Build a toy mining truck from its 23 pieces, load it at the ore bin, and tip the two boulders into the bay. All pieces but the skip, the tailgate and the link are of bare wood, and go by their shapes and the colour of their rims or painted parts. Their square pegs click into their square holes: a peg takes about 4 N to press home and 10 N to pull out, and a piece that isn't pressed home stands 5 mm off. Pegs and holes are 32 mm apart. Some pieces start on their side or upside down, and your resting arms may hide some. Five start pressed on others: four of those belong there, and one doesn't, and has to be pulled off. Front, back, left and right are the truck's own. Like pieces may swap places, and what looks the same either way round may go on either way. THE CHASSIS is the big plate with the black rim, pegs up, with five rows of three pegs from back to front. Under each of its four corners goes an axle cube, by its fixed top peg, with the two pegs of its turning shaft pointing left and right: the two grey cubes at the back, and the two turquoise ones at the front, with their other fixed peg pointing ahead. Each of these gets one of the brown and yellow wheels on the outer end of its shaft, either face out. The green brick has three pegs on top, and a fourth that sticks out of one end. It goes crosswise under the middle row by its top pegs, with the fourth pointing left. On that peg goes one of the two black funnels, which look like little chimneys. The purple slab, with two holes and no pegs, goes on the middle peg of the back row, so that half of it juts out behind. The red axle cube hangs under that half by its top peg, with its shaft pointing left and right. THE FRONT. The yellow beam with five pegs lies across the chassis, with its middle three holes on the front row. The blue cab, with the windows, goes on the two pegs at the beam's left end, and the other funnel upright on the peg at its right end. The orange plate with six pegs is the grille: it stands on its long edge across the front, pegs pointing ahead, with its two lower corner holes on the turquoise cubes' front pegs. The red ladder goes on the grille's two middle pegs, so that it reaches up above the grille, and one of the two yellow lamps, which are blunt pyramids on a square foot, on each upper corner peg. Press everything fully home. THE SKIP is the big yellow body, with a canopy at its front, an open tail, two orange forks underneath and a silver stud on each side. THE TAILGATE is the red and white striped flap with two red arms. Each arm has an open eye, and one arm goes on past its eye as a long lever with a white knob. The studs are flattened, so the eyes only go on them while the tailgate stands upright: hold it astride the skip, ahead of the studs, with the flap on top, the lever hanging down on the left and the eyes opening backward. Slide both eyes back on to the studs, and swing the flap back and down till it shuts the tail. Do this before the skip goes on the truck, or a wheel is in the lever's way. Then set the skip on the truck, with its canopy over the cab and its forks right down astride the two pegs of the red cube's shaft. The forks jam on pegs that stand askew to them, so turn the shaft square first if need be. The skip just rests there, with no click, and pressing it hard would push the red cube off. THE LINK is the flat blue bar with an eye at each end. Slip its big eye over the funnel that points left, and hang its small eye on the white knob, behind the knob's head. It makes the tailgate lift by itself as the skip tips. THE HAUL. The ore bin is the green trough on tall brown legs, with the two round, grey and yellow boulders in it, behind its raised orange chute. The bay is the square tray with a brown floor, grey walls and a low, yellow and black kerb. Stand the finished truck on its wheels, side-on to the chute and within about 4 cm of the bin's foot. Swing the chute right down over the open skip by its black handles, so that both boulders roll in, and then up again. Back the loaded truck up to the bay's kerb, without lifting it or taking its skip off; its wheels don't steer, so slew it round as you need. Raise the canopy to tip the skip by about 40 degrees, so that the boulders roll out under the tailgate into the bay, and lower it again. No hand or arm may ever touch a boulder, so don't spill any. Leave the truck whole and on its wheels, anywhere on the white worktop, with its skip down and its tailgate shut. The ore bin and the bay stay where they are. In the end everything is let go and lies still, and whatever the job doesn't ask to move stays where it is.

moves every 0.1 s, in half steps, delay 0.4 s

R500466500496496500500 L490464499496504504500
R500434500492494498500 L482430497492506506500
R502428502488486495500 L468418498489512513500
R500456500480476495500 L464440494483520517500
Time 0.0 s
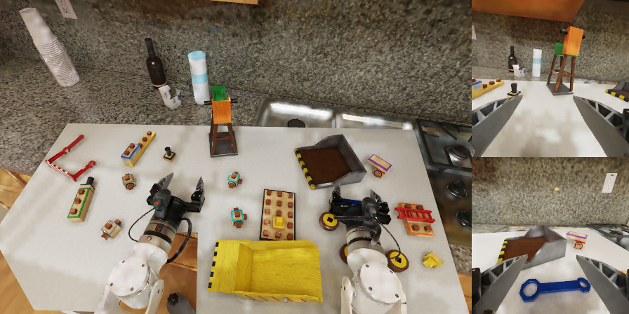C551 R584658348525520595597499475086e557665204 L464651356524508597597491477086e431664210

R506466500478474495500 L446450495483522521500
R506464500480474495500 L442454495483522519500
R510468497482472495500 L434456497483524517500e375418555
R510474495480470495500e652376500 L430456498483526517500e364386535
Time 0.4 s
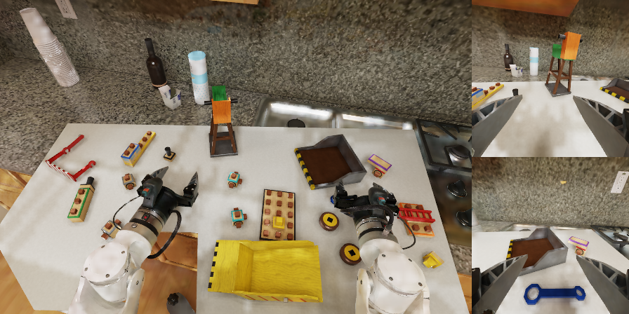C551 R583650348517529594599496484086e566665210 L461643354531520593595493470086e424663217

R514484497488484497500e588414497 L446478501491512513500
R510486499492486498500 L450478501492512506500
R504484496488478499500 L449474491488522507500
R512478499490480499500e552418499 L434468499490516509500e432388494
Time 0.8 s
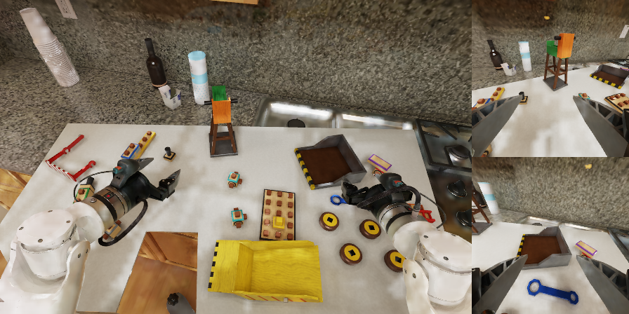C551 R583643348497543590600493506086e594651215 L451634352545537581587500452086e404652229

R510482497492482500500e546416494 L438472497492514504500e449396491
R510484497492480500500 L434472493492516504500
R510480497494480500500 L428468494492514504500
R512486499496490500500 L452478499494508504500
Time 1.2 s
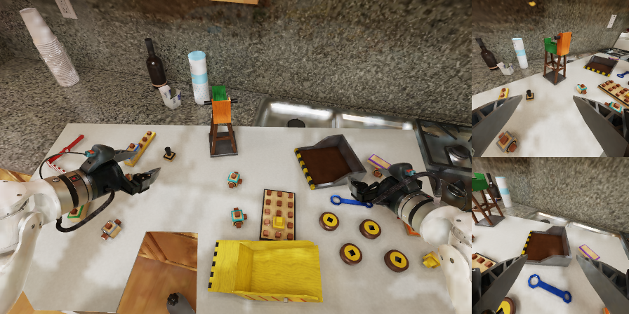C551 R584639347485550586597492521086e608635215 L441628351553545572580502440086e389635231

R510484499496488500500e516450499 L452478499496506502500
R506478496496480502500e518438503 L446472493496508500500
R514472497496478502500 L430462496498506500500
R514486499498488500500 L454476498
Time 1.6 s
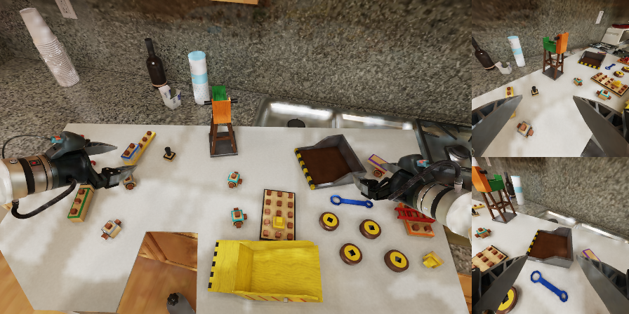C551 R584636346473553580593494535086e615621215 L430622349559551563573501431086e381618231

R516470497500482502500 L480490503
R512460491498472504500
R522466499500484502500
R518476499500490502500
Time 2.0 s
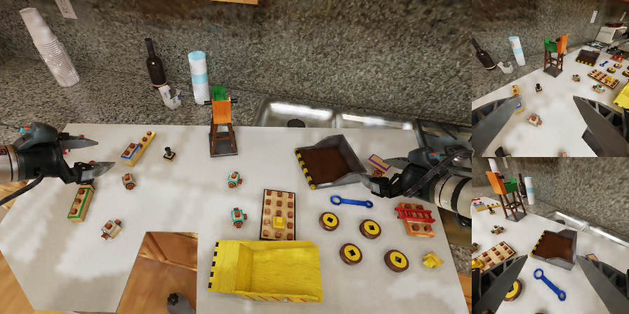C551 R585632345462555574588496547086e618612216 L421618348562553558568500427086e380611233

R512474495500490502500 Le498488498
R514472497500492502500 Le498488498
R512476497500492502500
R510480499
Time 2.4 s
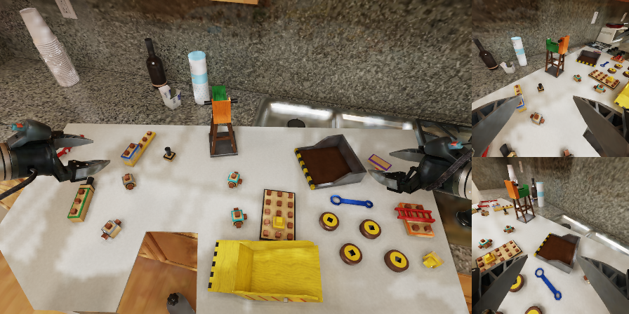C551 R587625344451555568580498560086e619605220 L418616348562553559569500427086e380610233

R508482500502496500500
R506484498502494502500
R508484500
R506484500500496500500
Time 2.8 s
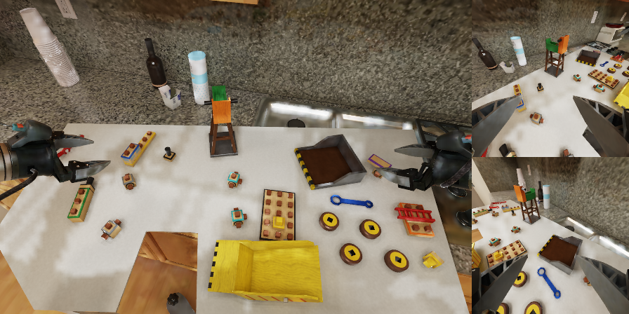C551 R589620343445554564576500565086e620601222 L419617348562553558569500427086e379609233

R502486500
R504492500
hold
hold
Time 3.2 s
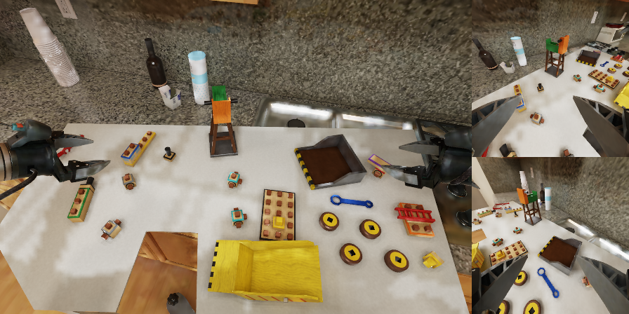C551 R590618343443553563574500567086e620600223 L418616348562553558569500427086e379609233

hold
hold
R476514493495496488460
R449530487493490476460
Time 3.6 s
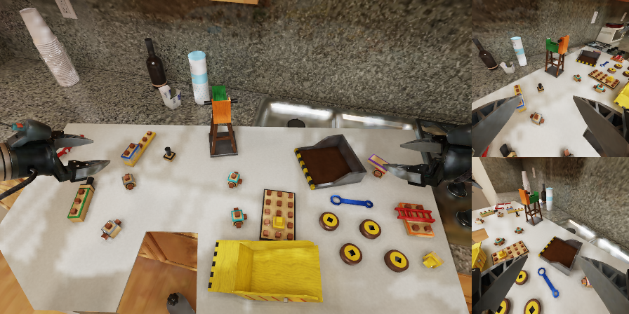C551 R590616342442553562573500568086e620598224 L418616348562553558569500427086e379609233

R449522489495490480465
R451522489493490478484
R447532487491490472494
R451524487493490480500
R453526486491490480500
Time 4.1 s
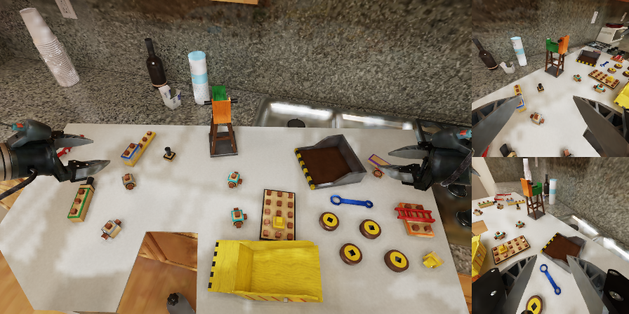C551 R584620341446561558570495571049e620597224 L418616348562553558569500427086e379609233

R447536485487488475500
R453528484491488480500
R455530486491490480500
R447534485487488477500
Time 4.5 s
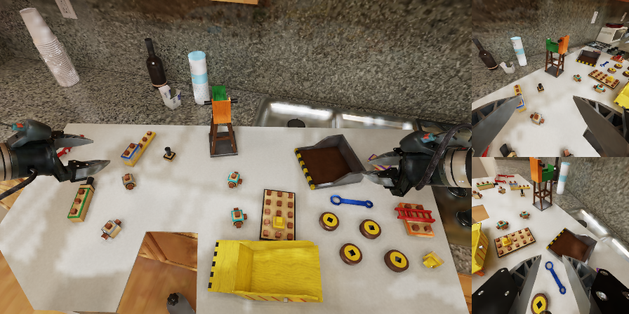C551 R575624339452571552565489575038e619593227 L418616348562553558569500427086e379609233

R451526483489486483500
R457528486489488483500
R447534485487486477500
R455528484489488483500
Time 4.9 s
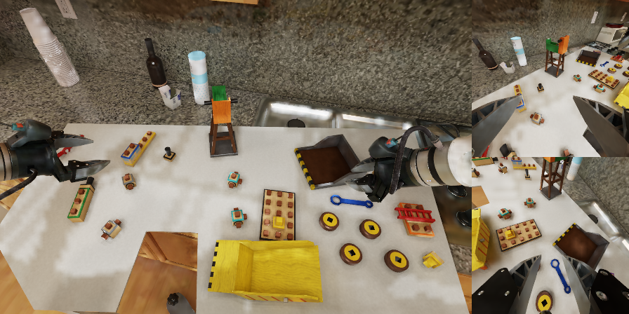C551 R566630336461582543556485581038e618585233 L418616348562553558569500427086e379609233

R457528486489488483500e464440538
R447534485487486479500e447424553
R459522486491488482500
R461526486487488485500
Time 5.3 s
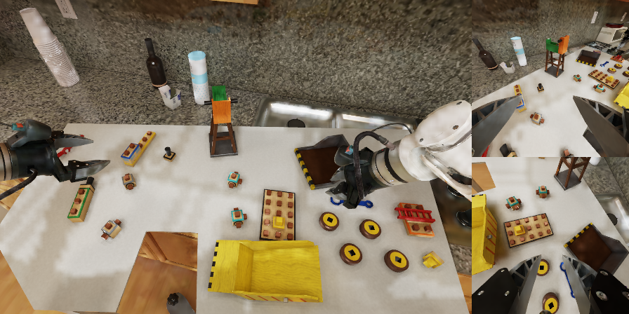C551 R557635333469589533547484587038e614575240 L418616348562553558569500427086e379609233

R449534485483484479500
R457526486487488485500e438452545
R461524488489490487500e434456540
R464526492487488485500
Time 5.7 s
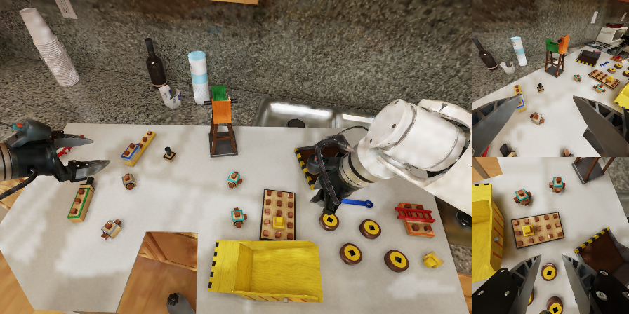C551 R547641330479595523536486592038e605563250 L418616348562553558569500427086e379609233

R459526488487486485500
R478514495494494492500
R482514495496496496500e457478512
R484518497494496494500e451476513
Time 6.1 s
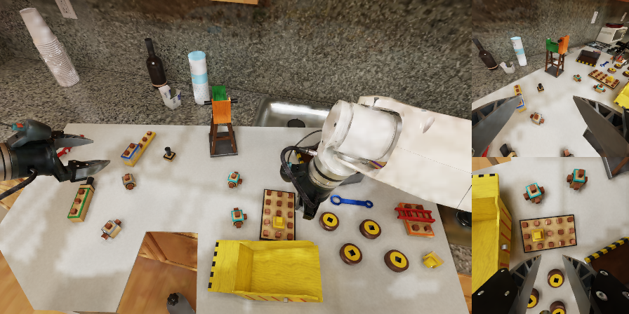C551 R538647327489599512526492596038e592554260 L418616348562553558569500427086e379609233

R488518497494496492500
R488514499496498496500
R488514495496496496500
R488512497e464486506
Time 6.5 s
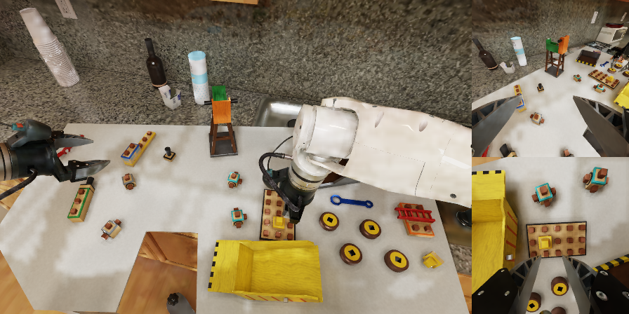C551 R532650326494600505520496598038e583550266 L418616348562553558569500427086e379609233

R490512497496498496500e462484504
R494510498498498496500
R492510498498498498500
R494508498
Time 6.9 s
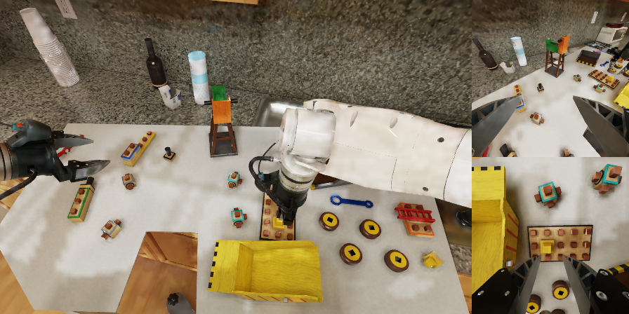C551 R529653325497600502517498599038e576549269 L418616348562553558569500427086e379609233

Re486494499
Re488492499
hold
hold
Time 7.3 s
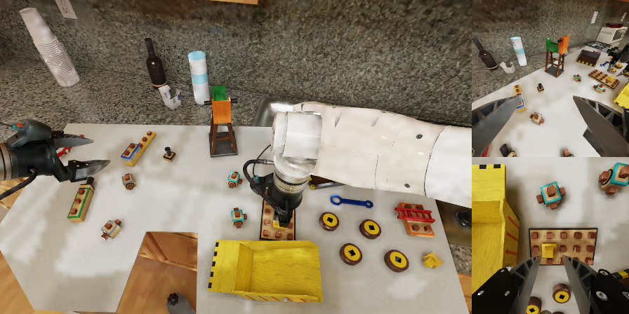C551 R528655325499600501516499599038e572548270 L418616348562553558569500427086e379609233

hold
hold
R502516500
R502530500
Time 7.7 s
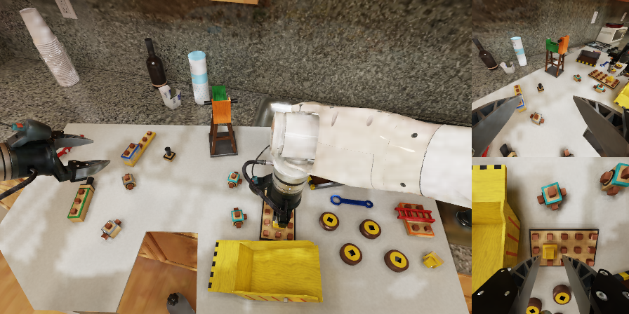C551 R528655325499600500516500599038e570547270 L418616348562553558569500427086e379609233

R502536494
R500528494e488504509
R500516496e484496503
R502512498
R502512500
R500516496
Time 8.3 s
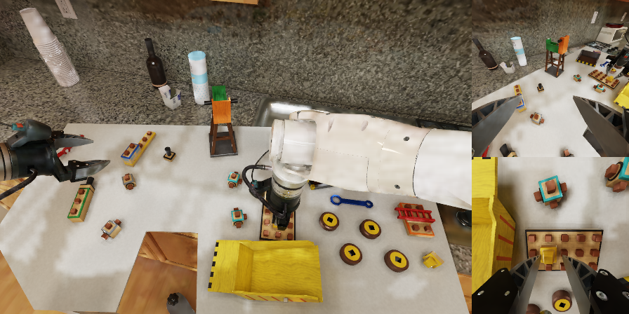C551 R528660325499600501516499599038e570548271 L418616348562553558569500427086e379609233

R500518496
R500518496
R500516496
R500510496498498498461e488498503
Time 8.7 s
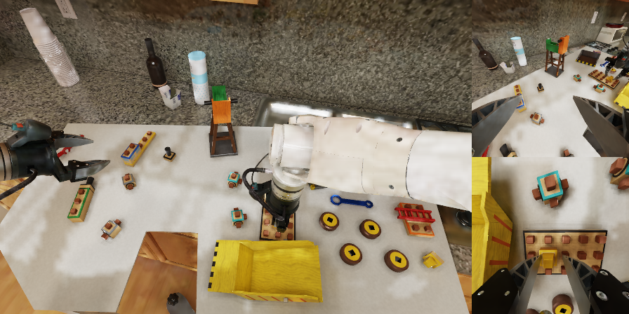C551 R528663325499600501516499599038e568548272 L418616348562553558569500427086e379609233

R500506496498498498462e488496501
R500502498500500500470
R500502498500500500470
R500502498500500500470
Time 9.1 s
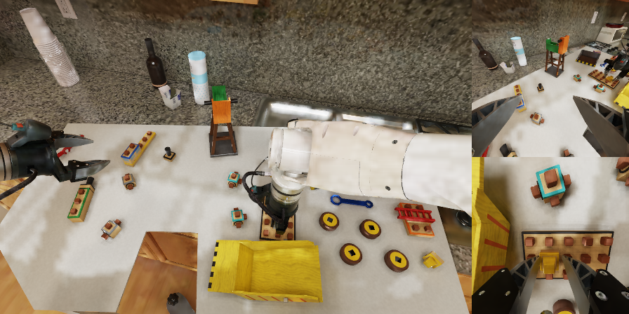C551 R528665325500600501516499599034e568549273 L418616348562553558569500427086e379609233

hold
hold
hold
hold
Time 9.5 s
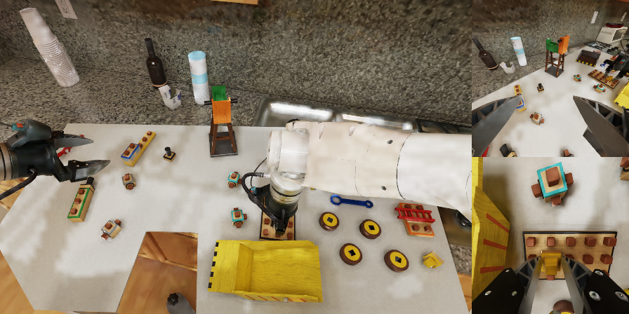C551 R528666325500600501515499599030e567549273 L418616348562553558569500427086e379609233

R506484506498490500490
R513466511498480500490
R515468517502472500490
R513484515502466500490
R513494511500464500490
R513494513500464500490
R513494513500464500490
R513496513500464500490
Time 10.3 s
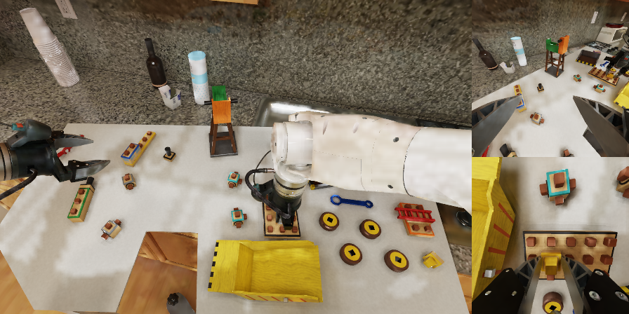C551 R530661326500600500498500600030e567547272 L418616348562553558569500427086e379609233

R513498513500466500490
R515498513500466500490
R515498513500464500490
R513498513500464500490
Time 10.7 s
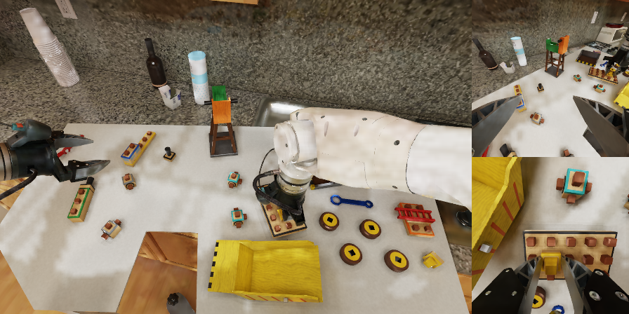C551 R532660328500600500471500596030e567547271 L418616348562553558569500427086e379609233

R513498511500464500490e518512503
R515498513500464500490e520512503
R511498513500464500490
R511498513502464500490
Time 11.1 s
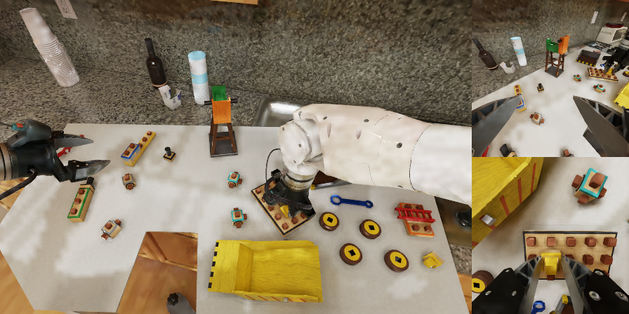C551 R534660331500600500447500585030e569548272 L418616348562553558569500427086e379609233

R513498513502466500490
R513500511500464500490
R511500513500464500490
R511498515500464502490
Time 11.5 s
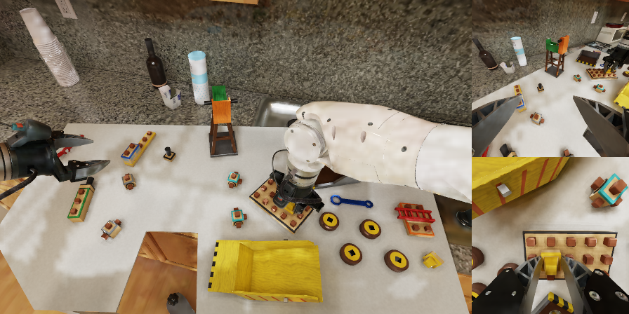C551 R537660333500600500426500567030e571550273 L418616348562553558569500427086e379609233

R511498515500464502490
R511500513500466500490
R506500508502480500490
R506502508502486500490
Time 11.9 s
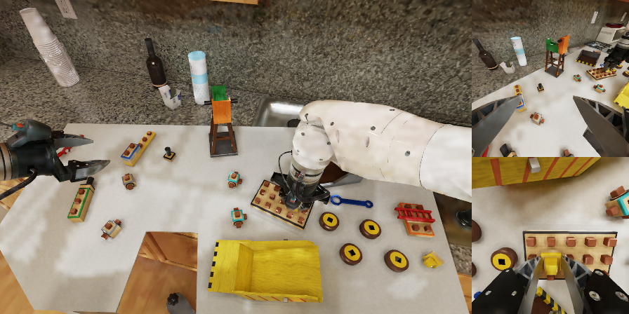C551 R539660335500600500411500545030e573552273 L418616348562553558569500427086e379609233

R507506510500484500490
R507508512500482500490
R509504510500486500490
R504500506500494500490e512512503
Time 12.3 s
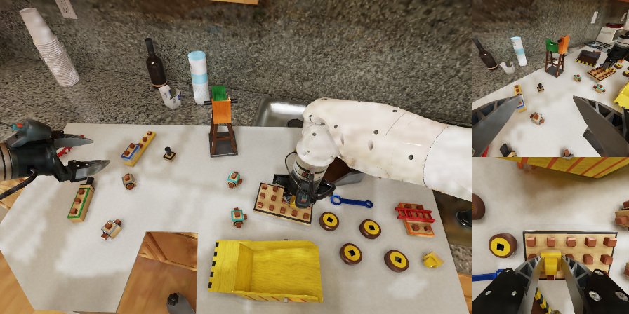C551 R541661337500600500403500526030e575554274 L418616348562553558569500427086e379609233

R500498504e510508501
hold
hold
hold
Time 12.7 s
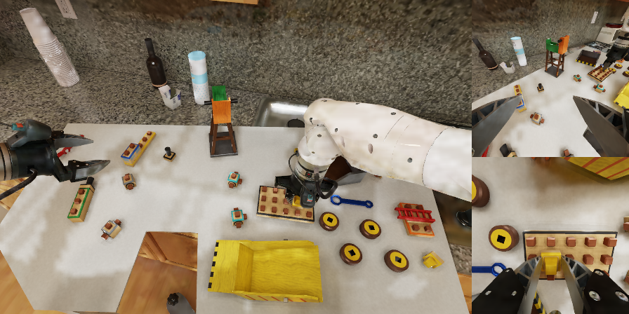C551 R542662338500600499401500515030e577555275 L418616348562553558569500427086e379609233

hold
R502506502
R502512502
R500512502
R500512502
R500514502
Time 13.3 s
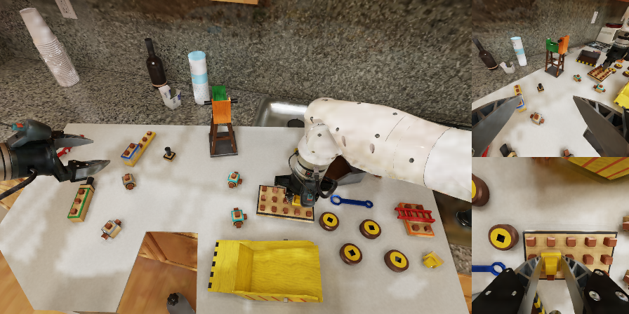C551 R542662339500600499401500515030e578556275 L418616348562553558569500427086e379609233

R500512502
R500504500502500500514
R500500500502500500508
R498500498500500500506
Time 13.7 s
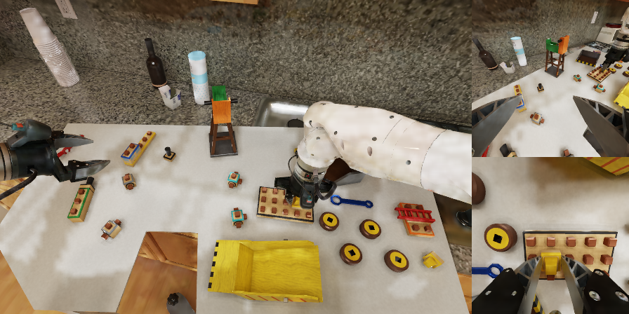C551 R542664339500600499401500515030e578557276 L418616348562553558569500427086e379609233

hold
hold
hold
hold
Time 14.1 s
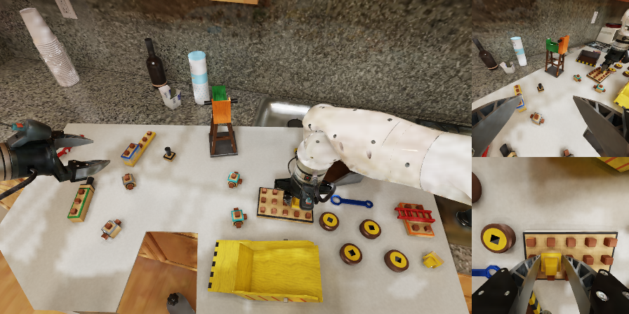C551 R542666339500600500401500515038e578558276 L418616348562553558569500427086e379609233

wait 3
R506474500500506504500 L500500500500502500460
R512446499500512508500 L500500500500502500460
R514458501503518512500 L528510497498504506467
R508486500501520514500 L558520495497508512486
R506502496499520514500 L578524492495512516495
R504502498500512508500 L550518493497508510500
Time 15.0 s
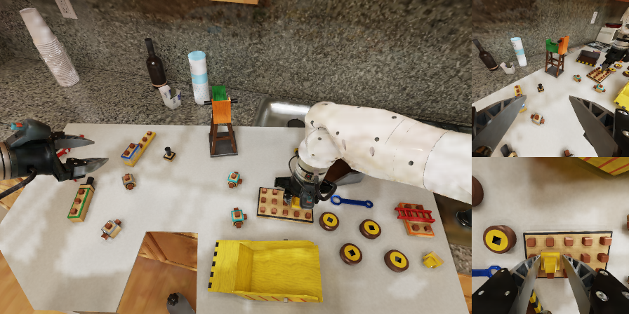C551 R543662339498600500402498518038e579557275 L418616348562552558568500427063e379608233

R504500498500512508500 L548518493497510510500
R502500498499518512500 L558522495497510512500
R506500498499522514500 L574526492497512516500
R504500498499512510500 L546520494497508510500
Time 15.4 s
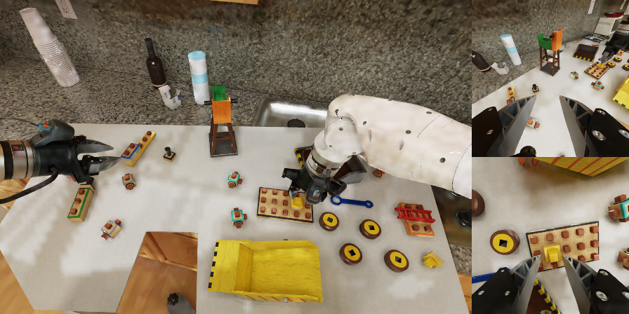C551 R544658339490599501405490530038e583556271 L427618348561557555565504424039e379606234

R504500498499512510500 L546520492497510510500
R502500498499518512500 L558522495497510512500
R506500498497520514500 L574524490497514514500
R502500498499512510500 L546518492496508508500
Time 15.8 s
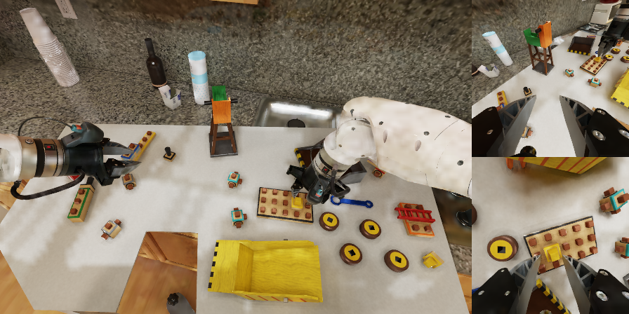C551 R545658339482598503411482542038e588557268 L439622347559564550559508420039e379600238

R504502500499512510500 L544520494496508508500
R504500498497516512500 L558524495497512512500
R506502498495520514500 L572526490495516514500
R504500500496514508500 L542518494496508508500
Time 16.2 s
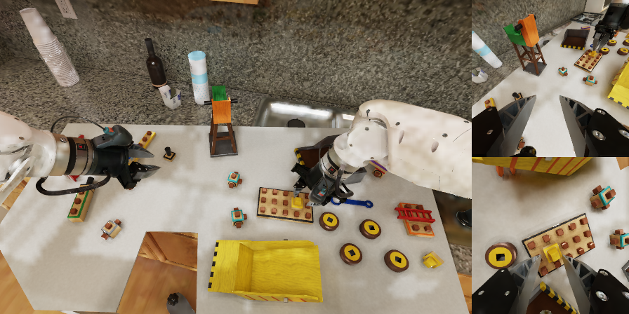C551 R545658339474597504418476552038e591558266 L451625346557569545552511416039e380591242

R506500500497512510500 L542516496498508508500
R504502498495516514500e523520489 L558518495497512510500
R508502500495520514500 L572520492495516512500
R502502498496512508500 L542514498496508508500
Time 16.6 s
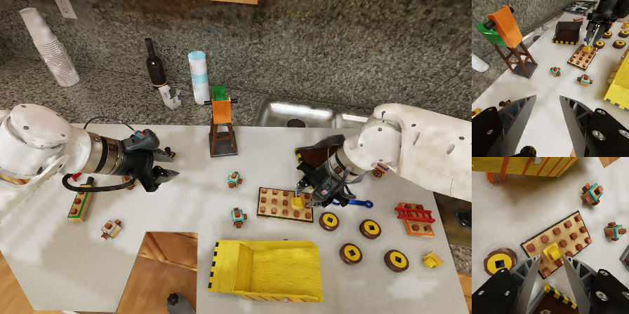C551 R546658339467594505427471561038e595560264 L462629345555574538545513412039e383583249

R502502498495512510500 L542514498498508508500e530460528
R504502498493516514500 L556518497496512508500e542452540
R510504499493520514500 L566522493495514512500
R506504498496512508500 L538516500496508508500
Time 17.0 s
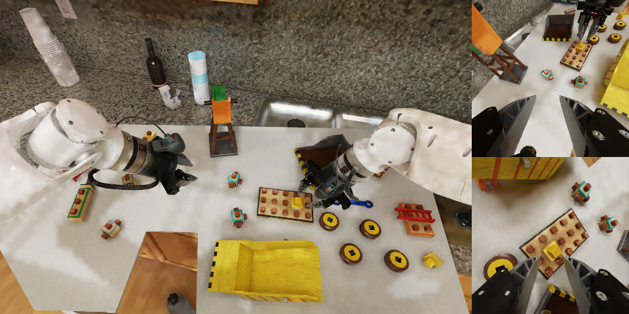C551 R546658339460591507436467570038e598563262 L473632344552579532537513408039e389574257

R504504498495510510500 L542512498498510506500
R502502498491514515500 L556516499496512508500
R508504498491518515500 L572520494497514510500
R506502500494512508500 L542512500498508506500
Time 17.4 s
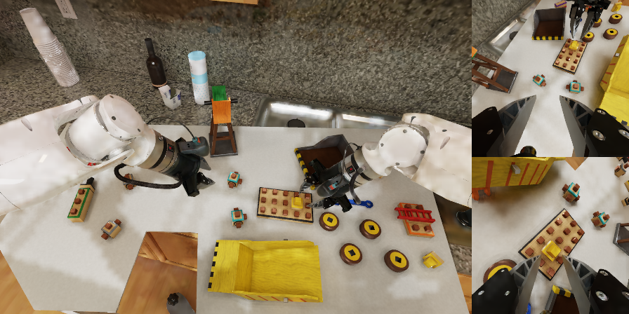C551 R547658339453588508447465577038e601565261 L484636343549583526528513405039e397566264

R504504498495512510500 L542512498496510504500
R504502498491516515500 L556516497494512506500
R508504498489518515500 L570520494494516508500
R506504500494510508500 L542510500496510506500
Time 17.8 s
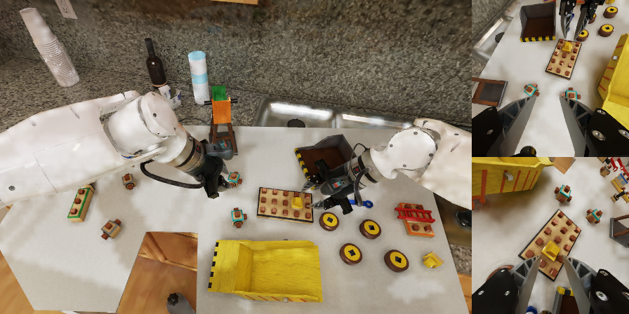C551 R547658338446584508457464583038e603567260 L494639342546586521520513403039e405562272

R504504500493510510500 L542510500496510504500
R504502498489514515500 L558516501496512506500
R508502498489516515500 L572520494494516508500
R506504500495510510500 L542510500496508504500
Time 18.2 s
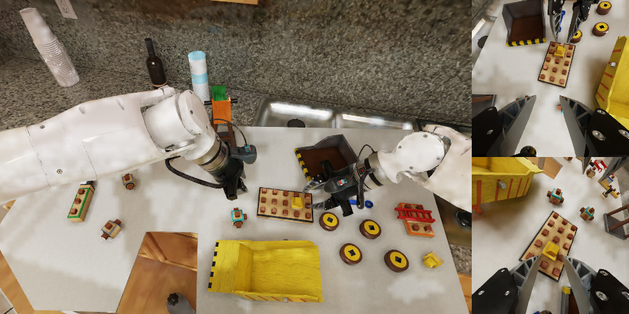C551 R548658338440579510470466589038e605570258 L506643341543589513510510401039e417560280

R506504498493510510500 L542510504496508504500
R504502498489514515500 L556516499494512506500
R506504500487514515500 L570520494494516506500
R506506498490508509500 L540510504498510502500
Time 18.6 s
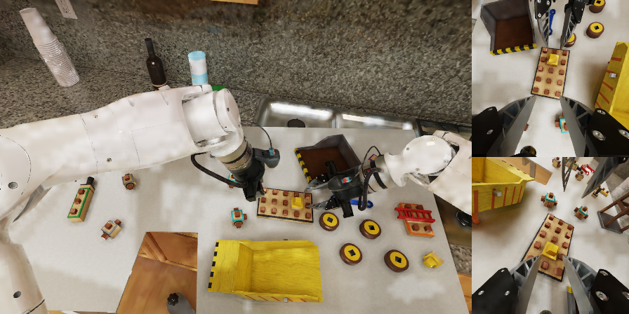C551 R548658338433574511481470593038e606572258 L517646340540592507501507400039e430559286

R506502500492508508500 L534512504498506502500
R504500500493510510500 L534518502496506502500
R506504500492508508500 L536520496496508502500
R502502498494506508500 L526514503498506502500
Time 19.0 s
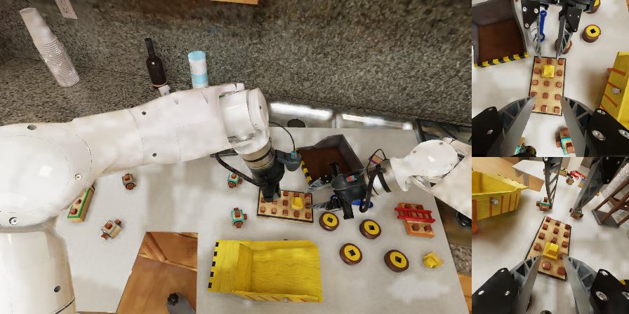C551 R549658338428568511491475597038e608575258 L528649339536593500492503400039e442561290

R502502500494506506500 L522512501
R502502498494504504500 L518510501498502502500
R502502500496504504500 L514508501
L508506502500502500500
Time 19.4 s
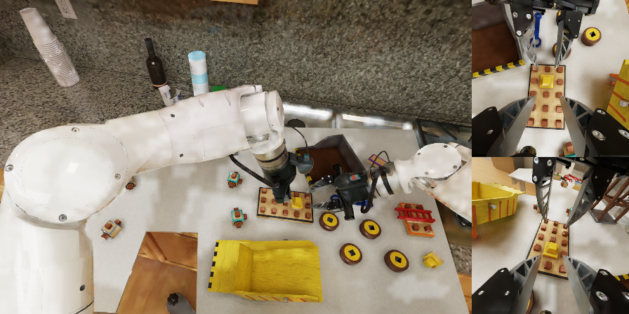C551 R550658338424564512498480598038e608577258 L535652339535594497487501401039e450564293

R504502500491508513500 L500504502
R506502500481516523500
R510512497479516521540
R504514500483514517540
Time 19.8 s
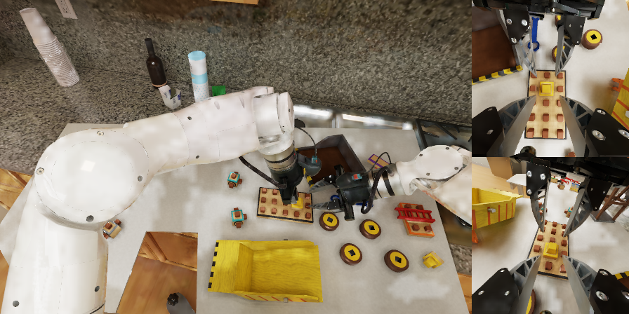C551 R550658338423562512502483598038e608578258 L539654339534594495485500401039e455566293

R500512500489510513534
R500508498494504504515
R502502500498500500506
hold
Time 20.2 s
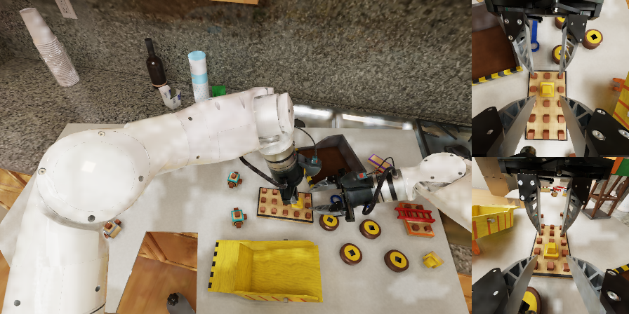C551 R550659338416553513511494599051e609581259 L539654339534594495484501401039e455566293

hold
hold
hold
hold
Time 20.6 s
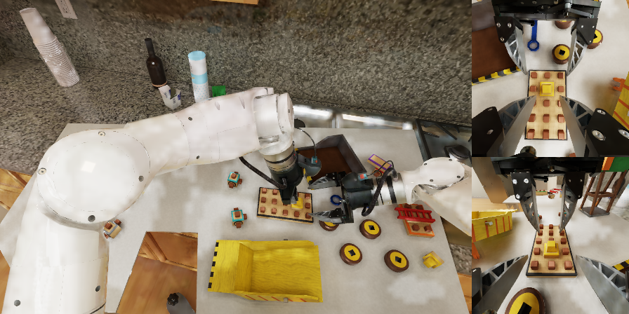C551 R550660338414550513515500599085e609583260 L539654339534594495484500401039e455566293

hold
R486510503
R474516505
R472516503
R478512503
R488508501
R488506501
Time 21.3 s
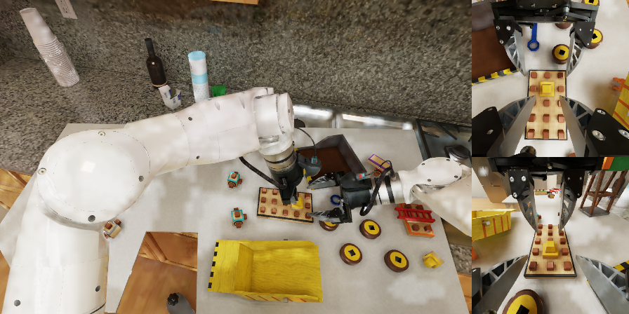C551 R549661338415550513516500599085e609584261 L539654339534594495484500401039e455566293

R488506503
R484506501
R486508501
R486508501
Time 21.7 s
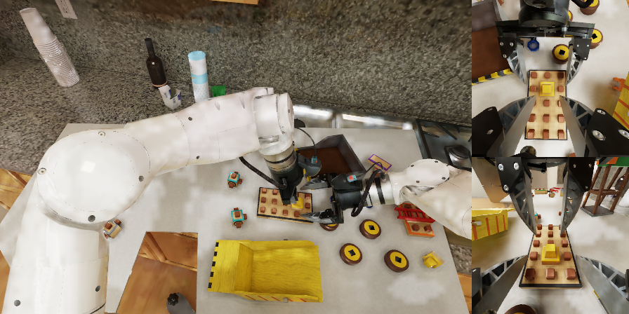C551 R545664339415550513515500599085e607584263 L539654339534594495484500401039e455566293

R488506501
R494502500500500500460
R498502500500500500460
R500502500500500500460
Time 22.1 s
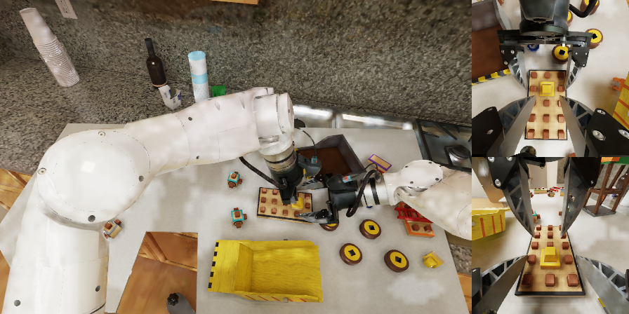C551 R543665339415550513515500599085e607584264 L539654339534594495484500401039e455566293

R498500500500500500460
R500500500500500500460
R500502500
hold
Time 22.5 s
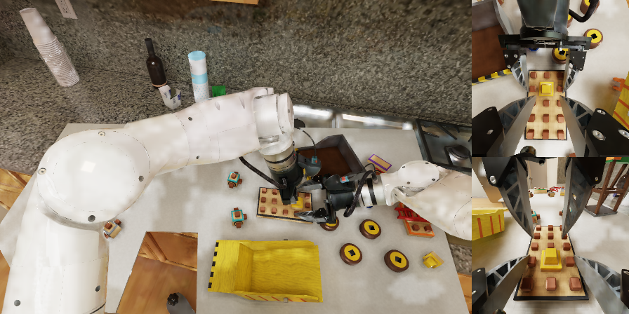C551 R542665340414550513515500599077e606584264 L539654339534594495484500401039e455566294

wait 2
L510514503
L516526507
L514522503
L510518503
L510518503500498500500
L510520499
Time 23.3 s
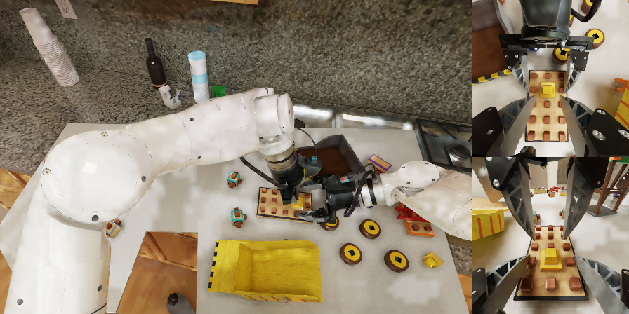C551 R541665340414550513515500599077e606584264 L540656340534594495484500401039e455567294

L508516502
L506512500
L506512500
L506512500
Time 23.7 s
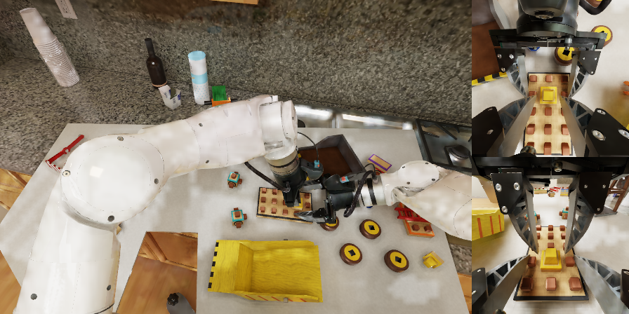C551 R541665340414550513515500599077e606584264 L542660340534594495485500401039e458570295

L506514498
L506510498
L504506498500500500461
L502502498500500500461
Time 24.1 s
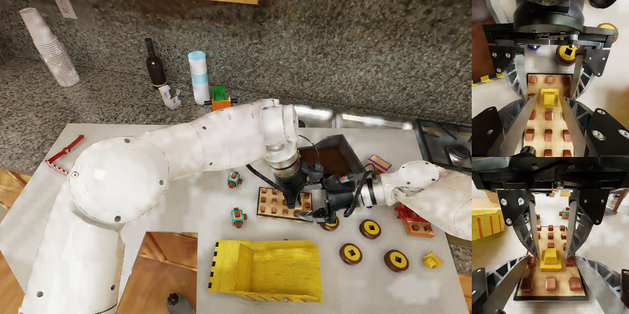C551 R541665340414550513515500599077e606584264 L543662340534594495485500401039e459572296

L502500500500500500471
L502500502500500500471
L502500502500500500471
hold
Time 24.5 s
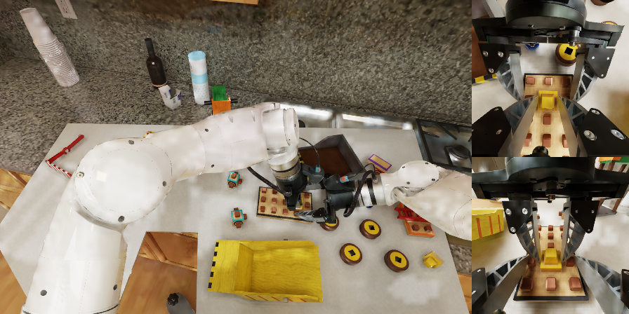C551 R541666340414550514516500599077e606584264 L543664340534594495485500401030e459573296

hold
hold
hold
L502496500
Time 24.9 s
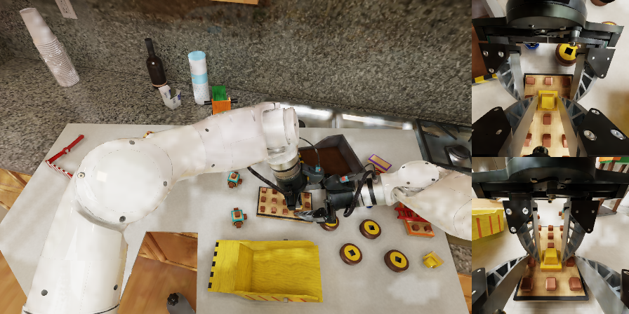C551 R541666340414550514516500599077e606584264 L543664340534594494485499401030e460573296

L502492500
L502490500
L502486500
L502482502
L502480502
L504474502
R502502500 L504470502
L502474502
L502476500
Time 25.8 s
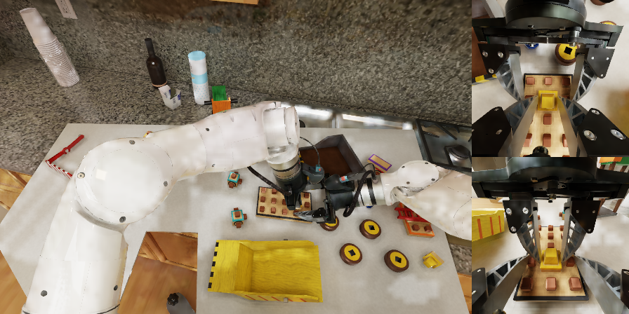C551 R541665340414549513515499599077e606584264 L543663340533594494485499401030e460572296

L502484500
L502492500
L502498496
L502498496
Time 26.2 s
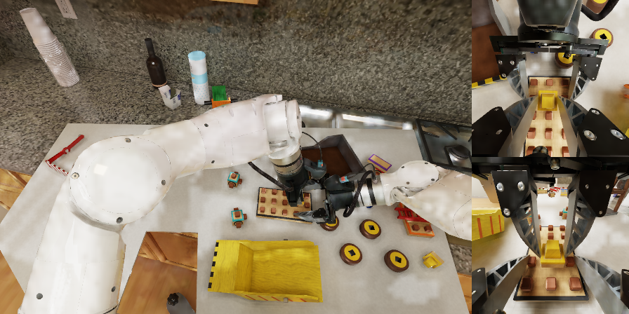C551 R541666340414550513515500599077e606584264 L543659340534594495485500401030e460570295

L502498496
L502496498
L502496498
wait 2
R502500500500500500514
R502500500500500500510
R500500500500500500508
hold
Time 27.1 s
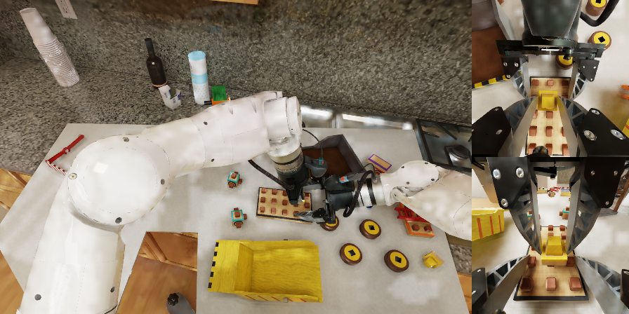C551 R541665340414550513515500599077e606584264 L543657340534594495485500401030e460570295

hold
hold
hold
L474486501500496502490
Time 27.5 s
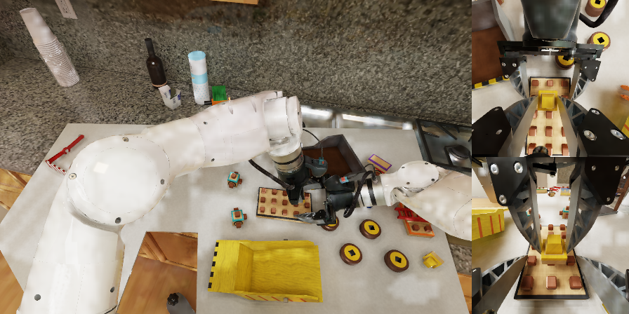C551 R541666339415550513515500599085e606584264 L544657340534594495485500401030e459569294

L448472503500492502490
L438466505502492502490
R522490495502500498500 L434480501500492502490
R543480488504498494500 L430492500500490502490
R555478485503500490500 L422498504500488502490
R536486490502500494500 L450500499500492502490
R529492488503498490464 L450500499500492502490
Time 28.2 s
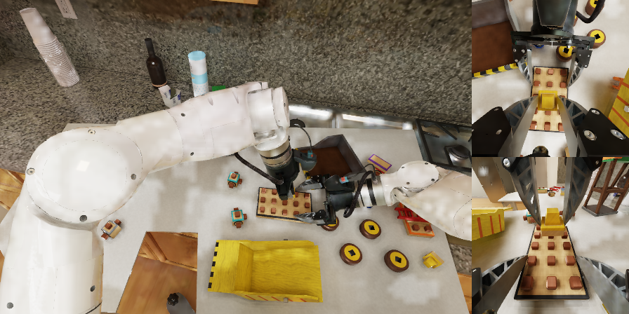C551 R542665339415550513515500599085e607584264 L534651341534594497490500400030e452565293

R535494482507496482464 L438498499498490502490
R537490482509496478477 L422496506500486502490
R521494487505496486494 L450500501500492502490
R521494487505496488500 L450500499500494502490
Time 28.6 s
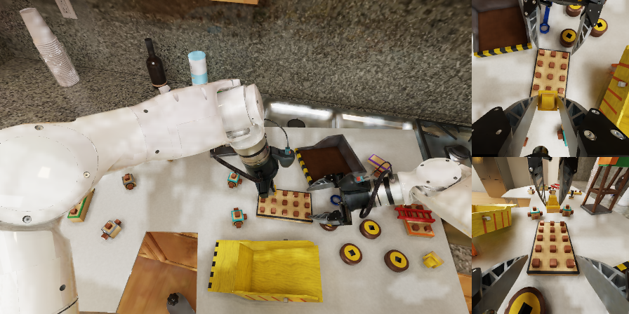C551 R550662337417554514515497599085e609582259 L523650342533594499497500400030e442562291

R533498480505496482500 L436498499500490500490
R537494480507496478500 L420496506500486500490
R521496487505496486500 L450500501500492502490
R521496485505496488500 L450500501500492502490
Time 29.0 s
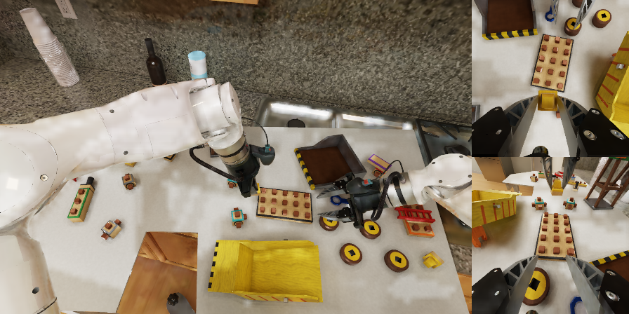C551 R557661333425564514510490599049e611579252 L511649342532595501504500400030e432560287

R531498478505496482500 L436498499500490502490
R535496478505494480500 L422496504500488502490
R519496485503496486500 L452500499498494500490
R523498485503496486500 L450500501498492500490
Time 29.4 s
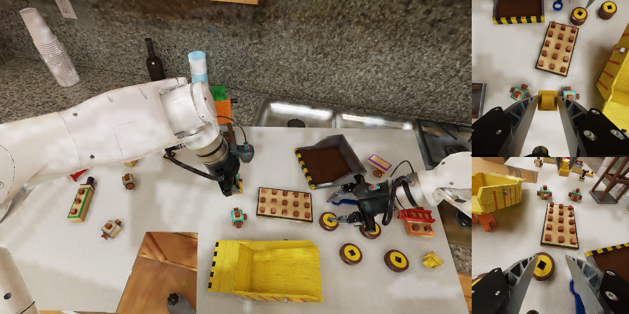C551 R563661330433573515506485599049e613577246 L499648343532595504511500401030e423559283

R531498478505494482500 L436498501500490500490
R535496478505494480500 L424496504500486500490
R519496485503496486500 L450500501500492502490e483492477
R521496485503494486500 L450498501500492502490e485492477
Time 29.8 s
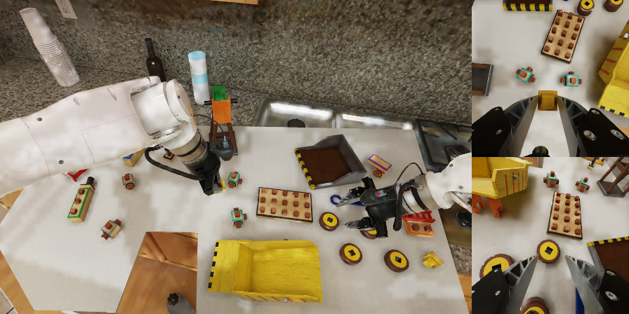C551 R569660326443581515501482598049e615577240 L487647343531595506518500402030e416558278

R533498478503492482500 L436496501500490500490
R535496478503494480500 L424496504500488500490
R521498485503496486500 L452500501500492500490
R521496485503494486500 L452498501500492500490
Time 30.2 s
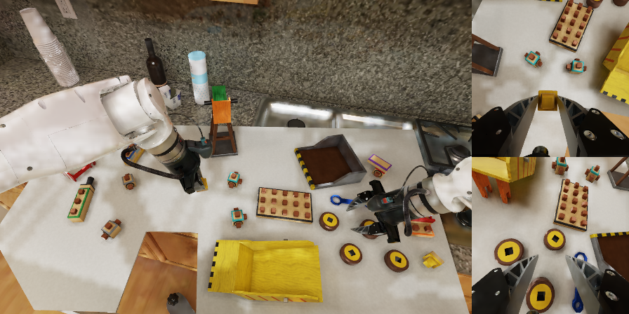C551 R576660323453587516494479598049e616578235 L475646344531595508525500403030e410558273

R531498478503494482500 L436498499500490500490
R535496478503492480500 L424496504500486500490
R519498485501494488500e497486488 L450498503500492500490
R521496487501494486500e493470488 L450498503500492500490
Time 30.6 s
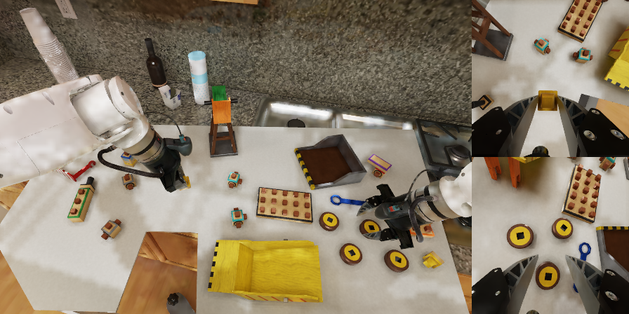C551 R582659319464592516487478597049e617580230 L463644345530595510531501405030e405559268

R533496480501494480500 L436496501500490498490
R535496476503492478500 L424496506500486498490
R523498483501494486500 L450498505500490500490
R521498485501494486500e485460489 L450496503500492500490
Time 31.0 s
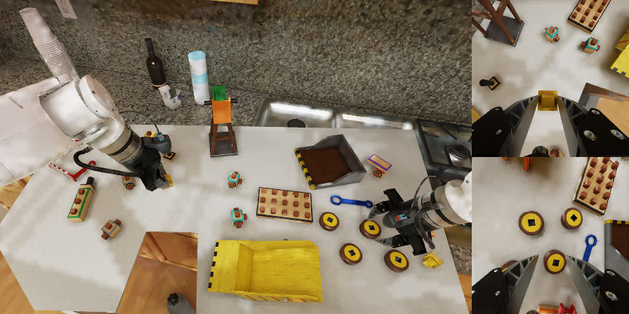C551 R588659316474595516480478596049e618581226 L451644345529595513538501407030e400560264

R533498480501492480500e481448485 L436496501500490500490
R537496476501492478500 L422496506502486498490
R523500483499494486500 L450498503500492498490
R523498485499494486500 L450498503500492500490
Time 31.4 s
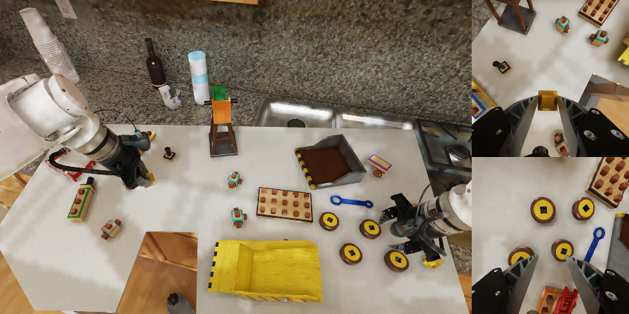C551 R594658312486598517473480594049e616577222 L440642346529595515544500410030e397562260

R533496480499494480500 L438496503500490500490
R537496476499492478500 L424496504502486498490
R521498485499494486500 L448498503502490500490
R523500485499494486500 L448498501500492500490
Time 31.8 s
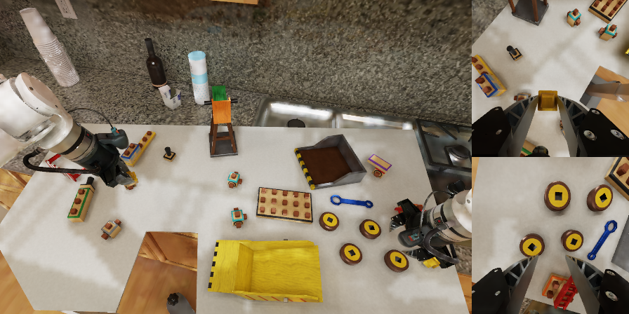C551 R601657308498599517467484593049e613569220 L428641346528594517550500414030e394564256

R529498482499494482500 L442496501500492498490
R527498481499494484500 L436498503500490498490
R521498485499494486500 L450498503500490500490
R515500489500496492500 L468500502500494500490
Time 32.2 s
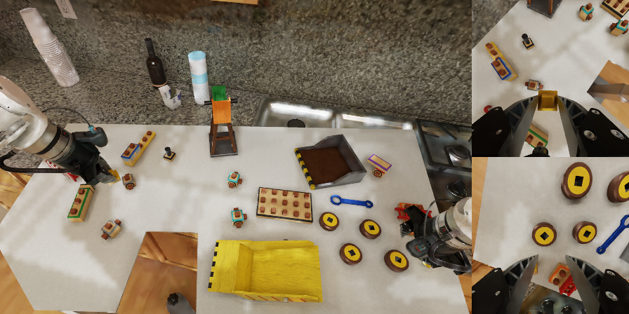C551 R607657305510598516460489591049e611565217 L416640347528594520556501417030e392565254

R516504491500496492500 L486504499
R522506491499496490500 L494504498
R517506489498498492500 L496506498
R516504491500498494500 L498506498
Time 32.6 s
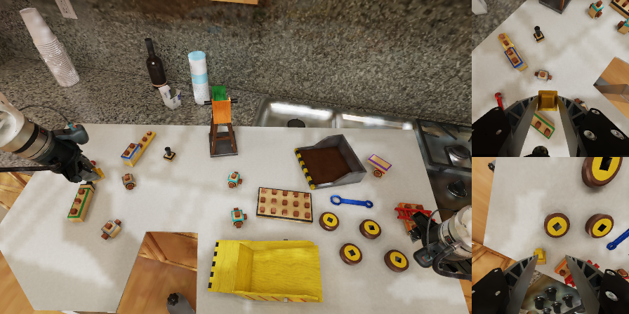C551 R612656301520597516456494590049e609562215 L406639347527594521561501421030e391566253

R516504493500498494500 L498506498e506490500
R514504493500498494500 L498504498e506490500
R514504493500498494500 L496504498
R512506491498498494500 L496504498
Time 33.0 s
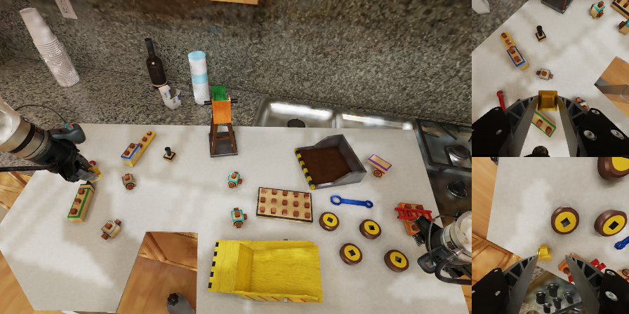C551 R616657300525595517453497588049e608561214 L405639348527594522561500421030e391566253

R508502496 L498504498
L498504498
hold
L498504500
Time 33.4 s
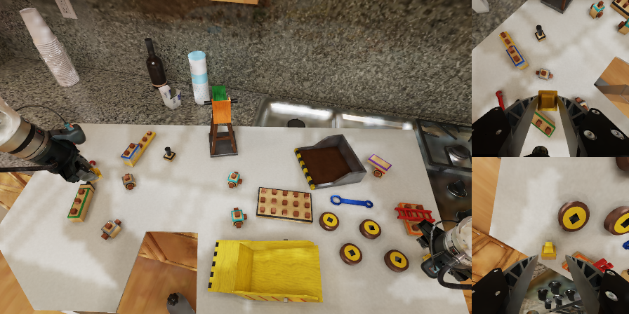C551 R619658299528594517452499588049e608560213 L405639347528594521561500421030e392565253

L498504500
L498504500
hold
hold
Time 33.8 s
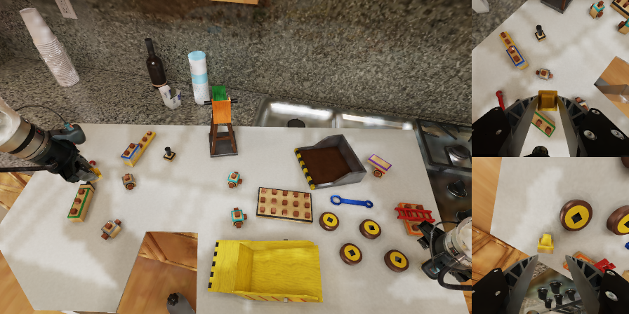C551 R619658298529594516452500588049e608560214 L405639347528594521561500421030e392565253

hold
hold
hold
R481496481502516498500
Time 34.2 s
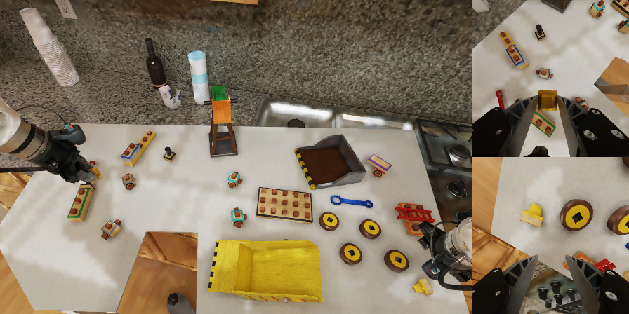C551 R619658298529594516452500588049e608560214 L405639347527594521561500421030e392565253

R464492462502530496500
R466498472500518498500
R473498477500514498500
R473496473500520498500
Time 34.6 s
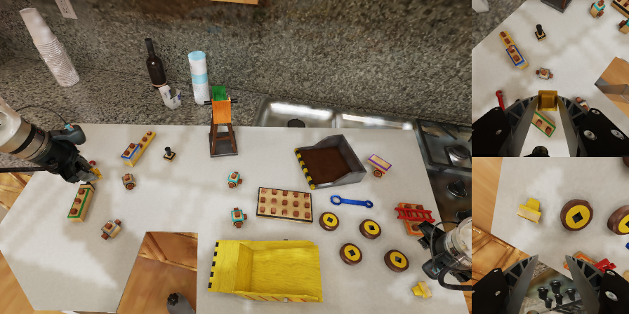C551 R619658297530594516454500589049e607560214 L405639347527594521561500421030e392565253

R469496474500520498500
R479498483500512500500
R483504485500508500500
R487506485502510500500e488484505
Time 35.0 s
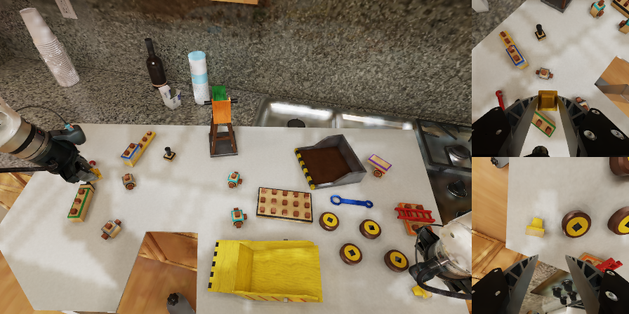C551 R613657292535593511469500595049e606558214 L405639347527594521561500421030e392565253

R487506485500508500500e488482505
R489504487500506498500
R487506489500506500500
R487506487500506500500
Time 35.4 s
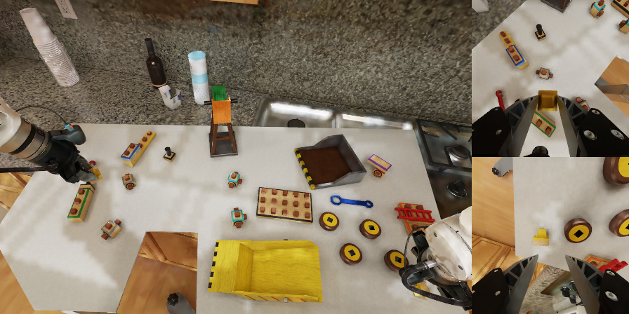C551 R610656288536593508478500597049e606558214 L405639347527594521561500421030e392565253

R489504489500508500500
R489504491
R494504496e494490504
R496504498e494490502
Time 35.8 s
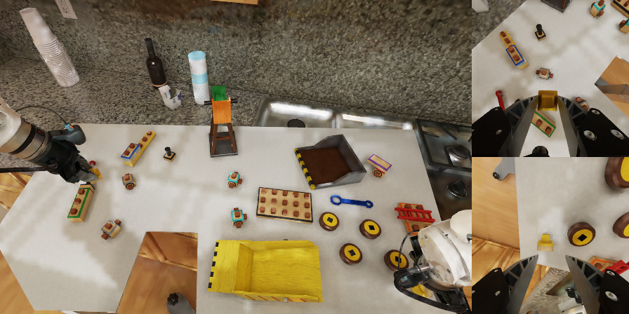C551 R608657285538592507484500599049e605555215 L405639347527594521561500421030e392565253

hold
hold
hold
R500516496500502500500
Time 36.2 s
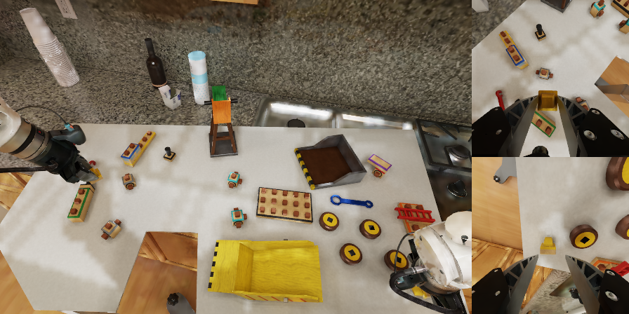C551 R607658284538592505487500599049e604555216 L405639347527594521561500421030e392565253

R502528494500506500500
R504532492498508500500
R504524494
R502512498
R504512500
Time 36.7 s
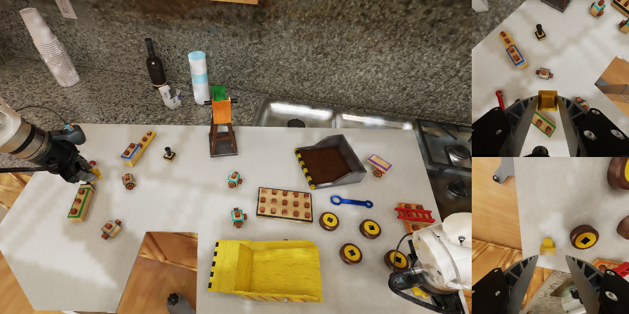C551 R607660284538592505488500599049e604554217 L405639347527594521561500421030e392565253

R504514500
R506516500
R506514500
R506514500
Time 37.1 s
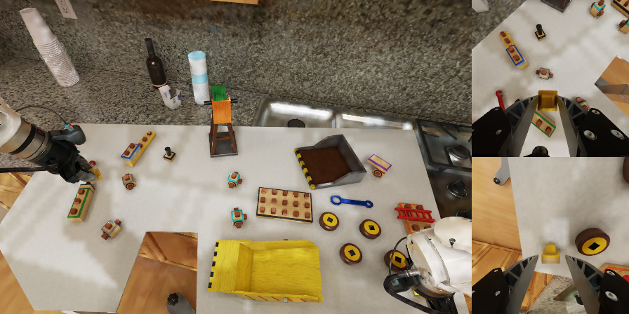C551 R607664283538592503490500600049e606556219 L405639347527594521561500421030e392565253

R504510500
R502506500502502500460
R502502500502502500460
R500502500500500500464
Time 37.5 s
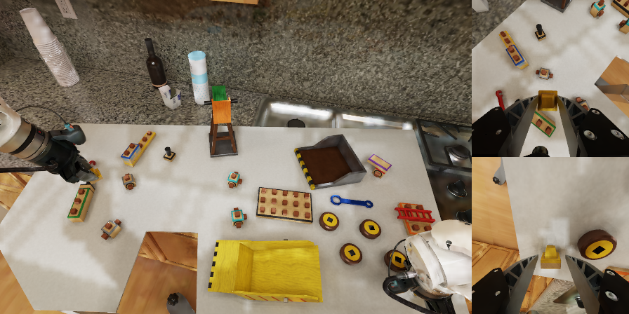C551 R608667283538592503490500600049e606557220 L405639347527594521561500421030e392565253

R500500500500500500470
R500500502500500500470
R500500500500500500470
hold
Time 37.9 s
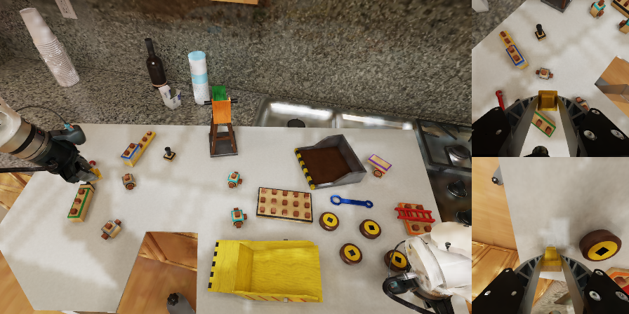C551 R609668283538592504491500600031e607557220 L405639347527594521561500421030e392565253

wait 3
R504484506506504508490
R509466512515508513490
R513472515523514517490
R511490511525518521490
R508496508525518525490
R508496508525518525490
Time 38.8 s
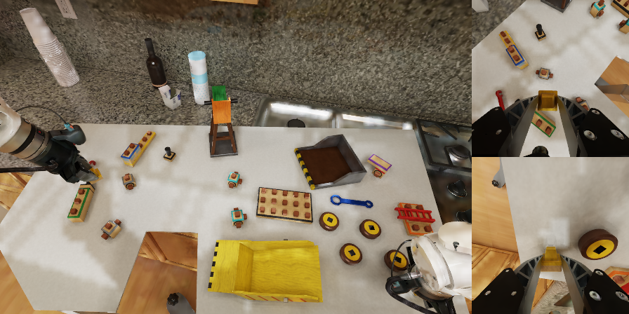C551 R608667283536593504491499600031e606557219 L405639347527594521561500421030e392565253

R510496507523518525490
R510498507523518525490
R511498509523520527490
R508498508522518529490
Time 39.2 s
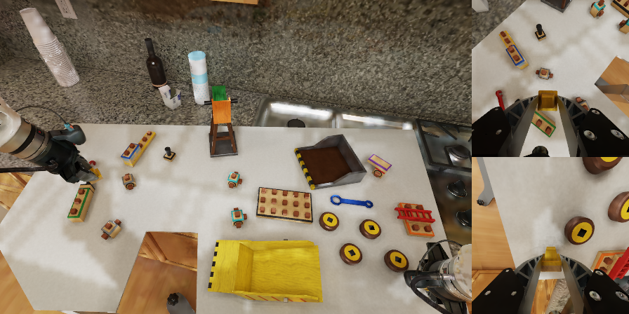C551 R610663286521596519505479598031e603558202 L405639347527594521561500421030e392565253

R513498509519518527490
R515498509519518527490
R512498507520518529490
R512498507520518531490
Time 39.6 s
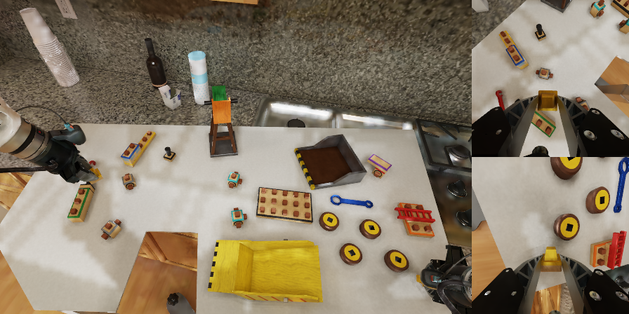C551 R611663287505594533522466591031e599560192 L405639347527594521561500421030e392565253

R512498507518516531490
R514500507516516531490
R513500509516516531490
R513500509516516531490
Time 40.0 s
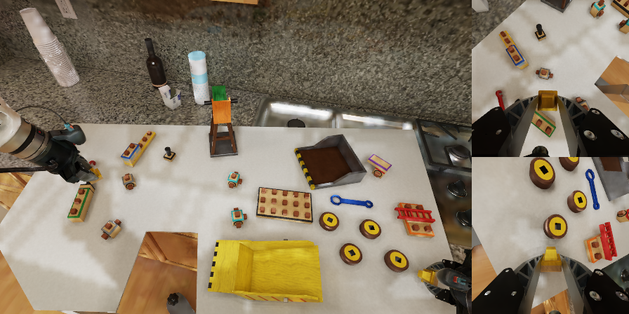C551 R612663289490588546541461583031e598564187 L405639347527594521561500421030e392565253

R512500507516514533490
R512502507514512533490
R514502507512512533490
R514500507512512533490
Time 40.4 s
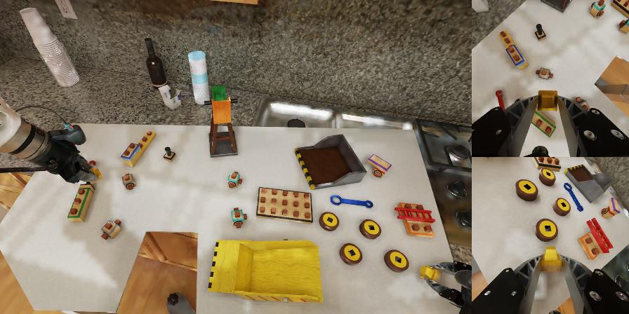C551 R613663291478579557556463574031e599568185 L405639347527594521561500421030e392565253

R514502505512512535490
R512502505512510535490
R514504505510508534490
R514502507510508534490
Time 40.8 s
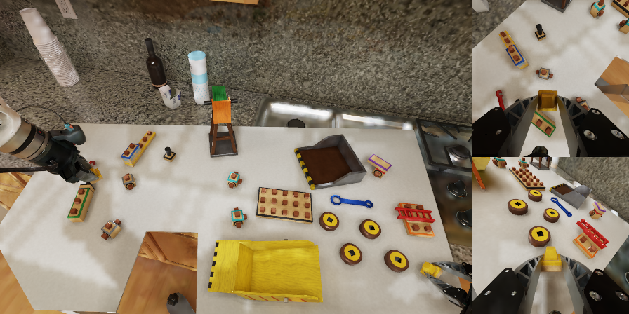C551 R614663293464564568572473564031e603574187 L405639347527594521561500421030e392565253

R514506507508506530490
R514512505505504524490
R512512505505504520490
R508508502503504512490
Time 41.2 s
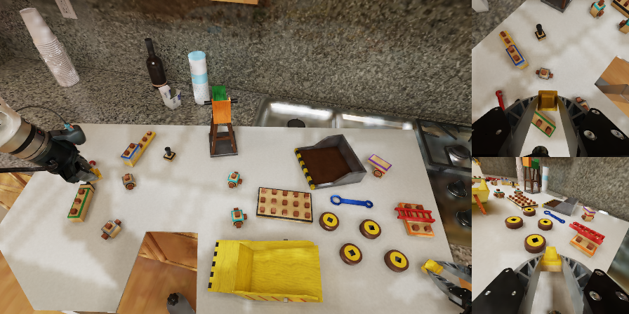C551 R615662294453546575581488558031e608580191 L405639347527594521561500421030e392565253

R506504500
hold
hold
hold
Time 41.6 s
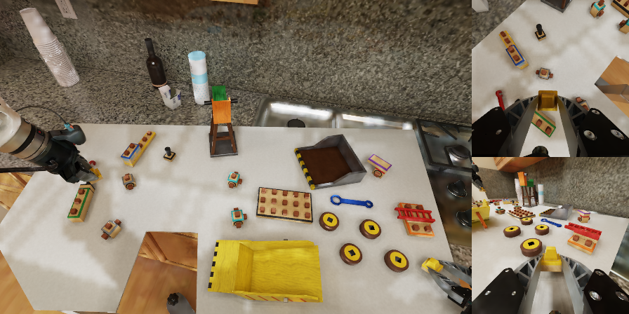C551 R617664296449535578584500555031e612586196 L405639347527594521561500421030e392565253

hold
R500504502
R500512502
R502512500
R502512500
R502514500
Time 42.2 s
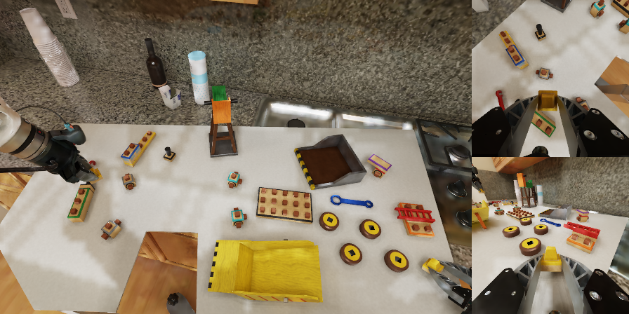C551 R618665296449534579584500554031e613586196 L405639347527594521561500421030e392565253

R500512500
R502504500500500500519
R502502500500500500519
R502502500500500500516
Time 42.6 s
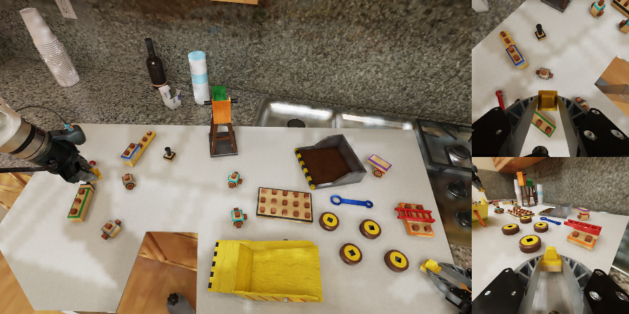C551 R617667296449534579584500555031e613587198 L405639347527594521561500421030e392565253

hold
hold
hold
hold
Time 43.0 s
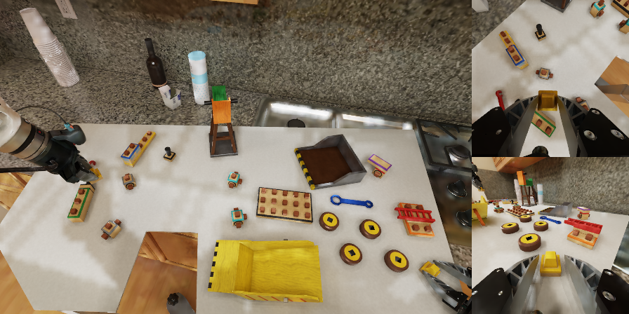C551 R618668296449534579584500555047e614588198 L405639347527594521561500421030e392565253

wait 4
R513490481496500496500
R522480467492500494500
R524478467492502494500
R511486481483500489500
R503490490473500481500
R500484498471500480500
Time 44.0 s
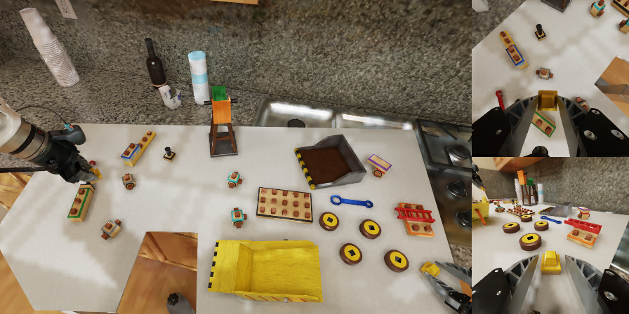C551 R619667294449536578584500555048e613586197 L405639347527594521561500421030e392565253

R498484496471498482500
R496484498471498480500
R498484500469500480500
R496484502469500480500
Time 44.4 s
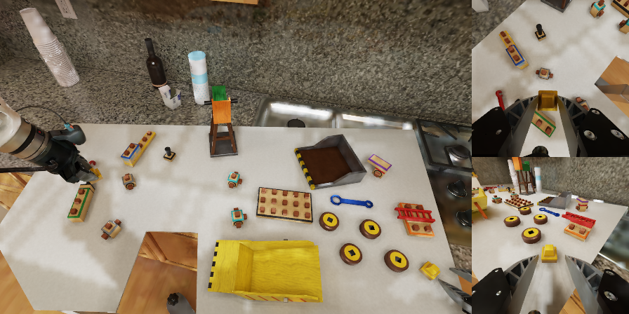C551 R622664290454552572584500554048e609580193 L405639347527594521561500421030e392565253

R496486502471498480500
R492490504475498483500
R492496508479500485500
R494500508485500489500
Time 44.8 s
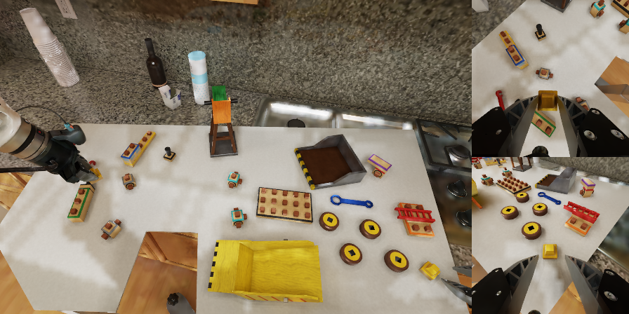C551 R622661289463573558584500554048e606572192 L405639347527594521561500421030e392565253

R494500504492498494500
hold
hold
hold
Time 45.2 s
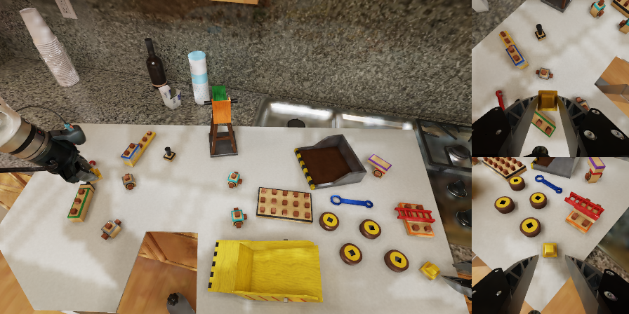C551 R622659290472585544584500554048e605567195 L405639347527594521561500421030e392565253

hold
hold
R494516506
R491526513
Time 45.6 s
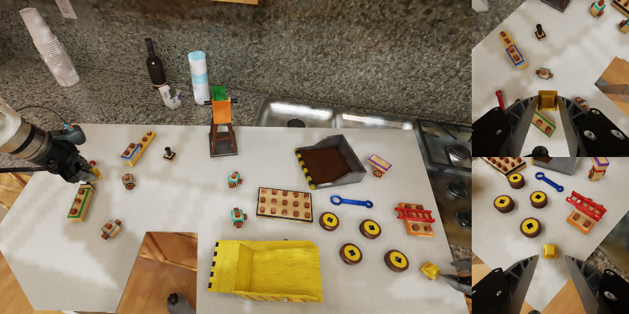C551 R621659291473586542584500554048e606567196 L405639347527594521561500421030e392565253

R489530511
R494522508
R496514502
R498510502
R498512504
R496514506
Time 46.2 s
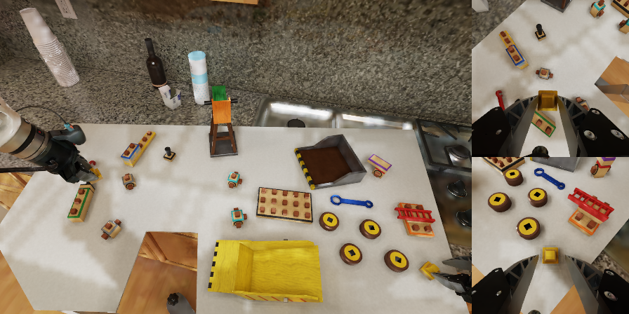C551 R620663293473587542584500554048e607568198 L405639347527594521561500421030e392565253

R496514506
R496514504
R498512502
R500508502500500500460
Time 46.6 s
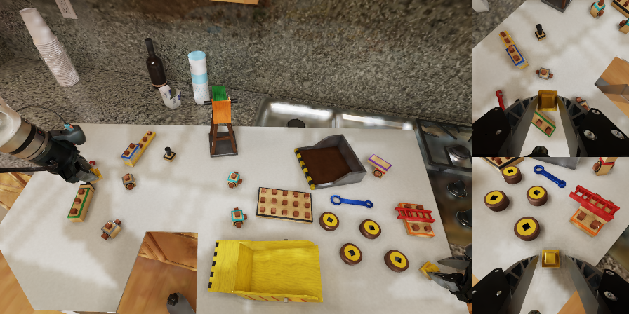C551 R619666294473587542584500554048e608569199 L405639347527594521561500421030e392565253

R500504500500500500460
R502500500500500500465
R502500500500500500470
R502500500500500500470
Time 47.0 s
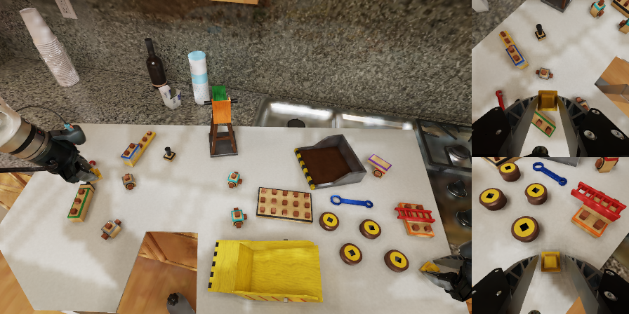C551 R618668295473587542584500554041e609570200 L405639347527594521561500421030e392565253

R502500500502500500470
hold
hold
hold
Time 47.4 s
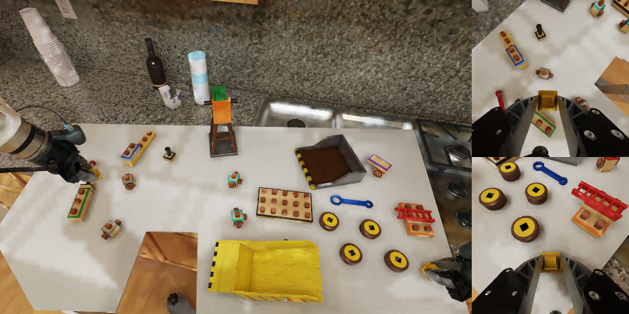C551 R618668295473587542584500554030e609570200 L405639347527594521561500421030e392565253

hold
R503478512498510498490
R503454522496518498490
R500454536498524498490
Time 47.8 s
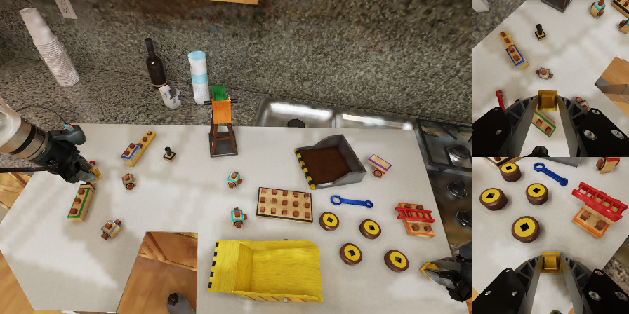C551 R618668295472586542584500555030e609570200 L405639347527594521561500421030e392565253

R500470538498530498490
R496478538500532500490
R496480540500532500490
R496482540500532500490
R494480542502532500490
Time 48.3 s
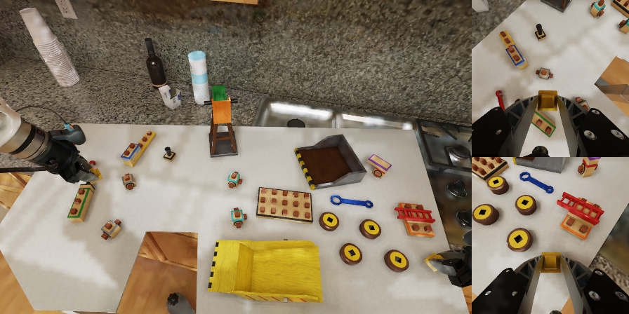C551 R620662299481588543591500541030e608570199 L405639347527594521561500421030e392565253

R496482538504530500490
R496484532504524500490e503492516
R495488526502518500490e499480520
R499494514500510500490
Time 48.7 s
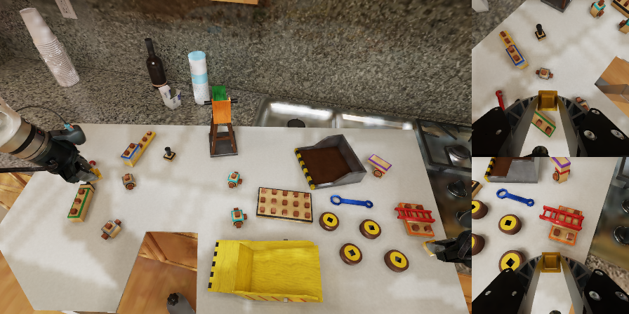C551 R620659306491588546598500519030e610572200 L405639347527594521561500421030e392565253

R497498512500508502490
R497498514502510502490
R497498516502510500490e497482514
R497496516502508500490e495476516
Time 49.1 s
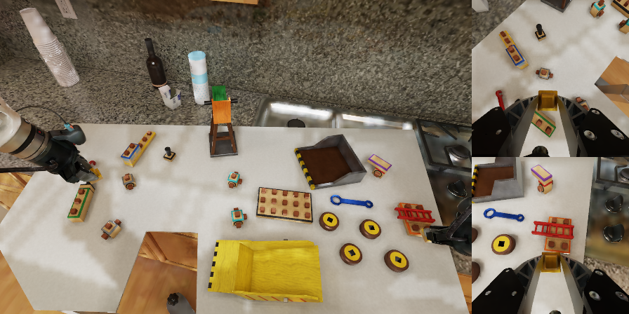C551 R620656313501587549600499499030e611572203 L405639347527594521561500421030e392565253

R499498514502508500490
R501498514502508500490
R497498510
R496498504e498492504
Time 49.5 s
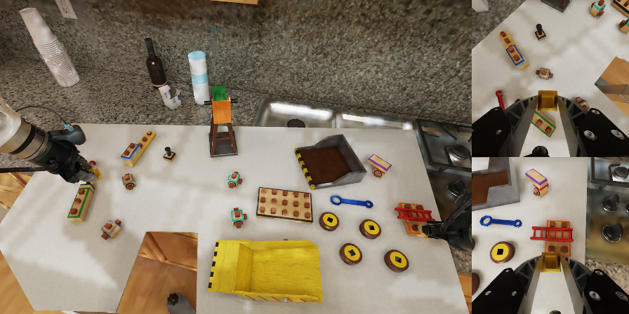C551 R620656315504587549600500492030e611571205 L405639347527594521561500421030e392565253

R496498502e496490502
R498498502
R498498502
hold
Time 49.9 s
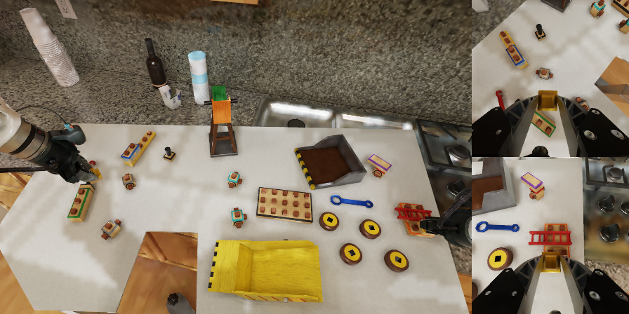C551 R620656317507587549599499488030e611570206 L405639347527594521561500421030e392565253

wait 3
R501500510
R503502520
R503506520
R505510516e503496522
R502508508e499486518
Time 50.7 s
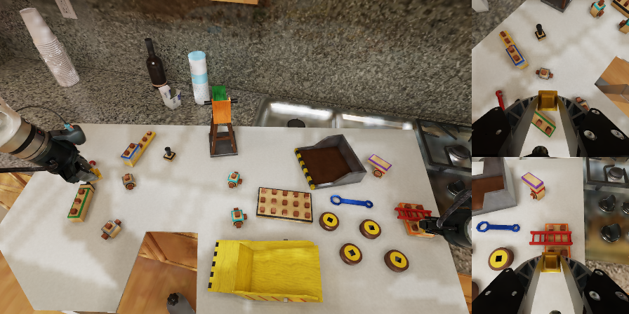C551 R620656318506587550599500488030e611569207 L405639347527594521561500421030e392565253

R500508502
R500508502
R500512500
R500514500
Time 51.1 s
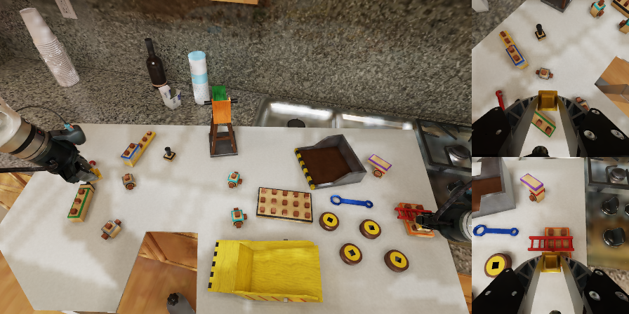C551 R621657321506587550599500488030e612570210 L405639347527594521561500421030e392565253

R498512502e499490514
R498508506e499488516
R500504504
hold
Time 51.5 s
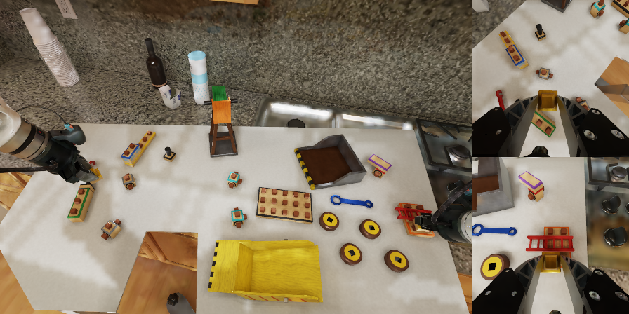C551 R621659321506587550599499488030e612570211 L405639347527594521561500421030e392565253

hold
hold
hold
hold
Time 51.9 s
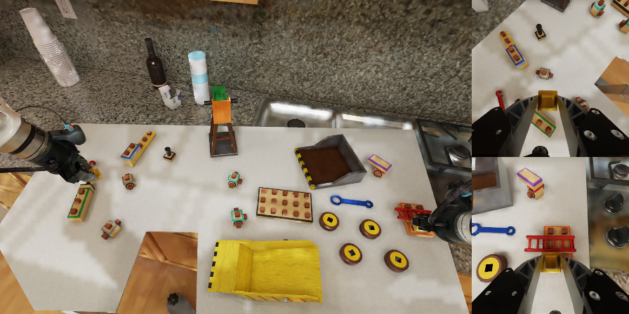C551 R621661322506587549599499488030e612568213 L405639347527594521561500421030e392565253

R498504500
R498506500
R498508500
R500508500
R500508498
R500508498
R500504500
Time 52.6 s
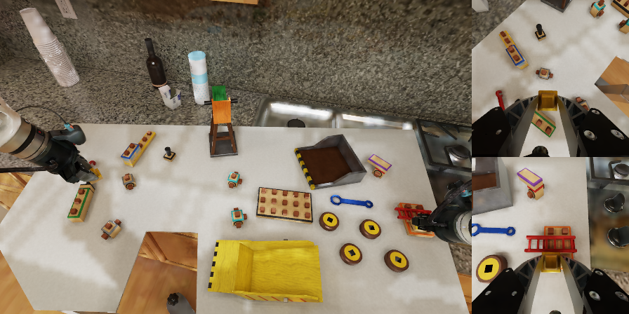C551 R621661322506587550599500488030e612568213 L405639347527594521561500421030e392565253

hold
hold
hold
R500504500
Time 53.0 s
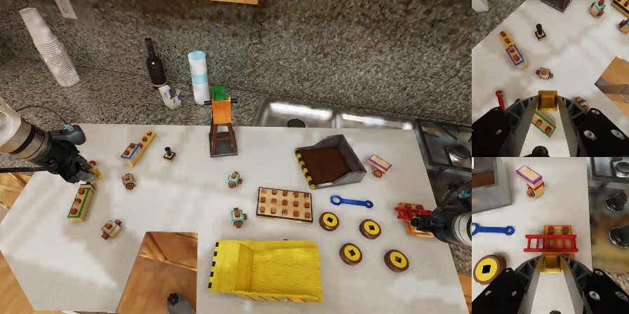C551 R621662322506587550599500488030e612569213 L405639347527594521561500421030e392565253

R500508500
R500510498
R502510498
R500512498
R500514496
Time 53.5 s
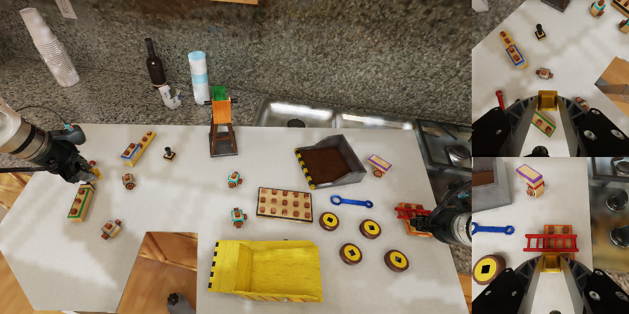C551 R621663322506587550599500488030e613569213 L405639347527594521561500421030e392565253

R500510496
R500506496
R498504496
R498504496
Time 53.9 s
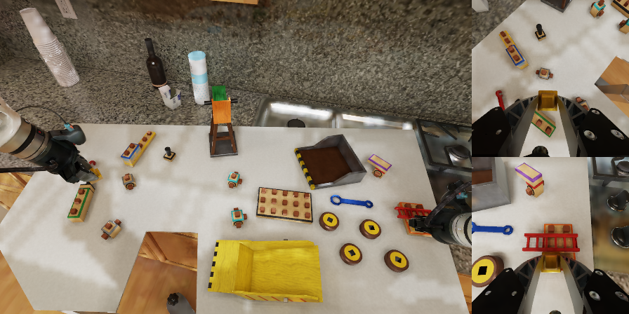C551 R621664322506586550599499488030e613570214 L405639347527594521561500421030e392565253

R500504496
R500506496
R500504496
R498504496
R498506496
R500504496
R500504496
R500504496
R498504496
R498502496
R500500498
R498500498498500500514
R498500496498500500508
R500500498498500502506
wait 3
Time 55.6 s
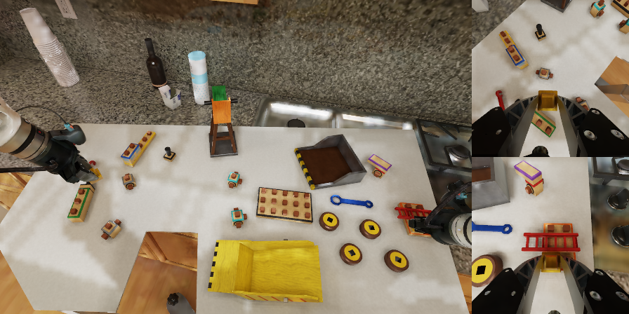C551 R621665322506587550599499488031e613570214 L405639347527594521561500421030e392565253

R495474486502500500500
R495450472504500500500
R497454474516500497500
R495474480524500497500
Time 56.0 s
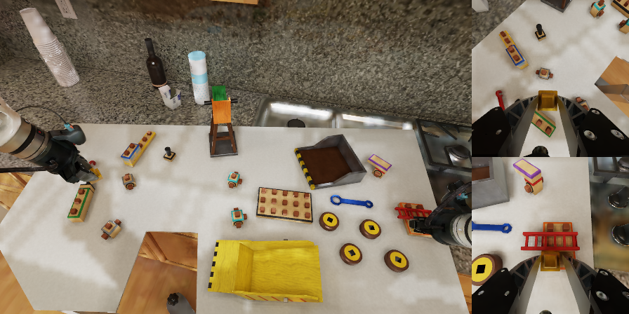C551 R621665322506587549599500488038e612569213 L405639347527594521561500421030e392565253

R493496480520498497500
R495502488518498497500
R496504492510500499500
R498502496
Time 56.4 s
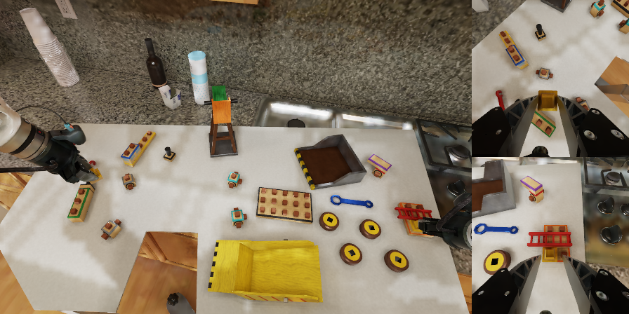C551 R621657318507583556599500488038e608563207 L405639347527594521561500421030e392565253

hold
hold
hold
R503510510
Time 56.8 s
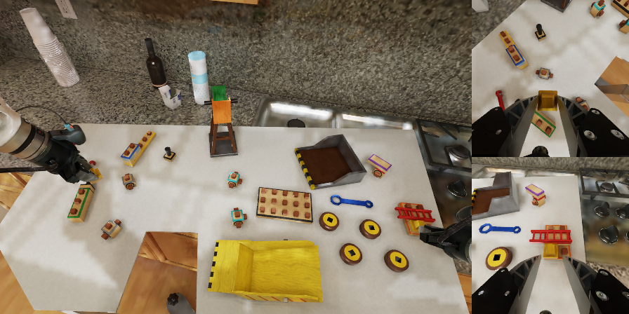C551 R620657315508577563599500488038e605561202 L405639347527594521561500421030e392565253

R503522518
R503524520
R505518518
R505508510
R502508508
R503510510
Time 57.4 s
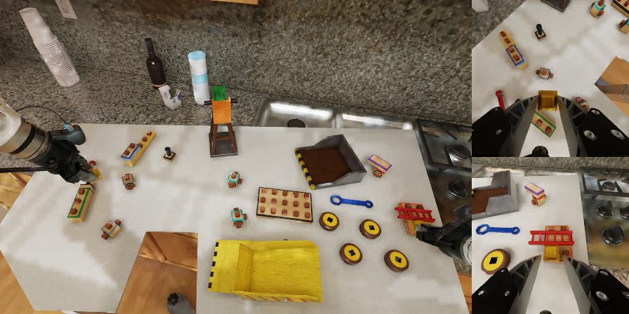C551 R620659317508577564599500488038e606563203 L405639347527594521561500421030e392565253

R501512510
R503510510
R503510510
R502508508
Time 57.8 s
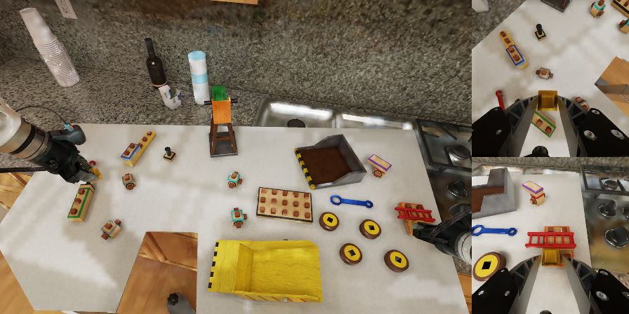C551 R621662320508577564599500488038e609566206 L405639347527594521561500421030e392565253

R502502504500500500461
R502500502500500500461
R502500502500500500470
R500500502500500500470
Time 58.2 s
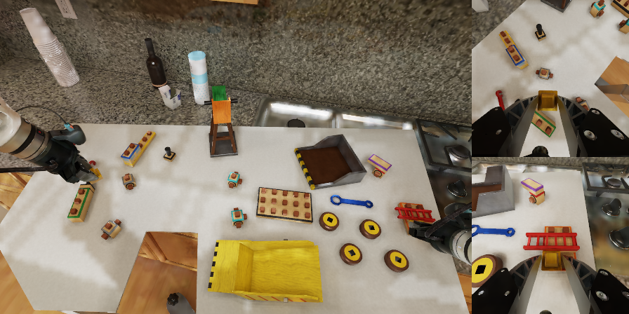C551 R621664321508577564599500488038e610567207 L405639347527594521561500421030e392565253

R500500500500500500470
hold
hold
hold
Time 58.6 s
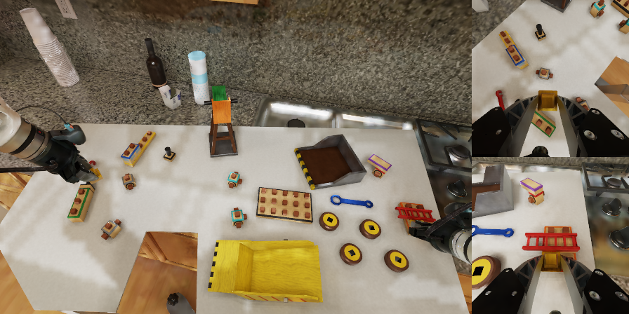C551 R621665322508577564599500488030e610567208 L405639347527594521561500421030e392565253

hold
R490454503496492498490
R482408503492484496490
R467388516492478492490
R447400517490472493490
R433436518492474494490
R437466517494480494490
R431486516492480496490
R454490510494486498490e489474527
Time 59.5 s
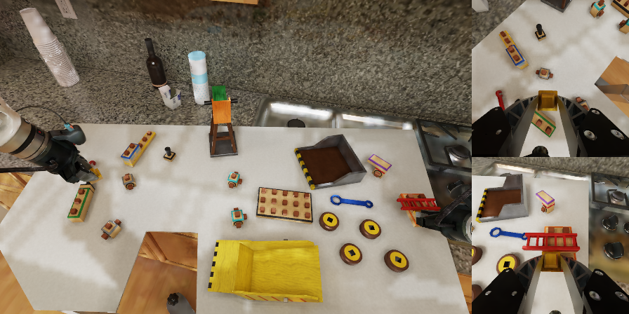C551 R615649323502581558600497501030e608564206 L405639347527594521561500421030e392565253

R454494510496486498490e484464529
R443498513494484496490
R427500514492480498490
R452500511496486498490e486472531
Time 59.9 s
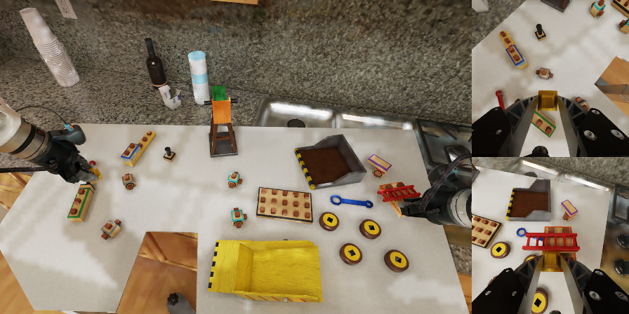C551 R603642325496584554599495516030e609564210 L405639347527594521561500421030e392565253

R452498511496486498490e476462531
R441500511494482498490
R427500514494480500490
R456498510496488498490e478472531
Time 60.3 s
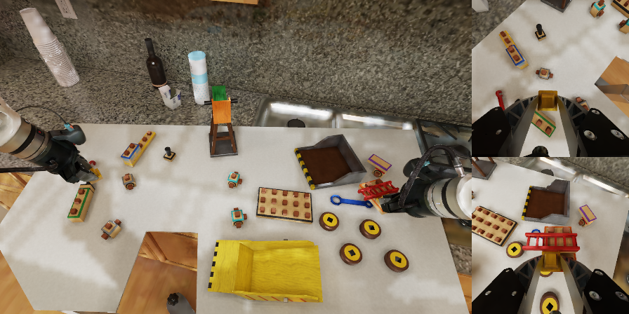C551 R590642328491587549596494528030e608559218 L405639347527594521561500421030e392565253

R454498510496486498490e472466534
R441498515496482498490
R429500516496478500490
R452498511498486500490
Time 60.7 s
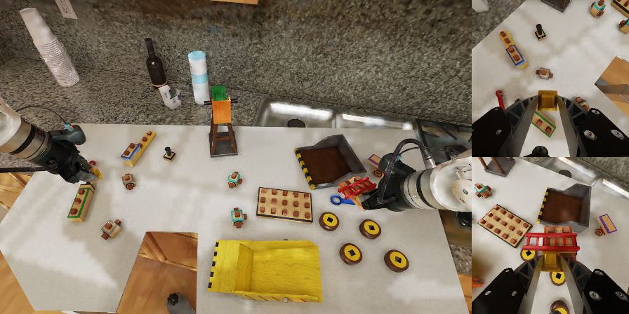C551 R578642330486588544592495539030e604554225 L405639347527594521561500421030e392565253

R454498510498486500490e474480531
R441498515496482500490e468478542
R429498516496480500490
R455498512498488500490
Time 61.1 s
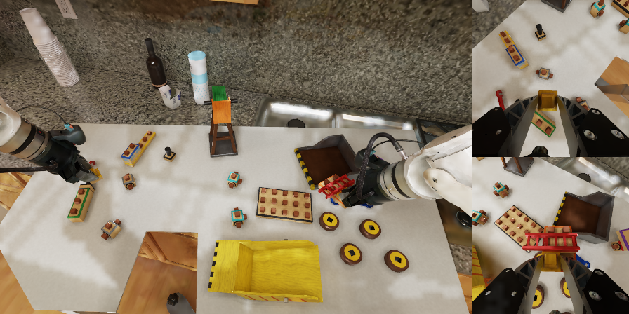C551 R567642332481590540586496550030e599549233 L405639347527594521561500421030e392565253

R453498513498486502490
R441500515498482502490
R429498516498478502490
R454498510498486500490
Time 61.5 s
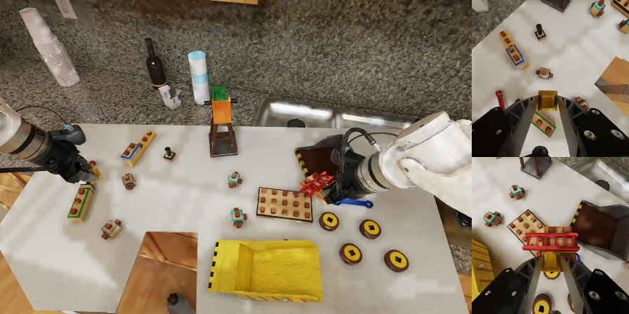C551 R555642334477591535580497560030e594546241 L405639347527594521561500421030e392565253

R455498512500486502490
R439498515500482502490
R427498516498478502490
R455498512498486502490
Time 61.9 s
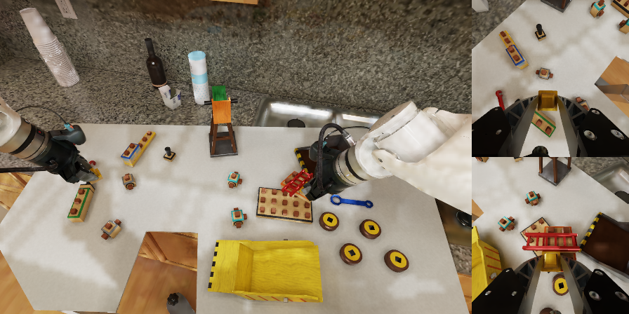C551 R543642337471591530572500570030e590545248 L405639347527594521561500421030e392565253

R457498514500488502490
R441498515500482504490
R425496516500478504490
R455498514500486502490
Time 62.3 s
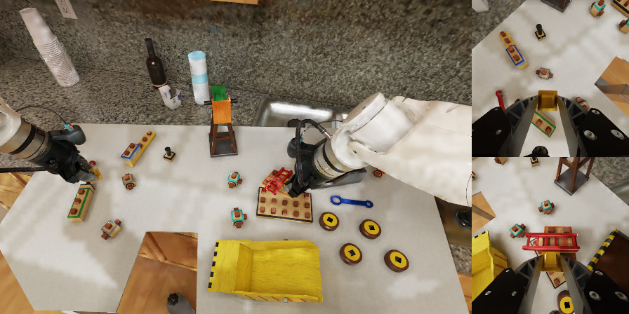C551 R532642339467591525563501578030e585544254 L405639347527594521561500421030e392565253

R453496513500486504490e487514529
R441498515500482504490e482518537
R427498516500480506490
R453498513502488504490
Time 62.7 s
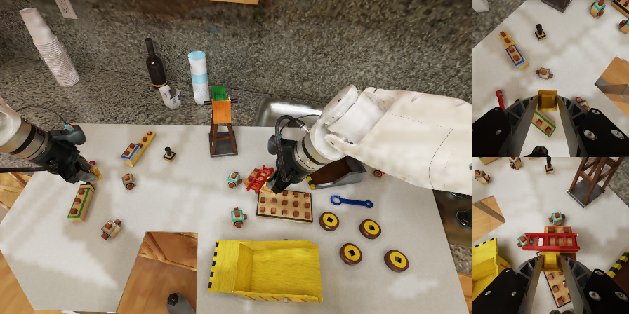C551 R520642341462590520552504585030e579546262 L405639347527594521561500421030e392565253

R455498512502488504490
R439498515502482506490
R425498516500478506490
R453496515500486504490
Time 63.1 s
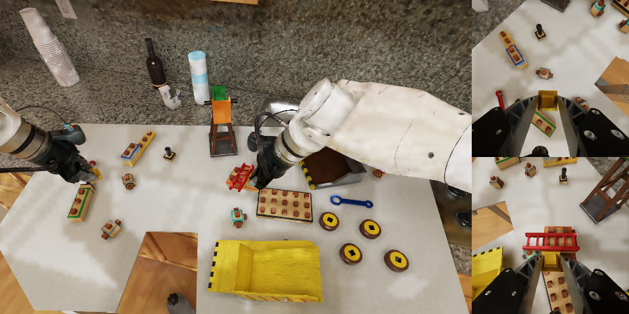C551 R509642343457589515542505590030e575548268 L405639347527594521561500421030e392565253

R453496515502488506490
R441496517504484506490
R425498514502478506490
R453496513502486506490
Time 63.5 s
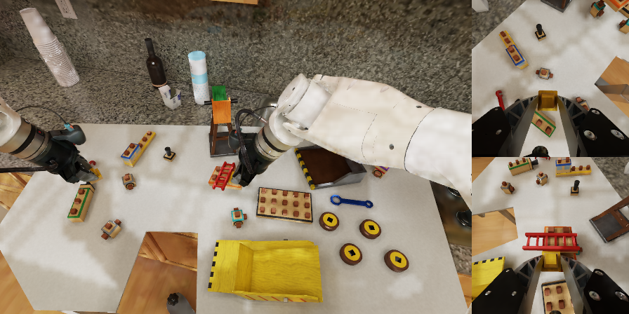C551 R497642345453588509530506595030e568551275 L405639347527594521561500421030e392565253

R455500516502488506490e481528525
R441504517502484508490
R425506514503480510490
R455502512502488506490
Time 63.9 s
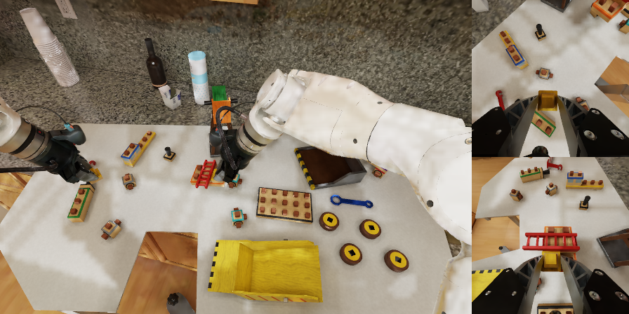C551 R486642347449586505519506598030e561555280 L405639347527594521561500421030e392565253

R461516514504490506490
R451532515505484510490
R444542509503482510490
R467524512502490506490
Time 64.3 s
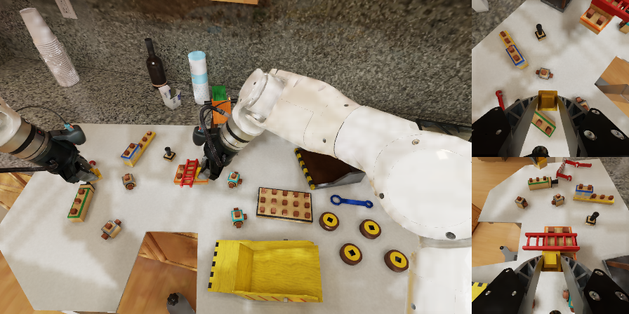C551 R473643350444583499507505600030e554563287 L405639347527594521561500421030e392565253

R482522509504492504490
R488528507504492506490
R488534501500492504490
R492528504500494504490
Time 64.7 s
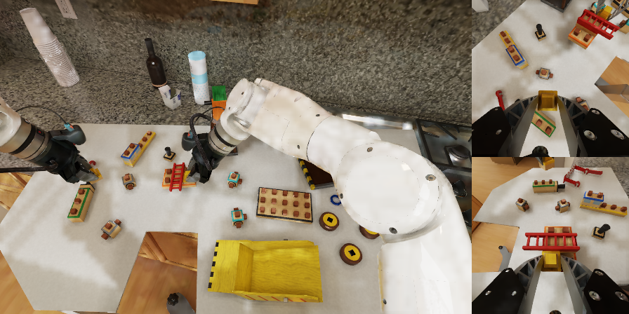C551 R464650352440580495496504600030e547571291 L405639347527594521561500421030e392565253

R492520504
R496516504502498502490
R494512502502496502490
R496514502
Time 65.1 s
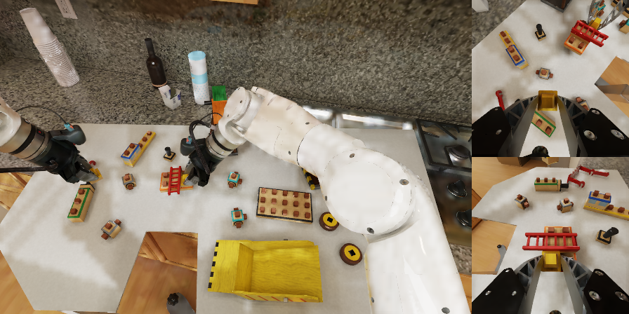C551 R462655352438578492490502599030e545576293 L405639347527594521561500421030e392565253

R496514502502496502490
R496514502
R498508502
hold
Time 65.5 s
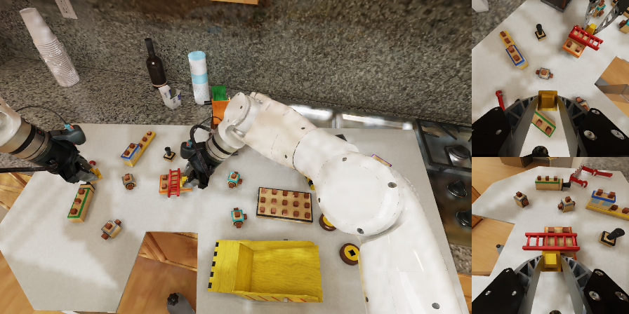C551 R461659353437577492488501599030e544580294 L405639347527594521561500421030e392565253

hold
hold
hold
R500506500
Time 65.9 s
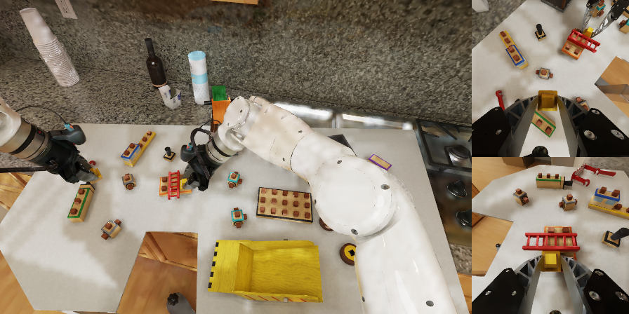C551 R460661353436577491486500599030e543582294 L405639347527594521561500421030e392565253

R500512500
R500514500500498500490
R500514498
R500514500
R500512500
R502506500498500500514
R500500502500500502508
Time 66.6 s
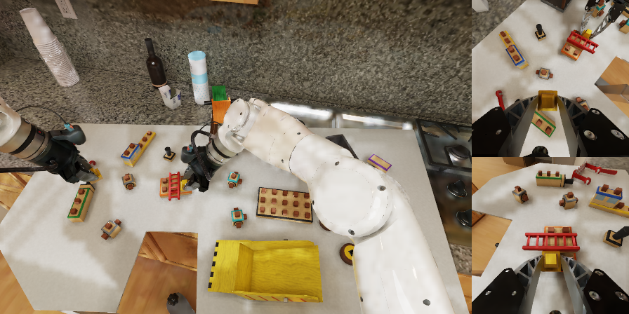C551 R460663353436577491485500599030e543583294 L405639347527594521561500421030e392565253

R500500500500500500506
Re494492498
hold
hold
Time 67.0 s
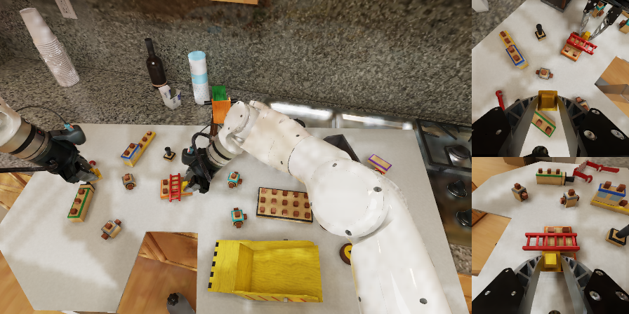C551 R460664353436576490485500599035e543584295 L405639347527594521561500421030e392565253

hold
hold
hold
hold
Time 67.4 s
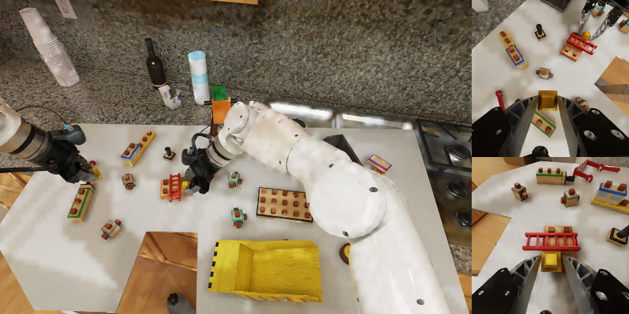C551 R460665353436576490485500599038e542584295 L405639347527594521561500421030e392565253

R514476503504500500500 L528510501500510500490
R526452505510498499500 L556520503500520502490
R532442506512498499500 L570524504498526502490
R520448499516496497522 L570524504498526500490
R512452497522494495522 L568526504500526500490
R510452495522492495513 L566526505500524500490
R510454495522492495500 L568526504498524500490
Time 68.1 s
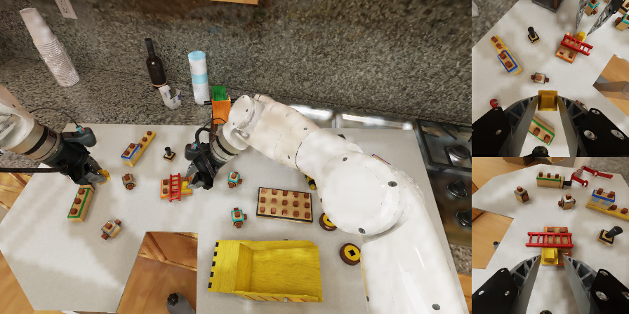C551 R464658354437577494485496599038e545577293 L412642348528594519554501416030e393565256

R508452498524494495500 L570526504500526500490
R506452496522494495500 L566524505500524500490
R508452496522494493500 L566528503500524498490
R508448500524492493500 L566532505500524498490
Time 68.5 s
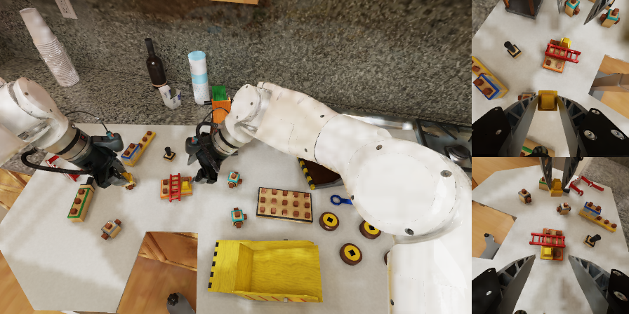C551 R466649354439579501481483597059e550567289 L424646349531594514540500408030e396564261

R506450498522492493500 L560532503500522498490
R506444498523492489500 L534518502500512498490
R508434498527490487500 L510506501
R504452500520494491500
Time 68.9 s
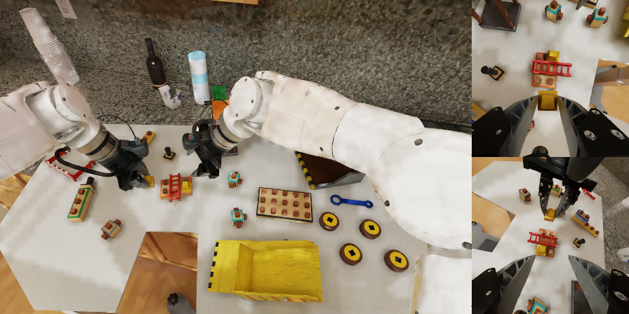C551 R468638355442580514475467591060e552555282 L439652350533594508521500402030e401564268

R506456498519494489500
R514444499523492485500e506470466
R508450500519492489500e509480474
R518456499517492487500
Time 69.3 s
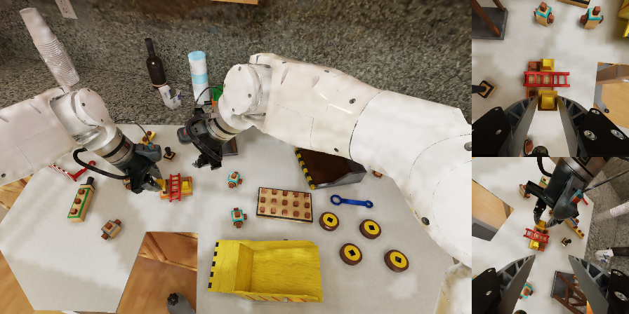C551 R470625355447581524467454582060e553546274 L445656350534594505514500401030e403565272

R530448498521492481500
R520454499515494487500
R538480498515492485500
R564492497519490477500
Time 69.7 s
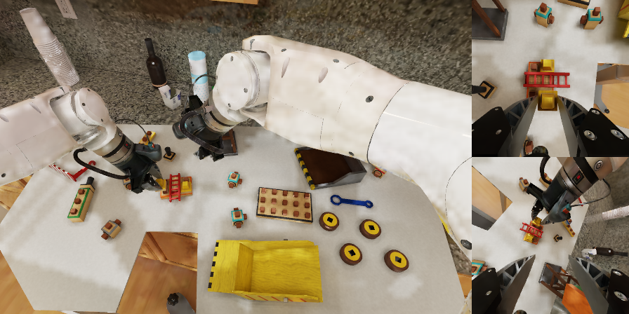C551 R472616355453582533458446573060e553541268 L445656350534594505514500401030e403565272

R544492498513494485500
R530524496511494483500
R538552498515492475500
R530544494509494481500
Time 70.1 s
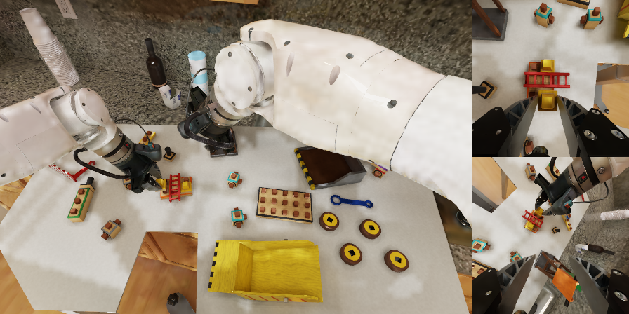C551 R480609355461582542447443563060e554537261 L445656350534594505514500401030e403565272

R518548495509494481500
R518558501515490473500
R512552493507492480500e484502505
R510548497507494480500e481506511
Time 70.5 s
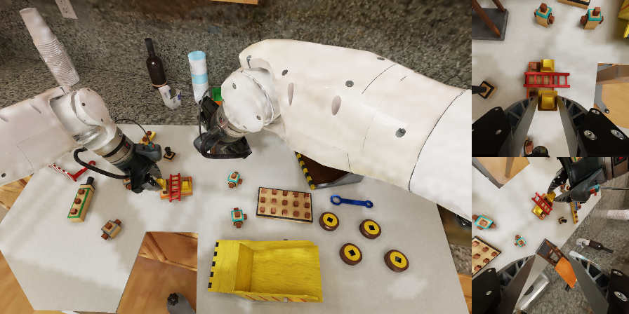C551 R487614355470583548437445555060e554534257 L445656350534594505514500401030e403565272

R510560499511492473500
R504552492505494480500
R506550496503494480500
R510560503507492472500
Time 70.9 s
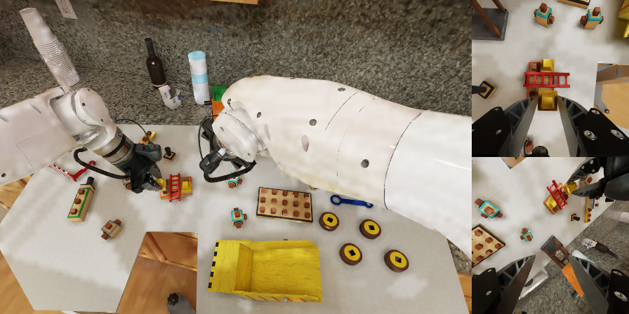C551 R490622354479583552427451548060e550534256 L445656350534594505514500401030e403565272

R510576497506490466500
R512574497506492464500
R510568499504492466500
R508556502503494472500e468534536
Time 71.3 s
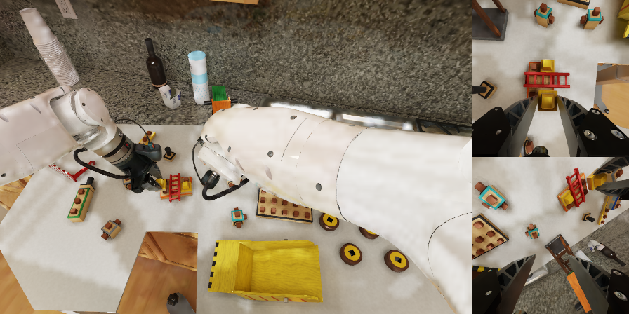C551 R492633355492582557417463542060e541536258 L445656350534594505514500401030e403565272

R506540504503496478500e490530539
R500536502499496486500
R500530504499496490500
R504524504500498492500
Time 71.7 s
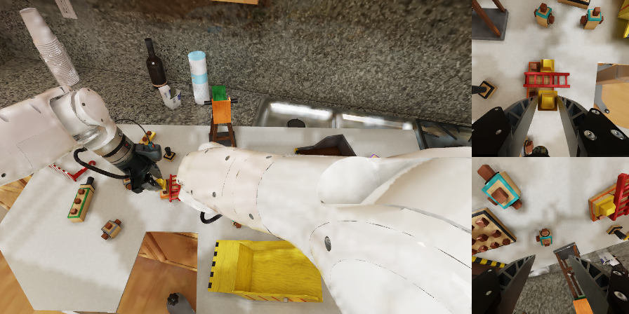C551 R495648355509580560408484535060e528541262 L445656350534594505514500401030e403565272

R502520504502500492500e512520529
R502516504502500494500e520522535
R498518500498498496500
R498514502
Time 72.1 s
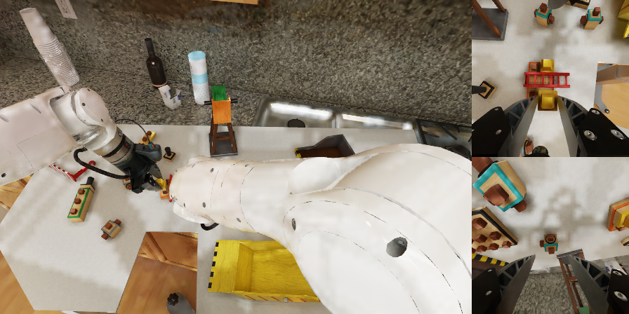C551 R495654355515578560406493533060e525545267 L445656350534594505514500401030e403565272

R500514504500498494500
R502512502e513518523
R500508500e519514521
R498504500
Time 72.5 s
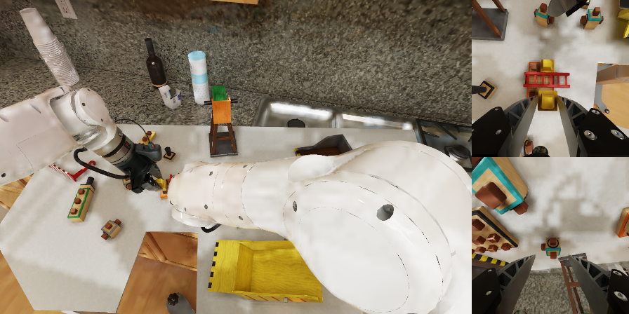C551 R496657356519577561406497533060e527549272 L445656350534594505514500401030e403565272

R496502500
hold
hold
hold
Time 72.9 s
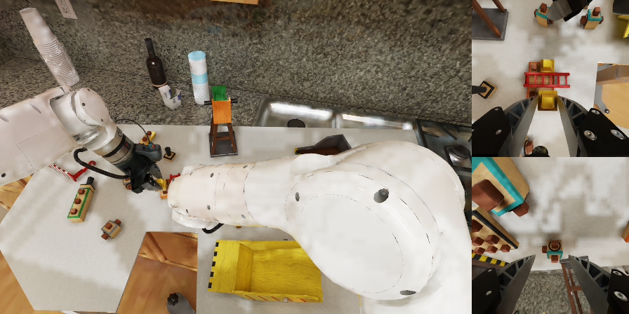C551 R497659356521577561405500532060e528551275 L445656350534594505514500401030e403565272

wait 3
L502504504
L504510508
L504514506
L502514502
L500512500
L500512498
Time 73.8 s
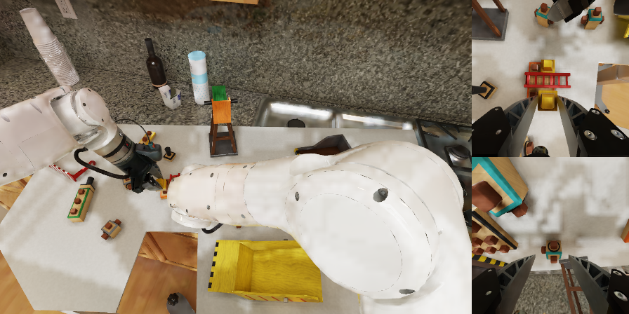C551 R497660356520577560405500532060e528552275 L445656351535594505514500401030e403565272

L502510498
L504508498
L504508498
L502506498
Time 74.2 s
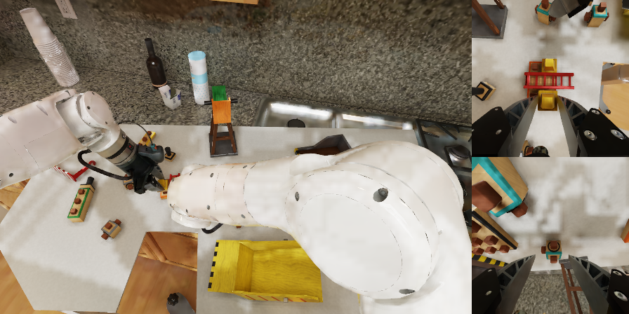C551 R497660356520577561405500532060e528552275 L445658352534594505514500401030e404566274

L502504498
hold
hold
hold
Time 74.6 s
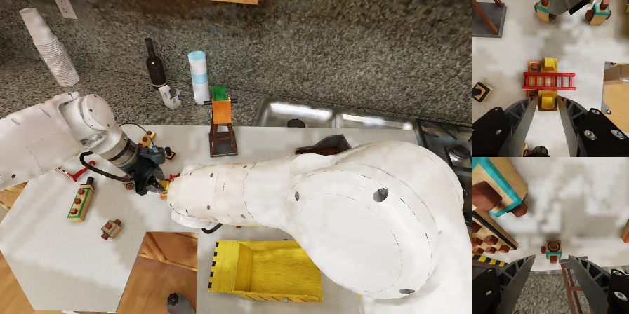C551 R497660356520577561405500532060e528552275 L446660352534594505514500401030e404566274

L500502500
L500504500
L500506500
L500506500
L500506500
L500508498
L500506498
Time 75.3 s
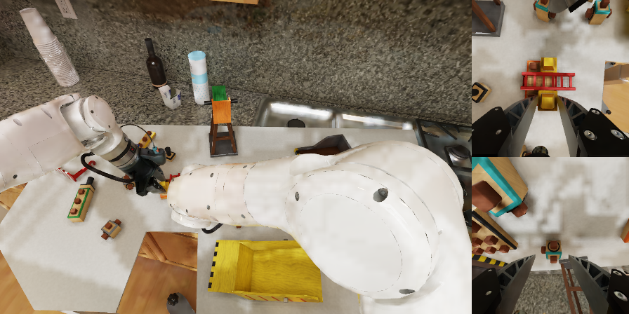C551 R497660356520577561405500532060e528552275 L446661351534594505514500401030e404567274

hold
hold
hold
L498504500
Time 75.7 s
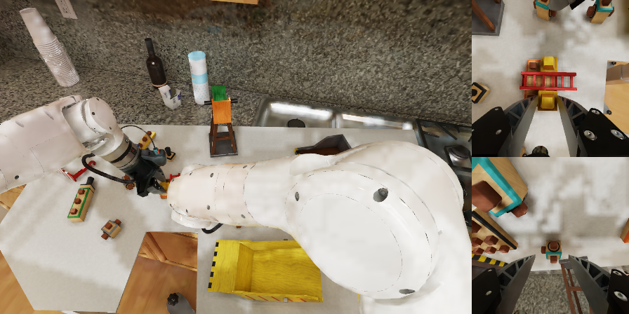C551 R497660356520577561405500532060e528552275 L446662352534594505514500401030e404567275

L498508500
L498510500
L498508500
L498510500
L498510500
L498508498
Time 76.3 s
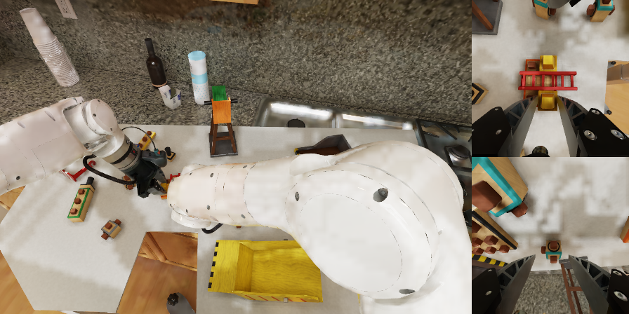C551 R497660356520577561405500532060e528552275 L446663351535594505514500401030e404567275

L498504498
L498504498
L498504498
L498504498
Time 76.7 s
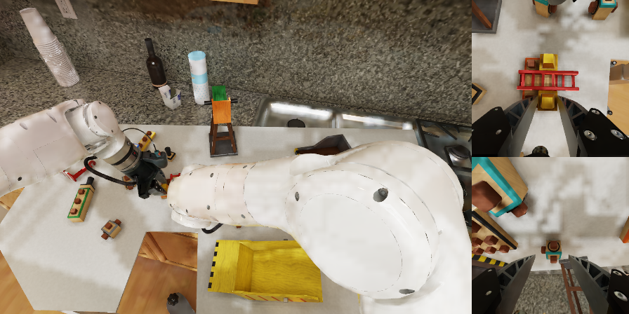C551 R497660356520577561405500532060e528552275 L446664352535594505514500401030e404568275

L498504498
L498504498
L498504498
L498504498
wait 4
R502512508 L498502500
R505524516500498500500 L498502500
R509526518 L498502498
R507520514e519522525 L500500498
R504510508e525518523
R502510504 L498500498500498500514
R502510508 L498500498500498500510
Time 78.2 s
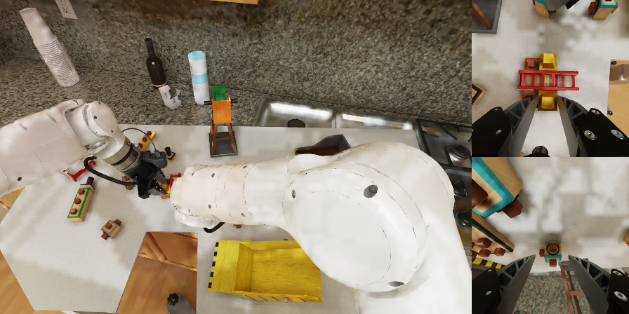C551 R497662358520577561405500531060e528553276 L446664352535594505514500401030e404568275

R505512510 L498502498498500500507
R505512510e515516515 L498498502
R504512508e517518517
R504510506
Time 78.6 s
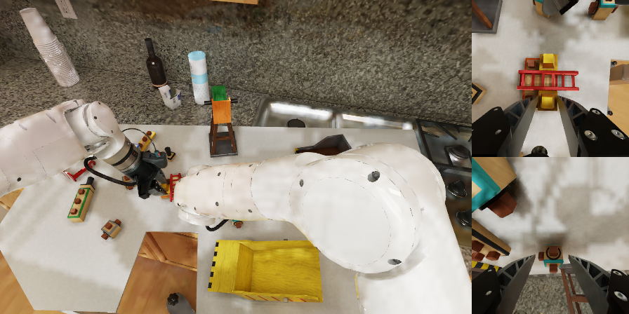C551 R497665360519577561405500531060e531557280 L446664351535594505514500401035e404568275

R502504502500500500460
R502502500500498500460
R502502500500500500460
R502502500500500500460
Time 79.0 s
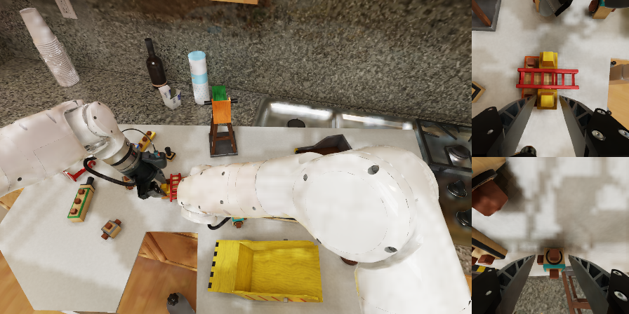C551 R498667362520577561405500531060e532560283 L446665351535594505515500401039e404568275

R504500500500500498460
R504500498500500498460
hold
R504502498
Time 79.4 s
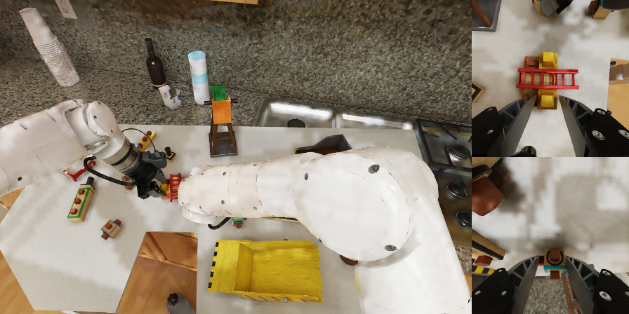C551 R498668362519577561405499530042e533560283 L446664351535594505514500401039e404568275

R502502498
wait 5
R508472496501506510490 L488472505502494500500
R512444493501510518490 L478442509504488502500
R516442495501514528490 L479454521506476500500
R515460489502516532490 L487484529506468498500
R527476483500520532490 L490502531506464498500
R527482479500518532490 L492502532508464498500
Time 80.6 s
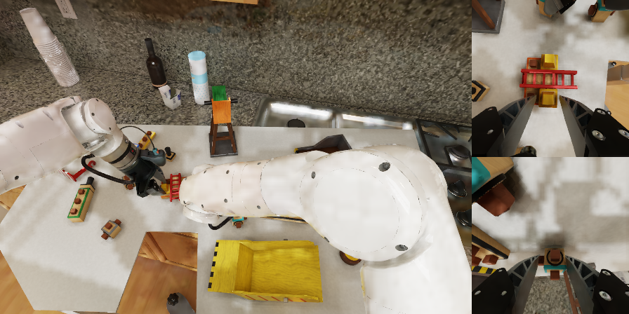C551 R499667361519577560405498532042e534559283 L446662352534594505515500401039e404567275

R533488478498518532490 L494500532510466495511
R531490478498518532490 L496500532508468494511
R533492480498520532490 L496502532508468492506
R533494478498518532490 L496504532508466492500
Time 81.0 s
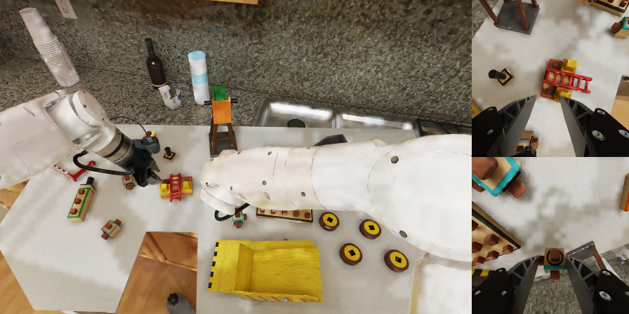C551 R503657360510580559412478543042e549553280 L442656358533593517536504407039e402566271

R533496478496518532490 L494506530507466490500
R533498476494520532490 L496504530509468489500
R533498478494520532490 L494506530509468489500
R533498478494520532490 L498508530507470488500
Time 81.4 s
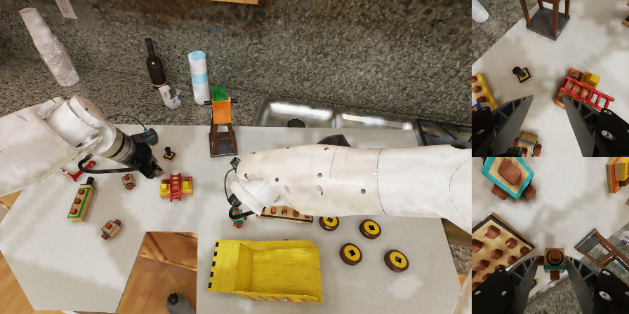C551 R512655355498582557429458557042e568553277 L441656367531589533561508421049e398569269

R535500480494520532490 L496512530507470486500
R535500480494520530490 L494514530509470485500
R535502478492518530490 L498526530509474485500
R535500478490518531490 L504534534507476486500
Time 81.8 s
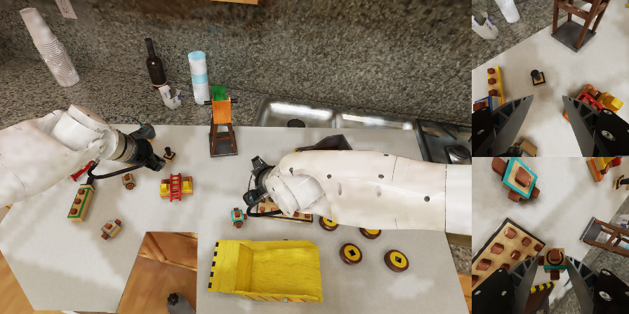C551 R519654351487582555449447568042e586558271 L440656374528584546579507439049e395573268

R537498480490520531490 L501526518502486492500
R535496482490520531490 L498510504
R535498480490520531490
R537498480490518531490
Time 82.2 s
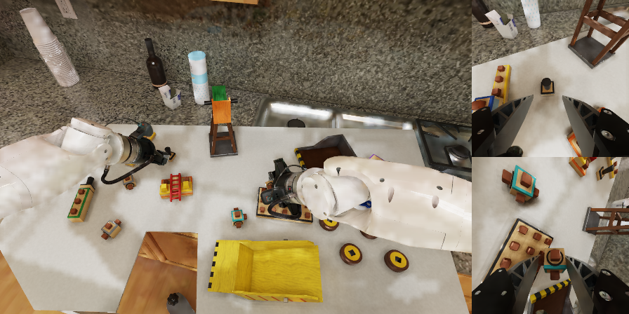C551 R526655347477582553469442576042e599565263 L440658381526578557589503455049e394577268

R535498480487518529490
R537496482485520529490
R539494484486520531490
R539496486485520529490
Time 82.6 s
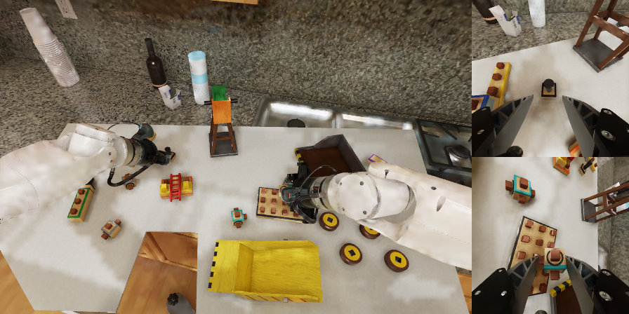C551 R534655342465579550497446584042e611575250 L440661383526577559592500460049e394579270

R539498486485518529490
R539496484485518529490
R541498484484520529490
R541496484483518527490
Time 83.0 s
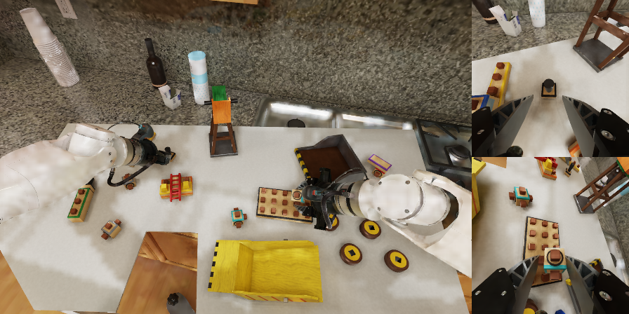C551 R541655337455576547519457588042e617584239 L440661383526577559592500460049e394579270

R539498488483516525490
R534498490485514521490
R530498492489512517490
R518498497495508510490
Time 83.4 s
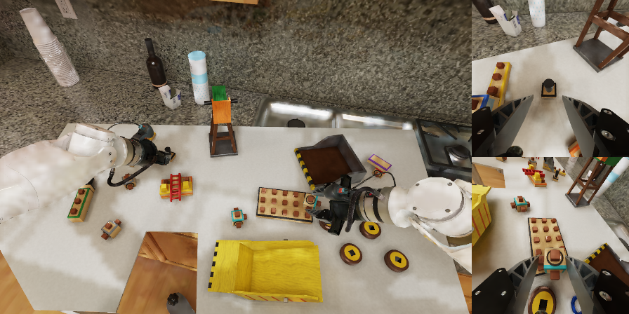C551 R549655333445571544537474589042e619593229 L440661383526577559592500460049e394579270

R514500499494506508490
R514502495494506508490
R518504495494506508490
R514506495494506508490
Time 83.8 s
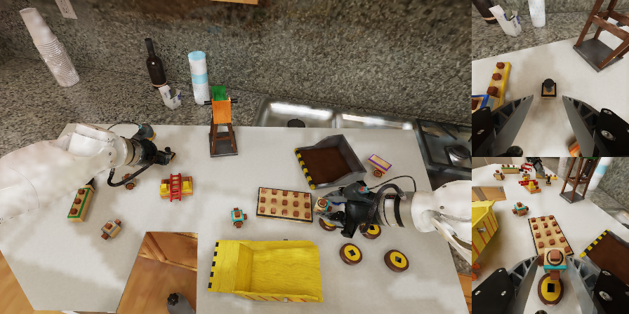C551 R555654330439567542547488587042e620598225 L440661383526577559592500460049e394579270

R516506497494506508490
R516506495492506508490
R510502497496504504490
R506500500
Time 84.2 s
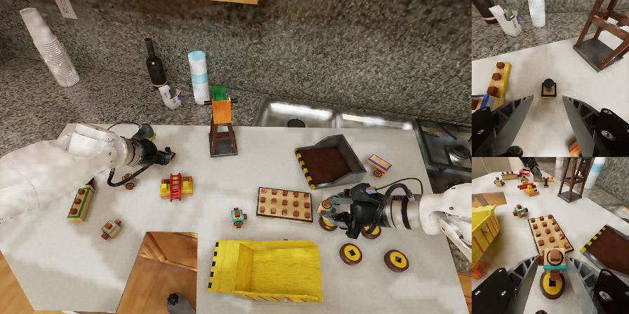C551 R557655329437565541551495586042e620600223 L440661383526577559592500460049e394579270

R502500502
hold
hold
R510502497
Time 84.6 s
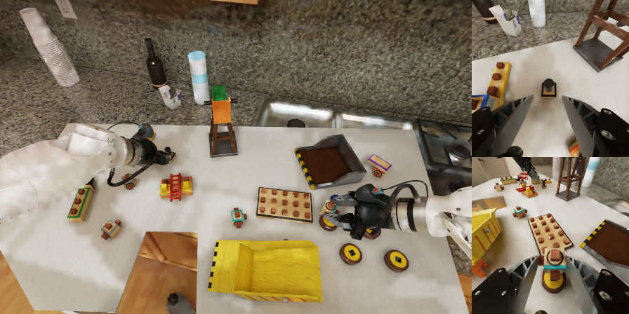C551 R559656328435564541553500585042e620601222 L440661383526577559592500460049e394579270

R516502493
R516502493
R514504495
R512508495
R512510495
R508510498
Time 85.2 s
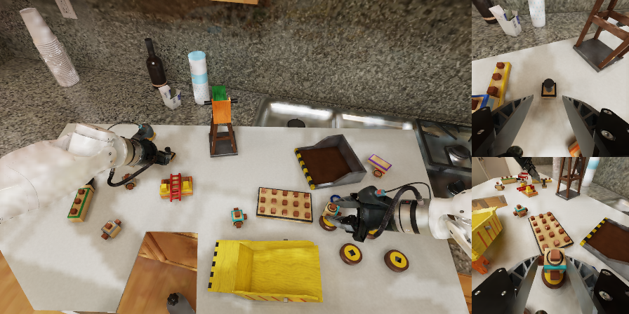C551 R560656327435564541553500585042e619602221 L440661383526577559592500460049e394579270

R504510500
R502506500
hold
hold
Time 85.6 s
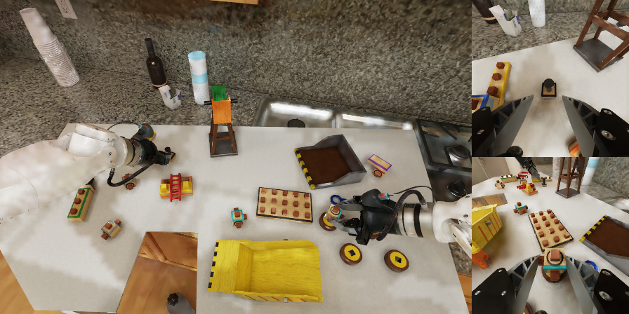C551 R562657326435564541553500585042e619604219 L440661383526577559592500460049e394579270

hold
R502504502
R502506502
R502506502
R502506502
R500506500
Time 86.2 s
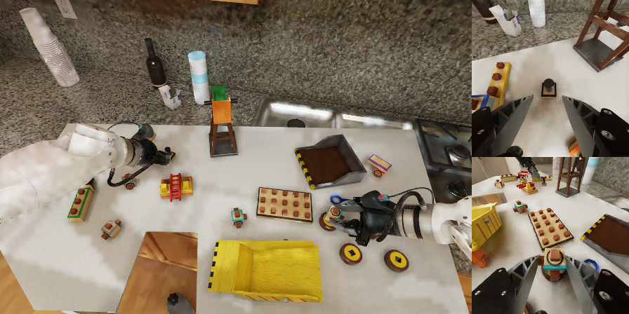C551 R562658326435564541553500585042e619604219 L440661383526577559592500460049e394579270

R500508500
R500508500
R502506498
R502506498
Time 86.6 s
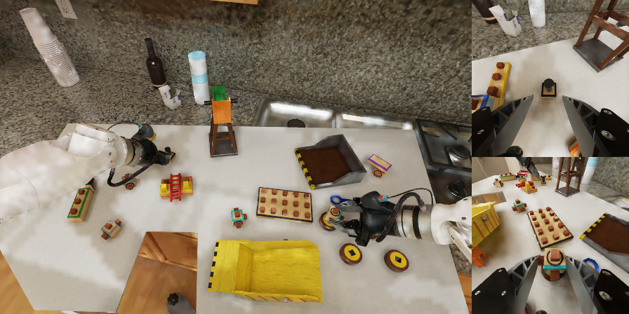C551 R562659326435564541553500585042e619604219 L440661383526577559592500460049e394579270

R502506498
R502506498
R502506498
R502506498
R502506498
R502506498
R502506498
R502506498
R502506498
R502506498
R502496498
R500486498
R492478504
R486474509
R485480511
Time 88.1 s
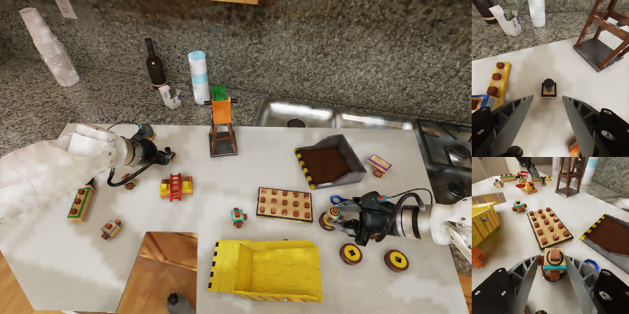C551 R562660326435564541553500585042e619604219 L440661383526577559592500460049e394579270

R485486511
R486490509
R490492507
R494492504
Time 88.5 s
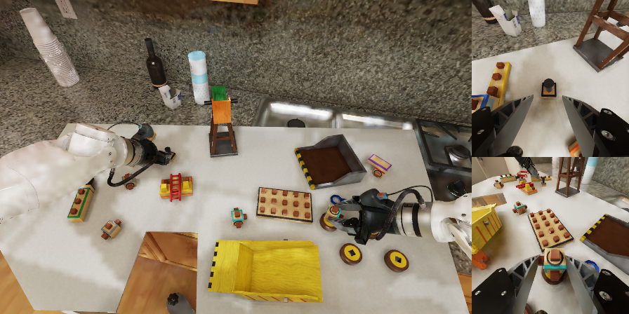C551 R561657327435565541554500584042e619603220 L440661383526577559592500460049e394579270

R496494502
R496494502
R496494502
R498494500
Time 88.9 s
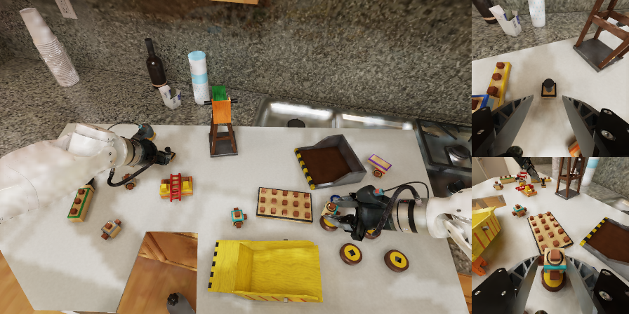C551 R559656328435565541554500584042e620601222 L440661383526577559592500460049e394579270

R498494500
R498494502
R498494502
R498494502
R498494502
R498494502
R498494502
R498494502
R498496502
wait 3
R508500496
R514502491
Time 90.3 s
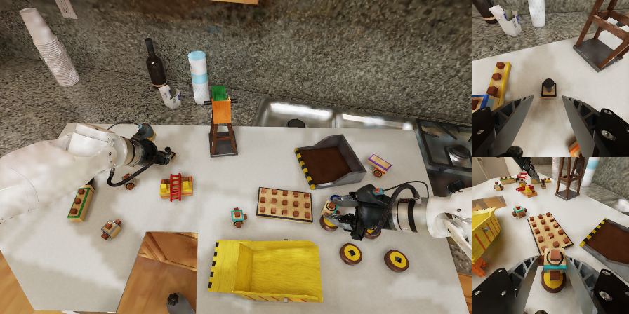C551 R559656328435564541553500585042e620602221 L440661383526577559592500460049e394579270

R516502491
R514506493
R512508495
R512510495
R508512496
R504514498
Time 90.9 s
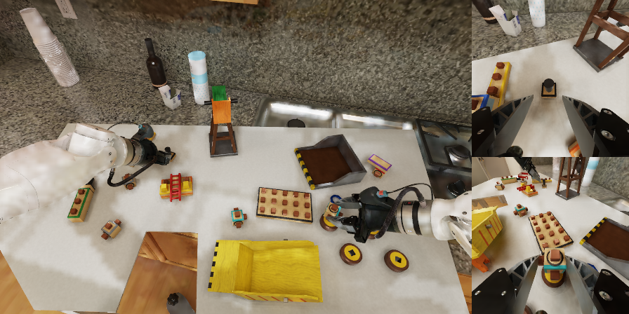C551 R561656327435564541553500585042e619603220 L440661383526577559592500460049e394579270

R502510498
R502506500
hold
hold
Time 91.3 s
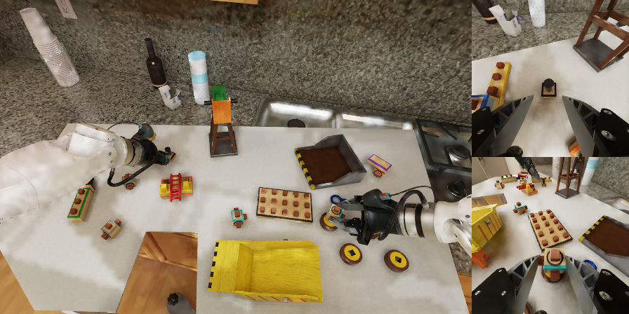C551 R562657326435564541553499585042e619604219 L440661383526577559592500460049e394579270

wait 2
R502504498
R500506498
R500508498
R500508498
R502506498
R502508500
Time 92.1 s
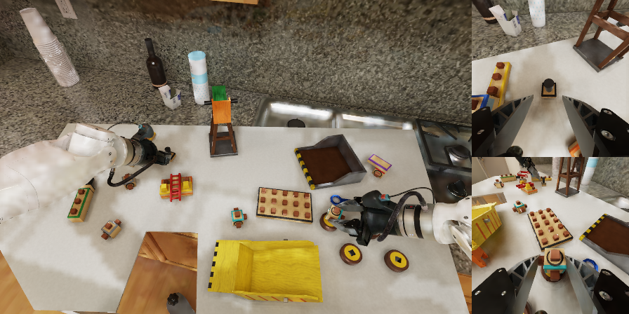C551 R563658326435564541553500585042e619604219 L440661383526577559592500460049e394579270

R500506500
hold
hold
hold
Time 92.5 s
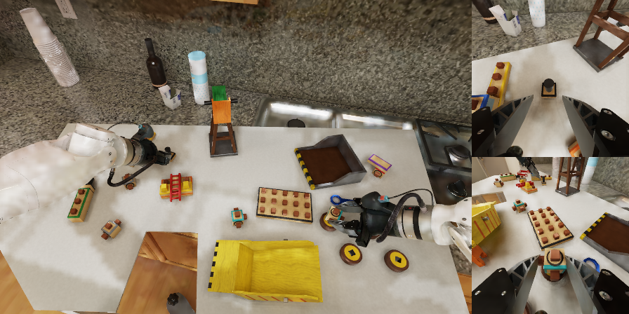C551 R563660326435564541553500585042e619604219 L440661383526577559592500460049e394579270

R500504500
R500506500
R500508500
R500510500
R502512500
R502514498
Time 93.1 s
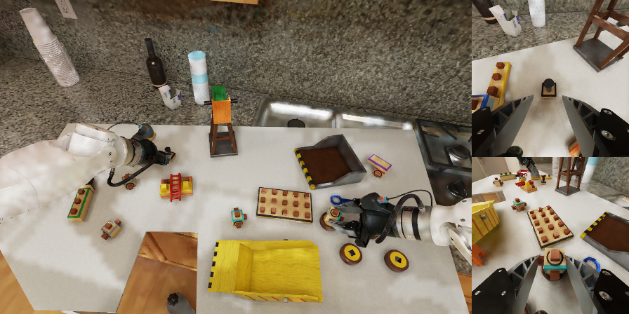C551 R563661326435564541553500585042e619604219 L440661383526577559592500460049e394579270

R502512498
R502508498
R502506498
R502506498
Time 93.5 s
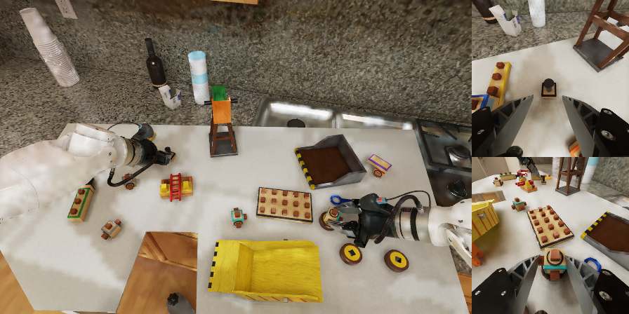C551 R562662327435564541553499585042e619604219 L440661383526577559592500460049e394579270

R502506498
R502506498
R502504498
R502504498
R502504498
R502504498
R502504498
R502504498
R502504498
R502502498
R502500498
R502500498498500498519
R502500498498500498519
R500500498500500500516
R498496500
R498496502
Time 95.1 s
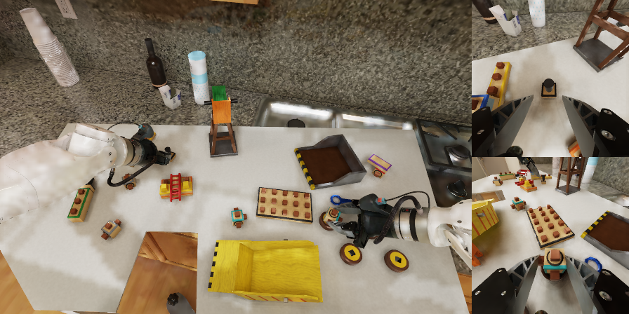C551 R562662326435564541553500585043e619603219 L440661383526577559592500460049e394579270

R498494502
R498494502
R498494502
R498494502
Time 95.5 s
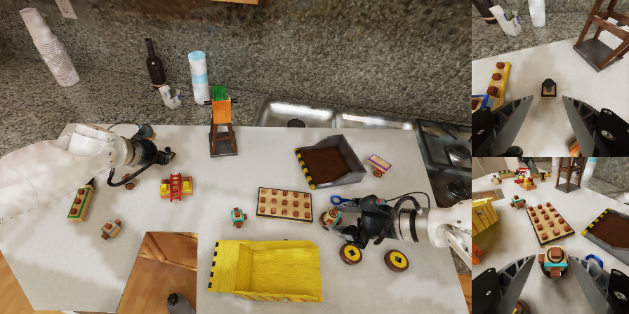C551 R563663326436565541554500584059e619604219 L440661383526577559592500460049e394579270

R498494502
R498494502
R498494502
R498496500
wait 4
L505512510
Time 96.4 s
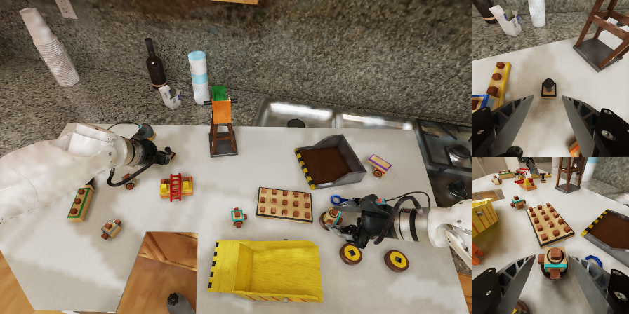C551 R563663326435564541554500584059e619604219 L440661383526577559592500460049e394579270

L509524518
L509526520
L505518518
L503508510
L504506508
L507508510
L507510510
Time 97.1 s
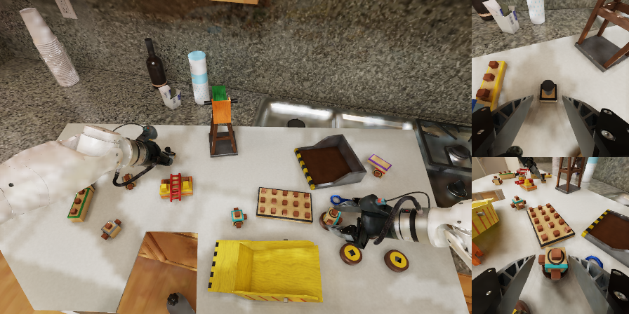C551 R563663326435564541553500585059e619604219 L441665385526577559592500460049e396580273

L505510510
L505510512
L505508510
L502502506502500500460
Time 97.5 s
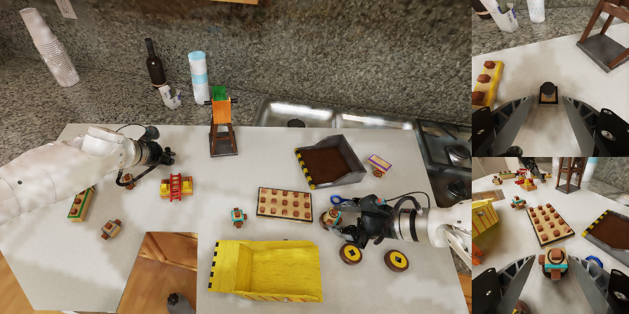C551 R563663326435564541553500585059e619604219 L442667387525577559592500460049e398580275

L502498502502500500460
L502498502500500500465
L502498500500500500471
L500498502500500500471
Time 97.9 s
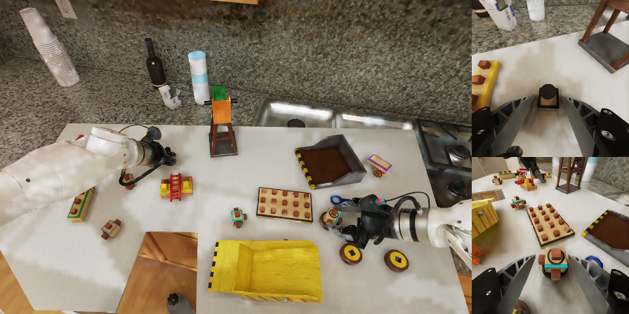C551 R563663326435564541553500585059e619604219 L442669389526577559592500460042e399581277

L502498502500500500471
L502498502
hold
hold
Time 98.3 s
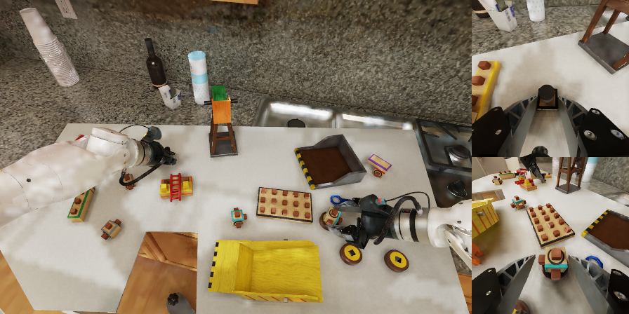C551 R563663326435564541553500585059e619604219 L442669389525577559592500460030e400581277

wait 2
R529472482 L483476517500498500490
R558442465 L468452536500496500490
R543456484 L455452554504492500490
R514486499 L451468557502492500490
L456486542500494500490
L454486546502492500490
L456490546500494500490
L458490542500494500490
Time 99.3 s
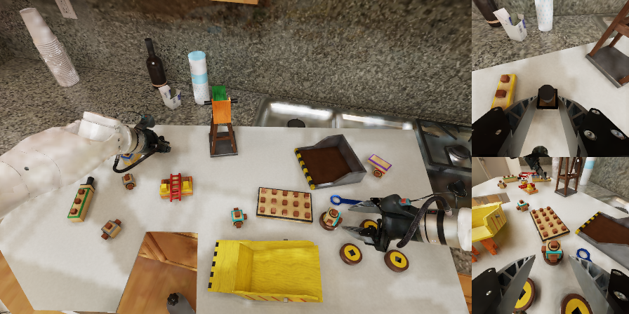C551 R570655322435564541553500585059e618609214 L437662396524577560593500463030e402580279

L469492528
L475498521
L481500521500498500490
L477500521
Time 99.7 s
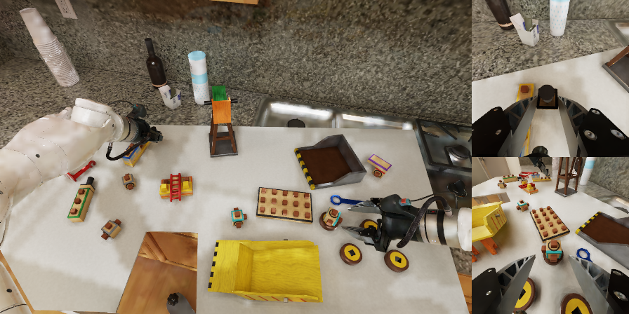C551 R570655322435564541553500585059e618609214 L429660405522577560594499466030e407581284

L481498517500496502490
L483500513
L487500511
L487500511
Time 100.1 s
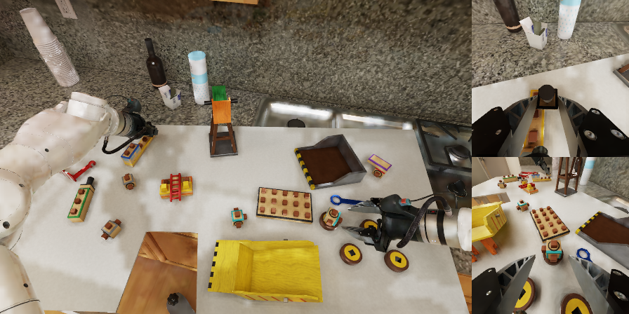C551 R570655322435564541553500585059e618609214 L425659410521576561595499468030e411584288

L487500511500498500490
L485502511
L490502505
L494502502e506494504
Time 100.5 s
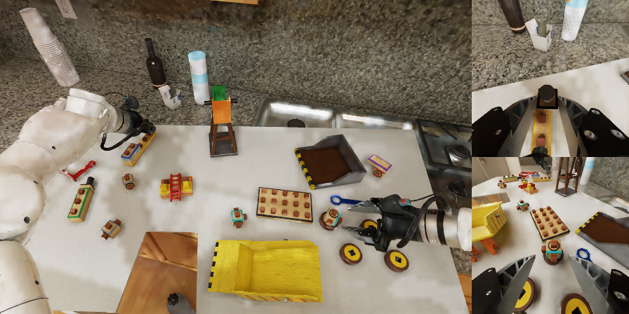C551 R570655322435564541553500585059e618609214 L422659412520576561595500470030e413585290

L496502498
L496500500
hold
hold
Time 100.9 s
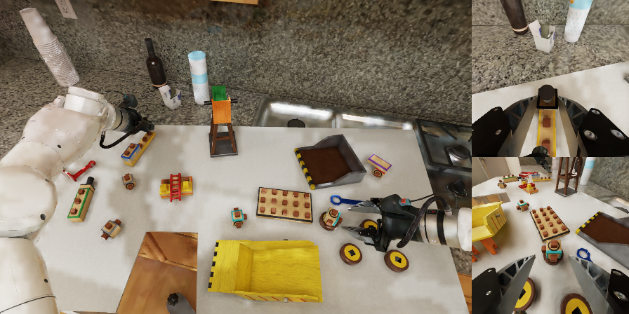C551 R570655322435564541553500585059e618609214 L421659414520576562596499470030e416587292

hold
hold
hold
hold
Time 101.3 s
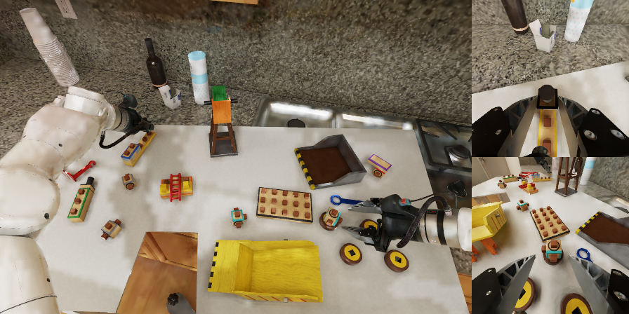C551 R570655322435564541553500585059e618609214 L420659414519577561596500470030e417587292

L500506500
L500512500500498500490
L500510498
L500508498
L500508500
L498506500
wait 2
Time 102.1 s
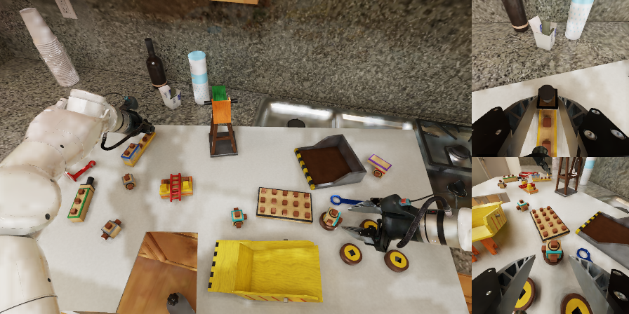C551 R570655322435564541553500585059e618609214 L420661414518577561596500471030e417587292

hold
L498500500
L496504500
L498506500
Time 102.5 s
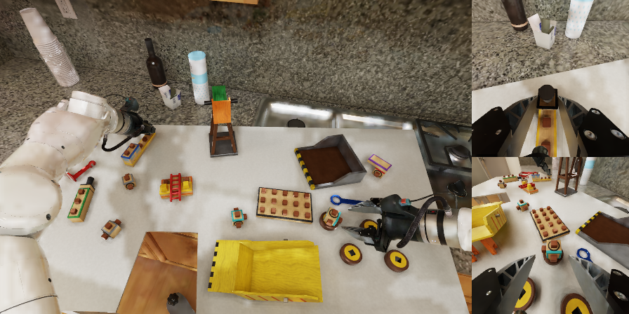C551 R570655322435564541553500585059e618609214 L420662414519577561596500471030e417588292

L498506500
L500506500
L500510500
L500508498
L500508498
L502508496
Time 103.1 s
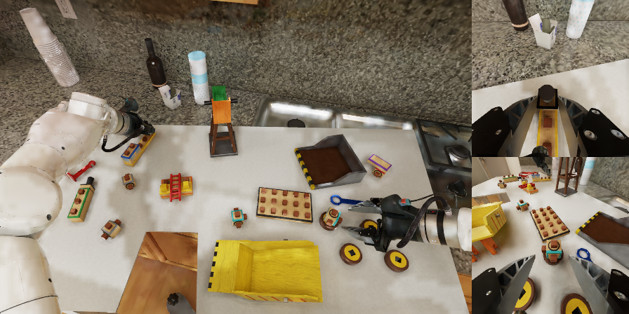C551 R570655322435564541553500585059e618609214 L420663414518576562596500471030e416588292

L502508496
L502508496
L502508496
L502508496
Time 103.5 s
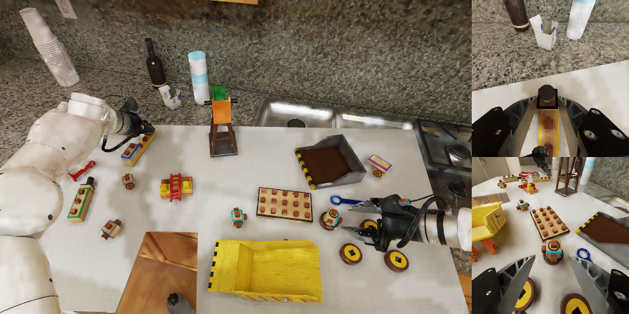C551 R570655322435564541553500585059e618609214 L420663415519576562596500471031e416588292

L502508496
L502508496
L502508496
L502506496
L502506496
L502506496
L502500496
L502494496
L502496496
L502496498
hold
L496498500
L496498500
L496500500
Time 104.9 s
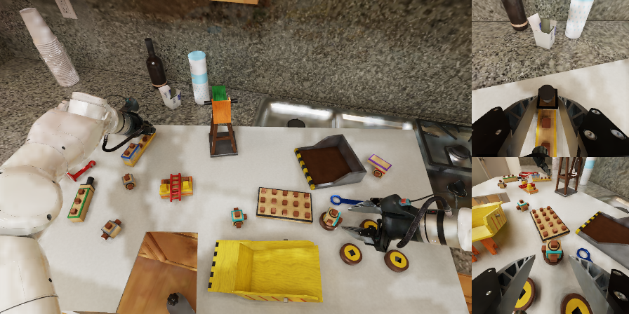C551 R570655322435564541553500585059e618609214 L421663414519577562596500471031e416588292

L496502500
L494502500e506492502
L494506500e508494504
L494508500
L494508498
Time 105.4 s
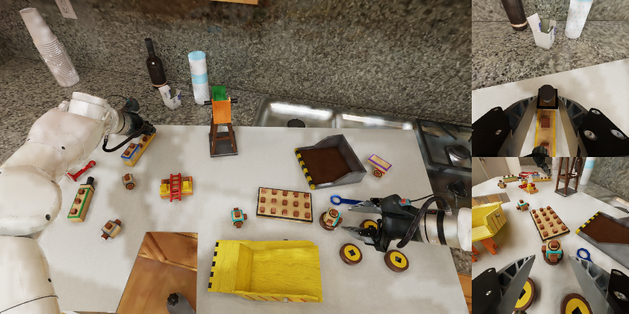C551 R570655322435564541553500585059e618609214 L421663414519577562596500471031e417588292

L496506496
L496506496
L496508496
L496506496
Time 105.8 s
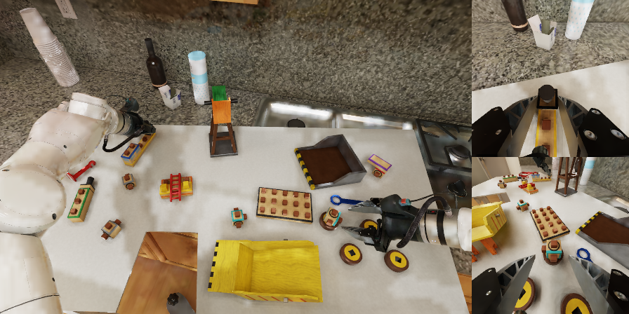C551 R570655322435564541553500585059e618609214 L421662415519576562596500471031e418587293

L496506496
L496506496
L496506496
L496506496
L498506496
L498506496
L498506496
L498506496
L498496498
L498488498
L498482504
L503476514
L503474522
L501482520
L501484520
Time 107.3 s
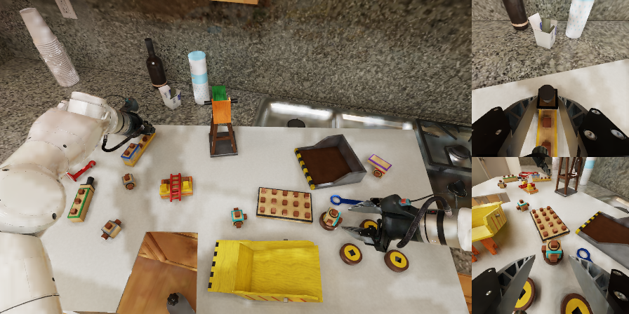C551 R570655322435564541553500585059e618609214 L420662414519577561596500471031e418587293

L501486514
L499486510
L496488506
L500490506
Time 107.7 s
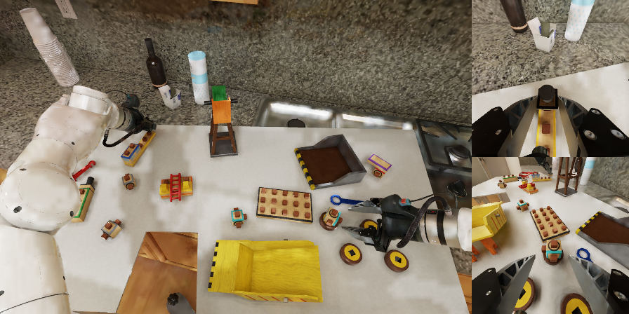C551 R570655322435564541553500585059e618609214 L421661416519577561596500471031e421589295

L502490504
L502490504
L500488504
L496488506
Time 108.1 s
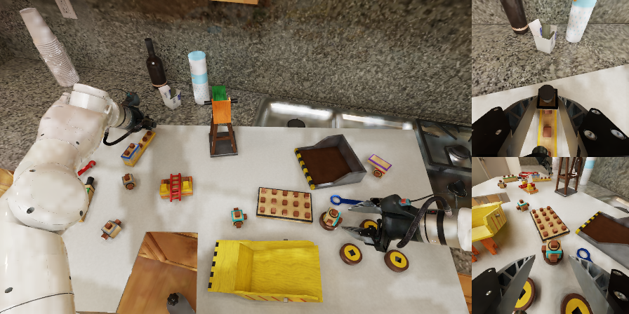C551 R570655322435564541553500585059e618609214 L421660417518577561596500471031e423591296

L496488506
L498488506
L500490504
L500490504
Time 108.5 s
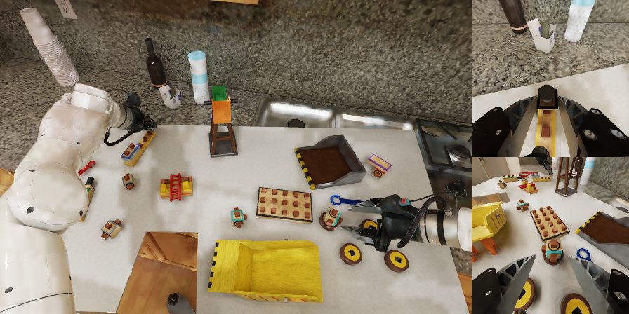C551 R570655322435564541553500585059e618609214 L422660417519577561596500471031e423591296

L500490504
L498488506
L498488506
L498488506
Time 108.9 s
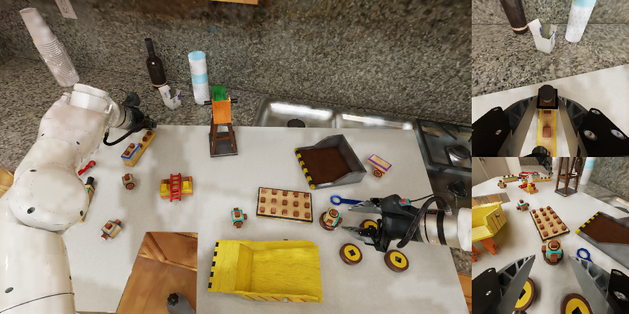C551 R570655322435564541553500585059e618609214 L421660417519577561596500471031e423591296

L500488504
L500488504
L498488506
L496488506
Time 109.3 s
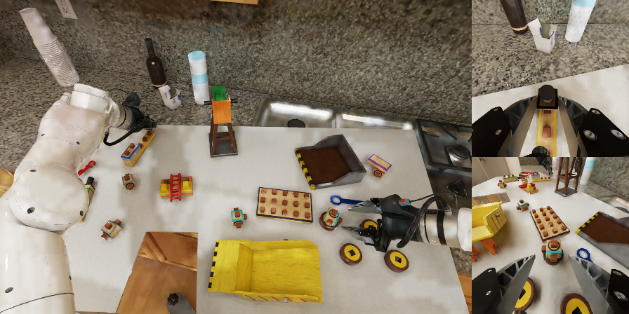C551 R570655322435564541553500585059e618609214 L421660417518577561596500471031e423591296

L498490506
L500490504
L500490504
L500490504
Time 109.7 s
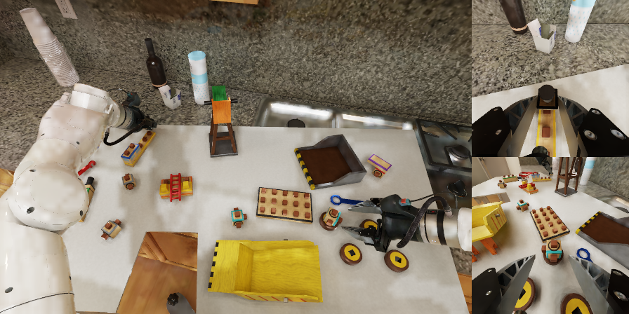C551 R570655322435564541553500585059e618609214 L421660417519577561596500471031e423591296

L498488506
L498488506
L498488506
L500490504
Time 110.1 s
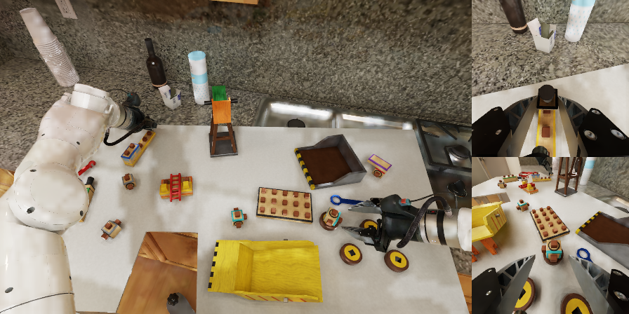C551 R570655322435564541553500585059e618609214 L422660417519577561596500471031e423591296

L500490504
L496490498
L490488495506498500490
L494488494
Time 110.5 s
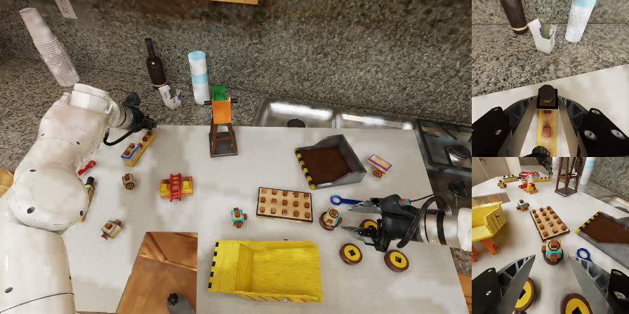C551 R570655322435564541553500585059e618609214 L421660417518577561596500471031e423590296

L504492492
L504492494
L496490496
L500494500
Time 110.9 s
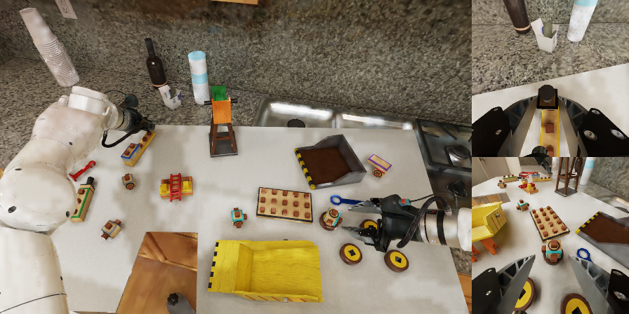C551 R570655322435564541553500585059e618609214 L420660416517577562596501472031e420588294

L498496504
L498494504
L498492504
L496490506
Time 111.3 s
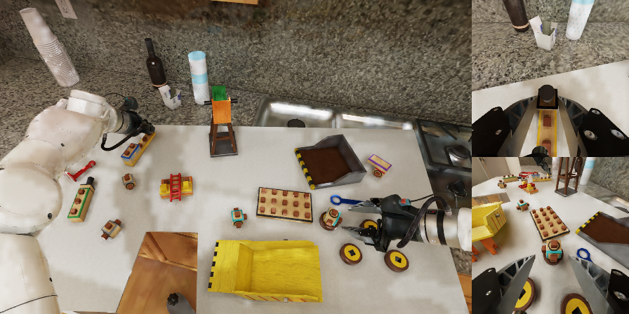C551 R570655322435564541553500585059e618609214 L420661414518577562596500471031e417586292

L496488506
L498488506
L500488506
L498488506
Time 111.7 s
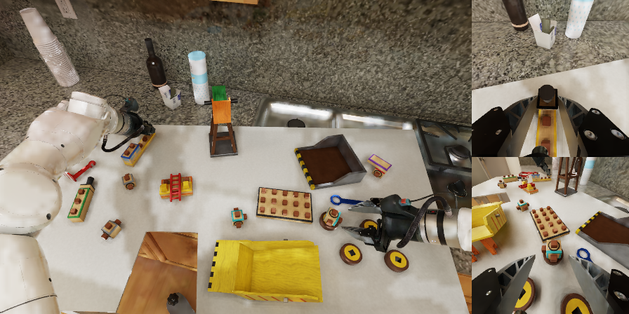C551 R570655322435564541553500585059e618609214 L420662414518577562596500471031e417586292

L498488506
L498488506
L500490506
L500488506
L500490504
L498492504
L498492504
L498492504
L500492504
L500494504
L500494504
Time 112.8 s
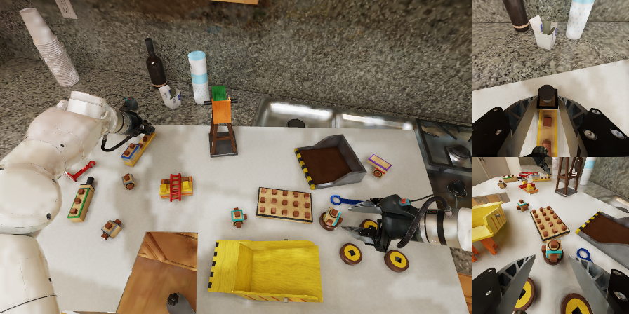C551 R570655322435564541553500585059e618609214 L420662414518576562596500472031e417586292

L500494504
L500492504
L500492502
L502494502
L502494502
L498494502
L498494504
L498494504
L498498500
L502502498
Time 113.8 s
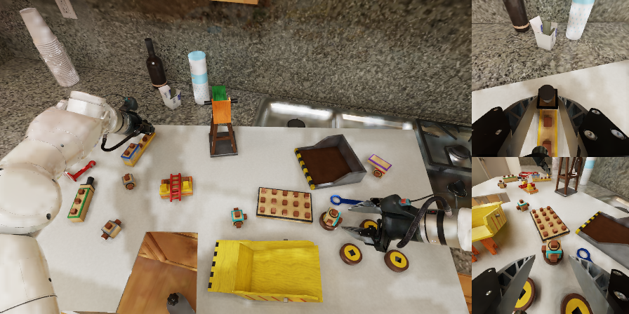C551 R570655322435564541553500585059e618609214 L420661414518576562596500472031e417586292

L500502500
L498496504
L498496504
L500496504
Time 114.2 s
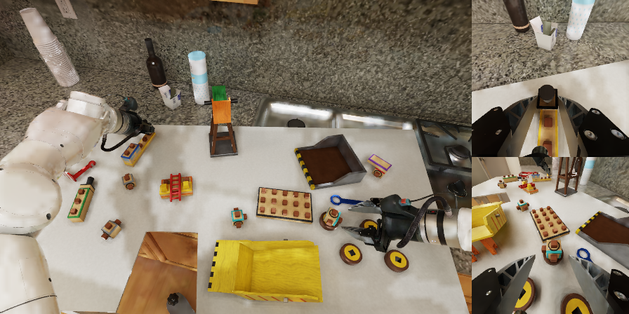C551 R570655322435564541553500585059e618609214 L420662414518576562596501472031e417586292

L504498504
L506496504
L506496502
L504496502
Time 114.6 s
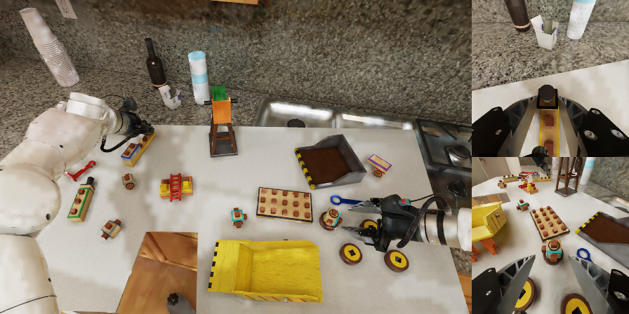C551 R570655322435564541553500585059e618609214 L419662414518576562596501472031e417586292

L504494500
L500494500e506488500
L498494502e506490502
L494498500
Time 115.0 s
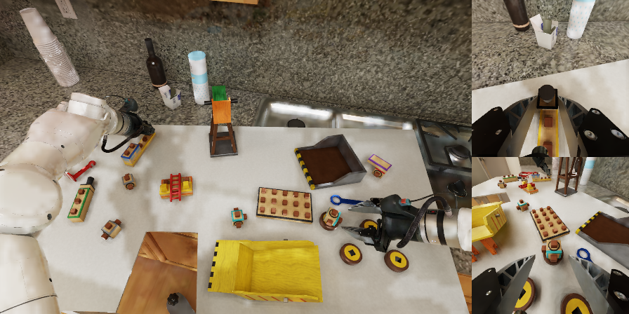C551 R570655322435564541553500585059e618609214 L420662414518576562596501472031e417586292

L498500502
L500504504
L500502504
hold
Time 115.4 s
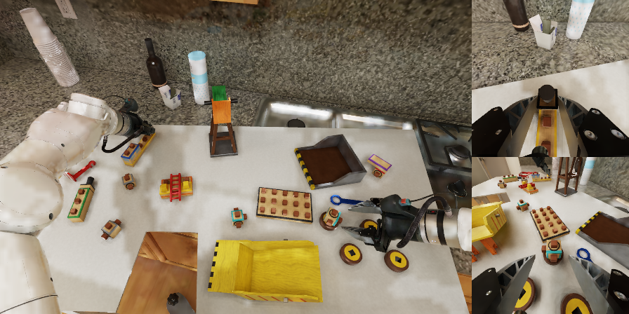C551 R570655322435564541553500585059e618609214 L420662414518576562596500472031e418585292

hold
hold
L500490502
L500480502
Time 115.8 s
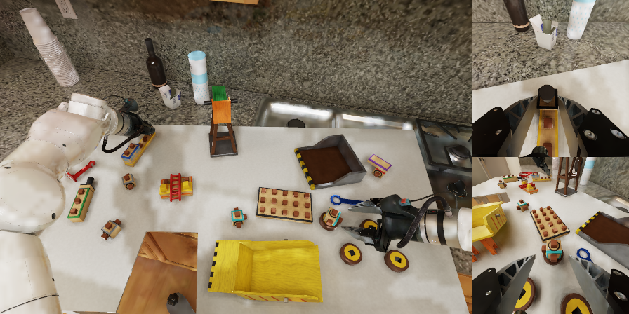C551 R570655322435564541553500585059e618609214 L420662414518576563596500472031e418585293

L500474508
L503474516
L503484516
L501490514
L501492514
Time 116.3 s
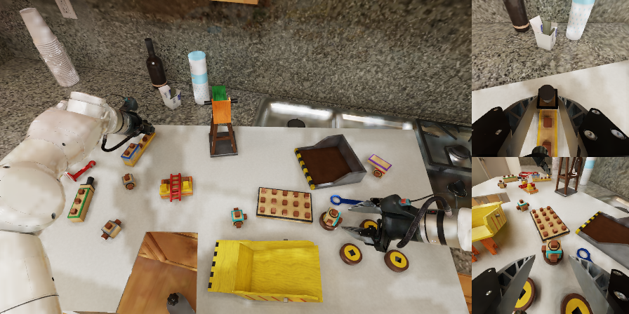C551 R570655322435564541553500585059e618609214 L420661414518576562596500472031e418585293

L501492512
L498494506
L498496502
hold
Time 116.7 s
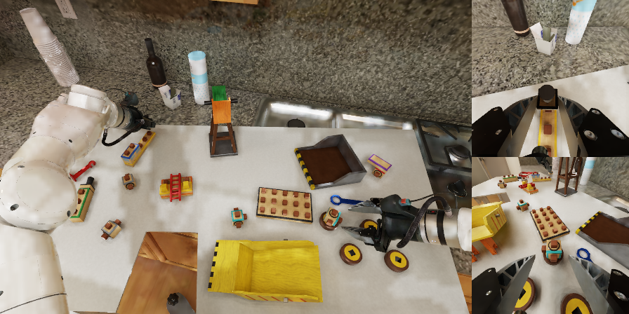C551 R570655322435564541553500585059e618609214 L421658417518576562596500472031e421587294

hold
L500496502
hold
hold
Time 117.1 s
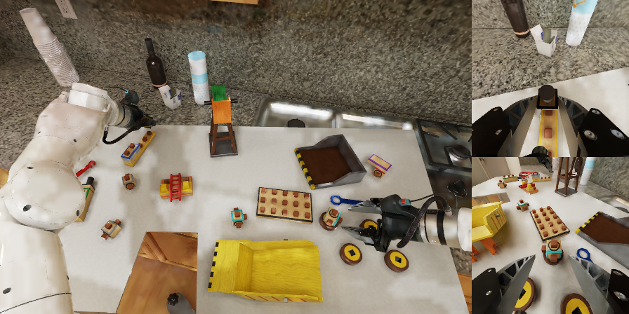C551 R570655322435564541553500585059e618609214 L421658418518576563596500472031e423588295

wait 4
L497502488
L497504480
L495504480498502498490
L501510486
L494512492
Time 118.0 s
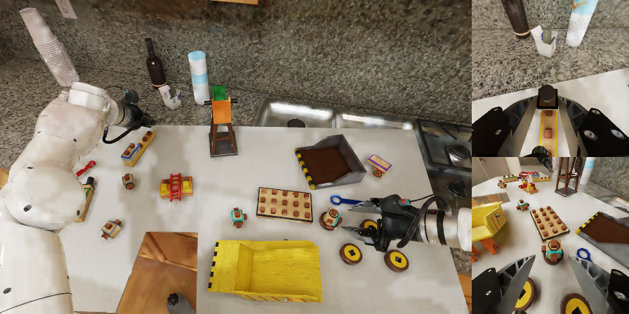C551 R570655322435564541553500585059e618609214 L421657418518576563596500472031e423588295

L492514492
L494512494
L494512496
L496510498
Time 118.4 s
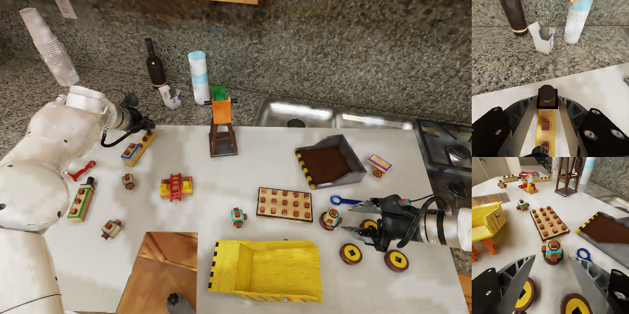C551 R570655322435564541553500585059e618609214 L421659415520576562596499471031e419585293

L494508498
L494504498
L494502498
L494502500
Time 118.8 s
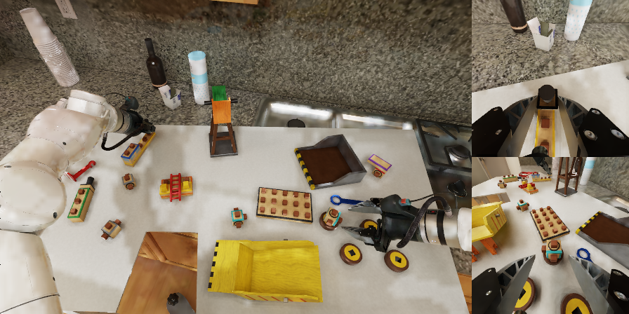C551 R570655322435564541553500585059e618609214 L421661414519576562596500470031e418585293

L494502500
L496500500
hold
hold
hold
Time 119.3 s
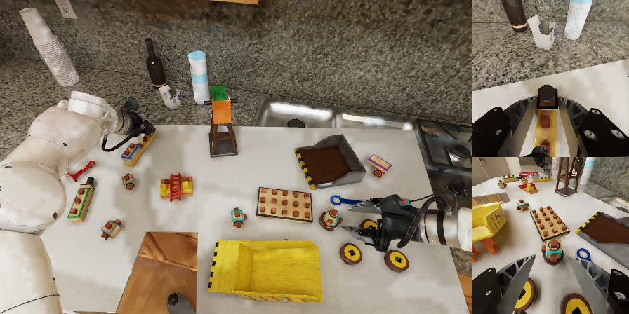C551 R570655322435564541553500585059e618609214 L421662414519576562596500471031e418585293

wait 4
L494504500
L492506500
L496506500
hold
L502502500
L504502500
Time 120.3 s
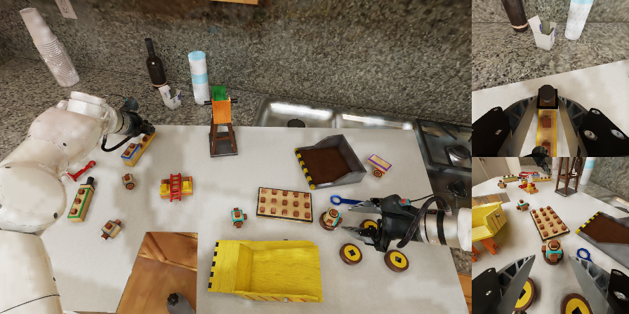C551 R570655322435564541553500585059e618609214 L420662414519576562596500471031e418586293

L504502498
L504502496
L500502496
L498502496
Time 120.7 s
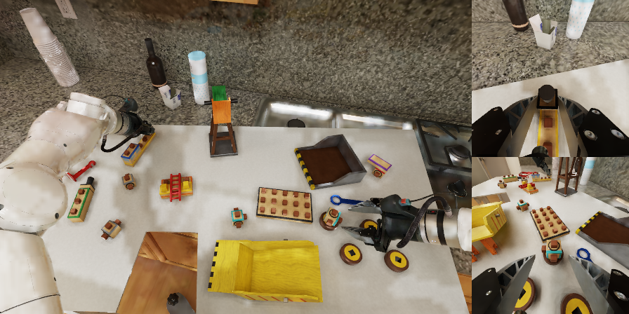C551 R570655322435564541553500585060e618609214 L420662414519576562596500471031e418586293

L496500500
L496502502e512500505
L498502502e514500507
L498504502
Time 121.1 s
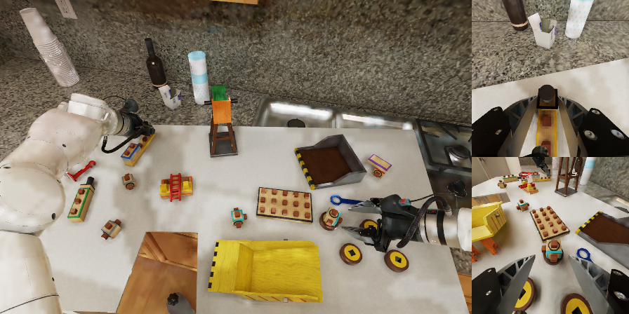C551 R570655322435564541553500585060e618609214 L420663414519576562596500471031e418585293

L500506500
L504508498
L506508496
L506508496
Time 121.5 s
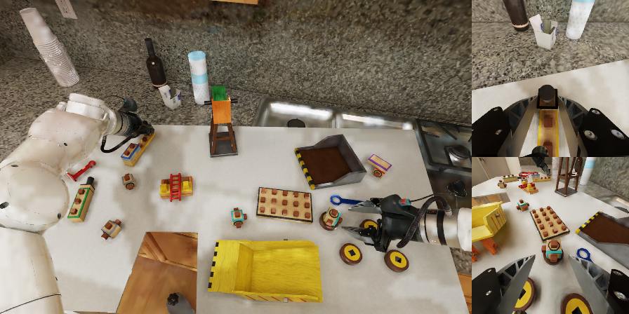C551 R570655322435564541553500585060e618609214 L420662414519576562596499471031e419585293

L502508496
L502508496
L502508496
L502508496
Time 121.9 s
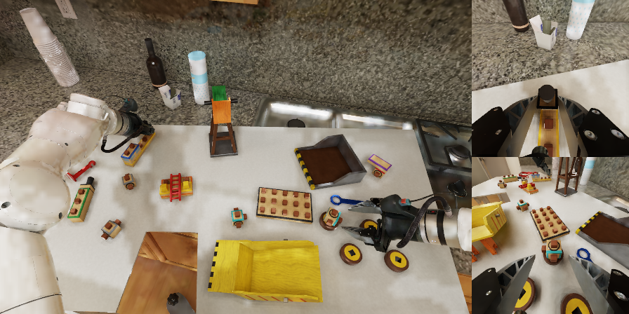C551 R570655322435564541553500585060e618609214 L420662414519576563596500471031e419585293

L502508496
L502508496
L502508496
L502506496
L502506498
L502506498
L502506496
L502506496
L502506496
L502506496
L502496498
L504488498
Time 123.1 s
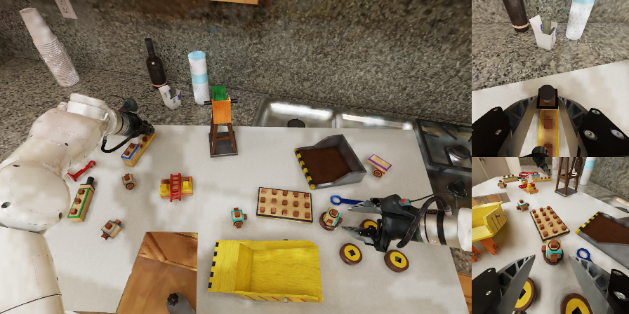C551 R570655322435564541553500585060e618609214 L420662414519576563596500471031e419585293

L504482506
L507476516
L505478520
L503484520
L505486520
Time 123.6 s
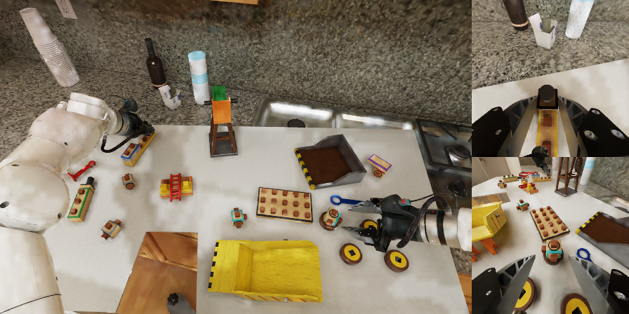C551 R570655322435564541553500585060e618609214 L420662414519576561596499471031e420585293

L503486516
L501488510
L500490504
L504492504
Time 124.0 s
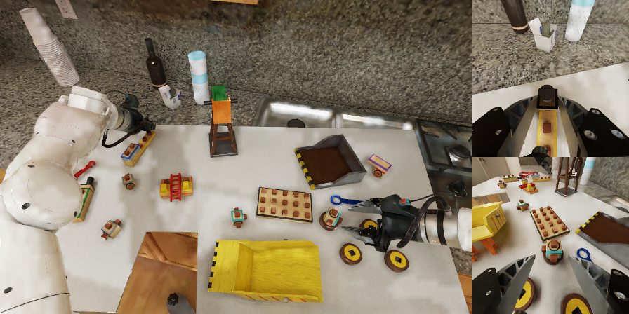C551 R570655322435564541553500585060e618609214 L421660416519577561596499471031e422587295

L504492504
L500490506
L502492504
L502490504
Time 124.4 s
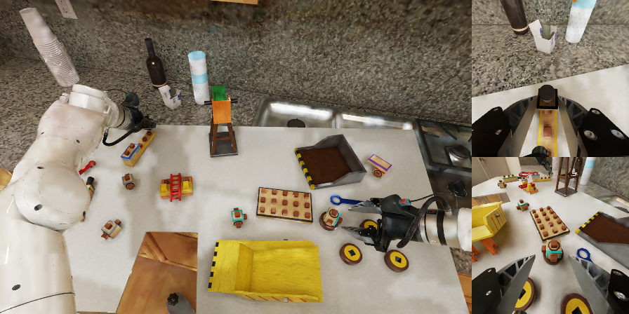C551 R570655322435564541553500585060e618609214 L421660417519577561596499471031e424589296

L504492504
L500490506
L500490506
L502490504
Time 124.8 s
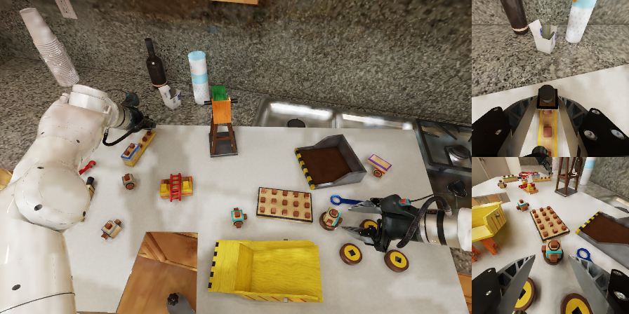C551 R570655322435564541553500585060e618609214 L421660417519577561596500471031e424589296

L502492504
L502490504
L500490506
L500490506
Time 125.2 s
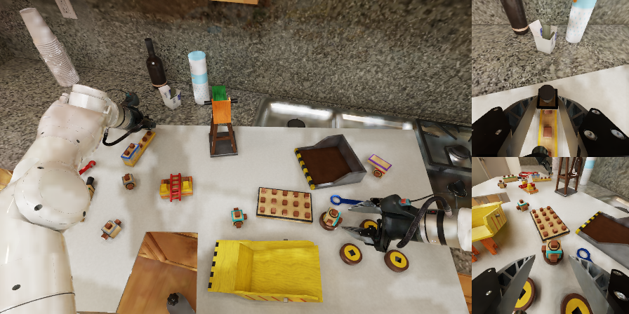C551 R570655322435564541553500585060e618609214 L421660417519577561596500471031e424589296

L500490504
L504492504
L504492504
L500492504
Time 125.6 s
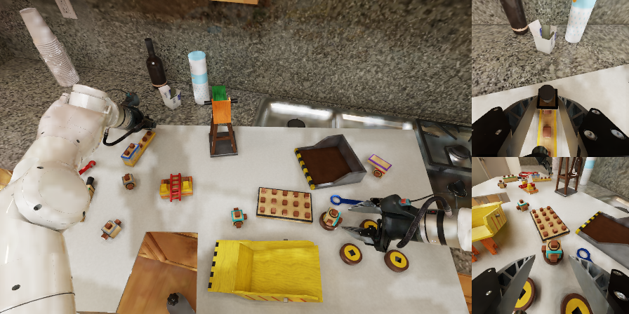C551 R570655322435564541553500585060e618609214 L421660417519577561596500471031e424589296

L502490504
L500490506
L500490506e508502504
L500490506
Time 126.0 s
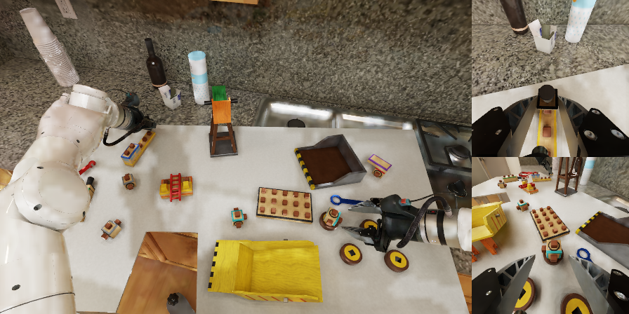C551 R570655322435564541553500585060e618609214 L421660417519577561596500471031e424589296

L500492504
L500490504
L500490504
L500490506
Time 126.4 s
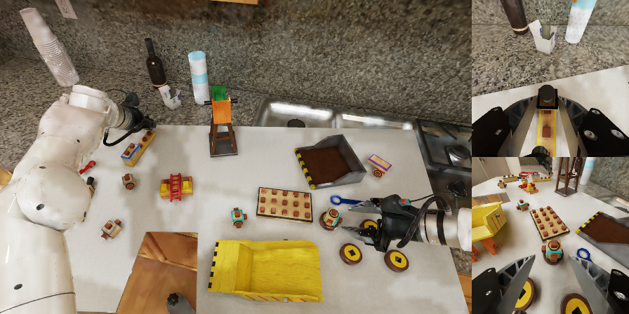C551 R570655322435564541553500585060e618609214 L421660417519577561596499471031e424589296

L500490504
L498494496
L495494490
L494494492
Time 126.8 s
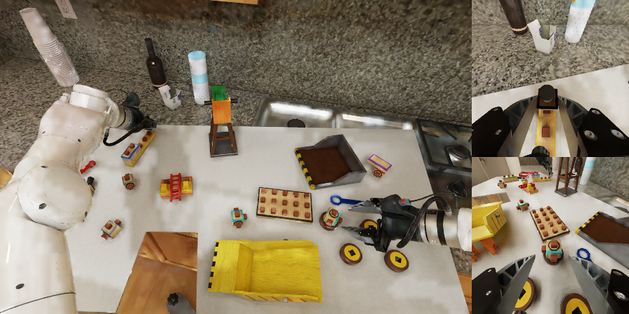C551 R570655322435564541553500585060e618609214 L421660417519577561596499471031e424588296

L500496492
L498498492
L494498494
L498500498
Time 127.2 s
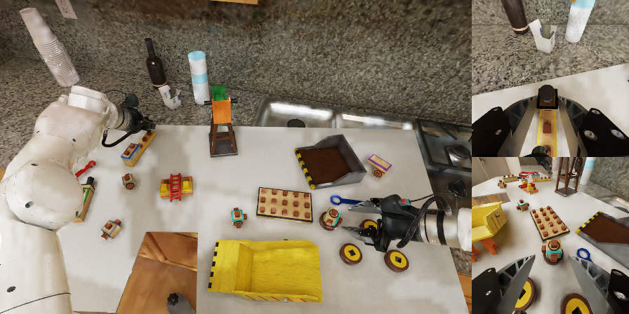C551 R570655322435564541553500585060e618609214 L421660416519577561596499471031e423586295

L498500502
L498498504
L496496504
L498492504
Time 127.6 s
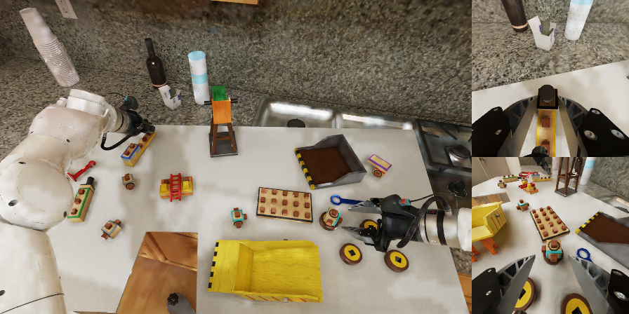C551 R570655322435564541553500585060e618609214 L421661414519577561596499471031e421584294

L498492504
L498492504
L498492504
L498492504
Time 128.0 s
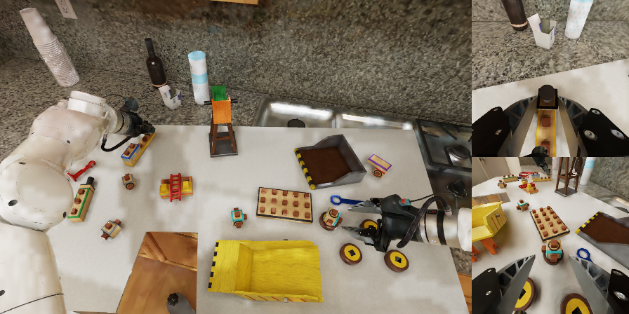C551 R570655322435564541553500585060e618609214 L420662414519577561596499471031e421584294

L498490506
L498490506
L498490504
L500492504
L500492504
L498492504
L500492504
L500496504
L502498506
L502498504
L504496502
L502496500
L500494500
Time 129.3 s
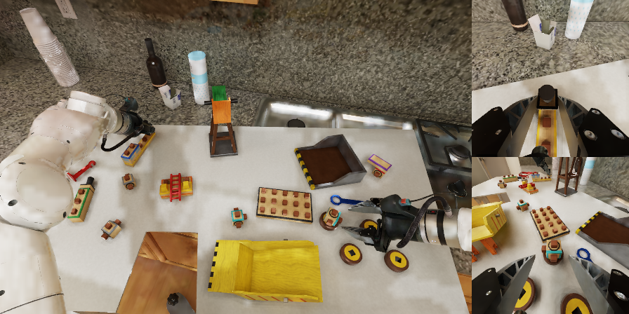C551 R570655322435564541553500585060e618609214 L420662414519577561596500471031e421584294

L494494500
L494496502
L494496506
L496496508
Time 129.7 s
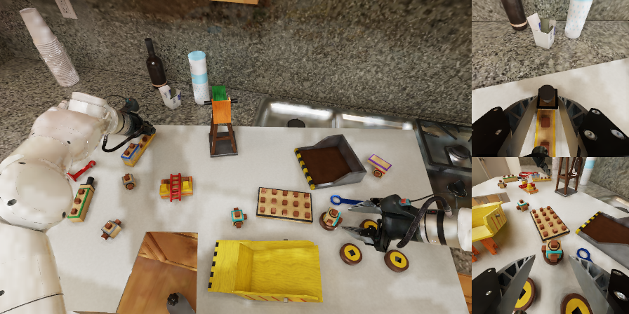C551 R570655322435564541553500585060e618609214 L421662414519577561596500471031e421584294

L500496508
L504496506
L506496504
L508496502
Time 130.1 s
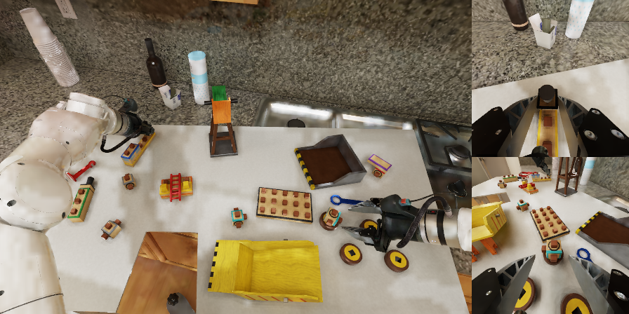C551 R570655322435564541553500585060e618609214 L420662414519576562596499471031e420585294

L506500500
L504502500
hold
hold
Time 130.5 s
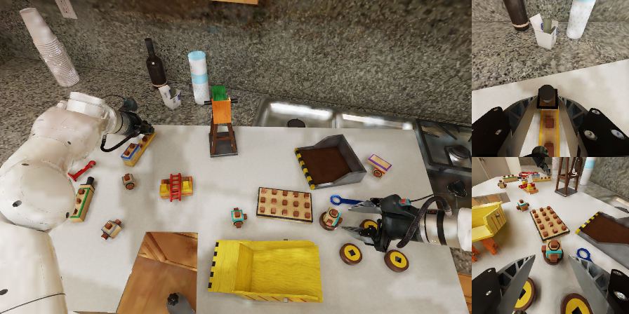C551 R570655322435564541553500585060e618609214 L419662414519576562596500471031e421585294

hold
hold
L502492500
L502482502
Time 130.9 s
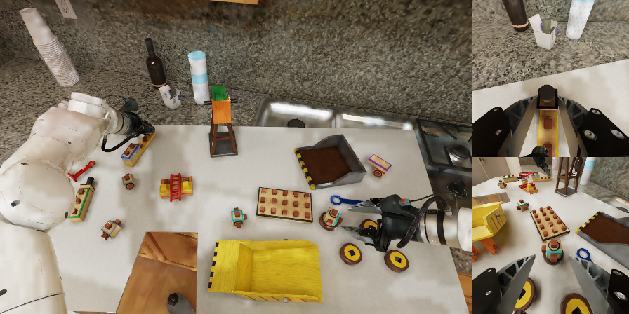C551 R570655322435564541553500585060e618609214 L420662414519576562596500471031e421585294

L502476508
L503472516
L505480518
L505486518
L503488518
L503488514
L500490508
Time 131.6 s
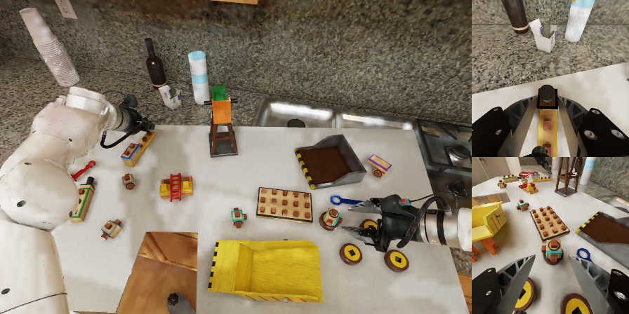C551 R570655322435564541553500585060e618609214 L421660415519576561596499471031e422586295

L502494504
L504494504
L502494504
L502494504
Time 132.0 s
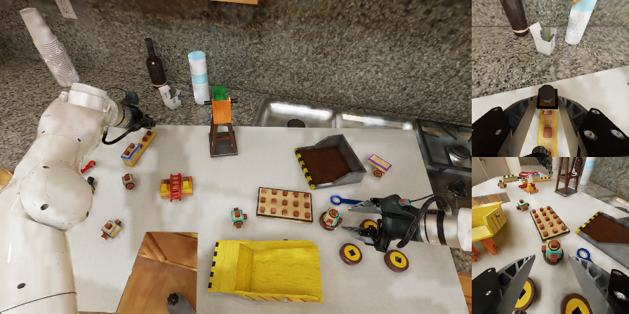C551 R570655322435564541553500585060e618609214 L421659418519576562596499471031e425589296

L502494504
L504494502
L504494502
L502494504
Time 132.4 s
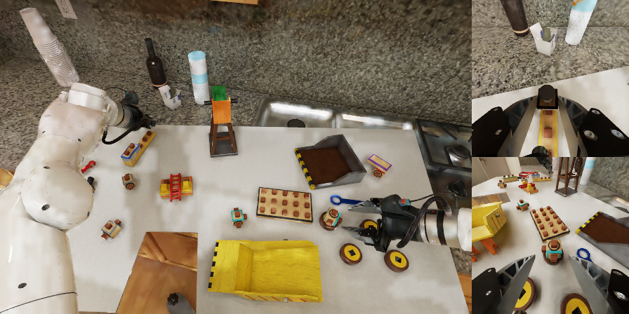C551 R570655322435564541553500585060e618609214 L421659418519576562596499471031e425589296

L500492504
L502492504
L502494504
L500492504
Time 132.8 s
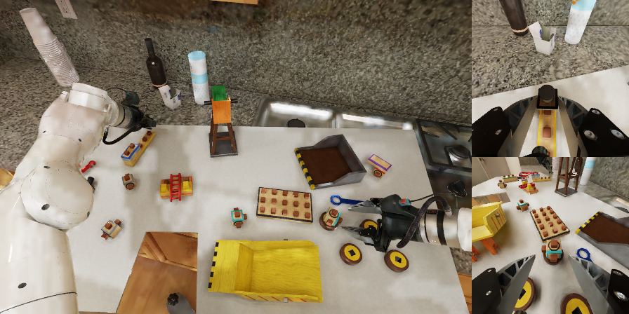C551 R570655322435564541553500585060e618609214 L421659418519577561596499471031e425589296

L502494504
L504494502
L502494502
L502492504
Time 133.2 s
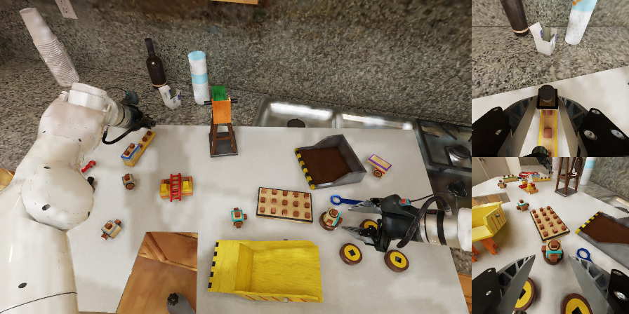C551 R570655322435564541553500585060e618609214 L421659418519576562596499471031e425589296

L500492504
L500494504
L502494502
L502494504
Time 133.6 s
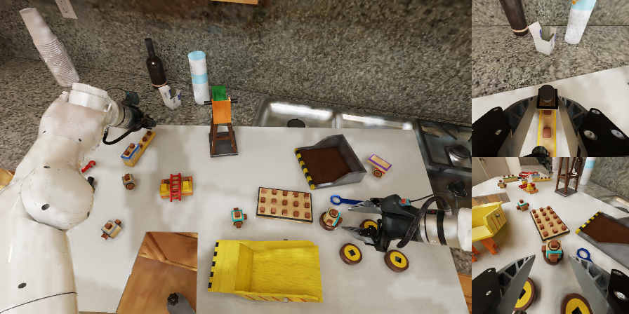C551 R570655322435564541553500585060e618609214 L421659418519577561596499471031e425589296

L502492504
L500492504
L502494502
L502494502
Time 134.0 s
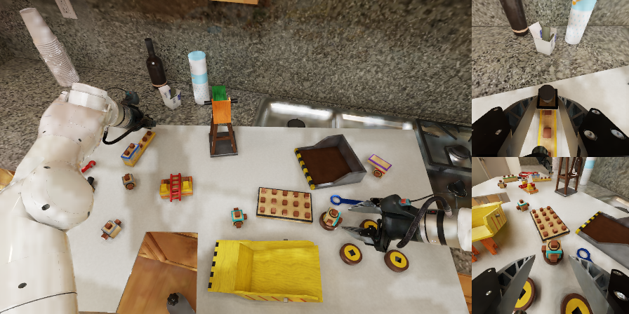C551 R570655322435564541553500585060e618609214 L421659418519577561596499471031e425589296

L502492504
L500492504
L500492504
L500494504
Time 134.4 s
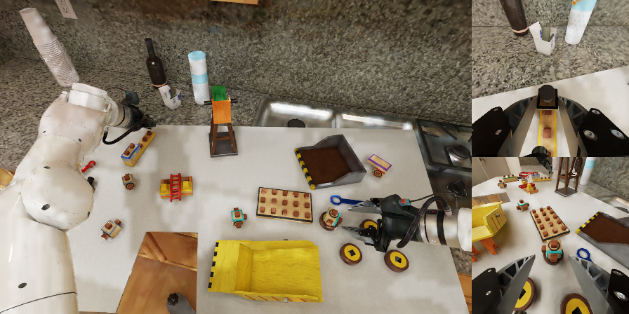C551 R570655322435564541553500585060e618609214 L421659418519577561596499471031e425589296

L500492504
L502494502
L502494502
L500492504
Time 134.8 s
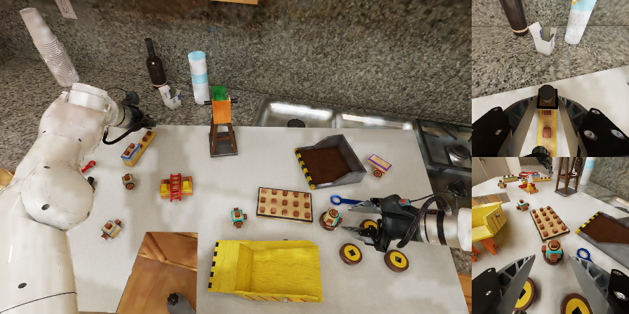C551 R570655322435564541553500585060e618609214 L421659418519576562596499471031e425589296

L500492504
L500494504
L502494502
L502494502
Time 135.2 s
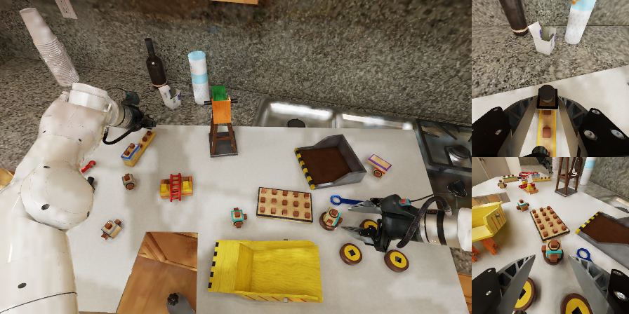C551 R570655322435564541553500585060e618609214 L421659418519577561596499471031e425589296

L502494504
L498492504
L500494504
L502494502
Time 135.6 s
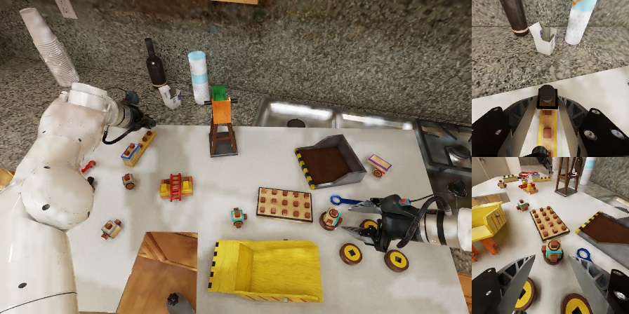C551 R570655322435564541553500585060e618609214 L421659418519577561596499471031e425589296

L502494504
L502492504
L500492504
L502494502
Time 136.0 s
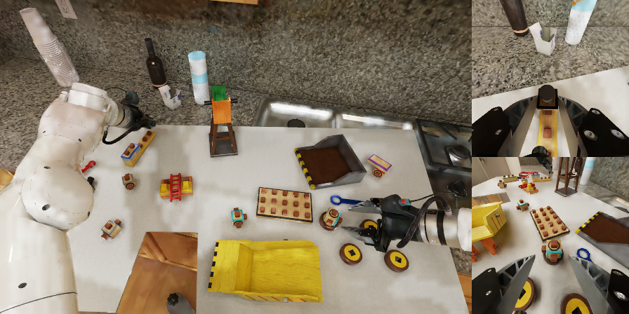C551 R570655322435564541553500585060e618609214 L421659418519576561596499471031e425589296

L502494502
L502492504
L498492504
L498492504
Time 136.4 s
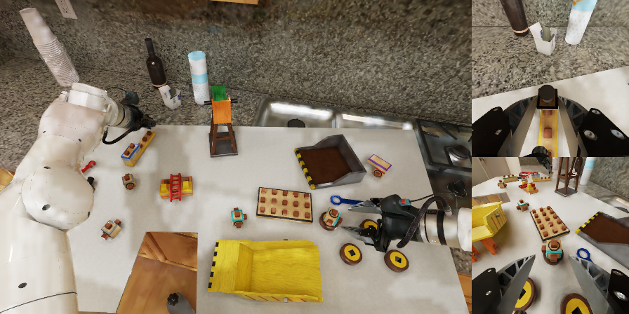C551 R570655322435564541553500585060e618609214 L421659418519576562596499471031e425589296

L502494504
L500494504
L502494502
L502494502
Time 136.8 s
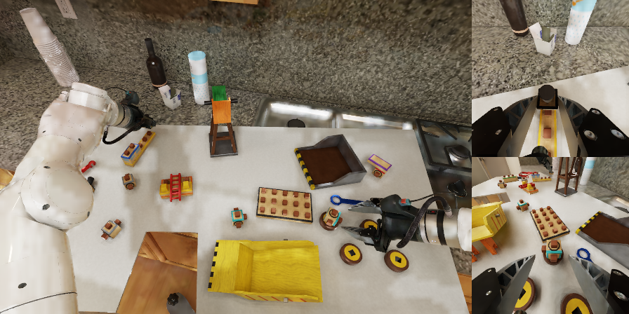C551 R570655322435564541553500585060e618609214 L421659418519576562596499471031e425589296

L502494504
L500492504
L502494504
L502494502
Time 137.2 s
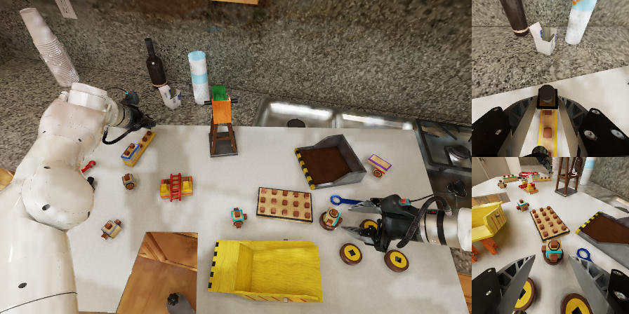C551 R570655322435564541553500585060e618609214 L421659418519576562596499471031e425589296

L502494504
L502492504
L500492504
L502494502
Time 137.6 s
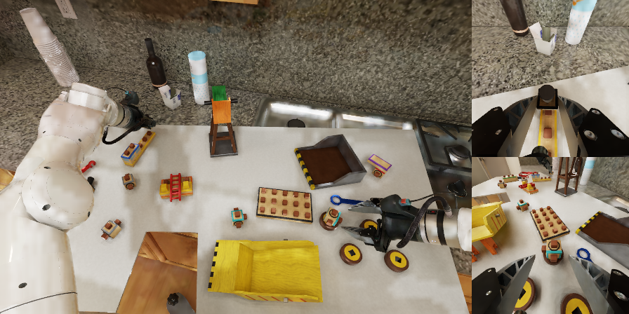C551 R570655322435564541553500585060e618609214 L421659418519576561596499471031e425589296

L502494502
L502492504
L500492504
L498492504
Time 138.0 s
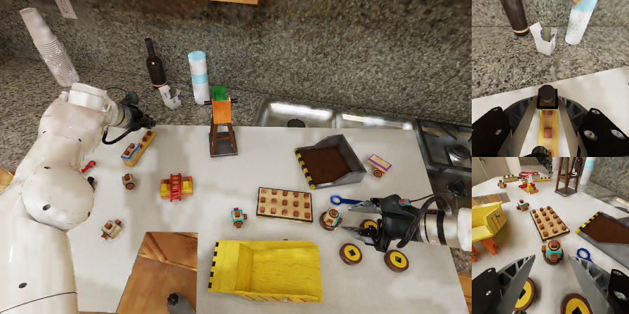C551 R570655322435564541553500585060e618609214 L421659418519576562596499471031e425589296

L500496494
L497496488500498502490
L497498488
L502500492
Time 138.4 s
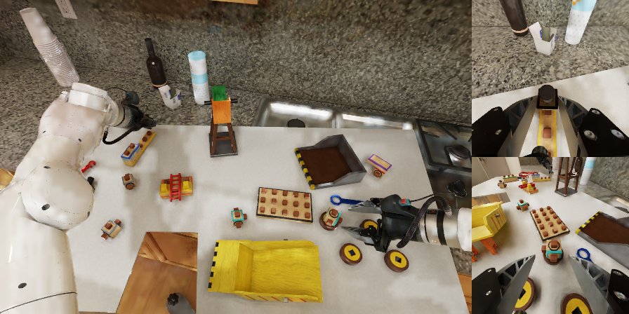C551 R570655322435564541553500585060e618609214 L421659418519577561596499471031e425589296

L495504490
L495504490
L498504494
L498502500
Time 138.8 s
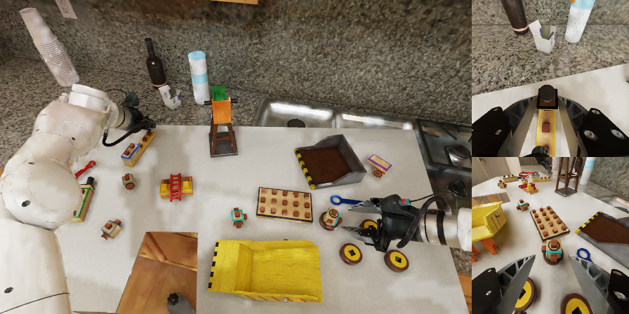C551 R570655322435564541553500585060e618609214 L421659416518577561596500472031e423585295

L498498502
L496496502
L498496504
L496494504
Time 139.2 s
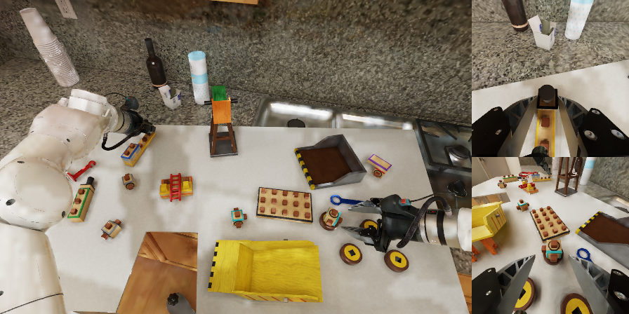C551 R570655322435564541553500585060e618609214 L421661414518577561596500471031e421583293

L498494502
L500494502
L498494502
L496494504
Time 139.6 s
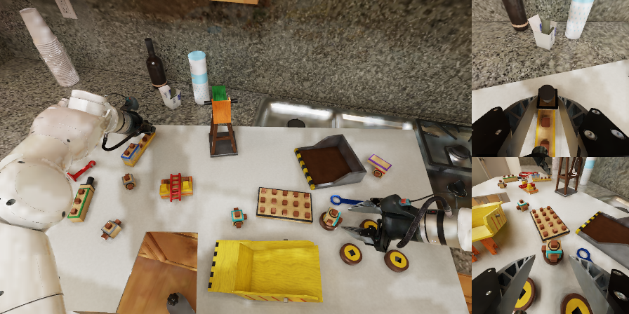C551 R570655322435564541553500585060e618609214 L421661414518577561596500472031e421583294

L496494504
L498494504
L500494502
L498494502
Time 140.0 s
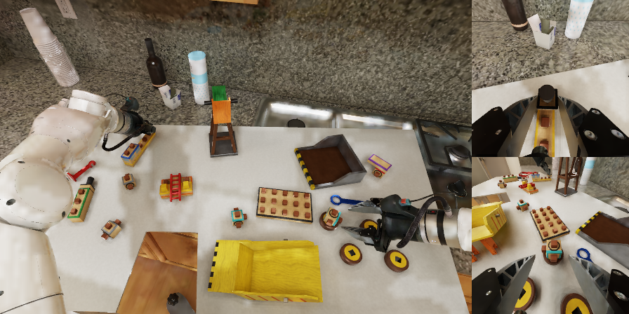C551 R570655322435564541553500585060e618609214 L421662414518577561596500472031e421583294

L498494504
L498492504
L498494502
L500494502
L498494504
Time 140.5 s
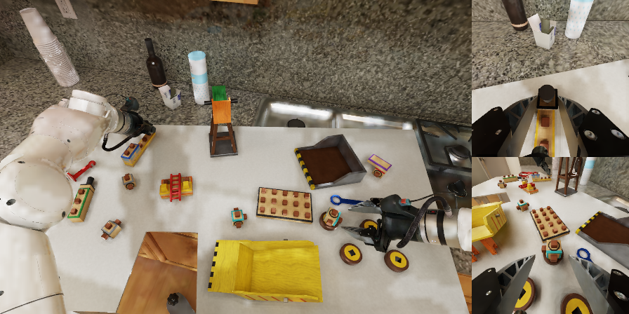C551 R570655322435564541553500585060e618609214 L421662414518577561596500472031e421583294

L496492504
L498494504
L498494502
L498494502
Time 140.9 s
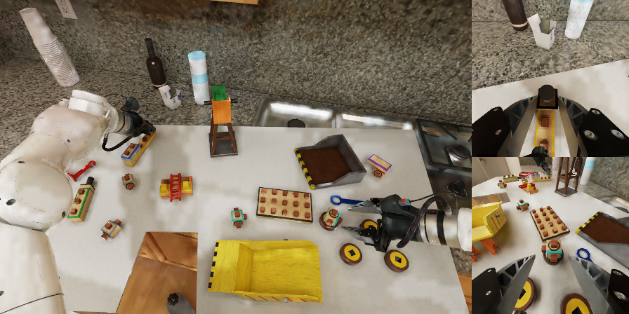C551 R570655322435564541553500585060e618609214 L421662414518577561596500472031e421584294

L496496502
L494498502
L496496502
L496496502
L496494502
L496494502
L496494502
L496494502
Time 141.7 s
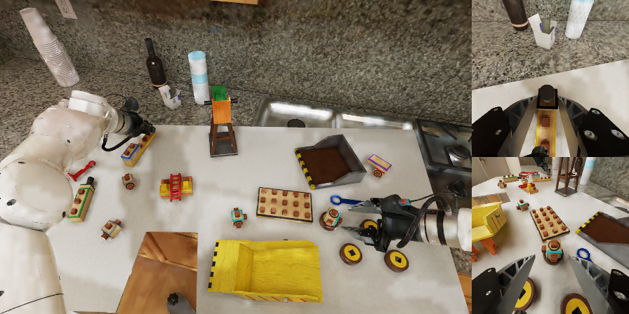C551 R570655322435564541553500585060e618609214 L421662414518577561596500472031e421584294

L496494504
L498496502
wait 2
L498496502
L498496502
L498498502
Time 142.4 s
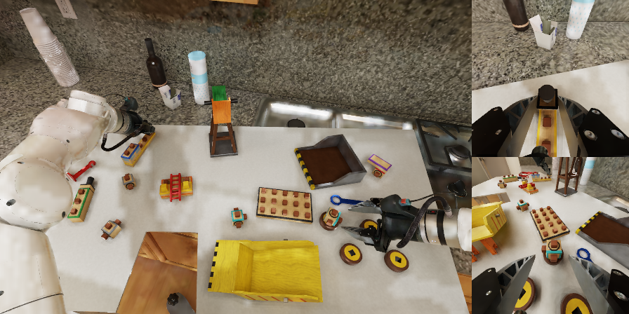C551 R570655322435564541553500585060e618609214 L420662414518577561596500472031e421584293

L498502502
L498506500
L502508500
L502506498
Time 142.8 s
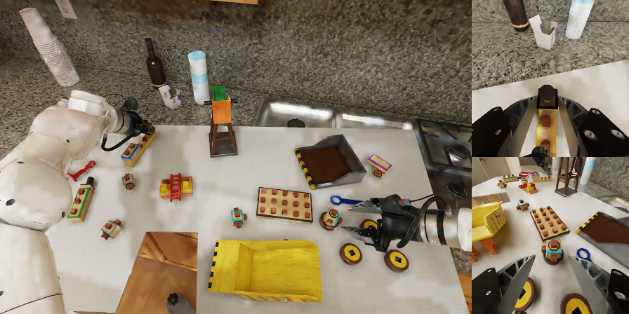C551 R570655322435564541553500585060e618609214 L420661414518577561596500472031e421584293

L500506500
L500504500
L500504500
L502508500
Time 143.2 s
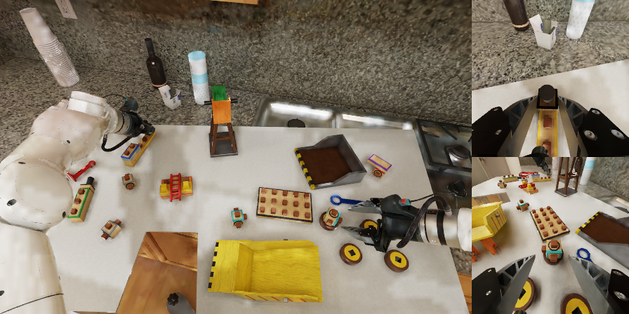C551 R570655322435564541553500585060e618609214 L420662414518577562596500472031e421584294

L502506500
L502506498
L502506498
L502506498
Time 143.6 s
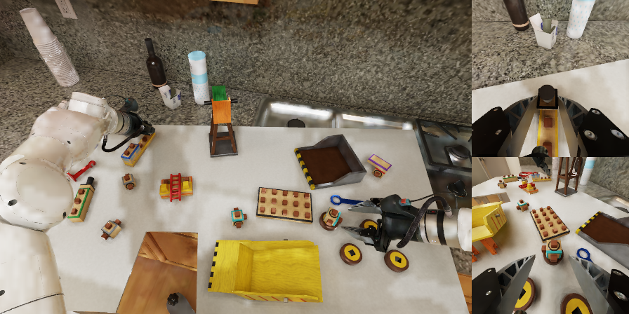C551 R570655322435564541553500585060e618609214 L420662414518577562596500472031e421584294

L502506498
L502506498
L502506498
L502506498
L502506498
L502504496
L502504496
L504506496
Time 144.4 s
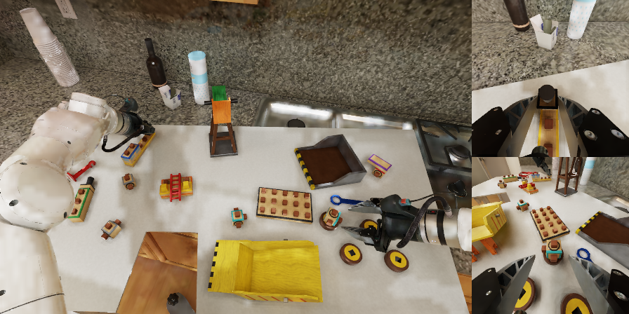C551 R570655322435564541553500585060e618609214 L420662415518576562596500472031e421585294

L502506498
L502506498
L502504496
L504502494
L504502494
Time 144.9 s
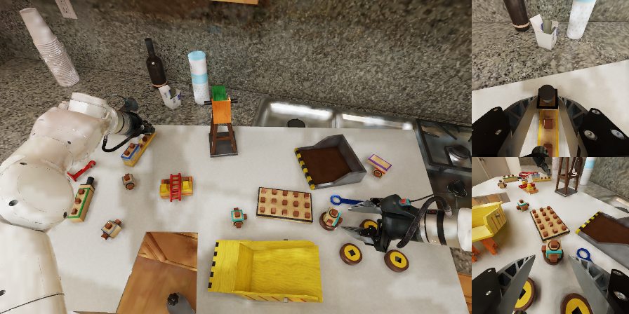C551 R570655322435564541553500585060e618609214 L420662415518576562596500472031e421584294

L502502494
L500502496
L502504496
L500504496
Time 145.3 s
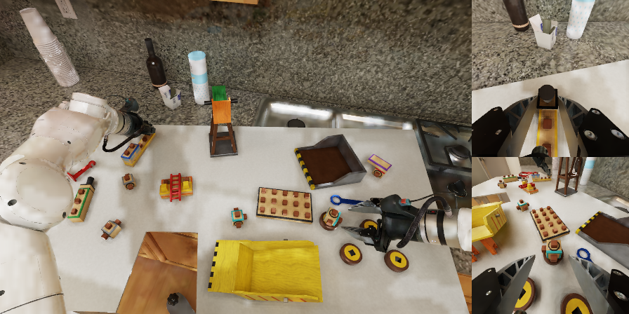C551 R570655322435564541553500585060e618609214 L420662414518576562596500472031e421584294

L500502496
L500502496
L500504496
L500502498
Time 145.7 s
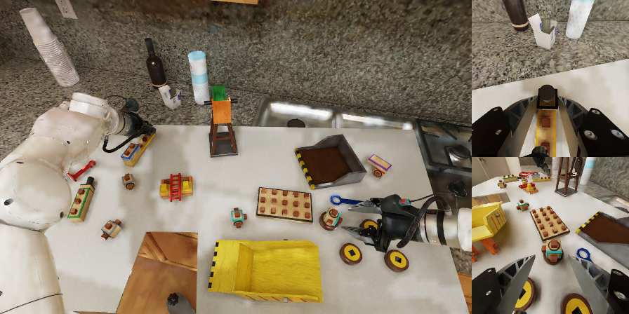C551 R570655322435564541553500585060e618609214 L421662414518576562596500472031e420584293

L500502498
L498502498
L498502498
L498502498
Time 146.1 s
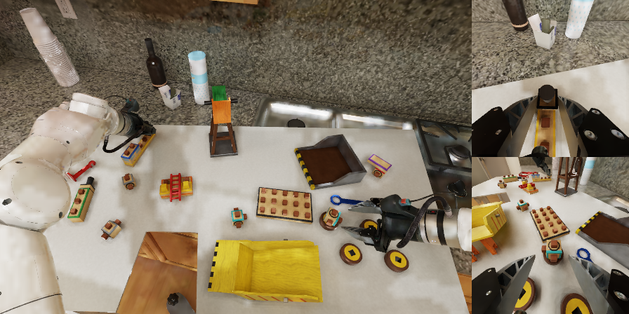C551 R570655322435564541553500585060e618609214 L421663414518576562596500472031e420583293

L498502498
L500502498
L500502498
hold
L498502498
hold
hold
L498502498
L498502498
L498502498
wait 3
L502494504
L500492504
L500494504
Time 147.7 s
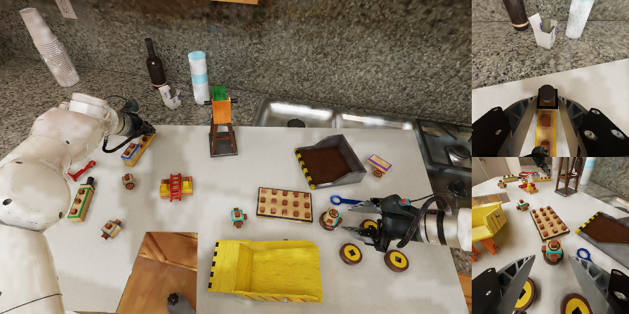C551 R570655322435564541553500585060e618609214 L420663413518577562596500472031e420583293

L502494504
L502494504
L502494504
L502494504
L502494504
L500498504
L500502504
L502504502
L504506502
L504510502
L502512500
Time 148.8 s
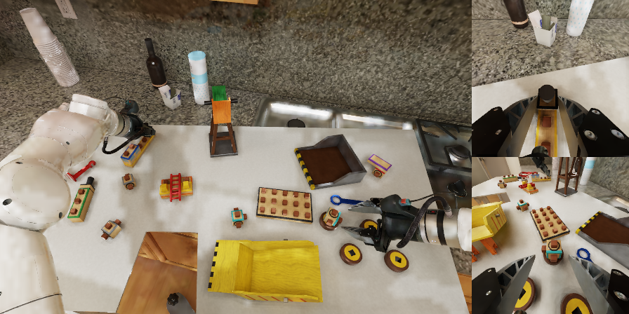C551 R570655322435564541553500585060e618609214 L420664413518577561596500472031e420584293

L504510500
L504506498
L504506498
L504504498
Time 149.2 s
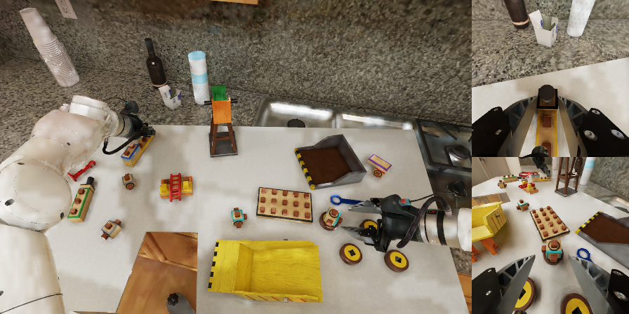C551 R570655322435564541553500585060e618609214 L420664414518576562596500472031e420584293

L504504498
L504506498
L504504498
L504504498
L504506498
L504504498
L504504498
L504506498
L504506498
L504500498
L504494498
L504494498500500500520
L502500498500500500520
L500502500500500500517
hold
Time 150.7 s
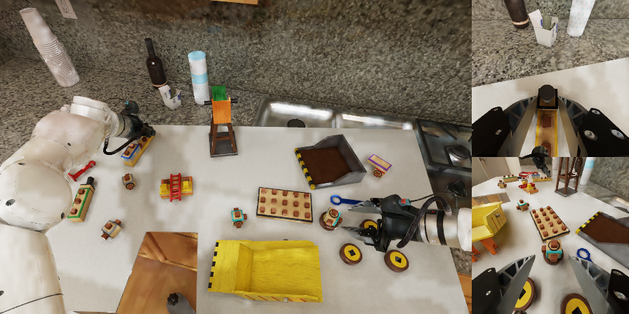C551 R570655322435564541553500585060e618609214 L420664414518576562596500472031e420584293

hold
hold
hold
hold
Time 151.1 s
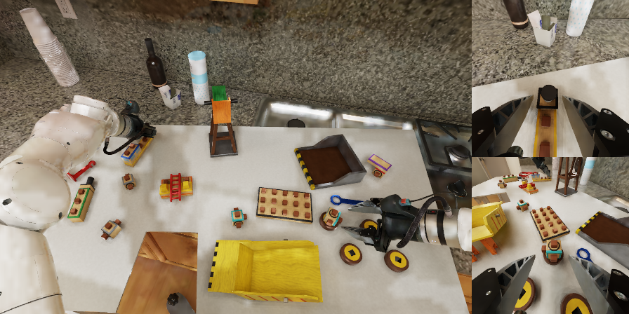C551 R570655322435564541553500585060e618609214 L420664413518576562596500472049e420584293

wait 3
L500500500500500500460
L500500500500500500460
L500500500500500500465
L500500500500500500471
L500500500500500500471
L500500500500500500471
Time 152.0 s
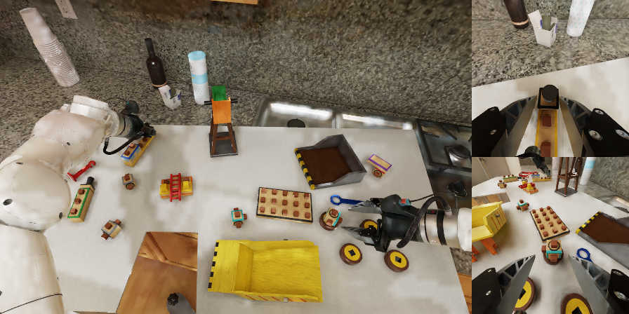C551 R570655322435564541553500585060e618609214 L420664413518576562596500472033e420584293

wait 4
L500502500498500498490
L500506502496500496490
L500508502496498494490
L500510502496498494490
L500512500496500496490
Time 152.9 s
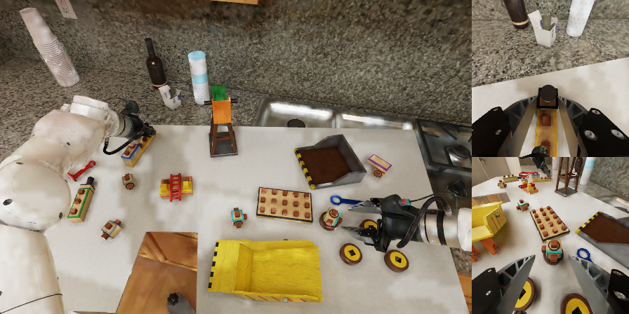C551 R570655322435564541553500585060e618609214 L420664413518576562596500472031e420584293

L500512500496500496490
L500510500
L500506500
L502506498
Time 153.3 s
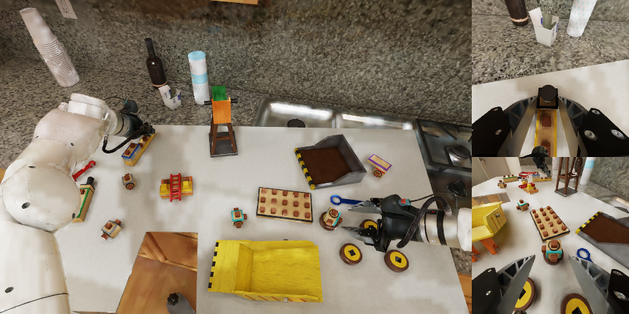C551 R570655322435564541553500585060e618609214 L420665414520577560596496473031e421588295

L502506498
L502506496
L502506496
L504506496
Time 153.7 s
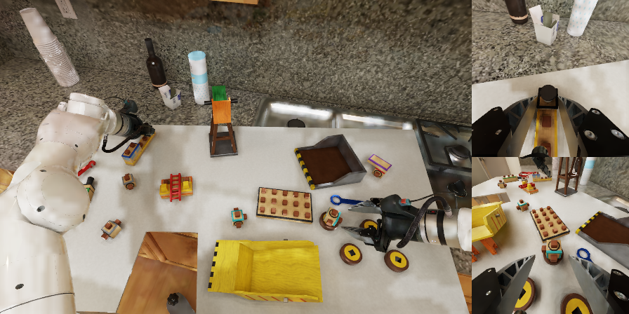C551 R570655322435564541553500585060e618609214 L420665414522577559596494473031e423591296

L502506496
L502506496
L502506496
L502506498
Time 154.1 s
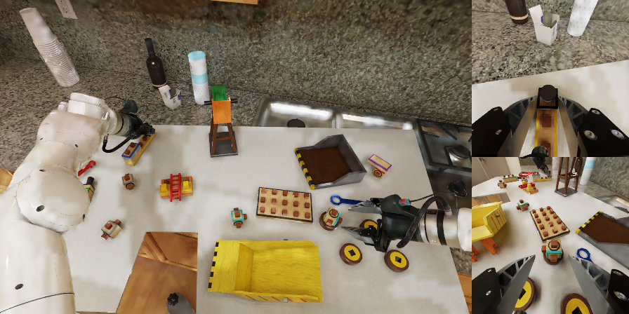C551 R570655322435564541553500585060e618609214 L420666415521577559596494473031e423591296

L502506496
L502506498
L502506498
L502500498
L502494498
L502494498498500500520
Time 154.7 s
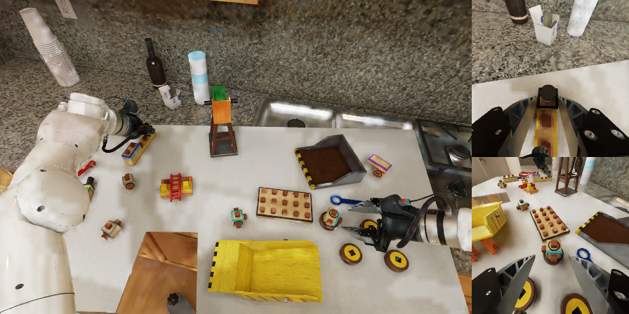C551 R570655322435564541553500585060e618609214 L420665415522577559596494473031e423591296

L500496500500500500520
L500496500500500502517
hold
L498496500
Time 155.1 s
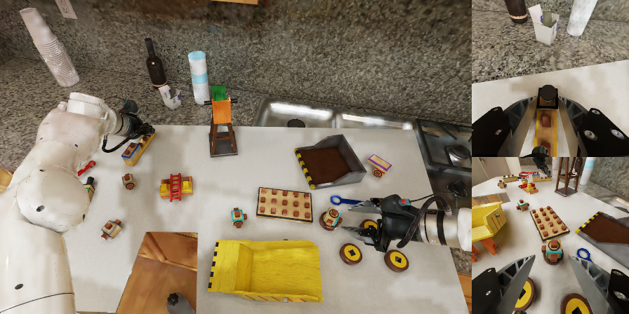C551 R570655322435564541553500585060e618609214 L420665414522578559596493473031e423591296

L496500500
L496500502
L496498502
hold
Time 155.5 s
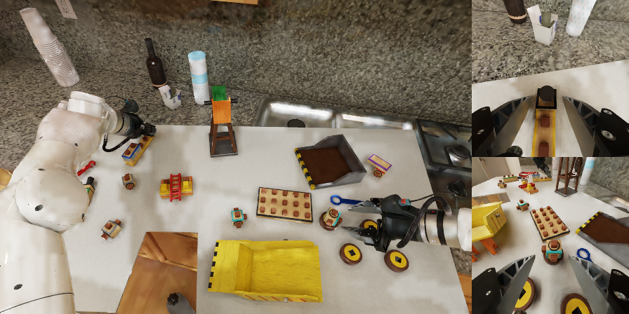C551 R570655322435564541553500585060e618609214 L421665414522578559596494472049e423590296

hold
hold
L497456480500504504500
L494414458498508506500
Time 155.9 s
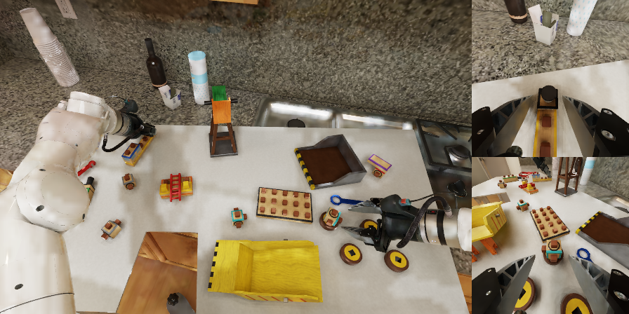C551 R570655322435564541553500585060e618609214 L420665414522578559596494473049e422589295

L506386464497516510537
L523390473493524516537
L547402472495526518524
L558410467497524516505
L570452458493522512500
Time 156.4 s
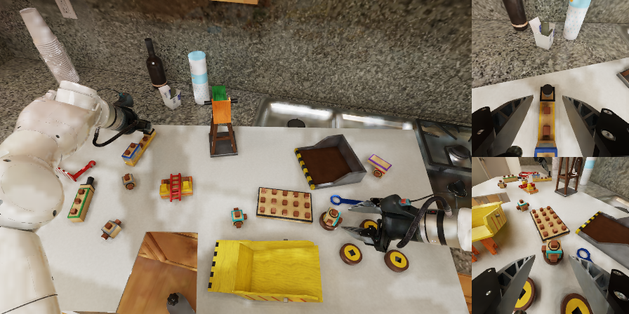C551 R570655322435564541553500585060e618609214 L420656410521579558595496470049e419581292

L566480460495518510500
L562494461495518510500
L543494474496512506500
L545496476496512506500
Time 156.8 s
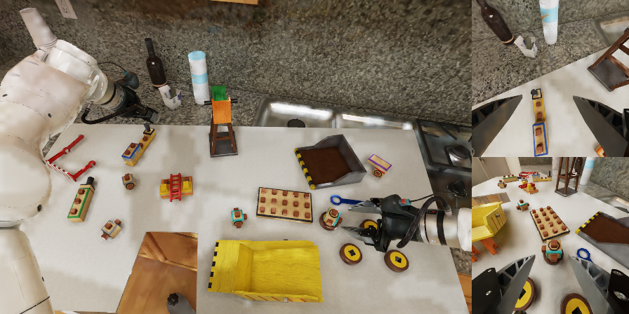C551 R570655322435564541553500585060e618609214 L430636403521584549587506452086e424566288

L552500467496516508500
L566500462497518510500e509476485
L545500474496512506500e503486490
L553500473496514502500
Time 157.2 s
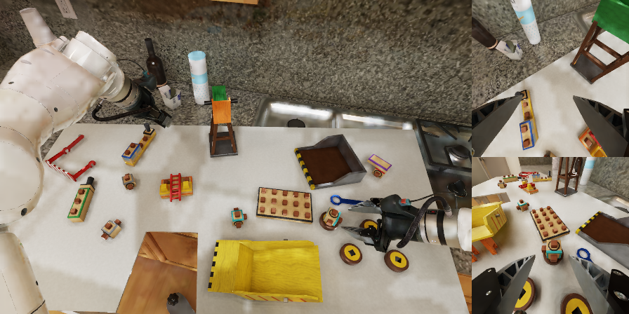C551 R570655322435564541553500585060e618609214 L441634396521587544581510443086e428559285

L554500469496516506500
L570498462496520508500
L549498475498512504500
L547500474496512504500
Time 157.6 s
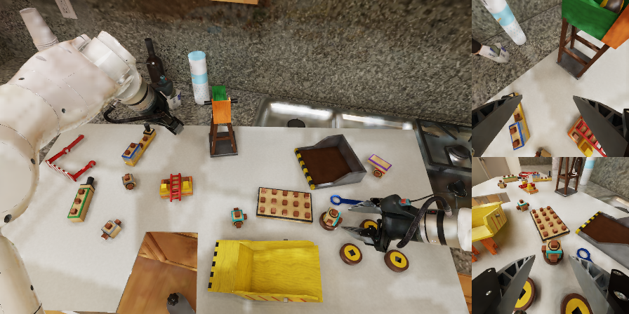C551 R570655322435564541553500585060e618609214 L450634390520590540575512434086e430555283

L554500469496516506500
L570498462494520506500
L545498474496514504500
L545498476498514504500
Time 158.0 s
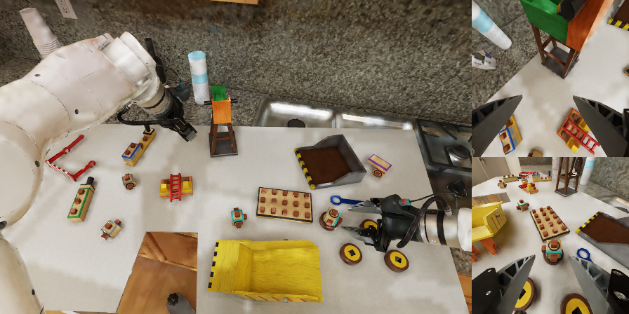C551 R570655322435564541553500585060e618609214 L461634384520591535567514427086e434552281

L554500469496516506500
L572500460494520506500
L547498476498512502500
L543498476498512502500
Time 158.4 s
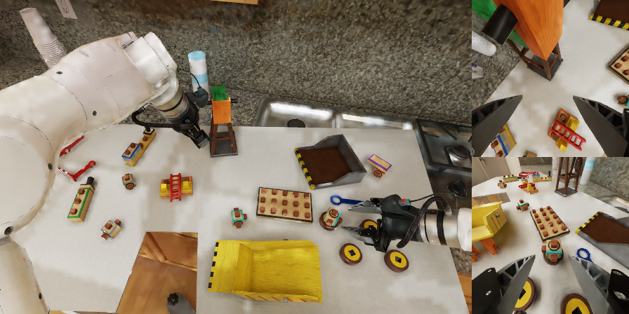C551 R570655322435564541553500585060e618609214 L471634378520593530558514420086e438549280

L552498469496516504500
L570498462494522504500
L547498476498514504500
L545498478498512502500
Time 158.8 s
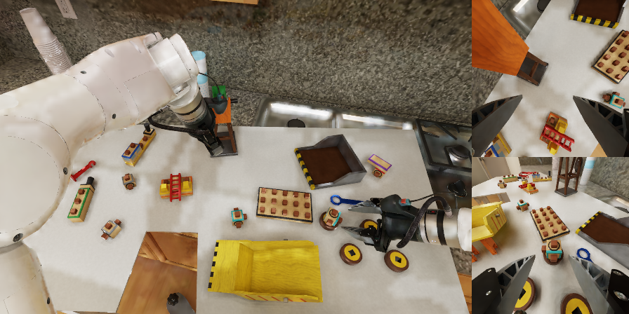C551 R570655322435564541553500585060e618609214 L482634372519595526549514414086e443548279

L556498469496516504500
L568498462496520504500
L547498476498514502500e514502501
L545498476496514502500
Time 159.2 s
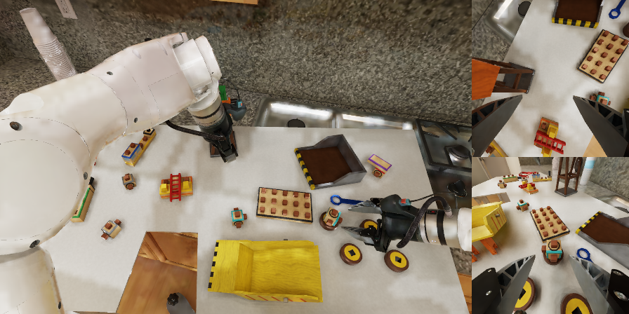C551 R570655322435564541553500585060e618609214 L492634366519596521538512408086e448547279

L556500469494518502500
L568498464496520502500
L545498478498512500500
L545502476498514500500
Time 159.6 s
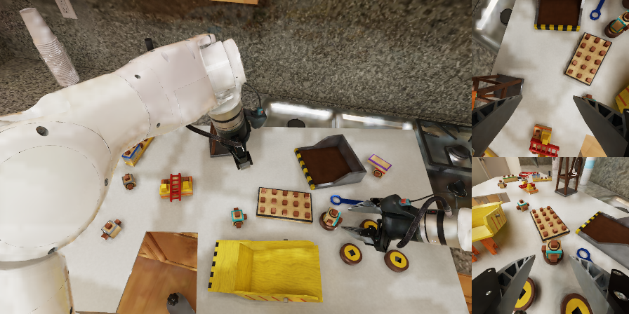C551 R570655322435564541553500585060e618609214 L502634359518597516527511404086e454547279

L555506471496518502500
L570510460494522502500
L545506478496514500500
L539520482498512500500
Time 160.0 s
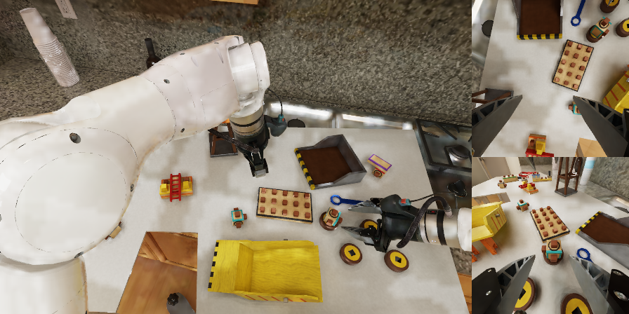C551 R570655322435564541553500585060e618609214 L512635353518598511517508402086e459548279

L543538480496516500500
L548546469494520500500
L531528482496514500500
L520528491498510500500e499520518
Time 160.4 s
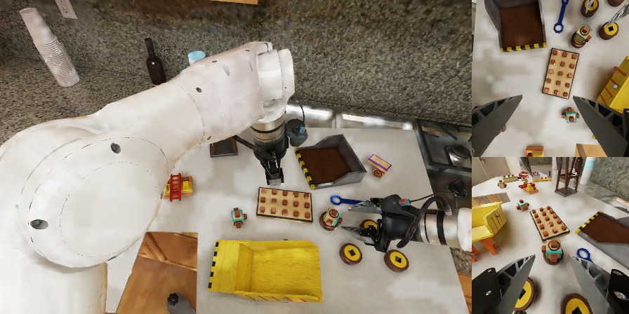C551 R570655322435564541553500585060e618609214 L523637348518598506505505400086e465550280

L514534495498508500500e495522520
L514534491496508498500
L512526495498506498500
L510520497500504498500
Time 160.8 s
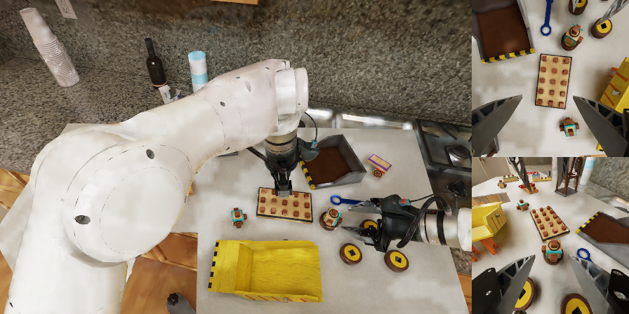C551 R570655322435564541553500585060e618609214 L529644344517599502494503400086e469554282

L510518497500504500500
L508516496500504500500
L506514498500504500500
L506514498498504500500e493514512
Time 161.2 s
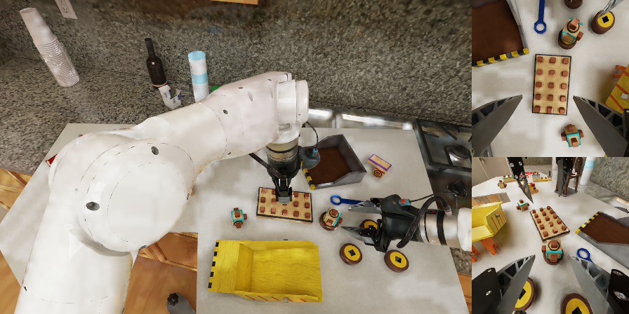C551 R570655322435564541553500585060e618609214 L531650343517599499490501401086e469557285

L506514498e493516514
L508508496
hold
hold
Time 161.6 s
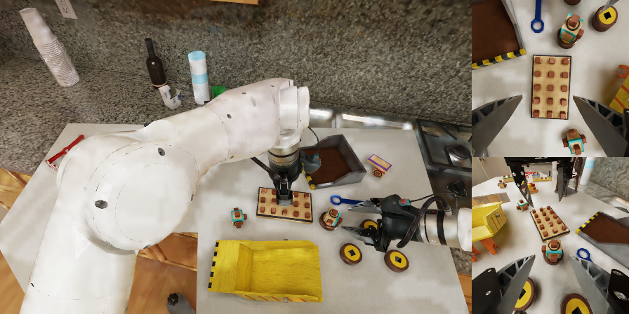C551 R570655322435564541553500585060e618609214 L532653342517599499488501401086e470559286

hold
hold
hold
hold
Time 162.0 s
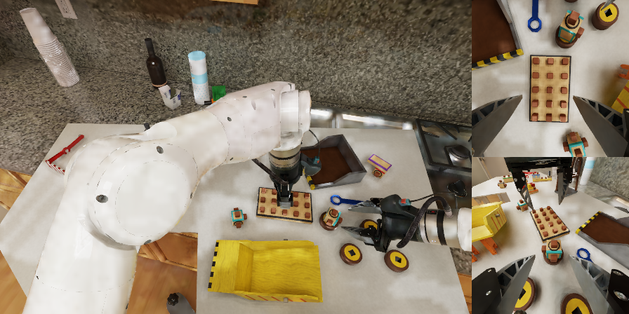C551 R570655322435564541553500585060e618609214 L533655342516599498486500401086e469561287

L504516500500502500500
L506530500
L506532498
L506526496
L504516496
L502514496
L504514500e492510508
L504516498e493512510
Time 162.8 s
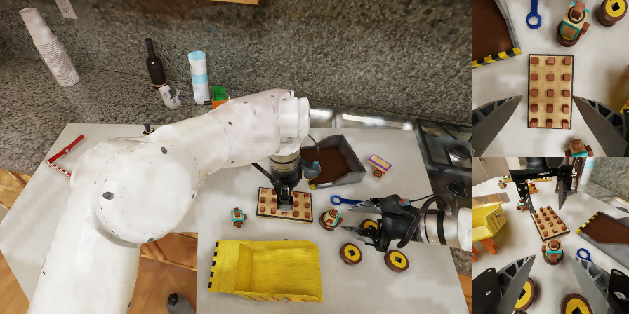C551 R570655322435564541553500585060e618609214 L534660342517599498486500401086e469563289

L506514498
L504512500
L502512500
L502506500500500500460
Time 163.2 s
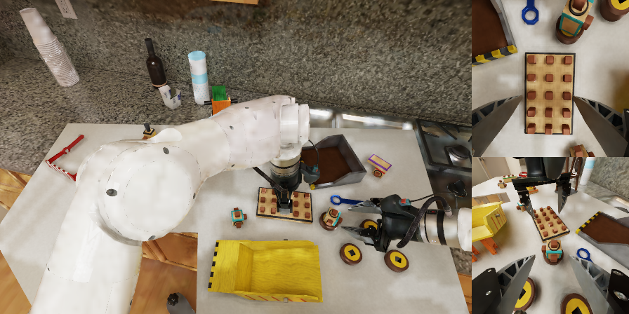C551 R570655322435564541553500585060e618609214 L534663341516599498485500401086e469565290

L500502500500500500460
L500500500500500500460
L500500500500500500460
L500500500500500500460
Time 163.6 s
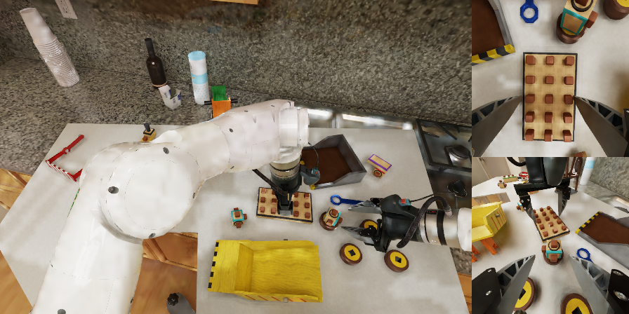C551 R570655322435564541553500585060e618609214 L535665341517599498486500401082e469566291

hold
hold
hold
hold
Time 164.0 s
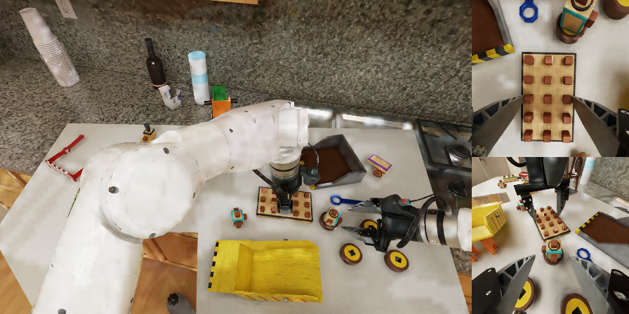C551 R570655322435564541553500585060e618609214 L535665341517599498486500401077e469566291

L490456501
L478412501
L456416510504496498490
L442448509
L436468499
L434478499500498502490
L428488504
L426496504500498502490
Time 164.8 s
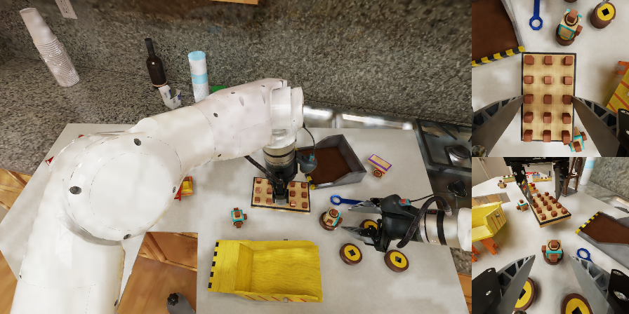C551 R570655322435564541553500585060e618609214 L529652342518598498487501401077e464559288

L454498502
L454498502500498500490e460496498
L440498503e448496495
L426498506500496498490
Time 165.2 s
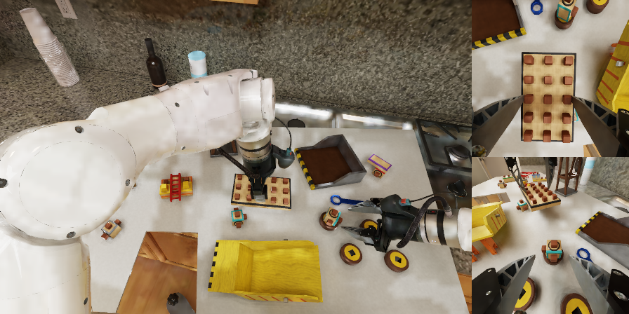C551 R570655322435564541553500585060e618609214 L515649342517598498489500401077e454554285

L456500500
L454500502
L442498503500500500490
L422498506500496502490
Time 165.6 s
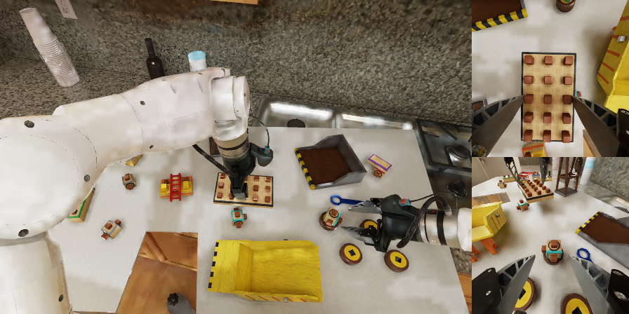C551 R570655322435564541553500585060e618609214 L505648343517598499490501400077e446553284

L454498500
L454498500
L440498503500498500490
L422500506
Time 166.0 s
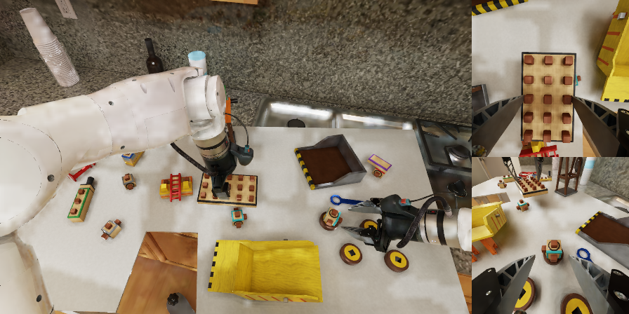C551 R570655322435564541553500585060e618609214 L492648344518598499492500400077e437552282

L454500500
L454498502500498500490
L440498503
L422498506500496500490
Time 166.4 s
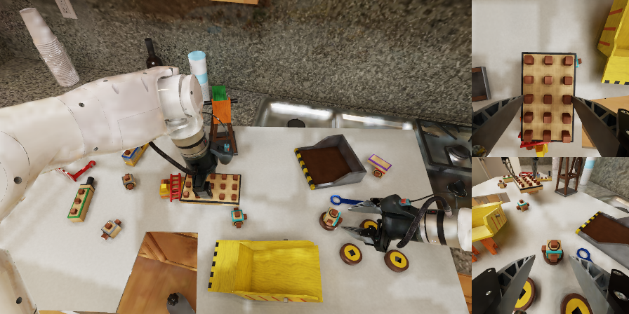C551 R570655322435564541553500585060e618609214 L480648345517599499493500400077e431551280

L454498502
L454498502
L438498503500498500490
L422498506e457512484
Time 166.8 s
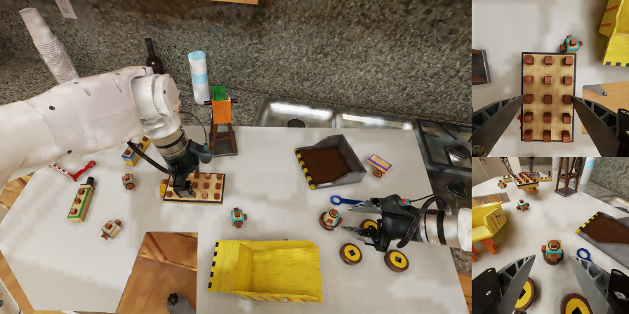C551 R570655322435564541553500585060e618609214 L469648345517598499494500400077e425551277

L454496504e472510491
L458496506502496500490
L442498505
L422498504
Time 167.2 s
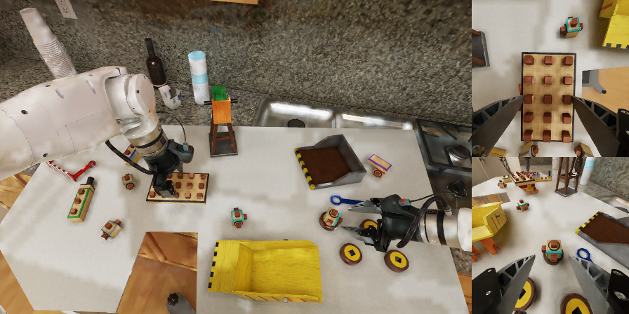C551 R570655322435564541553500585060e618609214 L457649345517599499496500400077e419552275

L452498505
L452496507500496500490
L438498505
L420500506500494500490
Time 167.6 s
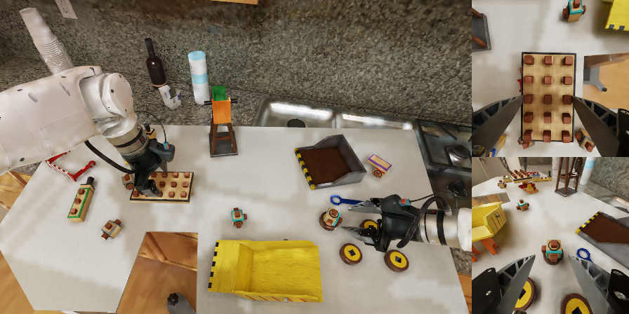C551 R570655322435564541553500585060e618609214 L446648346517599500497500400077e414554273

L452498505
L452496505
L438498503
L422500506500496500490
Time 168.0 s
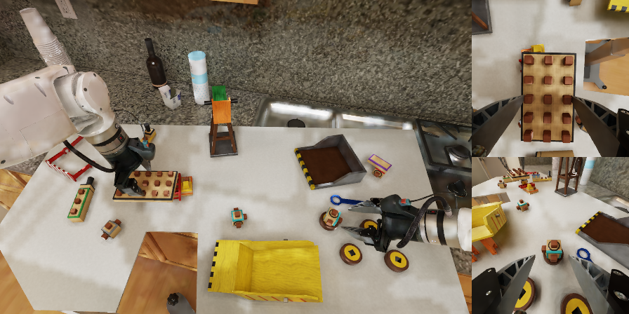C551 R570655322435564541553500585060e618609214 L435648347517598500499500400077e410556271

L452500505
L450498505e500500500
L436498503500498500490e498504502
L418500504500494502490
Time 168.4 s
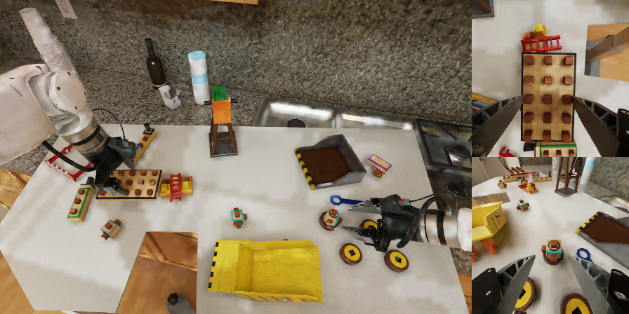C551 R570655322435564541553500585060e618609214 L425648348517598500500500400077e407558270

L450500505
L450498505
L438498503500498502490
L430498506
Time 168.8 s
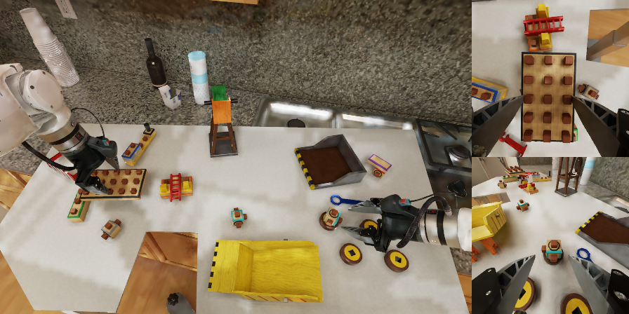C551 R570655322435564541553500585060e618609214 L412648348518598500502500400077e406560271

L450498505
L458500504
L464502504502498500490e507506512
L466502504e509506512
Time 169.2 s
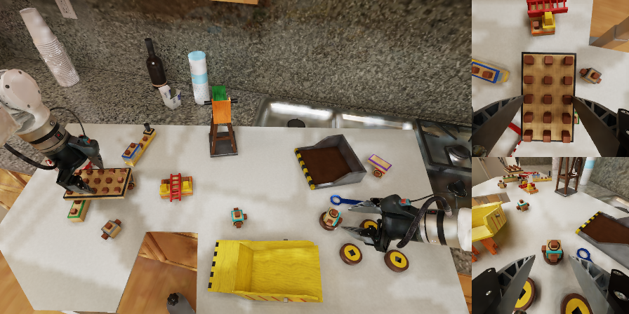C551 R570655322435564541553500585060e618609214 L401648349517598501503500400077e404563272

L466502502
L474502501
L480500501
L484500501500498500490
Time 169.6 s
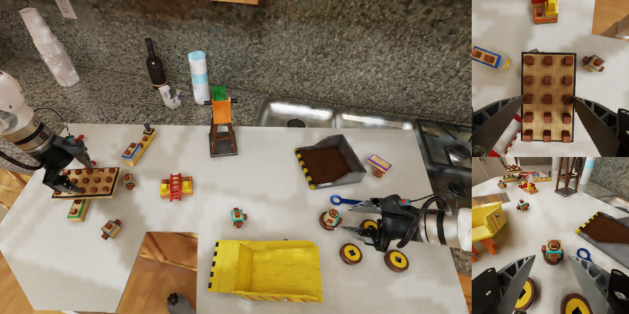C551 R570655322435564541553500585060e618609214 L393649350518598502505501400077e404566274

L484500503
L484500503
L486500503
L492498500e508498508
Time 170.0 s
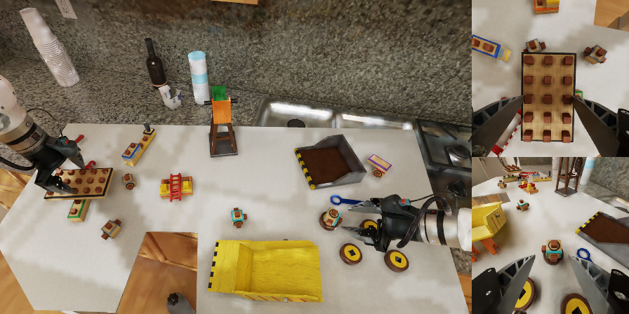C551 R570655322435564541553500585060e618609214 L388649350517599501505500400077e405568276

Le508496506
L494498498
hold
hold
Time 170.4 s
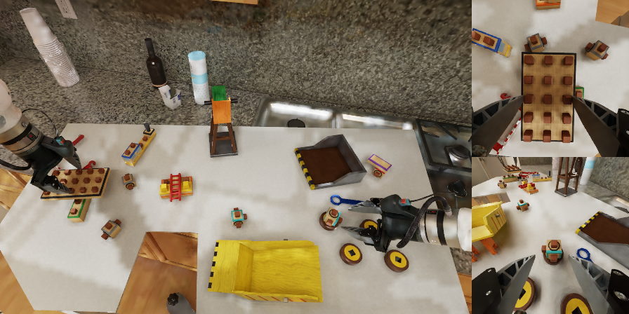C551 R570655322435564541553500585060e618609214 L386650350518598501506500400077e405570277

hold
hold
hold
hold
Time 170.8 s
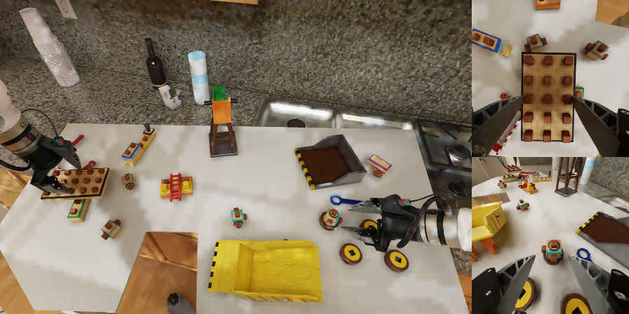C551 R570655322435564541553500585060e618609214 L386650350517598501506500400077e405569277

L499500486
L501500472
L502504466
L502506468
L503506474500502498490
L501508482
L501512488e506490498
L501514490e508490502
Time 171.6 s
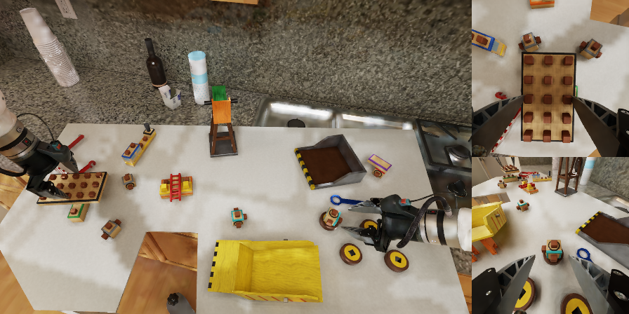C551 R570655322435564541553500585060e618609214 L385650345517599502506501400077e403565272

L497512488
L500512492
L502510496
L500508498
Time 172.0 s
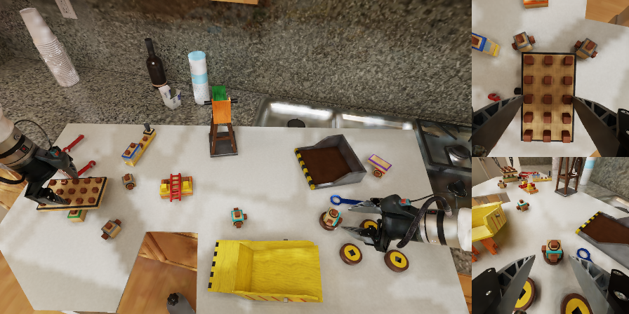C551 R570655322435564541553500585060e618609214 L386651342518598502505501400077e402563269

L500504498
hold
hold
L500502498
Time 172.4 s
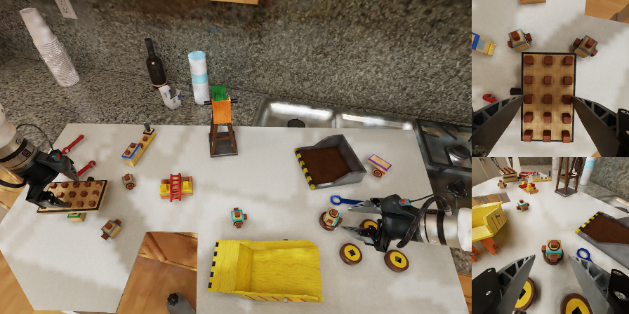C551 R570655322435564541553500585060e618609214 L386653341517599502505501400077e403562269

L500502496
L500500496
hold
hold
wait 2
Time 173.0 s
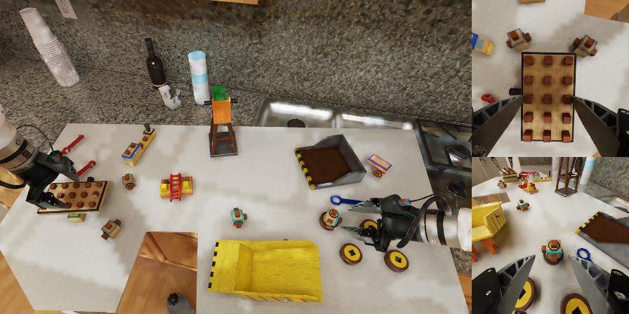C551 R570655322435564541553500585060e618609214 L386654341517598502505501400077e403562269

L498504498
L498506498
L500508498
L502508500
L500508500
L500508500
L500504500e508498508
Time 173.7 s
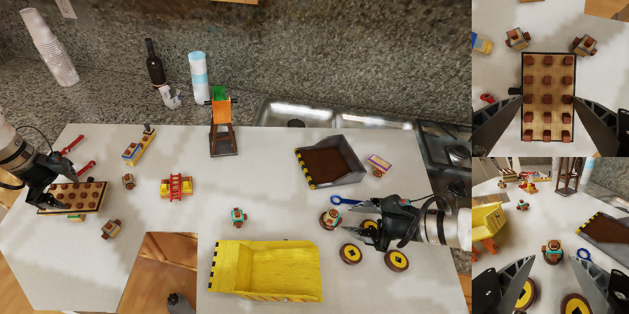C551 R570655322435564541553500585060e618609214 L385654341517598502505501400077e402562268

Le508498508
hold
hold
hold
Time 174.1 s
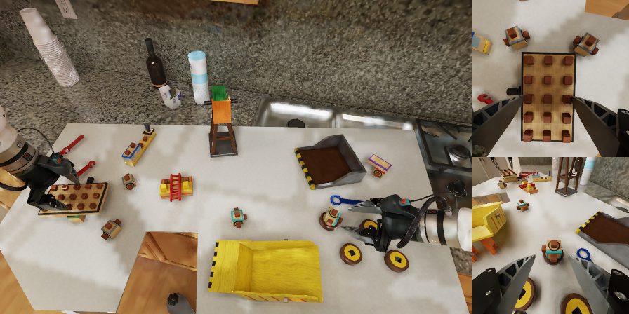C551 R570655322435564541553500585060e618609214 L386655341518598502505501400077e402562269

L502496500
L502490500
L500490502
L500494502
hold
L502500502
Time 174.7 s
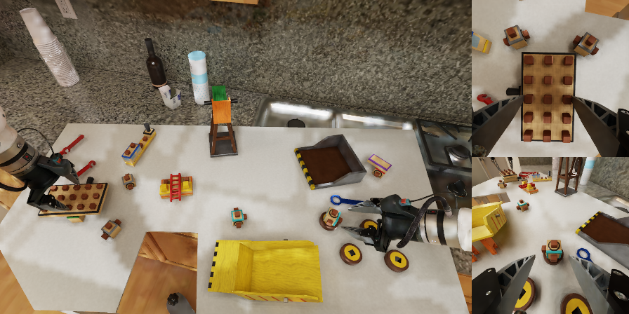C551 R570655322435564541553500585060e618609214 L385655340517598502505501400077e403562269

hold
L502502502e511496509
L502502502e513496509
L498504498
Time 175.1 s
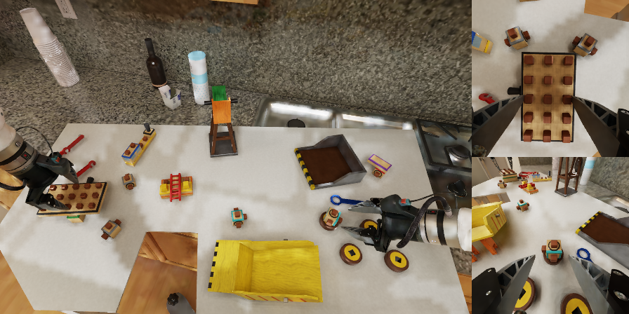C551 R570655322435564541553500585060e618609214 L385654340517598502505501400077e403561269

L498506498
L500508500
L500506500
L500506500
L500506500
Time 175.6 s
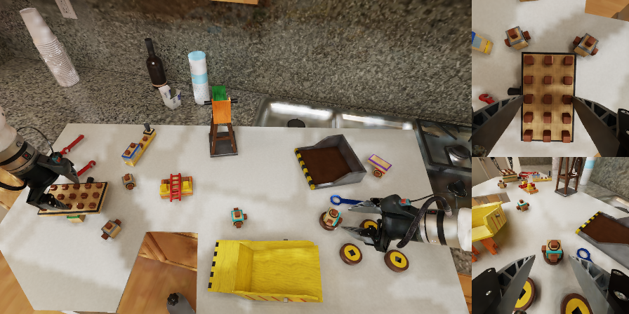C551 R570655322435564541553500585060e618609214 L385655341517598502505501400077e405561270

L500506500
L500506500
L500506500
L500506500
L500506500
L500506500
L500506500
L500506500
L500506500
L500506500
L500496504
L500484508
L501478518
L501478528
L499486528
L499490524
L499492522
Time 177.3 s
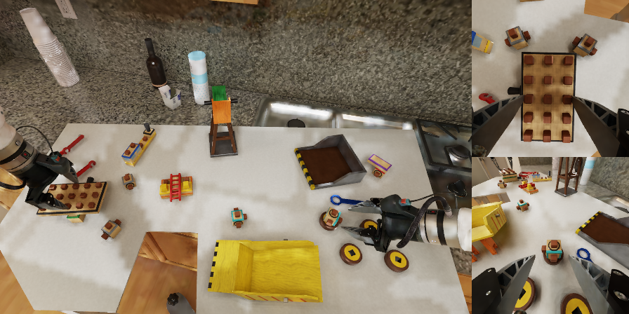C551 R570655322435564541553500585060e618609214 L385653341518598501505500400077e405561271

L501494514
L501496512
L503494514
L501494518e515514523
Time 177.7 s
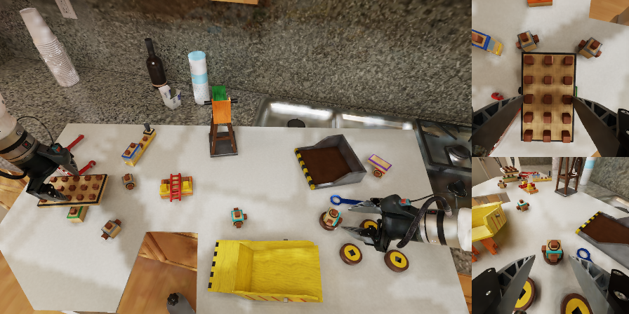C551 R570655322435564541553500585060e618609214 L385651346517598501505500400077e406564275

L501494518e515516523
L492498508
L496498502
hold
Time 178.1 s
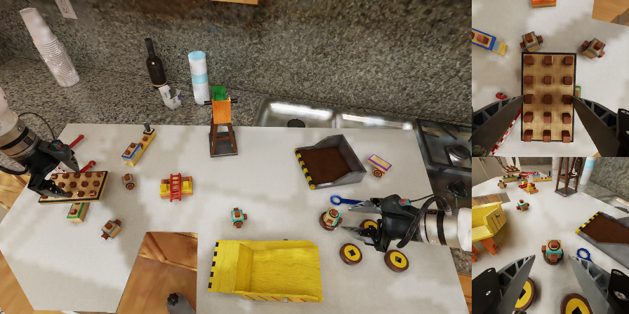C551 R570655322435564541553500585060e618609214 L386650348518598502505501400077e407566277

hold
hold
hold
hold
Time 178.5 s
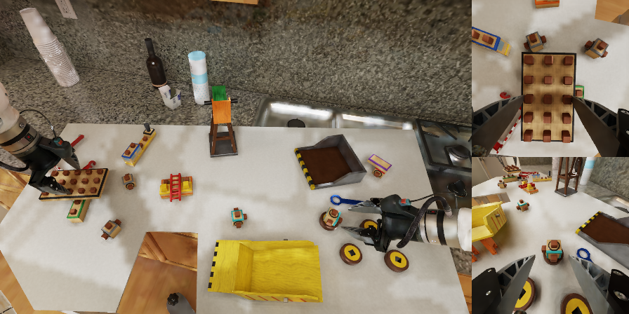C551 R570655322435564541553500585060e618609214 L385650350517598502505501400077e409567279

L503500486
L503502472
L500504464
L500508466
L501506474
L499510480
L497514486
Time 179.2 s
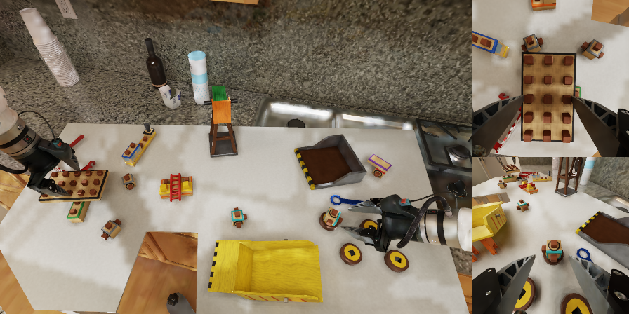C551 R570655322435564541553500585060e618609214 L386649347517599502504501400077e408563276

L497516486
L497514486
L497514490
L496514496
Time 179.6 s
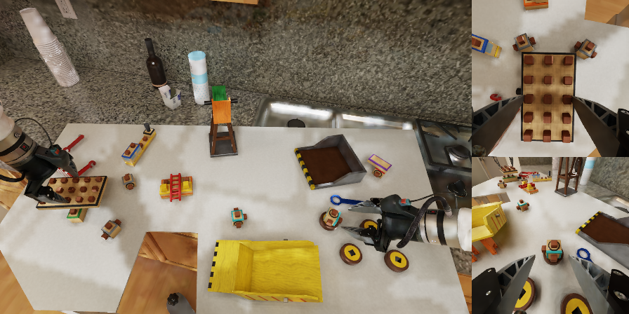C551 R570655322435564541553500585060e618609214 L386650343517598502504501400077e407560272

L496510498e506500508
L496506498e506500508
L494502498
L498502498
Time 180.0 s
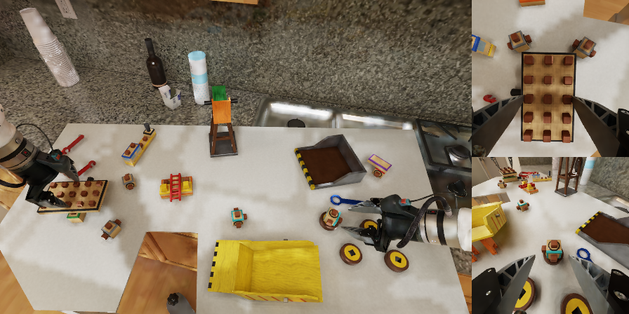C551 R570655322435564541553500585060e618609214 L386653341517598502504501400077e407559271

hold
hold
hold
hold
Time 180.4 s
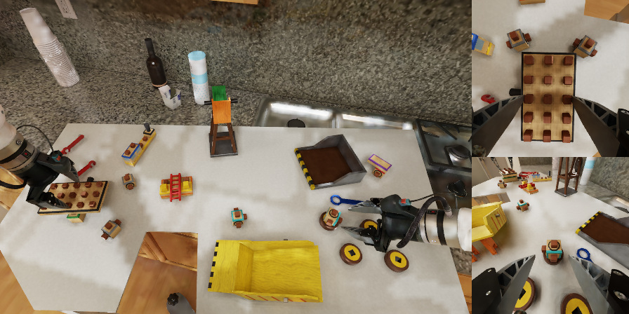C551 R570655322435564541553500585060e618609214 L386654341518598502505501400077e408559272

L496500498
L496500498
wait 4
L498504498
L496506498
L500506498
L502504500
L502504500
L504502500
hold
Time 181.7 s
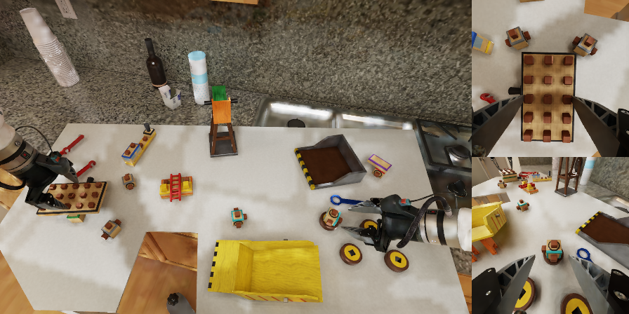C551 R570655322435564541553500585060e618609214 L385654341517598502505501400077e408559272

L504502498
hold
L500502498
L498500498
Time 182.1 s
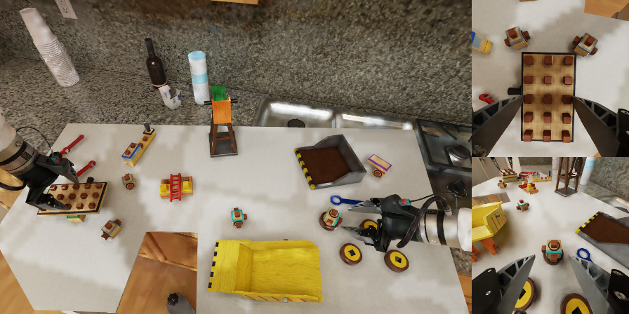C551 R570655322435564541553500585060e618609214 L385655340518598502505501400077e408559272

L498500498
L498502500e508500508
L498502502e509502510
L498506500
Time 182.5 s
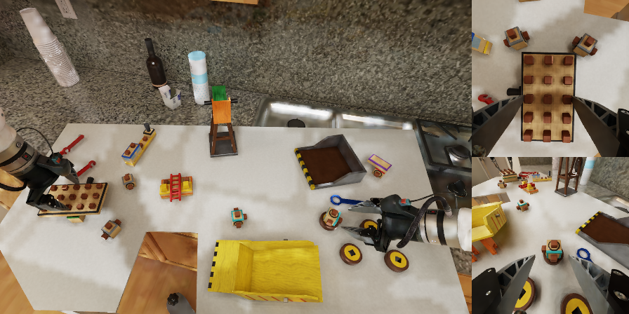C551 R570655322435564541553500585060e618609214 L385655340518598502505501400077e408559272

L502506500
L504506500
hold
hold
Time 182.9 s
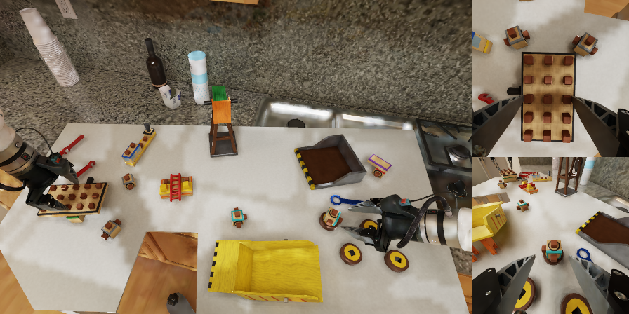C551 R570655322435564541553500585060e618609214 L385655340518598502505501400077e408559272

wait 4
L500504500
L500506502
L500508502
L502510502
L502512502
L502514502
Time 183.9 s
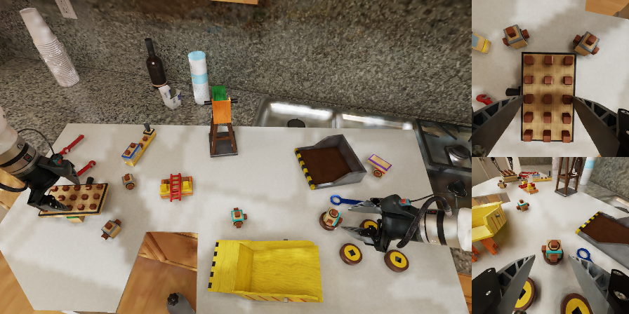C551 R570655322435564541553500585060e618609214 L385656340517598502505501400077e409559273

L502516502
L502516502
L504512500
L504510500
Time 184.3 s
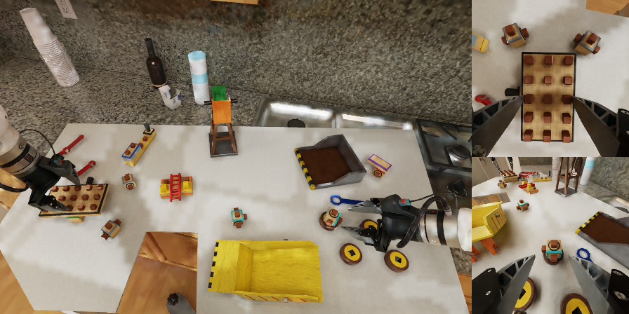C551 R570655322435564541553500585060e618609214 L385657341517599502505501400077e409559273

L504510500
L504512500
L504512500
L504510500
L504510500
L504510500
L504510500
L502512500
L502512498
L504510500
L504510500
R482474501504490500489 L504506498
R464450504508482502489 L504502498
R460440506512480503493 L504498500
R456432504514478505500 L520472499503496490490
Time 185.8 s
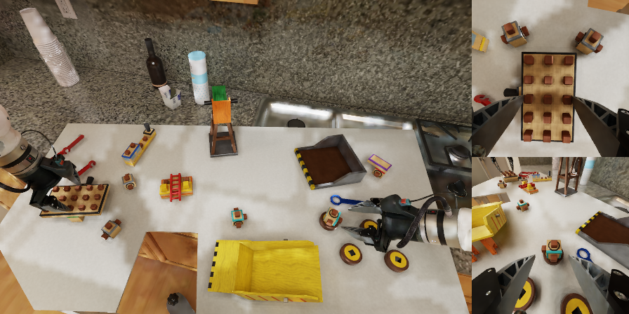C551 R570655322435564541553500585060e618609214 L385658341517599502505501400077e409560274

R446420505516474505500 L536446496507492482490
R450424507518476505500 L538450498511490477490
R458436506516478505500 L538468498509490476490
R464444504512482503500 L536480494507492476490
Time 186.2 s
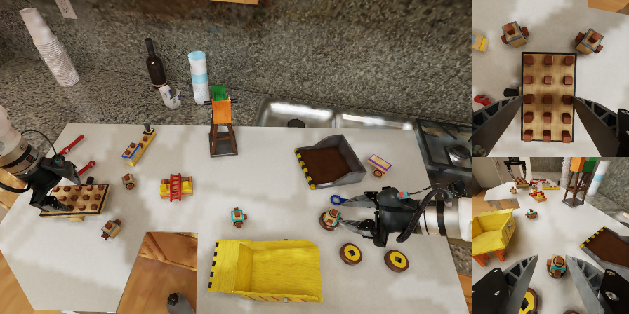C551 R563646322429561537543495590049e619605218 L386657341518598502505501400077e408559273

R462444504512484503500 L536478496509492476490
R460440504516482505500 L538478496509492476490
R462444504516482505500 L538480496507492476490
R462444504514484507500 L540480498507492476490
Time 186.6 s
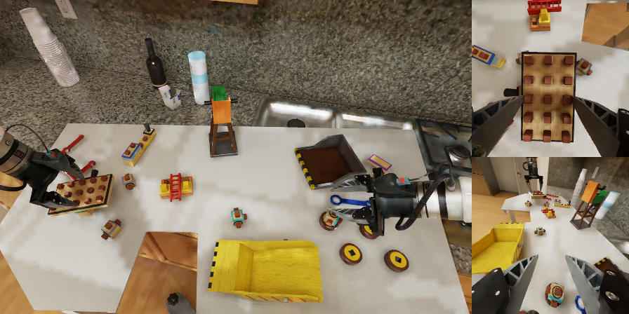C551 R553631323421554530527486595049e620599223 L394649340533594509512506401077e405557266

R462440504514484507500 L540478496507492476490
R464442506516486505500 L538480496507494476490
R462442506516486507500 L540478496505494474490
R460440504516486507500 L542478496505494474490
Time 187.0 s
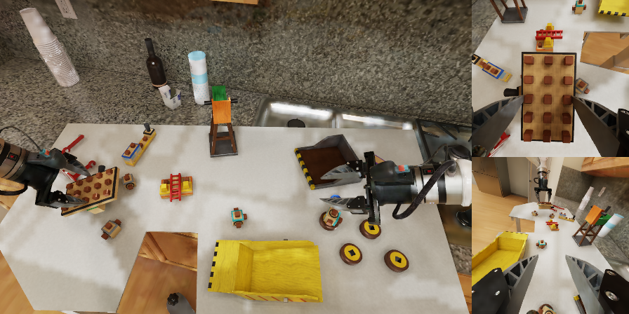C551 R545620323416548525516477596049e619593228 L402645340548586517519508402077e400557260

R464444504516486507500 L540478496505494476490
R462444506518486507500 L542478498503494474490
R460444506519488509500 L544478498503494472490
R460444504517488509500 L542478496503494474490e477522473
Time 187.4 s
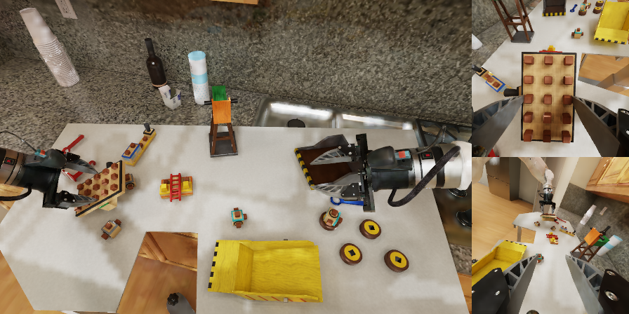C551 R536608324411541521507466594049e619587233 L410640339561576522525508404077e396559255

R454452506514490507500 L544476496501494474490
R446456509514490507500 L548472495501496472490
R450464505512492505500 L542476496501498474490
R474482503506496504500 L550474493496498470490
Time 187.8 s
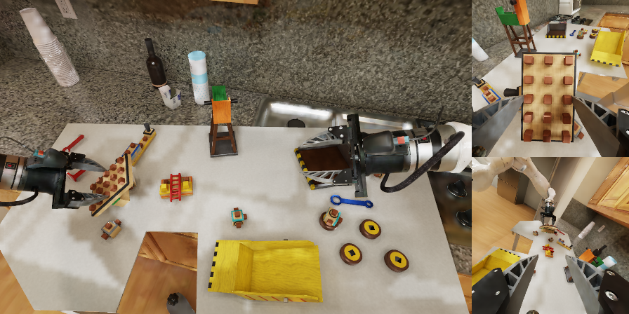C551 R528596325407533517500455589049e617582237 L418636338573563527531505405077e393562250

R494496500 L562468493496496464490
L570464492494498462490e475542481
L570464492492500462490e475548485
L544472498497502476490
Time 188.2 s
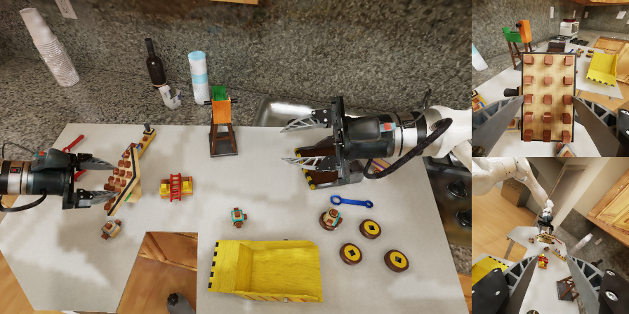C551 R519588326405527514497447584049e615578242 L427632338582549529534498406077e389566246

L544470498495502478490
L558464495490504470490
L546476494493504476490
L544476494491504478490e488536501
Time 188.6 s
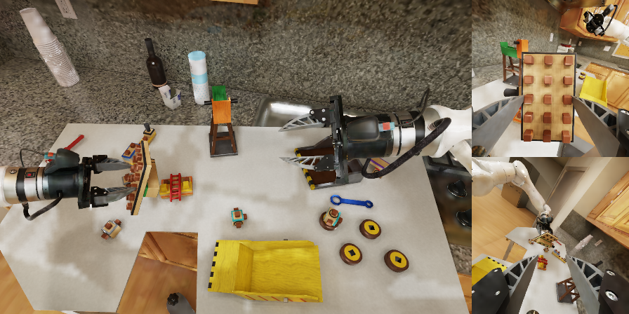C551 R518587326405527513497446584049e615578242 L439626336591529528534484407077e385573244

L558466495486506471490e488542505
L546472494493506478490
L544474494489508481490
L556466495483510473490
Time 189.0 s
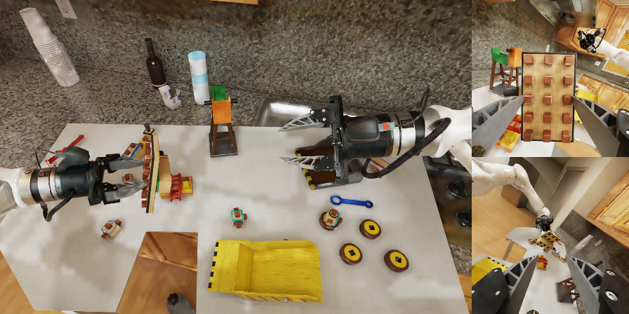C551 R518587326405527513497446584049e615578242 L448621336595516526529474408077e384577245

L544476492489508481490e501514516
L544476492489508483490e503510520
L554464495483512475490
L544476492487510483490
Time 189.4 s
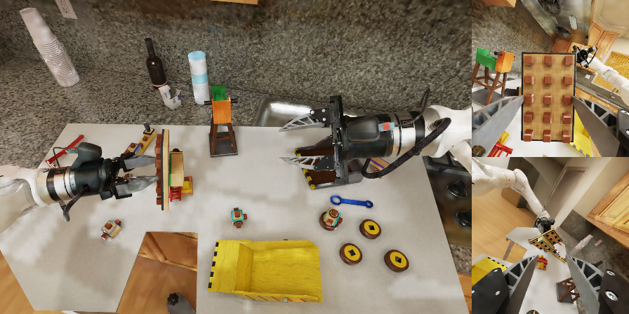C551 R518588326405527513497446584049e615578242 L458615335598501521520461410077e383582247

L542480492487512485490e509504528
L554470493481514479490
L540476494487510485490
L540478492487512485490
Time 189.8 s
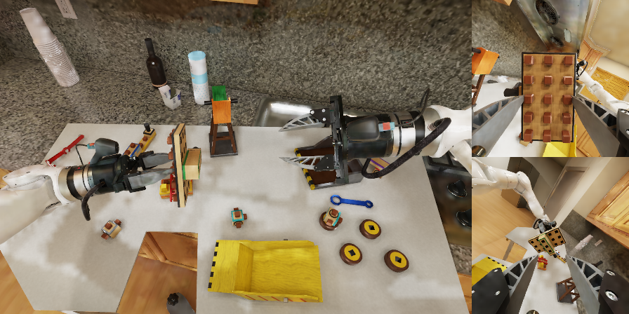C551 R518588326405527513497446584049e615578242 L468610333598489515507449414077e385582253

L552468493479516479490
L564464491477522477490e525510549
L562466491477522477490e522520545
L534478496487512487490
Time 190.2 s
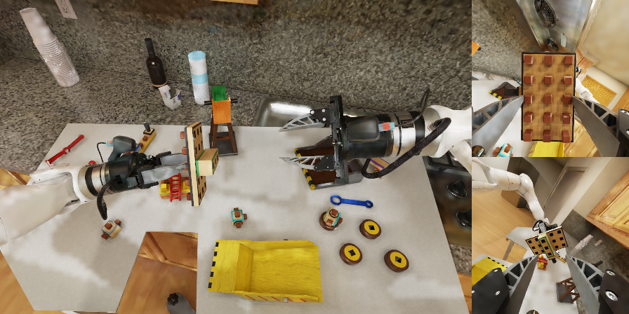C551 R518588326405527513497446584049e615578242 L476606332597479509495440420077e387582260

L530478494489510489490
L534476496487512487490
L538476492487514487490
L520484497493508490490e503524510
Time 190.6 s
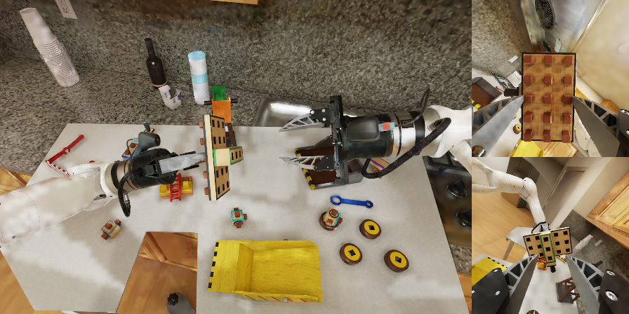C551 R518588326405527513497446584049e615578242 L487601331594467501477431432077e391583268

L514486499494506492490e498528506
L514482501493506490490
L516484499496506492490
L514486497496506494490
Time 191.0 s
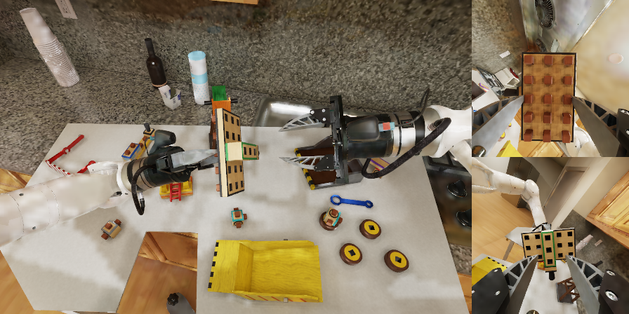C551 R518588326405527513497446584049e615578242 L494597330591460496465427441077e396584274

L510486499496506494490
L510486499496506494490
L510488501496504494490e504514506
L510488499496504494490e502514506
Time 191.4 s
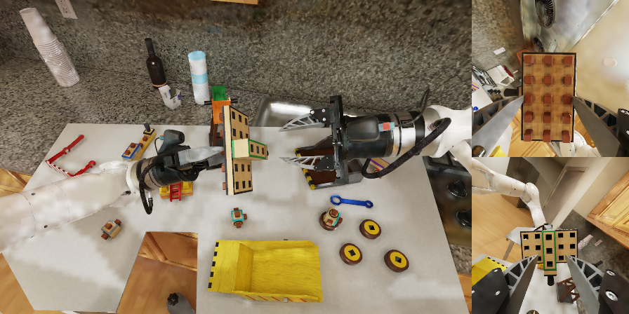C551 R518588326405527513497446584049e615578242 L498595330589455494460426446077e397587276

L504490500
L498492502
L498494500
L498494500
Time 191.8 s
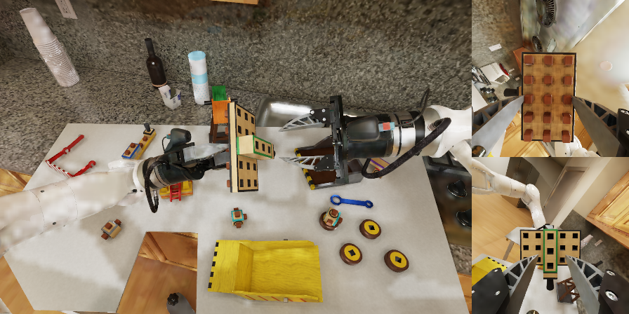C551 R518588326405527513497446584049e615578242 L500594329588452493455425451077e398588278

L498494500
L498494500
L498492500
L498492500
L498494500
L498496500
L498496500
L500496500
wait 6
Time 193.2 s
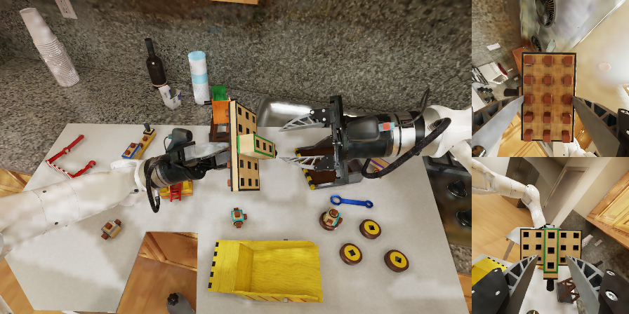C551 R518588326405527513497446584049e615578242 L501593329587451492454425452077e398589278

hold
R480504501
R466506504
R472508499498500498500
R478506501
R476506503
R476508501
R482506501
R488504499
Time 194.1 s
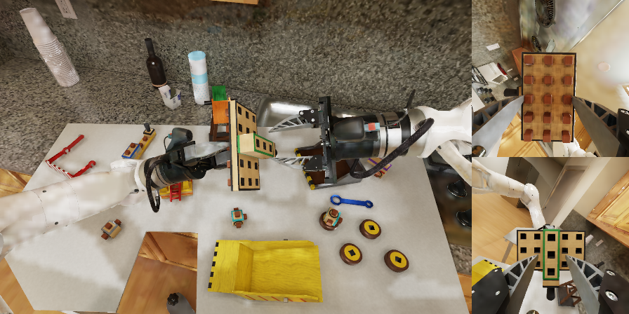C551 R514588327405527513497447585049e614577244 L501593329587451492454425452077e398589278

R488504501
R486504501
R486504501
R488504501
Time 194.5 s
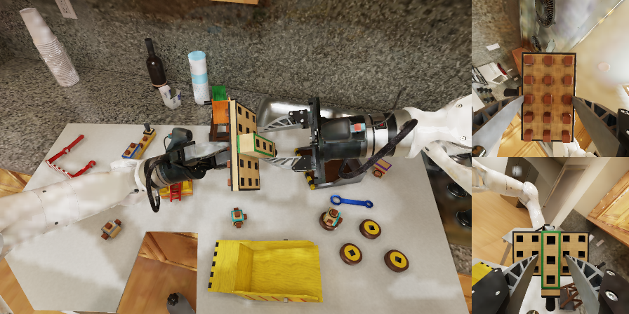C551 R510589327405527514497447585049e613575246 L501593329587451492454425452077e398589278

R492502500500500500460
R496500498500500500460
R498500500500500500464
R498500498500500500469
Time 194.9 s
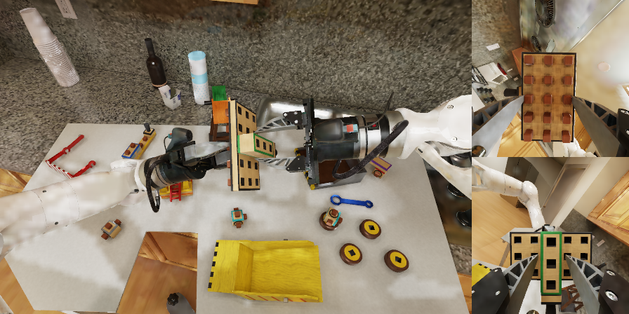C551 R507590328405527514497447585049e612575246 L501593329587451492454425452077e398589278

R498500498500500500469
R498500498500500500469
hold
hold
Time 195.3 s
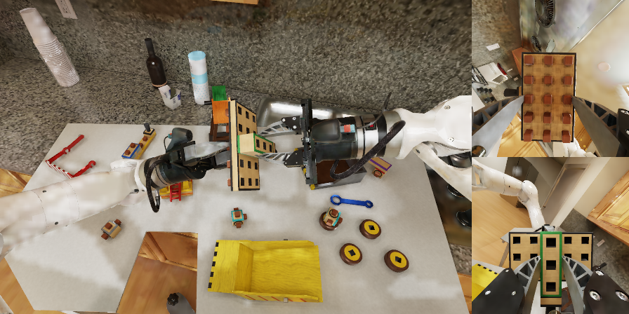C551 R507590328405527514497447585031e612575247 L501593329587451492454425452077e398589278

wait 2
L500500500500500500514
L500500500500500500508
L500500500500500500507
R502498504
R502498504
hold
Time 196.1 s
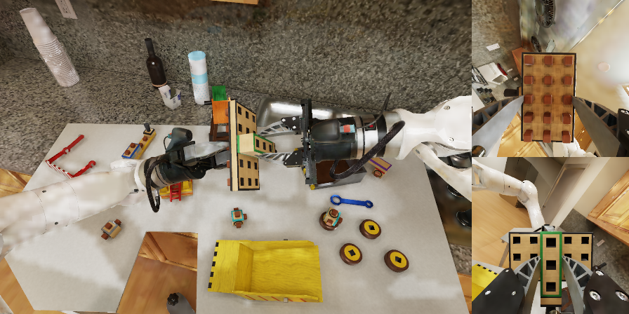C551 R507590327405527514497447585031e612575247 L500593329587451492454426452081e398589278

L480514503
L460524504
L448532509
L450532509
R525500519493500488490 L470520508
R548502538487502477490 L488510505
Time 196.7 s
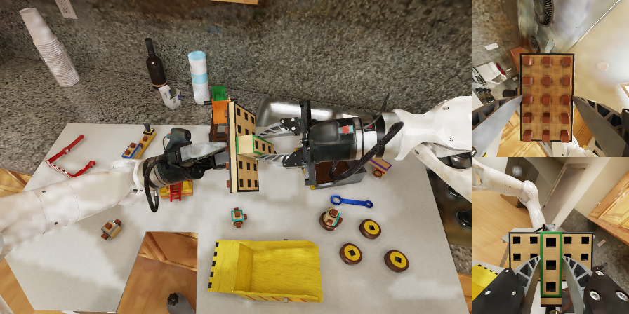C551 R507591327405527513497448585031e612574247 L498593329587451491453426451084e398589278

R542494540491506482490 L498504500
R538510536491506480490 L498504500
R544534534485506473490 L498504502
R532522528489506481490
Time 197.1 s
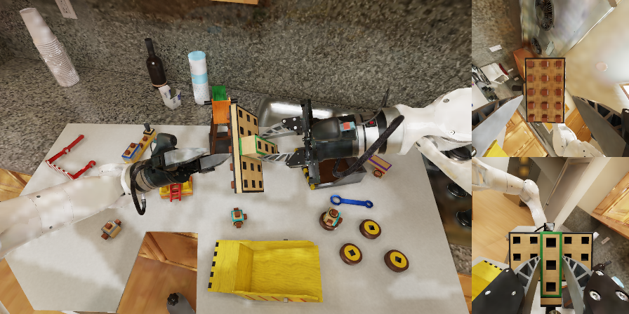C551 R510592329407534511493451587031e611573249 L491598330587451492454426451084e397591277

R519534517491506482490
R515558509489506477490
R510550505489506481490
R508548506489506481490
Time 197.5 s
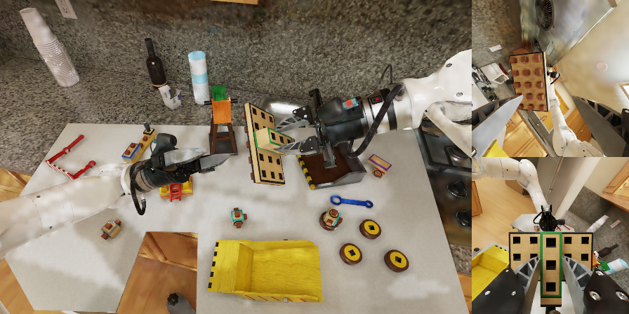C551 R517595335413548511489460591031e606567253 L491598330587451492454426451084e397591277

R508562506489508475490
R506552502491506478490
R504552502491506478490
R506564504489508475490
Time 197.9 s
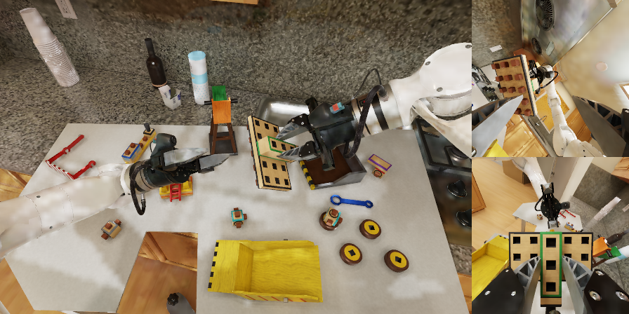C551 R520605338422562510488469594031e603564256 L491598330587451492454426451084e397591277

R504552502491506480490
R506552502491506480490
R508564504489510475490
R504554502491508478490 Le496508496
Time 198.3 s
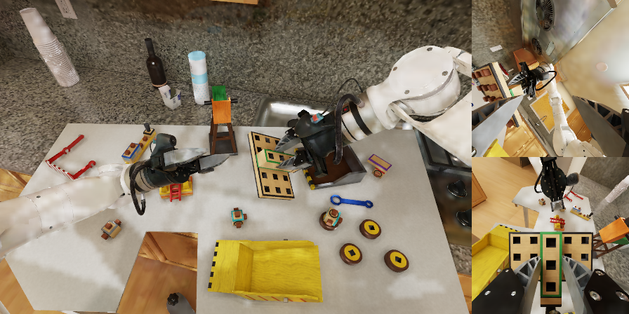C551 R521617339434575509488478597031e599561260 L491598330587451493454426451084e397592277

R506554502493508478490 Le496508496
R508564504491510474490 L498496500
R506554498491506480490 L498496500
R506552502493508480490
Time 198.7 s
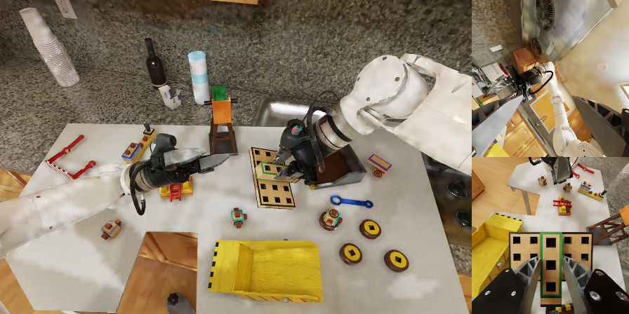C551 R522628339446584506490486599031e594559263 L491598330587451493454426451084e397592277

R508554506495510476490
R506554502493508478490
R508542502495506484490
R506534504497506488490
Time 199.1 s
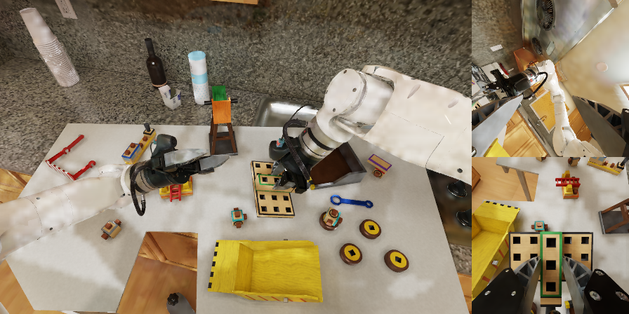C551 R523640339461592504495494600031e587557269 L491599330587451492454425452084e396593277

R504528502497504490490
R504524502500504492490
R504518502500504494490
R504516500498502494490
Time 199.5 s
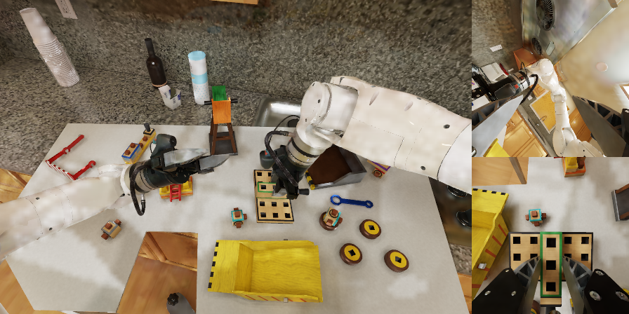C551 R524650340474596502499498600031e580557274 L491598330587451492454426452084e396592277

R504516500498502494490
R504516502500504494490
R504516502500502494490
R502510500
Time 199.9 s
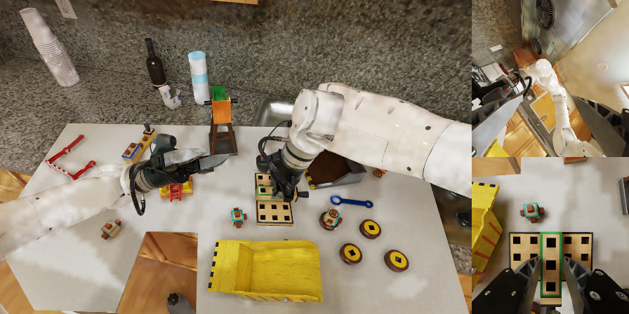C551 R524654340479598501501499600031e578557276 L491598330587451492454426452084e396592277

R502504500
hold
hold
hold
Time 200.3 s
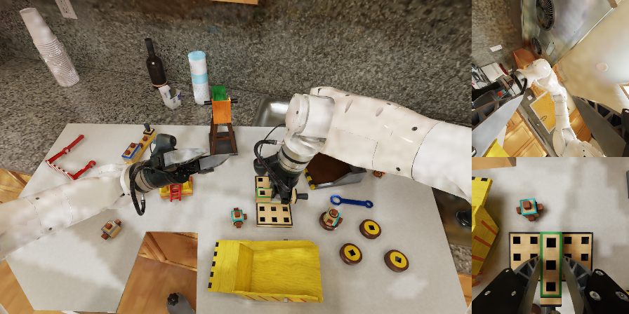C551 R525657340482598501502500600031e576558277 L491598330587451492454426452084e396592277

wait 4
R502506500
R502512500
R500514500
R500514498
R500514500
R500512498
R500508498500500500519
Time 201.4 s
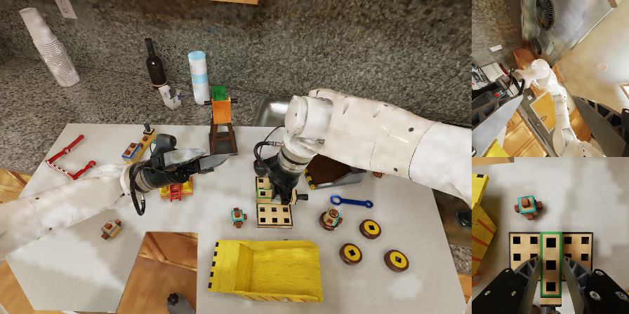C551 R525659340483598501503500600031e575558278 L491598330587451492454426452084e396592277

R500504500500500500519
R500500500500500500516
hold
hold
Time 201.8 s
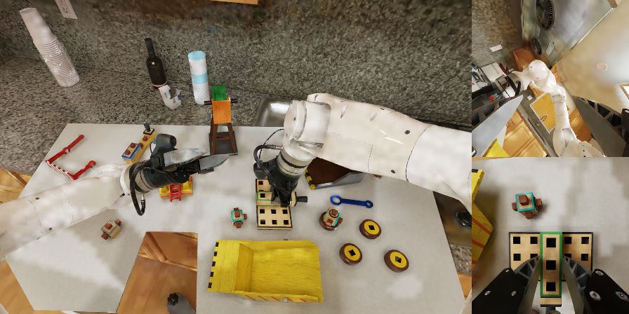C551 R525661340483599501503500600031e575559278 L491598330587451492454426452084e396592277

hold
hold
hold
hold
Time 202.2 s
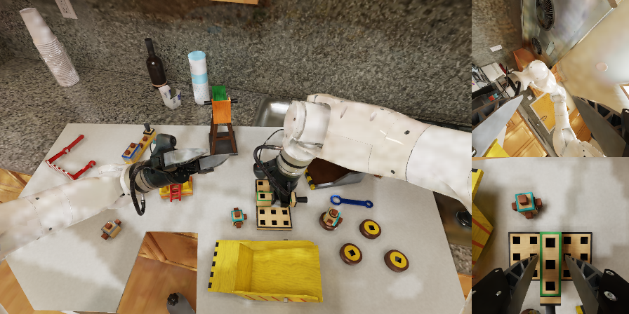C551 R525661340483599501503500600048e575559278 L491598330587451492454426452084e396592277

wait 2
R510472497 L514512501508498508477
R518444495 L528524501517494515477
R522432501 L534524502519494515487
R540452492 L534524500517496515500
R557466485 L536526500519498517500
R559476479 L534524500519498515500
R557486477 L534524500519498515500
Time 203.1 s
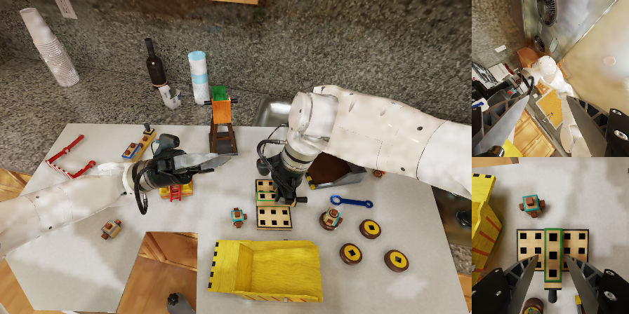C551 R527654339483599500502500600048e577557275 L494602331590458492460426445063e397592277

R565494475 L534526500519498515500
R565498473 L532524500519500515500
R563498475 L534526500519502515500
R565500475 L534526502521500515500
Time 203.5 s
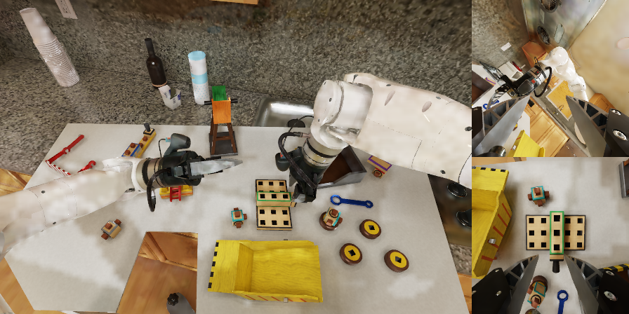C551 R538647336483599501503500600048e583554268 L501607331595470489470430435062e399590279

R565500475 L532526502521500515500
R563500473 L534526500519502515500e525476517
R565500475 L536528500519504515500e529476518
R563500475 L532530500519504515500
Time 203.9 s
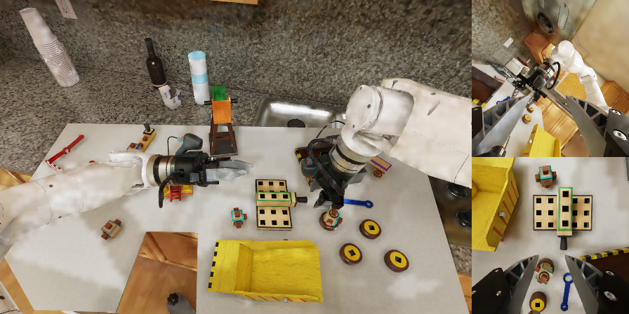C551 R550647331483599501503500600048e591554262 L507612331597481486477436427062e401588281

R563498475 L530528502521504515500
R565498475 L532528502521506515500
R565500477 L532528502519506515500
R563500477 L532528502519506515500
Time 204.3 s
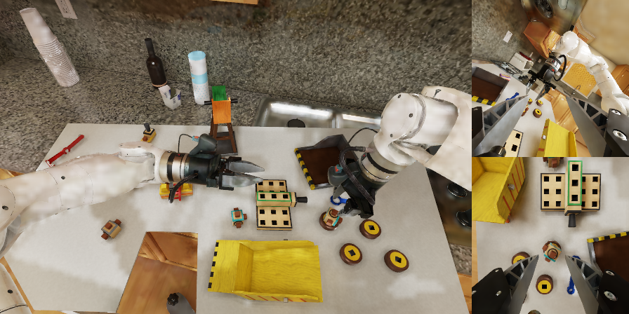C551 R565647326483599501503500600048e599556253 L515618331598495482482446417062e406584284

R565500475 L534528502521506515500
R565498477e510502467 L532528502519508513500
R565498477e504496470 L532528502519510513500
R569498478 L532528504519510513500
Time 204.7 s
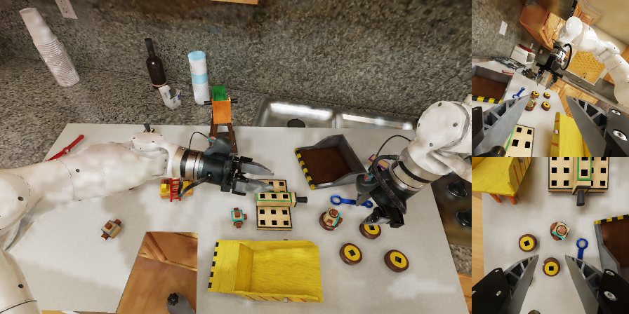C551 R578647320483599500502500600048e605559245 L521624331597508479484457411062e411581287

R567500476 L532526502519508513500
R565498477 L534526504519510513500
R567498478e499494480 L536526502519512513500
R565500479e493486484 L534526502519512511500
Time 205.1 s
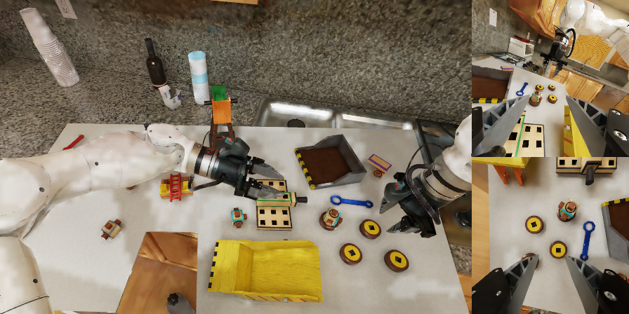C551 R592647315483599500502500600048e608560238 L528630331594521475482468407062e418578291

R569498476 L532526502519514511500
R569498476 L534528504517514511500
R567498478e496492492 L534526502517514511500
R537498488e486476503 L538532502519518513500
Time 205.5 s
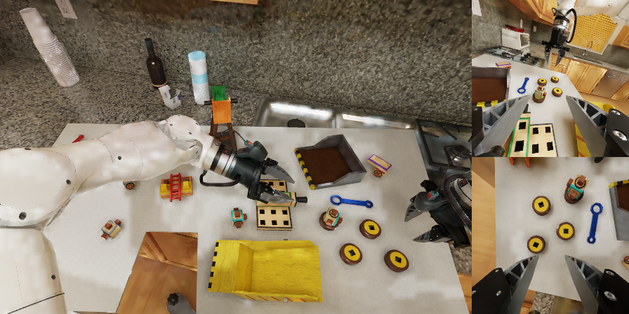C551 R605647310483599500502500600048e610562233 L535636331590534471478478405062e427576294

R514498497 L546536502521522515500
L548538503521524515500
Re485478511 L542532506519522511500
Re479472513 L532524506514516507500
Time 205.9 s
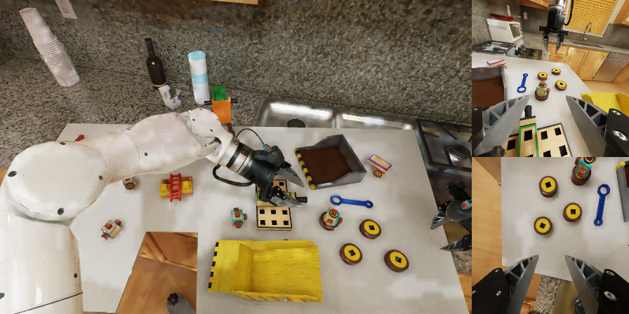C551 R618647305483598500502500600048e609561231 L541642331583545467469488406062e438576297

L524520503508510506500e550510499
L520518499506508506500e544508498
L514520499506508506500
Re483480513 L512514501504506504500
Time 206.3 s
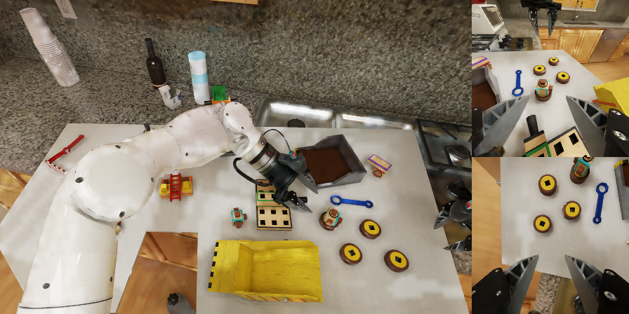C551 R618646305483598501502499600048e607558231 L549648331573557462456496410062e452579299

Re479476515 L510514499502506504500
L510514497502506502500
L510514499504504502500
L510512497504504504500
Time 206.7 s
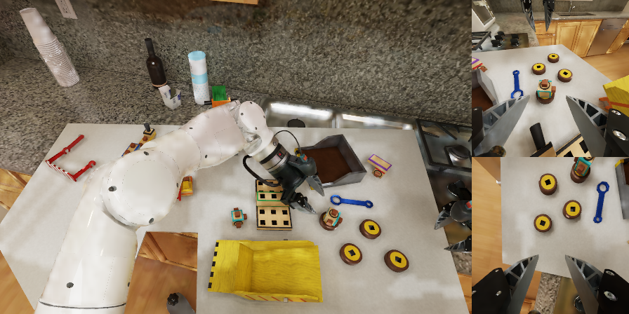C551 R618646305483598501502499600048e605556232 L554652331568562460450499414062e461582299

Re487486511 L508508498
Re487488511 L504506498
L500504500
L500504498
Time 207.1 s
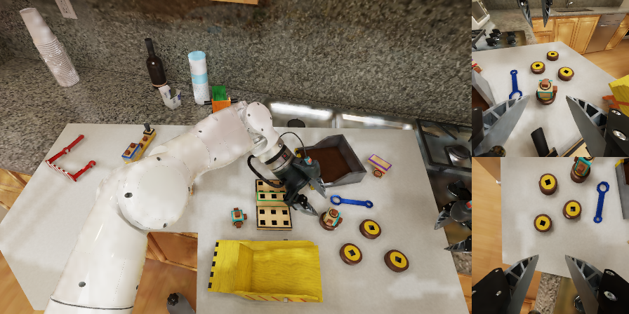C551 R618647305483599501503500600048e603553234 L556654331566564459447500415062e464584299

L500504498
L500504498
L500504498
L500504496
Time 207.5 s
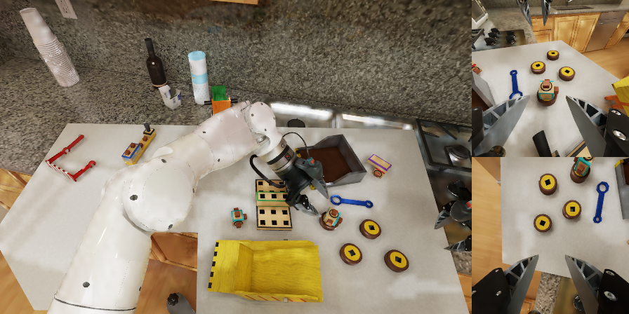C551 R619646305483599501502500600048e601551235 L557654331565564459447501416062e466585298

L500504496
L500504498
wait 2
L500504496
L500504496
hold
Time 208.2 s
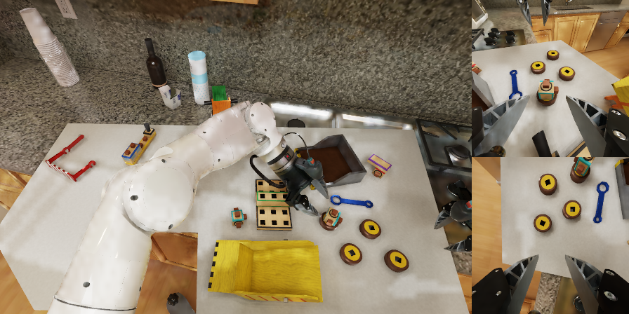C551 R618646305483599501503500600048e601551235 L557654331565564459446501416062e466585298

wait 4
L512512493
L521520487
L517516489
L512514491
L512514495
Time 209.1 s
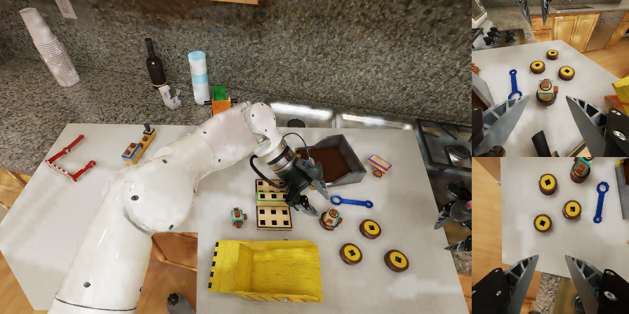C551 R618646305483599501503500600048e601551235 L557655331565564459446500416062e466585298

L514514491
L512512493
L508506498
L506508498
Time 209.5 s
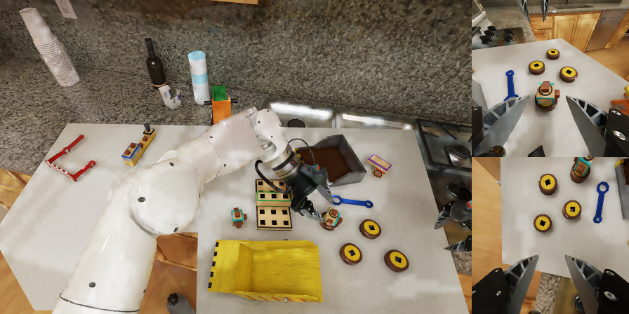C551 R618646305483599501503500600048e601551235 L561658328565564459446500416062e468586298

L508508498
L510510495
L508506496
L502504498500500500460
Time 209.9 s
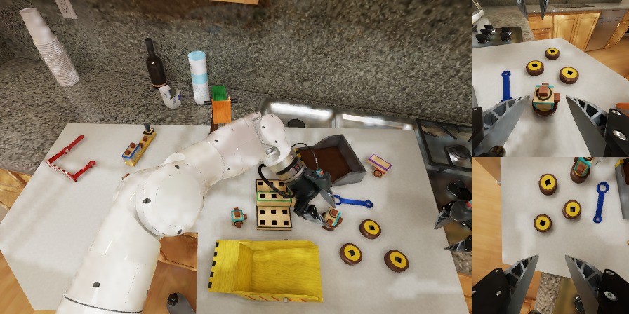C551 R618646305483599501503500600048e601551235 L563660327564564459446500416062e469587298

L500502502500500500460
L500500502500500500460e506494498
L500500502500498500460e506492498
L496502502502500500460
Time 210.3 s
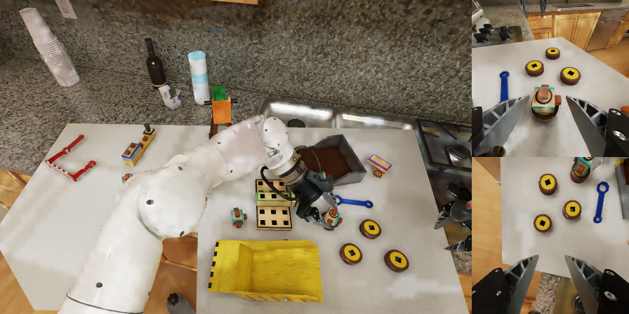C551 R618646305483599501503500600048e601551235 L564661326564564459446500416055e470588298

L498500502500500500460
hold
hold
hold
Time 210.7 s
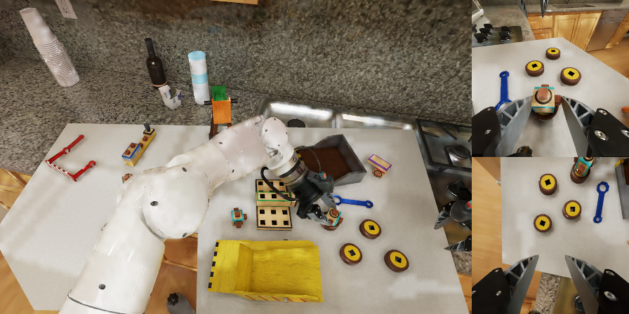C551 R618646305483599501503500600048e601551235 L565662326565564459446500416042e471587297

hold
L498478502508504496490
L496456504515508489490
L492456508525512485490
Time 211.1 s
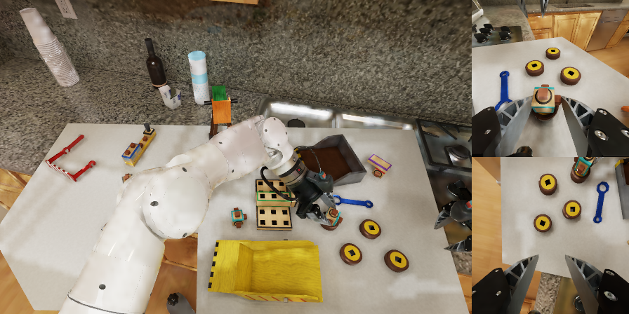C551 R618646305483599501503500600048e601551235 L564662326565564459446500416042e471587297

L494470506529514482490
L494480502527516483490
L490482507529516482490
L489484511531514482490
L486484509529514482490
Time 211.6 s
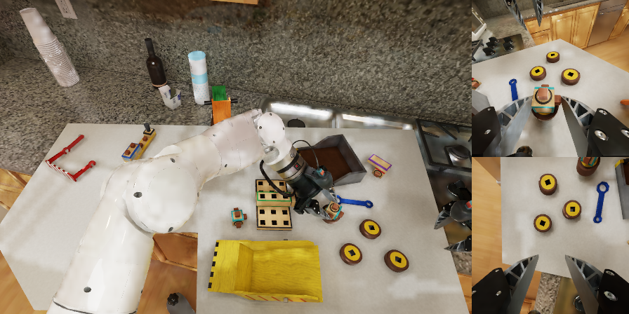C551 R618646305483599501503500600048e601551235 L564655328567564464442516420042e467580297

L484488509529516484490
L485490513529516486490
L485490515531514486490
L485490515531514486490
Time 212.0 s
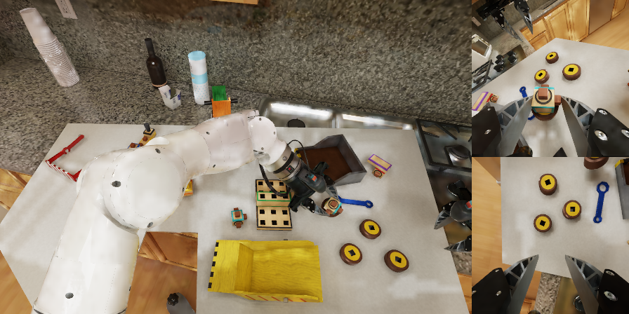C551 R618646305483599501503500600048e601551235 L562652329572563470437540434042e463574296

L483492513531516486490e460498504
L485494515531516488490e450508511
L493486512529514484490
L494488506529516486490
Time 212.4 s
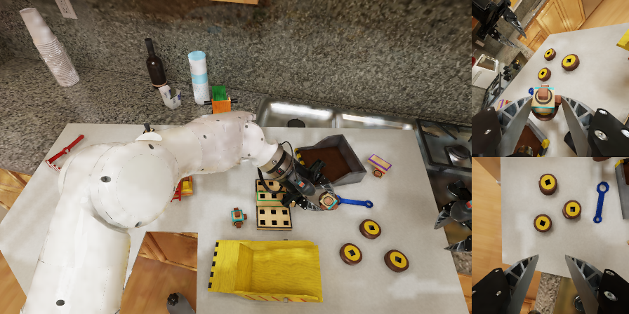C551 R618646305483599501503500600048e601551235 L560651332575562476435560453042e461569294

L489492511529516488490
L491488513531516488490e458514506
L489490513532516490490e456518506
L491488511530516490490
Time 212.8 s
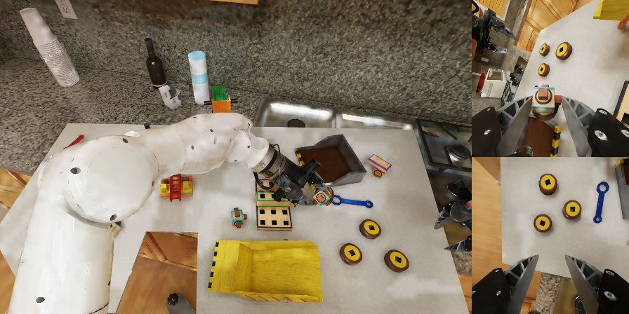C551 R618646305483599501503500600048e601551235 L556650336577561482436574477042e454569295

L493490510530518492490
L489492515532518492490
L489492517532518494490
L489492515532518494490
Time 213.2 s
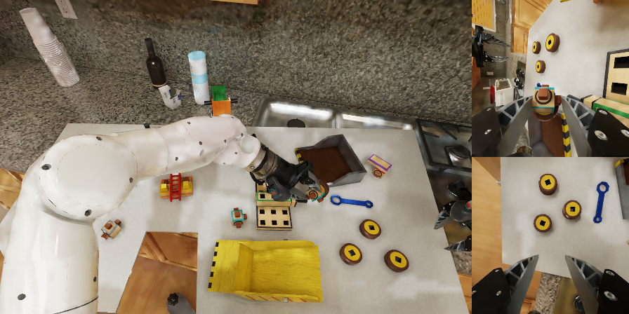C551 R618646305483599501503500600048e601551235 L552650339579560487439580503042e447571296

L489492515532518496490
L487494517530518496490
L489494515530520498490
L487492519532520498490
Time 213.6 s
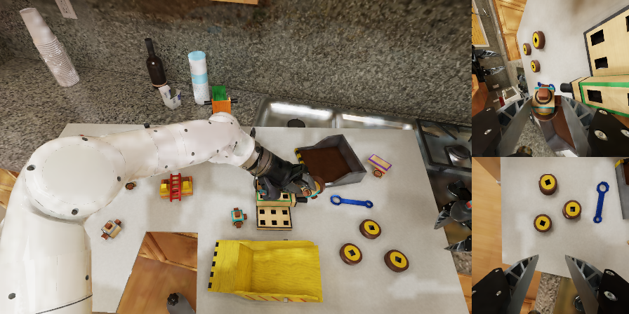C551 R618646305483599501503500600048e601551235 L550650342579561490444577531042e443573296

L485492519532520500490
L485492519530520500490
L485492519530520502490
L483496521530520504490
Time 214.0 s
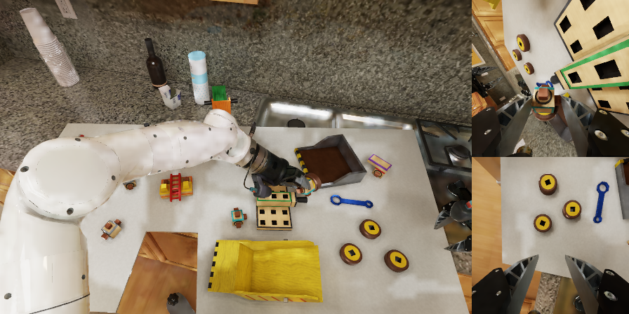C551 R618646305483599501503500600048e601551235 L547650345578562493451567556042e441573296

L485496519530522504490
L483498519528522505490
L483498519528524507490
L485498519528524507490
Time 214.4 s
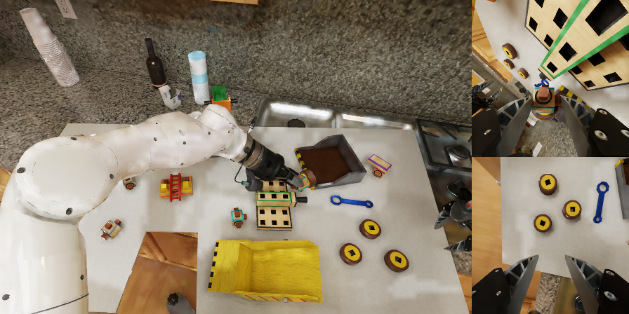C551 R618646305483599501503500600048e601551235 L543650349576565496460551576042e441572296

L485500519528524507490
L483502519526524507490
L485504517524524509490
L487506517522522507490
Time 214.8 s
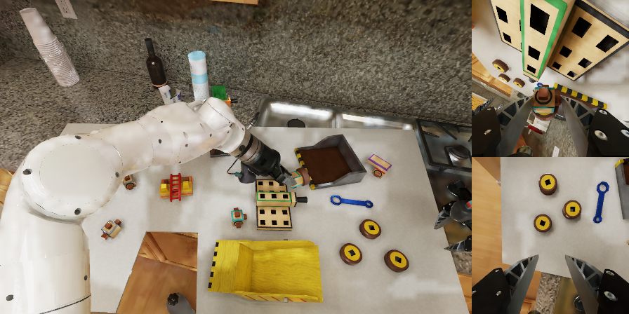C551 R618646305483599501503500600048e601551235 L540650352572569497473532591042e443571296

L491504511516516505490
L492506508510510503490
L494508506510512503490
L494510508510512503490
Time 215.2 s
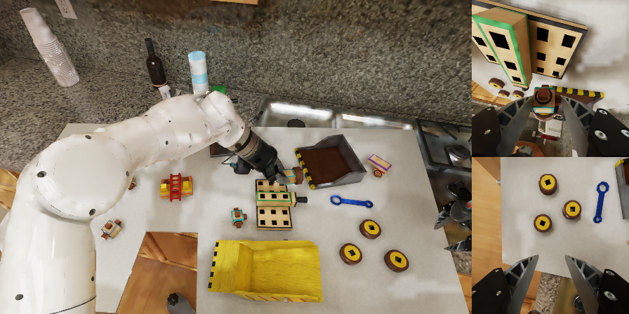C551 R618646305483599501503500600048e601551235 L537651355568573498489513599042e446571296

L494510506510512503490
L496508504508508504490
L498502502
hold
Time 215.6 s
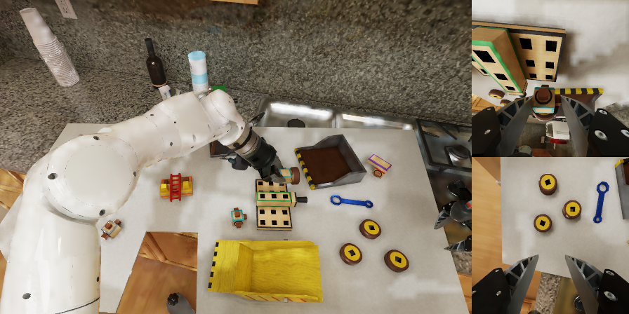C551 R618646305483599501503500600048e601551235 L535653357565576498499504600042e448571296

hold
hold
hold
hold
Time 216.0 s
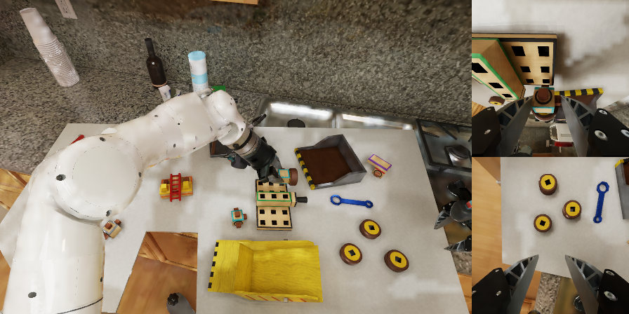C551 R618646305483599501503500600048e601551235 L535654358564577499503499600042e449572296

hold
hold
L500506500
L502512500
L502512500
L502512500
L500510502
L500508500
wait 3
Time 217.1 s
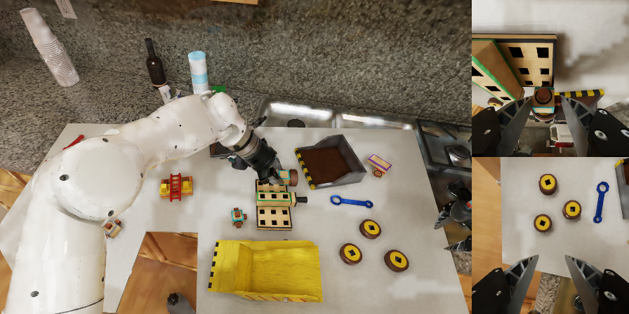C551 R618646305483599501503500600048e601551235 L535656358564577498503499600042e450573297

L500504500
L498506500
L498506500
L500506502
L500508500
L500508500
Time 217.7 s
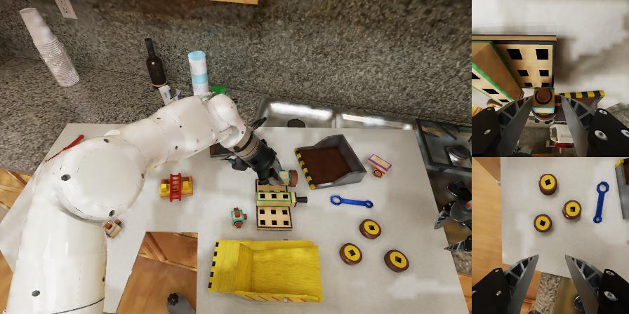C551 R618646305483599501503500600048e601551235 L535657358564577499503499600042e450573297

L500504500
hold
hold
hold
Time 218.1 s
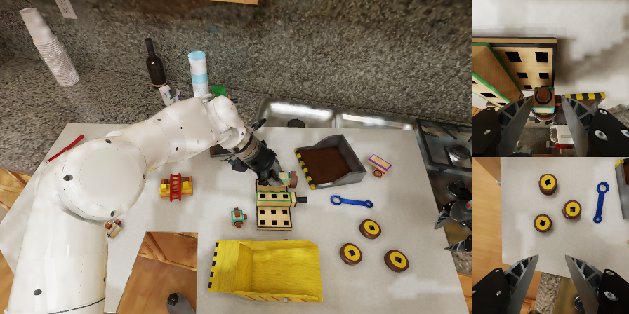C551 R618646305483599501503500600048e601551235 L535658358564577499503499600042e450574297

L500506500
L500508500
L500510500
L498512500
L498512500
L498514500
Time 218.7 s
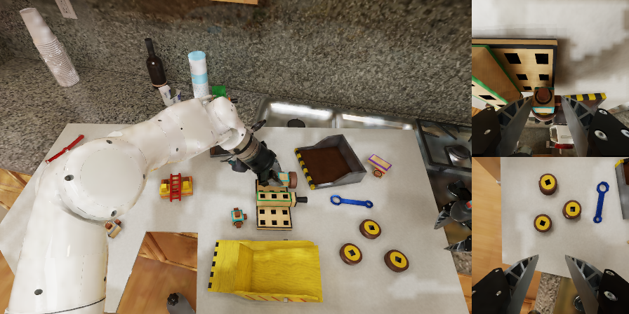C551 R618647305483599501503500600048e601551235 L535659358564577499503499600042e450574297

L498510500
L498508500
L498508500
L498508500
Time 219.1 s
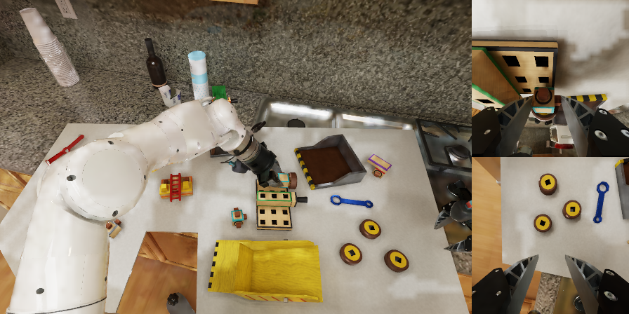C551 R618647305483599501503500600048e601551235 L535660358564577499503499600042e450575297

L498508498
L498508498
L498508498
L498508498
L498508498
L498508498
L498508498
L498508498
L498508498
L498504498
L498500498
L496500498498498502520
L496502498498498502520
L498500500500500500517
L500498500
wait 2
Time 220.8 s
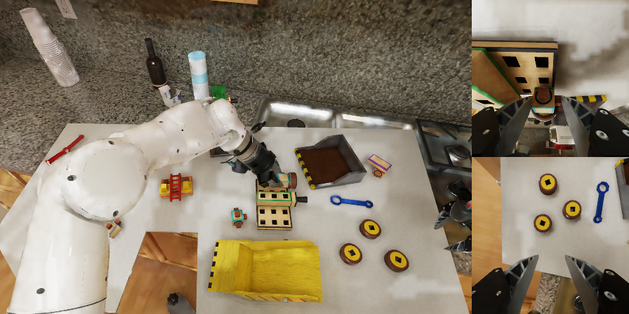C551 R618647305483599501503500600048e601551235 L535660358564577499503499600051e450575297

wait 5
R482498505500512506512 L480478497500498498500
R466494510501522512512 L460456494500498496500
R462494508501522512507 L456450496
R462496508501522512500 L455468476500496492471
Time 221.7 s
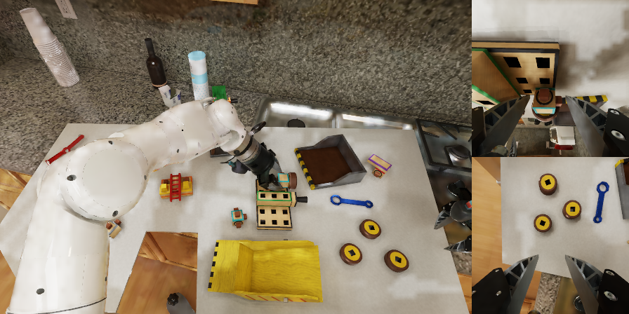C551 R618647305483599501503500600048e601551235 L535660358564577499503499600060e449574297

R460496510501524512500 L448480461499494488471
R464494510501522512500e490490501 L448490455497496488483
R462494508499522512500e490490501 L453496450499498488500
R462494508497522512500 L445500453499496488500
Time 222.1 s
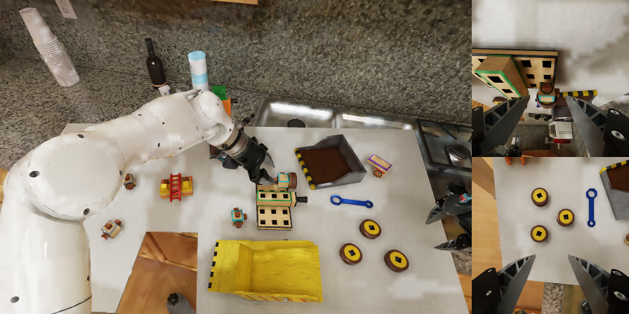C551 R612646307476597504517500599059e601551234 L528652357566575500501499600055e442569294

R462496508499520512500 L447502453499496490500
R463494512499522514500 L450502455499494488500
R460494510497522516500 L447502453499494486500
R464496510497520512500 L450504455499496488500
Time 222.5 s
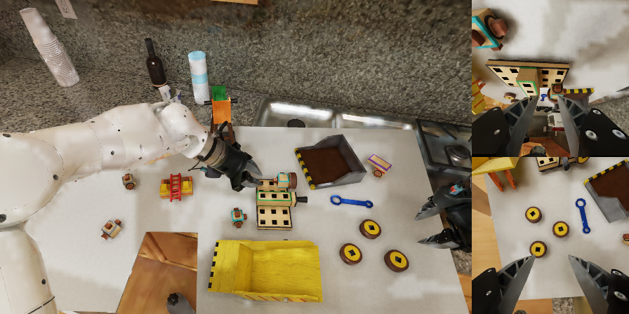C551 R604645309468594508533503594059e600550234 L517650350573568503497498600032e427564288

R462496510497520512500 L450504455499496488500
R460494510497522516500 L446506455499494488500
R462494510497520514500 L448510459499494488500
R458494510495524516500 L460526458499496488500
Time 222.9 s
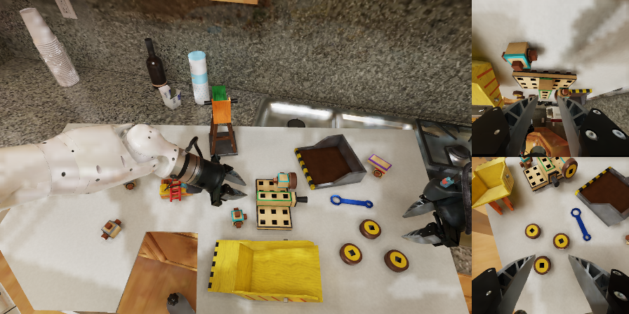C551 R597644311460591512547509588059e601550233 L505650341579561507492498600032e412564279

R449492513493528520500 L466544460499494488500
R466496506495516514500 L480534471498496492500
R464496506495516514500 L495514486
R453492513491526520500
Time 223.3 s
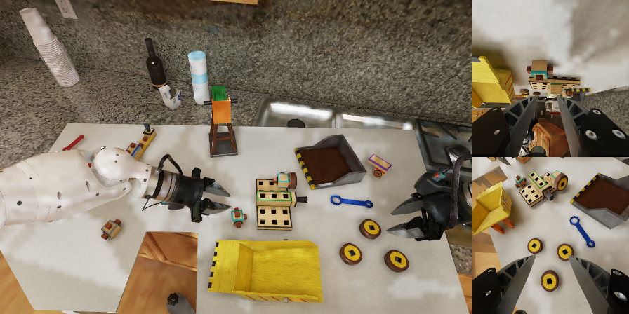C551 R589642313453587517559517579059e601550232 L495651333584554511489498599032e401567271

R443492513489528525500
R443494513489526525500e517520489
R443492513487526525500e519524489
R441490513487524527500
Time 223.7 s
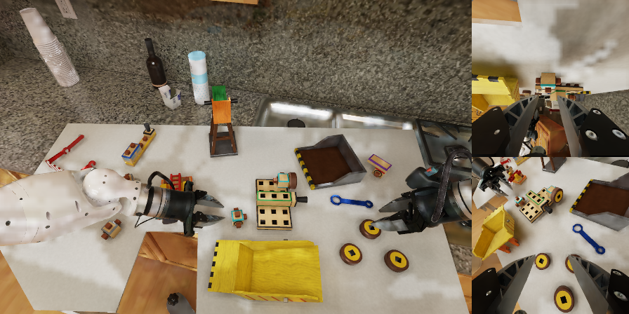C551 R580641315446581521568528567059e602551231 L491656329586550512486499599032e396571268

R441490515487524527500
R443492513485524527500
R443492511485522527500
R443494511483520527500
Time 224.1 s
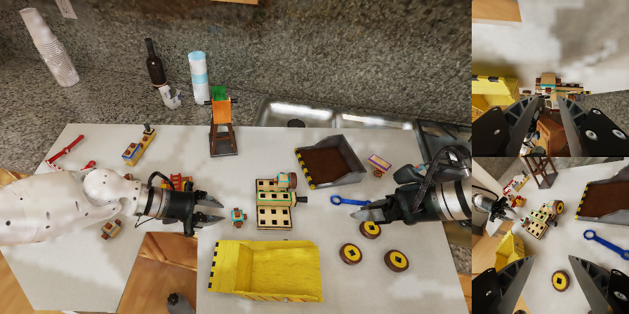C551 R568640319436572526573547549059e605555229 L492656329586550512486500599032e396571268

R464498504489512515500
R470498504491510513500
R466496508489512517500
R464498506489510517500
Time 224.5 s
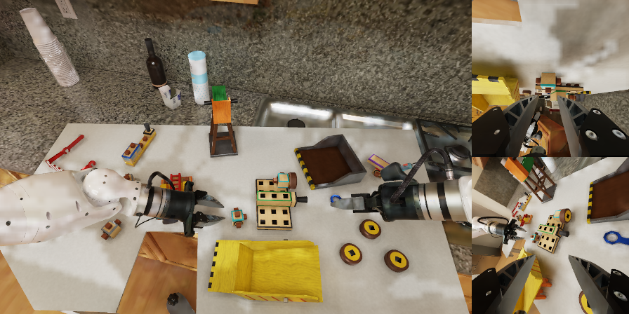C551 R557637322428562532569565531059e607557229 L492656329586550512486500599032e396571268

R480500503495506510500
R484498503494504508500
R482498505494506508500
R482498503494506508500
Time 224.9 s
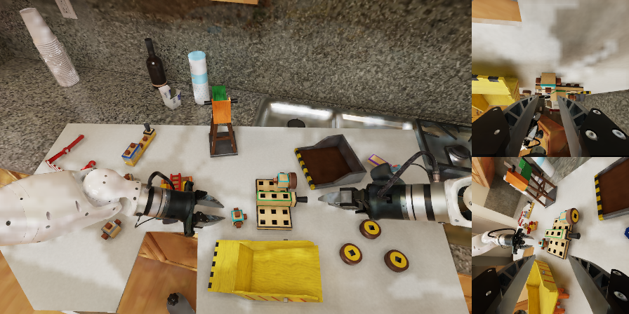C551 R550636324424555534563575520059e607558231 L492656329586550512486500599032e396571268

R484498501494504508500
R484500503494504506500
R484500503494504506500
R484498503496504506500
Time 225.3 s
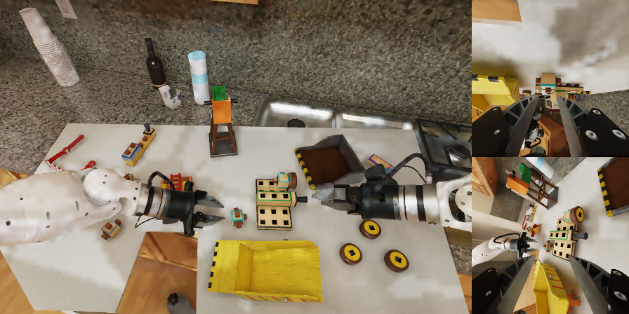C551 R546636325422552535559580514059e607558232 L492656329586550512486500599032e396571268

R492500502
R496500500
hold
hold
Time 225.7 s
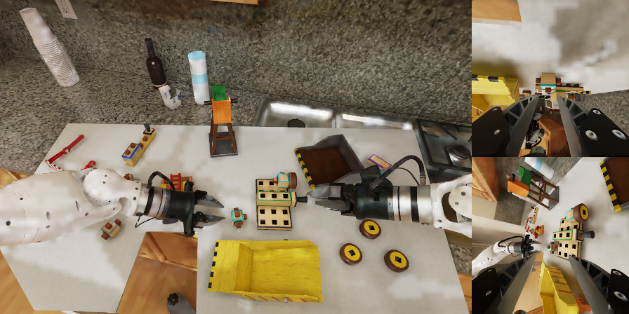C551 R543635325420549536555583509059e607558233 L492656329586550512486500599032e396571268

hold
L514508501
L528514503
L522512501
L518510499
L520510501
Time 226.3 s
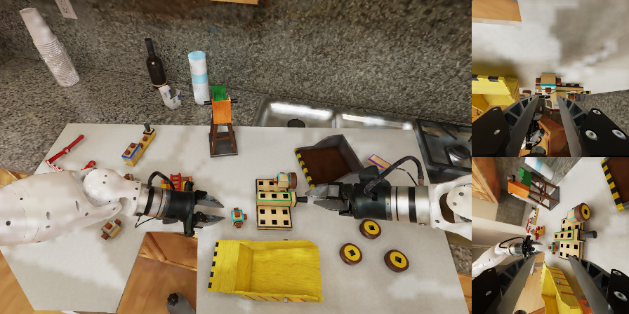C551 R542635325420548536554584508059e607558234 L492656329586550512486499599032e397571268

L520510501
L516508499
L510506501
L510506501
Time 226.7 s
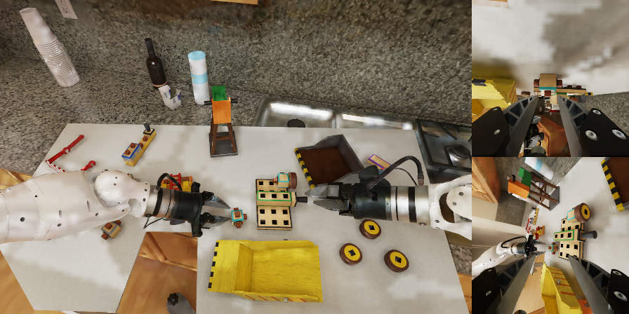C551 R542635325420548536554584508059e607558234 L496659330586550512486499599032e399571272

L510508501
L512508503
L508506504
L504502502500498500469
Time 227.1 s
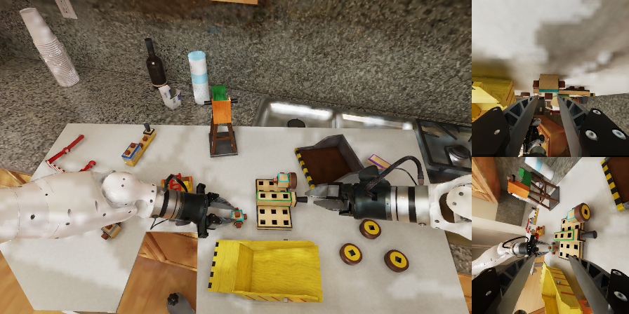C551 R542635325420548536554584508059e607558234 L499660330586550512487500599032e401571274

L500500502500498500469
L500500498500500500483
L498500500500500500489
L498500500500500500489
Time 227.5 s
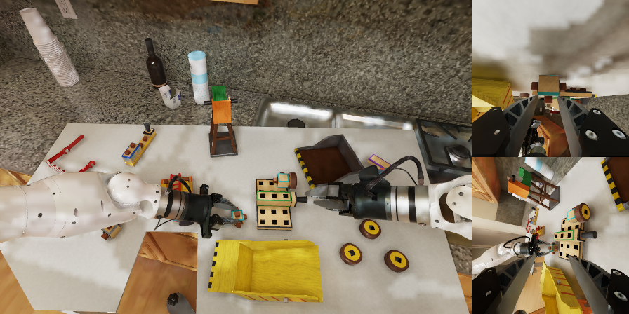C551 R542635325420548536554584508059e607558234 L501661330586550512486500599025e402572276

L498500500500500500489
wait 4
R470502498 L500486500494494500490
R440502497 L500470500486490499490
R440502493 L502470496488492499490
R440502495 L500484498484490497490
R434504497 L500494496476486495490
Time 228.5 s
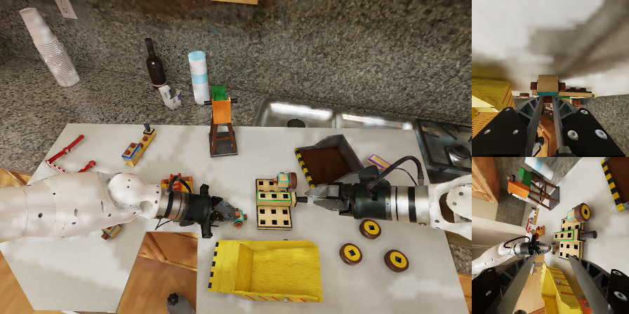C551 R541635326420548536554584508059e607558234 L501661330586550512485500599013e402572275

R440502495e501504516 L500500498480486497490
R442508499e503512522 L500498498480486497490
R438510505 L500496498478486497490
R444512501 L500498498480488497490
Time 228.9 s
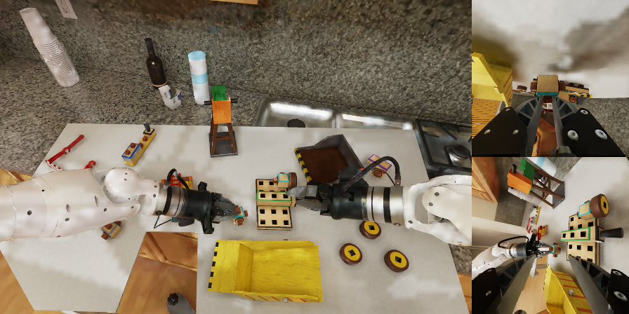C551 R529636326420548537554584508059e605556237 L502656330586550513478512597013e401570273

R472506499 L500498496476486495490
R492502498e508512502 L500496496470482496490
Re512514497 L502496496470480496490
L502494498470480496490
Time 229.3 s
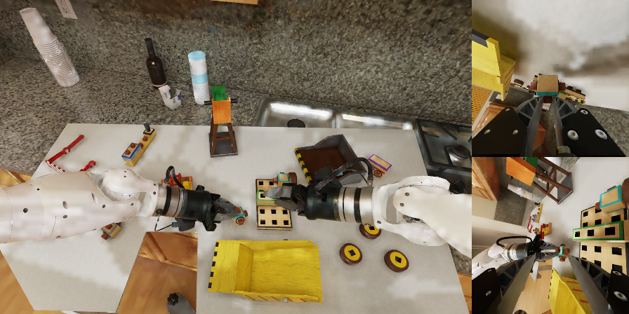C551 R518637326420548537554584508059e604556241 L501656330585550514469526592013e400570272

L502496496468480494490
L500496498470478494490
L500496496470480494490
L502496494470480494490
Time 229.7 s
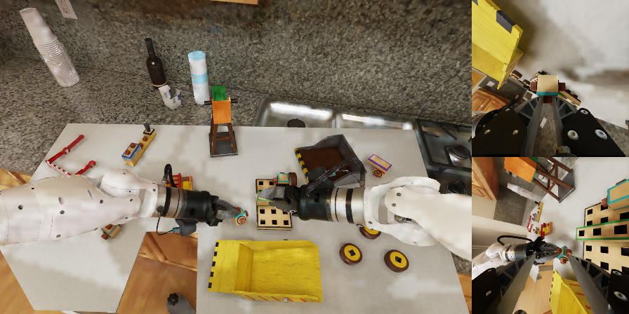C551 R515638326420548536554584508059e604557243 L501655330585550515458547578013e399570271

Re510514497 L500498498468480494490
Re512516495 L500498494468480494490
L500496498470480496490
L502496494470480494490
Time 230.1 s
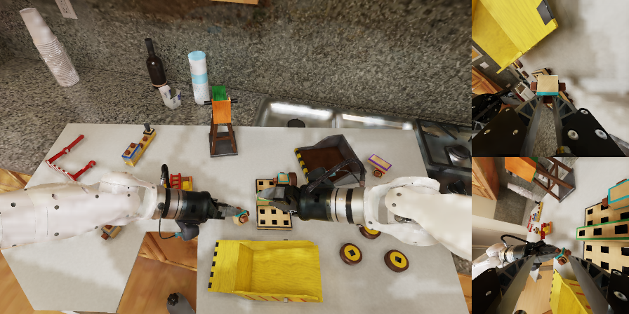C551 R515638326420548536554584508059e604558243 L502654330585549517450565558013e397570269

L500498494470480494490
L500500494468482494490
L500496496468482494490
L500498496470480494490
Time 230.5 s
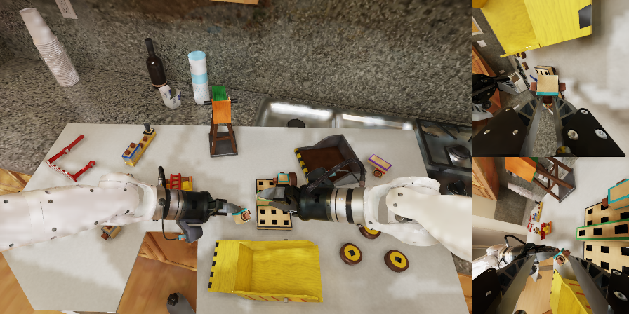C551 R515638326420548536554584508059e606560243 L502653330585550519447578533013e396570268

Re510514497 L502498494470480494490
Re510516497 L502498492468480492490
L500498494470482492490
L500498492468482492490
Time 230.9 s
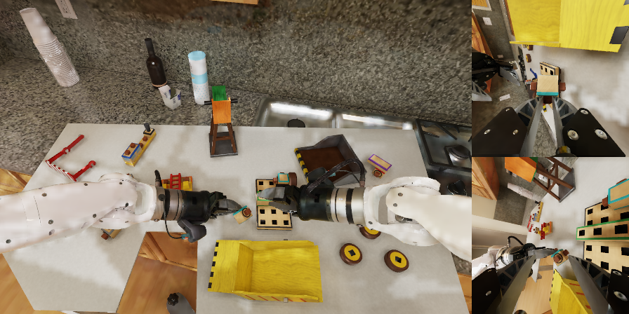C551 R515638326420548536554584508059e606560242 L502652330584549521449586506013e396570267

L500498494468480492490
L502498494470480494490
L502498494470482494490
L502498494470482492490e496502494
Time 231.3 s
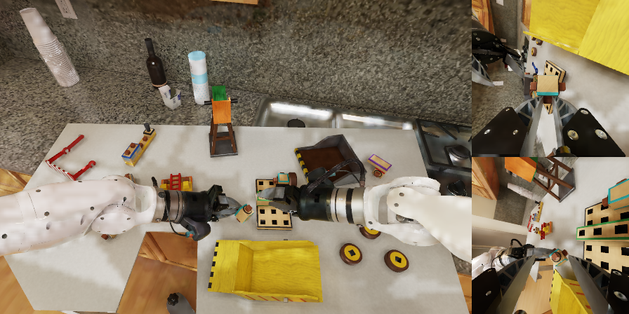C551 R515638326420548536554584508059e607561242 L502651330584549522455587479013e396569266

Re508512498 L500498494470482492490e494504492
Re510514497 L502496494470482492490
L502494496470480492490
L502498494470480492490
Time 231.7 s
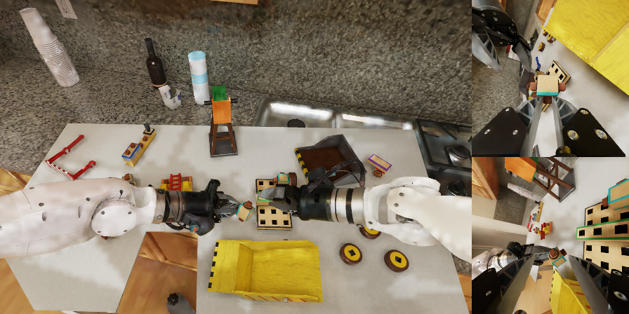C551 R515638326420548536554584508059e607561242 L502650330584549524464582456013e396568265

L502498492469482490490
L500498494469482490490
L500498496470480492490
L502496496470480492490
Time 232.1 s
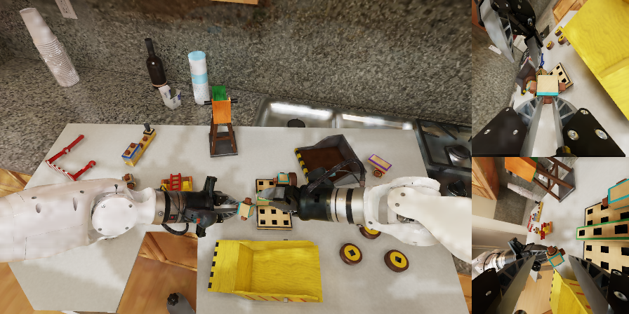C551 R515638326420548536554584508059e608563241 L502649329584549525480570431013e395567263

L502496494469482490490
Re508512498 L502496494469482490490
Re508514498 L502494494469482490490
L502494494469482490490e487514491
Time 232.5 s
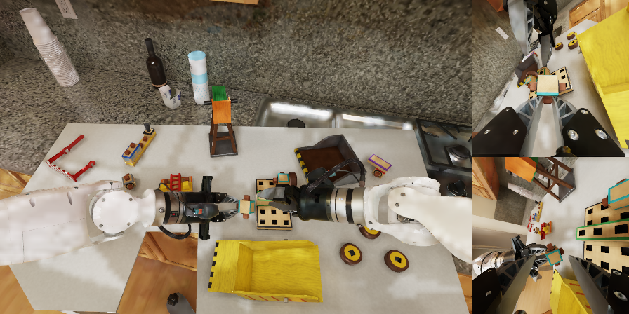C551 R515638326420548536554584508059e609563241 L502648329583549527496553415013e395567262

L502494496471480489490e487516491
L504492496471480487490
L506492494469482488490
L504494496471482487490
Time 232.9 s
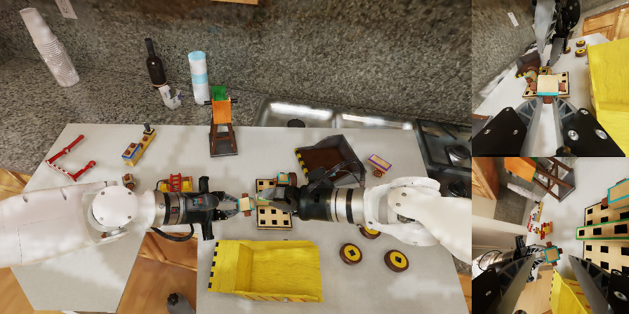C551 R515638326420548536554584508059e609565241 L502647329583549528512532406013e394568261

L504494496471482489490
L504494496469482490490
L504490496471482487490
Re508512498 L504492496471482487490
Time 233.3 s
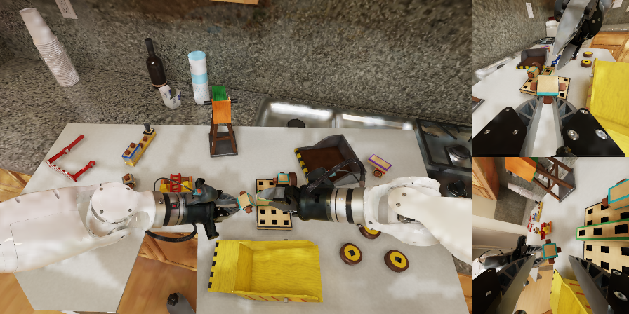C551 R515638326420548536554584508059e609565241 L502647328583548529529509405013e392570259

Re508512498 L504494496484490493490
L504496498
hold
hold
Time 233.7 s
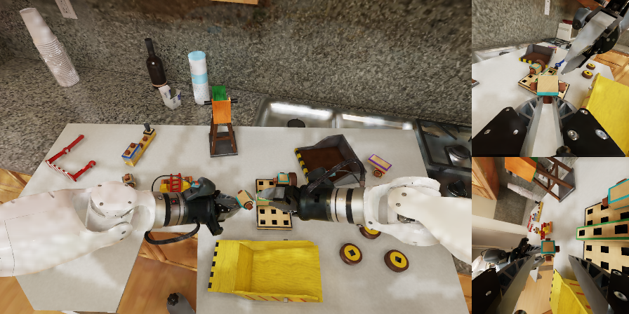C551 R515638326420548536554584508059e610565241 L502646328582548531542485410013e391571258

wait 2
R484508507498500502500
R469516512
R477512511
R482508509
R483508513e497510522
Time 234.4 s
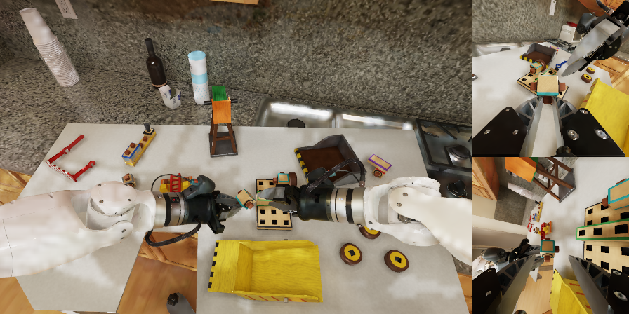C551 R514638326420548536554584508059e610566241 L502645328582548531544480412013e390572258

R481510511e499512522
R485508511
R490504507
R492504506
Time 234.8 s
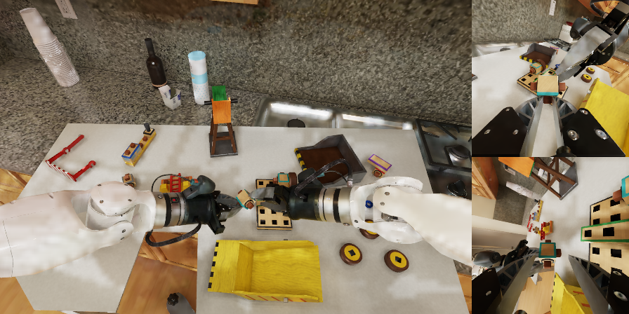C551 R509641328420548535553584508059e608565247 L502645328582548531544480412013e390572258

R490504509
R488506509e501512512
R488506509e503514512
R496504506
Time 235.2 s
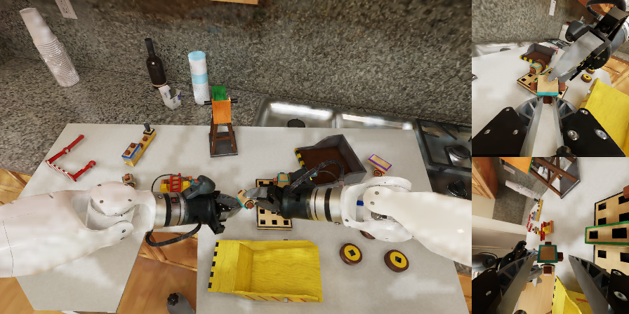C551 R506643329420548535553584508059e607567251 L502645328582548531544480412013e390572258

R500500504500500502460
R502498504500500502460
R500498504502500500460
R500498504502502500460
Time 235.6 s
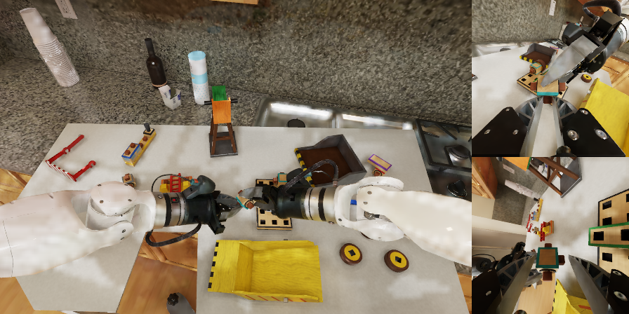C551 R504644330419548535553584507059e607568253 L502645328582548531544480412013e390572258

R500498502500502500460
R502500502500500500460
hold
hold
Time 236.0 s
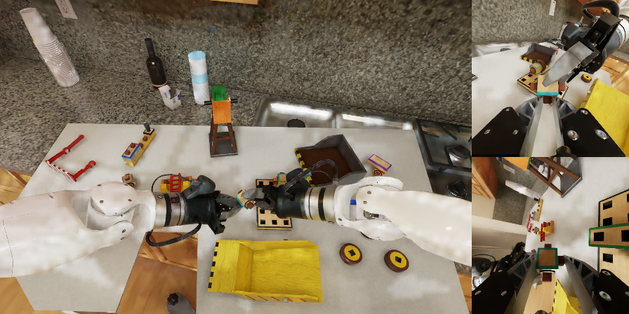C551 R504644330419547535553585508042e607568253 L502645328582548531544480412013e390572258

hold
hold
L498500500500500500514
L498500500500500500509
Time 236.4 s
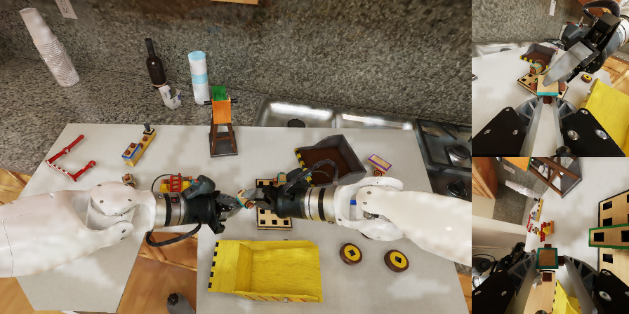C551 R504644330419547535553585508042e607568253 L502645328582548531544480412013e390572258

L500500500500500500506
hold
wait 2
L480490493
L461480486
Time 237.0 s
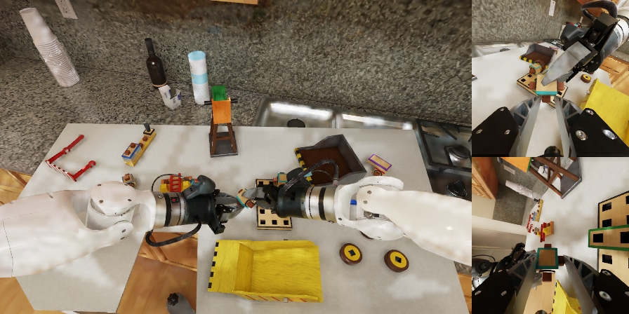C551 R504644331419547536553585508042e607568253 L503645328583547530544480412021e390572257

L455474486
L455472484
R518502497505496486490 L474482491
R538506496511492471490e509494476 L494494498
R546502498512488467490e507492474
R544502498512486467490
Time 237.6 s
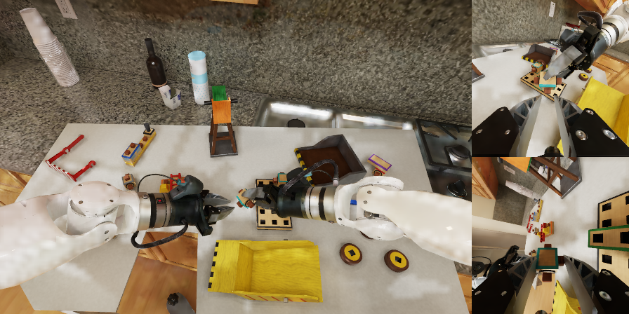C551 R504644331419547536553585508042e607568253 L495641325582548530544480412021e385576249

R546502502512486465490
R548504499510486465490
R548504499508486468490
R548506499508486468490
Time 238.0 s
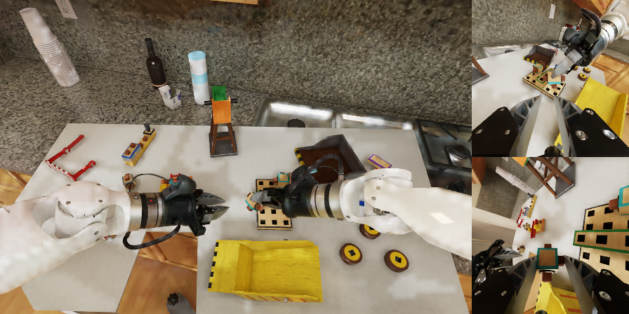C551 R511645329427560534567572517042e608566249 L493639324582547531544481412021e383579245

R548506499508484466490
R548504499506482466490
R548502501506482468490
R548500501506482468490e486482501
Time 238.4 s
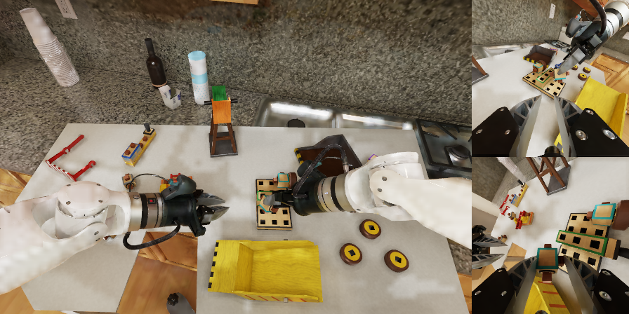C551 R521647328440574531580553530042e605561247 L493640324582548531544480412021e383579245

R546502500504480468490
R544502500502480470490
R546502500502480470490
R548504499500480468490e460462506
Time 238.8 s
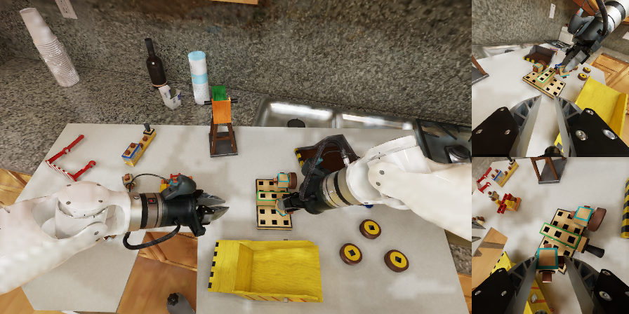C551 R531649328456585527585531542042e602556247 L493640324582548531544480412021e383579245

R546504498498478468490e450456509
R550502499500478470490
R550504499498480470490
R546504498496480470490e449466513
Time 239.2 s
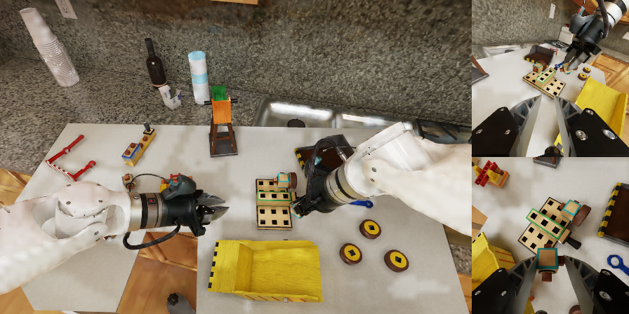C551 R540650327473593523582510556042e598553248 L493640324582548531544480412021e383579245

R544502500494478470490e437460513
R550502499494478470490
R550504499492478470490
R548506497490478470490e435474517
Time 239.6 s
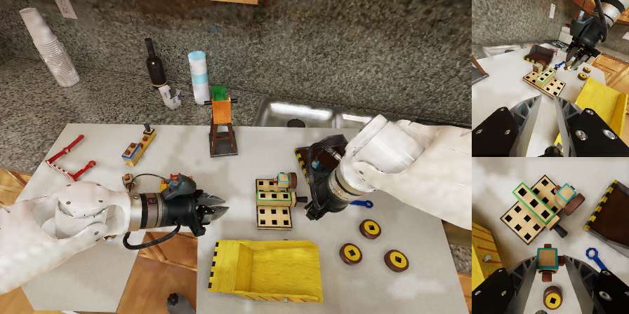C551 R550651326491598519573494568042e590546250 L493640324582548531544480412021e383579245

R548504499491480472490e425472516
R550502499490480470490
R550502499488478471490
R546504498487478473490
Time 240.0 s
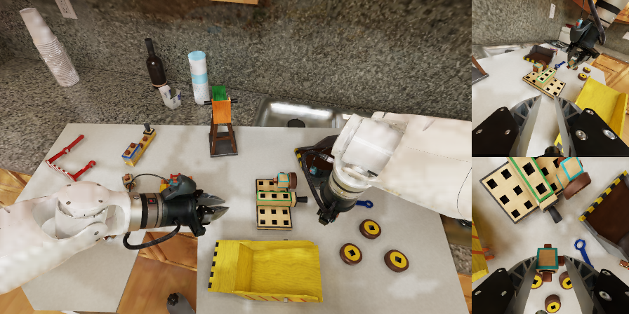C551 R560652325509599513557484580042e579541254 L493640324582548531544480412021e383579245

R546504498487480475490e443498521
R546506498485480473490e441500523
R550504497485480473490
R548506497483480475490
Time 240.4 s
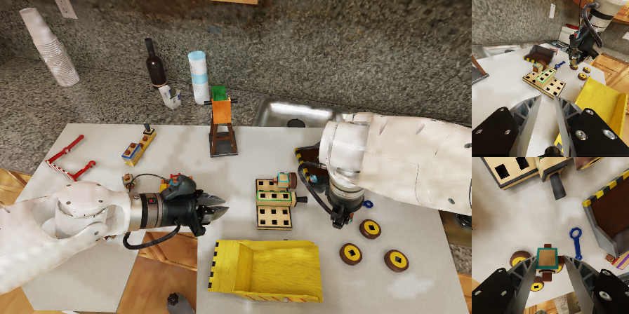C551 R570653324528596508539481590042e566537258 L493640324582548531544480412021e383579245

R544504498483482475490
R536504498485484479490
R528504501487488485490
R524504501491492488490
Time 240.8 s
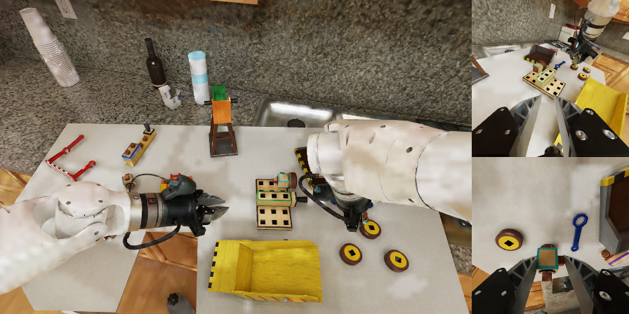C551 R580654324545589503522485597042e556538263 L493640324582548531544480412021e383579245

R518504501493494490490
R516506499494494492490
R514506501494494492490
R514504501496496492490
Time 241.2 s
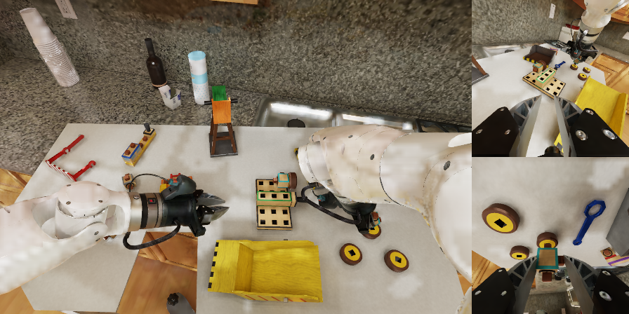C551 R587655323557582499510494599042e550541267 L493640324582548531544480412021e383579245

R514504501496496492490
R512504499496496494490
R506502500
hold
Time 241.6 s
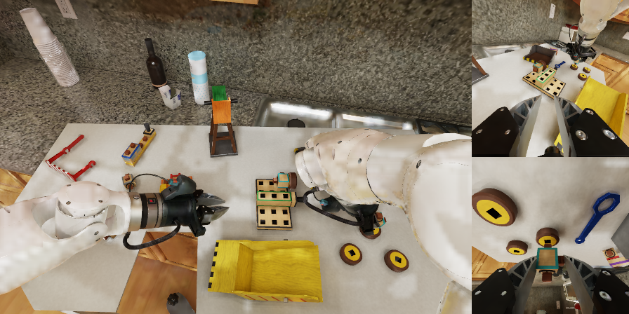C551 R590656323562579498506498600042e548542270 L493640324582548531544480412021e383579245

hold
hold
R500506500
R502512500500498500490
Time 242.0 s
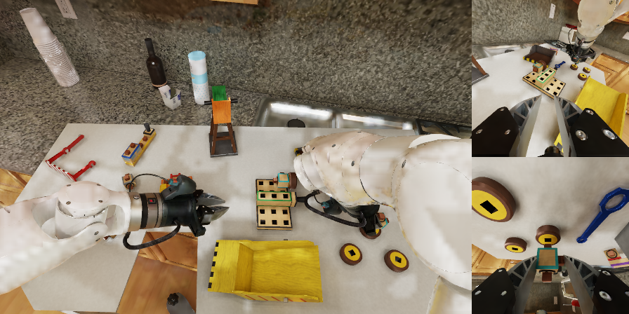C551 R592656322564577498504500600042e547543271 L493640324582548531544480412021e383579245

R502508500
R500508498
R500510500
R500508500
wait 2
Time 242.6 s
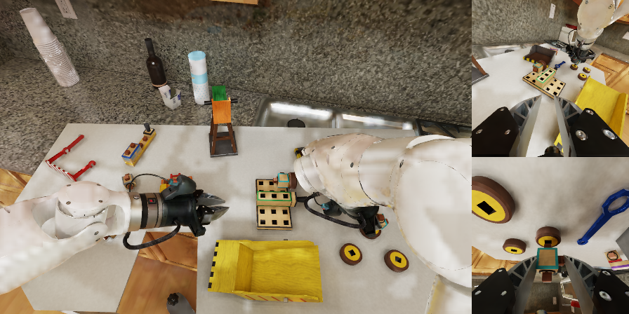C551 R592658322564576498502500600042e547544272 L493640324582548531544480412021e383579245

hold
R498504500
R498506500
R498506500
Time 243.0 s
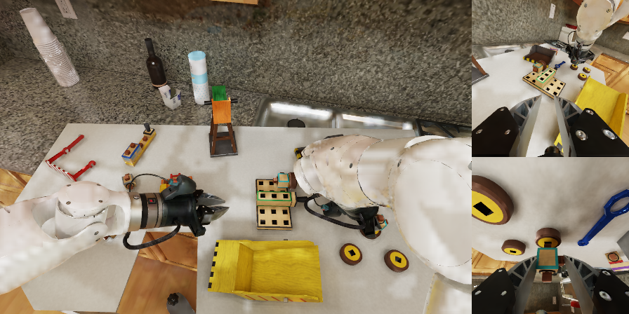C551 R592659322565576498502500600042e547545272 L493640324582548531544480412021e383579245

R498506500
R498506500
R498508500
R498506500
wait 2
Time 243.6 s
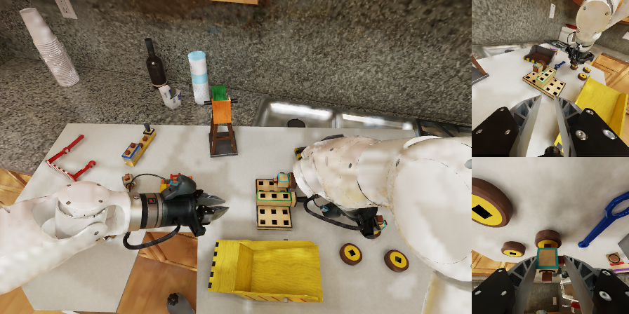C551 R592660322565576498503500600042e547545273 L493640324582548531544480412021e383579245

hold
R500504502
R500506502
R500508500
R500510500
R500512500
R498512498
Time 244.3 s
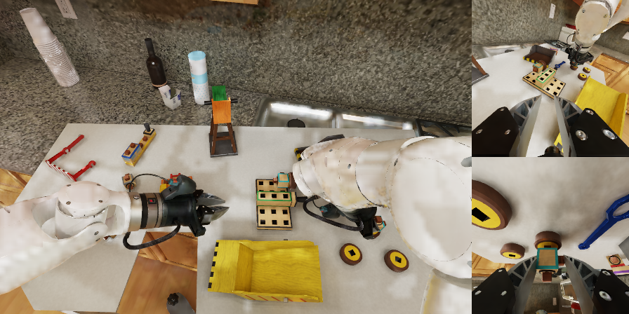C551 R592661322564576498502500600042e547546273 L493640324582548531544480412021e383579245

R498508498
R498506500
R498506500
R498506498
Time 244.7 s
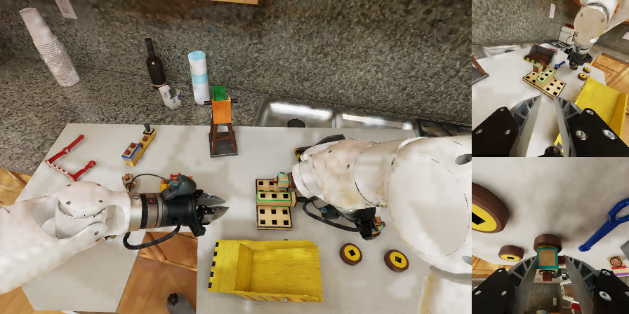C551 R592662323565576498503500600042e547546274 L493640324582548531544480412021e383579245

R498506498
R498506500
R498506500
R498506498
R498506498
R498506498
R498506500
R498506500
R498506498
R498502498 L482504507511502511529
R498500500 L467508514521504523529
R492472502501498510490 L465506516521506525517
R488442505501500516490 L469508512519506525500
R492438508503500514490 L472508509515504519500
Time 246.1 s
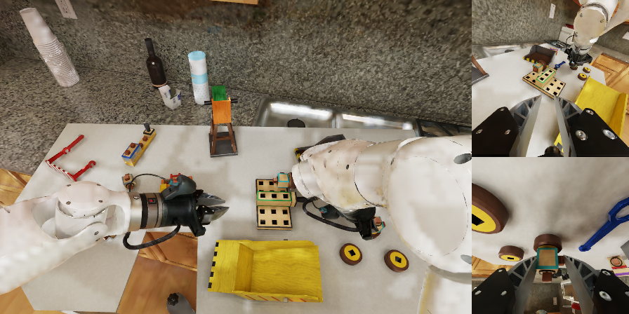C551 R592662323565576498503500600042e548546274 L492640324582549531544483412027e383578244

R479446513501500520490 L473508511517506521500
R465446516502500530490 L465510514519508527500
R477458519503500522490e536484470 L476504509513506517500
R465476520501500522490e535496486 L476504507513506517500e502492492
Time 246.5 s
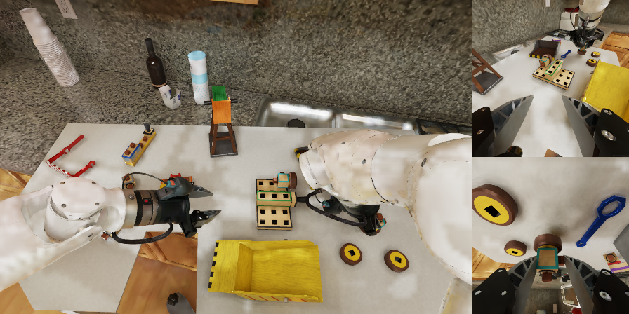C551 R590656323559581498502500600042e550542269 L486642327574557536541503409049e384576242

R443482525500500530490 L469508512517508525500e504486492
R457484524503500522490 L476506509513506517500
R457490524503500522490 L476506509513506519500
R439496525502500530490 L469508512515508525500
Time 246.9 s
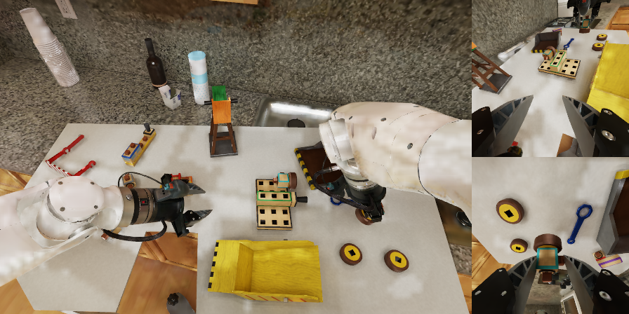C551 R585647326544590499503500600042e556538262 L480643329567563539535519408049e385572241

R455494524501500522490 L476504509513506519500
R455498522501500522490 L474506509513508519500
R439500527502500530490 L469508512515510525500
R455498522501500522490 L476506509511506517500
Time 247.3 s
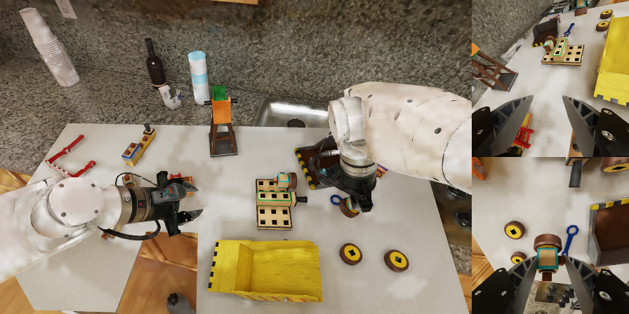C551 R574645330527596499503500600042e562538262 L475645332559568543526534410049e386569240

R457498522501500522490 L476506509511508519500
R439500527500500530490e535526518 L467508512513510527500
R455500522499500522490e529522515 L476506509509506520500
R453500523501500524490 L478506509509508520500
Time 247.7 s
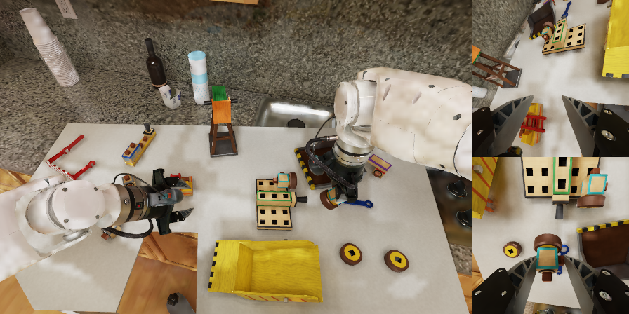C551 R564645335509600500503500600042e567541264 L469646334551572547515546413049e388565239

R439498527502500530490 L469508512513512527500
R459500520501500522490 L478504509509508520500
R455498520501500522490 L478506507509508520500
R439498527502500530490 L469508512511512527500e512484503
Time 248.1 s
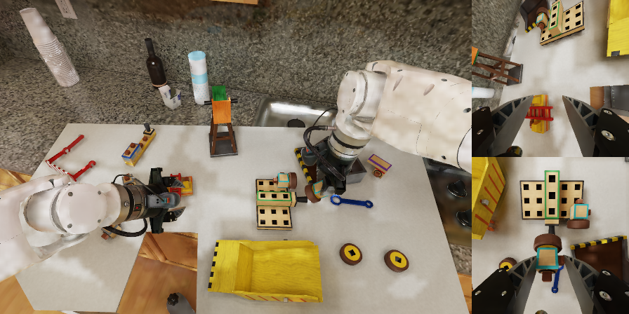C551 R554645339492600500503500600042e572545267 L463648336542576550503554416049e390561239

R455500522501500522490 L476506507507508520500e508490504
R457500522501500522490 L476506509507506520500
R439498527502500530490 L469506514511510527500
R457500522499500522490 L478506509507508522500
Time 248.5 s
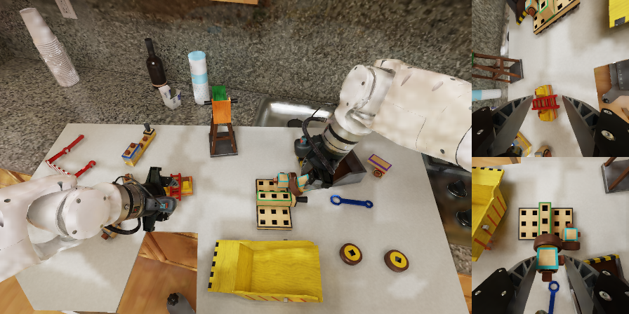C551 R545644343476597501503500600042e575549270 L459649338534578553489559420049e393557240

R457502522499500522490 L476506507505508522500
R441502529502500530490 L469506512509512528500
R457506520501500522490 L476506509507508520500
R459514520501500522490 L474510507505508522500
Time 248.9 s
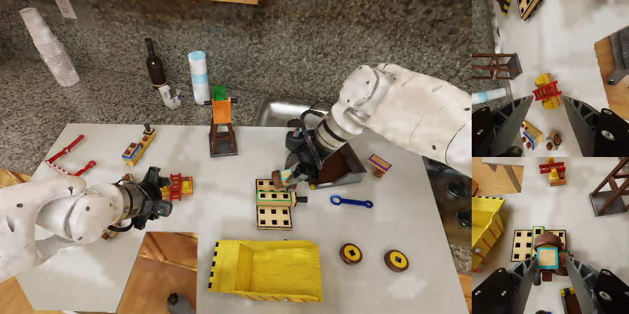C551 R533644348458591501503500600042e577555274 L453650340524579557473561426049e396554241

R443518527502500532490e513558527 L467508512508512530500
R461520518499500522490e513548521 L476506507505508522500
R473532513501500520490 L476508507503508520500
R469546516501500526490 L469508512505510528500
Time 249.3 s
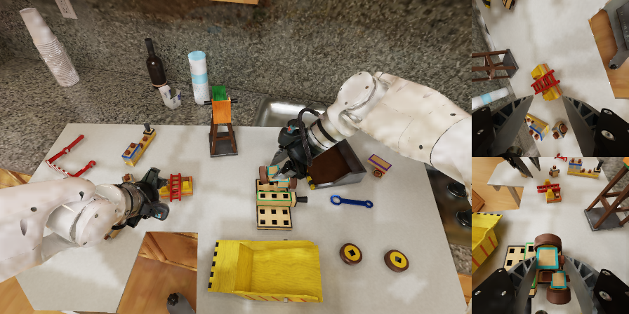C551 R523645353442581501503500600042e579562279 L447652342515579559458559432049e400550243

R480550507499502520490 L474506509505508522500
R492518504500502508490 L474508509503508524500e519492519
R496496504 L465510514504512532500
L463510516504514536500
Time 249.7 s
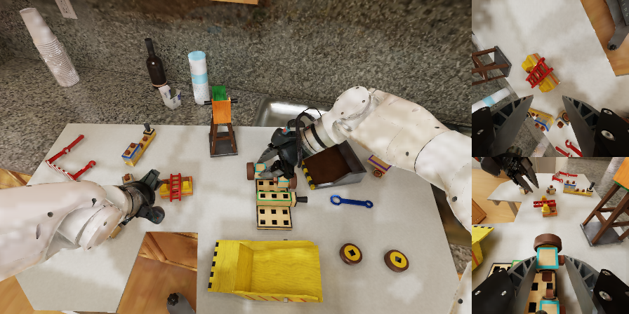C551 R515651357428569502502500600042e581571283 L441653344505578562443553438049e404546246

L461508516506512538500
L461510516504512538500
L463514514502512536500
L461512516502510536500
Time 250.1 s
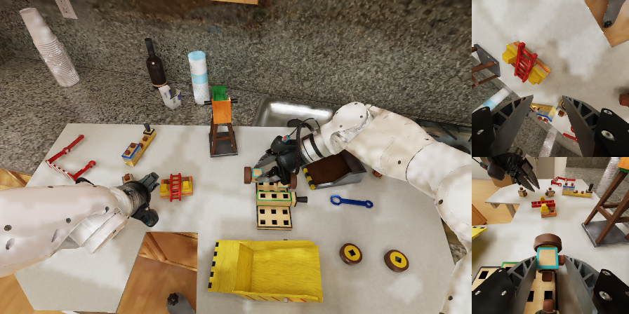C551 R513655358424565503504500600042e582577285 L435655347494576565428542444049e410543250

L463512514500510532500
L474508509499506522500
L478506509501504516500
L485506511501504512500
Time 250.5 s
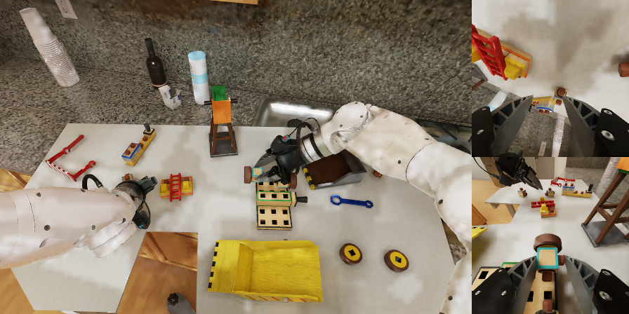C551 R513655358424565503504500600042e581577285 L427657350480570568415522452049e419541258

Re490494503 L485506511499502510500
Re490492503 L487504511501502510500
L488504509501502510500
L488506507500502508500
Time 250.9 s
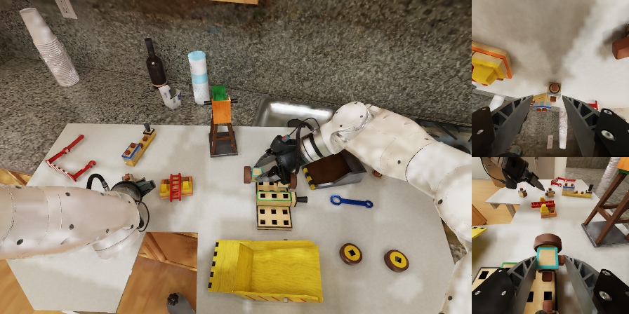C551 R513655358424565502503500600042e581577285 L422658352473567569410509456049e426541264

L487504511500502508500
L490504507500502506500
L496500504
hold
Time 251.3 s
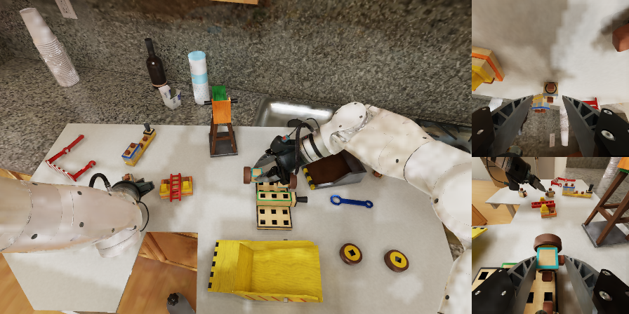C551 R513655358424564502503501600042e580576285 L420660354470565570409503458049e428542267

hold
hold
hold
hold
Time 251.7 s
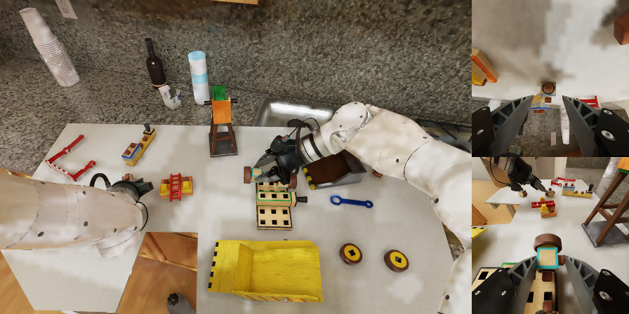C551 R513655358424565502503500600042e580576285 L418660354469564570409500459049e430542269

R510502499
R516504499
R518504503
R514508503
R512512501
R512512499
R508512500
R506512502
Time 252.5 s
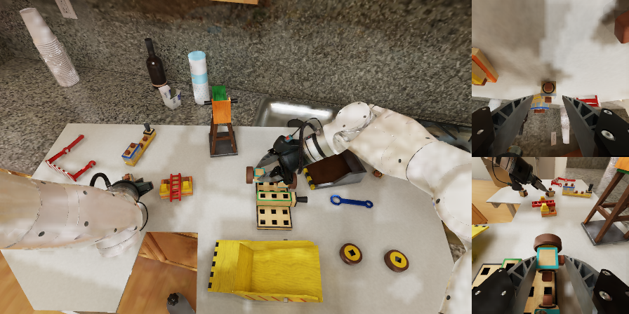C551 R515655358424564502503500600042e581576285 L418660355468564570409500459049e430542269

R504510502
R504506502
hold
hold
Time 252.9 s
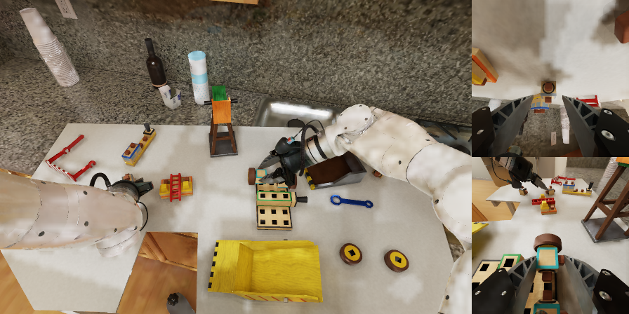C551 R516657358423564502503500600042e581577285 L418660355468564570409500459049e430542269

R502504500
R502506500
R502508500
R502508500
R502508502
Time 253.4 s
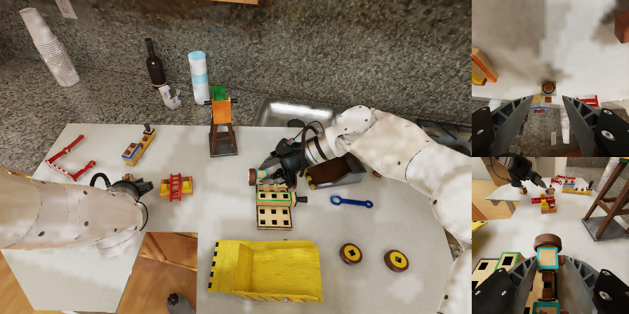C551 R517658358424564502503500600042e581578285 L418660355468564570409500459049e430542269

R500508502
R500506500
hold
hold
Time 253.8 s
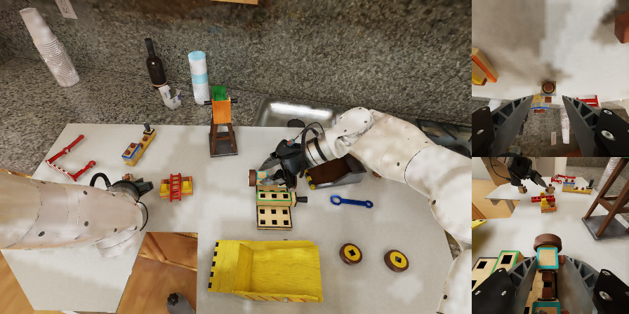C551 R517659358424564502503500600042e581579285 L418660355468564570409500459049e430542269

hold
R500504500
R500506500
R500508500
R498510500
R498512500
R500514500
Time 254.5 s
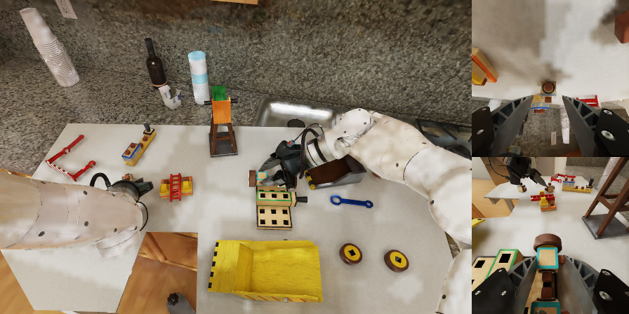C551 R517660358424564502503500600042e581579286 L418660355468564570409500459049e430542269

R500510498
R500506498e492496502
R500506498
R500506498
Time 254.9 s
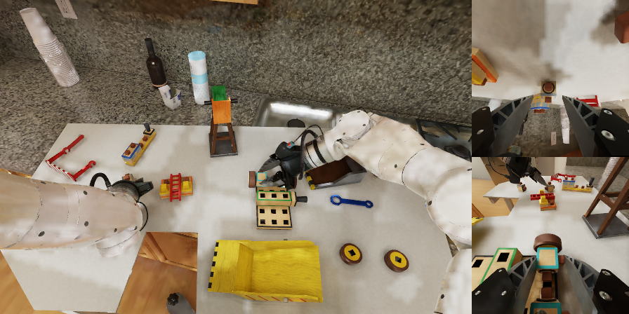C551 R517661358423564503503500600042e581580286 L418660355468564570409500459049e430542269

R500506498
R500506498
R500506498
R500506498
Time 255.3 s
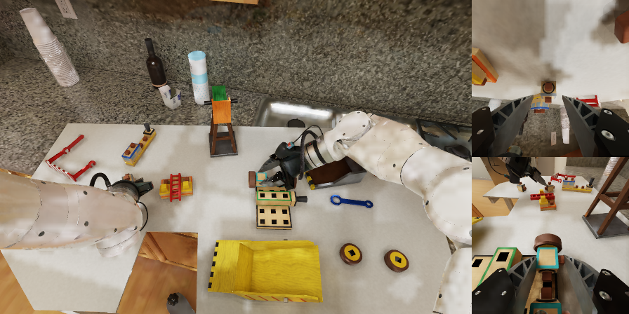C551 R517661358423564503503500600042e580579286 L418660355468564570409500459049e430542269

R500506498
R500506498
R500506498
R500506498
R500506498
R500504498
R500500498
R500500498500500498514
R500502498500500498506
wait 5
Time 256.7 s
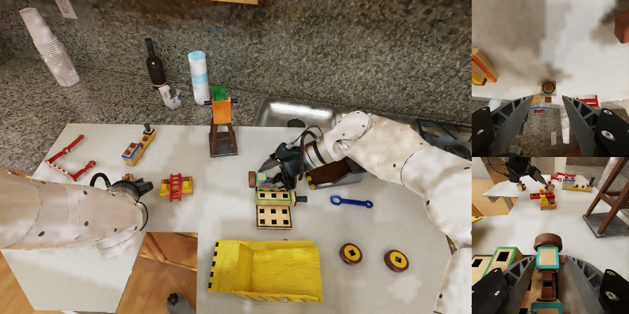C551 R517662358424565503504500600049e580579286 L418660355468564570409500459049e430542269

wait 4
L495510512
L491520522
L489520525
L493516520
L495514516
L497514512
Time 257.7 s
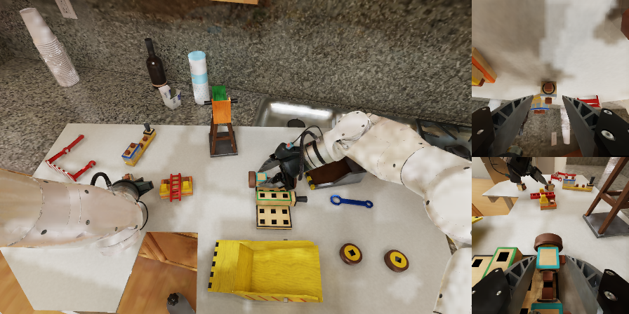C551 R517662358424565503503500600048e580579286 L418661356468564570409500459049e430543270

L499512510
L499510510
L499510510
L499510510
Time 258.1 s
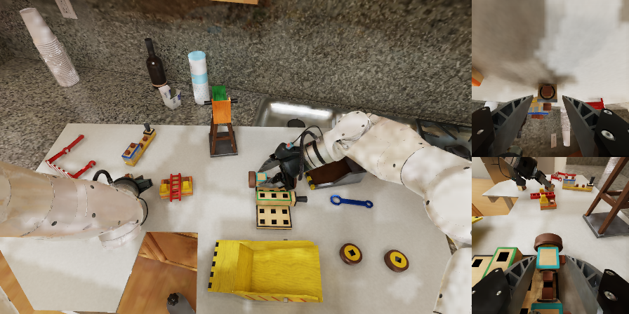C551 R517662358424565503503500600048e580579286 L416664360468564570409500459049e429547274

L500506506498500498460
L502504502500500498460
L502500500500500500464
L502500500500500500471
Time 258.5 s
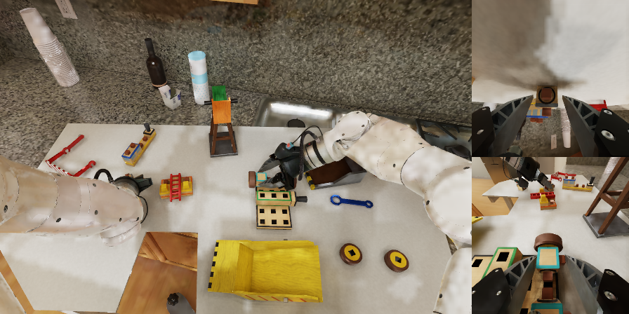C551 R517662358424565503503500600048e580579286 L415666362468564570409500459049e429548276

L504502500500500500471
L504500500500500498471
hold
hold
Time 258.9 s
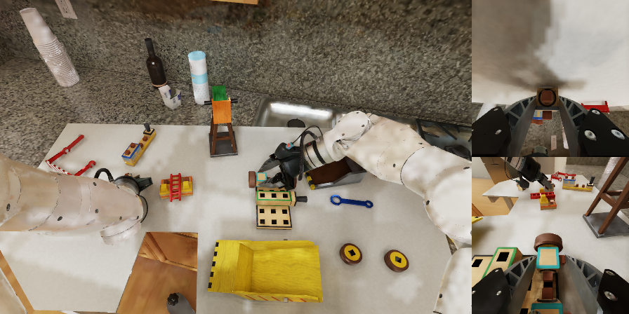C551 R517662358424565503503500600048e580579286 L414667363468564570409500459031e429549277

hold
hold
hold
hold
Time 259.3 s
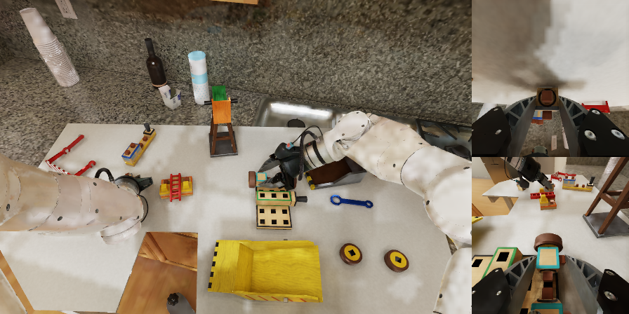C551 R517662358424565503503500600048e580579286 L415667363468564570409500459031e429549276

R532468496498500498500 L508458496500496492490
R564436493498502494500 L516412493497494484490
R579424488499506490500 L534392494499492476490
R577430472497506486500 L546398490499490472490
R570460464495504486500 L561432485499490474490
R564482469495504490500 L565458485501492478490
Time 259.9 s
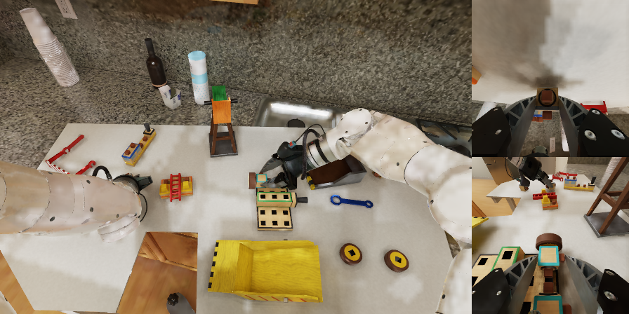C551 R520658357425566501503501600048e581577284 L416662362470567568410503457031e428546272

R564496465495504490500 L569478476497494480490e479498473
R539496480498504494500 L541486486497496488490e483502485
R537496480498504494500 L545494488497496488490
R553500471498504492500 L557500481497492482490
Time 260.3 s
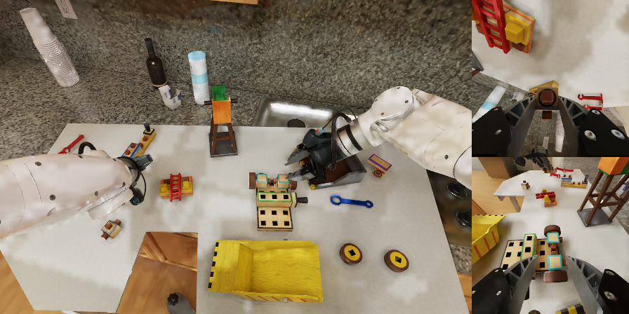C551 R536647352431573503507502600048e587567276 L426645359478572565415519450031e424538256

R566498468497504490500e532494464 L571496480497494480490
R539500480e521502479 L543498488497496490490
R535498482500502496500 L543498488497496490490
R551498473498504494500 L557500479495492484490
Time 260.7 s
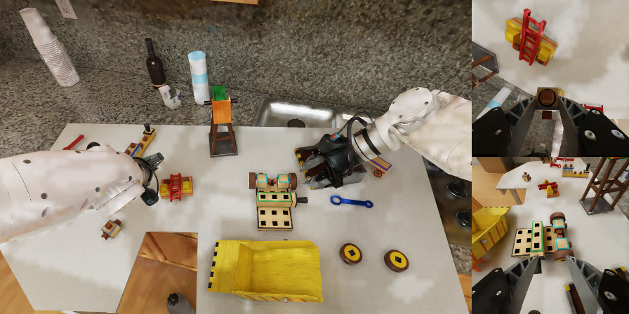C551 R546646347436577504510504599048e591564271 L436644355484576563421527446031e421538253

R566500466497506490500 L571500476495492480490
R539500480498504494500 L543500488497496488490
R537498482498504496500 L541502486497496490490
R555500473498504492500 L555502479495492484490
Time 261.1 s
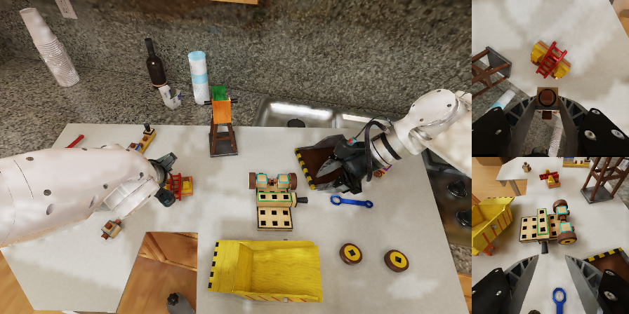C551 R557646342440580504513505599048e596563265 L447643352489579560427534442031e421538253

R568500468497506490500 L571502476493492480490e491512519
R537498480 L543500488495496488490e491510515
R537500480500502494500 L543500488495494490490
R553500473500504492500 L557500481495490484490
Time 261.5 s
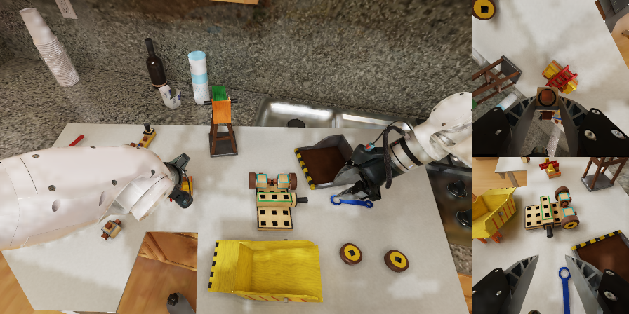C551 R567646337445583504516506599048e599562260 L458643348495582558434541437031e420539254

R566500468498506492500 L571500478495492482490
R539500480498504494500 L543500488495496490490
R539500482500504494500 L543500488495496490490
R553500473500504492500 L557500481493492484490
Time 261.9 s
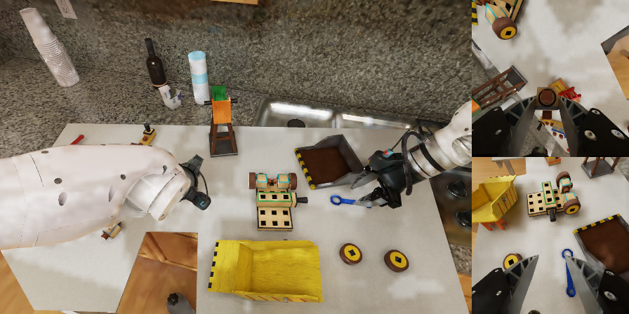C551 R577646332450587505519505598048e601560255 L469643344501584554442545432031e420540257

R566500468497506490500 L571500476493492482490
R537498482 L544498490497494490490
R539498482500502496500 L543500488495494490490
R555500473500504492500 L557502481493492484490
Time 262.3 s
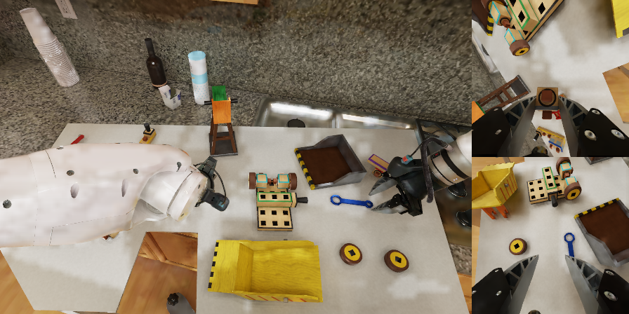C551 R588646328455589506523505597048e603560250 L480644340507586551451547427031e421541260

R566502468499506490500e501490478 L571500478493492482490e508516534
R537498482e493488490 L543500488495494490490
R539498482500504494500 L545500488493494490490
R555498475500506492500 L559500483491492486490
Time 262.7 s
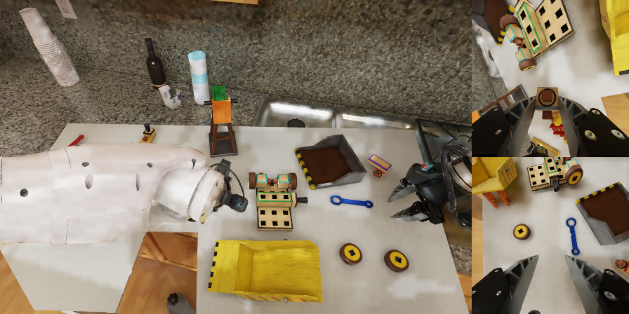C551 R598646323461592506525505597048e605560246 L491643337513587548460549423031e422542264

R566500468500506492500 L571500478491492482490
R539500482 L543500488495494490490
R539500482500504494500 L543500486495494490490
R555500475500504492500e495490490 L559500481491492486490e531498514
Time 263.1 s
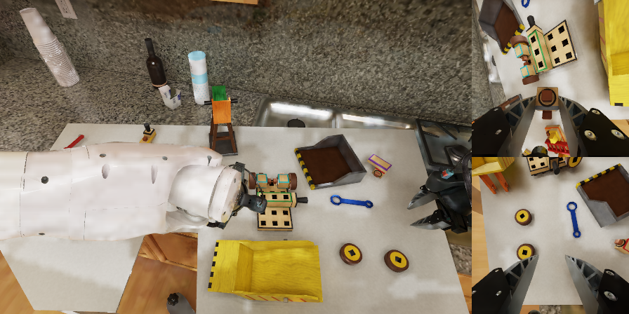C551 R608646318466594506529504596048e605558243 L502644333519588544469548418031e424545268

R566500468499506490500e495490490 L571502476489492485490e539496516
R541498482500504494500 L544498490495494490490
R541498482500504494500 L544500490495494490490
R555500475500504492500 L559502481491492486490
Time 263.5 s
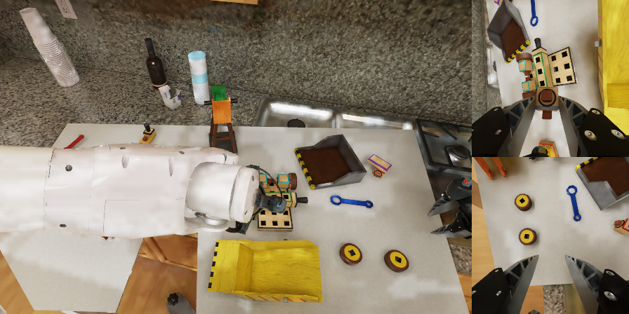C551 R617646313470595507531503595048e606558240 L511643330524587542477547415031e426546272

R566502468499506490500 L571502476489492485490
R539500482502504494500 L541500488493494490490e528494503
R514500495e490488507 L543500488493494490490e530492498
Re487486513 L555500485491492486490
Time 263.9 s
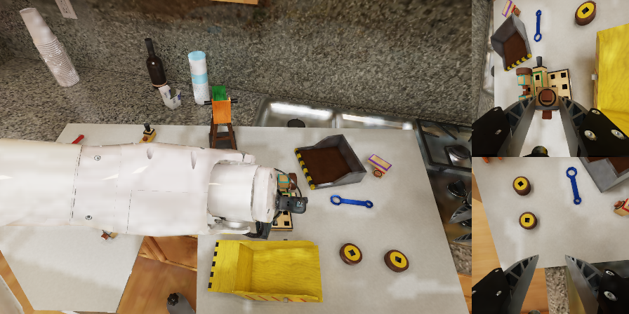C551 R629647308477597507535502594048e605557238 L524643326531587538488543411031e432546275

L569500478487492485490
L543500486491494490490
L545498488493494490490
L561500481489492487490
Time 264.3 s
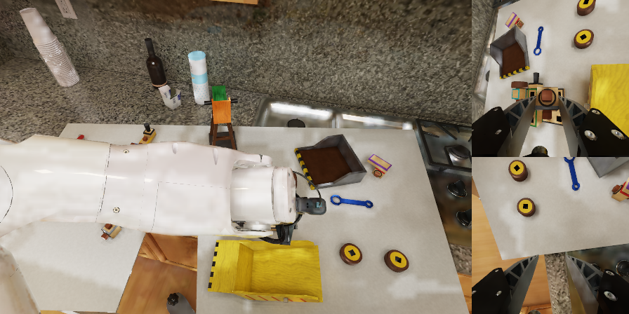C551 R636646305481598508537499593048e605556237 L535644322537586534497538408031e438547277

L573500474487492485490
Re489490513 L543500486493496490490
Re487488515 L543500486493496490490
L559502481487492489490
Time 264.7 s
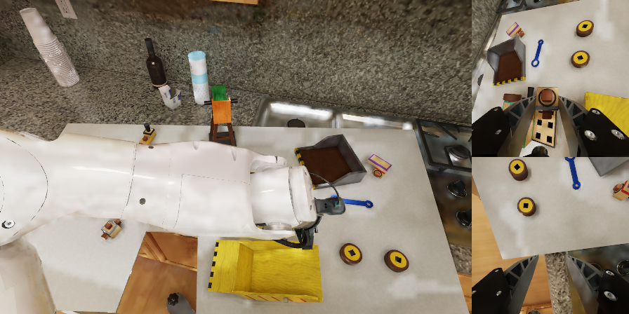C551 R636647305481598508537500593048e604555238 L545643319543585530505531405031e443548280

L573502474485492487490
L545500488493494490490
L543506488491494490490
L559514481487492487490
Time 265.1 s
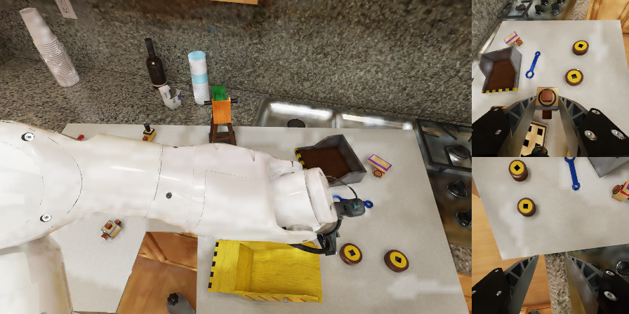C551 R636646305481598508537500593048e603554239 L556644315549583527512524404031e449551283

Re491494511 L565514477487492487490
Re491492513 L541510484492496492490e530508500
L528518491494498492490e522508501
L520528497494496494490
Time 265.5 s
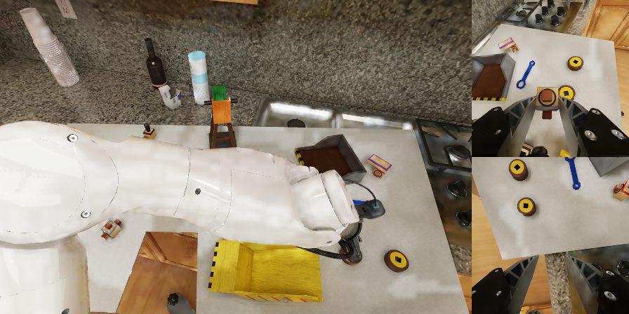C551 R636647305481598508537500593048e602554240 L567644311554581523519515403031e455554285

L516534495492496496490
L514524495494496496490
L510520497496496496490
L510518495
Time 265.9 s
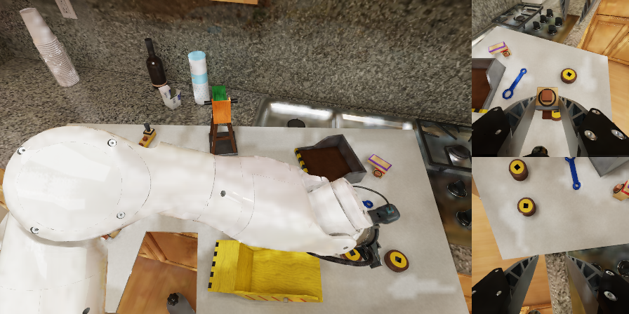C551 R636647305481598508537500593048e601553241 L575646308559578521523509403031e460556286

Re491494513 L508518496496500498490
Re491492513 L508516496
L508516498496498498490
L508516496
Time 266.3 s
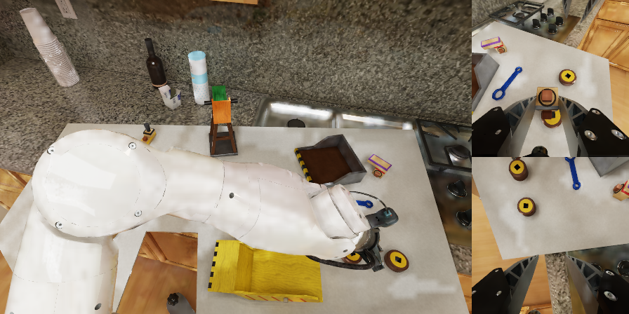C551 R636647305481598508537500593048e601553241 L578651307561577519526503403031e463560289

L504510500
L502506500
hold
L500504498
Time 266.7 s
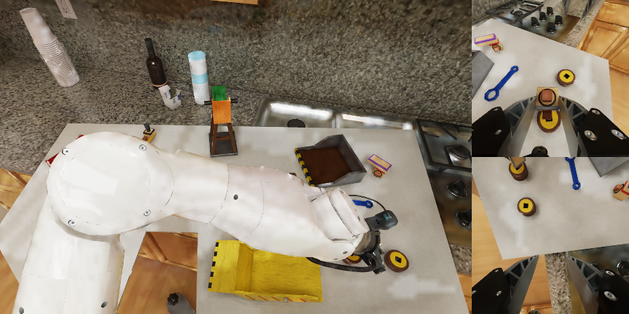C551 R636647305481598508537500593048e600552242 L580654307562577518526501404031e464562290

L500504498
L500504498
hold
hold
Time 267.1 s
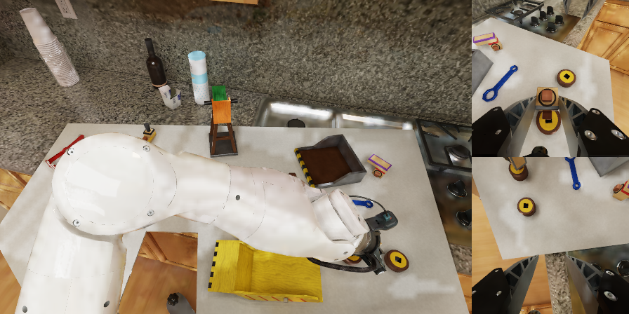C551 R636647305481598508537500593048e600552242 L580654307562577518527500404031e464562290

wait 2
L488502497
L476502493
L472502493
L476502493
L482502495
L488506497
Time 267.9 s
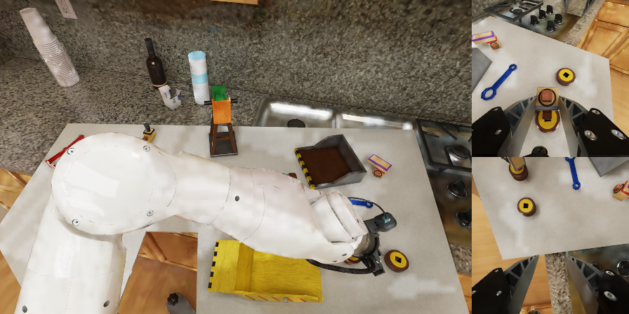C551 R636647305481598508537500593048e600552242 L579655306562577517527500404031e464562290

L492510498
L492512498
L492510500
L494508502
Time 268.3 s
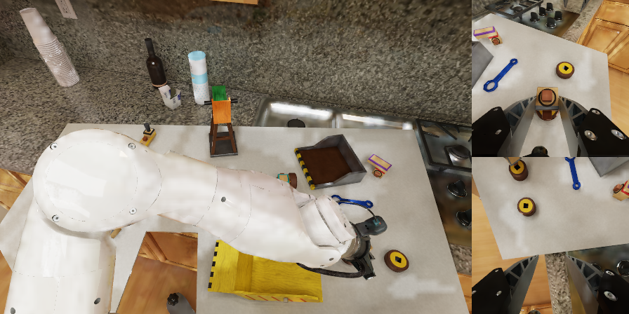C551 R636647305481598508537500593048e600552242 L575656305562577517527500404031e460561290

L498508502
L500504500
hold
hold
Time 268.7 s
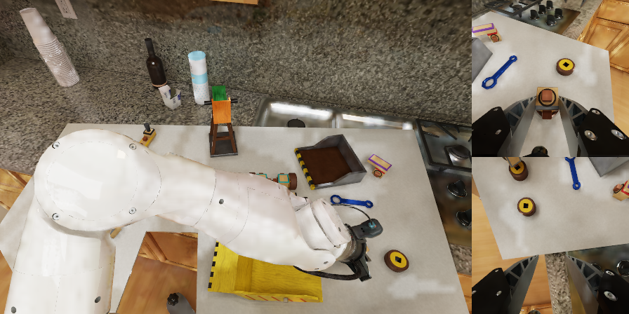C551 R636647305481598508537500593048e600552242 L574658304562577517526500404031e460562290

hold
L500502498
L500504498
L500506498
L500508500
L500508500
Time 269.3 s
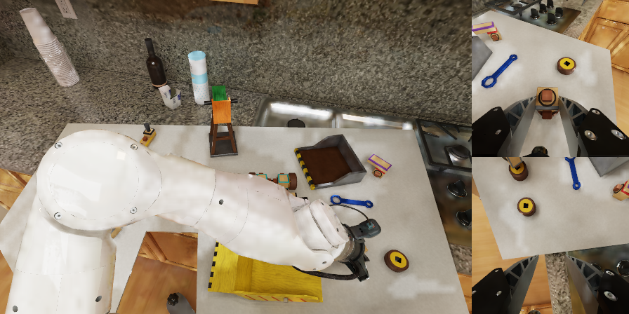C551 R636647305481598508537500593048e600552242 L573659305562577517527500404031e460562291

L498508500
L498506500
hold
hold
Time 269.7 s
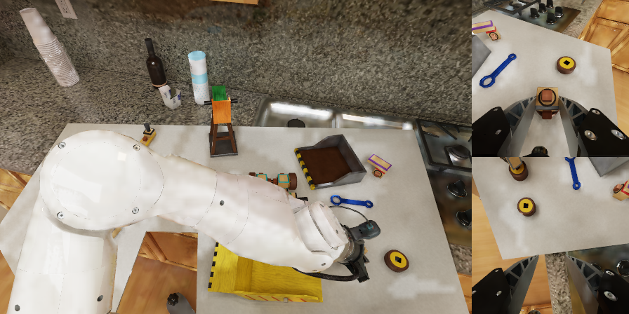C551 R636647305481598508537500593048e600552242 L574660304562577517527500404031e460563291

hold
L500504498
L500508500
L500510500
L498510500
L498512500
L498512500
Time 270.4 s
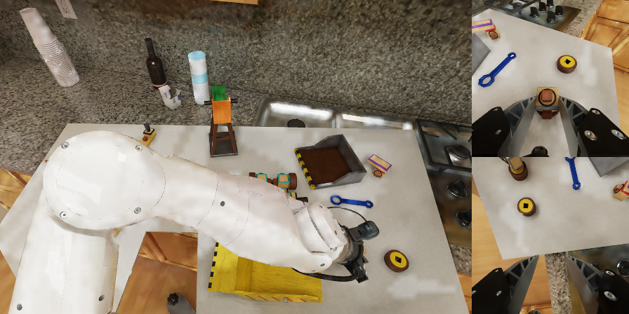C551 R636647305481598508537500593048e600552242 L574661305562577517527500404031e461563291

L496510500
L498506500
L496506500
L496506500
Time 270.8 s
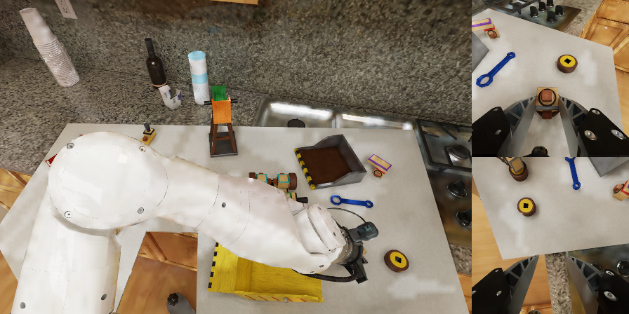C551 R636647305481598508537500593048e600552242 L574662305562576517527500404031e461564292

L496506500
L496506500
L496506500
L496506500
L496506500
L496506500
L496506500
L496506500
L496506500
L496504500
L496500500
L496500500500500500520
L496502500500500500520
L498502500500500500517
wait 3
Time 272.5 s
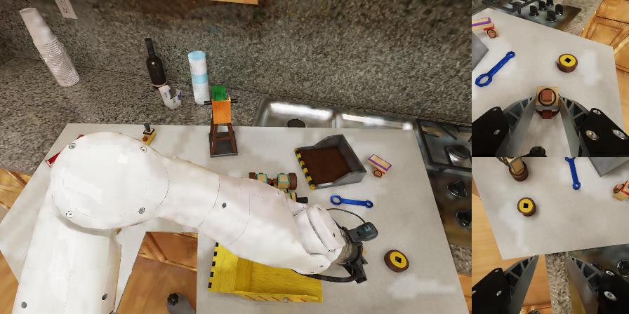C551 R636647305481598508537500593048e600552242 L574663304562576517526501404040e461564292

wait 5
R494500500504492500500 L484474497500502502500
R490500501508482498500 L468450494
R488500501510478497500 L463434490502504504500
R490500501508486500500 L475458487
R490500501508486498500 L480456493502506504482
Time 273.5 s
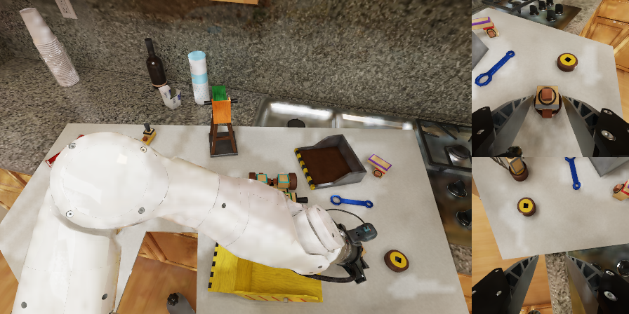C551 R636647305481598508536499593048e600552242 L573662305562577517526501404049e460564291

R490502499510480495500 L472446497502508508482
R486502499510478497500 L470430504505508510490
R492500498506486498500 L482452501502504506500
R492500500508486498500 L468468504502504504500
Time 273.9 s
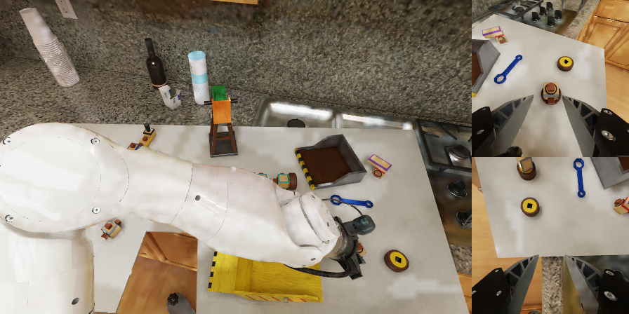C551 R634647305481597512525494597048e600550239 L567653304561577517525502403049e453558288

R490500501510482497500 L442478503502508508500
R488500501510480495500 L432474508505508510500
R492500498506486498500 L456486502502504508500
R490500499506486498500 L454494502500504508500
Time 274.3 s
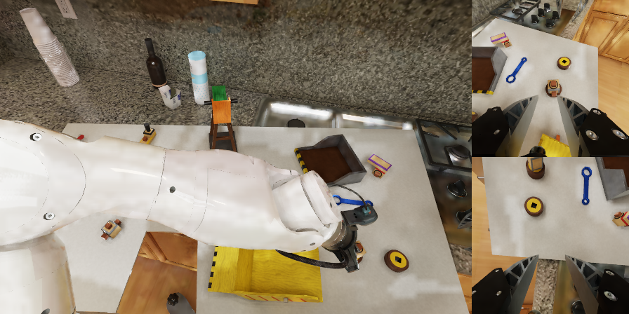C551 R632647305481597515512487598048e599549235 L562643304557581516521505402032e448552284

R490500501510482495500 L436500503501508510500
R486502501512478495500 L424498510503508510500
R490502499508486498500e513512471 L450502503502506506500
R490502499506486498500e514516469 L450502503500504506500
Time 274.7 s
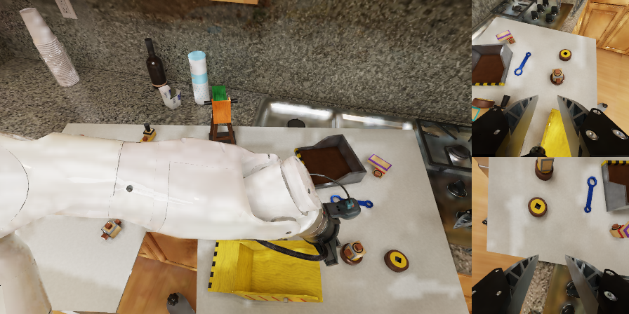C551 R630647305481596519498480598048e599548231 L550638305553583515515508401032e438549280

R488500501508480496500 L436502503501508510500e467490474
R484498505512478495500 L426500510503508510500e462488468
R490500501508486498500 L450502505502504508500
R490502501506486496500 L450502503500504508500
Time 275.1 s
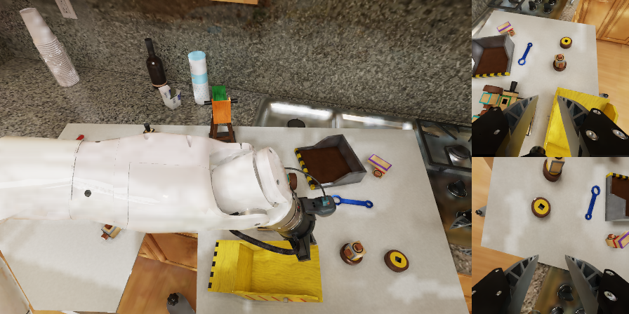C551 R628648305481596523486475596048e600549226 L538638307549586514510510401032e429550277

R490502503508482494500e516524467 L436502503501508510500
R484502501510478495500e520530461 L426500510500506508500
R490500501508486498500 L452500505500504506500e481490473
R492498502508486496500 L450502503500504506500e484486469
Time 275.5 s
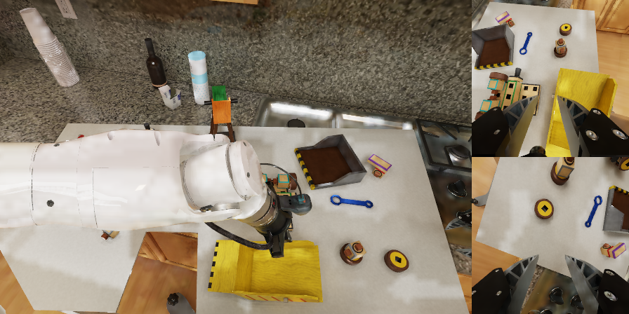C551 R626648305481595526473470591048e602551221 L526638308545589512505512401032e422549273

R490502501508480494500 L436502505503508510500
R484502501510478493500 L426500508501508510500
R490500501506486498500 L452498505500504506500
R488500501506486498500e513526479 L452500507500504506500
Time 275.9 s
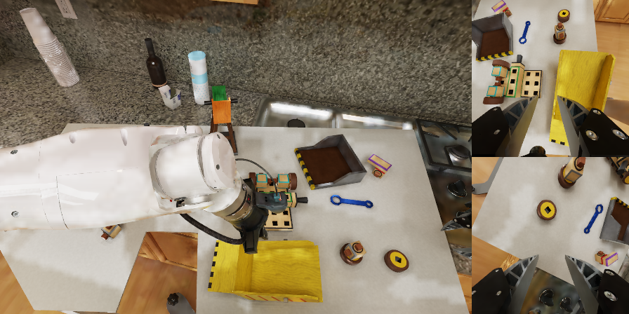C551 R624648306481594529462466586048e604555216 L515638310541590511500512401032e416549269

R490500503508482494500e515532475 L436500505500508508500
R486500503510478493500 L428500508500508508500
R490500503506486496500 L452498507500504506500
R490500501506486496500 L452498507500504506500
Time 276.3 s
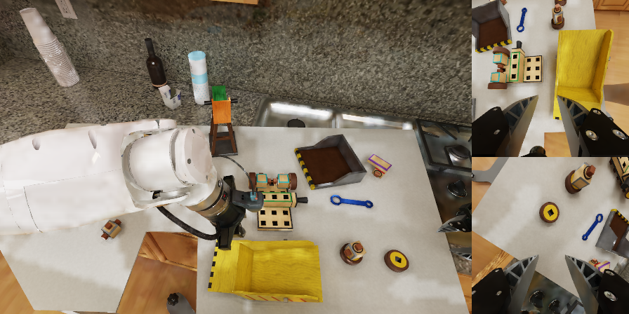C551 R622648306481593531449463578048e606558211 L502638311536593510494513401032e411549263

R488500503508480494500 L438498509500508508500
R486502501508478494500 L428498510500506508500
R490500501506486496500 L452498507
R490500503506486496500 L452498507500504504500
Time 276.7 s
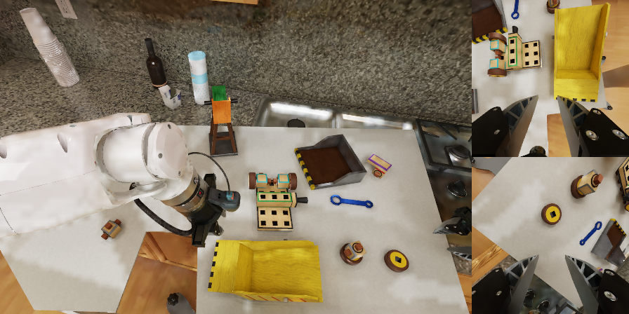C551 R620648306481592534438462569048e608563207 L490638312531595508488513402032e406550259

R488500503508480494500 L438500507500510508500
R484502501508478494500 L429498512500508508500
R490500501506486496500e500500496 L452498509500504506500
R490500503506484496500e496494498 L452498509500504506500
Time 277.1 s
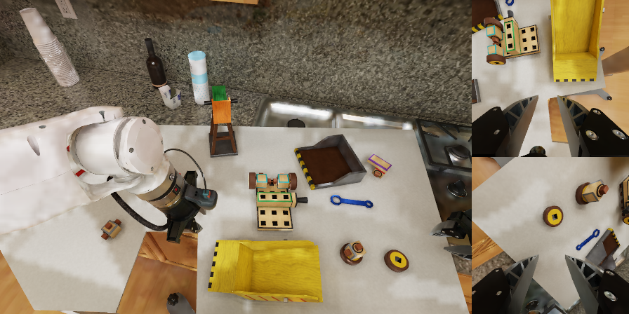C551 R618649306480591535428462558048e609567204 L478638314527596507482513402032e402552255

R492502500506480492500 L438498507498508508500
R486502501506478494500 L426498510498506508500
R490500499504486496500e490478505 L450498509
R494500498504486494500 L452498507500504504500
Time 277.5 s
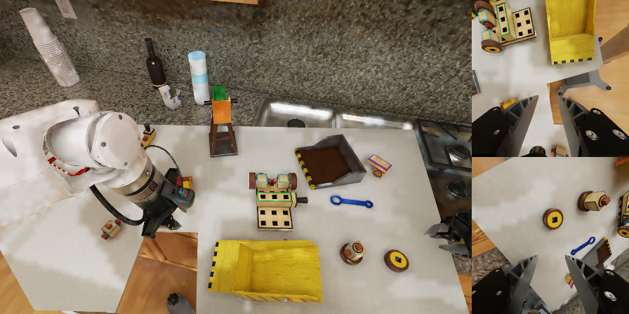C551 R615649306479590537420462546048e610570202 L466639315522597506476512404032e399553251

R490502501506480494500 L438498507500510506500
R486502503506478494500e500498500 L428498510500508508500
R492500500504486496500 L452498509500504506500
R492500500504486496500 L452498509498504506500e507486490
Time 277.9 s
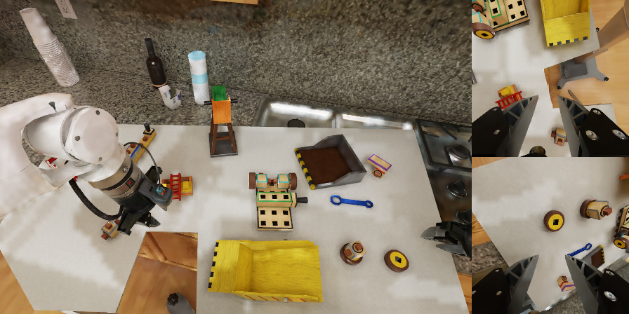C551 R613649306478590537413465534048e609567202 L454639317517598505471510405032e397555249

R490500501506480494500e496490504 L436498507498508506500e507484488
R486500503506476494500e492482508 L422498510498506508500
R494502500504486494500 L448498507500504506500
R494502502504486496500 L452506509500504506500
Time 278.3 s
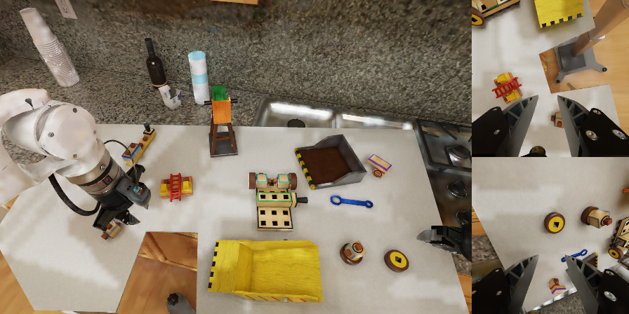C551 R611649306477590537408467521048e609567202 L442639318513599504465508407032e395557247

R490502499504480494500 L440512507498508508500e510486497
R486500503506476494500e489468517 L428516508498508508500e514482499
R492498502504484496500e481454521 L450508507500504506500
R494502498502484496500 L466528506498502504500
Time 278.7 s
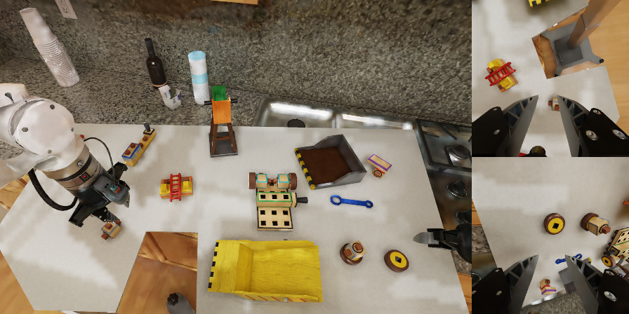C551 R609650306475589537405470507048e608566203 L430639320508600502460506409032e396555245

R492502500504480494500 L468550506498506506500
R490500503504478494500e491478519 L464566502496508506500e505500520
R492500502504486498500e489474519 L480540499498504504500e511490511
R492502500504480496500 L490512497
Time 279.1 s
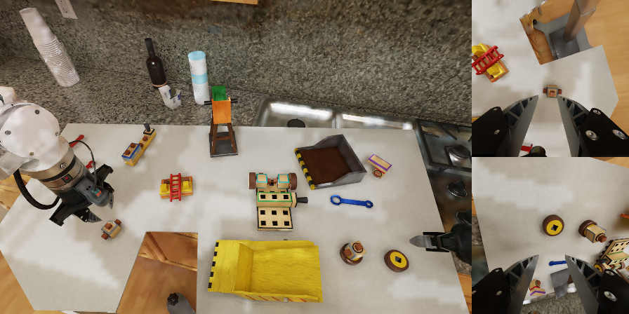C551 R606650306473589536404474493048e606561205 L419642321503600501455503411032e397554245

R486502501506468494500
R480502503506462494500
R482502503506462494500
R482500503506462496500 Le512488501
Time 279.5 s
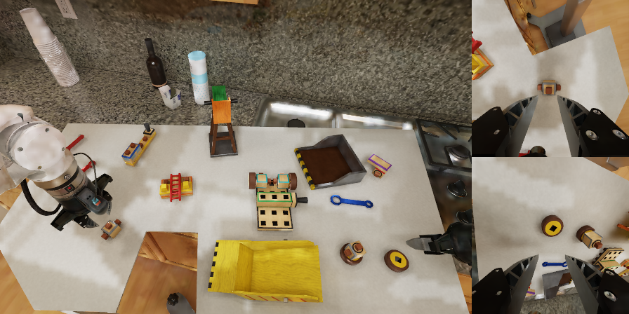C551 R604650306470589534405477479048e605559208 L414651322500600500452500412032e397554248

R482500503506462496500 Le512486501
R482502503506462496500
R480502503506462498500
R480502503504462500500e510506530
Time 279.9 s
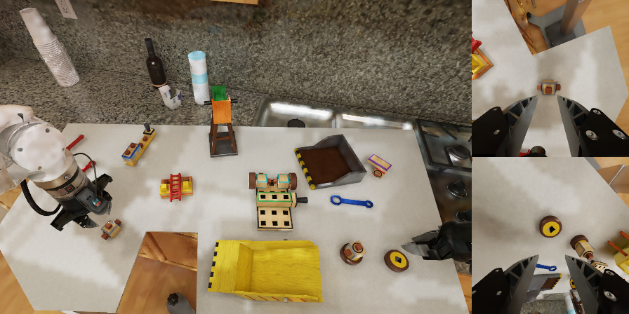C551 R600651306465589529414482453048e607560211 L414651322500600500452500412032e398554248

R482502503504462502500e510508534
R484502503504462502500
R484502503506464502500
R482500503506464504500
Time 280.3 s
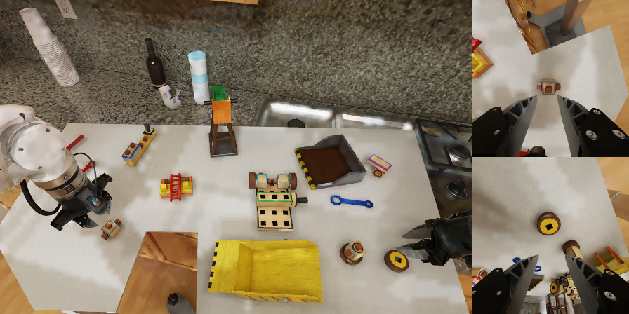C551 R595651306460589521430485430048e609562216 L413651322500600500452500412032e399552248

R482502501504462506500 Le510490501
R482502503506462508500 Le510490501
R482502505506464508500e500504544
R482502503507464510500e493494550
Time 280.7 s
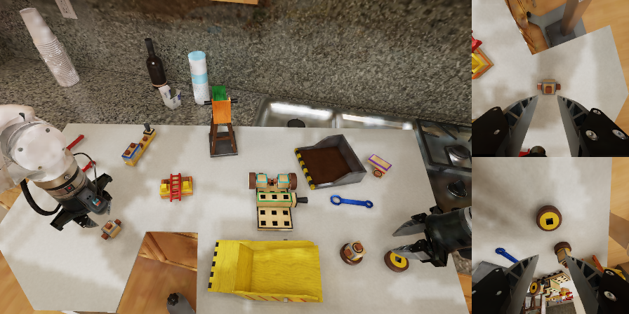C551 R591652306454588513450487415048e611565222 L413651322500600500452500412032e399552248

R484502503507464510500
R484506501505466512500
R482504503507466514500
R484504503507466514500e485496557
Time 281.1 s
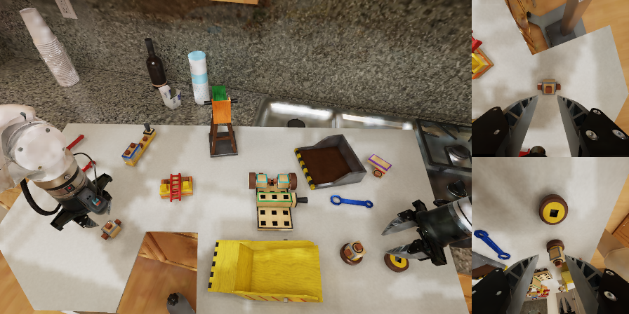C551 R587652306447585503476488404048e613569229 L413651322500600500452500412032e400551248

R484502503509468514500e479490557
R494504502504482508500
R496508500502490504500
R492506502504490504500
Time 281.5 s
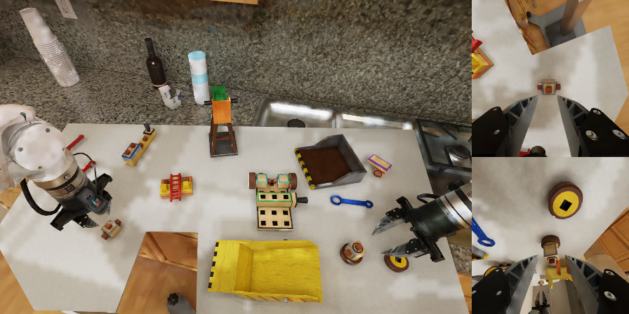C551 R582653306439579490507492401048e613571240 L413651322500600500452500412032e400551248

R488506503504488506500
R490508501502488506500e485492529
R490508501502490506500e480488531
R498506500
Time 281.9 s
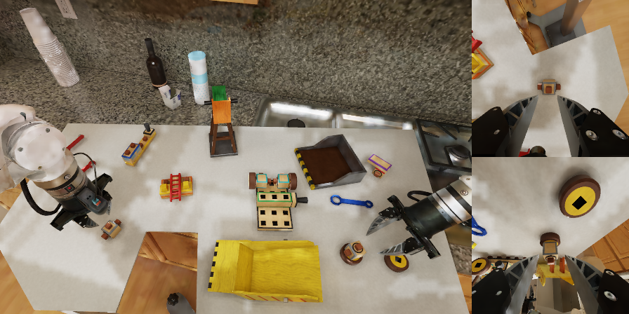C551 R580654306437576484521497402048e610570248 L413651322500600500452500412032e400551248

hold
hold
hold
hold
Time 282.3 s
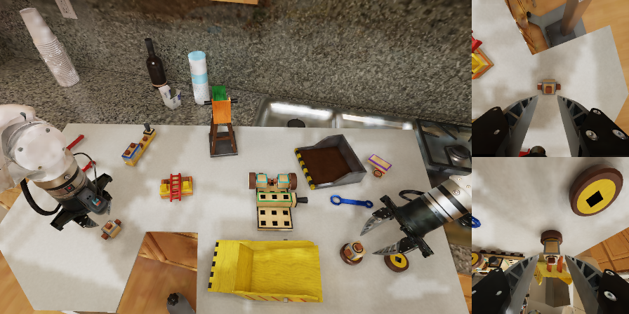C551 R577655306435573481528500404048e608569252 L413651322500600500452500412032e400551248

R494512498
R488520495
R488522493
R490518495500502500500
R494512496
R492508496
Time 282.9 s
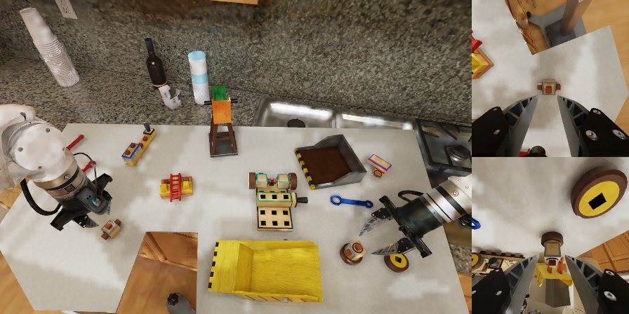C551 R577657306435573481528500404048e607569253 L413651322500600500452500412032e400551248

R492508498
R490510497e494492506
R490512497e492492506
R492508496
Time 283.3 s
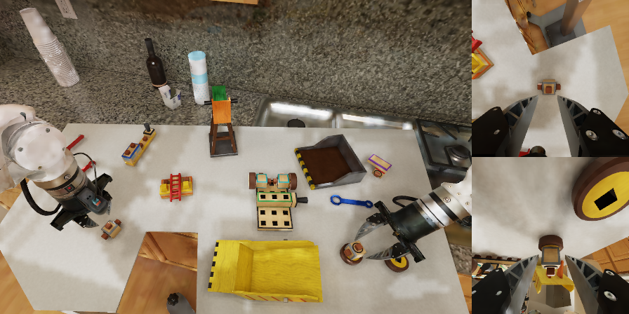C551 R575660305435573481527500404048e607569253 L413651322500600500452500412032e400551248

R498502498500500500460
R500500500500500500460
R500500502500500500466
R500500502500500500469
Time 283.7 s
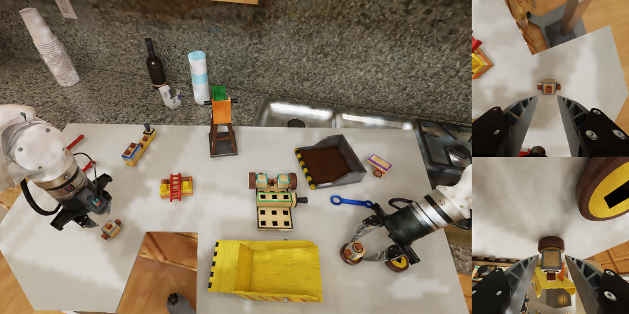C551 R573662304434573482527500404048e607568254 L413651322500600500452500412032e400551248

R500498500500500500469
R500498500500500500469
R500500500
hold
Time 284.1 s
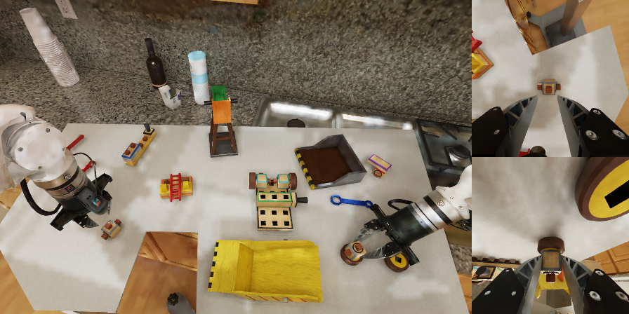C551 R573662304434573481527500404031e607568253 L413651322500600500452500412032e400551248

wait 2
R496470504498510502490
R492442504494522502490
R490442505490530505490
R490456501488532507490
R490464501486534509490
R488462505487534511490e494474470
R488462503485532511490e491474474
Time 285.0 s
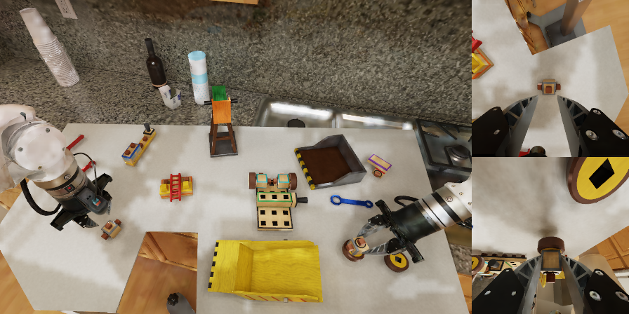C551 R572655305432572486516496401031e607566249 L413651322500600500452500412032e400551248

R490464503482532509490
R484464503483532511490
R480466505483532511490
R476470505481530513490
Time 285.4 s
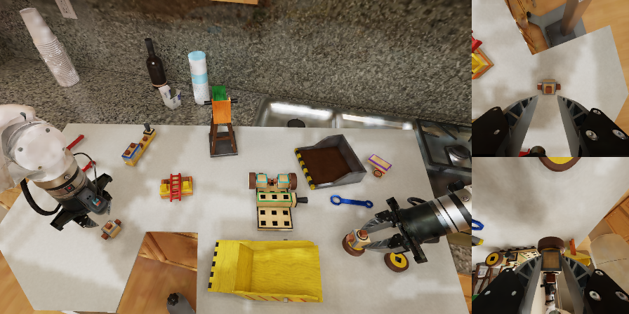C551 R570647306425566497492486401031e607562242 L413651322500600500452500412032e400551248

R472472507479528513490
R468478508479528513490
R466482508479528513490
R464486508477526515490
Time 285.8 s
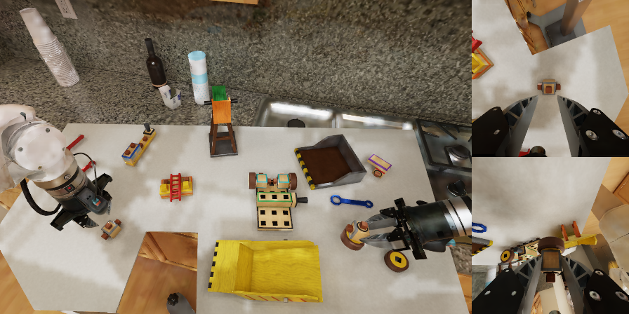C551 R567640307420560507471472408031e606558237 L413651322500600500452500412032e400551248

R462488510475524515490
R462492508473524513490e501498488
R462496508473522513490e501500488
R460496508475522513490
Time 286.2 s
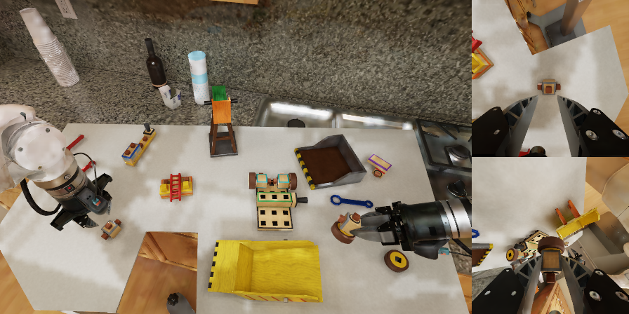C551 R561635309417554515457455422031e604555234 L413651322500600500452500412032e400551248

R460498508473522513490
R460498508471520514490
R460500508471520514490
R460502508469518512490
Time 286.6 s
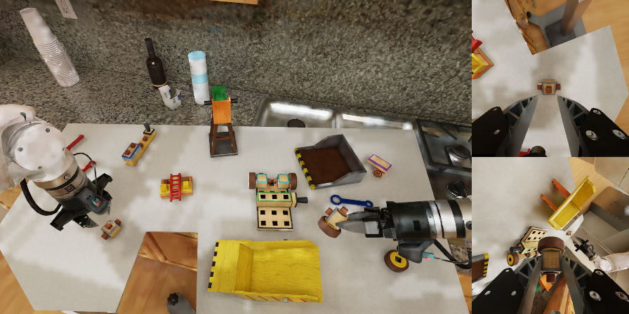C551 R554633312415549520450437441031e604554233 L413651322500600500452500412032e400551248

R460502506467518512490
R460500508468516510490
R460502506468516510490
R462502508466516510490
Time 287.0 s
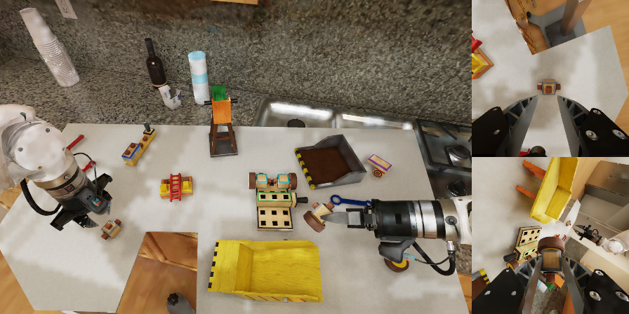C551 R546633315414545524449422464031e602551234 L413651322500600500452500412032e400551248

R462502506466516508490
R462502506466514506490
R462502504466514508490e463478528
R464504506464514506490e458478530
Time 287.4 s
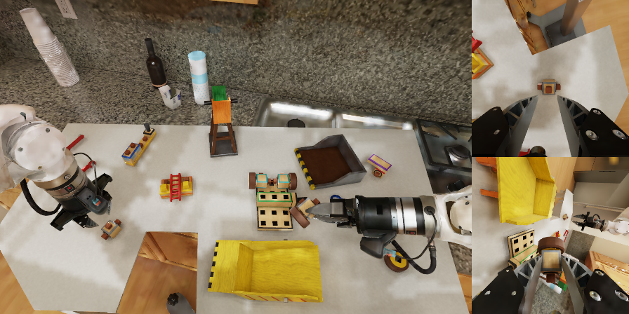C551 R538633317414544525453412491031e597548238 L413651322500600500452500412032e400551248

R464504506464514506490
R464504508466514504490
R466506506464514502490
R466506504464514502490
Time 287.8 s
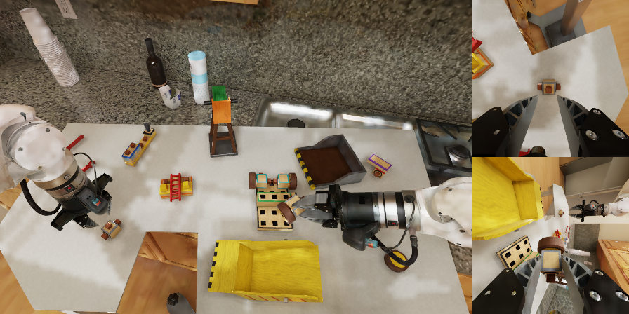C551 R531633319414545524458411519031e590543244 L413651322500600500452500412032e400551248

R468508506466514502490
R470512506466514502490
R470512506464514500490
R466508506464516502490
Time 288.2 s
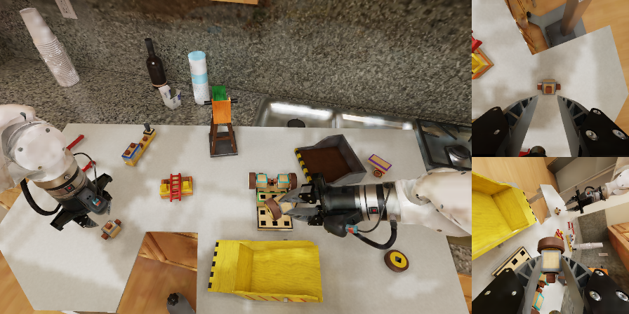C551 R524633321415549522465418545031e578538251 L413651322500600500452500412032e400551248

R464508506464516502490e491502515
R470516504464514500490e473502523
R476520505466514498490
R480524505466514496490
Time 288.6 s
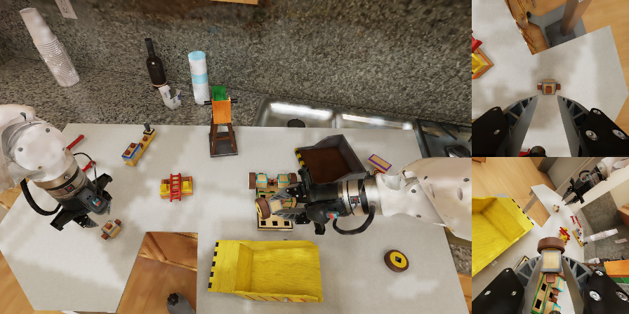C551 R519636323418553519472432568031e573538254 L413651322500600500452500412032e400551248

R484528503466514496490e519518517
R486530505466516496490e547524514
R486524505468516498490
R486526503468514496490
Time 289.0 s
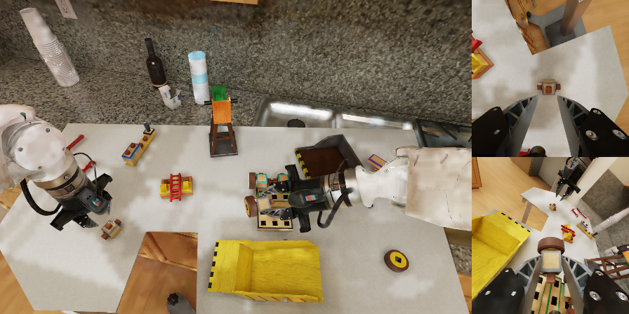C551 R513638324419557515480450584031e568538258 L413651322500600500452500412032e400551248

R490524503472514495490
R492516500482510497490e507512512
R496514500488506497490e509510510
R496512500488506499490
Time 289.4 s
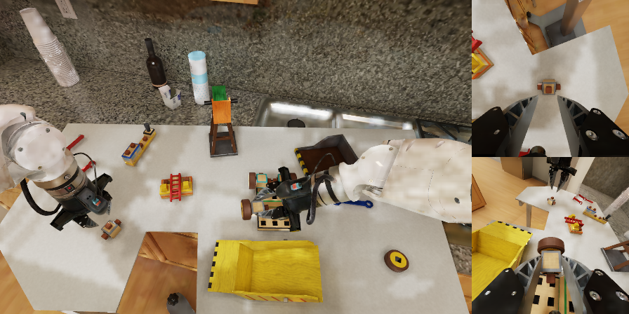C551 R510645325423563508491477597031e572542262 L413651322500600500452500412032e400551248

R496514500488506499490
R496514500488506499490
R496514500490506499490
R496512500492504498490
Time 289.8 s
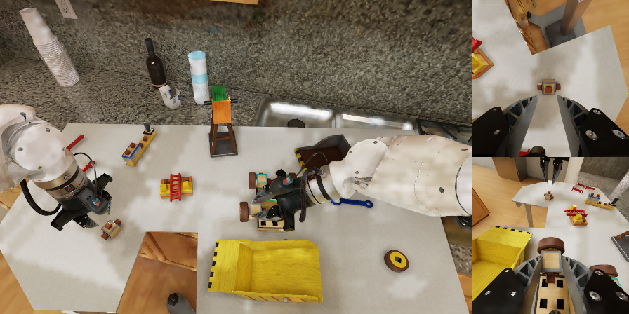C551 R509649325425566505498491600031e572544266 L413651322500600500452500412032e400551248

R496506498
hold
hold
hold
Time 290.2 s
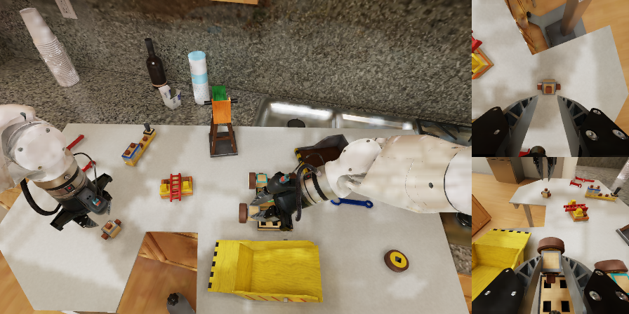C551 R508652325426567503502498600031e571546268 L413651322500600500452500412032e400551248

R512500497
R524500497
R530502496
R524502497500498498490
R518502497
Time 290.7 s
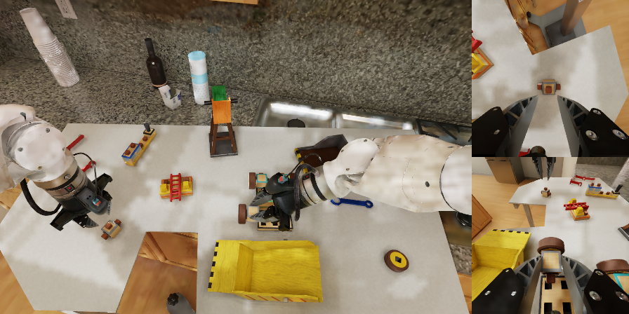C551 R508653325426567502503500600031e571546269 L413651322500600500452500412032e400551248

R514504499
R514508499
R514510499
R510506499
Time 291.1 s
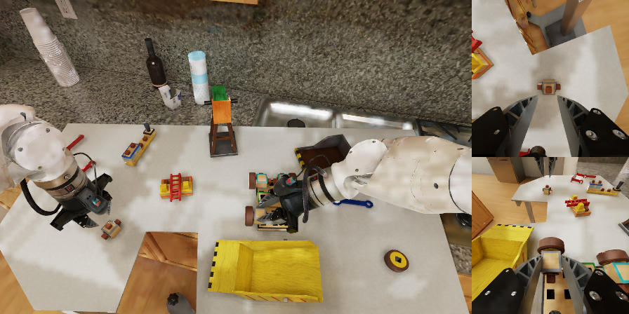C551 R513653324427568501502500600031e573546268 L413651322500600500452500412032e400551248

R504506500
R502508500
R502508500e510508501
R502504500e510506499
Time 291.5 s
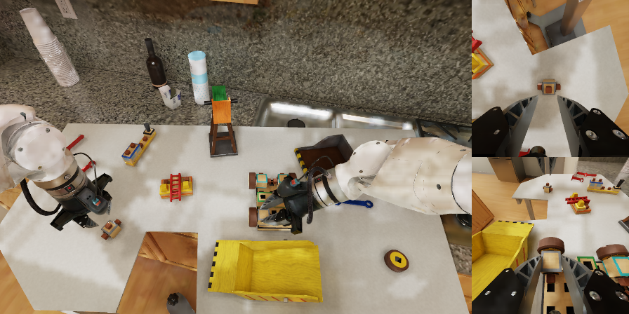C551 R515655324427568501502500600031e573547268 L413651322500600500452500412032e400551248

hold
hold
hold
R500502500
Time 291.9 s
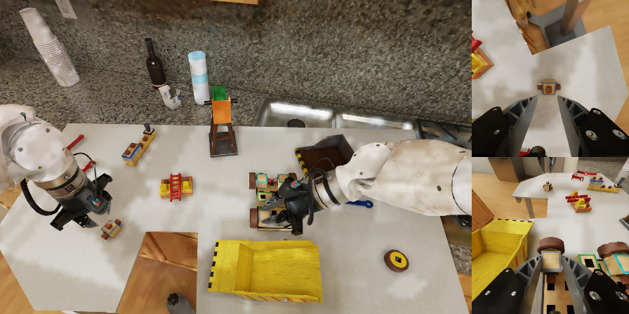C551 R516656324427568501502500600031e574548269 L413651322500600500452500412032e400551248

R500504500
R500506500
R500506500
R500506500
R500508500
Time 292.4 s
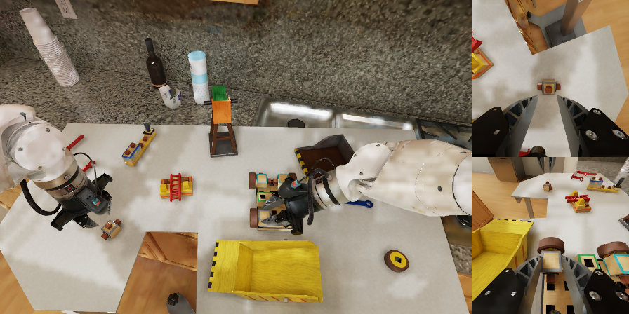C551 R516656324427568501502500600031e575548269 L413651322500600500452500412032e400551248

R500504500
hold
hold
hold
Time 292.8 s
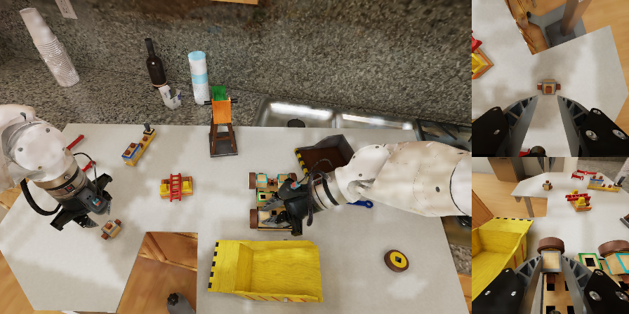C551 R516657324427568501502500600031e575549269 L413651322500600500452500412032e400551248

R500504500
R500508500
R500510500
R500510500
R500512500
R500512498
R502508498
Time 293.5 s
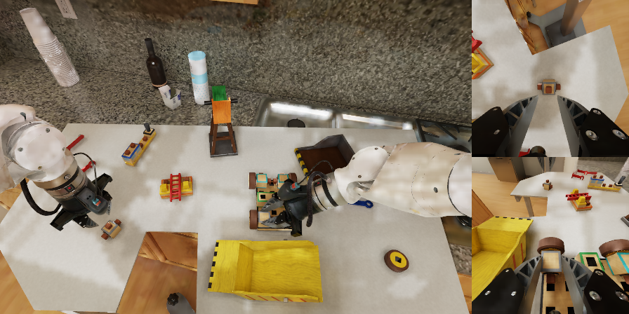C551 R516658324427568501502500600031e575549270 L413651322500600500452500412032e400551248

R502506498
R502506498
R502506498
R502506498
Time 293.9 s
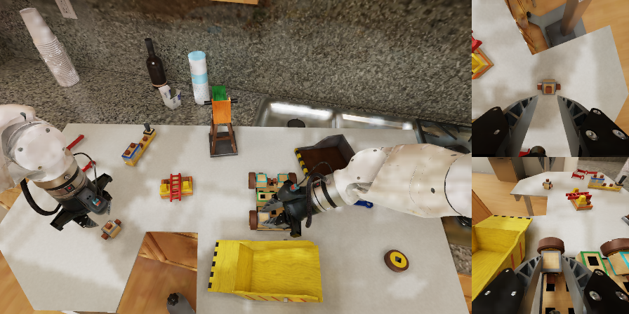C551 R515659324426568501501500600031e575550271 L413651322500600500452500412032e400551248

R502506498
R502506498
R502506498
R502506498
R502506498
R502506498
R502506498
R502506498
R502504498
R502500498
R502500498500500500514
R502502498500500500513
R502502498500500500510
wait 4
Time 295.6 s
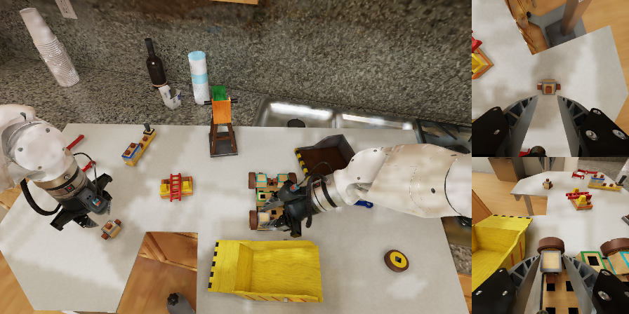C551 R516659324427568501501499600041e575550271 L413651322500600500452500412032e400551248

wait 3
L502518500
L502532502
L502536498
L500528498
L500516498
L500514498
L500514498
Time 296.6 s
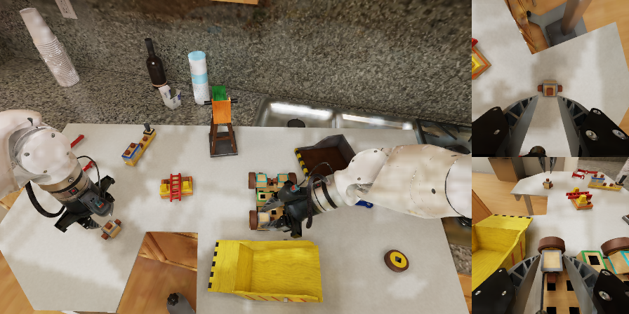C551 R516660324427568501501500600042e575550270 L414655322500600501452500413032e400552249

L500518498
L500518498
L500518498
L500514498
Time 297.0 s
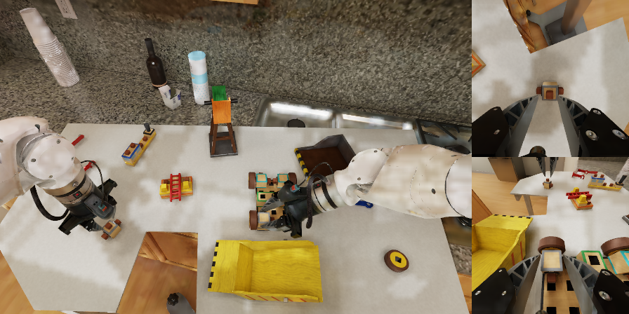C551 R516660324427568501501500600042e575550270 L414658322500600501452500412032e400553251

L498508498500498498468
L498504498500498498468
L500502500500500500482
L500500502500500500489
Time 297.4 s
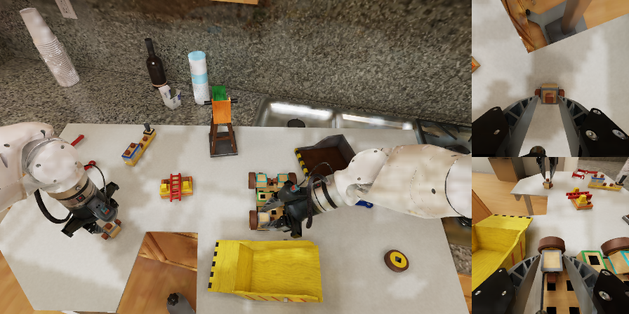C551 R516660324427568501501500600042e575550270 L414661322500600501452500413032e399553251

L500500500500500500489
L500500500500500500489
hold
hold
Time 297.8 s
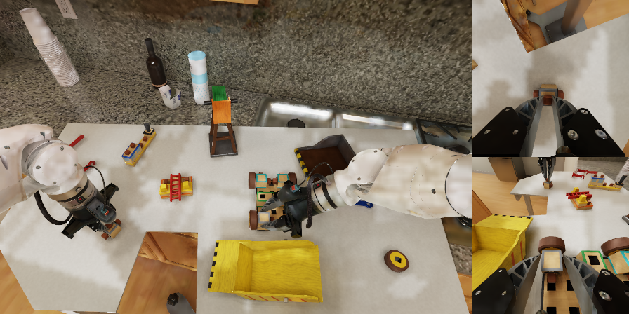C551 R516660324427568501501500600042e576550270 L414662322500600500452500412013e399554251

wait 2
R520474501498500506500 L518478503502504492490
R538446504499500512500 L536456504505510484490
R533444514503502524500 L545460510511514477490
R513452513504502534500 L550474507513518471490
R505462510500502538507 L552486503512518469490
R501460512500502538507e564558495 L552486503515518471490
R499460512500502536500e558562495 L554488503515518471490
R497458512502502538500 L554488505515518471490
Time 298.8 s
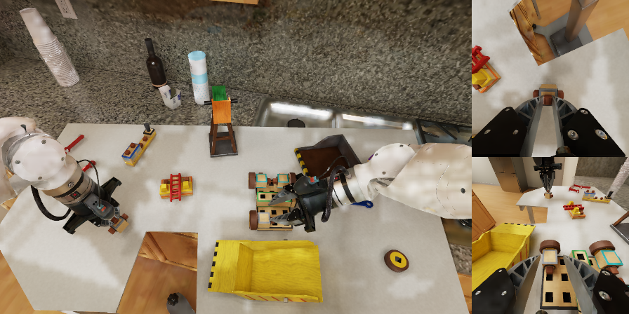C551 R521650325418558501501500600042e584552267 L421655323513599504446511417013e396556247

R483460513502500534500 L554488505515518471490
R473466513500500530500 L556488503516518471490
R478478509501500516500 L558488503516518471490e471562487
R494496502 L560488503516518471490
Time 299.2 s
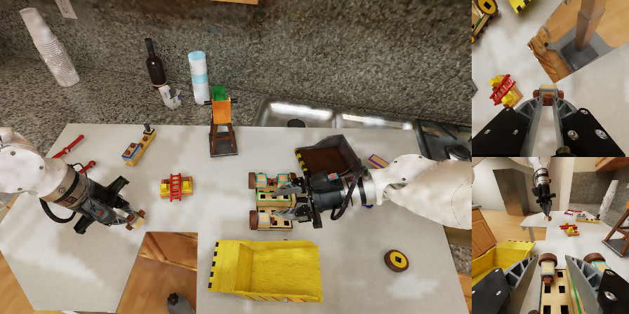C551 R521643326407537502503501600048e595562266 L431653324532594510440529425013e390562242

Re510508493 L562486505516518471490
Re512510493 L562486505517518473490
L564484505517518473490
L568482504517518473490e489578511
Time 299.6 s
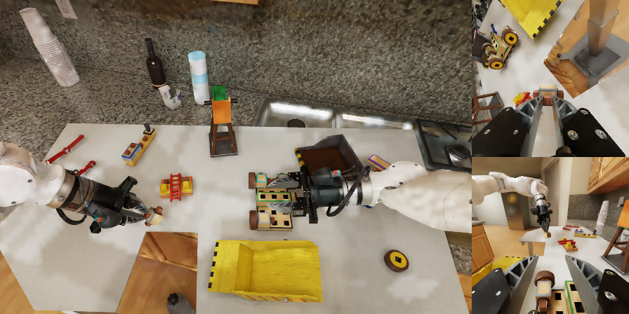C551 R517637328402517503503501600048e599571268 L444650325555582515439552440013e383575239

L570484504519520473490e497538520
L570482506519520473490
L570486504515518475490
L570488502515518475490
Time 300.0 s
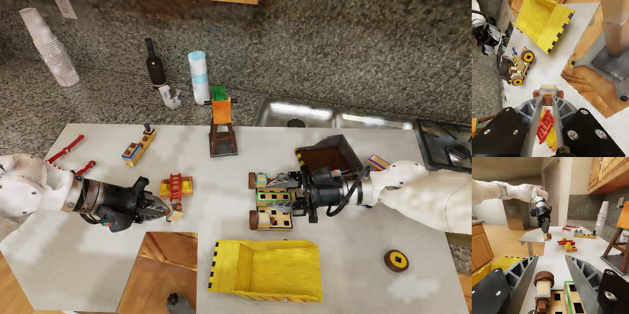C551 R517636328402517503503500600048e600571267 L457648326572568516444570455013e380586240

L544494500509512483490
L544494502507512486490
L560486507513516481490
Re508508496 L550490501509512485490
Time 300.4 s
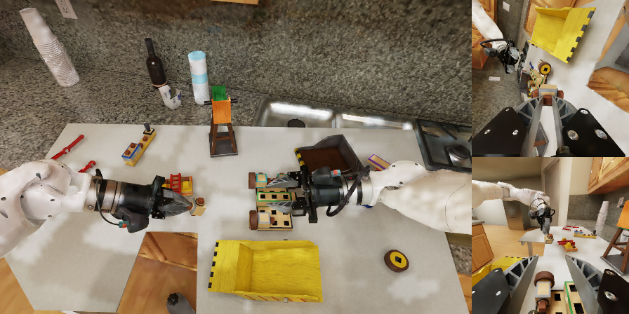C551 R517636328402517503503500600048e600572267 L472644327586550513454585473013e381587246

Re508508496 L546492504507510486490
L552488507511512481490
L552490505511512483490
L528498505506506492490
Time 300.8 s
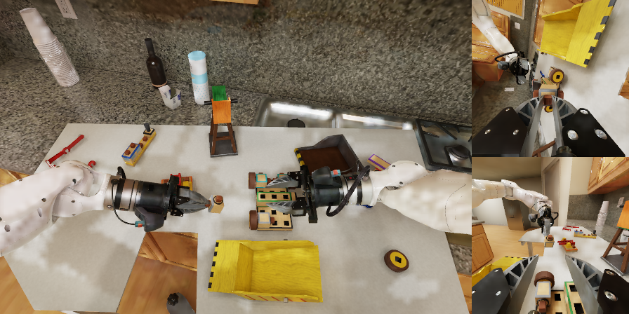C551 R517636328402517503503500600048e600572267 L483641327592538507463592484012e385585255

L524496505504506494490e517492527
L526494505506506492490e520492531
L524498503506504492490
L518500503504502494490
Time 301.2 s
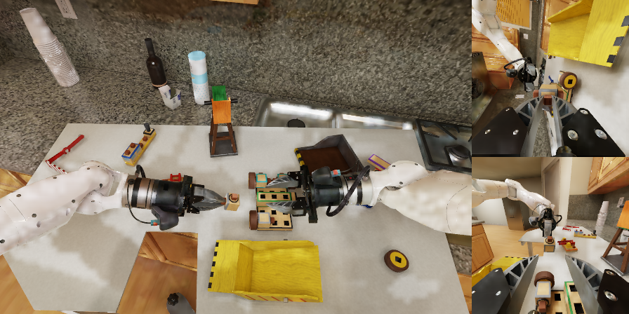C551 R517636328402517503503500600048e601572266 L493640328596528502472596493012e388586263

L516496503502504494490
L516496503504504496490
L514498503504502496490
L514496503504502496490e515490517
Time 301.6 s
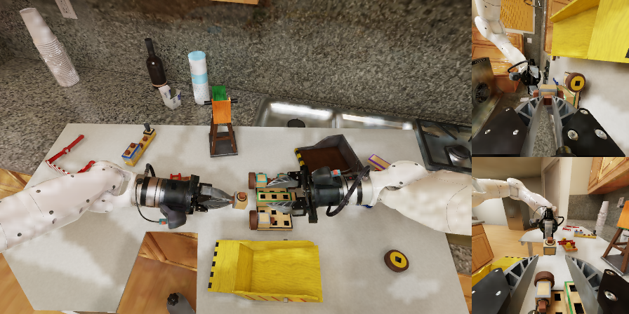C551 R517636328402517503503500600048e601572266 L497639328597523500477597497012e391585268

L514496503502504496490e517488519
L506500502
hold
hold
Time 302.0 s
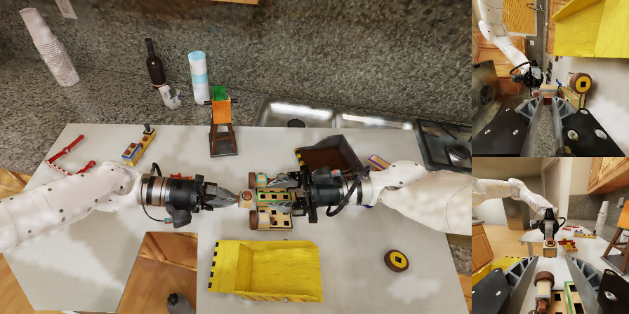C551 R517636328402517503503500600048e601572266 L501638329598519498481598500012e393586271

hold
R482504499
R466508500
R470506496
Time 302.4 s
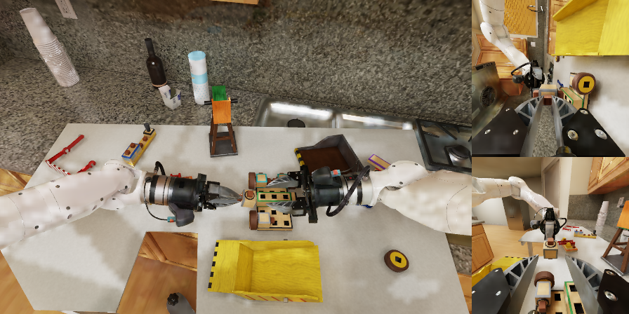C551 R517636328402517503503500600048e601572266 L502637329598518496482598501012e395585273

R476504497
R476504499
R476504497e500508504
R482502499e504510502
R488500501
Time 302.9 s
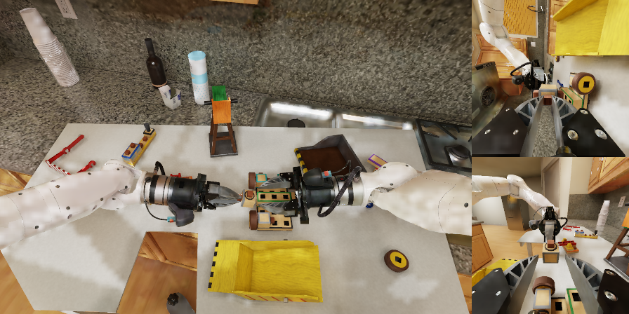C551 R512637328402517503503500600048e599572268 L502637329598518496482598501012e395585273

R488500501
R486504499
R484504499
R486502499
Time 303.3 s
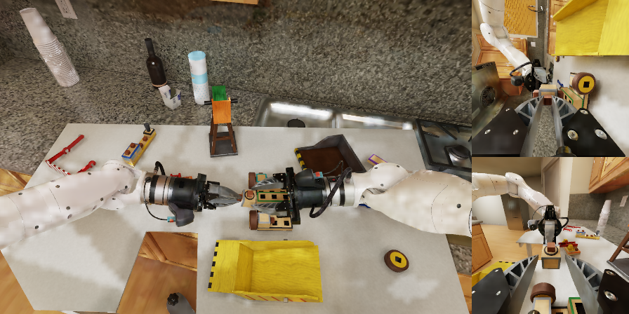C551 R508638328402517503503500600048e599573269 L502637329598518496482598501012e395585273

R492500498500500502460
R496500498500500502460
R498500500500500500464
R500500500500500500469
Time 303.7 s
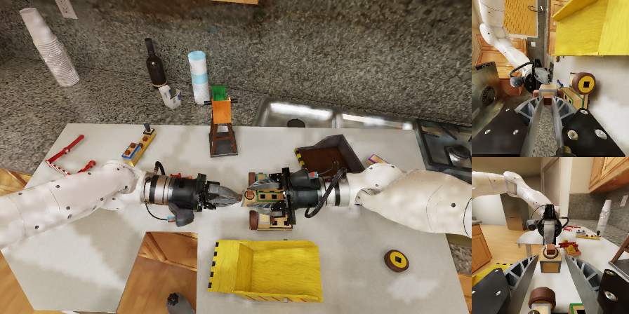C551 R506639328402517503503500600048e598573270 L502637329598518496482598501012e395585273

R500500500500500500469
R500498500500500500469
hold
hold
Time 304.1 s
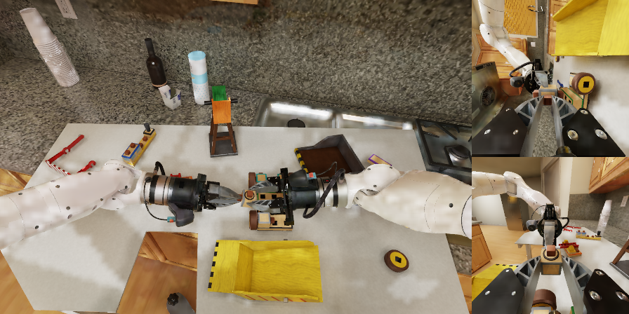C551 R505639328401517503503500600031e598573270 L502637329598518496482598501013e395585273

hold
hold
L502500500500500500514
L502500500500500500509
L500500500500500500506
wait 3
L478498501
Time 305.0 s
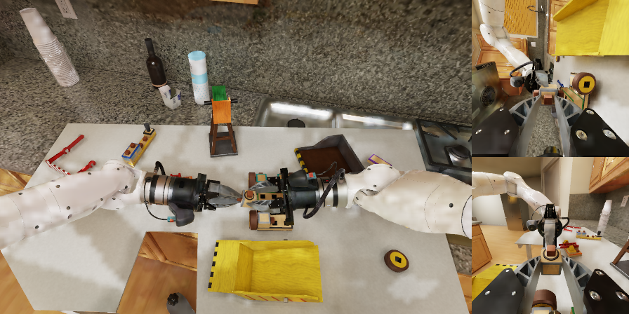C551 R505639328401517503503500600031e598573270 L502637329598517496483598500021e395585273

L456494502
L442490507
L444492505
R528506491500504498490 L466496504
R555510483498510494490 L488500505e504482502
R567512480498512492490 Le510478507
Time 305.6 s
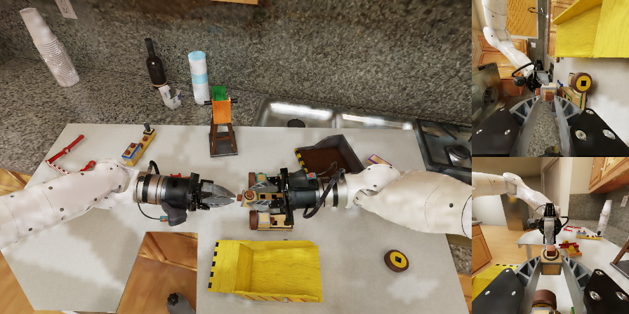C551 R505639328401517503503500600031e598573270 L498636329598517496483598501021e393585272

R565510479498510494490e541504440 L498506500
R567512478498510494490e543510438 L496504500
R565512481498510494490
R565508481500510494490 Le508482506
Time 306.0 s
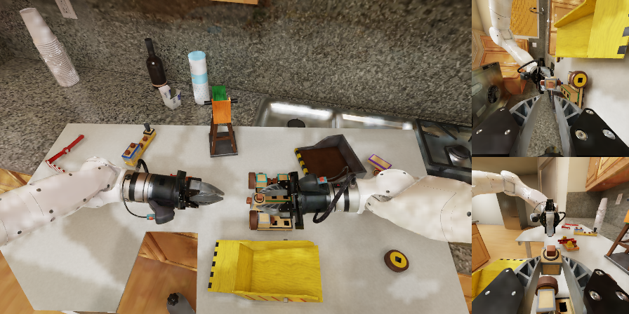C551 R512640326402520507508501600031e602572265 L491635329599517496483599501021e392585269

R567510478498512494490 Le510480507
R565510479498512494490 L498504500
R565510479500512496490 L498504500
R567510478500512496490e524524433
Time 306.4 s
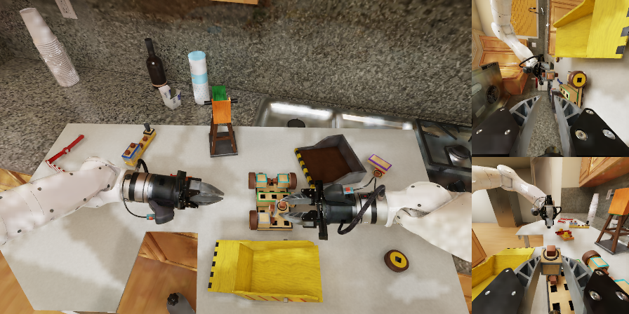C551 R524642323404524513514502599031e608573254 L491635329598517496483599501021e392584269

R567512478498512496490e517518439
R565510481500512496490 Le512480507
R567510480500512496490 Le515476509
R569510482500512496490
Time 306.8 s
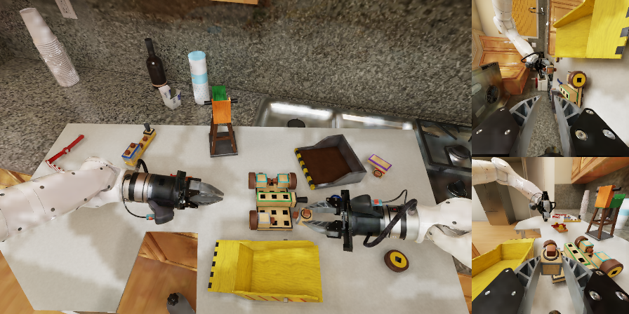C551 R540645318407528523524502597031e614574240 L491635329598517496483598501021e394581270

R569512482500512496490
R571512480498512496490
R571512480498512496490
R571512482500514496490 Le512482507
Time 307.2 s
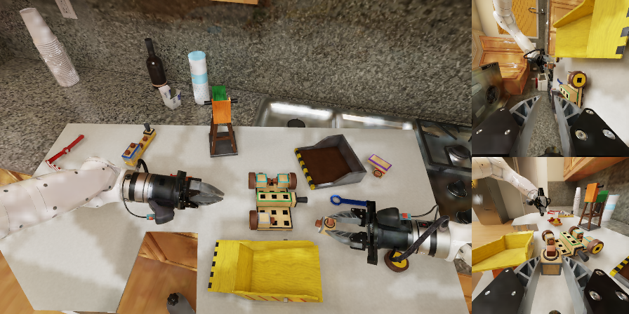C551 R554647313410530530532502595031e615573231 L491635329598517496483598501021e395579272

R571512482500514496490 Le517478509
R569512480500512496490e503506476
R571512482502512498490e505512474
R569512482502512498490
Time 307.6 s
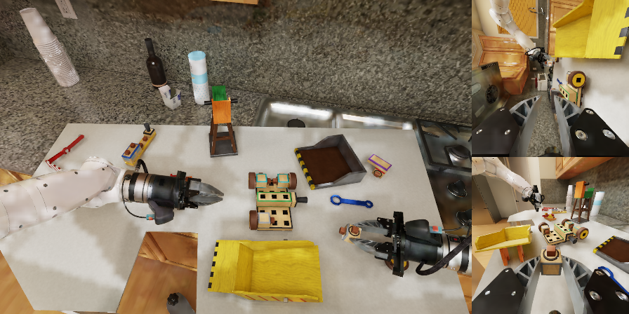C551 R568649309413533538540502591031e614570228 L491635329598517496483598501021e396578272

R563512483500512498490
R541508488500508498490 Le512484507
R534508492500506498490e505514482 Le517482509
R532508492502506500490e507520480
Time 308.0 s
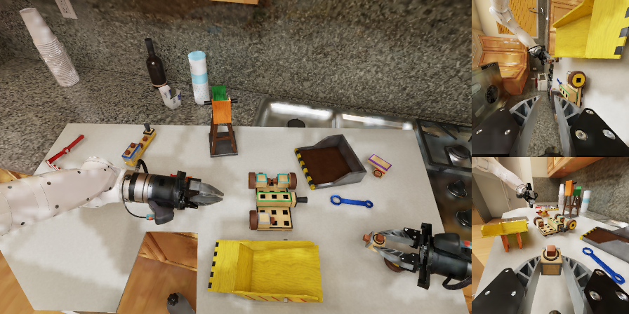C551 R582651305417534545548501588031e614570224 L491635329598518496482598501021e398576273

R532510492502506500490
R526508493
R522506495500504500490
R518504497 Le512488505
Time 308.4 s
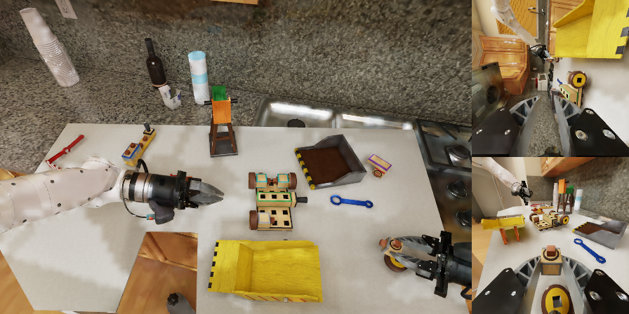C551 R591653303421535550553501585031e615571222 L491635329598517496483598501021e400574274

R514504497 Le514484507
R514504497500502500490e503514486
R516506495e503514484
R514504497500504500490
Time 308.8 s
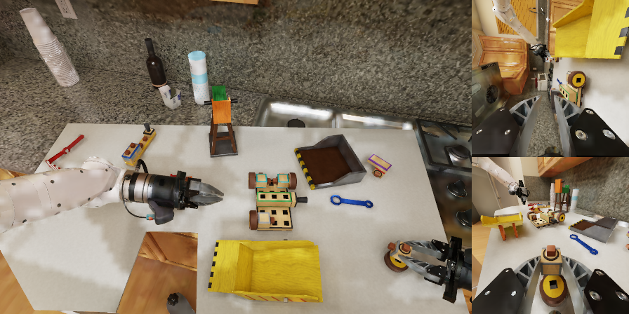C551 R596655301422534552556500583031e615574221 L491635329598517496483598501021e400573274

R508502500
Le508492504
Le508492504
hold
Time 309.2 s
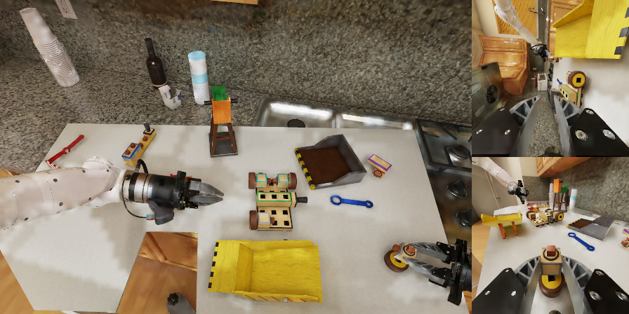C551 R598655301423534553557501582031e616576219 L491635329598518496482598500021e402572275

hold
hold
hold
R500506500
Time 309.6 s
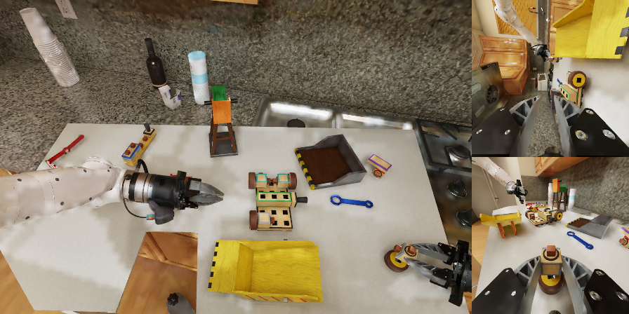C551 R599656301423534554558501582031e616576219 L491635329598517496483598501021e403571276

R502512500
R502510498
R502510498
R500512498
R500510498
R500506498e502508492
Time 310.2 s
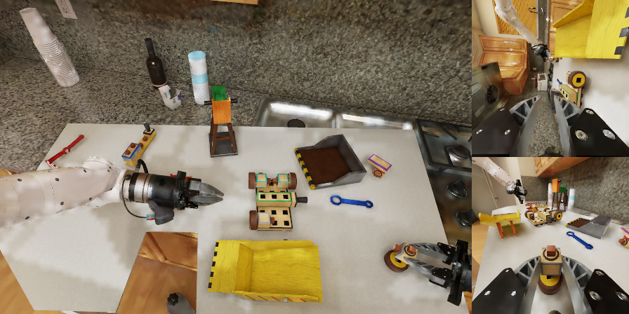C551 R599656301423534554558500582031e616577219 L491635329598518496482598501021e403571276

R500504498e502508492
hold
hold
R500506498
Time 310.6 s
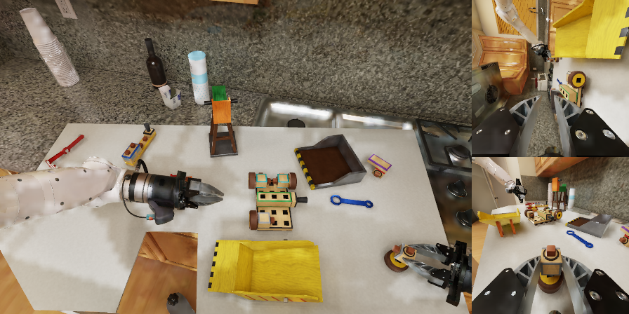C551 R599658301423534554558500582031e616578219 L491635329598518496482598501021e403571276

R500508498
R500508500
R502508500
R502508500
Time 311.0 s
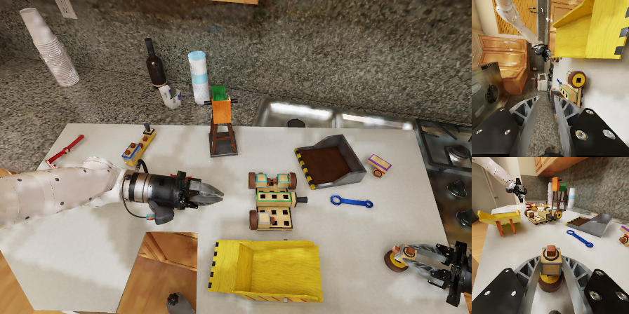C551 R599658301423534554558500581031e617578218 L491635329598518496482598501021e403571276

R500508498
R500508498
R500506498
R500506498
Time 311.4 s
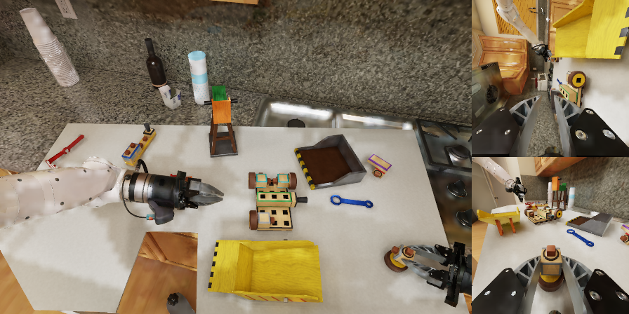C551 R599659301423534554558501581031e617579218 L491635329598518496482598501021e403571276

R500506498
R500506498
R500506498
R500506498
R500506498
R500506496
R500506496
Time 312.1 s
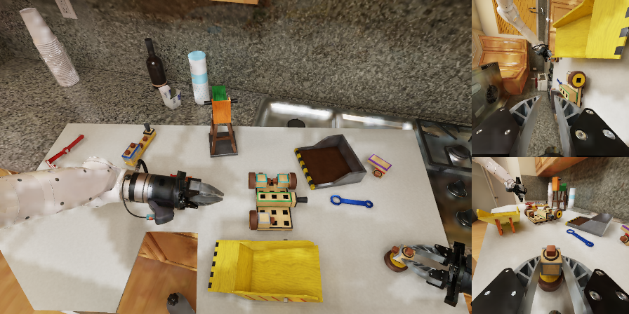C551 R599659301423534555558500582031e617579219 L491635329598518496482598501021e403571276

R500506496
R500506496
R500506496
R500506496
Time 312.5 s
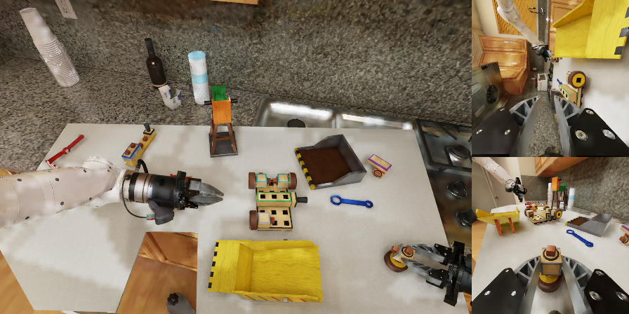C551 R599659301423533555558500581031e617579219 L491635329598518496482598501021e403571276

R500506494
R500508494
R500508494
R500508494
R500508494
R500508494
R500508494
R500508494
R500508494
R500508494
R500508494
R500508494
R500508494
R500508494
R500508494
R500508494
R500498494
R500490494
R500480496
R500474500
R500480502
R498490502
R498494502
R498494502
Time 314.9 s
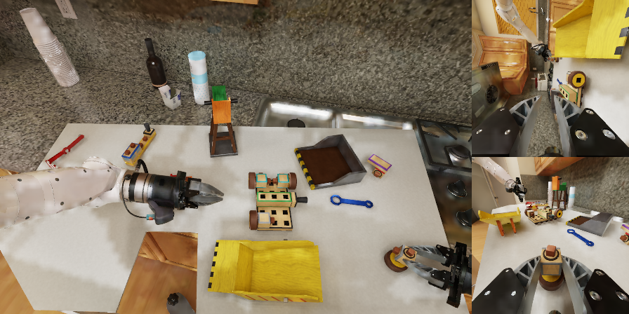C551 R599658300423535554558501581031e617578218 L491635329598518496482598501021e403571276

R500494502
R500494504
R500494504
R500496502
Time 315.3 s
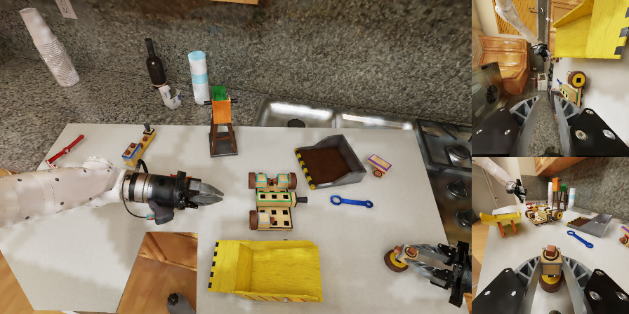C551 R599656300423534554558501582031e616577218 L491635329598518496482598501021e403571276

R500496502
R500496502
R500496502
R500496502
R500496502
R500504504504500498490
R500514504
R500514500
R500510498
R502508498
R500508498
R500506500500504500490e499502488
R500504500500510500490e495492484
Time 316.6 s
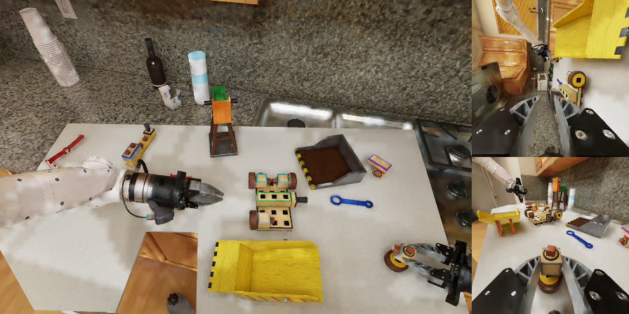C551 R599658301424534555558499582031e617578218 L491635329598518496482598501021e403571276

R498500498500520500490
R498498498500526500490
R494500496500528502490
R492502496500530502490
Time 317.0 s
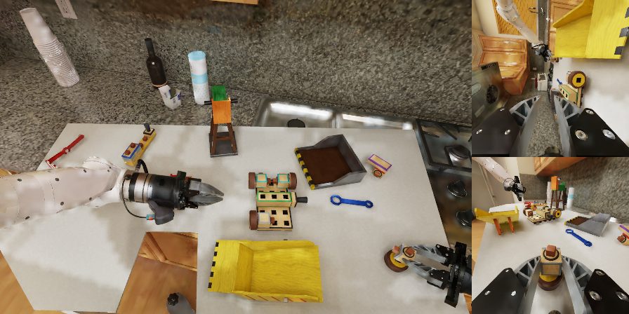C551 R600659301425534557560499580031e616578217 L491635329598518496482598501021e403571276

R494502496498532502490e480468469
R492502494498532504490e480474463
R492498498500530504490
R490500497500528502490
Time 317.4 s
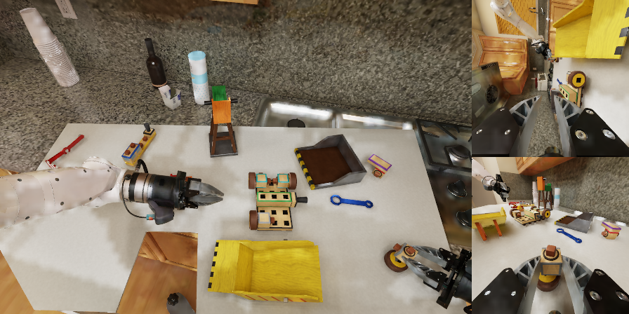C551 R601658302438534571575497567031e613571214 L491635329598518496482598501021e403571276

R492500498500522500490
R492502496500514502490e490500466
R496498498500506502490e494510460
R498492500
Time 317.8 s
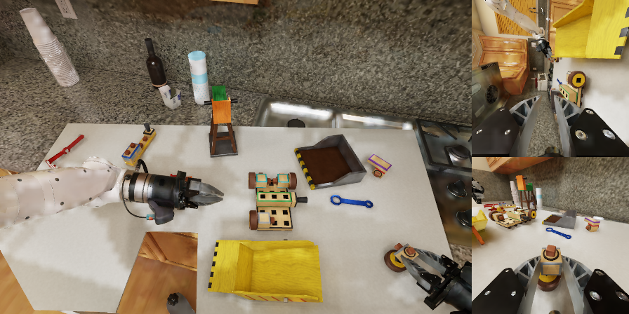C551 R601659302456534583588498547031e609565209 L491635329598518496482598501021e403571276

R498490500
R498490500500496500490
R498488500500488500490e499512478
R502486500500484498490e503520476
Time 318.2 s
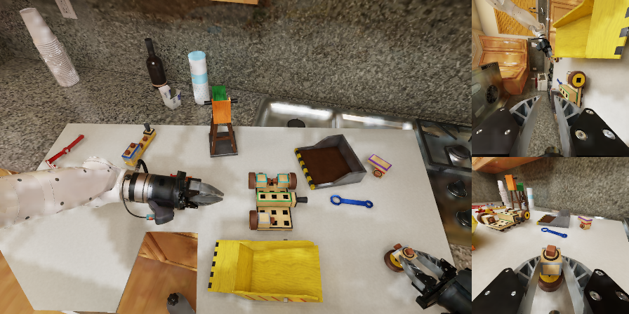C551 R600659301463533587592499539031e607564204 L491635329598518496482598501021e403571276

R504490502500490498490
R502496502
hold
hold
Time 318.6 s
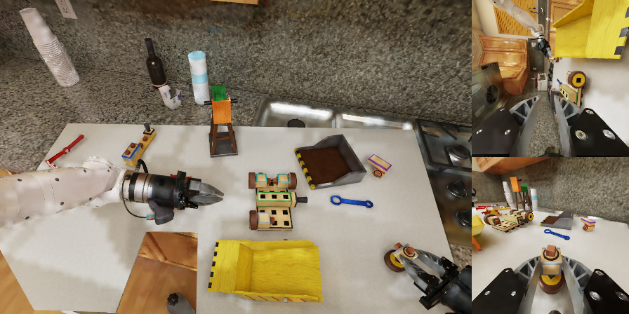C551 R599656301458534584590499544031e607564202 L491635329598518496482598501021e403571276

hold
R500508502500506500490
R500516500500512502490
R494516496500508502490
R496514496
R498510498e503516488
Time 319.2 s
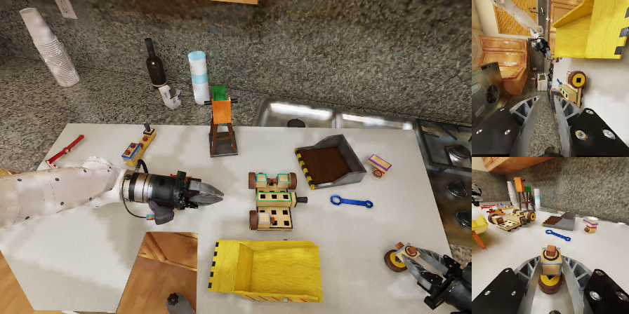C551 R600656301457534584589499546031e607566201 L491635329598518496482598501021e403571276

R500510498e503516484
R502506502
R500506500
R500506498498494500490
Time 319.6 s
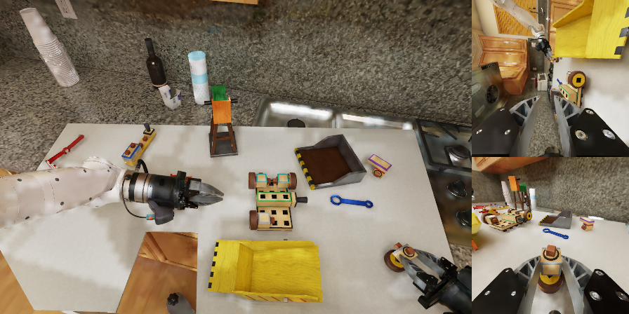C551 R600658301461533586591499542031e607566201 L491635329598518496482598501021e403571276

R500506496498488500490
R502506498498480500490
R502506498498474500490e518534507
R504506498498470498490e521540513
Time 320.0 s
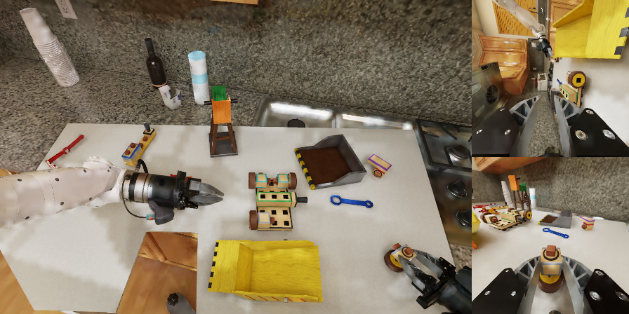C551 R600659302460533585590499543031e608569199 L491635329598518496482598501021e403571276

R504506498500468498490
R504506498500468498490
R504506498498468498490
R504506498498470498490
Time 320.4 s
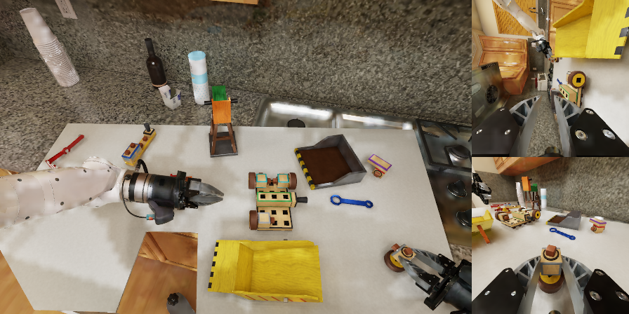C551 R599659301449533579584500554031e610572201 L491635329598518496482598501021e403571276

R506506498498472498490
R504506498498478500490
R506504498498484500490
R506502498498492498490
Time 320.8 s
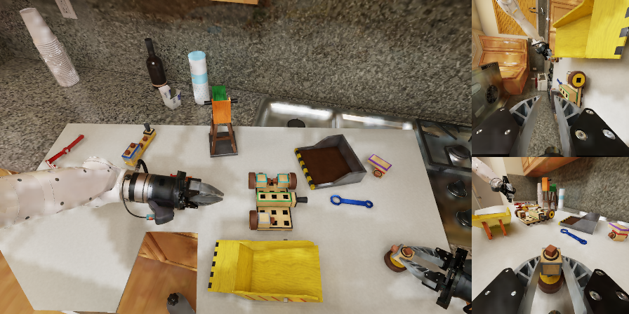C551 R599659301430533563566499575031e615582207 L491635329598518496482598501021e403571276

R504498498
R502494498500502498490
R502492498500504500490
R500490500500516500490
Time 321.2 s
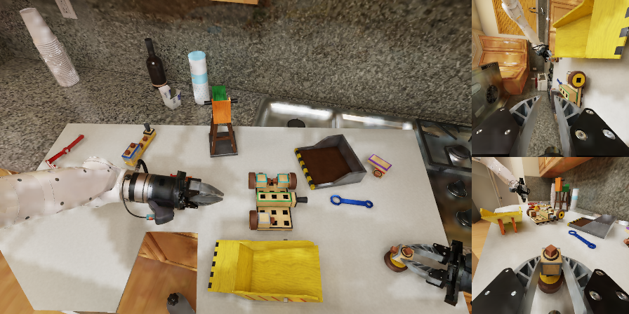C551 R599659301421533552555499584031e618587212 L491635329598518496482598501021e403571276

R500488500500526500490
R496490494498530502490
R492490494498534502490
R492494494500536502490
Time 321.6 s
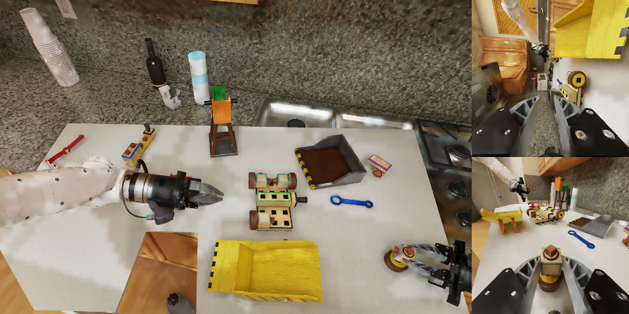C551 R600658301423534554557499582031e617586211 L491635329598518496482598501021e403571276

R490498495500536502490
R488502495498520502490
R490502495
hold
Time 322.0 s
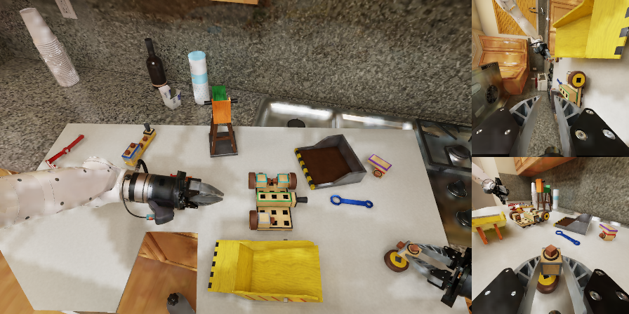C551 R601655302439534571576498566031e612577202 L491635329598518496482598501021e403571276

hold
hold
R500500498500514500490
R500498498500526500490
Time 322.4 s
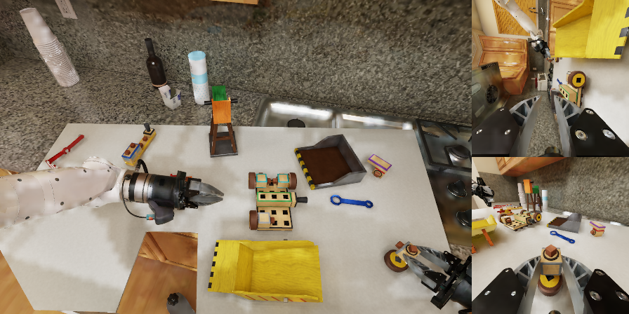C551 R600655301448533578583499556031e609571198 L491635329598518496482598501021e403571276

R492502494498528502490
R492506496498526502490
R492504496500514502490
R492500498
hold
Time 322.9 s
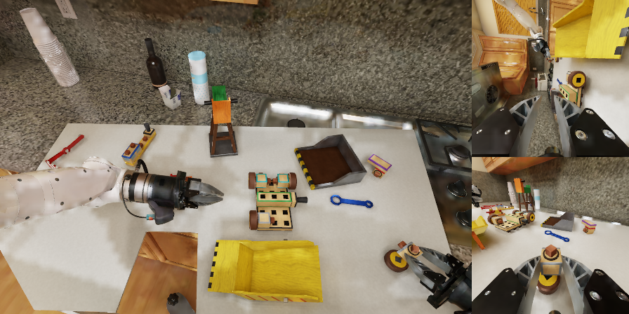C551 R601655301458534584589499545031e606568196 L491635329598518496482598501021e403571276

hold
hold
R500506498
R500512498
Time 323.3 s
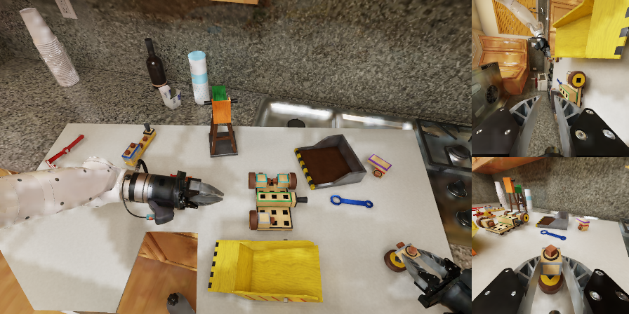C551 R600656301466534588593500537031e604566194 L491635329598518496482598501021e403571276

R500510500
R500506500
R500508500
R500508500
R502504500
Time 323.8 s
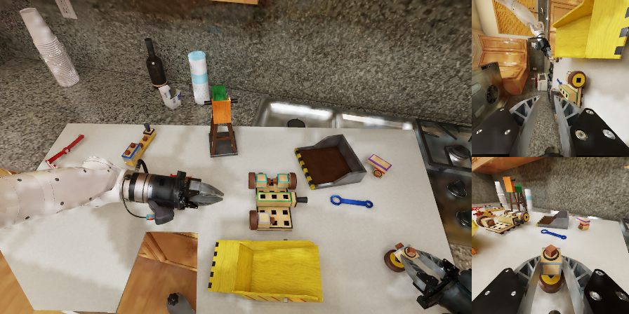C551 R600657301465534588593500537031e605566195 L491635329598518496482598501021e403571276

hold
hold
R500504500
R500506498
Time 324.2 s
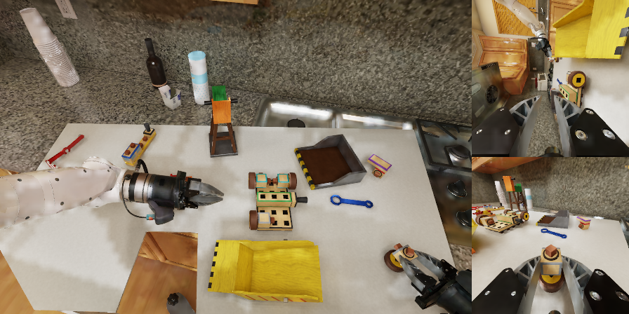C551 R599658301465534588593500537031e605567195 L491635329598518496482598501021e403571276

R500506498
R500506500
R500508500
R500508500
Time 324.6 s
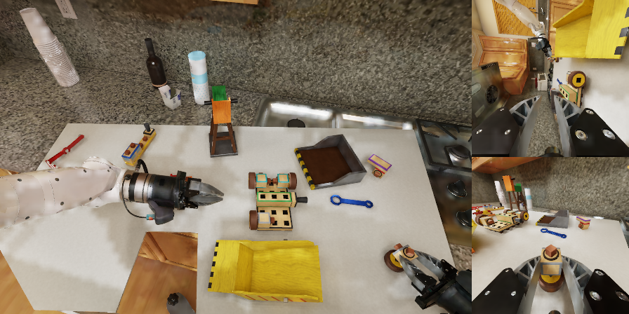C551 R600658301465534588593500537031e605567195 L491635329598518496482598501021e403571276

R502506500
R500504498e500506492
Re498506492
hold
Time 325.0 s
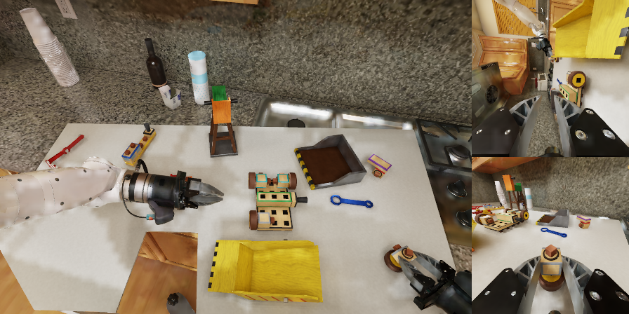C551 R600659301466533588593500537031e606568196 L491635329598518496482598501021e403571276

hold
hold
R500504500
R500508500
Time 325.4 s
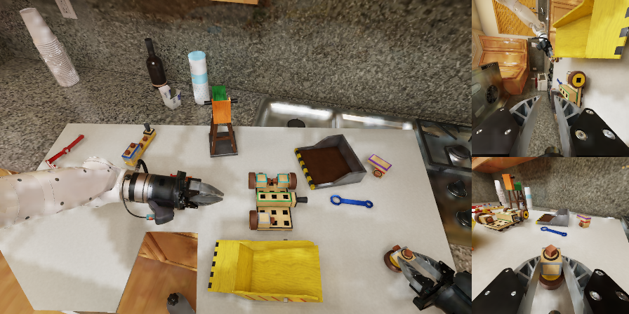C551 R599660301466534588593500537031e606569195 L491635329598518496482598501021e403571276

R500508502
R500510502
R500512500
R500512498
R500508498
R502506500
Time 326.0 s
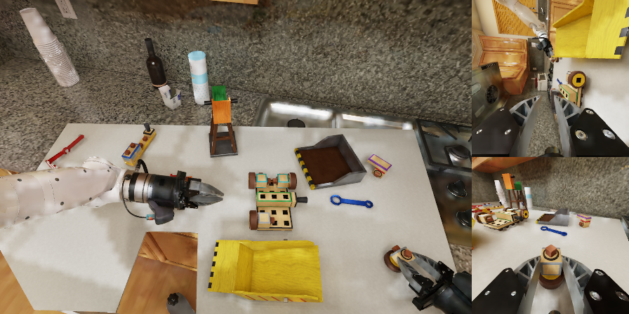C551 R600661301466533588593500537031e607569195 L491635329598518496482598501021e403571276

R502506500
R502506498
R500506498
R500506498
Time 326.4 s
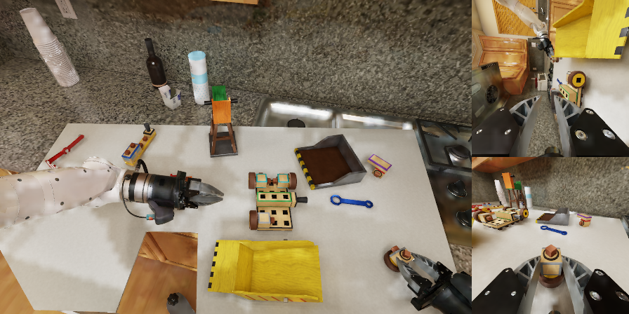C551 R599662301465533588593500537031e607570196 L491635329598518496482598501021e403571276

R502506500
R502506500
R502506498e500506492
R502504498e498506492
R502506498
R502506498
R502506498
R502504498 L475506485
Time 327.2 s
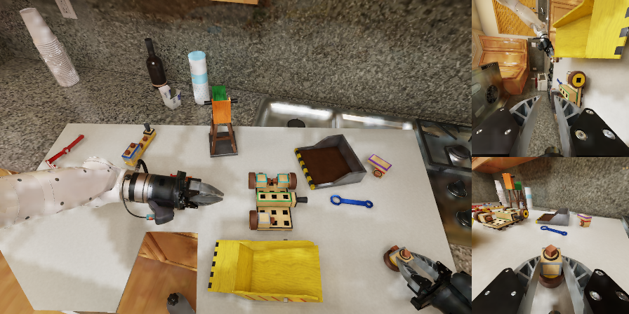C551 R599662301465533588593500537031e607571196 L491635329598518496482598501021e403571276

R502502498 L448514473
R502500498 L442516473
R498470498494500494490 L446512471
R496442500491498488490 L444512469
R490428507497496486490 L444512471
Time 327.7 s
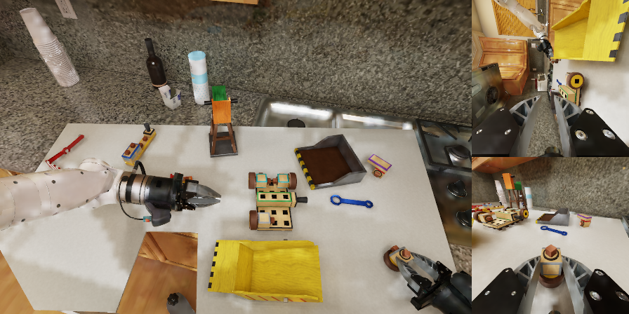C551 R599662301465533588593500537031e607571195 L488636327598518496482598501021e401571274

R486432505493494482490 L442512471
R486432505491494476490 L438514471
R486436507491494476490 L444514473
R482438507491494478490 L444514473
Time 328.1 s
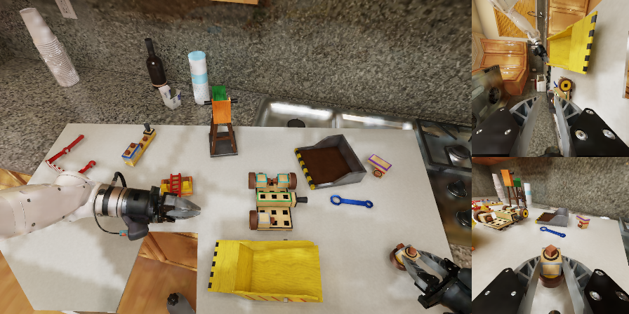C551 R600655301467539586593496537031e601565191 L476639321598518496482598501021e394574267

R484432505489492477490 L440514471
R484438505491492478490 L443514475
R482438507491492478490 L467506488
R476436507487492477490 L490502499e491508486
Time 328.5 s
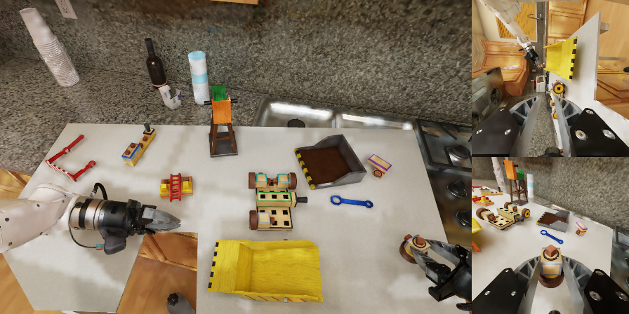C551 R599642301472550582590484541031e590555186 L465642314598518496482598501021e389577261

R478442509489492479490 Le493508490
R467450512489490479490
R455452516487490477490
R457460516489490481490
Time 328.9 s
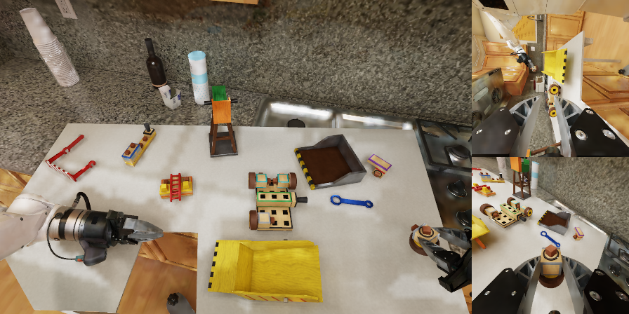C551 R596629302477561576584474546031e579548185 L456644310598518496482598500021e387579256

R449474519487488481490
R439482521485488477490
R443486521487490481490e481482521
R441496519487488481490e489482525
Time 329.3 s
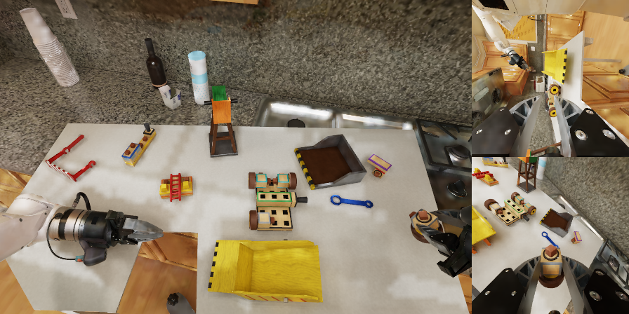C551 R590619304483570569577465554031e569542186 L456644310598517496483598500021e386580255

R433498524487486479490
R441500523487488481490
R441500523487490483490
R435500523485488481490
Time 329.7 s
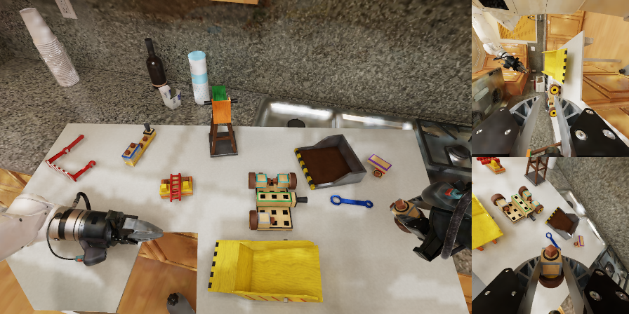C551 R579615308490579560567461563031e564538191 L456644310598517496483598501021e386580255

R441500521485488483490e481480549
R441500523485488483490e481482555
R433500526483486483490
R439502521485486485490
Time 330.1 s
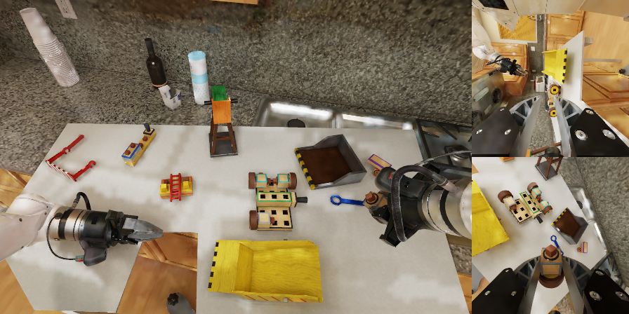C551 R569615312496585553558459570031e559533198 L456644310598517496483598501021e386580255

R441508523485486485490
R437516523483486483490
R443518521485488485490
R451532519483486485490e476500569
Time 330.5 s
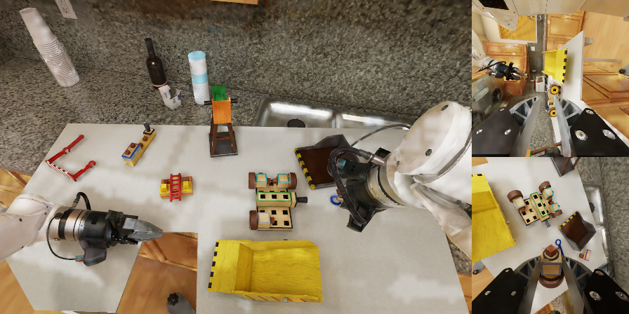C551 R555616316505591541545461581031e552528211 L456644310598517496483598501021e386580255

R453548517479484485490e476504579
R459546512483488487490
R470550510483488487490
R478562507479486487490
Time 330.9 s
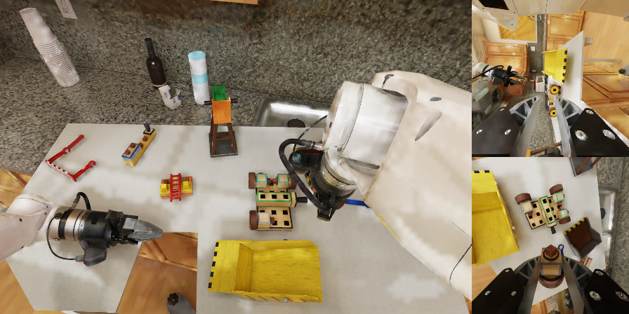C551 R544619320513594531533466588031e543527223 L456644310598517496483598501021e386580255

R482560505481486489490
R482558505481486489490e494520568
R484562503481486487490e500524574
R484560501481488491490
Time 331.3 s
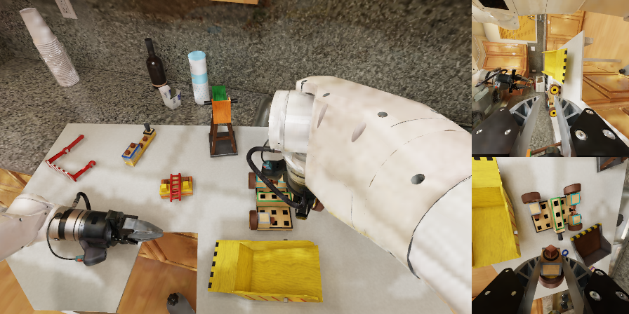C551 R538629323520596520522476594031e538529238 L456644310598517496483598501021e386580255

R490534501490492495490
R492526502492494496490
R492530500490494497490e508518538
R492532498490494497490e512518539
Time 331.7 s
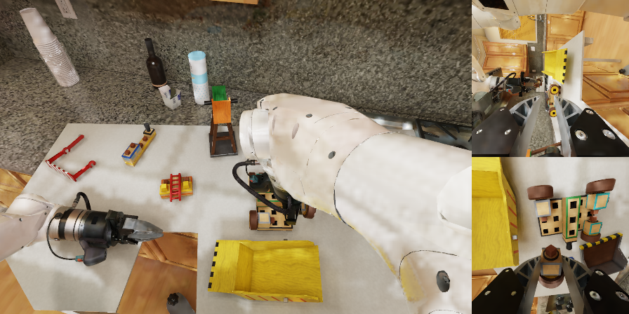C551 R536642323528596509511487599031e535533251 L456644310598517496483598501021e386580255

R492526500494496498490
R492520500494496498490
R494518500494496498490
R494516500496496498490e511512521
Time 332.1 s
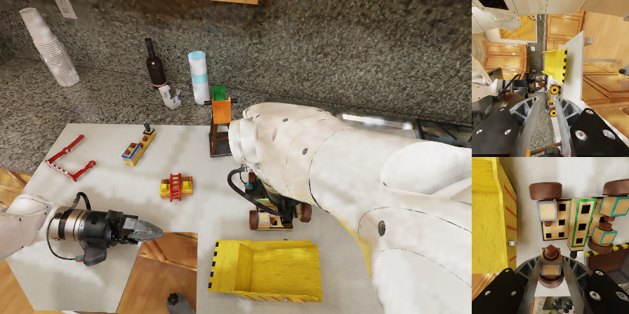C551 R535648324531595504506494600031e534537259 L456644310598517496483598501021e386580255

R496516500496498498490e515512521
R494516498494498500490
R494512498
R496506498
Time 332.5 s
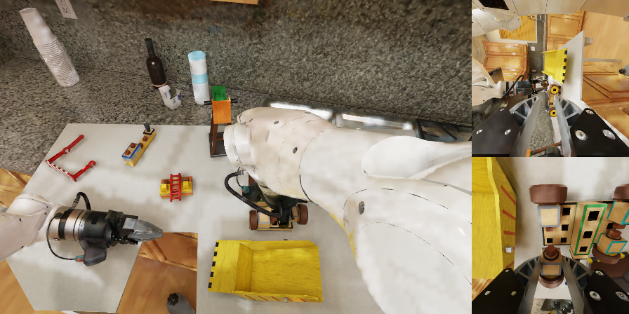C551 R534652324533594502504497600031e534540263 L456644310598517496483598501021e386580255

R496502498
hold
hold
hold
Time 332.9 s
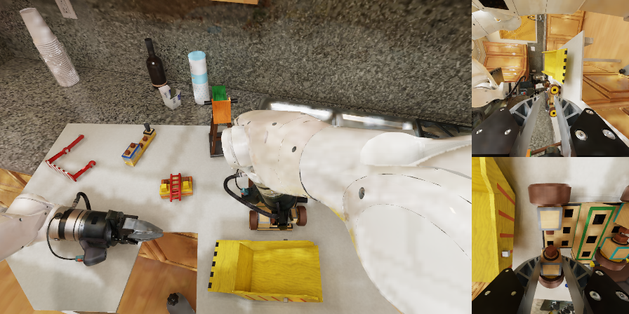C551 R534654324534594500503499600031e535541266 L456644310598517496483598501021e386580255

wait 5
R500508500500498498490
R498512498
R498514498
R500512498e517506511
R502512498e519506513
R502506500
hold
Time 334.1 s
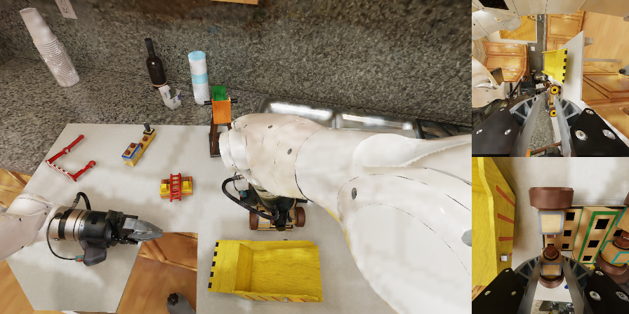C551 R533656324534594500502500600031e535542267 L456644310598517496483598501021e386580255

hold
hold
R502502500
R502504500
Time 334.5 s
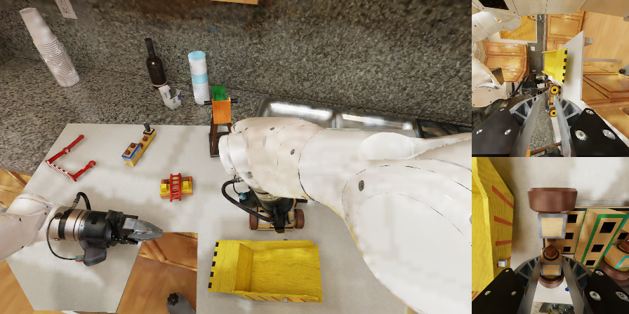C551 R533658324534594500502500600031e536543268 L456644310598517496483598501021e386580255

R502506500
R502506500
R502508500
R500508500e513504509
R500504500e512504507
hold
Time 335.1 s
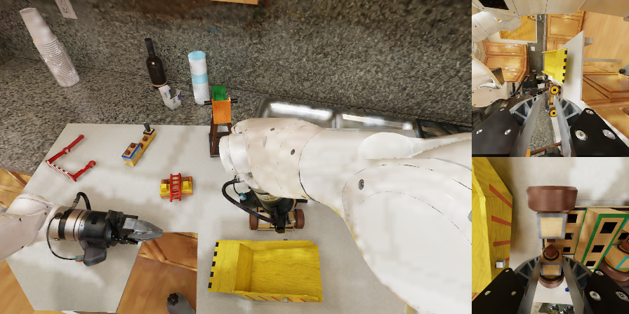C551 R533658324534594500501500600031e537543269 L456644310598517496483598501021e386580255

hold
hold
R500504500
R500508500
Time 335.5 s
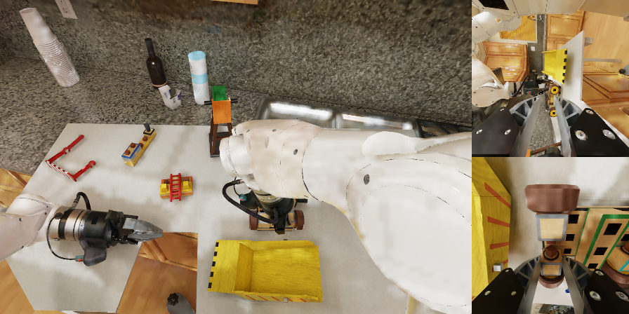C551 R533659324534594500502500600031e538544270 L456644310598517496483598501021e386580255

R500510500
R500510500
R498510500
R498510498
R498508498
R498508498
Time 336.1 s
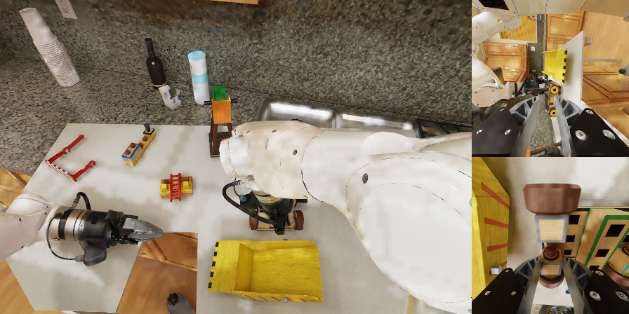C551 R533661324535594500502500600031e538544271 L456644310598517496483598501021e386580255

R498508498
R498506498
R498506498
R498508498
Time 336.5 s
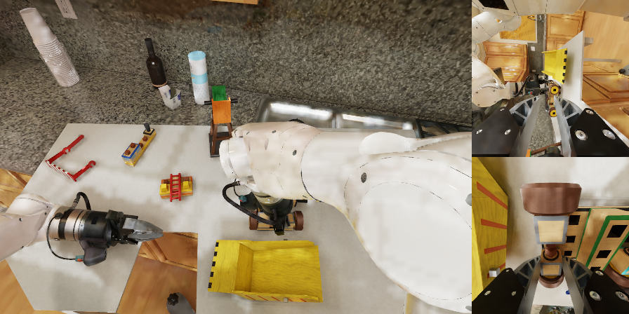C551 R533661324535594500502499600031e538545271 L456644310598517496483598501021e386580255

R498508498
R498506498
R498506498
R498508498
R498508498
R498506498
R498506498
R498504498
R498502498
R498502498500498500519
R498502498500498500519
R500502498498498502516
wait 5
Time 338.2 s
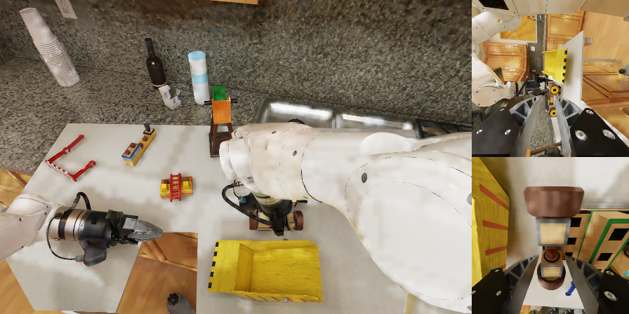C551 R533661324534594500501500600048e538544271 L456644310598517496483598501021e386580255

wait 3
R488468503500500504500
R476436505501500510500
R477434523503500522500
R487452527502500532500
R494470534502502534500
R494480540502502534500
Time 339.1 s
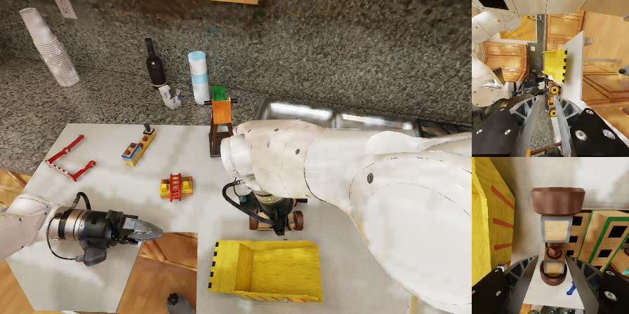C551 R532658323532595499501501600048e540543270 L456644310598517496483598501021e386580255

R494492540502500532500e567518516
R496498536501500526500
R491502528499500522500
R495500516499500512500
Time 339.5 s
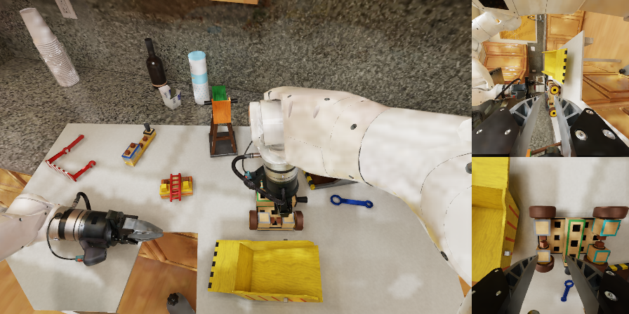C551 R529649329511599500501500600048e551541267 L456644310598517496483598501021e386580255

R497504512500500508500
R495508512500500508500
R495510512500500508500
R495508512500500508500
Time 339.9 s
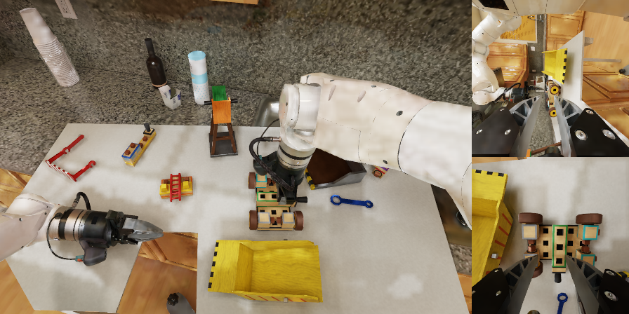C551 R528648336493600500501500600048e561544270 L456644310598517496483598501021e386580255

R495508512501502510500
R495508514501502510500
R497506510500500506500
R496502504
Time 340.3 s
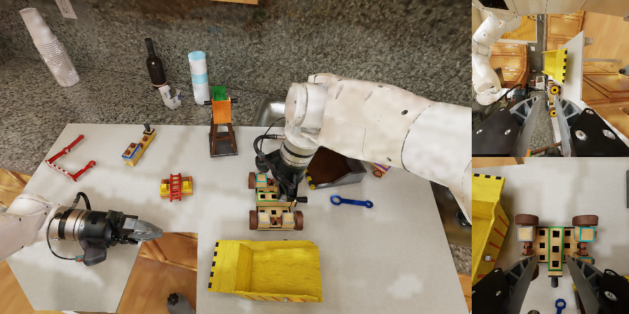C551 R528650338488599500501500600048e563546271 L456644310598517496483598501021e386580255

hold
hold
hold
R496516502
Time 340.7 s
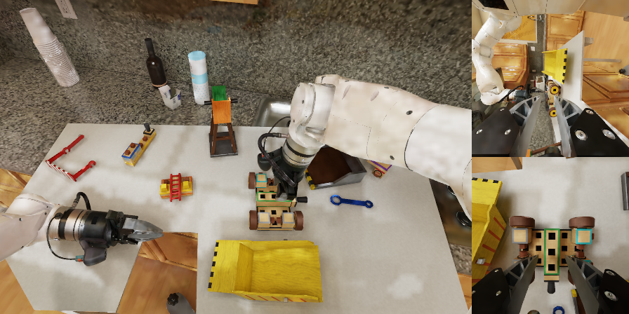C551 R527651340483599500501500600048e565548273 L456644310598517496483598501021e386580255

R492530502
R492534496
R494526496
R496514498
R496512498
R496514500
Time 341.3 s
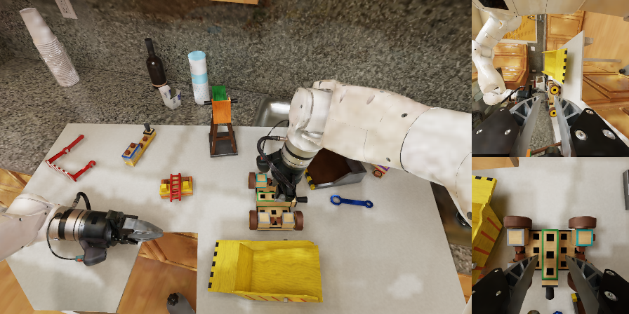C551 R526654340483598501501500600048e565549274 L456644310598517496483598501021e386580255

R496516498
R496516498
R496516498
R496514498
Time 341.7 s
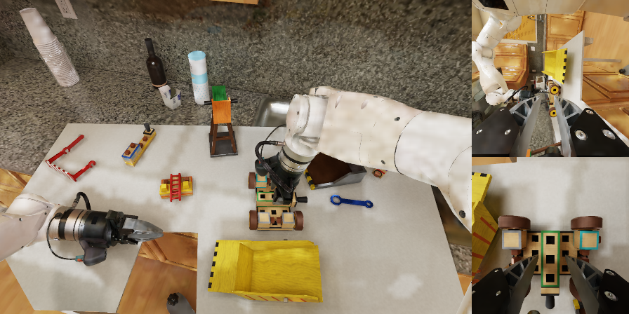C551 R526657340483598501501500600048e565550275 L456644310598517496483598501021e386580255

R496508498500500500460
R496502498500500500460
R498500498500500500464
R498500498500500500470
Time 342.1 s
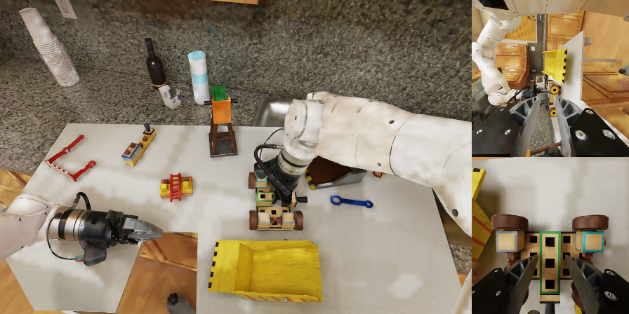C551 R525661340483599501501500600048e565551276 L456644310598517496483598501021e386580255

R498502498500500500469
R498502498500500500469
hold
hold
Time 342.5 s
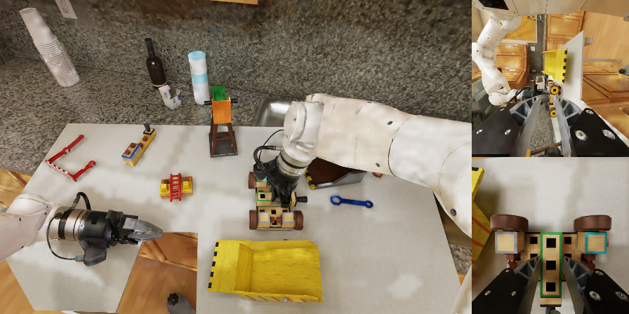C551 R525661340483598501501500600031e565551277 L456644310598517496483598501021e386580255

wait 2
R496482496498506506490 L525486513502494496540
R492466494497512512490 L550474527502490492540
R494460498499512510490 L551472521499494490540
R494470500499514514490 L551472521499494490533
R492480498495520518490 L557472525502492492521
R496486500495520516490 L553474519502494492508
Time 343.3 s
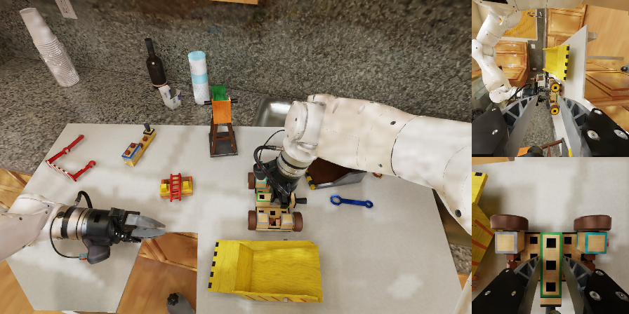C551 R524661339481598500503501600031e565551276 L457644312599517499483599501034e386580255

R496486500495518516490 L553474519502494492500
R494484498495520518490 L557474525500494492500
R496486498495518516490 L553474519500496492500
R496486496493516516490 L555480517500496492500
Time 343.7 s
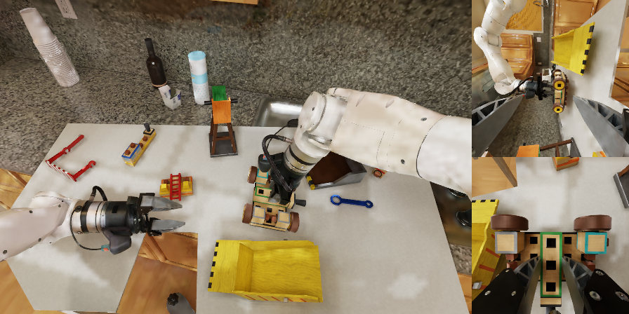C551 R522655338469595500516505599031e571551273 L469637319599509506491600500086e387579256

R494482498491518519490 L563482519500494494500
R496486500493518516490 L559484513502496494500
R494484498491520520490e538518490 L532492502
R492482494487522525490 L510500499
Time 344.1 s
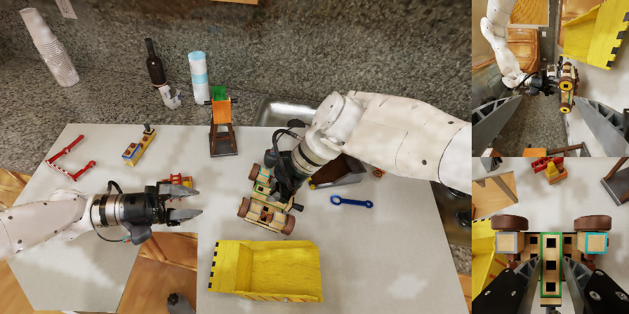C551 R521652337458591501528512595031e577552271 L480631324599503512497600500086e389577260

R490480495483524527490
R488480495483524527490
R488480497483522527490
R490480495481520527490
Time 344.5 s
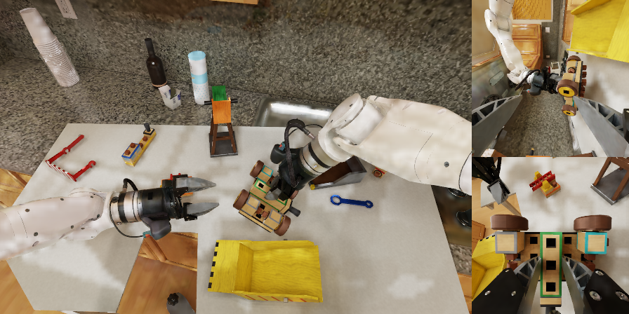C551 R520650337448585501537521590031e583554270 L488629327599499514501600501086e391577264

R490480495479520527490
R490478495479520527490
R490478495477518527490
R490480495477518527490
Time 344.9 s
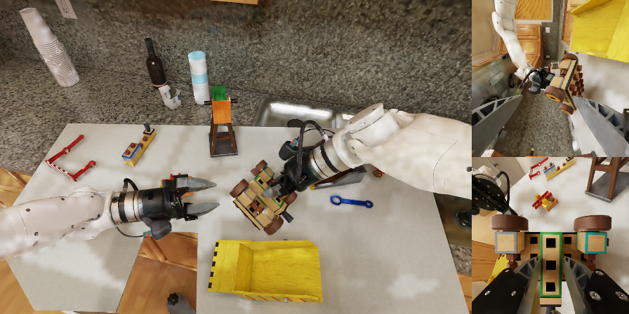C551 R517646335431572502546542578031e591559268 L488629327599499514501600501086e391577264

R490480497477518527490
R490478495475516527490
R490478493475512527490
R492478494475512527490e520532499
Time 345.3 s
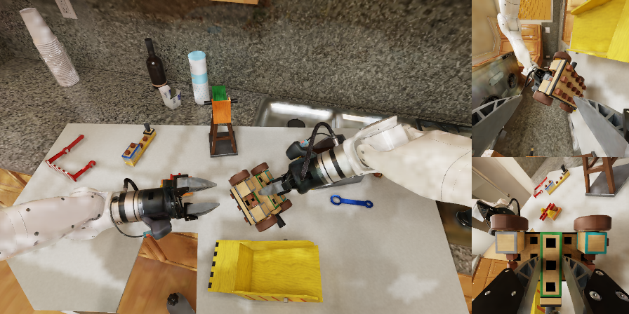C551 R514642334419558502546563563031e595564267 L488629327599499514500600501086e391576264

R492478496473512527490e518534499
R490476497474512529490
R490476497474510529490
R490476495474508529490
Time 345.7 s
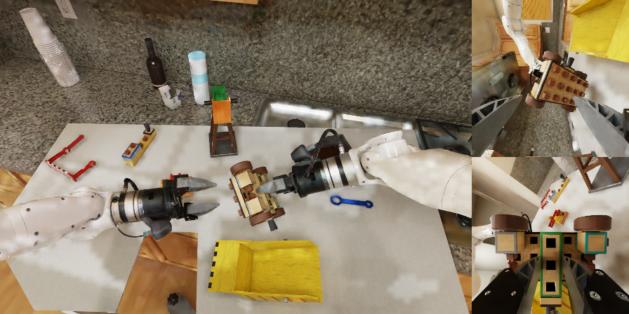C551 R512639332409542502538581545031e599569266 L488629327599499514500600501086e391576264

R494484498485504517490
R496484500487502515490
R494478500483504519490
R494484498483504517490
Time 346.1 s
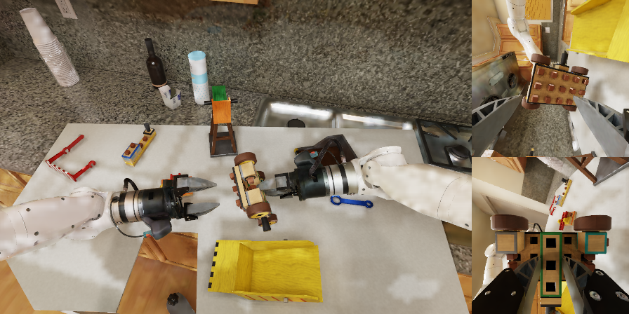C551 R510635331403524503524594525031e601575267 L488629327599499514500600501086e391576264

R494484498483502519490
R494482498483502521490
R494482498483502519490e487504517
R496484500491500511490e489496513
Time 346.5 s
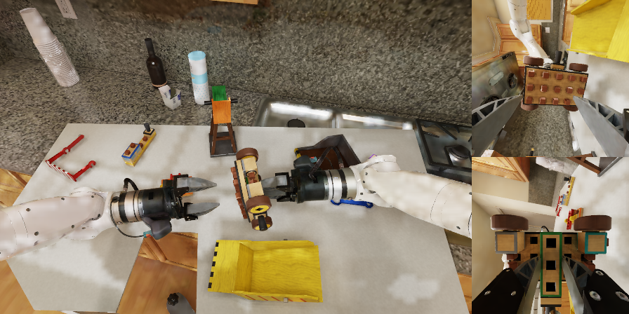C551 R509633330401513503513598512031e601578269 L488629327599499514500600501086e391576264

R500492502
R502494504
R500494504
R500492504
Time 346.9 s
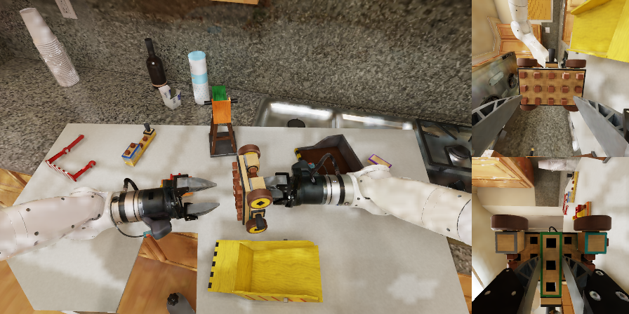C551 R507630329400501503501600500031e600580271 L488629327599499514500600501086e391576264

R502492504
R500492504
R500492504
R500492502
R500492504
R500492504
R500492504
R500492504
R500492504 L518504501
R502494502 L532508502498498498500
L528506499
L524504499
L524500501
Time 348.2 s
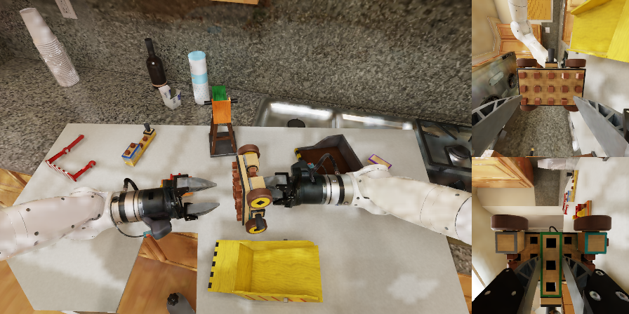C551 R507630329400501503501600500031e600580271 L489629327599499514500600501086e392576265

L524502499
L518502499
L512502499
L512500499
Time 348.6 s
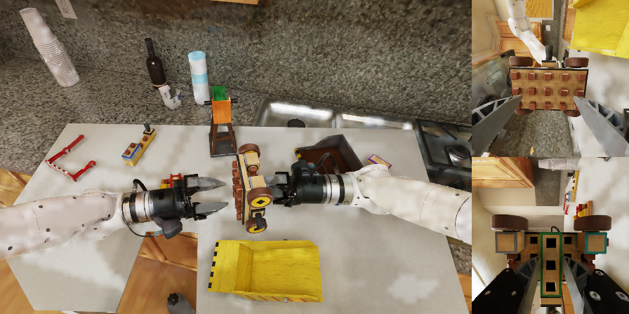C551 R507630329400501503501600500031e600580271 L494630328599499515501600500086e394576268

L514500499
L516500499
L514500499
L508500498500500500460
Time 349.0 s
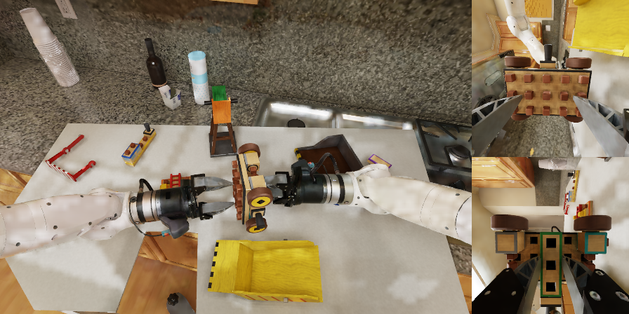C551 R507630329400501503501600500031e600580271 L497630328599499515501600500086e395576270

L504500498500500500460
L500502498500500500460
L500502498500500500460
L500502498500500500460
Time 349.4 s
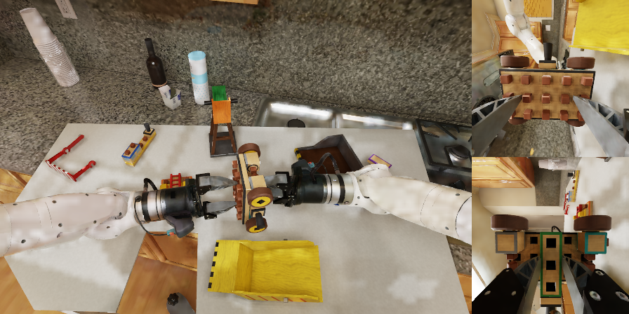C551 R507630329400501503501600500031e600580271 L500630328599499515501600500086e396576271

hold
hold
hold
hold
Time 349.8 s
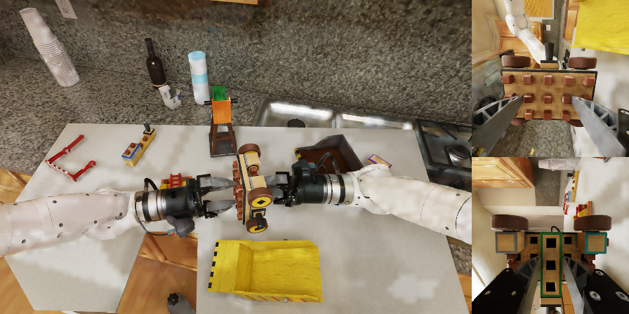C551 R507630329400501503501600500031e600580271 L500630329599498515502600500077e396576271

R498498500500500502514
R498498500500500500508
R498498500500500500506
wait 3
R524504499
R546504498
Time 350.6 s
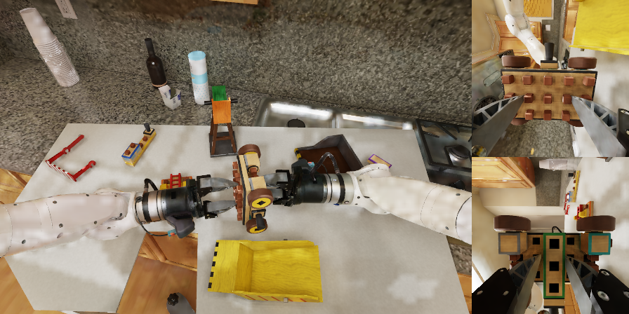C551 R507629329400500503500600500040e600580271 L500630328599499515501600500077e396576271

R560504503
R558506503 L498502504
R550512501513502487500
R540518498525502477500 L500494502
R536512498529502472500 L500494502
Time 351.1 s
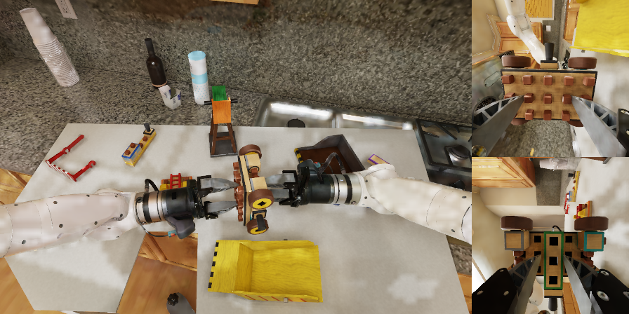C551 R512628329400500502500600500039e602581269 L500630328599498515502600500077e396576271

R536516496529500472500 L502494502
R536516496529498472500 L502494500
R536516498528498470500e506472470 L502494500
R536514498528498470500e505472472 L504500506501500514490
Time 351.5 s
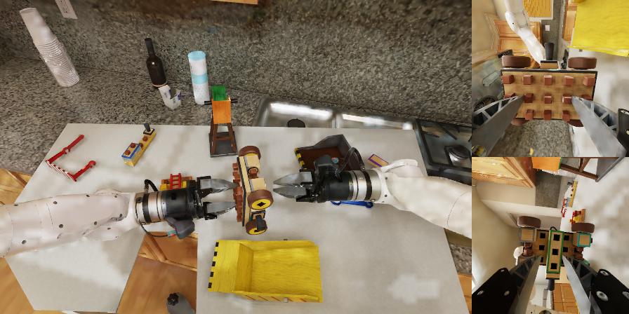C551 R522628329400508504508599512039e605579264 L500631328599499515501600500077e396576271

R538514498529496472500 L507506510500500530490
R538516498529494472500 L509502512502502534490
R538516500526494471500 L507504510502502534490
R538512500526492471500 L507508512500502534490
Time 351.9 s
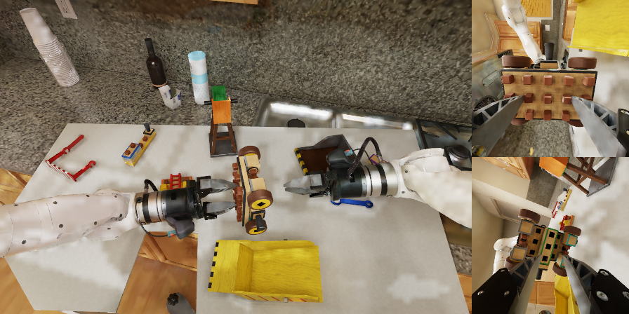C551 R527629329403523506524592530039e608575258 L500631328599499515501600500077e396576271

R538512500527492473500 L507506512500502534490
R538514500527492473500 L507506512502502536490
R540516498526490471500 L507506512502504536490
R538512500524488471500 L509508512500504534490e552452497
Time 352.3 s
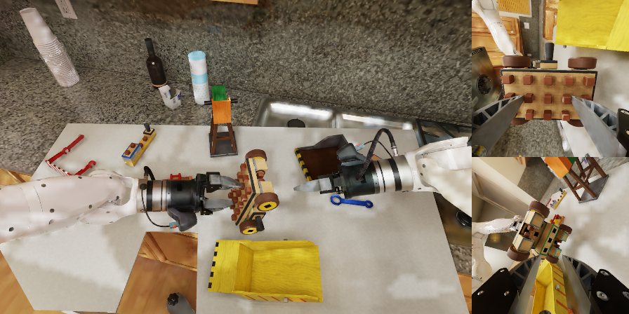C551 R535631328409542509540576552039e609571251 L501635331595527515473596499077e401564269

R538512502524488471500 L507506516500502534490e554458497
R540512500524488471500 L509502514502504534490
R540512500522488471500 L511502513502506534490
R540512502522486471500 L509506516500504534490
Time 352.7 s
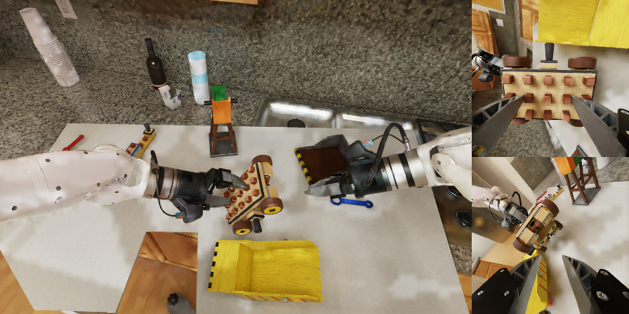C551 R542632328418556512548555568039e610568246 L501639333585551513448586499077e412552268

R538512502522484471500 L509506518500504536490
R538510500520484469500 L509506518502506536490
R540510500518484469500 L509504518502506534490
R540510500518482471500e501496486 L507506518500504534490
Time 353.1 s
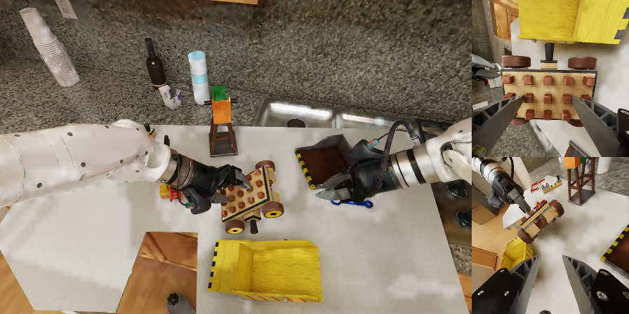C551 R549633328429569515549533581039e610565242 L502642335569572510428569499077e426544268

R540510500518482469500e501498486 L509506518500506534490e573502510
R522506501511490481500 L509506518498506534490e567510514
R508504502504498494500 L511508515498506534490
R508508504 L513508517498506534490
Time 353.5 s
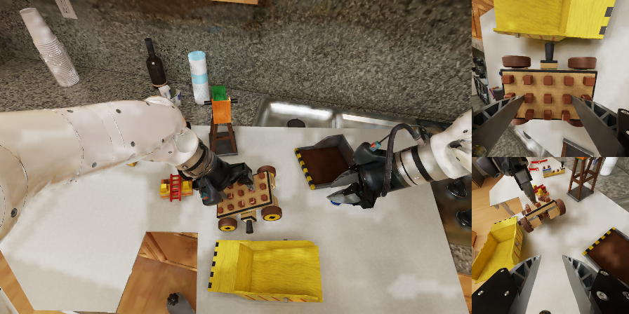C551 R555633328441579518544513589039e609563239 L502645337550586507414551501077e441539269

R508508504 L509508518498506532490
R510506503 L503504516501504520490e515520521
R510506503 L503502514501502514490e485514525
R508508504 L508506508499502510490
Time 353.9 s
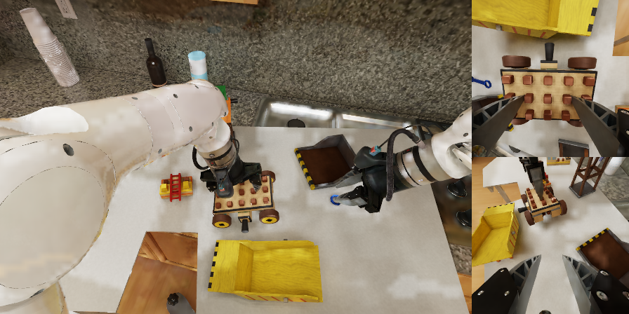C551 R559634328449584520537500593039e609562237 L503648339524597503403523503077e459541271

R508508504 L514510507499504512490
R508506504 L506510508499502514490
R508506504 L505506510501502510490e493518522
R508506504 L502500506e477508519
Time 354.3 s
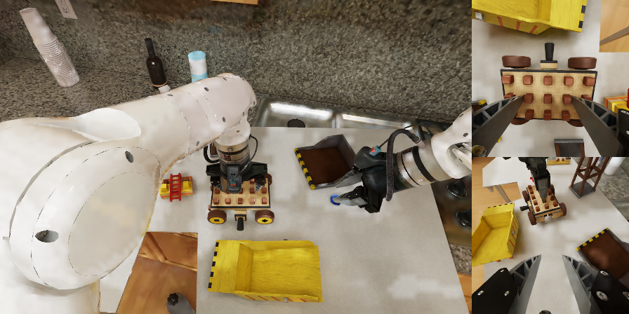C551 R559634328449584520537500593039e609562237 L503650342508600501400508505077e466545275

R508506504 L508498502
R508508504 L508498500
R508506502 L504498502
R504504500 L504496502
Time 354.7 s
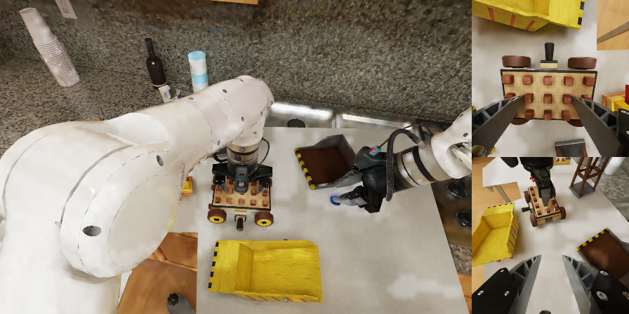C551 R559634328449584520537500593039e609562237 L503652343499600500400499507077e469549278

R504502500 L504496502
R502502502 L504498502
L504498502
L504496502
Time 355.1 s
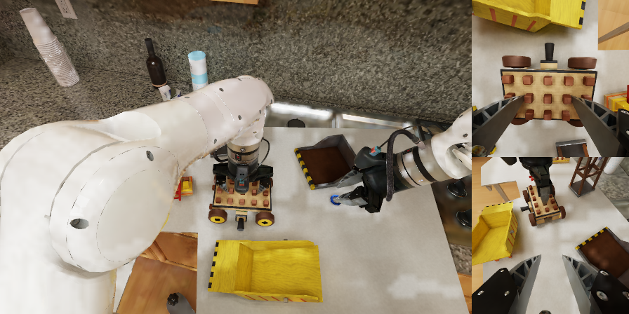C551 R559634328450584520537500593039e609562237 L504652342499600500400500507077e467549278

L504496502
L504498502
L502498502
L502498502
L504498502
L504498502
L504502502
L504508502
L502510500e471508516
L502512500e463510520
L508512498
L510508495
L502504500500500498514
L500502500500500498511e484504507
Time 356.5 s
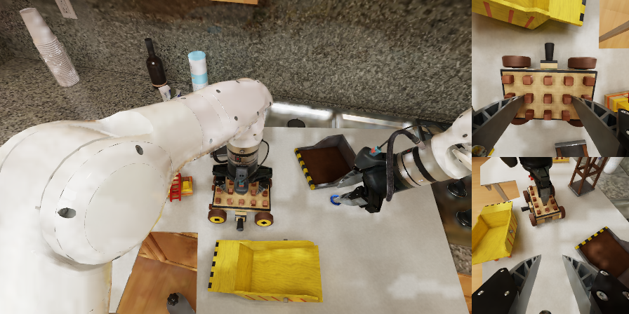C551 R560635328450584520538500593039e609562237 L503654343499600500400499507077e465550280

L500502500500500500509e486504507
L504502496
L504500498
hold
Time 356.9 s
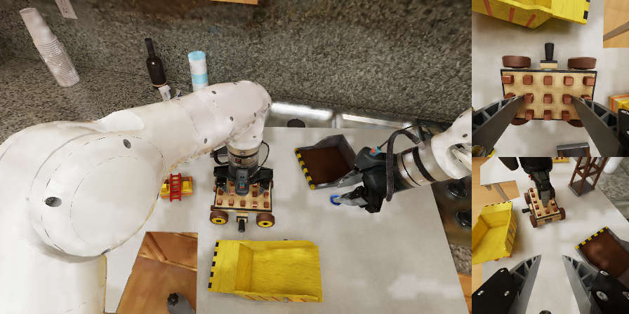C551 R560635328450584520538500593039e609562237 L504655343500600500400500507081e463551282

hold
hold
hold
hold
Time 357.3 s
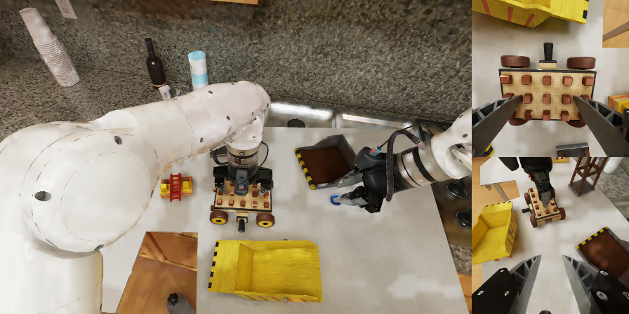C551 R560635328450584520538500593039e609562237 L504655343500600500400500507086e461551282

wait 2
R513504509498514498540 L494472502502492500500
R523508521496526496540 L486444507502486500500
R519506515498522498529 L483446513504488500500e474488493
R521506517498524498510 L471476520506480498500e460496502
R525508523496534498500 L467496520504468496500
R529508524496538498500 L457502518504464498464
R529508524498536498500 L451500525506462498464
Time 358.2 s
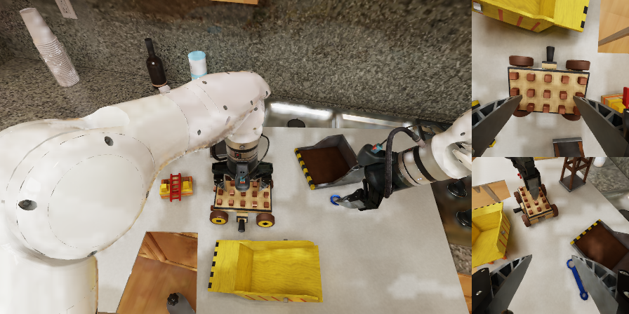C551 R563636331454585525548500588074e609562237 L503648343500600501400500501086e460549280

R529508524498536500500 L453500523506462496477
R527508525496536502500 L453502523506462496495
R527512525496536502500 L451500523506462496500e468498498
R530510528498536502500e486480509 L451500523504464496500e468500500
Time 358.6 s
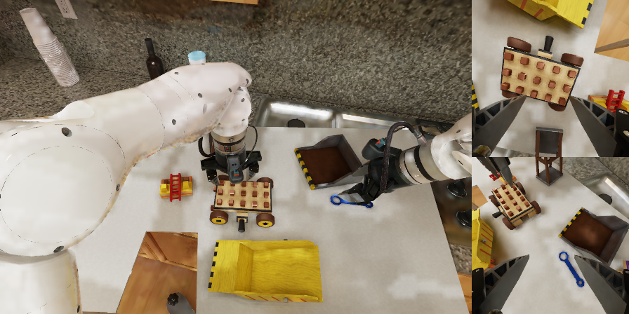C551 R569637336463587533568501574080e610563236 L496646348502600505402503479064e454548280

R531510526496536502500e479468513 L455502520504464494500
R537508526496538500500 L455502522504462496500
R535512526496538502500 L451500523504462496500
R531512526496536502500e471468526 L453500524506464494500
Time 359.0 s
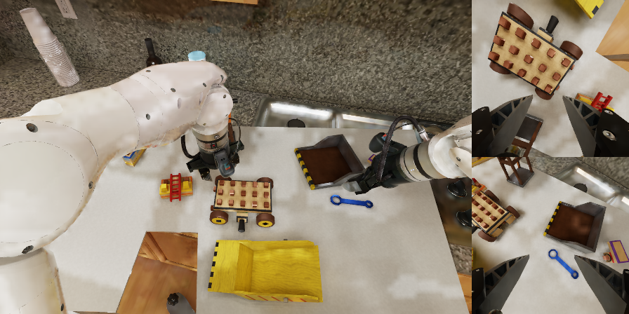C551 R575639342472587541585502553080e610564237 L487646353504599510412508453051e449547279

R531510526494536502500e462458532 L451500525506464492500
R535510526494538502500 L453502523504464492500
R537512526494538502500 L453502524504462492500
R535510526494536502500 L453500524506462492500
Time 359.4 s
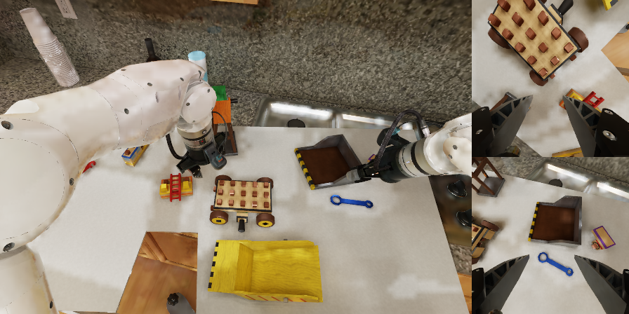C551 R582641348483588545596505528080e607560240 L478646357505599514428513432051e444547278

R534510528492536502500 L451500525506464492500
R534510528492538502500e454480548 L451500523504464492500
R536510528494538500500e456486548 L451502523504462492500
R537510526494536498500 L453500526503462490500e466512502
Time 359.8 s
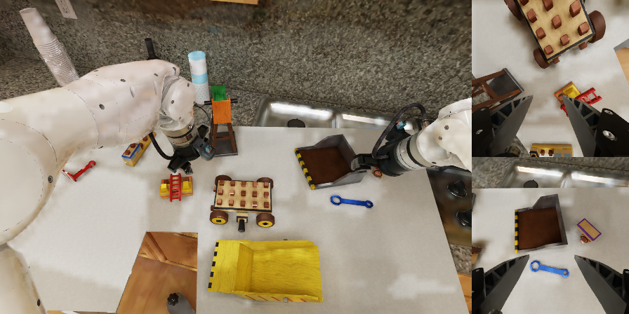C551 R589643354493589544600507500080e600554247 L469646362507598519450520416051e440547278

R535510526492536500500 L453502524503464490500e464514502
R534508528492538500500 L457500524503464488500
R535510526494538498500 L457500524503466488500
R528510529494536500500 L451502525503464490500
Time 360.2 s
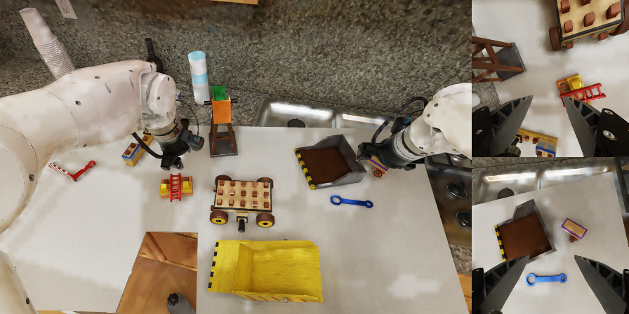C551 R596645359504591540596508473080e593552257 L460646367507597524475525406051e435548277

R524508531496536502500 L451502525503464488500
R522510531496538502500 L453502524503464488500
R528520529496536500500 L449502525503464488500
R530528530498530498500 L451502525503464488500
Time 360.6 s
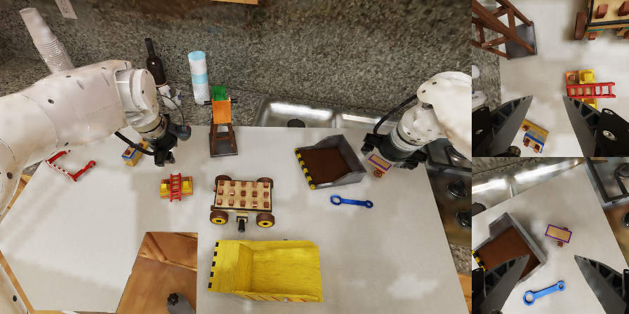C551 R604648364516593532585503448080e595562265 L452646372509596528502528404051e429550278

R521518517498518498500 L449502525503464486500
R508504506500506500500 L451502525501466486500
R498498502 L451502525501464486500
Re506516500 L451500525503464486500
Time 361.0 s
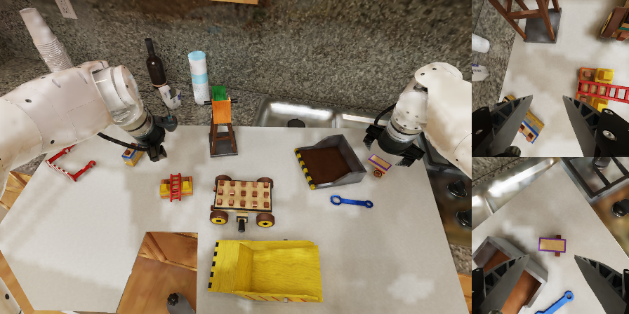C551 R609651370524594524569501428080e596578274 L443646377511594533529528409051e424553278

Re506516500 L453502524503466486500
L455504524503466486500
L455506524501466484500
L453508524501466484500
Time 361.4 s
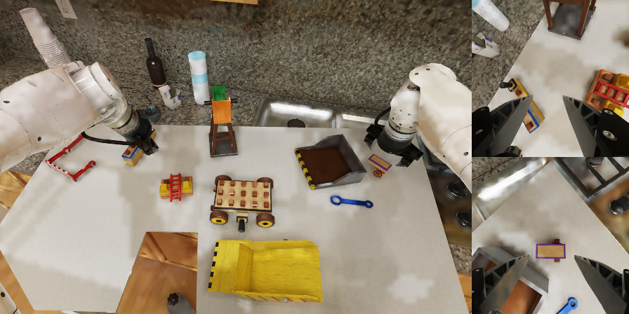C551 R611652371526594522565500424080e593580278 L434646382512592537555525420051e420556279

L453512524503466484500e472534505
L457516522503466482500e472536505
L467526520501468482500
L473528515501472486500
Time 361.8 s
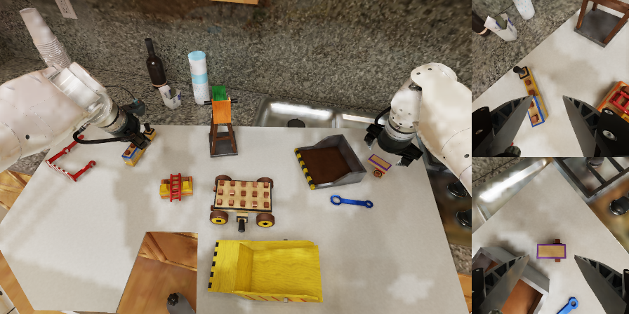C551 R611652371525594523565501424080e594582277 L426647386513591540573519434051e416560279

L480524509499480490500
L488522507500488492500
L492520508502490494500
L492520506500492496500
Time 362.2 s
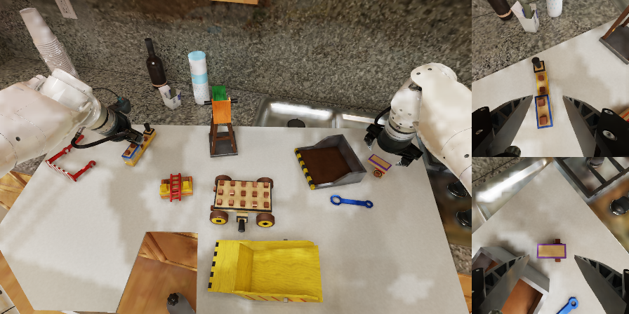C551 R611652371525594523566501425080e594582277 L418651391514588546590509457051e411567281

L496516506500494496500
L496514506500494496500
L496514504500492498500
L492514504500492498500
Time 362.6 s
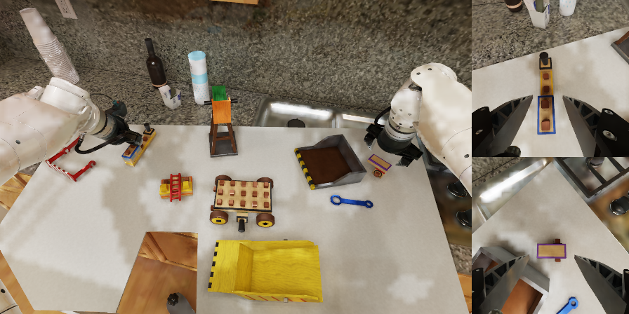C551 R611652371525594523566501425080e594582277 L415655393514587547594503466051e410570282

L496512502
L496508500
hold
hold
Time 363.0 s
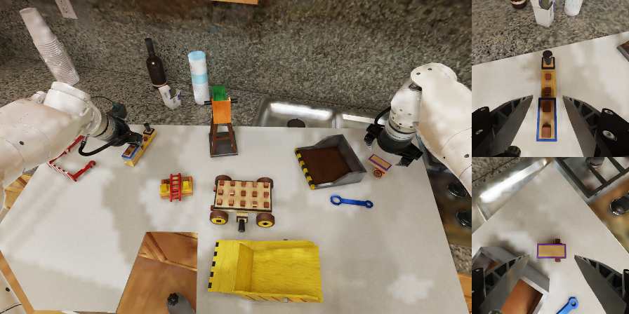C551 R611652371525594523566501425080e594582277 L415658394514586548595501470051e410572283

hold
R506514504
R508528506
R508532506
R506524506
R504512504
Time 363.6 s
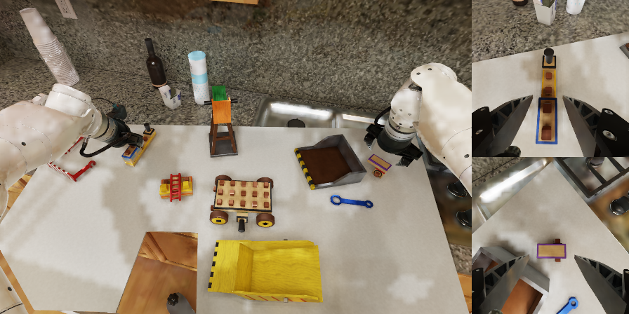C551 R611653372525594523566501425080e594582277 L414659394514587548596500471051e410573283

R504512502
R502514504
R504516504
R502514504
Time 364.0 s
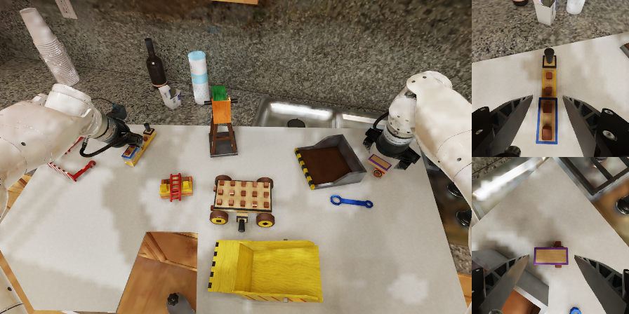C551 R613658372525594523566501425080e594584278 L414659394514587548596500471051e410573283

R502514504
R502512504
R502506502500500500460
R502502502500500500460
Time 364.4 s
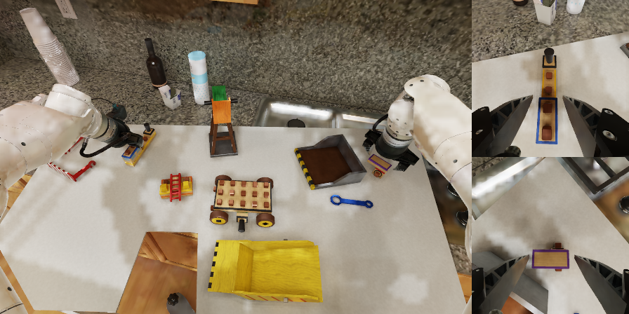C551 R613660373525594523566501425080e593585279 L414659394514587548596500471051e410573283

R500500502500500500460
R500500502500500500460
R498500500500500500460
R498500500500500500460
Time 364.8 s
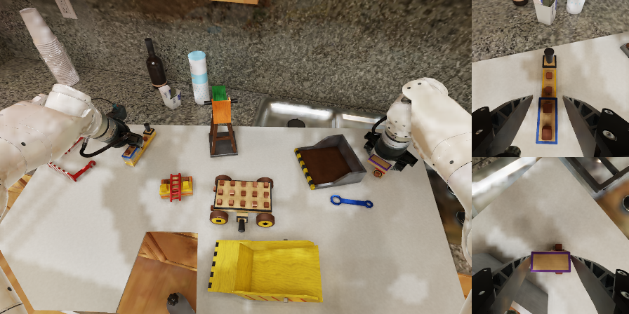C551 R614662373525594523566501425065e593586279 L414659394514587548596500471051e410573283

hold
hold
hold
hold
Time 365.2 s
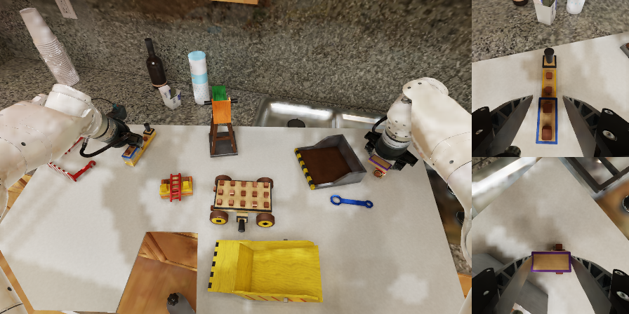C551 R614662373525594523566501425063e593586279 L414659394514587548596500471051e410573283

R492458496498494500490
R484416493498490500490
R457406490502484502490
R435426479500478502490
R427458474498478502490
R425476476500480502490
R433490476500484500490
R431492476500484500490
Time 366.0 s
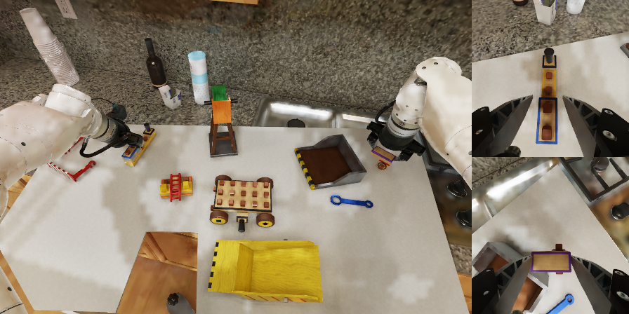C551 R608648371523595523572500430063e594580277 L414659394514587548596500471051e410573283

R429496474500482500490
R433496474500484502490
R431496474500484502490
R431498474500484500490
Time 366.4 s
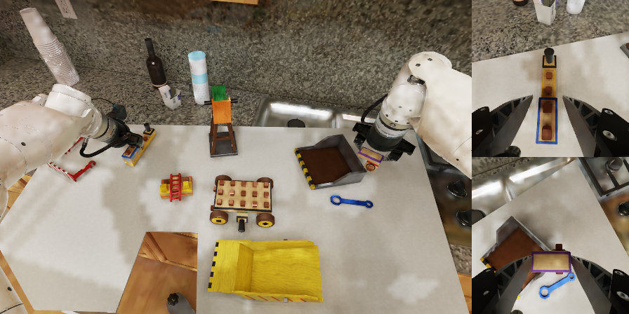C551 R596644366520595525579500439063e598577272 L414659394514587548596500471051e410573283

R433502474500484500490
R431500474500484502490
R432500472500484500490
R433500474500484500490
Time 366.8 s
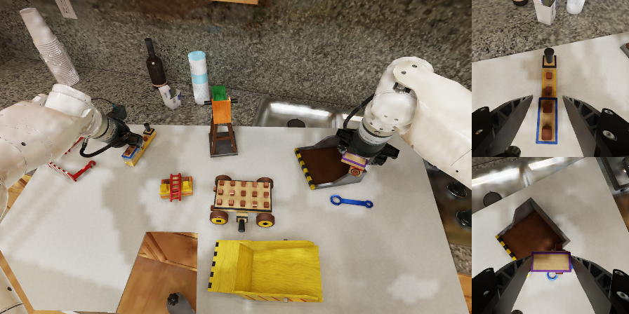C551 R581642360516595527586500449063e600577270 L414659394514587548596500471051e410573283

R433500474500484500490
R429500474500482502490
R429500474500482500490
R431500474502484500490
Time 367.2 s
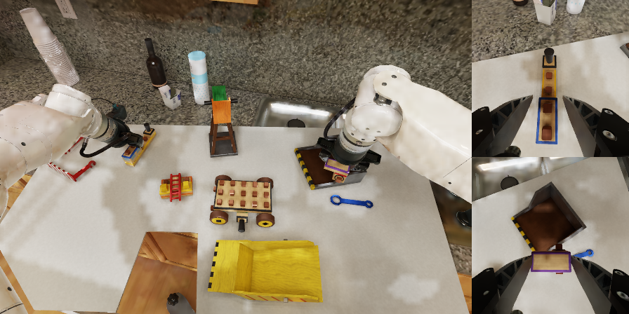C551 R567643355513595529591500459063e601578269 L414659394514587548596500471051e410573283

R430500472502484500490
R433500474502484500490
R433498474502484500490
R433498474500484500490
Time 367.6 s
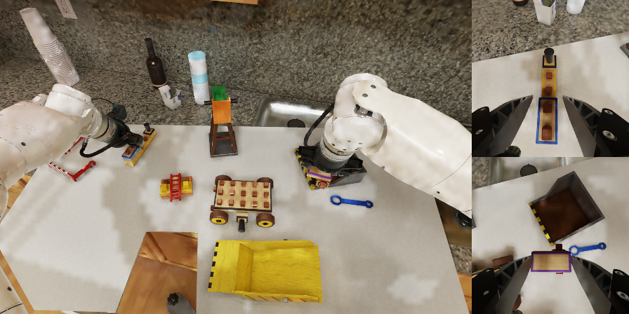C551 R554643349509595531595500470063e600580271 L414659394514587548596500471051e410573283

R439500475500486500490
R459500482500490500490
R467500488500492502490
R467500490500492502490
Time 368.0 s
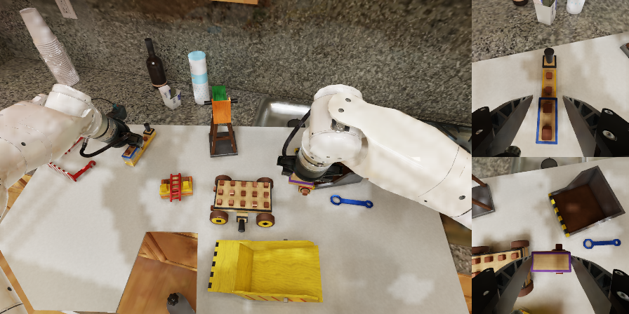C551 R540642344506594533598500480063e597580274 L414659394514587548596500471051e410573283

R467502488500494500490
R473502489500496500490
R480500493500496500490
R484500495500496500490
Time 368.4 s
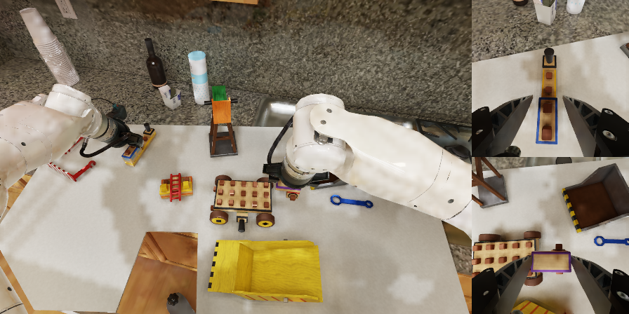C551 R532643341504594534599501487063e595580276 L414659394514587548596500471051e410573283

R484500495
R484500495500496500490
R482500495
R486500495500496502490
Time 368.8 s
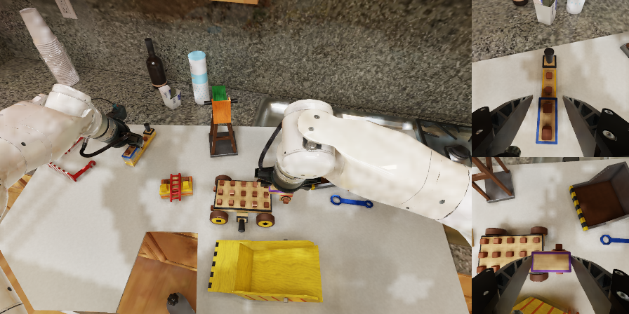C551 R528644339503594534600500490063e593579277 L414659394514587548596500471051e410573283

R492498496
hold
hold
hold
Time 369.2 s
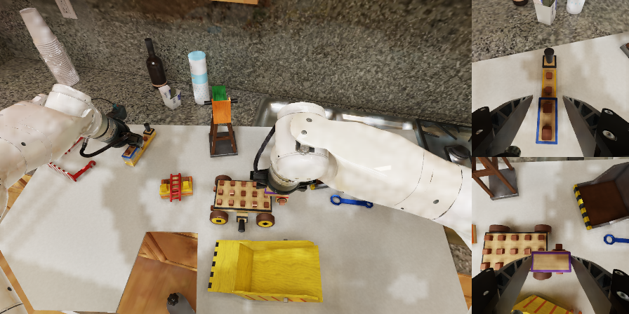C551 R525644338503594534600500493063e592579278 L414659394514587548596500471051e410573283

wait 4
R501502510
R501502520
R501508520
R501516516e492476498
R500518508e494468492
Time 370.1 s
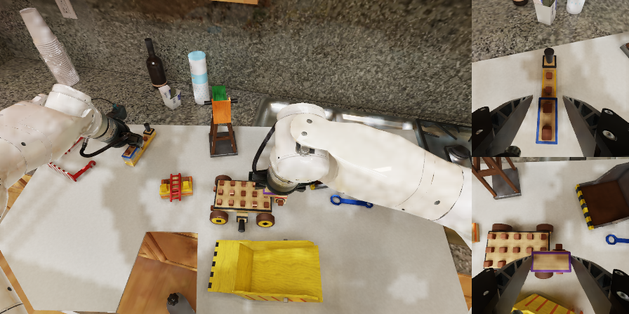C551 R524644338501594534600501494063e592579278 L414659394514587548596500471051e410573283

R504512504
R502516500
R500518500e496478494
R502512500e494478494
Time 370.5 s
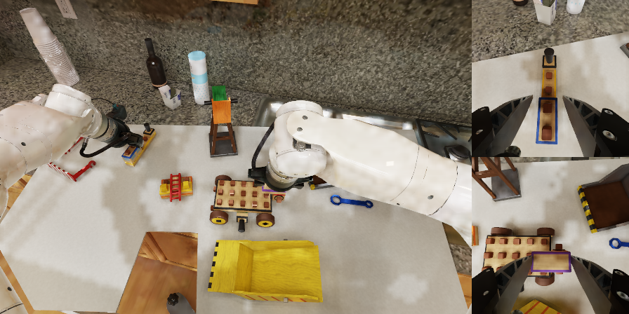C551 R524646341501594534600501494063e591577278 L414659394514587548596500471051e410573283

R504508500
R500514500
R500512500
R500508500e494484496
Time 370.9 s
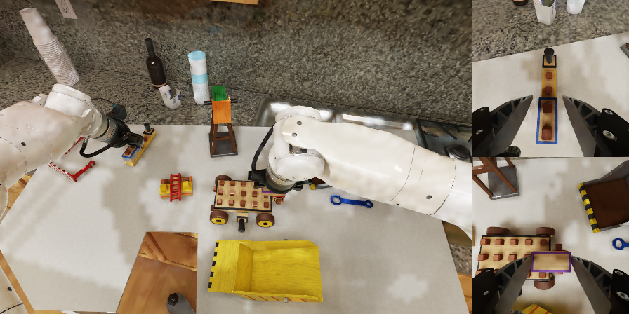C551 R524649341501594534600501494063e590574277 L414659394514587548596500471051e410573283

R496506500e492480496
R498506500
R500506500
R500504500
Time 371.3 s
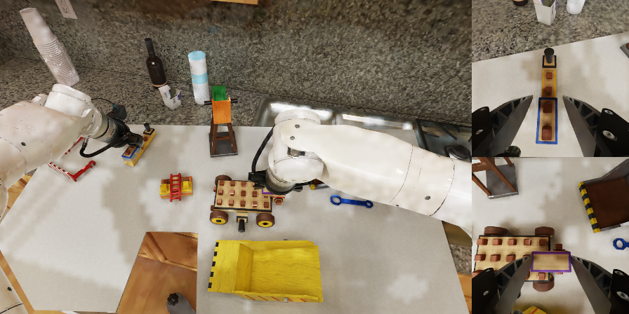C551 R524650341501594534600501494063e590573277 L414659394514587548596500471051e410573283

hold
hold
hold
R502504500
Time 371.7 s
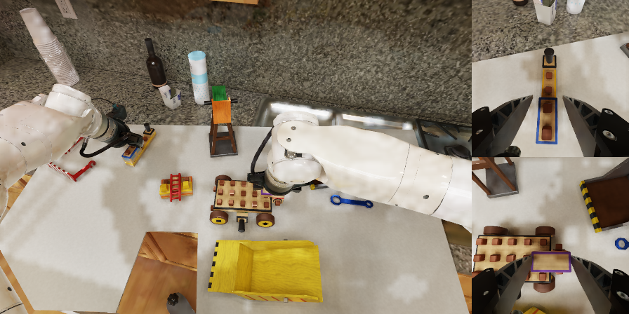C551 R523651341501594534600501493063e589571277 L414659394514587548596500471051e410573283

R502506500
R502508500
R502506500
R502508500e498490496
R500508500e496488496
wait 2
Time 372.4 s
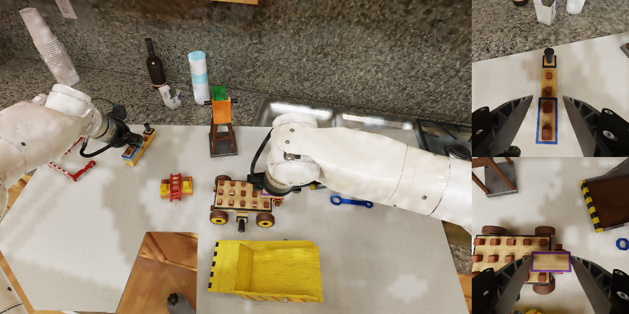C551 R523652341501594534600501494063e589571277 L414659394514587548596500471051e410573283

hold
hold
R500502500
R500506500
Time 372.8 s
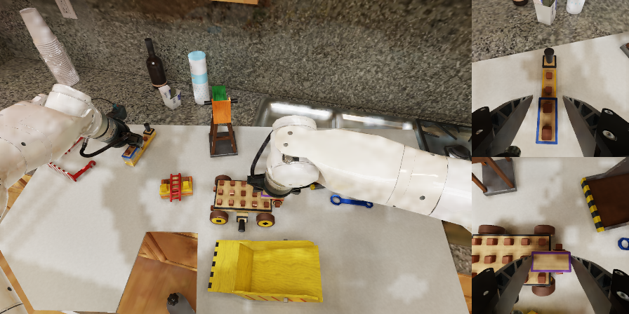C551 R524653341501594534600501493063e588570277 L414659394514587548596500471051e410573283

R500510500
R500510500
R500510500
R502512500
R502510498
R502508498
R502506498
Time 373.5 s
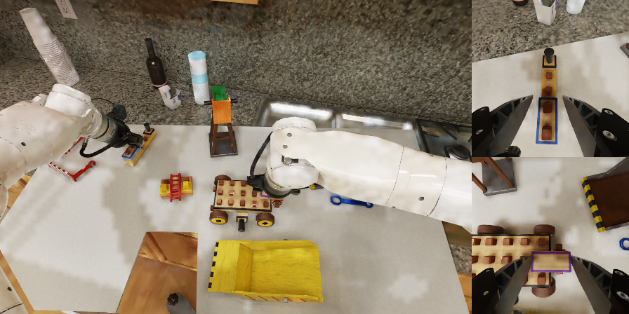C551 R523654341501594534600501493063e588570277 L414659394514587548596500471051e410573283

R502506498
R502504500
R502504500
hold
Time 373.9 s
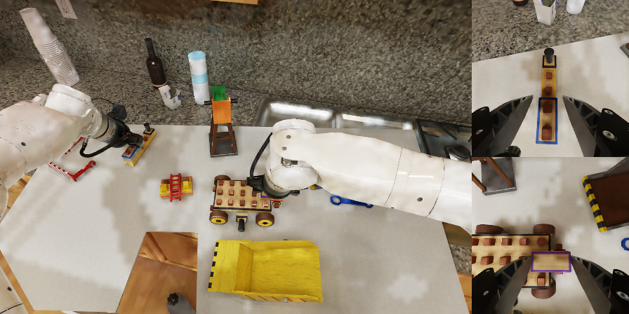C551 R523655342501594534600501493063e588570277 L414659394514587548596500471051e410573283

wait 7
R502500498
R502498498
R502498500500502500514
R502498500500502500506
hold
hold
hold
hold
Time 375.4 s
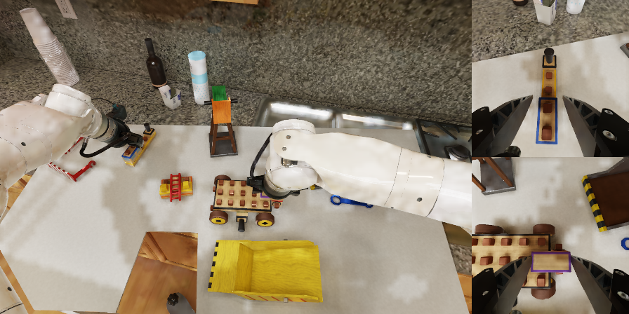C551 R523655341501594534600501493063e588570277 L414659394514587548596500471051e410573283

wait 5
L502514508
L503526514
L507528516
L507520514
L504510508
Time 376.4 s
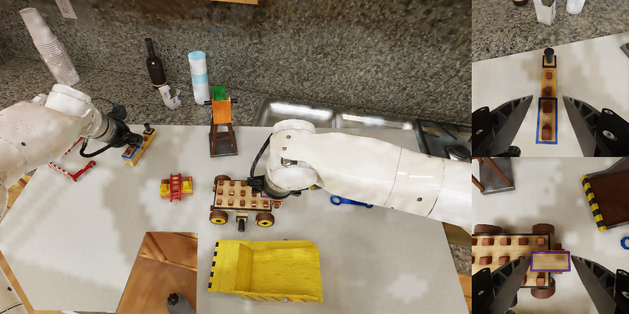C551 R524655341502594534600501493068e588570277 L414659394514587548596500471051e410574284

L504508508
L505508510
L507512510
L505510510
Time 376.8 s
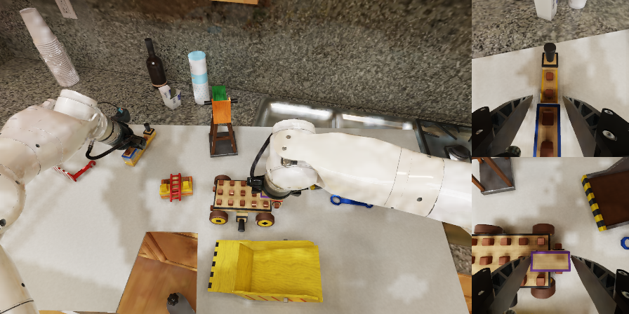C551 R523655341502594534600501493068e588570277 L415665397514587548596500472051e412577286

L507510510
L504508508
L504504504502500498460
L504500502502500498460
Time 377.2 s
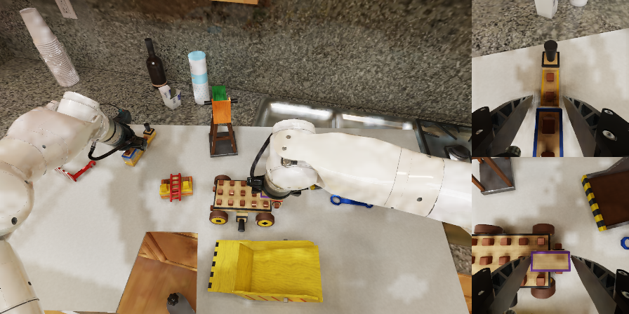C551 R523655341501594534600501493068e588570277 L415666398514587548596500472051e413579288

L502500500500500500464
L500498500500500500471
L500498500500500500471
L500498500500500500470
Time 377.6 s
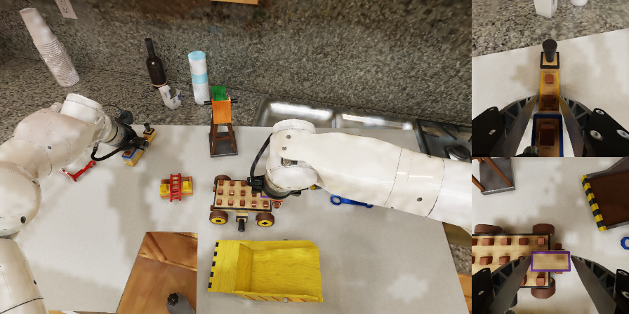C551 R523655341501594534600501493068e588570277 L415668399514586548596500471034e414580289

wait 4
R500492496 L504470498
R500486494 L510442493500498500490
R500482494 L510424495
R500490496 L508454496500498500490
R515470489 L521448481500496500490
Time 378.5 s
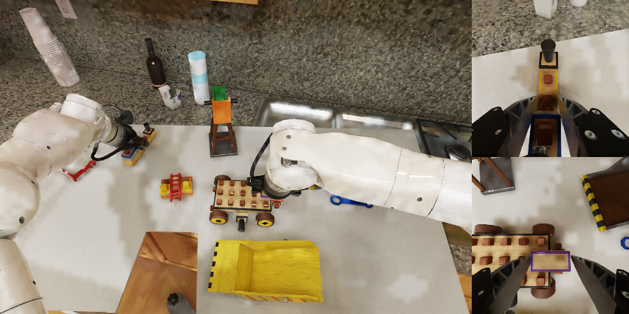C551 R524655341502594534600501493068e588570277 L416667399515586548596500472031e413579288

R533450482 L540430462500494500490
R545460488496498502500 L560438455500496500490
R550482493e539550484 L563470451500498500490
R556490497 L561490447498498500490
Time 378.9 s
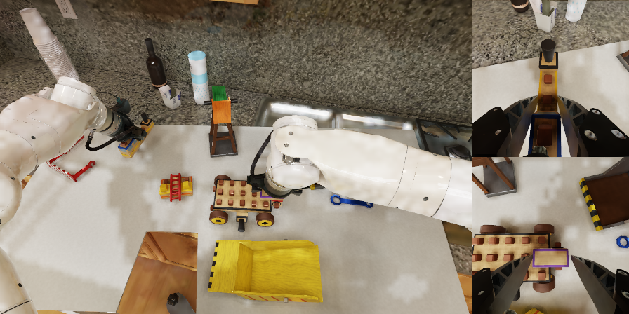C551 R524651340502594534600501492068e590571276 L417656397513586549596500474031e412573285

R534492498 L540492468e505470480
R534496498496500498500 L540496470500500500490e509468481
R548496499 L540500460500496502490
R562496503500500498500 L555502449
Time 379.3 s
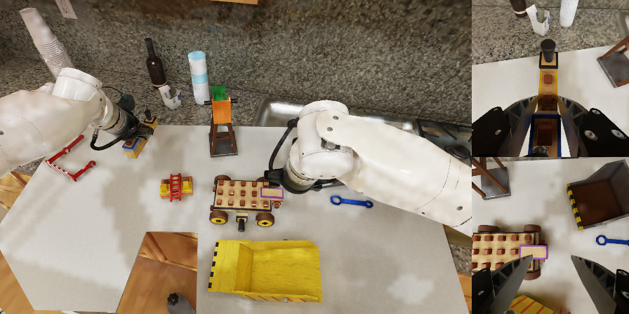C551 R533644338501594533600501493068e598580274 L426646389511586549598500478031e409564277

R534498502 L536502468
R508500502 L513502487
hold
hold
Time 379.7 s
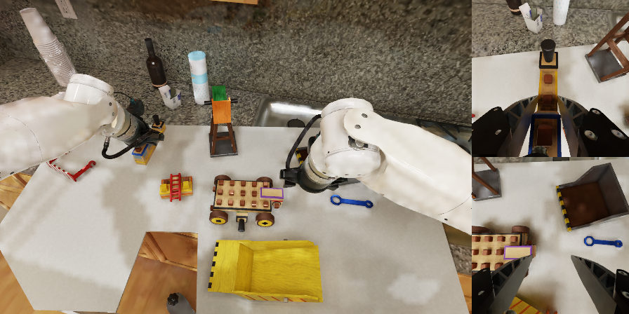C551 R544643338502594533600501493068e603582268 L436645381510586549598500481031e409558272

hold
hold
L521500481500496500490
L544500462500494500490
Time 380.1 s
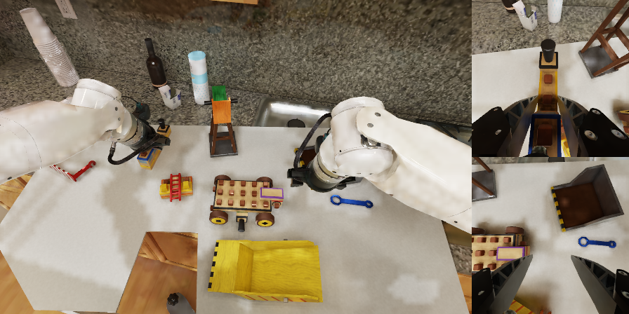C551 R546643338502594533600500493068e605582266 L439645378510587549598500480031e409556270

L559502449500496500490
L538502468
L538500468
L548498459500498500490
L561500449500498500490
L540500468
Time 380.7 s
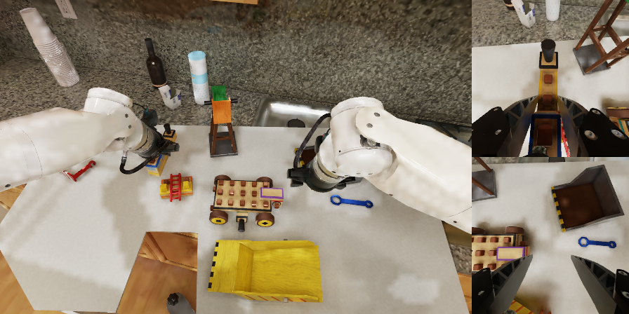C551 R546643338502594533600500493068e605582266 L446645371508586550599499484031e410553268

L538500468500498502490
L546498460
L561498449500498500490e506494500
L538500468e494506504
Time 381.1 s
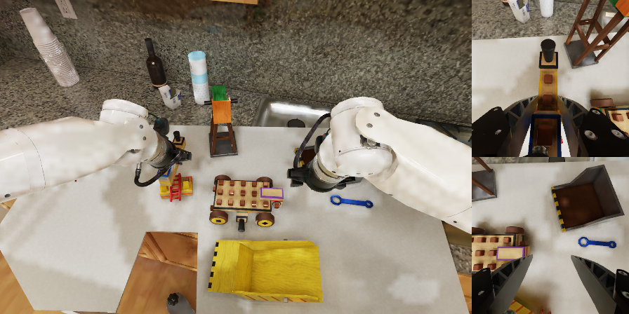C551 R546643338502594533600500493068e605582266 L454645364507586550599499487031e411551266

L542502468
L548502459500496500490
L556500453
L540498470e497512512
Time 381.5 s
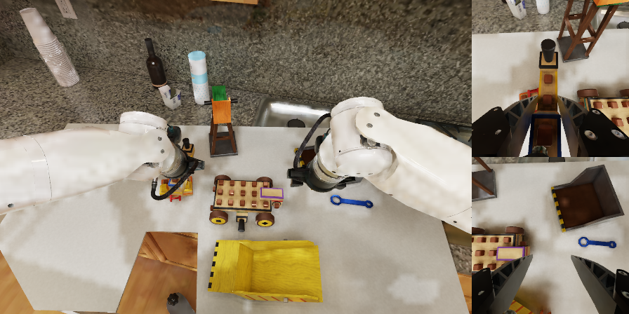C551 R546643338502594533600500493068e605582266 L462645357505586550599500490031e414548265

L531500476500498500490e487522519
L533504476
L531506476
L523504481e495518518
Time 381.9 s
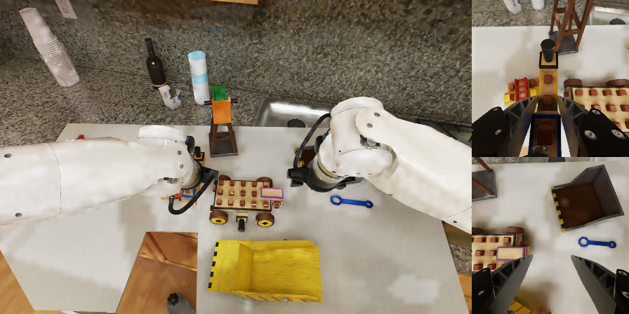C551 R546643338502594533600500493068e605582266 L472645348504586550600500492031e416547265

L519504483500500500490e487526521
L519504487
L515502489
L513502489500498500490e493522518
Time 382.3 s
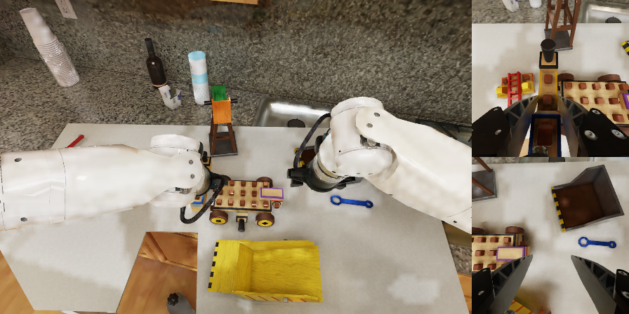C551 R546643338502594533600500493068e605582266 L477646344503586550600500493031e416549268

L515502489e489530525
L517502489
L510500495
hold
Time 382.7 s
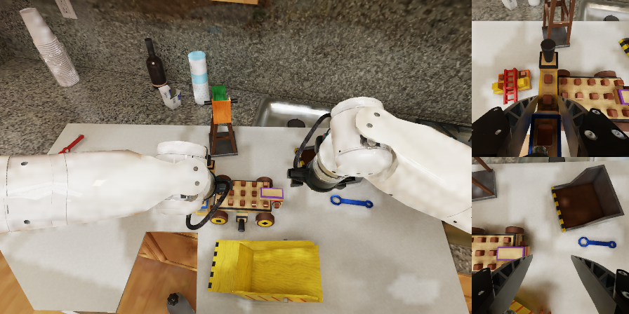C551 R546643338502594533600500493068e605582266 L479646342503586550600500494031e414552270

hold
hold
L512502505
L523502511
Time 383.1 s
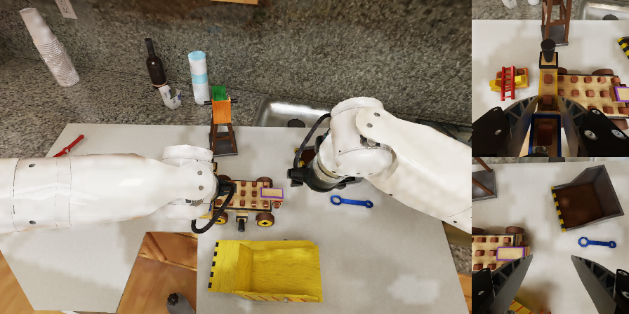C551 R546643338502594533600500493068e605582266 L481647340503586550600500495031e414555273

L527502515
L525502515e504532532
L519500511e494542532
L516506505500502498490
L512508505
L510512503
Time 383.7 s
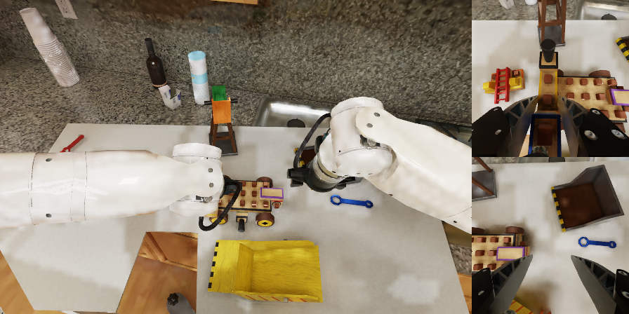C551 R546643338502594533600500493068e605582266 L485647342503586550600500494031e416556276

L508508504e495532520
L504508502e489540521
L504510500
L502506500
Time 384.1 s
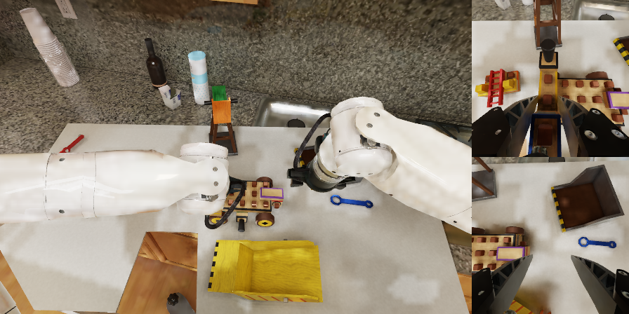C551 R546643338502594533600500493068e605582266 L487649343503586551600500494031e416561280

hold
hold
hold
L500502502
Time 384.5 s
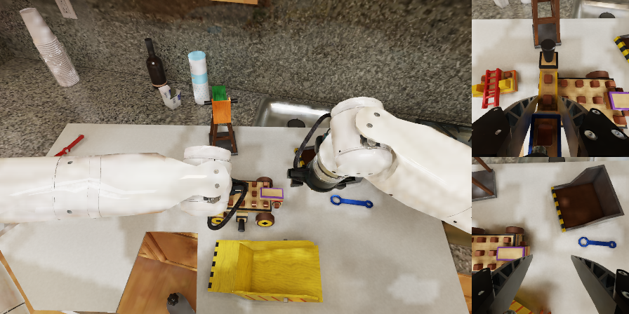C551 R546643338502594533600500493068e605582266 L488650344503586551600500493031e415566283

L500504502
L498506502
L498506500e494522508
L498508500e495524510
L502510498
L500510496
L498510496
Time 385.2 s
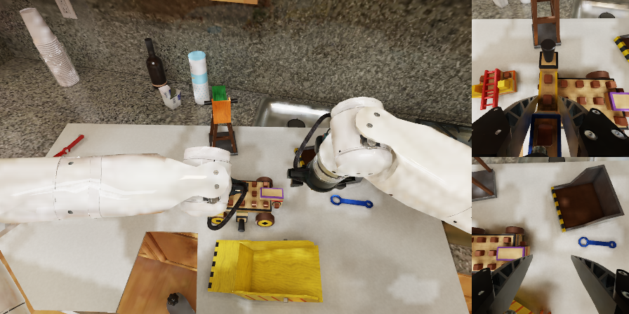C551 R546643338502594533600500493068e605582266 L488651344503586551600500493031e415566283

L498510494
L498510494
L498510494
L498510494
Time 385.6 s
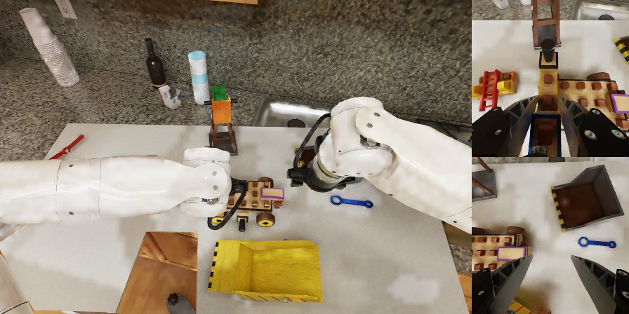C551 R546643338502594533600500493068e605582266 L488651345504585552600499494031e414569284

L498510494
L498510494
L498510494
L498510494
L498510494
L498510494
L498510494
L498504494
L498498494
L498498494
L498498496
hold
L500500498
L500502500
hold
L500504500
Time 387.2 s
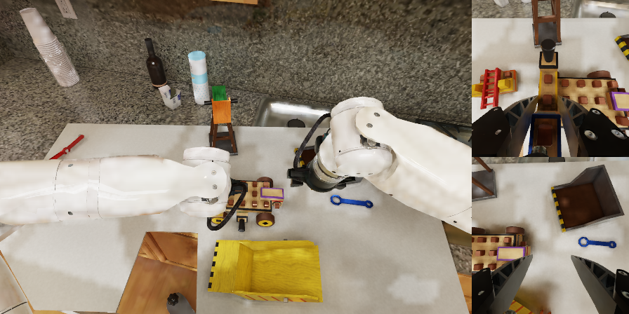C551 R546643338502594533600500493068e605582266 L488651344504586551600500494031e414569284

L500506500
L500508500
L500508500
L498506500
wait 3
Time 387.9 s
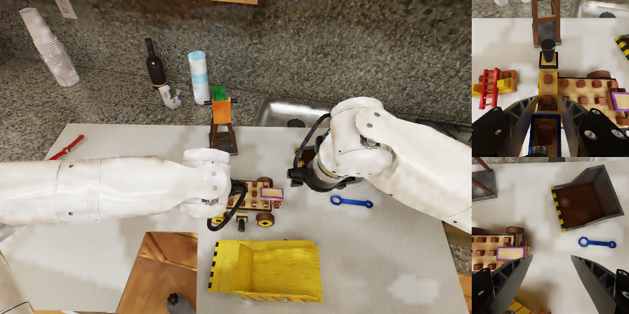C551 R546643338502594533600500493068e605582266 L488652344504586551600499494031e414569284

L500506500
L500508500
L502510498
L502512498
L500514498
L498518498
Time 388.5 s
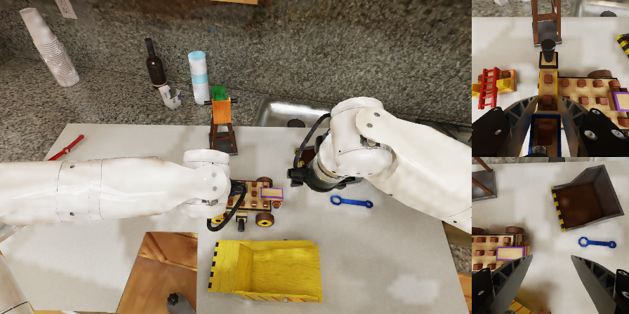C551 R546643338502594533600500493068e605582266 L488652344504586551600500494031e414569284

L498520496
L496522494e500516508
L494518494e498516508
L496514492
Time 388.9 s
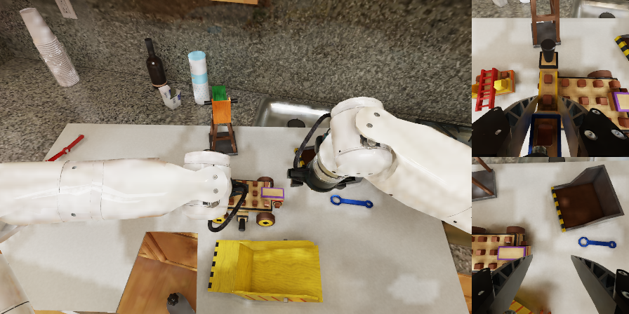C551 R546643338502594533600500493068e605582266 L489653345504585552600499493031e414570285

L496514492
L496514492
L496514492
L496514492
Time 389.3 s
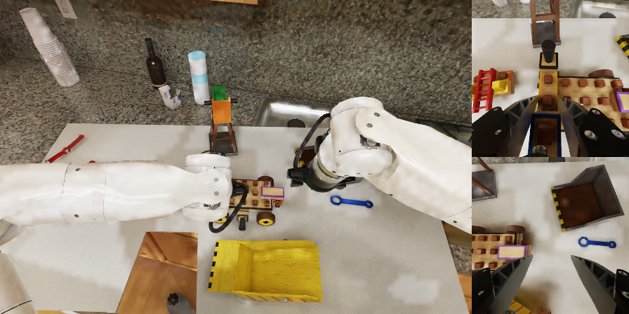C551 R546643338502594533600500493068e605582266 L489654345504585552600499493031e414571285

L496514492
L496514492
L496514492
L496514492
L496514492
L496514492
L496514492
L496508492
L496502492
L496502492496500502514
L498504494496500502509
L500502496498500500507
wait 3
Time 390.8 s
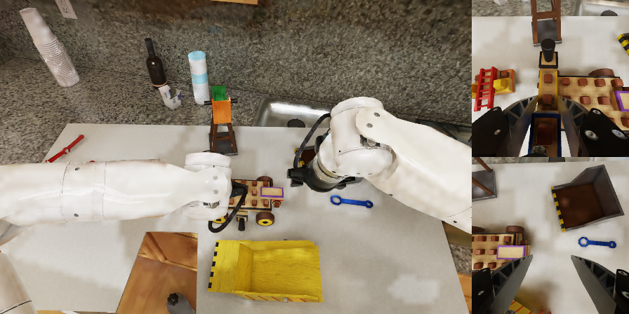C551 R546643338502594533600500493068e605582266 L488654344503586551600500494036e414571285

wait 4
R496500500506484500500 L499472488500506504500
R492498500510470497500 L501444478500512508500
R496500496506480498500 L505452488502510506500
R494500498508478498500e511482475 L504472500503516510500
R492498502514468495500e514482467 L502480502501528518500
R494498498516464493500 L504474508501532520500e513468489
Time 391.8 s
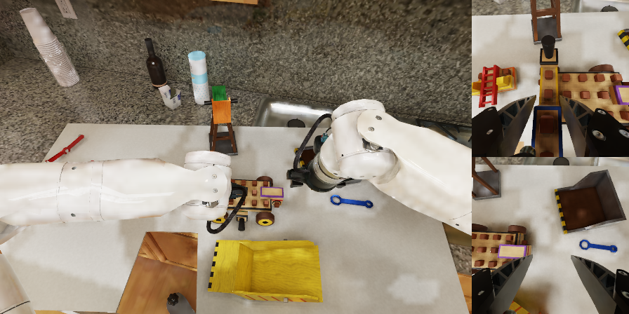C551 R546643339500593536600500501068e606582265 L488651342503587550600502491040e414570285

R490502497514464493500 L507474510501532518500e515466489
R490502497514466491500 L501476514503530520500
R490500497516466491500e513498473 L501478512503530522500
R488500497516466491500e513492471 L501480512501532520500
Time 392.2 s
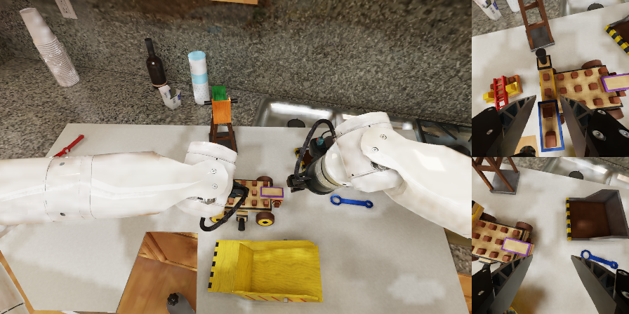C551 R544642339495590543598496521068e608581260 L489645341503587550596511476040e414566283

R492500498515466487500 L501480516501532520500
R490502499515466487500 L493484516501530520500e504486492
R490502497513468487500 L489488515501532520500e499488490
R490500497513468485500 L481494513501532520500
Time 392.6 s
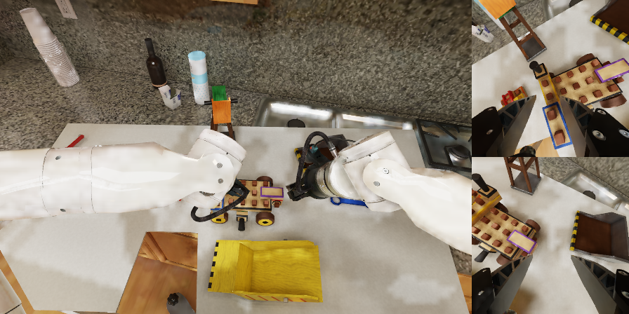C551 R542642339488586550589486544068e611583255 L489641343501587550585525454040e416562281

R492498498515468483500 L479500511499530520500
R492500496513468483500 L480504507499530520500e516446465
R490502497513468483500 L474502509499530520500
R490500499513468481500e499476486 L468504508499530522500
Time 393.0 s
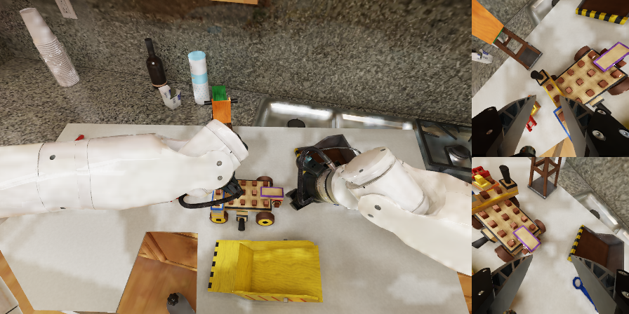C551 R540642340483581556576474560068e613583251 L488638345501586550570536438040e417560280

R488500497511468481500e495468488 L470508506499530522500e511470475
R490498501513470479500 L474508503499530522500e507478482
R490502499511470477500 L474508505499530520500
R488502497509470478500 L478510503499530520500
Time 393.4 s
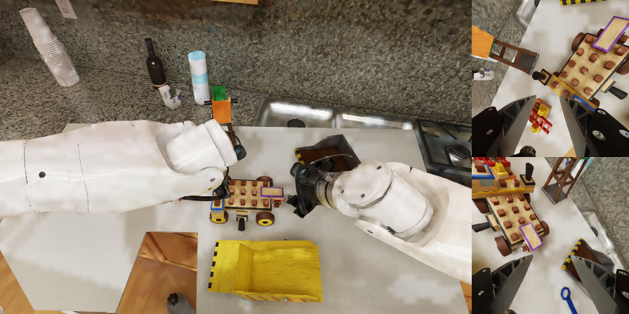C551 R538642340479577560553457574068e614582248 L484638348501586550545545422040e418553274

R490498499509470478500 L476510503499530520500e525464473
R490500499507470478500e484458501 L476510503499530520500e536456468
R490500501505470476500e480454503 L470508506499530522500
R494498502505470474500 L472510505499530522500
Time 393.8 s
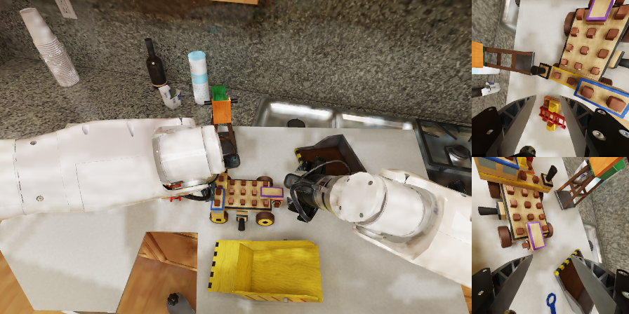C551 R536642340477576561528445579068e613576247 L479640349499586550518550415040e419549271

R492498502505470476500 L474510503499530522500
R492500500503470476500 L476510503499530520500
R492500500503470476500 L476510503499532520500
R492498502501470476500 L476510503497532522500
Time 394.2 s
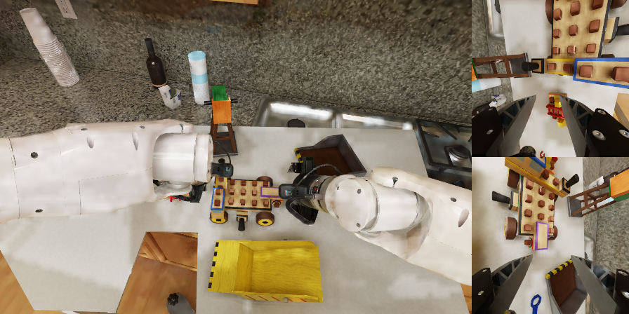C551 R534642340477577560499439579068e610569248 L475642350499587550491550414040e423543266

R492498502499472474500 L476510503497530522500
R494498502499472474500 L476508505499530520500
R492498502497470476500 L474508505499530520500
R494500502495470476500 L474510503499530520500
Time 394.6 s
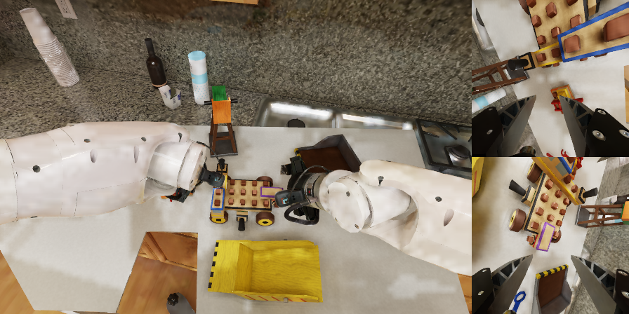C551 R532642339478580556471440574068e605563250 L471644351498587550464546419040e425541264

R494498504497470476500 L476510505499530520500
R492498502495470478500 L476510503497530522500
R492498502493470478500 L476508503497532522500
R492496504493470478500 L476508507499532520500
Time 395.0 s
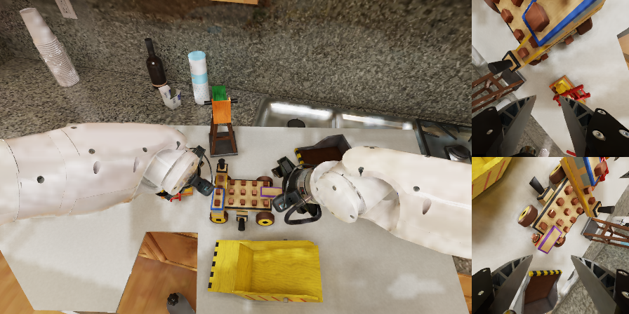C551 R530643339481585549445450566068e599557253 L466646352497587550440538430040e427540263

R492498502491470478500 L476508507499530520500
R492498502491470478500 L476510505497530520500
R492498504491470480500 L478508507497530520500
R492500504489468481500 L476508509499530520500
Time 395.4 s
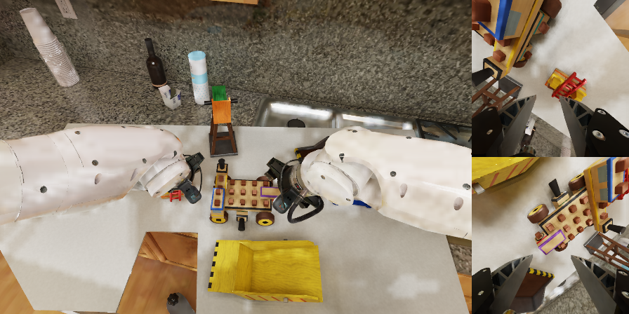C551 R528643339486590542424463553068e593552257 L462648353495587549420526446040e428539262

R492500504487468481500 L478510507499532520500
R492500502489474485500 L478516507497524516500
R494498504491480490500 L482518509499516512500
R496500502494484492500 L487514511499512510500e495508512
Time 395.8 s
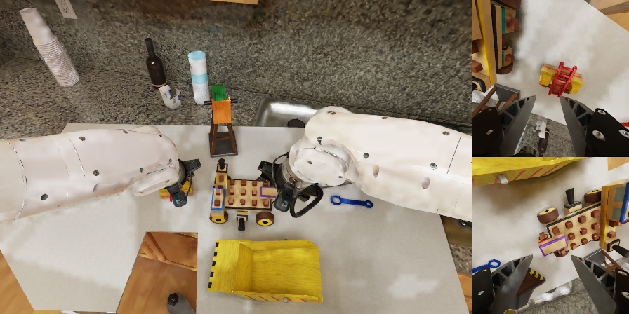C551 R527643339492594532409480536068e586549261 L458650354494587549407513466040e429539262

R496500502496488494500 L488512507498512508500e493508510
R496500500496492496500 L494506506500506502500
R496504502496490496500
R492508502494486494500
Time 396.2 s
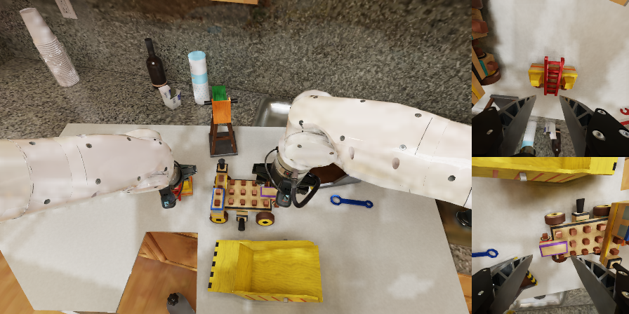C551 R526643339497597524402492520068e580549266 L454653355493587550402502482040e430539264

R490512503492486492500
R492508502494488494500
R496504502498494498500
hold
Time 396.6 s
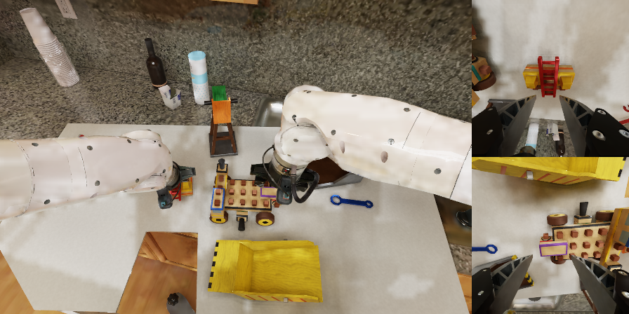C551 R525644339499598520401496512068e578549268 L453654356493587549401500486040e429540265

hold
hold
hold
R496516502
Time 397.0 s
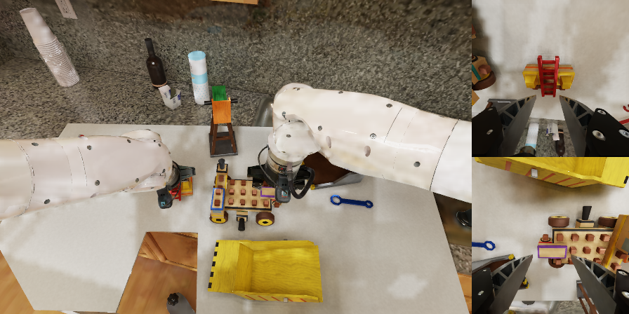C551 R524645340501599517400500506068e575550271 L453654356493587550401500486040e429540265

R496530506
R498534504
R500526502
R500514500
R500512500
R500514502
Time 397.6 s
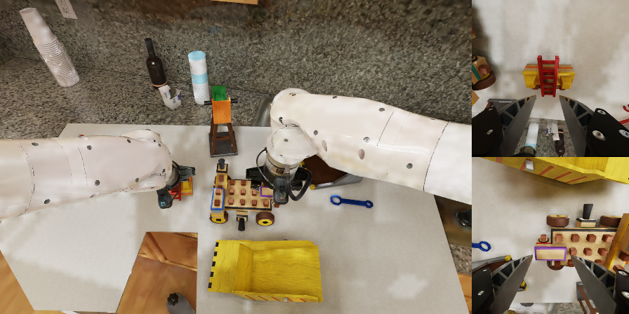C551 R523649341500599517400499505068e574551272 L453654356493587550401500486040e429540265

R502518502
R502516502
R502516502
R500514502
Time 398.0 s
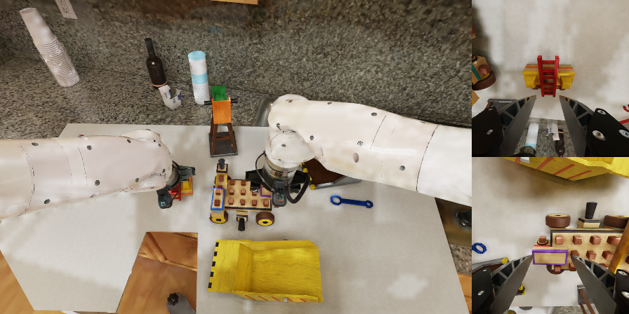C551 R523652341500599517400499505068e574553274 L453654356493587550401500486040e429540265

R502508500500502500460
R502502500500502500460
R502500500500500500460
R502500500500500500460
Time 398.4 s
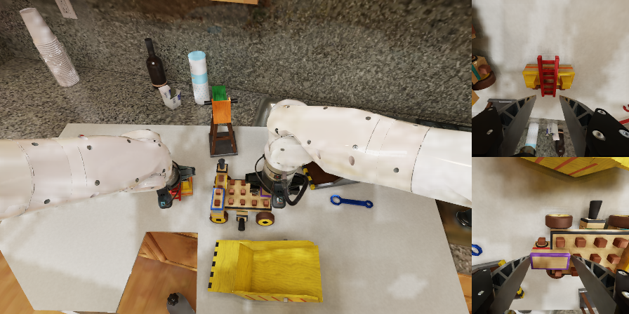C551 R523655342500599517400499505068e574554275 L453654356493587550401500486040e429540265

R502500500500500500460
hold
hold
hold
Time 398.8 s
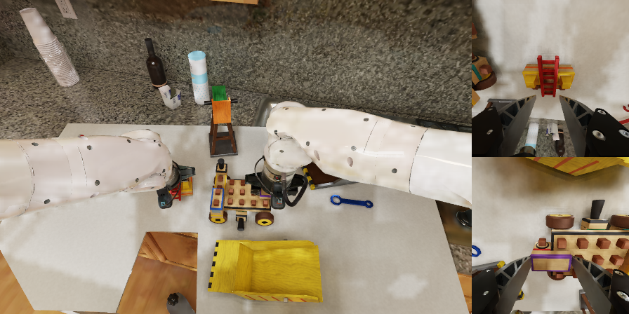C551 R523655342500599517400499506063e574554275 L453654356493587550401500486040e429540265

hold
L500514508
L499526514
L499528516
L499520514
L500510508
L500508506
L500510508
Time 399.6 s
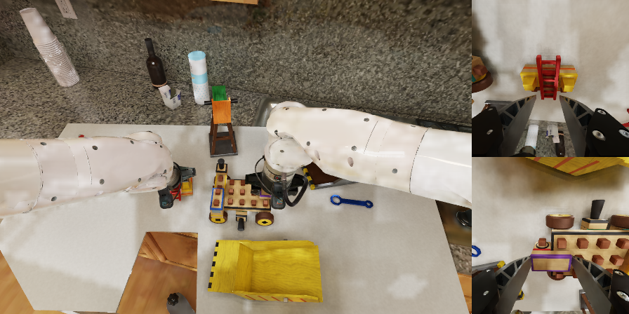C551 R523655342500599517400499506063e574554275 L453657358493587549401501485040e429542267

L500514508
L500512508
L498512508
L498510508
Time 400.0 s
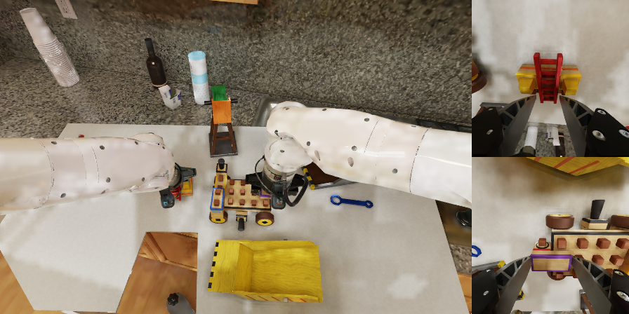C551 R523655342500599517400499506063e574554275 L453660360493587549401501485040e430543270

L500506504500500502461
L500500502500500502461
L500498500500500502471
L500498500500500500471
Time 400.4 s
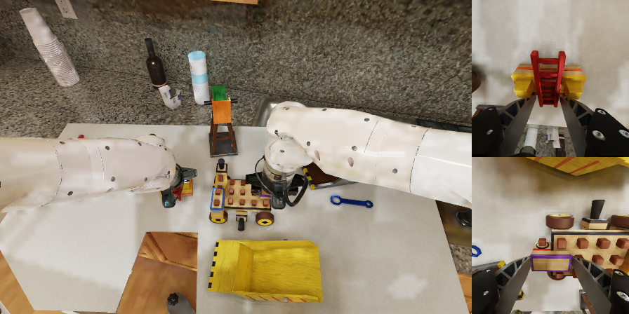C551 R523655342500599517400499506063e574554275 L453662361493587549401501485040e430545272

L502498500500502500471
hold
hold
hold
hold
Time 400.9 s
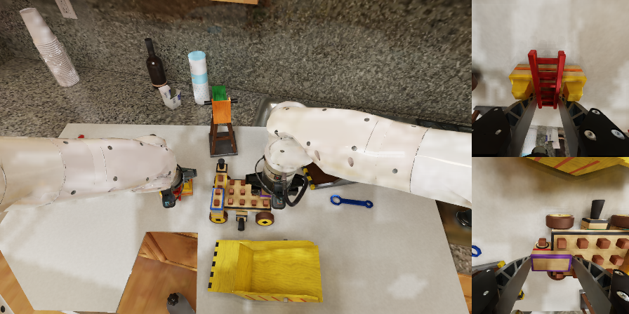C551 R523655342500599517400499506063e574554275 L453663361493587549401500485031e430545273

L502478500498494492490
L506458498495490484490
L506458504495486476490
L510474503492484470490
L510484501490482468490
L510484499488482469490
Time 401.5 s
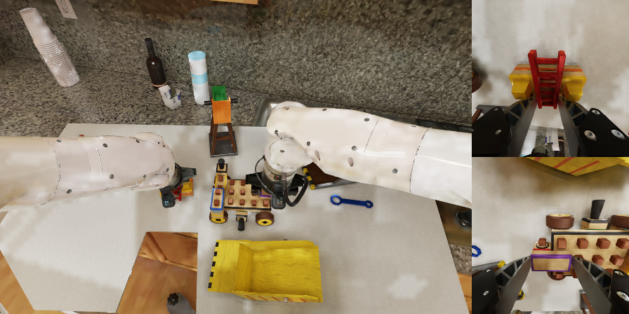C551 R523655342500599517400499506063e574554275 L453661360495588547401503483031e429545272

L510486499488482469490
L510488499486482471490
L510494497485482473490
L512494497485480473490
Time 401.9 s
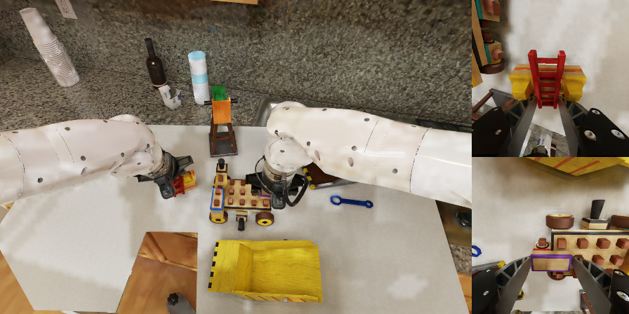C551 R523655342500599517400499506063e574554275 L455656360509591541407522471031e421546269

L514496497485480473490
L516496497483482473490
L516500497483484473490e477528511
L514502497483484473490e477530511
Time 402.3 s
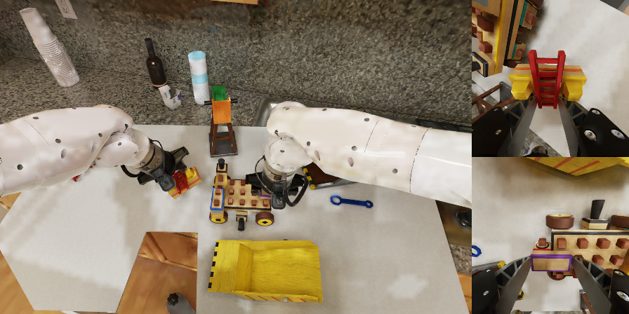C551 R523655342500599517400499506063e574554275 L458654359524591533419538456031e416549268

L514506495479482473490
L514506497479482473490
L512508499479484475490
L508512498479484475490
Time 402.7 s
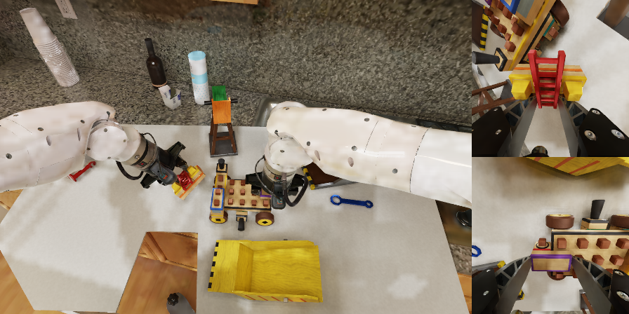C551 R523655342500599517400499506063e574554275 L461654357538589526434546440031e412554270

L508512500477484475490
L506514500477484477490
L506512502477486477490
L506514500475486477490
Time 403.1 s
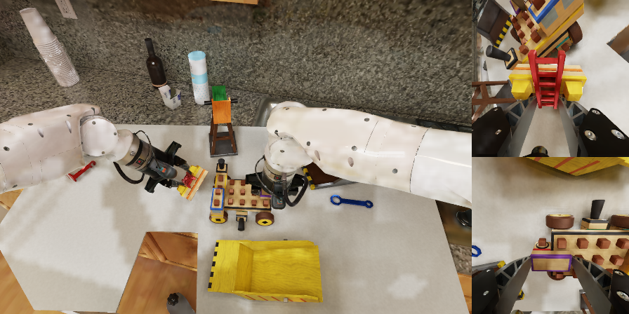C551 R523655342500599517400499506063e574554275 L464656356552583518452546425031e409559273

L504514502473486477490
L506514500473486477490
L504514502473486479490
L504514502473488479490
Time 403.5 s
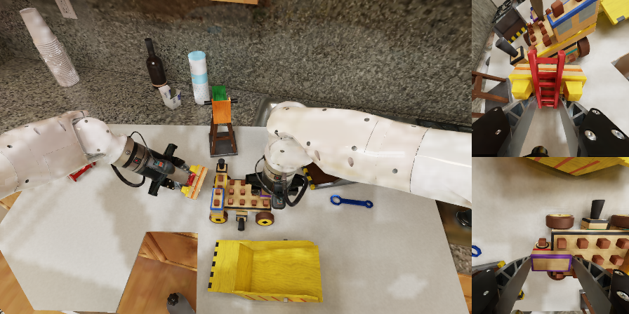C551 R523655342500599517400499506063e574554275 L465658355565576510469538413031e408567278

L504514502473488479490
L504516502473488479490
L502510502483494487490
L504508502488496493490
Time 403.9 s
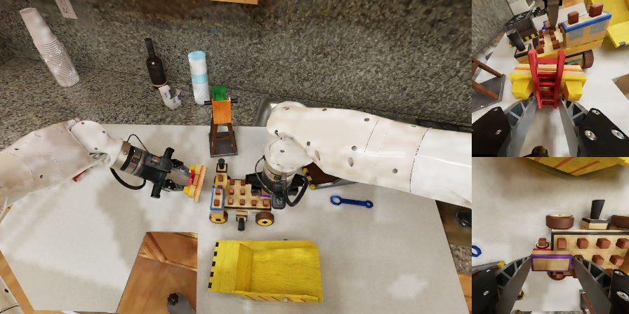C551 R523655342500599517400499506063e574554275 L467661355576565502483523404031e407576283

L512504501485496491490
L516510499481496489490
L510508501487496491490
L506502502
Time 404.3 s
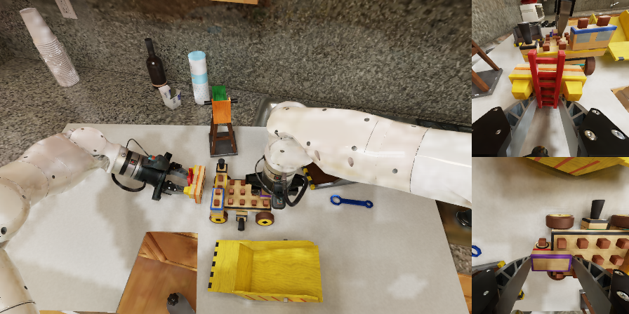C551 R523655342500599517400499506063e574554275 L467663354583556498491509401031e408585286

L504498500
L504498500
L502498500
L502498502
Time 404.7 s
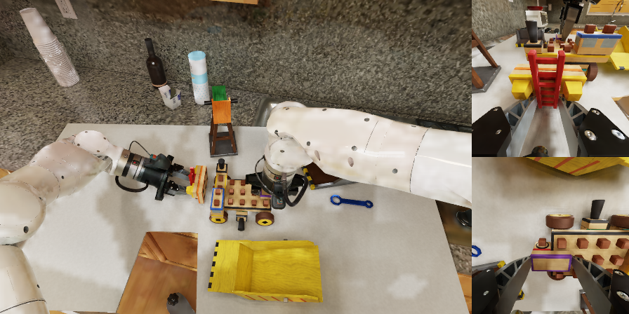C551 R523655342500599517400499506063e574554275 L469665354586550495494500400031e409590288

L504496502
L504496500
L504498500
L504498500
L504498500
L504498500
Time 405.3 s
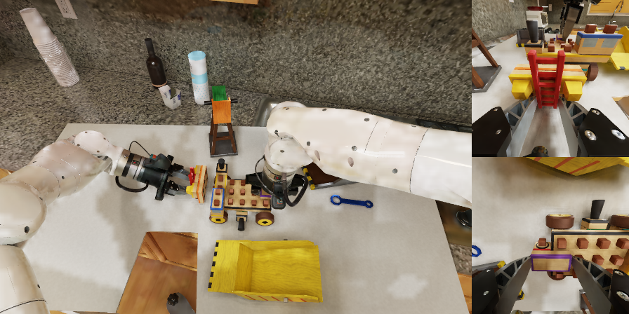C551 R523655342500599517400499506063e574554275 L469665354586550495494500400031e409591288

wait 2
L503498486
L502498470
L500498464
L502500468
L503500476
L507500482
L511500487
L511500489e506484500
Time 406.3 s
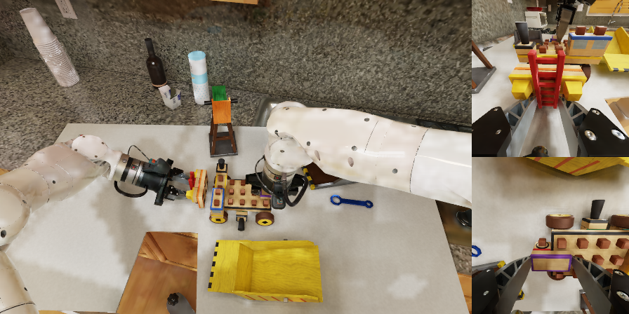C551 R523655342500599517400499506063e574554275 L470664350587550495494500400031e406587285

L509500489e506484500
L506502492
L506500496
L508500500
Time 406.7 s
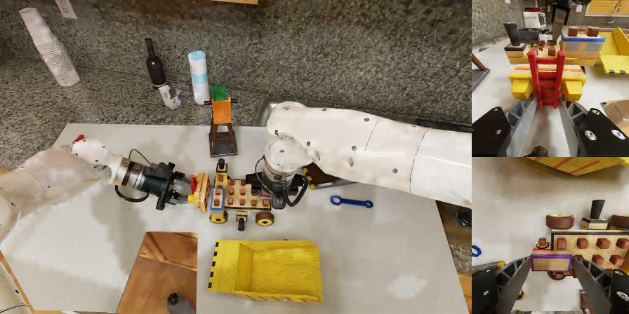C551 R523655342500599517400499506063e574554275 L471664347587549495494500400031e405585283

L508500500
L504502498
hold
hold
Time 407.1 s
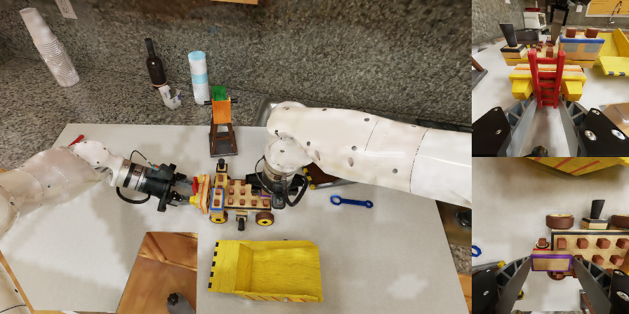C551 R523655342500599517400499506063e574554275 L473664346587549495494500400031e405583283

hold
hold
L500502498
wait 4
L502500500
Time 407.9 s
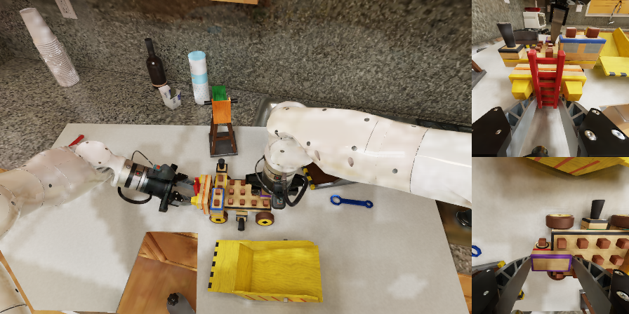C551 R523655342500599517400499506063e574554275 L473664345587550495494500400031e405583284

L504500500
L506500500
L506500500
L508500500
L510500499
L506500500
hold
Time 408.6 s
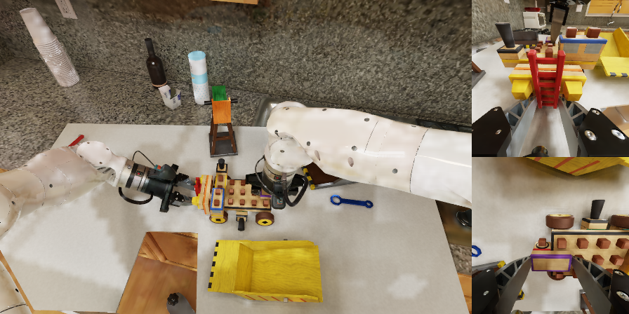C551 R523655342500599517400499506063e574554275 L474664345587550495494500400031e406583284

hold
hold
L506500500
L510500499
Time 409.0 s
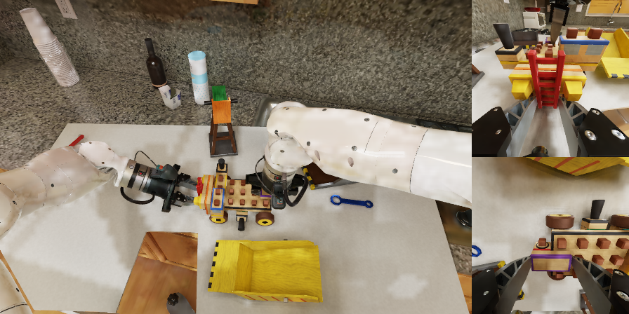C551 R523655342500599517400500506063e574554275 L475664345587550495494500400031e406582284

L510500497
L512500497
R496500500 L514500497
R494500500 L514502497
R492500498 L514500497
R492500498 L516500497
R492500498 L512500497
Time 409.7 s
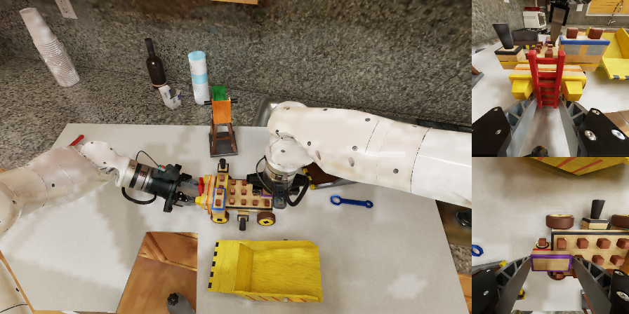C551 R524655342501599517400500506063e574554275 L476664345587550495494500400031e406582284

R490500499 L510500497
R490500499 L506500498
R490500499 L506500496
R490500499 L506500496
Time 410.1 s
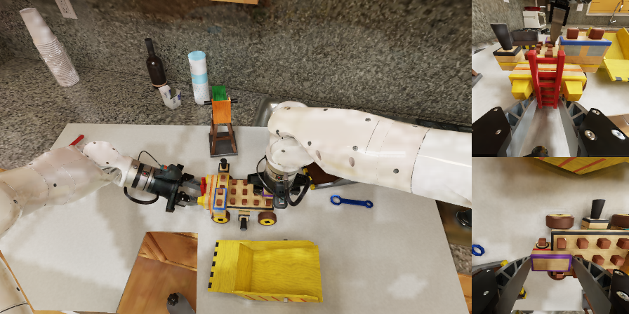C551 R525655342502598517400501506063e574554275 L478664345586550495495500400031e407582284

R490500499 L506500498
R490500499 L506500498
R490500499 L506500496
R490500499 L506500496
R490500499 L506500498
R490500499 L506500498
R490500499 L506500496
R490500499 L506500496
R490500499 L504500498
R490500499 L502500498
R490500499 L502500498498502500514
R490500499 L504500498500502500509
R492500498 L504500498500502500507
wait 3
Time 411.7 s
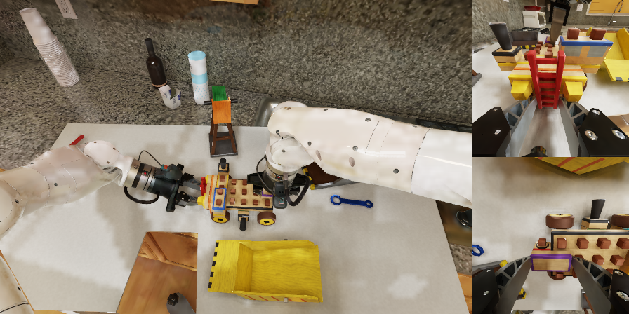C551 R524655342501598517400500506063e574554275 L478664345586550495494500400031e407582284

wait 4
L472490501498496502500
L444480505498494504500
L431476512498490506500
R500500500500500500514 L429486514497486510484
R500500500500500500509 L427492516497482512484
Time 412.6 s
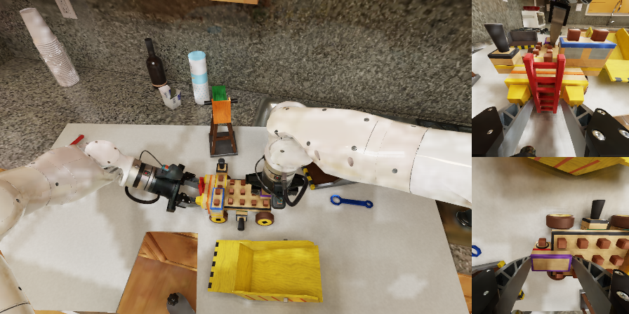C551 R523655342500599517400499506063e574554275 L478664345586550494494500400039e407581284

R500500500500500500507 L427494514495480512491
R502474498502502504500 L427496514495478512500
R502448496504504508500 L425498514497478512500
R502436498504504508500 L427498514497478510500
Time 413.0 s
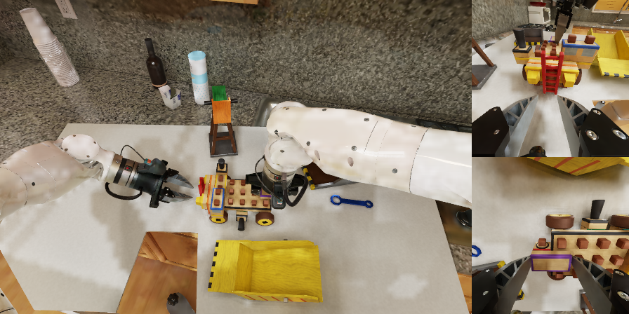C551 R523655342500599517400499506067e574554275 L465661347584555499501497400029e403579280

R502446500507506514460 L429498514497478510500e474498465
R504454504511508519460 L427498514497476510500e474500465
R504458504511510519464 L431494516498476508500
R502460502509508520483 L429496516498478508500
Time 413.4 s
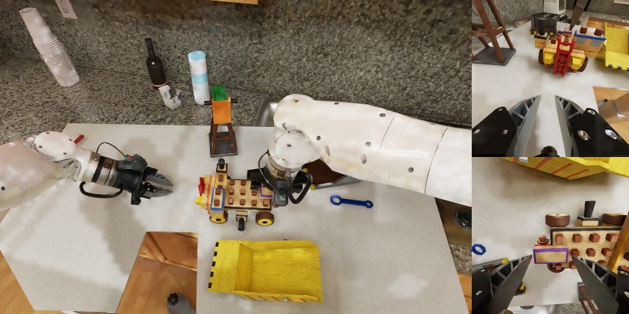C551 R523649341497598518400496508071e577552272 L450660350578562509516494401024e398575274

R502458504509508522494 L425500514498476506500
R504460506509510522500 L425500516498476506500
R504458506509508522500 L425500514498476506500
R504458504507508522500 L425498516500474508500
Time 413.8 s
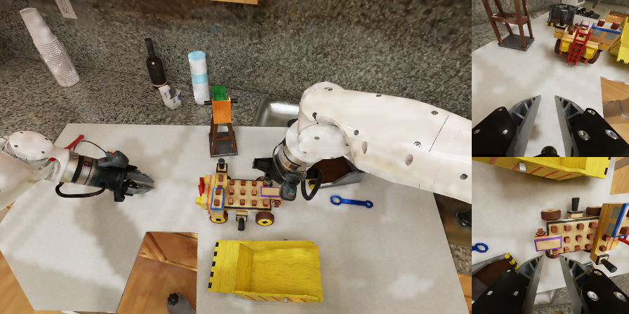C551 R524640342486596525402483513025e585551265 L436659352571568519532494405024e394574267

R504458506507508522500 L425498514500474506500
R502458506507508524500 L429498512500476504500
R504458506507508524500 L423500514502476504500
R504460506507508522500 L425498514502476504500e483516475
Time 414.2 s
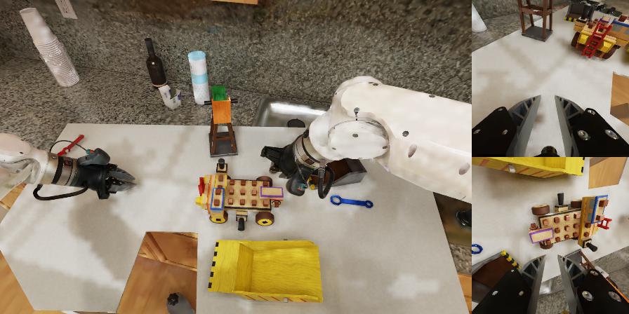C551 R524631343473591532407467517022e594554258 L422659355564571530547494412024e392574263

R502460506507508522500 L425498514502474502500e481520475
R502458506507508524500 L427494518504474500500
R504456506505508524500 L427494518504476502500
R504458504505506524500 L425500514504476502500
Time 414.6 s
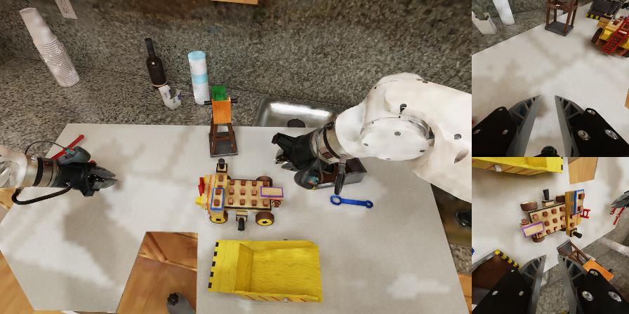C551 R525623344461584538415451521022e601558252 L407659358555573540562497421024e389575259

R502458506505506524500 L429500514504476500500
R502464506505506520500 L434500509504478500500
R502474504505504514500 L452500507504484500500
R502488500502502506500 L462504508502488498500
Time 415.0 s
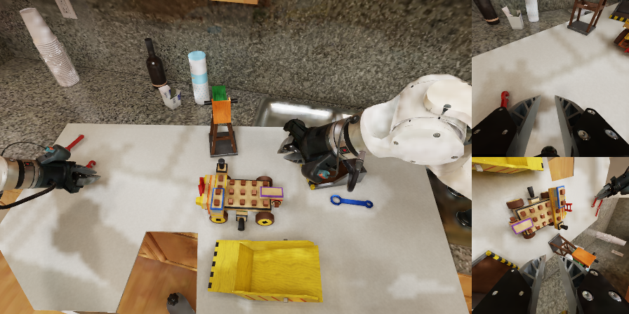C551 R526614346450574544426437523022e606562247 L393658361547572551574499433024e386578255

R500496500 L467506512502490498500
L468508510502490500500
L476504509502492500500
L480504507502494500500
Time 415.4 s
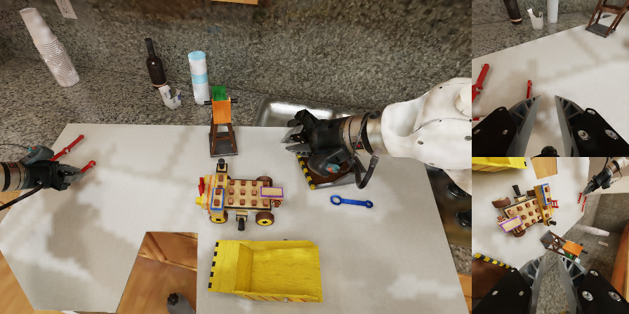C551 R527608346443567548435428523022e610566243 L383658363540571558582500442024e385580253

L480504507
L482502507502494500500
L484502507502494500500e496508498
L486502505
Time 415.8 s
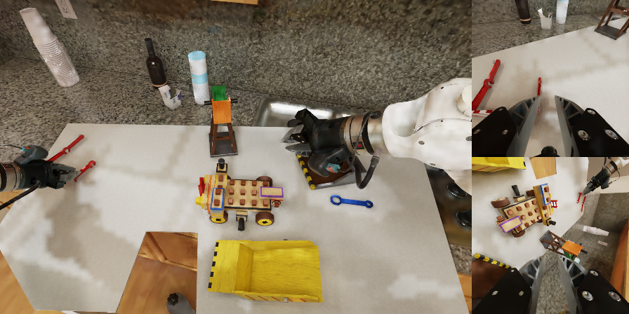C551 R527608346443566548435427523022e610567243 L377659365537570561585500448024e385581254

L488504503500496500500
L492502500
hold
hold
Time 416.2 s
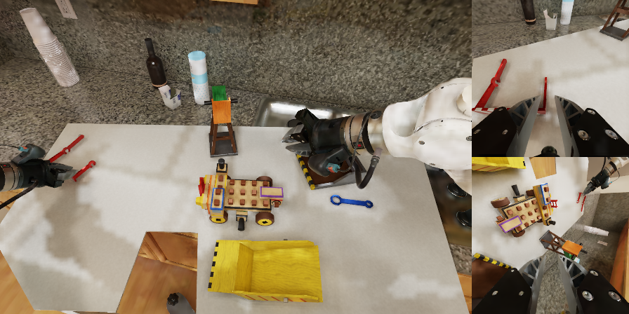C551 R527608346443566548435427523022e610566243 L374659367536569563587500450024e385582255

L496504498
L496504498
hold
hold
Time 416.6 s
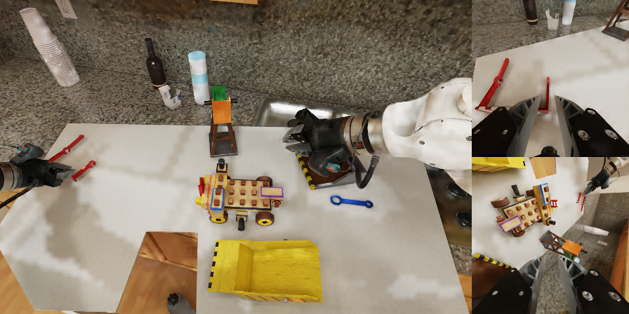C551 R527608346443566548435427523022e610566243 L373659367535569563587501451024e385583256

hold
L503514510
L507522518
L511522519
L507516518
L505510510
L504506508
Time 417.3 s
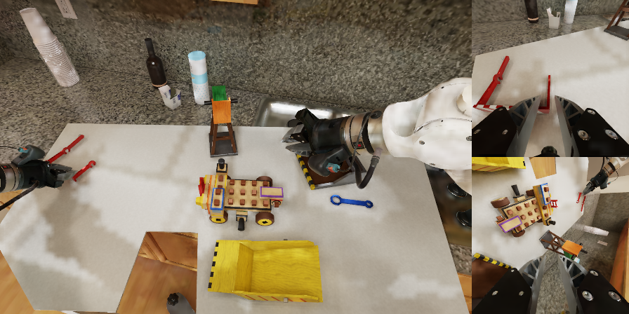C551 R527608347443566548435427523022e610566243 L373662368534569563588500452024e386583257

L507504512
L509506514
L507508512
L507508512
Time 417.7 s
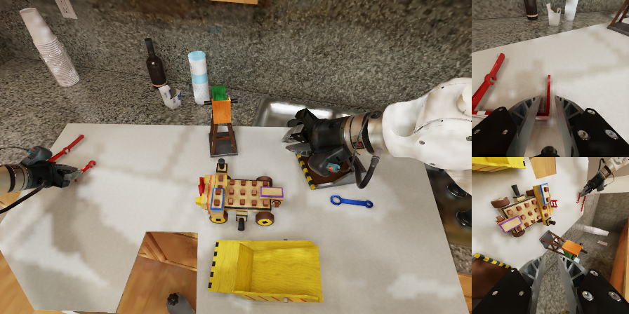C551 R527608347443566548435427523022e610566243 L374665370534570563588500452024e387585260

L505506510
L504500508502502500477
L502498504502502500477
L504496502500500500490
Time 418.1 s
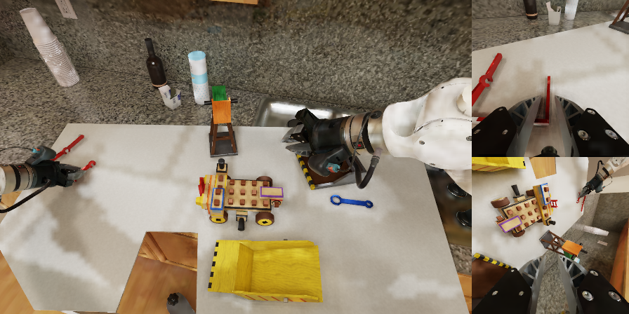C551 R527608347443566548435427523022e610566243 L375667372534569563588500452024e388585262

L504496502
L502498502
hold
hold
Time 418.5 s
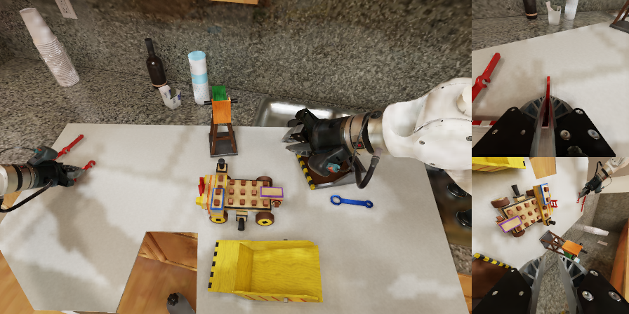C551 R527608347443566548435427523022e610566243 L375668373535569563588500452005e388586263

L502498502
L502498502
L502498502
L502498502
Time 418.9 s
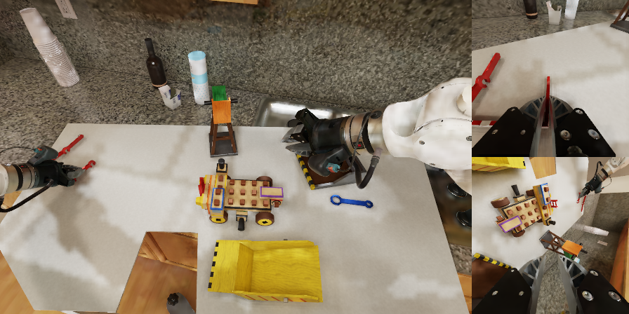C551 R527608347443566548435427523022e610566243 L375668373534569563588500452005e388586263

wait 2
R476494497 L522476497504508506497
R454490494 L542454494507516510497
R460490492 L540460496506512506497
R462502502 L546478492507516510497
R452510511 L559486485507524516497
R464510506 L550486491507518510497
R490504501 L548488491509518510497
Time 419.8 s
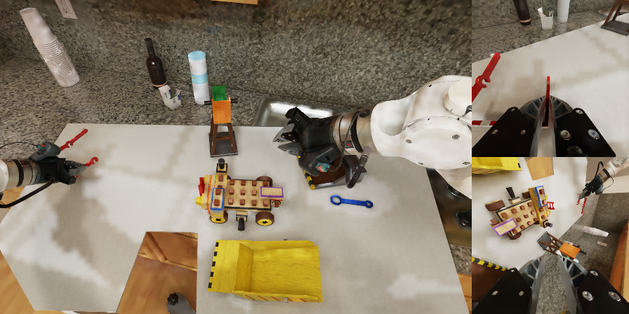C551 R521607346443567548435428523022e608564245 L380662373535569563584506446005e387582260

L557490487509524518497
L550490489507518510497
L550490491509518510497e495498482
L557492487511524517497
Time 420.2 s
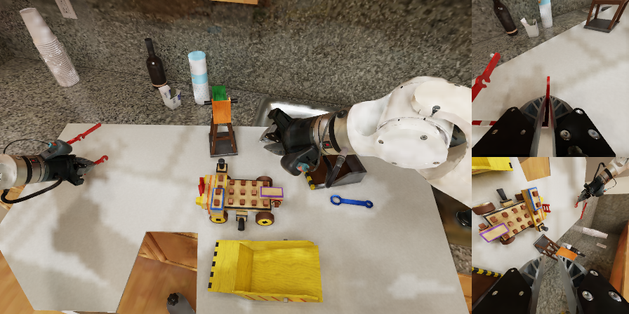C551 R514608347443567548435428523022e605561248 L389658371537569562575516436005e386579255

L552490491507518510497
L552488491507520510497
L559488489511526515497
L550490491509518510497
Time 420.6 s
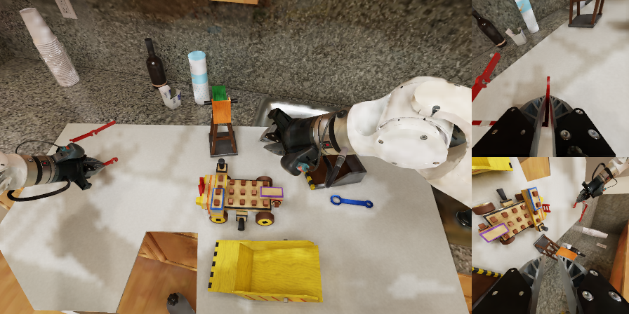C551 R514608347443567548435428523022e605561248 L399657369539570560563528427005e386577252

L548490489509518510497
L557490487513524517497
L550490491509518512497
L552490489507518510497
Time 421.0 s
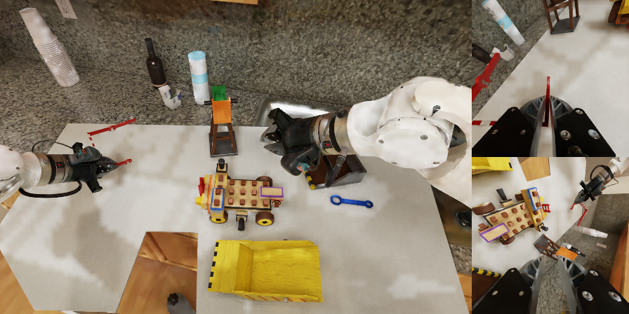C551 R514608347443566548435428523022e605561248 L410654367542570558548538421005e386574250

L559488489513524515497e500496494
L550488491509520510497e498502494
L552488491508520508497
L560486491513524513497
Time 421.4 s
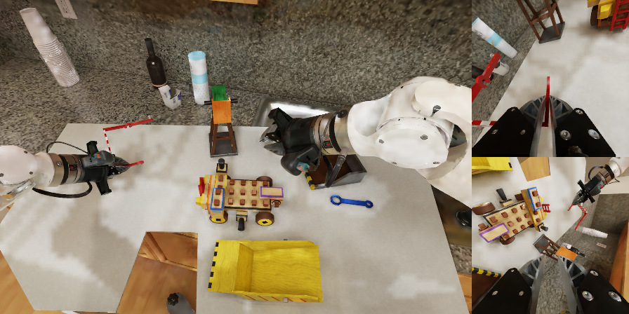C551 R514608347443566548435428523022e605561248 L419652365543570557533547418005e387572249

L550488491511518509497
L550486491511520509497
L561486489515526515497
L552488491511518509497
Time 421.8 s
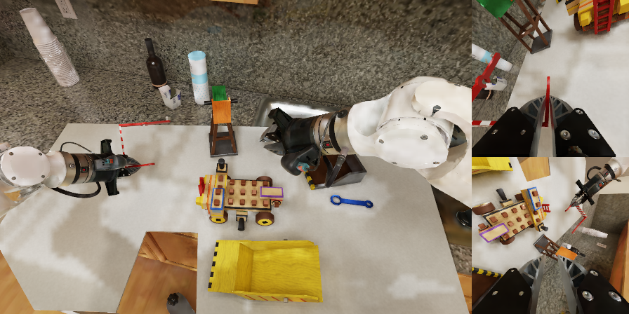C551 R514608347443566548435428523022e605561248 L429650363545570555516555418005e387571249

L552490489508518508497
L560486491515524513497
L550488491511520509497
L550490489509520510497
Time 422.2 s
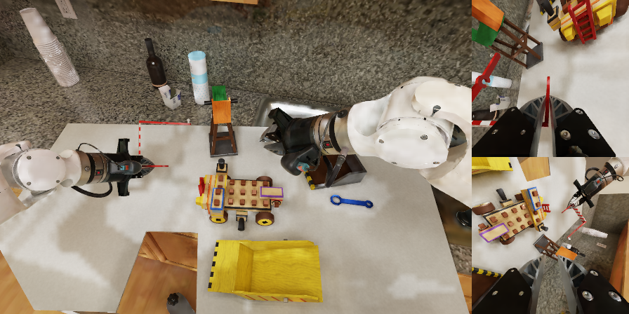C551 R514608347443566548435428523022e605561248 L440648362548569554498562422005e389567249

L559486489515524513497
L550488491511518509497e504496506
L549492487511518509497
L561486489515524513497
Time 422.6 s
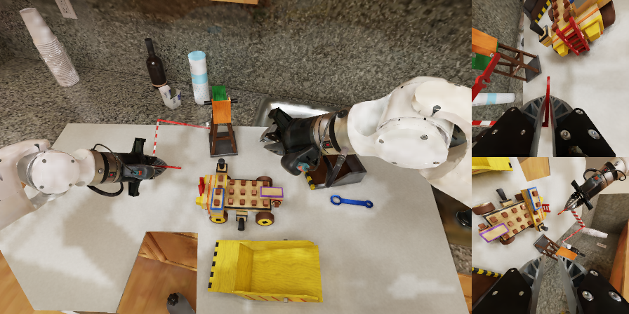C551 R514608347443566548435428523022e605561248 L449646360550569552483567428005e391565251

L552488489510518507497
L550488491510520507497
L559490489515526513497
L550488489513518509497
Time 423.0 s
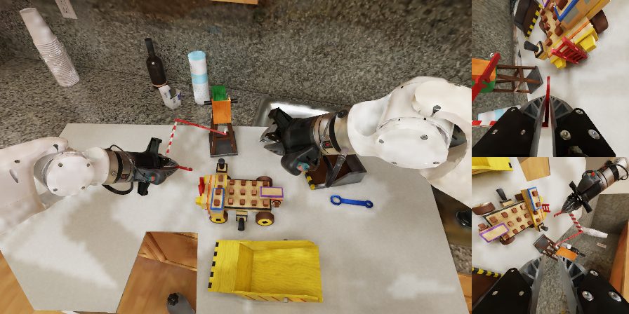C551 R514608347443566548435428523022e605561248 L459643358551569551467571438005e392563252

L548490489512518507497
L559486489517524511497
L550488489510518507497
L550490489511518509497
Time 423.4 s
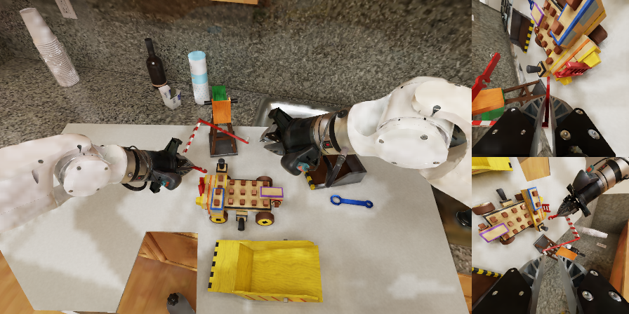C551 R514608347443566548435428523022e605561248 L469641357553569550454573449005e396560255

L560488491517524513497
L548488491512518507497
L540492492510516505497
L546490492512518507497
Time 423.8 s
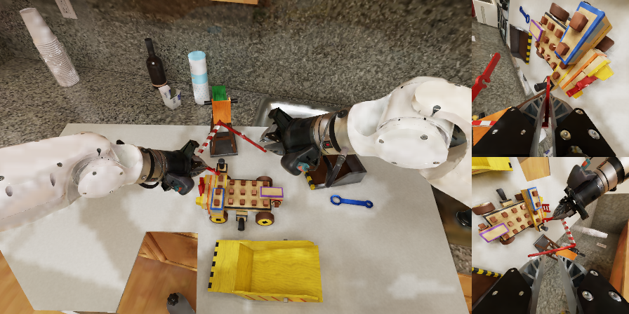C551 R514608347443566548435428523022e605561248 L480639355555568548442573464005e399557258

L550486489512518507497
L528492495508510506497
L522494497506508504497
L524494497506510504497e504502508
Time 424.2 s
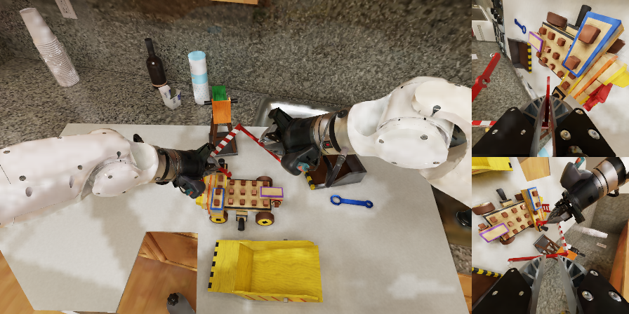C551 R514608347443566548435428523022e605561248 L489637353557567547433571479005e403554260

L526494497506510504497e504502508
L520494497506506502497
L516496497506506502497
L516496497504506502497
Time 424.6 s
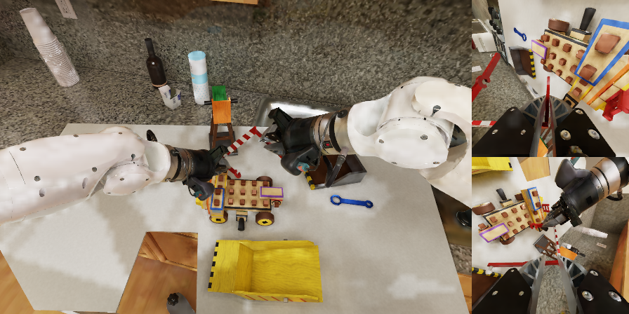C551 R514608347443566548435428523022e605561248 L495636352558567546428569489005e406552262

L518496497504506502497
L516494497504506502497
L512496499504504502497
L506496500
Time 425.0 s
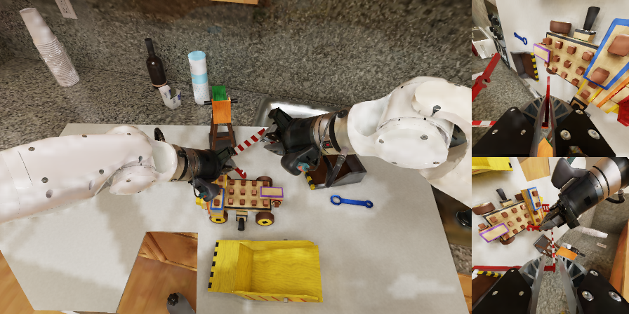C551 R514608347443566548435428523022e605561248 L499635351559567545427568495005e407552263

hold
hold
hold
hold
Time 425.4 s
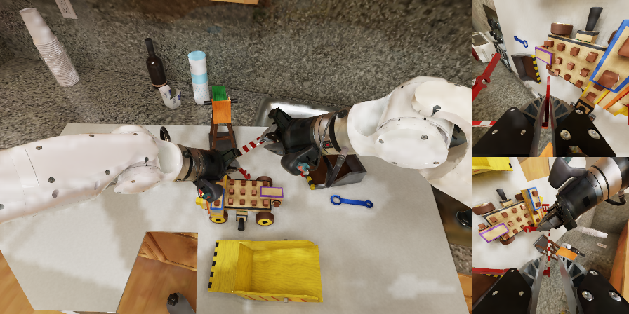C551 R514608347443566548435428523022e605561248 L501634351560567545426567499005e409552264

R488516507
R481528511
R486526507
R488522507
R486520509498498500500
R488520509
R492516508
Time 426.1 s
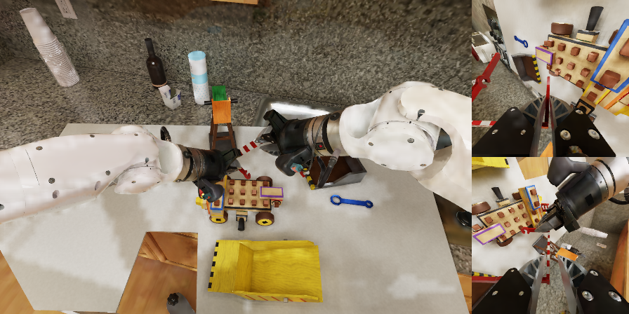C551 R512610348443566549436427523022e604560250 L502634351560567545425567500005e409551264

R494512504
R494510504
R492510506
R492512508
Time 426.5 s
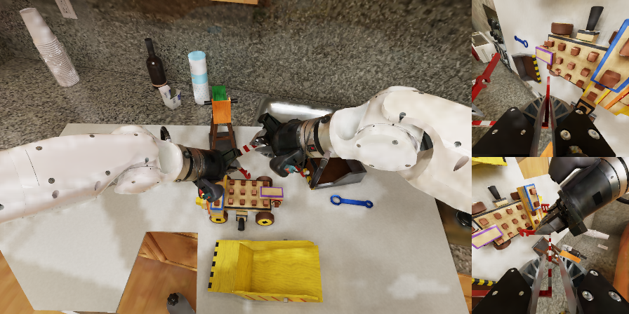C551 R509614350442566547436427523022e602560253 L502634351560567545426567500005e409551264

R494512508
R496508504500500498477
R498504502500500498477
R500502500500500500490
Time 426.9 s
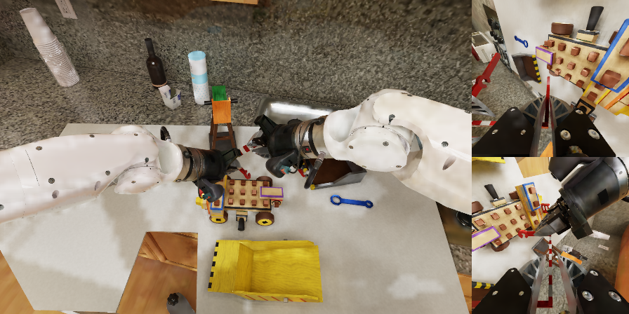C551 R508615351442566547436427523022e601560254 L502634351560567545426567500005e409551264

hold
hold
hold
hold
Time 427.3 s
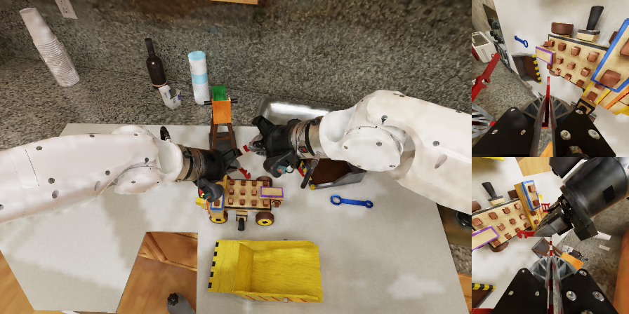C551 R507617352442566547435427523004e600560256 L502634351560567545426567500005e409551264

hold
hold
hold
L500500500500500500514
L500500500500500500509
L500500500500500500505
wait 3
L485486491
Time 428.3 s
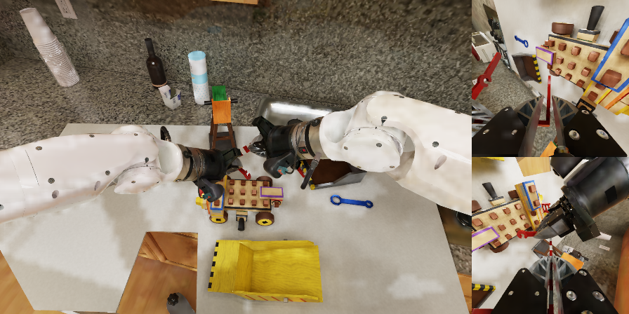C551 R507617352442567547435427523004e600560256 L502634351560566545426567500014e409551264

L473472479
L465466476
L465466476
R506474502504516500496 L479480487500500500510
R512452503508530500496 L494496496500500500510
R508440498510532501496 L498506496498500502506
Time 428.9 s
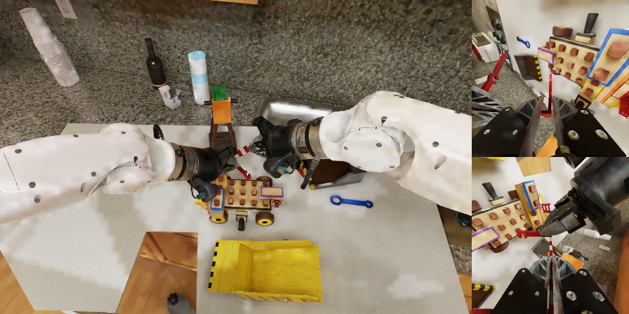C551 R507617352442567547435427523004e600560255 L498630348560566545426567500013e406551260

R510444497510532501496 L498504498
R510444497512530503496 L501512488486494495500
R510444497514530505496 L507518476473488487500
R510444499514530507496 L509522472469486486500
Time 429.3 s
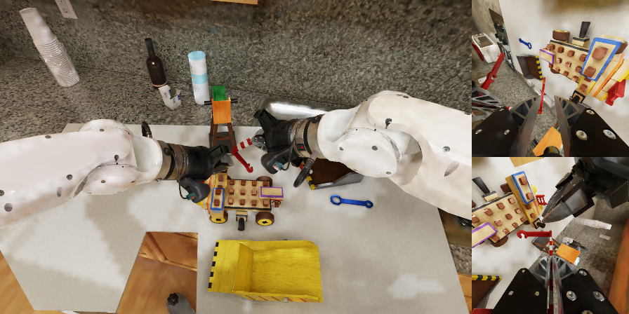C551 R509611353450564558440426530004e600557253 L495626346560566545426567501022e402552255

R508442498517528509496 L508524470469486486500
R510442499519526509496 L506524470469486488500
R510446499519526511496 L506524470467486488500
R510444499519526513496 L508524470467486488500
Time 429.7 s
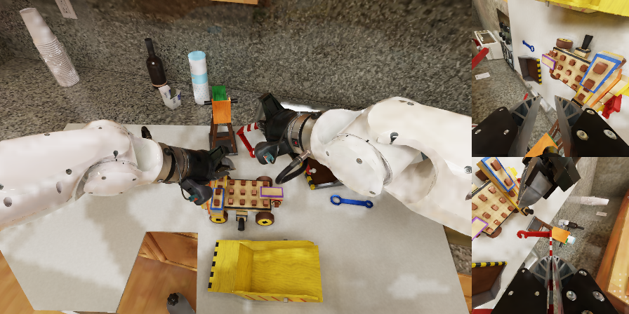C551 R512600353462558572449422536004e599554249 L496627343561567541429570491022e403552255

R508444498519524513496 L506524470467486490500
R502468498512512507496 L506524470467486490500
R498494498 L507524472467484490500
Re491488490 L507526472468484492500
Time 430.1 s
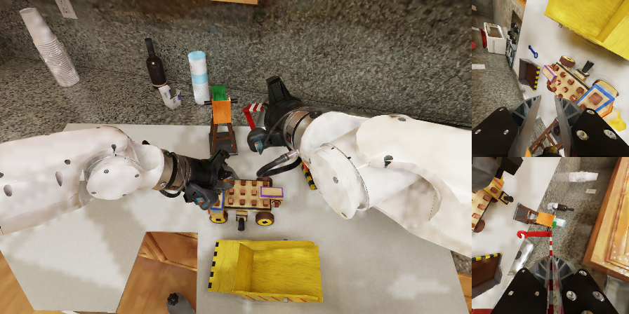C551 R516587354477544587465413534004e597550246 L499632336565569531440572465022e402553256

Re489486489 L506524470468486492500
L506524470466486492500e495514514
L506524470466486494500e495516514
L511522471468486494500
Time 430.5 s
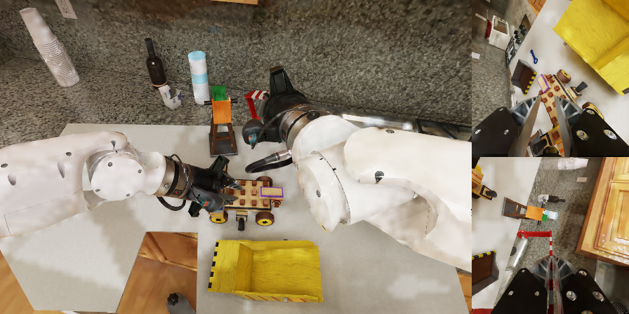C551 R516581354482536591471409530004e596549247 L501635331568570523450567445022e402553258

L511520471468486494500
Re490488493 L508522470466486494500
Re489486491 L509522472466486494500
L509522472466486496500
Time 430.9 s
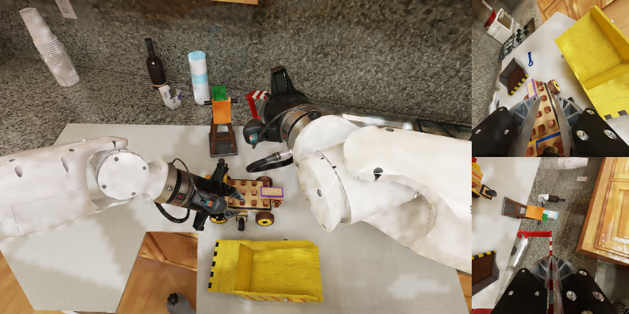C551 R516581354482536591472409531004e595548245 L503640323571570512462552423022e402556261

L511522471466486498500
L511522471468488498500
L509522474470490498500
Re490488493 L505516482480492499500
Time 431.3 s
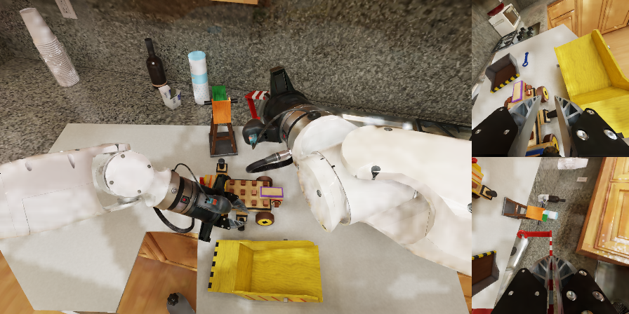C551 R516581354482536591471409531004e594546244 L505643317574568503474532409022e402558263

Re489486491 L507512488488494501500
L509512489490496501500
L509514487490498501500
L507512490490498499500
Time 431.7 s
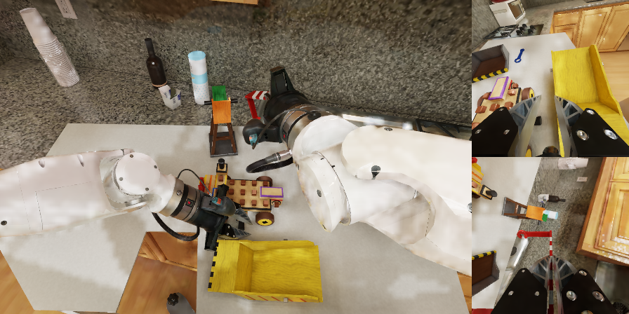C551 R516581354482536591471409531004e594546243 L507647312575566495482514403022e403559266

L508512492490498499500
Re490490493 L508512492492496500500
Re489488491 L506508494494498500500
L502504494
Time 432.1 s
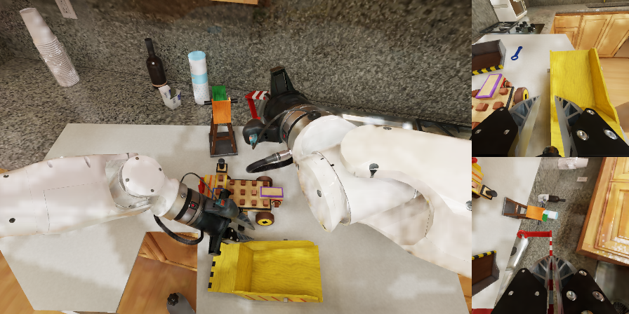C551 R516581354482536591471409531004e592544242 L509649310576565492485505401022e404560268

L500504498
hold
hold
hold
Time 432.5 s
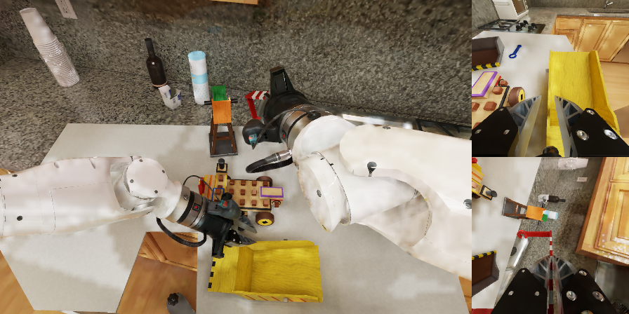C551 R516581354482536591471409531004e591543241 L510651309576564490487501401022e405560270

hold
L514512497
L524520495
L526520495
L522516495
L518512495
L514510497
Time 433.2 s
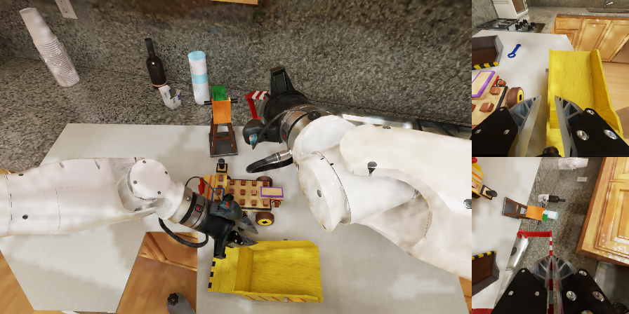C551 R516581354482536591471409531004e591543241 L512652309576564490487500401022e406561272

L512510497
L512510497
L512510499
L510508499
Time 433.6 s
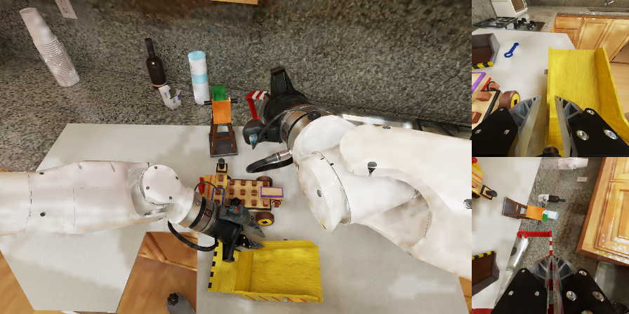C551 R516581354482536591471409531004e591543241 L516655308576564490487500401022e409561275

L506504500500500500478
L502502500500500500478
L500500502500500500490
hold
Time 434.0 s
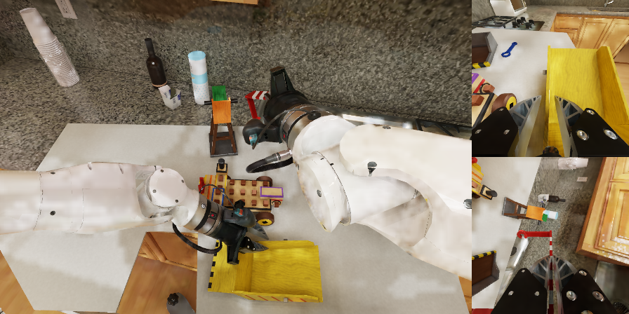C551 R516581354482536591471409531004e591543241 L518657307576564490487500401022e411562277

hold
hold
hold
hold
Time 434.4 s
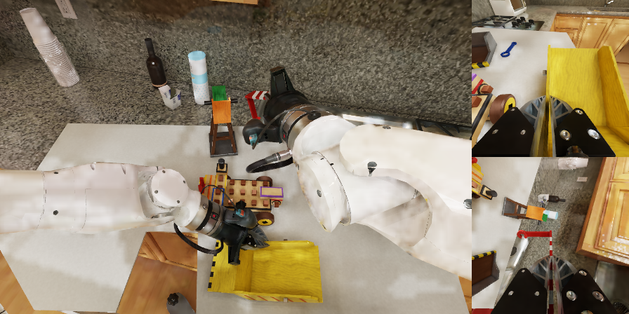C551 R516581354482536591471409531004e591543241 L519658307576564490487500401005e411562277

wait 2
L498470504496494502497
L496440506492490504497
L498428508494490504497
L495430512490486505497
Re490490493 L491428517488482507497
Re487488491 L491434520490482507497
L486442531488482505497
L478448541486480505497e495492486
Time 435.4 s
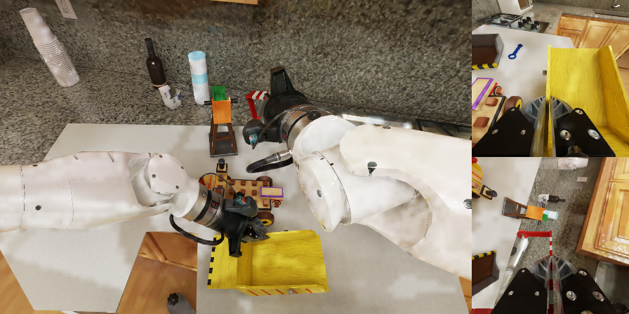C551 R516581354482536591471409531004e591543241 L518649308575566491493495400005e410558273

L478454545490482505497
L475464551490482505497
L467478560488480507497
L467484560488480505497
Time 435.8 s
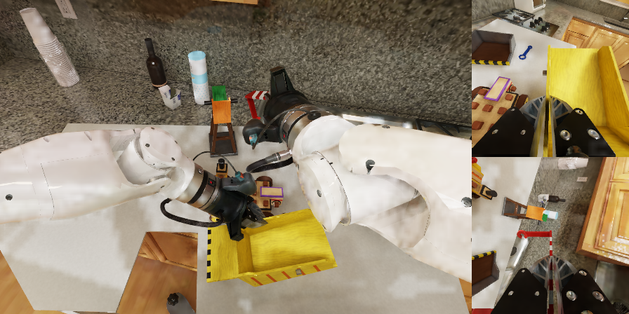C551 R516581354482536591471409531004e590542239 L516637312573568493506484401005e410553267

Re490490493 L467492560488480505497
Re489490491 L463498564486478507497
L465500560488480505497
L465500560488478505497e507510518
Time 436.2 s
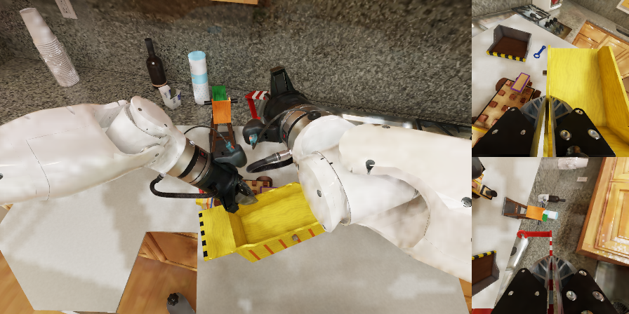C551 R516581354482536591471409531004e590542239 L510630323570571498522476405005e411552267

L463500562486476505497
L467496560490480503497
L467496560490480503497
L461502564488478505497
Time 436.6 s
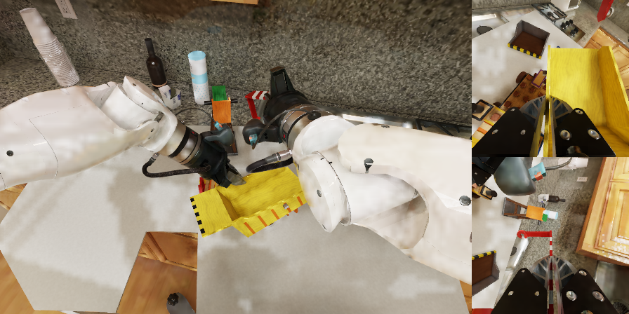C551 R516581354482536591471409531004e589541238 L503629335567574501536468412005e414552270

L465500560488478505497
R476500501e474484505 L465488558490480503497
R452500501e455476516 L463478558492482502497
R454494502 L467478552494484502497e537494516
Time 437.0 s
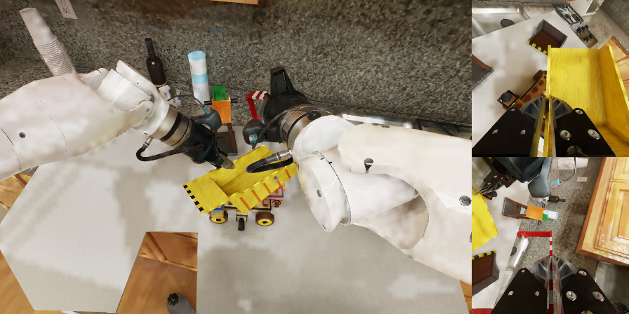C551 R516581354482536591471409531004e588540238 L496629347565576504549462422005e417554274

R448496505 L482488529496492502497e532488508
R436498505 L489498511
R456498502 L494500504
R478514509e470490510
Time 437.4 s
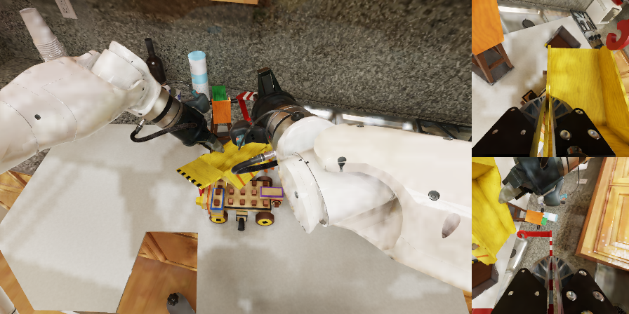C551 R510581354482537591471409531004e583538240 L490627358562578507560458432005e421555278

R485534519e469494518 Le516486495
R491528513 Le520484495
R493526512 L494498500
R489524515 L494498500
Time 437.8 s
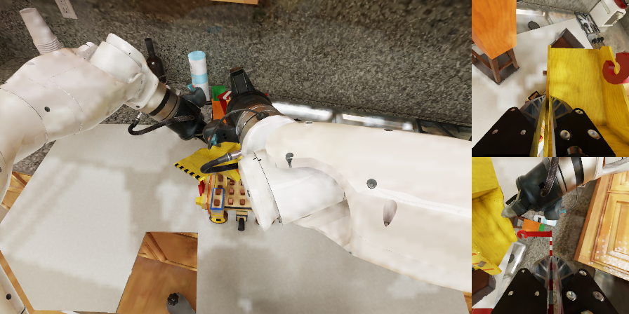C551 R501582355481536591471409530004e576535244 L488626360562579507562458434005e425554279

R489530513498498498496
R494514508e480492499
R494510508e478492495 Le516488495
R494510508 Le520488495
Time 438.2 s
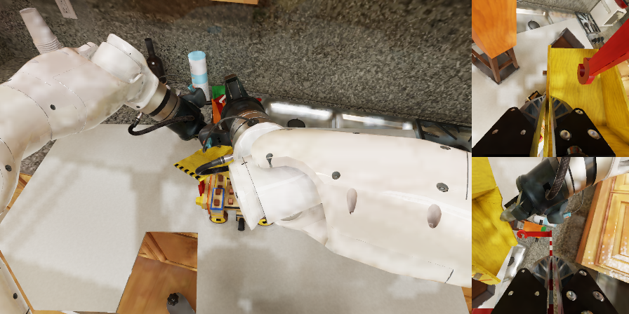C551 R498587357482536591471409530004e571534247 L488626360561579507562458434005e428552279

R494512508 L496502500
R496514506 L496502500
R496512506
R496512506502500502496e482494499
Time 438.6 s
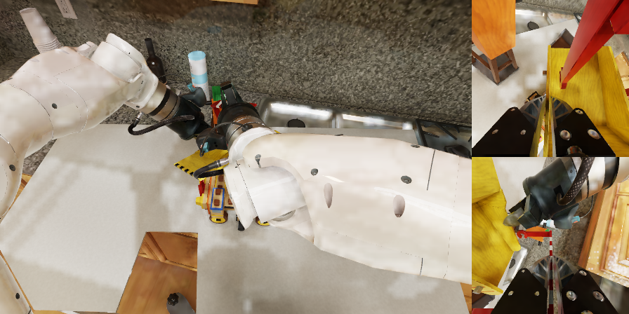C551 R496591359481537591470410530004e568534249 L488625360562578507561457434005e429551279

R494510506e480492495
R500506502 Le514492497
Le514492497
hold
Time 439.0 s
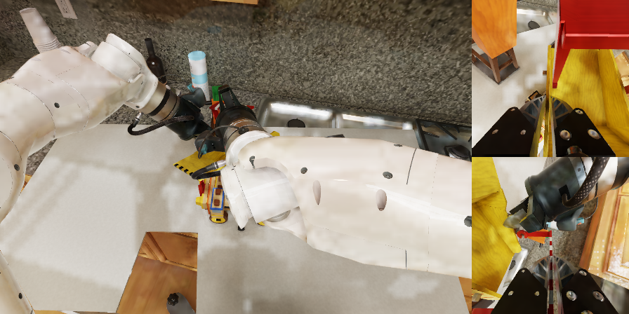C551 R495594360481537591470410530004e567534251 L488626360562579507562458434005e430551279

hold
hold
hold
R496504506
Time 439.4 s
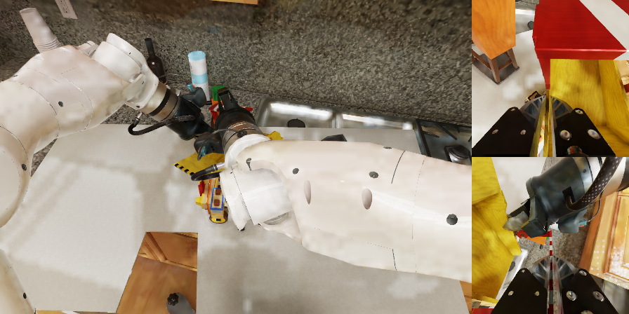C551 R495595361481536591471409530004e564533251 L488626360562578507562458434005e432550279

R492508508498500500496
R494514506
R500516500
R502518496
R506522494e490496497
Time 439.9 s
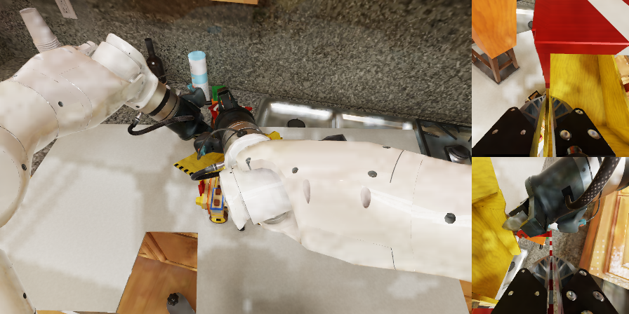C551 R494595361481536591471409530004e564534251 L488626360561579507562458434005e432550279

R508522494e490496495
R506520492
R504520492
R506520494
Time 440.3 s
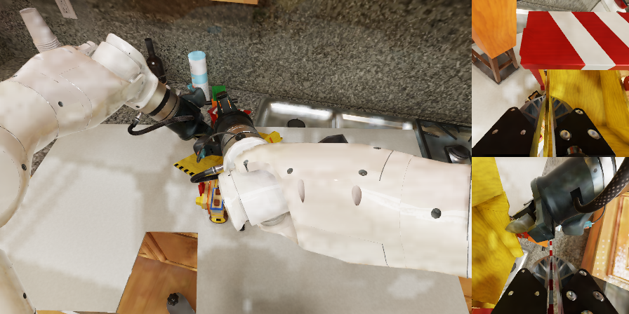C551 R494598361480536591471409530004e563534253 L488626360561579507562458434005e432550279

R508514500
R510506505
R508502508e494496494
R508502508e492496492
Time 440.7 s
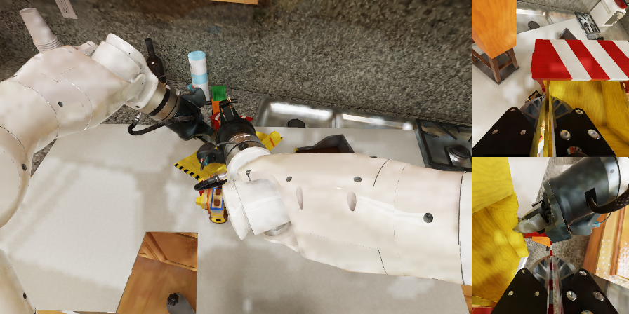C551 R495602360480536591471409530004e562534253 L488626360561579507562458434005e432550279

R509498510
R509498510
R508500508
R508500508
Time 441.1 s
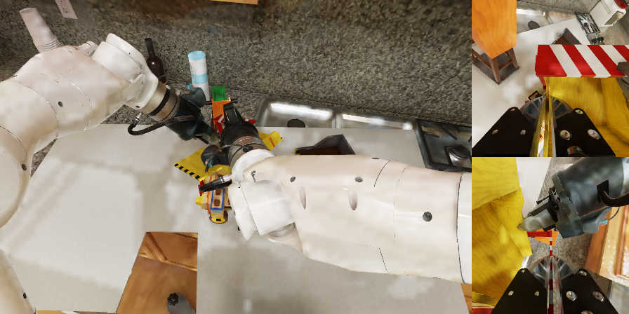C551 R497604361480537591471409531004e562534253 L488626360561579507562458434005e432550279

R506500508
R506500508
R504500506
R506500506
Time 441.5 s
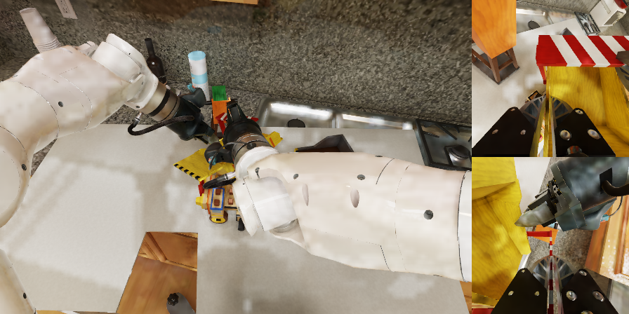C551 R499603362481537591471409530004e562534252 L488626360561579507562458434005e432550279

R504500504
R504500504
R504500504
R504500504
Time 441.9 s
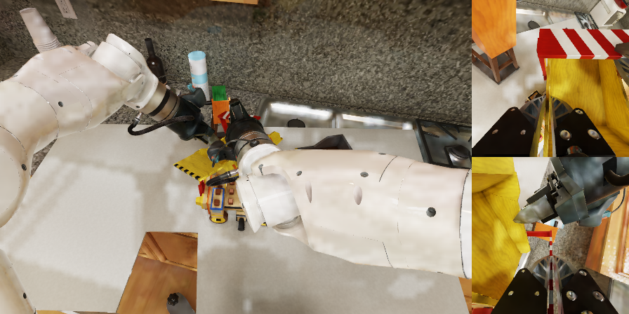C551 R500603363481537591471409530004e563534252 L488626360561579507562458434005e432550279

R504500504
R504500504
R504500502
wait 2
R504500504496504504496
R506500508492506508496
R508500508491506511496
R508500508489506513496
R511500509487510515496
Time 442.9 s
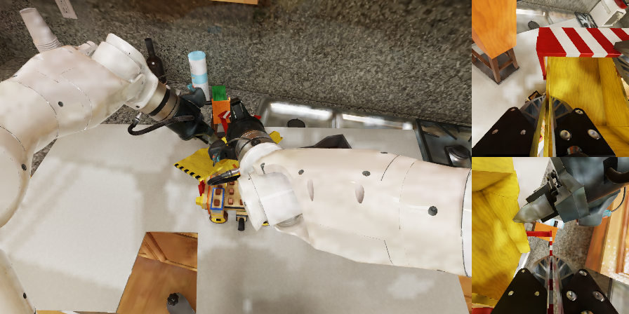C551 R500603364480537591471409531004e563534252 L488626360562579507562458434005e432550279

R511502509485512515496
R513502511483512517496
R515502511481514521496
R513502509483512519496
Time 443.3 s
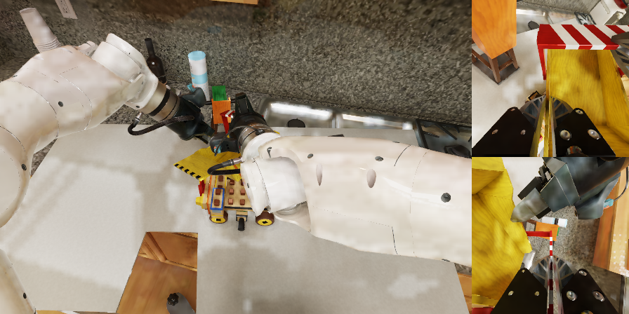C551 R502603365481542589480410539004e565535253 L488626360562579507562458434005e432550279

R508502508487510515496
R508504508487508515496
R508504508487508515496
R508504508487510515496
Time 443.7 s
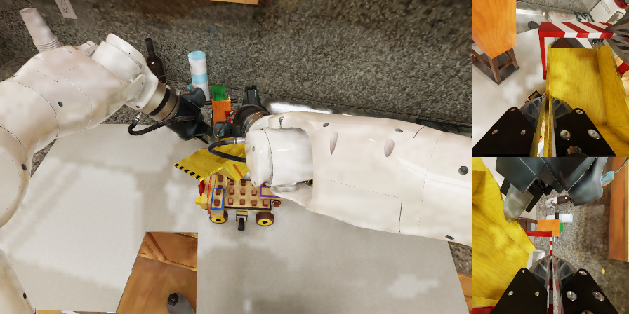C551 R504604367483551584496414551004e568536254 L488626360562579507562458434005e432550279

R508504506487510515496
R508504506487510515496
R508504506487510515496
R508506506485510515496
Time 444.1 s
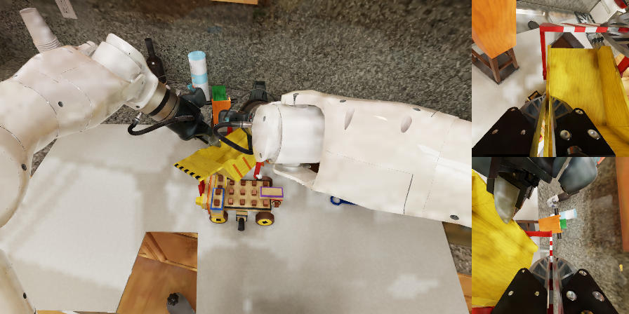C551 R506605368483557580507419559004e570537255 L488626360561579507562458434005e432550279

R508506506485510517496
R508506506487510517496
R508506506487510517496
R508508504485510515496
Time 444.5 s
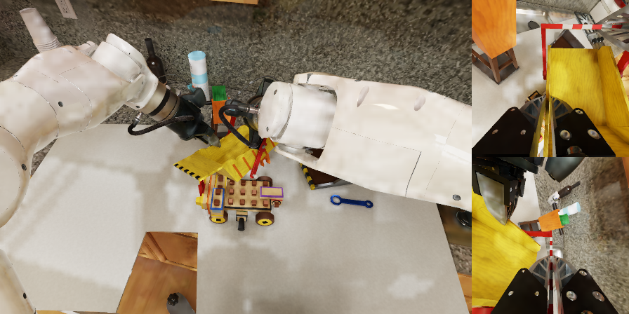C551 R509607369482564575521428566004e571539258 L488626360561579507562458434005e432550279

R508508504485510515496
R506506504487510515496
R506508504487510517496
R506508504487508515496
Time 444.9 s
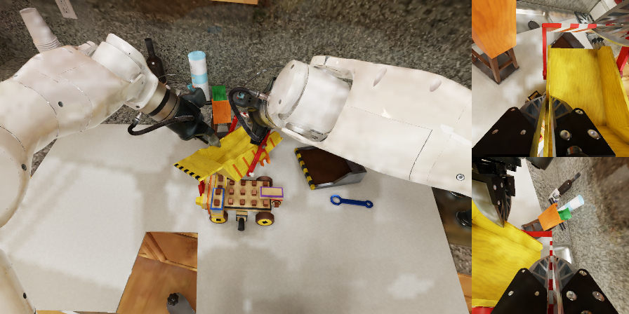C551 R511609370480570569534439572004e573541260 L488626360561579507562458434005e432550279

R506506502487508515496
R506506502489508515496
R504508502489508515496
R506510500485512517496
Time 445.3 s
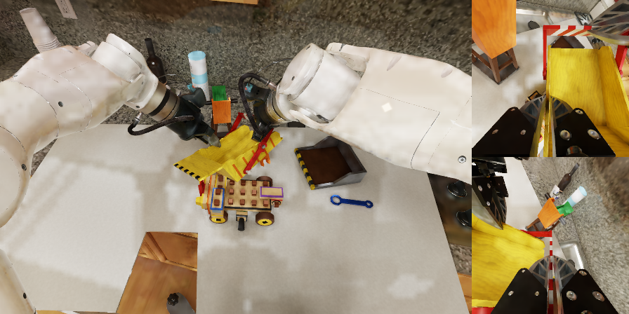C551 R513611371476574563546451575004e575543262 L488626360561579507562458434005e432550279

R508514500481514519496
R506512500481512519496
R504510500485510519496
R504508500487510515496
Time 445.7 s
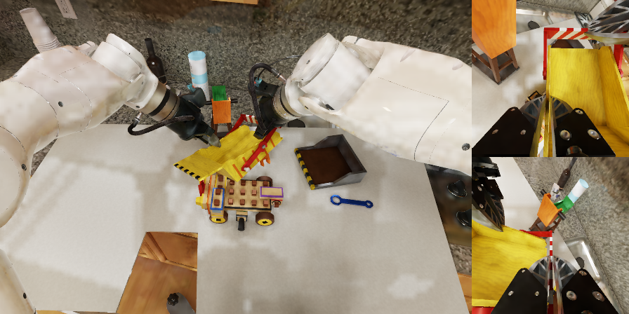C551 R514613371472577557555464575004e576545264 L488626360562579507562458434005e432550279

R502508500489508513496e492500504
R500506500491506511496e490496501
R502506500492506508496
R500502500496504506514
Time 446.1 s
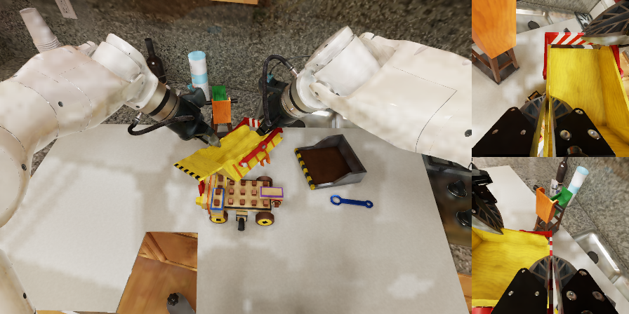C551 R516616370467580550565482574004e578548266 L488626360562579507562458434005e432550279

R498500500500500502514
R498498500500498500510
R494498498
R494498500
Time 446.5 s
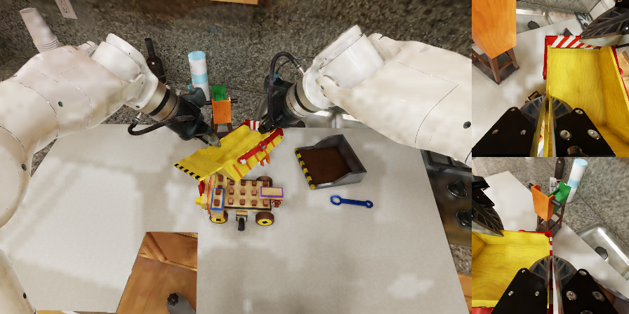C551 R517618370463581546570491571005e577548267 L488626360562579507562458434005e432550279

R494500498
R494500498
R499488490
R505476484
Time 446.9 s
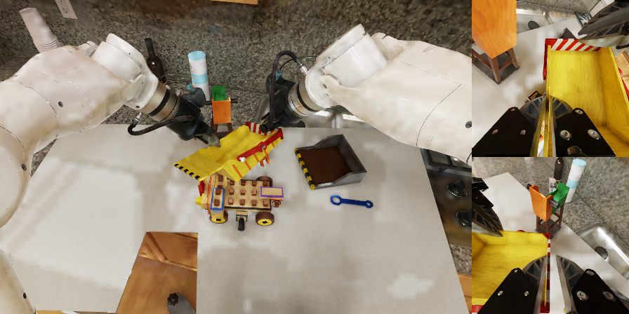C551 R517617371463581546570492571016e578548267 L488626360561579507562458434005e432550279

R509468481
R509470481e497478472
R503482488e493482480
R498492496
R496500498
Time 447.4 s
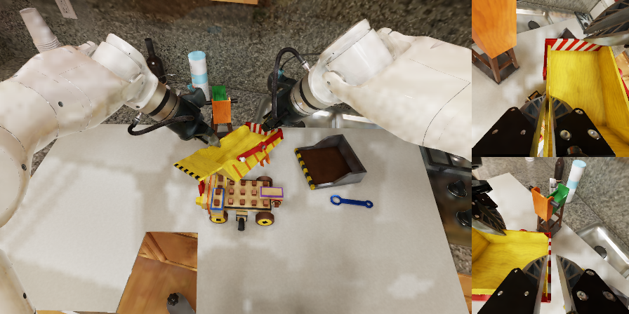C551 R519615369463581545570492571016e578547266 L488626360561579507562458434005e432550279

R494500498
R494500498
R496500498
R496500498
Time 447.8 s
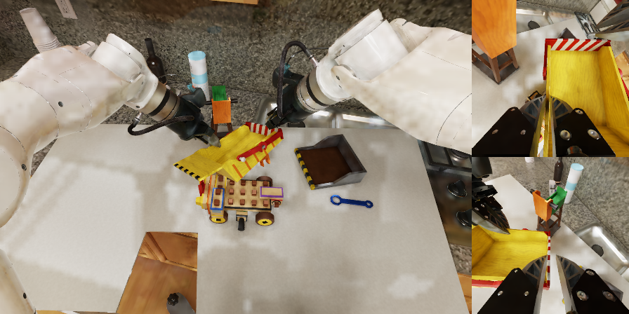C551 R520611367463581546570492571016e579545262 L488626360561579507562458434005e432550279

R496500498
R496500498
R496500498
R496498498
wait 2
R513484479500492504500
R530470458498484508500
R542464456499484510500
R540482452499482512540
R543496448499478512540
R545504448499480512540
R534524456501480514524 Le514492497
R526548463501478514512 Le516492497
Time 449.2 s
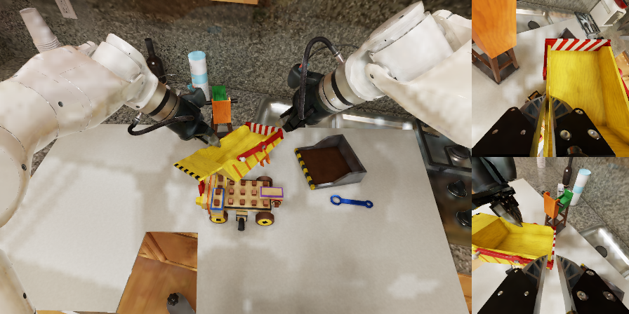C551 R525606359453579540562497579023e586546257 L488626360561579507562458434005e432550279

R524560465499480514500
R517564477501480514500 L508500500506508502497
R509570485503480514500 L520498499512518505497
R509572487503482514500 L526498497512522505497
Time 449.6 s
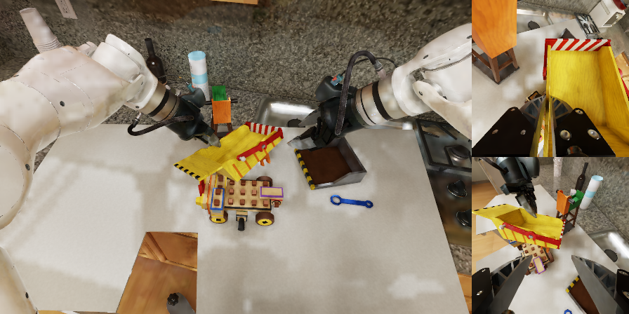C551 R533607351442574534551501586070e595551251 L488626360562578507562457434005e433549279

R509570489503482516500 L528498497512522503497
R508572492503482518500 L524500497512522505497
R508570494503484516500 L526500497512522505497
R508570496505484516500 L526498497512522505497
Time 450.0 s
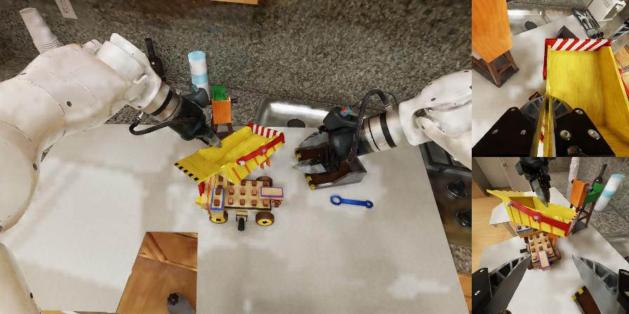C551 R536622345429566523535504594072e602561252 L490626360560580507558462427005e435549279

R506570496507484518500 L524500497512522505497
R508570494505486518500 L526498497512522503497
R500568496505488516500 L526500497512524503497
R492568498505488516500 L526500497510524503497
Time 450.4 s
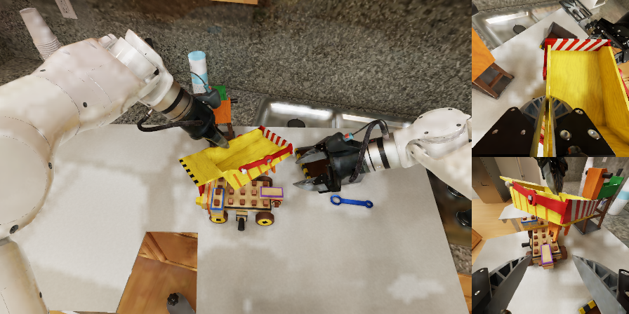C551 R537636343419556515521504598072e605570258 L494626359558581504547471416005e438549280

R490562497505488514500 L526500497510522503497
R496538500502496508500 L516500499506512504497
R500510502 L520500497508518504497
R500498504 L528502497514530505497
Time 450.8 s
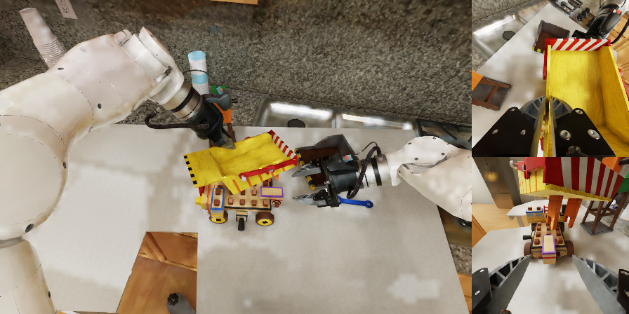C551 R537648342412546509511502599072e605579265 L498626359556582503535479409005e441549281

L536502496516534505497
L532502496514530503497e511512511
L522500499510520501497e503512510
Re492490506 L520502499506512500497
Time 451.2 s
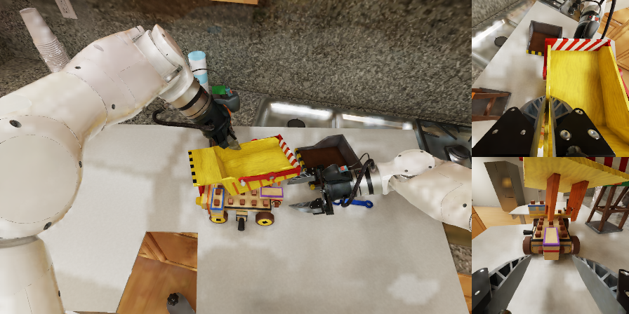C551 R536657341409540505506501600072e603586270 L502626358554584500520487403005e444551282

Re492488506 L514506499504510502497
L514510497504510502497
L516510497504510502497
L514510499504510502497
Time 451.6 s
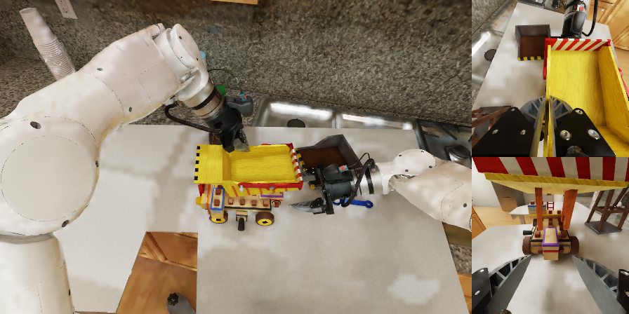C551 R536657341408540506507501600072e603586270 L507627358552586498503496400005e447552284

L514510499504510502497
L510506499
L506502498
hold
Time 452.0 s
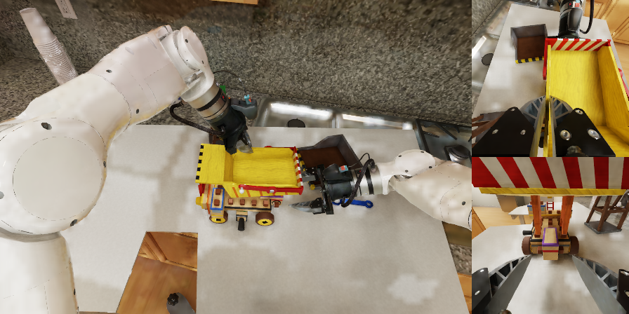C551 R536657341409540506507501600072e602585270 L509628357551586497496499400005e448553285

hold
hold
hold
R484506499
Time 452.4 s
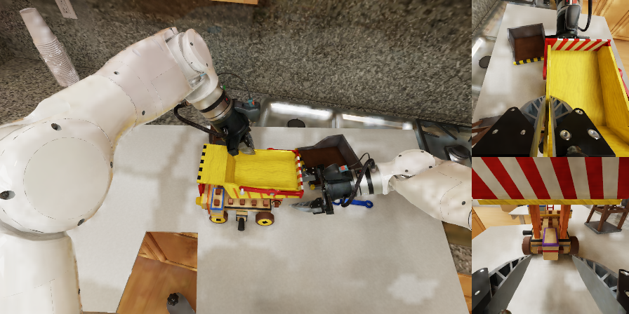C551 R536657341409540506507501600072e602584271 L510629357550586496493500400005e449554286

R472512499
R468514498
R476512499
R486508497
R488506497
R488508499e489492511
R486508499e485492513
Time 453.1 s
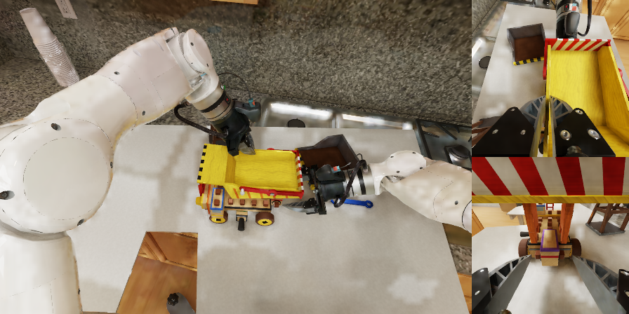C551 R531658342409540506507500600072e601584272 L511629357550586496493500400005e449554286

R486508501
R486506501
R488506499
R492504498500498500476
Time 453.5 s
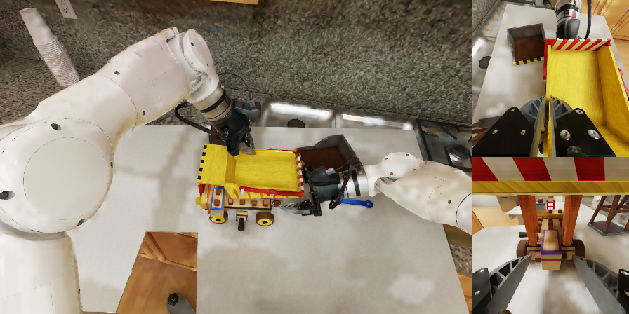C551 R529660341409540506507501600072e599584273 L511629357550586496493500400005e449554286

R496504498500498500476
R498502500500500500486
R500500500500500500492
R500500500500500500492
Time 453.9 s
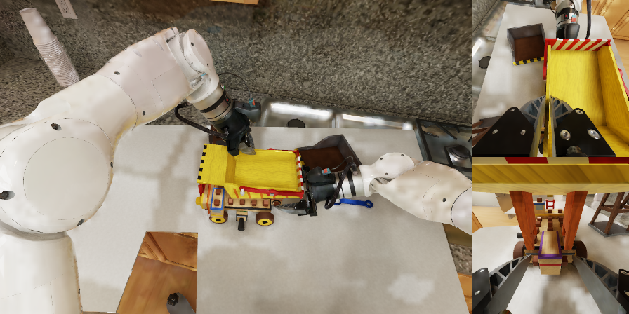C551 R526660342409540506506500600068e598583274 L511629357550587496493500400005e449554286

R500502500500500500492
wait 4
L500504502
L500506502
L500508502
L498508500
L498508500
L498508500
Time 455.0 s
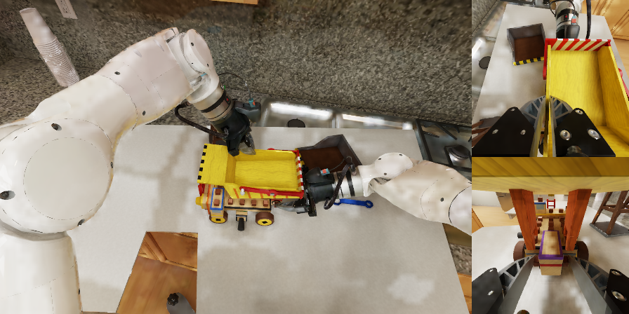C551 R526660342409540505506500600057e598583275 L511629357550587497493500400005e449554286

L498508500
L498508500
L498510500
L498510500
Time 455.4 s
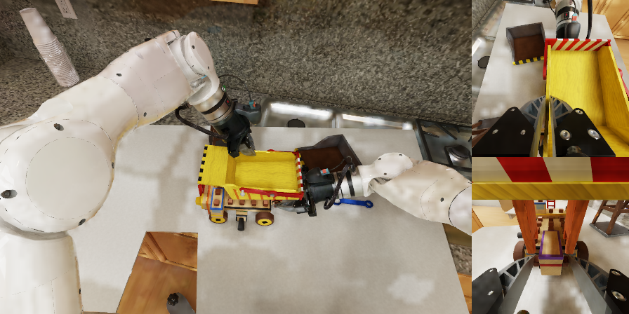C551 R526660342409540505506500600057e598583275 L511631357550587496493500400005e449554286

L496514500
L496516500
L496512500
L496512500
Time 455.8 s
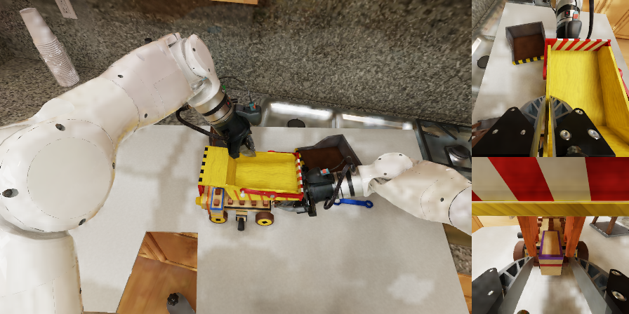C551 R526660342409540505506500600057e598583275 L511632357550587497493500400005e449554286

L494514502
L494512502e486506505
L494510502e486506505
L500508500
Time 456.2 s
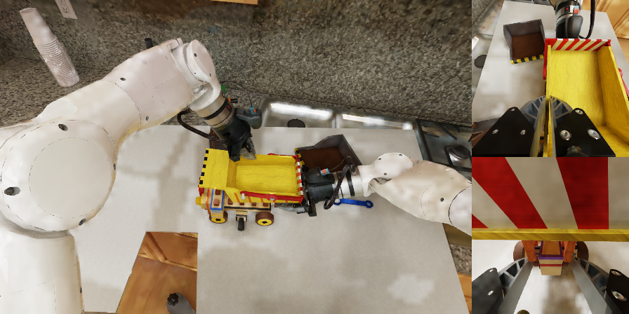C551 R526660342409540505506500600057e598583275 L511634357550587496492500400005e449555286

L500506500
hold
hold
hold
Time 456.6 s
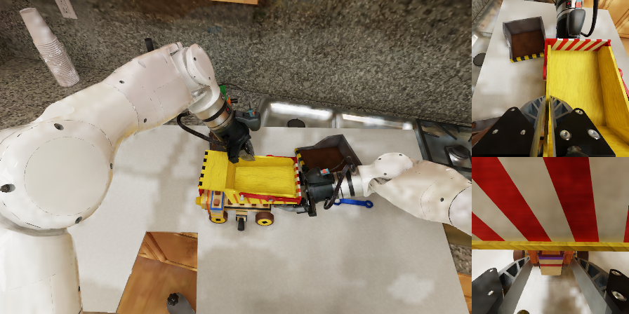C551 R526660342409540505506500600057e598583275 L511636358550587497492500400005e448556287

L496502500
L496504498
L496506498
L498506498
L498506500
L498506502
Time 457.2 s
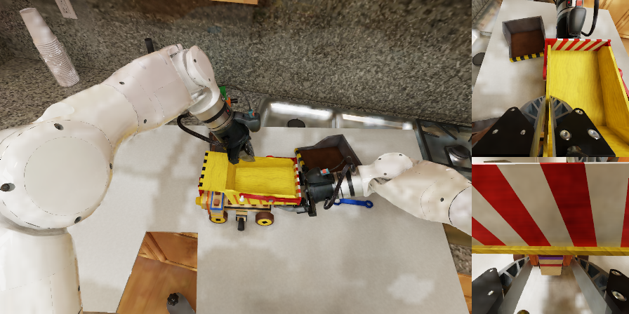C551 R526660342409540505506500600057e598583275 L511637357550587496493500400005e448556287

L498506502
L498504502
L498502502
L498502504
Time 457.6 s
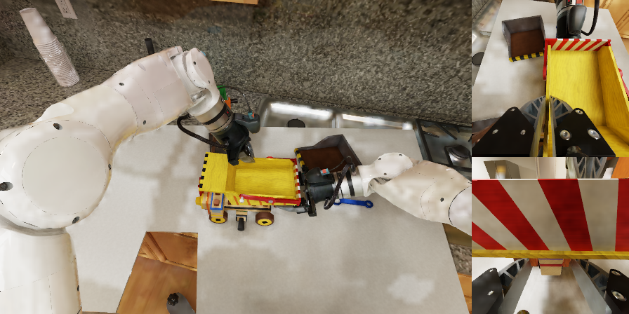C551 R526661342409540505506500600057e598583275 L511638357550586497493500400005e447556287

L498504502
L498504500
L498506498
L498508498
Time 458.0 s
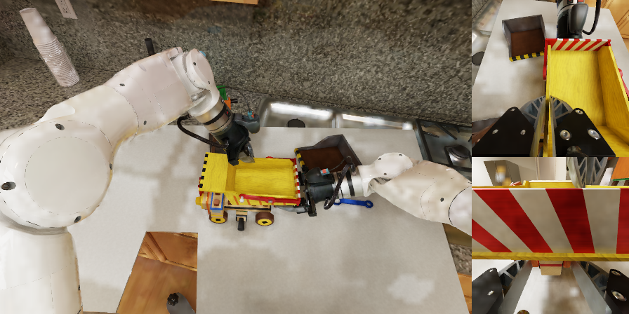C551 R526661342409540505506500600057e598583275 L511638358550586497493500400005e447557288

L498504498
hold
hold
hold
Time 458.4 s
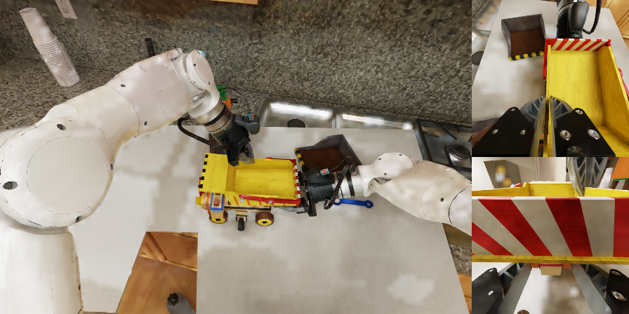C551 R526661342409540505506500600057e598583275 L511639358550586496493500400005e447557288

hold
L498504500500498498497
L498508498
L498508498
L500508500
L498508500
L498510500
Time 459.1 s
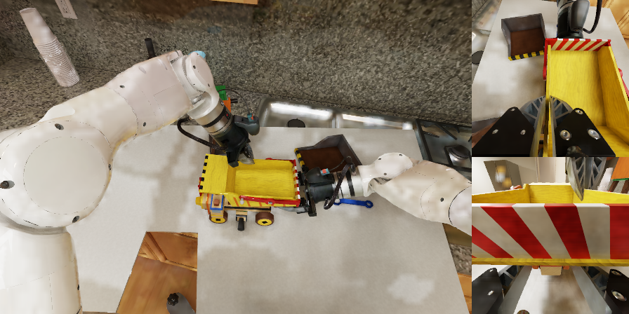C551 R526661342409540505506500600057e598583275 L511640357551586497493500400005e447557288

L498506500
L498504500
hold
hold
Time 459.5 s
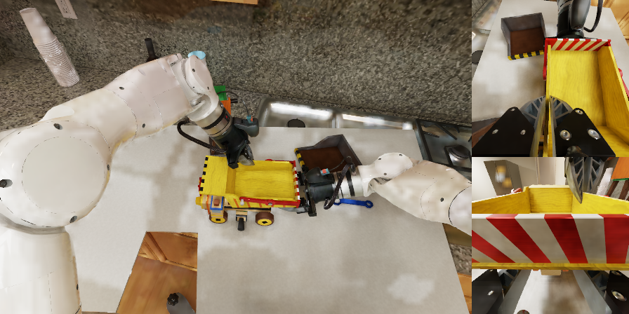C551 R526661342409540505506500600057e598583275 L511641357551586497493500400005e446557288

hold
L498506500
L498510500
L498510500
L500510500
L500508500
L498508500
L498504500
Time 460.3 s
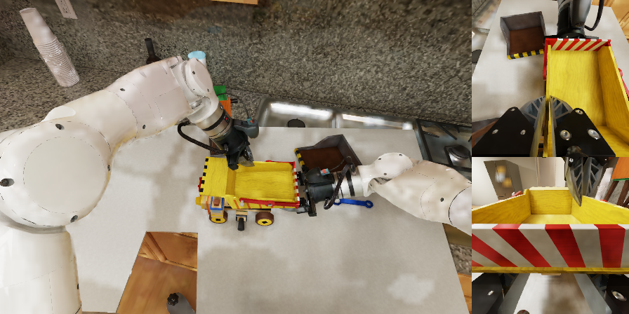C551 R526661342409540505506500600057e598583275 L511642357551586497493500400005e446557288

hold
hold
hold
R500500500500500500515 L500502500498500500517
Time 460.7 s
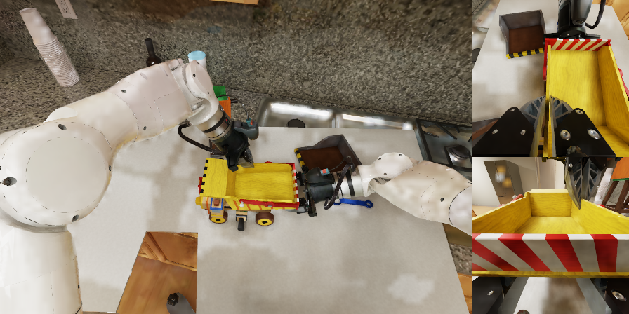C551 R526661342409540505506500600057e598583275 L511644357551586497494500400005e446558288

R500500500500500500515 L500502500498500500517
R500498500500500500510 L500502500500500500512
hold
hold
hold
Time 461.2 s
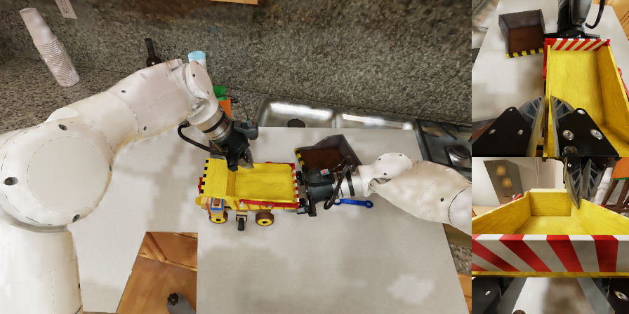C551 R526661342409540505506500600065e598583275 L510644357551586496493500400013e446558289

hold
R526486499 L490474499504502502500
R554476497 L480450499506506504500
R568472502 L476440499508508504500
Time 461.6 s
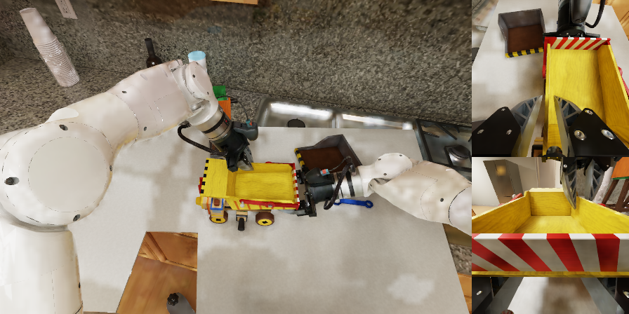C551 R526661342409540505506500600070e598583274 L510644357551586496493500400020e446558288

R566478503499502490461 L482442497516518505530
R570482502499502478461 L486442493522526509530
R564486505498502470474 L491440488523528511518
R558490505496502466493 L495440486523530513500
R554494503496502466500 L497442482523530513500
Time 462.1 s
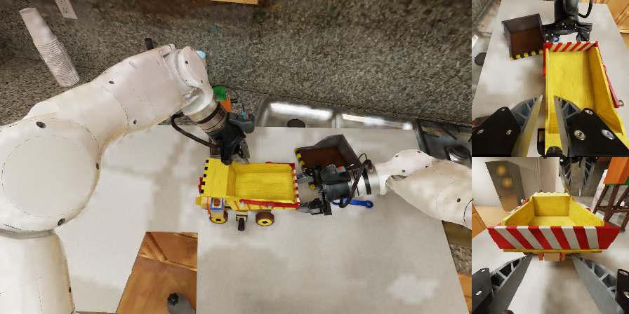C551 R536657341409542505506501600064e600582271 L506635357549587498488505401026e445553285

R552496503496502466500 L497442478523530513500e494468464
R554500503496502466500 L490450468521532513500e488468459
R552500503496502466500 L490452462521532513500
R554502505496504464500 L482466455519530515500
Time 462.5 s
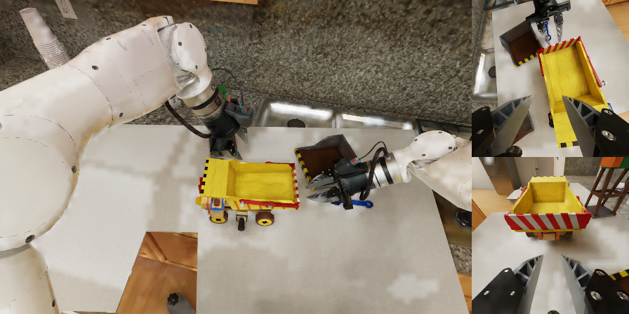C551 R549655341419558505507502600032e600576268 L503625356542591504470518406050e445547279

R554502505498502464500 L479472451519530515500
R552502503498502466500 L475486445519532515500
R552502503496504466500 L477494443517532515500
R552504503496504464500 L477506441515532517500
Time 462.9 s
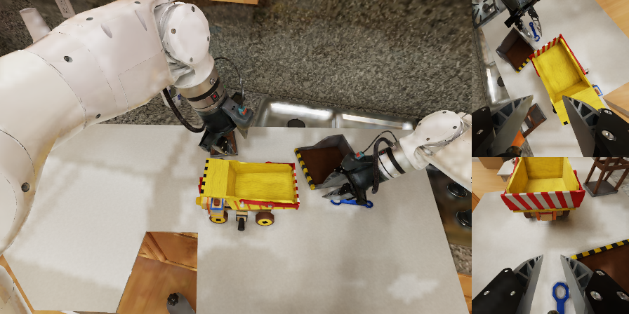C551 R561656342438579504510503599032e596567268 L500614350533594511446528421050e443540269

R554504505498502464500e480482503 L475510443515532517500
R552514503498502468500e484490505 L477520445515532517500e469490450
R548522505499502472500 L479530449515532517500e470494456
R528516501499500484500 L485544453513532519500
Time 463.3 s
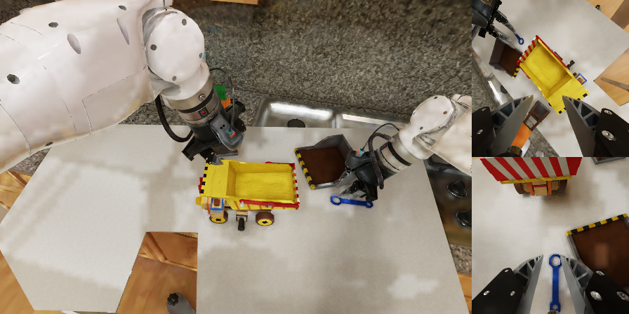C551 R573656343461592503514502599032e591561268 L495611340526595517426531440050e439534257

R506506500 L488550461511532519500
L492556468511532519500
L495558476511532519500
L497558480509530520500
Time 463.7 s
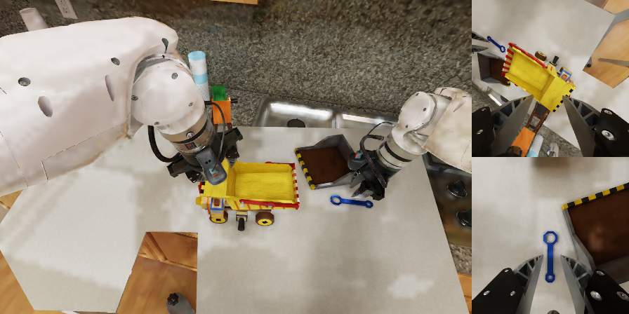C551 R583659344482598503515500599032e587558269 L489615331518596524411526462050e434531247

L497550484507526518500
L497540486505520514500
L500534492503514510500
L500528496502510508500
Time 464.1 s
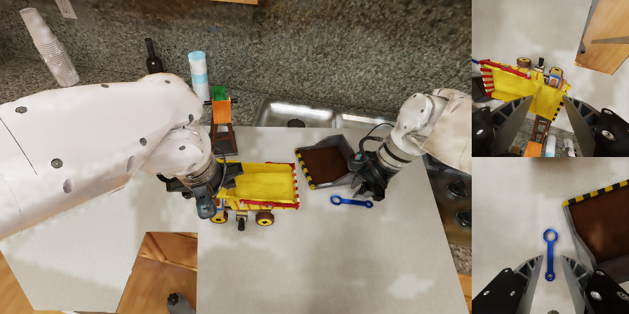C551 R584660344483598503515500599032e587558270 L487626326510595530402515485050e434531244

L502524496502508508500
L502520498502506506500
L502518498502506504500e497504514
L500518498502506504500e495504514
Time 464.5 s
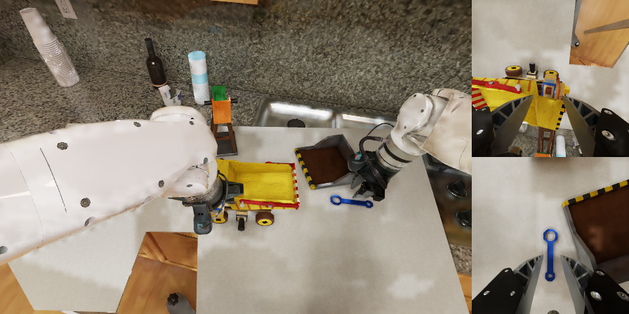C551 R584660344483598503515500599032e587558270 L486633325505595532400506499050e435531246

L502516496500506504500
L502516498500506504500
L502510500
L502506498
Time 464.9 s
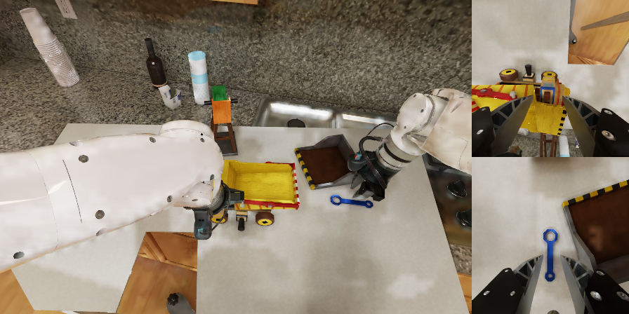C551 R584660344483598503515500599032e587558270 L486637324503594534400502503050e435531248

hold
hold
hold
L504516506
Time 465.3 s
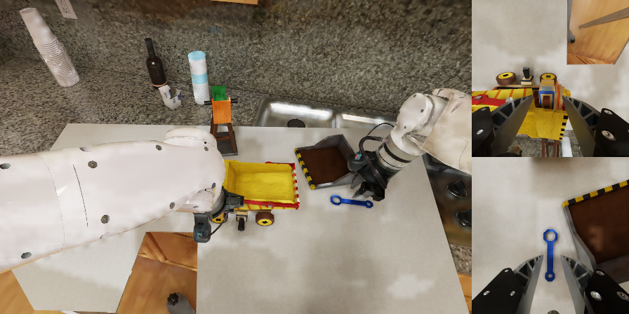C551 R584660344483598503515500599032e587558270 L486639324502594534400500506050e435532249

L507528510
L505530510
L503524510
L500514506
L500510506
L500512506
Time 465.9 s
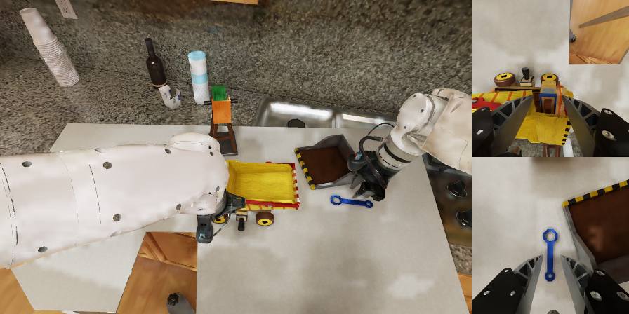C551 R584660344483598503515500599032e587558270 L487643325502594534400500507050e437532252

L498514506
L498514506
L498514506
L498512506
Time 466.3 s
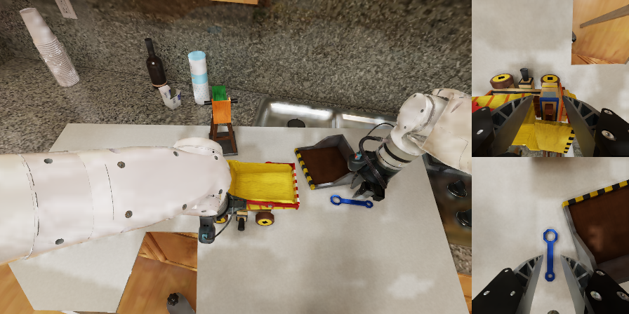C551 R584660344483598503515500599032e587558270 L487646326502594534400500507050e438533254

L498506504500498500460
L498502504500498500460
L498500502500500500464
L498500502500500500471
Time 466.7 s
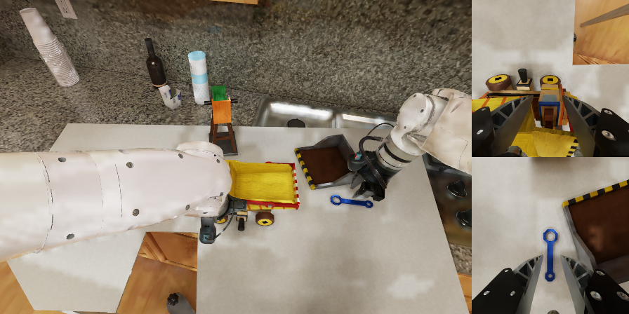C551 R584660344483598503515500599032e587558270 L487649327502594534400500507050e439533257

L500500502500498500471
L500500502500498500471
hold
hold
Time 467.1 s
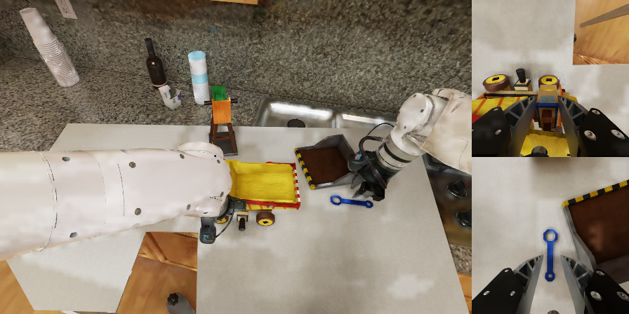C551 R584660344483598503515500599032e587558270 L487649328502594534400500506031e439534257

hold
hold
L492500506500504500490
L485500511500508500490
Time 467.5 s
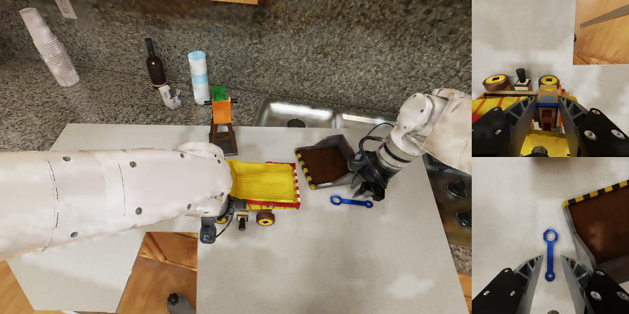C551 R584660344483598503515500599032e587558270 L487649328502594534400500506031e439534257

L473500515500510500490
L467500518500510500490
L457500526500514500490
L450500533500518500490
L440500539500518500490
L438500541500520500490
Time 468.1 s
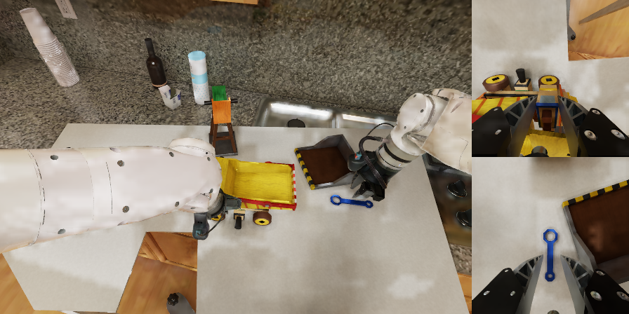C551 R584660344483598503515500599032e587558270 L484649330504594534401500513031e435535258

L457500528500512500490
L455500526500508498490
L448500533500512498490
L450500531500506500490
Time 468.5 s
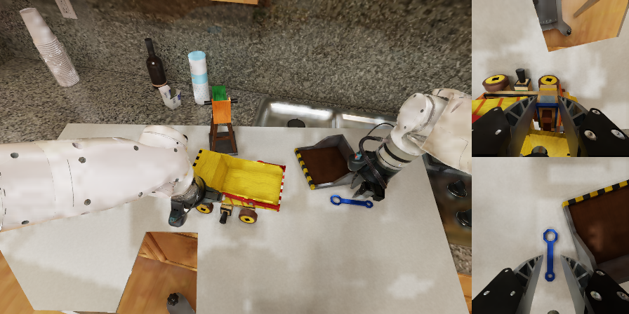C551 R584660344483598503515500599032e587558270 L474649337509594533404499527031e425539259

L451500527
L441500529500502500490
L447500525
L445500517500494500490
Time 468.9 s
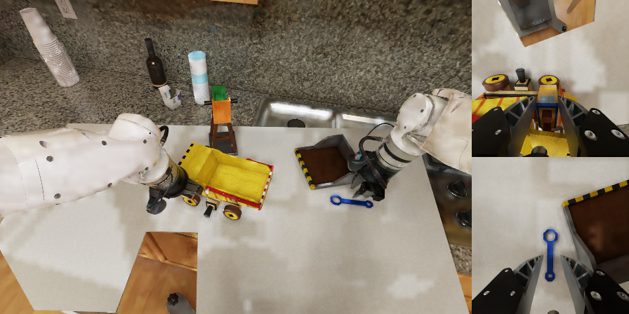C551 R584660344483598503515500599032e587558270 L464649343512594532407500535031e416544260

L437500511500490500490
L426500506500482500490
L436500495500480500490e497490476
L443500487500476500490e507482474
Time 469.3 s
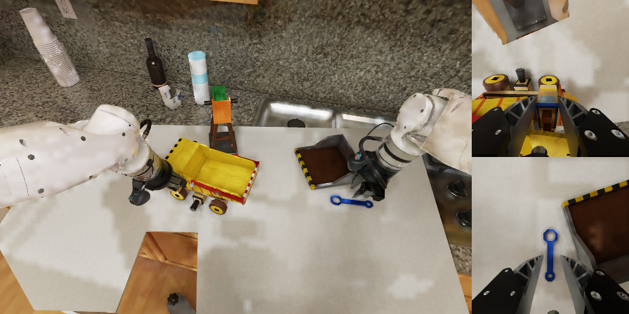C551 R584660344483598503515500599032e587558270 L455649347512594532407500537031e411547260

L451500479498474500490
L458500472498474500490
L466500470500472500490
L486500465500470502490
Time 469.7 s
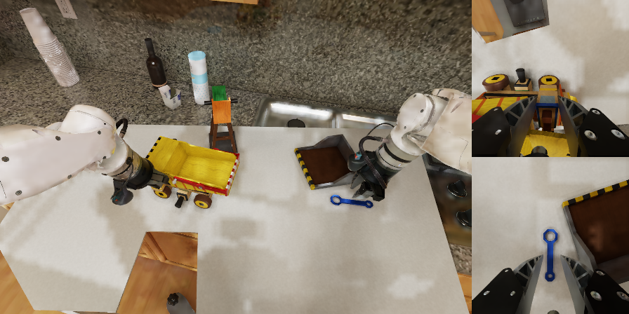C551 R584660344483598503515500599032e587558270 L442649348509594534403500525031e408548256

L502500462500468502490
L524502463500470500490
L536500464500470500490
L544500470498474500490
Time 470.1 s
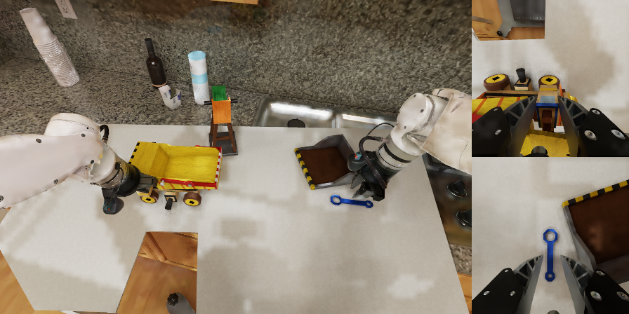C551 R584660344483598503515500599032e587558270 L435649343502594534400500504031e410544251

L545500480498482500490
L533500488500488502490
L530500492500492502490
L526500497500496500490
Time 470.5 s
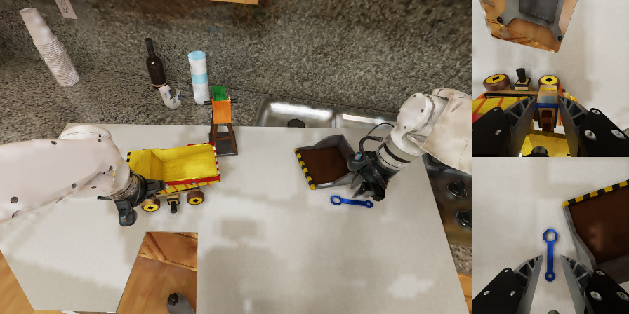C551 R584660344483598503515500599032e587558270 L439649336494594534402501480031e418538249

L522500499500498500490
L518500499500496500490
L512500499
L512500499
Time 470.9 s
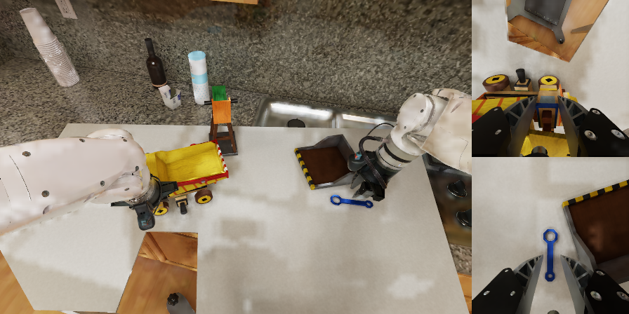C551 R584660344483598503515500599032e587558270 L445649334490594533404500471031e425535250

L514500499498498500490
L518500499500496500490
L512500499
L506500498
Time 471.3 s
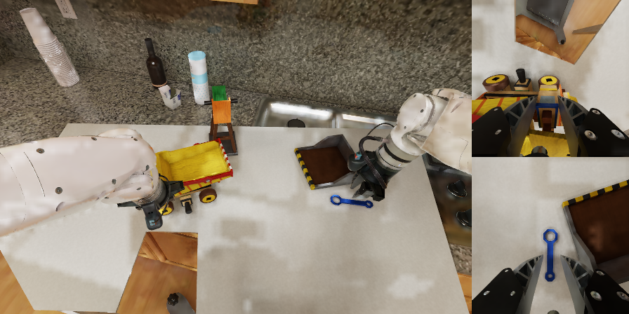C551 R584660344483598503515500599032e587558270 L449649334489594533405500469031e427535251

hold
hold
hold
hold
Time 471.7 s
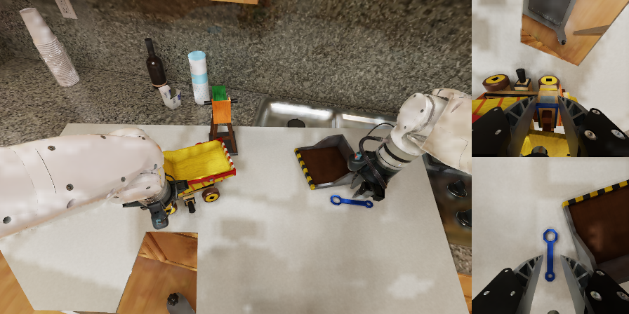C551 R584660344483598503515500599032e587558270 L451650334489594533406500467031e429534252

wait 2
L508500504
L515500509498502500490
L525500517500506500490
L531500518500506500490
L543500522500506500490
L551500523
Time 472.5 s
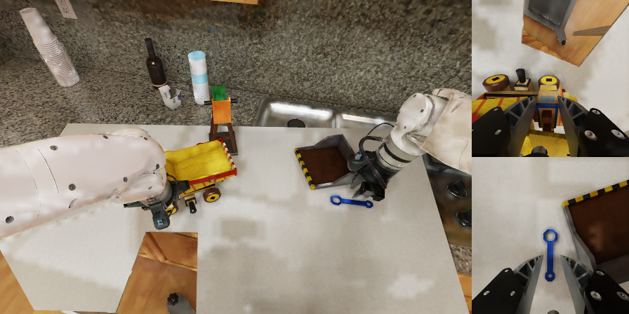C551 R584660344483598503515500599032e587558270 L452649334489594533406500467031e430534253

L553500521
L547500520
L535500514
L527500511e509506516
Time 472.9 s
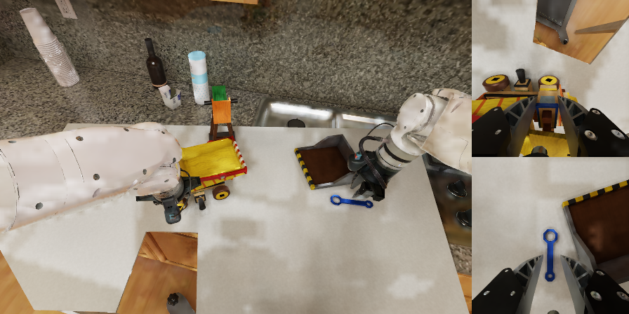C551 R584660344483598503515500599032e587558270 L458649337490594533404500471031e433535256

L522500509e507506514
L522500509
L518500507
L512500505
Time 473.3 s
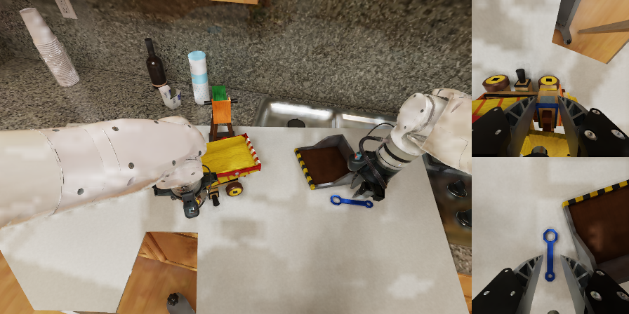C551 R584660344483598503515500599032e587558270 L468649341490594533404500471031e439535261

L510500505
L512500505
L514500505500498500490
L512500505
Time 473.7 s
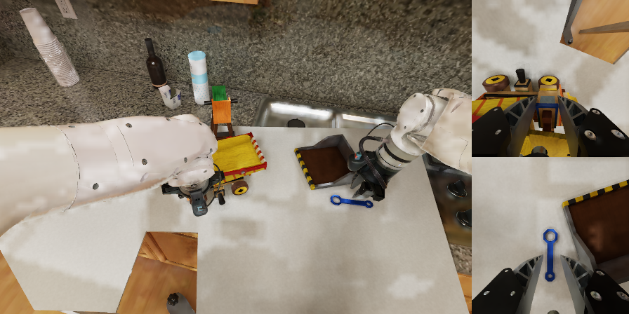C551 R584660344483598503515500599032e587558270 L472649342490594533404500471031e441536263

L506500504
hold
hold
hold
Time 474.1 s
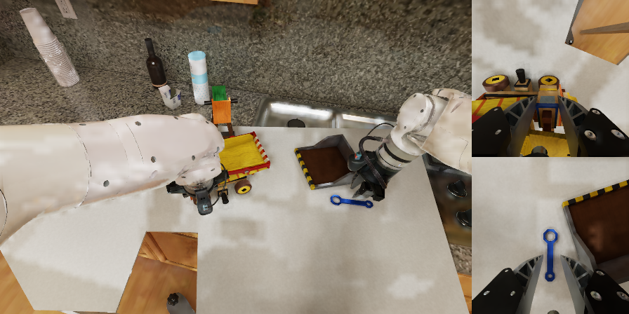C551 R584660344483598503515500599032e587558270 L475649342490594533404500471031e443536264

R502508498501500514500 L498500502500498500520
R502514498504500530500 L498500502500498500520
R510518497504502532500 L502470496502504500517
R506514502505502528500 L504440492506510500500
R502510502505502522500 L506438494506510500500
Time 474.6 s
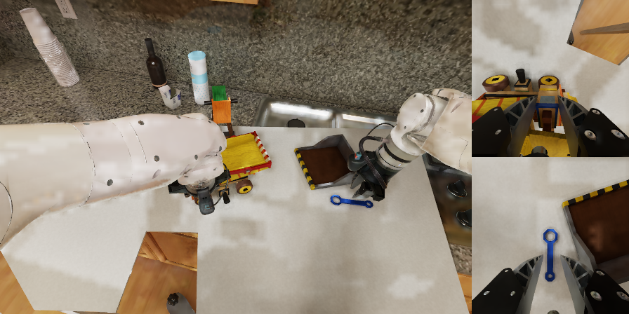C551 R583660344481598503515500599032e588559270 L475649342490594532404500470032e443536264

R504514500503502526500 L502444496508520502479
R500516500504500534500 L502440502512532503479
R506520500506502534500 L504436504514534505488
R502520502506502532500 L504436504514534505500
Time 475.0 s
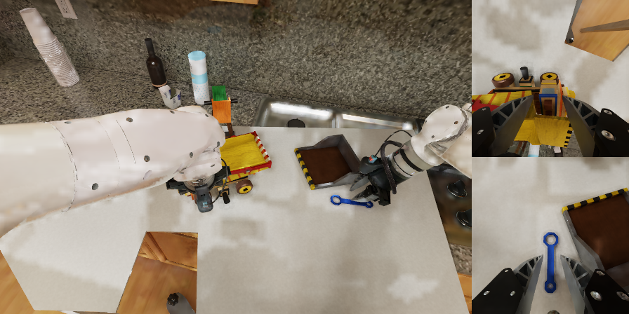C551 R584663344461592506515500599032e596567268 L476643341491593535403500474049e441534260

R494524502503500518500 L504436506514534507500
R488532503 L502436508515532509500
R488516505500500500467 L504436508515532509500e455508476
R494508498500500500467 L502434508515532511500e453512480
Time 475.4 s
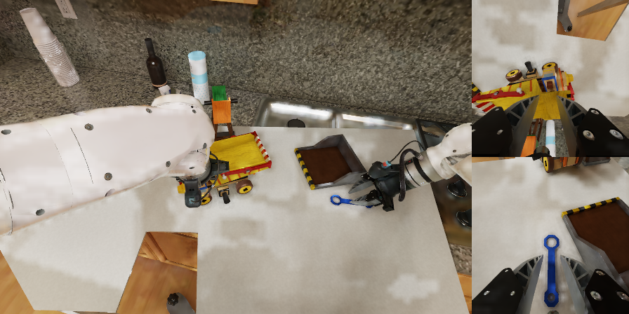C551 R583666343440580509515500599032e601576269 L476630342496590544400497496029e435532251

R500500500500500500482 L504436508513532513500
R502500498500500500487 L505434510511532513500
R502500500500500500487 L505432520509532516500
R500502500500500500487 L505434528509530518500
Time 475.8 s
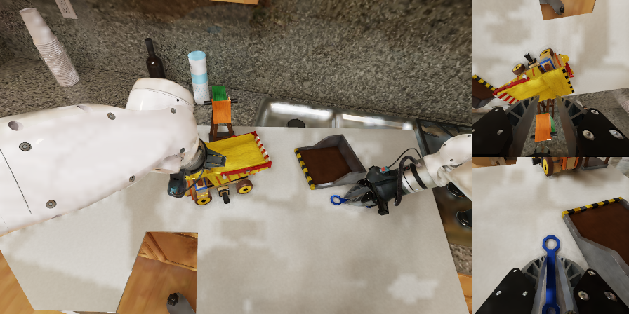C551 R581670344436577510516500599016e601581270 L476617344500584554403488519029e427533246

L506444538507528518500
L506452544505528518500
L507464554503530520500e520502535
L509474560501528520500e549486521
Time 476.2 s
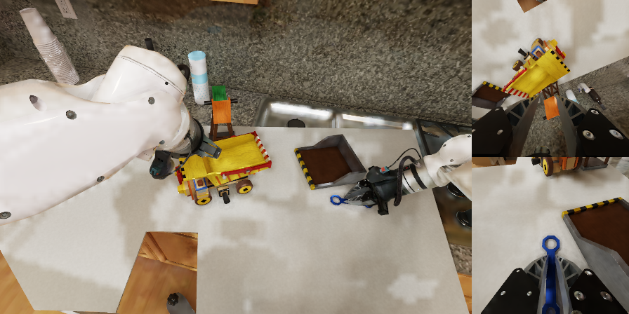C551 R581670344436577510516500599013e601581270 L476606346503581559411476538029e421535244

L499488564499526524500
L495496566497524524500
L501502564495524522500e554502543
L507502562495526522500e576494532
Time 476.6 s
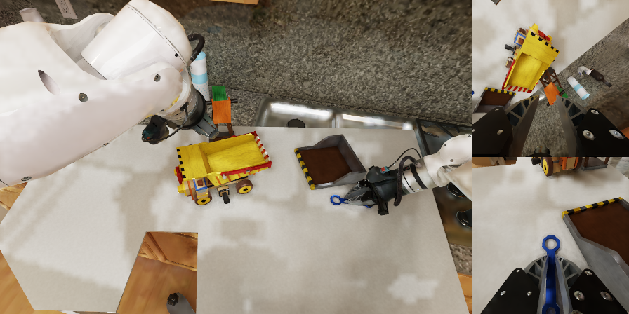C551 R581670344436577510516500599013e601581270 L479595356505579561429460557029e422537253

L495506564495524524500
L491510565495522524500
L495522556493522524500
L494526544493520520500e556520537
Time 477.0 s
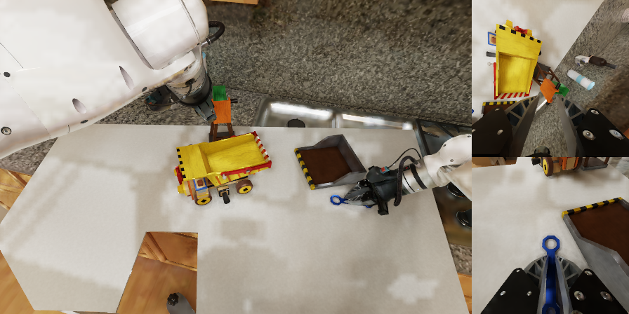C551 R581670344436577510516500599013e601581270 L480595369502581559450450571029e433537261

L494522530495514514500e539516526
L489518523499508512500
L493520518498506508500
L497520512496506506500
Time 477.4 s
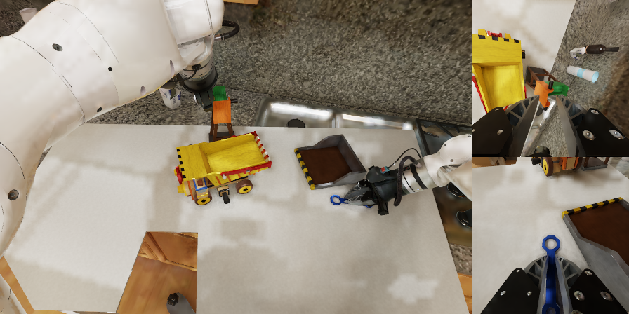C551 R581670344436576510516500599013e601581270 L481598380498583555474446580029e446539269

Re492494506 L495514510498504506500
Re492494506 L495512510498504506500
L494514508498504504500
L494514508498504504500
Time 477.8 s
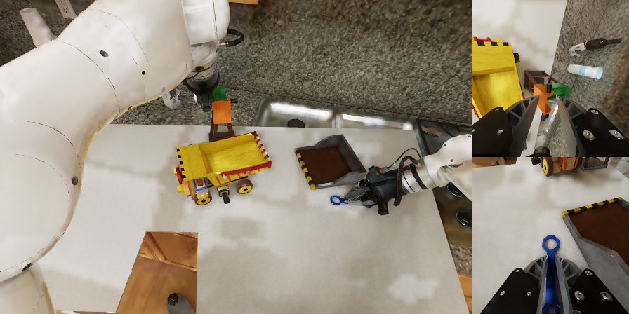C551 R581670344436576510516500599013e601581270 L480603384496584554484446583029e451542273

L495512510498504504500
L494508506
L494502502
L494500500
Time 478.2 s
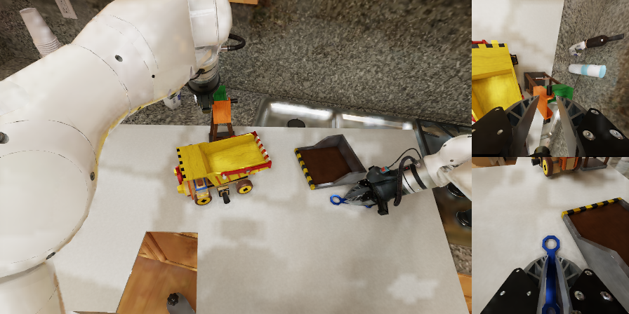C551 R581670344436576510516500599013e601581271 L480605386495585553488447584029e453544275

L494500500
L494500500
L494500500
L494500500
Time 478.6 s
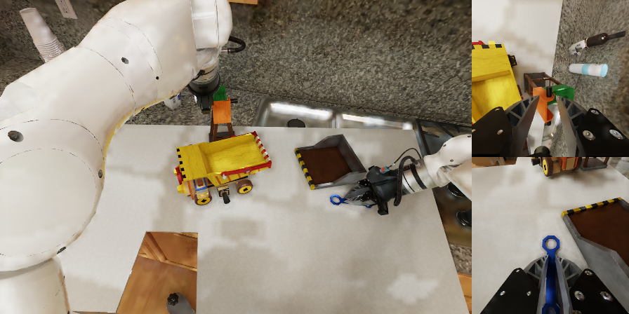C551 R581670344436576510516500599013e600580271 L480607387495585552490447584029e453545277

L496498502
hold
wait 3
R496468498508494498490
R490436499518488495490
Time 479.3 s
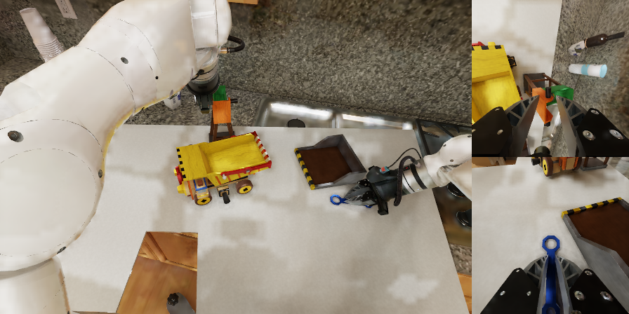C551 R581670344436576510516500599013e601580270 L480607387495585553490447584029e453545277

R476430503526484495490
R468446500528480493490
R458462494530478490490
R452468495530478490490
R443476491528478491490
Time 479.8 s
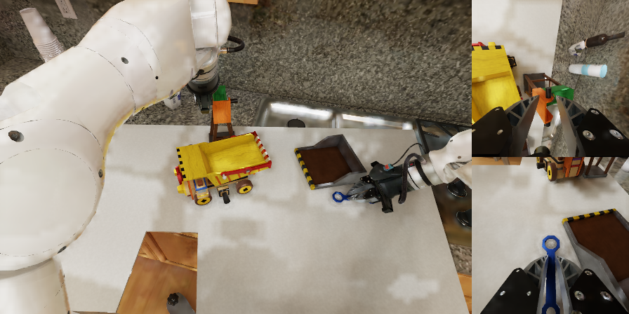C551 R581665344438578512512494599013e601576267 L480607387495585552490447584029e453545277

R444482493528480491490
R439488491527478489490
R439490491527478489490
R439492491527478489490e512496467
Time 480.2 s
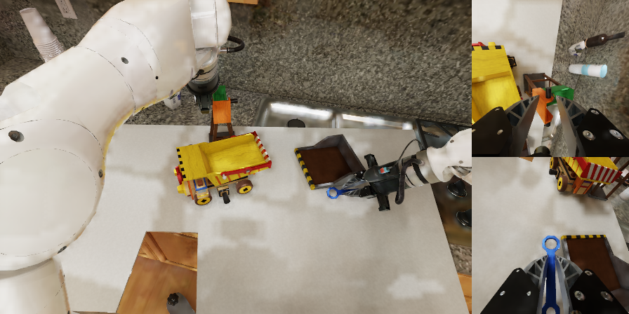C551 R573656343443580521493471595013e603565257 L480607387495585552490447584029e453545277

R443496491525478487490e514502469
R439494491525478487490
R438492493527478487490
R439494491525478487490
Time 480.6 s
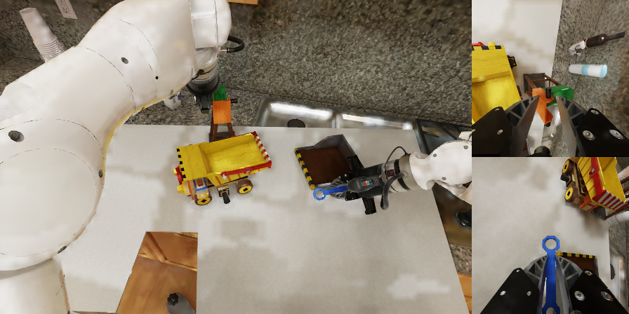C551 R563654342447580528475454585013e604560250 L480607387495585552490447584029e453545277

R441496491525478485490
R442496493525478485490
R439496491523478483490
R442494493523480483490
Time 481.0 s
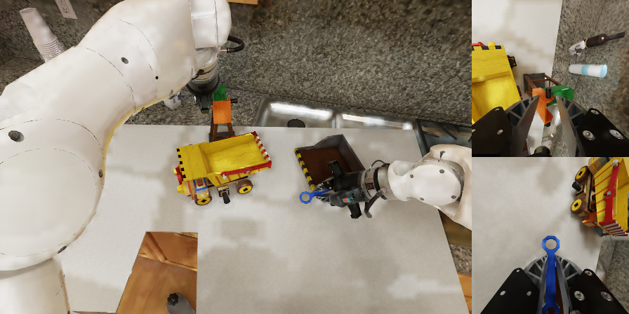C551 R552654341452580536457443570013e605560245 L480607387495585552490447584029e453545277

R442494493525478483490
R441496491525478481490
R441498491523480481490
R441500489521480481490
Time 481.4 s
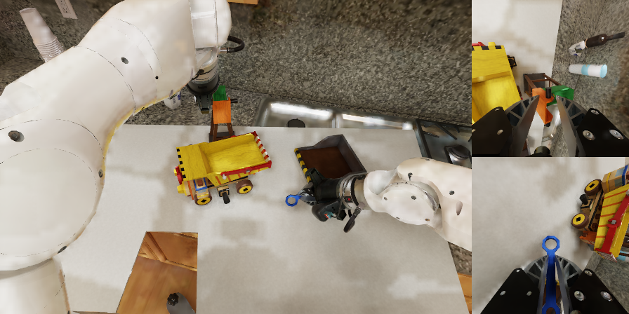C551 R542654340456579543440439551013e603557245 L480607387495585552490447584029e453545277

R443500491521478479490
R441498491521478479490
R443498491521480479490
R443500491521480477490
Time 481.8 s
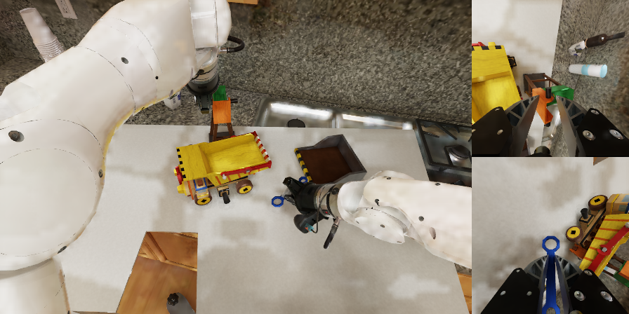C551 R532653339460577550427440533013e600554247 L480607387495585552490447584029e453545277

R443500491521480477490e452484537
R445500491521480477490e448486537
R445502489519482477490
R443502491519482475490
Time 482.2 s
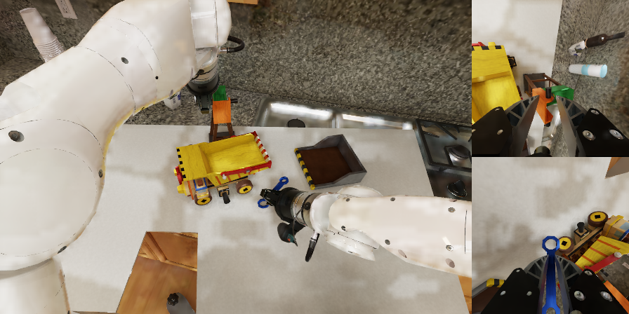C551 R520653338465574558413452509013e590548254 L480607387495585552490447584029e453545277

R444502493519480475490
R450504493519482475490
R458506492515486479490
R464506494511490483490
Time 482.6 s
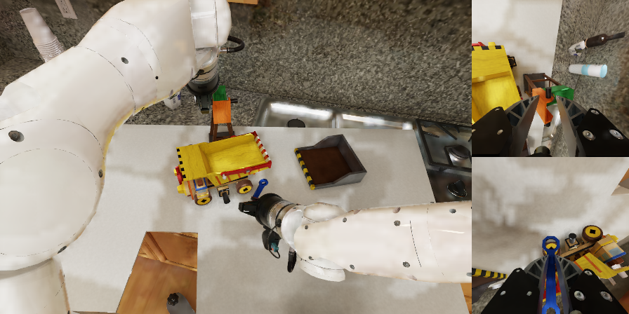C551 R510654337470571564406468491013e577544261 L480607387495585552490447584029e453545277

R474504503507494490490
R478504509506494492490
R483504511506496494490
R484502507506496496490
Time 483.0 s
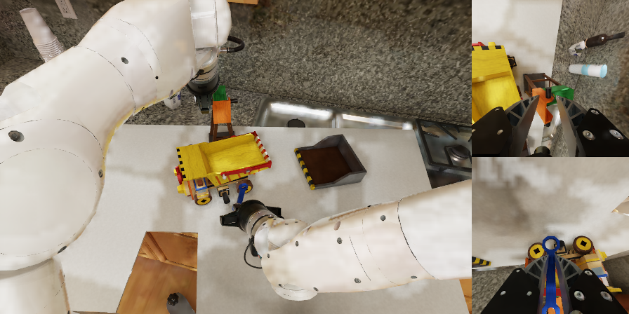C551 R500655335474567569404487477013e562541266 L480607387495585552490447584029e453545277

R484502507504498496490
R484504507504498494490
R484504509504496496490
R490502505
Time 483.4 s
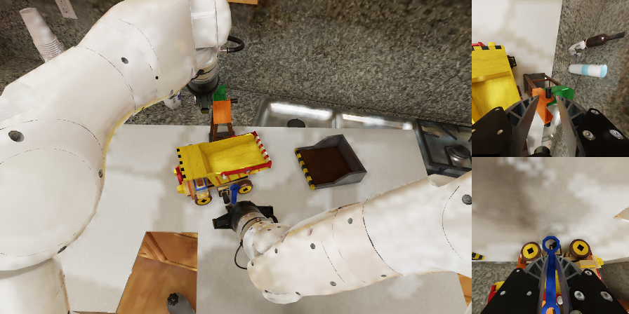C551 R497656336475566571404494472013e554542268 L480607387495585552490447584029e453545277

R496498504
hold
hold
hold
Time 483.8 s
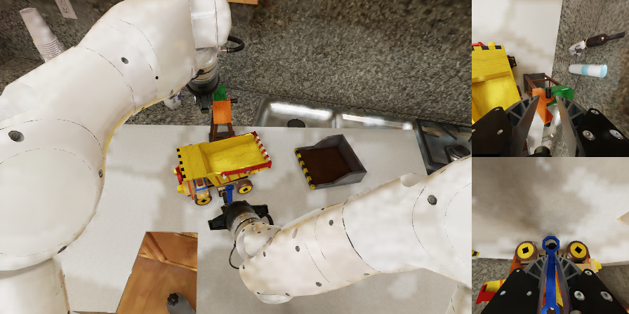C551 R494657337476565572405498470013e550542270 L480607387495585552490447584029e453545277

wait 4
R496502502502502500490
R492504506
R494502506
R498500508
R498500506
R498500506
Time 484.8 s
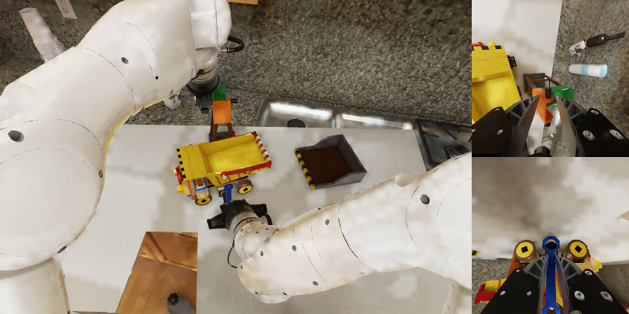C551 R493657338476564573405498470013e549543270 L480607387495585552490447584029e453545277

R498500506
R498502506
R498502508
R499500510
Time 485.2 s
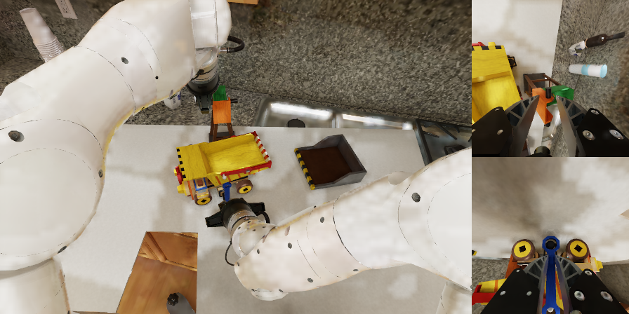C551 R492657339476564573405498470013e548543271 L480607387495585552490447584029e453545277

R499498510
R499500510
R499500510
R499500510
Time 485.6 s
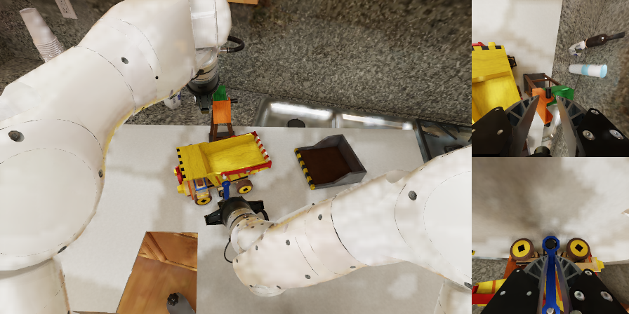C551 R492657341476564573405498470013e548544271 L480607387495585552490447584029e453545277

R499498510
R498500508
R498500508
R498500508
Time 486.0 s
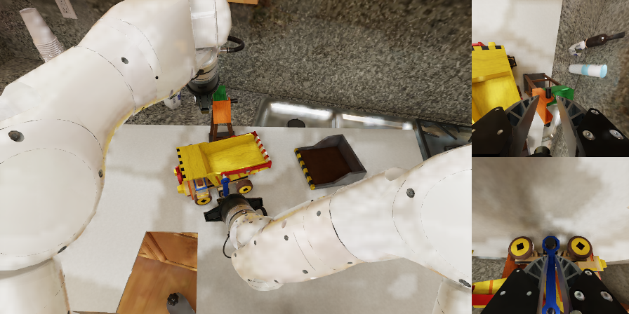C551 R491657342476564573404498470013e548544272 L480607387495585552490447584029e453545277

R499500510
R499500510
R498500508
R498500508
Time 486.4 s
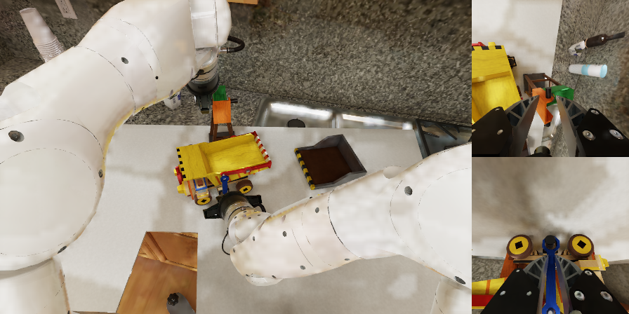C551 R491657344476564573404498471013e548544272 L480607387495585552490447584029e453545277

R500502504
hold
hold
hold
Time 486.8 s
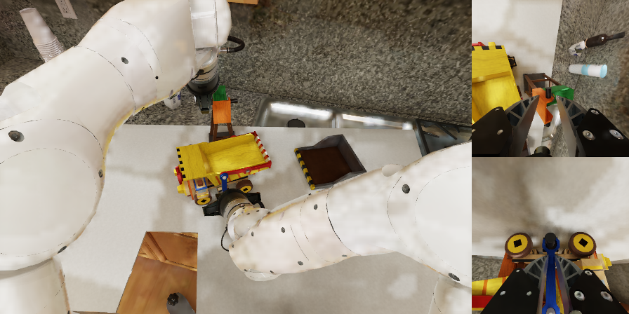C551 R490656346476564573404498471013e548545272 L480607387495585552490447584029e453545277

hold
R500500500500500500514
R500500500500500500513
R500500500500500500510
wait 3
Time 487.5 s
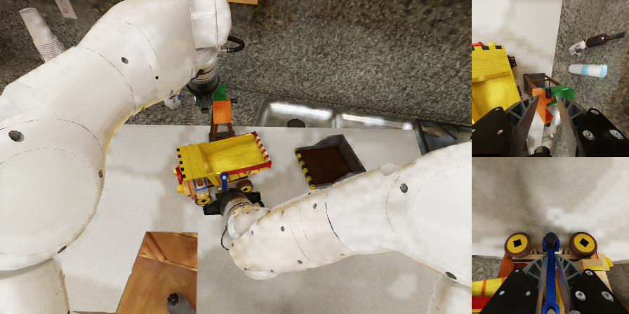C551 R490657347476564573404499470019e548545272 L480607387495585552490447584029e453545277

R525474483
R550448465
R565450479
R566468495
R566474507
R567472509
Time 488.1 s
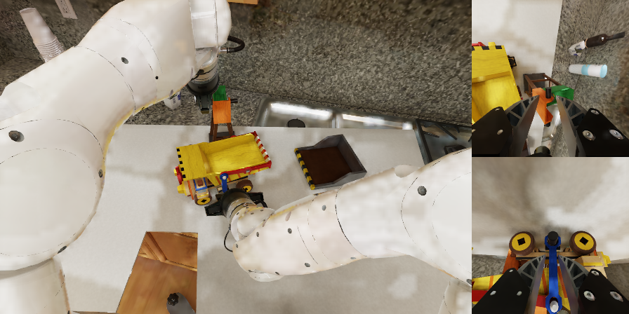C551 R493653344476564573404498470024e551543270 L480607387495585552490447584029e453545277

R567474513
R565476513
R567476513
R567474513
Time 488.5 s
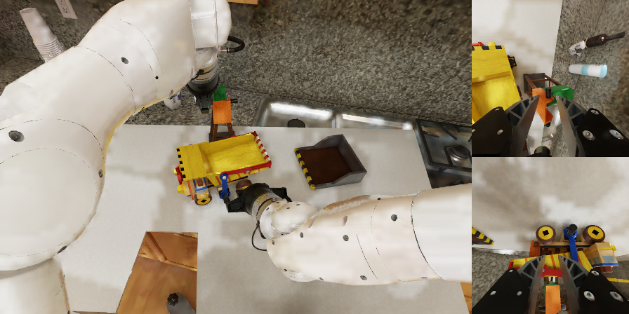C551 R505647343476564573405498470024e561537260 L480607387495585552490447584029e453545277

R567474513
R567474511
R570476506
R568478504e544508458
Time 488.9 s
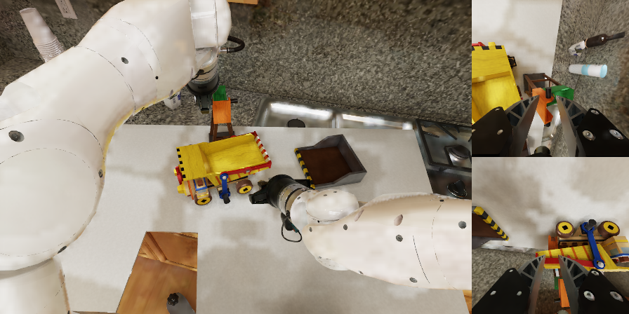C551 R520641346476564573405499470024e571536251 L480607387495585552490447584029e453545277

R570482496e544510454
R570484490
R567486486
R565492479
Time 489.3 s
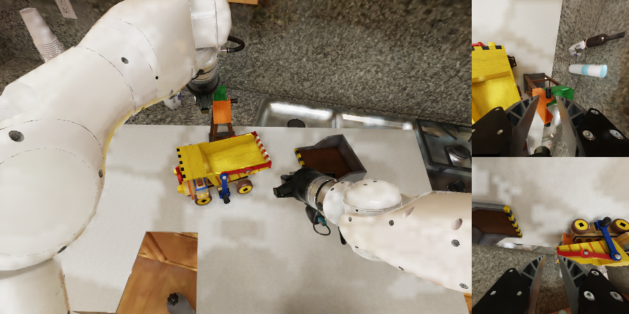C551 R533637347476565573405499470024e578536242 L480607387495585552490447584029e453545277

R567494472
R565498471
R563498471
R562500467
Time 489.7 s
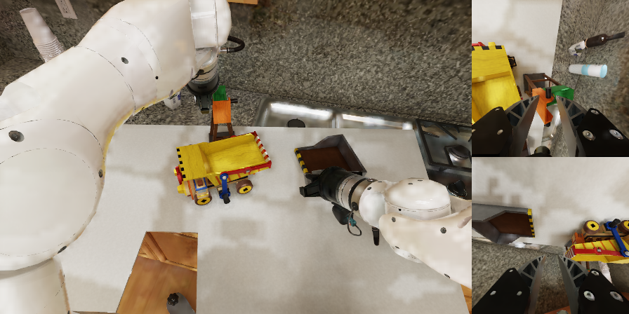C551 R547634345476564573405499470024e585537232 L480607387495585552490447584029e453545277

R562500467e509510451
R562500467e508510454
R562498467
R559496471
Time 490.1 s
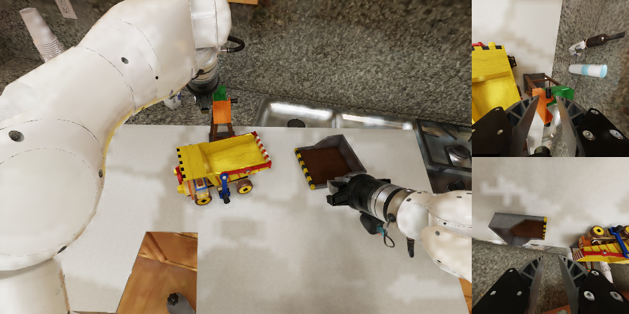C551 R559633340476564573405499470024e587538224 L480607387495585552490447584029e453545277

R539496484
R531496488
R531498486
R533498486
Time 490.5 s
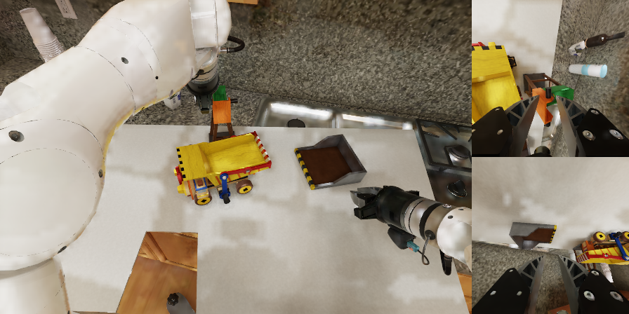C551 R572634332476565572405498470024e588540214 L480607387495585552490447584029e453545277

R525498489
R520496491
R518496493
R516498495
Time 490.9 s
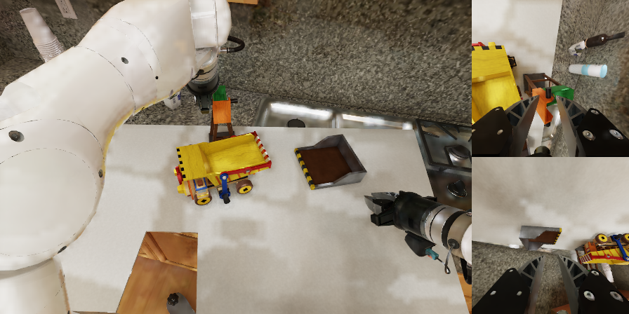C551 R579634328476565573405498470024e587540211 L480607387495585552490447584029e453545277

R516498495
R514498495
R514496495
R508498498
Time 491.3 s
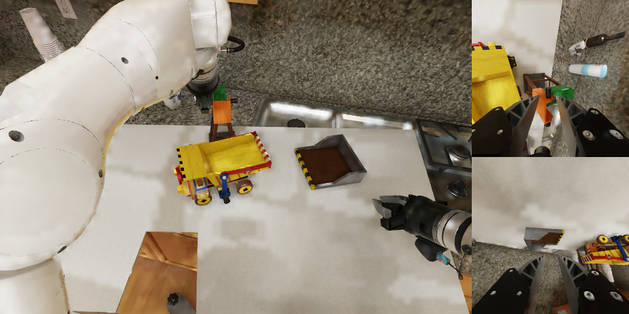C551 R582634326476565573405498470024e587540210 L480607387495585552490447584029e453545277

R504498500
hold
hold
L500516508
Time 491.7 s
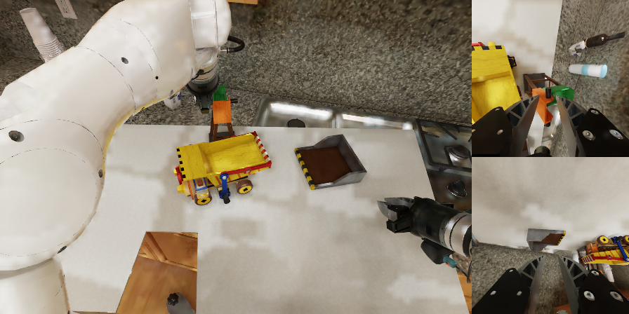C551 R585634325476565573405498470024e587540209 L480607387495585552490447584029e453545277

L501526514
L501530514
L501522512
L500512508
L500510506
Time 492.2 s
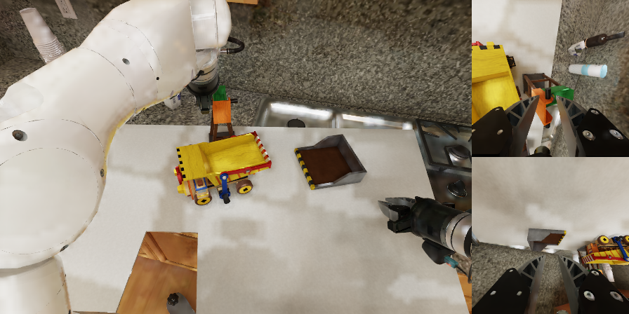C551 R585634325476564573405498470024e587540209 L479607388494585553490447584029e453545277

L500510508
L500514508
L500512508
L500512508
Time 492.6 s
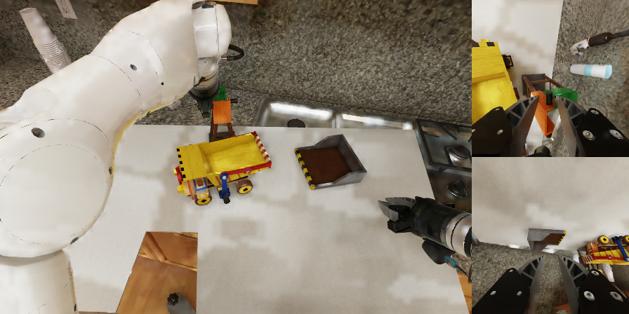C551 R585633325476564573405498470024e587540209 L479612390494585552490447584029e453547280

L500510508
L500506504500500502483
L500502502500500502483
L500500502500500500490
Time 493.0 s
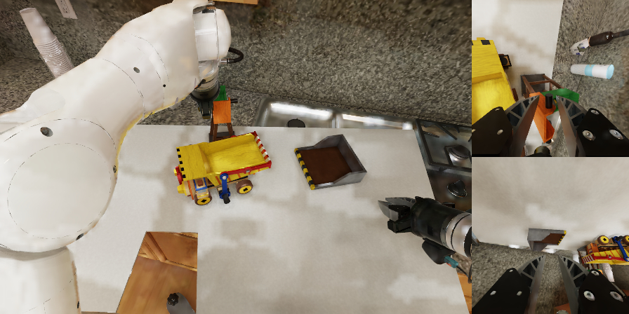C551 R585633325476564573405498470024e587540209 L479615391495585552490447584029e454549281

hold
hold
hold
hold
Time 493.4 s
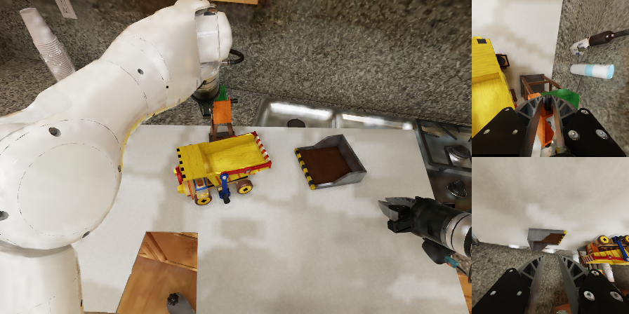C551 R585633325476564573405498470024e587540209 L479615392494585553490447584013e454549282

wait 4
L502500494
L501500490504500502500
L501500484
L503500480504500500500
L503502478506500500500
L505502472508500502500
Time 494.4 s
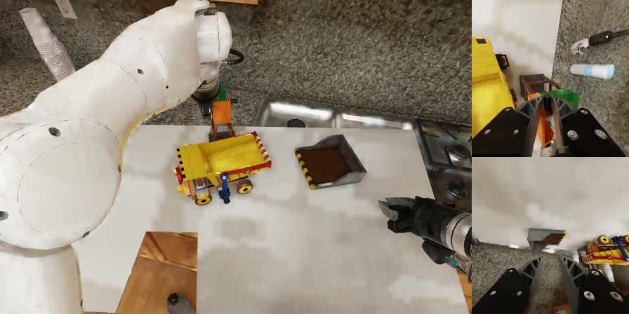C551 R585633325476564573405498470024e587540209 L479615392494584553491446584013e454549281

L506506466508500502500
L508510462508502502500
L508516460510502501500
L508520458512502501500
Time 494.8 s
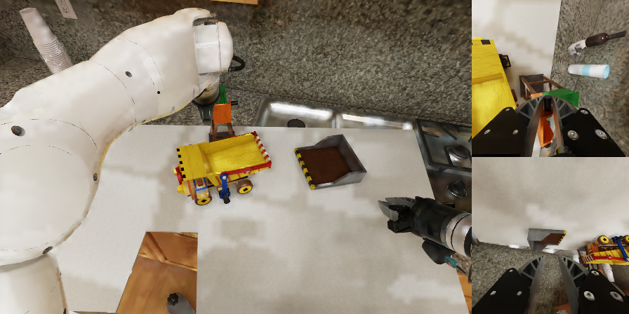C551 R585633325476564573405498470024e587540209 L479615389493582557491442581013e451545277

L508528458512502501500
L508532460514500501500
L508536464512500503500
L508540466510502503500e501492488
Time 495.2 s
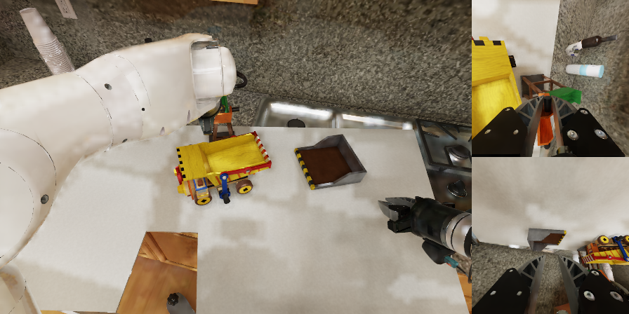C551 R585633325476564573405498470024e587540209 L480617383493576564491435576012e446541271

L505536476512502501500e507492490
L501532482510502503500
L499522488
L502518492504500502500
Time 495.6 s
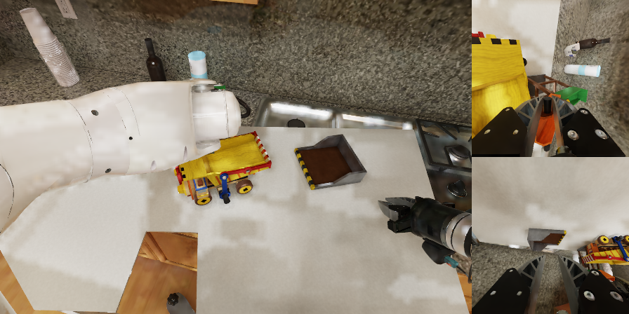C551 R585633325476564573405498470024e587540209 L481622377492569572491428569013e441539268

L502514496508500500500
L502516496
L504516496504502502500e516498499
L502514498506500502500e520498499
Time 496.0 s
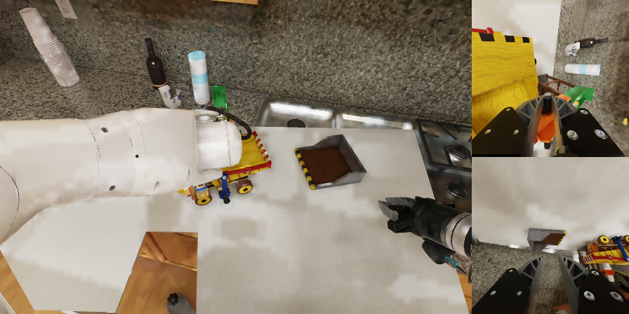C551 R585633325476564573405498470024e587540209 L481628374491565576493424564012e442539268

L500508498
L500508498
L500510498504500500500
L500508498
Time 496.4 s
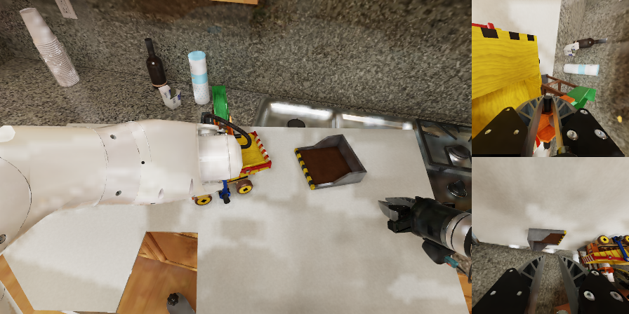C551 R585633325476564573405498470024e587540209 L481631374491561579493421561012e443539269

L500506498
hold
hold
hold
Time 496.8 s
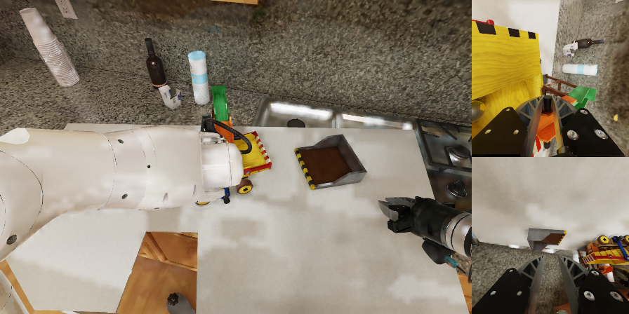C551 R585633325476564573405498470024e587540209 L481632374491559580493419559012e445540270

hold
hold
hold
hold
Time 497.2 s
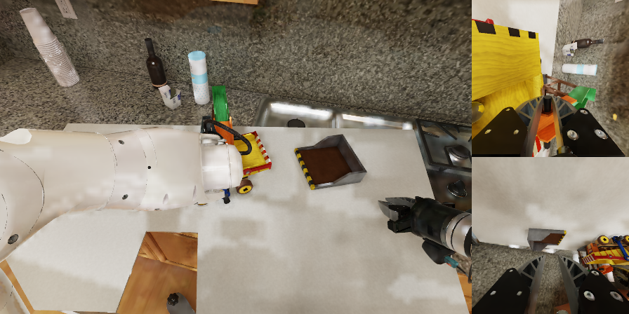C551 R585633325476564573405498470024e587540209 L481632374491559581493419558012e445540270

L500496498496500500500
L500492498
L500484500494500500500
L500476502494500500500
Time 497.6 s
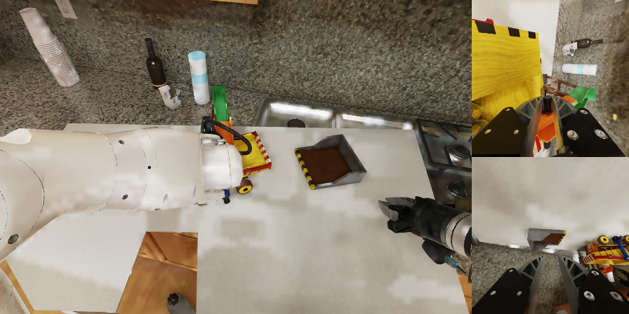C551 R585633325476564573405498470024e587540209 L481632374491559581493419558012e445540270

L498466508494500498500
L499460512494500498500
L497450520492498498500
L497444526492498498500
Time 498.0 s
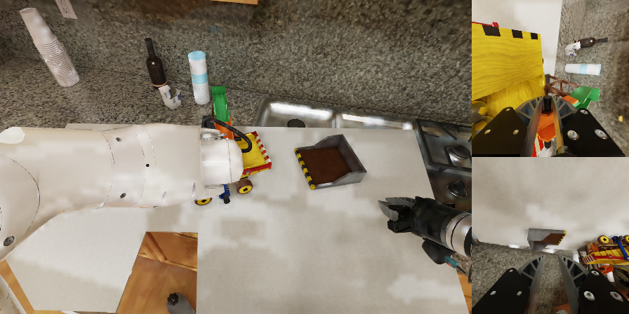C551 R585633325476564573405498470024e587540209 L482632373491562578494422562012e444539269

L496438536492498496500
L496442542490500497500
L495444550492500496500
L495452552490498497500
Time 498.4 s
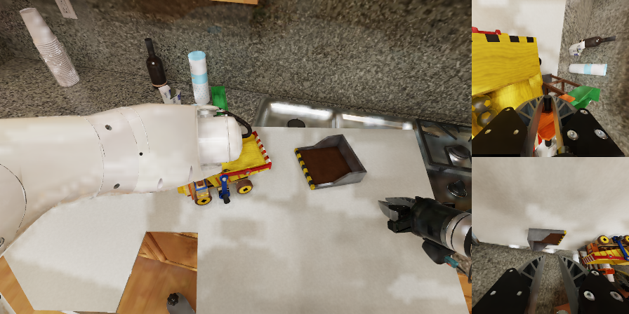C551 R585633325476564573405498470024e587540209 L482628373492570571493429570012e445538267

L495462552490498499500e534518530
L495468550494498498500
L494476536498498498500
L494482530498500498500
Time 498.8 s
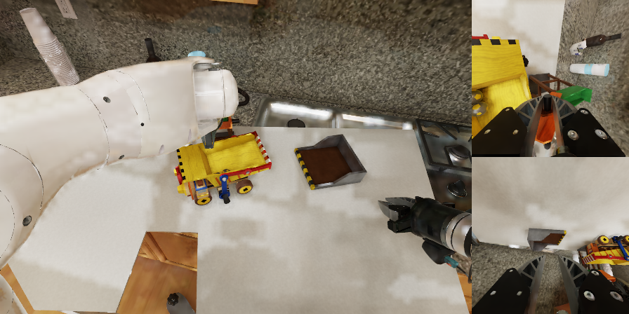C551 R585633325476564573405498470024e587540209 L481620379493578563492437577013e448539268

L495484528496500500500
L495486528
L497486520500498500500
L497488516
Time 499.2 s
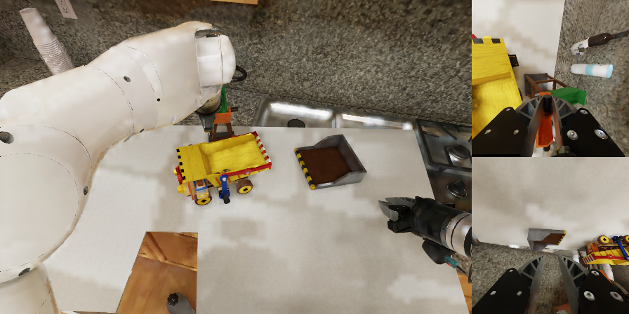C551 R585633325476564573405498470024e587540209 L480617385494582557491442581012e452542273

L497488518500500498500
L497490520498500498500
L497490520
L497490520500500500500
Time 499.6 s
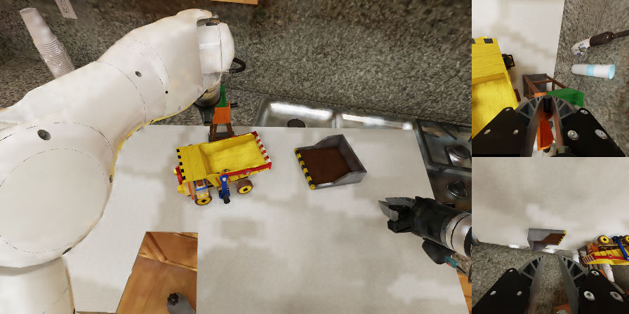C551 R585633325476564573405498470024e587540209 L480617389494584554491446584013e455546278

L497490514
L497490510
L498488506
L498488506
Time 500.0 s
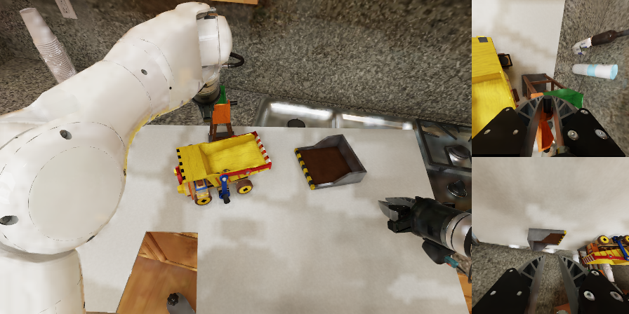C551 R585633325476564573405498470024e587540209 L480617391494586551490448585013e456549280

L498490506
L498490506
L498488506
L498488506
L498490506
L498490506
L498488506
L498488506
L498490506
L498490506
L498488506
L498490508
L497490510500500500500
L497490512
L497490512
L499490510
L498490508
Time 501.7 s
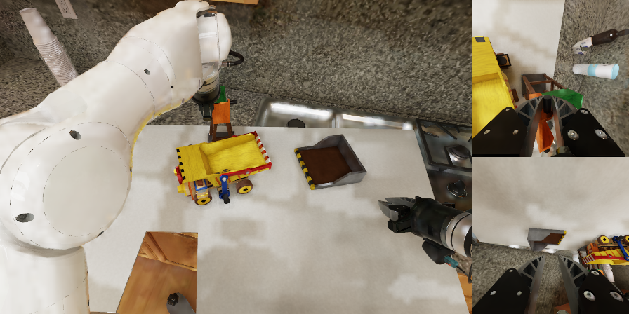C551 R585633325476564573404498470024e587540209 L480617392495586550491449586013e456550282

L498490506
L498490504
L498490506
L498490506
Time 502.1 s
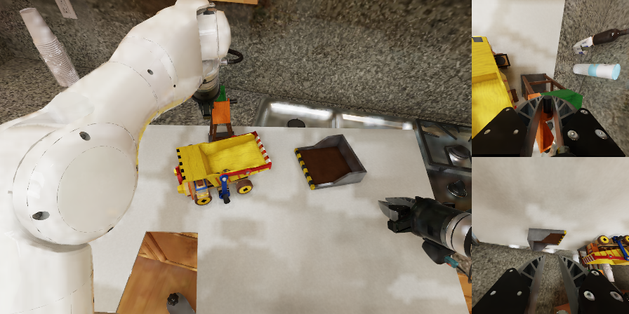C551 R585633325476564573404498470024e587540209 L479617393495587550490450586013e457551283

L498490504
L498490504
L498490504
L498490504
L498490504
L498490504
L498490504
L496490500504500500516
L494490494504500502516
L498468466500506504510
L505446444496512506500
L503454438497520512522
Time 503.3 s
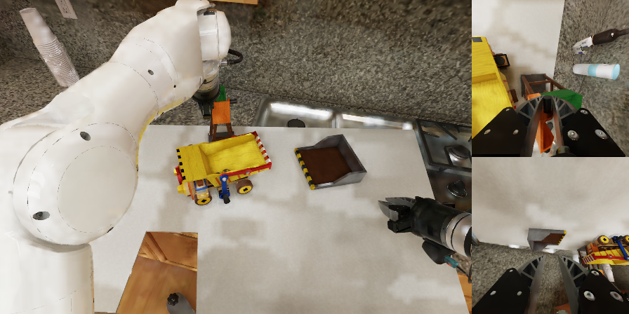C551 R585633325476564573405498470024e587540209 L479617393495586551491449586016e457551282

L499484436493528516522
L498504430489532519512
L498502430491532519500
L500502430491532519500
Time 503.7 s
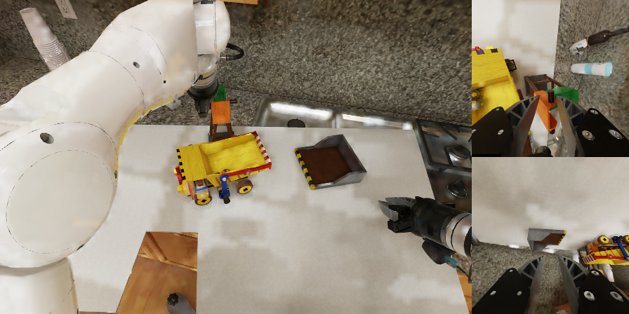C551 R585633325476564573405498470024e587540209 L479609386494586551498449586033e455544276

L498504430491532519500
L498504432491532517500
L500504430491532517500
L500508432491532517500
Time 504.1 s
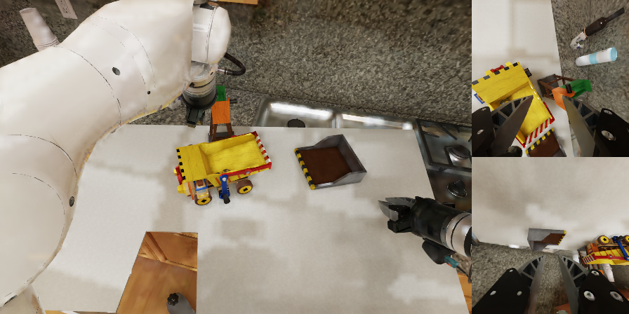C551 R585633325476564573404498470024e587540209 L478608373493588548525455586050e453538266

L500512432491532517500
L499522436491532517500
L499530438491534517500
L499544448489534515500
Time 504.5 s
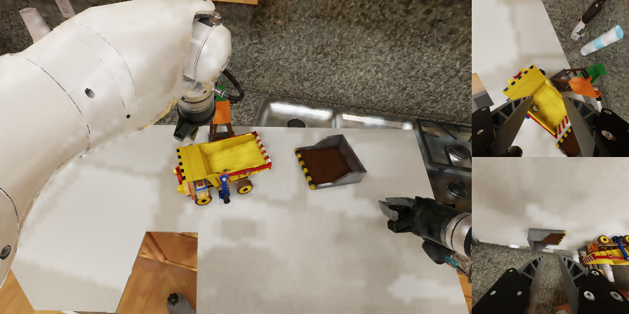C551 R585633325476564573404498470024e587540209 L478609360492589544549465580050e451533257

L502552454489532515500e501496484
L502560466491532515500e508498496
L497562474491534517500
L497564480489532515500
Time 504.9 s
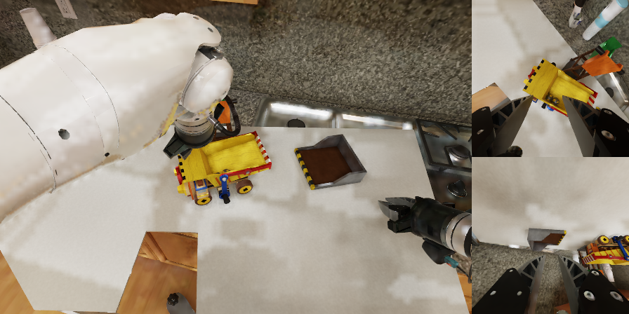C551 R585633325476564573404498470024e587540209 L477613349491591541568475569050e448531251

L499556484491526511500
L501544488492520508500
L502536492494514506500
L502530496496510504500
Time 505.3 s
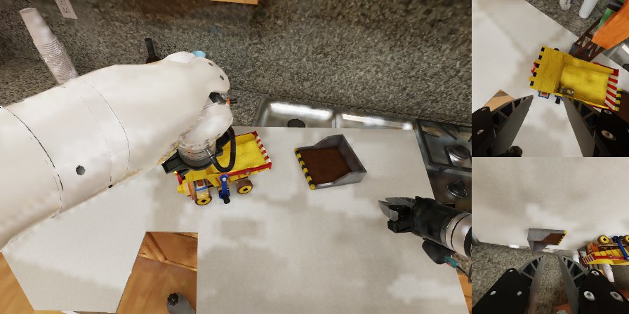C551 R585633325476564573404498470024e587540209 L477625341491592537587489549050e448530250

L502526496496510502500
L502520496498508502500
L500518496498506502500
L500518498
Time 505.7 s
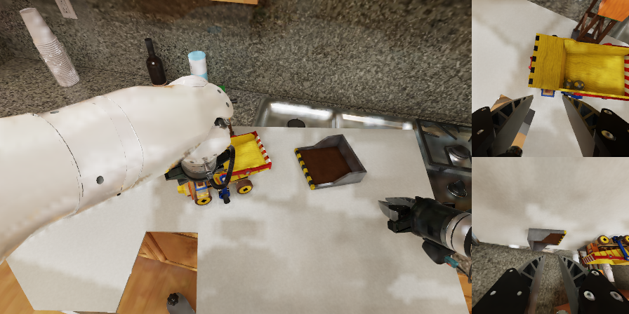C551 R585633325476564573404498470024e587540209 L476633340490593534593496537050e449531253

L500518498498504502500
L498516498498506502500
L500512498
L500506498
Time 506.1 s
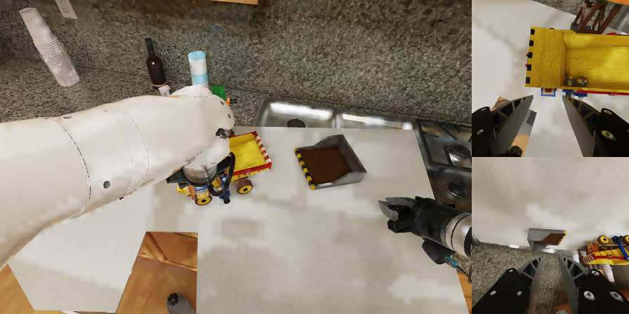C551 R585633325476564573404498470024e587540209 L477637339490594534595498532050e449532255

hold
hold
hold
L498518506
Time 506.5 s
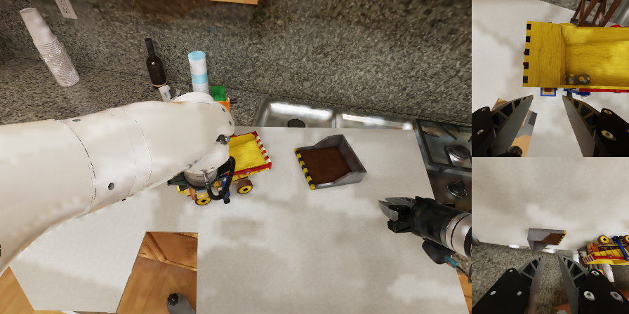C551 R585633325476564573404498470024e587540209 L477639339490594533596499530050e449532256

L496530508
L494532508
L494526506
L496514504
L498512502
L498514504
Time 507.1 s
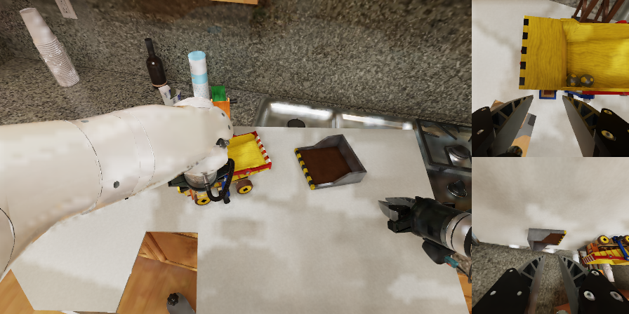C551 R585633325476564573404498470024e587540209 L476643340491594533596499530050e449533258

L498516504
L498514504
L498514506
L498512506
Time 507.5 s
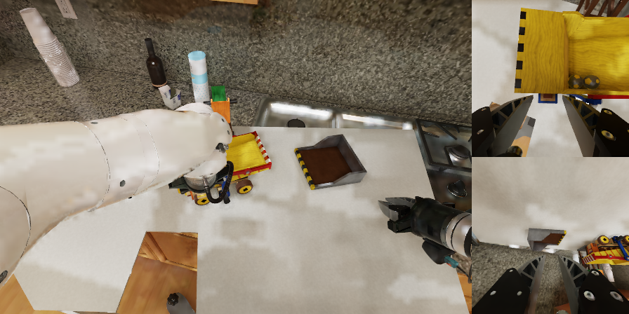C551 R585633325476564573404498470024e587540209 L476646341491594533596499530050e450534260

L498506504500500502460
L500500502500500502460
L500500502500500500464
L500500502500500500470
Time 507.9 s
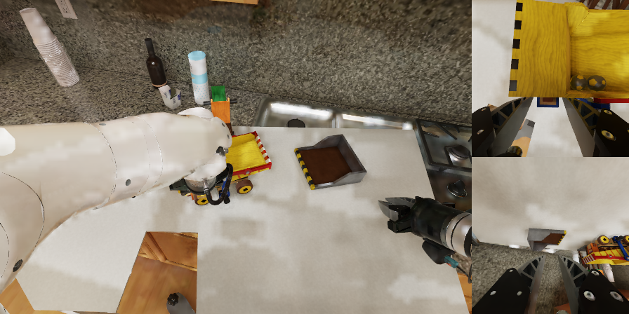C551 R585633325476564573404498470024e587540209 L476649342491594533596499529050e450535262

L500500502500500500470
L500500500500500500471
hold
hold
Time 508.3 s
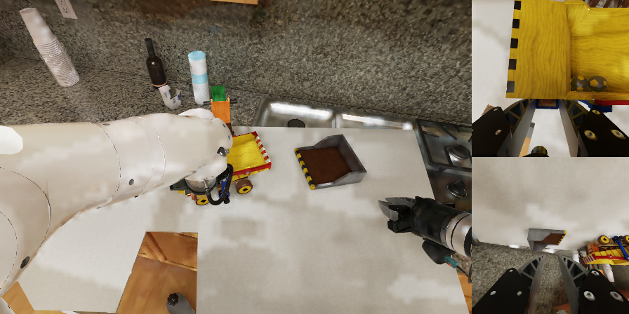C551 R585633325476564573404498470024e587540209 L475650342490594533596500529031e451535263

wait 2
L490500499
L480500495
L468500492
L461500488
L460500492500502500490
L462500496500506500490
L468500502500508500490
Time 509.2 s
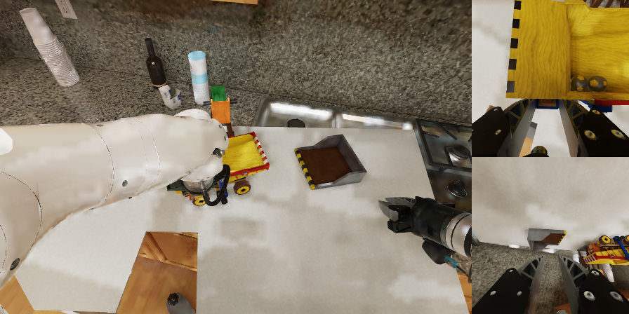C551 R585633325476564573404498470024e587540209 L473650342490594533596500529031e449535262

L476500503500508500490
L490500507500506500490
L500500508500506500490
L511500513500510500490
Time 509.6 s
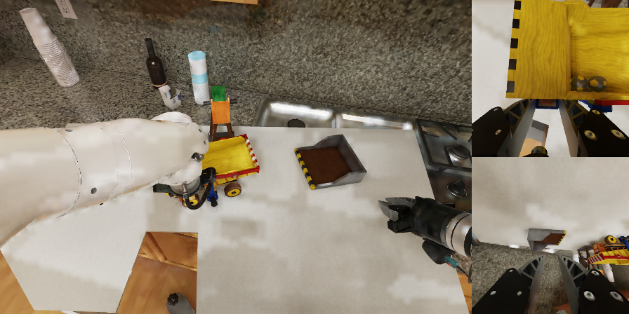C551 R585633325476564573404498470024e587540209 L466650341491594533597500526031e444534260

L515500517500512500490
L535500518500510498490
L551500517500508498490
L567500516e551504515
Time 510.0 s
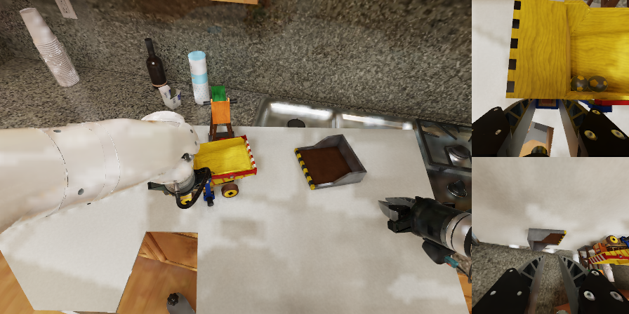C551 R585633325476564573404498470024e587540209 L464650342493594534598500520031e442534260

L571500512e557506515
L546500508
L538500506
L542500504500498500490
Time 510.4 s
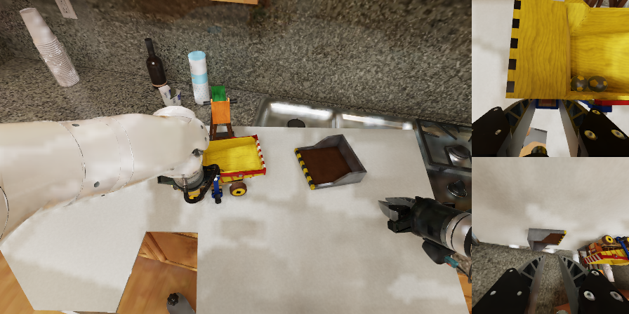C551 R585633325476564573404498470024e587540209 L471650345495594534599500515031e445536263

L548500505
L530500502
L524500503500498500490
L524500503
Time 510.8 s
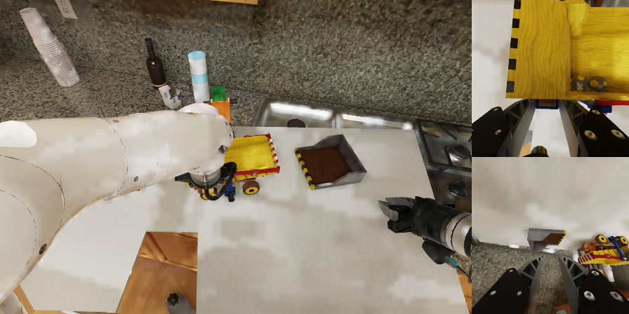C551 R585633325476564573404498470024e587540209 L479650346495594534599500514031e452536265

L526500503
L520500501
L514500501
L514500501
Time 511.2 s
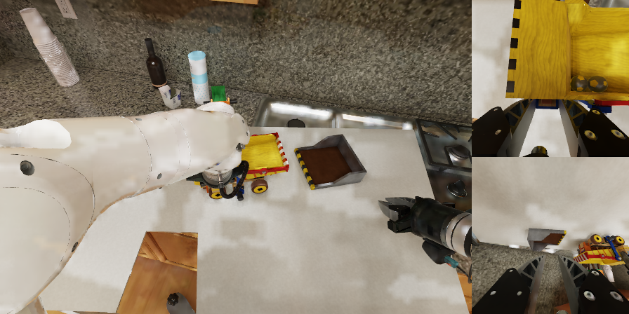C551 R585633325476564573404498470024e587540209 L486650347495594534599500516031e456537266

L516500501
L518500501
L516500501
L510500499
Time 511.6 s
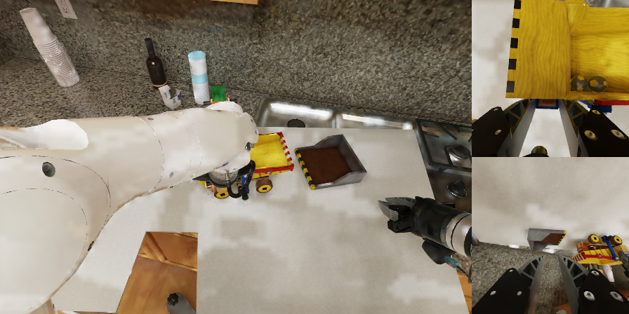C551 R585633325476564573404498470024e587540209 L490650347495594534599500516031e458538267

L506500500
L504500500
hold
hold
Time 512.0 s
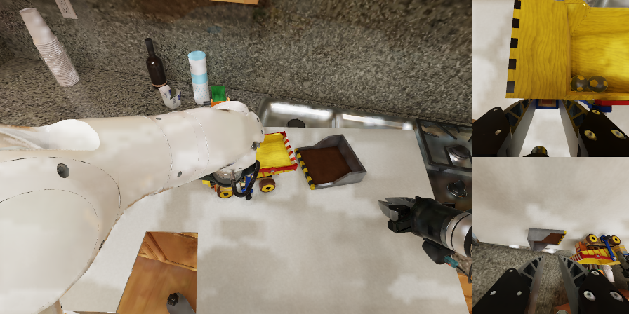C551 R585633325476564573404498470024e587540209 L492650348495594534599500516031e460539267

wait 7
L510500501
L520500503
L534500504
L540500506
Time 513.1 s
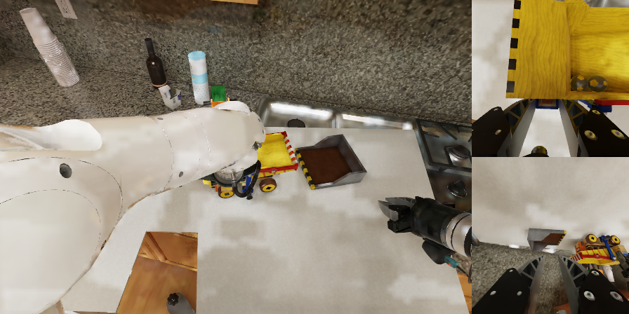C551 R585633325476564573404498470024e587540209 L492650348495594534599500516031e460539268

L553500509500498500490
L559500509
L559500511
L549500509
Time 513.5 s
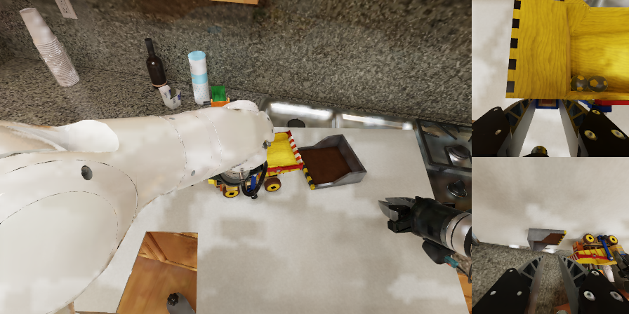C551 R585633325476564573404498470024e587540209 L496650348495594534599500516031e462540268

L536500508e503518522
L528500507e495516522
L526500503
L522500503
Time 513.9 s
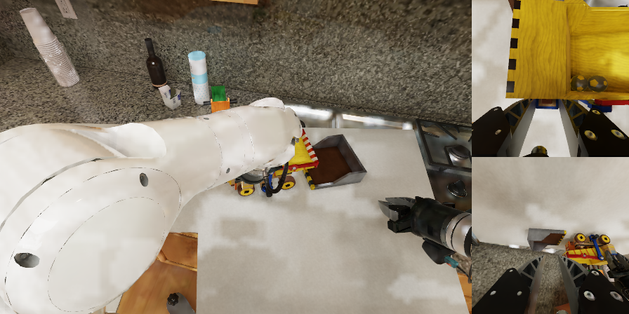C551 R585633325476564573404498470024e587540209 L508650350494594534599500517031e469544271

L516500503500498500490
L512500503e493510514
L510500503e489510517
L512500501
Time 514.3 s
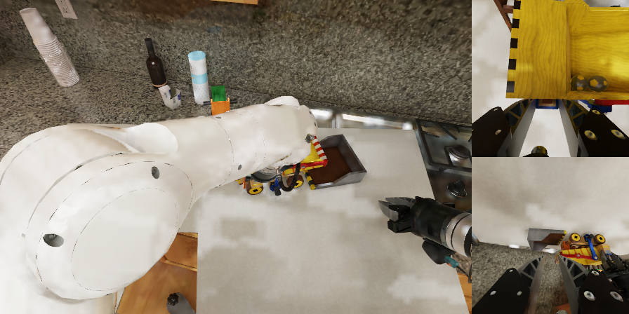C551 R585633325476564573404498470024e587540209 L514649351494594534599500517031e471547275

L514500501
L510500503
L506500502
Le490504509
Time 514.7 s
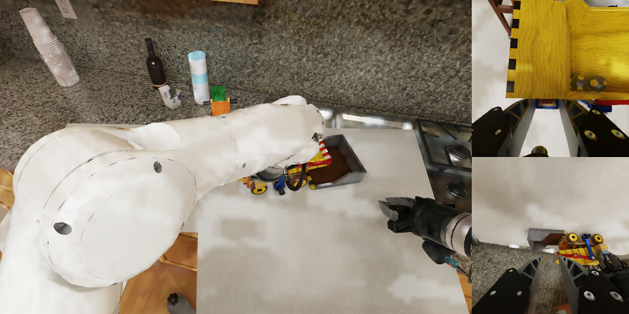C551 R585633325476564573404498470024e587540209 L517649351494594534598500518031e471549277

Le488504509
hold
hold
hold
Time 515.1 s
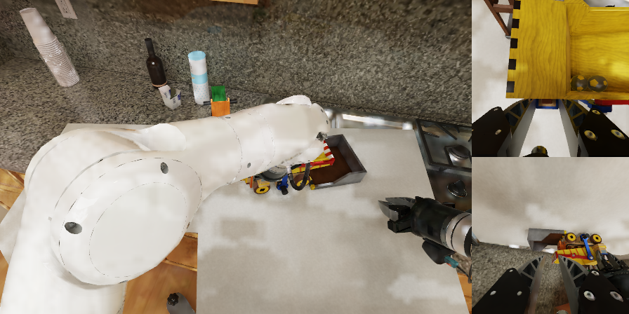C551 R585633325476564573404498470024e587540209 L519649351494594534598500518031e472550277

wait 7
L498500500500498500520
L498500500500498500520
L500500502500500500516
hold
hold
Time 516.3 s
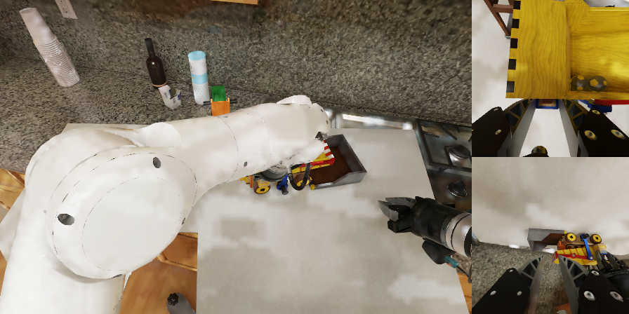C551 R585633325476564573404498470024e587540209 L519649351494594534598500518032e471550278

hold
hold
L500470492504498494500
L499442482507498488500
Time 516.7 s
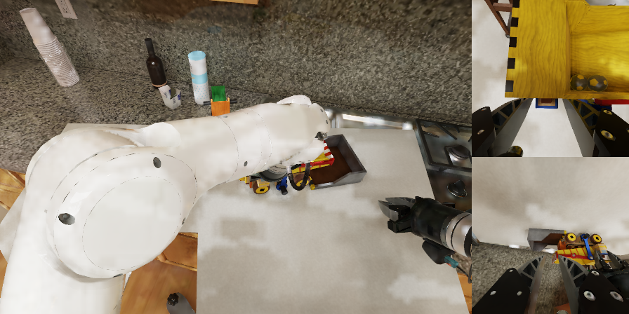C551 R585633325476564573404498470024e587540209 L519650351494594533598500518049e470550278

L499450484511496477500
L497476488513496471500
L487492489513496471500
L485492491512496469500
L481496491512496469500
L480498491512496469500
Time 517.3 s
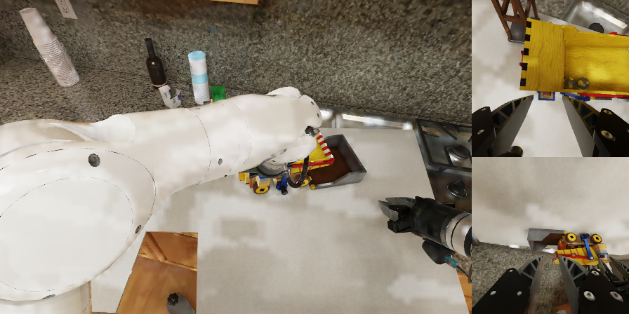C551 R585633325476564573404498470024e587540209 L519641350505592539597486520049e462543273

L479500489510496467474
L480502491510496467474
L480504493510496467485
L480506491508496470500
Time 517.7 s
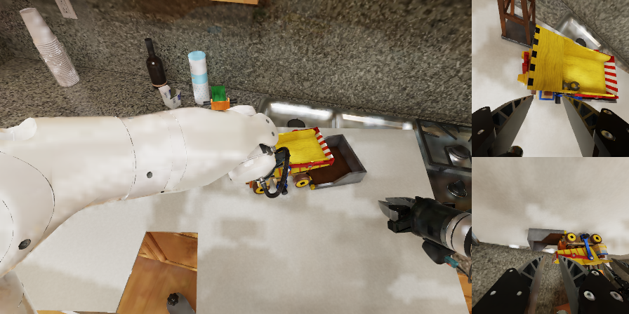C551 R585633325476564573404498470024e587540209 L517638349525584549590462520049e447539269

L480504491508496468500
L480506491508498468500
L480510491508498468500
L480508491508498466500
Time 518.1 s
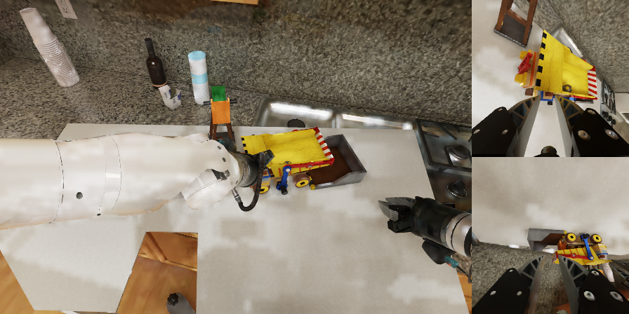C551 R585633325476564573404498470024e587540209 L514637349543571556577439518024e431541267

L480508491506498466500
L480508493506498466500e460538508
L480508495506500466500e473534511
L478510495506500468500
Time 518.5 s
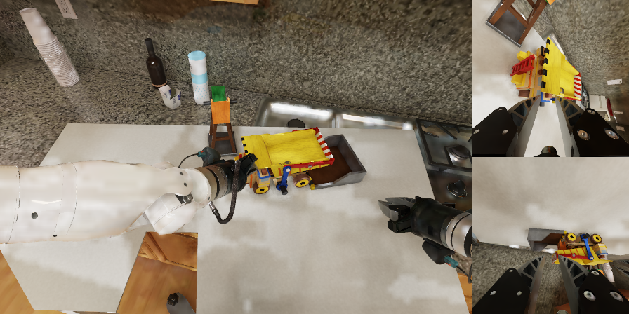C551 R585633325476564573404498470024e587540209 L511636349558553562559420513024e418547267

L484510497503500482500
L488508497501500484500
L490498499505500476500e503518520
L484506501503500478500e513508523
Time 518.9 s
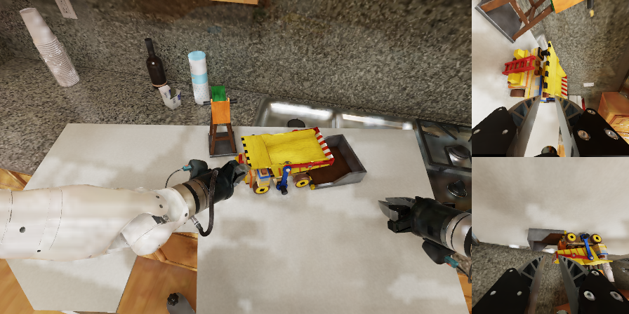C551 R585633325476564573404498470024e587540209 L508636348569532565537407507024e409556269

L490508505503502482500
L493504512505502478500
L495506510503500484500e518518529
L496504506502498494500e523496519
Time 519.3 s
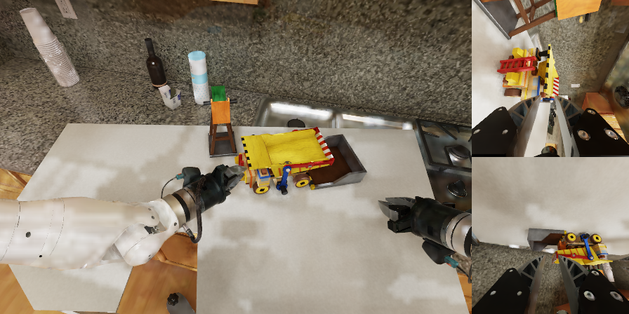C551 R585633325476564573404498470024e587540209 L506635347573520565523403505024e406561272

hold
hold
hold
hold
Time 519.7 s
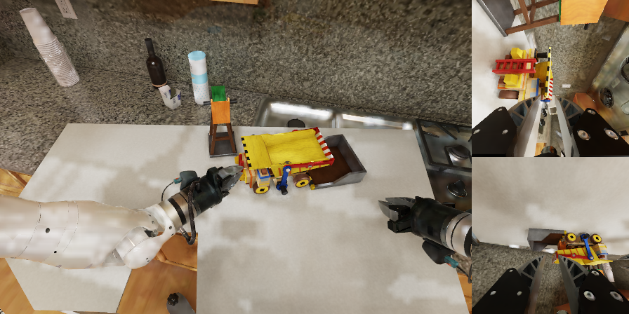C551 R585633325476564573404498470024e587540209 L504636348576508565509400502024e408566277

L513502511
L523504521
L525500521
L519500517e537490520
L513498509e535484514
L510500507
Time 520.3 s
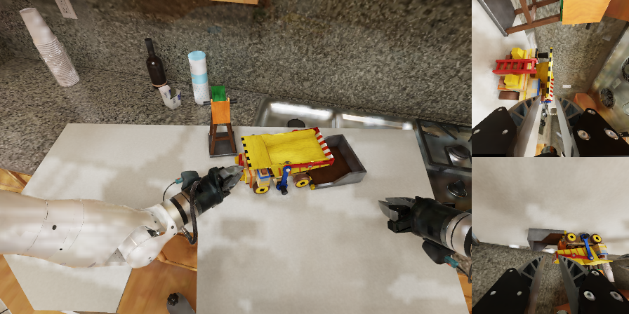C551 R585633325476564573404498470024e587540209 L505637350575508565509400502024e410565279

L509500512
L513500511
L513498509
L513500509e520496509
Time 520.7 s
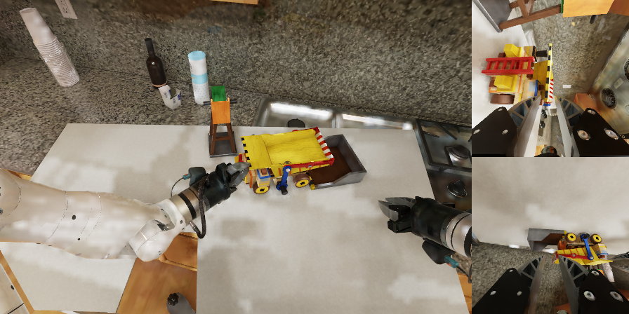C551 R585633325476564573404498470024e587540209 L509637353576508565509400502024e416564283

L512498507e520494507
L506500504500502500477
L502500502500500500477
L500500500500500500490
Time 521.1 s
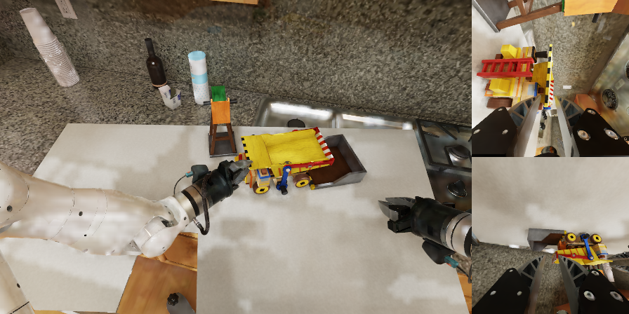C551 R585633325476564573404498470024e587540209 L511637355575508565509400502024e418565284

hold
hold
hold
hold
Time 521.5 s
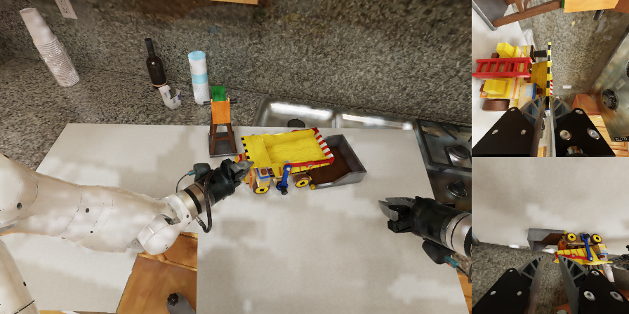C551 R585633325476564573404498470024e587540209 L512637356576508565509400502005e420564285

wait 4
L504494500500500504497
L506490500498500508497
L510484499499500510497
L512480501499500512497
L516474501497500516497
L520470503497500518497
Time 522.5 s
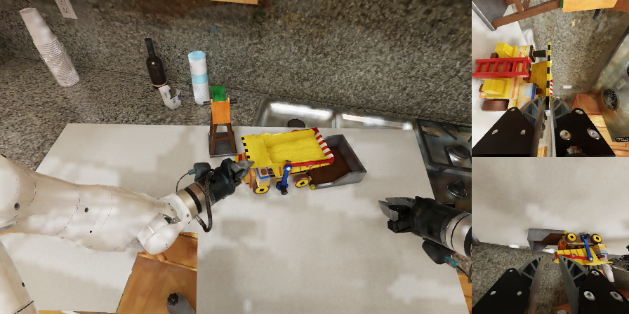C551 R585633325476564573404498470024e587540209 L512636356575509565511401502005e420563284

L524464503497502522497
L528460503497502524497
L536456504497502528497
L542456506496500530497
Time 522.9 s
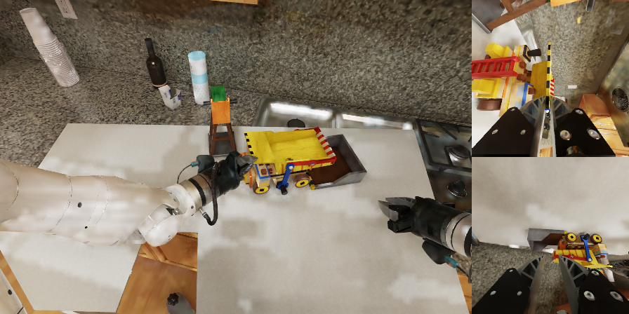C551 R585633325476564573404498470024e587540209 L514632356574518565521402504005e423555279

L544456506496500530497
L546456506496502530497
L544462508497502528497
L544466508497502526497
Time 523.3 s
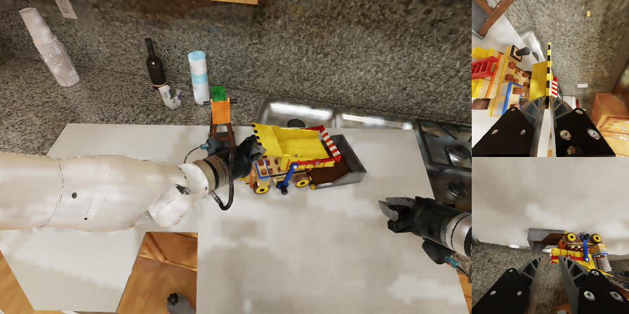C551 R585633325476564573404498470024e587540209 L519626357570532564536407507005e428545272

L540472506497500524497
L538474506497500520497
L528482505499502514497
L520488503498502508497
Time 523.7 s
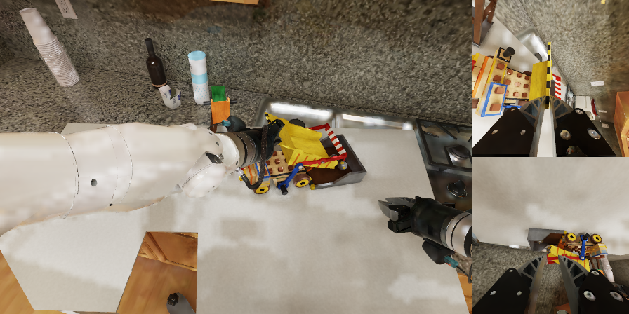C551 R585633325476564573404498470024e587540209 L528618359560550562557419511005e441536263

L516492501498500506497
L514494501
L514494501500500506497
L514494501500500508497
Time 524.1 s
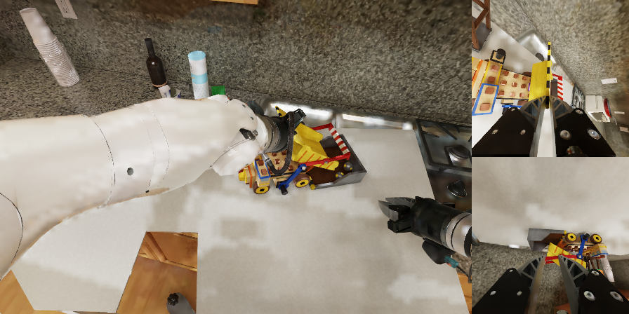C551 R585633325476564573404498470024e587540209 L534614360553559561567427512005e449535261

L510494501
L506498500
hold
hold
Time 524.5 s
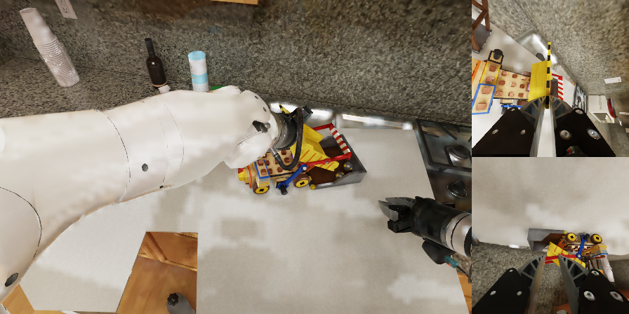C551 R585633325476564573404498470024e587540209 L537613360550562560570430513005e452535261

hold
hold
hold
hold
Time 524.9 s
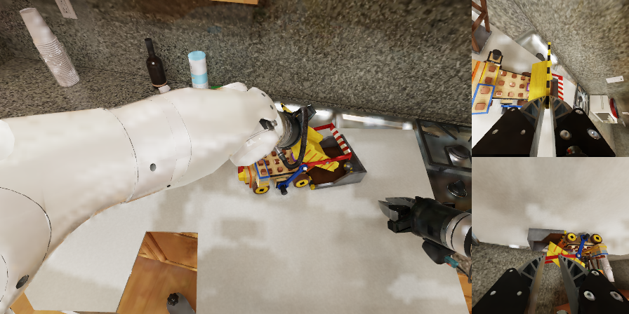C551 R585633325476564573404498470024e587540209 L537613360550563560572431513005e453535261

hold
L494502498500500496497
L486506499501500490497
L474512495501500486497
L468516494501500482497
L460524492503500476497
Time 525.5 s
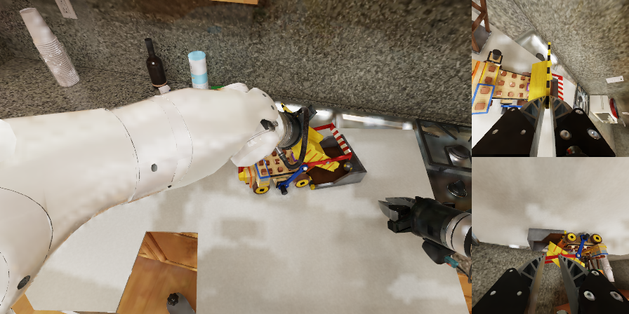C551 R585633325476564573404498470024e587540209 L537613360550562560571431513005e453535261

L456530492505500472497
L449540491504500468497
L445546489504500464497
L443552489504498462497
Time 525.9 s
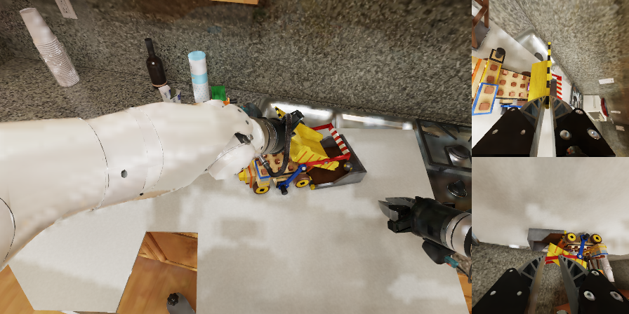C551 R585633325476564573404498470024e587540209 L534615359555557561565425511005e447535262

L451552491504498464497
L468538494501498478497
L476530495501498482497
L478530495503500482497
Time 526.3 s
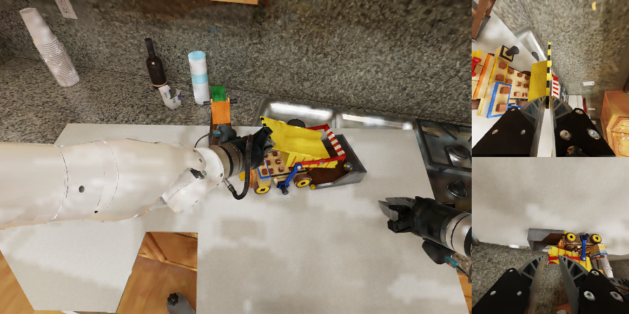C551 R585633325476564573404498470024e587540209 L523622357568537563543410507005e433541268

L478530497503500482497
L486520499501500490497
L488516499500500492497
L488516499501500490497
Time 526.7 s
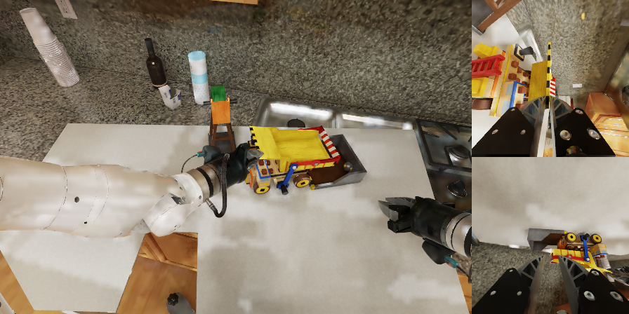C551 R585633325476564573404498470024e587540209 L517629356573523564526404504005e425550276

L488518499501498490497
L490516499500498492497
L494510500
L494510500502500494497
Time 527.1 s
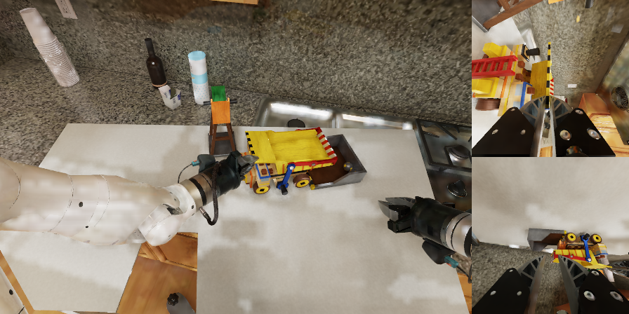C551 R585633325476564573404498470024e587540209 L514633356575516564518402503005e422556280

L492512500502500492497
L490514501500500494497
L494508500
L496504500
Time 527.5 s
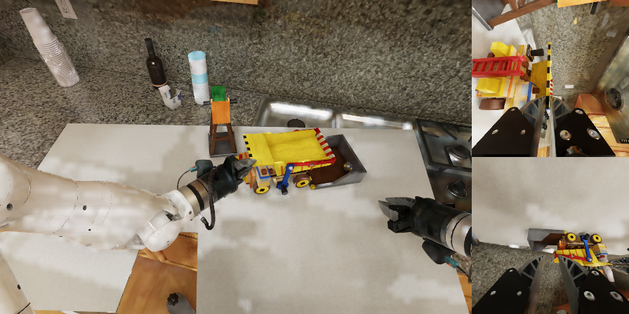C551 R585633325476564573404498470024e587540209 L513635355575511565513401502005e421560283

L496502500
L496502500
L496502500500500498520
L496502500500500498520
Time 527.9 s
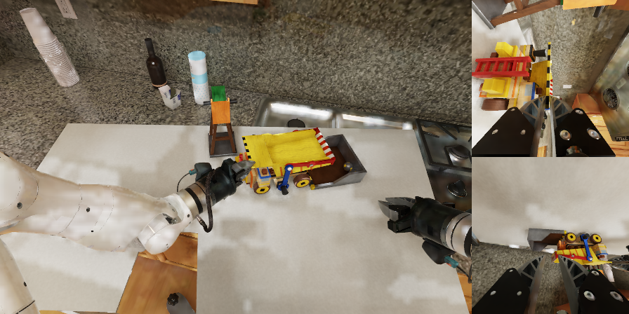C551 R585633325476564573404498470024e587540209 L512637355576509565510401501005e420563285

L496502502500498500514
L496500502
hold
hold
hold
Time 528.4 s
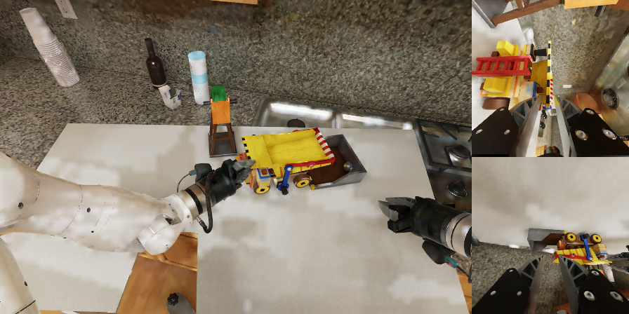C551 R585633325476564573404498470024e587540209 L512637355576508564510400502022e420564285

hold
hold
hold
hold
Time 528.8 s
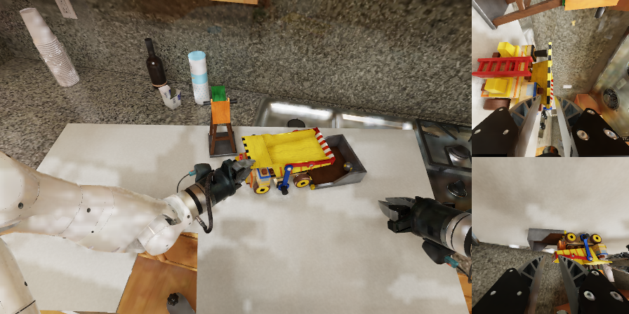C551 R585633325476564573404498470024e587540209 L512637355576508565510400502023e420563284

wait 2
L477496481
L454492460
L450492455
L474464457
L494432458e497436440
L527414473e511434443
L547416485
L564412495
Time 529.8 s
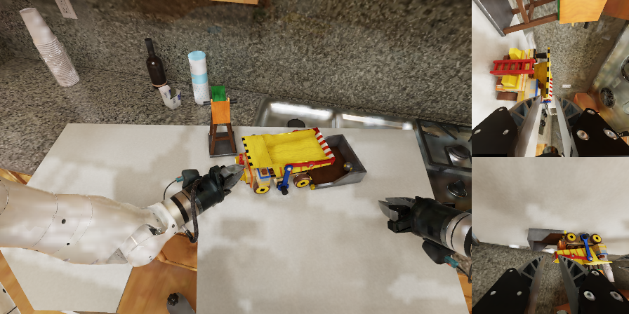C551 R585633325476564573404498470024e587540209 L505635349575509565510401502023e415560278

L566412497
L572416498
L576420498
L562456499
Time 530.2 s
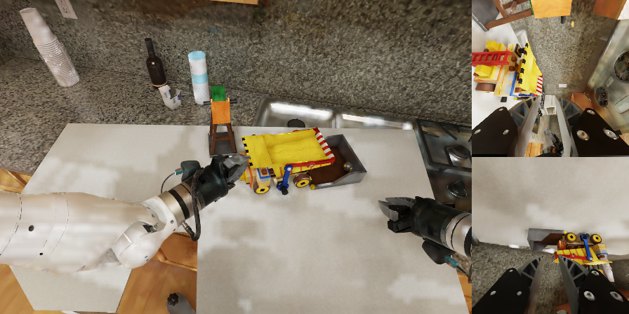C551 R585633325476564573404498470024e587540209 L509619345575509566510401503023e416549268

L542490500
L526512501
L522508501
L520506501
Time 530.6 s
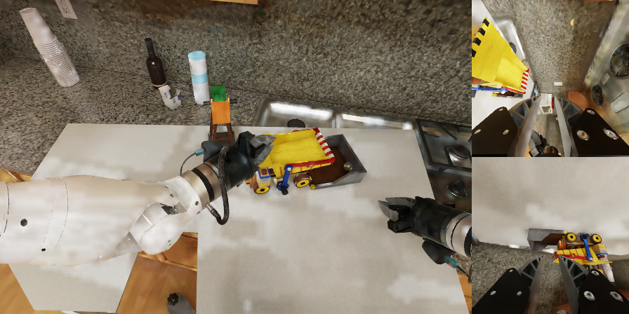C551 R585633325476564573404498470024e587540209 L523604345575509565510400502023e421543263

L518506499
L516506499
L516506501
L516506501
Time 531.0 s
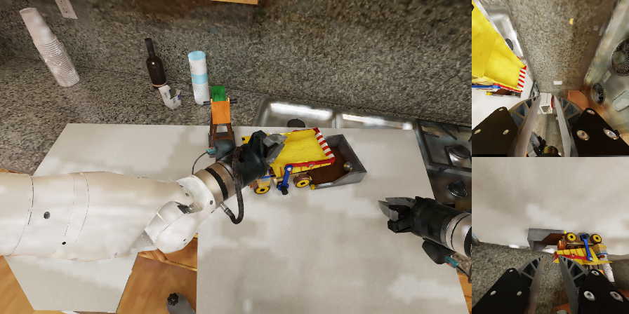C551 R585633325476564573404498470024e587540209 L528605345575509565510400502023e424543266

L510502499
L506500500
hold
hold
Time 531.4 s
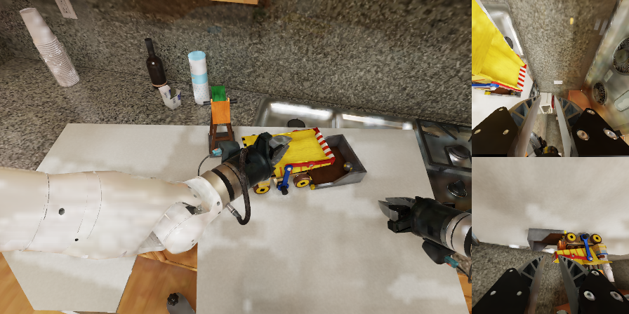C551 R585633325476564573404498470024e587540209 L530606346575509565510400502023e426543268

hold
hold
hold
hold
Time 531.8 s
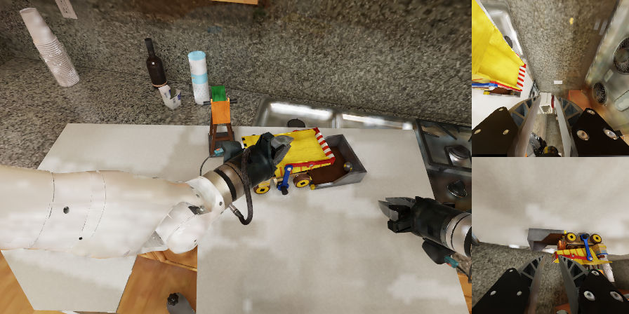C551 R585633325476564573404498470024e587540209 L531606346575508565510400502023e427543269

hold
hold
hold
hold
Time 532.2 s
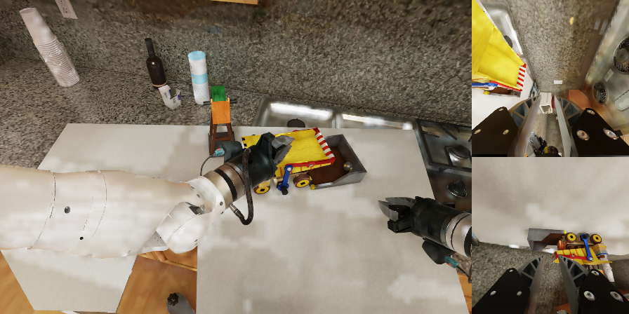C551 R585633325476564573404498470024e587540209 L531606346575508565510400502023e427543269

hold
hold
hold
hold
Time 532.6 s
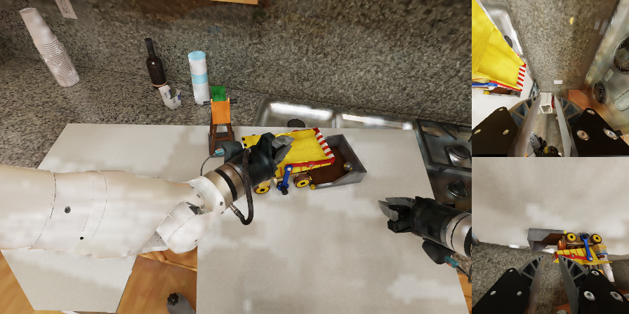C551 R585633325476564573404498470024e587540209 L531606346576508565510400502023e427543269

hold
hold
hold
hold
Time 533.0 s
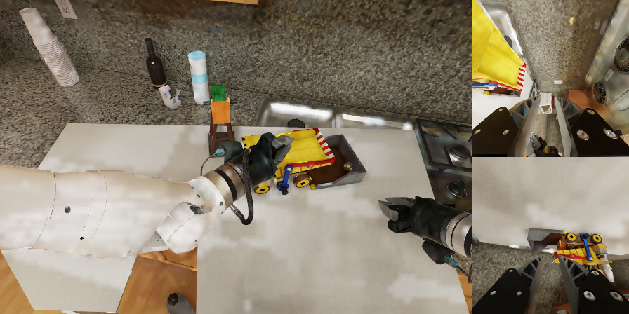C551 R585633325476564573404498470024e587540209 L531606346576508565510400502023e427543269

done
